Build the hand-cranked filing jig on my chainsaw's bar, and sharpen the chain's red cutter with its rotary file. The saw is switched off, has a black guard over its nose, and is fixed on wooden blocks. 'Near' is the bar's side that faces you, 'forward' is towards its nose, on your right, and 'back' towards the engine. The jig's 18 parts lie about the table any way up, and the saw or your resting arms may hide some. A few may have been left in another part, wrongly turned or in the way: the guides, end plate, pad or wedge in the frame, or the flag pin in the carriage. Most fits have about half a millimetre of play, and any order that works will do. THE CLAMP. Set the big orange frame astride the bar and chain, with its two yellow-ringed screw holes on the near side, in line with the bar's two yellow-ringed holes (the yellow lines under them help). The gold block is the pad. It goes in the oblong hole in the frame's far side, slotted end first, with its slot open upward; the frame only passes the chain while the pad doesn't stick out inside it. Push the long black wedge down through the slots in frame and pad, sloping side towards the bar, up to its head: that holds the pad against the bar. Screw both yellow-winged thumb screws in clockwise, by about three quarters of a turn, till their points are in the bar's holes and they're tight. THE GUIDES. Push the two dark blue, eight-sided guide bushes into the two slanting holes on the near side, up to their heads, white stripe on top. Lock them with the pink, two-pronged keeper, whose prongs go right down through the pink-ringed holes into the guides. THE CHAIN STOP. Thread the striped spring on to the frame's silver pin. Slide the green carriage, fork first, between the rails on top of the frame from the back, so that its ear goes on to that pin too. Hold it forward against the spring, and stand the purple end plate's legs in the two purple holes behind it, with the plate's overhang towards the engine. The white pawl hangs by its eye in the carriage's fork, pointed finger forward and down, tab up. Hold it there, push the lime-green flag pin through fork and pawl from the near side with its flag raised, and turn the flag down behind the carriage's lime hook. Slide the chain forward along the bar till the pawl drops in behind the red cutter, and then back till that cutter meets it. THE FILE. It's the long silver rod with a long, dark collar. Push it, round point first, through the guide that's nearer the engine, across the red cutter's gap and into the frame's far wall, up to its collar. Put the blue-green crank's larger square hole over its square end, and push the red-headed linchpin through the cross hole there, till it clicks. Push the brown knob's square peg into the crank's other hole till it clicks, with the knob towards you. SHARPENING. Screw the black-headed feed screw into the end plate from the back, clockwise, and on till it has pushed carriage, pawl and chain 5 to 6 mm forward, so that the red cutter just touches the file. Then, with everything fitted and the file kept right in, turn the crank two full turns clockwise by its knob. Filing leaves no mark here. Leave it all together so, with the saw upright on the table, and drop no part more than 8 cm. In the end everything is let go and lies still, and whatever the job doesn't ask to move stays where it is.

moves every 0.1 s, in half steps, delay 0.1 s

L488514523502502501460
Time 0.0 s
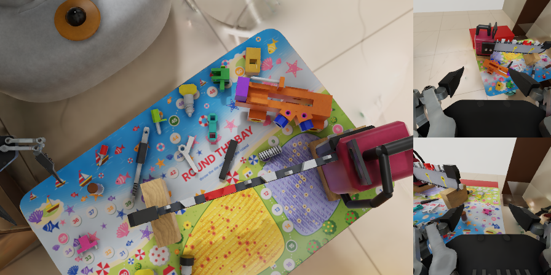C580 R432677249567529431429498430092e316650364 L542640331527560425406498465093e496594476

L475526548503506499460
L470532557504506500460e430462535
L467534555503506502478e437444527
L468534556504506500491
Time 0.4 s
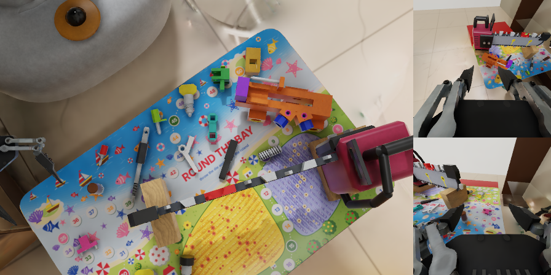C580 R432677249567529431429498430092e316650364 L537645340523562425405498469049e486590481

L468536556504506500500
L466542547506508501500
L465550542506508501500e465466507
L467550539506508501500e471474506
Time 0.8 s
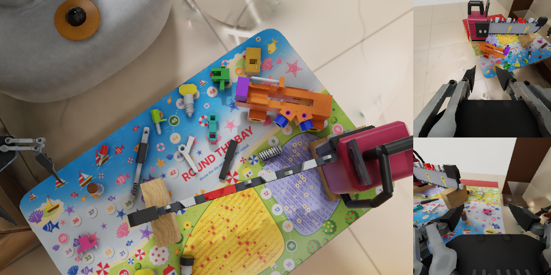C580 R432677249567529431429498430092e316650364 L531653350519564426403499474044e475583484

L468560530508510502500
L471564517506512501500
L472566516508512502500
L474566505509512501500e526522495
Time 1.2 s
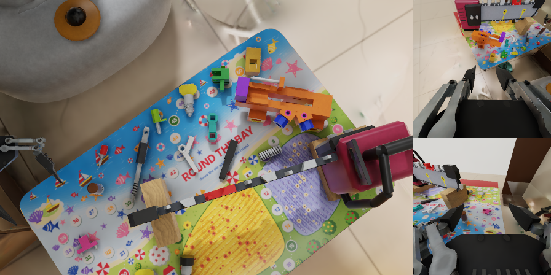C580 R432677249567529431429498430092e316650364 L524664355513567427402500482044e475580484

L476568493509512501500e541534490
L478564486506512501500
L487562476506512501500
L493560465508510502500
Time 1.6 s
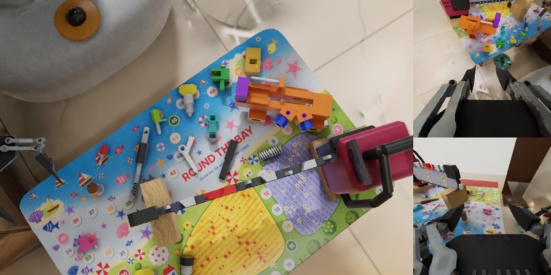C580 R432677249567529431429498430092e316650364 L518678353506571430400500492044e485584481

L495554462507510500500
L499548455505510499500
L504542447504508500500
L507534446504506500500
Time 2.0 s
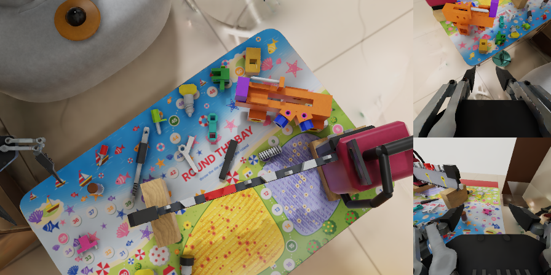C580 R432677249567529431429498430092e316650364 L517689344501574433400500499044e503586472

L507522469
L507518474503504499500
L508520472
L508514472
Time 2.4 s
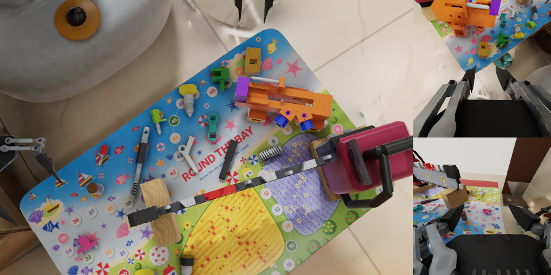C580 R432677249567529431429498430092e316650364 L518693336498576435400500502044e516587462

L505514480502502501500
L506510483
L507508485
L505508489501502498500
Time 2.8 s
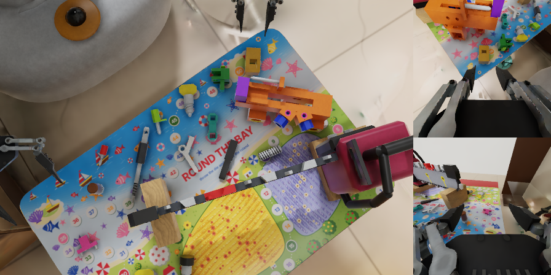C580 R432677249567529431429498430092e316650364 L518695332497576435400499504044e522587455

L505508489
L505508489
L505508489
L503506495
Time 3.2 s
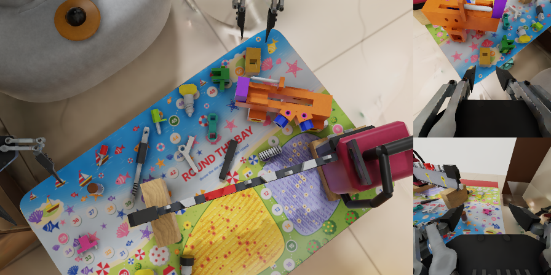C580 R432677249567529431429498430092e316650364 L519697329497576435400500505044e525587452

L502504501
L501504503
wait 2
L502512492
L501520487
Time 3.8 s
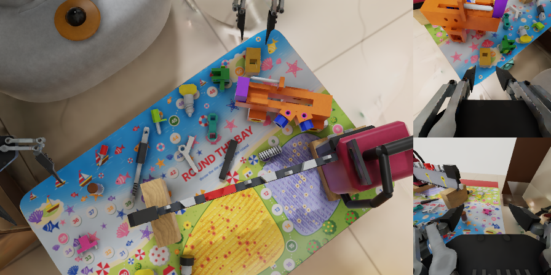C580 R432677249567529431429498430092e316650364 L519697328497576435400500505044e526587450

L501522487
L501518491
L501514494
L501512494
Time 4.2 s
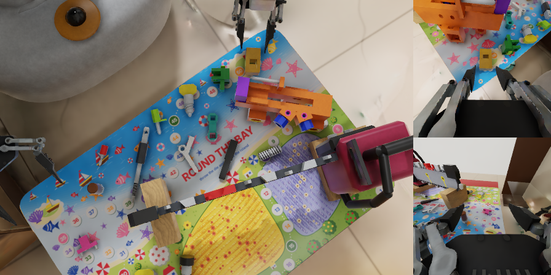C580 R432677249567529431429498430092e316650364 L519701325497576435400500505044e530586444

L500512493
L500512493
L500512493
L503508495
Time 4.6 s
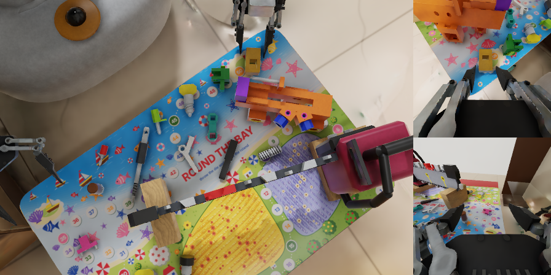C580 R432677249567529431429498430092e316650364 L519703324497576435400500505044e532587441

L503504499
hold
L502502501502500501460
L502502501502500501460
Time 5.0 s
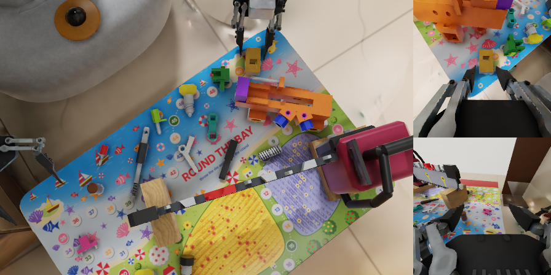C580 R432677249567529431429498430092e316650364 L519704323496576435400499505038e533587439

L504502500500500500468
L503502502500500500473
L502502501500500500473
L500502500500500500473
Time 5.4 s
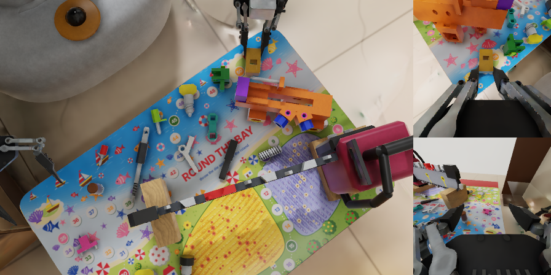C580 R432677249567529431429498430092e316650364 L519704323496576435400499505028e533587440

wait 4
L507478500
L515454498502502501490
L538466481500506500490
L554486465496510500490
L565504474498508499490
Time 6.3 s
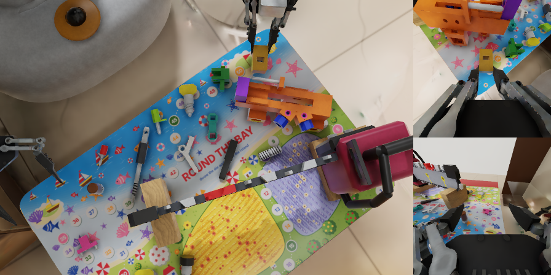C580 R432677249567529431429498430092e316650364 L523700322493578437400498508028e531586442

L548502482
L535498481499504497490
L529498483498506499490
L532496482
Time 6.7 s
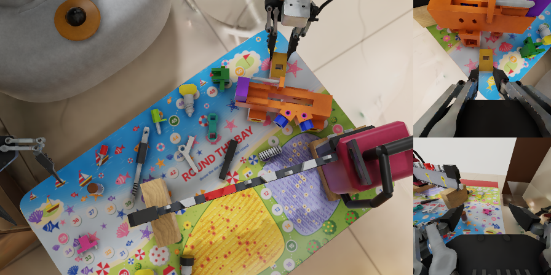C580 R432677249567529431429498430092e316650364 L532702320491578438401498512028e534586437

L527496486498504499490
L518496485
L517496487
L514494488
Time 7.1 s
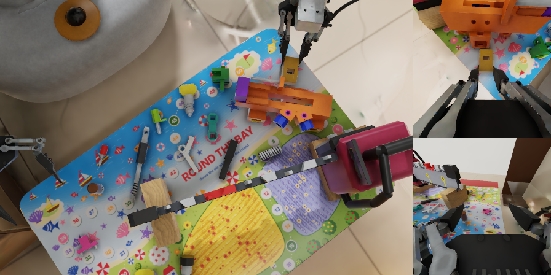C580 R432677249567529431429498430092e316650364 L537703318490578438401499514028e535585434

L511496490497504501490
L512496488
L513496489
L506494490
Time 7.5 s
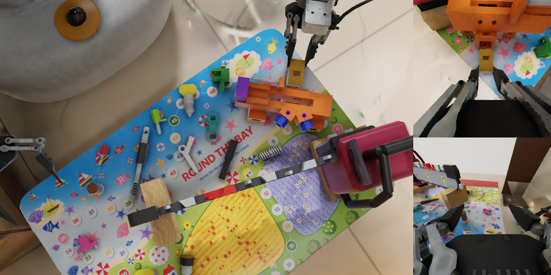C580 R432677249567529431429498430092e316650364 L540703317489578438401499516028e536585432

L500494493
L495494492
L495494492
L495494492
L496494495
L496494495
L498496496
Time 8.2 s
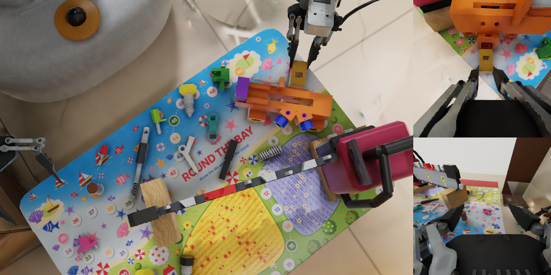C580 R432677249567529431429498430092e316650364 L541703317489578438401499516028e536585431

L497496498
hold
hold
hold
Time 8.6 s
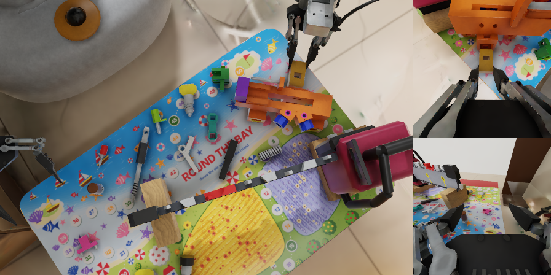C580 R432677249567529431429498430092e316650364 L540703316489578438401499516028e536585431

hold
L500496496
L498494492498500499490
L497494493
hold
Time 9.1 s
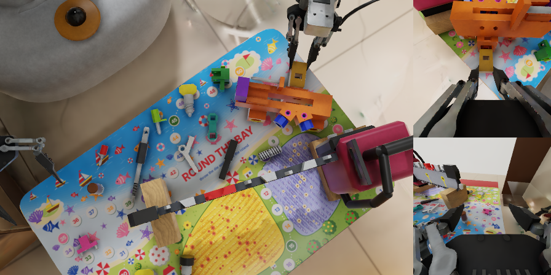C580 R432677249567529431429498430092e316650364 L540702316489577437401499516028e536585431

L499500497
L501500494
L500500493
L500502493
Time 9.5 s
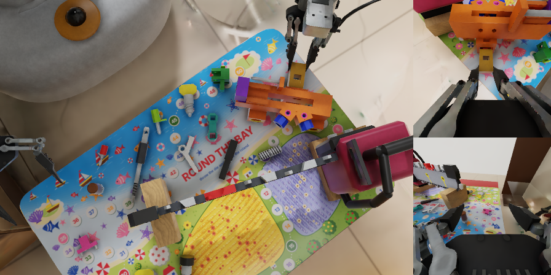C580 R432677249567529431429498430092e316650364 L540702315489577437401499516028e536585431

L500502493
L501502494
L502502497
hold
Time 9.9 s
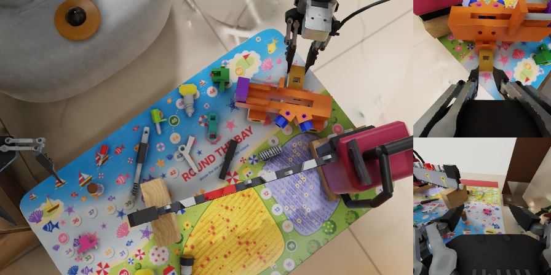C580 R432677249567529431429498430092e316650364 L540702314489577437401499516028e537585430

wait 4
L499500495
L497500489
L497500486
L499500486
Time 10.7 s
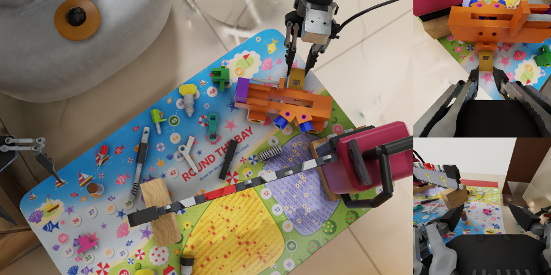C580 R432677249567529431429498430092e316650364 L539702312489577437401499516028e537585428

L499500486
L499500486
L498500487
L498500487
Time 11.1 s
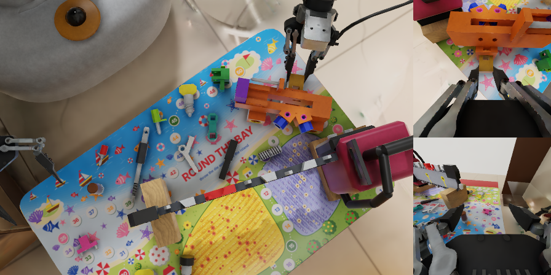C580 R432677249567529431429498430092e316650364 L539702309489577437401499516028e538585426

L500500493
hold
hold
hold
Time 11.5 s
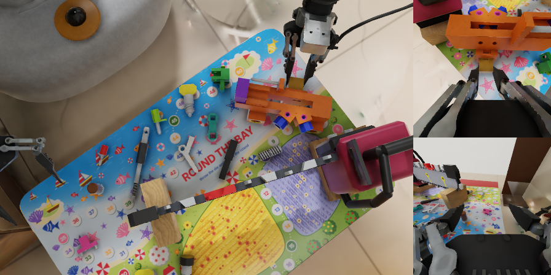C580 R432677249567529431429498430092e316650364 L539702308489577437401499516028e539586425

L500500500500500500515
L500500500500500500515
L500500500500500500513
L499502502500500500506
hold
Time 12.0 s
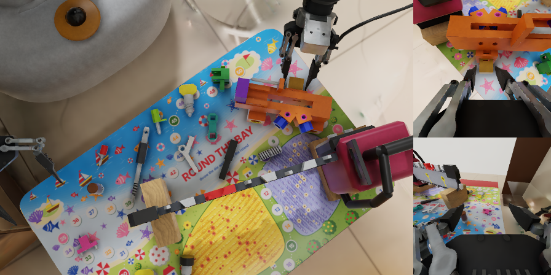C580 R432677249567529431429498430092e316650364 L539702308489577437401499516041e539586425

hold
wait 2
L501488510
L503476518
L504470521
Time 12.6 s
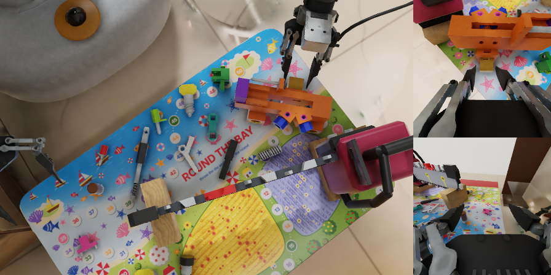C580 R432677249567529431429498430092e316650364 L540701309490577437401499516042e538585426

L499470521
L498482511
L497492501
L496496500
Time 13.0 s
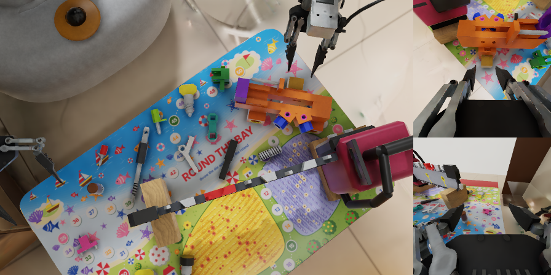C580 R432677249567529431429498430092e316650364 L540696313490577437401499515042e536585432

L497498498
L497498498
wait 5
L506496506e498498503
L525488520502500497500e492496521
L552480541501496491500e481496542
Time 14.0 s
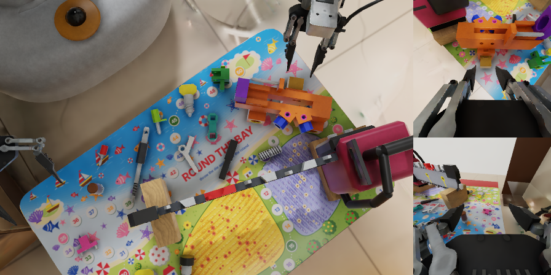C580 R432677249567529431429498430092e316650364 L541695313489577437401500517042e535584434

L572472558500494488500e469498563
L576472575500492488500e459508576
L575472581499490490500e449524584
L561482584499490495500e439542585
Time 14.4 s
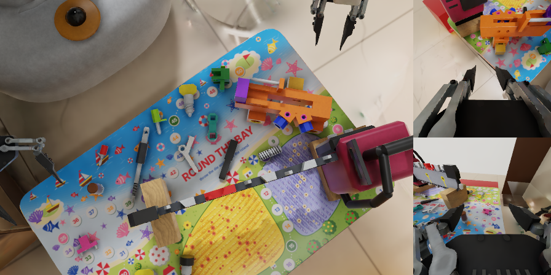C580 R432677249567529431429498430092e316650364 L554690326498578437401508513042e528586447

L546490577496490495500e433562579
L521506562493490500500e427590570
L493520538491492506500e429608551
L475524503489496507500e436616524
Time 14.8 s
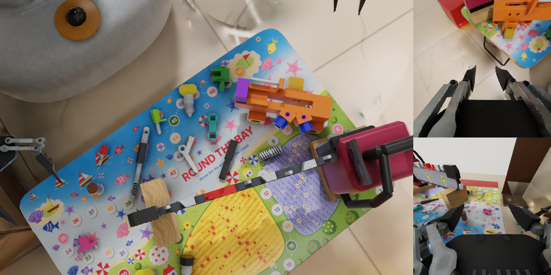C580 R432677249567529431429498430092e316650364 L561689341503576435401510507042e514600461

L457528474487500511500e443622501
L444526450486504512500e453622481
L441518431487508511500e461612464
L442510422488510509500e471598455
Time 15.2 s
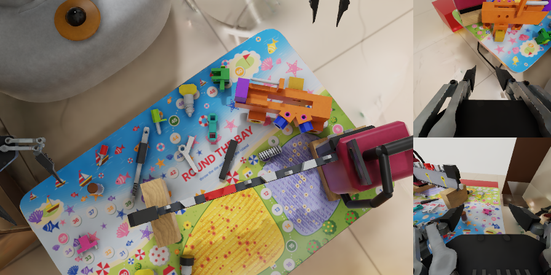C580 R432677249567529431429498430092e316650364 L551695335496570429400504509042e503624462

L447504426488508509500e479578454
L459500440490506505500e485556463
L475500464495504504500e491532476
L490500485e497514489
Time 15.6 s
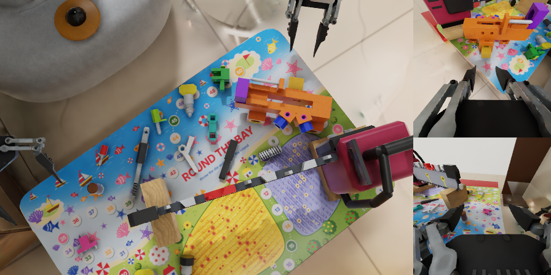C580 R432677249567529431429498430092e316650364 L541695322489565425401500514042e499639454

hold
L501506503
L501506503
L501504503
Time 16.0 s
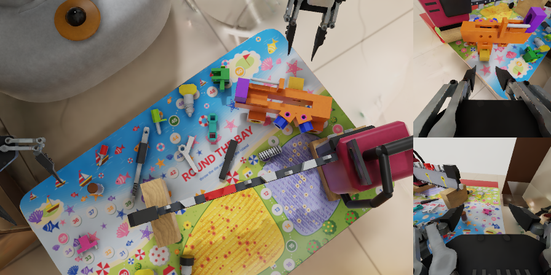C580 R432677249567529431429498430092e316650364 L541695320488564424401499515042e499640453

hold
hold
hold
L500502500500500500460
L500502500500500500460
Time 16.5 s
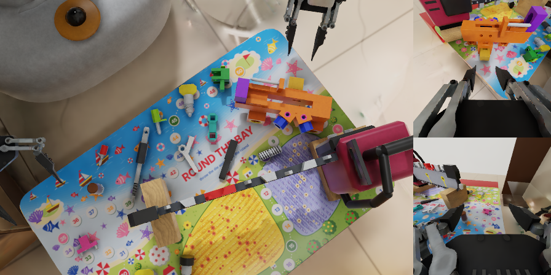C580 R432677249567529431429498430092e316650364 L541695320488564424401499515037e499640453

L500500500500500500469
L500500500500500500489
hold
hold
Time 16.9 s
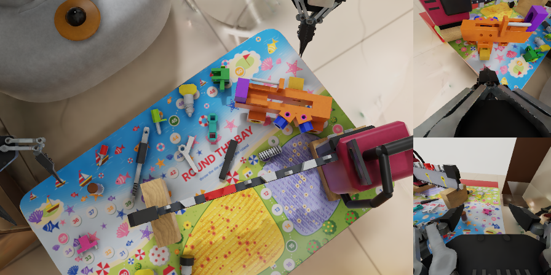C580 R432677249567529431429498430092e316650364 L541696321488564424401499515000e499641452

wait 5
L499512486
L497522475499498497500
L498516480
L497512482
L503512480
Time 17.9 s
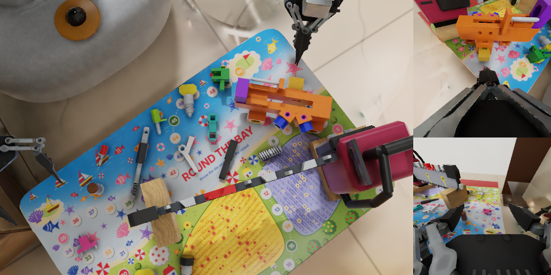C580 R432677249567529431429498430092e316650364 L540699317489564424401500514000e498643450

L499512483
L499510486e509498494
L501504491e510494499
L501502491
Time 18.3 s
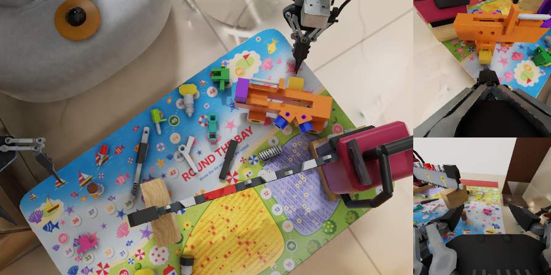C580 R432677249567529431429498430092e316650364 L539702314489564424401500514000e499644448

L503500488
L502498489
L501500491
L500500488
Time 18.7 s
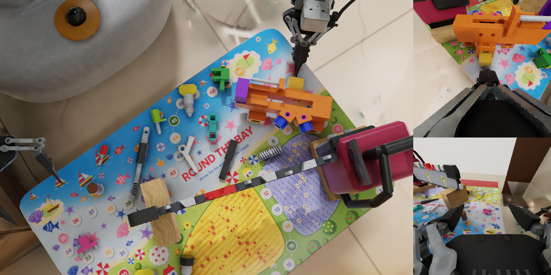C580 R432677249567529431429498430092e316650364 L539702312489564424401500514000e500644447

L499500490
L500498496e505492503
Le507492504
hold
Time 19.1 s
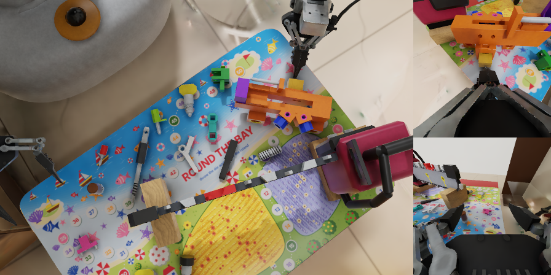C580 R432677249567529431429498430092e316650364 L539702311489564424401500514000e501644446

hold
hold
L503494511498500499530
L504492524498500499530
L506484532500500500524
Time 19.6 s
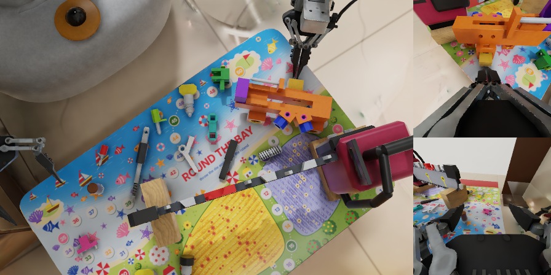C580 R432677249567529431429498430092e316650364 L540701312490564424401500514014e501643447

L505474531500500500508
L505470531
L500472531
L500482519e505474519
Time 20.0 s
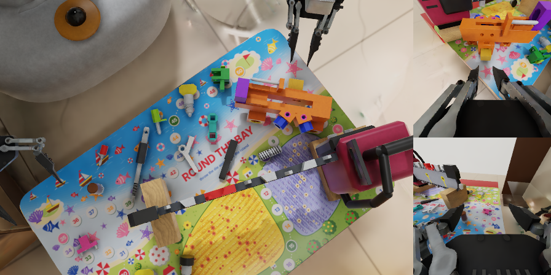C580 R432677249567529431429498430092e316650364 L541697319490564424401500513029e500639452

L500492504e506484509
hold
L496502500
hold
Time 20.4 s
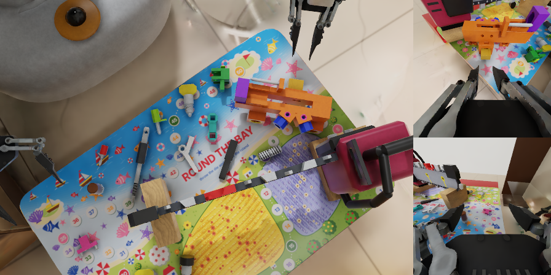C580 R432677249567529431429498430092e316650364 L541695320490564424401500514029e502636454

hold
L498488492508512491525
L499476486513522482525
L506462478514526478518
L503470480515528479506
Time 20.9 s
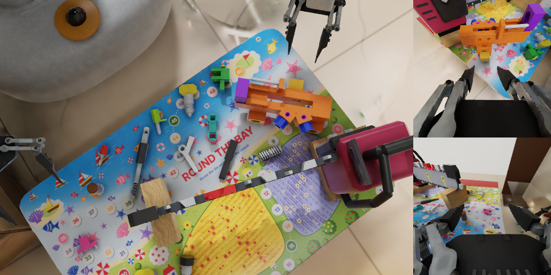C580 R432677249567529431429498430092e316650364 L541692319488570429403507524051e508632452

L503474480515528479500
L504474482515526479500
L504478482515526479500e548468459
L505480480515526479500e544474454
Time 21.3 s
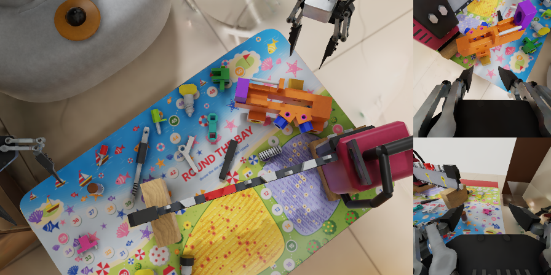C580 R432677249567529431429498430092e316650364 L541687315486579441412518544054e519625444

L504484482515526479500
L507486481514526481500
L505486480514526481500
L506488478514526481500
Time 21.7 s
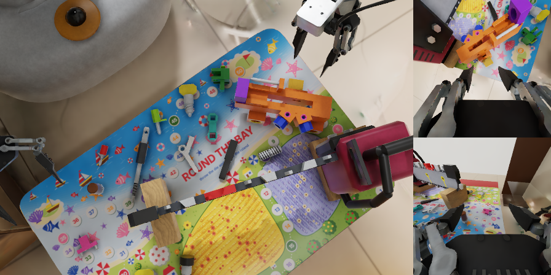C580 R432677249567529431429498430092e316650364 L542684312488588453426524563054e526622434

L505490477514526481500
L506492478515526479500
L505490480515526479500
L505490480514526481500e526474446
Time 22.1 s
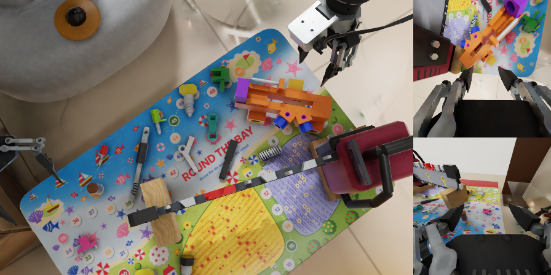C580 R432677249567529431429498430092e316650364 L543683308494594466445526579054e531622423

L505492480514526481500e527466448
L509492482517524480500
L505494480517526480500
L505496480515526479500e518470448
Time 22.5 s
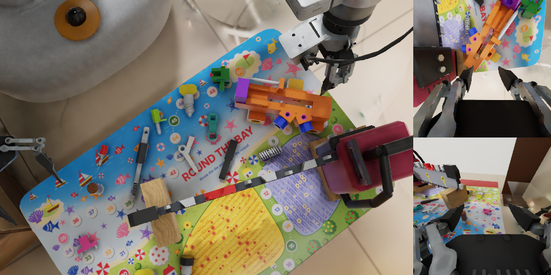C580 R432677249567529431429498430092e316650364 L543681304503597477465523591054e536618411

L504498482514526481500e517462452
L509498482515526479500
L507504481515526479500
L504508479515526479500
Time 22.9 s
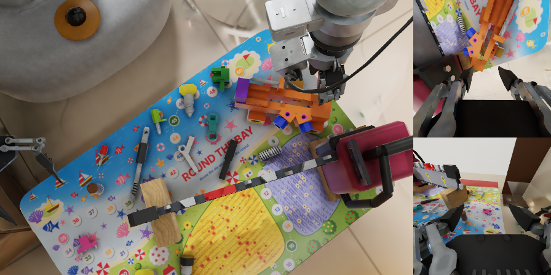C580 R432677249567529431429498430092e316650364 L544681300514598486487516598054e538613401

L505508484516522482500e509462454
L506506487512520484500e510462461
L509506489510516487500
L506508490510514487500
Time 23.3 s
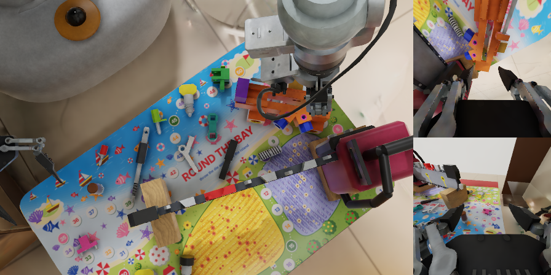C580 R432677249567529431429498430092e316650364 L545682297525597492505507600054e539608392

L506506487508514486500
L505506489510516487500e505462468
L504504493508512491500e506454475
L507498497503504495500
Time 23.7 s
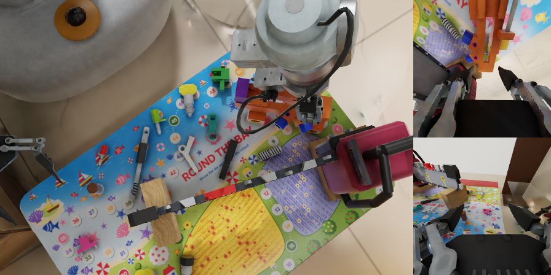C580 R432677249567529431429498430092e316650364 L545684295532595495517499599054e540604386

L504498500
hold
hold
L513512501497496498500
L520520503495496497500
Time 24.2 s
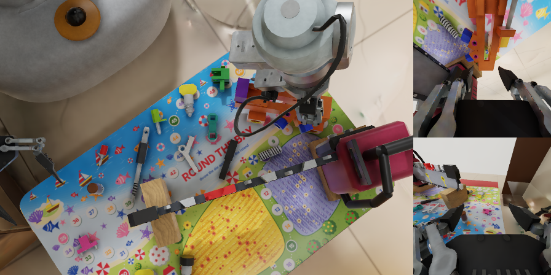C580 R432677249567529431429498430092e316650364 L546684294534594495517499598054e540601385

L516520508e503480502
L513518506e503472495
L515512502
L511514502
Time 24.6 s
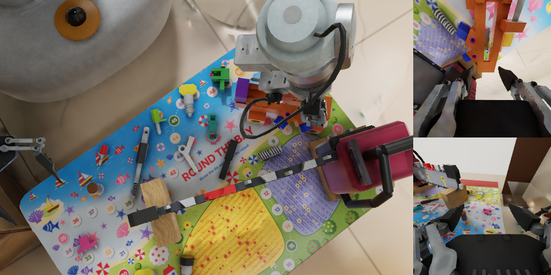C580 R432677249567529431429498430092e316650364 L548688294535594494516500599054e540599386

L504510500
L504510500e502476489
L505512499e501472487
L512510500
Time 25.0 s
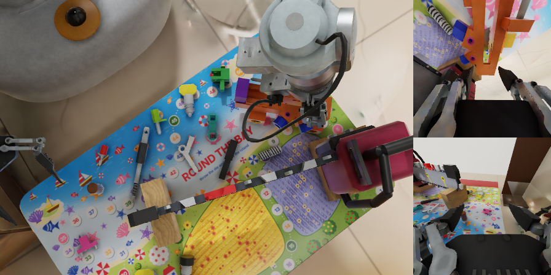C580 R432677249567529431429498430092e316650364 L549690295534594494516500599054e540597385

L507512500
L503508499
L502506501e500486493
Le500484493
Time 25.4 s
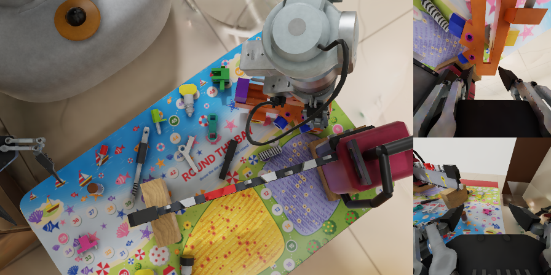C580 R432677249567529431429498430092e316650364 L550692294535594494516500599054e541596384

L503498499499498497460
L501498498499498497460
L500500500500500500460
L498500499500500500461
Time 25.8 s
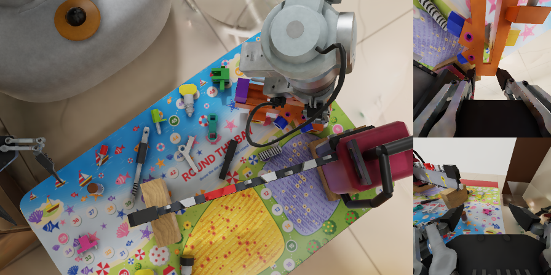C580 R432677249567529431429498430092e316650364 L550692295536593495515500599040e541594383

L500500500500500500461
L500500500500500500461
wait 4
L496470500500504500490
L491440499500508500490
L479428496498522499490
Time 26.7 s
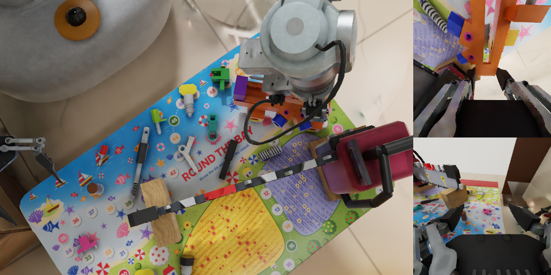C580 R432677249567529431429498430092e316650364 L550689295535594495517499599040e541592384

L466432494498534499490
L460440497500538500490e504450528
L461440495498538499490e502448527
L464440497498538499490
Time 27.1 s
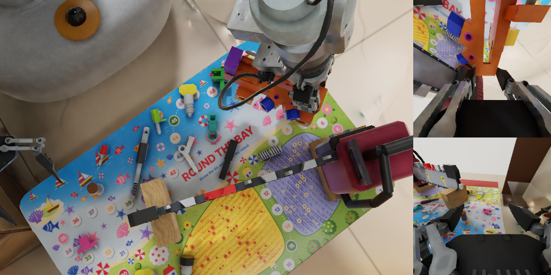C580 R432677249567529431429498430092e316650364 L543677295533594487540499592040e542585389

L462444500498538499490
L463446496498536499490
L463446492498536499490
L464452485497538501490e499468518
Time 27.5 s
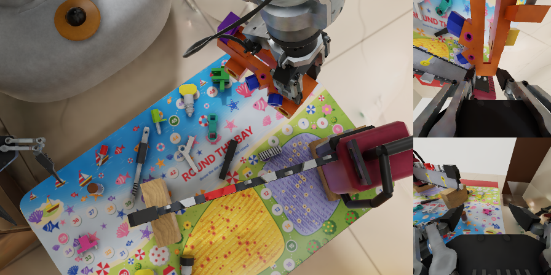C580 R432677249567529431429498430092e316650364 L535667295528594479563498577040e542579395

L466456486497538501490e497468517
L471462487498536499490
L470466484499536497490
L470468480498536499490
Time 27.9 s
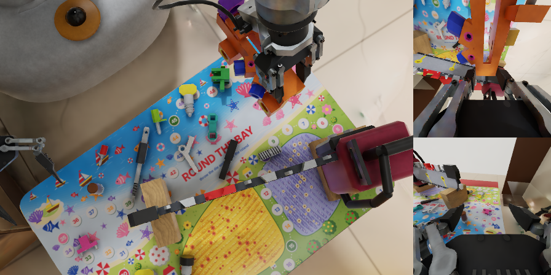C580 R432677249567529431429498430092e316650364 L527659293520594472582499557040e541574397

L469468474498536499490
L472472473498536499490
L473474472497536498490
L477474472498536499490
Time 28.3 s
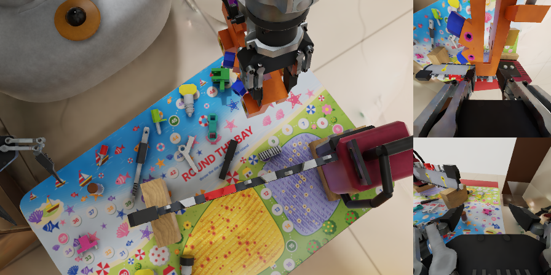C580 R432677249567529431429498430092e316650364 L520655289512594468595499532040e540570396

L473474472498536499490e453338469
L487470478499534495490
L490476482500534496490
L482480480501536498490e451418465
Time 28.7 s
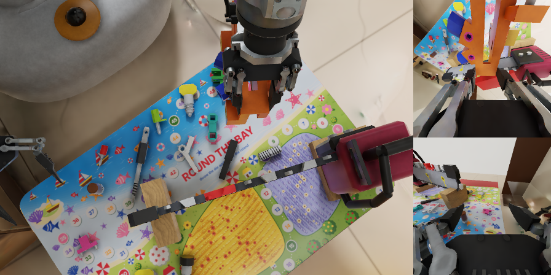C580 R432677249567529431429498430092e316650364 L512651283501594465600500504040e533549391

L482476475499534497490e459438468
L483474473499534497490
L481476474499536497490
L478478470498534499490e478478470
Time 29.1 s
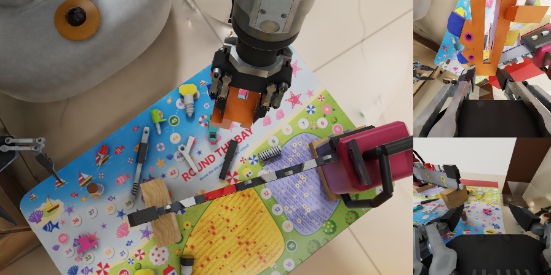C580 R432677249567529431429498430092e316650364 L507647279492594467597500477040e526538384

L473480467498534499490e471472463
L480482467499536497490
L481486465498536499490
L480492460498534499490e464480448
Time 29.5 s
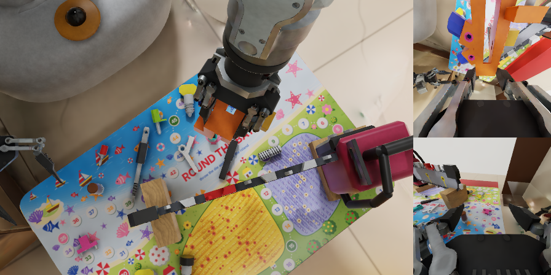C580 R432677249567529431429498430092e316650364 L500645274483594471587500451040e521535376

L477496458498534499490e455478440
L485498456498536496490
L489502453498534499490
L485510451498534499490
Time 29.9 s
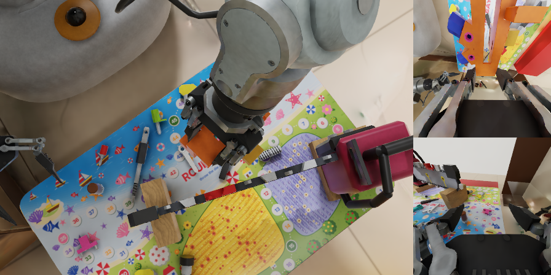C580 R432677249567529431429498430092e316650364 L494645267476594476570500429040e515533365

L483510447498536499490
L485506448498532499490
L490504454498526499490e498540457
L492504463497520501490e505540468
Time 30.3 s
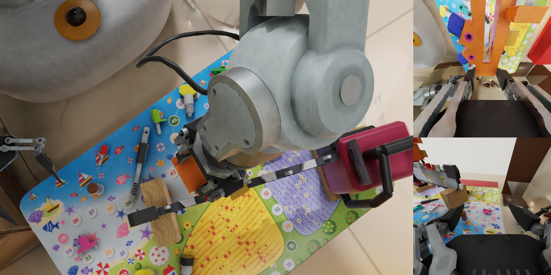C580 R432677249567529431429498430092e316650364 L490648259471594484550501414040e511539353

L493498473496510502490
L496498479498510499490
L496498479498512499490
L495500478498510499490e508530486
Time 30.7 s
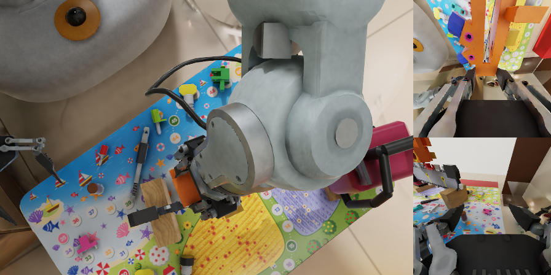C580 R432677249567529431429498430092e316650364 L489649255469594487541501409040e512544348

L497500482498510499490e513532489
L494496480496508502490
L495498481497508501490
L494498482498510499490
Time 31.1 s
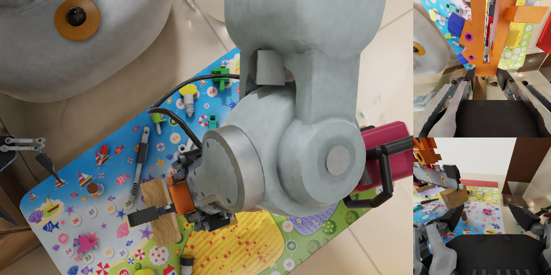C580 R432677249567529431429498430092e316650364 L487650252468594488534500406040e512549345

L498498487
L503494490e511516502
L503494495e512514503
L499494495
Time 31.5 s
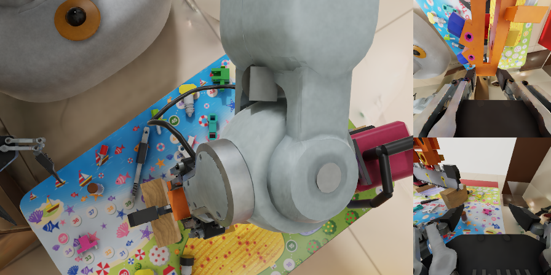C580 R432677249567529431429498430092e316650364 L487651251468594490530500405040e512551343

L500496496
L502496497
L502496497
L502496497
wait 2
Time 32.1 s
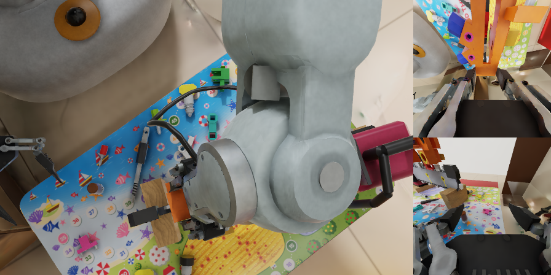C580 R432677249567529431429498430092e316650364 L487650250468594489531499405040e512551344

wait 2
L497502501
L495504504501498498490
L495504504
L495502504e506506501
L497504501
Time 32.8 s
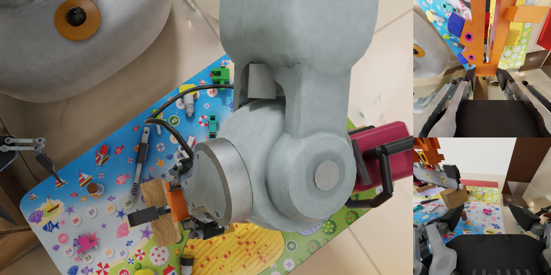C580 R432677249567529431429498430092e316650364 L487651250469594489532499405040e513551344

L493508503
L496510502
L496508502
L496508502e512518503
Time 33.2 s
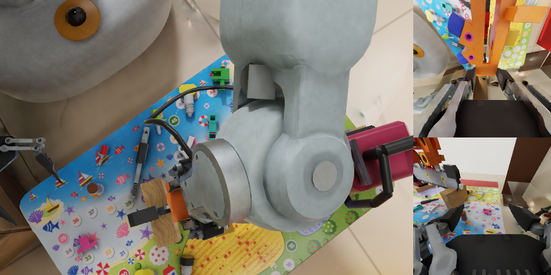C580 R432677249567529431429498430092e316650364 L486651250469594489532499405040e514553344

L498510503e514520504
L495512504
L495516504
L495516504
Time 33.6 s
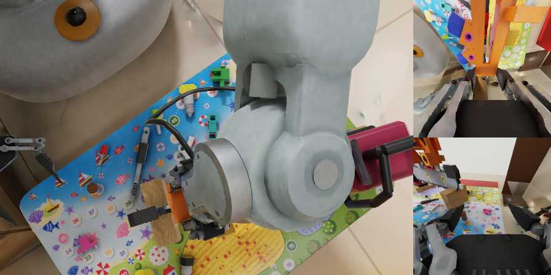C580 R432677249567529431429498430092e316650364 L487651250469594488532499405040e515555344

L495516504
L497516505
L497516505
L497516505
L497514505
L497516505
L497516505
L497514505
L497516505
L497516505
L497516505
L497516505
L497512505502504501490
L499508506502508501490
L498508503503498499490
L499510497503488499490
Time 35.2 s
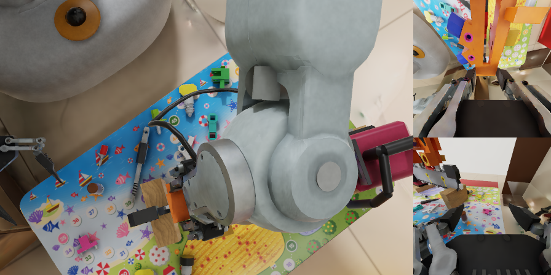C580 R432677249567529431429498430092e316650364 L486651250468594489530499405040e515555344

L496510502501498498490e508514502
L494508510500510500490e509516501
L494508510502506501490
L496510507503496499490
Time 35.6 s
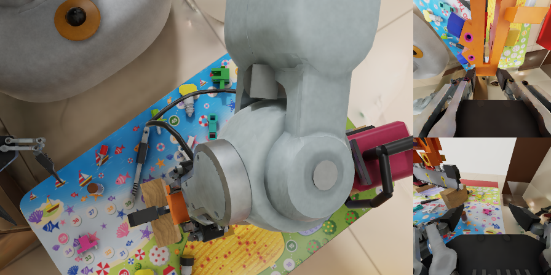C580 R432677249567529431429498430092e316650364 L486651249468594488531498405040e516556345

L496510507
L498510508
L498510508502506501490
L497508510502508501490e507516500
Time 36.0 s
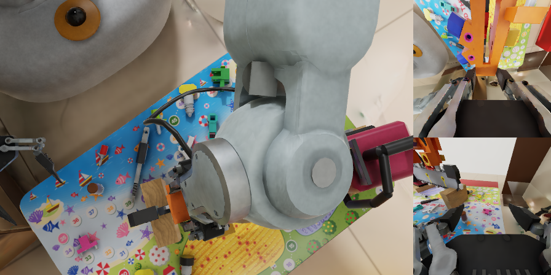C580 R432677249567529431429498430092e316650364 L486651250469594488532498405040e517557345

L500510504502498501490e509516501
L500510500502490501490
L498508503503498499490
L494508506503506499490
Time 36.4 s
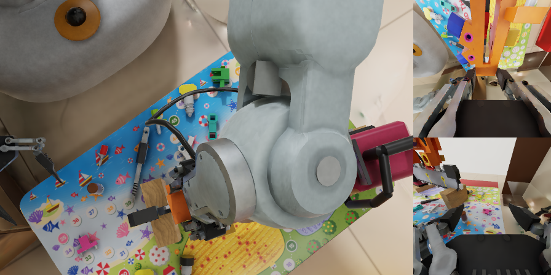C580 R432677249567529431429498430092e316650364 L487651249468594488534499406040e518558345

L496510507
L497510505
L497510505
L497510505
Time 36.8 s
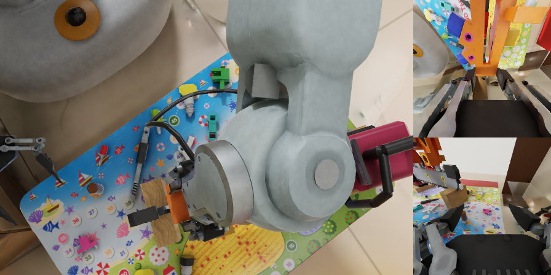C580 R432677249567529431429498430092e316650364 L486651249468594488532499405040e517558345

L497510505
L497508505
L497508505
L498508503
L498508503
L498508503
L499508506
L499508506
L500508504
L500508504
L499508506
L499502506
L500494504
L498490503
L498486503
L498484499
L499488497
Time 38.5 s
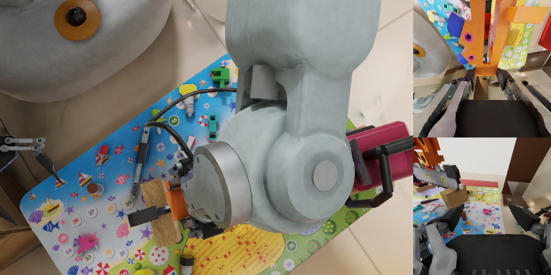C580 R432677249567529431429498430092e316650364 L486651251469594490532500405040e517558345

L499490497
L499492497
L499492497
L499492497
L499492497
L498494499
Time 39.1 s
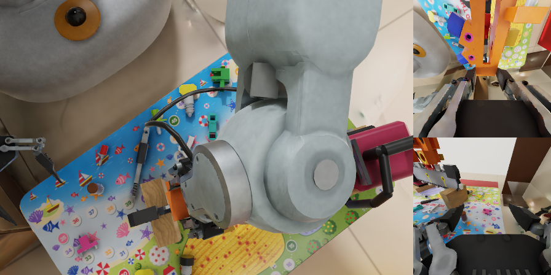C580 R432677249567529431429498430092e316650364 L486651251469594490532500405040e517557345

L498496499
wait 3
L498504499
L495510497498500503490
L494510499
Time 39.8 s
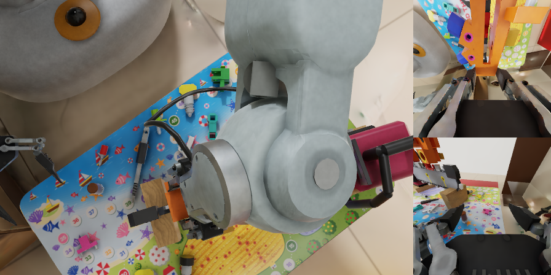C580 R432677249567529431429498430092e316650364 L486650250468594489532500405040e517557345

L498508503
L499506502
L500508500
L500510500
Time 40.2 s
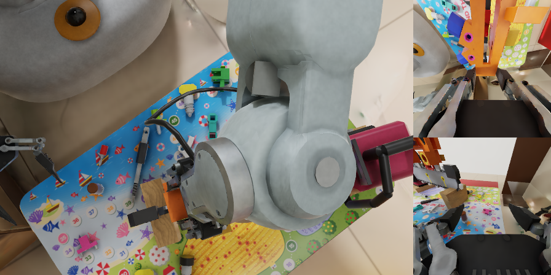C580 R432677249567529431429498430092e316650364 L486651250467594489532500405040e517558345

L500510500
L500510500
L500512500
L502514501
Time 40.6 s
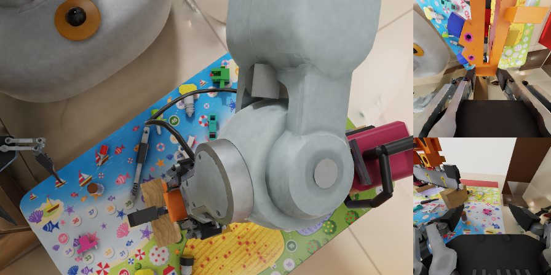C580 R432677249567529431429498430092e316650364 L485652250467594489532500405040e518559345

L502516501
L502512501e505516499
L502508501e504514500
hold
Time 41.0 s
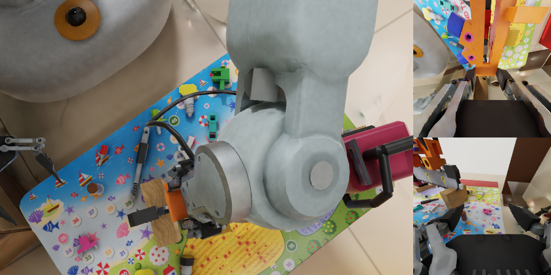C580 R432677249567529431429498430092e316650364 L485654250467594489531500405040e518560345

hold
hold
L502514501
L502524501
L500528500
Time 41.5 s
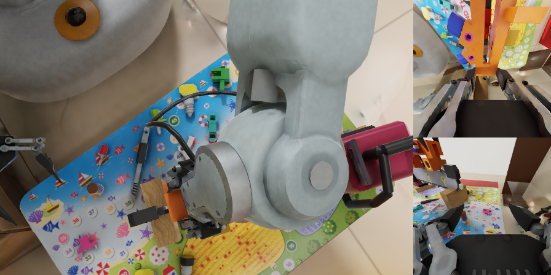C580 R432677249567529431429498430092e316650364 L485655250467594489532500405040e518561345

L500528500
L502518501
L502506501
L500504500
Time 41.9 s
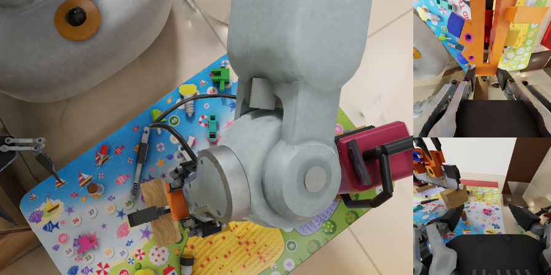C580 R432677249567529431429498430092e316650364 L486660250467594489532500405040e519564344

L500506500
L500508500
L500510500
L500510500e504516500
L500510500e506518501
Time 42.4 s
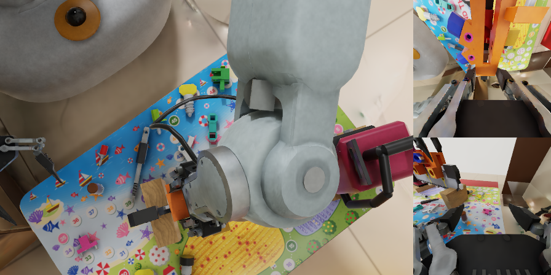C580 R432677249567529431429498430092e316650364 L486661250467594489532500405040e519564344

L497510501
L500512500
L500512500
L500514500
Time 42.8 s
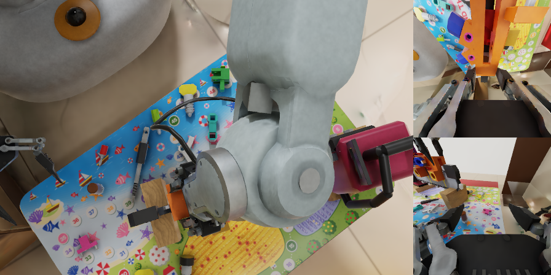C580 R432677249567529431429498430092e316650364 L485663250467594489532500405040e520567344

L500514500
L500516500
L500512500
L502506501e504514500
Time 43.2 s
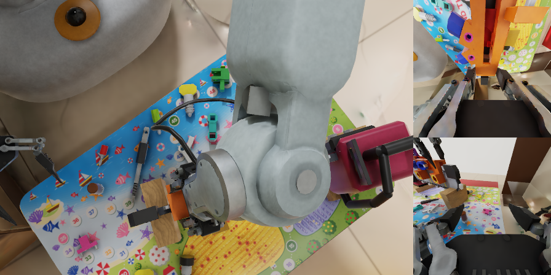C580 R432677249567529431429498430092e316650364 L485666250467594489532500405040e520568344

Le504512500
hold
hold
hold
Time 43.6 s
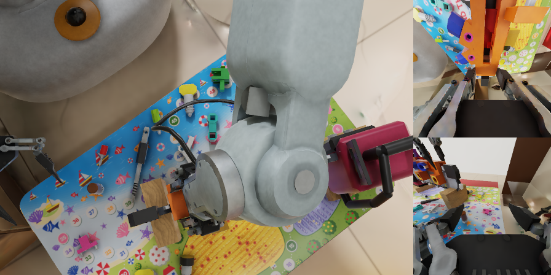C580 R432677249567529431429498430092e316650364 L485666250467594489531500405040e521570344

hold
L502504501
L502506501
L502506501
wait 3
L502502501501500498515
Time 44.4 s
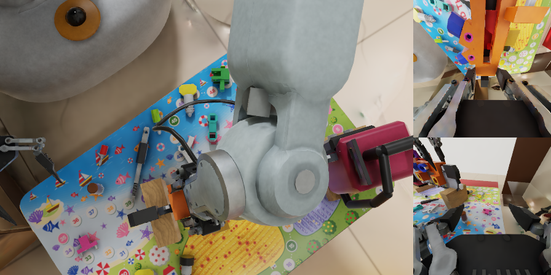C580 R432677249567529431429498430092e316650364 L486667250467594489532500405040e521570344

L500500500501500498515
L500500500500500500513
L500502500500502500506
hold
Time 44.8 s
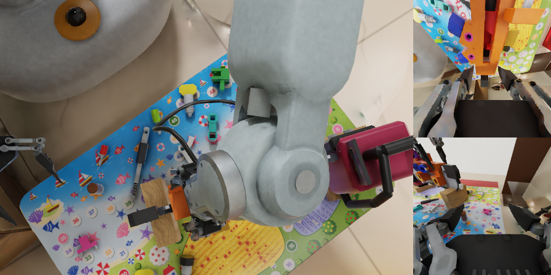C580 R432677249567529431429498430092e316650364 L486667250467594489531500405053e521570344

hold
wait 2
L507480504
L513458506
L520444503499498502500
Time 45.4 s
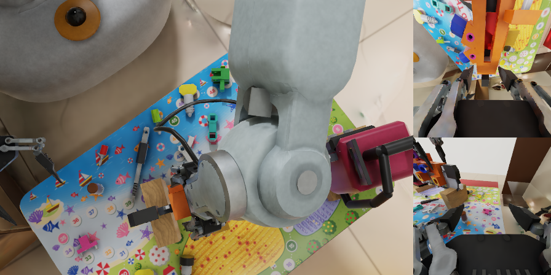C580 R432677249567529431429498430092e316650364 L487665251467594490531500405054e521569344

L518442501
L512466500
L505486496
hold
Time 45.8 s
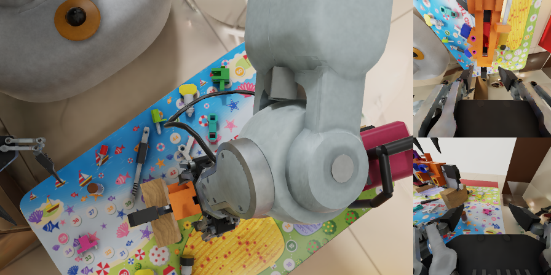C580 R432677249567529431429498430092e316650364 L489656251467594489532500405054e521565347

hold
L500494512501490514476
L500490523501480526476
L506494529500476531482
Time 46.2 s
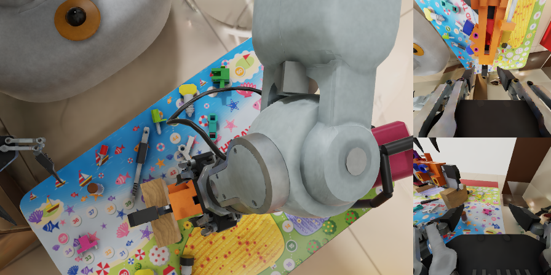C580 R432677249567529431429498430092e316650364 L489655252461591487536502407042e524566349

L497492528500478531494
L495492527502480532500
L495490527502480532500
L498492529500478531500
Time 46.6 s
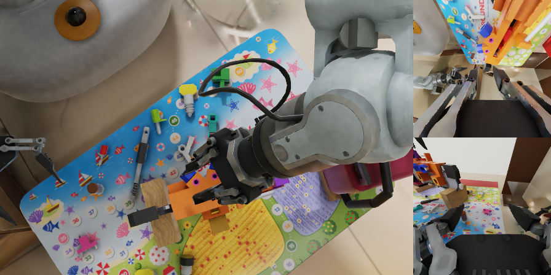C580 R432677249567529431429498430092e316650364 L490653258444581480550513414030e532572361

L498492529500478531500
L497492528502478532500
L495492527502480532500
L497492528501480529500
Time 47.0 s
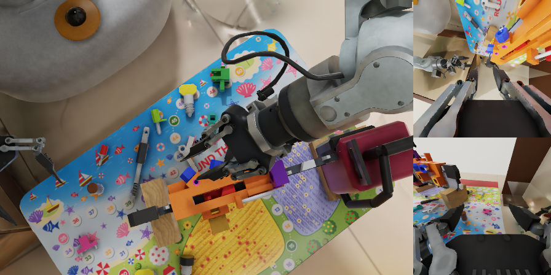C580 R432677249567529431429498430092e316650364 L490651263431566470559526424030e538579373

L498494527503478530500
L498494527505478531500
L499500525506478529500
L501502522508478529500
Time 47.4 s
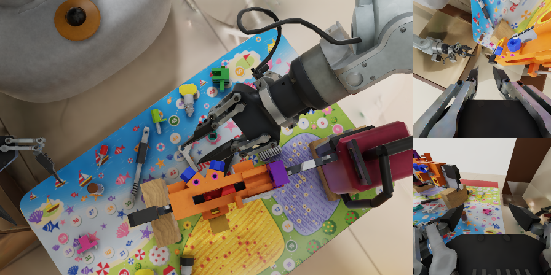C580 R432677249567529431429498430092e316650364 L491650268425551459564542435030e541586385

L499504521511478528500
L501508517514478527500
L501510517515478525500
L505512515516478524500
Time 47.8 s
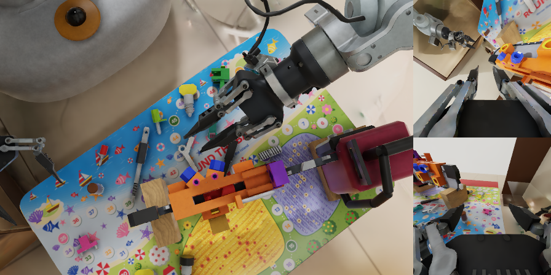C580 R432677249567529431429498430092e316650364 L492651272423539450563560451030e542591394

L503512514517480527500
L503514514517480527500
L505516515518478525500e499502528
L505514515518478525500e501498526
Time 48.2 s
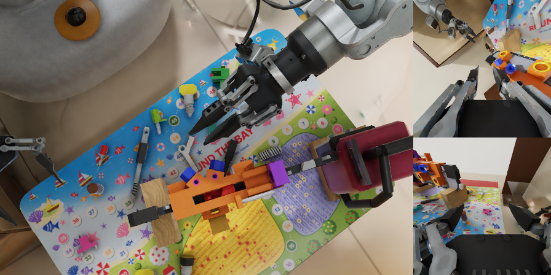C580 R432677249567529431429498430092e316650364 L493654274425532441556577469030e542595400

L503516514519480523500
L502514513517482522500
L499514513514484520500
L500512512511488516500
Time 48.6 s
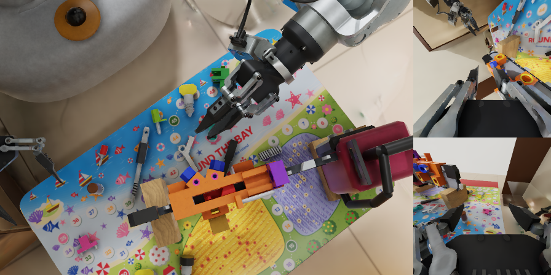C580 R432677249567529431429498430092e316650364 L495657276430527434546588487030e542595405

L501512510512488514500
L504510509513486517500
L500512512513486517500e500492512
L498510508508492510500e500490504
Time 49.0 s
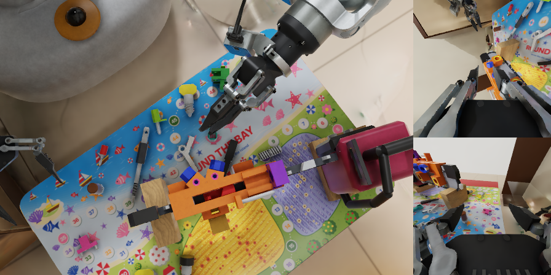C580 R432677249567529431429498430092e316650364 L496659278434525429535594500030e541596409

L497500505
L500496500
hold
hold
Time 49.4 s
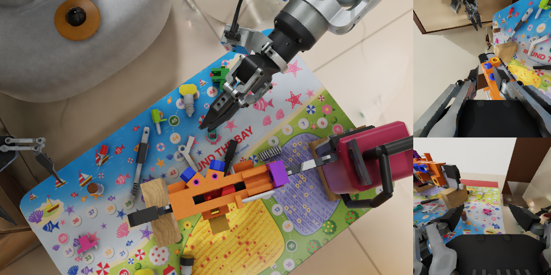C580 R432677249567529431429498430092e316650364 L496660278435525428533594503030e541595410

L502504504507492511500
L506510509515482521500
L504520516519480523500
L501520517518480525500
L502518515518480525500
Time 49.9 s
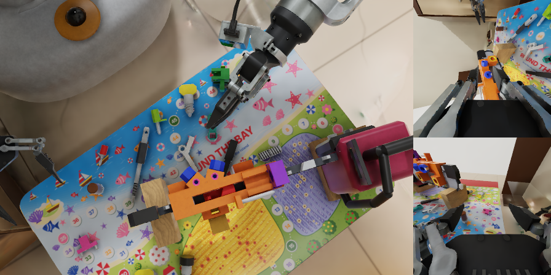C580 R432677249567529431429498430092e316650364 L498661280441523423517597516030e541595413

L502520515519480526500
L503518514519478526500
L502518513518478525500
L501516514518480525500
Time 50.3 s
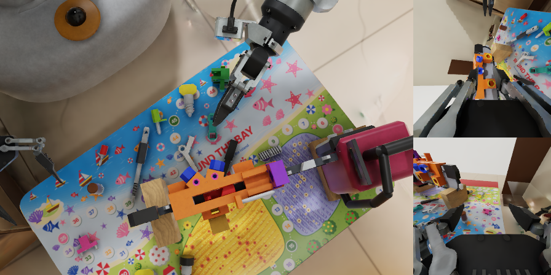C580 R432677249567529431429498430092e316650364 L500665282450524417495595530030e540595418

L501518514518480525500
L503518514518480525500
L501520514519480526500
L504522512518482528500
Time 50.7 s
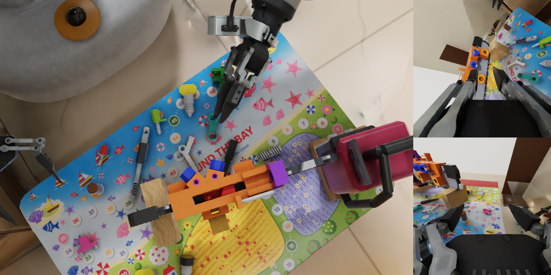C580 R432677249567529431429498430092e316650364 L501668284459526413472587540030e539595422

L503524511517482527500
L506530509517482527500
L505530508517484529500
L507536504516486531500
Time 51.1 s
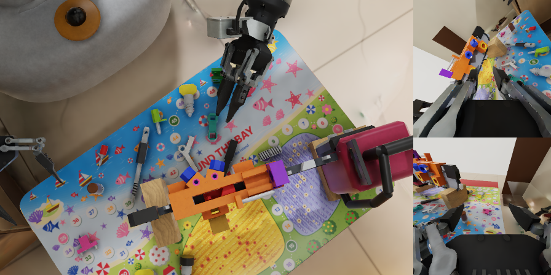C580 R432677249567529431429498430092e316650364 L503673286466530411449574544030e539595423

L507538500515486530500
L513546498515486530500
L514546497514488532500e500526488
L515548498514488532500e498528487
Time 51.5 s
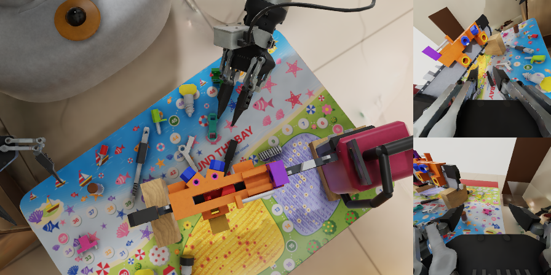C580 R432677249567529431429498430092e316650364 L505681286468531411429554545030e539598420

L519544495514486532500
L518542494514486532500
L516544496514486532500
L514542497511488528500
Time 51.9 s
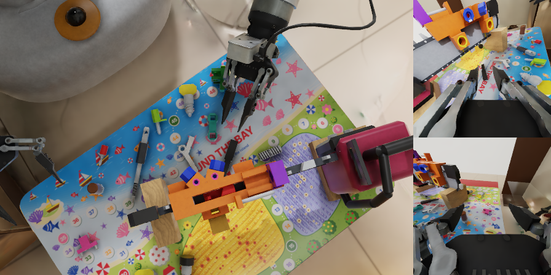C580 R432677249567529431429498430092e316650364 L508690285469532411414530541030e539603417

L512536496510490522500
L512528496507492519500
L508514498504496509500e495518504
L507514500505498508500e493518508
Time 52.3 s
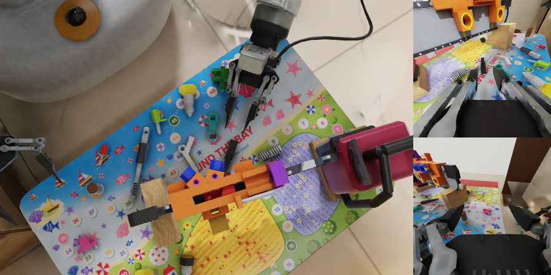C580 R432677249567529431429498430092e316650364 L509696284469533411408513537030e539606414

L508514498505496510500
L511516497504494509500
L504514498504496509500
L504516498505496510500
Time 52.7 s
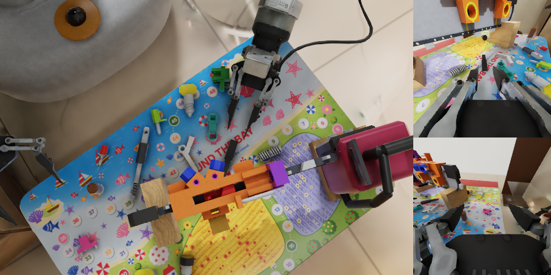C580 R432677249567529431429498430092e316650364 L510698284469534411406505534030e538609414

L507514497504496509500
L504510498501498505500
L503506499
hold
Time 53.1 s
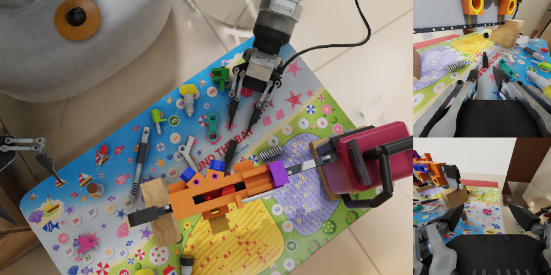C580 R432677249567529431429498430092e316650364 L511701284469534411405499532030e538610413

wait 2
L497504486
L492506479
L490506478
L497508486
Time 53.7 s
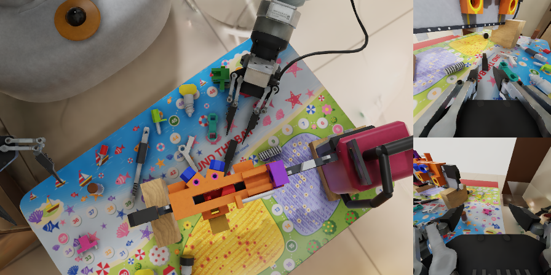C580 R432677249567529431429498430092e316650364 L510701281469533411406499533030e538611411

L498508487
L498506487
L498504487e495516497
L498506487e494516499
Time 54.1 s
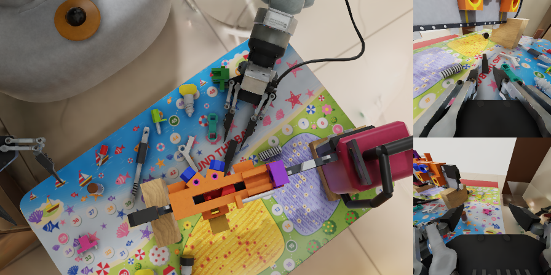C580 R432677249567529431429498430092e316650364 L509702278469534411405499533030e538613409

L497506489
L498504492
hold
hold
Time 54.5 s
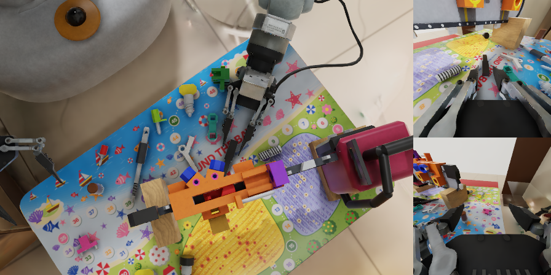C580 R432677249567529431429498430092e316650364 L508703276469533411405499532030e537615408

L500502500499500502470
L500502500499500502470
L500502500500500500480
L500500500500500500487
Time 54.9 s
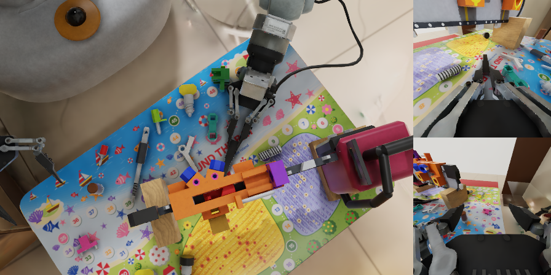C580 R432677249567529431429498430092e316650364 L508703276469533411405499532015e537615408

L500500500500500500487
L500500500500500500487
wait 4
L500470504
L499438506501500503490
L499404518500502507490
L492388528500506512490
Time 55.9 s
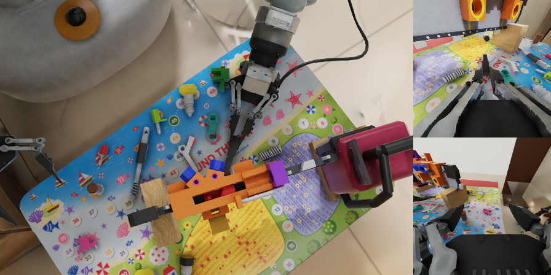C580 R432677249567529431429498430092e316650364 L509696278469534411405497532015e538611413

L493384535501506514490
L492384537502506513490e488458574
L492384537500506512490e482462576
L493384535499506513490
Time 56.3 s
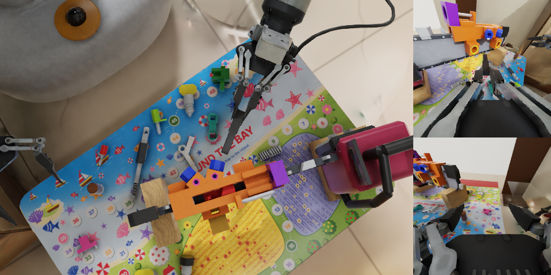C580 R432677249567529431429498430092e316650364 L509674286462533414407487535015e537600427

L490388536502506513490
L494384534500506512490
L487386518502514501490
L486390501502520489490
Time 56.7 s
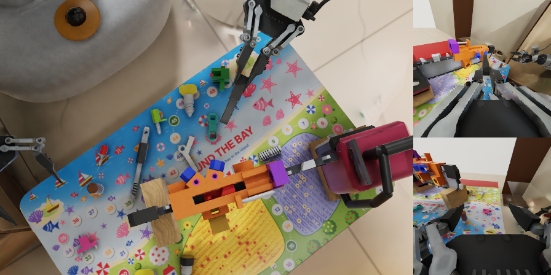C580 R432677249567529431429498430092e316650364 L508652293455532417411478540015e533593438

L482408475499522478490
L484440465501522472490
L480458455502524471490
L488466451500522469490
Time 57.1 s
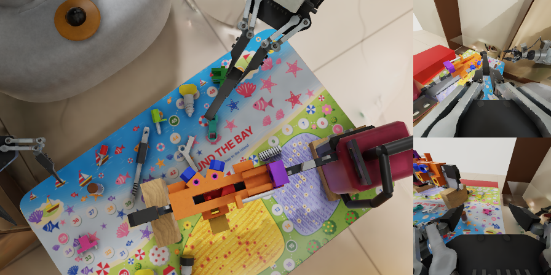C580 R432677249567529431429498430092e316650364 L504638289448542426416491554015e535591434

L488470451500522469490e525512428
L488472451502522471490e522508425
L486470449501520472490
L488472451500520469490
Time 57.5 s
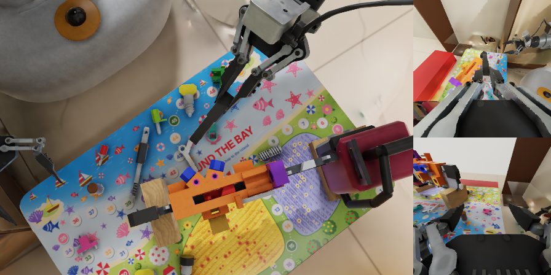C580 R432677249567529431429498430092e316650364 L500633279447556436426508567015e540592419

L488470451500522469490
L488472451502522471490
L490478454502520473490
L492480463500516477490
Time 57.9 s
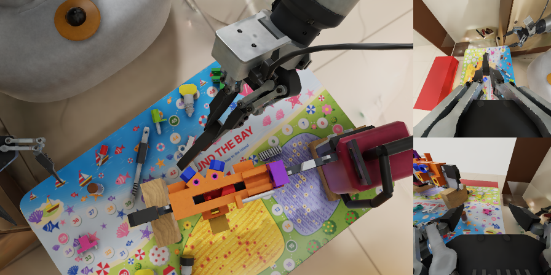C580 R432677249567529431429498430092e316650364 L497628269451568445442522578015e542587402

L495486469500512481490
L498492485501506491490
L498494487501506491490
L499494486502506489490
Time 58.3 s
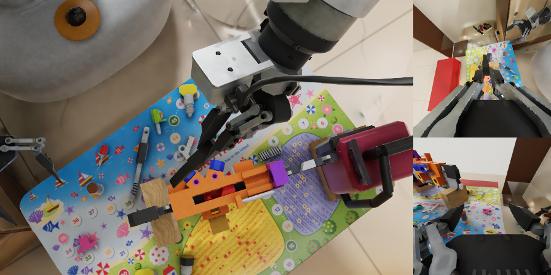C580 R432677249567529431429498430092e316650364 L496625264455573449451528582015e542582392

L493490484501506491490
L498492487500506493490e495472481
L500496488500506493490e494472482
L498494487501506491490
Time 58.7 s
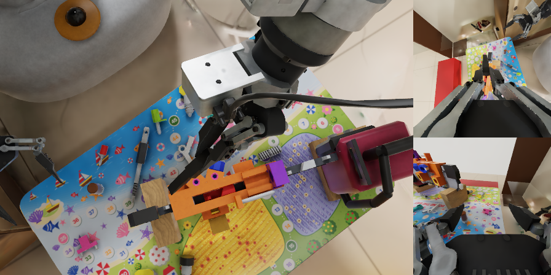C580 R432677249567529431429498430092e316650364 L495624262458576451456530585015e541578388

L497494489501506491490
L498494492500504496490
L502498497
hold
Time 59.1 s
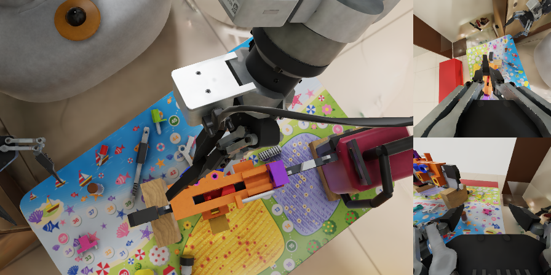C580 R432677249567529431429498430092e316650364 L494623260459578453460532586015e540575384

hold
hold
L495492481501510487490
L489482460502518473490
L481472451502522471490
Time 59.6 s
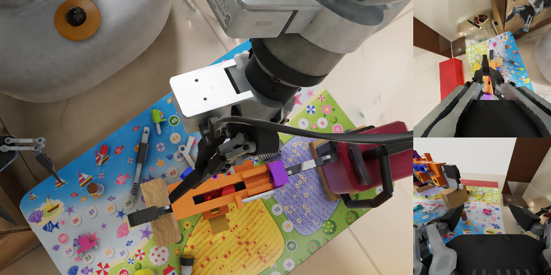C580 R432677249567529431429498430092e316650364 L494623257463581455467533588015e539573380

L488474451502520471490
L492478451503520469490
L490476452503520469490
L490474452502520471490
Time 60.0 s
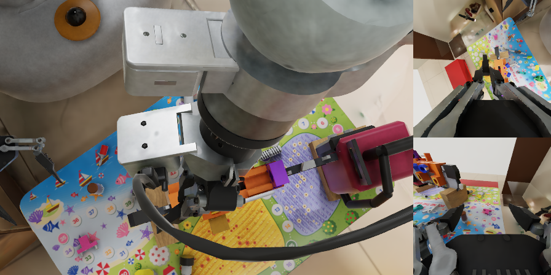C580 R432677249567529431429498430092e316650364 L490618247475589462491537593015e531562363

L490474452502520471490
L491476450502520471490e436446440
L491476450502520471490e429446443
L495480455502520471490
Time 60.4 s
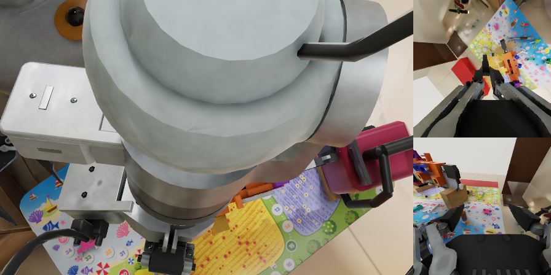C580 R432677249567529431429498430092e316650364 L487613238490594466514535593015e519553350

L496484460502522471490
L500498469502524473490
L503506476501524475490
L510524492502526478490e477486491
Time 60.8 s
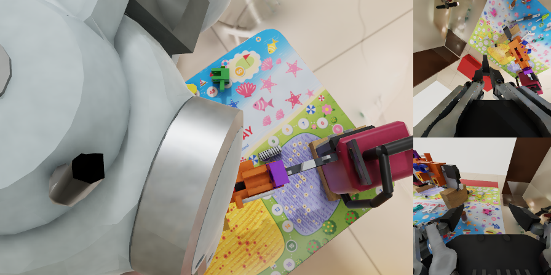C580 R432677249567529431429498430092e316650364 L485611230504595468538528588015e508548341

L511534502504530479490e492488502
L516550519504532482490
L514562527504532486490
L513550524504520493490
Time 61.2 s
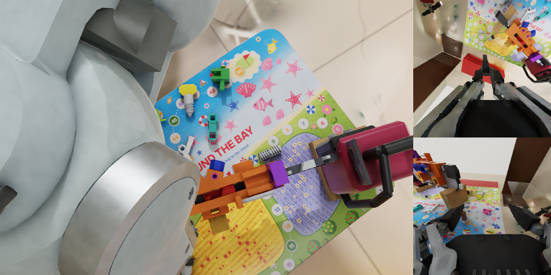C580 R432677249567529431429498430092e316650364 L489618231511594467560520578015e507547341

L510550525504520493490
L516556528503528490490
L515554530504522493490
L512556531504522493490
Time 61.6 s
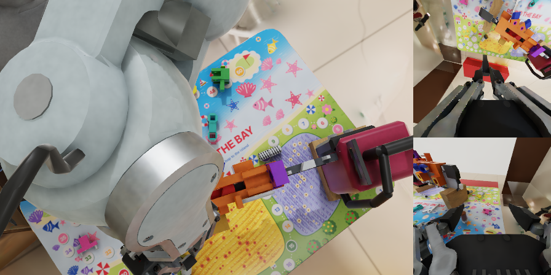C580 R432677249567529431429498430092e316650364 L492628235512594467573514567015e512549345

L514558532503528490490
L515554530504522493490e535534516
L511554528504522493490e535540516
L508552526503524495490
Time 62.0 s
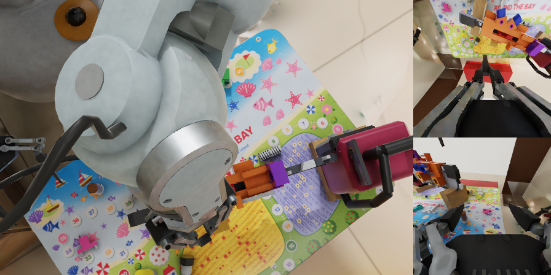C580 R432677249567529431429498430092e316650364 L497639240513594467584508554015e518553349

L507550527503522495490
L505530519502512497490
L502526515503508499490
L504526512502512497490
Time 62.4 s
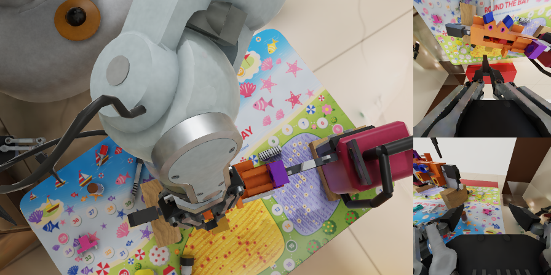C580 R432677249567529431429498430092e316650364 L498646244512594467590504543015e522557351

L507528516502510497490
L502524515501508498490
L503518511501508498490
L501516510503506499490
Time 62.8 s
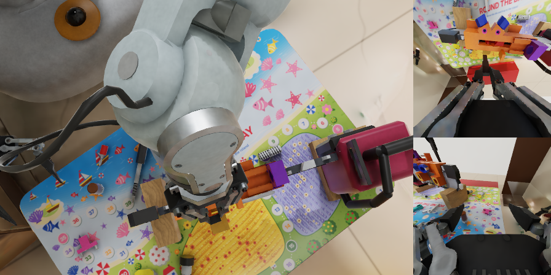C580 R432677249567529431429498430092e316650364 L500650246512593466593501536015e524559353

L501516510503506499490
L504516509501506498490
L504516509501506498490
L499512509e497490501
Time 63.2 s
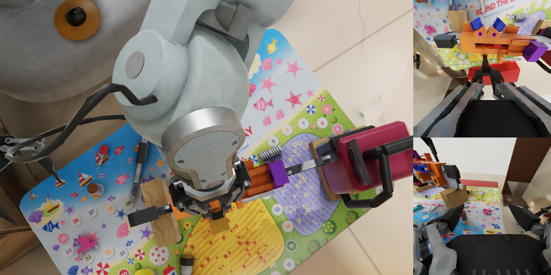C580 R432677249567529431429498430092e316650364 L501653247512593466595499532015e524560353

L497508505e496488500
hold
L496500500
hold
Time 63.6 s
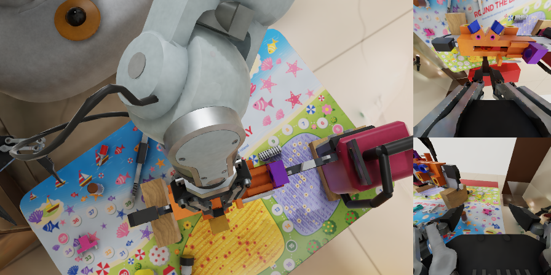C580 R432677249567529431429498430092e316650364 L501654248512594467595499531015e524559353

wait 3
L496506502504498500490
L495510504511496502490
L500506500506496501490
L503502499
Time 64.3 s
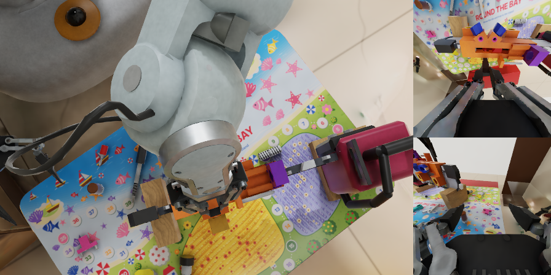C580 R432677249567529431429498430092e316650364 L500655248511595470595499533015e523559352

L502506501
L502510501
L503512502
L503512502
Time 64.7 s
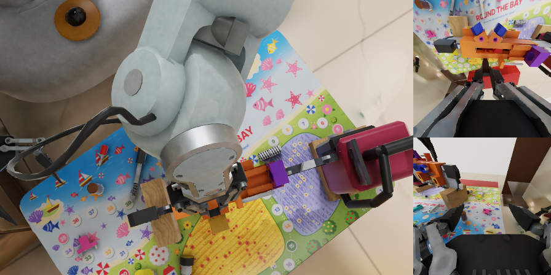C580 R432677249567529431429498430092e316650364 L500655248511595471594499533015e522559351

L502512501e495494497
L502512501e493494496
L502516504
L502520504
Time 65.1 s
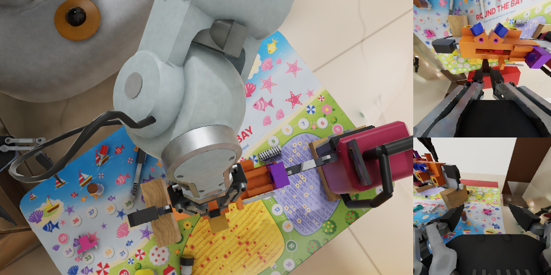C580 R432677249567529431429498430092e316650364 L500656248511595470594499533015e522558351

L502522504
L502520508
L502520508
L502520508
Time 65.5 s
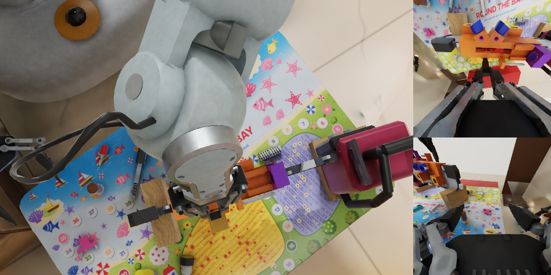C580 R432677249567529431429498430092e316650364 L500656247511595469594499533015e522558351

L501520510
L501520510
L502520508
L502520508
L501520510
L501520510
L502520508
L502520508
L501520510
L501520510
L502514508504504500490
L503508507504508500490
L501510505503498499490
L500510507502486501490
L498510508503496499490
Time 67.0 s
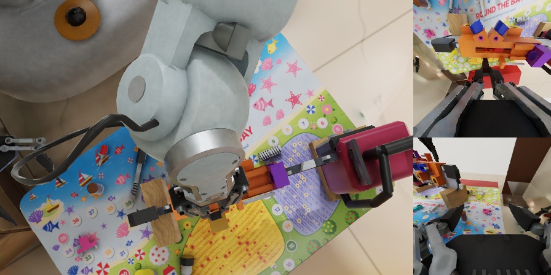C580 R432677249567529431429498430092e316650364 L500656247511595470594499534015e522558351

L498510508503510499490
L499510509503506499490
L498510511502496501490
L499510509
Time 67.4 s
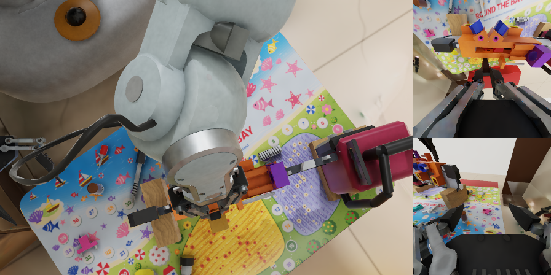C580 R432677249567529431429498430092e316650364 L500656247511595470594499533015e522558350

L501510510
L501510510503504499490
L502510508503506499490e499492502
L502510508502498501490e495492497
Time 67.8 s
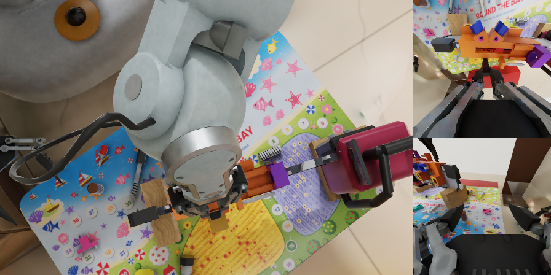C580 R432677249567529431429498430092e316650364 L500656247511595470594499533015e522558351

L503510507503492499490
L501510505503498499490
L499510506503506499490
L500510507
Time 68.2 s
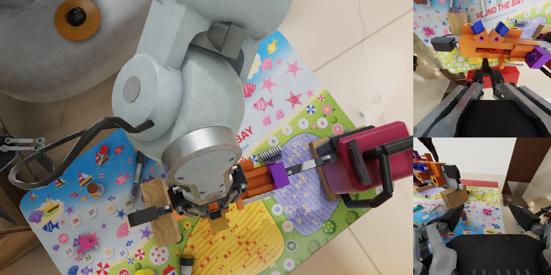C580 R432677249567529431429498430092e316650364 L500656247512595470594499534015e521556350

L501510505
L500510507
L500510507
L500510507
L501508505
L501508505
L501510505
L501510505
L501508505
L501508505
L501510505
L501510505
L501504505
L501500505
L500496504
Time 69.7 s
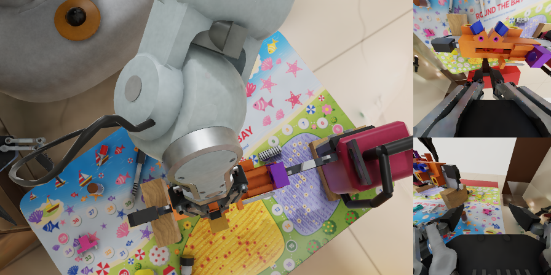C580 R432677249567529431429498430092e316650364 L500656248511595470594499533015e521556350

L501492503
L501488503
L502484501
L502488501
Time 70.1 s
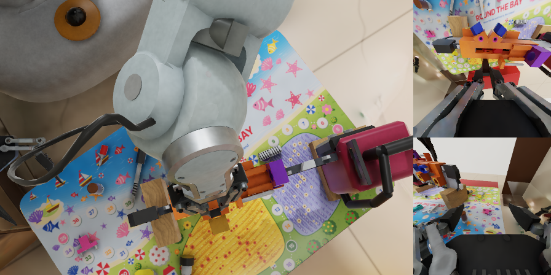C580 R432677249567529431429498430092e316650364 L500655248511595471594499533015e521556351

L500494500
L500496500
L500496500
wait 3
L499500502495500497490
L498504503489500495490
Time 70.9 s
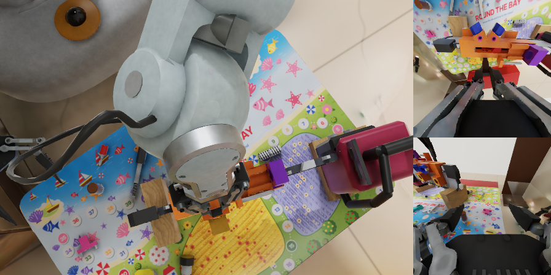C580 R432677249567529431429498430092e316650364 L500654248512595470594499533015e521555351

L495504504492502498490
L496502502
L497504501
L497506501
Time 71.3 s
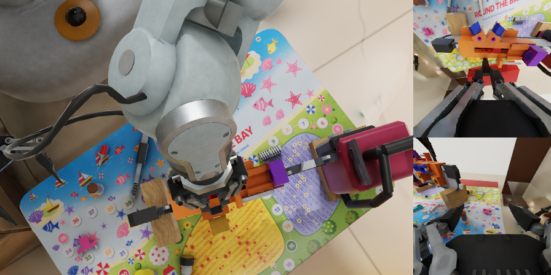C580 R432677249567529431429498430092e316650364 L501655249513593466594498533015e522555353

L497510501
L498512499
L497514501
L497514501
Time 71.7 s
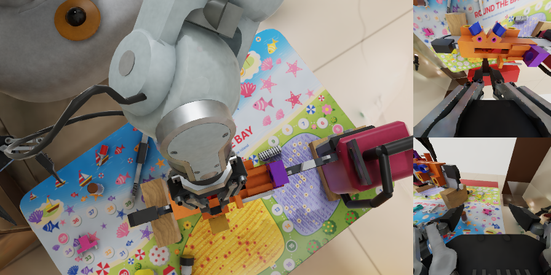C580 R432677249567529431429498430092e316650364 L500655249513593466594499533015e523556353

L500518500
L500520500
L500518500e495498492
L499512502e494496494
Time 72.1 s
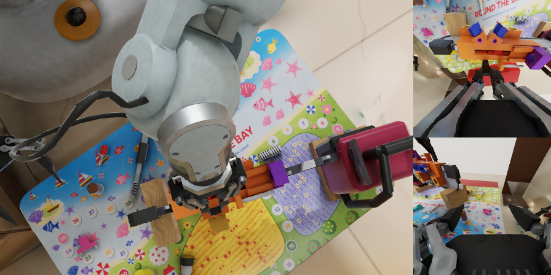C580 R432677249567529431429498430092e316650364 L500658249513593466595499533015e523557353

L499506502
L499504502
L499504502
L499504502
L499504502
L499504502
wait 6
L500510500
L500514500
L500514500
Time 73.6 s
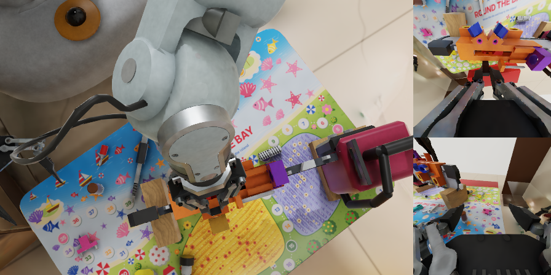C580 R432677249567529431429498430092e316650364 L500659248513593466594499533015e522556352

L500514500
L500514500
L500512500
L500506500
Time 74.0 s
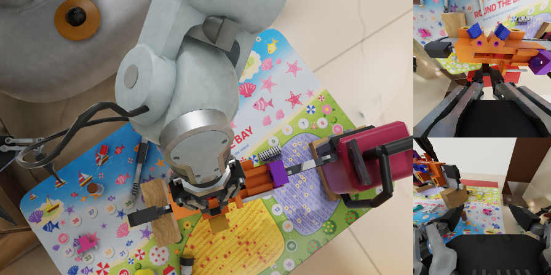C580 R432677249567529431429498430092e316650364 L500661248513593466594499533015e522557352

hold
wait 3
L500502500500500500514
L500500500500500500506
hold
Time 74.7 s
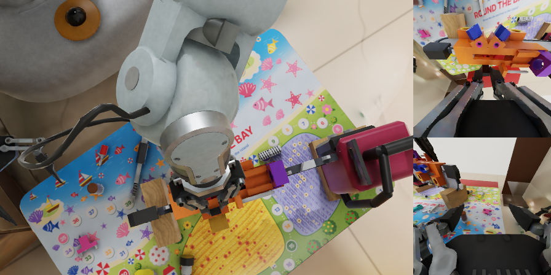C580 R432677249567529431429498430092e316650364 L500662249513593466594499533018e522558351

hold
hold
hold
L498484503
L495470509
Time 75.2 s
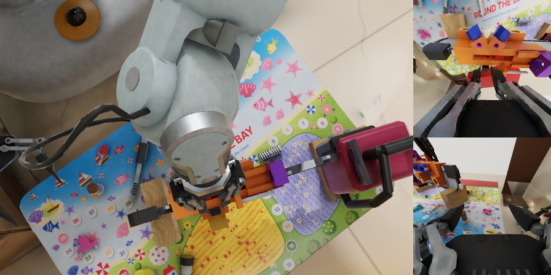C580 R432677249567529431429498430092e316650364 L500662249513593467594499533021e522557352

L495462511
L499456506
L502472501
L502486497
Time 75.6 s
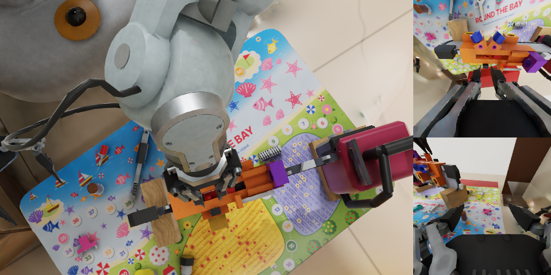C580 R432677249567529431429498430092e316650364 L499656251513594467595499532021e522554354

L504494498
L504494498
L507494497
L507494497
L505494496
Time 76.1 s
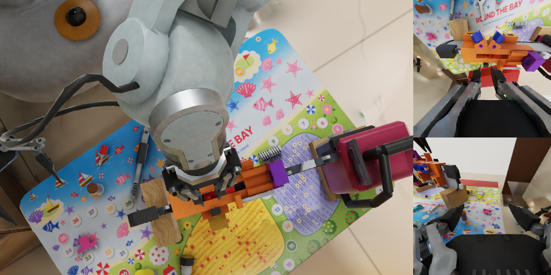C580 R432677249567529431429498430092e316650364 L499655252513594467595499532021e522554354

L502496497
L502498497
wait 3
L492504528496502500529
L486508557492504498529
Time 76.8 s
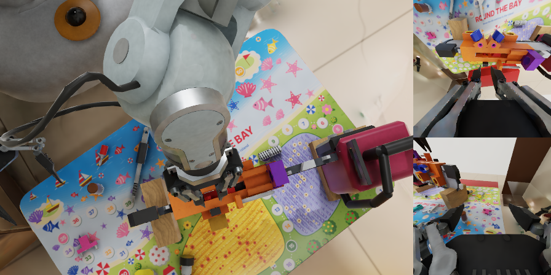C580 R432677249567529431429498430092e316650364 L499655252513593466594499533024e523554356

L474514578494506499521
L476514555497506501506
L481514554496506500500
L483514562492504498500
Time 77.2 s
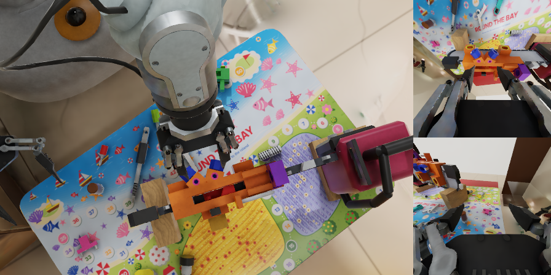C580 R432677249567529431429498430092e316650364 L497656262513591460595499531049e528553365

L474522580494506499500
L477518556497506501500e521520539
L479522553496506500500e524528538
L481528559489506498500
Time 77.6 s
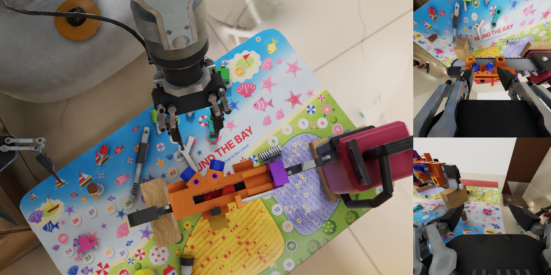C580 R432677249567529431429498430092e316650364 L494658274514588454596500528049e533555375

L473538575491508499500
L477530556497506501500
L478532552497506501500
L484536553489506498500
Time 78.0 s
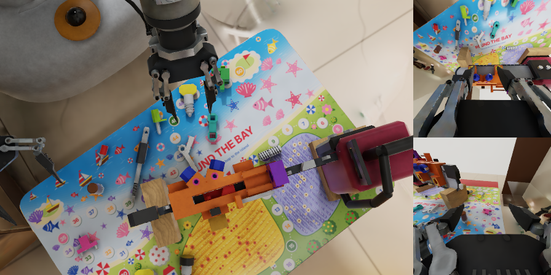C580 R432677249567529431429498430092e316650364 L492663284513584448597500525049e537560384

L479552574491506499500e521550550
L479536553497506501500e514538534
L482538550495506501500
L486540550488506497500
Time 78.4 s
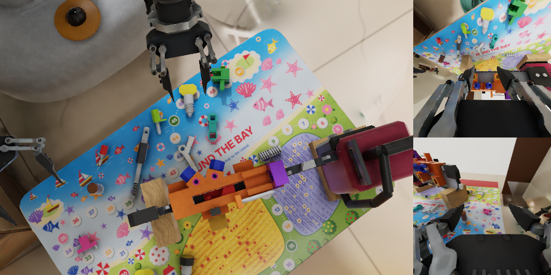C580 R432677249567529431429498430092e316650364 L490669293513579440598500521049e540568392

L477560573493506500500
L480538549496506502500
L486544543496504502500
L490552539488506497500
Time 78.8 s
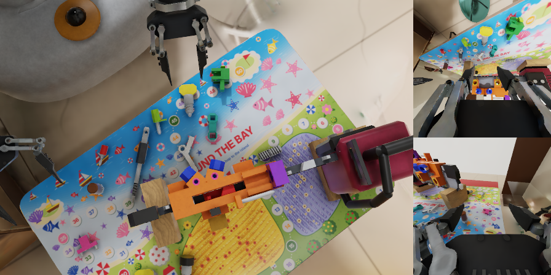C580 R432677249567529431429498430092e316650364 L488677302512574434599500517049e542575398

L489570552491506499500
L490552539e502540520
L500544523497502501500e502536513
L501538510494504499500
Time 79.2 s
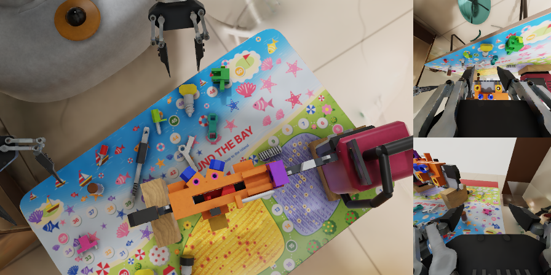C580 R432677249567529431429498430092e316650364 L486686308510569428599500513049e542583402

L503544514497502498500
L500536512
L500530512498502499500
L500522507
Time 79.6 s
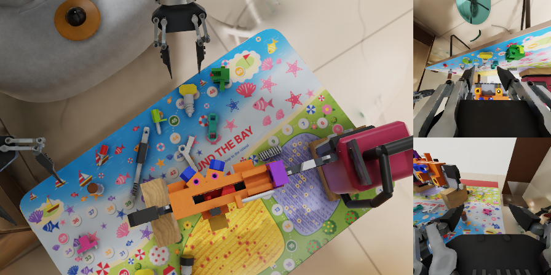C580 R432677249567529431429498430092e316650364 L487693309509566425599499512049e542587401

L500522507500500500500
L497518505497502501500
L499518506
L500520507500502500500
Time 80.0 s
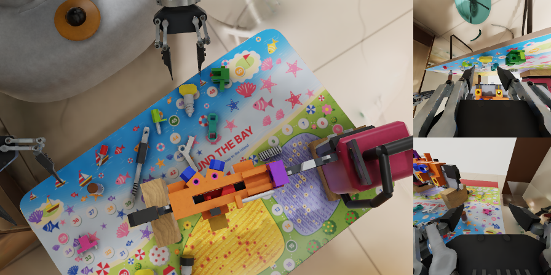C580 R432677249567529431429498430092e316650364 L487696310509564424599499511049e542590400

L499514506
L499510506
L498504503
L498504503
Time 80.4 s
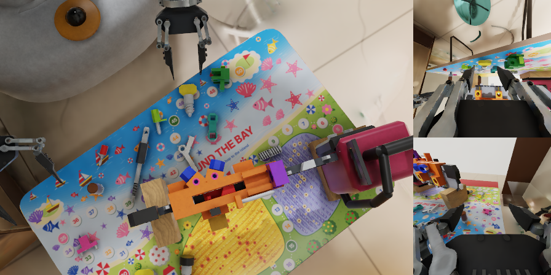C580 R432677249567529431429498430092e316650364 L487698311508564423599499510049e542591400

L498504503
L498504503
L496502502
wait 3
L500508488498498499500
L502512478498496499500
L504512474
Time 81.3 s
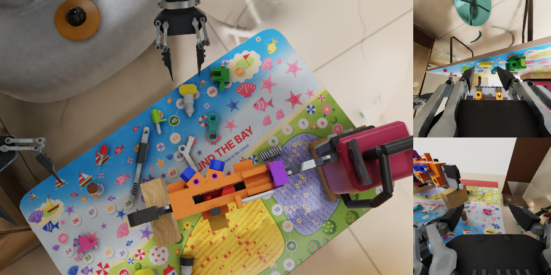C580 R432677249567529431429498430092e316650364 L486699310509564423599499511049e542592398

L505508480498496499500
L507508485
L503508488
L504508486
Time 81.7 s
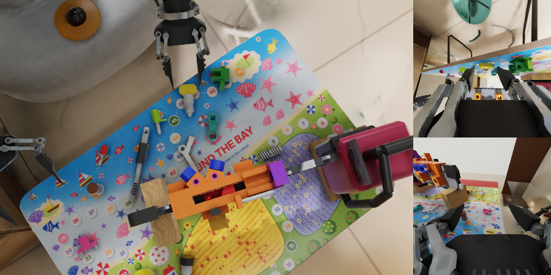C580 R432677249567529431429498430092e316650364 L487701306510563423599499513049e542595394

L504508486e499512502
L504508486e498512503
L505504491
L503502495
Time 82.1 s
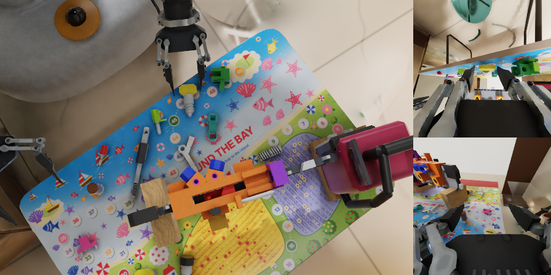C580 R432677249567529431429498430092e316650364 L487703304511563423599499513049e542597393

hold
L501500498500500500460
L501498498500500500460
L503500499500500500462
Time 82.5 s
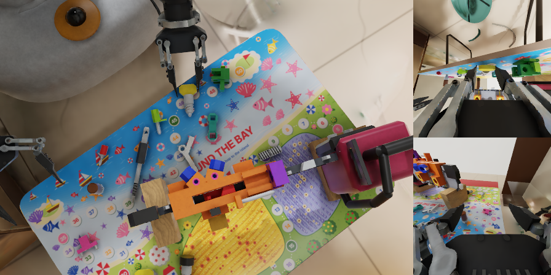C580 R432677249567529431429498430092e316650364 L487703304510563423599499513036e541597393

L503500499500500500468
L503500499500500500467
L503500499500500500467
hold
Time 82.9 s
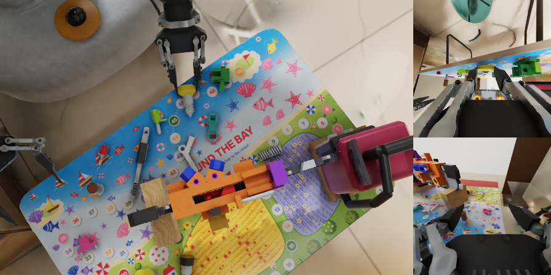C580 R432677249567529431429498430092e316650364 L487703304510563423599499512034e542596393

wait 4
L502472497499498502490
L506446494499498506490
L509442477495496520490
L516454465491494530490
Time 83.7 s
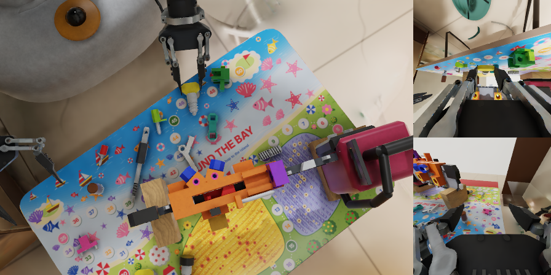C580 R432677249567529431429498430092e316650364 L489698303509563423599503514034e542593398

L528460461490492531490
L536464461490492531490
L536464461491492530490
L537466462493492531490
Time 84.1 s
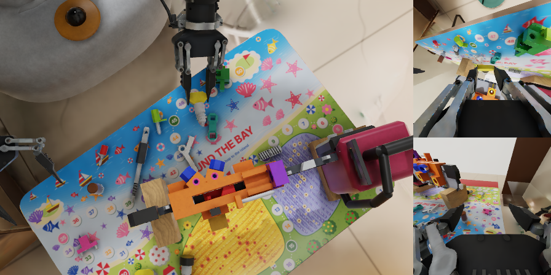C580 R432677249567529431429498430092e316650364 L493690296497560420594529518034e542588409

L534464460490492531490e494504536
L538464460491490530490e496508530
L534470464493490531490
L533468461491492530490
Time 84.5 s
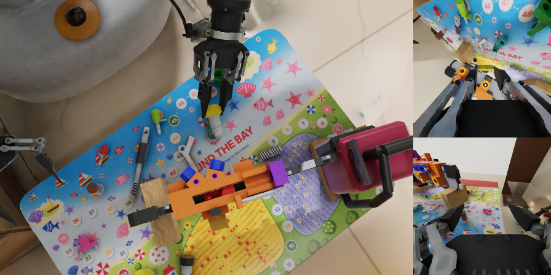C580 R432677249567529431429498430092e316650364 L500683288488554416583552522034e541588416

L534470464493492531490
L536470464493492531490
L522482479494496517490
L510498495
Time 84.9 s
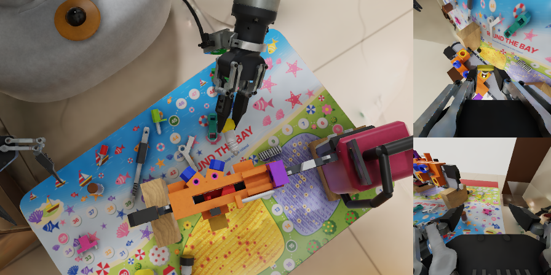C580 R432677249567529431429498430092e316650364 L506676281482546413568570522034e541588417

L497502501
hold
hold
L496500500
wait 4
L498498492
L498494485
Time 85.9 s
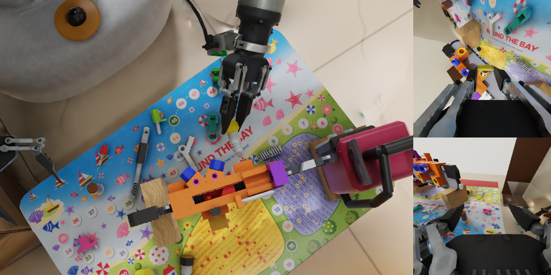C580 R432677249567529431429498430092e316650364 L506677280482545413568570522034e541589416

L502496489
L504500498
L507500497
L506500494
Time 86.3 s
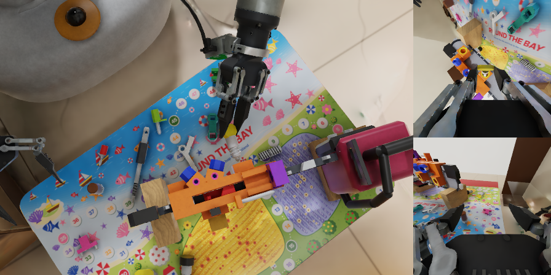C580 R432677249567529431429498430092e316650364 L506676279481545413567571522034e541589415

L507500492
L505500491
L507500492
L506500494
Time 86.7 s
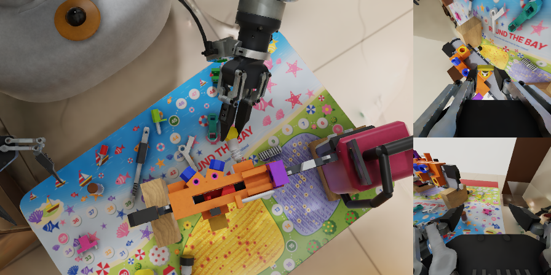C580 R432677249567529431429498430092e316650364 L506676277481545413567570522034e541589414

L505500491
L506500487
L508500486
L510502487
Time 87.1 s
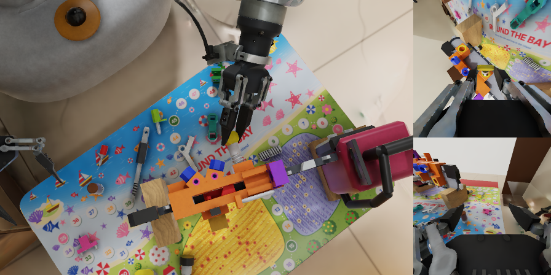C580 R432677249567529431429498430092e316650364 L507676276481545413568570522034e541589412

L505500491
L503498495
hold
hold
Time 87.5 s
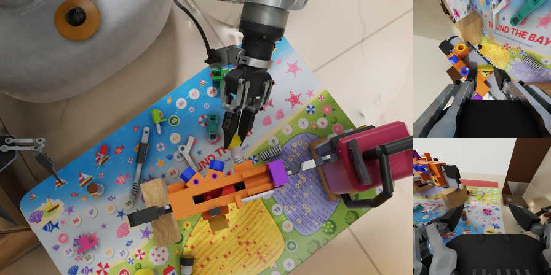C580 R432677249567529431429498430092e316650364 L507676274481545413568570522034e542589411

hold
L504500493
L505500489
L505498489
L508496484
L512494479
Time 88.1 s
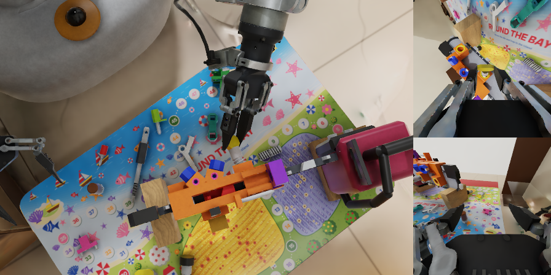C580 R432677249567529431429498430092e316650364 L507677274480546413567571522034e542589410

L515490479
L515486483495498497490
L511488490
L511488490
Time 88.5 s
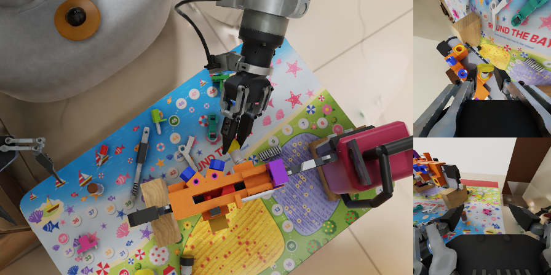C580 R432677249567529431429498430092e316650364 L507678273480546414567571523034e542590408

L511488490
L511488490
L511488490
L511488490
L511488490
L511488490
L511488490
L511488490
L511488490
L511488490
L512488488503504499490
L512488488511510502490
L513488487513512501490
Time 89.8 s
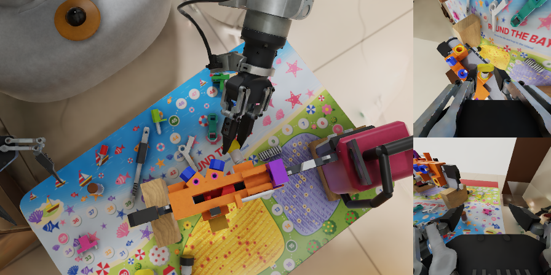C580 R432677249567529431429498430092e316650364 L507678273477549416567570523034e542589408

L511488486513514501490
L511488486512514503490
L514488485511512502490
L514488485504506500490
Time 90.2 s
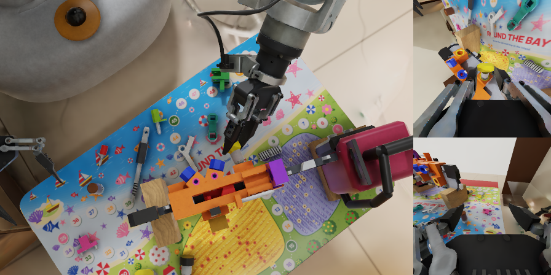C580 R432677249567529431429498430092e316650364 L507678273467558425568570524034e542585404

L514488485
L514486485
L514486485
L514488485
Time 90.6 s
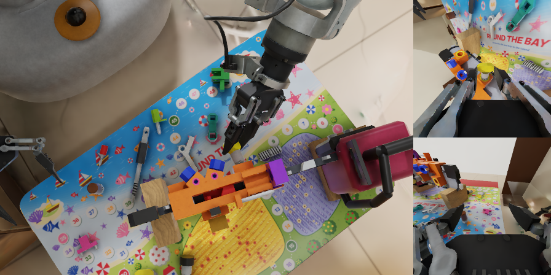C580 R432677249567529431429498430092e316650364 L507678273464559428568570523034e542584403

L514488485
L514486485
L513486487
L513486487
L514486485
L514488485
L513488487
L513486487
L511486490497498493490
L510484495499498490490
L509484494496498500490
L507486492492498509490
L510490492496498502490
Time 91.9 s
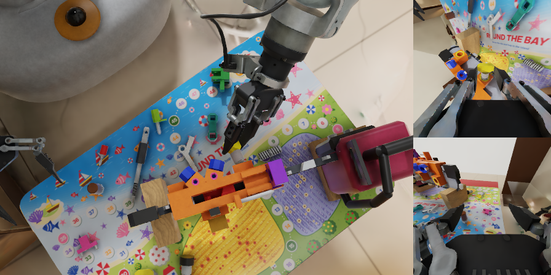C580 R432677249567529431429498430092e316650364 L507677273465559427569569523034e542584403

L510492492500498493490
L507490492498498496490
L507490492495498501490
L509490494
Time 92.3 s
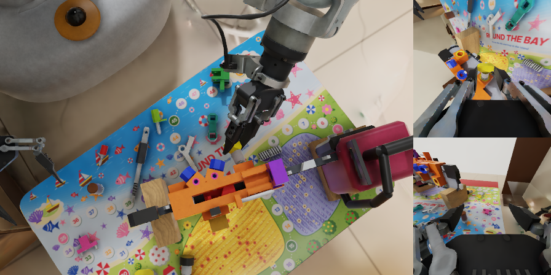C580 R432677249567529431429498430092e316650364 L507678273466559427569569524034e542584403

L510490492
L511490493499498497490
L511490493499498495490
L509488494497498501490
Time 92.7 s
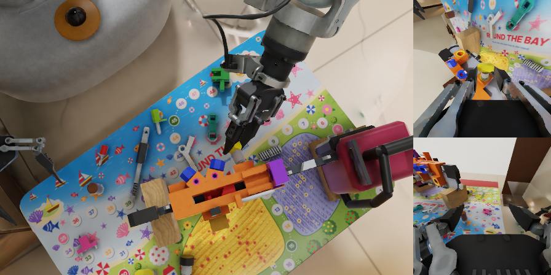C580 R432677249567529431429498430092e316650364 L507678273466559427569569524034e542584403

L507486492493498508490
L507488492496498502490
L507492492499498495490
L505490491
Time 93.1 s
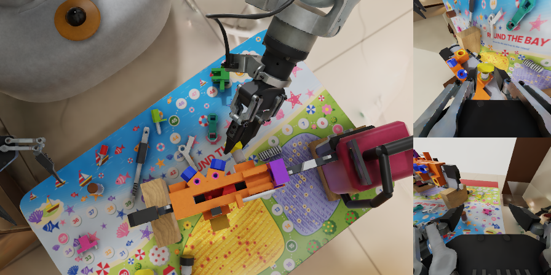C580 R432677249567529431429498430092e316650364 L508678273465558427568570524034e542585403

L504490493
L504490493
L504490493
L504490493
L504490493
L504490493
L504490493
L504490493
L504490493
L504490493
L504490493
L504490493
L507488492500500496490
L509484494501500491490
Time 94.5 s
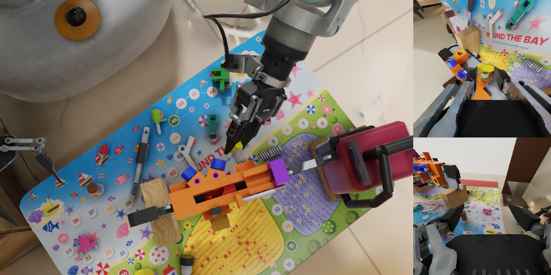C580 R432677249567529431429498430092e316650364 L508678273466559427569569524034e542584403

L506486494497500501490
L502488492493500512490
L504494493496498502490
L506496494501498491490
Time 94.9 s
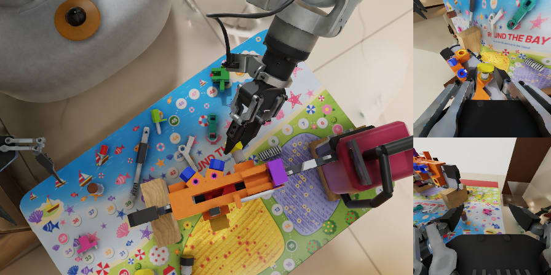C580 R432677249567529431429498430092e316650364 L508677272465558427568570523034e542584403

L506496494499498495490
L508496495496498502490
L509496496
L511496497
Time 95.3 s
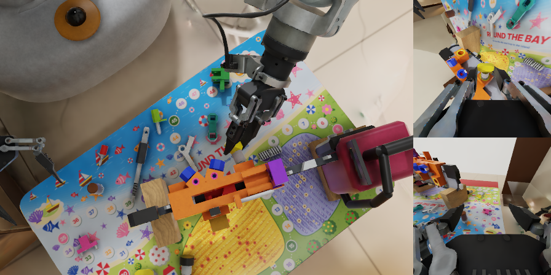C580 R432677249567529431429498430092e316650364 L508677272466559427569569523034e542584403

L511494497499500497490
L514494497501500494490
L512492496498498499490
L508490495496498507490
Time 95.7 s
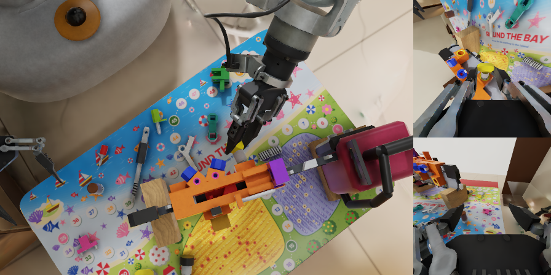C580 R432677249567529431429498430092e316650364 L508677272466559427569568523034e542584403

L506492494498498503490
L506494494500498496490
L503494495
L503494495
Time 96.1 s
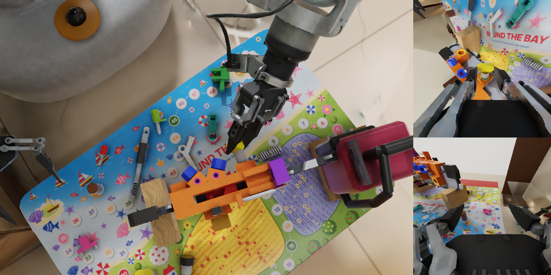C580 R432677249567529431429498430092e316650364 L508677272466559427568569524034e542584403

L505494496
L505494496
L505494496
L503494495
L503494495
L505494496
L505494496
L503494495
L503494495
L505494496
L505494496
L501496498503504499490
L500498500507508500490
L497500501511510502490
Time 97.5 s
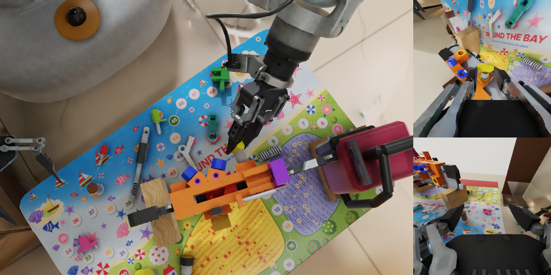C580 R432677249567529431429498430092e316650364 L508677273465561429569568524034e542583403

L496502502511510502490
L497504505512508500490
L496504507513508501490
L495504504509506501490
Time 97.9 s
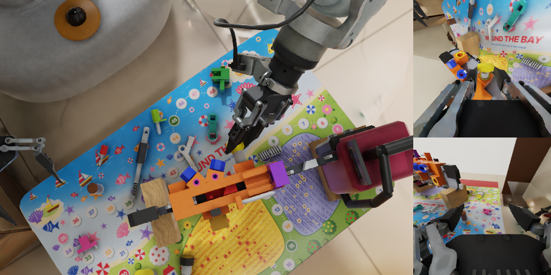C580 R432677249567529431429498430092e316650364 L508676273460566436571567524034e542581399

L498504503
L496506507
L496506507
L496506507
L496506507
L497504505
L498504503
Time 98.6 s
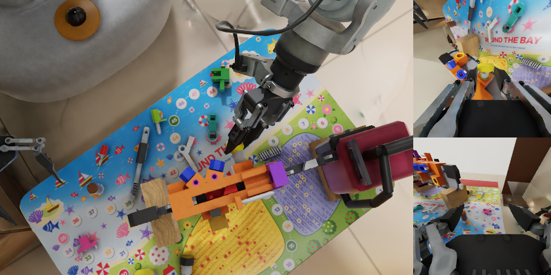C580 R432677249567529431429498430092e316650364 L508677273459567438571566525034e542581397

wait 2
L499502497
L502502492
L505500489
L505500489
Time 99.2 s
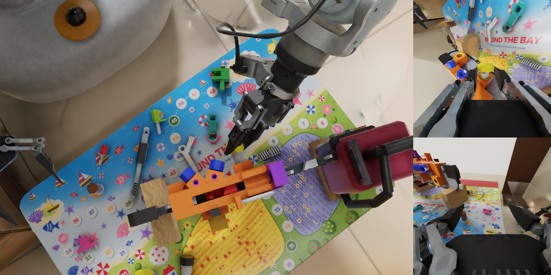C580 R432677249567529431429498430092e316650364 L508677272459567438571566525034e542580396

L502500492
Le499494490
hold
hold
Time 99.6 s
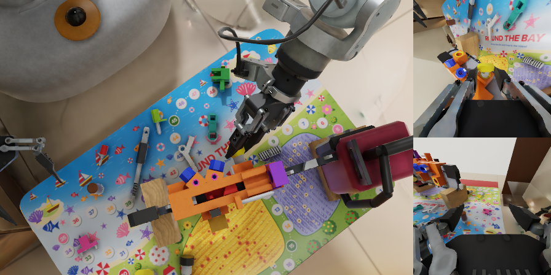C580 R432677249567529431429498430092e316650364 L508677271459567438571566525034e542580395

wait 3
L498500499
L498500499501500498515
L498500499501500498515
L497498501500500500513
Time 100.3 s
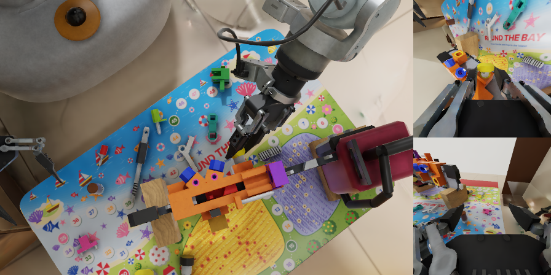C580 R432677249567529431429498430092e316650364 L508677271459568439571566525038e542580394

L499500502500500500506
hold
hold
hold
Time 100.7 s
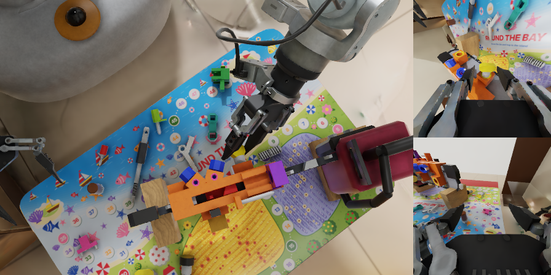C580 R432677249567529431429498430092e316650364 L508677271459567439571566525048e542579395

hold
L508490510
L512480519
L517476522
L513478524
L508488514
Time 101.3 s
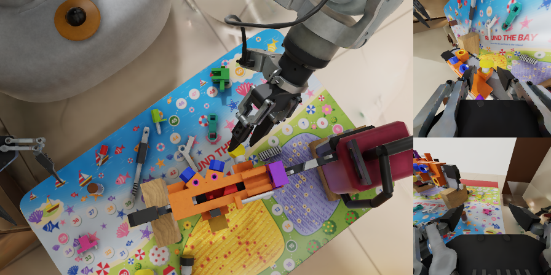C580 R432677249567529431429498430092e316650364 L511673274459567438571566525048e542578399

L500498504e498490499
Le500490493
hold
hold
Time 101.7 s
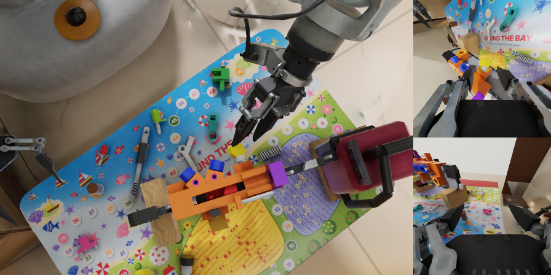C580 R432677249567529431429498430092e316650364 L511672275460568438571565525048e542576400

hold
L497478501502494515500
L496456502502488532500
L507448500501484533500
L510450499502484532500
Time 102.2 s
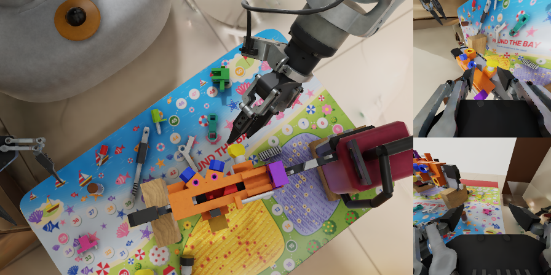C580 R432677249567529431429498430092e316650364 L509666276453562437559575529048e542577402

L505448499501484533500
L507448500501484533500
L506452501504484533500
L506452501504484533500
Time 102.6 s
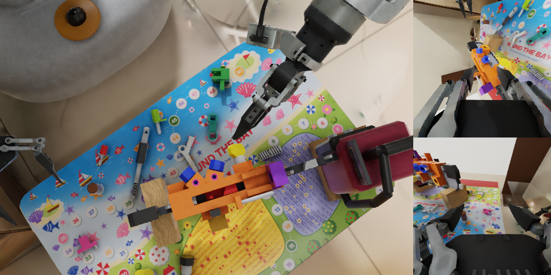C580 R432677249567529431429498430092e316650364 L509655276445549432534587536048e542577407

L505458503501486533500
L504466505503486534500
L502474504505484534500
L501480505504484533500
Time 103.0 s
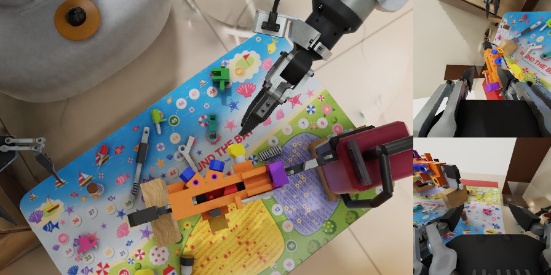C580 R432677249567529431429498430092e316650364 L509646276442536427506592540048e541577410

L498486508503486534500
L498492508504486535500
L499500506504486535500
L497504505503486534500
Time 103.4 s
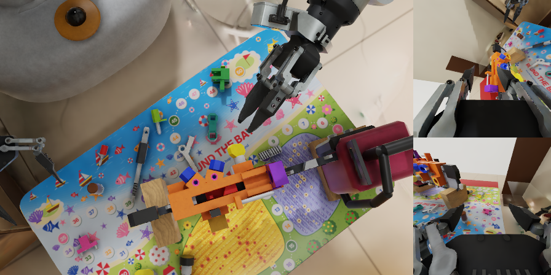C580 R432677249567529431429498430092e316650364 L509642276443522421478589541048e541579413

L497508505504486533500
L496508507504486535500
L496506507504486535500e497532520
L498508508504486535500e496536521
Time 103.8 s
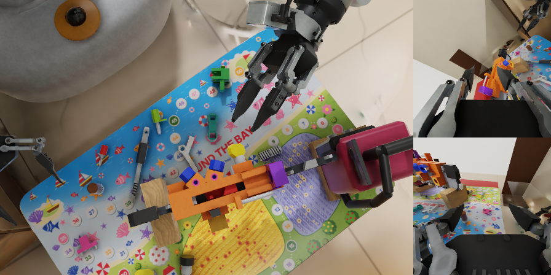C580 R432677249567529431429498430092e316650364 L508642277448510415452579539048e541583414

L498502503503484534500
L495502504503486534500
L494504506503486534500
L497508505504486535500e495532516
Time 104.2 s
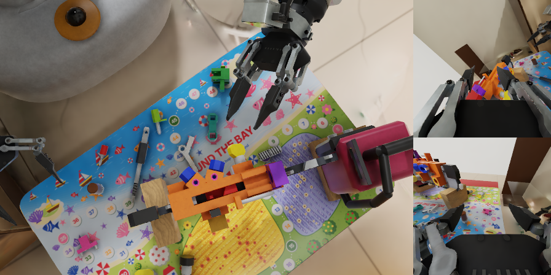C580 R432677249567529431429498430092e316650364 L508642277456499410429563533048e541588416

L494508506504486535500e495536520
L497504505503484534500
L495502504501486536500
L494502506501486536500
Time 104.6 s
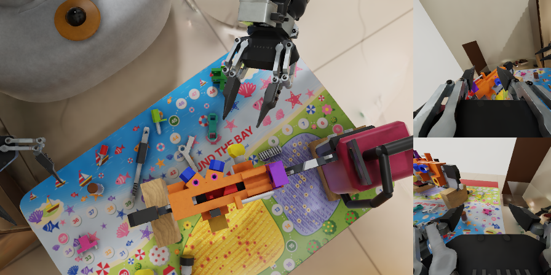C580 R432677249567529431429498430092e316650364 L508643278469491406412541525048e540594419

L493504503503486534500e493530515
L491504504503488534500e492532516
L497510505503486534500
L498514503504486535500
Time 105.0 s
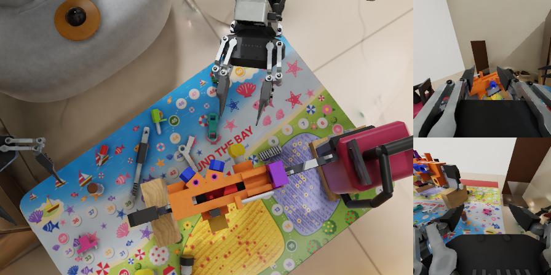C580 R432677249567529431429498430092e316650364 L508644279482486403403516516048e539600421

L493522503503486537500
L492524502501486536500e483560516
L493534503501486536500
L496538502503486534500
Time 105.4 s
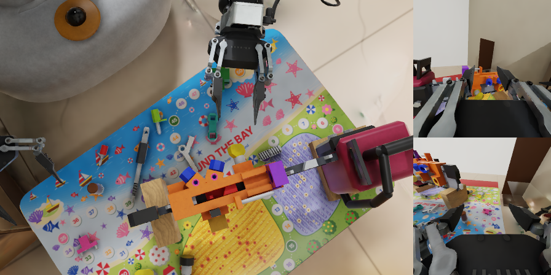C580 R432677249567529431429498430092e316650364 L507649279497485401401490505048e536609423

L495546504503486534500
L495550504501486536500e462576519
L498556503501484536500
L502558504503484534500
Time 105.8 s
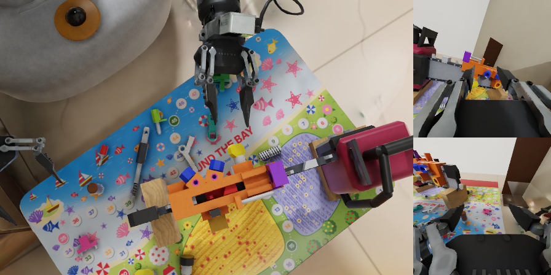C580 R432677249567529431429498430092e316650364 L506658280511487401407464495048e530623425

L502554504504486533500
L502544504503488525500
L503534502502490520500
L504522500500494512500
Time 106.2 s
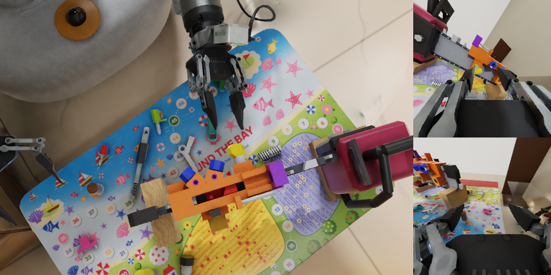C580 R432677249567529431429498430092e316650364 L506668280522493403418445485048e523634427

L502518501501496510500e470530519
L503520502503496511500e466532521
L502520504501494510500
L503516502499494509500
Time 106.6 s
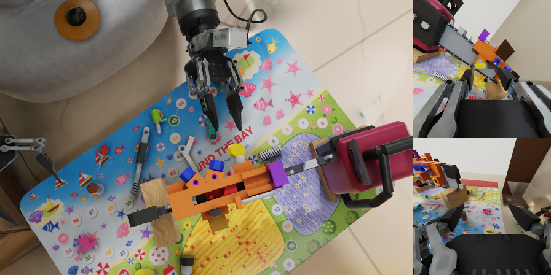C580 R432677249567529431429498430092e316650364 L506672280525496403423439483048e517639430

L502518501502496508500
L502518501502496508500e461528521
L502516501501496510500e452536525
L502514504501496505500
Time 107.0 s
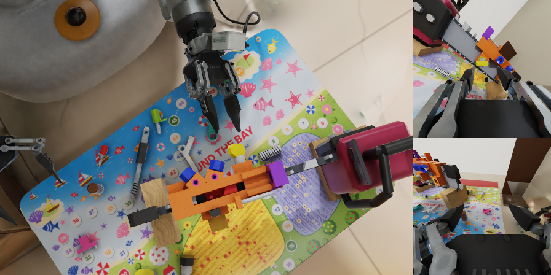C580 R432677249567529431429498430092e316650364 L505674280528498404428434480048e513643431

L506506501
Le490506505
Le490506505
hold
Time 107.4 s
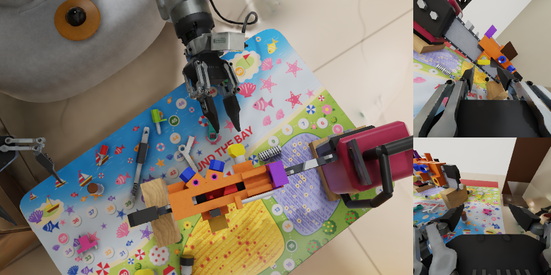C580 R432677249567529431429498430092e316650364 L506675281530499405429433479048e509646433

hold
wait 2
L506500483
L512500470499500502500
L513496475e470528496
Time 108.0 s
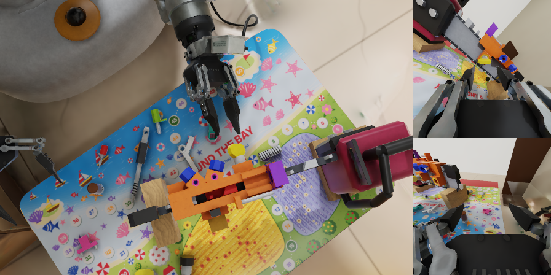C580 R432677249567529431429498430092e316650364 L506676279529499404429433479048e508647433

L512498479e461530502
L510502483
L510500483
L507498485
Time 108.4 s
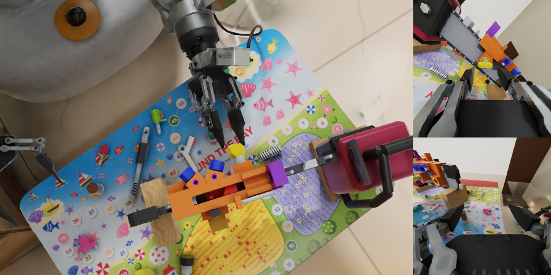C580 R432677249567529431429498430092e316650364 L508676274530499404429432479048e503652431

L508498486e472520499
L505498491e466522505
L504502500499500502460
L502502501499500502460
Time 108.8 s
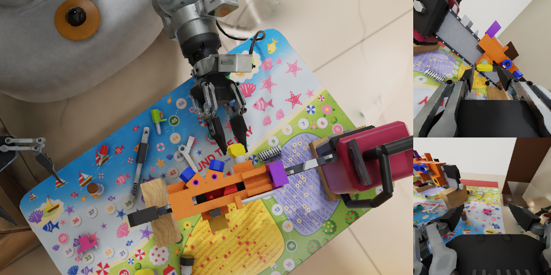C580 R432677249567529431429498430092e316650364 L509675272529498404429432480043e500655430

L503502502501498503463
L502502501502500501467
L502502501500500500467
L502502501500500500467
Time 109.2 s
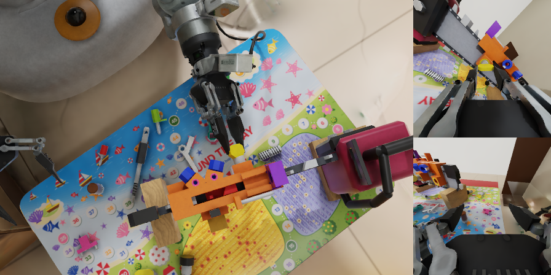C580 R432677249567529431429498430092e316650364 L509675272529498404430432480034e500655430

L506502501
L509502501
L507502500511498462490
L507500500525498424490e512494496
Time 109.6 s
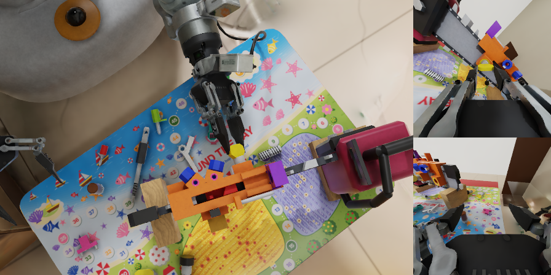C580 R432677249567529431429498430092e316650364 L509675272529498404426436479034e500655430

L505502499530498413490e514492497
L505500499527498413490
L505500499527500413490
L504500498527500413490
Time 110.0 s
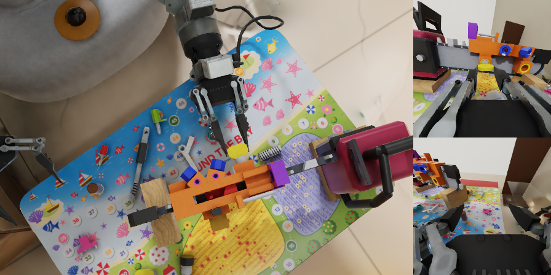C580 R432677249567529431429498430092e316650364 L510676272529499404404499471034e504653429

L503498499527500413490
L501500498529500414490e516490493
L499500497529498414490e516490493
L499498497527498413490
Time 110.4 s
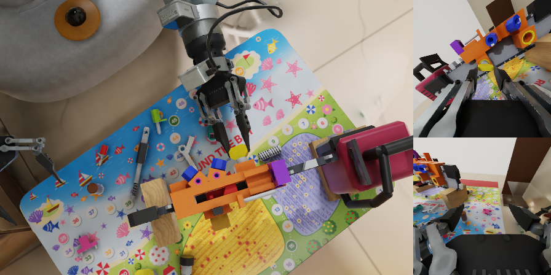C580 R432677249567529431429498430092e316650364 L510676271530500404426563477034e509649427

L498498499527500413490
L499498497529502414490
L499500497529500414490
L498500499527500413490e524482484
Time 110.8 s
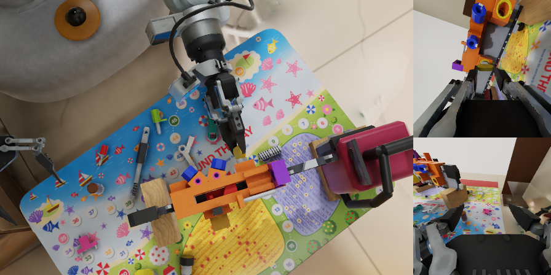C580 R432677249567529431429498430092e316650364 L511676271531500405482598495034e515645424

L498500499516500451490e508494495
L500500500503500490490
hold
hold
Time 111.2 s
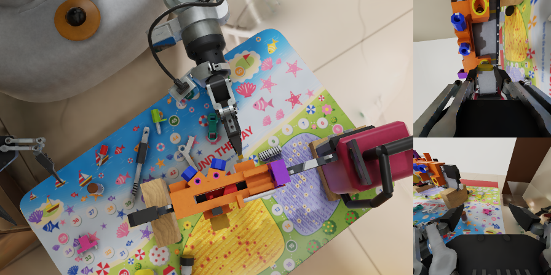C580 R432677249567529431429498430092e316650364 L511676271531500405511599504034e517643422

L498500499500500500514
L498500499500500500511
L500500500500500500509
hold
hold
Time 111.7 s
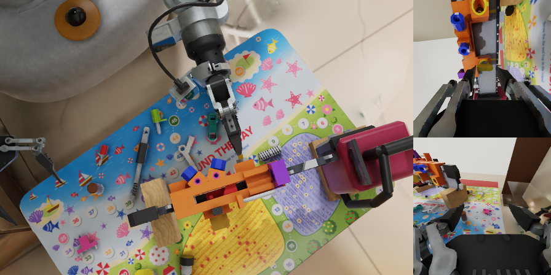C580 R432677249567529431429498430092e316650364 L511676271531500405511599504043e517643422

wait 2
L498500499496502514500
L498500499492504528500
L502498501489504533500
L502498501487504532500e473520521
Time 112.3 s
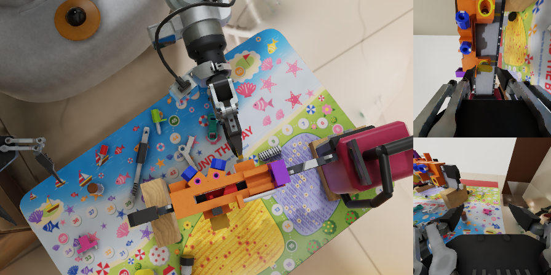C580 R432677249567529431429498430092e316650364 L510676271529501404498600500043e516644424

L503500499488502530500e470522519
L506504501489502533500
L506500501489504533500
L506502501490502531500
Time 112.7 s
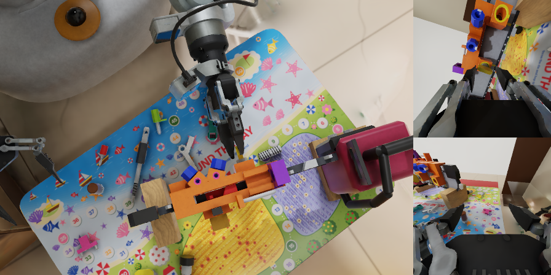C580 R432677249567529431429498430092e316650364 L510675271525499403473596492043e512647427

L503500502487502532500
L502500501487502532500
L506504501488502530500
L504502500487502532500
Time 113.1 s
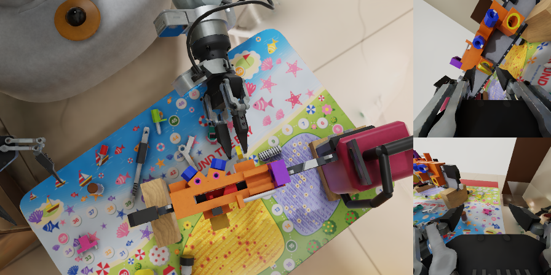C580 R432677249567529431429498430092e316650364 L510675271523496403450586485043e509649428

L506504501489502533500
L503502502487502532500
L504502500487502532500
L504504500487502532500
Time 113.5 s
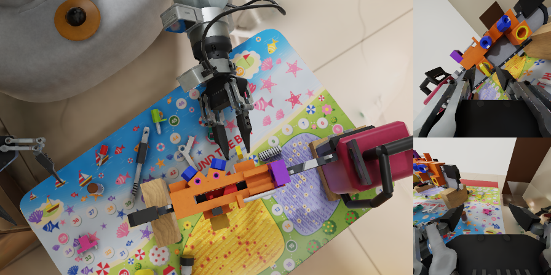C580 R432677249567529431429498430092e316650364 L510675271522492403431569479043e507651428

L506502501487502529500e475518503
L503504502488500530500e473520502
L505506503487500532500
L503502502487502532500
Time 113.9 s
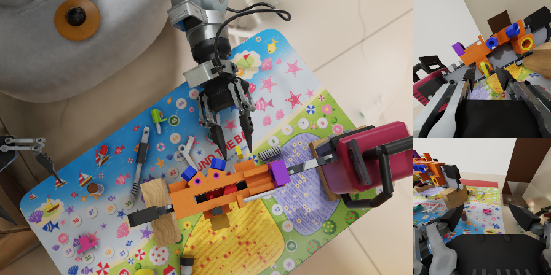C580 R432677249567529431429498430092e316650364 L510674271523488403416548474043e502654428

L506506501487500532500
L504502500486500531500
L502504501487500532500
L506504501487500532500
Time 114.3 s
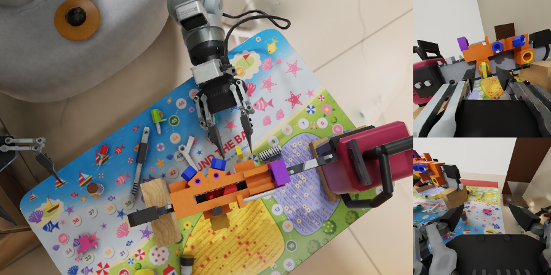C580 R432677249567529431429498430092e316650364 L510674270525484405407524472043e499657427

L503502502491500518460
L503504502498500503460
L503504502500500500468
L504504500500498500487
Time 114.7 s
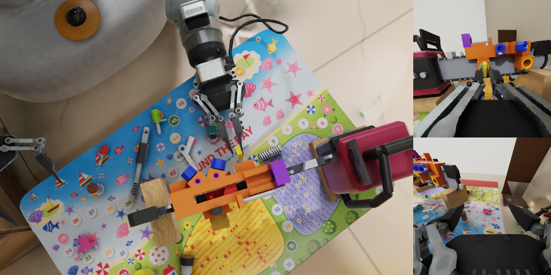C580 R432677249567529431429498430092e316650364 L510674270526482405405512471010e498658426

L502504501500498500493
L502502501502500501493
L502502501502500501493
L502502501514500457493e505494508
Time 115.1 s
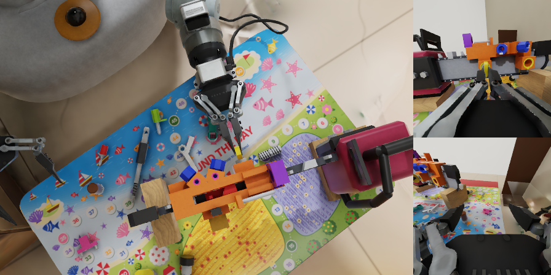C580 R432677249567529431429498430092e316650364 L510674270526482405405512471008e498658427

L498504499527498418493
L501504498530498408493
L501502498531498407493
L500504500531500407493
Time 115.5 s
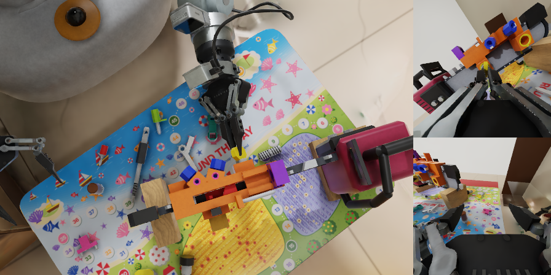C580 R432677249567529431429498430092e316650364 L510675270518487403429567478008e503654428

L501504498530500408493
L503504499531498407493
L503502499531498407493e539464501
L502502501530498408493e537464497
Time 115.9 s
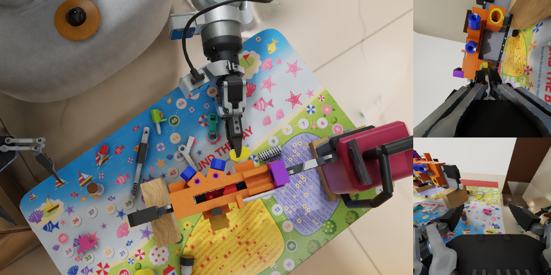C580 R432677249567529431429498430092e316650364 L510675270513499401493600498008e513645428

L503502499530498408493
L503502499530498408493
L503502499530498408493
L503502499532498409493e518486483
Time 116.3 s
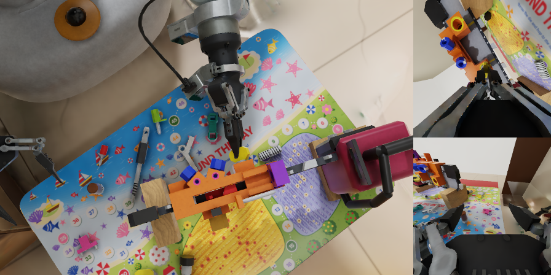C580 R432677249567529431429498430092e316650364 L510676270518510402560578519008e520638426

L504502500532498409493e509498482
L504500500517498449493
L503502499503500490493
L503502499
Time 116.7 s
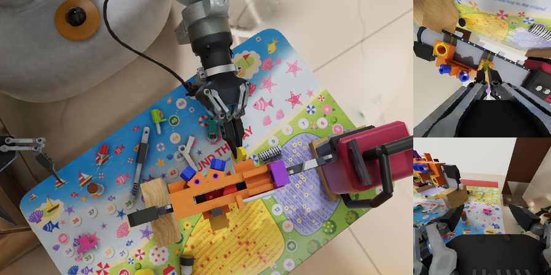C580 R432677249567529431429498430092e316650364 L510676270525515404588537529008e523637423

L504502500
L504502500
L504502500
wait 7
L503502499501500498537
L503502499501500498537
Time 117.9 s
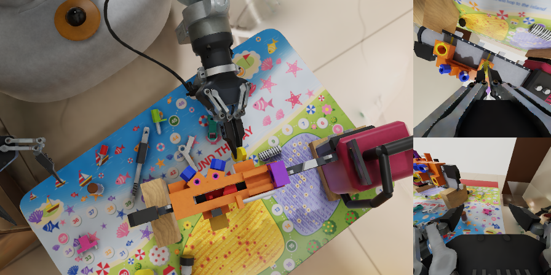C580 R432677249567529431429498430092e316650364 L510676270525515404588537529011e523636423

L502500501500498500530
L497496501500500500512
L494496499
L496496500
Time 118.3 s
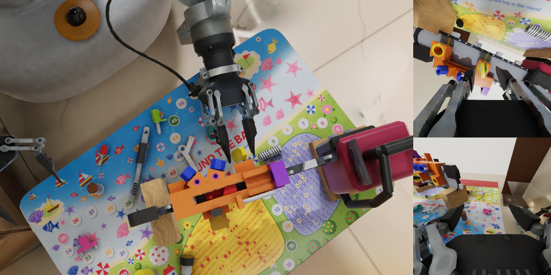C580 R432677249567529431429498430092e316650364 L511677270526516405588537530043e523636422

hold
hold
L496498514
L494496525
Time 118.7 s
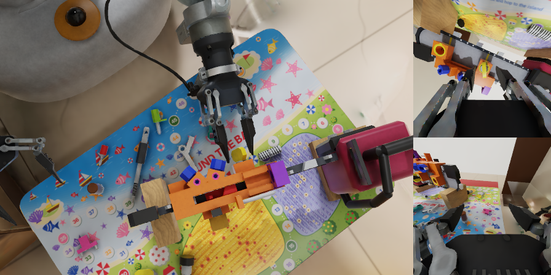C580 R432677249567529431429498430092e316650364 L511676270525516405588537529044e523636423

L493498526
L493500515
L494500513
L496500514e491504518
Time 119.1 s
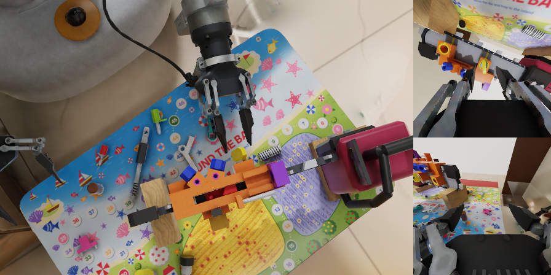C580 R432677249567529431429498430092e316650364 L510675274525516404588536529044e523634426

L495500516e489504519
L496498514
L496496514
L499496513
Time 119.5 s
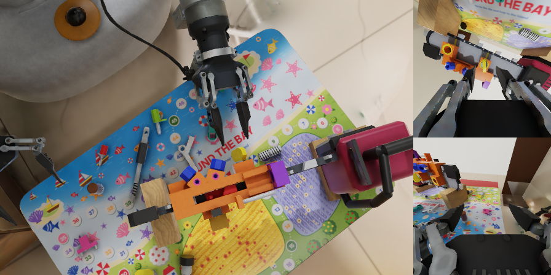C580 R432677249567529431429498430092e316650364 L509675277525516404588536529044e522634429

L499498509
hold
hold
hold
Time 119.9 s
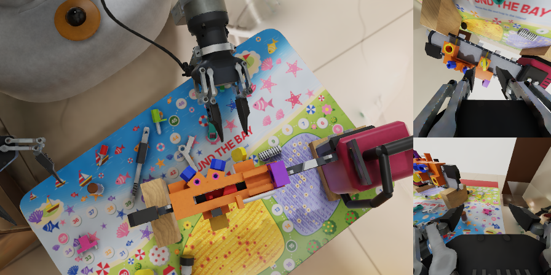C580 R432677249567529431429498430092e317651363 L508675278525516404588536529044e522633430

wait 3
R504498500e502502497
R522494499496496500500e508510491
R547484500492492498500e519522481
R570476500489490495500e530534469
R591466504484486495500e539542458
R612456508482482496500e548546447
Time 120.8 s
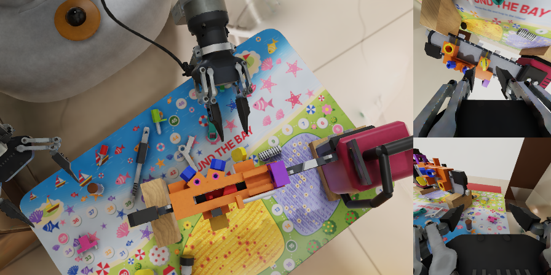C580 R442673249571523433433493426092e321656359 L508675278525516405588536529044e522633430

R630444514476480497500e560550436
R645428523470476496500e569550425
R659416536465472495500e578546414
R666404547460472497500e587540403
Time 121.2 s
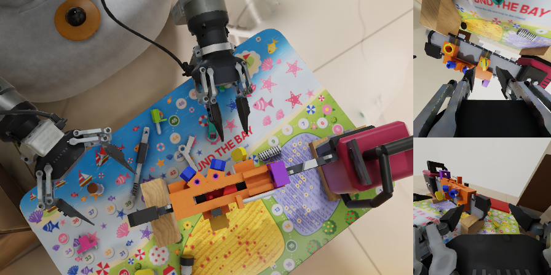C580 R470660252581509442445479419092e334665345 L508675278525516405588536529044e522633430

R671392565454470498500e594532396
R670384582449468499500e601520388
R663380597442468500500e605506381
R654380612436470501500e607490378
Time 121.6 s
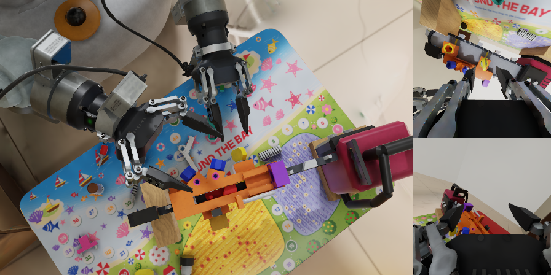C580 R504637266592491461462450422092e353670323 L508675278525516405588536529044e522633430

R644388625431470502500e610472377
R632400634426472502500e609456379
R616416636422476502500e607440382
R602434637417478501500e603424389
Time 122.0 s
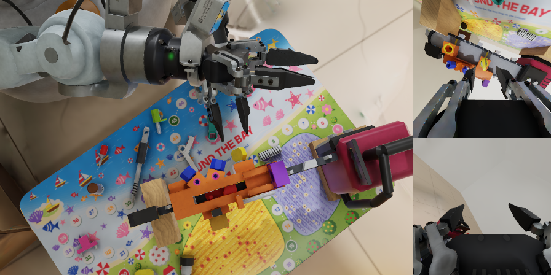C580 R532614292597479488475415453092e375664299 L508675278525516405588536529044e522633430

R586452627415482502500e596410397
R574470613415488502500e588400406
R563486597416490500500e580392418
R555500575416492500500e571386429
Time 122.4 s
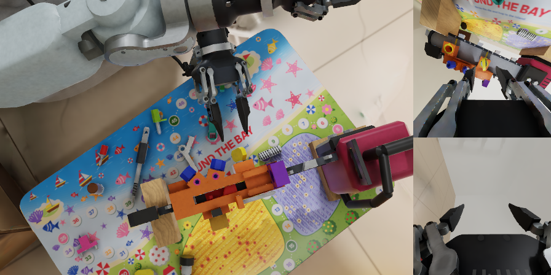C580 R549605317597479512478403509092e393646278 L508675278525516405588536529044e522633430

R548510552418496499500e561384441
R543512533422498497500e552386452
R537514516427500497500e543390463
R532514501434502497500e534398471
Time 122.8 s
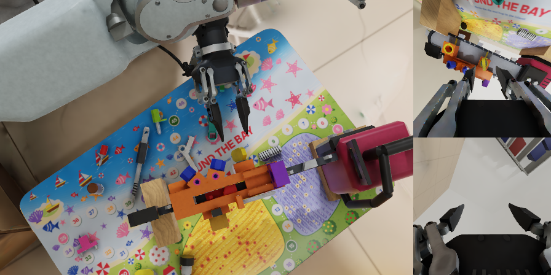C580 R558606327596489524476424561092e405623267 L508675278525516405588536529044e522633430

R526510492443500498500e527408479
R523508486452502499500e520422486
R519504481460502497500e515436490
R513502487472500497500e510454495
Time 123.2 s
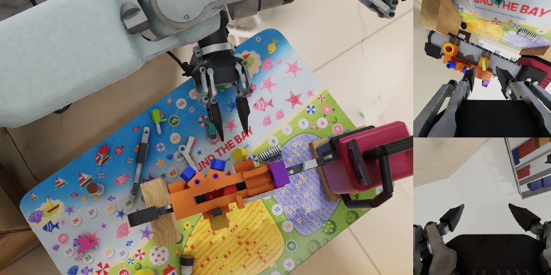C580 R563607326596497526475454585092e411606263 L508675278525516405588536529044e522633430

R507502488484502500500e505474499
R504500498493500500500e503490499
hold
hold
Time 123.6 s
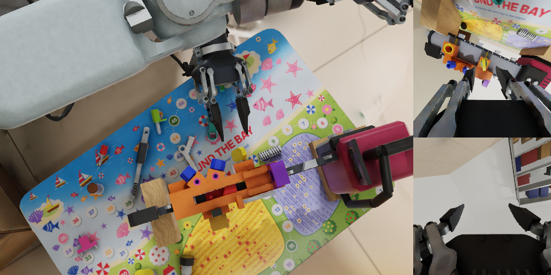C580 R564608324597499526476463590092e412600262 L508675278525516405588536529044e522633430

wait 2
R498500499494498499500e498494499
R491502495480494495500e492476490
R481508481461488490500e482448484
R470522465442482491500e471424478
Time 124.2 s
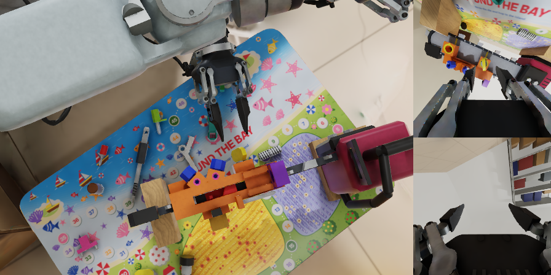C580 R563608325595499531470474592092e411596261 L508675278525516405588536529044e522633430

R456540445427478493500e460404478
R439558419416476500500e450390482
R419578383410474509500e440380487
R398590344410476518500e432378496
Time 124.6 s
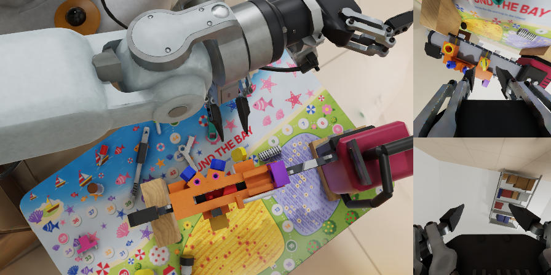C580 R552618314588518545452526584092e402577257 L508675278525516405588536529044e522633430

R377590306412480529500e427384505
R358576280417486536500e423392514
R345552265425494539500e423404519
R338532277437500539500e428420522
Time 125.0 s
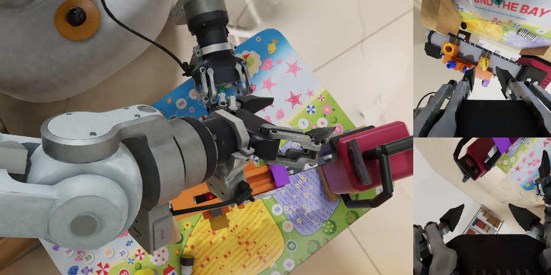C580 R524637275571562532431555547092e388554258 L508675278525516405588536529044e522633430

R350512308451502534500e438438521
R377500355467504527500e454456519
R426494413481504516500e472474511
R472496469492502505500e488490504
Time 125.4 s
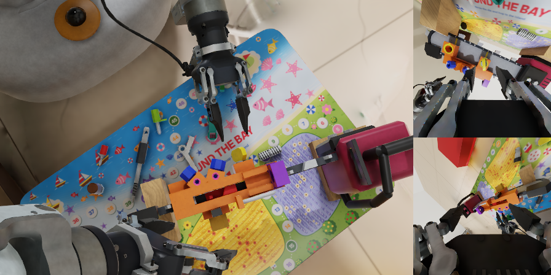C580 R496640239555583508419550530092e377542262 L508675278525516405588536529044e522633430

R495498497
hold
hold
hold
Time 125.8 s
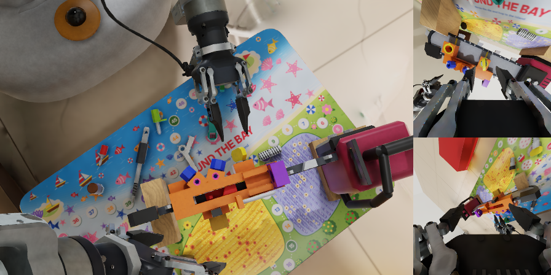C580 R494640237554584506418550529092e377542263 L508675278525516405588536529044e522633430

hold
R487544487495498511500e523506497
R451644461481488535500e576528495
R408742439467474562500e631558496
R381770434462464573500e657584504
R391720441467460566500e642590514
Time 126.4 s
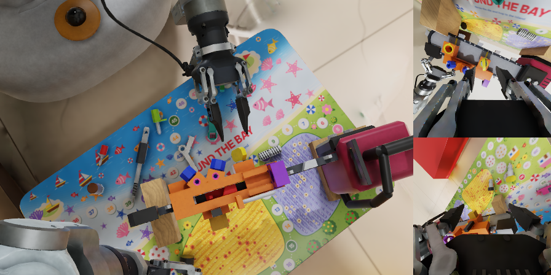C580 R481673228526596494404526510092e392548263 L508675278525516405588536529044e522633430

R429632459477470545500e594566515
R475548480490488517500e539528510
R497508493
hold
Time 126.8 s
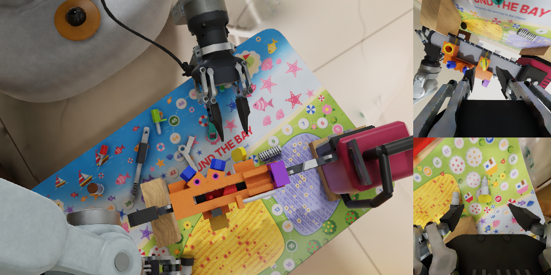C580 R469696221502599484400500491092e410559264 L508675278525516405588536529044e522633430

hold
hold
R501498498500500500460
R501500498500500500460
R501500498500500500466
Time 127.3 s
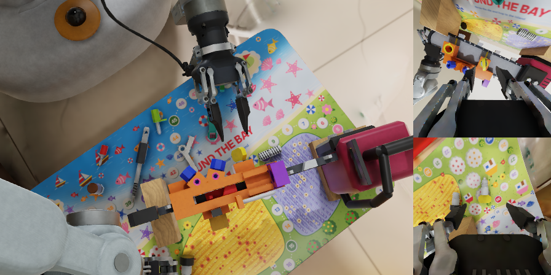C580 R469696221502599484400501491074e410559264 L508675278525516405588536529044e522633430

R500500500500500500485
R499500502500500500495
hold
hold
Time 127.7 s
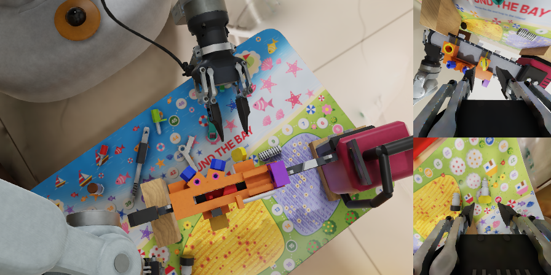C580 R469696221502599484400501491051e410559264 L508675278525516405588536529044e522633430

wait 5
R502512497
R503522495
R502526497499500502500
R503518499
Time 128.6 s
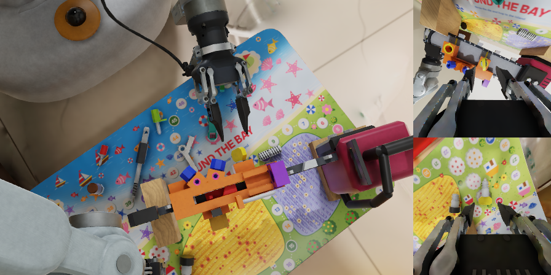C580 R469699220502599483400501492050e410561264 L508675278525516405588536529044e522633430

R503514499
R500516496
R499518497
R499516497
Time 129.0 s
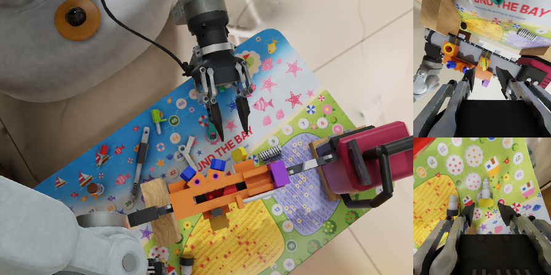C580 R469702220502599483400500491050e412564264 L508675278525516405588536529044e522633430

R501514498
R500508500
hold
R502502501501498503460
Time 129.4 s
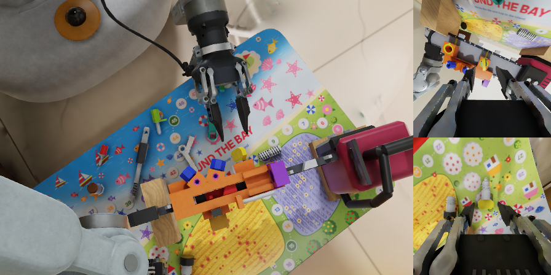C580 R469704219502599483400500492050e412565264 L508675278525516405588536529044e522633430

R502502501501498503460
R500502500500500500461
R499502502500500500468
R499500502500500500468
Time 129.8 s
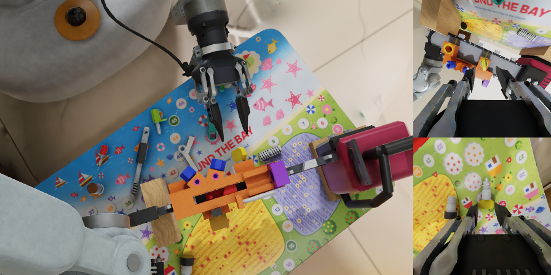C580 R470704219501598483400500491033e412565264 L508675278525516405588536529044e522633430

R499500502500500500468
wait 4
R499470502 L507500519502494515506
R500440504 L515500537503488530506
R502424508500498496490 L511496535502488527505
R503426518501498494490 L506496529503490523500
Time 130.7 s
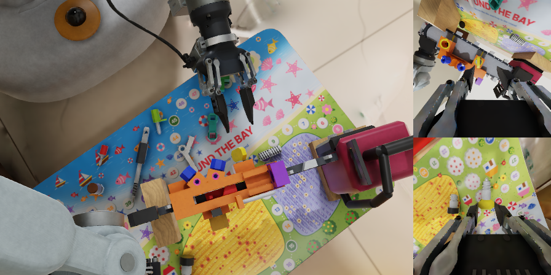C580 R469697220501598483400500491033e410560265 L511676283528521406581547535048e522630433

R497430524503498495490 L507498527503492523500e492490528
R502456515 L504498516502496513500e488500523
R501456514500498496490 L505496515502494513500
R496442521 L506496520502492520500
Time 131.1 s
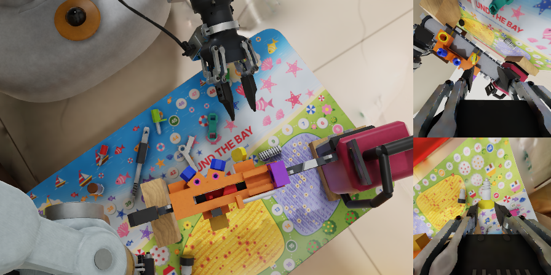C580 R469685224505599484401503489033e405550266 L512675288530527409572557540050e521628438

R501426522501498494490 L507492523503490523500
R503454514 L504494512502494513500
R498456515 L504490509502496513500
R496442521500498496490 L507494516502492520500e490494520
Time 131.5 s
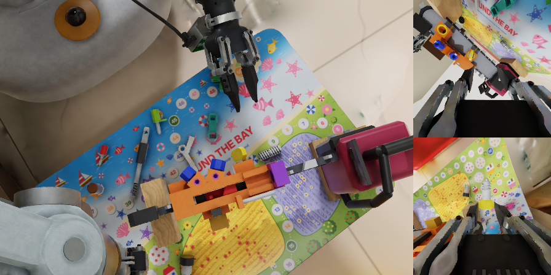C580 R468674227507599485401505488033e399541269 L514675292532533411561565545050e522625441

R502424520500498493490 L507486516501492522500e489494522
R501454514 L501494510501496514500
R503458523501498494490 L506486506500494512500
R501448533502498492490 L505488510504492521500
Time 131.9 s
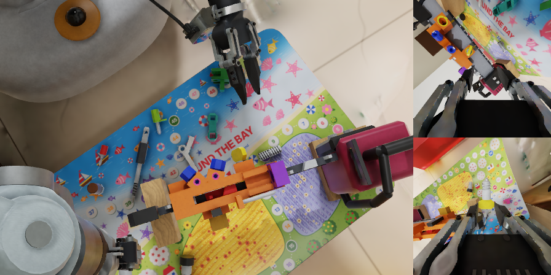C580 R467663231510598485401509487033e394534272 L515673294532538413550571549050e521623444

R506432536502498492490 L507480511503492523500
R504458524 L504486505500494512500e494500510
R507472535500496493490 L502488504500494512500e490506508
R509474555502496489490 L503488507504492521500
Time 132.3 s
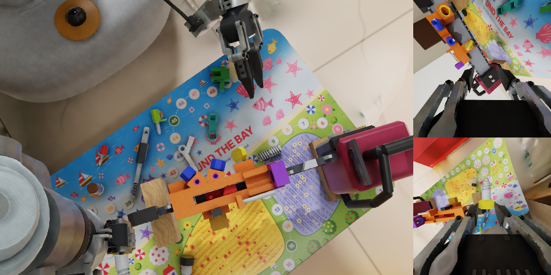C580 R468654237515598487402513486033e387528275 L517671296531543415538576553050e521621445

R512466566502494489490 L509476505504492521500
R514478569502494489490 L507474504502492520500
R516490573503494488490 L508474502501490522500
R514496577505496489490 L508474502501490522500e497502505
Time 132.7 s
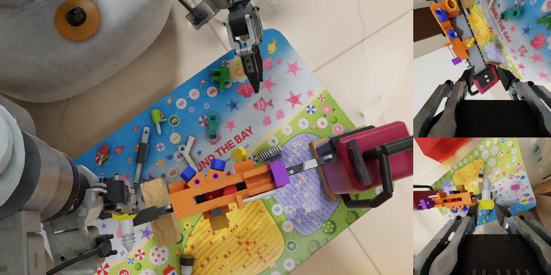C580 R470650250523597488404521483033e382524278 L518668298529551419521579557050e521619446

R507496546504498493490 L506482501500496512500e492506505
R510496546502496492490 L503486502500496512500
R517496557502496489490 L504486505502492520500
R515498575502494489490 L508476502503490523500
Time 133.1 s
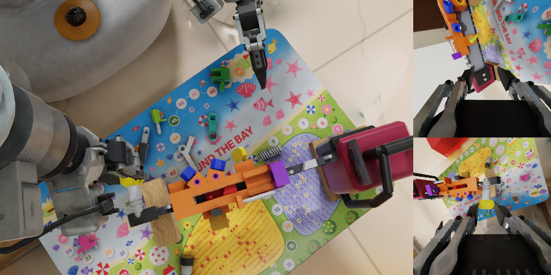C580 R473649261530595491406528481033e379522279 L519665299526555421508580559050e521619447

R509498547501496494490 L509482501502494513500
R510516541503496490490 L509480501500494512500
R521530546504496486490 L506480506502492520500
R515540556506494487490e520512491 L511474505502490520500e494514499
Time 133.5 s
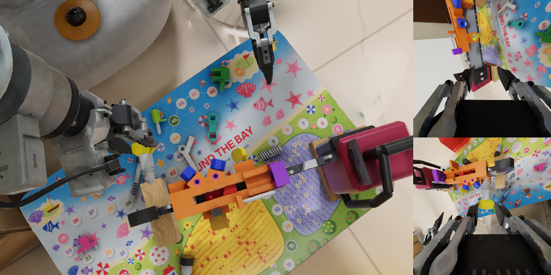C580 R476651272538592493409535479033e379522279 L520662300523560424494579561050e521618447

R515552530503494488490e530520485 L512476503502490520500e493520496
R511568502501494491490 L508480502501490522500
R507576492502496492490 L514478504501490522500
R506544494 L511484502502494513500
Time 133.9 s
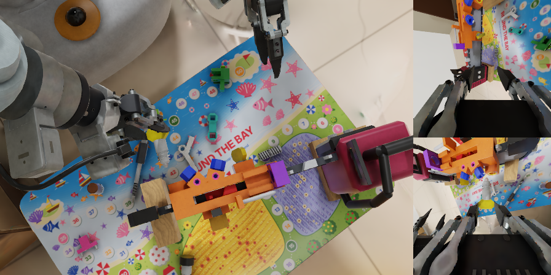C580 R479662277546589498414544475033e384527275 L521657301518565426478576562050e521620446

R506544487502500497490e534516495 L513486501502492513500
R515554479502498492490e545526492 L508484502502490520500e495522490
R506572475501496494490 L515478502501490522500e496526488
R503544483 L512484500499494513500
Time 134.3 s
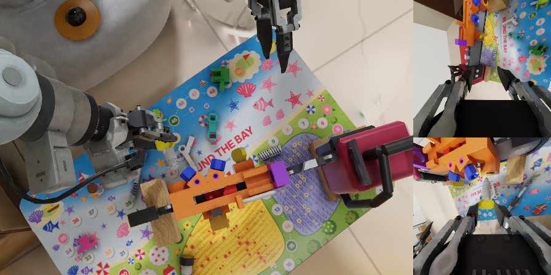C580 R481673275550586500417549475033e390533271 L522654303513569429465571562050e521622445

R502516492 L515482502501490517500
R508498495e521488515 L509476505505486531500
R505498496e524486519 L517468499504484533500
R501498494 L518470497504484533500
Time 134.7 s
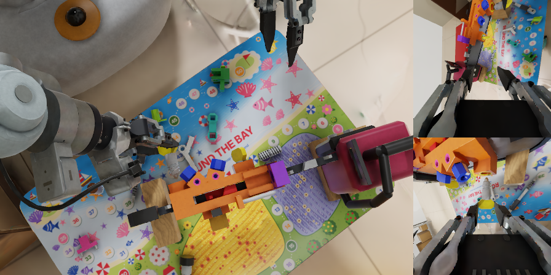C580 R481677274551586501417550475033e394536270 L523650304506572431449561560050e521624442

R501498494 L514476492504484533500
L513478489503484534500
L508482486503486534500
L509486482504484533500
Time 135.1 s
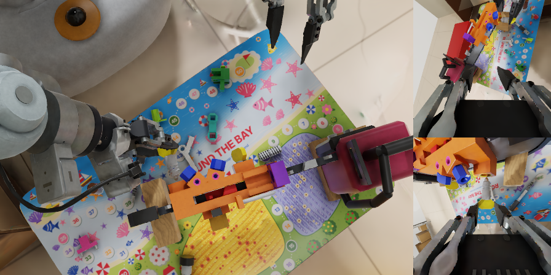C580 R481677273551586500417550474033e395535271 L525645303495575434429544555050e524624436

Re513492510 L505490477504484535500
Re511494509 L517498484511482532500e547352512
L518500483508484529500e529408492
L513500482504486524500
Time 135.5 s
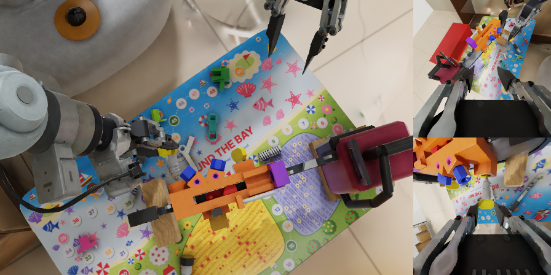C580 R482677273551586500417550474033e396534272 L524643298483574435415523548050e532604436

L509500485505490519500
L507500492503494511500
L510498492501494510500
L503498488502492515500
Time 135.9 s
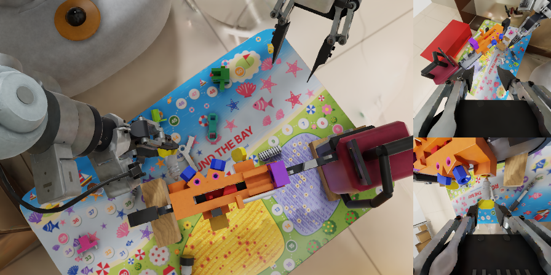C580 R482677273551586500417550474033e396534272 L525642295477573435411511543050e534597434

L505496484502492515500
L504498486502492515500
L503500490501494510500
L505500496
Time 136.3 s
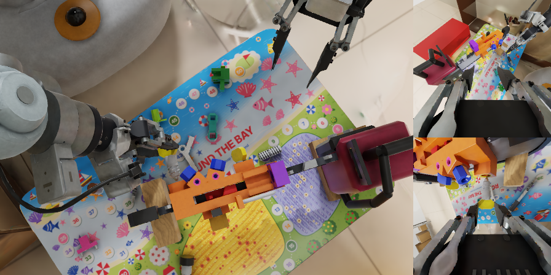C580 R482677273551586500417550474033e396534273 L525642293473571435408500539050e536594432

hold
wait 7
R502500501498500499490
hold
hold
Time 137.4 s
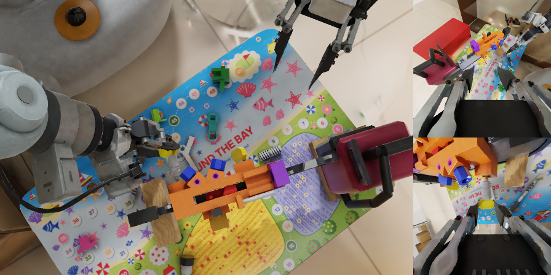C580 R482677273552586500417550474033e396534273 L525642293473571435408500538050e536594432

R501500498
R503500495
R502500492
R502500492
R502502492
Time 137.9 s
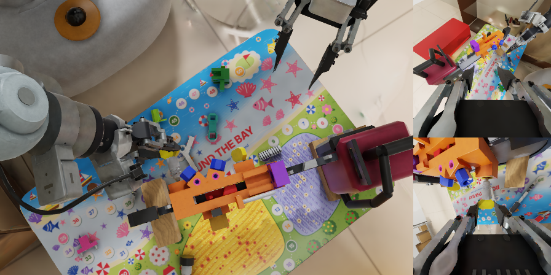C580 R482676273552586500417550474033e396534273 L525642293473571435408500538050e536594432

R502502492
R502502489
R500502488
R502502485
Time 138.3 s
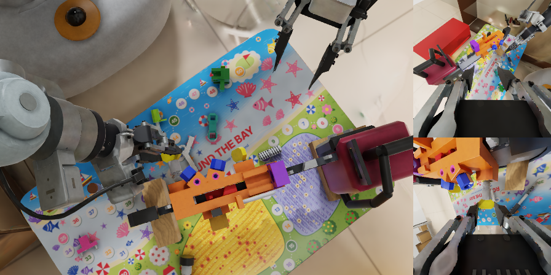C580 R483676271552586500417550474033e397534272 L525642293473571435408500538050e536594432

R503502483
R502502489
R502500492
R502500492e507498504
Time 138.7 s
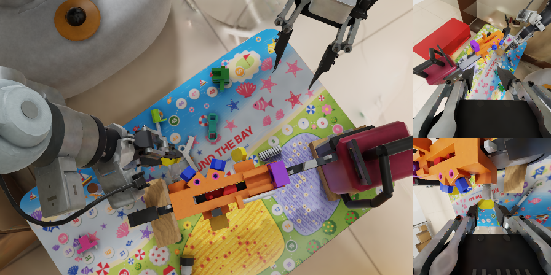C580 R483677270551586501417550474033e397535272 L525642293473571435408500538050e536594432

R502500492
R502500492
R501498494
R501498494
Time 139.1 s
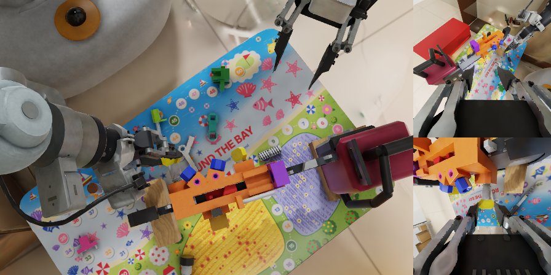C580 R483677270551586501417550474034e397535272 L525642293473571435408500538050e536594432

R502500492
R502500492
R501498494
R501498494
R501498494
R501498494
R501500494
R501498494500502496490
R501496494501502491490
R501498494497500501490
R499500495495500511490
R499500502498500503490
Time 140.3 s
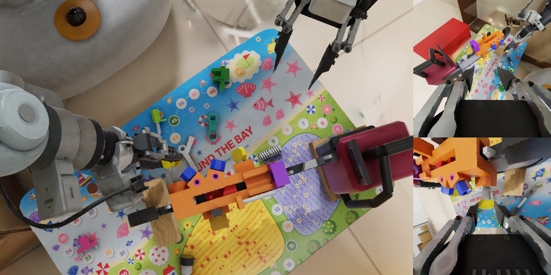C580 R483677269552585500417550474034e397535272 L525642293473571435408500538050e536594432

R499500502502500492490
R498504503502500497490
R498504503500500504490
R500502504
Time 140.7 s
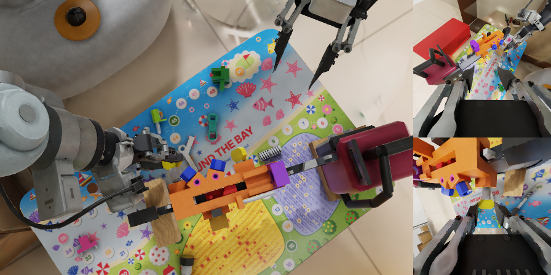C580 R484677268553585499418551474034e397535272 L525642293473571435408500538050e536594432

R500502507
R500500507501498498490
R500500507503498495490
R500500507502500501490
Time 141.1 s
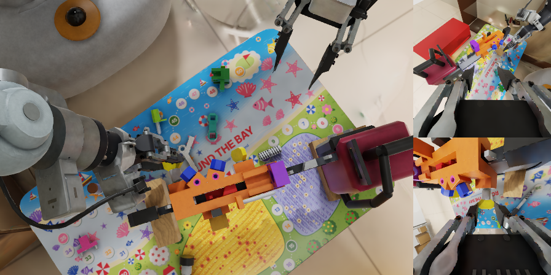C580 R484677268552585499418550474034e398534273 L525642293473571435408500538050e536594432

R498500508499500509490
R498500508500498504490
R499500506502498497490
R499502506
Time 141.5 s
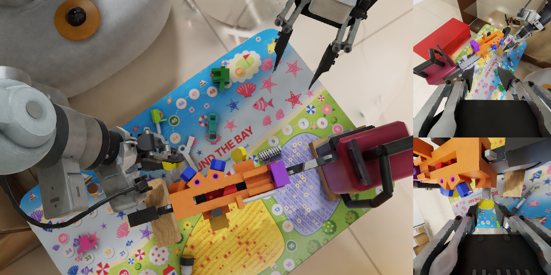C580 R484677268551586499417549474034e398534273 L525642293473571435408500538050e536594432

R499502506
R499500506
R499500506
R499500506
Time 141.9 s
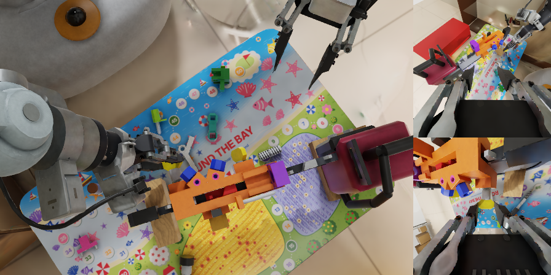C580 R484677268552586499417550474034e398534273 L525642293473571435408500538050e536594432

hold
hold
hold
R501500494
R503502488
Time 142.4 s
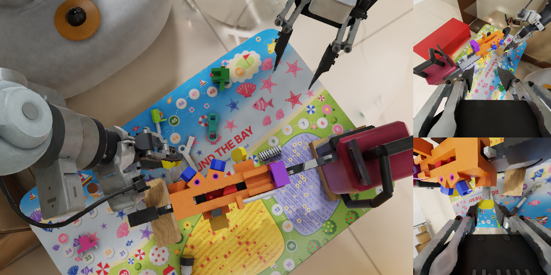C580 R483677269552586500417550474034e397534273 L525642293473571435408500538050e536594432

R505502489
R505502489
R504502486
R504502486
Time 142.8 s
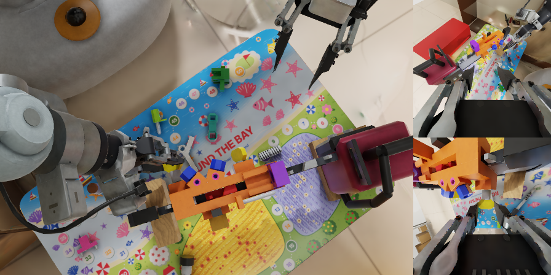C580 R484677267552586500417550474034e398535272 L525642293473571435408500538050e536594432

R505500489
R503500488
R503500488
R503500488
R503500488
R503500488
R503500488
R503500488
R503500488
R503500488
R503500488
R503500488
R503500488
R500500496504500500490
R499500502512496503490
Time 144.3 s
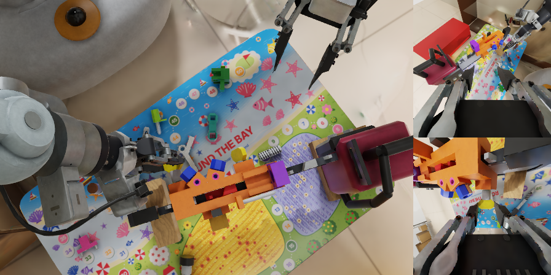C580 R484677267551586502417550474034e397535272 L525642293473571435408500538050e536594432

R499500502510496503490
hold
hold
R502502497
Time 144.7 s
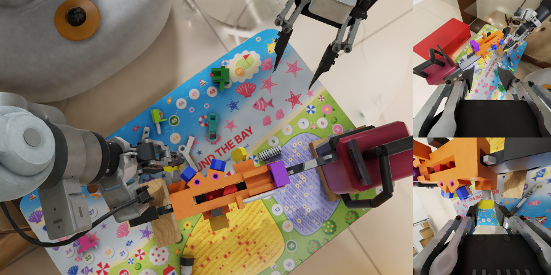C580 R484677267550586506417550475034e396536271 L525642293473571435408500538050e536594432

R501502494
R502502492
R503502490
R503502488
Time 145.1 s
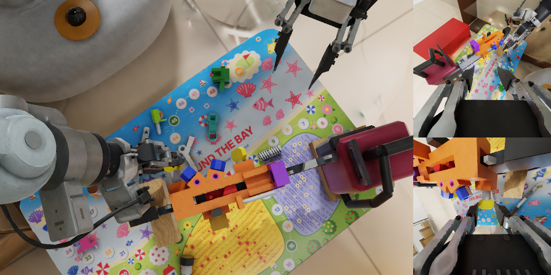C580 R484677267550586507417550475034e396536271 L525642293473571435408500538050e536594432

R504500486
R504500486
R504498486
R504498486
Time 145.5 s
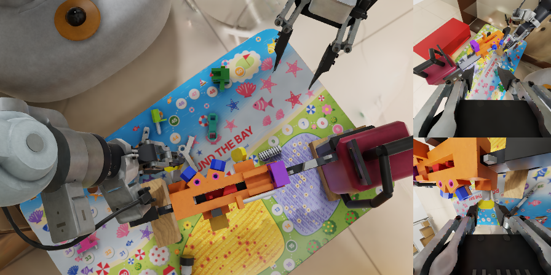C580 R484677268550586508417550475034e397537271 L525642293473571435408500538050e536594432

R504498486
R504498486
R504498486
R502500489
R502500489
R501500491
R501500491
R501500491
R501500491
R501500491
R501500491
R501500491
R501500491
R500500496
R500500500500500500490
R500500500500500500515
R500500500500500500515
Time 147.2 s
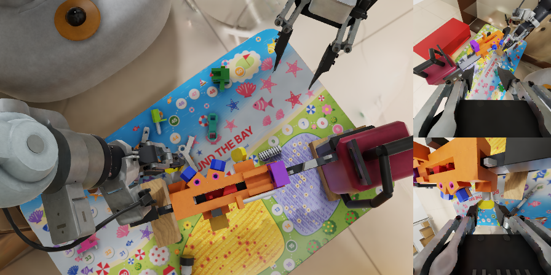C580 R484677267550586508417550475034e397537271 L525642293473571435408500538050e536594432

R500500500500500500513
R498502503500500500506
R498502503
R497502505
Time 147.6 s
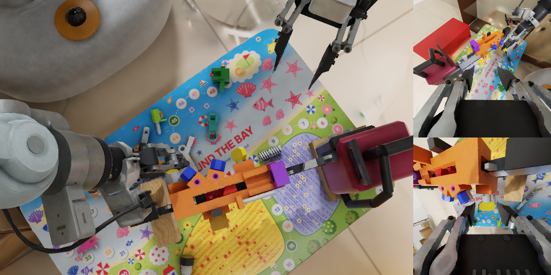C580 R485677266550586507417550475047e397537271 L525642293473571435408500538050e536594432

R498500503
hold
R493488500
R485474498
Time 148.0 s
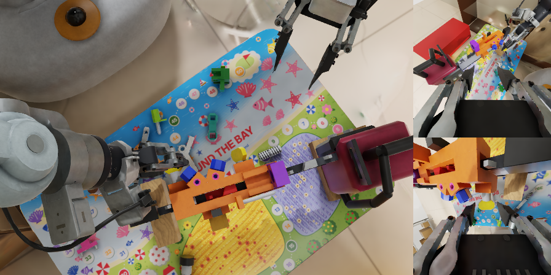C580 R484677267550586507417550475048e396536271 L525642293473571435408500538050e536594432

R482466496
R480468497
R488482500
R496494500
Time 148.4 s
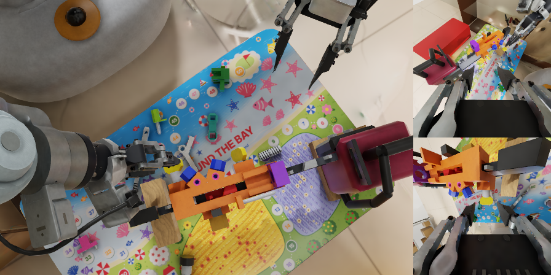C580 R481671266550586507417550475048e392532273 L525642293473571435408500538050e536594432

hold
hold
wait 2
R496494495510514499500 L484512492495492511477
R492488490517528499500 L469524486489482522477
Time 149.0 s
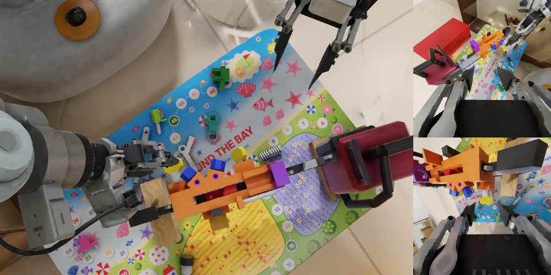C580 R481670266550586508417551477048e391532272 L525642292473570434407498537047e535594433

R489484487518532497500 L459536491489478526483
R491484488518532497500 L454532491489478526495
R491484488519532500500 L454532491489480526500
R491484488519532500500 L454534491489480526500
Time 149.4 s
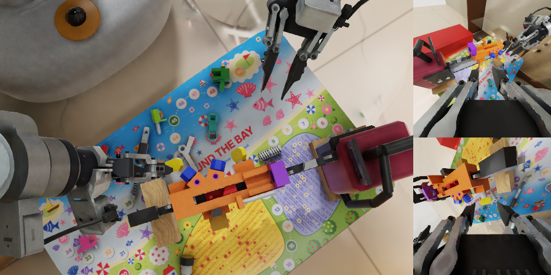C580 R478668264553585508415553504048e384532271 L518647288473557423404483522027e534595437

R493482489518532497500 L456536492491478527500
R492484490518532497500 L452534490491480527500
R492484490517532499500 L452534490489480526500
R493484489517532499500 L451534489489480526500
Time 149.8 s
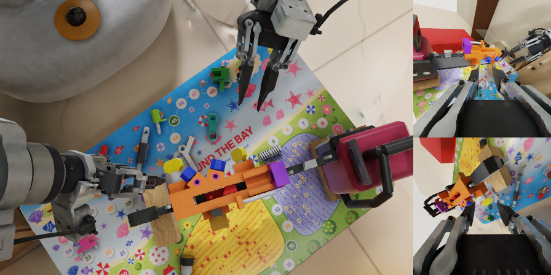C580 R476664261555583506420551532048e378532269 L511653285477545414406466508027e533598438

R493484489520532498500 L450534490491480527500
R490484489520532498500 L451532489488480528500
R491484488517532499500 L451534489488480528500
R492484490517532499500 L452536490491478527500
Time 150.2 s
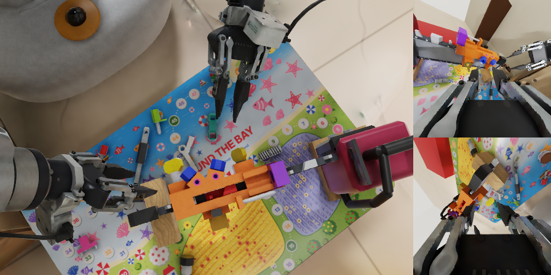C580 R474661259557582504432545557048e371532269 L503659281485532407414449497027e533604435

R492484490518532497500e464508494 L453532488491478527500
R492484490518532497500e462510493 L452532487488480528500
R492484490520532498500 L453534488488480528500
R492482490520530498500 L458536488491478527500
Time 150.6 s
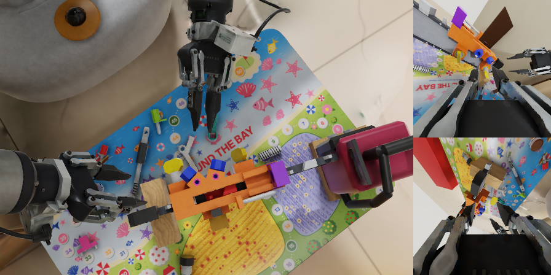C580 R472658256559581501449536578048e364534268 L494664278495521402427432489027e531617429

R493482489517530499500 L461536488489478526500
R493484489517532499500 L459534487488478528500
R492484490518532497500 L461538488489478526500
R491484488518532497500 L461536488489478526500e427600489
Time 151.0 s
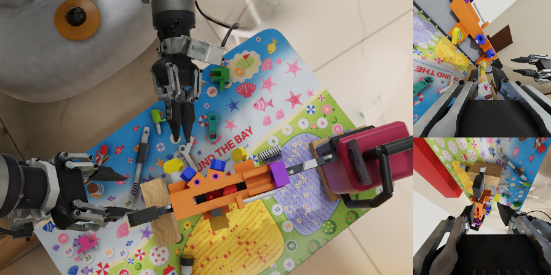C580 R470655254559580499469524592048e358534268 L486670275509512401444418485027e525633423

R491482488520532498500 L477526495495488516500e439570512
R493482489517532499500 L499512502500496504500
R492482486517532499500 L513498498
R492484490518530497500 L504498500e476516520
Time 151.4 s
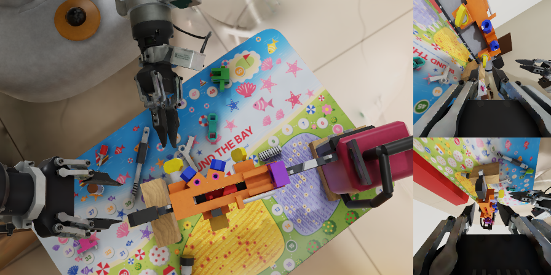C580 R468652251560580495493511599048e353536268 L482674274515510402453413485027e516645422

R491484488518532497500 Le468522525
R490484489519532500500
R493482489517532499500
R494482487517532499500 Le468520522
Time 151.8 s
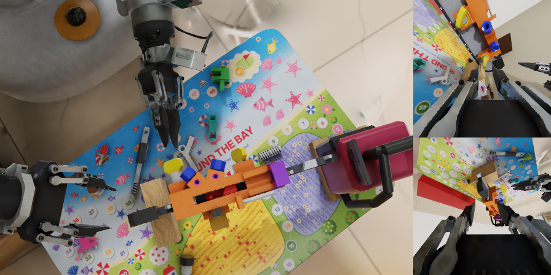C580 R466649249559580492517496598048e348536269 L482674274515509402453413485027e513647425

R490484489519530500500 Le460526527
R491484488517530499500 L503502502
R492484486515530498500
R493486489513524498500
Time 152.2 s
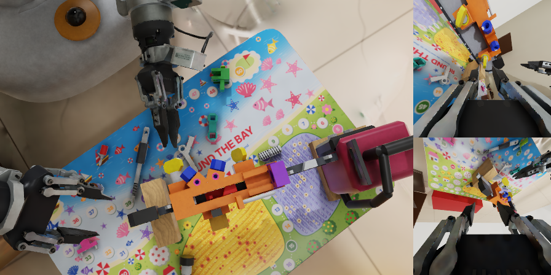C580 R464646247558581490540483590048e345536270 L482674274515509402453413485027e509649427

R494488491512520500500 Le463522522
R495490492512520500500 Le459524522
R495488490510520499500 L502502501
R495488490510520499500
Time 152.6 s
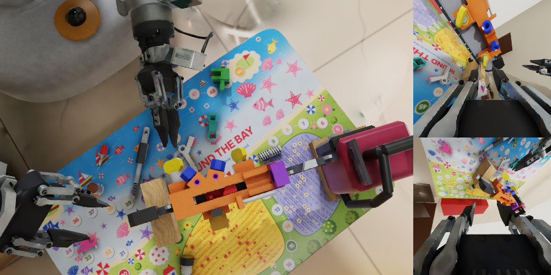C580 R462644245556582488553475581048e344536271 L482674274515510402453413485027e505651430

R497492493507512500500
R500496496 Le476512513
Le477512512
hold
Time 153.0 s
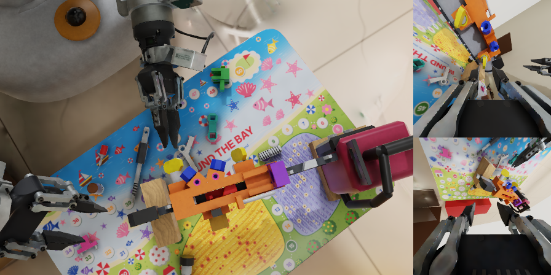C580 R462643244556582488559471576048e343536271 L482674274515509402453413485027e504652430

hold
hold
hold
hold
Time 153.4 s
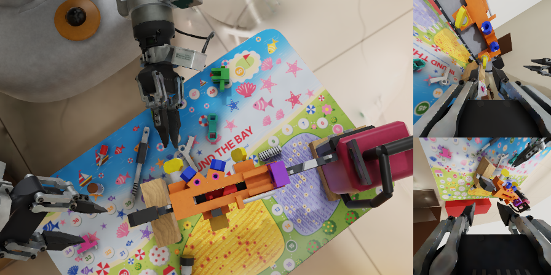C580 R462643244556582488559471576048e343536271 L482674274515509402453413485027e503653431

hold
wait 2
L503502483
L504504470500498500500
L508504472
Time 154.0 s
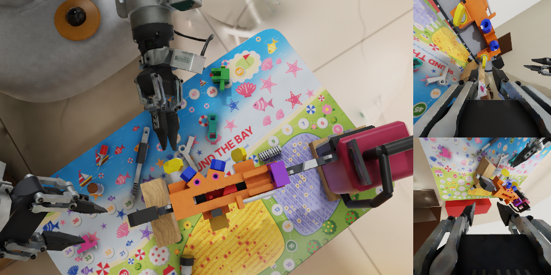C580 R462643244556582488559471576048e343536271 L482674272515509402453413485027e502654430

L505506477
L505506480e479518488
L504504482e477518491
L507506485503498499500
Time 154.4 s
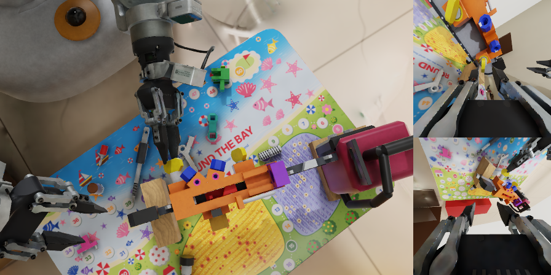C580 R462643244556582488559471576048e343536271 L482674267515509402453413485027e499657426

L506506487
L505502489
L504504493500498500473
L504504498500498500473
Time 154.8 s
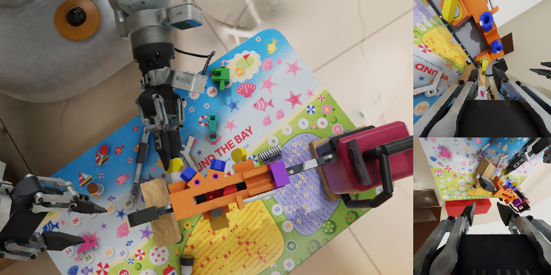C580 R462643244556582488559471576048e343536271 L483675264516510402453413484023e498658424

L501502498500500500483
L500502500500500500493
L500500500500500500493
L500500500500500500493
L502500497
L503500495
L503500495514502462493
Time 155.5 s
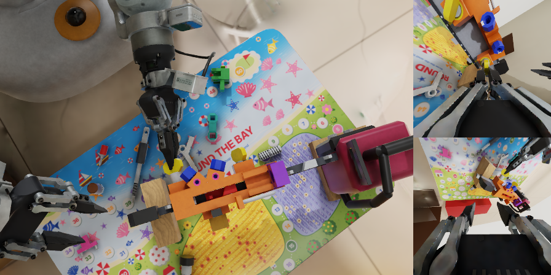C580 R462643244556582488559471576048e343536271 L483675264517510402453413483008e498658423

L502502497525502424493
L500500500529502414493e525492471
L500500500529502414493e514498469
L500498500528502416493
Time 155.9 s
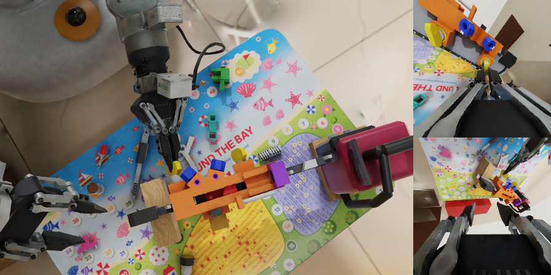C580 R462643244556582488559471576048e343536271 L484676263523517404416454472008e503657418

L498498499529502414493
L498500499529502414493
L498500499529502414493
L499500497529502414493e503502460
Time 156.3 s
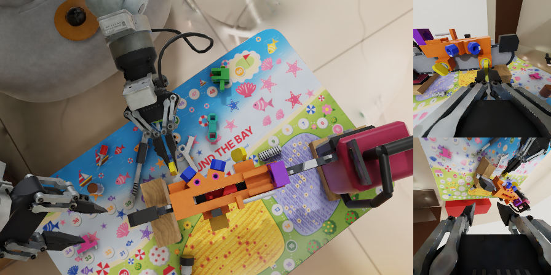C580 R462643244556582488559471576048e343536271 L484675263534520408407521470008e507656409

L499500497529502414493e504500458
L498502499515502453493
L498502499502502489493
hold
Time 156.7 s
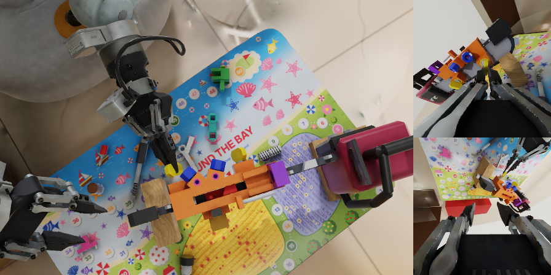C580 R462643244556582488559471576048e343536271 L485675263541516410426564478008e508656403

hold
hold
L500500500500500500537
L500500500500500500537
L500500500500500500531
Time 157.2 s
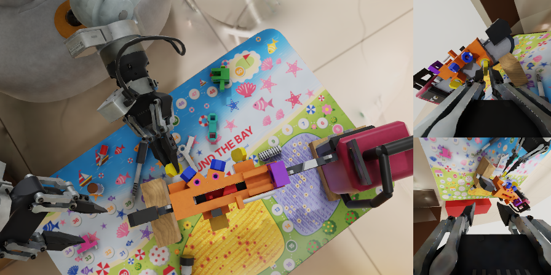C580 R462643244556582488559471576048e343536271 L484675263541516410426564478022e508656403

L500500500500500500513
hold
hold
hold
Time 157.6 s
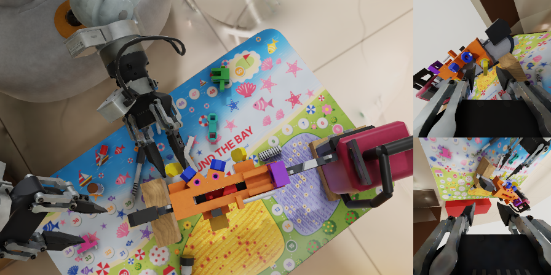C580 R462643244556582488559471576048e343536271 L484676263541516410426564478044e508656403

hold
L500500500486498543500
L498500499471498586500
L505498503469496598500
L505496503470496596500
L505494503468496595500e455518562
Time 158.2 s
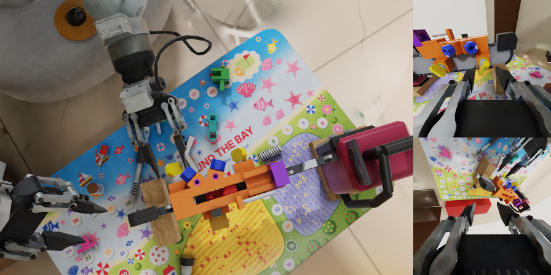C580 R462643244556582488559471576048e343536271 L483676263530520407405506470044e504657411

L505496503467496597500e447520559
L507500504469494598500
L508502502470496596500
L506504501470496596500
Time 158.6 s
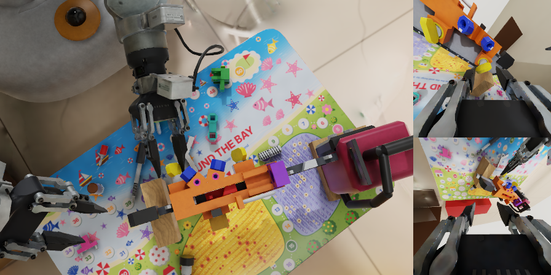C580 R462643244556582488559471576048e343536271 L483675263518514403429434477044e495661422

L510504503470494596500e426524530
L508504502470496596500e413528524
L510508503469496598500
L510508503469494598500
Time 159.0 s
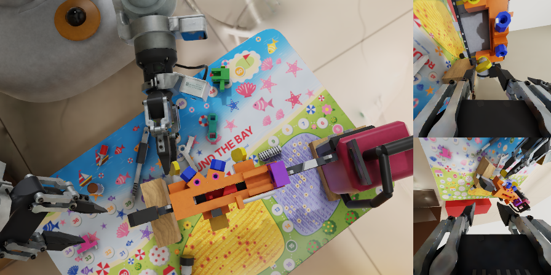C580 R462643244556582488559471576048e343536271 L483674262513502401494400498044e481665427

L507510504471496597500
L507510504471496597500
L510508503470496596500
L503508502483498555460
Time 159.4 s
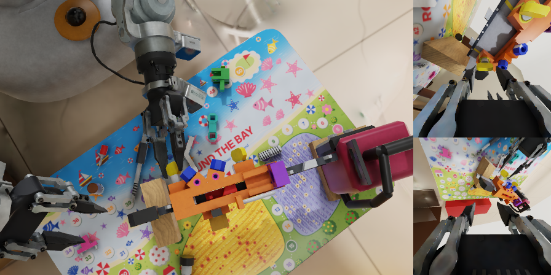C580 R462643244556582488559471576048e343536271 L483674263518490402563425520044e466669426

L506510501497498512460
L504504500502498501467
L504504500502498501467
L504504500502498501467
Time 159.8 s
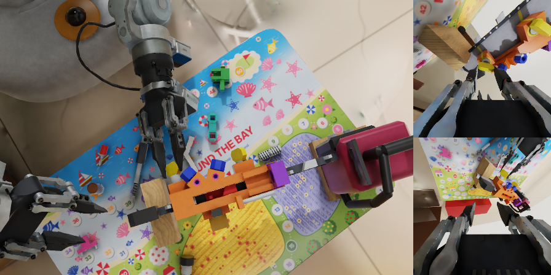C580 R462643244556582488559471576048e343536271 L483674263520488403573436523034e461670426

L504504500514500457490
L504504500529502414490
L504504500533502403490
L504502500533500403490
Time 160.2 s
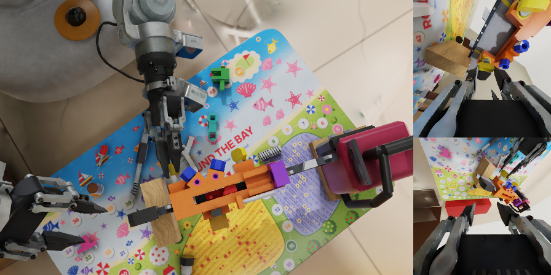C580 R462643244556582488559471576048e343536271 L483675262516494401540409512034e470668427

L504502500532502405490
L504500500532502405490
L504498500531502402490
L503498499530502404490
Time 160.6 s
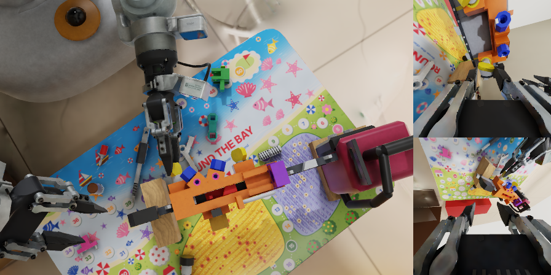C580 R462643244556582488559471576048e343536271 L483676262515508401468406488034e487663425

L503496499532502405490
L501496498532502405490
L501494498530502404490e524496465
L501496498530502404490e515500464
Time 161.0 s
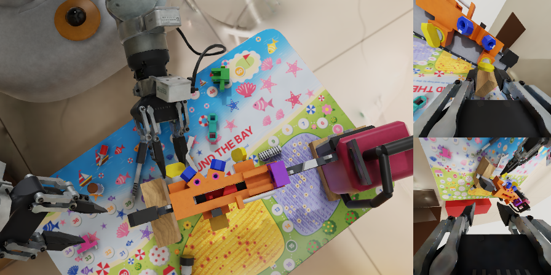C580 R462643244556582488559471576048e343536271 L484676262523518404414458471034e499660418

L499496497532502405490
L499494497530502404490
L498494496530504404490
L498496496532504405490
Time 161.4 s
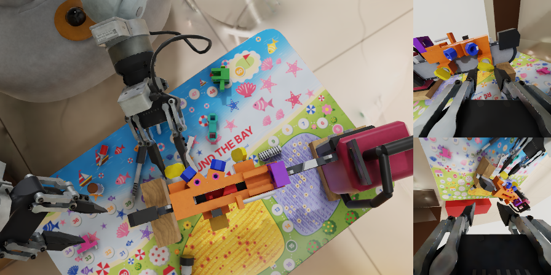C580 R462643244556582488559471576048e343536271 L485676262536519409410534472034e503659410

L495498497516502447490e505500473
L495498497503500488490e492506498
L496498500
L494498499
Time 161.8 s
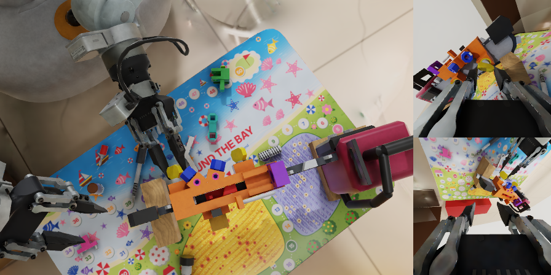C580 R462643244556582488559471576048e343536271 L486676262542516410427565478034e505658404

L494498499
L496498500
L497498498
L497498498
L496498500
L497498498
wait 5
L498498499499502502514
L498498499499502502511
L498498499500500500509
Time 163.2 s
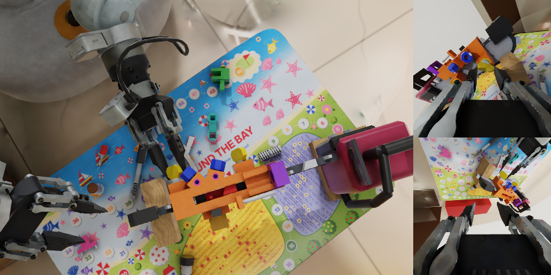C580 R462643244556582488559471576048e343536271 L485676262541516410426564478038e505658404

L506502501
L503502502
L503502502
L503504502
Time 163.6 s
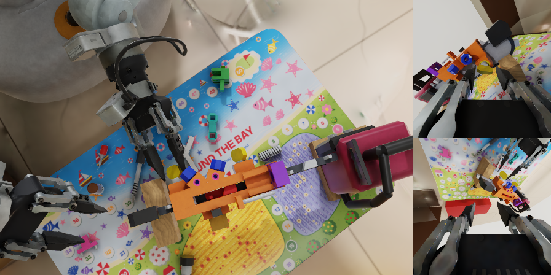C580 R462643244556582488559471576048e343536271 L484675262541516410426564478044e505658404

L496500514
L493498524
L486496527
L491498515
L491498511
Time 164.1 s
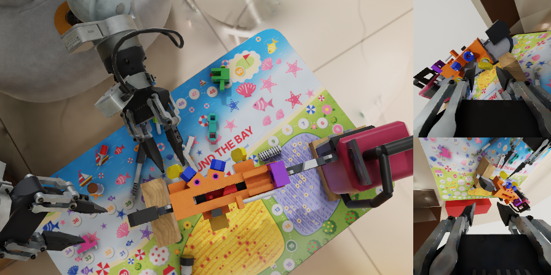C580 R462643244556582488559471576048e343536271 L484675265541516410427564478044e505658407

L492496514
L491498515
L492498514e511492502
L492496514e513492501
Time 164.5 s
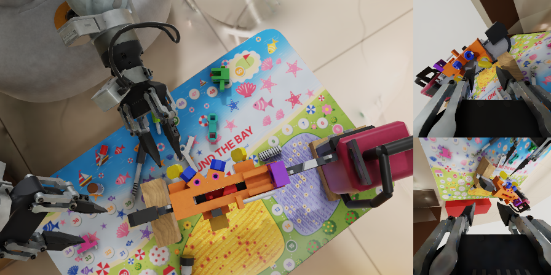C580 R462643244556582488559471576048e343536271 L482675268541516410427564478044e505658408

L490494513
L493496508
L498500503
hold
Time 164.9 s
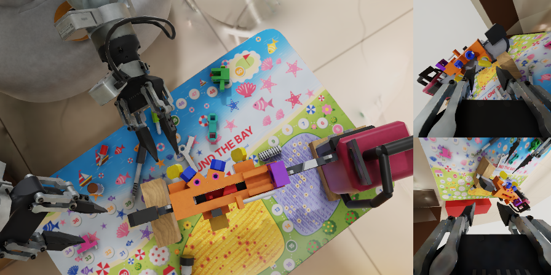C580 R462643244556582488559471576048e343536271 L481674270541516410427564478044e506657408

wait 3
L499500502493502515500
L501500503488502528500
L505500503486500531500
L503498502486502531500
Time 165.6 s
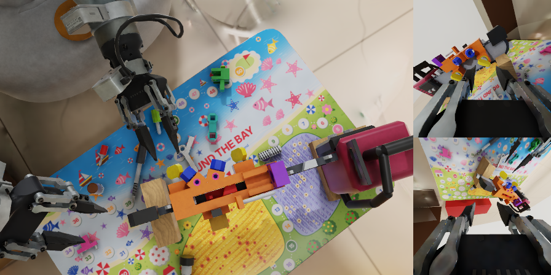C580 R462643244556582488559471576048e343536271 L481674270538516409419553475044e506656411

L503500502486502531500
L506500501486500531500
L503502502486500531500
L503502502487500529500
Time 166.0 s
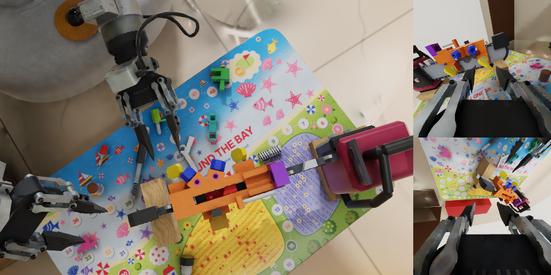C580 R462643244556582488559471576048e343536271 L481674270533514407408528472044e506656416

L504504500487500529500
L506504501486498531500
L508506502487498529500e480508521
L506506501487498529500
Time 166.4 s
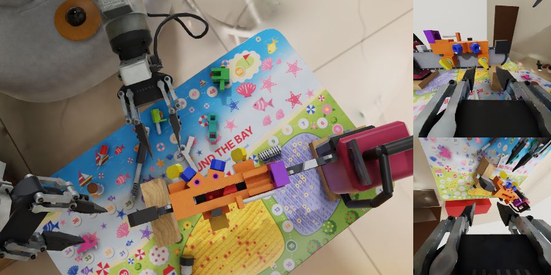C580 R462643244556582488559471576048e343536271 L481674271530511405405503470044e504656419

L504506500486498531500
L503504499486498531500
L504504500486498531500
L502504501486498531500
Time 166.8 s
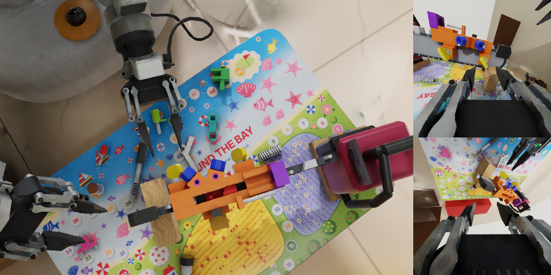C580 R462643244556582488559471576048e343536271 L481674271529507404407478471044e501657422

L502506501487496529500
L503504499487496529500
L503504499486498531500
L503504499486498531500e466514514
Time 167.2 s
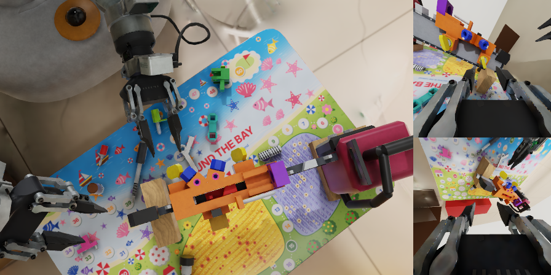C580 R462643244556582488559471576048e343536271 L481674271529504404416454473044e497659424

L502506501488496530500e456518515
L503506502487494532500
L504502500491496518500
L503504499
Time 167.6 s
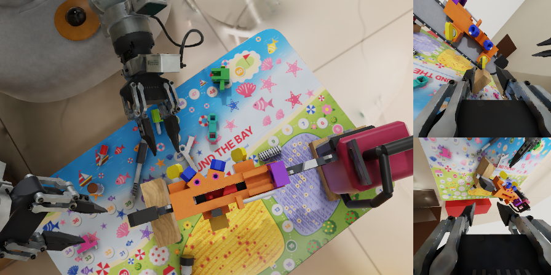C580 R462643244556582488559471576048e343536271 L481675271530501405428434477044e491661426

L503502499
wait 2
L508502484
L510502471
L512498472
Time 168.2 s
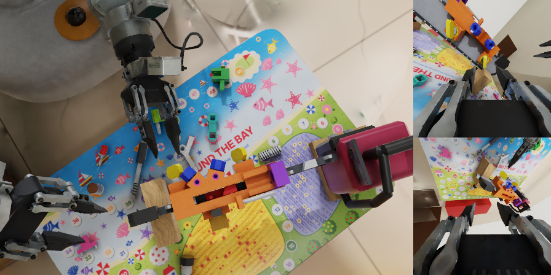C580 R462643244556582488559471576048e343536271 L482675269531501405429433476044e490662425

L509498477e474514493
L507500481e469514497
L507504488
L507504488
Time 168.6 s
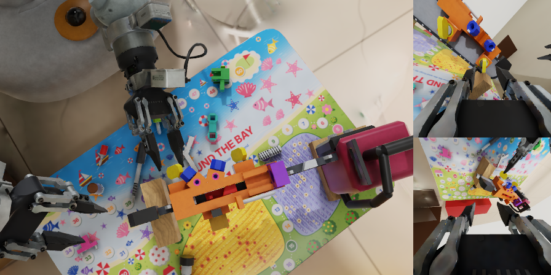C580 R462643244556582488559471576048e343536271 L483675265531501405429433477044e487665422

L506500487
L507498485
L505500491500500500460e484506500
L502500497500500500460e485506502
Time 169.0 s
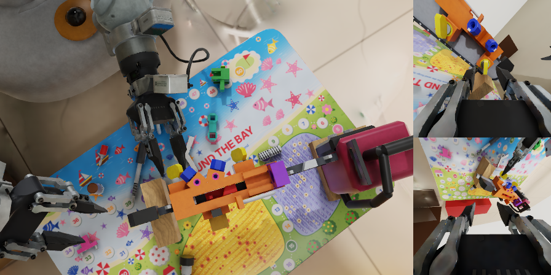C580 R462643244556582488559471576048e343536271 L484675263531501405429433477039e486665421

L502500501500500500467
L500500500501500498487
L498500499501500498493
L498498499500500500493
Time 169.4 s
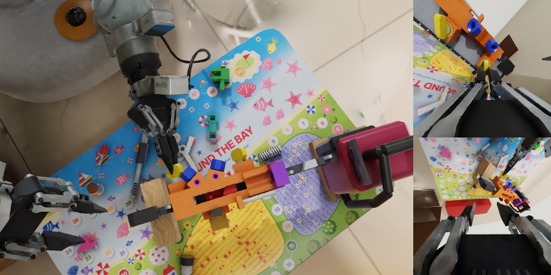C580 R462643244556582488559471576048e343536271 L484675263531501405429434476008e485666421

L500498500500500500493
L500500500512502461493
L499500497525502424493
L499500497529502414493
L498500499529502414493
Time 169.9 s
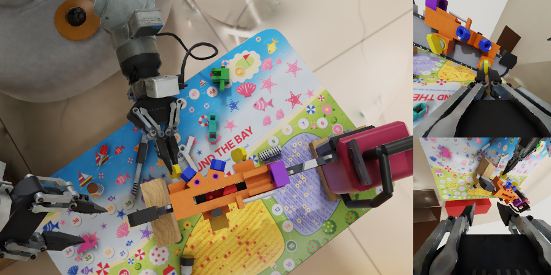C580 R462643244556582488559471576048e343536271 L484675262531501405410467471008e489664419

L498500499529502414493e526490492
L498500499529504414493e524490491
L500500500529502414493
L498500499529502414493
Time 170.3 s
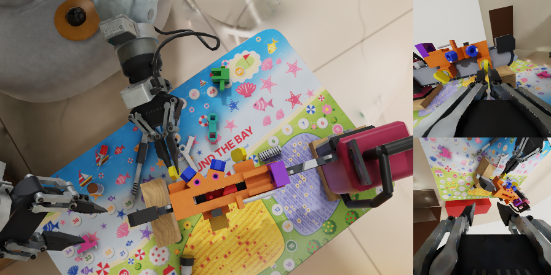C580 R462643244556582488559471576048e343536271 L485675262530502405411535472008e496662417

L498500499529504414493
L499500497529504414493
L498500499516502451493e520488486
L498500499503502488493e499500502
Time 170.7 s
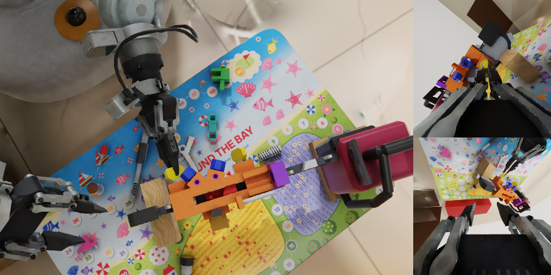C580 R462643244556582488559471576048e343536271 L485675262531503405447584486008e505657412

hold
hold
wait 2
L498500499500500500537
L498500499499500502537
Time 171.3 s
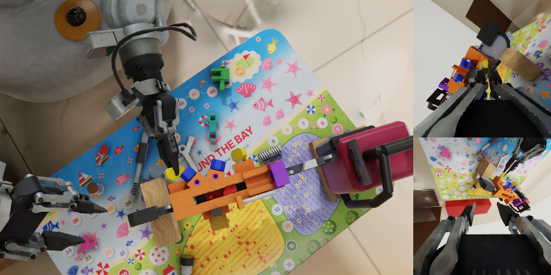C580 R462643244556582488559471576048e343536271 L485675262530503405450585487010e505657412

L500500500500500500531
L503502502500498500512
hold
hold
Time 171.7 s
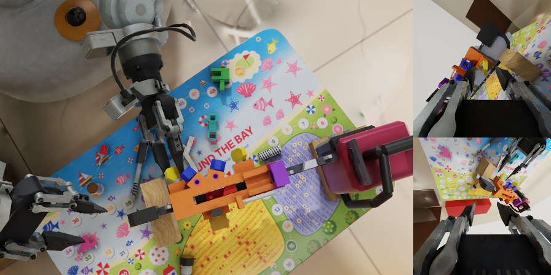C580 R462643244556582488559471576048e343536271 L484675262530503405449585486044e504658412

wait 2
L500500500496500514500
L500500500491498530500
L500498500490496536500
L500498500490498536500
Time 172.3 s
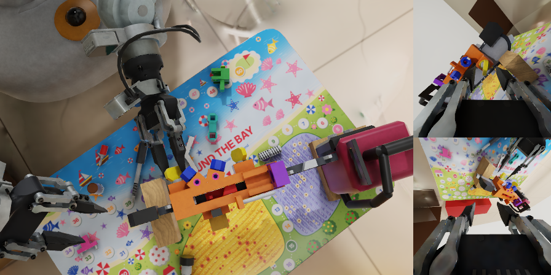C580 R462643244556582488559471576048e343536271 L485676262531503405438576483044e502659413

L500496500491498534500
L502496501489498533500
L497494501488498535500e467516515
L499498502491498534500e466514517
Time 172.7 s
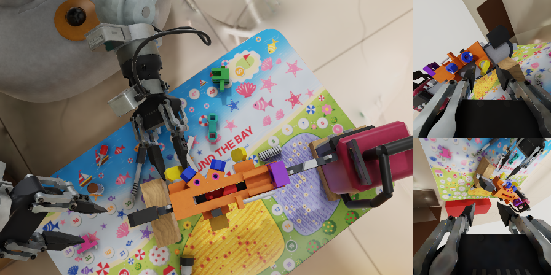C580 R462643244556582488559471576048e343536271 L485676262531504405421556477044e497661416

L497498501490498536500
L500496500490498536500
L500496500490498536500
L500494500489498533500
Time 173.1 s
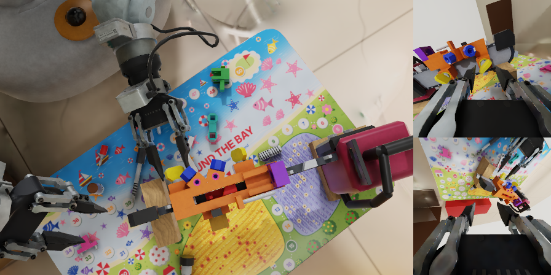C580 R462643244556582488559471576048e343536271 L485676262531506405409532472044e491664418

L497496501491500534500
L497498501490500536500
L500494500488498535500
L498496499491498534500
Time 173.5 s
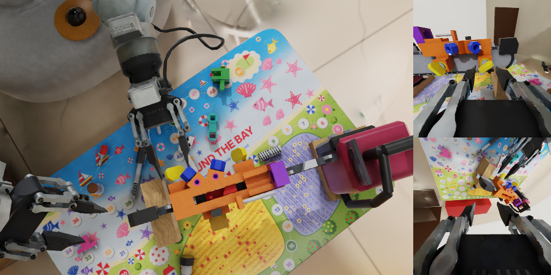C580 R462643244556582488559471576048e343536271 L485676262530507405405505470044e487665420

L499496502491500534500
L499492502488500535500
L500496500490500536500e470508510
L498496499491500534500e469508509
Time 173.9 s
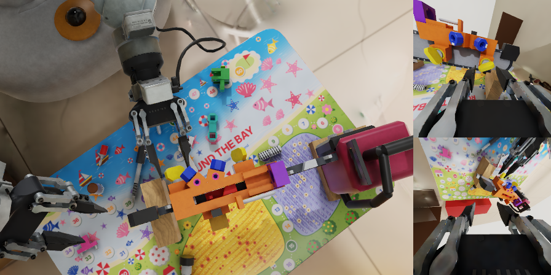C580 R462643244556582488559471576048e343536271 L485676262528509405407478470044e483666422

L502494501489498533500
L500494500488500535500
L498496499490500536500
L502494501491500534500
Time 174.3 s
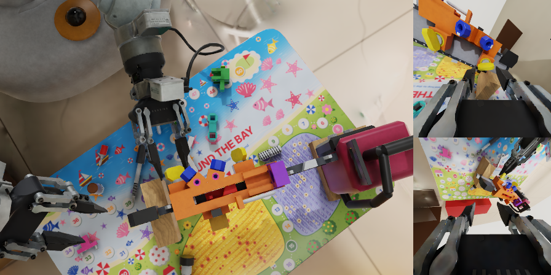C580 R462643244556582488559471576048e343536271 L484676262526509404417452473044e478667423

L499492502493500519500
L502494501
L497496498
hold
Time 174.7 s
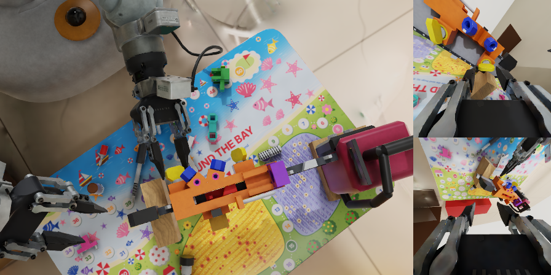C580 R462643244556582488559471576048e343536271 L485676262525509404423442474044e476667424

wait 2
L500498500496500514500
L500498500491500530500
L502498501491500534500
L502500501491500534500
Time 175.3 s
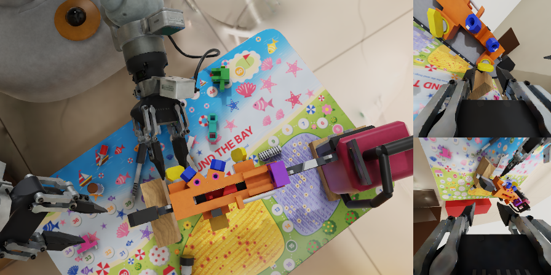C580 R462643244556582488559471576048e343536271 L484676262524508403432430477044e475668425

L502498501488500535500
L502498501488500535500
L502504501491500534500
L502504501491500534500
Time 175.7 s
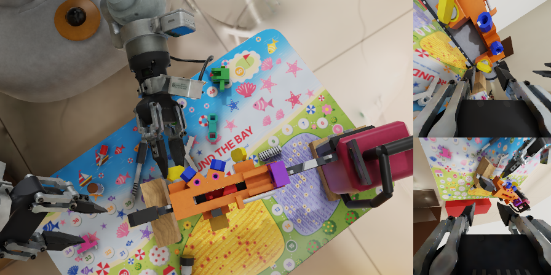C580 R462643244556582488559471576048e343536271 L484675262521506403453413484044e471668426

L502504501491502534500
L502504501491502534500
L503504502489500533500
L502504501489500533500e499500502
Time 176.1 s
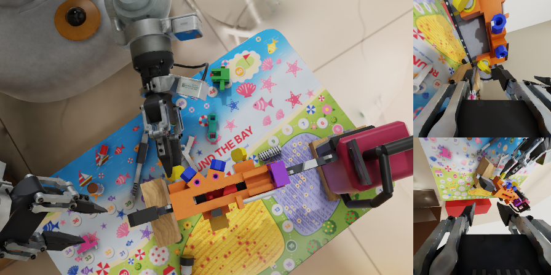C580 R462643244556582488559471576048e343536271 L484674262519504402477403492044e467669426

L502506501491500534500e506498501
L500504500490502531500
L500502500489502533500
L503504502491500534500
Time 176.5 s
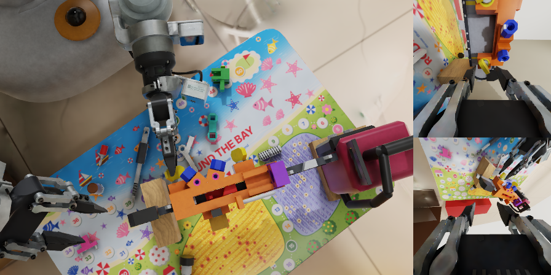C580 R462643244556582488559471576048e343536271 L484674262518500402502400500044e466669426

L502504501489500533500
L502504501489502533500e504500500
L502508501491502534500e512498500
L500504500489502533500
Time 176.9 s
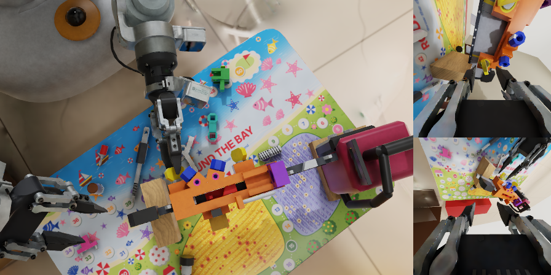C580 R462643244556582488559471576048e343536271 L484675262518497402528404508044e462669426

L498502499487502532500
L502504501489500533500
L502506501495500520460e509500501
L500504500498500503460e518498501
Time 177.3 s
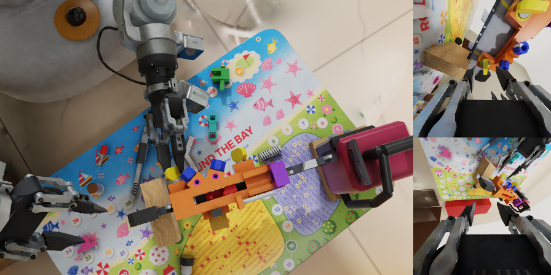C580 R462643244556582488559471576048e343536271 L484674262518492402550415516038e461670425

L500502500501500498468
L498502499500500500487
L498500499500500500493
L498500499500500500493
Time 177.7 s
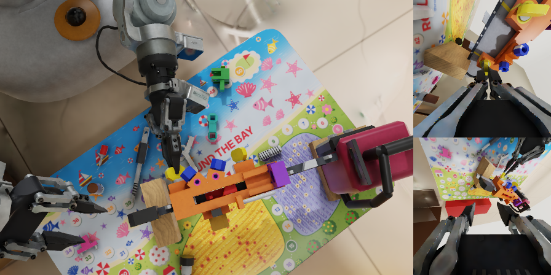C580 R462643244556582488559471576048e343536271 L484675262518492402550415516008e464669426

L498500499500500500493
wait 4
L498500499514502462493
L498500499525502424493
L498500499529504414493
L498500499529504414493
L498500499529504414493
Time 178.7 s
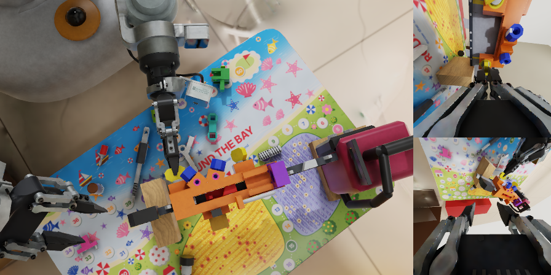C580 R462643244556582488559471576048e343536271 L484675262515501401499400499008e474667426

L498500499529502414494
L498500499529502414494
L498500499528502416494
L498500499529504414493e535490477
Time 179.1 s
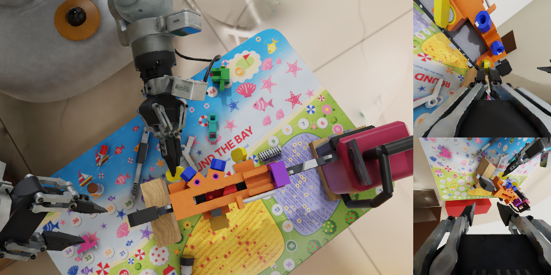C580 R462643244556582488559471576048e343536271 L485675261519512402438424479008e488664423

L498500499530504415493e527494474
L498500499516502454493
L498500499503500490493
hold
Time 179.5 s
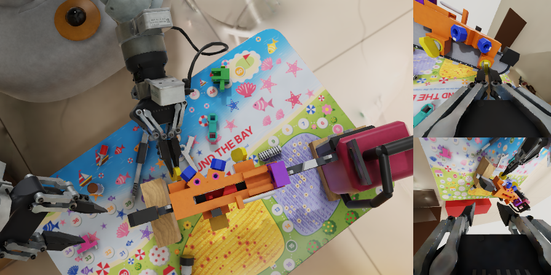C580 R462643244556582488559471576048e343536271 L485675261524517405412462471008e493662420

hold
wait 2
L500500500500502500537
L500500500500502500537
L503500499500500500530
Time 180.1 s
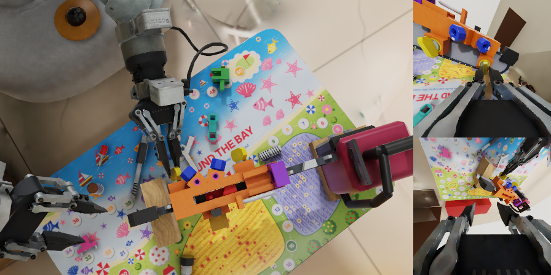C580 R462643244556582488559471576048e343536271 L484675261524517404412462472022e493662419

L503500499500498500512
hold
hold
hold
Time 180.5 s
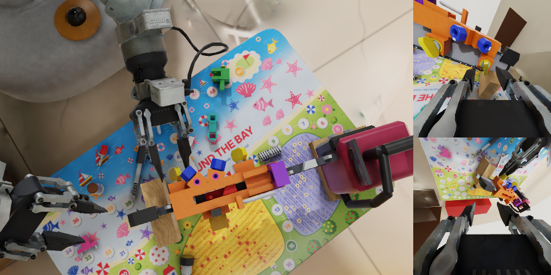C580 R462643244556582488559471576048e343536271 L485675261524517405412463471043e493662420

hold
L496498514
L493496526
L492494528
L493494515
L495494511
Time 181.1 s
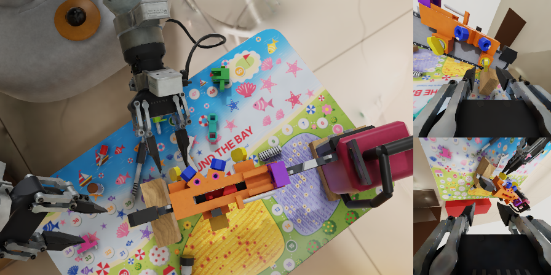C580 R462643244556582488559471576048e343536271 L484675265524518405412463471043e494661423

L496496514
L495496516
L495496516
L495494516
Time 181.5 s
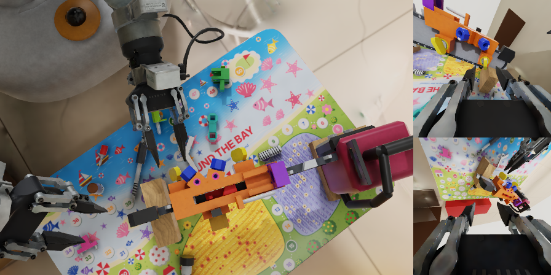C580 R462643244556582488559471576048e343536271 L483675267524517405412463471043e494661425

L495494516
L497496510
L500498504
hold
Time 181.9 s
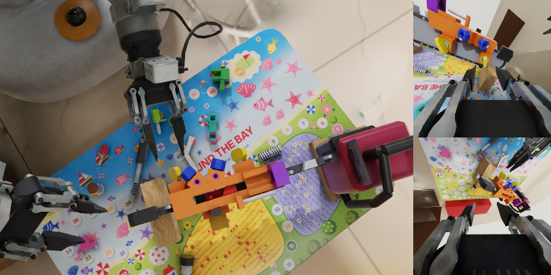C580 R462643244556582488559471576048e343536271 L482674270524517405412463471043e495659427

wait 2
L520488510501512491494
L541478518501526482494
L561468519500526477495
L557466518499526478500
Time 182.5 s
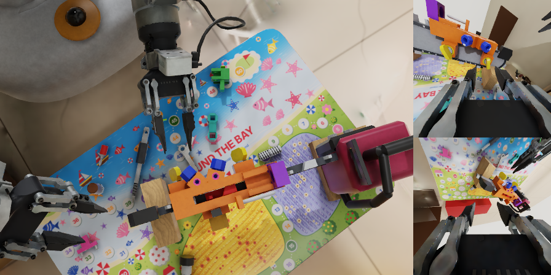C580 R462643244556582488559471576048e343536271 L487672272513517402406470482039e504651432

L551470520501528479500
L557472518501526479500
L539484510501514487500
L536490506500512488500
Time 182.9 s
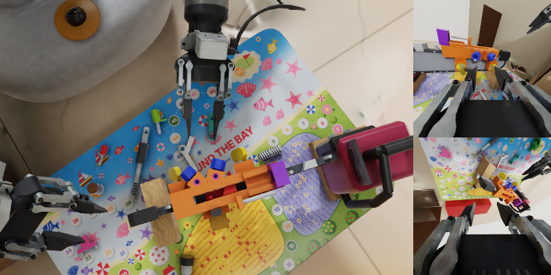C580 R462643244556582488559471576048e343536271 L496666276497516401401484501038e516636437

L527488505500518488500
L544488505502514485500
L525494494500512488500
L513500482501510491500e501510487
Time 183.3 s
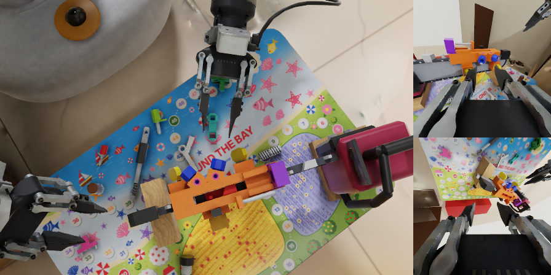C580 R462643244556582488559471576048e343536271 L501664277486517402401492513038e520629438

L507502481501508494500
L508498484499506495500
L508500484499506495500
L508502484500506496500
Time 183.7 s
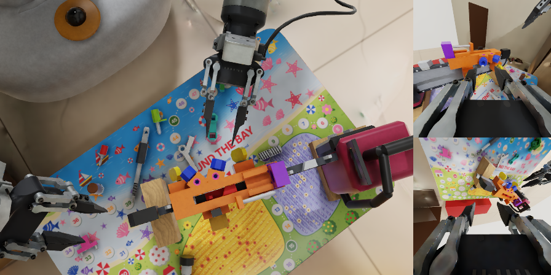C580 R462643244556582488559471576048e343536271 L502664274481518404402497519038e521631435

L505502484500506496500
L503502490
L503502495
hold
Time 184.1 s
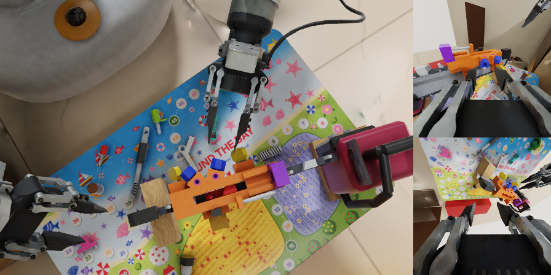C580 R462643244556582488559471576048e343536271 L502664272478519404403499522038e522632433

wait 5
L499504490499502495500
L497508482495502492500
L497508482494502494500
L497508489496500495500
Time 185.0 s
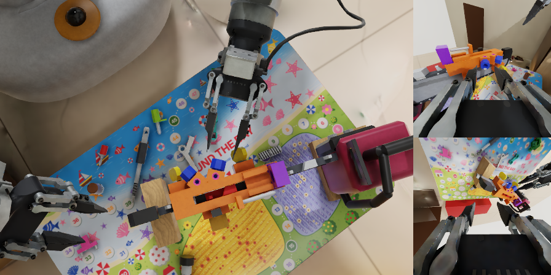C580 R462643244556582488559471576048e343536271 L502665269477517404403503524038e521634431

L502502489
L498502487
L499502486
L498502487
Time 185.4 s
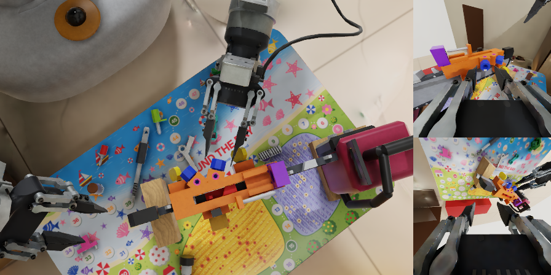C580 R462643244556582488559471576048e343536271 L501666267478516404403505523038e521636428

L500502488
L501500494
hold
L502500501500500500463
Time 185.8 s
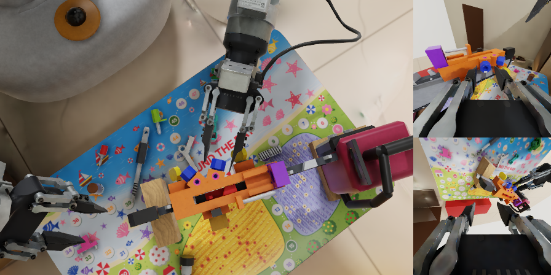C580 R462643244556582488559471576048e343536271 L501666265478516404403505523038e520638427

L502500501500500500463
L503500499500500500474
L501500498500500500479
L500500500500500500479
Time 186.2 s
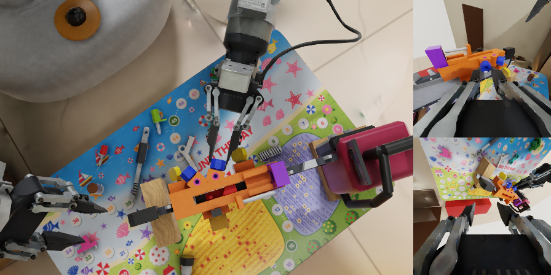C580 R462643244556582488559471576048e343536271 L501666265477516404403505524022e520637427

L502500501500500500479
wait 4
L502500508
L504500516
L505500519
L505500519
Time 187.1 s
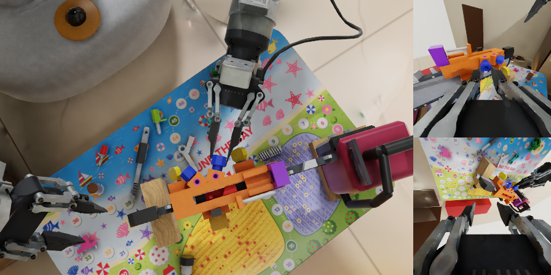C580 R462643244556582488559471576048e343536271 L501666267477516404403505524022e521636428

L503500511
L501500510
L500498512
L501498514
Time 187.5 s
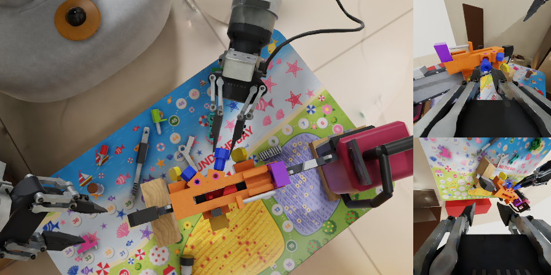C580 R462643244556582488559471576048e343536271 L503667270478517404403505523022e521635430

L499494506488500458490
L497494501479500415490
L487494502478502405490
L490492501477500404490
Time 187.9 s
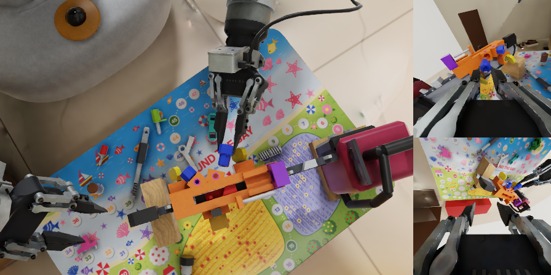C580 R462643244556582488559471576048e343536271 L504667271486516402414547520022e521633432

L491492499477500404490
L488496500478502405490
L489496498478500405490e490518494
L497500498478498405490e489520491
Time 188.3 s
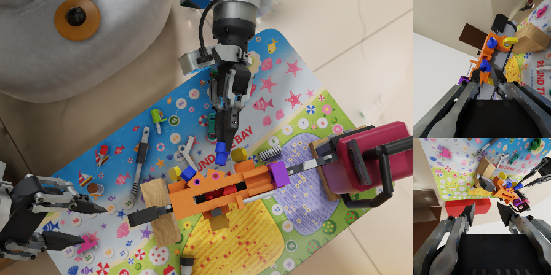C580 R462643244556582488559471576048e343536271 L504665271494506400471595507022e521633431

L496500500477500407490
L499502502478500405490
L498502499477498404490
L497502498477500404490
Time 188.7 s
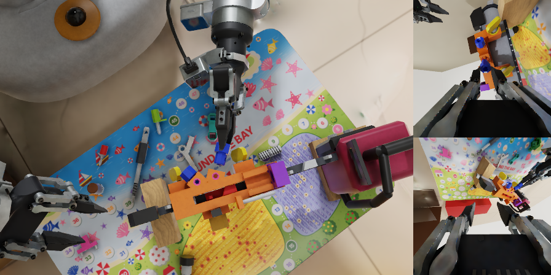C580 R462643244556582488559471576048e343536271 L503664271494492401543590490022e521635429

L497502498479500403490
L503502499479498403490
L498502499477498404490e492514490
L498504499477498404490e486522496
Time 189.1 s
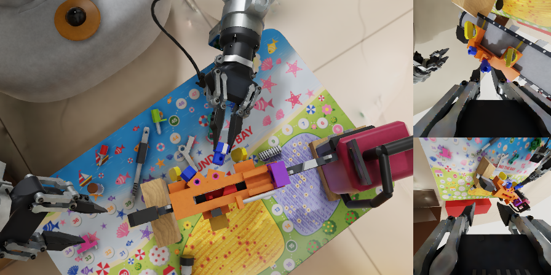C580 R462643244556582488559471576048e343536271 L502664271484483403592533479022e523635425

L505502499487498448490
L508498498497498489490
hold
L498496499
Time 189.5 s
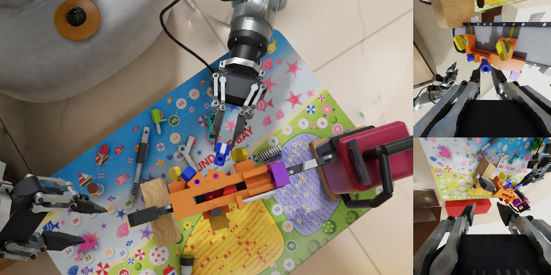C580 R462643244556582488559471576048e343536271 L503665271479482404598500479022e521638424

L496496500
L496496500
L496496500
L498498499
hold
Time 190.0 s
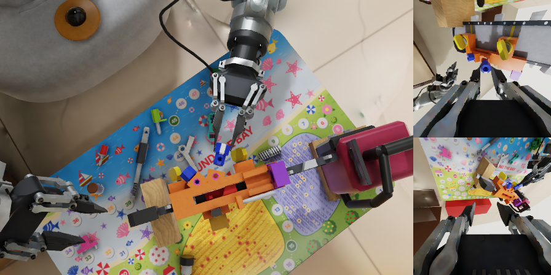C580 R462643244556582488559471576048e343536271 L503664271479481404598500478022e521638424

hold
L497500493504496498490
L496500488508492495490
L492494493505496496490
L496496500e488512509
Le486514508
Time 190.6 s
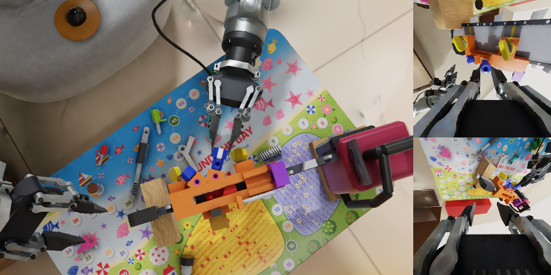C580 R462643244556582488559471576048e343536271 L502664269482485403598498482022e521637425

L499500497
L499500495
L499500495
L500500493e483520501
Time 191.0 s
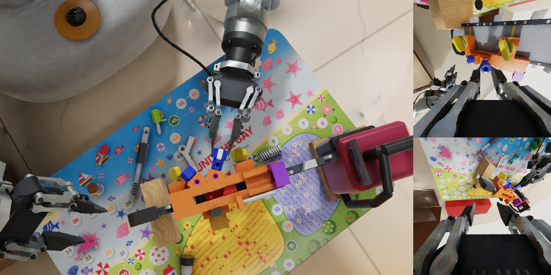C580 R462643244556582488559471576048e343536271 L502664269482485403598498482022e519639426

L501502491e478524501
L500502493
hold
hold
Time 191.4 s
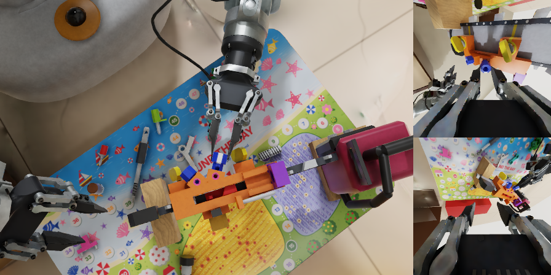C580 R462643244556582488559471576048e343536271 L502664267482485403598498482022e517642425

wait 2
L499502495
L497502489
L497500489
L497500489e483520497
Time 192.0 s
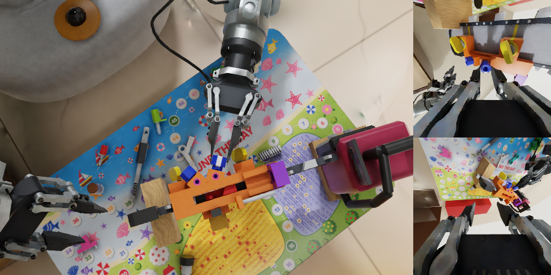C580 R462643244556582488559471576048e343536271 L501664266482485403598498482022e516643424

L498502487e480524495
L498500492
L498500496
L498502496
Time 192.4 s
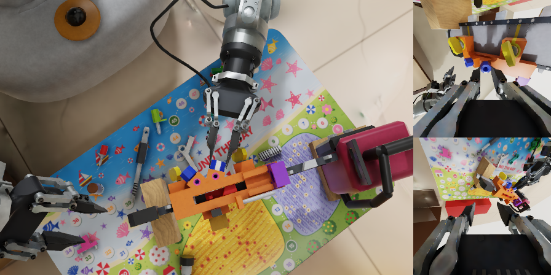C580 R462643244556582488559471576048e343536271 L501664264482485403598498482022e514646424

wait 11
L498500499
L500500500
L500500500500500500515
L500500500500500500515
L500500500500500500513
L500500500500500500505
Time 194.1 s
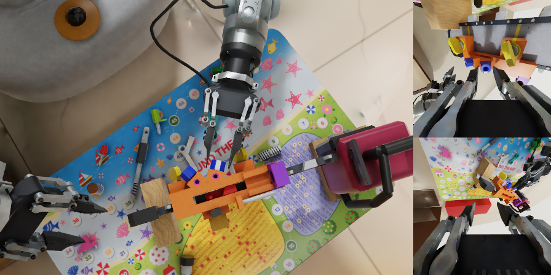C580 R462643244556582488559471576048e343536271 L501664264482485403598498482033e514646424

hold
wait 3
L503502511
L504504521
L504506524e485504524
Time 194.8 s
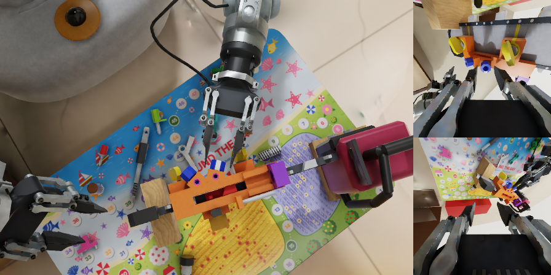C580 R462643244556582488559471576048e343536271 L501665266482485403598498482036e514646424

L502500513e481512516
L501500510
L502498513
L502502515
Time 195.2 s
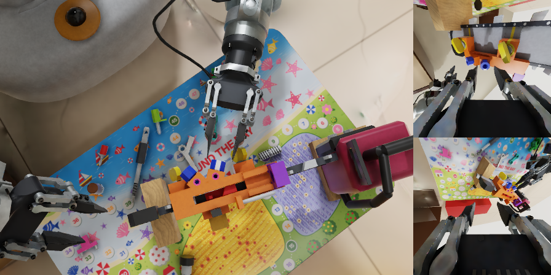C580 R462643244556582488559471576048e343536271 L502665268482485403598498482036e512647428

L503502514
L502502515e483506516
L503500511e480512514
L501498503
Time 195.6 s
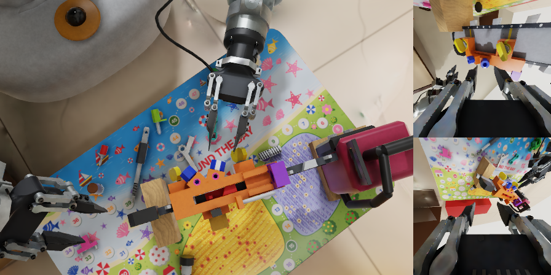C580 R462643244556582488559471576048e343536271 L503666271481485403598498482036e511646430

L497498501
hold
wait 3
L495488497513492506500
L491476492527484509500
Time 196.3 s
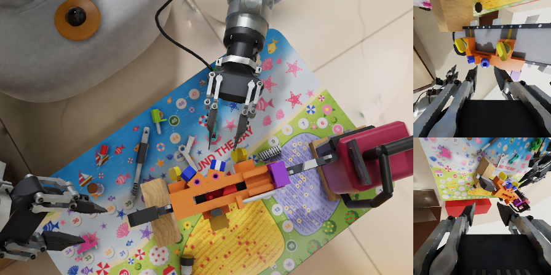C580 R462643244556582488559471576048e343536271 L503666271483488402599499483036e510647431

L480454495527482509500
L478452494524482510500
L475460494526484511500
L478464494527484509500
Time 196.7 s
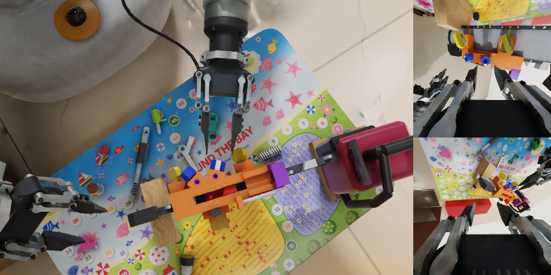C580 R462643244556582488559471576048e343536271 L501662270498510400600509499036e511644434

L482464491525484508500
L480468490524482510500
L483472490526482511500
L481474489526484511500
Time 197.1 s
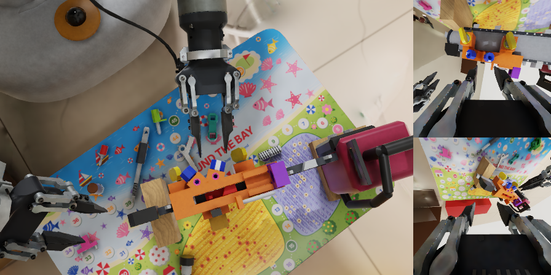C580 R462643244556582488559471576048e343536271 L499659269511532406598515516036e510648426

L486476489525482508500
L486480489527482509500e498524391
L484480488526482511500e506508382
L488482488526482507500
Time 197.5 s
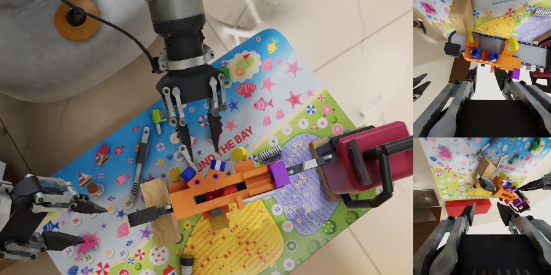C580 R462643244556582488559471576048e343536271 L496656268520553418593517534036e507656406

L484492488529482510500
L489494487529482510500e629364389
L494496487528482508500e722226401
L523504500535476500500e677194402
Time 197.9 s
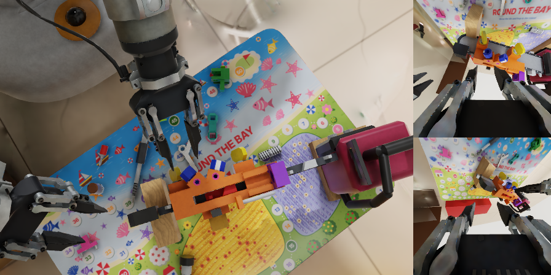C580 R462643244556582488559471576048e343536271 L489654265522570432587519546036e514645381

L522508502538474502500e586238400
L524504496536474503500e526302411
L516504489528478503500
L508510491523482505500
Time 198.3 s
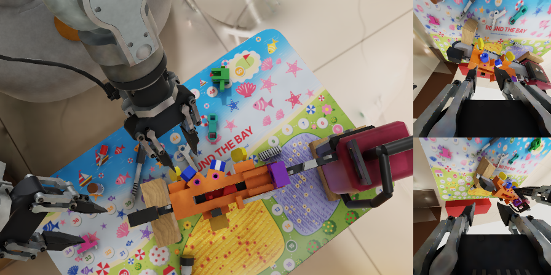C580 R462643244556582488559471576048e343536271 L489656265527586455577509563036e533599363

L507510492518486504500e483436459
L505508491517486503500e481438462
L505508491518486504500
L502510492520486505500
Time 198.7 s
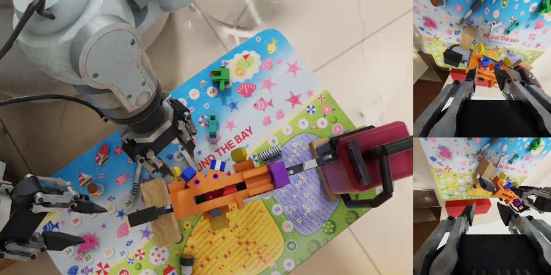C580 R462643244556582488559471576048e343536271 L488658264526592471571502571036e529587353

L508506495512488503500e482454475
L510500495503494499500e494466491
L510498499
hold
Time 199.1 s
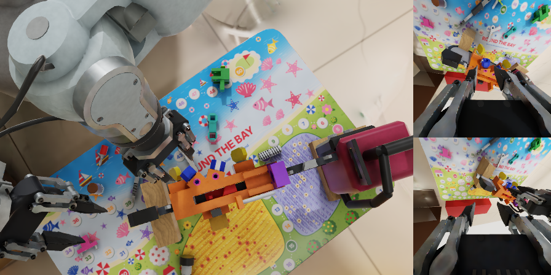C580 R462643244556582488559471576048e343536271 L488659263526594479567498574036e526581349

hold
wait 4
L503512499496502495500
L504522498492504493500
L501526503495506492500e497472501
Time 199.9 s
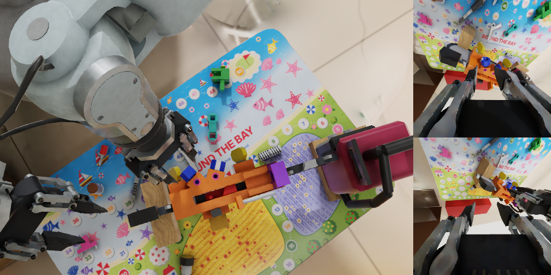C580 R462643244556582488559471576048e343536271 L489660263528593477567498574036e526580349

L500518504496504495500e494456499
L503508499
L503512499
L503516499e490472494
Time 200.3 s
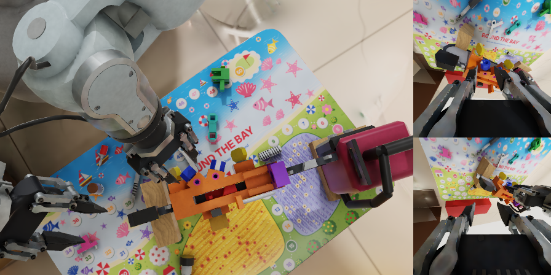C580 R462643244556582488559471576048e343536271 L490663263530592474568499573036e525575349

L502516497e486464492
L508508495
L504506498
hold
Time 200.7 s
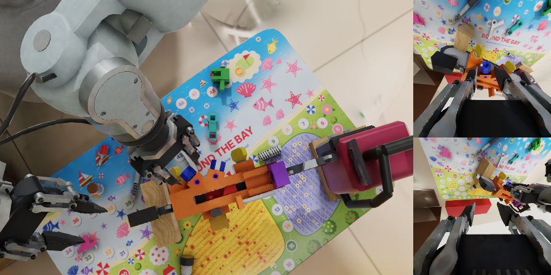C580 R462643244556582488559471576048e343536271 L490666262530592474568498573036e524571348

Le493486496
L500502500500500500464e493486496
L503498499501500498464
L500500500500500500475
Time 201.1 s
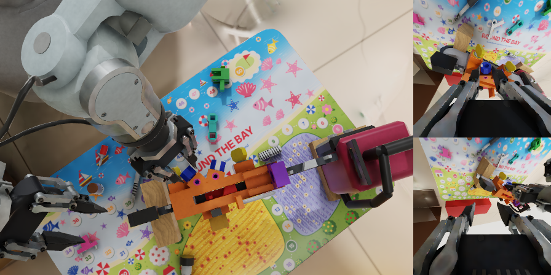C580 R462643244556582488559471576048e343536271 L490666262530592474568498573024e524570348

L500500500500500500479
L500500500500500500479
L500500500500500500479
hold
hold
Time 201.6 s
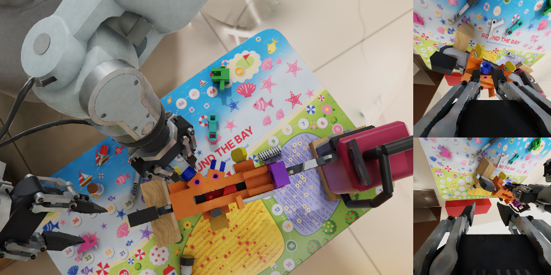C580 R462643244556582488559471576048e343536271 L491666262530592474568498573022e523570348

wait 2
L493502508
L488502512
L483502516
L483502516e490476497
L488502512e489470495
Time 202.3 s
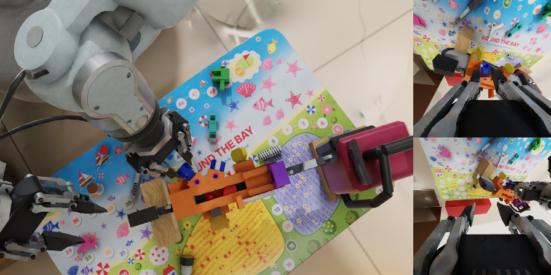C580 R462643244556582488559471576048e343536271 L489667264530592474568499573022e523569348

L492502509
L491502511
L487502511
L491502506488502512490
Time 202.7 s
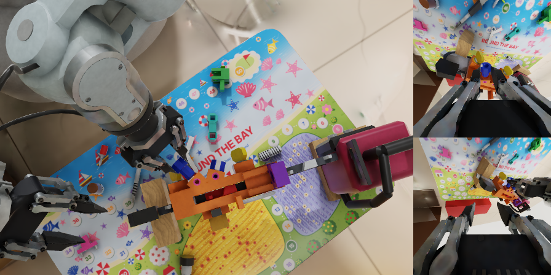C580 R462643244556582488559471576048e343536271 L487667266530592474568498573022e523566349

L495500501477502523490e548508567
L501500505474502527490e557520584
L496502507474504524490
L495504509474502527490
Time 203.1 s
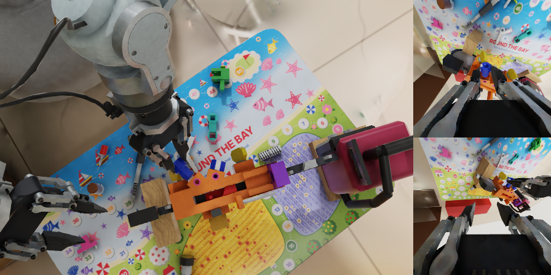C580 R462643244556582488559471576048e343536271 L487666265516590458567521571022e531568360

L490504508474504527490
L494502506473504526490
L493502508474504527490
L496504507474502527490
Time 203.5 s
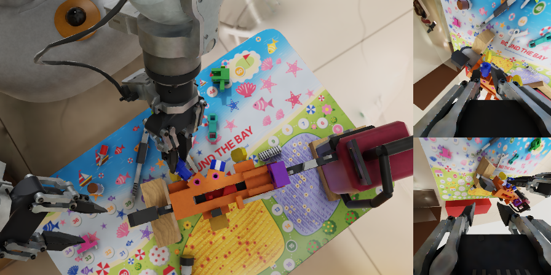C580 R462643244556582488559471576048e343536271 L486666265498580440562548562022e539577378

L499504506474502527490
L497506510474502527490e512556577
L499506506474502527490e506556571
L497504505474502527490
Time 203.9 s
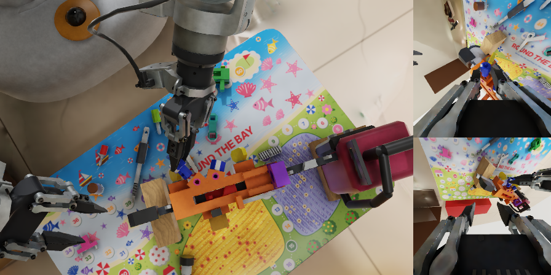C580 R462643244556582488559471576048e343536271 L485666265482564426552570549022e542586394

L504502500474500524490
L506504501475500525490
L505506503474502527490
L510508503475502525490
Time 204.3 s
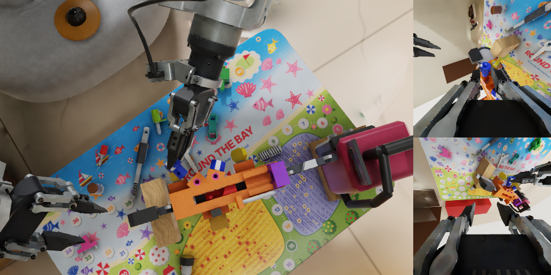C580 R462643244556582488559471576048e343536271 L484665265470543415537588531022e542595403

L510510503475500525490
L509508501474500524490
L508510502475502525490
L507508500475502525490e487558494
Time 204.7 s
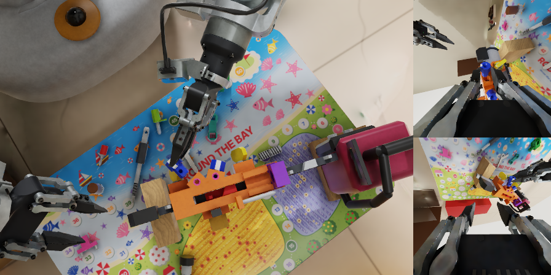C580 R462643244556582488559471576048e343536271 L484665265462518409519598512022e541603405

L508508498474500524490e484564488
L507510500486498515490
L505510499
L504498498
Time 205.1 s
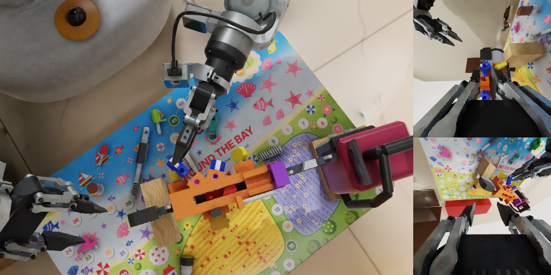C580 R462643244556582488559471576048e343536271 L484666265461501408505600499022e538612403

hold
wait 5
L505500499502494504490
L510498495506488506490
L501496498504492505490
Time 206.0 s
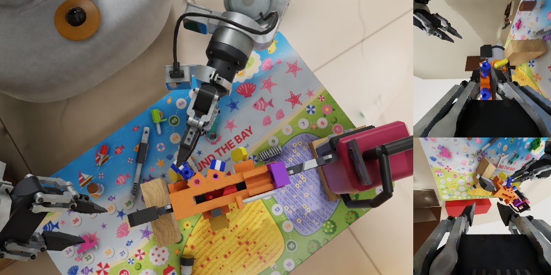C580 R462643244556582488559471576048e343536271 L486666264464502407504600500022e538612404

L495494501
hold
L501498498
L504498498
L505498496
L506500494
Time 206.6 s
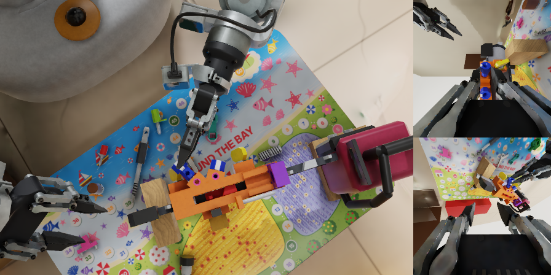C580 R462643244556582488559471576048e343536271 L486665264466502406502600501022e538612404

L506500494
L506498494
L506498494
L505498496
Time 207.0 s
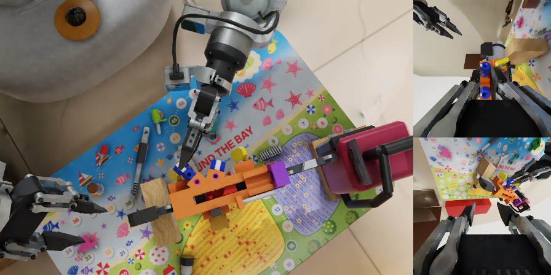C580 R462643244556582488559471576048e343536271 L487665264466502406502600501022e538612404

L504500498
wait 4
L505500496
L510500492
L510500492
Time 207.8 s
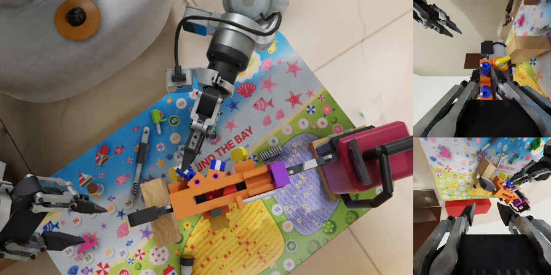C580 R462643244556582488559471576048e343536271 L488665263466502406502600501022e538612403

L510500492
L510500492
L510500492
L505500496
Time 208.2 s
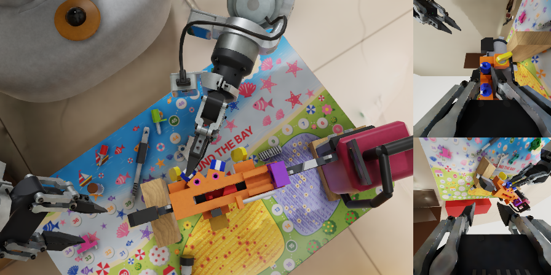C580 R462643244556582488559471576048e343536271 L490665261466502406502600501022e538612402

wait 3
L500500500
L499500502
L499500502500500500515
L499500502500502500515
L499500502500502500513
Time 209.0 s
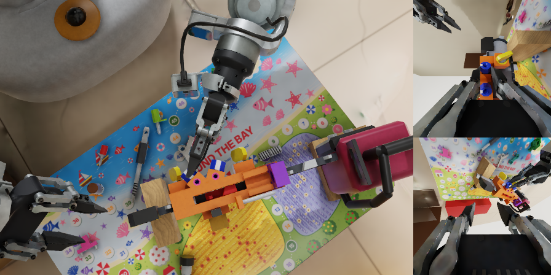C580 R462643244556582488559471576048e343536271 L490665261466502406502600501027e538612402

L499500502500500500505
hold
L496500502
hold
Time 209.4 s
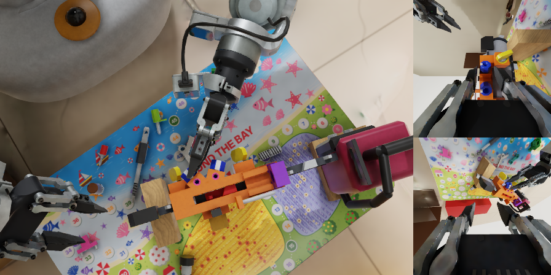C580 R462643244556582488559471576048e343536271 L490665261466502406502600501036e538612403

hold
L503500511
L506500520
L507502523
L501502514
L501502510
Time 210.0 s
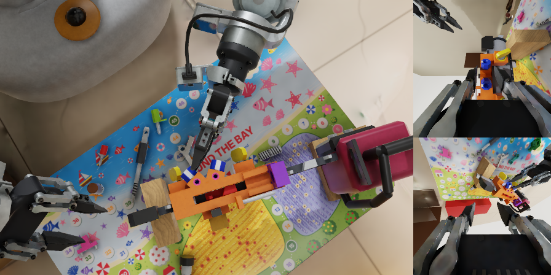C580 R462643244556582488559471576048e343536271 L492665264466502406502600501036e539611405

L502502513
L505504515
L502502515
L502502513
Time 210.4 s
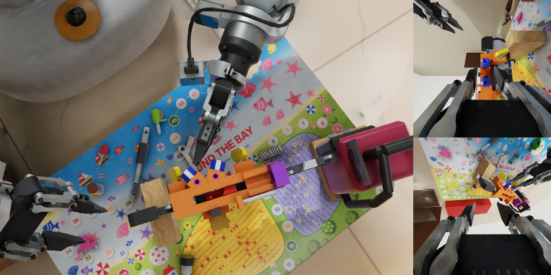C580 R462643244556582488559471576048e343536271 L493665266466502406502600501036e539610407

L501502510
L500502504
hold
hold
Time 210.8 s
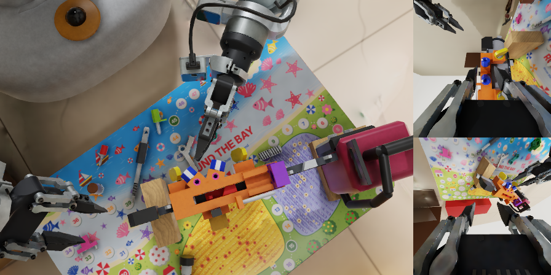C580 R462643244556582488559471576048e344536271 L493665268466502406502600501036e539609409

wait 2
R490528494503506507505 L505498508506500509514
R481556486507510516505 L512494514514500516514
R475570483508510521500 L521490515515498518511
R485544486504506512500 L514488508507498511500
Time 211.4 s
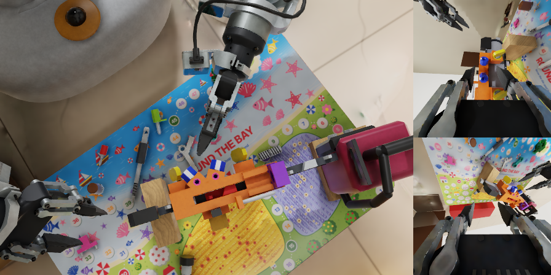C580 R459650243549586488564473572052e348536270 L494665270466506406494599508048e539608411

R484544488504508512500 L512490507507500511500
R477558484507510519500 L515488509513500517500
R474570482508510521500 L523484512513498517500
R484544483504508512500 L512486507508500510500
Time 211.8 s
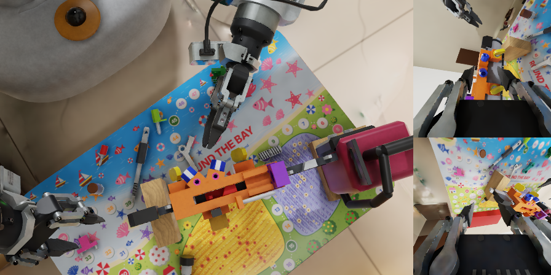C580 R456661240538592490571478567052e357536267 L497664273465510407483597517050e539605415

R485544486504508512500 L512490507508500510500
R479558485507510519500 L517488510513498517500
R475570483508510521500 L522486514515498518500
R486544484504506512500 L514486508507500511500
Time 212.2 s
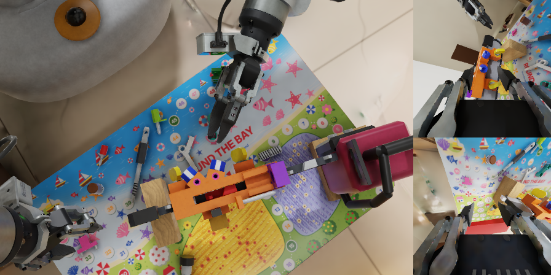C580 R452672238527596492577483561052e366539264 L500663275464515408472593526050e539602419

R483544485504508512500 L515486507507498511500
R479558485507510519500e560522490 L517490510513498517500
R474570482508510521500e572530490 L519486514513498517500
R484542483503508514500 L514488508508500510500
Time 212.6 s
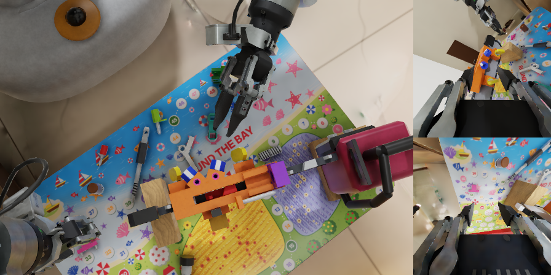C580 R448682235515599496583489556052e376544261 L503662278463518409462586533050e538599422

R483542482503508514500 L514488508508500510500
R480556483507510516500 L517488510511498516500e495496520
R475570480509510520500 L523486512515498518500e494496522
R483544485503506514500 L514490508509500512500
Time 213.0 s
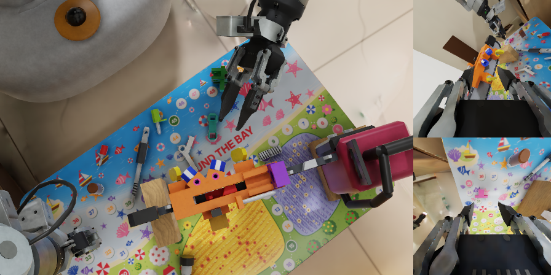C580 R444693233504600500587497550052e386550260 L505660281461522411453578540050e538597426

R497514489 L521488512511498516500
L530488520520498524500
L539484521522498525500
L537482520521498527500
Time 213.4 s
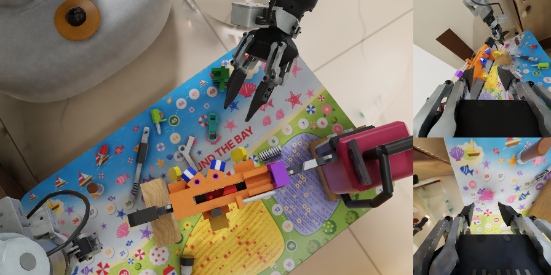C580 R443697231500600500588500548052e390554259 L508658285457527414441564549050e537595429

L536482522523496528500
L539484521523496528500
L537482520521498527500
L539484521521498527500
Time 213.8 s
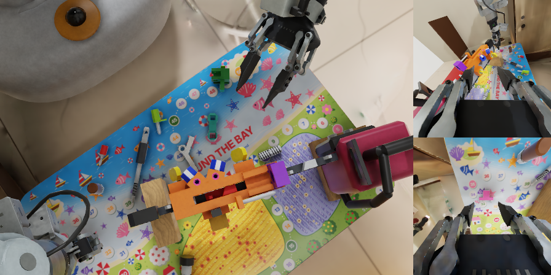C580 R443697231500600500588500548052e390554259 L513655290451531419429540558050e536593431

L537484520520496524500
L535488516518496520500
L528488512513498517500
L520492505506498509500e498508503
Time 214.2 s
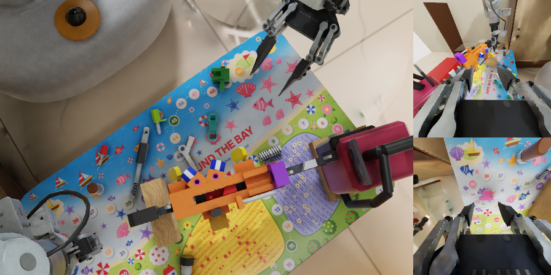C580 R443697231500600500588500548052e390554259 L518653295446533423423517562050e536592432

L515492502506498506500e498508503
L510494506508500510500
L516492508508498510500
L517492506508498510500
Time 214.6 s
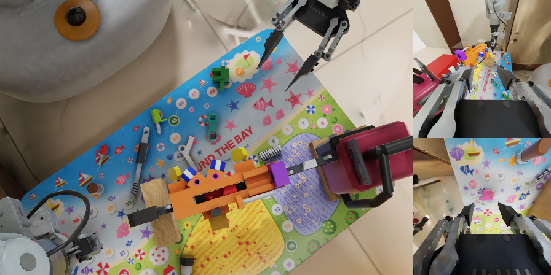C580 R443697231500600500588500548052e390554259 L520652296444534425422508562050e536593432

L516490505505498510500
L517492503505498508500
L509496501
L505494496
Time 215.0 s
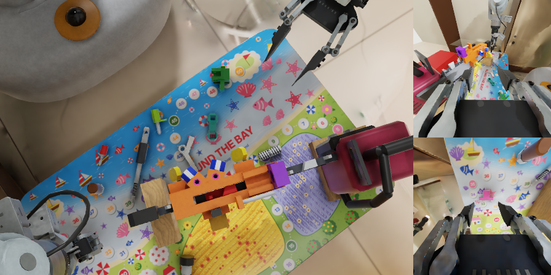C580 R443697231500600500588500548052e390554259 L522652298442534426421500562050e536592432

L502494497
L504494498
L504496498
hold
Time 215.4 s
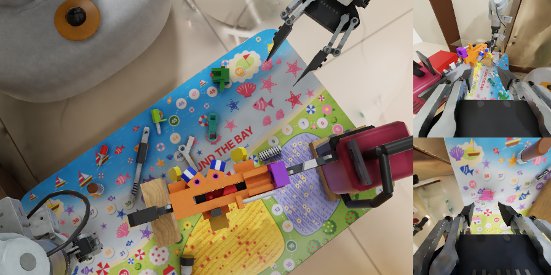C580 R443697231500600500588500548052e390554259 L523651298442534426421500562050e536592432

hold
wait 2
R501512503500502500500
R501522503500504500500
R500524504502504501500
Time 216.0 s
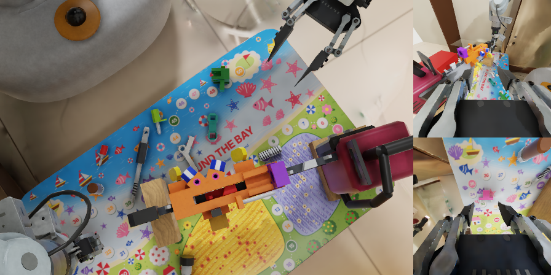C580 R443698231500600500588500547052e390555259 L523651297442534426421500562050e536592432

R501516503
R500514500
R500514500
R500514500
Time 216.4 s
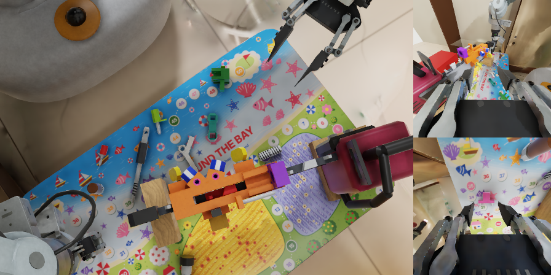C580 R443702231499600501589500546052e392557258 L523651297442534426421500562050e536592432

R503514499
R502512501
R502506501
hold
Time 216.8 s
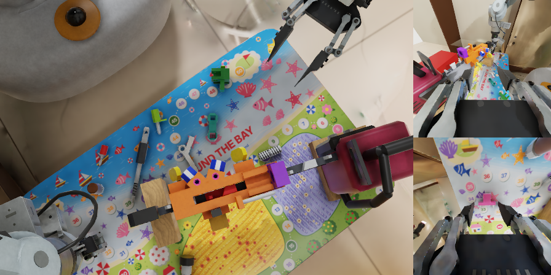C580 R443704231499600501589500546052e392559258 L523651297442534426421500562050e536592432

R503500499498500499460
R502500501500500500460
R501500503500500500460e493504496
R500500500500500500464e490504497
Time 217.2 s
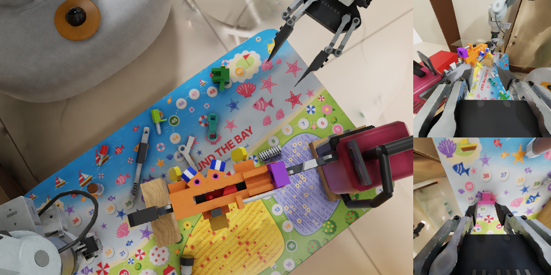C580 R443704231500600500589500546037e392559257 L523651297442534426421500562050e536592432

R500500500500500500464
R497500501500500500464
hold
hold
hold
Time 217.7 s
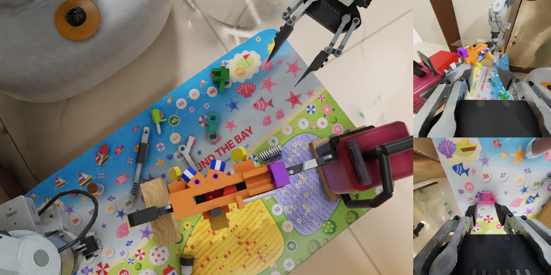C580 R443704232500600501589500546037e391559257 L523651297442534426421500562050e536592432

hold
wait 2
R502472504500502500490 L492502498492502486480
R503446511503504499490 L485504498483506473480
R512440531507508500490 L477500500482508475486
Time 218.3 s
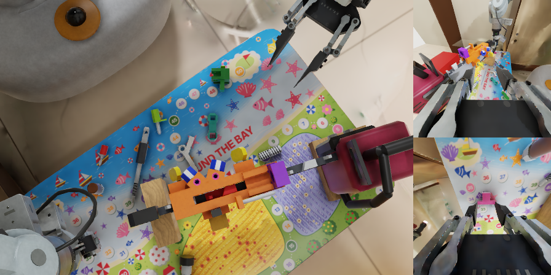C580 R443701232499600501589500545037e391557258 L523651297444535425422509562040e536592433

R512452549512514500490 L482502499485506479500
R513458559512514500490 L484504500486504480500
R514458558512514500490 L483504501488504481500
R517458560513514498490 L480504502488506481500
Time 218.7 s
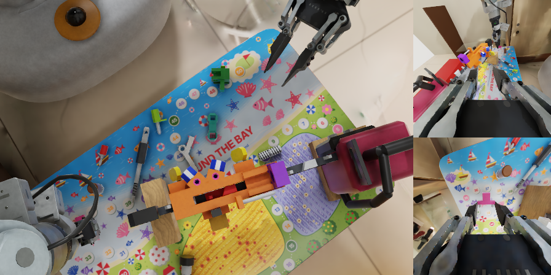C580 R445691242500600509594497535037e388550260 L520651296447536423428529563031e535592434

R517458557513514498490e481482505 L483504501486506480500
R520458556514518499490e482488503 L483504501487506478500
R525458555517520499490 L483504501487504478500
R524464545513516498490 L481502500488504481500
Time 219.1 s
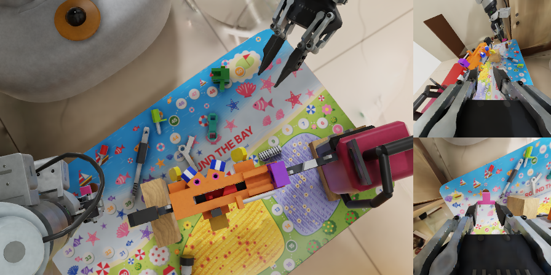C580 R449682254502598519597494522037e386546261 L518652295451536421436546561031e534591436

R525464543514518499490 L480504502486506480500
R530462551518522501490 L478504501484508476500
R524472533512516500490e487504494 L482506503489504484500
R528470531513516498490e482508491 L482506503488504481500
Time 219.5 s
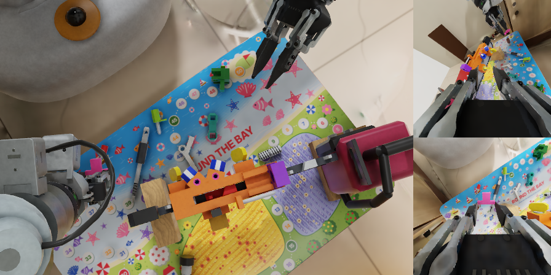C580 R454675264505595530599492507037e385544262 L515652294454536419447562558031e533591438

R536466545520524498490 L480508502483506473500
R526476530513516498490 L480504502489506484500
R526476527512518500490 L479504504489506484500
R534468540519526500490 L481504500483506473500
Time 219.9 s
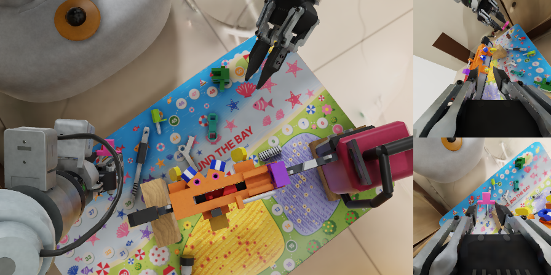C580 R459670271510592539599492492037e383545261 L513652294456534417460575552031e533591439

R544464539520526498490 L474506501483508471500
R543468533522528499490 L474506501481508470500
R549476523522528499490 L476504502480508471500
R550484514522528499490 L476506502482506472500
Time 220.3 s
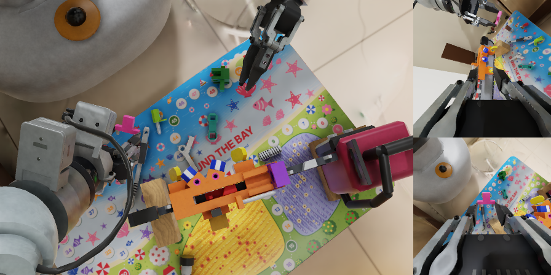C580 R468663279520585550596495471037e382546261 L510653293460532414482589541031e532592440

R553488504522528499490 L477506500483506471500e496512507
R555492498521528501490 L473506502483508471500e497512505
R534496495512516500490e500528488 L477502500480508471500
R511500497e495516492 L477504500480508471500
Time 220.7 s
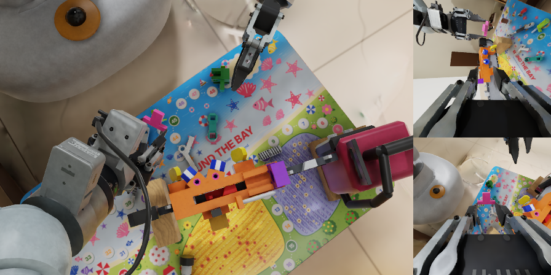C580 R478660281530577557588501453037e384551258 L506654292463528412505596529031e532593440

L475506499480508471500
L472506499482508472500
L474506501483508471500
L474506501481508470500
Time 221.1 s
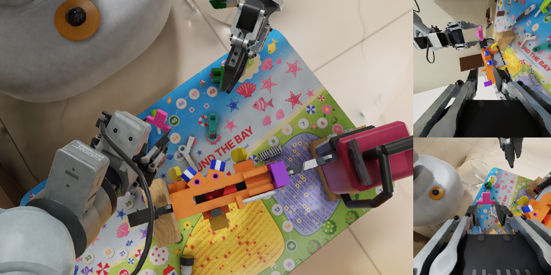C580 R479660281530576557588501453037e383553258 L503654291464523409528595513031e532594439

L472506499480508471500
L472508499482508472500
L474506501482508472500
L474506501483508471500
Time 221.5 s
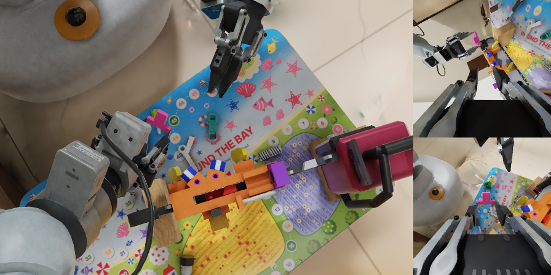C580 R479660281530576557588501453037e383553258 L499654291465518408550586497031e533596438

L474508501483508471500
L474504501480508471500
L475506499480508471500
L479510499483506471500
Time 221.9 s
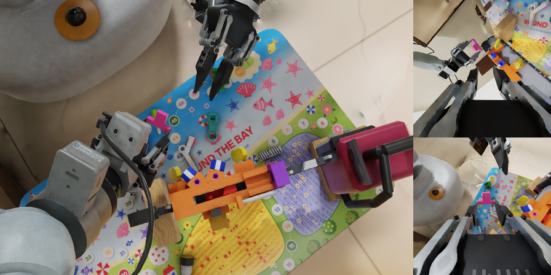C580 R479660281530576557588501453037e383553258 L495654290463512408568571482031e534598436

L479510499483506471500e499520495
L478510501483508471500e499520495
L482506499481506470500
L483504497481506470500
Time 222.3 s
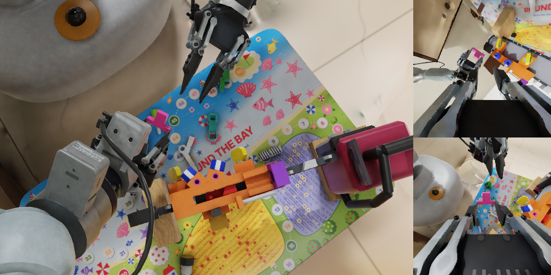C580 R479660281530576557588501453037e383553258 L490655289461507408581550469031e534602434

L479508499483508471500
L481510500481506470500
L484510500483506473500
L484510500486506477500
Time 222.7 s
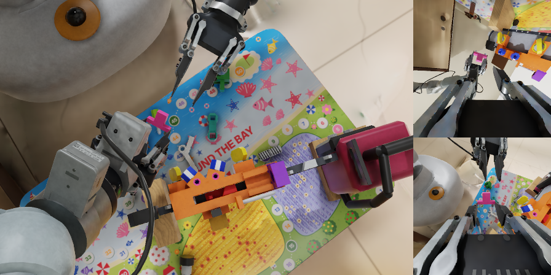C580 R479660281530576557588501453037e383553258 L487655288458503409588525460031e534604431

L488508500488504481500
L487510502490504482500e495518501
L486508501487504478500e493522503
L489504498488504481500
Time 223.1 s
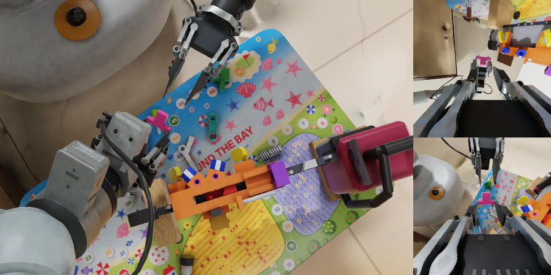C580 R479660281530576557588501453037e383553258 L484657288455501411589507455031e534607430

L494502499495502490500
hold
L498502503
L498502503
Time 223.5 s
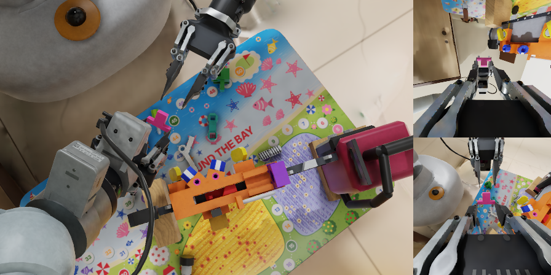C580 R479660281530576557588501453037e383553258 L483657288454501411589499454031e534608430

L496502502
L496502502
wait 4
L495500490
L490498482503500499500
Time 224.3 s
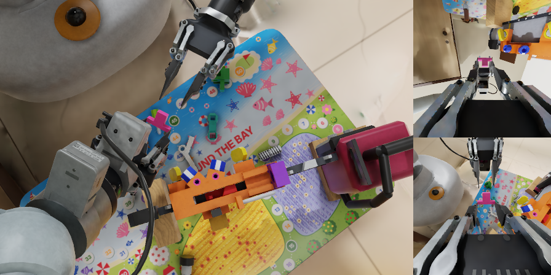C580 R479660281530576557588501453037e383553258 L483657288454501411589499454031e534608430

L486496480
L492492483
L492496486
L495498485
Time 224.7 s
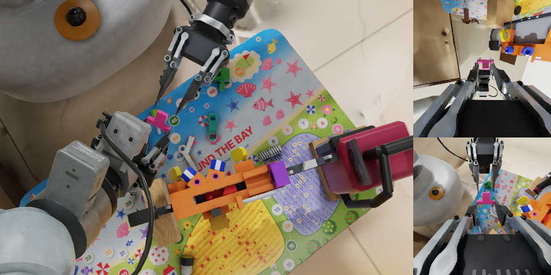C580 R479660281530576557588501453037e383553258 L481657285454502411589499454031e534610428

L493498484e495518497
L495498485e494520499
L496500488
L498500492
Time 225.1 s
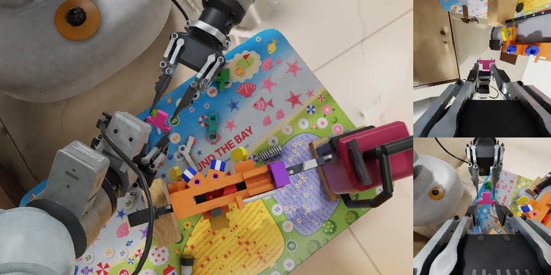C580 R479660281530576557588501453037e383553258 L479656282454502411589499454031e534612427

L500502496
L504502498503500499469
L504502498503500499469
L501496498500500500480
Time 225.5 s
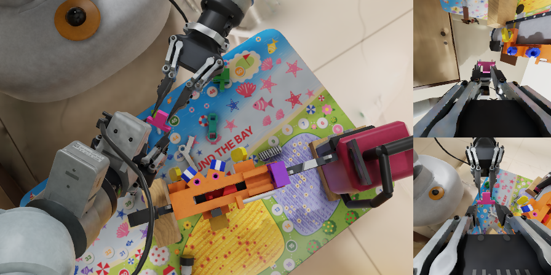C580 R479660281530576557588501453037e383553258 L479657281454503411589500454018e534613426

L500496500500500500486
L500498500500500500486
L500498500500500500486
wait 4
R500500500500500500514
R500500500500500500511
R498500499500500500509
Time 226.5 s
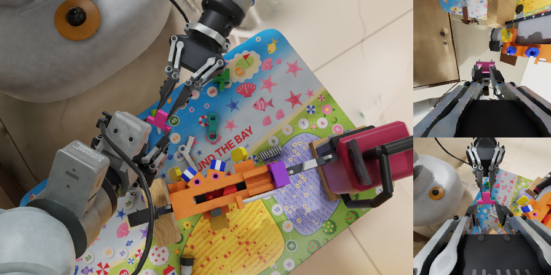C580 R479660281530576557588501453041e383553258 L479657281454503411589499454015e534613426

hold
hold
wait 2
R495488492
R492478483
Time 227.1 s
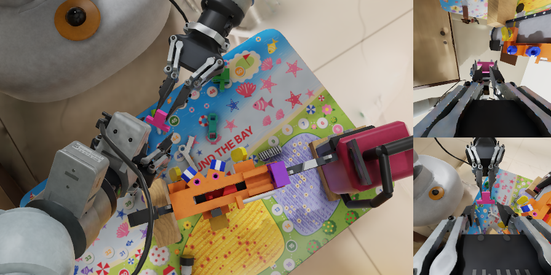C580 R479660280530576557588501453047e383553258 L479657281454503411589499454015e534613426

R491470476
R492468479
R496480488
R500492496
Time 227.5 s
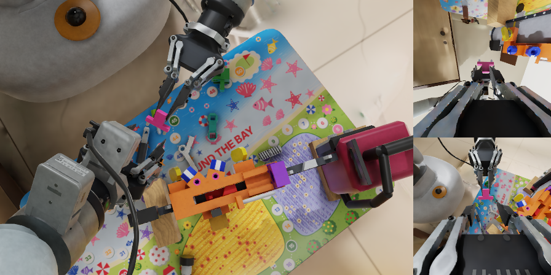C580 R477655276530576557588501452047e380551258 L479657281454503411589499454015e534613426

hold
hold
R489496495484500495500 L505496496510490499490
R478494489469500493500 L507492492523480497490
R470490496465500493500 L499480490524480498490
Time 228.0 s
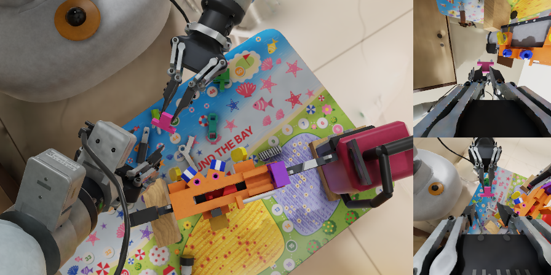C580 R476655274532580550588494452047e377548259 L481658281460510409591502460015e534611427

R468494499465500493500 L495474485522482499490
R467494501466500494500 L504480479522482499490
R468494499466500491500 L508482475523480497490
R469492497466500491500e447468526 L513484468523480497490
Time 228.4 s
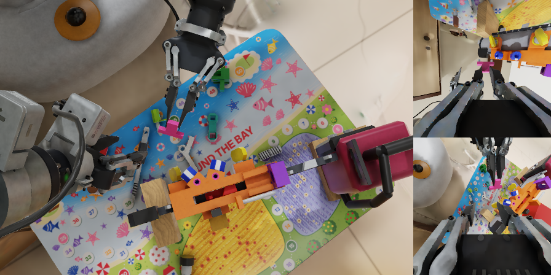C580 R470653271538589526586476455047e367537265 L485657277475528407597507476015e535608427

R467494501466500494500 L510484464522482499490
R469494500465500493500 L517488461523480497490
R468494499465500493500 L519488460523480497490
R467496501466500494500 L518486459522480499490
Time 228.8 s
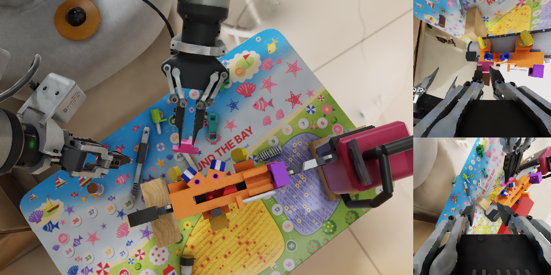C580 R465652268544590501583459463047e358531271 L489657270491546412599508494015e537611417

R471496501469498493500 L521490461520482498490
R478498505482498496500 L514492473513488498490
R480500502483500497500 L514494481513488498490
R483496494477500495500 L513498482515488498490
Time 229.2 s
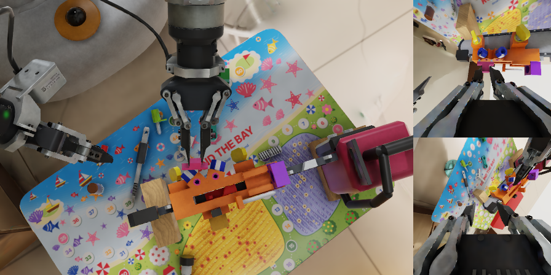C580 R460651267548586484581449472047e354528275 L493656265502558419599507507015e538613404

R482498503480500497500 L511490478513490498490
R486500503488500497500 L509494485508492498490
R493502503 L508494486510490499490
R496502502 L507498488516486500490e502472438
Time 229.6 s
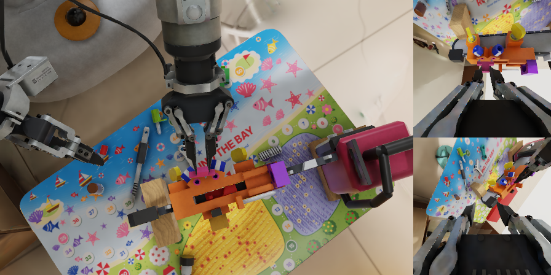C580 R457650266551582473580444478047e353526276 L496656262509566425599505516015e538613393

L508492484515486498490e503462434
L510496487519482495490
Re512486512 L506500490524480496490
Re513486510 L502496489513490498490
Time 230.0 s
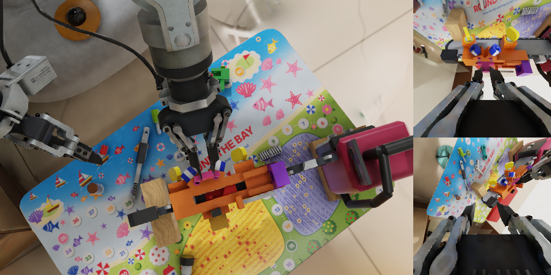C580 R457650266551582473579443478047e353526276 L497656260518576437596501529015e537609381

L502496492e502476485
Le504480498
hold
hold
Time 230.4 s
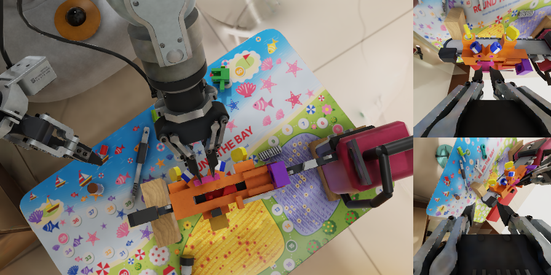C580 R457650266551582473580443478047e354525277 L497655259520578440595499531015e537605375

hold
hold
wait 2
L499504502508500502490
L498508503515502507490
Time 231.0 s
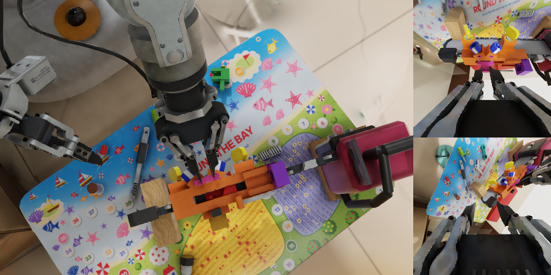C580 R457650266551582473580444478047e354525277 L497656260520579441595499531015e537605375

L499502497509502505490e503468488
L502496497e503474495
L502502501
L502506501
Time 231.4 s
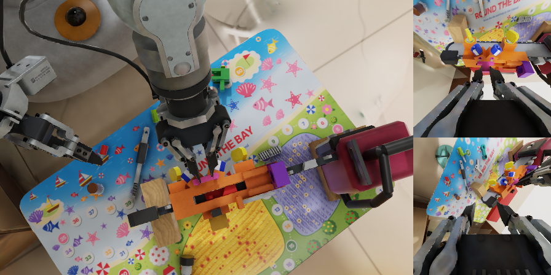C580 R457650266551582473580444478047e354525277 L497656260517582445595501530015e537600373

L500508500e504472498
L500508500e504466498
L502506501
L502508501
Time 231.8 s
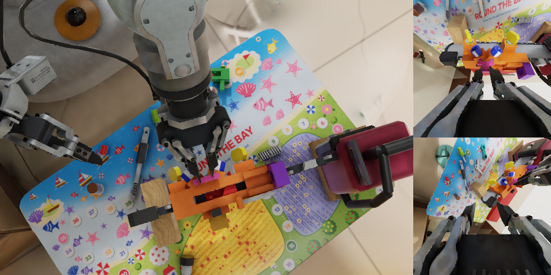C580 R457650266551582473580444478047e354525277 L497658260517582445595501530016e538597373

L499510502
L499512502e500482496
L499508502e500482496
hold
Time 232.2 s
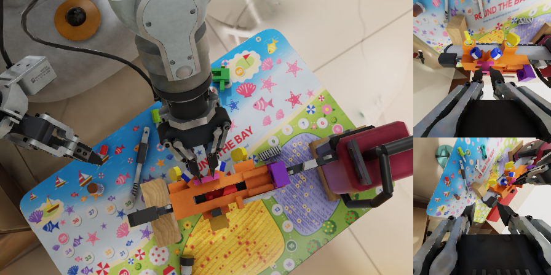C580 R457650266551582473580444478047e354525277 L497659260517582445595501530015e538596373

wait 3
L500502500
L500500500
L500500500500500500515
L500500500500500500515
L500500500500500500513
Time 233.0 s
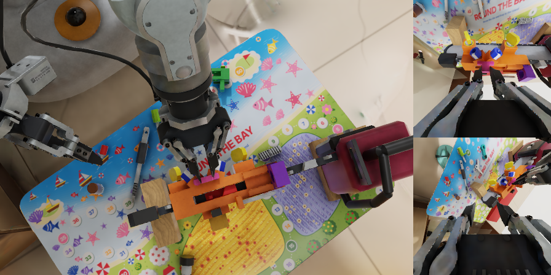C580 R457650266551582473580444478047e354525277 L497659260517582445595501530020e538595373

L499496497500500500505
hold
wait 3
L498486508
L495474516
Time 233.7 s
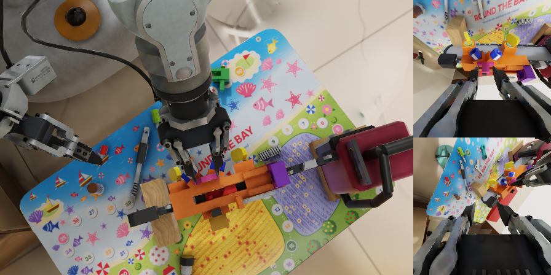C580 R457650266551582473580444478047e354525277 L497659260517582446595501531029e538594373

L493466519e507466511
L492468521e506462513
L496482514
L499498506
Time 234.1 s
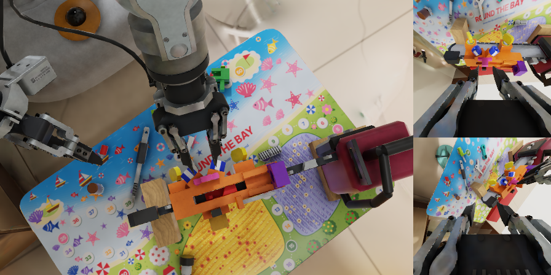C580 R457650266551582473580444478047e354525277 L496653263517582445595501531029e539589375

L500504504
L500502504
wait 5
R520498498493486500500 L505500508503490514521
R538498495486472501500 L512500514505480526521
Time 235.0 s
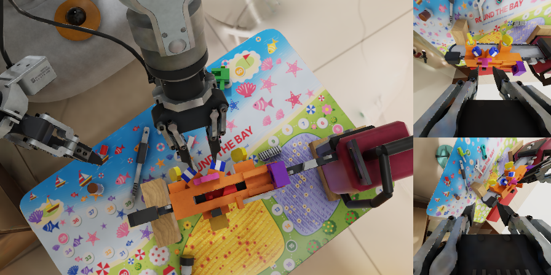C580 R458650266551582474580443480047e355525277 L495653265516583447595502531032e539589376

R544498489484468500500 L523494512503476530515
R541498490484468500500 L519498514505478531505
R542498488484468500500 L519498514505478531500
R542500488484468500500 L521498512505478531500
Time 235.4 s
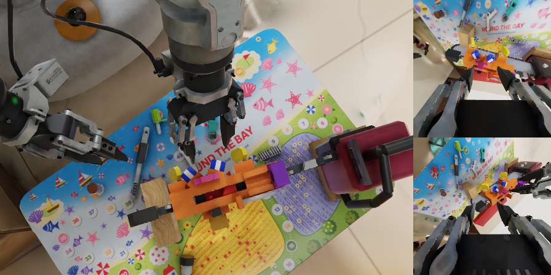C580 R467649266558579478581442507047e362523278 L498653269505587452586521546050e541590382

R542500488483470501500 L521498512505478531500
R542498488483470501500 L521498512506476529500
R544496489482468499500 L521498515506476529500
R543498487482470499500 L521498515505478531500
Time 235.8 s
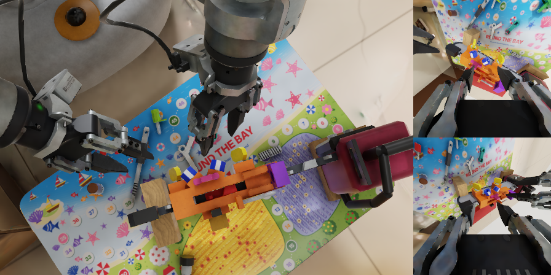C580 R476649265563576483576445534047e370522278 L501653272492589456571536560050e542591389

R542500488484470500500 L522498514505478531500
R544498489484468500500 L522498514505476531500
R543498487484468500500 L521498512505476531500
R543498487484470500500e524516487 L522498514506478529500
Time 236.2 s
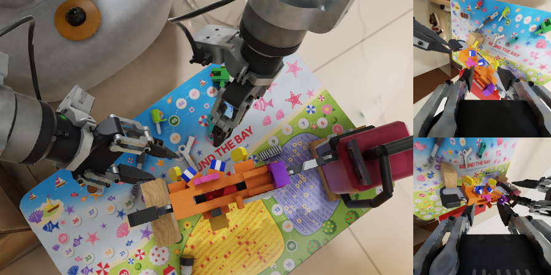C580 R484648264567574489565450558047e377523278 L504653276478588457550548572050e542593396

R544498485484470500500e521518485 L522498514506478529500
R548496490484468500500 L522498514505476531500
R548494490482468499500 L521500515505476531500
R548494490483468497500 L521500515506478529500
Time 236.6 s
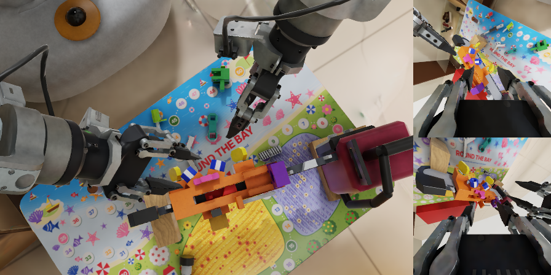C580 R493648262568573497548458577047e382525276 L507652280465583456526554580050e542594403

R547496489484468500500e517526480 L521498515506478529500
R546498486482470499500e515530476 L522498514505476531500
R551492486483470497500 L524500515505476531500
R547496489485468498500 L523502516506478529500
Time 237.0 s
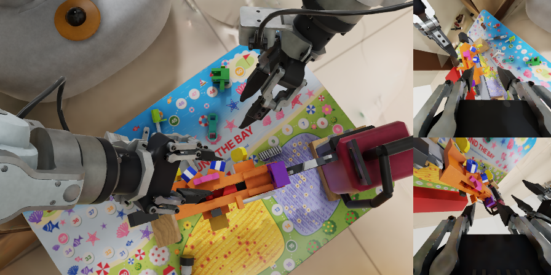C580 R502648261568573505527469591047e387529273 L509652283454576453501553585050e541596409

R547494489483468497500e524528484 L521500515506478529500
R546496486482470499500e520534479 L522500514505476531500
R545498492485470498500 L524500515506476529500
R542502493485470498500 L523500516506478529500
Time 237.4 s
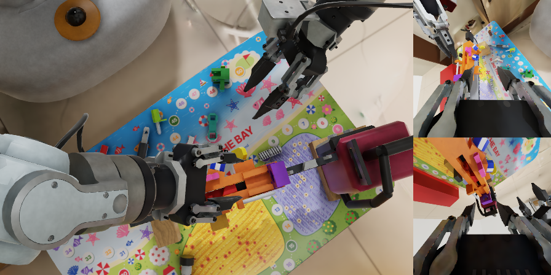C580 R510647260566574512504480598047e393534271 L512652287446566448475547585050e540597415

R535512496484468500500 L521498515505478531500
R530516497482468499500e520540479 L523502516506476529500
R525520497482470499500e511546474 L523502516506476529500
R526518504486470496500 L520502517506478529500e490514529
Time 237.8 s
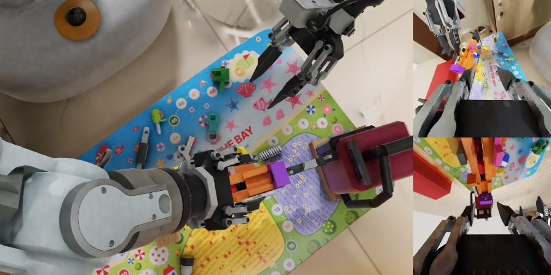C580 R516651261562576519479493598047e400540270 L516651290441555441452535581050e539598422

R518510501492482498500 L522502518506478529500e490514529
R508504498 L520500517505478531500
R503500495e482520480 L521502515507480527500
Re475524475 L518504513505482522500
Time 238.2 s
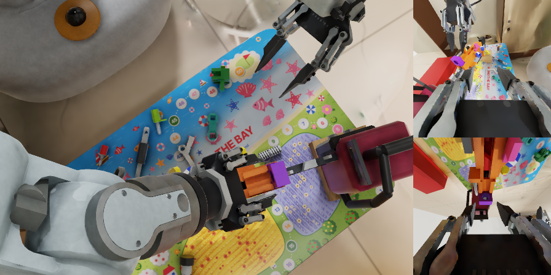C580 R519653261561577522469498595047e402544268 L519650294439544434434519573050e536600428

R504496498 L515502509503486518500
R504498498 L512504512504488516500
L510504511504488516500
Re481520481 L512504512505486519500
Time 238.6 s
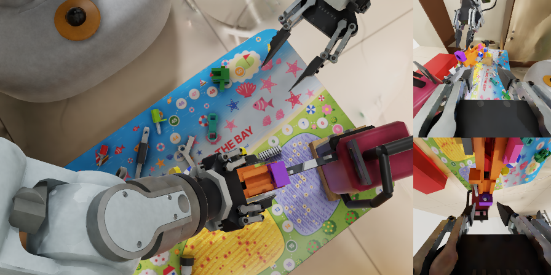C580 R519653261561576522469497595047e400546266 L522650296441537429425507566050e535599431

Re477522479 L506504509503490514500
L504504505501496505500
hold
hold
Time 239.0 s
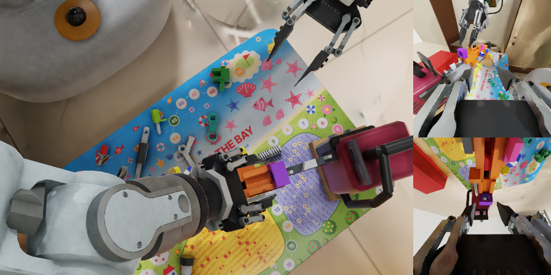C580 R519653261561576522469497595047e398548264 L523650297442534426421500562050e534599434

hold
hold
hold
hold
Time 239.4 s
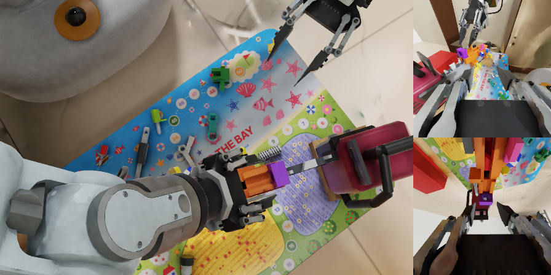C580 R519653261561576522469497595047e398549264 L523650297442534426421500562050e534599434

hold
hold
R509510505498502499500
R516518508499504497500
R512518514
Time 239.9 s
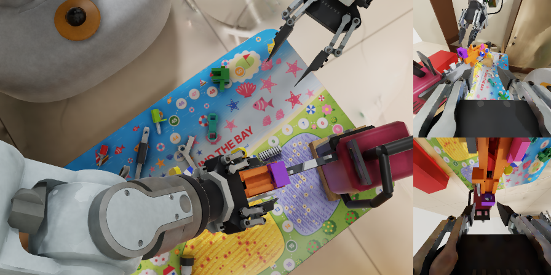C580 R520654260562576520471499596047e398550263 L523651297442534426421500562050e534599434

R511516513
R514512508e500526488
R512512507e497528486
R507504504
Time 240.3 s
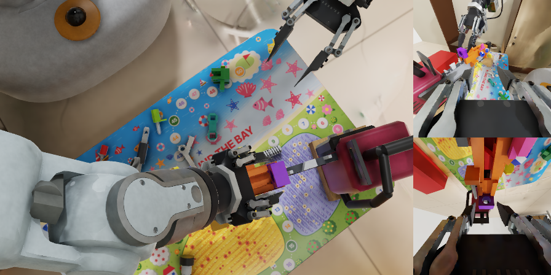C580 R522657262562576520470498595047e399553262 L523651297442534426421500562050e534599434

R506506501
R510508503
R510512506
R510510506e499524490
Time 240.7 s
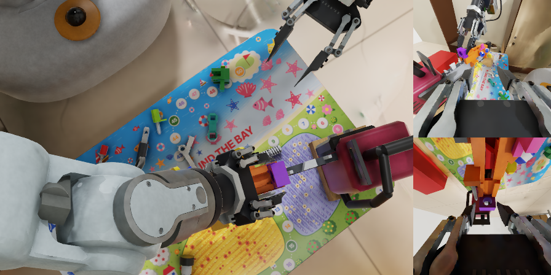C580 R524659262562576520471498596047e400556261 L523651297442534426421500562050e534599434

R507504504e495520490
R503500502
R500498500498500499460
R500500500498500499460
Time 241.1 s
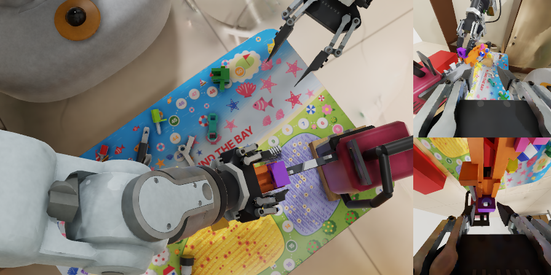C580 R525660263562576520471498596042e400558260 L523651297442534426421500562050e534599434

R501500503500500500464
R500498500500500500468
R500500500500500500467
R502500501500500500468
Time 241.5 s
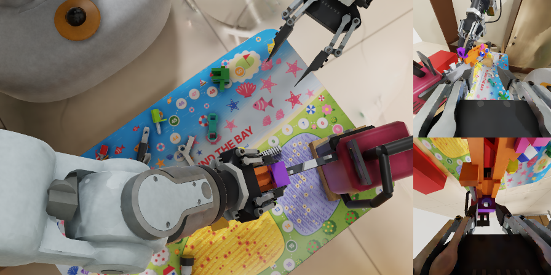C580 R525660263562576520471499596034e400558260 L523651297442534426421500562050e535599433

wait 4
R500488500 L501524491507504485479
R500478500 L504546482513508471479
R501470498 L506546475513510468485
R500470500 L507546476513510468495
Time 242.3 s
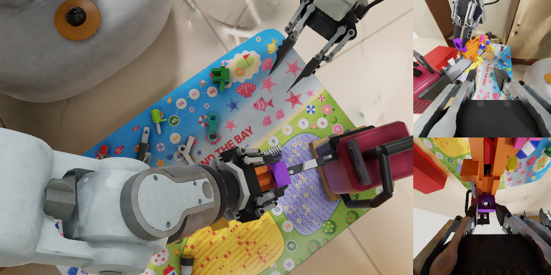C580 R525657263562576520471499596034e399557260 L523657295445546431424506565032e536600430

R487458494e469490493 L509550477515510467500
R475446492e454484491 L508548475514510466500
R461444488 L506540478510510471500
R451448489 L503534483509508477500
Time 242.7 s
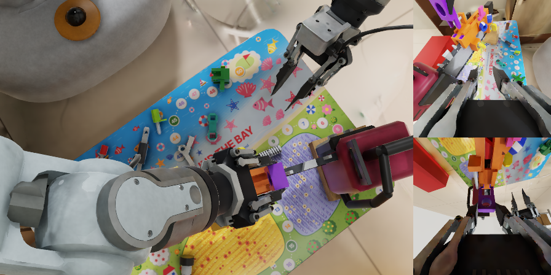C580 R521648261562576520471499596034e393554260 L525668291453565440432517572030e538601422

R449452488 L507532485510506480500
R444460485 L507534485511506478500
R438466483 L507534485509506477500
R436470482 L505532484509508477500e503512469
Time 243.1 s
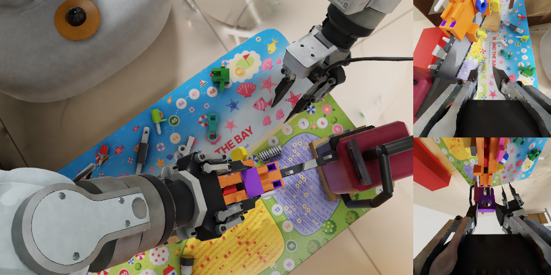C580 R511639258563575520471499596034e382548260 L527676288462577448439521576030e540602415

R435476484 L502532485509508477500e502514466
R433480483 L500530481508508479500
R433482483 L504532486509506477500
R436494482 L504530486508506479500
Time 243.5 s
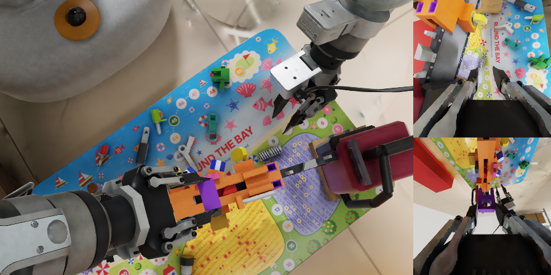C580 R498634254562575520471499596034e369545260 L528683285473585455447525581030e540604408

R441506485 L503526488509506482500
R451510489 L503522488508506484500
R460506492 L505518489506504487500
R473504495 L506514494503502490500
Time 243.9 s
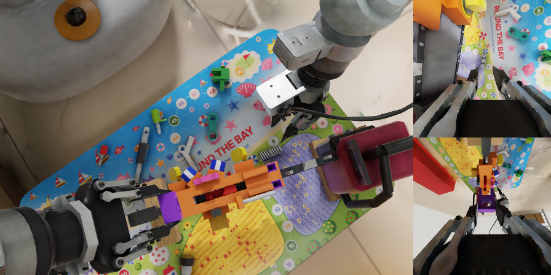C580 R487634251562576520471499596034e360545261 L528689282483591461454527584030e540604401

R487504499 L506514494503504490500
R496502502 L506514494505504489500
L502514492505502489500
R498500503 L503512495503502490500
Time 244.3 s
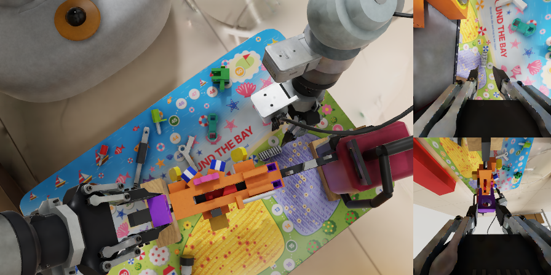C580 R485634250562576520471499596034e357546261 L529692281488593464458528586030e540605397

L503512495503502490500
L506510494503502490500
L504510493502504492500
L505506496503502495500
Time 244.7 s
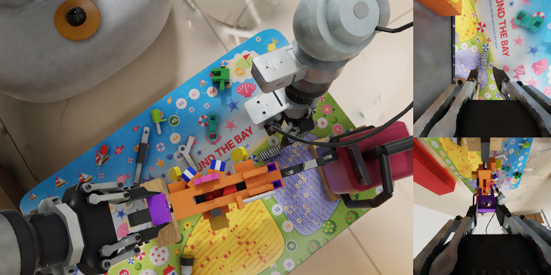C580 R485634250562576520471499596034e357546261 L529695280493594467461528588030e540605393

L504502498
L504498498
L504500500
L504500500
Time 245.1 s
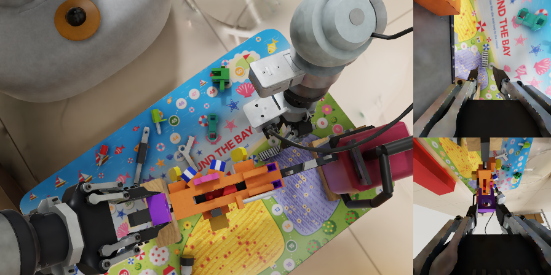C580 R485634250562576520471499596034e357546261 L529695279494595468462527588030e540605392

L504500500
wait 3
L502510497
L503520495499502497500
L500524496
L497520498
L498516496
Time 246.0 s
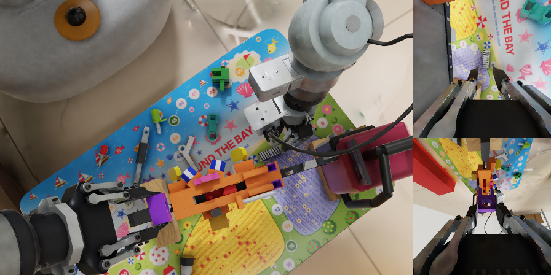C580 R485634250562576520471499596034e357546261 L530698278496595468463528588030e540606391

L498514496
L495516497
L496516495
L496516495
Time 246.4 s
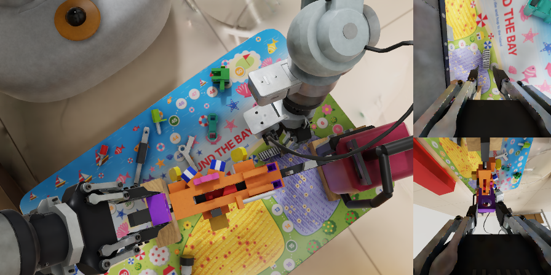C580 R485634250562576520471499596034e357546261 L530701277496595468463528588030e539607390

L498510499
L497504501
L497502501500502500470
L497502501500502500470
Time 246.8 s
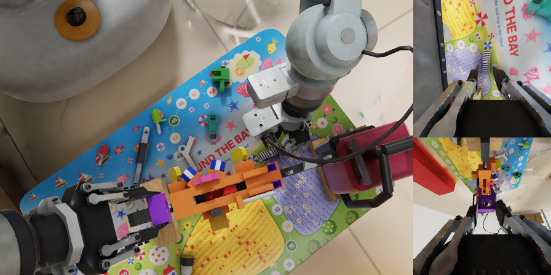C580 R485634250562576520471499596034e357546261 L530702277496595468463528588025e539608389

L497502501500500500481
L498502499500500500488
L497502501499500502488
L497500501499500502488
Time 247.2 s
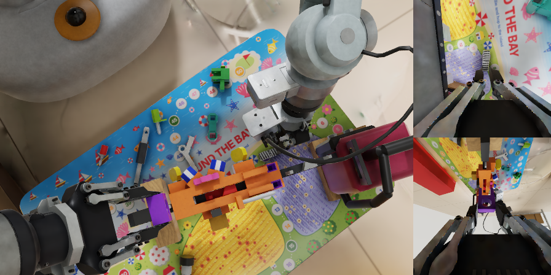C580 R485634250562576520471499596034e357546261 L530702277496595468463529589013e539608389

hold
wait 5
L499474502
L499448502
L497416505
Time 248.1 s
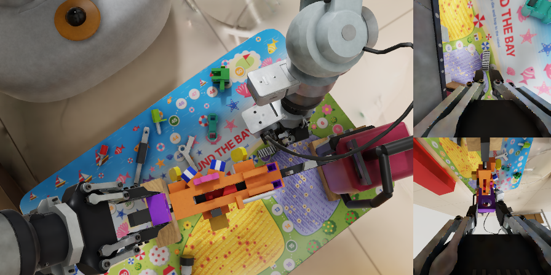C580 R485634250562576520471499596034e357546261 L529700278495595469463527589013e539606390

L493400512498502499490
L488394516
L487392513498504499490
L491392504
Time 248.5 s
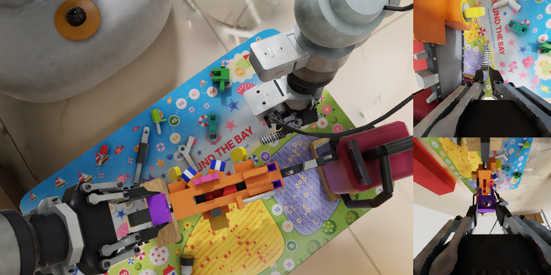C580 R485634250562576520471499596034e357546261 L528682282495595469464527589013e541599394

L495392492498504499490e503472499
L501396472498506499490e501472479
L505400456498506499490
L514434438498504499490
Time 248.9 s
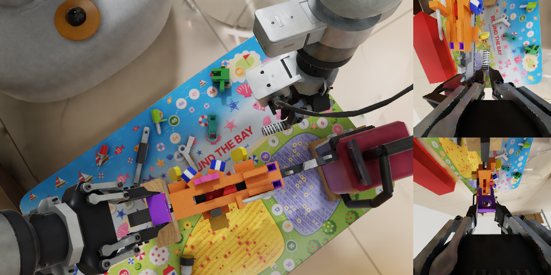C580 R485634250562576520471499596034e357546261 L527661280493595470467526591013e542593393

L521466431497502501490
L519486441500502500490
L517488468e496474472
L514500473e496476479
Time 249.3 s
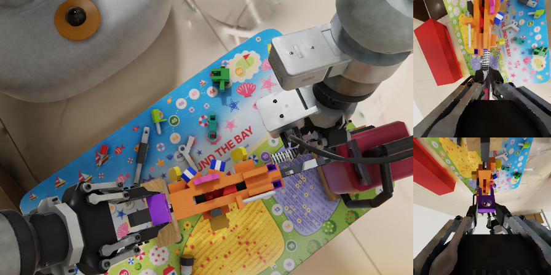C580 R485634250562576520471499596034e357546261 L529655269492595470470527591013e541590382

L516508470
L512510470
L510506476
L510508480500500500490
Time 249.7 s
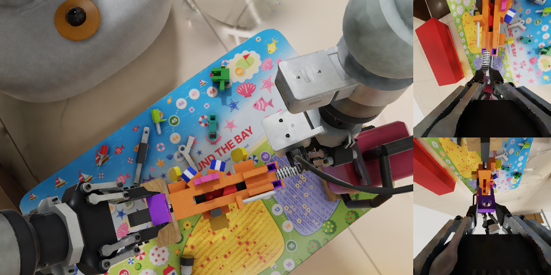C580 R485634250562576520471499596034e357546261 L531656264492595470470527591013e540587378

L506506483e495484485
L507504485e497480486
L509500485
L508500484
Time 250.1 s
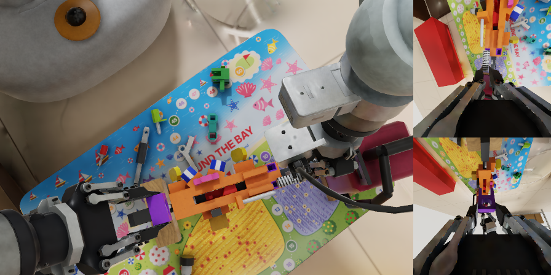C580 R485634250562576520471499596034e357546261 L531658261492595470470526592013e539586375

L507502485
L505500491
L503500495
L502498497
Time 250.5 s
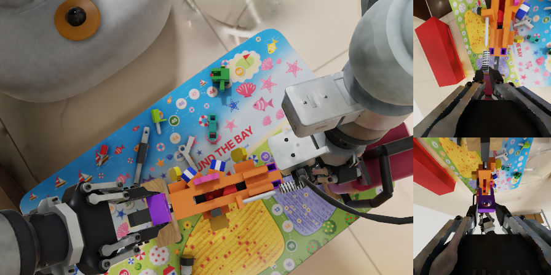C580 R485634250562576520471499596034e357546261 L532658259492595470470527592013e538586373

L502498497
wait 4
L498502499500498496490
L497504498501496494490
L491500499
L494498499
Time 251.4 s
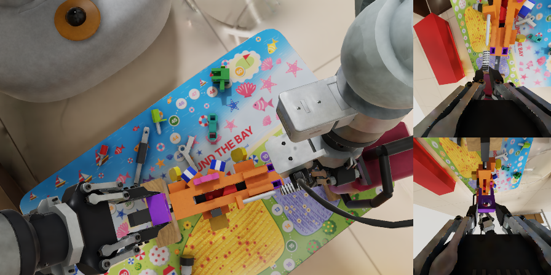C580 R485634250562576520471499596034e357546261 L532659259495595470469527591013e538586372

L497498498
L494498499
L492498498
L490498497e499484497
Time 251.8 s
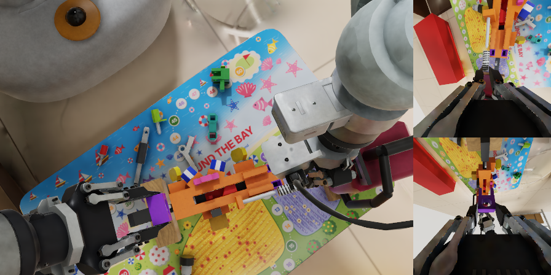C580 R485634250562576520471499596034e357546261 L532659259495595470469527591013e538585372

L490498497e498482496
L491498499
L493500500
L496500500
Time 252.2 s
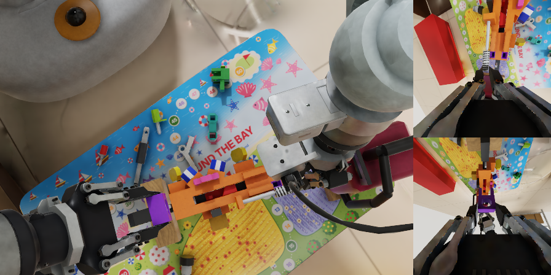C580 R485634250562576520471499596034e357546261 L530659258496595470469527591013e538583371

L496498500
L496498500
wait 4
L492500498
L484500495
L478500494
L478500494
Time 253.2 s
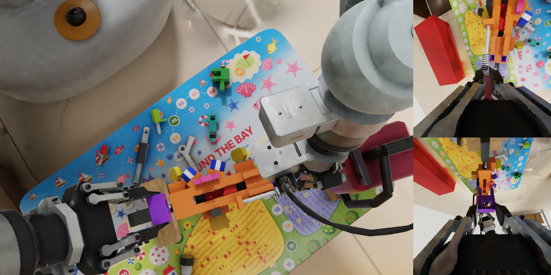C580 R485634250562576520471499596034e357546261 L529659258496595470468527591013e537583371

L475500492
L471500490
L469500490
L464500490
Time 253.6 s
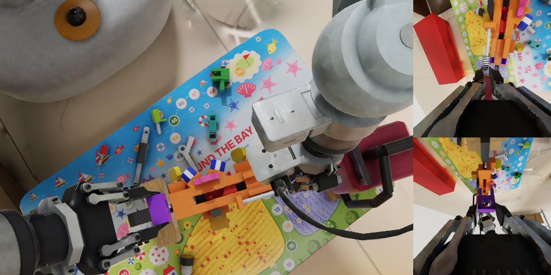C580 R485634250562576520471499596034e357546261 L527659257497596471467527591013e537583370

L469500490e495486490
L476502493e496486491
L472502492
L469502490
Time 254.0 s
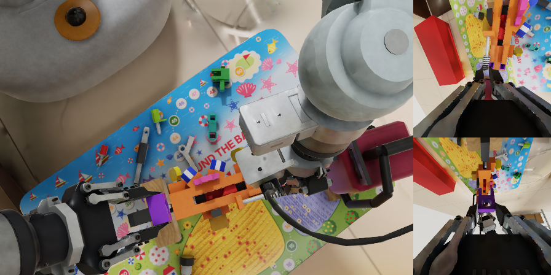C580 R485634250562576520471499596034e357546261 L525659256497596471467527591012e537581369

L469502490
L470502491
L470502491499506502490
L470502491499506502490
L470502491499506502490
L470502491499506502490
L470502491499506502490
L470502491499506502490
L470502491499506502490
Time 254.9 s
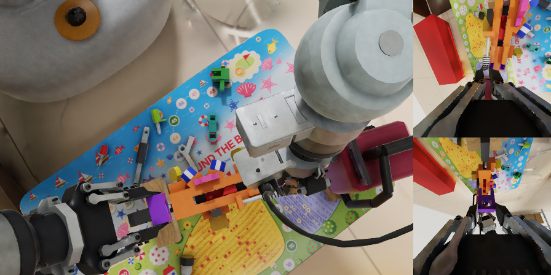C580 R485634250562576520471499596034e357546261 L524658256498596471466527590012e537581368

L471502490499506502490
L470502491498506503490
L470502491498506503490
L470502491498506503490
L481502493498506503490
L490502497498506503490
L496502500
L500502500
L504502500
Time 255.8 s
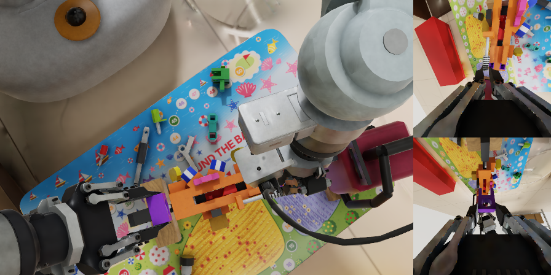C580 R485634250562576520471499596034e357546261 L524658256497595470468527591012e537581369

L510502503
L513502506
L517502506
L518502504
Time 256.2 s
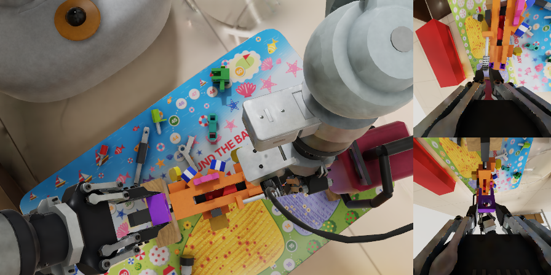C580 R485634250562576520471499596034e357546261 L525658256495595470470527591012e537581369

L516502505
L510502503e499492502
L508502502e500492500
L508502502
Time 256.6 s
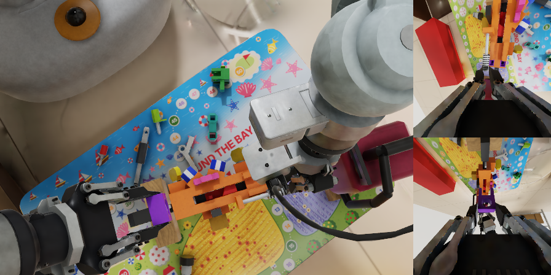C580 R485634250562576520471499596034e357545261 L526659257495595470469527591012e537580370

L504502500
L504502500
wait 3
R515506479500506500490
R530510458499512502490
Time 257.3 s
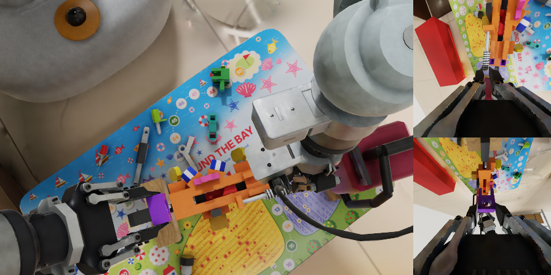C580 R485635250562576520471499596034e358546261 L527659257495595470469527591012e537580370

R536512452499514502490
R532508459498512499490
R525508466498510499490
R514504481
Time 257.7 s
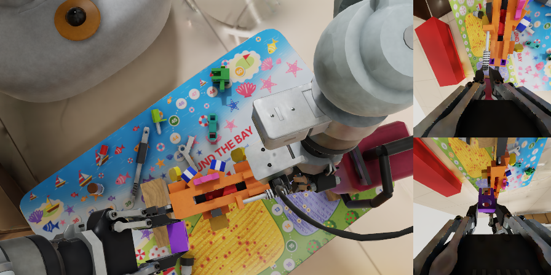C580 R491637241564576514480499598034e363547260 L527659257495595470469527591012e537580370

R514502485499504502490
R515502483
R514502485500504500490
R511504486
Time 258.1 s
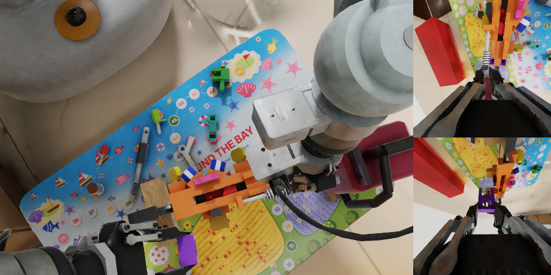C580 R493637238564576511483500598034e366547259 L527659257495595470469527591012e537580370

R510504487500504500490
R512502488
R512502488500504500490
R511502490
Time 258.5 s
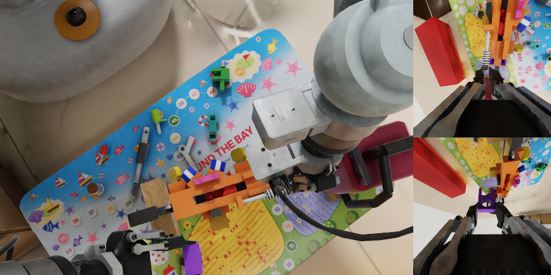C580 R495638235564576510485500599034e368548259 L527659257495595470469527591012e537580370

R506502494
hold
hold
hold
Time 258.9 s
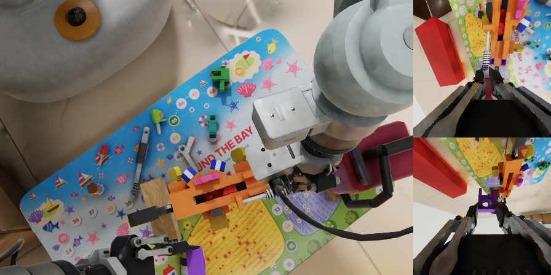C580 R496638234564576509486500599034e369549259 L527659257495595470469527591012e537580370

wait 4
L499498502501494494490
L501496503503490488490
L497496501503496490490
L496496500
L496498500
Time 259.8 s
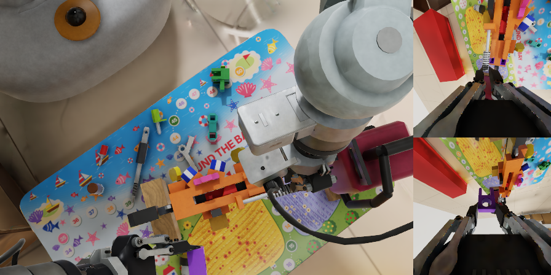C580 R496638234564576509486500599034e369549259 L527658257502596471466527590012e536579369

L494498499
L490498497
L488498497
L486498496
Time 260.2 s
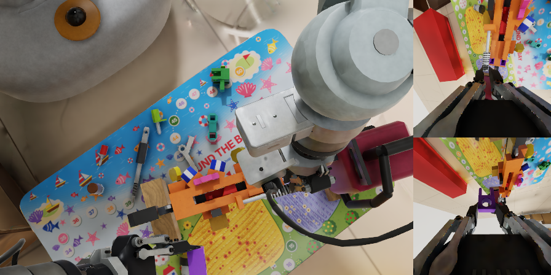C580 R496638234564576509486500599034e369549259 L527658257502596472466527590012e536578368

L486498496
L483498494
L480498495
L484498495e498488496
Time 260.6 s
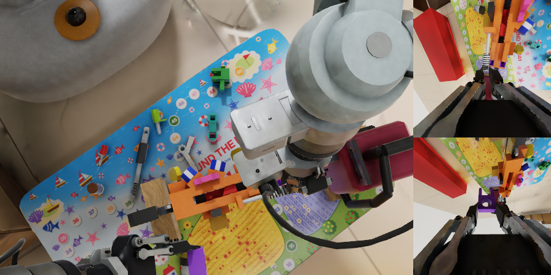C580 R496638234564576509486500599034e369549259 L526658257502596472465527590012e536578368

L486498496e498488499
L489498498
L490498497
L490498497
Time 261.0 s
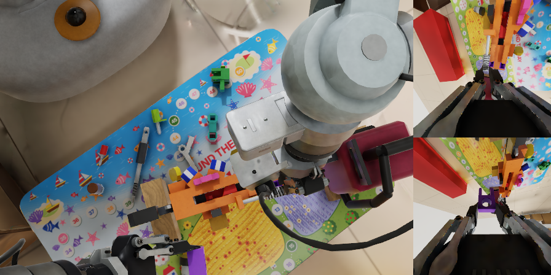C580 R496638234564576509486500599034e369549259 L525658257502596472466527590012e536577368

L490498497
L492498498
L492498498
L492498498
L492498498
L492498498
L492498498
L492498498
L492498498
L494498499
L494498499
L493498496491500499490
L494498494484500495490
L495498497496502500490
L494496499510502503490
L497496498517500506490
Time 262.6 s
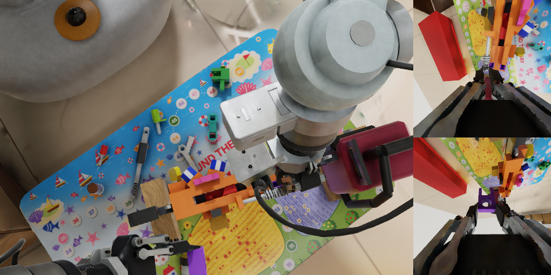C580 R496638234564576509486500599034e369549259 L524658256503595469466530589012e537578369

L497494501517500506490
L497496501501500503490
L496498502487500499490
L495498504483500497490e516500543
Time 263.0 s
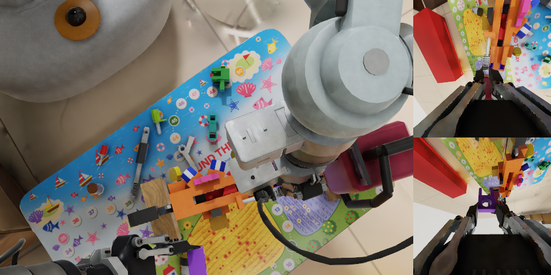C580 R496638234564576509486500599034e369549259 L524658256502597474466525590012e535576365

L495500504483502494490e516500540
L495502504498502499490
L495504504514500504490
L498502499519500507490
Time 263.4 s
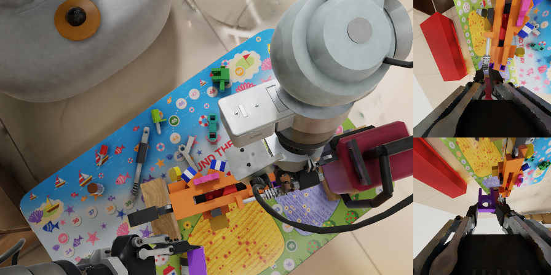C580 R496638234564576509486500599034e369549259 L524658256504595468466531589012e536576370

L501502498519500507490
L501502498503498502490
L502502497488498497490
L501500498482502496490
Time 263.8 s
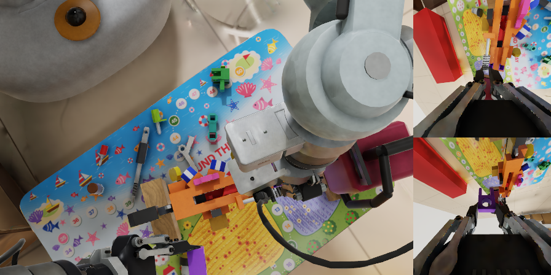C580 R496638234564576509486500599034e369549259 L524658256501597475465524591011e534575365

L499500497481502493490
L500500500497500498490
L498500503511500505490
L500500500510500503490
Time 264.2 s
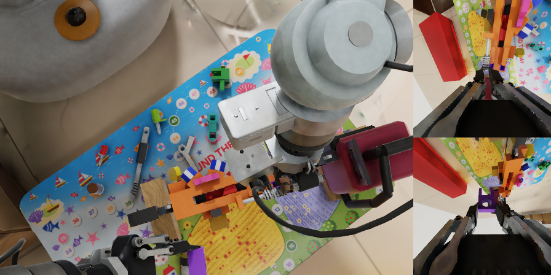C580 R496638234564576509486500599034e369549259 L524658256503595469466530589011e536576369

Le497488493
hold
hold
hold
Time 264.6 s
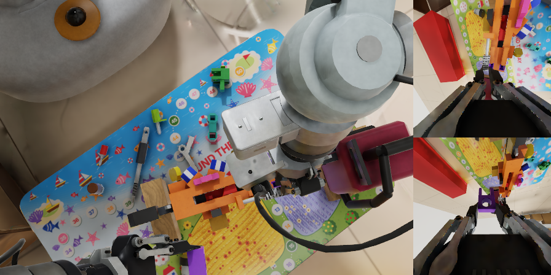C580 R496638234564576509486500599034e369549259 L524658256502596471466528590011e535574367

hold
L500498500500500500508
hold
hold
hold
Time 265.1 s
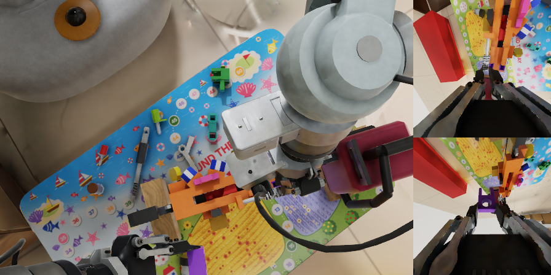C580 R496638234564576509486500599034e369549259 L524658256502596471466528590012e535574367

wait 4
L505500503
L509500505
L512500507
L515500507
L513500506
L510500506
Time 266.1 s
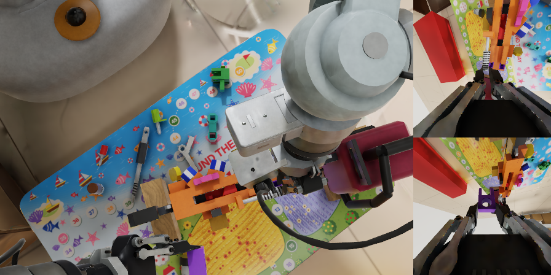C580 R496638234564576509486500599034e369549259 L524658257502596471467528590012e535574368

L510500506
L510500503
L507500504
L507500504
L508500502
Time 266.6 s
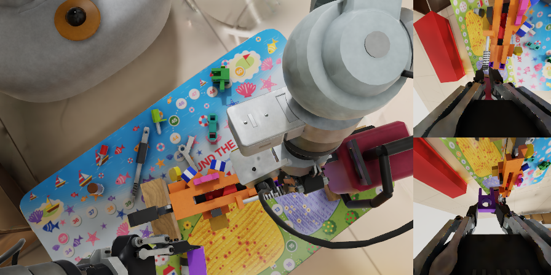C580 R496638234564576509486500599034e369549259 L525658257502596471467528590012e536574368

L505500503
L503500502
hold
hold
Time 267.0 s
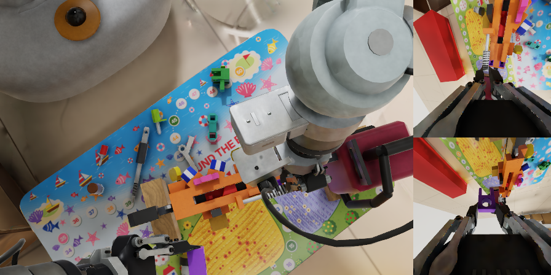C580 R496638234564576509486500599034e369549259 L526658257502596471466528590012e536574368

hold
L497500498
L490500497
L486500496
L483500494
L483500494
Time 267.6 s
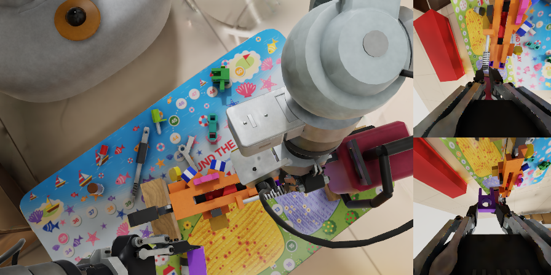C580 R496638234564576509486500599034e369549259 L525658257503596471466528590012e536574368

L480500495
L486500496
L489500498
L492500498
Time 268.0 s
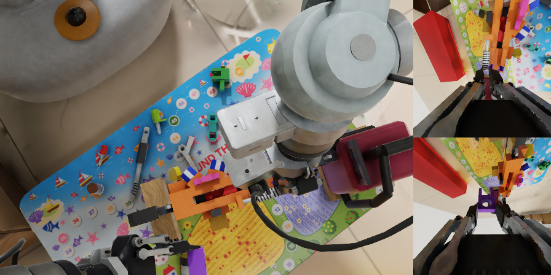C580 R496638234564576509486500599034e369549259 L523658256503596471466528590011e535574367

L492500498
L494500499
L494500499
L494500499
L496500500
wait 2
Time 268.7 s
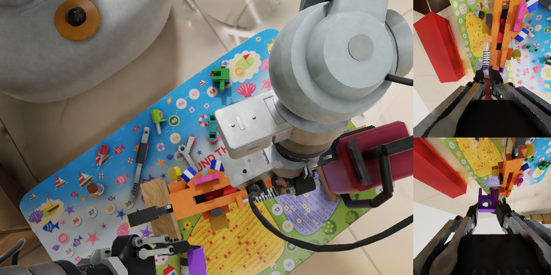C580 R496638234564576509486500599034e369549259 L522658256502596471466528590011e535574367

hold
L494502499
L489502495
L490500497
L492500498
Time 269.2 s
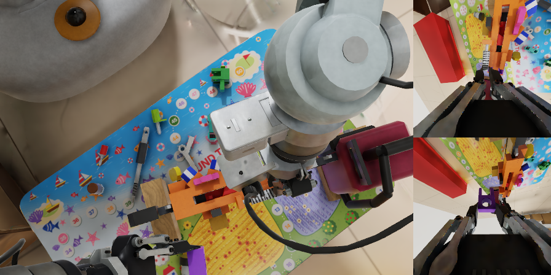C580 R496638234564576509486500599034e369549259 L521658256502596471466528590011e535574366

L490500497
L492500498
L496500500
hold
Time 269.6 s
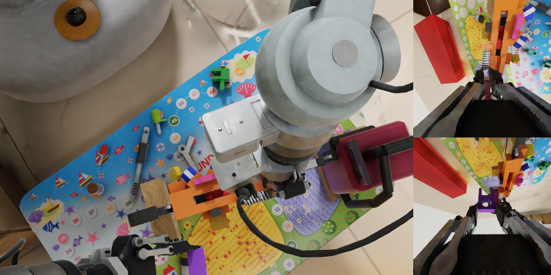C580 R496638234564576509486500599034e369549259 L519658255502596471466528590011e535574366

hold
hold
L502502501500500500515
L502502501500500500515
L502500501500500500511
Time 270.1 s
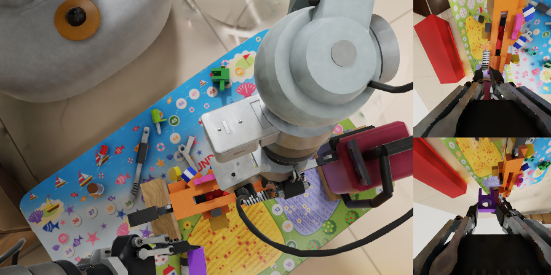C580 R496638234564576509486500599034e369549259 L519658255502596471466528590018e535574366

hold
hold
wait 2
L501486503
L500472507
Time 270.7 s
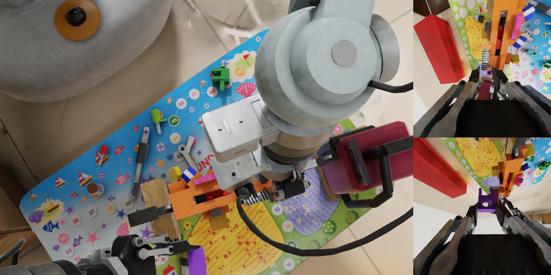C580 R496638234564576509486500599034e369549259 L519658256502596472466527590025e535574366

L499462509
L498462511
L497476505
L498492499
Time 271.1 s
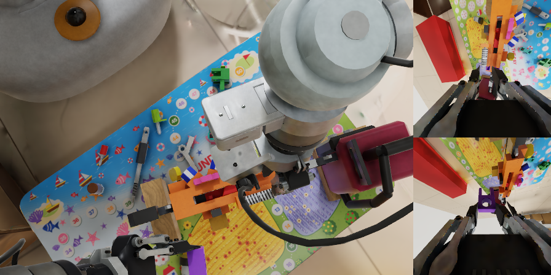C580 R496638234564576509486500599034e369549259 L519651258502596471466528590025e535571368

hold
hold
L492504525495486509524
L485510552491472515524
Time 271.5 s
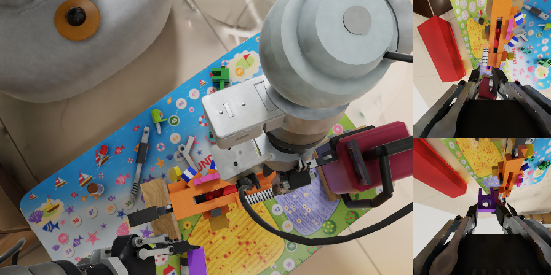C580 R496638234564576509486500599034e369549259 L519651258502595470464528589028e536570370

L480520567490470517517
L470524564490472517505
L470528564490472517500e494410567
L486530569492470514500e494432567
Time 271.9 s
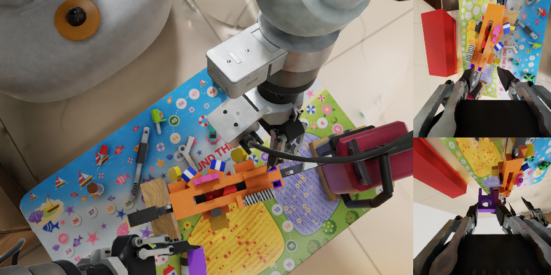C580 R496638234564576509486500599034e369549259 L515654269496592462441529575049e539570385

L493526550498482508500
L487528544496484507500
L485530547490476513500e505510557
L485532547495484511500
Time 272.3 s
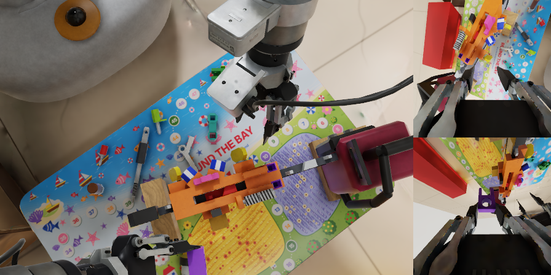C580 R496638234564576509486500599034e369549259 L513659279496590456426527561049e539564395

L483530543497484510500
L484532546492474514500e503524556
L482534545495482511500e499506539
L482534545495484511500
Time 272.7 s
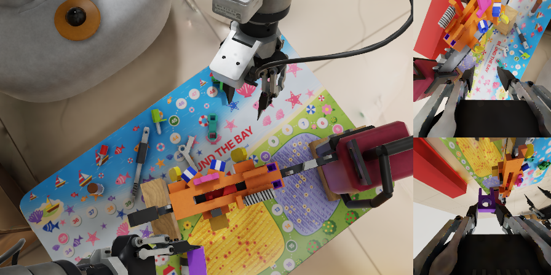C580 R496638234564576509486500599034e369549259 L511666289496587451415523548049e540568406

L485534547490476513500
L484536546495482511500
L476538544495484511500e496508530
L485540544492476514500e493512538
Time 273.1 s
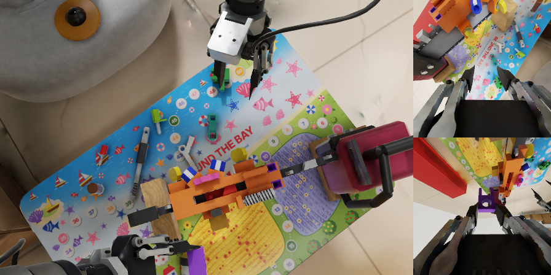C580 R496638234564576509486500599034e369549259 L508672297497584446408518534049e540573416

L484542549497480512500
L484542542495482511500
L484544542493480512500
L484550549495480511500
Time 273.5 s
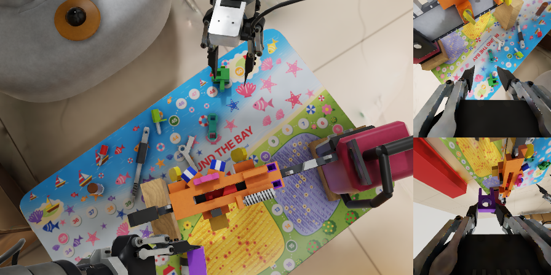C580 R496638234564576509486500599034e369549259 L506680305499580441402511518049e539577423

L489528526497490505500
L490524520499494506500
L494524517496490507500
L494528525497490505500
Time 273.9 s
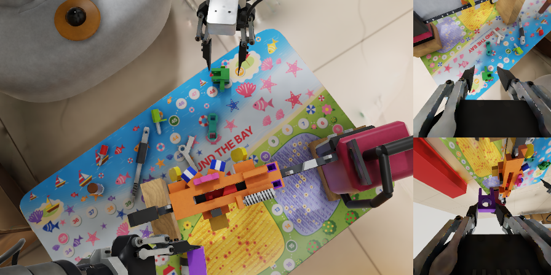C580 R496638234564576509486500599034e369549259 L504686310500578438401506508049e538581427

L493522519498492503500
L495518516500494504500
L494514513501496503500
L498514511499496502500
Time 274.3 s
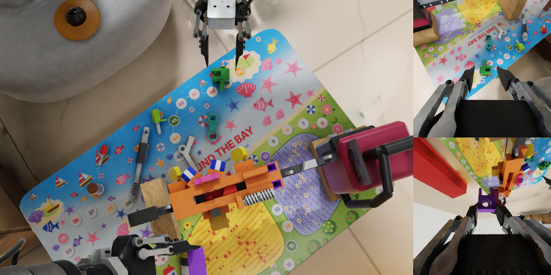C580 R496638234564576509486500599034e369549259 L503690313501578437400504503049e537583429

L497512510498496503500
L497514512499496502500
L500512512499496502500
L498508508
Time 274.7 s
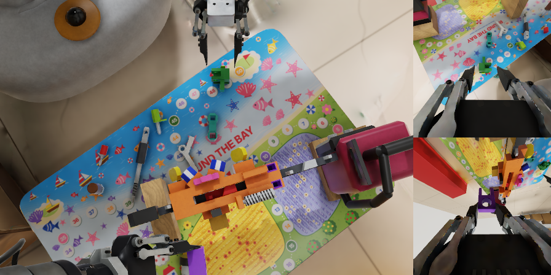C580 R496638234564576509486500599034e369549259 L503693315502577436400502500049e537583429

L501504503
hold
hold
L501514494
L501524487502498501500
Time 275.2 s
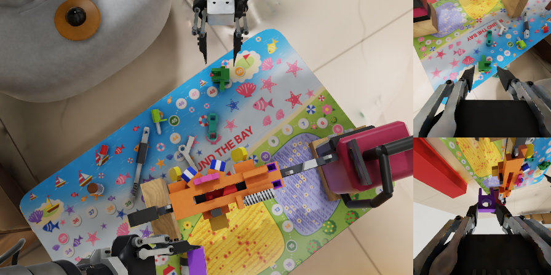C580 R496638234564576509486500599034e369549259 L502693315501577436400501499049e537584429

L505520489
L506514487
L505514489
L505514489
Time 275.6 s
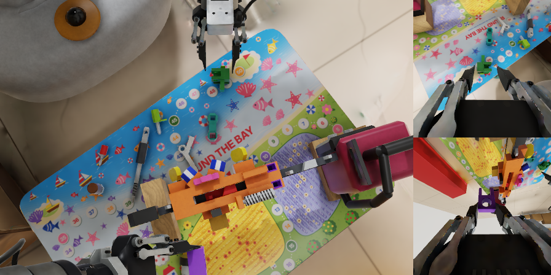C580 R496638234564576509486500599034e369549259 L502697313501577436400500498049e539584423

L504508493
L506508494
L505510491
L503510490
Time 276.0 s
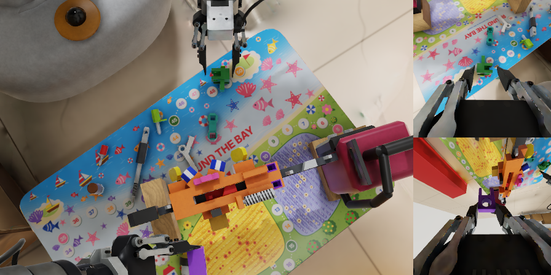C580 R496638234564576509486500599034e369549259 L502699312501577436400500498049e540585420

L503510490
L504506493
L505502496
L504500498500500500460
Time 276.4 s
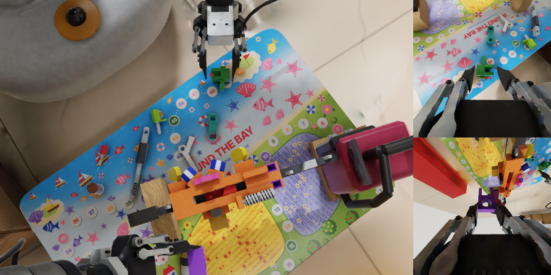C580 R496638234564576509486500599034e369549259 L503701311501577436400500498049e541586417

L503500499500500500460
L503500499500500500462
L501500498500500500467
L500500500500500500467
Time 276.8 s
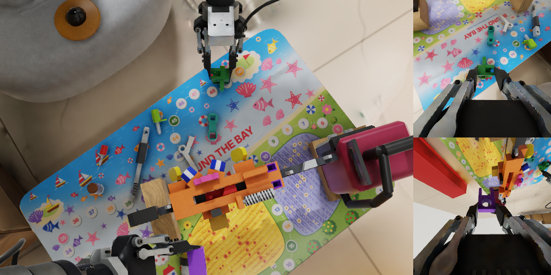C580 R496638234564576509486500599034e369549259 L503701310501577436400500498034e540585418

L500500500500500500467
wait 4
L501472498
L502444497
L504416474497496501490
L508406460497494501490
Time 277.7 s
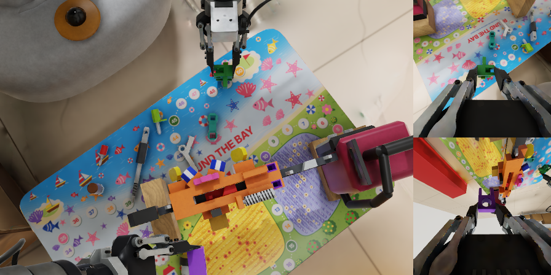C580 R496638234564576509486500599034e369549259 L504694310502578437400501497034e540583421

L514400450498494499490
L517404449498494499490e498492508
L519406441497494498490e502492492
L523414439497492501490
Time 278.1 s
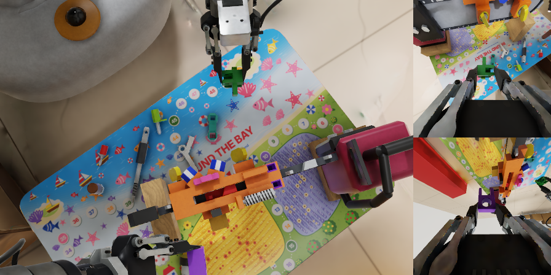C580 R496638234564576509486500599034e369549259 L508675301505578438400501492034e539579422

L529422429498490499490
L538426422498488499490
L538434418498488499490
L545440415498486499490
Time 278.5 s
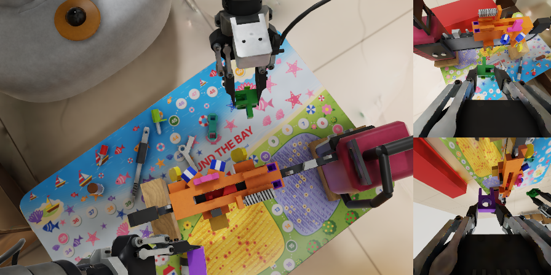C580 R496638234564576509486500599034e369549259 L513661287509578438401499484034e540574412

L541462422498488499490
L540478431499488497490
L533490443501490498490
L520492463
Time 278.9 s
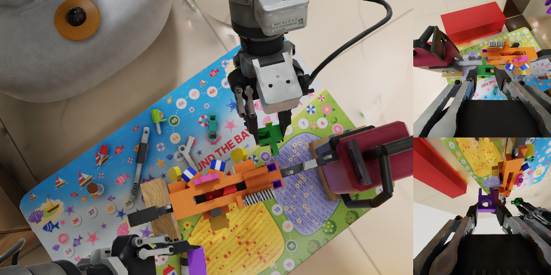C580 R496638234564576509486500599034e369549259 L520654272515578439403500476034e541570399

L517506473500494500490
L514516473
L511516474500496500490
L512512479
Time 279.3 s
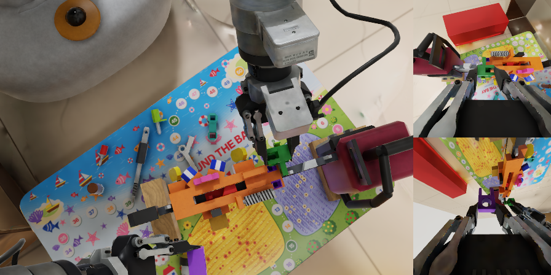C580 R496638234564576509486500599034e369549259 L523655266517578440404500473034e540570392

L508510484500496500490
L508508486
L506506487
L505506489e497490486
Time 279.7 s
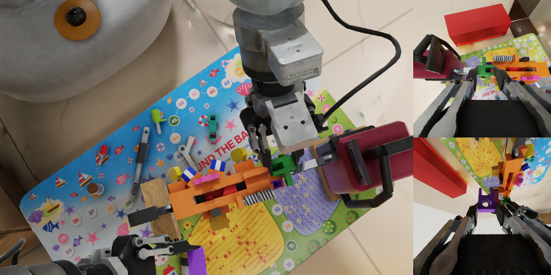C580 R496638234564576509486500599034e369549259 L525657263518578441404500471034e540570388

L505506489500498500490e495490485
L508506491
L506504494
L501504498
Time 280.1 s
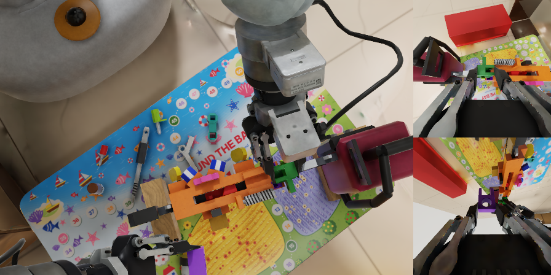C580 R496638234564576509486500599034e369549259 L526658260519578441405500470034e540569386

L498502499
hold
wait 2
L497504501500500504506
L496504502499500506500
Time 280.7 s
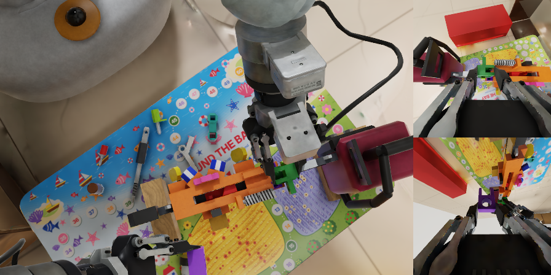C580 R496638234564576509486500599034e369549259 L525658260518578440405500470034e540569386

L496502502
L494500499
L492502498
L493504500
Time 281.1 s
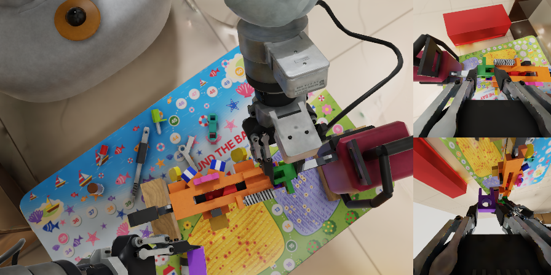C580 R496638234564576509486500599034e369549259 L525658260517578440405498470034e540570386

L496504502
L496504502
L493504500
L490504501
L488504500
L487504499
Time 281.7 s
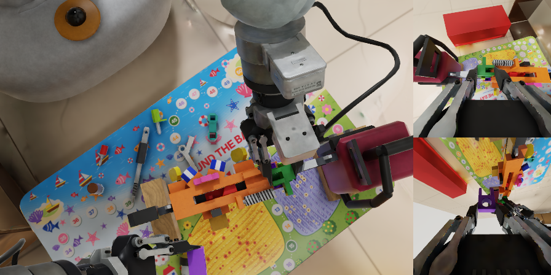C580 R496638234564576509486500599034e369549259 L524658259518578440405498469034e540570385

L487504499
L484504500
L484504500e498492492
L484504500e497492493
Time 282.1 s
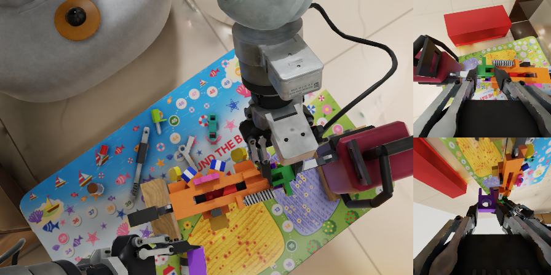C580 R496638234564576509486500599034e369549259 L524658259519578440405498469034e540570385

L484504500
L484504500
L484504500
L486502501
L486502501
L486502501
L486502501
L486502501
L486502501
L486502501
L486502501
L488502500497502501500
L493502500495502501500
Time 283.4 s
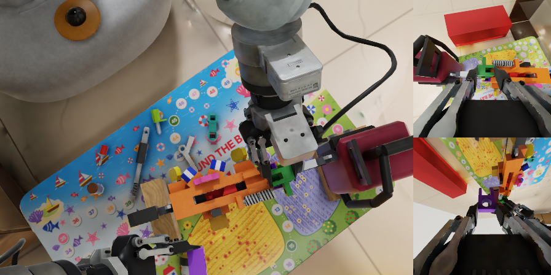C580 R496638234564576509486500599034e369549259 L524658259519578440405499468034e539569384

L492504502502502504500
L490502501511502505500
L490500501503502502500
L491500504492502498500
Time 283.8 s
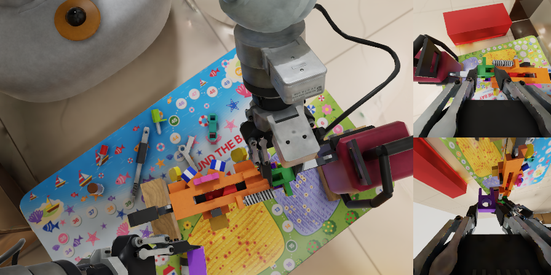C580 R496638234564576509486500599034e369549259 L524658259518579441405498469034e539569384

L490502505497502501500
L488504504505502503500
L495504501
L500504500
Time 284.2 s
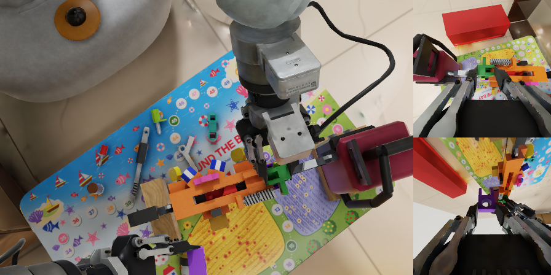C580 R496638234564576509486500599034e369549259 L523658260517578440405497470034e539569385

L500504500498500499500
L500504500496500500500
L500506500502500501500
L500506500510500503500
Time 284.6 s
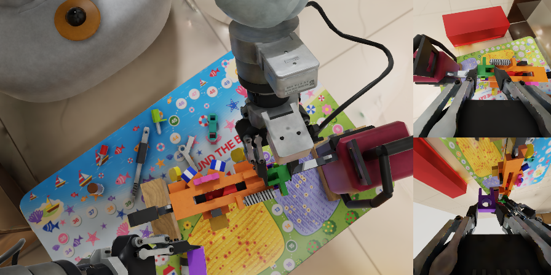C580 R496638234564576509486500599034e369549259 L523658259517578439405497470034e539569385

L502504501504500500500
L502502501497500498500
hold
L501502503
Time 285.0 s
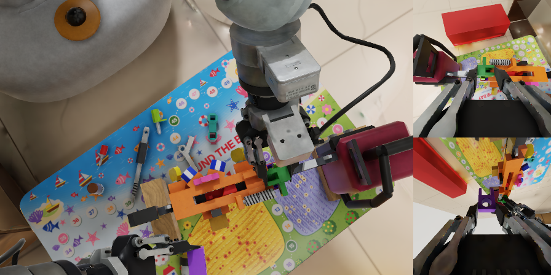C580 R496638234564576509486500599034e369549259 L523659259517578440405498470035e539569384

hold
L501502503
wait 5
L499502502500500500490
L496502500
L496502500
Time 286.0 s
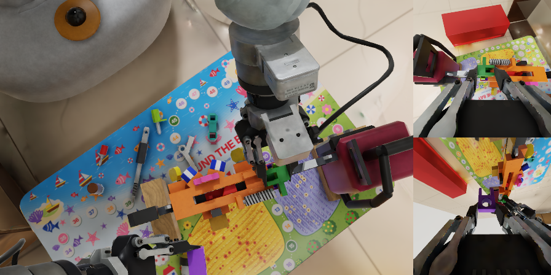C580 R496638234564576509486500599034e369549259 L523659259517578440405497470034e539569384

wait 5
L492500498
L488500497
L486500496
L483500494
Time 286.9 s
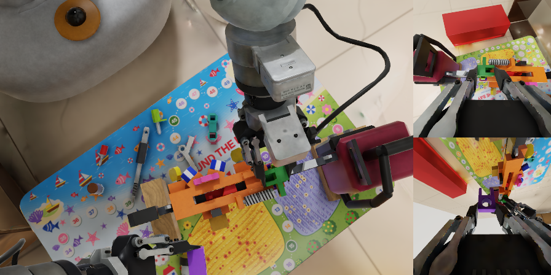C580 R496638234564576509486500599034e369549259 L522659259518578440405498469034e539569383

L484500495
L484500495
L488500497
L492500498
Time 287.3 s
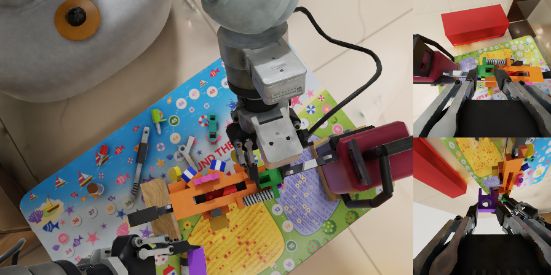C580 R496638234564576509486500599034e369549259 L520659258518578440405498469034e539569382

L494500499
L494500499
L496500500
L496500500
L496500500
L496500500
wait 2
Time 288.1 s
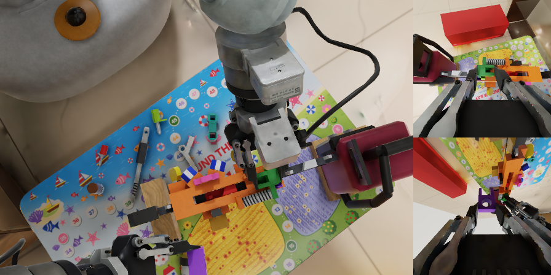C580 R496638234564576509486500599034e369549259 L519659258517578440405498470034e539569382

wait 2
L502502501
L502502501500500500515
L502502501500498500515
L504500500500498500512
L509492496
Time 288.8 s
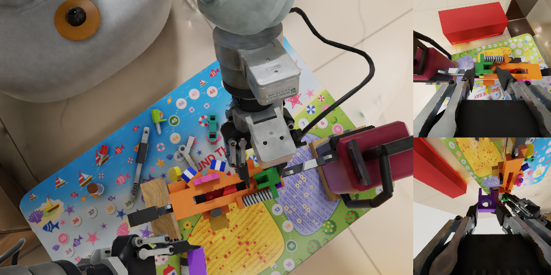C580 R496638234564576509486500599034e369549259 L518660259516579441405497470046e539569382

L509492496
L508492495
L507494497
L503484507
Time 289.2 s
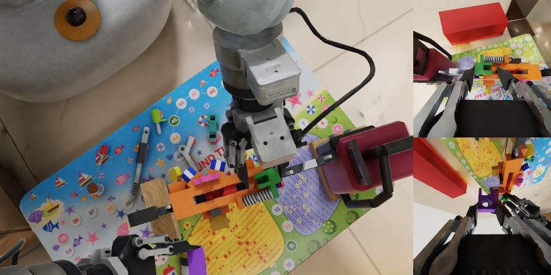C580 R496638234564576509486500599034e369549259 L518660259516579441405497470048e539569382

L497474517
L491470523
L486472522
L490484513
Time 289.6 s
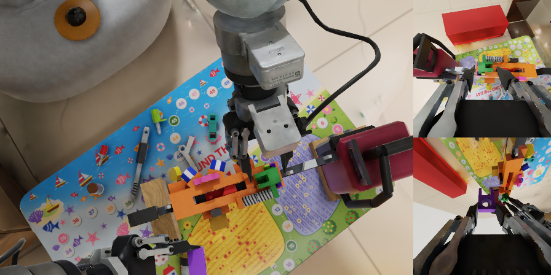C580 R496638234564576509486500599034e369549259 L519655262517578440405497469048e539567385

L492494505
L496502502
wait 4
R523502521500496500490 L500500516497512501500
R545506541500490500490 L503500530496524500500
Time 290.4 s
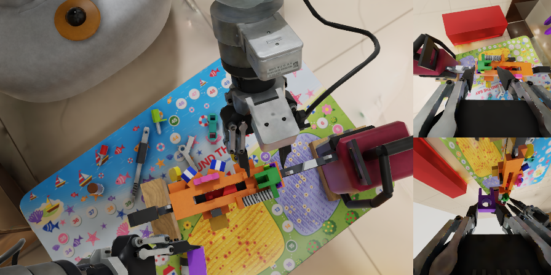C580 R497638235564576509486500599034e370549259 L517653263516578439404497471048e539567388

R550508549502490501490 L511502535498522499500
R548506544502492501490 L505500534498522499500
R553502544 L505498534497526501500
R550500545501496498490 L508502533497522501500
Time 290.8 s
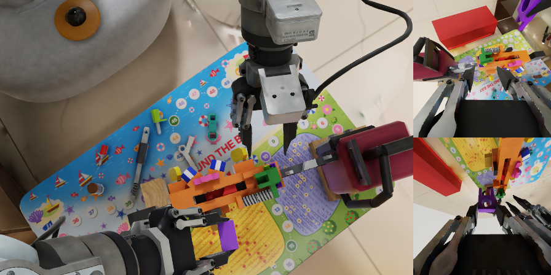C580 R507639244563577514480499598034e379549259 L518653269504576436401497490048e540568400

R549502546501494498490 L511500532497520501500e495490546
R550504545500494500490 L507500535497524501500e492486544
R550502545 L512500531498522499500
R549510542500496500490 L516500531498522499500
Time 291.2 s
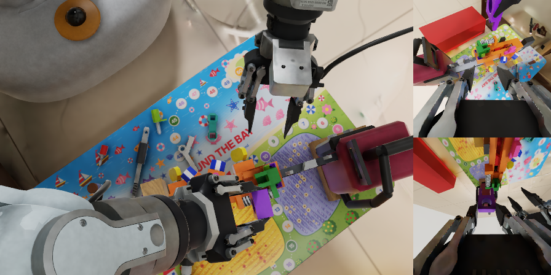C580 R517640253563576516476499597034e388550260 L518653276492575434400496508048e540568411

R549522542502494501490 L515498533497524498500
R545524541 L516500531496520500500
R533538530501494498490 L512500531497522501500
R522554518500494500490 L514500532498522499500e493490519
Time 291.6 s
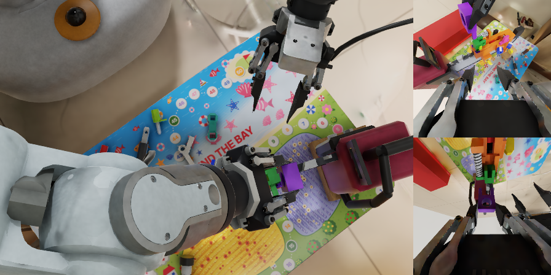C580 R527644262562576519473498596034e397553261 L519653283480574435404497526048e539569418

R512562512502496501490 L518500528497518498500e493488515
R509536508e509538489 L513500517498512499500
R503514499e497528489 L513500522497516501500
L511498528497522501500
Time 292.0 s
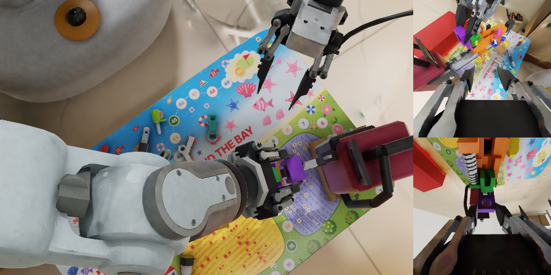C580 R529653265561576521469498595034e401559260 L520652288471572437408497540048e538568422

R500498496 L520502529498518499500
L515500514498510499500
L511500513498508499500
L507502516498510499500
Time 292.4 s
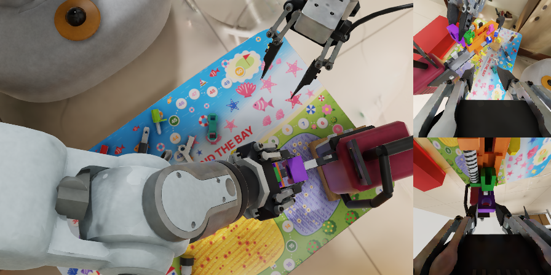C580 R529653264561576521470498595034e400560260 L522652293463571440414498551048e537569423

Re495516492 L510502515500510500500
Re494518491 L511500513500510500500
L511502513498508499500
L508502514498508499500
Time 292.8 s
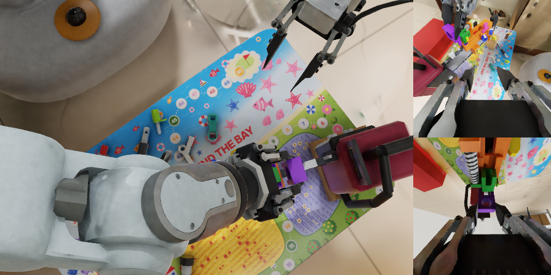C580 R529653264561576521470498595034e400562259 L522652296458571443418498558048e537569424

L507502511500508500500
L509502505
L506504501
L502504501
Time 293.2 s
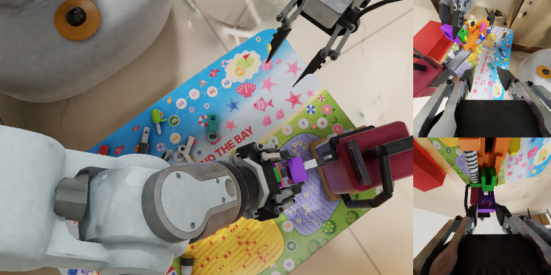C580 R529653264561576521470498595034e400562259 L523651298456570444421499561048e537569424

L502504501
L502504501
hold
hold
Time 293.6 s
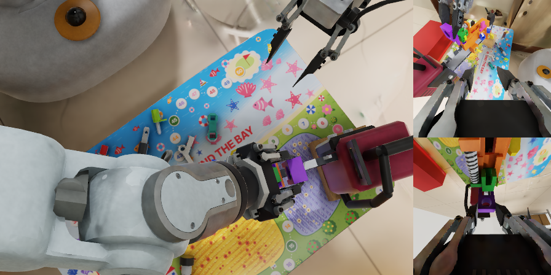C580 R529653264561576521470498595034e399562259 L523652298456570444421499561048e537569423

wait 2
R495504501
R487508502502502501490
R485506502
R487502502
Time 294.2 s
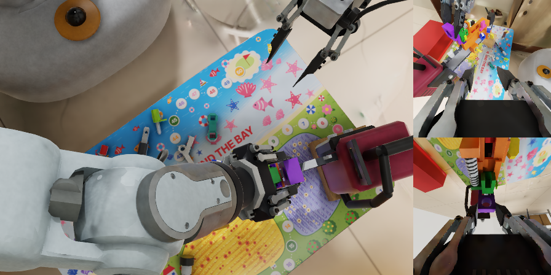C580 R528654264561576521471497596034e398562258 L523652298456570444421499561048e537569423

R488500500
R489500495
R489500495
R487500494
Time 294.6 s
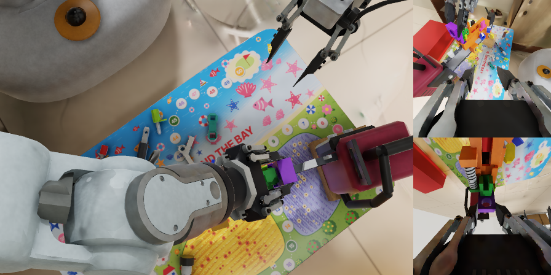C580 R526654264561576521471497596034e396562258 L523652298456570444421499561048e537569423

R490500497
R495502497
R498504499
R498504499
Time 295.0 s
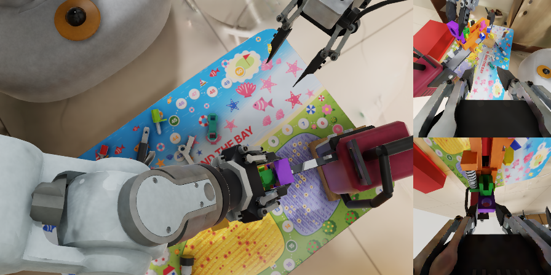C580 R525653264562576521471497596034e395562257 L523652298456570444421499561048e537569423

R498508499
R500510500
R500512500
R498512499
R498508499
R497508498e498510496
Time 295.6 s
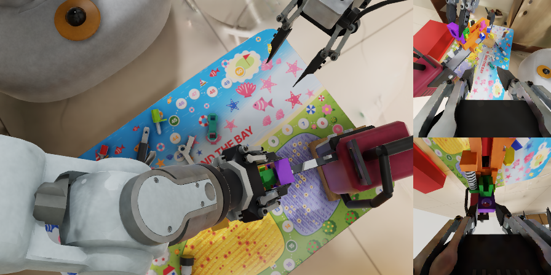C580 R525654264562576521471497596034e395563257 L523652298456570444421499561048e537569423

R497508498e498510496
R497508498
R497508498
R497508498
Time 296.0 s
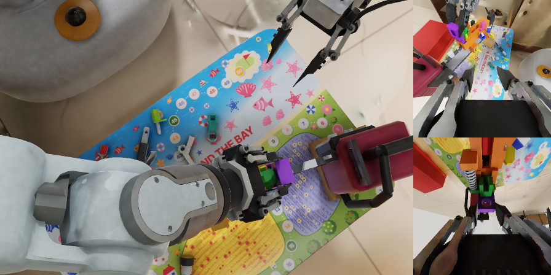C580 R525654264562575521471497596034e395563257 L523652298456570444421499561048e537569423

R497508498
R497506498
R497506498
R497506498
R497506498
R497506498
R497506498
R495502497500500504490
R493498496
R493498496
R494496499
R497494501
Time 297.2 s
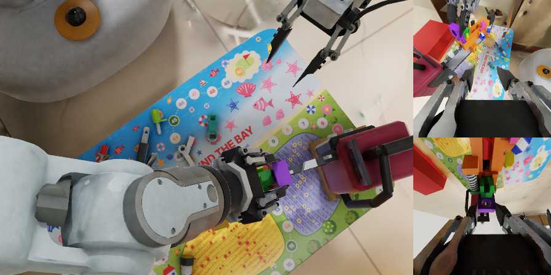C580 R524655263560577521471497596034e396563257 L523652298456570444421499561048e537569423

R497494498
R497494498
R498496499
R498496499
R498496499
R498496499
R498496499
R498496499
R498496499
R498496499
R498496499
R498496499
R498496499
R498496499
R499498497
R501498498
R500500500
R500504500
R500506500
R503508499
R502508501
R500508500
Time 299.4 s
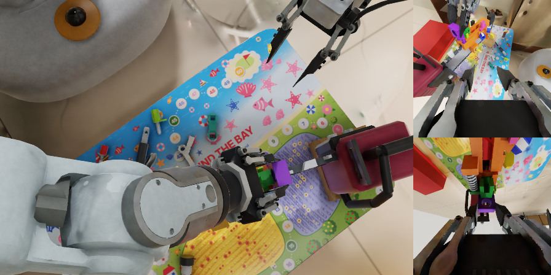C580 R525655263561577521471496596034e396563257 L523652298456570444421499561048e537569423

R500506500
R499504502
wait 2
R500508500
R500514500
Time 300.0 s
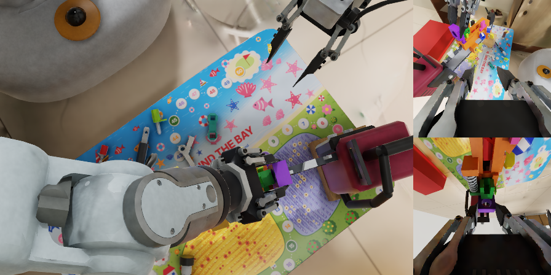C580 R525656263561577521471497596034e396564257 L523652298456570444421499561048e537569423

R499516502501500503490
R499516502
R500518500
R499518502499502502490
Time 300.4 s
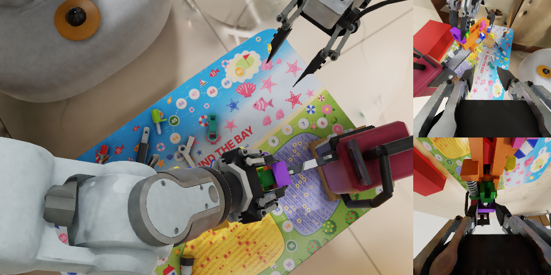C580 R525658263560577521471496596034e397565257 L523652298456570444421499561048e537569423

R499514502
R499510502
R500508500
R500508500
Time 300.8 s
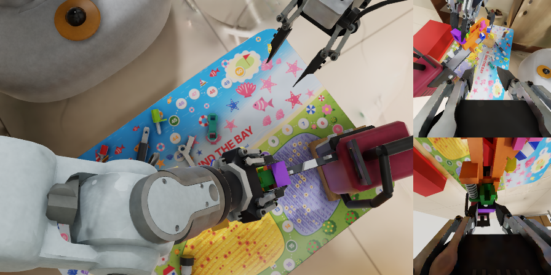C580 R525659263560577521471497596034e397565257 L523652298456570444421499561048e537569423

R499508502
R499508502
R500508500
R500508500
R499508502
R499508502
R500508500
R500508500
R499508502
R500504500
R500500500
R500500500500498500515
R500502500500498500515
R500500500500500500513
R503496502500500500506
R503496502
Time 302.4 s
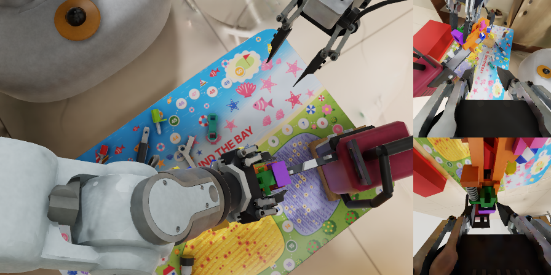C580 R524660263559578521471497596047e397565257 L523652298456570444421499561048e537569423

R503496502
R503496502
R502496501
R494484499
R484474495
R479468492
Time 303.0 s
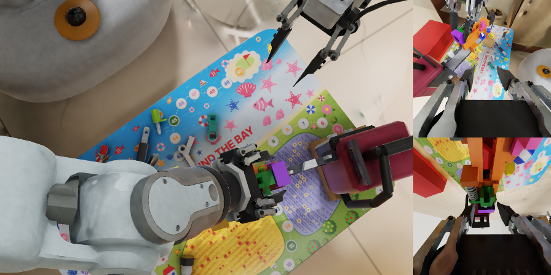C580 R523659263559578521471497596048e396564257 L523652298456570444421499561048e537569423

R479468492
R488480497
R497492501
hold
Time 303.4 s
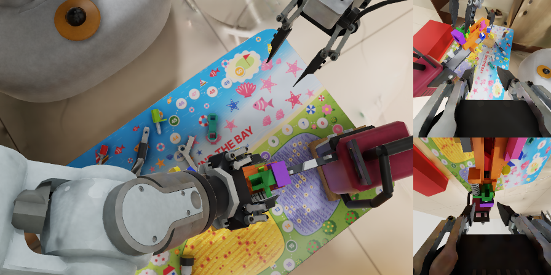C580 R520654261559578521471497596048e392562257 L523652298456570444421499561048e537569423

hold
hold
R475490494504512500500 L478518501503490499481
R450482486508522502500 L456538499505478499481
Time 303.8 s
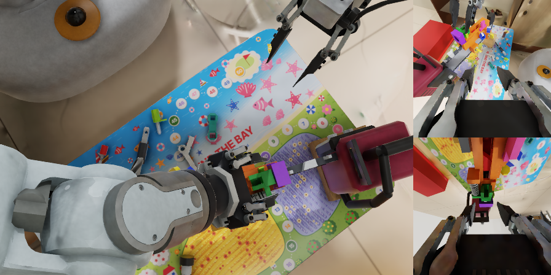C580 R519654261559578520473496596048e391561256 L523653297458571444419499559046e537569424

R448480485506522501500 L439540505506482501486
R450480490506522501500 L434540504506484501495
R444480492509524501500e441468504 L438544502507478500500
R450480490507520500500e451464508 L438540506507482500500
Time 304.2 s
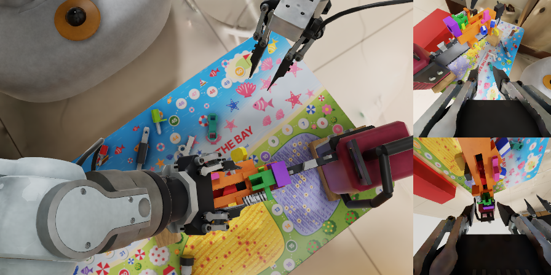C580 R508650258561578514490490599048e379559255 L515661297469574440411498545030e537571426

R445482487505520503500 L438538506506484501500
R441482485508524502500 L438542502506480501500
R449482488506522501500 L440538503507482500500
R448484489508522502500e454470514 L437538504507482500500
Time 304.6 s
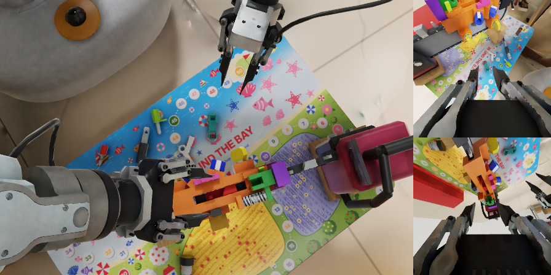C580 R497647254562578507508485599048e367554256 L505670297479577440404497529030e538572422

R443480489508524502500e453464520 L436542501505480499500
R446482481503522502500 L439540505506484501500
R447482487506522501500 L439538505506484501500
R443482486508524502500 L441540501505478499500
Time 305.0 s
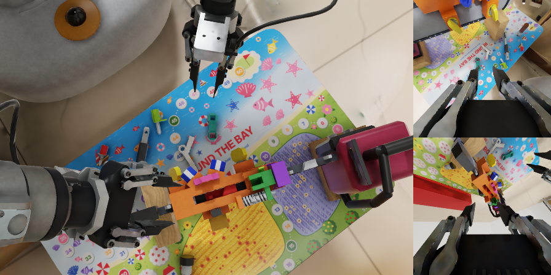C580 R486643251561579501525480595048e357549259 L495679297489580441401497514030e541574411

R449482488506520501500e459474522 L439538505506482501500
R449482488506522501500e459472524 L439538505506484501500e503542422
R445482483507524504500 L446540500507480500500e500550416
R450484486506520501500 L442538502506482501500
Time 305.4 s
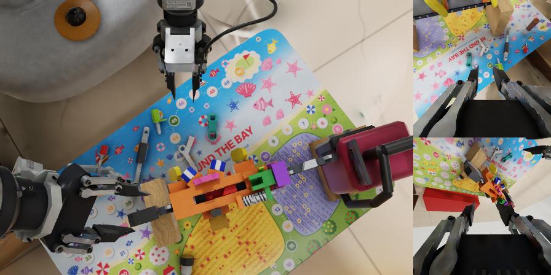C580 R475640248559580495541475588048e348546263 L485687297500582443400498498030e542580395

R472490492503512499500 L465518500503492499500
R477492495503510502500e486482515 L472516504504494500500
R476490493503512502500e487478518 L477518500503490499500
R477490488502510501500 L474518501502490501500
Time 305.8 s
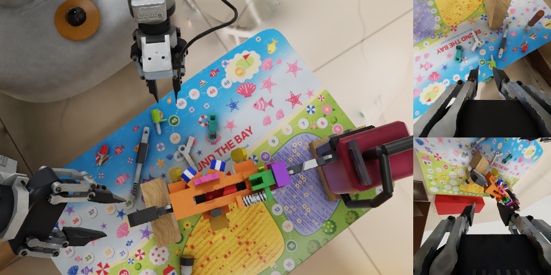C580 R468637247558581492550473582048e341544266 L478692297505584446401499489030e541586382

R480494495503508499500 L481514500502492501500
R483494494502508501500 L487512499502494501500
R486494496502506501500e494484513 L489510498503494499500
R489494495500504500500e496482514 L489508498
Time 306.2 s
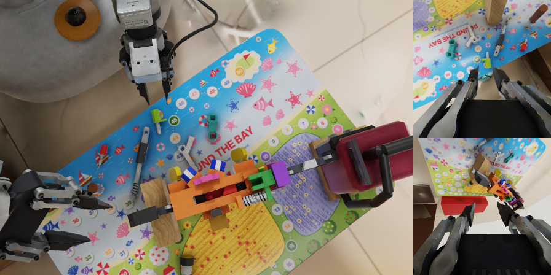C580 R464636245557582490555472579048e338543268 L474695297508585447401499484030e539591375

R489496495500506500500 L487508499500496500500
R489496498503506499500 L490510501502494501500
R490496497 L491506499
R495498497
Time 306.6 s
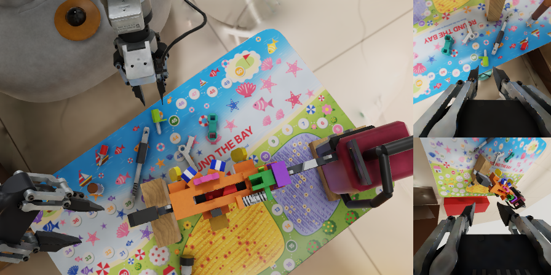C580 R462635245556582489557471576048e337541270 L472697297509585449402499481030e538593372

Re504490505
Re504490505
hold
hold
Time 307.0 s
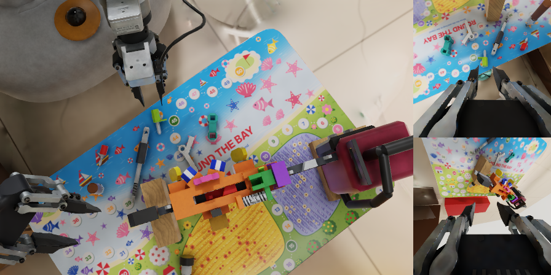C580 R462635244556582489558471576048e337540271 L472697297509585449402499480030e537594371

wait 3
L500510496501496498500
L502518489
L500520488500498500500
L502514492
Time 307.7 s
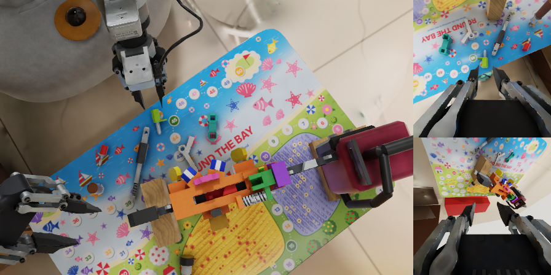C580 R462635244556582489558471576048e337540271 L472699296511586449402499478030e536595369

L501512494
L502510492
L502512492
L501514494
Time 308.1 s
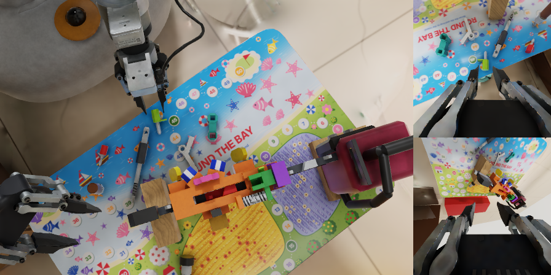C580 R462635244556582489558471576048e337540271 L472702294511585449403499478030e536597368

L500512496
L501506498
hold
L500502500500500500471
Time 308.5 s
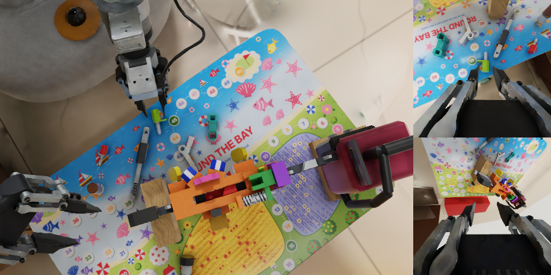C580 R462635244556582489558471576048e337540271 L472703293511585449403499478030e535597367

L500502500501500498471
L499500502501500498481
L499500502500500500488
L501500503500500500488
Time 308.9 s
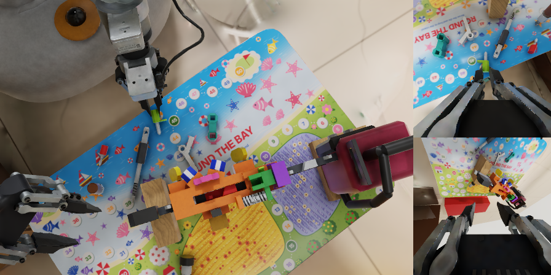C580 R462635244556582489558471576048e337540271 L472703293511585449403500478013e535597367

L502500501500500500488
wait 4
L497472498
L494444494500502500490
L476422462493514500490
L465418441489524498490
L455426428491528499490e495474485
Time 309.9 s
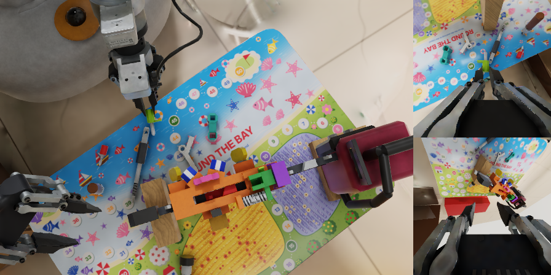C580 R462635244556582489558471576048e337540271 L470693290509585448401500484013e536592367

L449434422491530499490e492482479
L457458425494526499490
L464474429496524500490
L468482434497520498490
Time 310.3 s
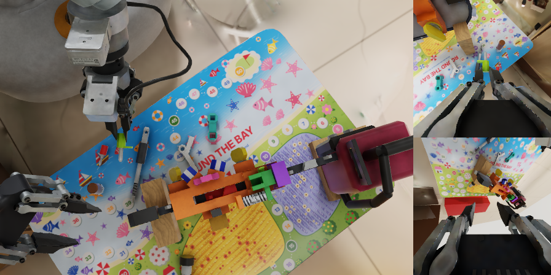C580 R462635244556582489558471576048e337540271 L459683276497583444400500506013e534587362

L471488433497518498490
L463496430498522499490e478508463
L470500430498520499490e478510463
L469506432500518500490
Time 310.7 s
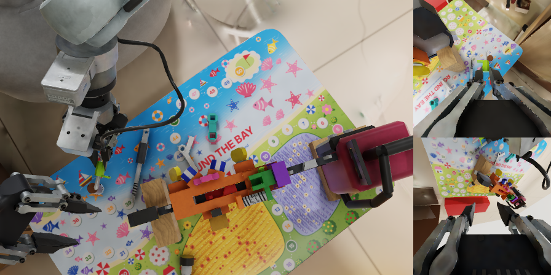C580 R462635244556582489558471576048e337540271 L452682264488582444402501522013e529586354

L470514435501518498490
L470516435501516498490
L473528441501514498490
L475538445503512499490
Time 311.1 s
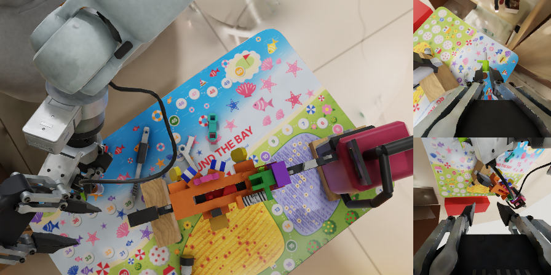C580 R462635244556582489558471576048e337540271 L444685252481583447406501535013e523587345

L480542453503510499490
L491524464501506498490
L494522475503504499490e477500477
L490524475503504499490e475500475
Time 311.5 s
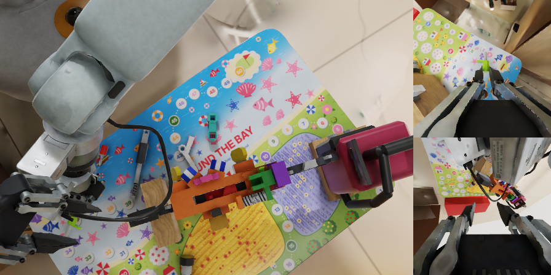C580 R462635244556582489558471576048e337540271 L440692245477584451409500542013e517590338

L491522476501504498490
L495516478
L495516485500502500490
L494512487500504500490
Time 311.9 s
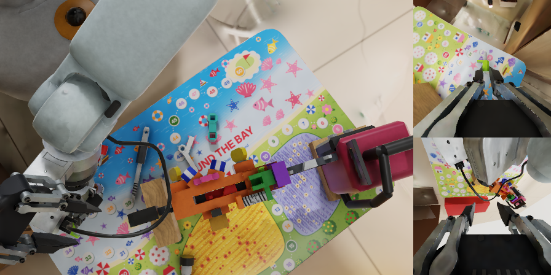C580 R462635244556582489558471576048e337540271 L438696241477585452410500544013e513591334

L496510488
L496510488503502499490
L494510491
L496508488
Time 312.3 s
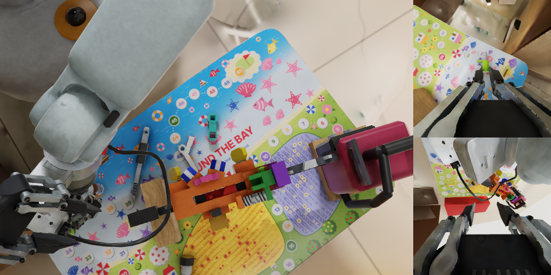C580 R462635244556582489558471576048e337540271 L437698239476585454411500546013e511592332

L495506492
L496502495
L498500496
hold
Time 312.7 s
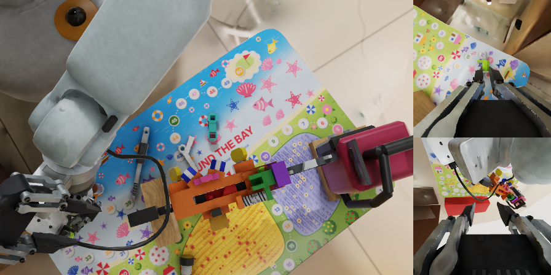C580 R462635244556582489558471576048e337540271 L436699238476585454411500546013e510593332

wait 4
L500504500499502502490
L500510500
L503512499499500502490
L504512498
L505514499496500502490
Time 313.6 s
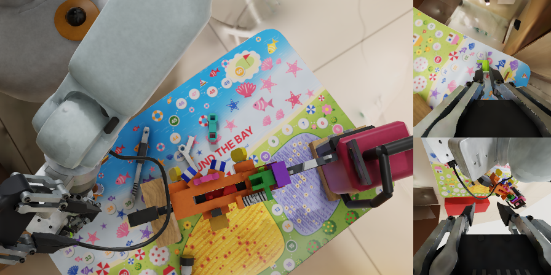C580 R462635244556582489558471576048e337540271 L435701238474585454412499547014e510594332

L505512499
L505510503
hold
hold
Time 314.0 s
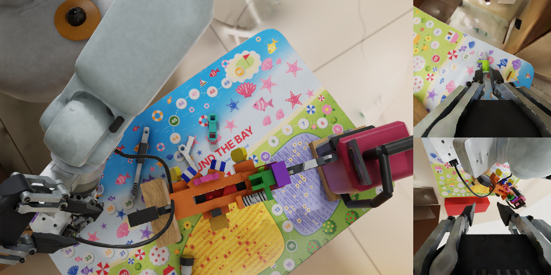C580 R462635244556582489558471576048e337540271 L436703238473584452412499548014e510596332

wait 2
L502500501500500500517
L502500501500500500517
L502500501500500500514
L500500500500500500505
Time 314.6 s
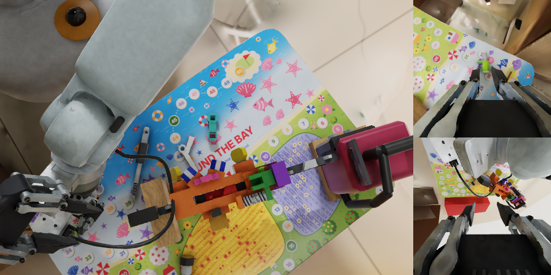C580 R462635244556582489558471576048e337540271 L436703238473584452412499547026e510596332

hold
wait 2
L503484507
L508470514
L508460517
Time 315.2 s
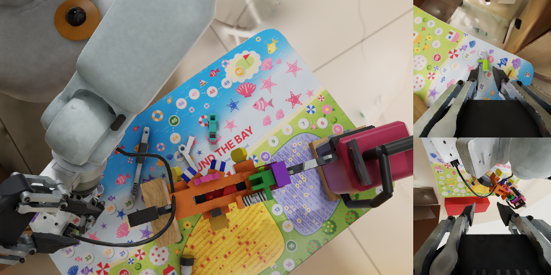C580 R462635244556582489558471576048e337540271 L437701239473584452412499547029e511595333

L503458518
L498474511
L495490504
L496498502
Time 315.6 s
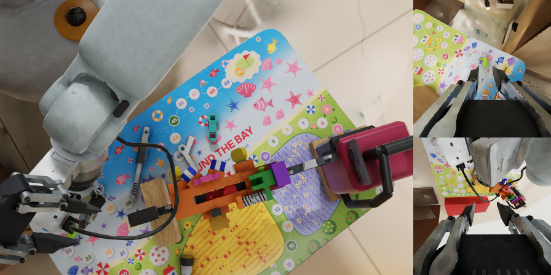C580 R462635244556582489558471576048e337540271 L438696241473584452412499547029e514591335

hold
hold
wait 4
L513480517497502501521
L525460536497502501521
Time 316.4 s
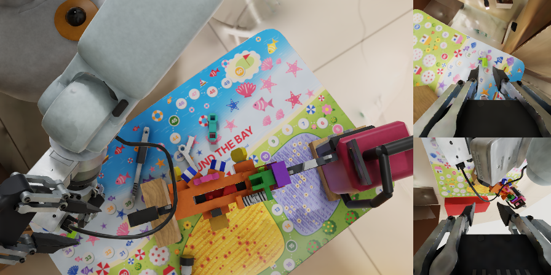C580 R462635244556582489558471576048e337540271 L438695242473584452412499548032e515590336

L531450542497502501515
L521450546496502502505
Re508486507 L523450547495502501500
Re509484508 L523450547
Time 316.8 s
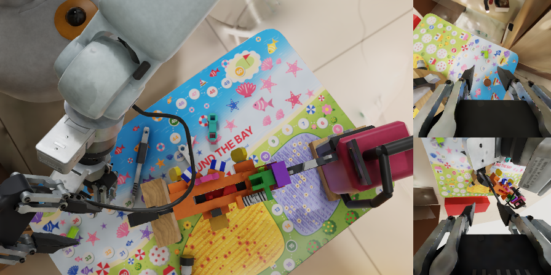C580 R462635244556582489558471576048e337540271 L445685250472582450412499548049e523583345

R495510497496492507482 L524450545496502502500
R491522499494484510482 L527452544e527448552
R490526497494480510486 L529454545495502501500e523446554
R489528498495480511495 L531456545
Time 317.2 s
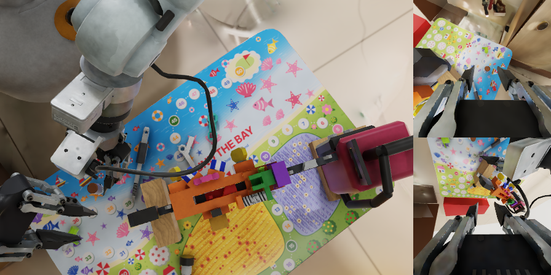C580 R460638244553584490553476582033e340538271 L451675259471580448412500548049e530576357

R490526497495480511500e537474504 L536462548497502501500
R492526498494480510500e544466508 L537460543497504501500
R486526492492482514500 L543464545497504501500
R487526494493482512500 L548466541496502502500
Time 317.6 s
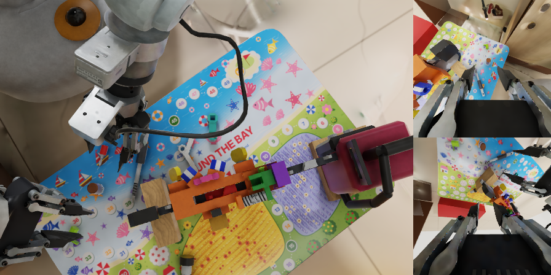C580 R459644245547588495541483590030e346535271 L459666268469578446413500550049e535569371

R489526495494480510500 L551470540497502501500e513470576
R489528498494480513500e554468512 L552472538497504501500e509470573
R489526498494480513500e564458518 L553472537
R485524493492480514500 L557476537497502501500
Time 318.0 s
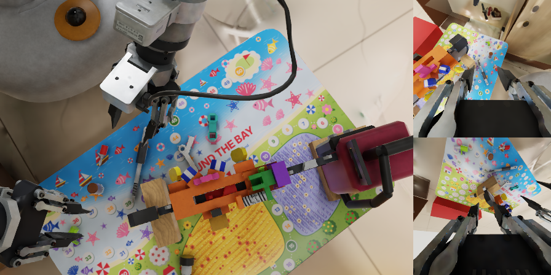C580 R457649245541591497528490596030e354532271 L469660276467577445415500552049e538564387

R485526491493482512500 L553474537495504501500
R486528496495480511500e554478512 L555474536
R486528496494480513500e562474517 L555474536497502501500
R484526492492480514500 L556474534496502502500
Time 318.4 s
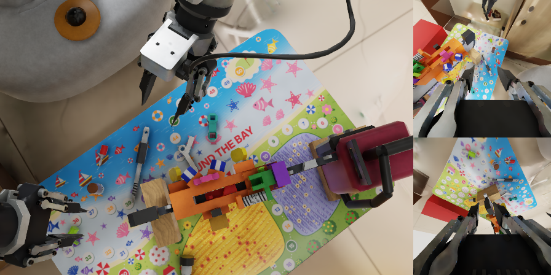C580 R454655244533594499514497599030e363528272 L480654284465575444416501554049e539564404

R487524494493480512500 L559476534496502502500
R486528496494482513500e552488511 L563476531e488502565
R488526497494480513500e557486514 L568480527497502501500e490504555
R483526494493480512500 L572486525
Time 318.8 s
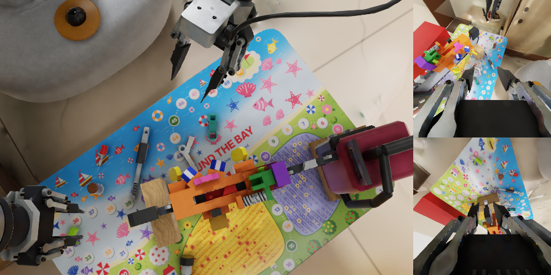C580 R452660244525597498499502600030e372527274 L491649291462573444418501557049e538565418

R484526492493480512500 L576492521497500501500
R485526498494480513500 L575500515496502502500
R488526497494480513500 L580508511499502502500
R486526496494480513500 L581512509500502500500
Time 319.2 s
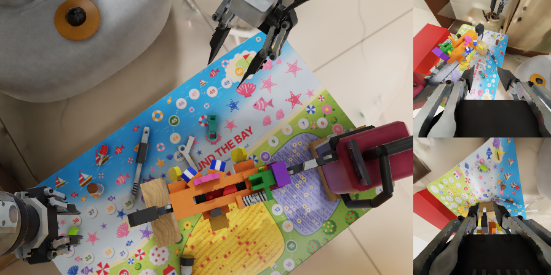C580 R450666243518598496483507598030e380527274 L504647296459572443419501559049e536568425

R484526495494480513500 L580518507499502502500
R484526495494480513500 L580522507501502503500
R485526498494480513500 L582524508
R483530497493476515500e522518490 L550514502e504514493
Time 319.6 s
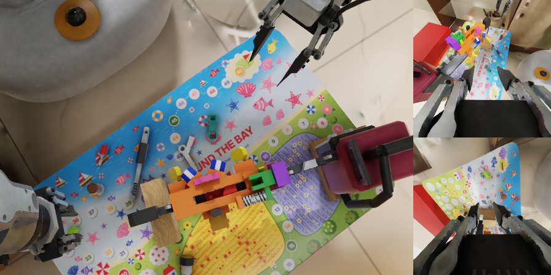C580 R448671243510599494468509594030e387529274 L519650297456570444421500562049e537569425

R480536495491472518500e523524486 L521508501e503514499
R482538499491472518500
R481538500491470518500 L503502502
R479538499491468518500e530524493 L503504502
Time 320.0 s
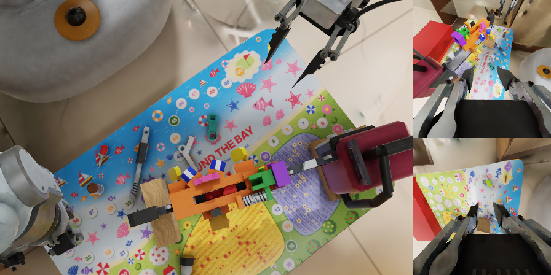C580 R445679242500599488448511585030e393533272 L523651297457571444421500561049e537570424

R476540497490470520500e523530486 L503502502
R480540502493472519500
R480538502493470519500
R485522498495482511500e509520489
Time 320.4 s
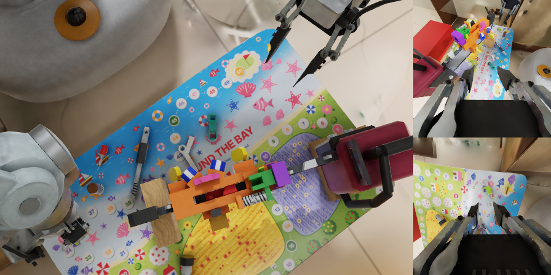C580 R442687242491598480429508570030e399538271 L523651298457571444421500561049e537570424

R483518497495486511500e499524483
R485522498494482513500
R487524502494482513500
R487512499498490508500e499516490
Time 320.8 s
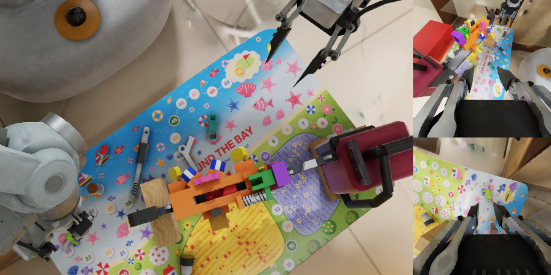C580 R440691241487596475420505559030e402543269 L523652298457571444421500561049e537570424

R486510496498492508500e489518484
R488512497498492508500
R490512501498490508500
R489510495496490507500
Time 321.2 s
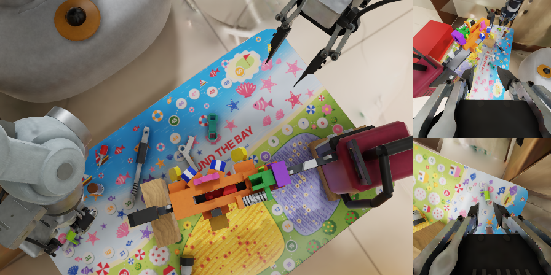C580 R439694241485595472415503553030e403546267 L523652298457571444421500561049e537570424

R486512496496490507500e501516491
R485512498497490510500e497518489
R489506503499496506500
R494500499
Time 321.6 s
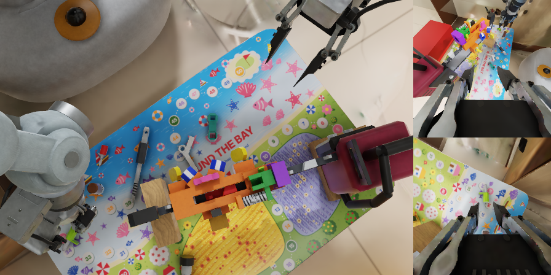C580 R438697241484593468412501547030e404549266 L523652298457571444421500561049e537570424

R495498497
R495496497
R495496497
R495498497
R495498497
hold
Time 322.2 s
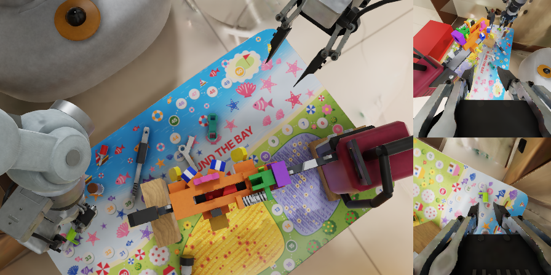C580 R437697241483593468412500547030e404549266 L523652298457571444421500561049e537570424

hold
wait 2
R499512497503500499500
R499522495
R496522491
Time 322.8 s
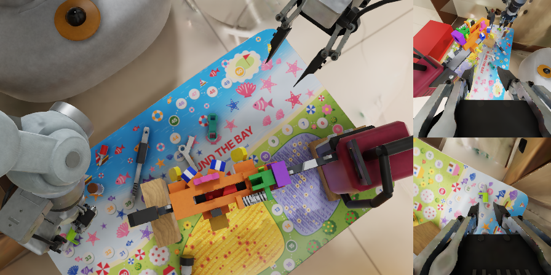C580 R437698240483593468412500547030e404550266 L523652298457571444421500561049e537570424

R499516495e483520482
R499514495e481520481
R499516497
R499514495
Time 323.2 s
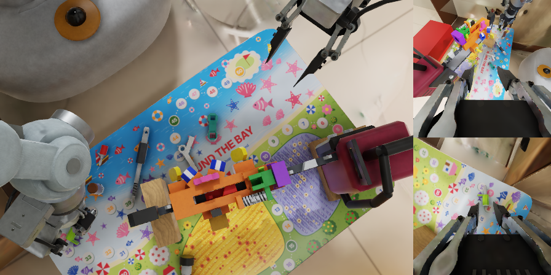C580 R436701239483593469412499547030e402553263 L523652298457571444421500561049e537570424

R499514495
R499512495
R498508496e489508491
R499502497e488506493
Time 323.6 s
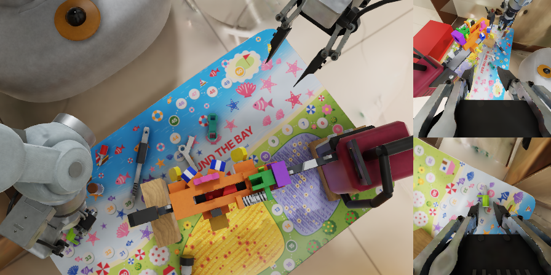C580 R436703239483593469412499547030e402555263 L523652298457571444421500561049e537570424

R502502501501500498470
R503502499501500498470
R500502500501500498481
R500500500501500498488
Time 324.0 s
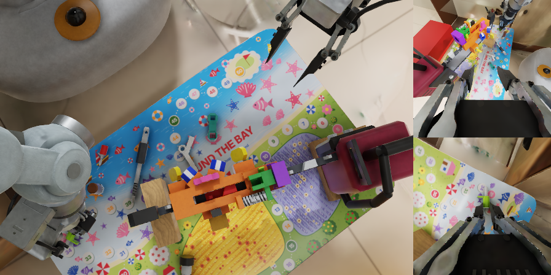C580 R436703238483593469412500547014e401556262 L523652298457571444421500561049e537570424

R502500501500500500488
R502502501500500500488
R500502500
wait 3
R502480504 L484524492499498502475
R505460508499498497490 L466548486496492502475
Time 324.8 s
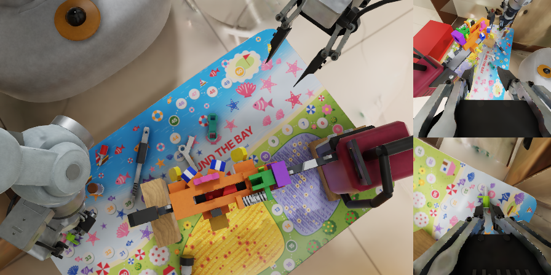C580 R436703238483594469412500547014e401555262 L523652297457571444420500560047e537571424

R508448507 L448562489498492503482
R502466504499500497490 L458540496500496504494
R515462518499496490490 L464538494500496504500
R524450533498494485490 L462546486498494503500
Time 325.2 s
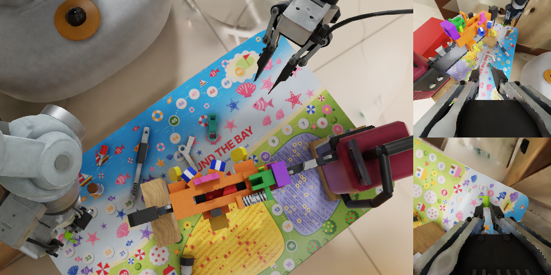C580 R437696240487594468411503545014e397549263 L518662295460569440417500555025e538573423

R531442542497492482490 L448558489500494504500
R519462530497494489490 L461540495e505522491
R517462529497494489490 L459540494499496502500e505526491
R526450534498492485490 L461544483496490502500
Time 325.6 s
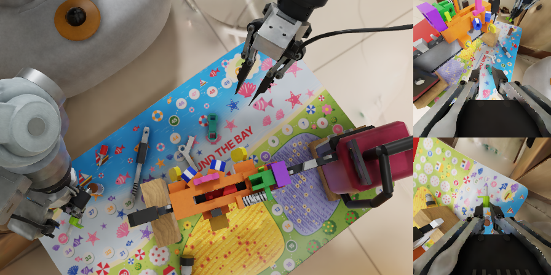C580 R442687247498594466410513541014e391543265 L511671292462568437414500551025e539576419

R529442541497492482490e475450525 L446556488499492506500
R518460528497494489490e493458526 L462538493
R520464524496492488490 L462540493499496502500
R533458530495490481490 L460548485496490502500
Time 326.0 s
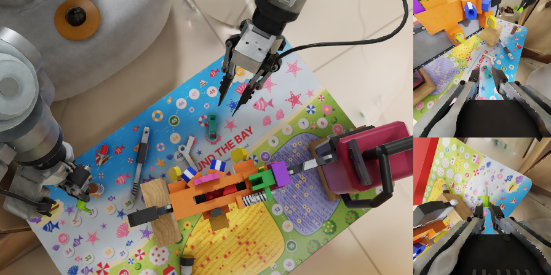C580 R448678253510593465410523536014e387536268 L505680290465566434411499546025e541580414

R539452540496490479490e479466523 L442560491499492506500
R524468526498494487490e498466527 L463538496
R524472519497492486490 L464538494501496503500e504532479
R535468519495490481490 L463546484498490503500e502544471
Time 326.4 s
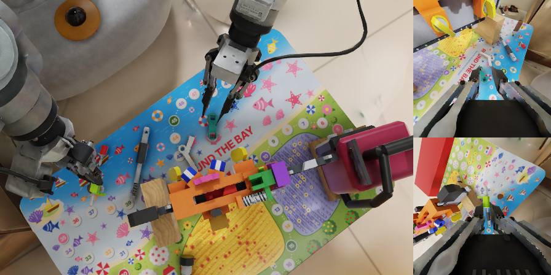C580 R455671259524590464411536530014e384531271 L498690287468565431409498541025e542585408

R542466528496488479490e492482514 L449558488498490503500
R527476517497494486490e506478520 L467536492
R530478516495492485490 L483512497
R548470522495488478490 L498500496
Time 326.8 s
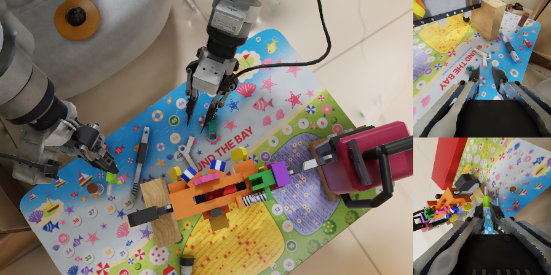C580 R463665263538585464415548523014e382529273 L491699286471564429407498536025e542592402

R540476522498490480490
R542476523496490479490e510496506
R553472525495486474490e519496507
R539478521495488481490
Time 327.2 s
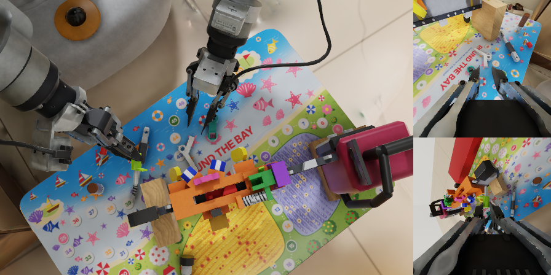C580 R473659268556576465424563515014e382530272 L491699285471564428407498536025e542592402

R539482517495490481490
R556478523495486474490
R542484516497490482490e522512495
R544492508497492482490e532518494
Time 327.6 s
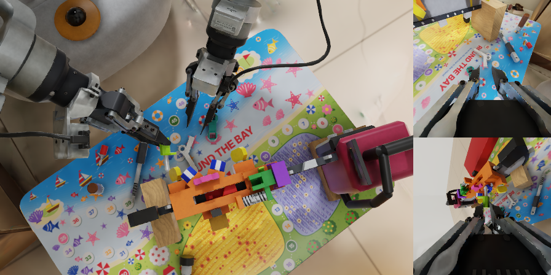C580 R483655273570564469434575506014e385533270 L491699285471564428407498536025e542592402

R564490506493486473490
R544502505495490481490
R542512497497492482490
R555510494496490476490
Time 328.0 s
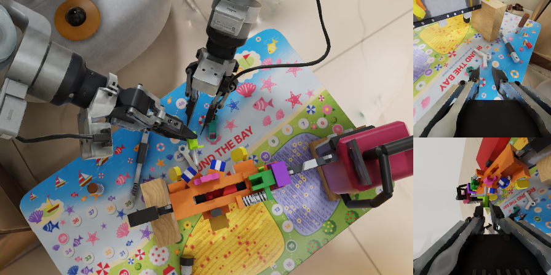C580 R494653275582551474447585499013e390540266 L491699285471564428407498536025e542592402

R549518488497492482490
R541516490497492486490
R534512490496494488490
R525512490497496489490
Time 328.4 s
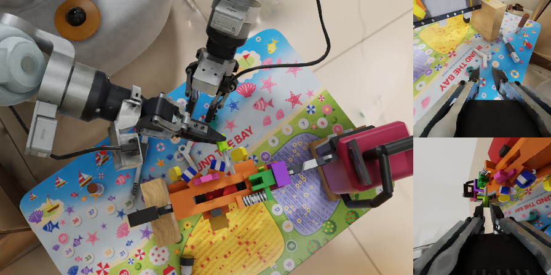C580 R504656274590539479459591494013e396550262 L491699285471564428407498536025e542592402

R520508494498496492490
R516508493499498495490
R516504496499498495490
R515504495499498495490
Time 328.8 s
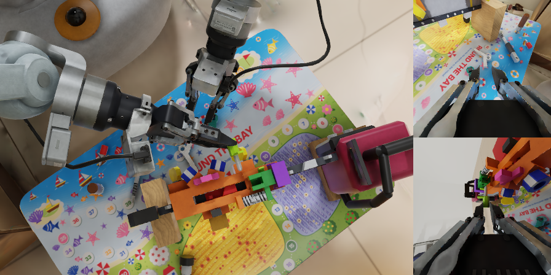C580 R508658273592533480465593492013e398556261 L491699285471564428407498536025e542592402

R515502495497498493490
R514502497497498493490
R511502497
R507500497
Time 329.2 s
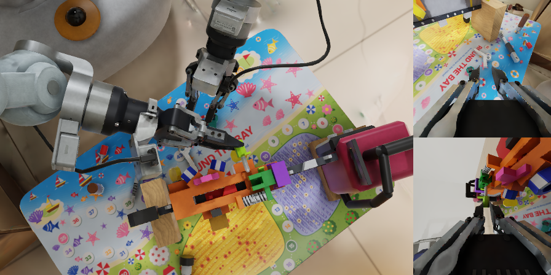C580 R510659272594529481469595491013e400559260 L491699285471564428407498536025e542592402

R503498499
hold
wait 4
L496506491
L495512485
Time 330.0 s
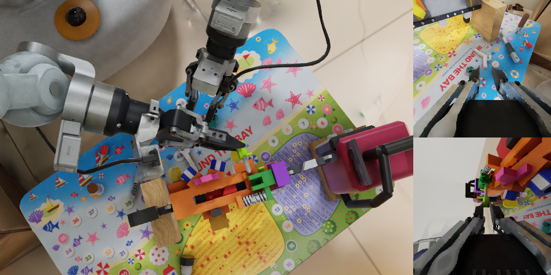C580 R510659272594529481469595491013e400560260 L491699285471564428407498536025e542592401

L495514485
L499512490
L498510492
L498508492
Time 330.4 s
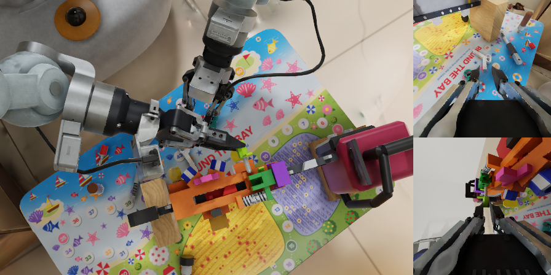C580 R510659272594529481469595491013e400560260 L489701282471563428407498536025e542594398

L499508490
L499510490
L501508491
L500504496
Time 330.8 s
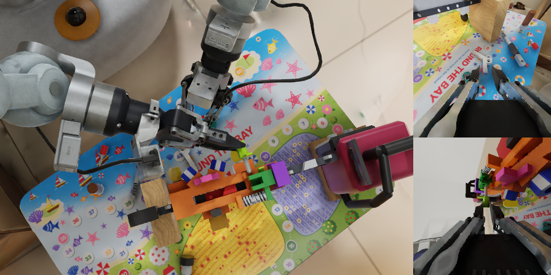C580 R511659272594529481469595491013e400560260 L489703280471563428407498536025e542595395

hold
L502502501500498500475
L502502501500498500475
L499500502501500503485
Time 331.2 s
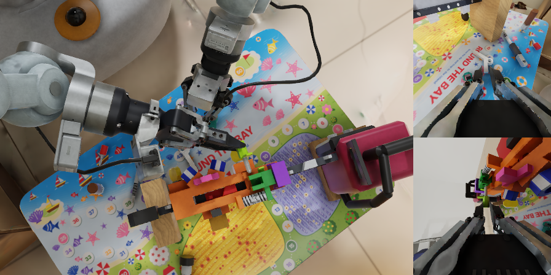C580 R511659272594529481469595491013e400560260 L489703280472563428406498535012e542596395

L500500500499500502492
L503500499500500500492
L502500501501500498492
hold
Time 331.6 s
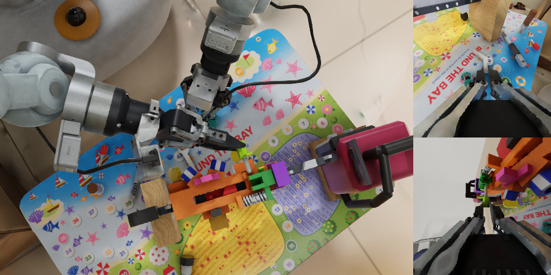C580 R511659272594529481469595491013e400560260 L489703280471563428406497535009e542596395

hold
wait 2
L501468503
L503438507501500503492
L507408519498500511492
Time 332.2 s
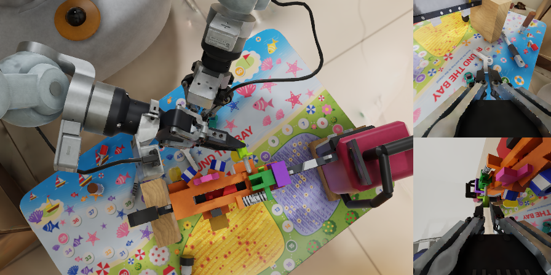C580 R511659272594529481469595491013e400560260 L489699281471564429406497535009e542594398

L512396533497500512492
L518392539497498512492e488476612
L513392541498500515492e481486612
L516390540498500515492
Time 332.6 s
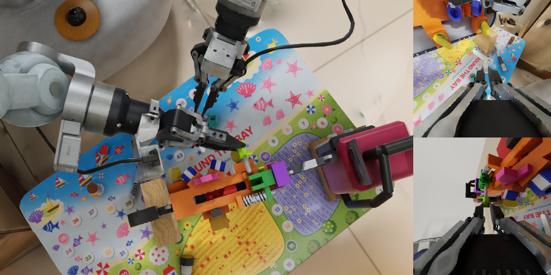C580 R511659272594529481469595491013e400560260 L493679288466561428407489535009e540587417

L518390536498500515492
L518390536496500514492
L519392538497498512492
L518390525497502505492
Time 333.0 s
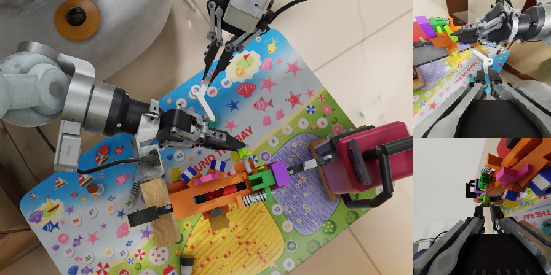C580 R511659272594529481469595491013e400560260 L496657297459556428409478535009e534584436

L513386513495508497492
L509404485494512482492
L504426463492516471492
L495448450492520467492
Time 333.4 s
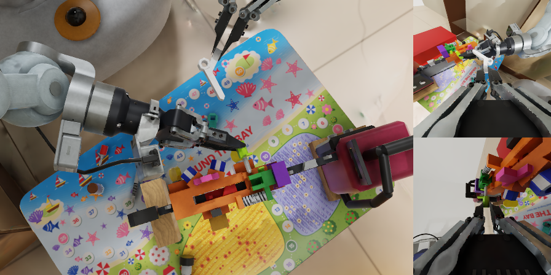C580 R511659272594529481469595491013e400560260 L499637298458557429410485541009e532583441

L497464447495516466492
L496470446495516466492e525482436
L497470447493516465492e522480436
L497472447495516466492
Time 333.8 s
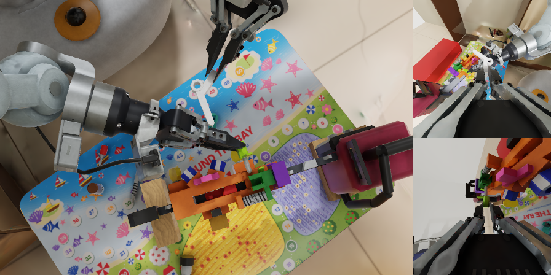C580 R511659272594529481469595491013e400560260 L497630287464564432416510553009e537578429

L496470446495516466492
L496468446495516466492
L497470447495516466492
L496468446493516465492
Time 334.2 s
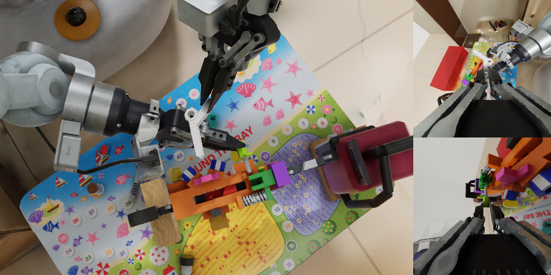C580 R511659272594529481469595491013e400560260 L496624277473569433428532562009e539571415

L496468446495516466492e494438438
L496470446495516466492e486432438
L502472447495516466492
L499474448495516466492
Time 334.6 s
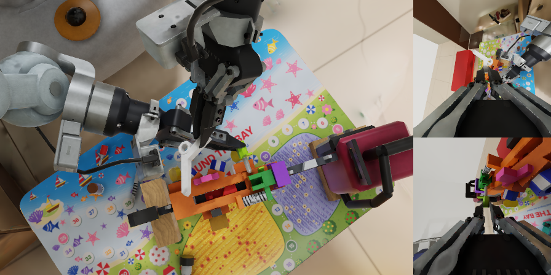C580 R511659272594529481469595491013e400560260 L495618266482572433447551568009e538559402

L498472445495516466492
L496472446495516466492e471440445
L498470445495514466492e466438449
L500470446493514465492
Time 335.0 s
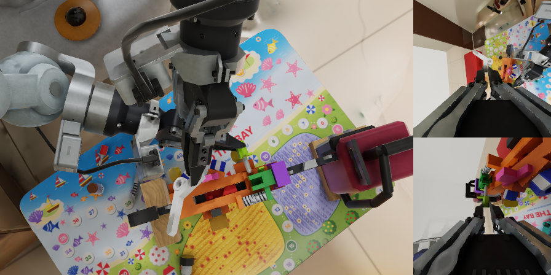C580 R511659272594529481469595491013e400560260 L493612255492573432470564571009e533549390

L500472446493516465492
L500476451495516466492
L500476451495516466492
L506486459494518468492
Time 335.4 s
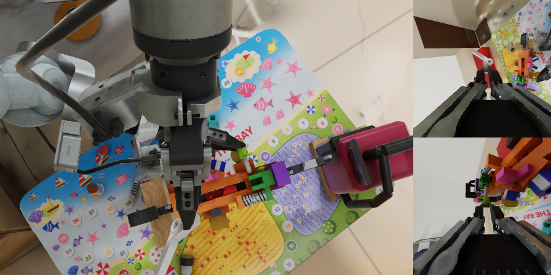C580 R511659272594529481469595491013e400560260 L492607244502570429497571570009e527540381

L511496467493520470492
L521520485492524474492
L524536498490528478492
L532556520492524486492
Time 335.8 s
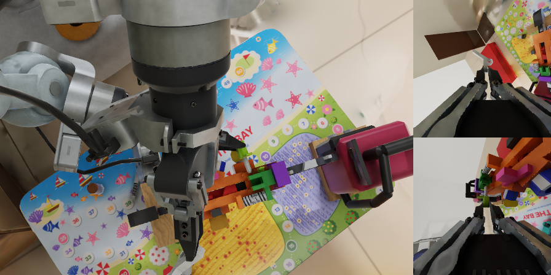C580 R511659272594529481469595491013e400560260 L495607238503564423525574563009e525538379

L530566532496522491492
L530566535497522493492
L530564532496522495492
L531566533496522495492
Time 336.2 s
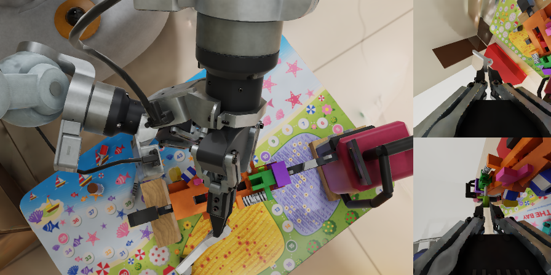C580 R511659272594529481469595491013e400560260 L501618244494560420541574553009e531545386

L530564535496522495492e529552537
L521542522497512498492e520540524
L524542519497512498492
L525546525494520494492
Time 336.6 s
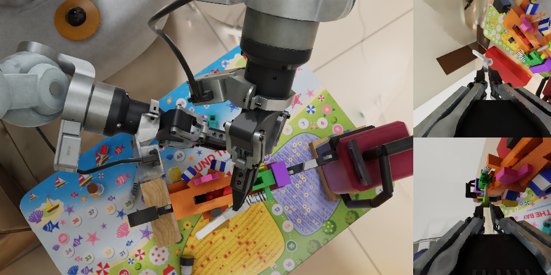C580 R511659272594529481469595491013e400560260 L505629249485558420551574544009e536553393

L541562532496516495492
L530542520498510496492
L521534515498510496492
L518528513495512497492e509530512
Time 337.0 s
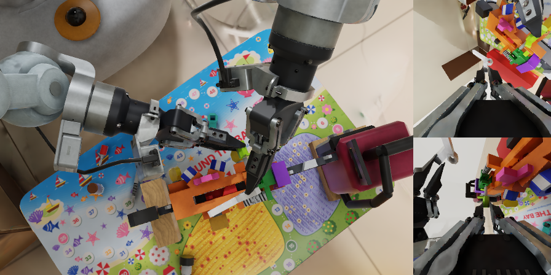C580 R511659272594529481469595491013e400560260 L510638254477556420558574535009e538558396

L525534517498508499492e511530513
L519524511498506499492
L513516506497506498492
L512516507
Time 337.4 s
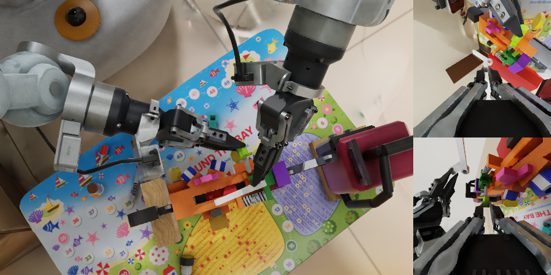C580 R511659272594529481469595491013e400560260 L513643257472554421562573528009e539562398

L514516508501504498492
L510514506
L511514505498502499492
L508514507498504499492
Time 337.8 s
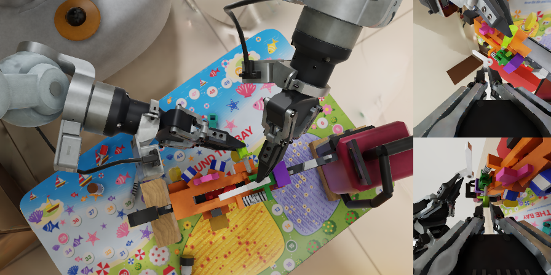C580 R511659272594529481469595491013e400560260 L514645258470554421563573526009e539564399

L510512506
L509506501
L504504500
L502504501
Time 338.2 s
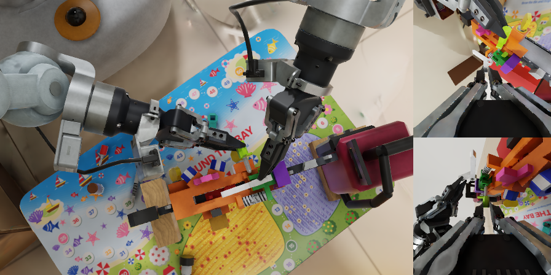C580 R511659272594529481469595491013e400560260 L515646259470554421564573525009e540564399

hold
hold
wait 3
L503506499505504503492
L503510499509506508492
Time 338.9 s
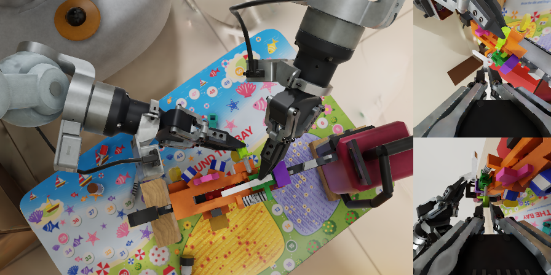C580 R511659272594529481469595491013e400560260 L515647260469554422564573525009e540565398

L508504495506502506492
L505500496
L498500499
L497504498
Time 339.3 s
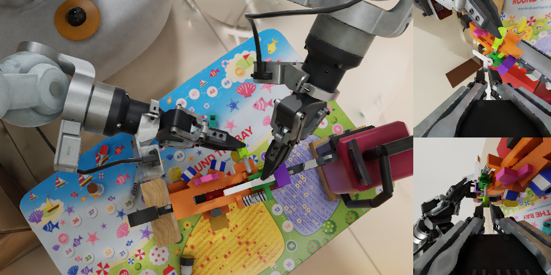C580 R511659272594529481469595491013e400560260 L516648259466556424562574527009e540564396

L497506498
L498506499
L498506499
L498506499
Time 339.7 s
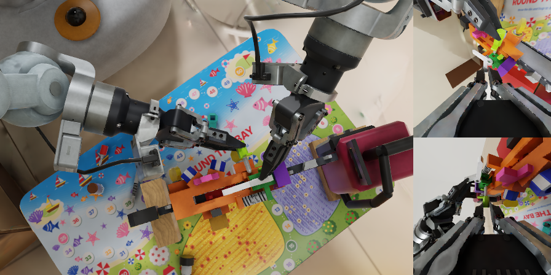C580 R511659272594529481469595491013e400560260 L516650259466556425562574527009e540565396

L498504499
hold
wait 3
L500506500
L500512500
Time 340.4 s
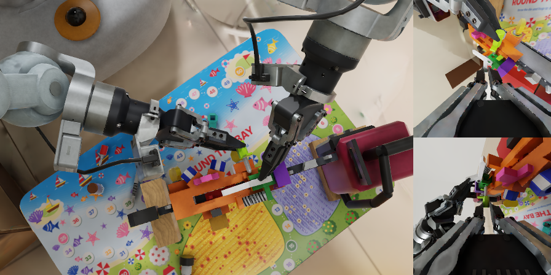C580 R511659272594529481469595491013e400560260 L516650259465556425562574526009e540565395

L502510501
L502510501
L500510500
L500510500
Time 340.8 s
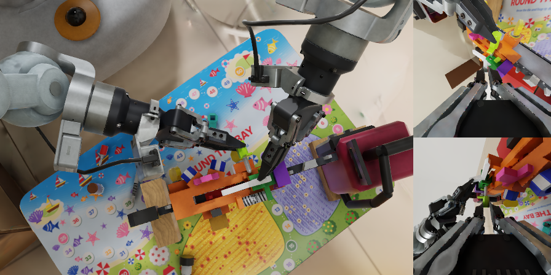C580 R511659272594529481469595491013e400560260 L516652259465556425562574526009e540566395

hold
hold
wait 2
R504496500503500502490
R509492501508502502490
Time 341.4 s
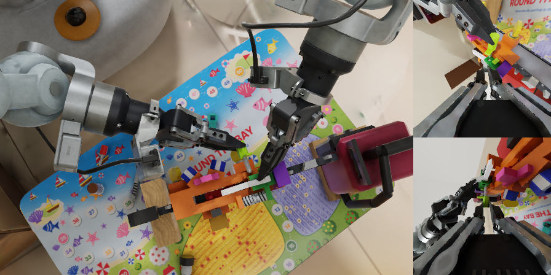C580 R511659272594529482469595491013e400560260 L516653259465556425562574526009e540566395

R507492500
hold
R499502495
R500502493
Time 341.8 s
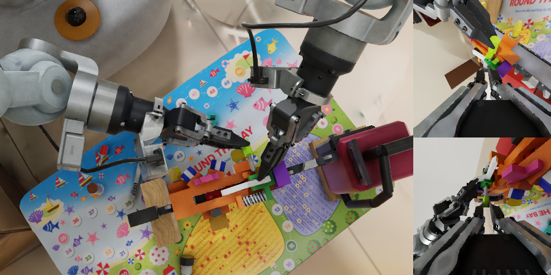C580 R512657273594530482468595494013e400559260 L516653259465556425562574526009e540566395

R501500491
R502500489
R502500489
R502500489
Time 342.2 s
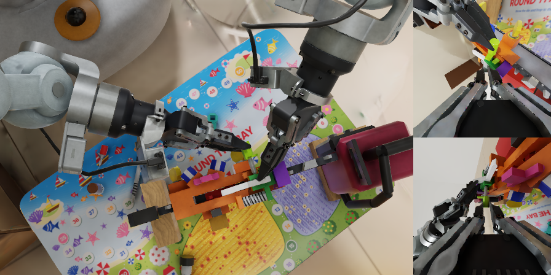C580 R512657272594530482468595494013e400558260 L516653259465556425562574526009e540566395

R499500490
R499500490
R499500490
R499500490
R499500490
R499500490
R499500490
R500500493
R500500493
R500500493
R500500493
R500500493
R500500493
R500500493
R500500493
R500500493
R500498493499502497490
R500498493501502494490
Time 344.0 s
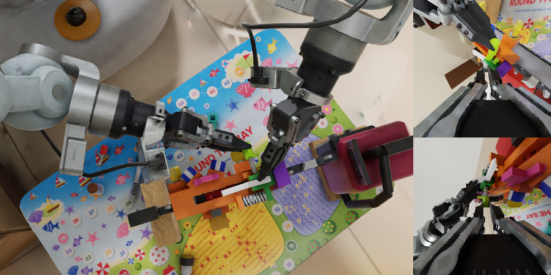C580 R513658272594530483468595494013e400558260 L516653259466556425562574526009e540566395

R498498492499502502490
R498500492495500511490
R500500493498500503490
R500500493502502492490
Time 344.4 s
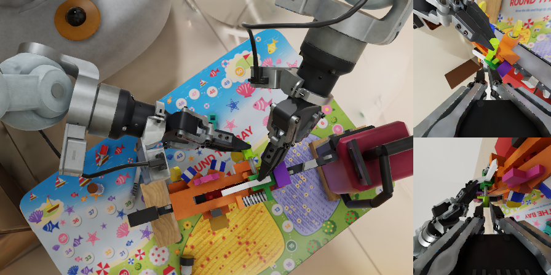C580 R512657272593532483466594493013e400557261 L516653259466556425562574526009e540566395

R500502493500502496490
R500504493498502503490
R501502494
R501500494
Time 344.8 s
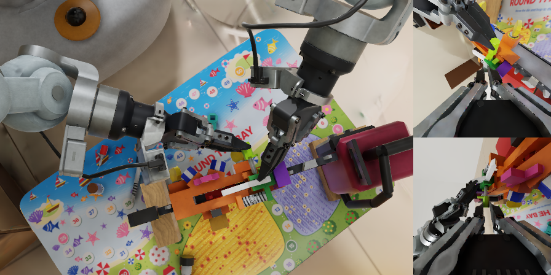C580 R512658272594531483468595494013e400559260 L516653259466556425562574526009e540566395

R501500494499502497490
R501498494500502496490
R501498494499502502490
R501498494497502510490
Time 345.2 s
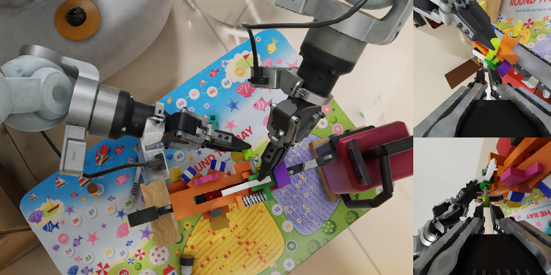C580 R512658272594530483469595494013e400559260 L516653259466556425562574526009e540566395

R501498494498502503490
R500498493500502496490e489514491
R500498493
R500498493
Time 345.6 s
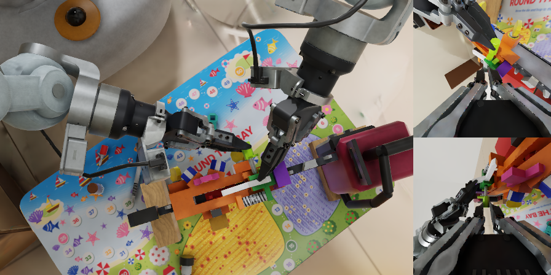C580 R512658272593531483467594494013e399558260 L516653259466556425562574526009e540566395

R500498493
R500498493
R500498493
R500498493
R500498493
R500498493
R500498493
R500498493
R500498493
R500498493
R500498493
R498498499
R497498505
R497498505
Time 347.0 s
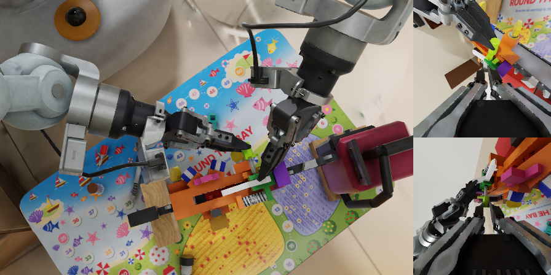C580 R512658271593531482467594494013e399559260 L516653259466556425562574526009e540566395

R497498512
R495500523
R496500521
R500500516
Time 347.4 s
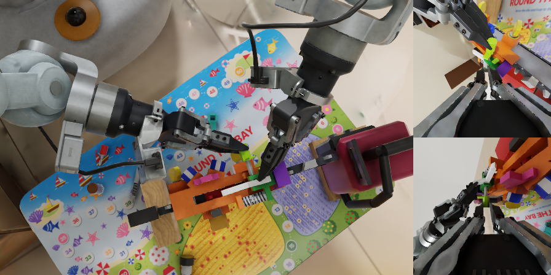C580 R511657271593531480468594493013e399559260 L516653259466556425562574526009e540566395

R501500514
R501500514
R501502514
R501502514
R501502510
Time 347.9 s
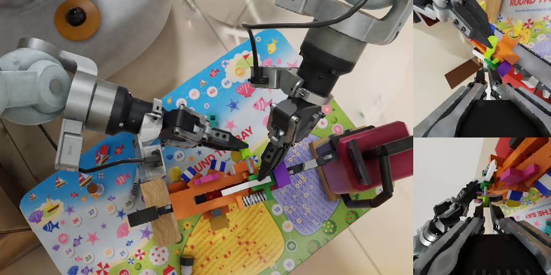C580 R511657272593531481468594494013e399559260 L516653259466556425562574526009e540566395

R501500505
R500500504
hold
hold
hold
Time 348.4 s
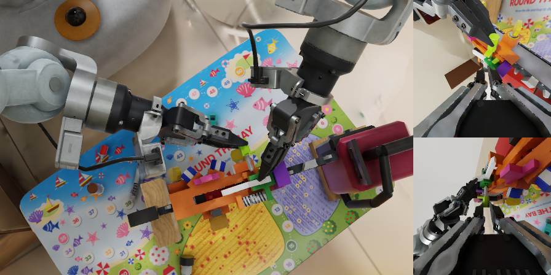C580 R511657273593531481468594494013e399559260 L516653259466556425562574526009e540566395

hold
R502500497
R503500495
R501500494
hold
R500502496
R502502492
R502502489
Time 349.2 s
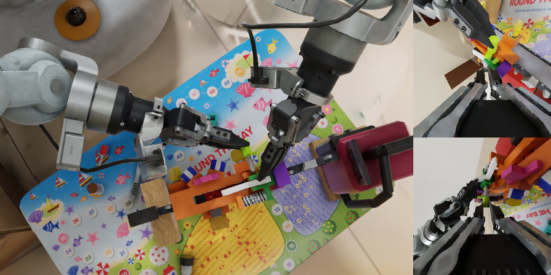C580 R512657272593530482468595494013e399559260 L516653259466556425562574526009e540566395

R502502489
R501502491
R501502491
R501502491
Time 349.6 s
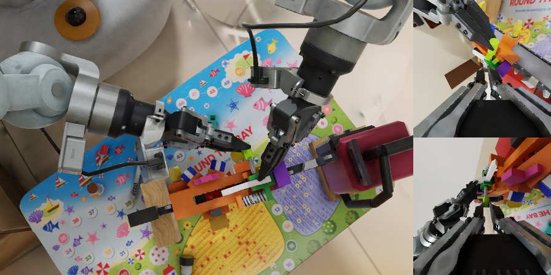C580 R512657272593531482468595494013e399559260 L516653259466556425562574526009e540566395

R501500491
R501500491
R501500491
R501500491
R501500491
R500500493
R500500493
R500500493
R500500493
R500500493
R500500493
R500500493
R500500493
R500498493499502497490
R500496493501502494490
R498498492499502502490
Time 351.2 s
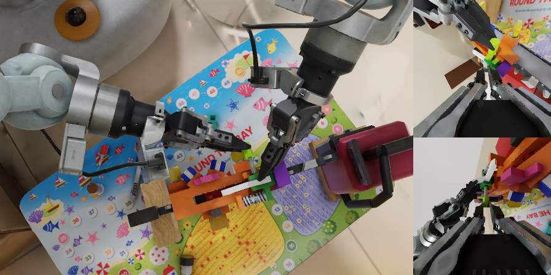C580 R512658272594530482469595495013e399559260 L516653259466556425562574526009e540566395

R498498492495500511490
R499498497498500503490
R500500504503500490490
R500502504503500495490
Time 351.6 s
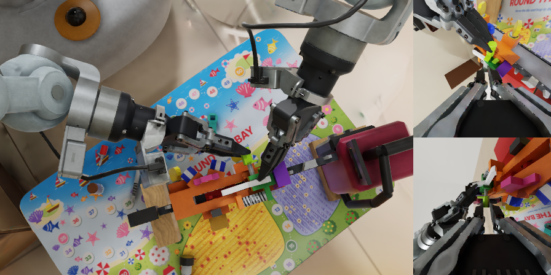C580 R512658270593531481467594494013e399558260 L516653259466556425562574526009e540566395

R500504504500500504490
R501500505
R502500508
R502500508502500497490
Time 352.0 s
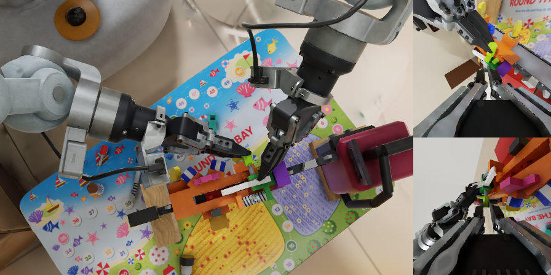C580 R512658269593531481467594494013e399559260 L516653259465556425562574526009e540566395

R502498508503498495490
R502498508502498501490
R500498507499498509490
R499498509500498504490
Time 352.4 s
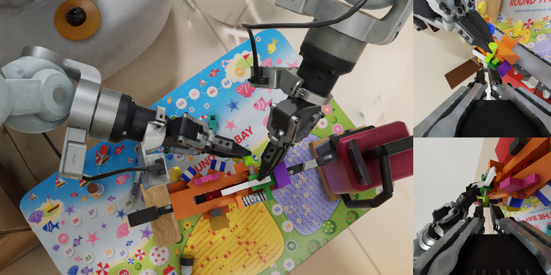C580 R513658269593532481467594494013e399559260 L516653259465556425562574526009e540566395

R498498508503498495490
R498500508
R499500506
R500500504
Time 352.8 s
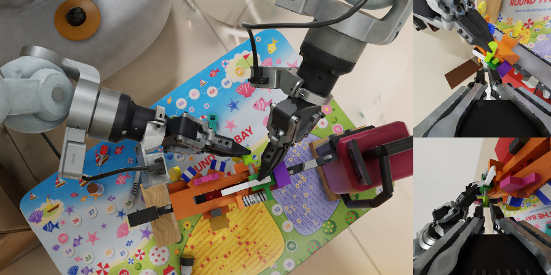C580 R512658270593531481467594494013e399559260 L516653259465556425562574526009e540566395

R499500506
R499500506
R500500504
R500500504
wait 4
R502500497
R504500493
R505500489
R505500484
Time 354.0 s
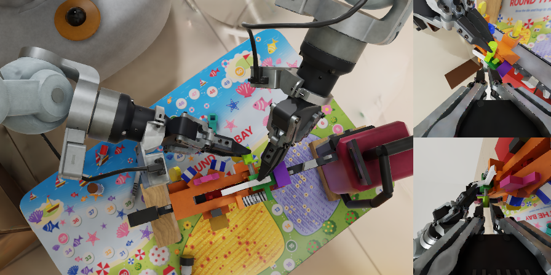C580 R512658270593531482468595495013e398559260 L516653259465556425562574526009e540566395

R505500484
R507500481
R506500478
R507500474
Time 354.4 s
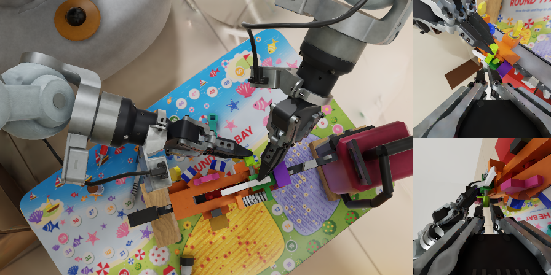C580 R513658269594531483468595495013e398559259 L516653259465556425562574526009e540566395

R504498479
R501498487
R502498489
R501498491
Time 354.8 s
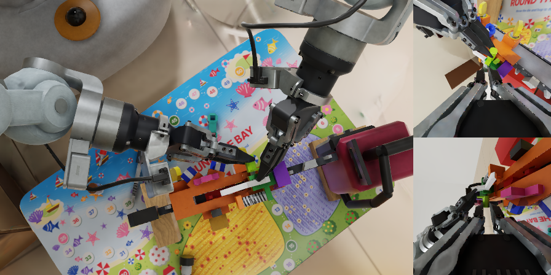C580 R514658267593531483468595495013e398559259 L516653259465556425562574526009e540566395

R501498491
R501498491
R500498493
R500498493
R501500494
R501500494
R501500494
R500498493
R500498493
R501500494
R501500494
R501498494
R500496493499502497490
R499494490500502493490
R496496491497502501490
R496498491495502511490
R496498491498502503490
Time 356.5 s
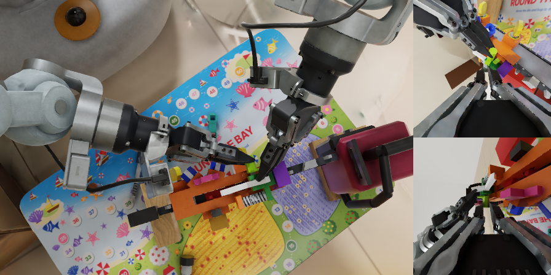C580 R514658267593532483467594494013e398559259 L516653259465556424562574526009e540566395

R496498491501502491490
R498500492501502494490
R500502493498502503490
R500500496
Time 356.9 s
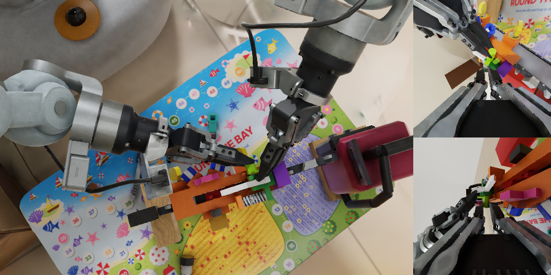C580 R514658266594531482468595494013e398559259 L516653259465556425562574526009e540566395

hold
R501500498502500497490
R501498498503500495490
R501498498500500500490
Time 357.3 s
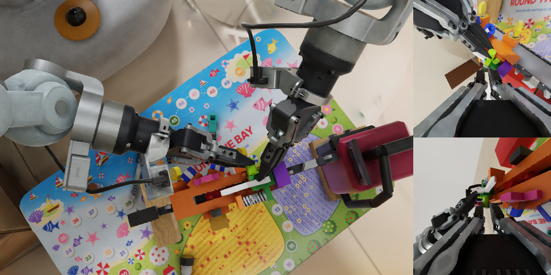C580 R514658266593531482468595494013e399559260 L516653259465556425562574526009e540566395

R498498499498500508490
R498498499498500503490
R498498499500500496490
hold
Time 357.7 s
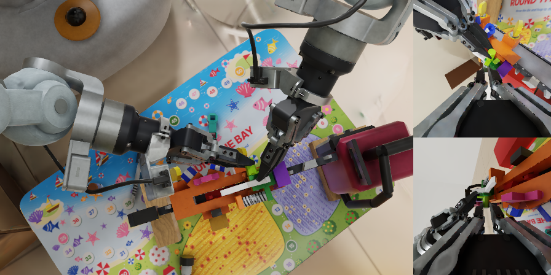C580 R514658266593532482466594494013e399557260 L516653259465556425562574526009e540566395

hold
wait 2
R501500498
R502500497
R501500498
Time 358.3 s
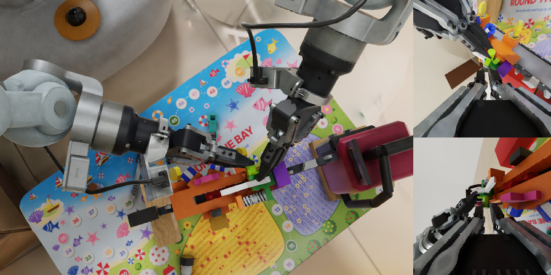C580 R514658266593531482467594494013e398559260 L516653259465556425562574526009e540566395

R499500497
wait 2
L500500500500500500514
L500500500500500500506
hold
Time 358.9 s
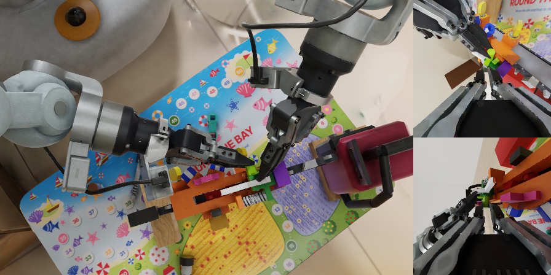C580 R514658266593531482467594494013e398559260 L516653259466556425562574527013e540566395

L498496499
L497496498
L498496499
L504490509
L510482522
L512478526
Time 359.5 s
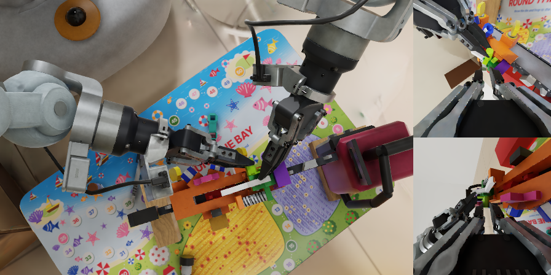C580 R514658266593531482468594494013e398559260 L517653261466556424562574527015e540566396

L509478527
L502486515
L497496505
L493500503
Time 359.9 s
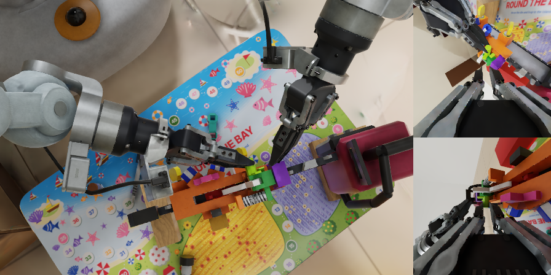C580 R514658266593531482468594494013e398559260 L520649265466556424562574527015e540565402

L495500501
L496500500
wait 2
R501500498500502500514
R501500498500502500506
hold
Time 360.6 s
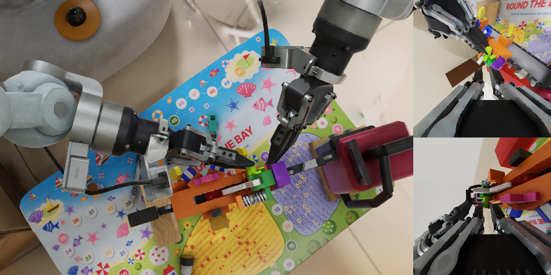C580 R514658264593531481468594494017e398559260 L519649265466556424562574527015e540565402

R500502516
R501502514
R500502512
R489498510
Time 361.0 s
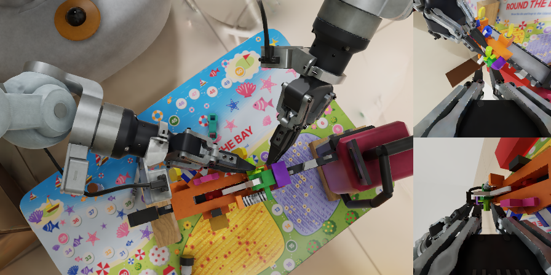C580 R514658264593531480468594494019e398558259 L519649265466556424562574527015e540565402

R480494509
R478492505500498500500
R487496502
R490496501
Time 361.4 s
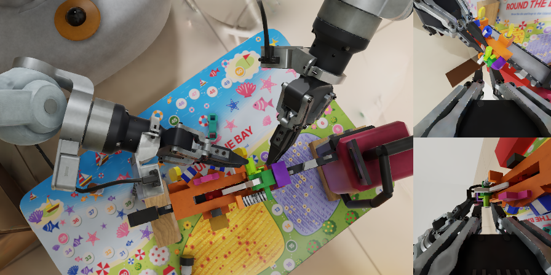C580 R511657266593531482468594494019e396557259 L519649265466556424562574527015e540565402

R487496502
R485494502
R485496502
R485494502e499484506
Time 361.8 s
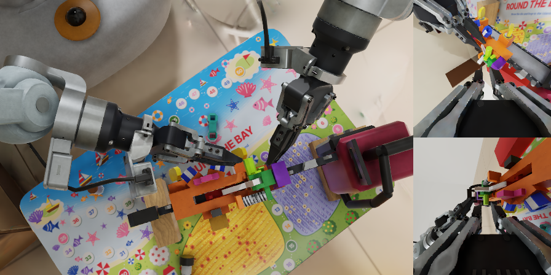C580 R508656267593531482468594494019e395556259 L519649265466556424562574527015e540565402

R491498499e503488507
hold
hold
hold
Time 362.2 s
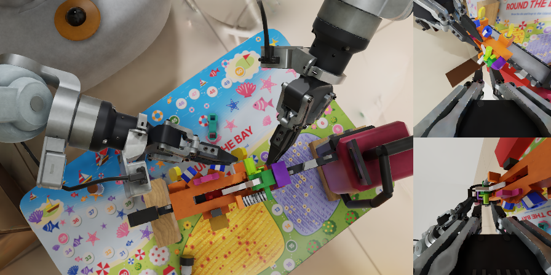C580 R507655267593531482468594494019e395555260 L519649265466556424562574527015e540565402

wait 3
L494504510492494490511
L487508518485488479511
L472514527483486478508
L467512527482486480500
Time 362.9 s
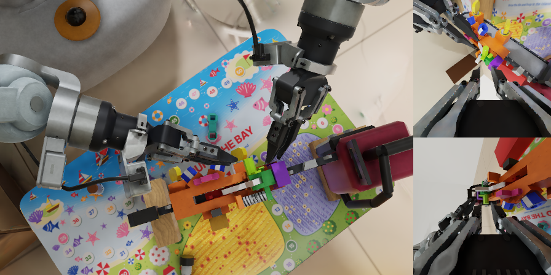C580 R507655267593531482468594494019e395555260 L519650266477553418568569525024e540567407

L469514528482488480500
L469518528485488479500
L472518527485486479500
L470516526482486480500e506532501
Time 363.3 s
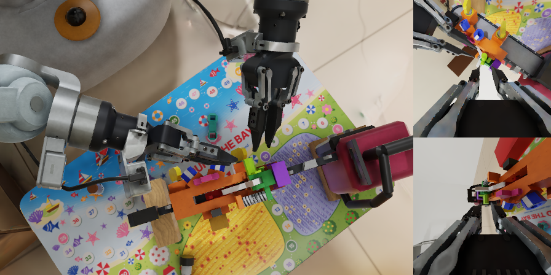C580 R507655267593531482468594494019e395555260 L516652271496543410577559524025e540571412

L472518527484486481500e507540492
L472516527484486481500
L474512524483486478500
L473520526485486479500e503600502
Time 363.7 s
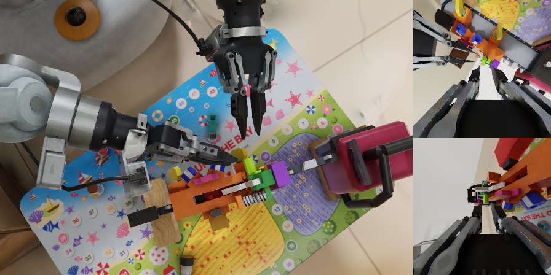C580 R507655267593531482468594494019e395555260 L512653275513528405584548526025e541579409

L479520515484486481500e496642530
L496516507483482482500
L504510493488486486500
L508510486494490491500
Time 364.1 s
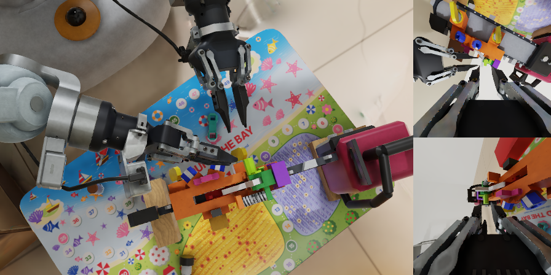C580 R507655267593531482468594494019e395555260 L508656278526514404588538529025e541600410

L512502484494494491500e490542497
L511504486494494494500e489542503
L514506488496494495500
L510502487495494492500
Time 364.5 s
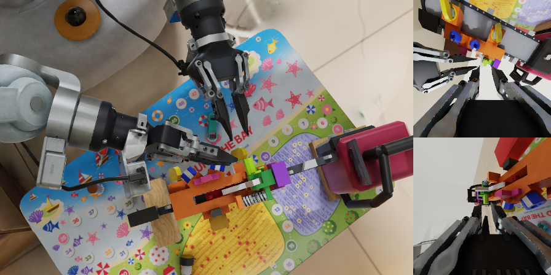C580 R507655267593531482468594494019e395555260 L509656275531508405589534531025e539609408

L511504490497494493500
L506504494e490530513
L508502498e490524520
L509502501
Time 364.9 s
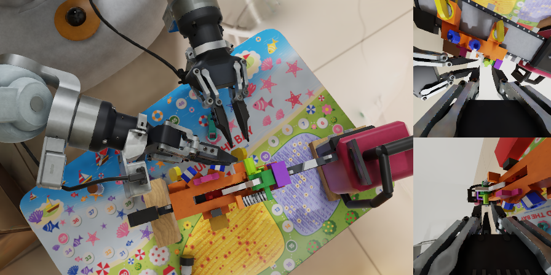C580 R507655267593531482468594494019e395555260 L509656273533505406589532532025e538614407

L507500500
L506502501
L506502501
L504502500
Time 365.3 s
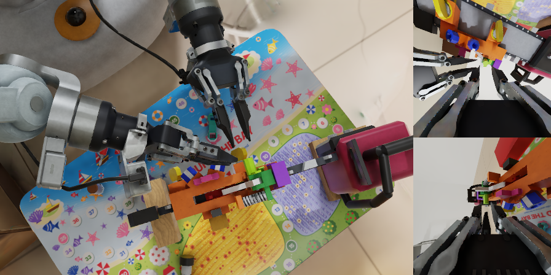C580 R507655267593531482468594494019e395555260 L510656273533505406589532533025e537615408

hold
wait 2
L506500487
L508500475499500497500
L508498472e490528501
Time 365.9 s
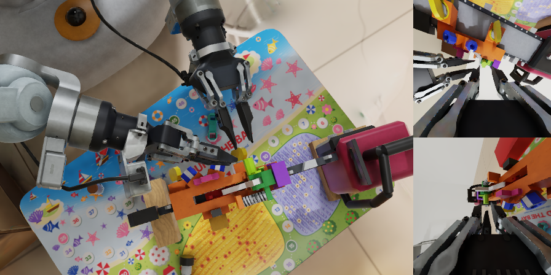C580 R507655267593531482468594494019e395555260 L511657271533505406589532533025e537615408

L505498484e486532515
L506502490
L506500487
L504500486
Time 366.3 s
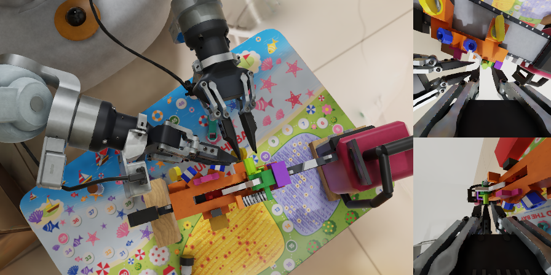C580 R507655267593531482468594494019e395555260 L512657268533505406589531533025e535620408

L502498485e488528509
L503498483e483534513
L506500487
L502500492
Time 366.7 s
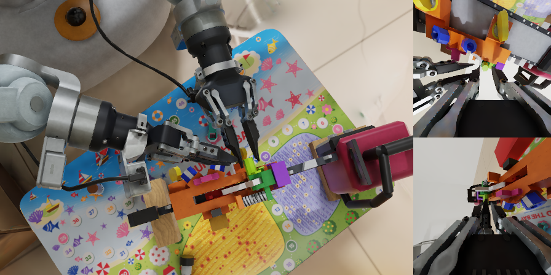C580 R507655267593531482468594494019e395555260 L513657265533505406589531533025e534623409

L499500497500500500475
L497500498500500500475e494510506
L497500498500500500484e494510506
L498502499500500500487
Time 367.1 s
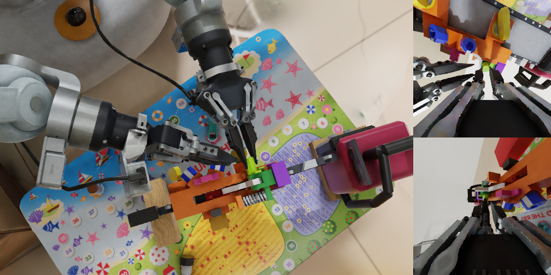C580 R507655267593531482468594494019e395555260 L513657264534504406589531533014e533625409

L498500499500500500487
L498500499500500500487
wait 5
L501500498
L501500498488500535490
L500500500477498568490e471544532
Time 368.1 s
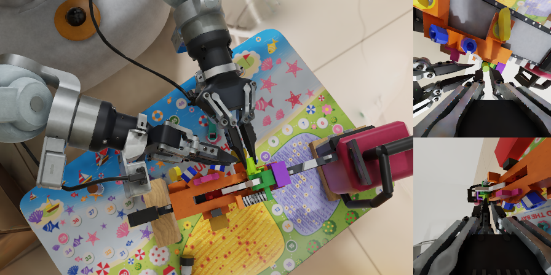C580 R507655267593531482468594494019e395555260 L513657264533504406587536533014e532626410

L502500501473496575490e459558541
L502500501473494579490
L502500501473496579490
L500500500473496579490e439566538
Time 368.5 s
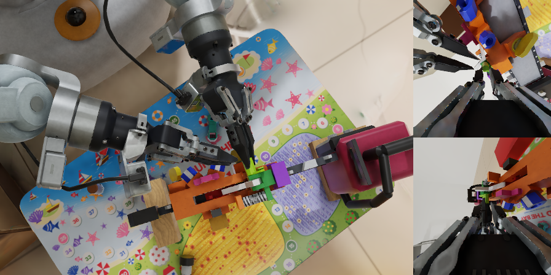C580 R507655267593531482468594494019e395555260 L513657264533505406551583522014e525635416

L500500500472496577490e422580539
L502500501473496579490
L500500500485498544490
L500498500497498510490e481516505
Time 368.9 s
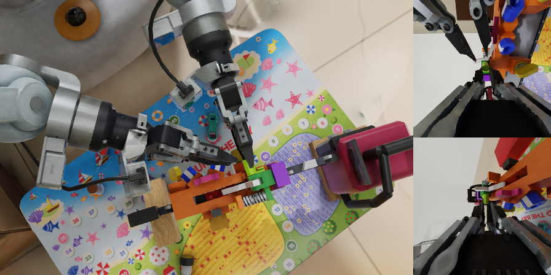C580 R507655267593531482468594494019e395555260 L513657264533505406500600505014e513647423

Le490508501
hold
hold
hold
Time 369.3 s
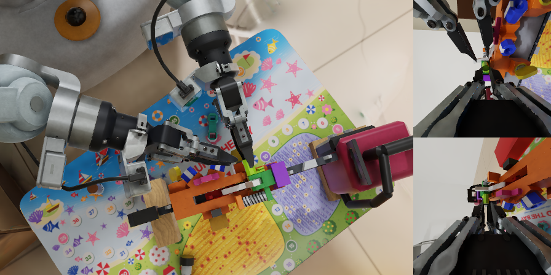C580 R507655267593531482468594494019e395555260 L513657264533505406498600505014e511649423

L498500499500500500514
L500500500500500500506
hold
hold
hold
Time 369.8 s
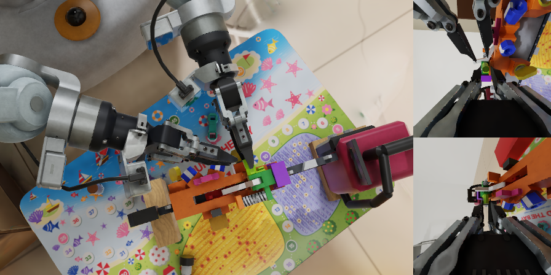C580 R507655267593531482468594494019e395555260 L513657264533505406497600505020e511649423

hold
L497498512
L494498522
L491500523e476510528
L495498511e467520520
L497500510
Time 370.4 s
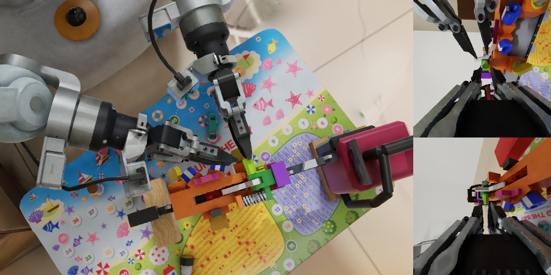C580 R507655267593531482468594494019e395555260 L512657267533505406498600505019e509649427

L497498512
L493500515
L495498516e467516520
L496498514e460520520
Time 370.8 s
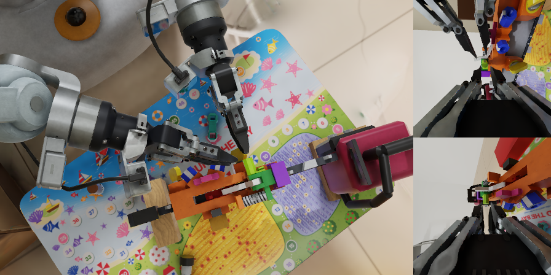C580 R507655267593531482468594494019e395555260 L511657270533505406498600505019e506650429

L497500510
L498498503
Le490506501
hold
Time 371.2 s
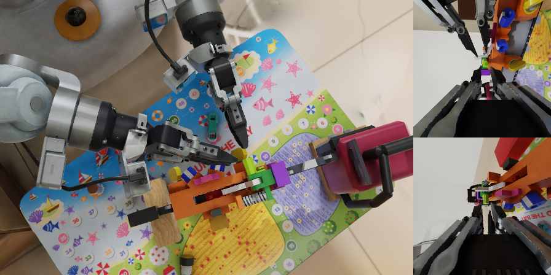C580 R507655267593531482468594494019e395555260 L511657271533505406498600505019e502653432

hold
hold
hold
R490486497509512501531 L510490499514500504509
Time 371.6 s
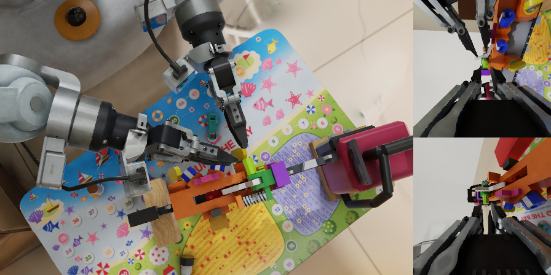C580 R507655267593531482468594494019e394555260 L511657271533505406498600505019e502653431

R484472492518526501531 L519480495530500509509
R482462499522530499523 L526452492530500509507e534492464
R483462501522530499508 L521454492530502509500e526500450
R483464501522530499500 L521464492530500512500
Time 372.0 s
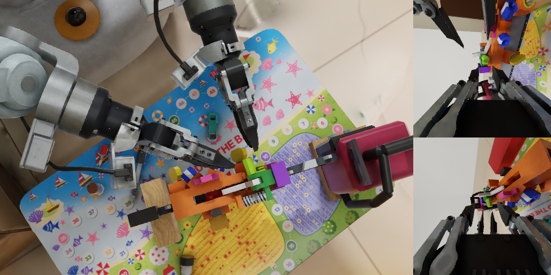C580 R503651264588535468467594512049e389553259 L515655271532529410491596527027e508650426

R485462502522528499500 L525468490530500512500
R484462500522528499500e495470511 L525474490531502510500
R485460498522530499500e506458520 L529480492533500508500e527492413
R487456502520528498500 L531488491531500510500e521492408
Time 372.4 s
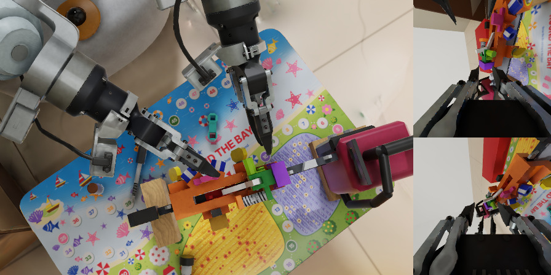C580 R499645262578542454472589535050e385551259 L518651270527553420483585550028e517646412

R486458501520528498500 L530492490532500513500
R486460496520530498500e504460521 L536492491533498511500
R488458497520530498500e512444533 L530496490534498509500
R490456497518528494500 L529500492536500510500e553414432
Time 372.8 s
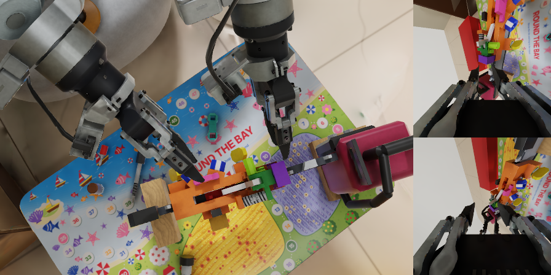C580 R494638262566551445482582555050e385545262 L523650269522573436477568570028e524639394

R491460492519530493500 L530500490535500512500e575368454
R488470493519530493500e509454531 L543502495536496510500
R489468491518530490500e509446538 L543508498537496508500
R486470489514530488500 L540512496537498508500
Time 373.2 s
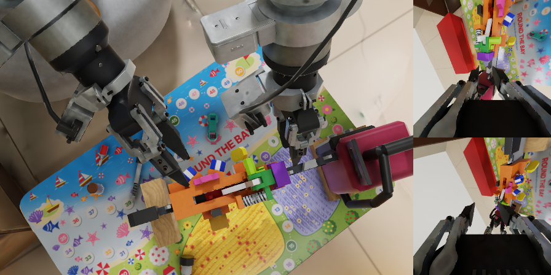C580 R491632261555557439500573569050e387538266 L527650267513589457473545585028e535616382

R486474489516530486500 L543512498537498508500
R487480494515528483500 L540516496537498508500
R488482493514530481500 L542520497535496507500
R485488493515530483500e503492507 L543522498535496507500
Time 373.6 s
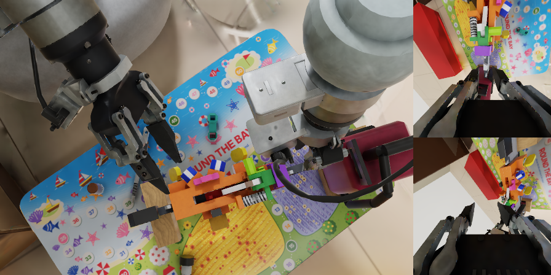C580 R487628259547559434524563574050e387535269 L531653267505598482472519594028e537592370

R485488493515530483500e503488511 L543522498537496508500e449394406
R486484492513530482500 L537510497521494504500
R485484493514530481500 L536498499505494496500
R487486494514530481500 L515498502
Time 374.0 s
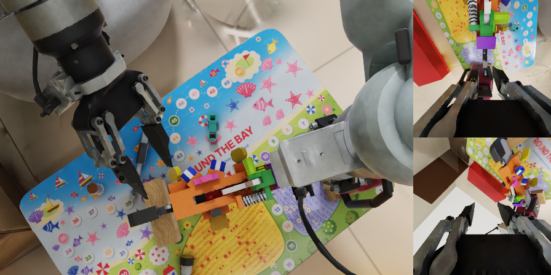C580 R483626257539561431548550572050e387533270 L536657266500600501470499596028e530576356

R485488493516530482500e497476520 Le494468499
R485490493516528482500e496468526 Le492460498
R486482489511528481500 L509498501
R485488491512528484500
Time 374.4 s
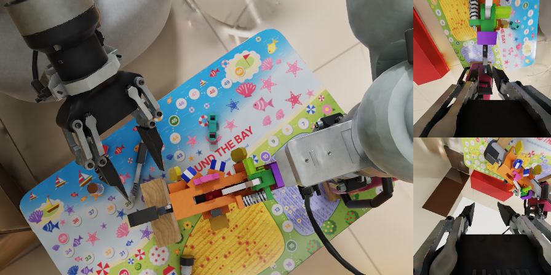C580 R479624256532565431569534564050e386530272 L537656267501600501470499595028e529572355

R488488493510524487500e495480516
R491492495509518489500e495474523 Le490462497
R492488493507518488500 Le488456497
R491490492509520489500 L508496502
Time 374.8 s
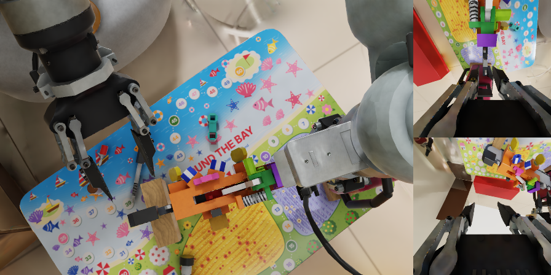C580 R477622255526567431582523553050e385527275 L537657266500600501470499595028e528569355

R491490495510520487500e492484514
R496494495507512492500e495478520
R499494495 Le492474498
Le492474498
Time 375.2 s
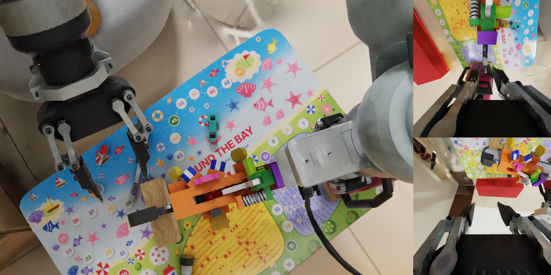C580 R475621254523570432588515545050e384525277 L537657267500600501470499595028e528567355

hold
hold
hold
R494496499507512492500
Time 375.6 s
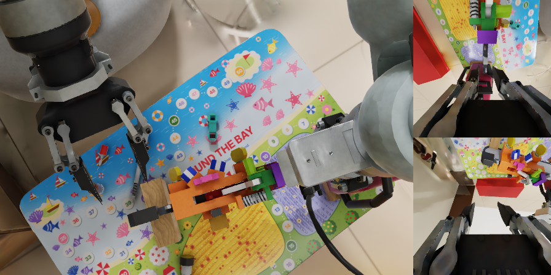C580 R475621254523570432588515545050e384525277 L537656267500600501470499595028e527565354

R487492494512526484500
R485486491514532481500
R484488492516530482500e480488509 Le490478497
R484488492516530482500e480482514 Le489476495
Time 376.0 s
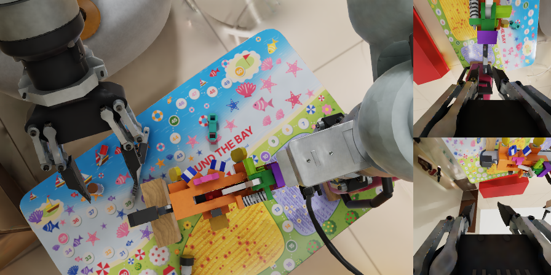C580 R472620254518574435596502529050e381525276 L537657266500600501470499595028e526564354

R482482487511532481500 L504498500
R484486488513532482500
R485488491516530482500
R485486493516530482500e476488509 Le490478497
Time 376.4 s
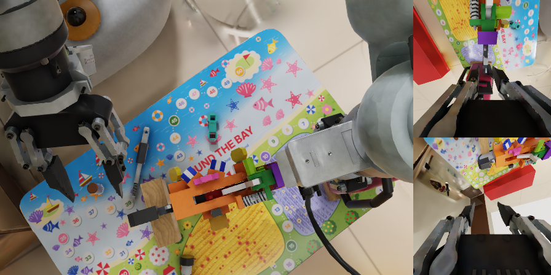C580 R468617252514578439599487506050e377524277 L537656266500600501470499595028e525562353

R483488494516532482500e476482516 Le489476495
R483484485511532481500 L506498501
R482488487513530482500
R483492490513530482500
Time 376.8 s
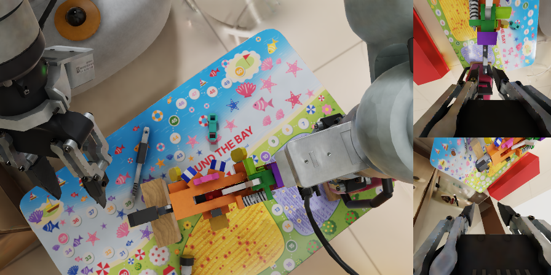C580 R465616251511583446595475482050e372523278 L537657266500600501470499595028e524560353

R484494492514532481500e476492509
R483500494516532482500e477488514 Le490480497
R481496486512532484500 Le489480495
R481502489512532484500
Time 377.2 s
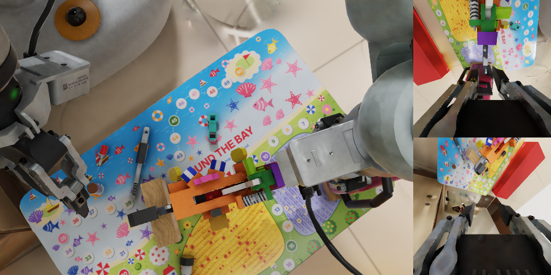C580 R461615250511588453584467457050e367521279 L537657267500600501470499595028e523559352

R482502487512532484500e494448564
R478502482509532485500
R478506482510532483500
R478510486512532484500e496474542
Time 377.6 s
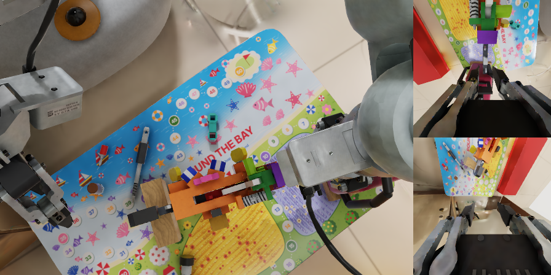C580 R458617249512591460567463435050e365514288 L537657267500600501470499595028e523558352

R477510488511532486500e498476541 Le490484497
R478508486511532486500 Le490484497
R478510489511532486500
R477512491512532484500e489488522
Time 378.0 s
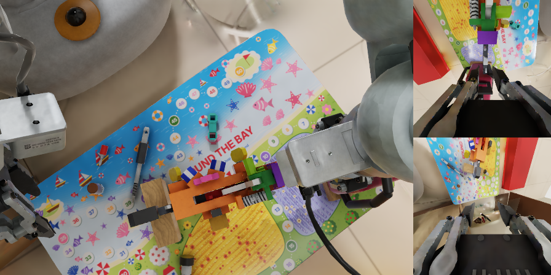C580 R454619247514593466545463418050e364511294 L537656266500600501470499595028e522556351

R477510491512530484500
R478510489511528486500
R483510494512524488500e497492517
R484508495510520492500e507486527
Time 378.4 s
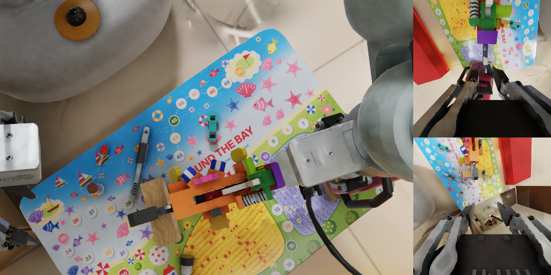C580 R451621246519594472521468408050e360510296 L537657267500600501470499595028e522556351

R486506492507518492500
R487508494506520490500 Le492488498
R486508496508520491500e504488524 Le492488498
R488506500506512494500e524480538
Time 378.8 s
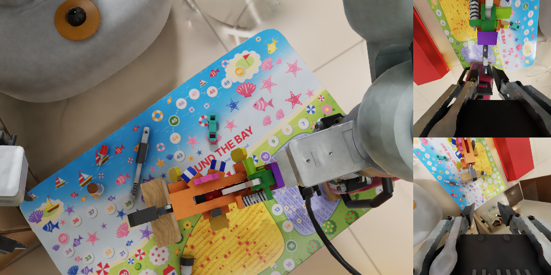C580 R449622245522594474505473404050e360508299 L537657266500600501470499595028e521555351

R491502495
R494502499
hold
hold
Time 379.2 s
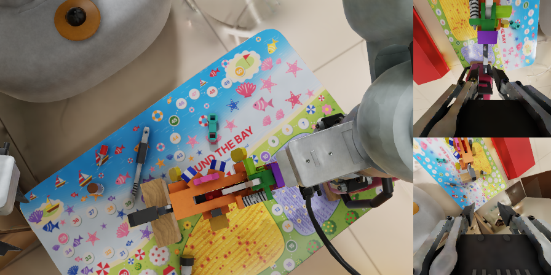C580 R447623244522594475501474404050e362506303 L537657267500600501470499595028e521555351

hold
hold
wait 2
L498516499
L497528501
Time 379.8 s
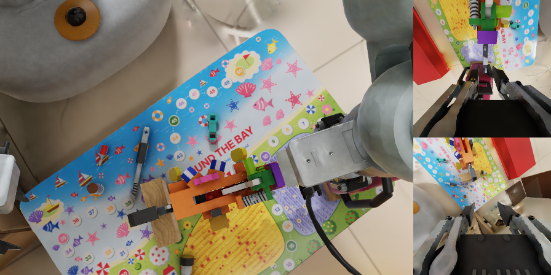C580 R447623245522594475501474403050e362506303 L537657266500600501470499595028e521555351

L497534505
L499522506
L500518504
L501518503
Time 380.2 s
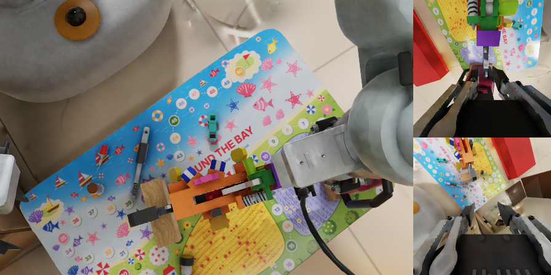C580 R447623245522594475501474403050e362506303 L537661266500600501470499595028e521557350

L500520504
L501518505
L502518504
L500518504
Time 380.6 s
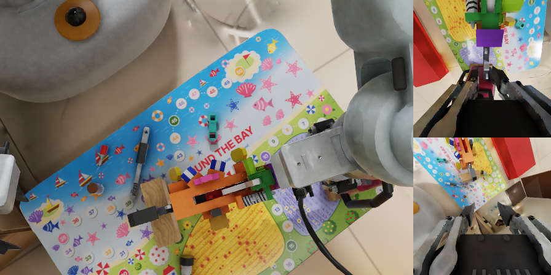C580 R447623245522594475501474403050e362506303 L537664266500600501470499595028e521558350

L500516504
L501508503
L502506504
L502504504500498500472
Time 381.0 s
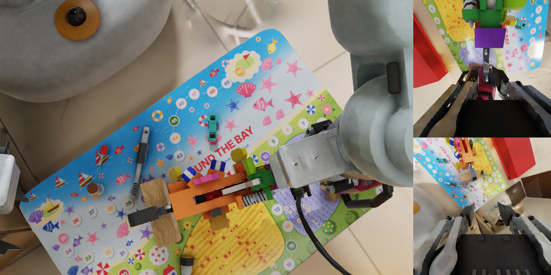C580 R447623245522594475501474403050e362506303 L537666266500600501470499595028e521559350

L502504504500498500472
L501502503500500500482
L503502499498500499489
L503502499498500499489
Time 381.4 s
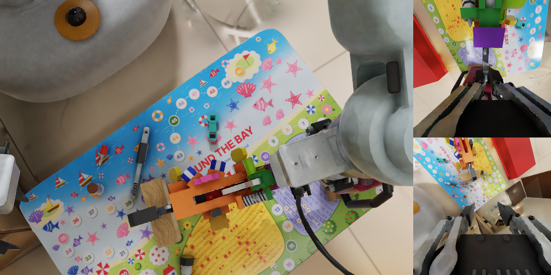C580 R447623245522594475501474403050e362506303 L537666267500600501470499595012e521559350

L502502501500500500489
L502500501
L502502501
L500502500
hold
L494500499
L487500494
L483500494
L476502493
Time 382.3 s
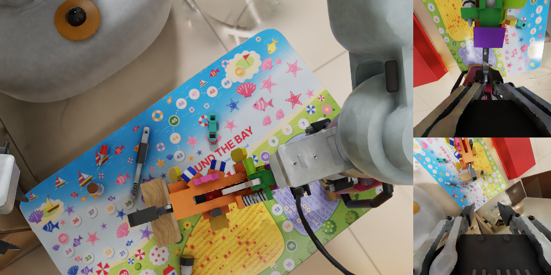C580 R447623245522594475501474403050e362506303 L537666267501600501469499595012e521559350

L470502491
L467500489
L464500490
L464502490
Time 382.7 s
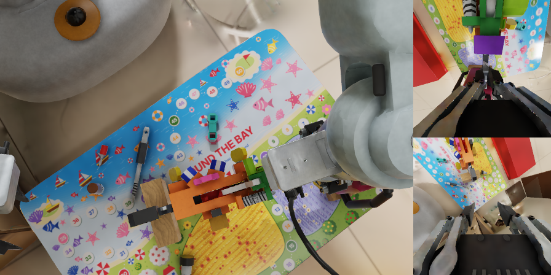C580 R447623245522594475501474403050e362506303 L535666266502600501468499595012e521558349

L470502491
L478500494
L483500494
L483500494
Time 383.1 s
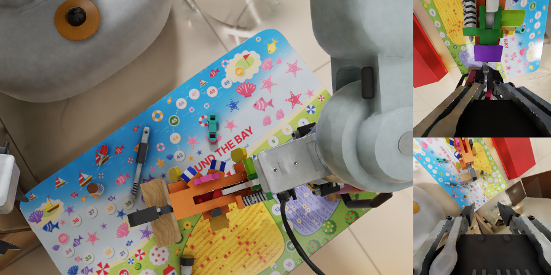C580 R447623245522594475501474403050e362506303 L533666266502600501469500595012e520558349

L484500495
L484500495
L488500497
L494500499
L498500499
L503500502e510510506
L508502502e509510508
L510500503
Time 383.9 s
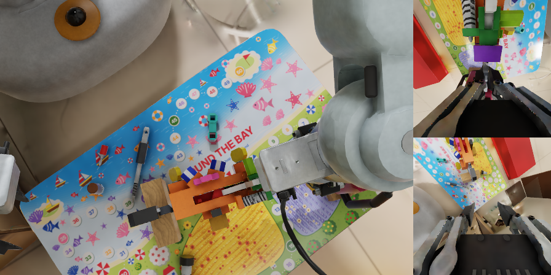C580 R447623245522594475501474403050e362506303 L532666265500600501470499595012e521559349

L516500505
L519500507
L516500505
L514500504
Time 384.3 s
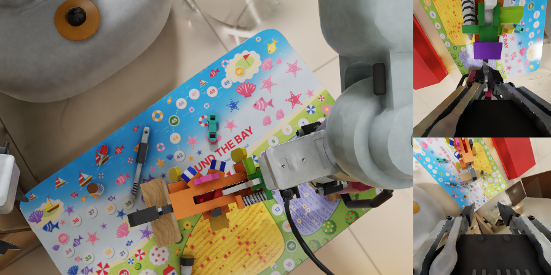C580 R447623245522594475501474403050e362506303 L533666266499600500471499596012e522560350

L511500505
L511500505
L511500505
L511500505
L510500503
L508500502
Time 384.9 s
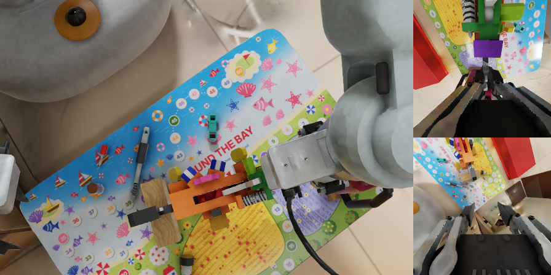C580 R447623245522594475501474403050e362506303 L534666266499600500470499595012e522560350

L508500502
L506500501
L506500501
L506500501
L505500503
L503500502
L504500500
L503500502
L503500502
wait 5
L500500500
hold
L500500500500500500517
L498500499500500500517
L496500500500500500514
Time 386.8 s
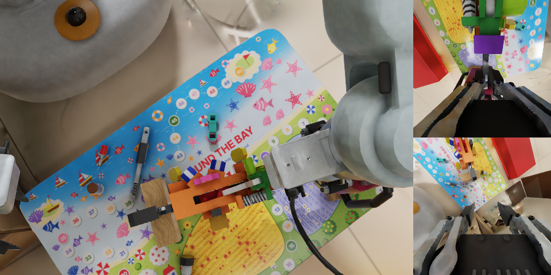C580 R447623245522594475501474403050e362506303 L535667266501600501470499595018e522560350

L488498497499500502506
L489498498
L492498498
L497496498
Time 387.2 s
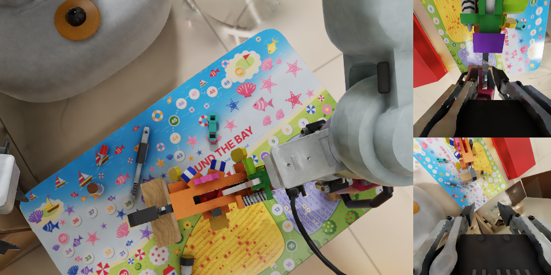C580 R447623245522594475501474403050e362506303 L535667267501600501469499595028e522560350

L497498498
L498478499
L497460501
L501448498
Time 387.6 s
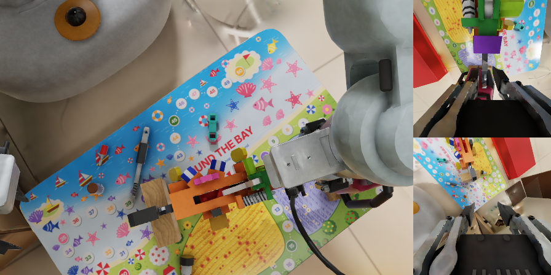C580 R447623245522594475501474403050e362506303 L535664266500600501469499595028e522559350

L500452500
L500474500
L501492498
hold
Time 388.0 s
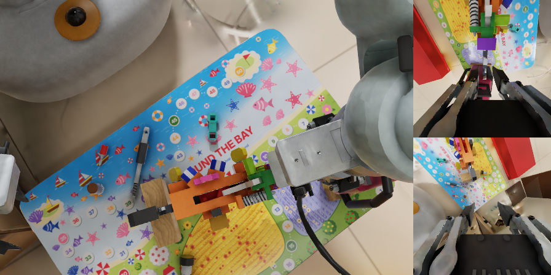C580 R447623245522594475501474403050e362506303 L535656266500600500469500595028e521555352

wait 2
L502516501
L502528501
L501536503
L501536503
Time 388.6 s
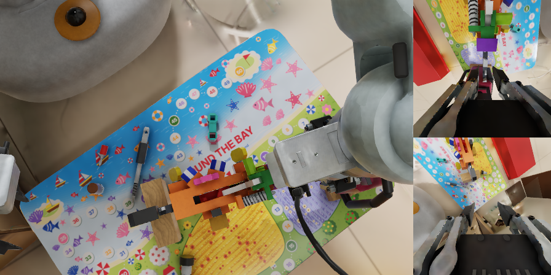C580 R447623245522594475501474403050e362506303 L534660266500600500469500595028e522556351

L502536504
L502534504
L502522504
L502510501
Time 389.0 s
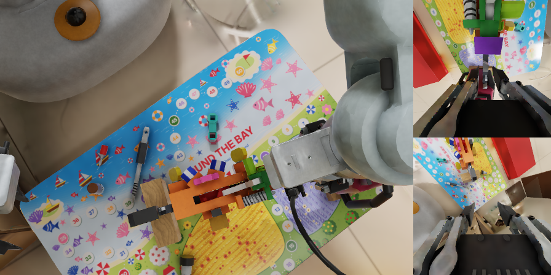C580 R447623245522594475501474403050e362506303 L535666266500600500469500595028e522559350

hold
L502502501500502500472
L502502501500502500472
L502502501501500498482
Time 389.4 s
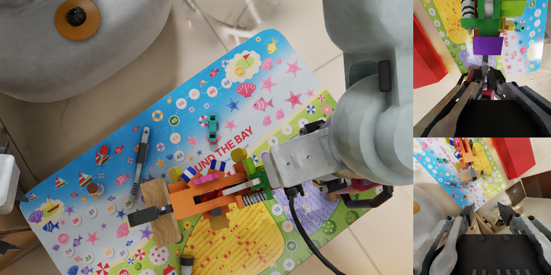C580 R447623245522594475501474403050e362506303 L534667266500600500470500595015e522560350

L502500501501500498489
L502500501500500500489
L502502501500500500489
L494500499
L488500497
L484500495
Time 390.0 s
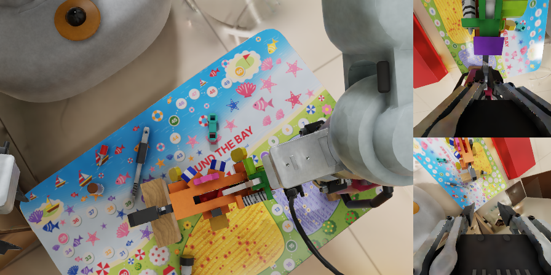C580 R447623245522594475501474403050e362506303 L535667266500600500469500595012e522560350

L478500494
L478500494
L474500493
L470500491
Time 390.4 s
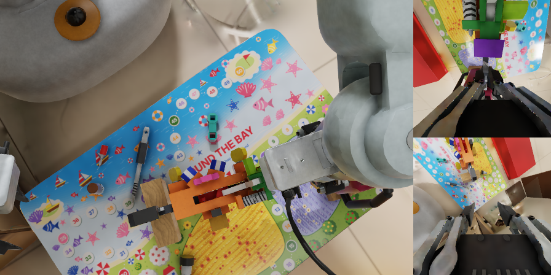C580 R447623245522594475501474403050e362506303 L534667266501600501468500595012e522559350

L470500491
L476500493
L482500496
L483500497
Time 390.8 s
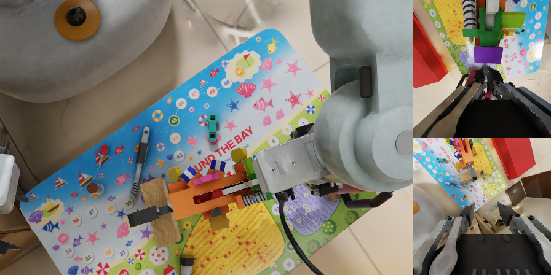C580 R447623245522594475501474403050e362506303 L532667265501600501469500595012e521559349

L483500497
L484500495
L486500496
L492500498
L496500500
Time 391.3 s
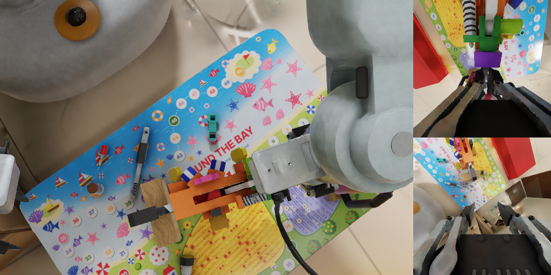C580 R447623245522594475501474403050e362506303 L531667265501600500469500595012e521559349

hold
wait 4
L503500502
L506500501
L510500503
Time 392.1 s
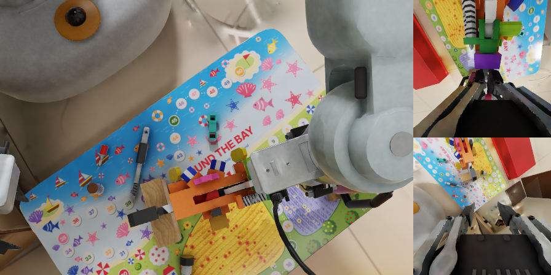C580 R447623245522594475501474403050e362506303 L530667265500600500469500595012e521559349

L513500506
L516500505
L517500506
L521500508
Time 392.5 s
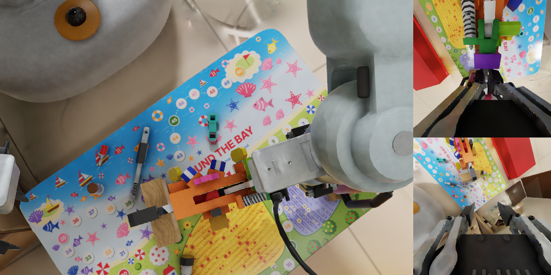C580 R447623245522594475501474403050e362506303 L530667265499600500470500595012e521559349

L524500507
L525500508
L527500509
L531500510
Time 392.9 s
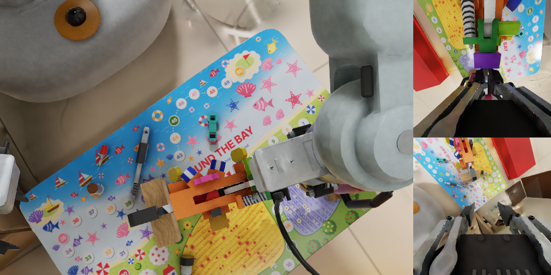C580 R447623245522594475501474403050e362506303 L530667265499600500471500596012e521559349

L533500511
L533500511
L535500512
L533500511
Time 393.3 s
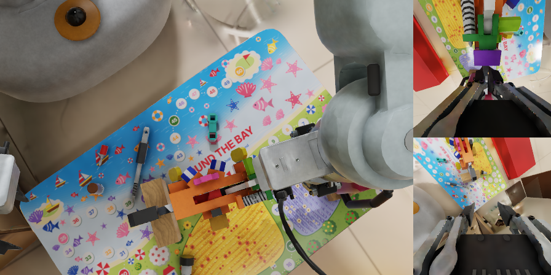C580 R447623245522594475501474403050e362506303 L531667265498600500471500596012e522560350

L530500512500496496490
L529500510500496496490
L527502509500496496490
L527502509503496495490
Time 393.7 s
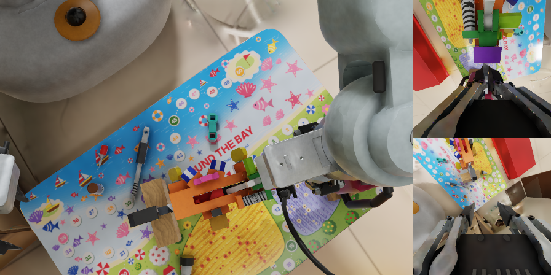C580 R447623245522594475501474403050e362506303 L532667265498600499471500596012e522560350

L525500508
L522500506
L511500505
L508500502
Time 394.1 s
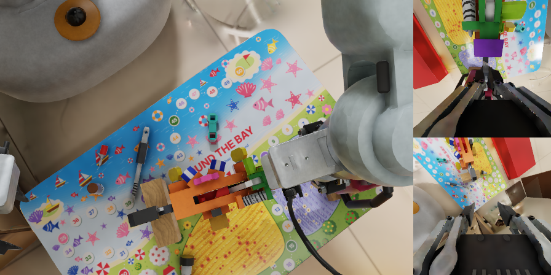C580 R447623245522594475501474403050e362506303 L534667266499600500470500595012e522560350

L506500501
L503500502
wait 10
L501502503
L501502503500500500517
L502500501500500500517
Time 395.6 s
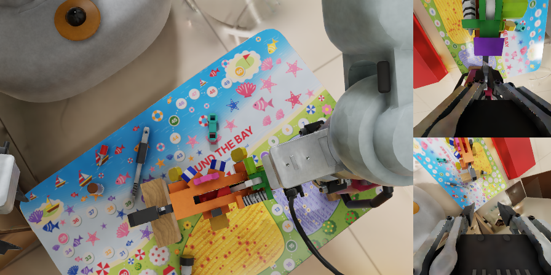C580 R447623245522594475501474403050e362506303 L535667266500600500469500595013e522560350

L497500501499500502514
L487498490499502502505
L488498493
L491498495
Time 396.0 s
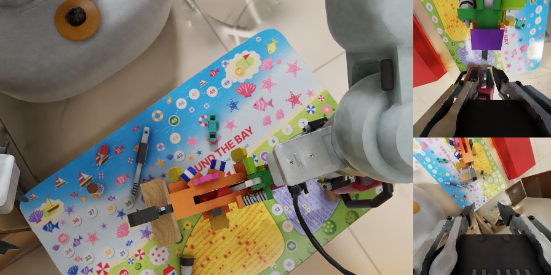C580 R447623245522594475501474403050e362506303 L536667267501600501469499595027e522560351

L497500498
L497480498
L498460499
L499446497
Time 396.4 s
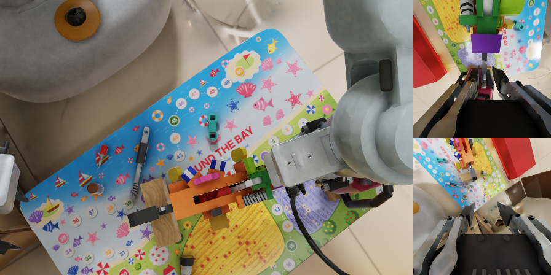C580 R447623245522594475501474403050e362506303 L535665267500600501469499595027e522559350

L501448498
L501470498
L501490498
hold
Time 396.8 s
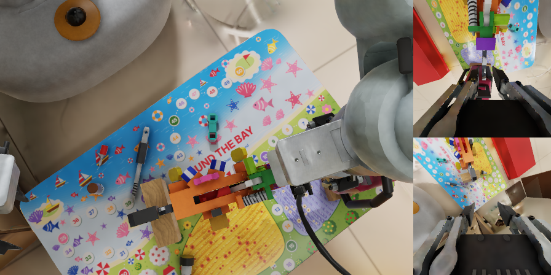C580 R447623245522594475501474403050e362506303 L535657267500600501469499595027e522555353

hold
L483504525495492504500
L464508548490484508500
L451510561491484511500
L441514558491486511500
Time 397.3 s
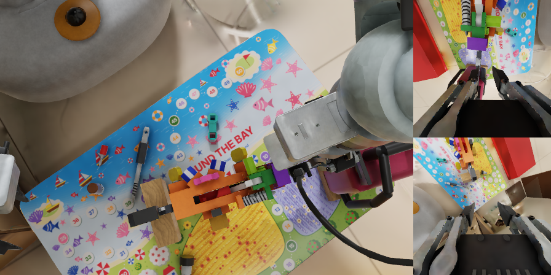C580 R447623245522594475501474403050e362506303 L532658272497600495461503592027e526553361

L442516556489486510500
L445514556489486510500
L439520550490486513500
L436526543490484513500
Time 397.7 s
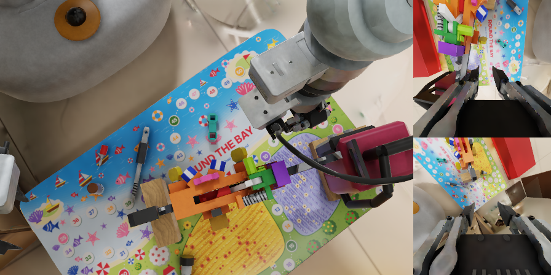C580 R447623245522594475501474403050e362506303 L522661283491599486449507586027e533553377

L440526541491484511500
L437532534489486510500
L435538526488484512500
L437540527491486511500e507516527
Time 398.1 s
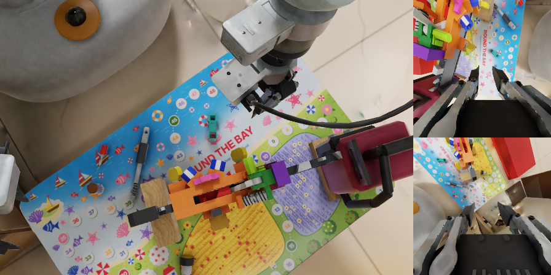C580 R447623245522594475501474403050e362506303 L511666289486596475437511577027e537559389

L439540524491486511500e504508516
L440542522491484511500
L439546524491484511500
L435546522491484511500
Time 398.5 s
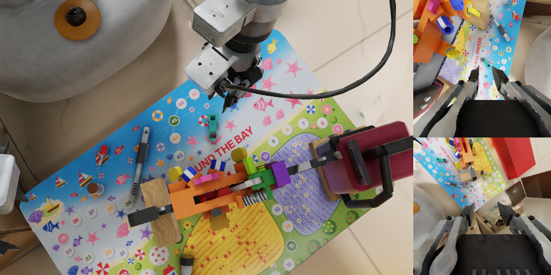C580 R447623245522594475501474403050e362506303 L499675292483592465427512567028e539564394

L435542519491484511500e503518499
L436542520491484511500e501510491
L439544524490484508500
L436548524491484511500
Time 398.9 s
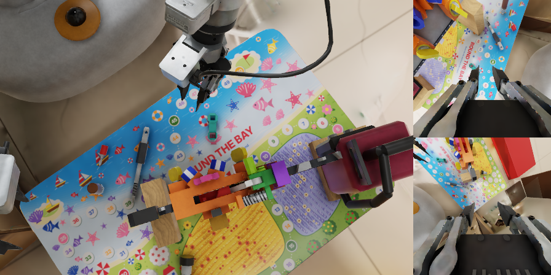C580 R447623245522594475501474403050e362506303 L488683294482587455418512555028e541570395

L436546524492484514500
L438540509487482513500e505550480
L436540501486478515500e502560471
L452532506494486510500
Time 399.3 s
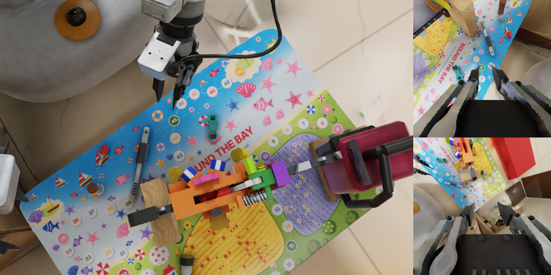C580 R447623245522594475501474403050e362506303 L477691295483581444409509541028e542580393

L463522487494486510500
L472510462487480511500
L477514472490486508500
L488510474494490506500
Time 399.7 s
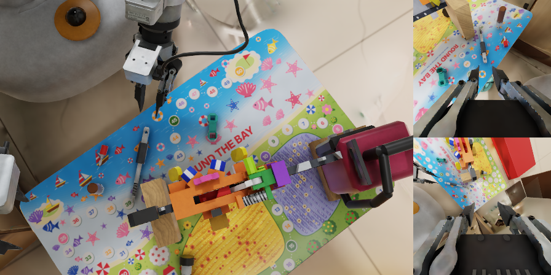C580 R447623245522594475501474403050e362506303 L469695292484575436405505530028e541590387

L497502470494490506500
L498500473495492504500e497526493
L499502478496492502500e498524496
L497502482496494502500
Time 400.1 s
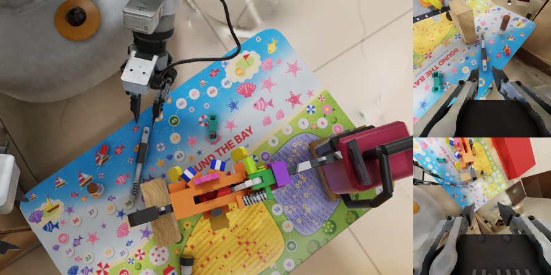C580 R447623245522594475501474403050e362506303 L468696286486572432403502523028e541595384

L498502485496496502500
L499500486498496503500
L499500486498496503500
L499500483496496502500
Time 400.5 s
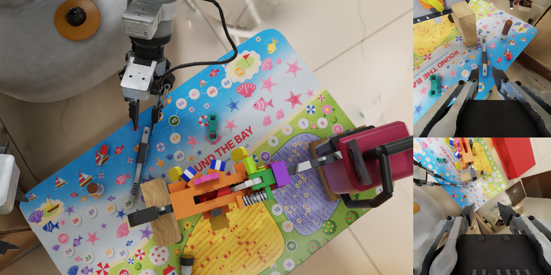C580 R447623245522594475501474403050e362506303 L468696283486570430402500519028e540597383

L499502490
hold
hold
hold
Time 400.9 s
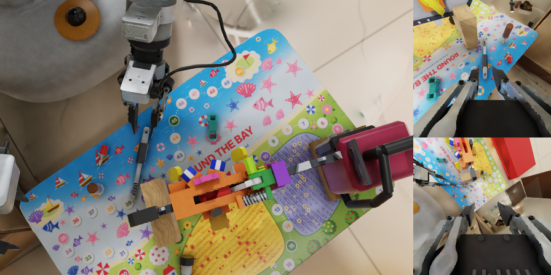C580 R447623245522594475501474403050e362506303 L468696282487569429402500518028e540598382

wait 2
L498512487501500498500
L496522476
L498516480
L499514486
L498514485
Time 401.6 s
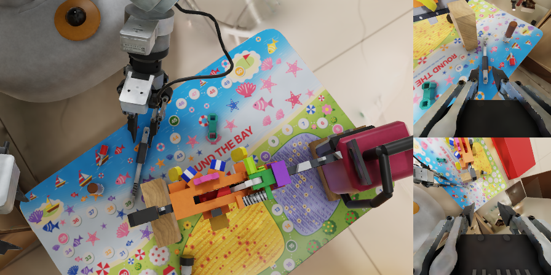C580 R447623245522594475501474403050e362506303 L467699278487570430402501518028e539600378

L497514486
L501508491
L500508493
L498510492
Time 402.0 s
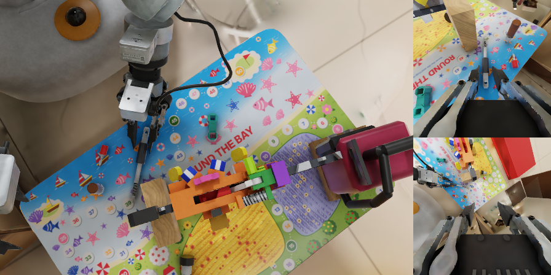C580 R447623245522594475501474403050e362506303 L467701276488570430402501518028e538602375

L498510492
L499510490
L499508490
L500504496
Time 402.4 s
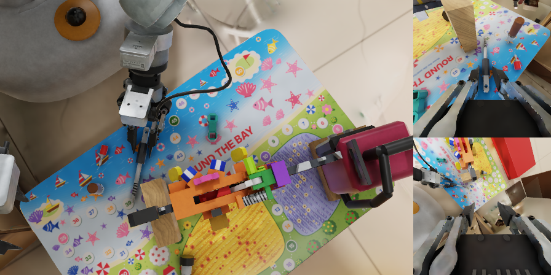C580 R447623245522594475501474403050e362506303 L466703274488570430402501518028e537603374

hold
L499500502502500501472
L500500500502500501472
L500500500500500500482
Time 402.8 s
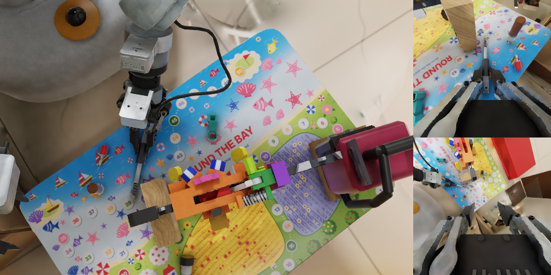C580 R447623245522594475501474403050e362506303 L466704274487570430402500518017e537603373

L500500500501500498485
L500500500501500498485
L500500500500500500485e500506504
L500500500
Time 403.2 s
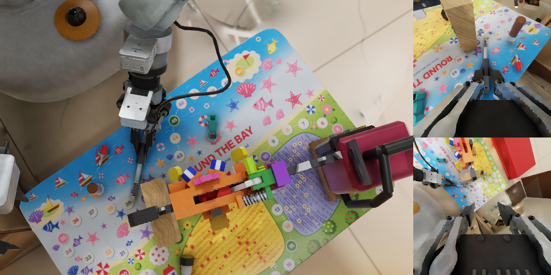C580 R447623245522594475501474403050e362506303 L466704273488570430402500518016e537603373

hold
hold
hold
R513516498492492490500 L502470508
R524530498483484478500 L506442518
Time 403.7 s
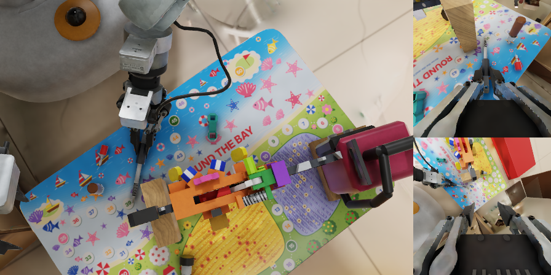C580 R448623244524593473502472404050e362506303 L466703274488571430402500518016e537603375

R516538508486486480500e483504494 L511440535
R511534509490488485500e494504494 L517458553496502502490
R511528502488488486500 L520470564e517484588
R505520503495494490500 L512480542e510494560
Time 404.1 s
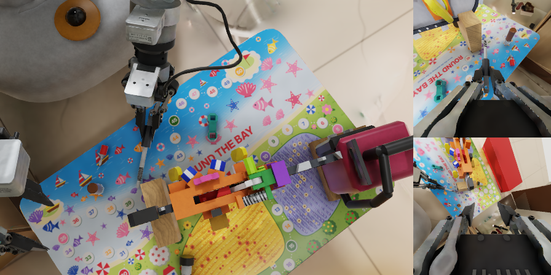C580 R453628244541585467507461408050e359508300 L471693282488570429402501518016e540597385

R503524507495494490500 L516472531
R514522499488490486500 L530464535497502501490
R510534506490488485500 L543460540
R506522506496492491500 L525476529
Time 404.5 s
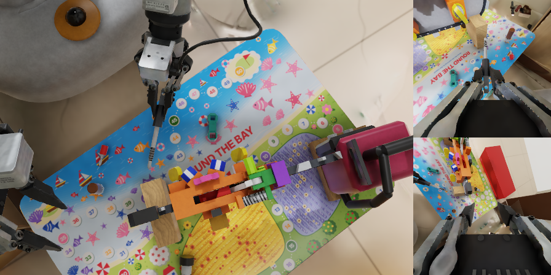C580 R456632243552578463509453412050e356511296 L477687289487569429402500518016e542593400

R505522503495494492500 L529472518499502502490e495486565
R515520498488490486500 L541462521e491484584
R510532503490490485500 L560454518496500500490
R504526505496494491500 L533468511
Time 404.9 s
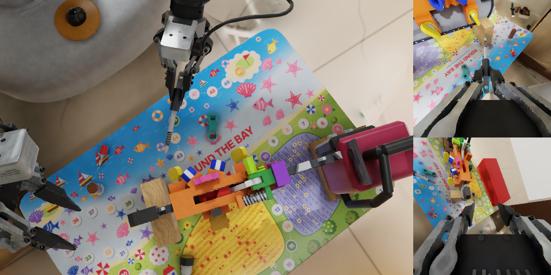C580 R459636243561569462510446417050e356514290 L485681294485569429402499520016e541589415

R506524501495494490500 L537472504
R514522499488490486500 L547464500499502502490
R510532503491492488500 L561458495
R505524503496494491500e500530465 L548472494496498500490
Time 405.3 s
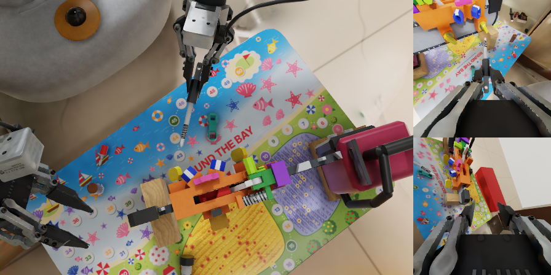C580 R462640243570560462510439422050e358519283 L493674296484568428402499521016e539586425

R500512500e494518482 L536478487
R499504497 L533482485
L535480484
L529486487
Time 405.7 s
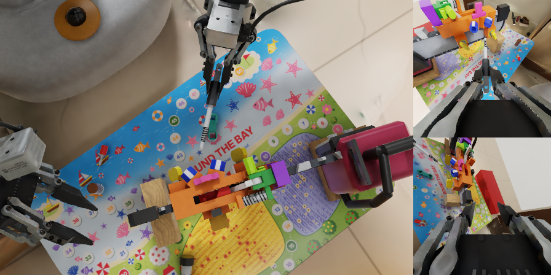C580 R462642244572558463510438422050e358522279 L500670294484566427402499521016e537585428

L523490488
L520490491500502500490
L514492492
L517492492
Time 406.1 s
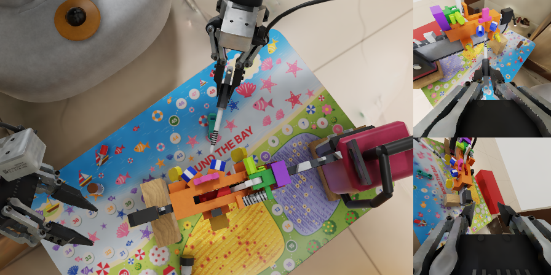C580 R462642244572558463510438422050e358522279 L504668292483567427402498521016e537584428

L511492493
L512492491
L509494494
L507496497e500508504
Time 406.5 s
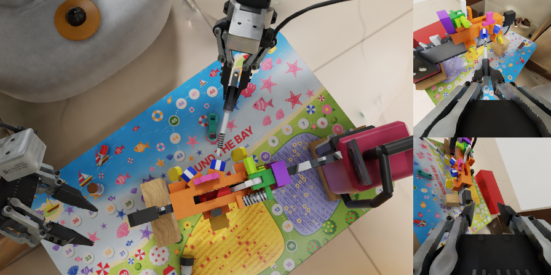C580 R462642243572558462510438422050e358522279 L506667291483566427402499522016e537584428

hold
hold
hold
hold
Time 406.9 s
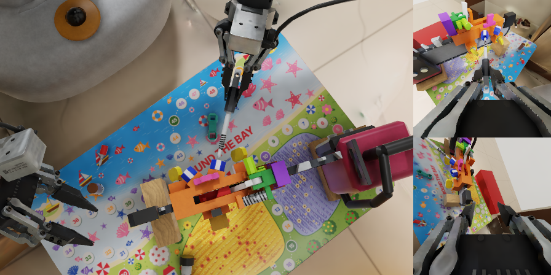C580 R462642243572558462510438422050e358522279 L506666290483566427402499522016e537585428

L503502499
L502502497
hold
hold
L498500496
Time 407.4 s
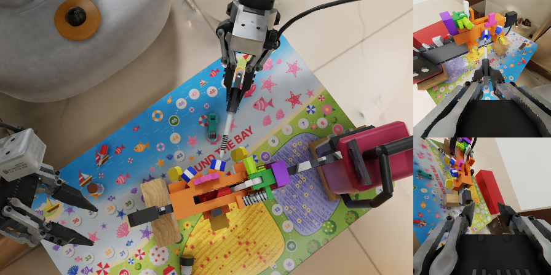C580 R462642243572558462510438422050e358522279 L507667290483567427402499522016e538585428

L497500493
L496500491
L498500492
L498498492
L499498490
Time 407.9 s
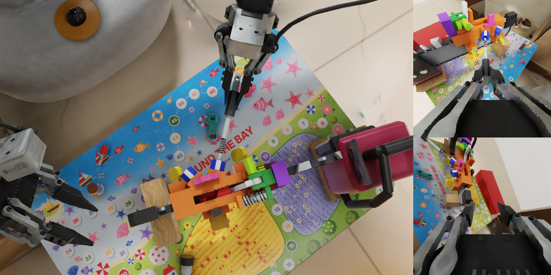C580 R462642243572558462510438422050e358522279 L506667289483567427402499522016e538585426

L498500487
L498500485
L497500489
L499500495
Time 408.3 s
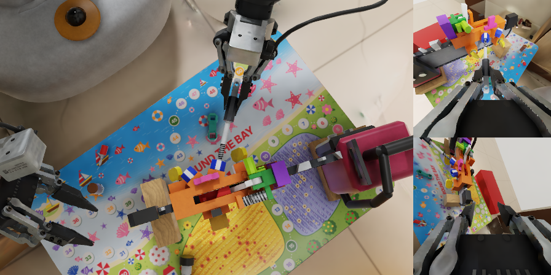C580 R462642243572558462510438422050e358522279 L506667286483567427402499522016e539585424

hold
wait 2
L497498489
L497498482
L496500479
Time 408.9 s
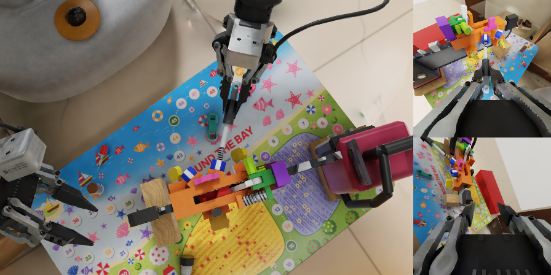C580 R462642243572558462510438422050e358522279 L505666285483567427402499522016e539585422

L498502480
L496500479
L496500479
L496500479
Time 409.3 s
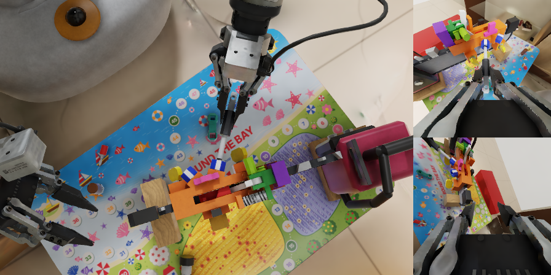C580 R462642243572558462510438422050e358522279 L504666280483566427402499522016e540585417

L498500480
L497500482
L498500485
L498500487
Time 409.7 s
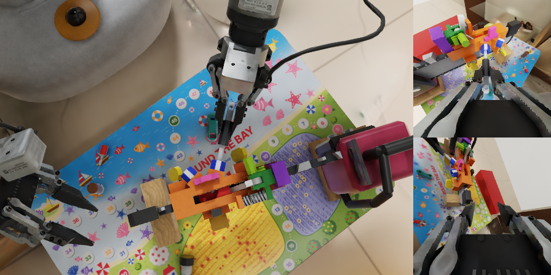C580 R462642243572558462510438422050e358522279 L503667277483567427402499522016e541585413

L498500487
L499500486
L499500486
L499500490
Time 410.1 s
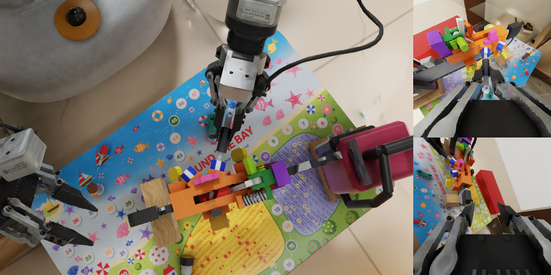C580 R462642243572558462510438422050e358522279 L503667274483567427402499522016e542585410

L499500497
L502500501
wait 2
L499500495
L499500490
L499502486
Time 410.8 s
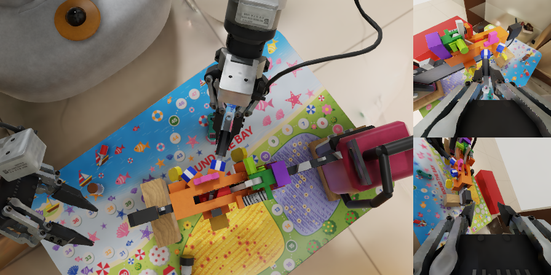C580 R462642243572558462510438422050e358522279 L503667273483566427402499522016e542585409

L499500486
L501500491
L499500497
L501500498
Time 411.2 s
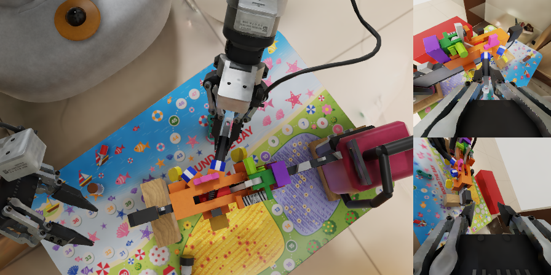C580 R462642243572558462510438422050e358522279 L502667271483566427402499522016e542585406

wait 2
L502502501
L502502501500500500515
L502500501500500500515
L502500501500500500513
L500500500500500500505
hold
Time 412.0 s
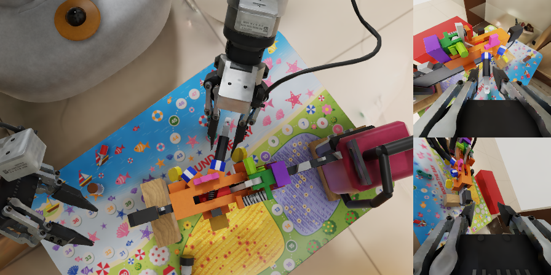C580 R462642243572558462510438422050e358522279 L502667271483566427402499522029e542585407

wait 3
L503490511
L505480522
L504474528
L499474528
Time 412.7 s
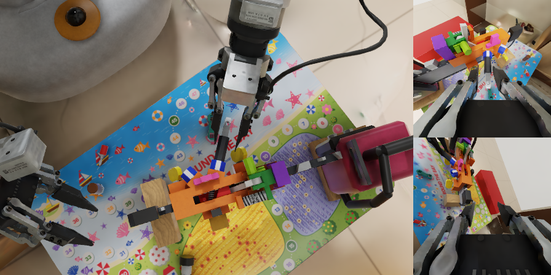C580 R462642243572558462510438422050e358522279 L504665274484567427402499521030e542584410

L498482515
L495492504
L495498501
L495498501
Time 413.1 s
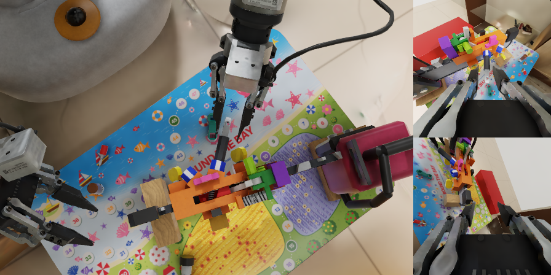C580 R462642243572558462510438422050e358522279 L504662276483566427402499521030e541584415

L497500501
L497500501
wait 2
R510508492498490511483 L515488521490512505520
R521516485497480524483 L536478541480524509520
R517506480497486517488 L549494532488510504515
R518506478496486514500 L545494530488512504505
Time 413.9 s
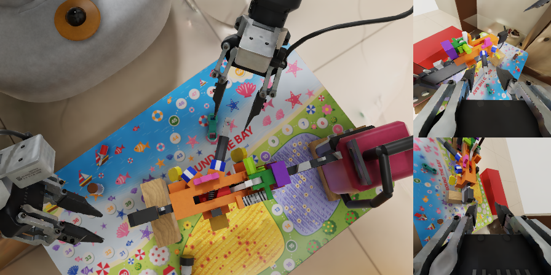C580 R464644242569565468522439424036e362521280 L507659281473559424405497532047e539584423

R520522482498478522500 L538482542480526509500
R519512481498486515500 L553498532490510505500
R519514476495486516500 L550498530490510505500
R520532482497478524500 L538482542481524507500
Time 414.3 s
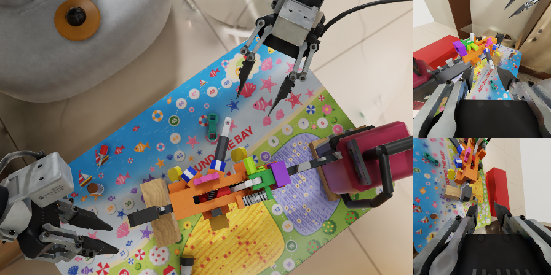C580 R468647239564573475538442428034e369520280 L512655287459549423411497545050e537585430

R520518482498486515500 L551498531489510503500
R520520479498486515500 L550498530490512505500
R520536482499478525500e543524479 L540484543482524510500
R520522482498486515500e522522479 L551498528488510504500e501516494
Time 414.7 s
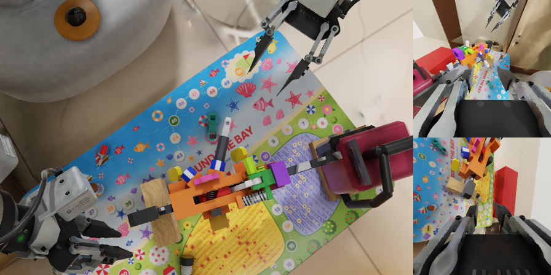C580 R471654237555582483556449435034e379522279 L518651295444536425420499559050e537586431

R522522479496488514500 L529508506e500514500
R520540482497478524500 L505502499
R531546477498474527500e559546473
R532546470496476526500e551558466 L503502502
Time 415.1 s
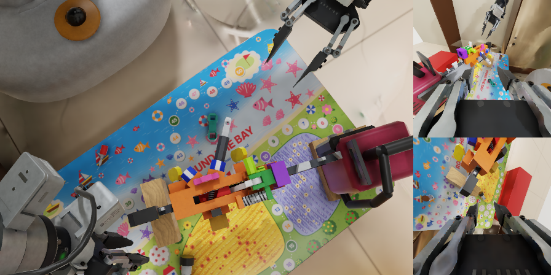C580 R475661234544589489572458445034e389528275 L523651297442533425421500561050e537588430

R534548471497478524500
R534550474498476527500
R533554473496474526500e561578474
R534556471496474526500e551590470
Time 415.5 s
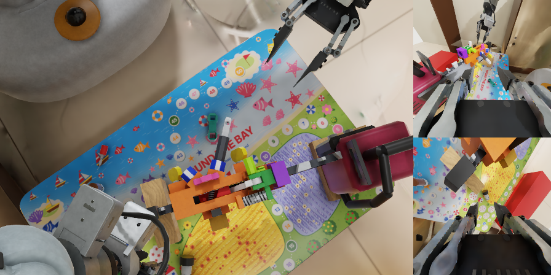C580 R480672229526596494588474461034e402540271 L523651297442533425421500561050e537588430

R532558478498480522500
R532552478499482518500
R523544481498484515500e535578489
R517534480497488512500e517570484
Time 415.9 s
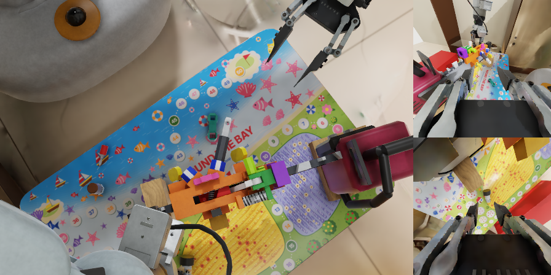C580 R485683225511599496597489477034e413557268 L523651297442533425421500561050e537588430

R519526493500494507500
R514522492499494506500
R510518495499494506500
R506514494499496506500e501542491
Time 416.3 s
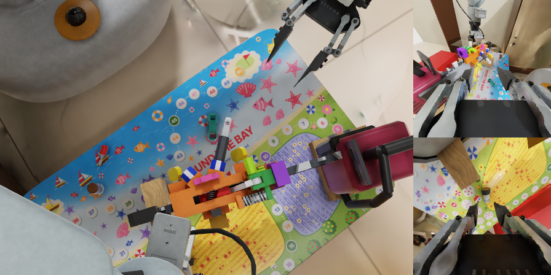C580 R487689223505600496598495482034e417568266 L523651297442533425421500561050e537588430

R504512493499496506500e496542488
R511514502503498502500
R508512498501496503500
R507512497500496504500
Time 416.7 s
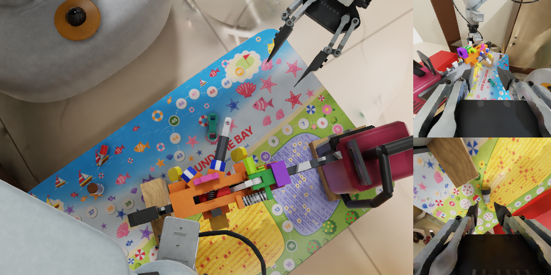C580 R488692222501600496599499486034e418575265 L523651297442533425421500561050e537588430

R503508499e499528495
Re491518492
R505500503
hold
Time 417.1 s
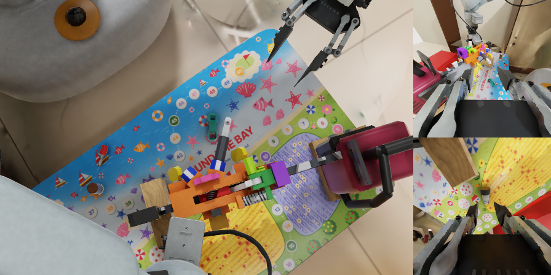C580 R489693222499600496599500487034e418579265 L523651297442533425421500561050e537588430

hold
hold
hold
R500518504500492500500
R500530504500486500500
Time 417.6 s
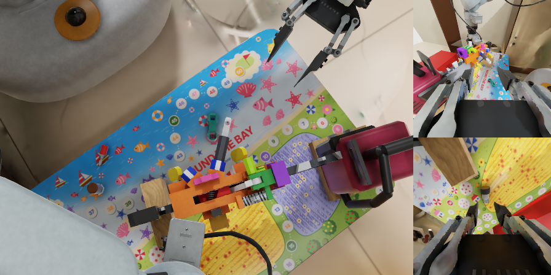C580 R489693222499600496599500488034e418579265 L523651297442533425421500561050e537588430

R498526503502490501500
R498520499e492528493
R499518495e491528492
R502520501
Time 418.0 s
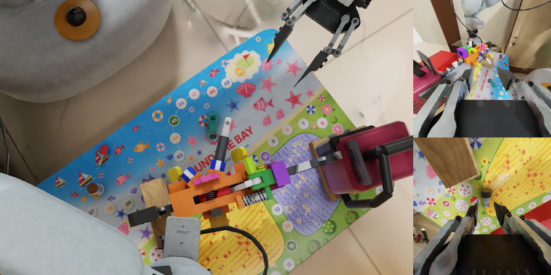C580 R489698222499600496600501494034e419583265 L523651297442533425421500561050e537588430

R501510498
R500508496
R501512498
R501516498e491524495
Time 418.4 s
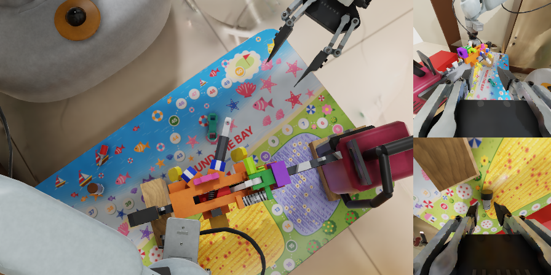C580 R488701222499600497600500493034e418586265 L523651297442533425421500561050e537588430

R501514498e490526494
R503510502
R499502497
R498500496
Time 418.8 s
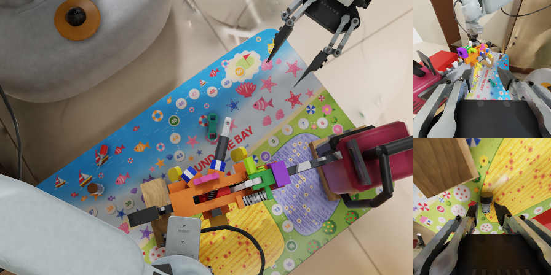C580 R489704223500600497600500494034e417590264 L523651297442533425421500561050e537588430

R498498496498500499466
R498498496498500499466
R500498496500500500478
R500498496500500500484
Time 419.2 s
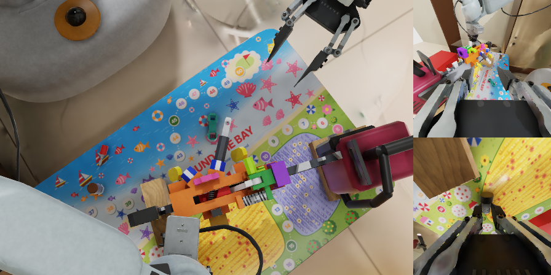C580 R488703222500600496600500494018e417590264 L523651297442533425421500561050e537588430

R501500498500500500484
R501502503500498500484
hold
hold
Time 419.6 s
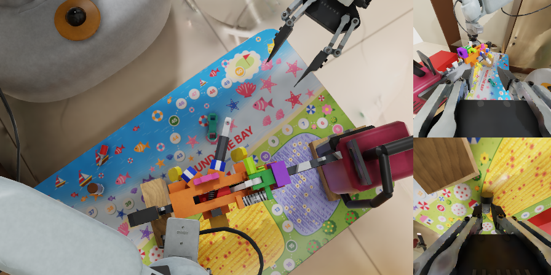C580 R489703222500600496600500494018e417590264 L523651297442533425421500561050e537588430

hold
hold
R500470500 L493496496511494509490
R500440500 L486494492522488518490
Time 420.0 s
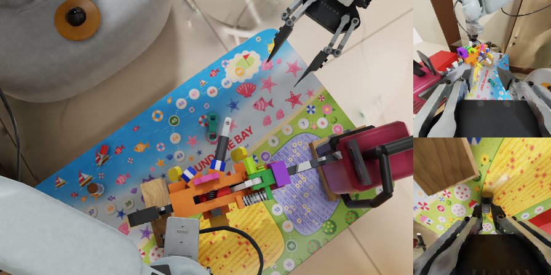C580 R488703222499600496600500494018e416589264 L523651297443534425420497560049e537588430

R504422500499498495490 L480486490519488519493
R504424505498494492490 L479488492516492517500
R503428511499494495490e456460480 L483490494516492517500
R504428512499494495490e458468481 L485490491514490516500
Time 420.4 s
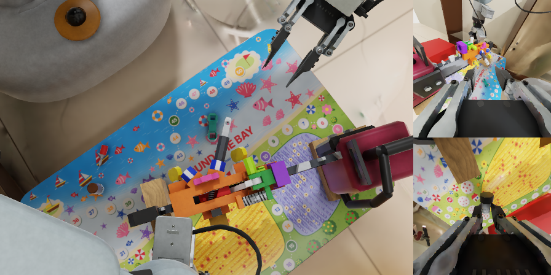C580 R488688222502600495600498497018e411578261 L521651296444538426417478551041e536587432

R510426515501494491490 L484488492514490516500
R505424510500494493490 L483490494514492516500
R501454505500496496490 L489490495508496507500
R503456507500496496490 L489492495509496508500
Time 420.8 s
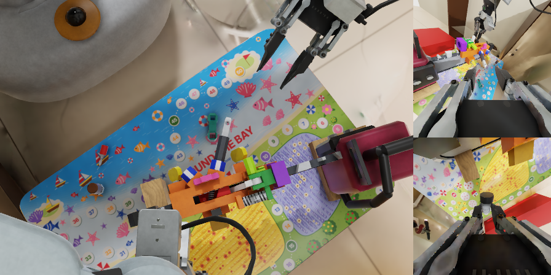C580 R490674224507600494600493501018e404571258 L519649295446540426417465542041e536587432

R501442510499494495490 L488492493513492513500
R505422508498494492490 L485490491514492516500
R503452507499496495490 L485492493508496510500
R505458515499494495490 L487492494509496508500
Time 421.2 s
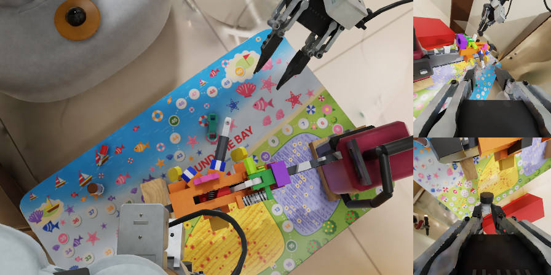C580 R490663225511599493599489504018e399564258 L517648294446542427418454534041e536586432

R506444525500492493490e467478496 L484492495513492513500
R510426525499492490490e462470498 L482488491514492516500
R514442542498490487490 L481490493516492517500
R518458558497486486490 L482490491515492514500
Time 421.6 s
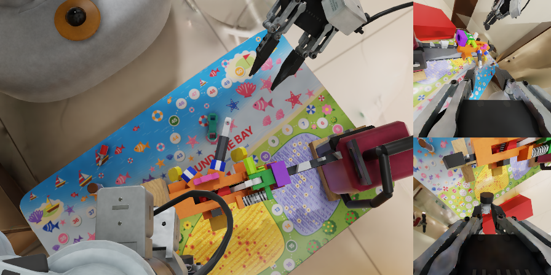C580 R491652229517598493598483509018e393560258 L515648293447544428421443523041e536586432

R519468565497486486490 L482490491515492514500
R518478570497486486490 L482492491515492514500
R519490572498486487490 L481492493515492514500
R519496577498486487490 L481490493514492516500
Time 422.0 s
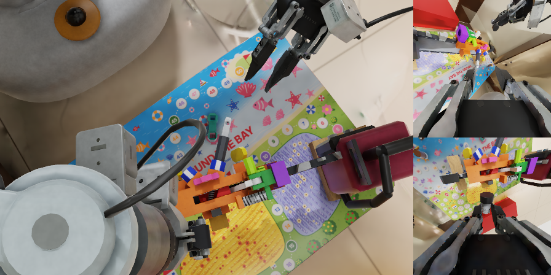C580 R495646241528596493595474519018e387555258 L513647292447547429427432510041e536585431

R511496547498492492490 L487492494508496510500
R511496547500492493490 L487494494509496508500
R520494556497490489490 L485494493513494513500
R521494574497488486490 L481490493515494514500
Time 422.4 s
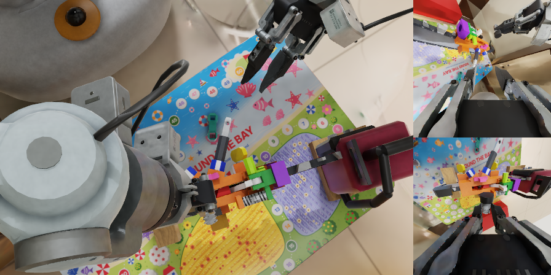C580 R499646252535593494591468525018e385554257 L511646291447549431433426499041e537584430

R510496548498492492490 L487494494509496508500
R509498547500490493490 L488496497509496508500
R518496558497488486490 L485498498515492514500
R518498570497488486490 L483496497515492514500
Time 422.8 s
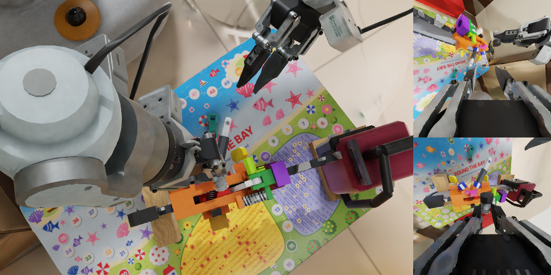C580 R502645263543590495586461532018e383554257 L510644290446550432440421489041e538581427

R510500548500492493490 L487500499509496508500
R509500538499490490490 L492502502
R513502536497488486490 L493500500e499478490
R507508539499488490490 L493500500e500476488
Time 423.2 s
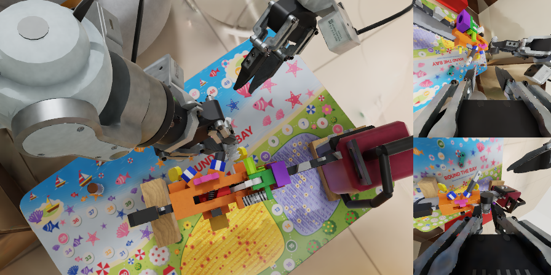C580 R506645272551586496580455540018e382554257 L509644289446551433445418483041e538576425

R505506531498492492490 L495500501
R503504523500494493490 L495500501
R500504516500496496490
R501504510499494495490 Le499476490
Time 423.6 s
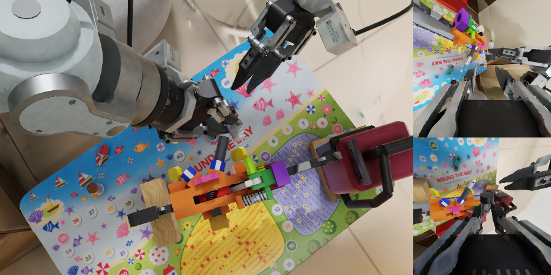C580 R507646278556583498574450545018e381556256 L508644289446551433444419483041e538574424

R503506511499492490490 Le498470487
R500512512499492490490
R499512513498492492490
R501510514499490490490
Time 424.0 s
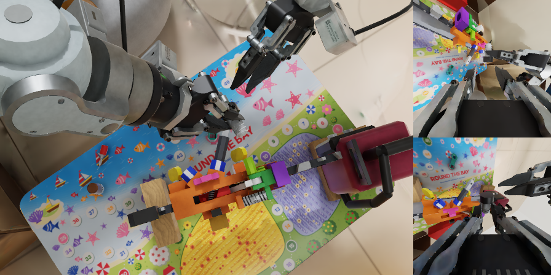C580 R508647280562579500568446550018e379558255 L508644289445551433444419483041e538571423

R499506509500494493490 Le498472487
R496506502 Le498472487
hold
hold
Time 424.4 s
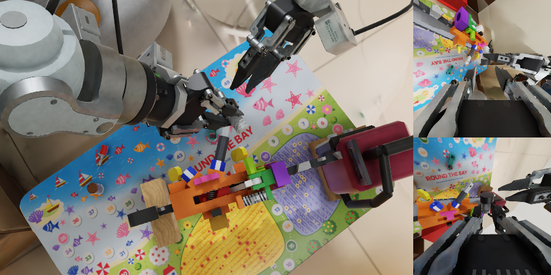C580 R508648281564577502565444552018e378559255 L508644289445551433444419483041e537568422

hold
L494506491
L487510483
L484510483
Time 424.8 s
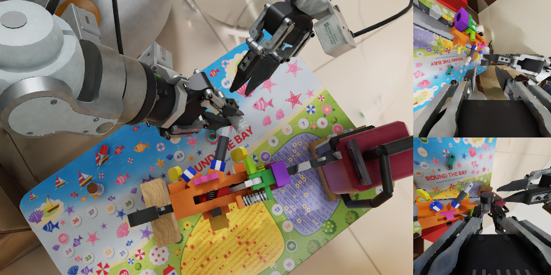C580 R508648281564577502564444552018e378560255 L507644288446551433444419483041e538568421

L488508488
L490506489e498474476
L491508492e497470475
L492508493
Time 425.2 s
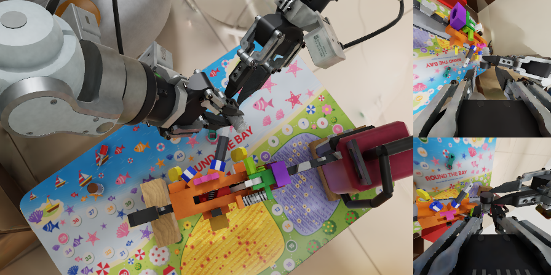C580 R508648281564576502564444552018e378560255 L504646285445550433445418484041e538565416

L495508492
L494508491
L496506495
Le496480488
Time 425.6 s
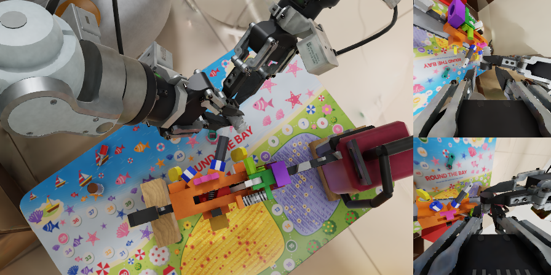C580 R508648281564576502564444552018e378560255 L503648284445551433445418483041e538563413

Le496480491
L503500499498498499460
L503500499498498499460
L501500503500500500471
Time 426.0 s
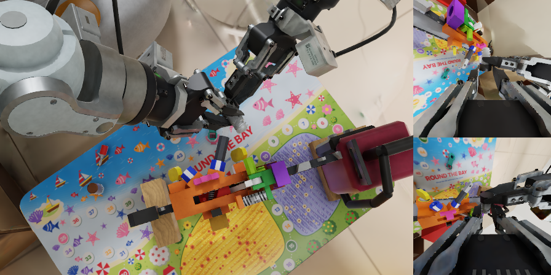C580 R508648281564576502564444552018e378560255 L503648284446550433445418484027e538562412

L502500501500500500476
L502500501500500500475
L500500500500500500475
hold
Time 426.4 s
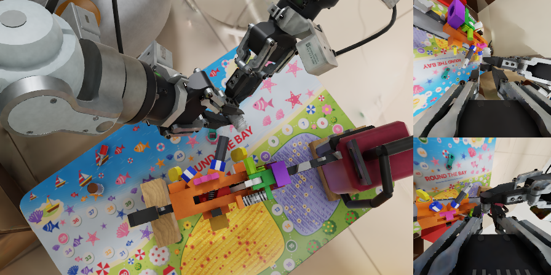C580 R508648282565576502564444552018e378560255 L503648284446550433445418484026e538562412

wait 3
R500502500500500500514
R500500500500500500511
R500500500500500500509
hold
hold
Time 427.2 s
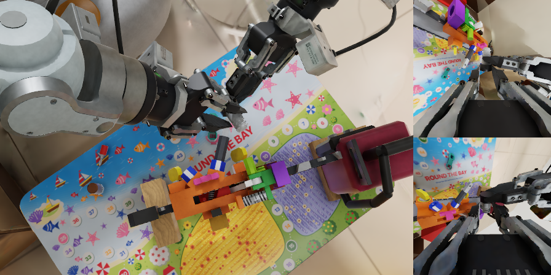C580 R508648281565576502564444552027e377559255 L503648284446550433445418483026e538562412

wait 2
R488488500
R479476499
R474468501
R475466503
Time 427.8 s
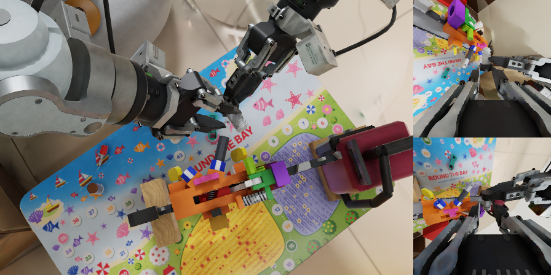C580 R505645281565576502565444552027e374558255 L503648284446550433445418483026e538562412

R485478502
R495492504
R498500503
hold
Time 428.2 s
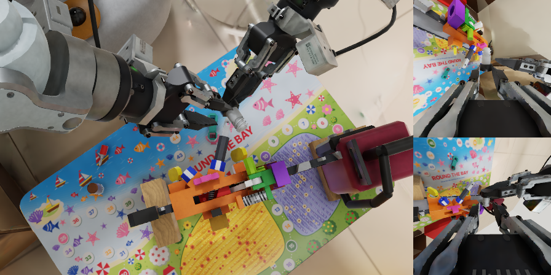C580 R503642281565576502564444552027e371557255 L503648284446550433445418483026e538562411

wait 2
L531496500496510495490
L560492501490518489490
L580492495489514487490
L576494495493520484490e499484455
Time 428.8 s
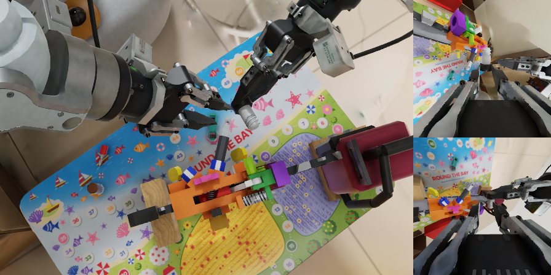C580 R503642281565576502564444552027e371557255 L509646285442550436440420492026e538562409

L573494495494526480490e497474435
L568498492494526475490
L558500493496524476490
L540500492498526476490
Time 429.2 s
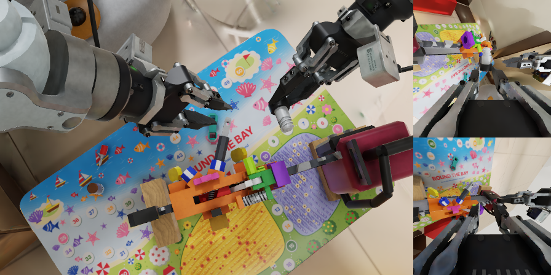C580 R503642281565576502564444552027e371557255 L521645284437556446430430509026e537558398

L535498489498526476490e481466428
L529498487498526476490e476464427
L532504494501526472490
L530500493499526474490
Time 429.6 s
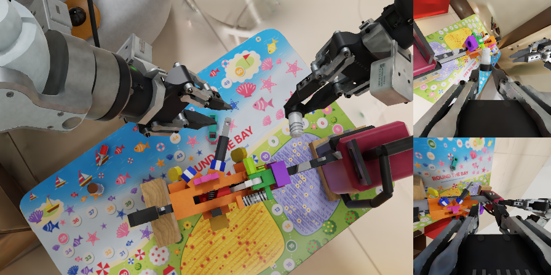C580 R503642281565576502564444552027e371557255 L526645283438566458422443525026e534553385

L525500490499526474490
L523504488499526474490
L521506489500528477490
L519508488500528477490
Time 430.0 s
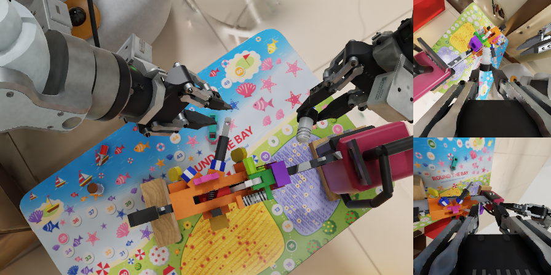C580 R503642281565576502564444552027e371557255 L530645281444577470420458542026e531550375

L520510486498528476490
L517512484497528477490
L515516483499528478490
L513518482499530478490
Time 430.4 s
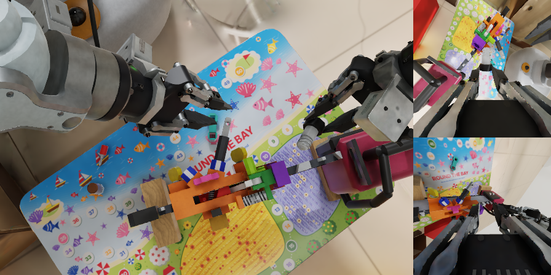C580 R503642281565576502564444552027e371557255 L533648278452585480425472560026e527550365

L511520481498530480490
L510520480498530480490
L510522480498530480490
L508522479498530480490
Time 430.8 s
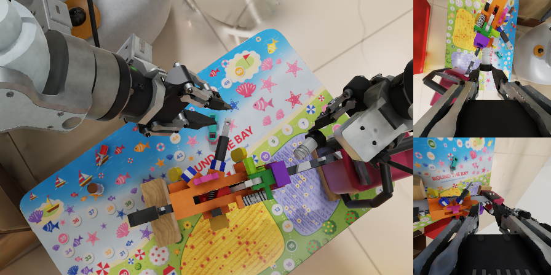C580 R503642281565576502564444552027e371557255 L535652274462592489437483576026e522551357

L510522480498530480490
L509520482498528480490
L509516485498522485490e493512484
L507514488500518488490e499514490
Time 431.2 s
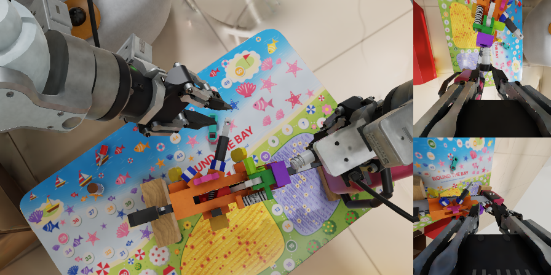C580 R503642281565576502564444552027e371557255 L536656270473596495454492588026e518552350

L502508489499510495490
L501506491499510495490
L505508491498512492490
L503510490499514490490
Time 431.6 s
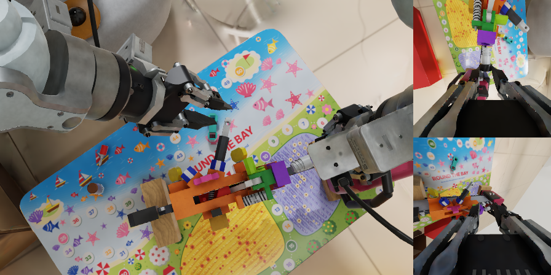C580 R503642281565576502564444552027e371557255 L537657268478598496462495592026e518553348

L504512493501514491490
L501510494500510493490
L504506498
L502502504e509506505
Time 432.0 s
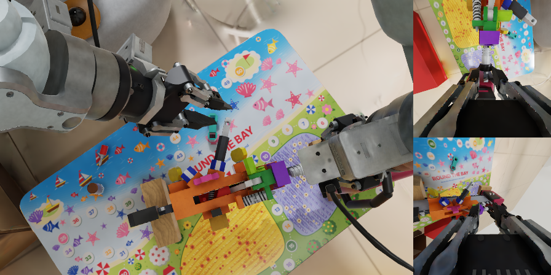C580 R503642281565576502564444552027e371557255 L537659266483599497469498595026e516553346

Le509508505
hold
hold
hold
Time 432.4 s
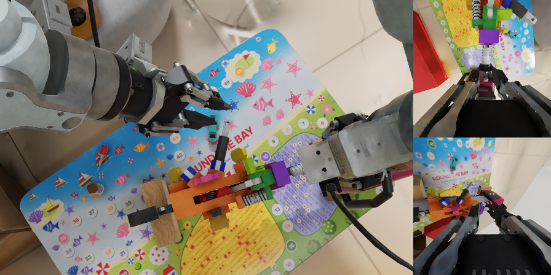C580 R503642281565576502564444552027e371557255 L537659266484599497469498595026e517554347

hold
hold
hold
hold
hold
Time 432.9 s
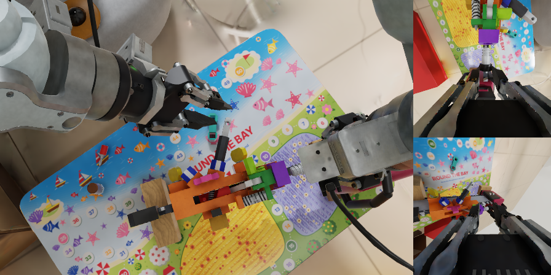C580 R503642281565576502564444552027e371557255 L537659266484599497469498595026e517554347

L495502501500500504490
L487504502499500506490
L493502500
L497498498
L496498495
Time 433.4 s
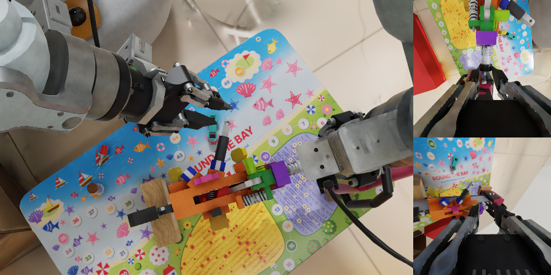C580 R503642281565576502564444552027e371557255 L536660267481598497469497595026e518554348

L493498496
L491498495
L491496495
L491496495e507504504
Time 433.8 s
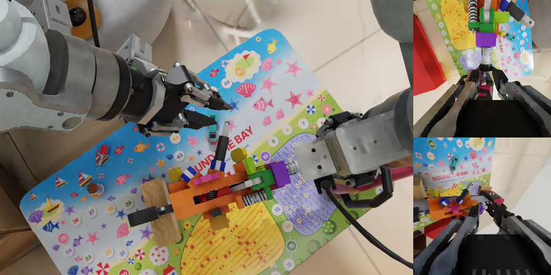C580 R503642281565576502564444552027e371557255 L535660267481598497469497595026e518554348

L490496494e507504504
L487498494
L486500496
L489500498
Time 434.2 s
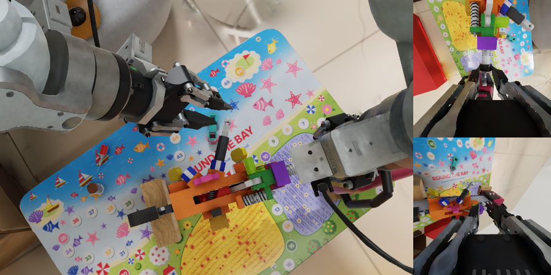C580 R503642281565576502564444552027e371557255 L534660266482598496469498595026e519554349

L490500497
L492500498
L494500499
L496500500
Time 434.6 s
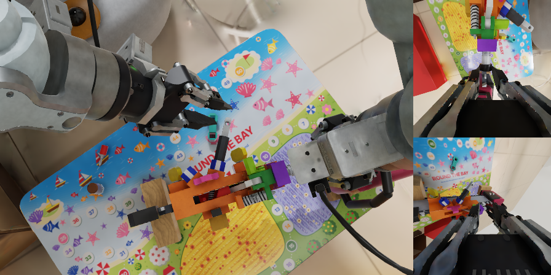C580 R503642281565576502564444552027e371557255 L533660266481598496469498595026e518554349

L496500500
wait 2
L492500498
L489500495
L490500497
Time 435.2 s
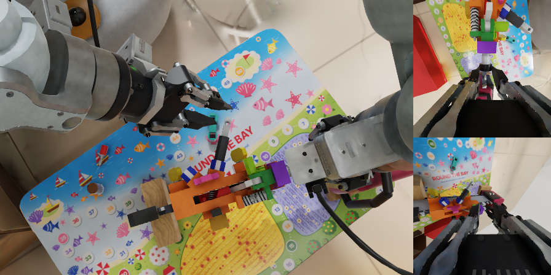C580 R503642281565576502564444552027e371557255 L532660265481598496469498595026e518554348

hold
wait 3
L496502500
L496502500
L496502500
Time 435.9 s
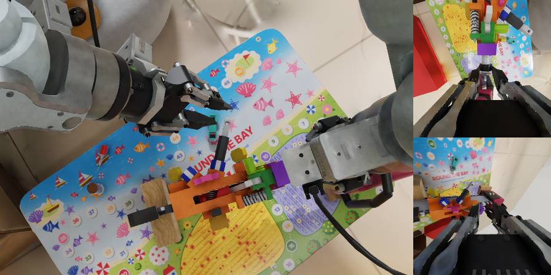C580 R503642281565576502564444552028e371557255 L532660265481598496469498595026e518553349

L496502500
L497502498491500499490
L497502498482500496490
L495502501488500497490
L495502501e511502516
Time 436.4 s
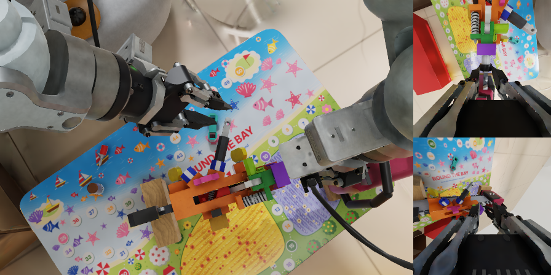C580 R503642281565576502564444552028e371557255 L532660265483598489469505595026e520551353

Le509508508
L496502500
hold
hold
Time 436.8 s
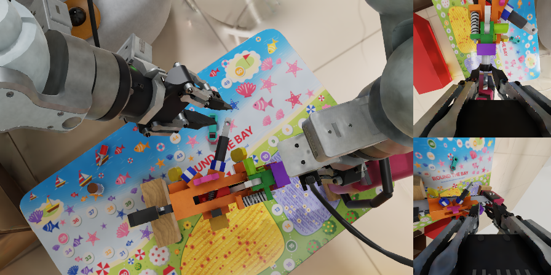C580 R503642281565576502564444552028e371557255 L532660265484598488469506595026e521550355

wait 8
L498500499484500495490
L498500499469500490490
L495500501464500490490
L495500501465502488490
L495500501465502488490e532502578
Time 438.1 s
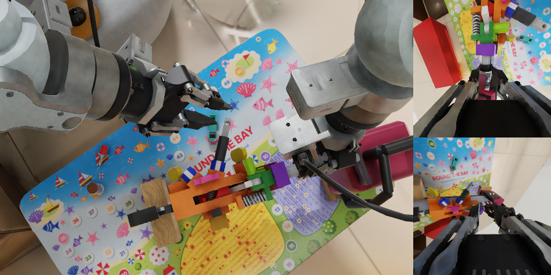C580 R503642281565576502564444552028e371557255 L532660264490594468470528591026e526546367

L495500501466500491490e535514577
L495498501466500491490
L496498500465502488490
L496498500465502488490
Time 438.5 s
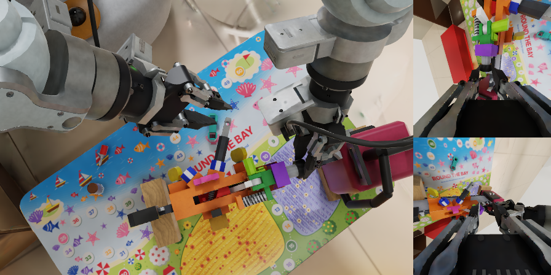C580 R503642281565576502564444552028e371557255 L532660264498583444473553580026e532548382

L496498502465500488490
L496498502464500490490e525544551
L496498500464502490490e524552545
L496498500465502488490
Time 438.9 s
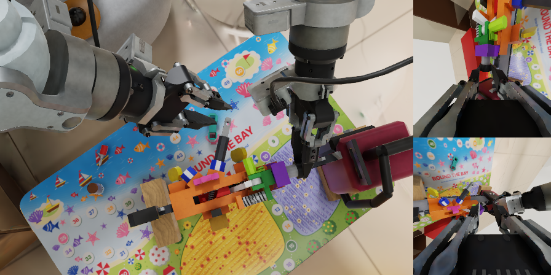C580 R503642281565576502564444552028e371557255 L532659263504565424479575563026e536555392

L497500501465500488490
L496500502465500488490
L496500502467502489490
L497500501467502489490
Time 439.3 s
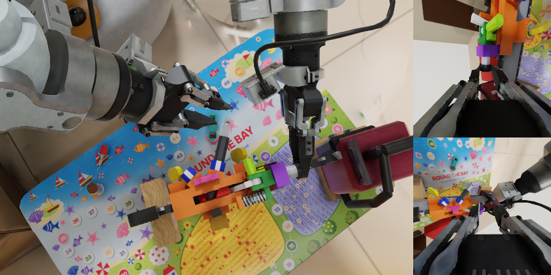C580 R503642281565576502564444552028e371557255 L532659263509542410487590541026e540566396

L497500501465502488490e512568500
L497500501465502488490e509572496
L498502499465502488490
L498500499465502488490
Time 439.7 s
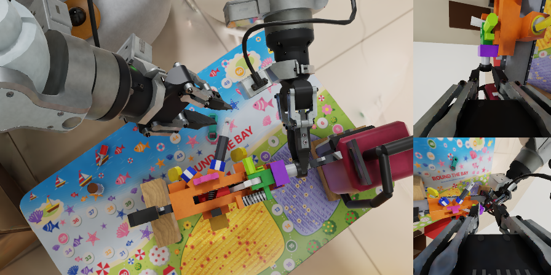C580 R503642281565576502564444552028e371557255 L532658263511516402494599516026e542578395

L498500499465502488490
L499502497480500490490
L501504498496500495490
hold
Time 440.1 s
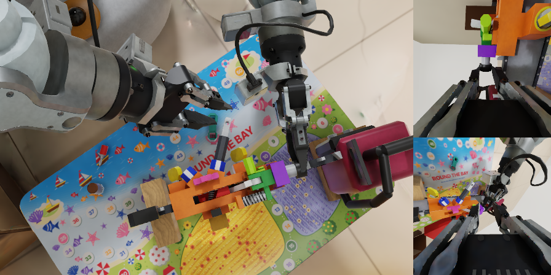C580 R503642281565576502564444552028e371557255 L532658263512497401500600497026e542589390

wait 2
L500500500
L502500501500500500490
L502500501500500500514
L502500501500500500510
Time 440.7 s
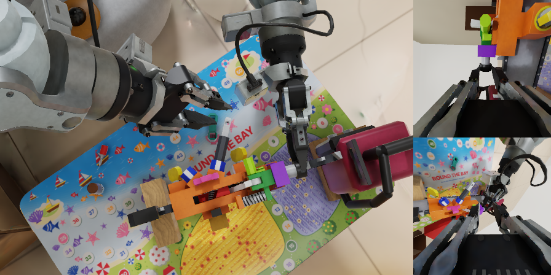C580 R503642281565576502564444552028e371557255 L532658263512497401500600497026e542589390

L502500501500500500508
L506500501
L504500500
L504500500
L503500502
L499502528
L498502550
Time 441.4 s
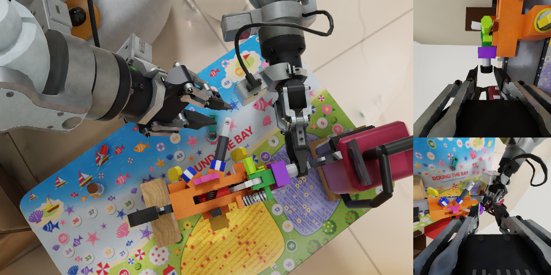C580 R503642281565576502564444552028e371557255 L531658264511497401500600497034e542589391

L496502537
L495494511514500504509
L496488500527502509509
L496478500529502510506
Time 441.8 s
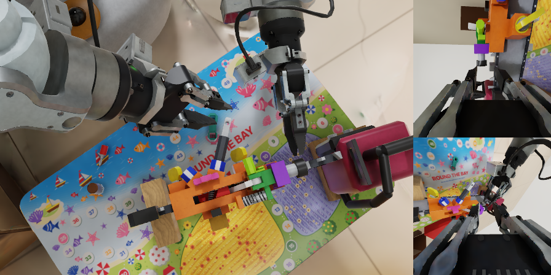C580 R503642281565576502564444552028e371557255 L531660270512507401498600507039e542585397

L493482500529502510500e494452548
L494482499529502510500e494458545
L498478496529502510500
L497476493529502510500
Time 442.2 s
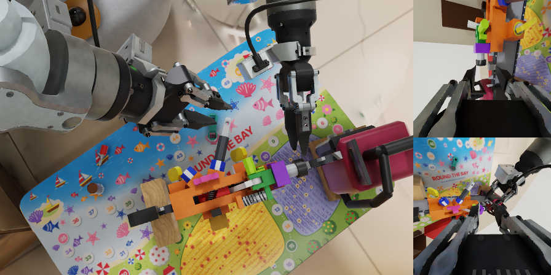C580 R503642281565576502564444552028e371557255 L531659270509532406490595531043e541574405

L499480495529502510500
L499482495529502510500
L500482493530502509500
L505480489528502508500
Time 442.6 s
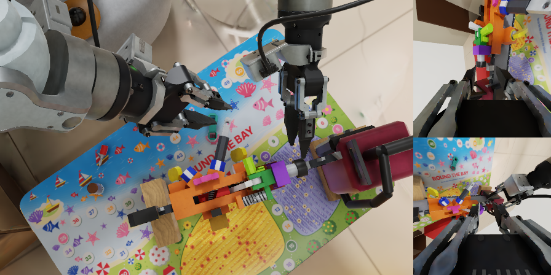C580 R503642281565576502564444552028e371557255 L530658270504554416482583553043e539565407

L506478487528502508500e494474480
L510482487528502508500e493478473
L509480485527500509500
L511482486530500509500
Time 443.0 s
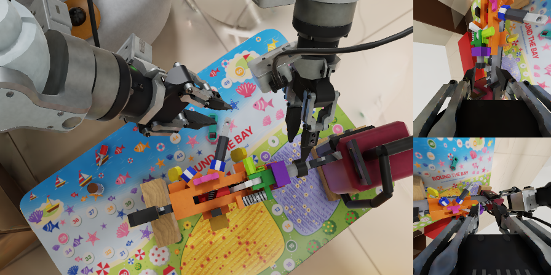C580 R503642281565576502564444552028e371557255 L530656270498573432477566571043e537558401

L512482484530500509500
L515482483528500508500
L515484483527500509500
L513486482527500509500e488498434
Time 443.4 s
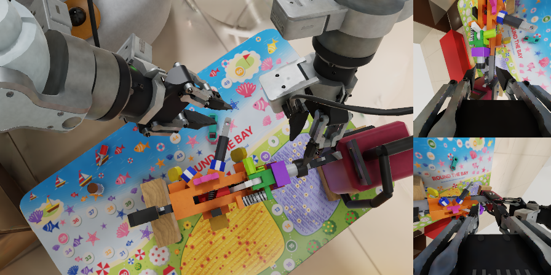C580 R503642281565576502564444552028e371557255 L530655269490587451473545585043e535552389

L515490483530498509500e487506429
L513490482529498510500
L512490479527500509500
L516492482530498509500
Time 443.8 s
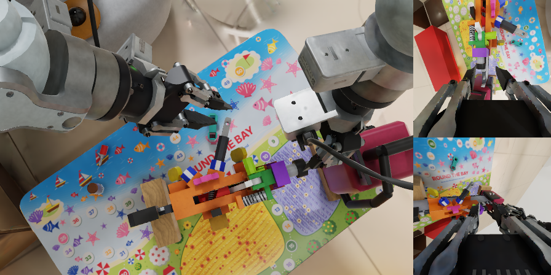C580 R503642281565576502564444552028e371557255 L530654268482595473471521593043e531553373

L514492481530498509500
L516492482514498504500
L516494486
L508498495
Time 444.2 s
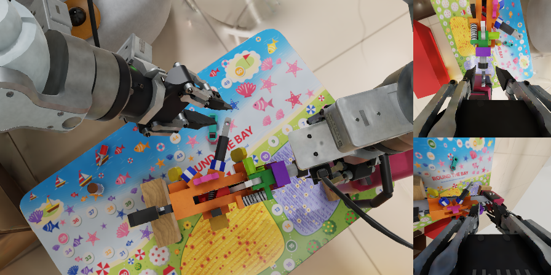C580 R503642281565576502564444552028e371557255 L531653266477597489471504595043e526556359

hold
hold
L499512495
L497526493
L498522496
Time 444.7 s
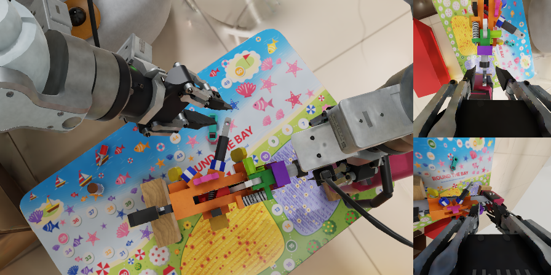C580 R503642281565576502564444552028e371557255 L532654266477597488470504595043e526557359

L498518496
L500516496
L499518497498500499500
L499516497
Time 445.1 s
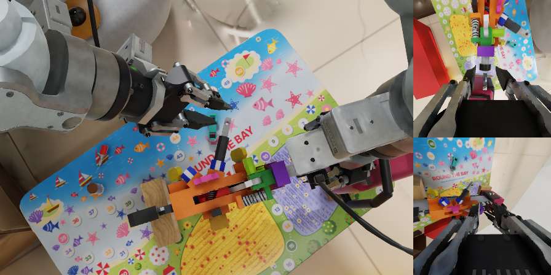C580 R503642281565576502564444552028e371557255 L531658265477597488470505595043e527558358

L497510501500500500460
L499506502502500501460
L502502501500500500469
L502502501500500500475
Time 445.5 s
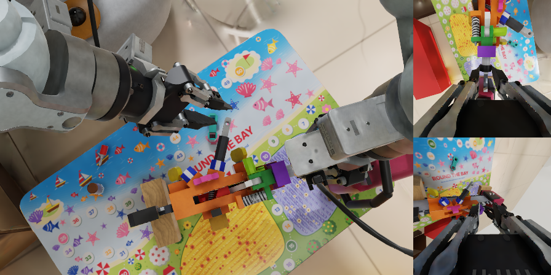C580 R503642281565576502564444552028e371557255 L531659264477596488470505595026e527559358

L500502500500500500475
L500502500500500500475
L496500500
L492498498
L492498498
L494500499
L495500497484500495490
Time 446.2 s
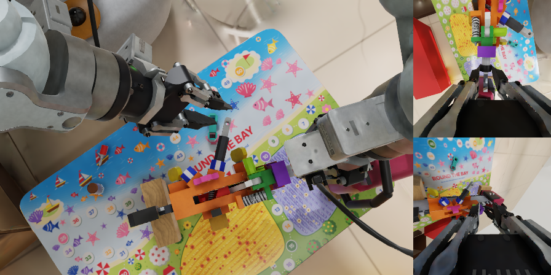C580 R503642281565576502564444552028e371557255 L531659264477597488469505595026e527559359

L495498497469500490490
L491500499462502489490
L491500499463502487490
L491500499464502490490
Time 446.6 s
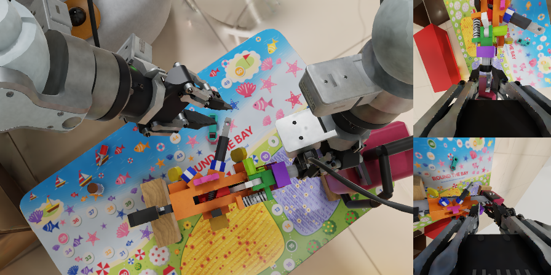C580 R503642281565576502564444552028e371557255 L531659264484593467471528591026e532556372

L491500499464502490490
L491500499464500490490
L491500499464500490490
L491500499462502489490
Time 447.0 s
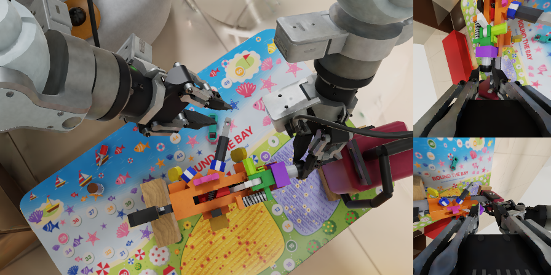C580 R503642281565576502564444552028e371557255 L531659263492582443474553580026e537558388

L493500500462502489490
L493500500464500490490e516548554
L493502500464500490490e514552546
L493502500464500490490
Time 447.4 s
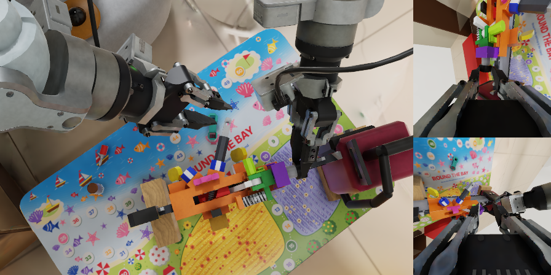C580 R503642281565576502564444552028e371557255 L531659263498563423481576562026e540565399

L495502501465500488490
L496502500465500488490
L496502500466502491490
L496502500466502491490
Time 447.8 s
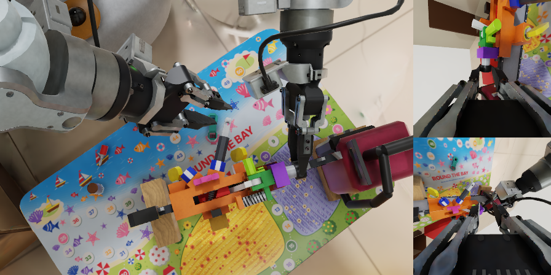C580 R503642281565576502564444552028e371557255 L531658263503540408488591539026e541575404

L497502501465500488490e505558496
L498502499465500488490e505564489
L498502499464500490490
L499502497465500488490
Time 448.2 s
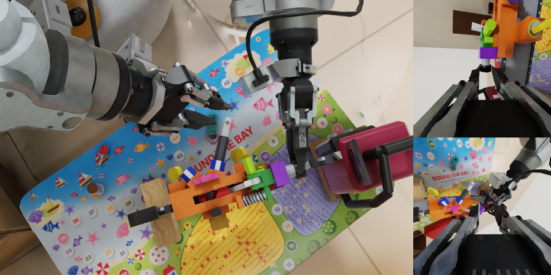C580 R503642281565576502564444552028e371557255 L530658263505513401496599513026e542586402

L499502497465502488490
L499504497481502493490
L502504497
hold
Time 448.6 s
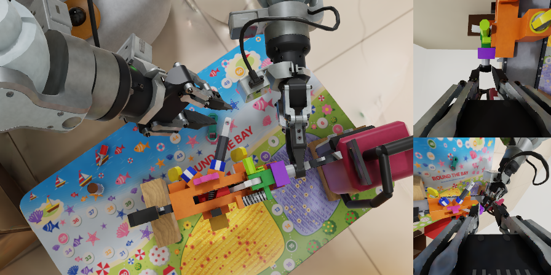C580 R503642281565576502564444552028e371557255 L530658263505494400502600494026e542595397

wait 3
L501500498
L503498499
L502500501500500500514
L502500501500500500510
L502500501500500500508
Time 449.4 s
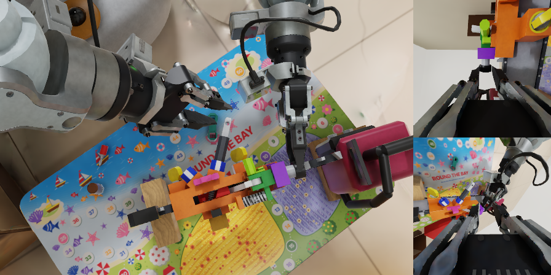C580 R503642281565576502564444552028e371557255 L530658263504495400502600495030e542595397

hold
hold
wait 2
L502500527
L500502549
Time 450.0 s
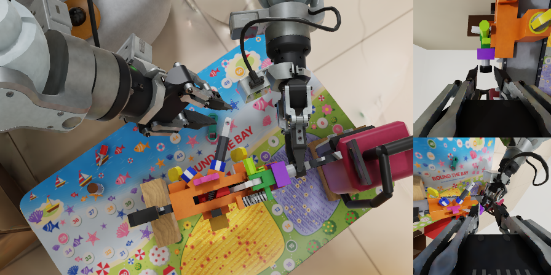C580 R503642281565576502564444552028e371557255 L530658264504494400502600494034e542595397

L497506540
L493498512515500507509
L495492501530500512509
L496480500532500513506
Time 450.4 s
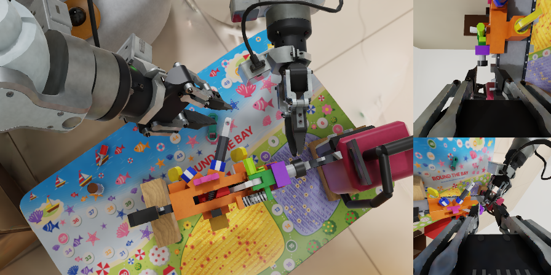C580 R503642281565576502564444552028e371557255 L531659269505504400500600504039e542591404

L491482499532502513500
L491484499535502512500e494466545
L496482500535500512500e493472538
L493478496532500513500
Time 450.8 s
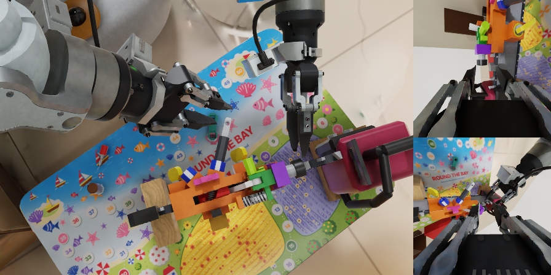C580 R503642281565576502564444552028e371557255 L531658270504531405491595531043e541581413

L492478493532500513500
L497482493533500511500
L495482492533502511500
L501484491533500511500
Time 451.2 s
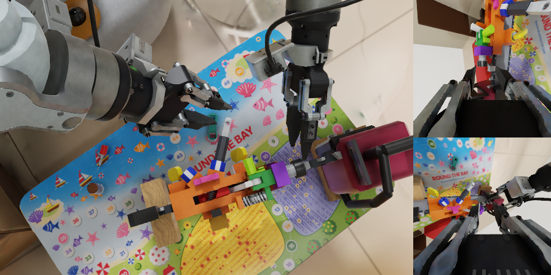C580 R503642281565576502564444552028e371557255 L530657270499555417482582555043e540574413

L506484490533500508500
L507484488534500509500e499476452
L509486489533500511500e498478445
L508486486533498511500
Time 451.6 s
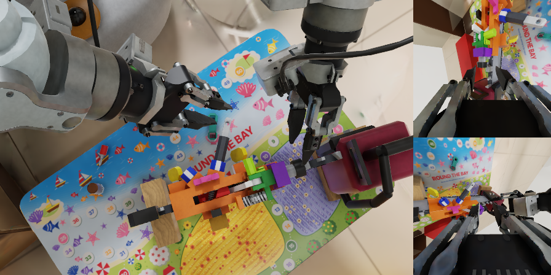C580 R503642281565576502564444552028e371557255 L530655269493575434477563574043e540567403

L511490490534498509500
L511486486533498508500
L513490487534498509500
L511490486533498511500
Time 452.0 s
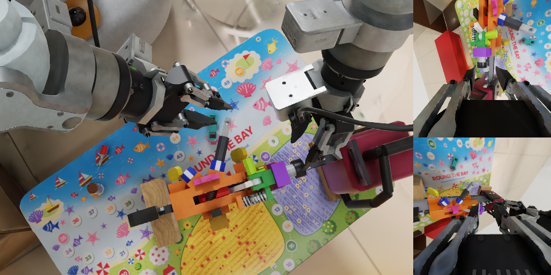C580 R503642281565576502564444552028e371557255 L530654268487589457473538588043e538562388

L514492485533498511500e479504408
L514496488536498510500e473514402
L512496484535498512500
L512494484517496506500
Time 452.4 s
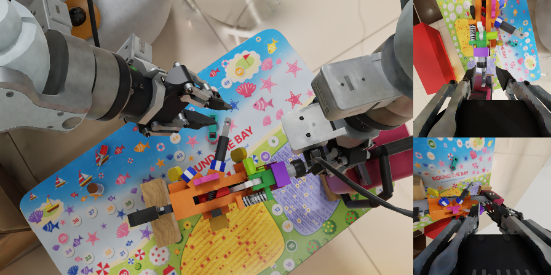C580 R503642281565576502564444552028e371557255 L530653267479596483471510595043e533561369

L513498489
L504500500
hold
hold
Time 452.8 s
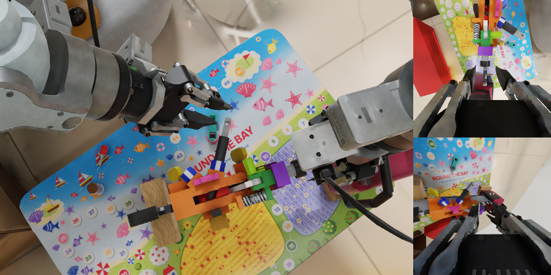C580 R503642281565576502564444552028e371557255 L532653265478597487470506595043e530563362

L497512498
L495522497
L494522499
L494518499
L494518499
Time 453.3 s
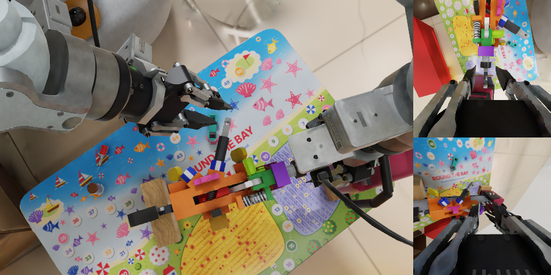C580 R503642281565576502564444552028e371557255 L531655265477596486469506595043e531564362

L494518499
L493518500e495496490
L496512500e492490490
L499504502500502500460
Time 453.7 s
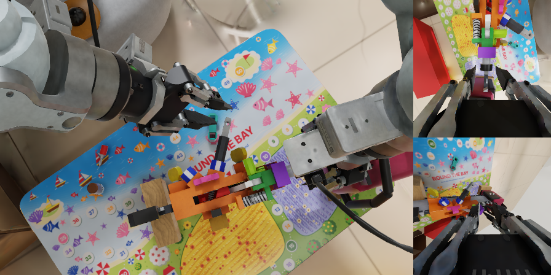C580 R503642281565576502564444552028e371557255 L530659264477596486469506595043e530564361

L498498499500502500460
L497500501500500500469
L500500500500500500476
L500500500500500500476
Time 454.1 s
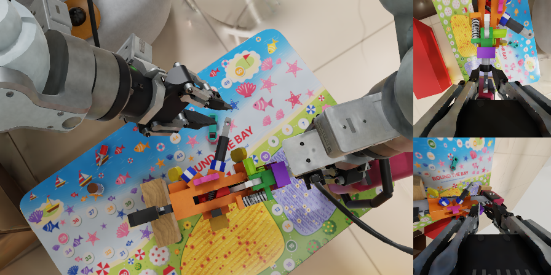C580 R503642281565576502564444552028e371557255 L530659264477596486469506595026e530563362

L500500500500500500476
L498500499484500495490
L499500497469500490490
L496500500465502488490
L495500501465502488490
L496500500463500487490
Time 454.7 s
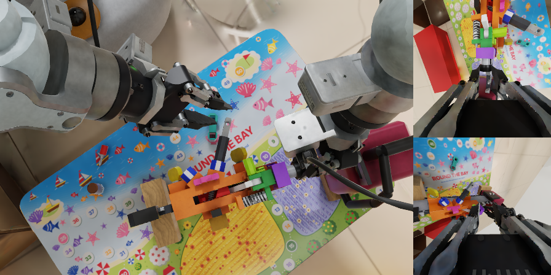C580 R503642281565576502564444552028e371557255 L530659264483593467471528591026e535562375

L496502500463500487490
L495502501463502487490e522536579
L496502500464502490490e518542574
L496502500464500490490
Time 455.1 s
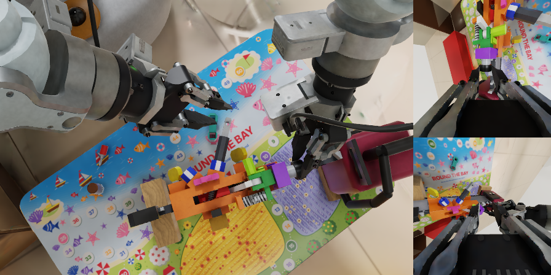C580 R503642281565576502564444552028e371557255 L530659263491581443475554580026e540566392

L497502501465500488490
L496502500465500488490
L497502501462500489490
L497502501462500489490e503548542
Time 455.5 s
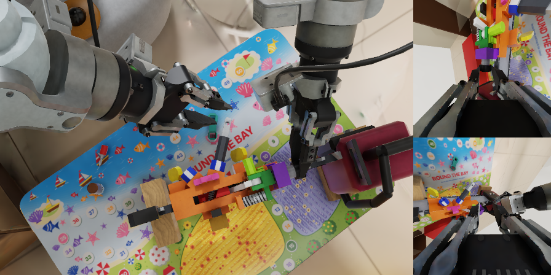C580 R503642281565576502564444552028e371557255 L530659263498563423481576563026e541574403

L497502501465500488490
L497502501467500489490
L497502501464500490490
L497502501464500490490
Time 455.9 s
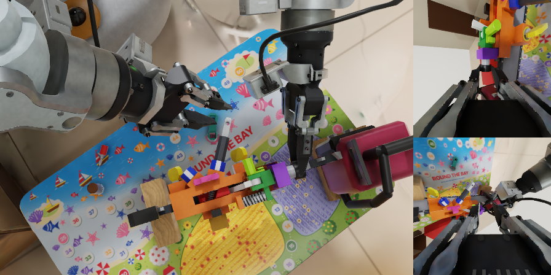C580 R503642281565576502564444552028e371557255 L530658263502540408488591539026e542582409

L500502500465500488490
L498504499465500488490
L498504499465500488490
L500504500465500488490e497562477
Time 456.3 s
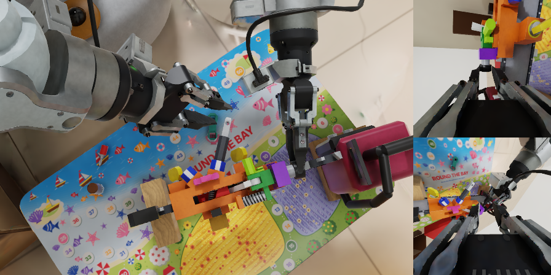C580 R503642281565576502564444552028e371557255 L530658263505513401496599513026e542591407

L501504498465500488490e493566473
L501504498481500493490
L501506498
hold
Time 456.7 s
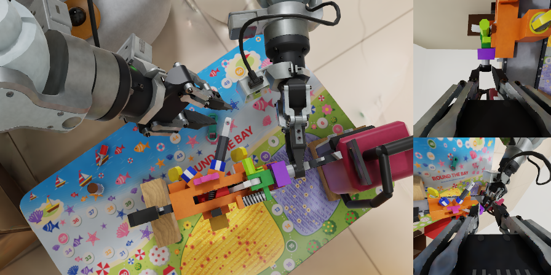C580 R503642281565576502564444552028e371557255 L530658263505494400502600494026e541600402

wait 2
L499502497500500500514
L499502497500500500510
L500502500500500500507
hold
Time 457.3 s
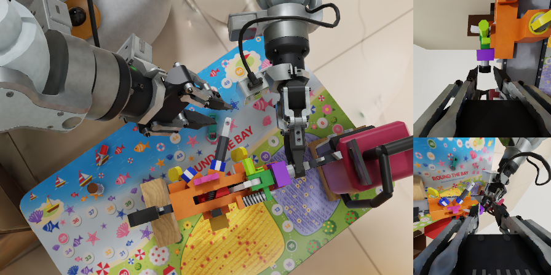C580 R503642281565576502564444552028e371557255 L530658263505494400502600494033e541600402

hold
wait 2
L501500526
L499502551
L495506539
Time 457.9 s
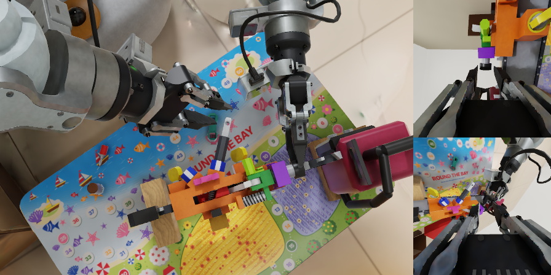C580 R503642281565576502564444552028e371557255 L531658266505494400503600494034e541600404

L488500512516502508509
L489490498530502512509
L492474498532502513507
L486478496532502513500
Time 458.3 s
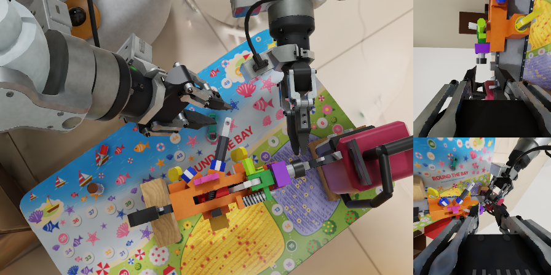C580 R503642281565576502564444552028e371557255 L531659270506511401497599511041e541594412

L488480497533502511500
L489480495533502511500e496474526
L492476493532502513500e497480517
L492476493532502513500
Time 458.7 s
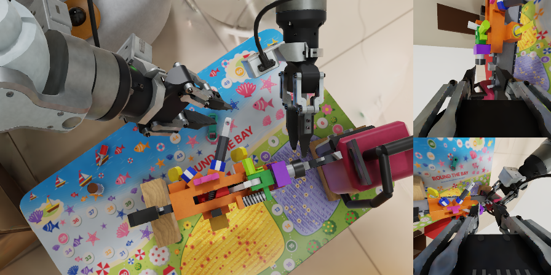C580 R503642281565576502564444552028e371557255 L531659270504538408488592537043e540586418

L495476490531502510500
L493478489531502510500
L500480488531502510500
L506482487534500509500
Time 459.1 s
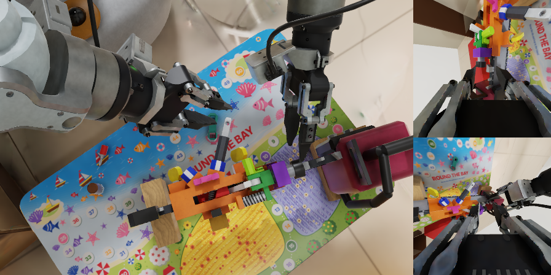C580 R503642281565576502564444552028e371557255 L529657270498561421481578560043e541581414

L507484488534500509500
L507482485531500510500e502478438
L510486487531500510500e501480433
L508486484534500509500
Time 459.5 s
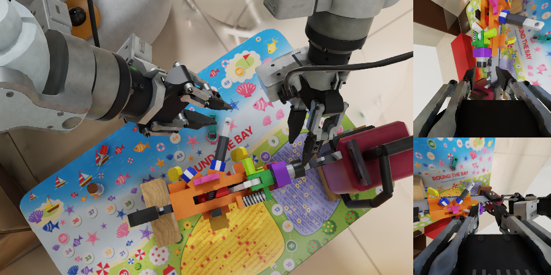C580 R503642281565576502564444552028e371557255 L529655269492579440475557578043e541575402

L509486485534498509500
L511484481531498510500
L514490485534498509500
L514490485534498509500
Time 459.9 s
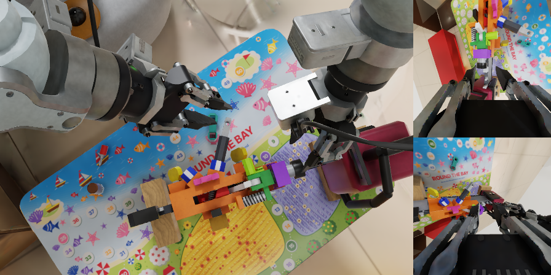C580 R503642281565576502564444552028e371557255 L529654268484592463471532590043e539570385

L514490485534498509500e471498398
L518496485534498509500e462504393
L511498486517498506500
L513496489
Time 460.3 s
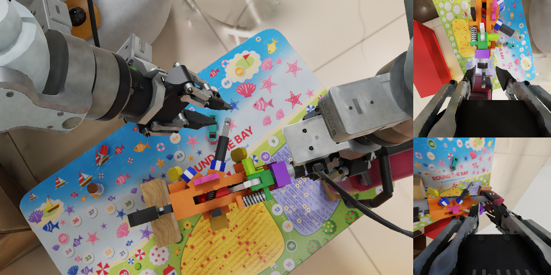C580 R503642281565576502564444552028e371557255 L530653266477596486470507595043e534568366

L506500501
hold
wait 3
L496514500
L492524498
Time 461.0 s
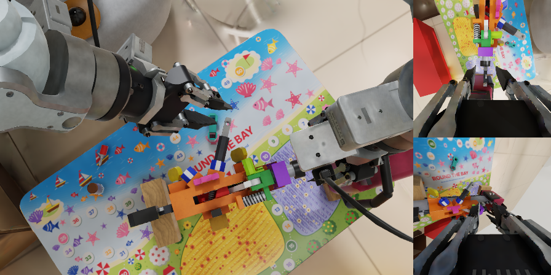C580 R503642281565576502564444552028e371557255 L531653265478596486469506595043e533569364

L494522499
L496516500
L495514497e494490491
L495518497e493488489
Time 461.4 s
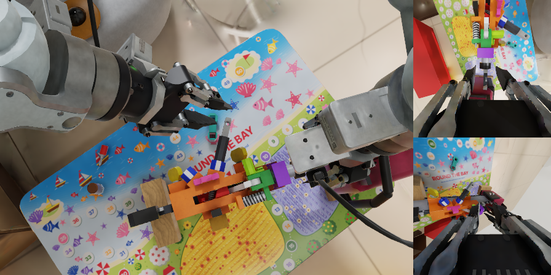C580 R503642281565576502564444552028e371557255 L530657265477596486469506595043e533570363

L497514498
L498506499
L498502499500500500460
L498500499500500500460
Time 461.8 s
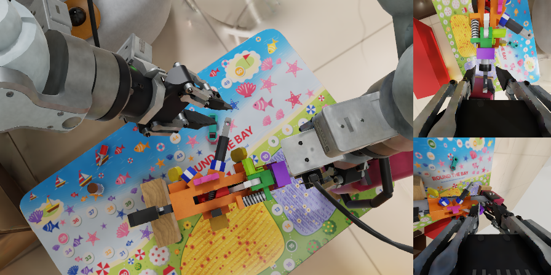C580 R503642281565576502564444552028e371557255 L530659264478596486469506595038e532569362

L498500499500500500468
L498500499500500500475
L498500499500500500475
L498500499500500500475
L499500497484502495490
L499500497469502490490
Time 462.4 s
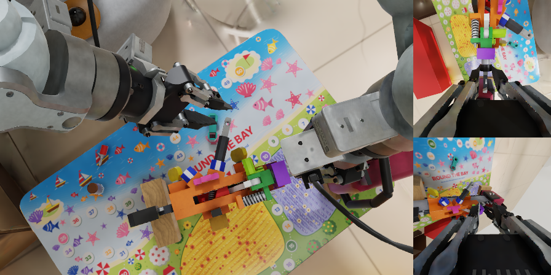C580 R503642281565576502564444552028e371557255 L530659264478596484469508595026e533569364

L495500501465500488490
L495500501465500488490
L495500501463502487490
L495500501463502487490
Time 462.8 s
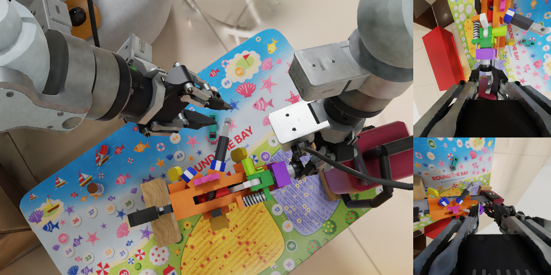C580 R503642281565576502564444552028e371557255 L530659264486591460471535589026e539569381

L495500501465502488490
L495500501464502490490
L495500501464500490490
L496500502464500490490
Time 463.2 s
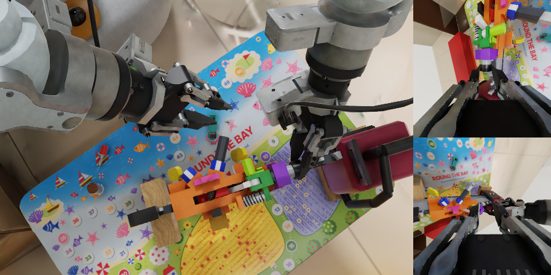C580 R503642281565576502564444552028e371557255 L530659263493577437476560576026e541574397

L496502502465502488490
L496502502465502488490e500546549
L497502501464500490490e499548544
L496502502464500490490
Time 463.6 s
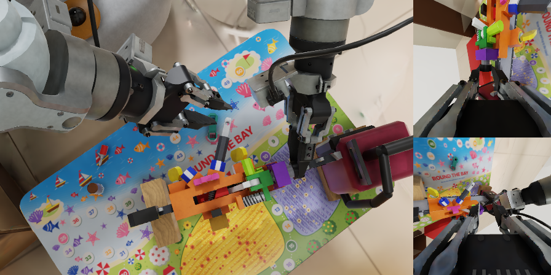C580 R503642281565576502564444552028e371557255 L530659263499558418483580557026e542582408

L496502502465500488490
L497502501465500488490
L499504502466500491490
L499504502466500491490
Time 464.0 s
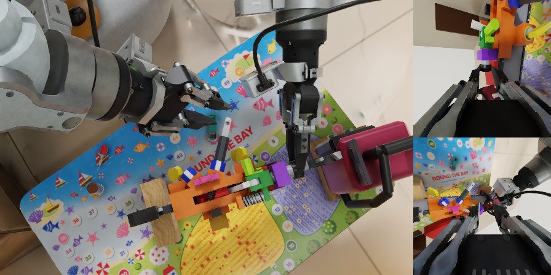C580 R503642281565576502564444552028e371557255 L530658263503534406490594533026e541589412

L500502500465500488490
L500504500465500488490
L500504500465500488490e495556478
L500504500465500488490e492562474
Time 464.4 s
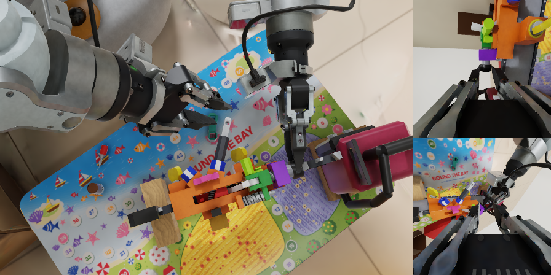C580 R503642281565576502564444552028e371557255 L530658263505507400498600507026e541597409

L500506500481500493490
L503506499
hold
hold
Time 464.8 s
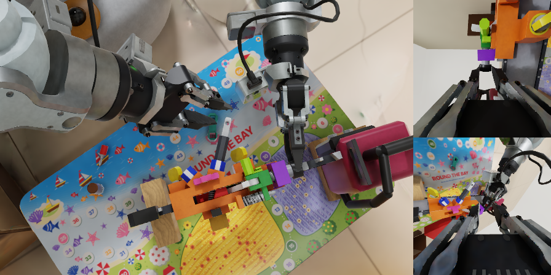C580 R503642281565576502564444552028e371557255 L530658263505494400502600494026e540604406

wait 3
L500502500500500500514
L500502500500500500510
L500502500500500500508
hold
hold
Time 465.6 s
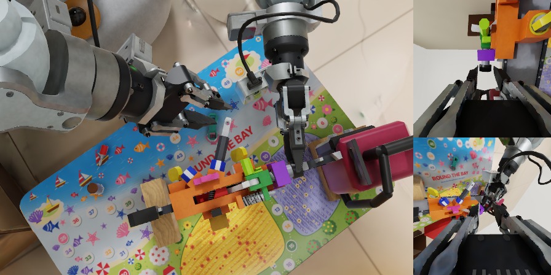C580 R503642281565576502564444552028e371557255 L530658263505494400503600494033e540604406

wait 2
L498504527
L498506550
L498504541
L497490512515500507509
L494480499529502510509
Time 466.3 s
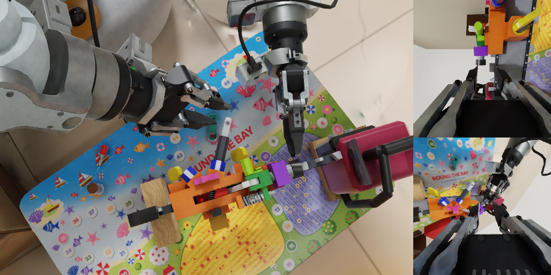C580 R503642281565576502564444552028e371557255 L530661270506499400502600499035e540602411

L497466498530502512506
L492470498530500512500
L492470498530500512500
L492468493530502512500
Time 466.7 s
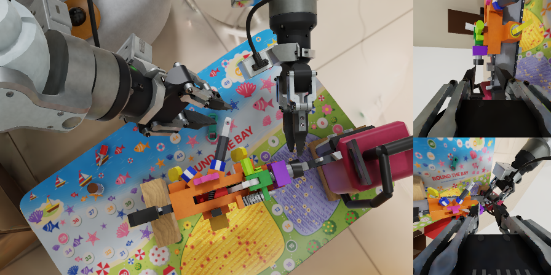C580 R503642281565576502564444552028e371557255 L530661270505526404493596526042e540593418

L498468492529502510500e497480512
L498468492530500509500e499484502
L500472493531500510500
L498468487530500512500
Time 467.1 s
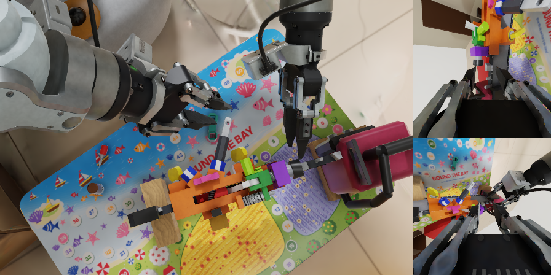C580 R503642281565576502564444552028e371557255 L529659270501551414485585550042e540588419

L504472486531500510500
L508474486530500509500
L509476485530498509500
L511478486531498510500
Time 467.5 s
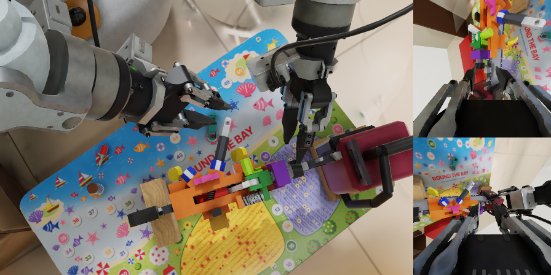C580 R503642281565576502564444552028e371557255 L528657270495572430478567571042e541583410

L510476483531498510500
L516478482531498510500e499482425
L515480483531498510500e495486420
L515484483531496510500
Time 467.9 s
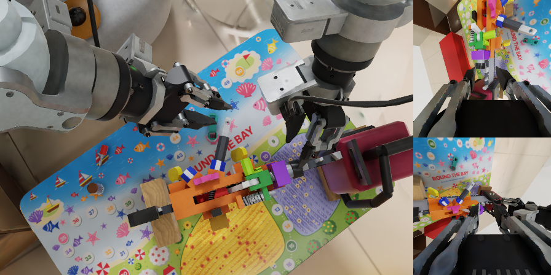C580 R503642281565576502564444552028e371557255 L528655269488587452474544586042e542578394

L513486482531498510500
L514484481531498510500
L518488483534496509500
L518490483534496509500
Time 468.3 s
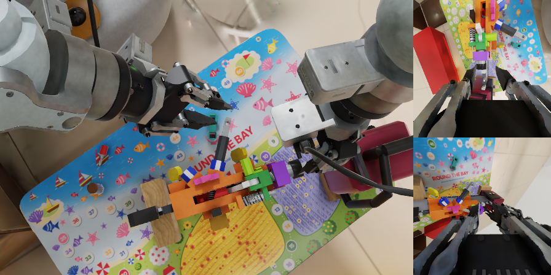C580 R503642281565576502564444552028e371557255 L528654267480595477472517594042e538574376

L517492484516496505500
L518496490
L510498499
L502496497
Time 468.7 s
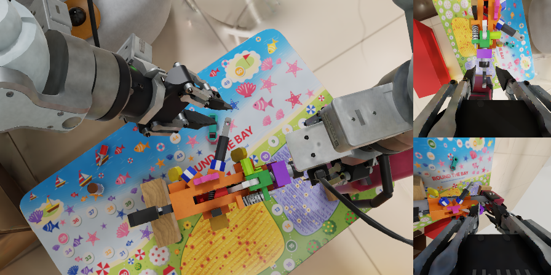C580 R503642281565576502564444552028e371557255 L530653265477597488470505595042e534573364

L501496498
L501496498
hold
hold
hold
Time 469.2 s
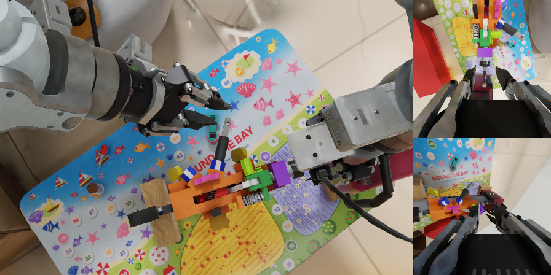C580 R503642281565576502564444552028e371557255 L531653265477597487470506595042e534573364

L495510497
L494520494
L494520499
L494518499e495488492
L495516497e494484491
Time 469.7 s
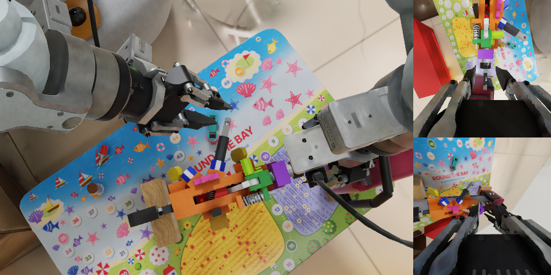C580 R503642281565576502564444552028e371557255 L530656264477596486469506595042e534574364

L498516499
L498514499
L497510501
L497508501501500498460
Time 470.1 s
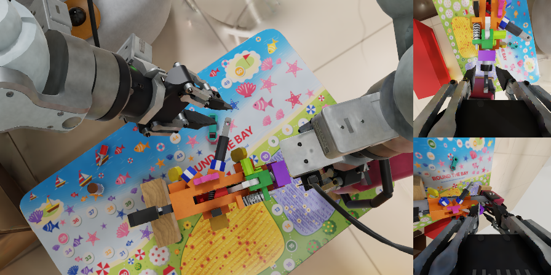C580 R503642281565576502564444552028e371557255 L529658264477596486469506595042e533572363

L497506501501500498460e496490495
L499504502502500501469e496490495
L502504501500500500476
L500504500500500500476
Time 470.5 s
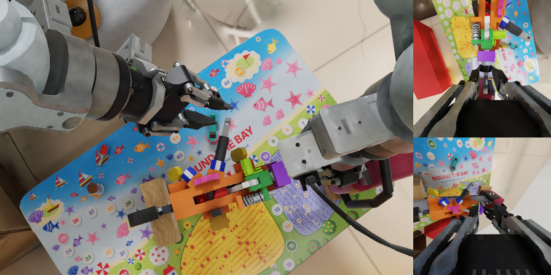C580 R503642281565576502564444552028e371557255 L529658264477596486469506595026e533571363

L499502502501500498476
L500502500487500494490
L501502498473502491490
L497502501469502490490
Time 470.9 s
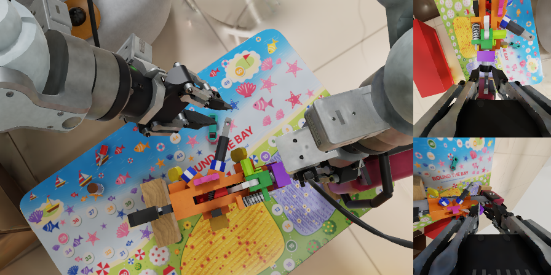C580 R503642281565576502564444552028e371557255 L529659264479596480470513594026e535571367

L497502501467500489490
L497502501467500489490
L497504501467500489490
L498504499469500490490
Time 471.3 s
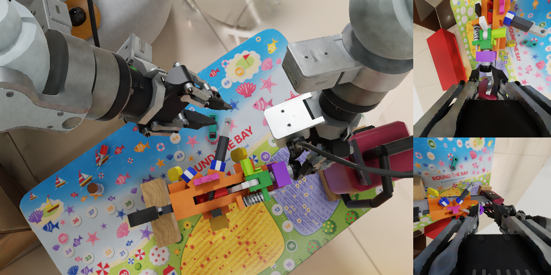C580 R503642281565576502564444552028e371557255 L529659263486589457472538588026e540573384

L498504499469500490490
L498504499468500487490
L498504499468500487490
L498504499469500490490e503540556
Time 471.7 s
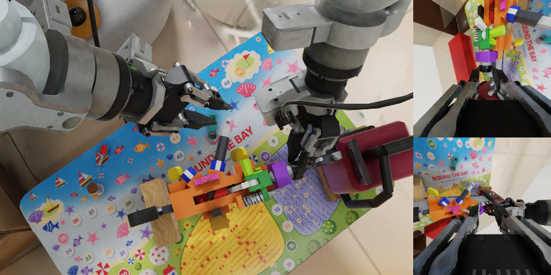C580 R503642281565576502564444552028e371557255 L529659263493578437476560577026e542578398

L498504499469500490490e501542552
L498504499467500492490
L498502499469500490490
L499504502483500494490
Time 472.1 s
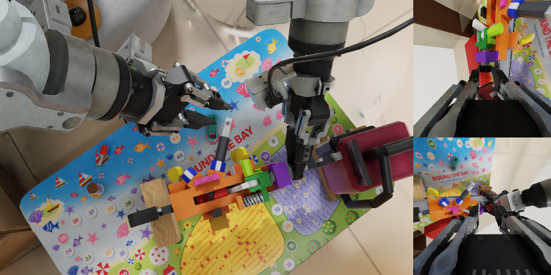C580 R503642281565576502564444552028e371557255 L529658263498561421482578560026e542585408

L499504502
hold
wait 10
L500504500500500500514
L500504500500500500510
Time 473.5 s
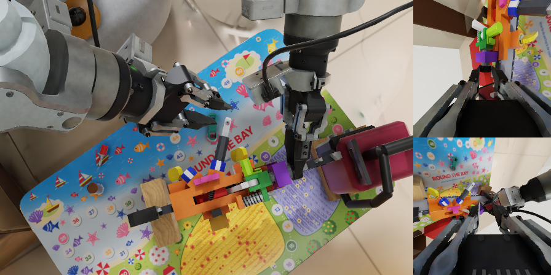C580 R503642281565576502564444552028e371557255 L529658263499557418483581556026e542586410

L500504500500500500507
hold
hold
hold
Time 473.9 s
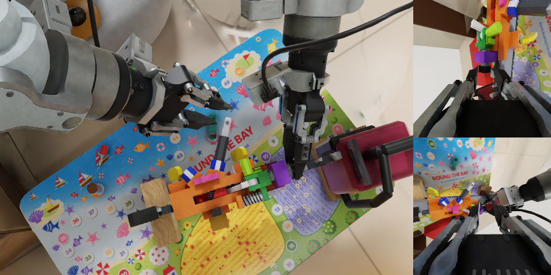C580 R503642281565576502564444552028e371557255 L529659263499557418483581556034e542586410

hold
L501490514
L501478529
L499472537
L494474536
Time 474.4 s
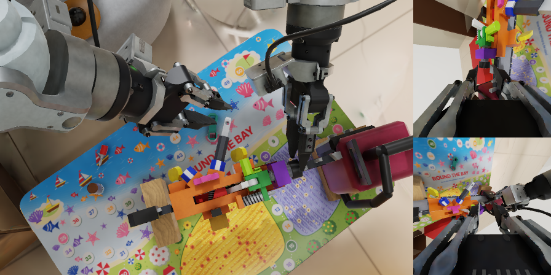C580 R503642281565576502564444552028e371557255 L530657267500557418483581556034e541586414

L494484522
L496492507
L496498500
hold
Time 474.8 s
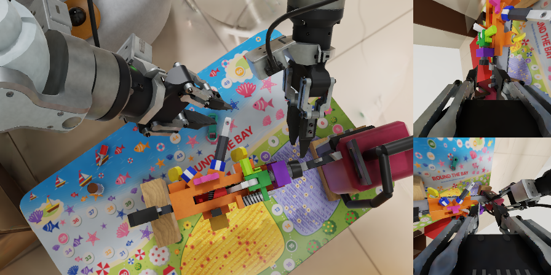C580 R503642281565576502564444552028e371557255 L529654270499557418483581556034e540585419

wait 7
R496496502503508514523
R490492505506516529523
R497480505505518531516
R498482499506520529505
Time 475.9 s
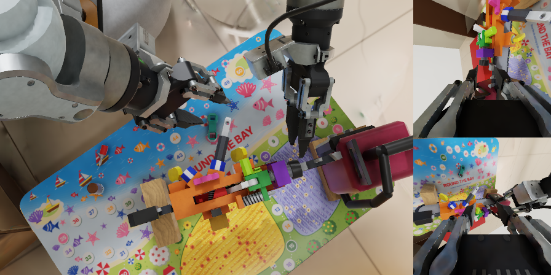C580 R500642282553585501576453545047e377553257 L529654270499557418483581556034e540585419

R497484498506520529500
R497484501506518529500
R497484501506518529500
R497486498506520529500
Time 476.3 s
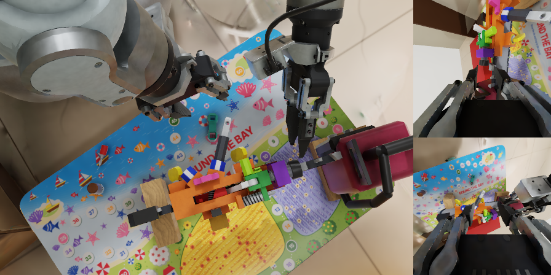C580 R497640283531595500590471531049e389547262 L529654270499557418483581556034e540585419

R498484499505520531500
R497484501506520532500
R500484500507520530500
R498488499506522529500
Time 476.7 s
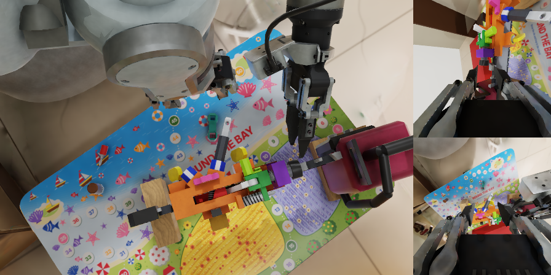C580 R495637285507600502598493517049e402545267 L529654270499557418483581556034e540585419

R493492496503520525500e554488538 L483504525508500498534
R491492492503516523500e544486536 L467510550516500496534
R489490484499514521500 L457510556516502496525
R484492472491510504500 L455514555516502496508
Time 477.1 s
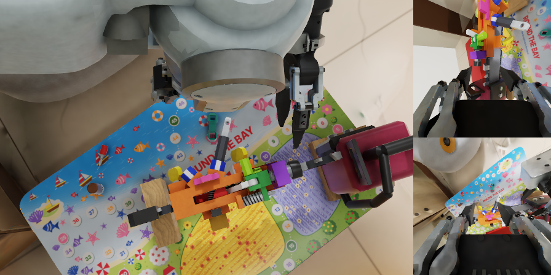C580 R492636285488599506599511504049e411543273 L525655277501563422485577562064e539584421

R475494457482504491500 L456518557519502495500
R465494458480500490500 L456518553518502497500
R469500467481496489500e449456504 L456528546519502495500e500508500
R474502470482492484500e442458502 L458540542522502495500e505508484
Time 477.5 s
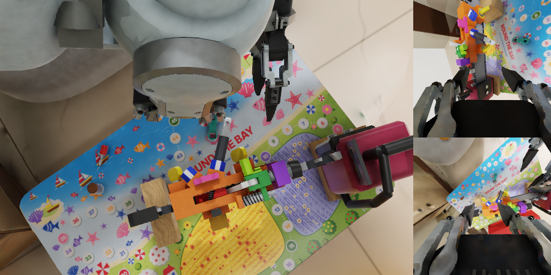C580 R488634277494600495600506500049e405538274 L517659288503573432488568572068e539583424

R474500470483492485500 L455540536519504495500
R474502473484492483500 L459546529520504494500
R477502472484492481500 L458558526525502494500
R475504475486492484500 L462556519522502495500
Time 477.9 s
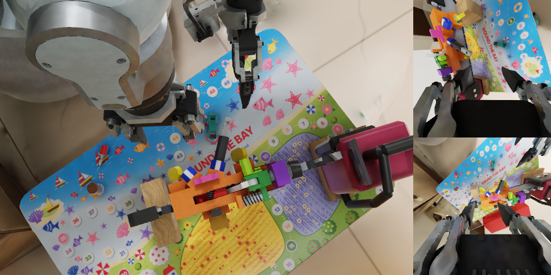C580 R484634270508598482600493506049e393532274 L509668295505583444492556582068e540583418

R475504475486492484500 L464558520522502495500
R476502474483492482500 L466562521525502494500
R475504475484492483500 L468560518522502495500
R473504474483490482500e437508485 L473560514525502494500e501522421
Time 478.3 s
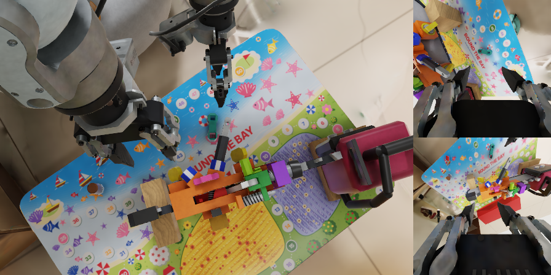C580 R481634263522593471597481513049e381530272 L501680299508590458495542591068e542584403

R473504467482492480500e429512485 L470566515527502493500e496526406
R476506481489494484500 L477548503519500495500
R475506475484492483500 L489542487523500493500
R473502463478488475500 L496546472531500491500
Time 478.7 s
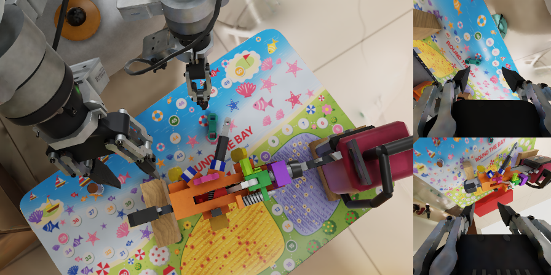C580 R477634257537585462593469522049e368532269 L495691301511596475499526597068e541586385

R466508468480488479500 L510526445528500489500
R466512475484490483500 L530508432522498490500e463498400
R475508475486490484500 L535500428519496493500e464500417
R467516473491486492500 L523502455509496496500
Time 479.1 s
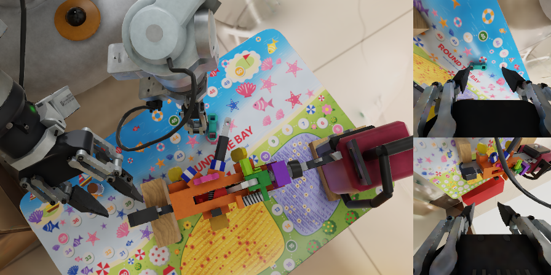C580 R472634249554571454584459535049e355535268 L496696292517598494502506600068e535585364

R464520474494482499500 L512502484
R469518474496484500500 L504502500
R481510486498490499500
R484512495502490508500
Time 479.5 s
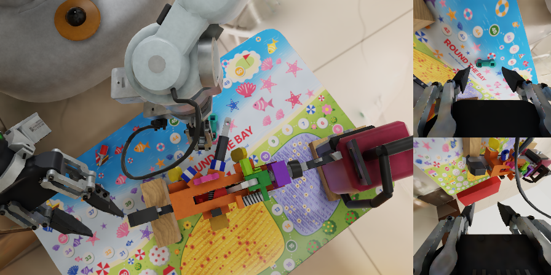C580 R467637244561567458578459547049e344539268 L498696287518598496501504600068e532585359

R487514499504486516500
R489510491505488515500
R494504491502492508500
R494504494502494508500
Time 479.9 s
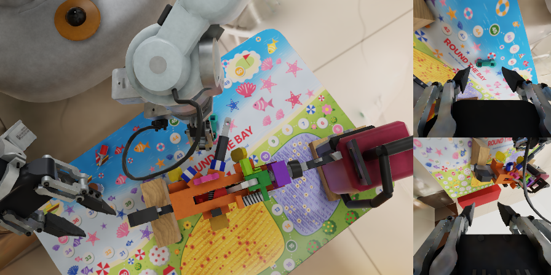C580 R464640244557574465577464552049e342539269 L498696287518598497500503600068e532585359

R492508498504490512500 Le498488496
R493508496504490512500 Le498488496
R492508493504492512500 L502496497
R495506497504494509500
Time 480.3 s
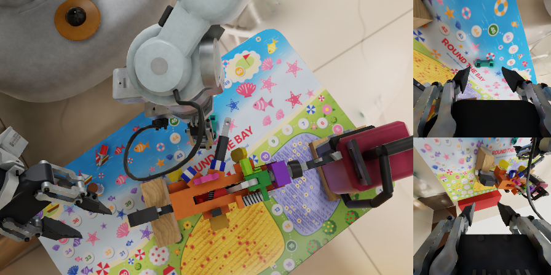C580 R462642245553580472576469557049e343538270 L499696288518598497500503600068e532584358

R499500495
hold
hold
hold
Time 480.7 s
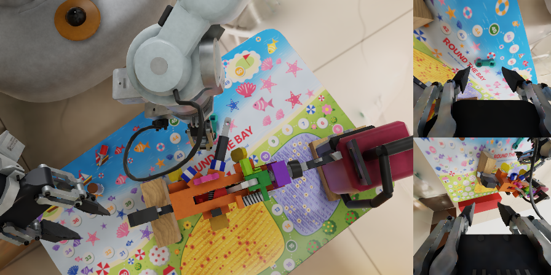C580 R461643244551582474576471558049e344537270 L499696288518598497500503600068e532584358

hold
hold
L502512501
L503522502498498503500
L504526505
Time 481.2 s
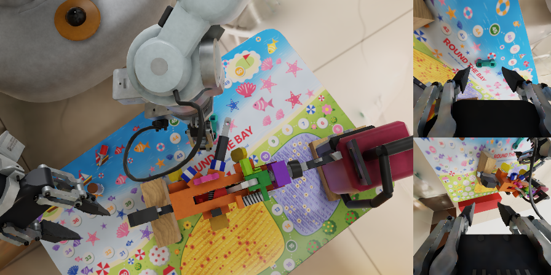C580 R462643244551582474576471558049e344537270 L498697287518598496500504600068e532585358

L507518504
L504514500
L507516500
L506516501
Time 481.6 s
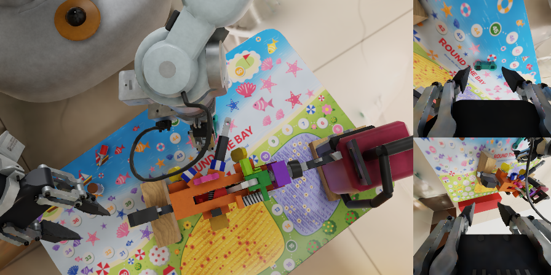C580 R462643244551582474576471558049e344537270 L499700288516599496499504600068e533587359

L504516500
L503514499
L502510501
L503504499
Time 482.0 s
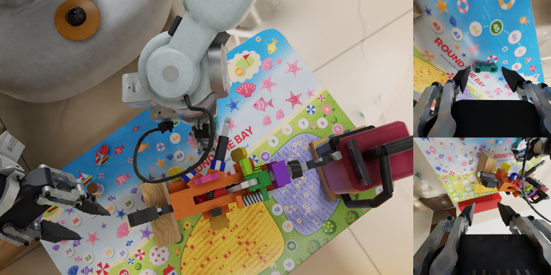C580 R462643244551582474576471558049e344537270 L499703288516599496499504600068e532588359

L503502499500498500460
L502502501500498500460
L502502501500500500460
L502502501500500500460
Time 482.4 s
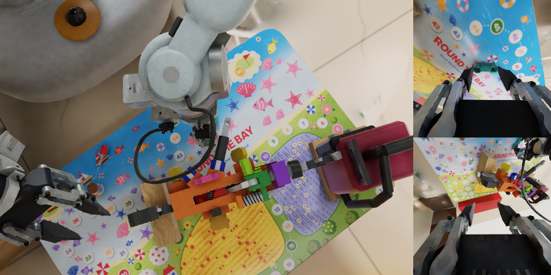C580 R462643244551582474576471558049e344537270 L500703288517599496499504600052e532589359

L500502500500500500460
L500502500500500500460
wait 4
L500474504496500502490
L498448511492500502490
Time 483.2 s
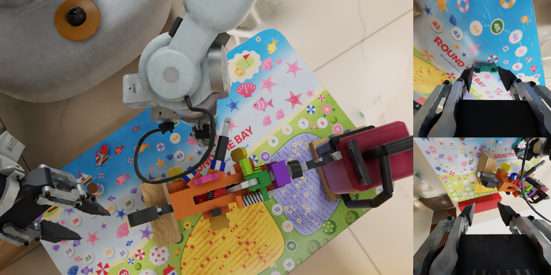C580 R462643244551582474576471558049e344537270 L500703288516599496499504600052e533588361

L495446520478502501490
L486464531467506504490
L481476547466508505490
L480476544466506505490
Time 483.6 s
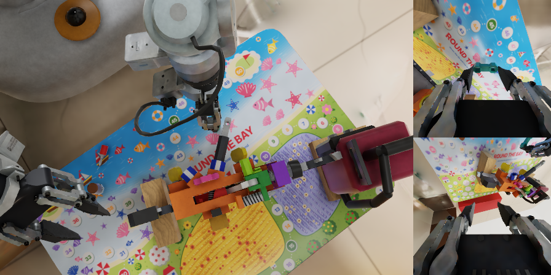C580 R462643244551582474576471558049e344537270 L501694292515596477500523597052e539586376

L481478535466506505490
L485478528467506504490
L488478523467506504490
L490478517466506505490e493528611
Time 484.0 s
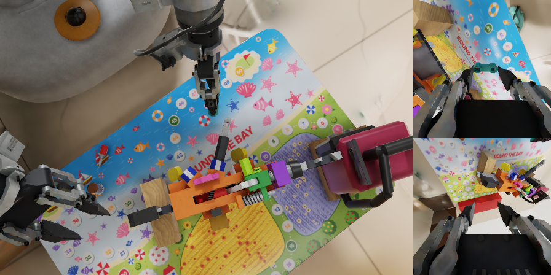C580 R462643244551582474576471558049e344537270 L500689297512587453502548588052e542589399

L493480515466504505490e487528607
L497476510466504505490
L497476505465506504490
L501480505466504503490
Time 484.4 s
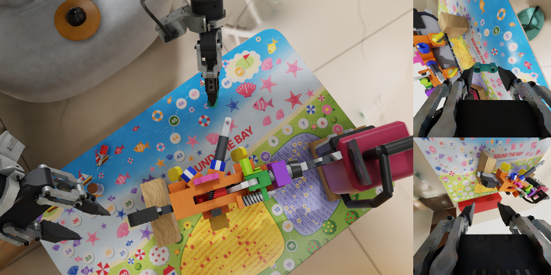C580 R462643244551582474576471558049e344537270 L500684298508572431504569572052e540594419

L501484505469504505490
L502480501467504504490
L513482498467502504490
L511486497467502504490
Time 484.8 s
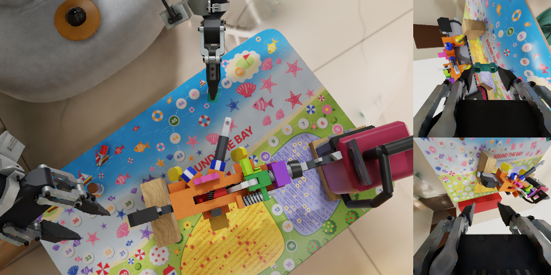C580 R462643244551582474576471558049e344537270 L499678297503551414504586551052e536595430

L518484490466502503490
L517486484467504504490e497526498
L519488476471504501490
L518486474474502501490
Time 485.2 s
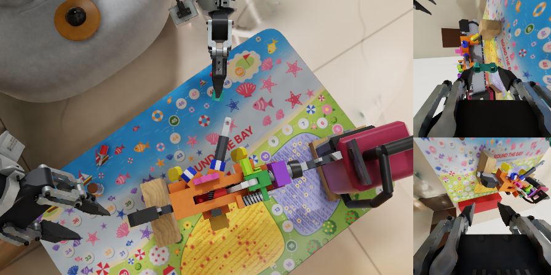C580 R462643244551582474576471558049e344537270 L502674295500528404502596528052e536598431

L516488477478502501490
L513494482485500502490
L513494482487500502490
L508492484488502500490
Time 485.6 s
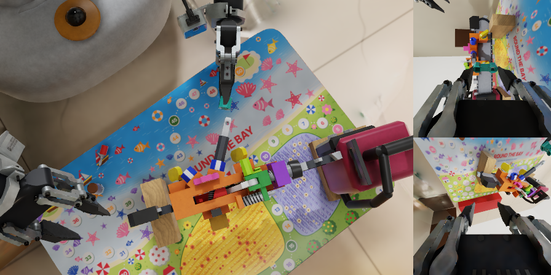C580 R462643244551582474576471558049e344537270 L504671290498513401501599513052e536603427

L508494486491500499490
L507494488490500501490
L507492485490502501490
L507496488493500500490
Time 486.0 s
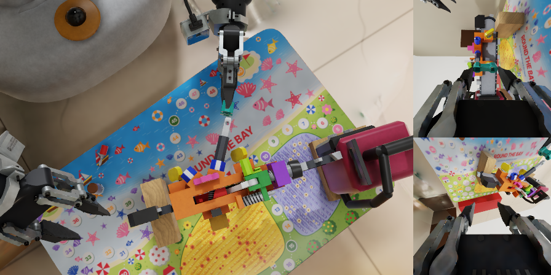C580 R462643244551582474576471558049e344537270 L505670288497505400501600505052e537606424

L507496492
hold
L502496497
L501496498
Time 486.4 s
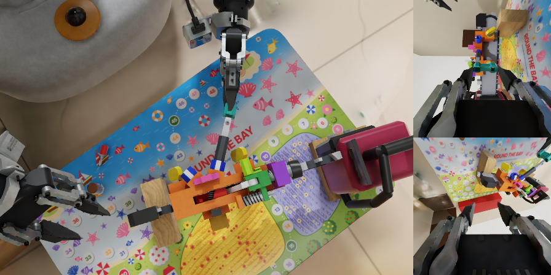C580 R462643244551582474576471558049e344537270 L506670287497503400501600503052e537607423

L499496497
hold
L500498496496502491490
L501496494492502483490
L503500495494502487490
L500506500
L498506499
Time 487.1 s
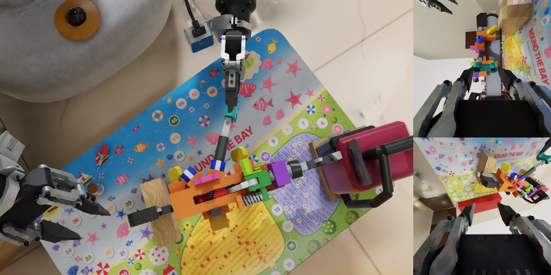C580 R462643244551582474576471558049e344537270 L506668286496499400508600498052e537608421

L498504496
L497502493
L495504492
L495504490
L494504487
L495504490
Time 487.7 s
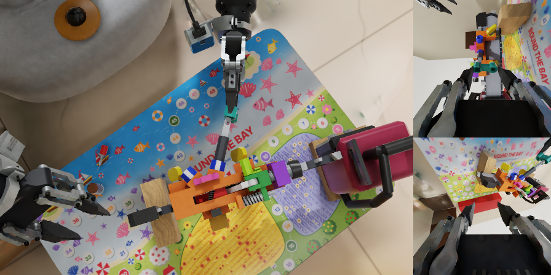C580 R462643244551582474576471558049e344537270 L506669286496499400509600498053e537608421

L495504490
L495502490
L494502491
L494502491
hold
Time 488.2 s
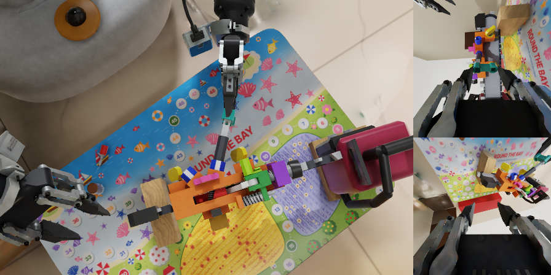C580 R462643244551582474576471558049e344537270 L505669284496499400509600499053e537609420

hold
hold
L500500493
L498500487
L496498484
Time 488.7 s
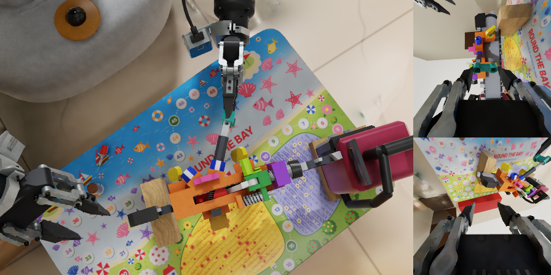C580 R462643244551582474576471558049e344537270 L505669283496499400509600499053e537609419

L496500484
L498500485
L498498485
L497498486
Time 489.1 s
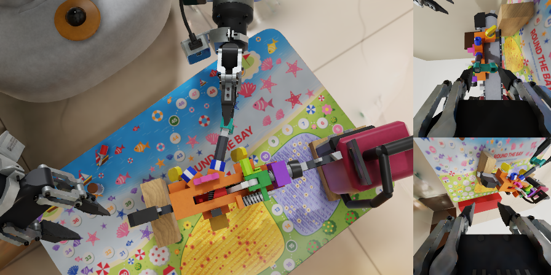C580 R462643244551582474576471558049e344537270 L505670281496499400509600499053e537610417

L496496484
L494496482
L495496485
L498496492
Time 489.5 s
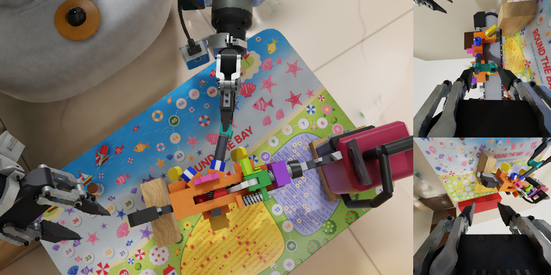C580 R462643244551582474576471558049e344537270 L504670278496500400509600499053e537611415

L498496496
L498498496
L498498496
L498496496
L498498496
L498498496
L498498496
L498498496
L498498496
L498498496
L498498496
L498498496
L498498496499500502515
L498498496499500502515
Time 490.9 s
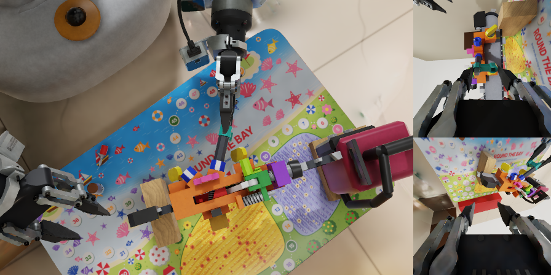C580 R462643244551582474576471558049e344537270 L504670278496500400509600499053e537611415

L498498496500500500513
L501502503500500500505
hold
hold
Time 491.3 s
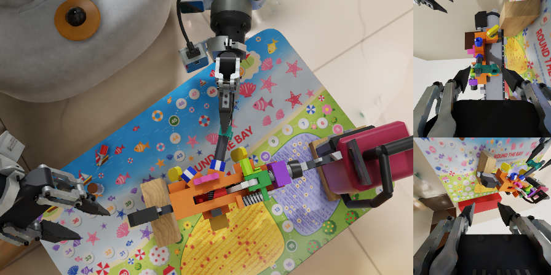C580 R462643244551582474576471558049e344537270 L504669277496499400508600498066e537611414

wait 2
L502502513
L503502523
L499502525
L493500515
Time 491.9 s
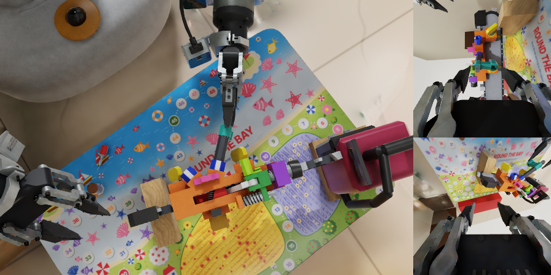C580 R462643244551582474576471558049e344537270 L505669280497499400509600499066e537610416

L494498510
L494498513
L498500515
L496500514
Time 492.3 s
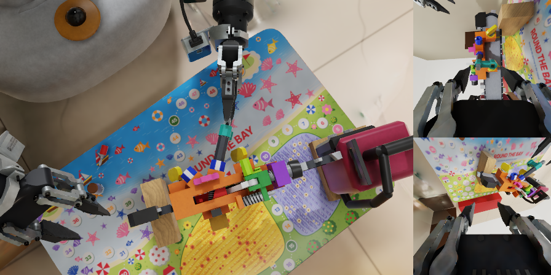C580 R462643244551582474576471558049e344537270 L505669282496499400509600498066e537610418

L496498514
L495500511
L496500507
L495498501
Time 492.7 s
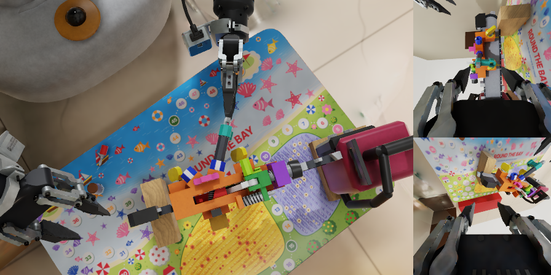C580 R462643244551582474576471558049e344537270 L505669285496499400509600499066e537609420

L495498501
L495498501
L496498500
hold
hold
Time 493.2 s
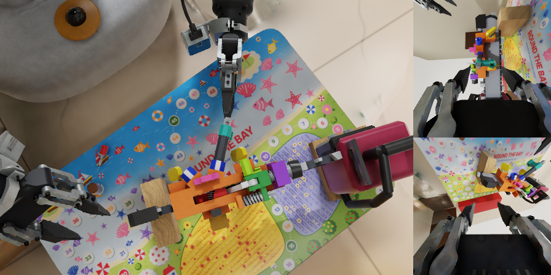C580 R462643244551582474576471558049e344537270 L505669285496499400508600498066e537609420

hold
L481510500506500513460
L463522499510498530460
L451524496510498537470
L449520495511500535489
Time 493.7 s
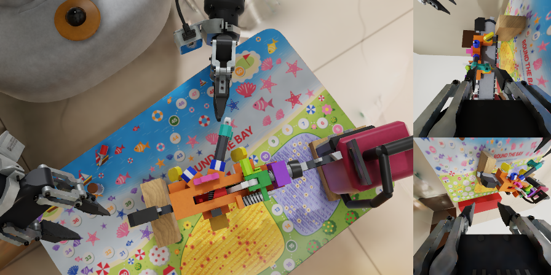C580 R462643244551582474576471558049e344537270 L501673285497504400495600504033e537610419

L454518495510498534500
L454520495509498536500
L449522495510498537500
L455520494511498535500
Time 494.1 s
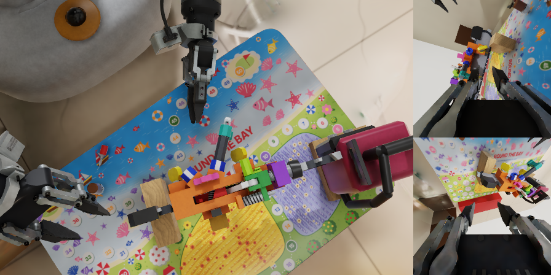C580 R462643244551582474576471558049e344537270 L491678285497511401469594511027e536614417

L452518494509498536500
L454520495509498536500e489530495
L454522495511498535500e488530497
L456520495511498535500
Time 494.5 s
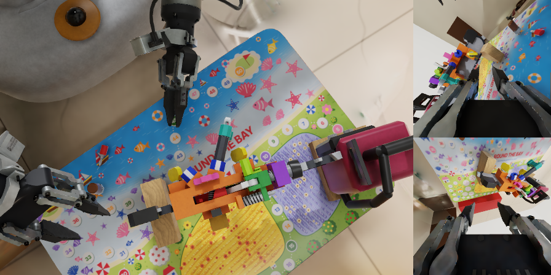C580 R462643244551582474576471558049e344537270 L482683284495518402445582518027e534619415

L452518494509498536500
L454522495510498534500
L454522495511498535500
L456520495510496537500
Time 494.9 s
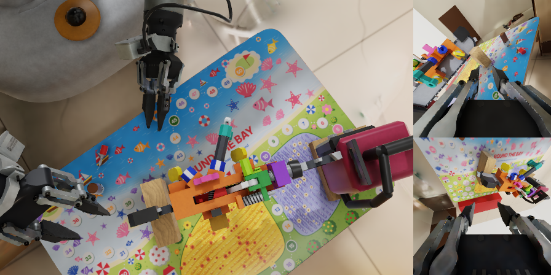C580 R462643244551582474576471558049e344537270 L472688283491525403426563523027e532624413

L454520495509498536500
L454522495510498534500
L459524494512496533500
L459524494511498535500
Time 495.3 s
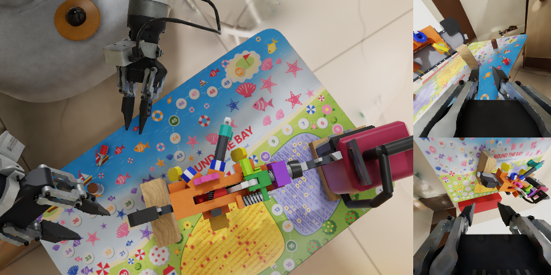C580 R462643244551582474576471558049e344537270 L463693283486529405411539525027e530629411

L462522493509498531500e481530500
L473520495508496526500e482528503
L476516497505498522500
L489510495503498511500
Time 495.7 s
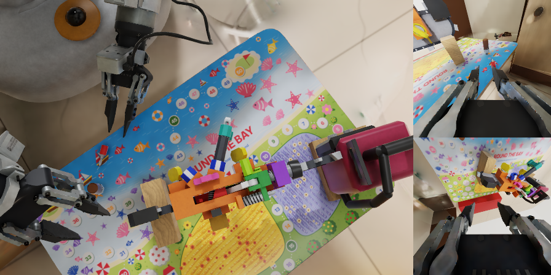C580 R462643244551582474576471558049e344537270 L455697283480532407405517526027e527634410

L493508496504498509500
L489508495504498512500
L489508495504498509500
L490508497504500509500
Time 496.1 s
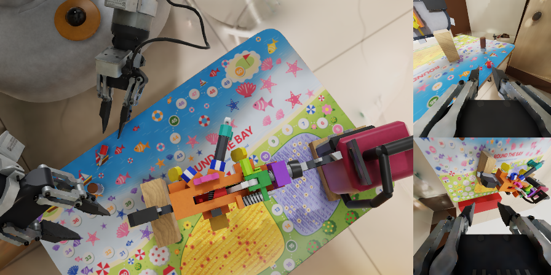C580 R462643244551582474576471558049e344537270 L452698282479533408404508525027e526636409

L490508497503500511500
L491508495502498508500
L490508497502498508500
L497502498
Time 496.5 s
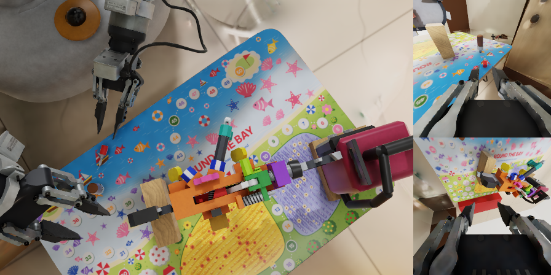C580 R462643244551582474576471558049e344537270 L449700282477533409403501525027e525637409

L504502498
L504502498
L502502497
L504502498
hold
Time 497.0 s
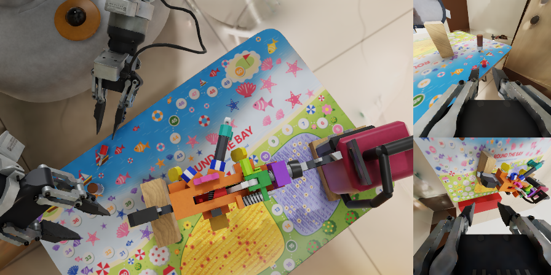C580 R462643244551582474576471558049e344537270 L449700282477533409403500525027e525638409

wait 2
L497504489501498498500
L496508479
L495508478503498499500
L500508484
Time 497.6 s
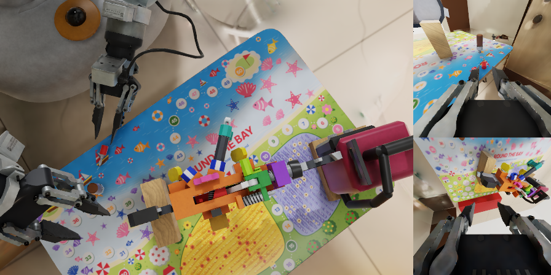C580 R462643244551582474576471558049e344537270 L448701280478534409403500524027e524639407

L499502486
L501504487
L499504486
L499502486
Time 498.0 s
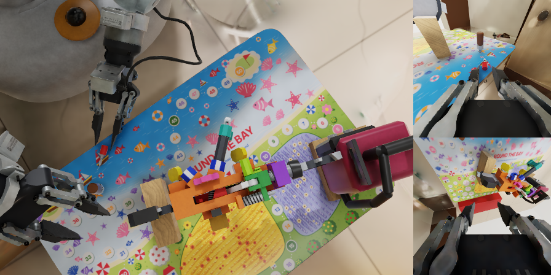C580 R462643244551582474576471558049e344537270 L448703277478535409403500523027e523641404

L499502486
L501502491
L500500496
L501500498500498500473
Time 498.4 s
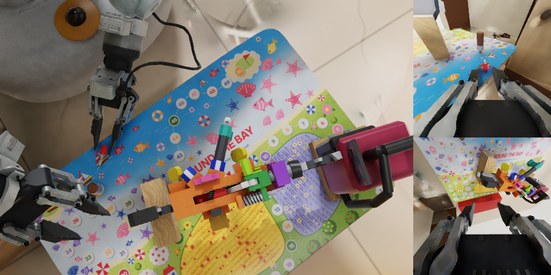C580 R462643244551582474576471558049e344537270 L448703275478535409403500523027e523642403

L501498498500498500473
L500500500500500500483
L500500500500500500490
L500500500500500500490
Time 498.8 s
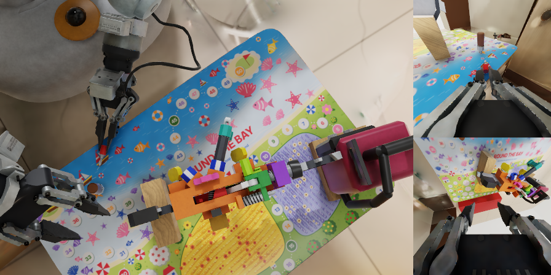C580 R462643244551582474576471558049e344537270 L448703275479535409403500523011e523641403

L500500500500500500490
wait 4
L501472505498500496490
L502442508494502491490
L500436519484506483490
L501450529478508475490
L502468539480508471490
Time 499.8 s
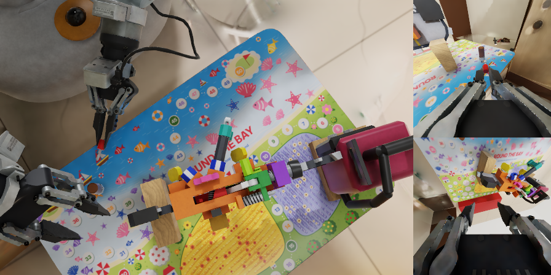C580 R462643244551582474576471558049e344537270 L449693277480529406404512524011e525638405

L501468536480508471490
L501466536480508471490e504488535
L504468535480508471490e503488537
L507468535480506471490
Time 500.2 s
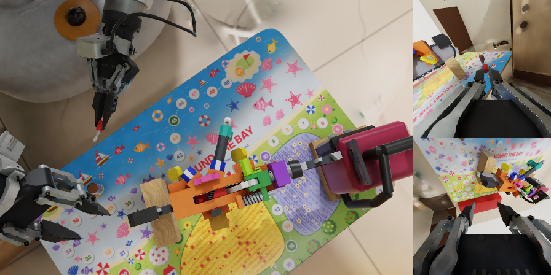C580 R462643244551582474576471558049e344537270 L450686284480518404411537526011e527635411

L507466535478506470490
L503468537480508471490
L503470537480508471490
L504466535478508470490
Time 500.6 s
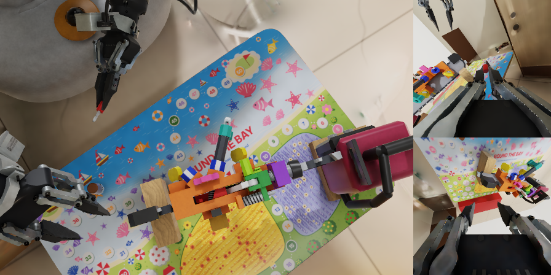C580 R462643244551582474576471558049e344537270 L451679291477507403423560522011e528631417

L505468534480508471490
L507468530480508471490
L509470527477508472490
L510472522477510472490e503482523
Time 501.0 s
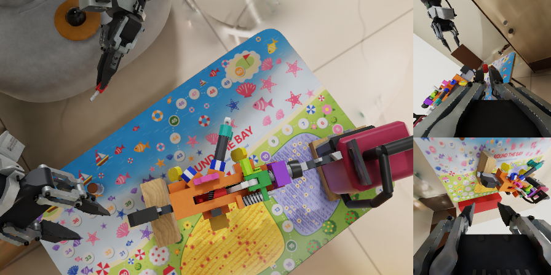C580 R462643244551582474576471558049e344537270 L452672298472497404439578515011e530626421

L514480520478510470490e503482523
L517482515477510472490
L516484512476512474490
L520486505476514474490
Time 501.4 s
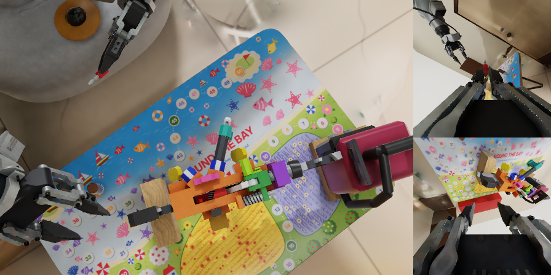C580 R462643244551582474576471558049e344537270 L454666302462487408458590505011e531622424

L522490502477514472490
L523490500476514474490
L522490502476514474490
L522492499476514474490
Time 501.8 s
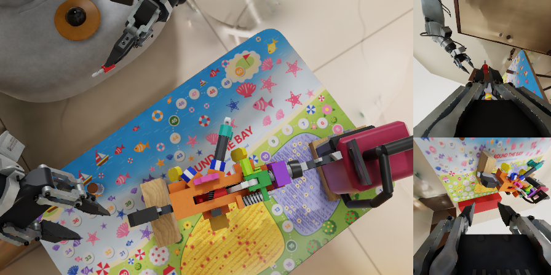C580 R462643244551582474576471558049e344537270 L457663303449479416475596491011e533619423

L522490499476514474490
L522490499476514474490
L520490498476516474490
L520490498476516474490
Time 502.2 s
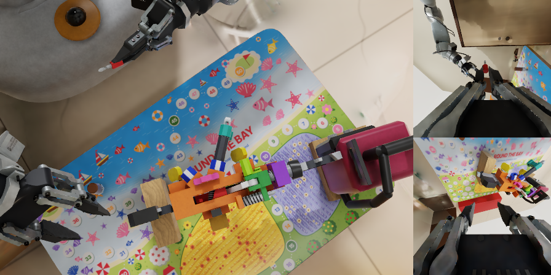C580 R462643244551582474576471558049e344537270 L460661304436476427492597476011e534618420

L520488498476514474490e502500489
L520490498476514474490e502502489
L520488498477514477490
L520490498477514477490
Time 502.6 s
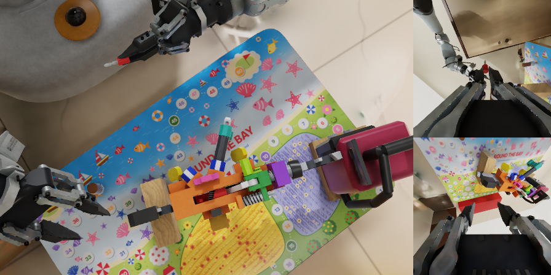C580 R462643244551582474576471558049e344537270 L464658305424478440506591459011e535617417

L520488498476516474490
L514494497486508484490
L509496494496500495490
hold
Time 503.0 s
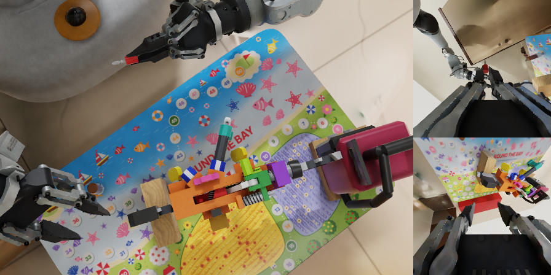C580 R462643244551582474576471558049e344537270 L467656304416481448514584447011e536615413

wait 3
L505496503490508489490
L511492505479514480490
L523486497475514475490
L523488497476514474490
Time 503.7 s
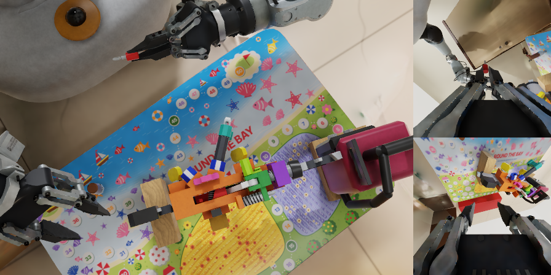C580 R462643244551582474576471558049e344537270 L467656306411485456517577439011e537614411

L522486495473514474490
L521486496473516474490
L520486498476516474490
L521486496475514475490
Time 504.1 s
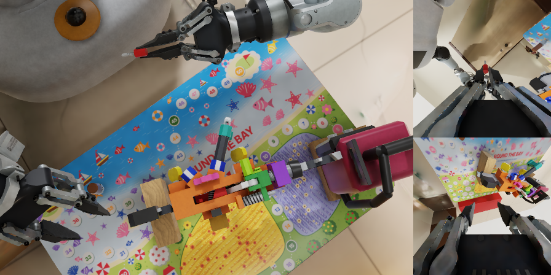C580 R462643244551582474576471558049e344537270 L471653306405496469522561424011e538611407

L521486496475514475490
L520486498475514475490
L521484496475516475490
L518486497476516474490
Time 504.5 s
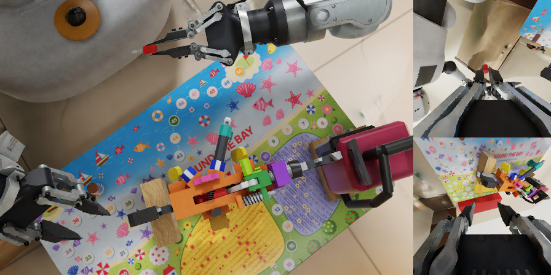C580 R462643244551582474576471558049e344537270 L475651307402509480522542412011e540607403

L520486494476516474490
L519486495476516474490
L521490489479516473490
L522492487482518472490
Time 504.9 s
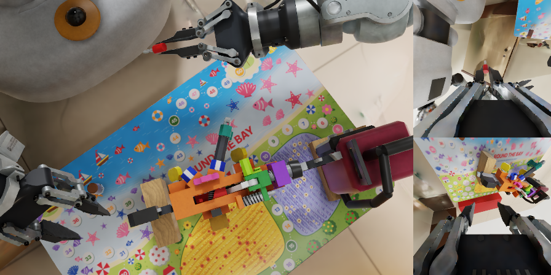C580 R462643244551582474576471558049e344537270 L479650306404525489517523404011e541602399

L523496481483518471490e507440458
L528502482486518468490
L530506478489518468490
L528506473489518468490
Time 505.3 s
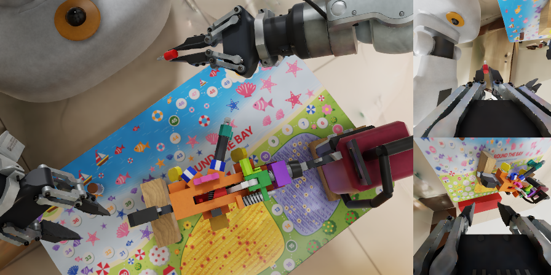C580 R462643244551582474576471558049e344537270 L483649303411545498507508401011e542591391

L529508471492516467490
L529508471492516467490
L530508469492518467490
L530506469492518467490e482438449
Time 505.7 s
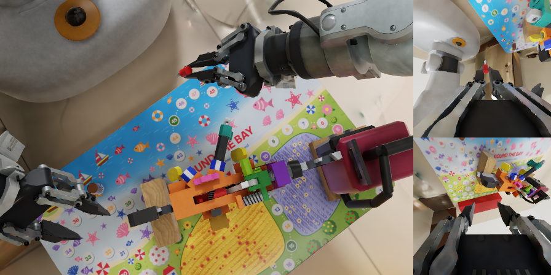C580 R462643244551582474576471558049e344537270 L489651297424565505495502400011e540581381

L532508470493518465490e478436451
L532508470493518465490
L530508469492516467490
L530506469492516467490
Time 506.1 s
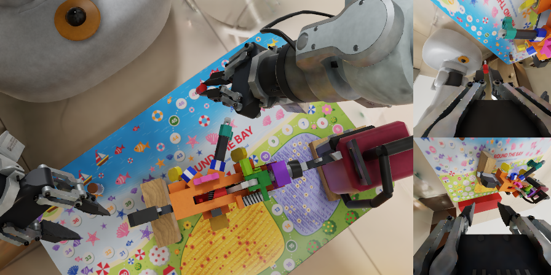C580 R462643244551582474576471558049e344537270 L495654291444582510481499402011e536570371

L526506473493516470490e467438461
L519504476494514475490e465434465
L520504486496512479490
L511504493497506489490
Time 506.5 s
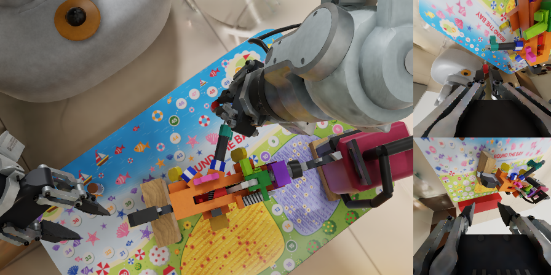C580 R462643244551582474576471558049e344537270 L500655286463592510471499404011e531560364

L506502494498506492490
L510502492497506489490e476464481
L507502488498506487490e470456477
L511502493499508486490
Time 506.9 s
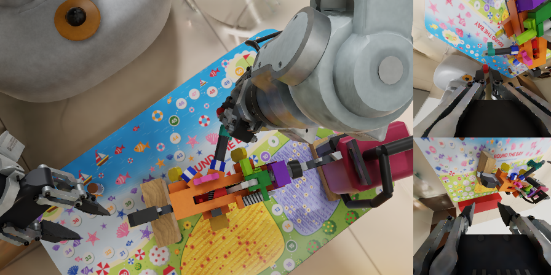C580 R462643244551582474576471558049e344537270 L502656284470595510467500406011e528556362

L512502491497508489490
L510502492498506492490
L503500495e485482491
L499500497e488484493
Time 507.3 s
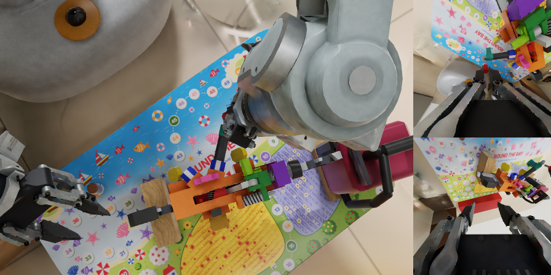C580 R462643244551582474576471558049e344537270 L504656282477597510463501407011e525552359

hold
hold
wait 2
L499504502499500495490
L496508502497500489490
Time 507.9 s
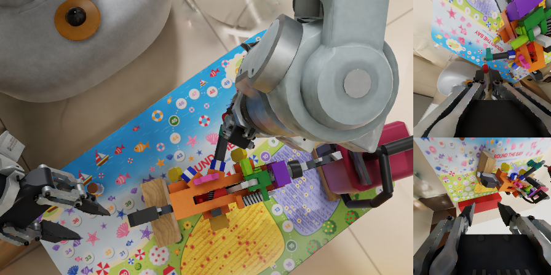C580 R462643244551582474576471558050e344537270 L504656282478597510463501407011e523550358

L494506506500500493490
L495502504
L502504501
L502506501
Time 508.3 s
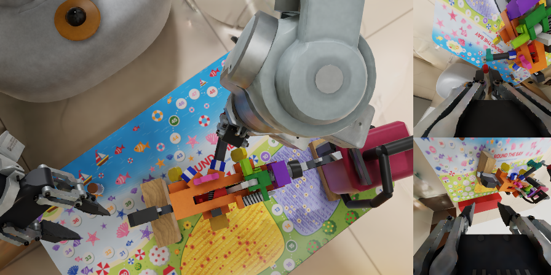C580 R462643244551582474576471558050e344537270 L503657282482598509463502407011e522549358

L502508501e491490495
L502508501e490490494
L504506500
L503506499
L503510499
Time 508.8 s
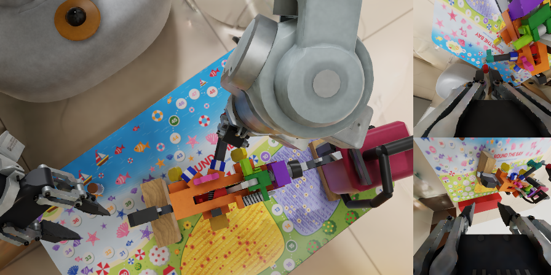C580 R462643244551582474576471558050e344537270 L503659283482598509463502407011e521548358

L503512499
L503510499
L502504501
L502504501
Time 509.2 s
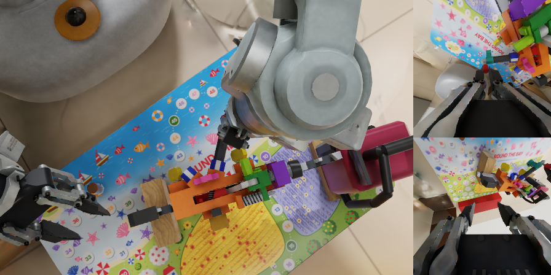C580 R462643244551582474576471558050e344537270 L504660282482598509463502407011e522549357

hold
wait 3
L502506501
L503510499
L503512499
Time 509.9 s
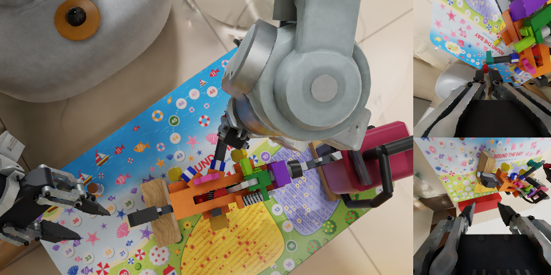C580 R462643244551582474576471558050e344537270 L504661282482598509463502407011e522549357

L503512499
L502506501
hold
hold
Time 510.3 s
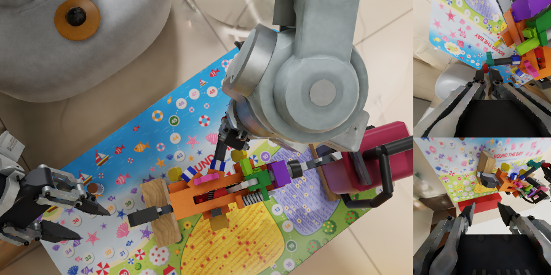C580 R462643244551582474576471558050e344537270 L504663282482598509463502407011e522550356

hold
hold
L500498500
L500498500500500500514
L500498500500500500511
L500498500500500500509
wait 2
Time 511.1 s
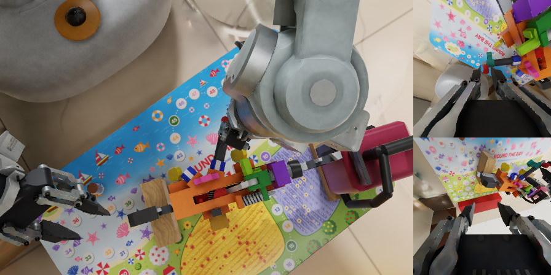C580 R462643244551582474576471558050e344537270 L504663282482598509463502407021e522550357

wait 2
L501484498
L504470498
L507462492
L510462492
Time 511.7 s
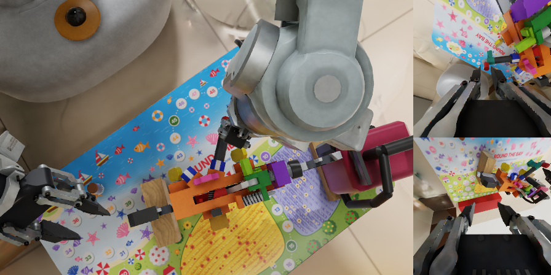C580 R462643244551582474576471558050e344537270 L504659283482598510463503407021e521549357

L506476494
L503490495
hold
hold
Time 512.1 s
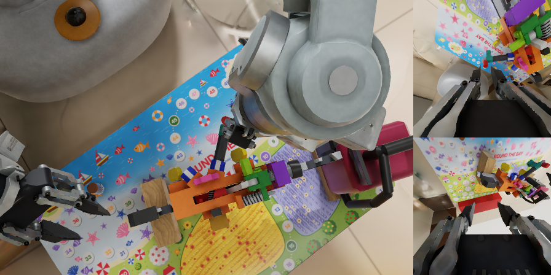C580 R462643244551582474576471558050e344537270 L505655282483598510463502407021e521547358

L473502509499488506514
L444504522497476512514
L444506527498482511510
L441512520500482512500
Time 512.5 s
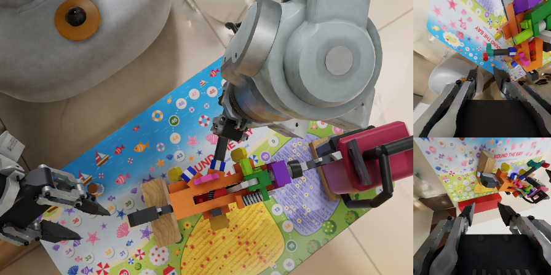C580 R462643244551582474576471558050e344537270 L499656284477597506473499404034e523546362

L431516514498476515500
L449512514498482511500
L451520508500482512500
L440528494498474515500
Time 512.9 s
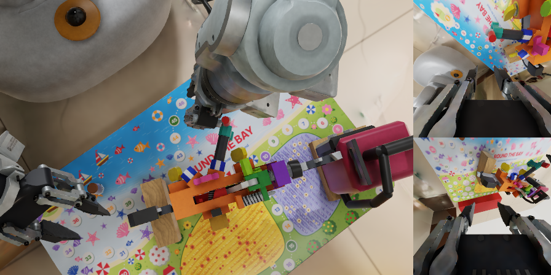C580 R462643244551582474576471558050e344537270 L488658286468595500489496401035e525547365

L457524502499484509500
L456526499499484509500
L447530484498474515500
L455528496500482512500
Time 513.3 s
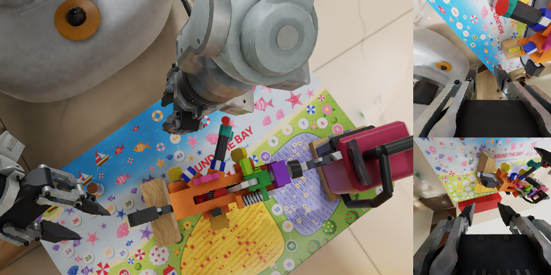C580 R462643244551582474576471558050e344537270 L478663283461592492506494400035e527551366

L459530491498482511500
L449534480498476515500
L458532493500482512500
L462532486499482509500
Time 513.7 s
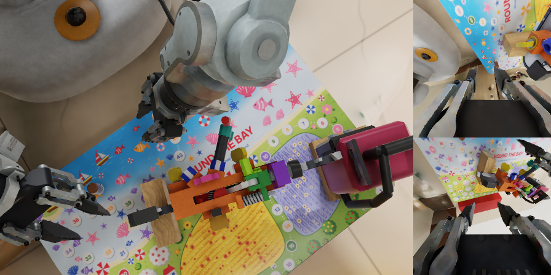C580 R462643244551582474576471558050e344537270 L469670280455588484522494403035e529557364

L455536470497478512500
L458538481500482512500
L462540477501484510500
L465542462498482511500
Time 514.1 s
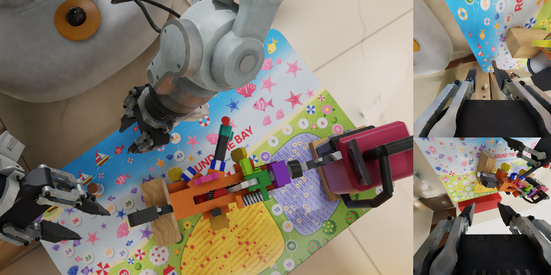C580 R462643244551582474576471558050e344537270 L462677275451584476537495407035e531565362

L467546461498482511500
L481528477500488507500
L487520478500490504500
L489520472498490503500
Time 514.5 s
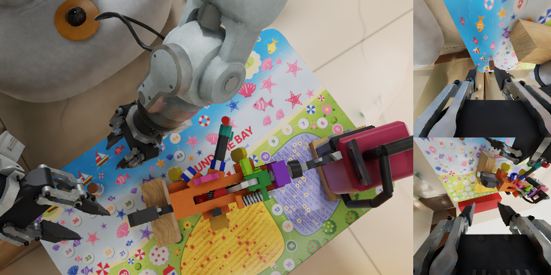C580 R462643244551582474576471558050e344537270 L456684269449580470547497412035e530573357

L486524480500492504500
L490520482500492504500
L493516481500494504500
L492512486
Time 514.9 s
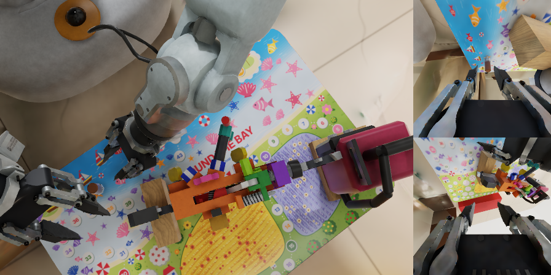C580 R462643244551582474576471558050e344537270 L454688265448579467552498415035e530577355

L496510488499496502500
L496508488
L494510491501496503500
L493508489
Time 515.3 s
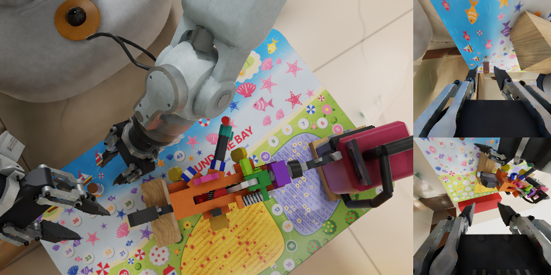C580 R462643244551582474576471558050e344537270 L453690263448578465554499416035e529580354

L495506492499496502500
L497502493
hold
hold
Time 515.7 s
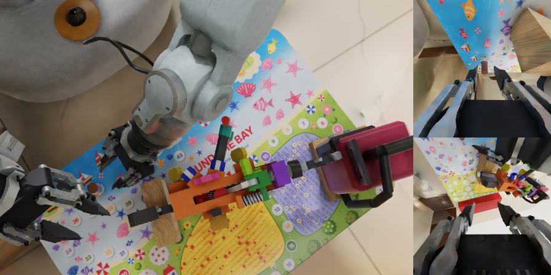C580 R462643244551582474576471558050e344537270 L453691261448578464556499417035e529581353

hold
L487514494
L480526490
L484522492
L492518490
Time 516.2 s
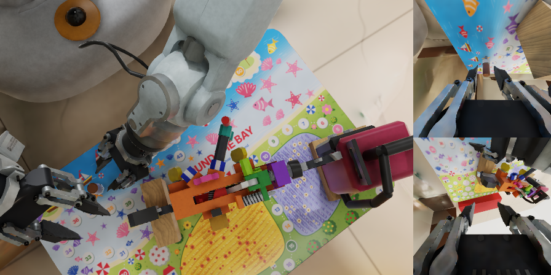C580 R462643244551582474576471558050e344537270 L450694261448577464556499417035e527584351

L491518488
L489518491
L494508494
L497506493
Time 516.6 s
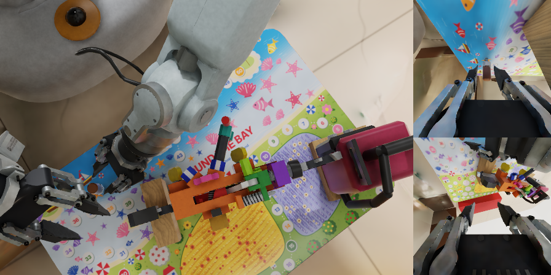C580 R462643244551582474576471558050e344537270 L448697259448577464556499417035e526586348

L495510492
L492512493e498522496
L492512493e498522499
L494510494
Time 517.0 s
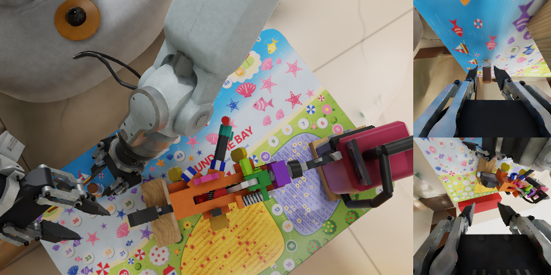C580 R462643244551582474576471558050e344537270 L446699258448577464556499417035e525588348

L500506496
L500502496
L502502497500502500465
L501502498500502500465
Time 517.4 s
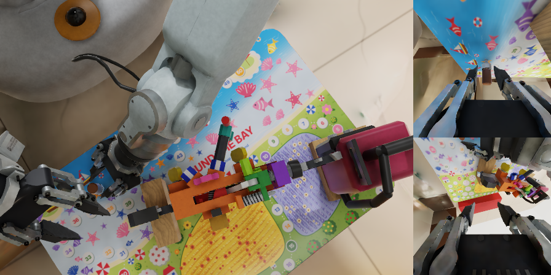C580 R462643244551582474576471558050e344537270 L446700258447577464556499417030e525590347

L501502498499500497476
L500502500499500497482
L498500503500502500482
L499502502500502500482
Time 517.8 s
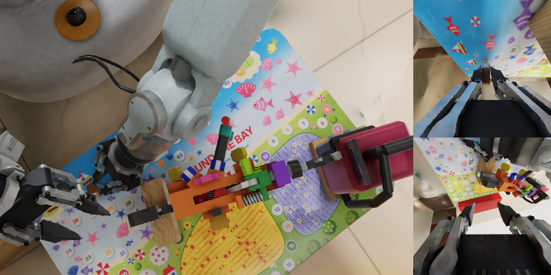C580 R462643244551582474576471558050e344537270 L446700257448577464556499417019e525590347

hold
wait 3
L504474505502496504490
L506448509504492509490
L508454514505484519490
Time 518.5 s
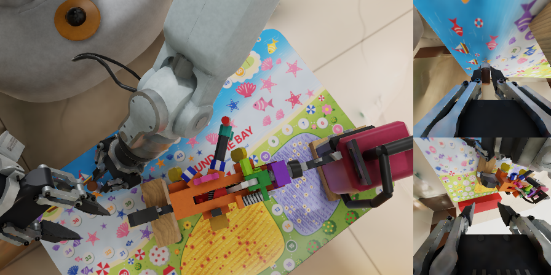C580 R462643244551582474576471558050e344537270 L447698258447577464557501418019e526589349

L507476523507478527490
L510492534507476530490
L511490532507478530490
L508486529507478530490
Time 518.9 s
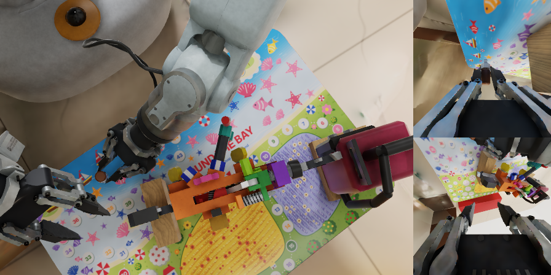C580 R462643244551582474576471558050e344537270 L450693263440568459568516428019e532592360

L509488527507476530490
L510488530509476531490
L511488528509476531490
L512486526507476530490
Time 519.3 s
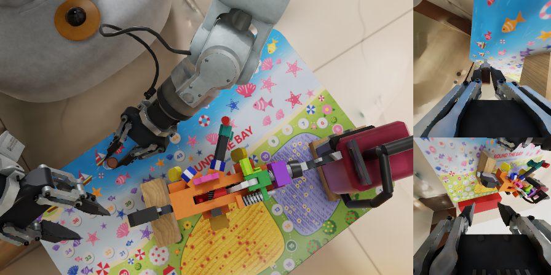C580 R462643244551582474576471558050e344537270 L453691268434557451574536443019e537597372

L509488527507478530490
L510488525507476530490
L514488523508476529490e507528561
L515488521510476530490
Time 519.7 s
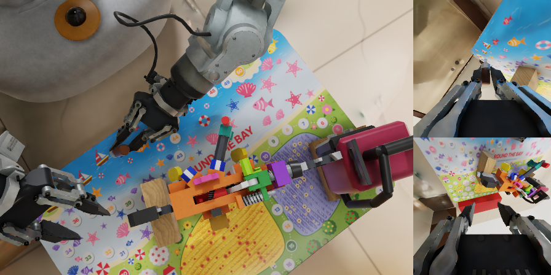C580 R462643244551582474576471558050e344537270 L457690274433546442573555459019e539602383

L515486518510476530490
L516486517509476527490
L517486515509474527490
L519486511511474528490
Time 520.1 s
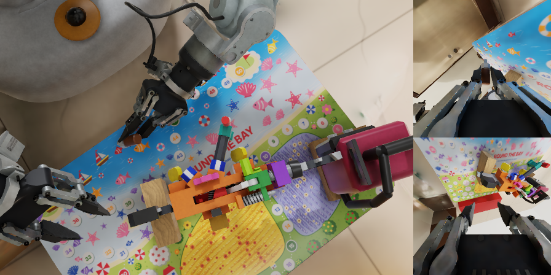C580 R462643244551582474576471558050e344537270 L461688277436538433566571477019e540606394

L519486511512476526490
L520486510512476526490
L520486510511474528490
L517488510510476525490
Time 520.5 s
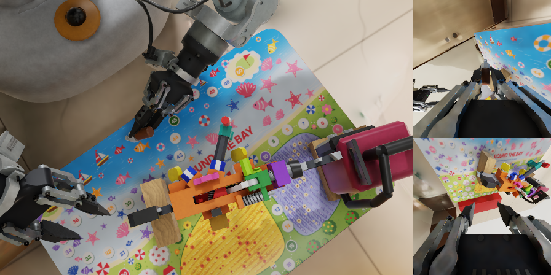C580 R462643244551582474576471558050e344537270 L466686279442532425553585496019e540608402

L514490508509482520490
L511488505507484516490
L506490501502490508490
L504492505504492509490
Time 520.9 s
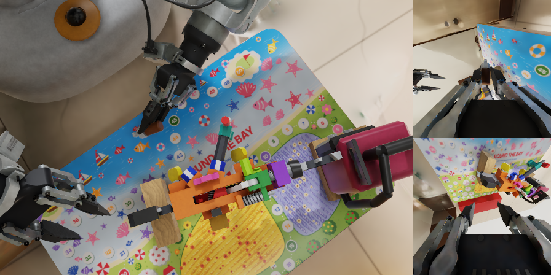C580 R462643244551582474576471558050e344537270 L469685281448530420542591508019e539608407

L510490503505488515490
L511490505505486515490
L509492505504488512490
L503492502503494507490
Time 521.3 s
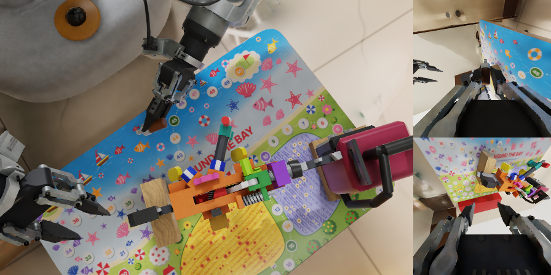C580 R462643244551582474576471558050e344537270 L471685282453529417533593514019e539609410

L501494498
L501492498e498506508
L501494498e497506510
L500496500
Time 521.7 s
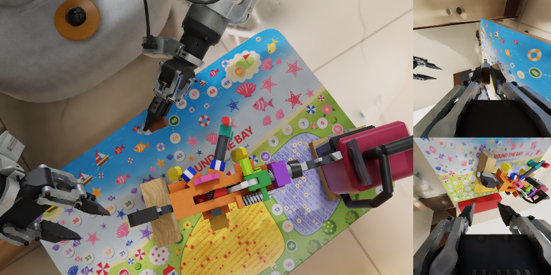C580 R462643244551582474576471558050e344537270 L471684282454529417531594516019e539609411

L500494500
L500496500
hold
hold
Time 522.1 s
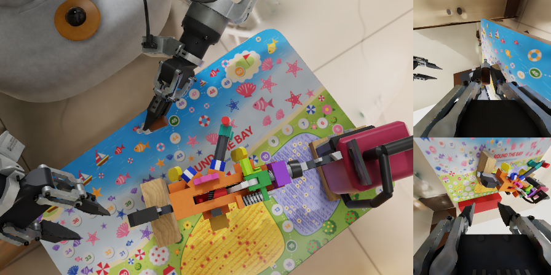C580 R462643244551582474576471558050e344537270 L471684282453529416531594516019e538609412

hold
L510496503504490512490
L519494507510478522490
L521494512512474526490
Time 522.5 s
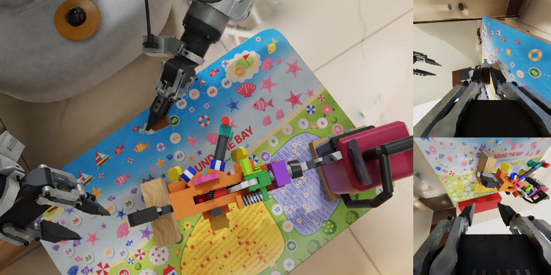C580 R462643244551582474576471558050e344537270 L473684283457529415524595520019e538609413

L518490513512476526490
L519490511512476526490
L519490511512476526490
L516492512512476526490
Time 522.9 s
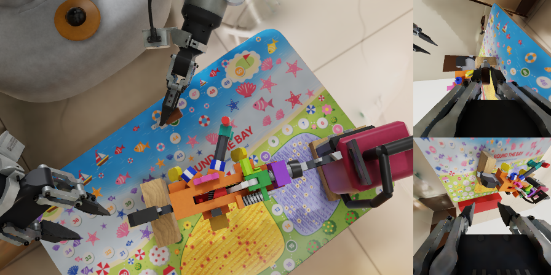C580 R462643244551582474576471558050e344537270 L478682285468530410500595531019e537609419

L519492511512476526490
L516490512512476526490
L519490511510476525490
L517490510512476526490
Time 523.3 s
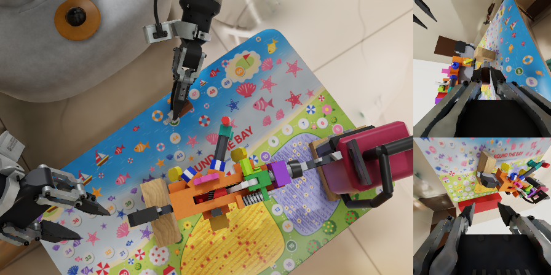C580 R462643244551582474576471558050e344537270 L483681287479533408476589538019e536608423

L521492508512476526490
L517488506512478526490
L520490505514478527490
L522488502514480527490e493498519
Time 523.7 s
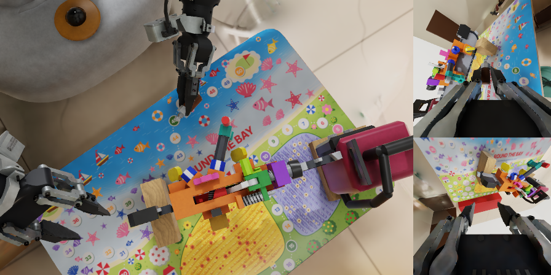C580 R462643244551582474576471558050e344537270 L488680289489539409452578540019e535606427

L524488498514480527490e494498517
L527488498514480527490
L525488494514482527490
L529488492513482529490
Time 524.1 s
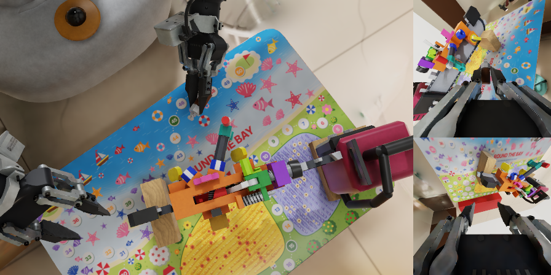C580 R462643244551582474576471558050e344537270 L493679290493548413431561539020e535605430

L530486490513482529490
L534488490514482527490
L535488489514482527490
L534490490513482524490
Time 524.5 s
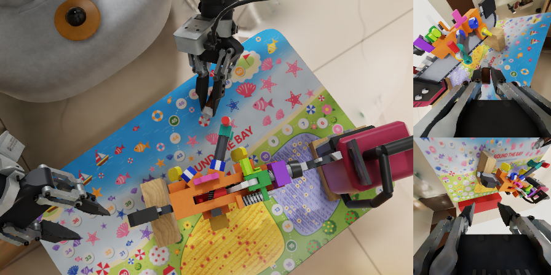C580 R462643244551582474576471558050e344537270 L498677288493556417414539534020e535604430

L531490491511486521490
L523492493508490517490
L518496494505492508490
L515498495503494507490
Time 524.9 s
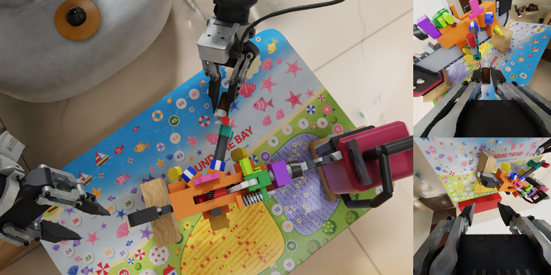C580 R462643244551582474576471558050e344537270 L503676287492561421407523528020e535603429

L512498496505494510490
L518494494507492511490
L517492492506492513490
L514494492505492510490
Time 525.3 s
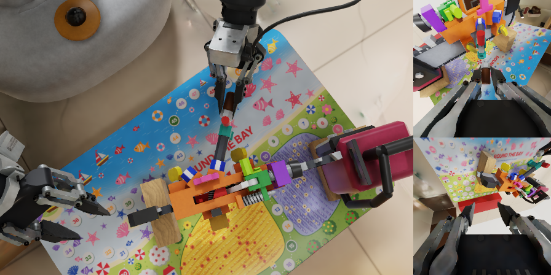C580 R462643244551582474576471558050e344537270 L505675287491564424404514524020e536603429

L510498495502496504490
L503498495
hold
hold
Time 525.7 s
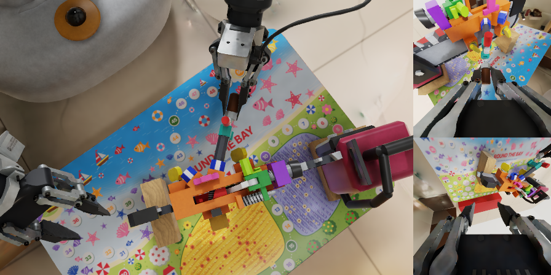C580 R462643244551582474576471558050e344537270 L507675286490565425403511522020e536603428

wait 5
L498500499497496501490
L498500496495492501490
L491502499
L493500500
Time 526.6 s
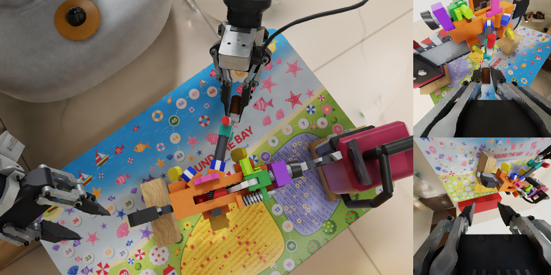C580 R462643244551582474576471558050e344537270 L507675285493563423402511519020e536603428

L497500498
L496500495
L497500493
L500500493
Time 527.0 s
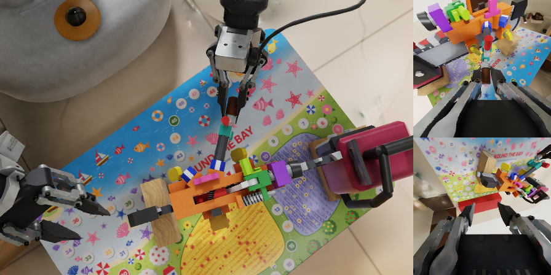C580 R462643244551582474576471558050e344537270 L506675285492563423402511519020e536604427

L501500494
L502500492
L503500495
L504498498
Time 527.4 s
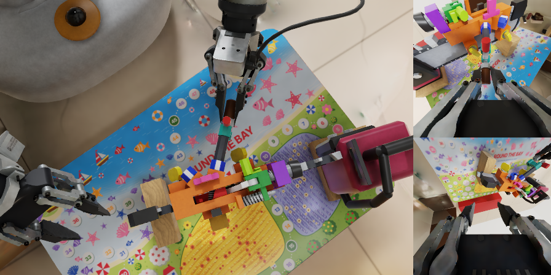C580 R462643244551582474576471558050e344537270 L505675284492563423402511519020e536604426

L504498500
L504498500
L504500500
L504500500
L503500499
hold
L499500497
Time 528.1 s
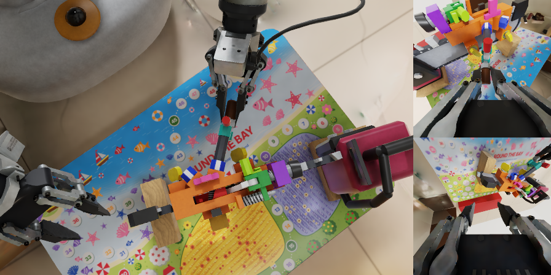C580 R462643244551582474576471558050e344537270 L506675283492563423402511519020e536605426

L499500495
L498500492
L499500490
L500498493
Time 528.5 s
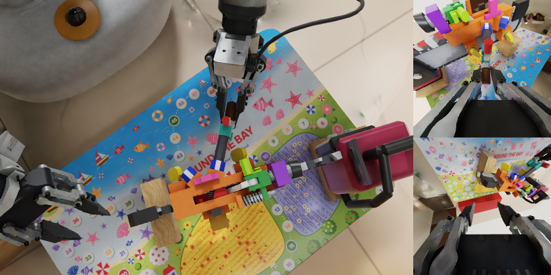C580 R462643244551582474576471558050e344537270 L506675283493563423402511518020e536605425

L498500496
L499500497
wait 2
L499500495
L499500495
L499500495
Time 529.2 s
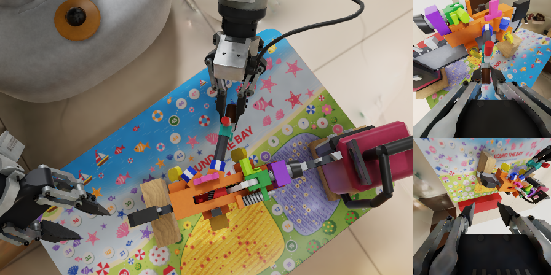C580 R462643244551582474576471558050e344537270 L506675282493563423402511518020e537605424

L499500495
hold
hold
hold
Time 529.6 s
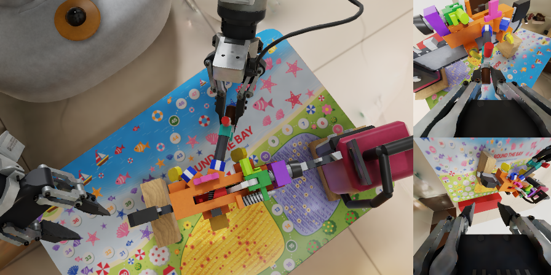C580 R462643244551582474576471558050e344537270 L505675281493563423402511518020e537606424

hold
hold
L500500500
L500500500500500500514
L500500500500500500514
L500500500500500500511
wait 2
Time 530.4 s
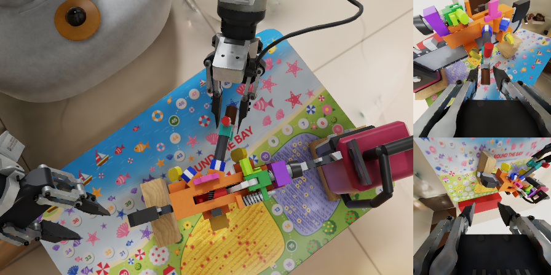C580 R462643244551582474576471558050e344537270 L505675281493563423402511518031e537606424

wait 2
L502500508
L503500514
L501500517
L497502517
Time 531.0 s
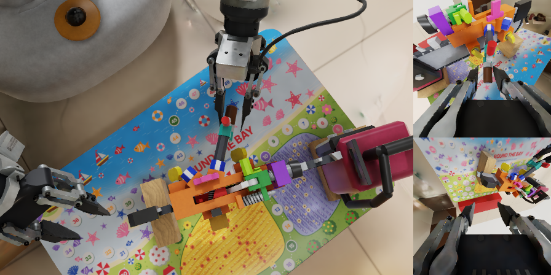C580 R462643244551582474576471558050e344537270 L507674282493563423402511518032e536605425

L499502518
L499504518
L496504514
L495504509
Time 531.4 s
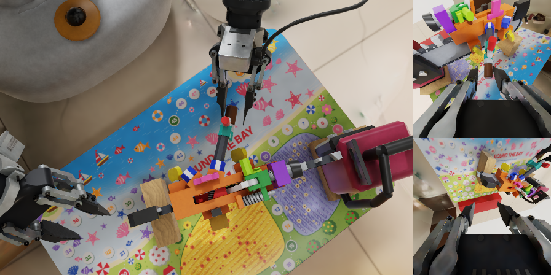C580 R462643244551582474576471558050e344537270 L507674285493563423402511518032e536603428

L494502506e503490499
L495502504
L496502502
L496502502
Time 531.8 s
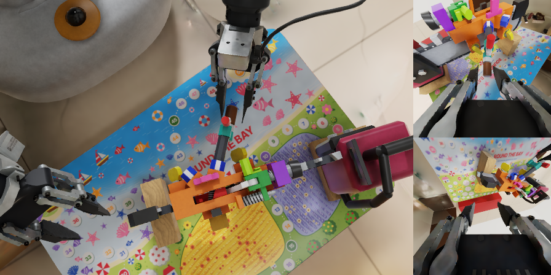C580 R462643244551582474576471558050e344537270 L507674286493563423402511518032e536602428

L496502502
L496502502
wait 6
L499502502
L499502502500500500468
L499502502500500500468
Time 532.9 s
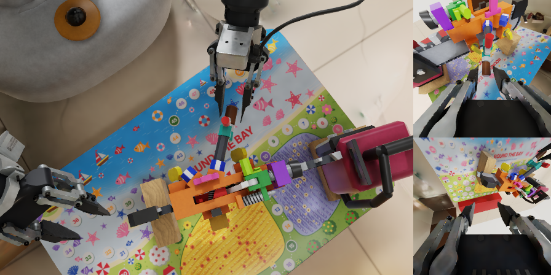C580 R462643244551582474576471558050e344537270 L507675286493563423402511518027e536602428

L500500500500500500479
L500500500500500500483
L500500500500500500483
L500500500500500500483
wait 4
L509498496
L519496493
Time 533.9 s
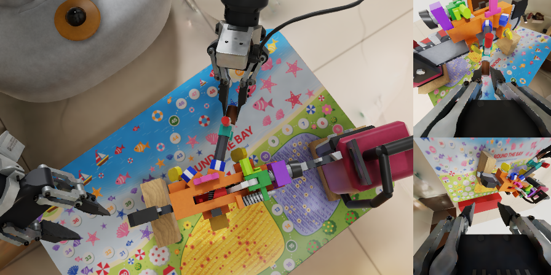C580 R462643244551582474576471558050e344537270 L506675286492563423402511519018e536602428

L529490492
L531486491
L531480491
L526478492
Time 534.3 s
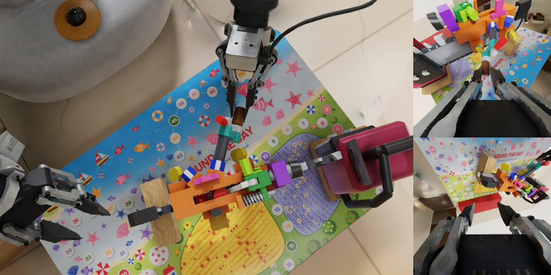C580 R462643244551582474576471558050e344537270 L510673285492564423402511519018e536601428

L521474492
L518472494
L513470494
L510470495
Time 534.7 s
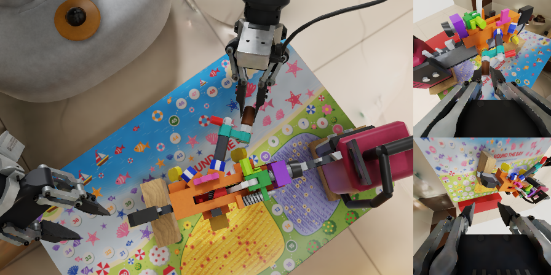C580 R462643244551582474576471558050e344537270 L513669284492564423402511519018e536600429

L503470495
L500468496
L495468497
L492468498
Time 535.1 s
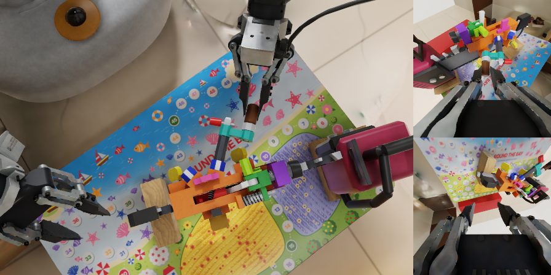C580 R462643244551582474576471558050e344537270 L514664284493564423402511518018e536598430

L487470499
L484472500e503484499
L478474501e504482498
L477478500
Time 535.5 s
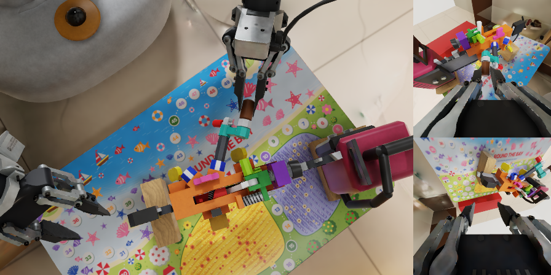C580 R462643244551582474576471558050e344537270 L511660285493564423402511518018e536597430

L474484501
L473486502
L468490502
L468494502
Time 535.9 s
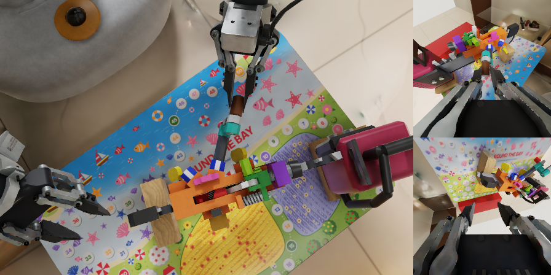C580 R462643244551582474576471558050e344537270 L507658286494564423402511518018e536596430

L468498502
L466504503
L467508501
L468512502e506494487
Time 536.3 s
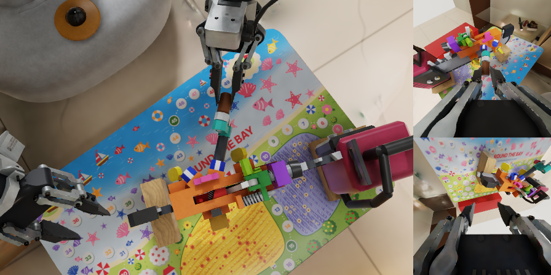C580 R462643244551582474576471558050e344537270 L502658287494564423402512517018e536596430

L474516501e506494487
L479516499
L484518500
L487522499
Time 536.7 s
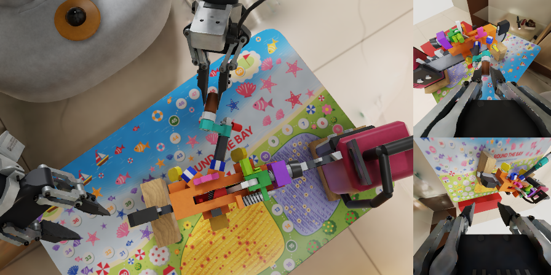C580 R462643244551582474576471558050e344537270 L498662288493564423402511518018e537596428

L491524499
L494524499
L499526497
L502526497
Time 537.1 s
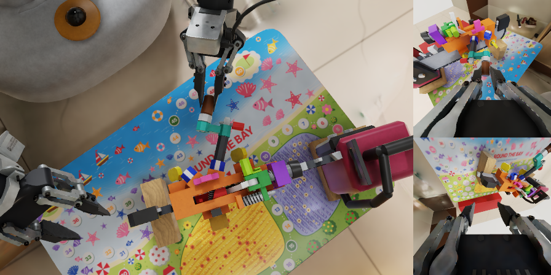C580 R462643244551582474576471558050e344537270 L497667288493563423402511518018e537597427

L508524495
L510524495
L515522495
L518518494
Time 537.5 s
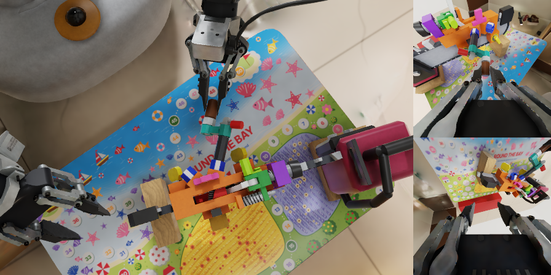C580 R462643244551582474576471558050e344537270 L499671287493563423402511518018e537598426

L520516494
L523514493
L526510492
L527506491
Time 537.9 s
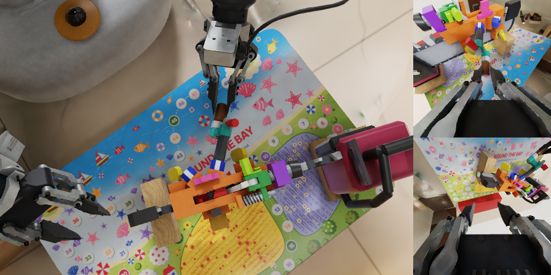C580 R462643244551582474576471558050e344537270 L503674287492563423402511518018e537599426

L529502492
L527498493
L526498492
L518498494
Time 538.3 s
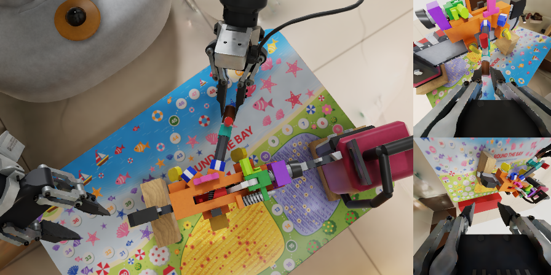C580 R462643244551582474576471558050e344537270 L506675286492563423402510519018e537598426

L519496495
L522494495
L526492492
L521490492
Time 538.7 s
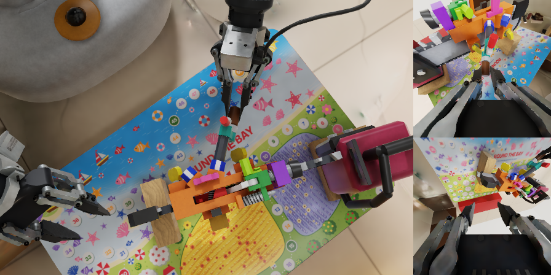C580 R462643244551582474576471558050e344537270 L508674286491563423402510519018e537598426

L516492493
L512494496
L510496495
L510496495
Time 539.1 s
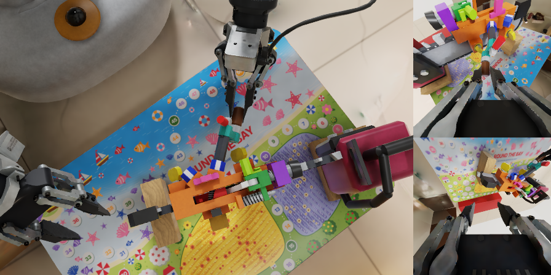C580 R462643244551582474576471558050e344537270 L509674285492564423402510519018e537598427

L509496496
L509496496
L508496495
L507496497
L507496497
L507496497
L507498497
L505498496
L504498498
L504498498
L504498498
L504498498
L504498498
L504498498
L504498498
L504498498
L504498498
L512490496
L520484494
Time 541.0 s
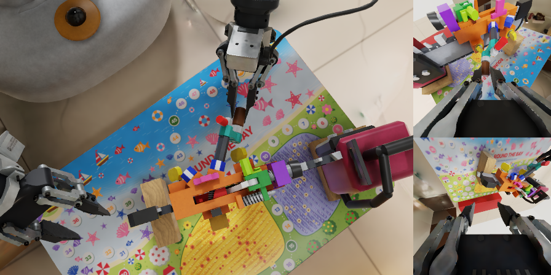C580 R462643244551582474576471558050e344537270 L510674285492564423402510519018e537597427

L521476492
L518474494
L515470495
L510470495
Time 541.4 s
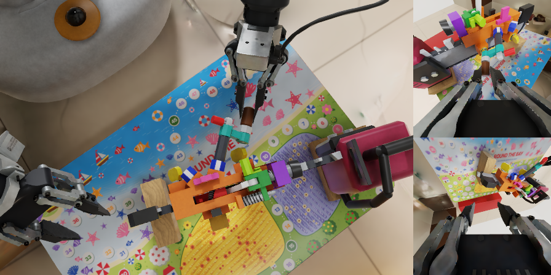C580 R462643244551582474576471558050e344537270 L513670284492564423402510519018e537596427

L505468496
L500466496
L495466497
L492468498
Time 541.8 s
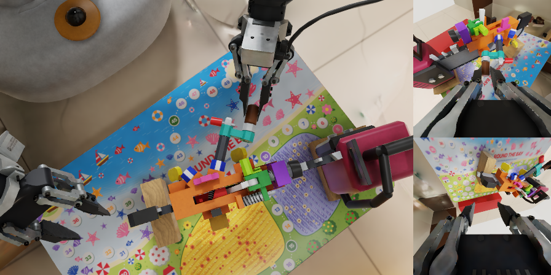C580 R462643244551582474576471558050e344537270 L514665284492564424402510518018e537595428

L487468499
L482470499
L477472500
L474474501
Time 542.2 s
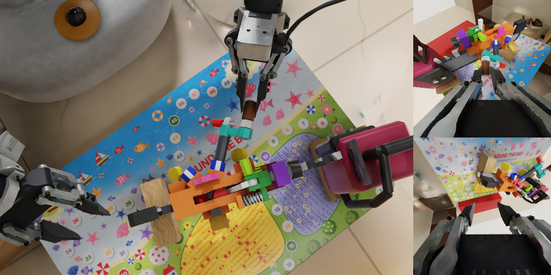C580 R462643244551582474576471558050e344537270 L512661285493564424402511518018e537594429

L471478501
L467482501
L464486501e503488495
L460490504e504488493
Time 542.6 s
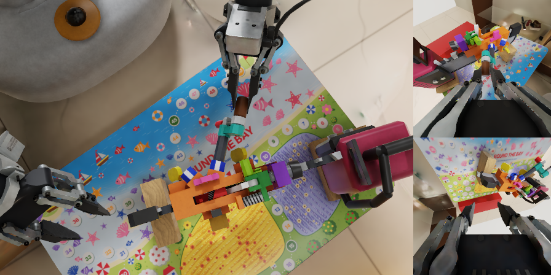C580 R462643244551582474576471558050e344537270 L509658285494564423402511517018e537594430

L458496503
L457502505
L457508505
L455514505
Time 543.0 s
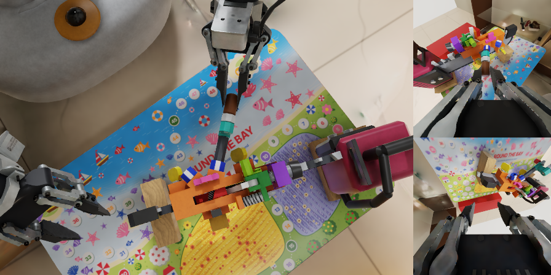C580 R462643244551582474576471558050e344537270 L505657286495563423402512516018e537592429

L457520505
L457524505501506503490
L466528503
L481524500
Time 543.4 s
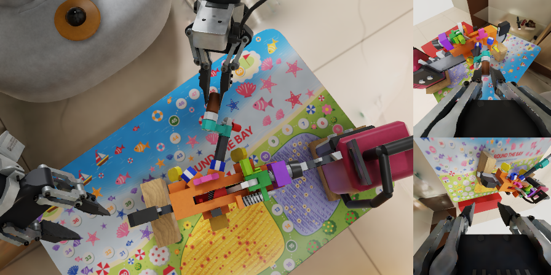C580 R462643244551582474576471558050e344537270 L498661287493564423402511518018e537594428

L488524500
L491524499
L496526500
L498526499e503498488
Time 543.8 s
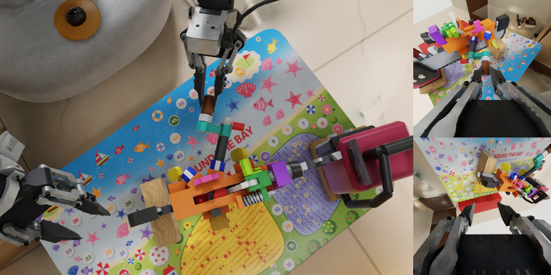C580 R462643244551582474576471558050e344537270 L497666288493564423402511518018e538595426

L502526497e505498489
L507524497
L509522496
L512520496
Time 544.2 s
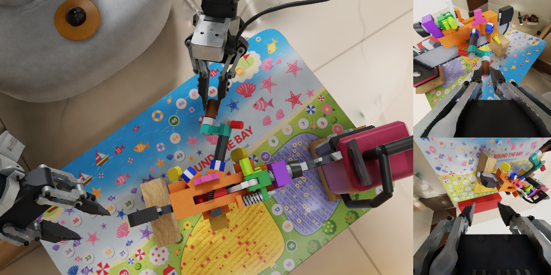C580 R462643244551582474576471558050e344537270 L499671287493563423402511518018e538595425

L515516495
L518514494
L518510494
L520508494
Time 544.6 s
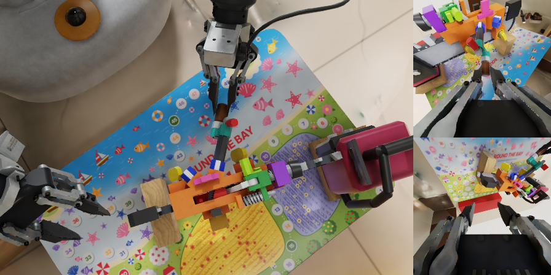C580 R462643244551582474576471558050e344537270 L503674286493563423402511518018e538596425

L520504494
L525500494
L525496494
L523494493
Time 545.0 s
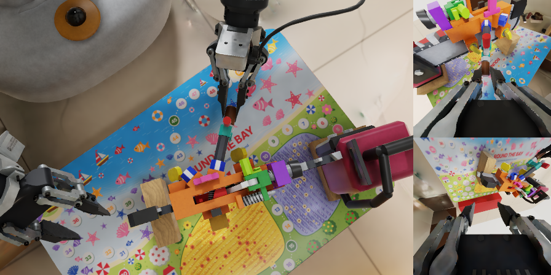C580 R462643244551582474576471558050e344537270 L507675286492564423402510519018e538595425

L520494494
L515496495
L519490493
L523484493
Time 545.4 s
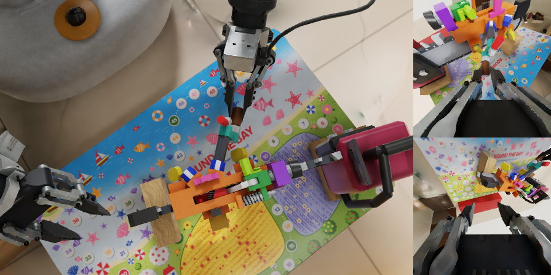C580 R462643244551582474576471558050e344537270 L509674285491564423402510520018e538595425

L520486494
L512492496
L505496496
L505496496
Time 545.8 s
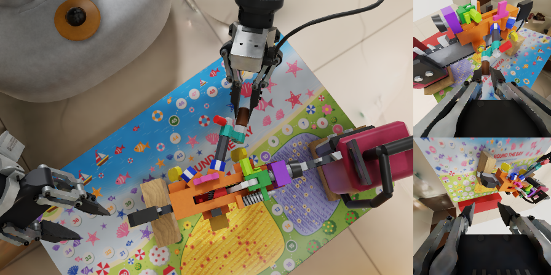C580 R462643244551582474576471558050e344537270 L511673285492564423402511519018e538594425

L505496496
L505496496
L505496496
L505496496
L505496496
L505496496
L505496496
L505496496
L505496496
L504498498
L500500500
L501500498500500500517
L501500498500500500517
L501500498500500500514
L495500501500502500505
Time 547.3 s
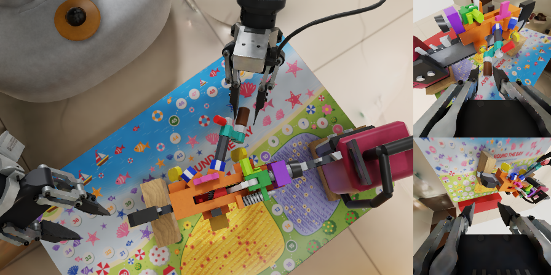C580 R462643244551582474576471558050e344537270 L512673284493564423402511519031e538594425

L495500501
L495502501
L495502501
L497486520
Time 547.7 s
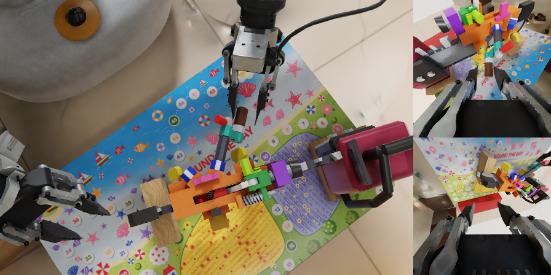C580 R462643244551582474576471558050e344537270 L512672284492563423402511519033e538594426

L499472537
L502464543
L498460541
L500460542
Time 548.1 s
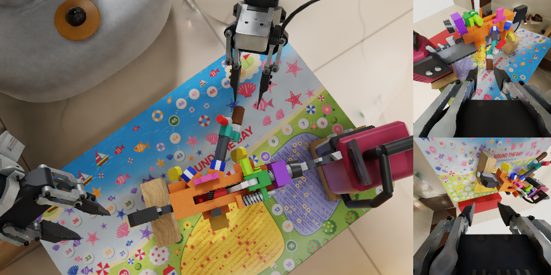C580 R462643244551582474576471558050e344537270 L513667291492564423402511519033e535591434

L499462544
L499478525
L496492507
L496498500
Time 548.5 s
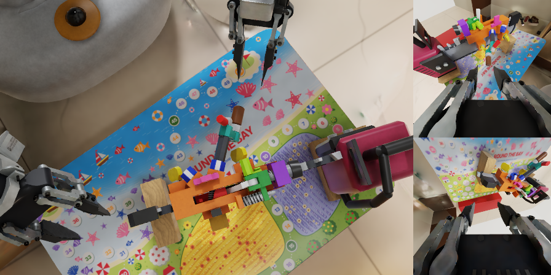C580 R462643244551582474576471558050e344537270 L513662298492563423402511519033e531589442

L496498500
hold
hold
hold
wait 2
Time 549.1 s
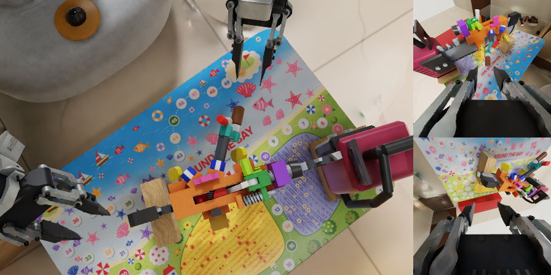C580 R462643244551582474576471558050e344537270 L513661298492563423402511519033e531589442

hold
hold
hold
hold
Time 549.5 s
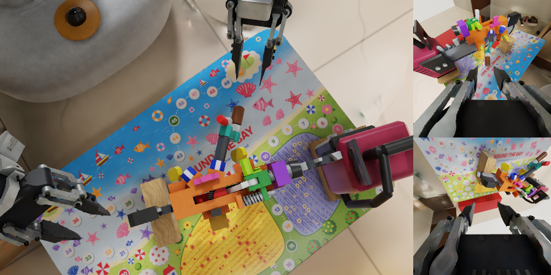C580 R462643244551582474576471558050e344537270 L513661298492563423402511519033e531589442

hold
hold
hold
hold
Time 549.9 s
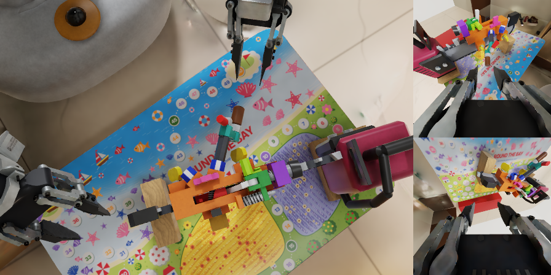C580 R462643244551582474576471558050e344537270 L513661298492563423402511519033e531589442

hold
hold
hold
hold
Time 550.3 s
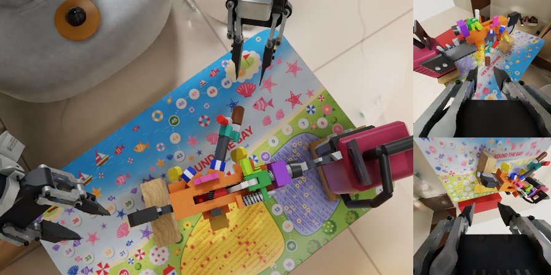C580 R462643244551582474576471558050e344537270 L513661298492563423402511519033e531589442

done
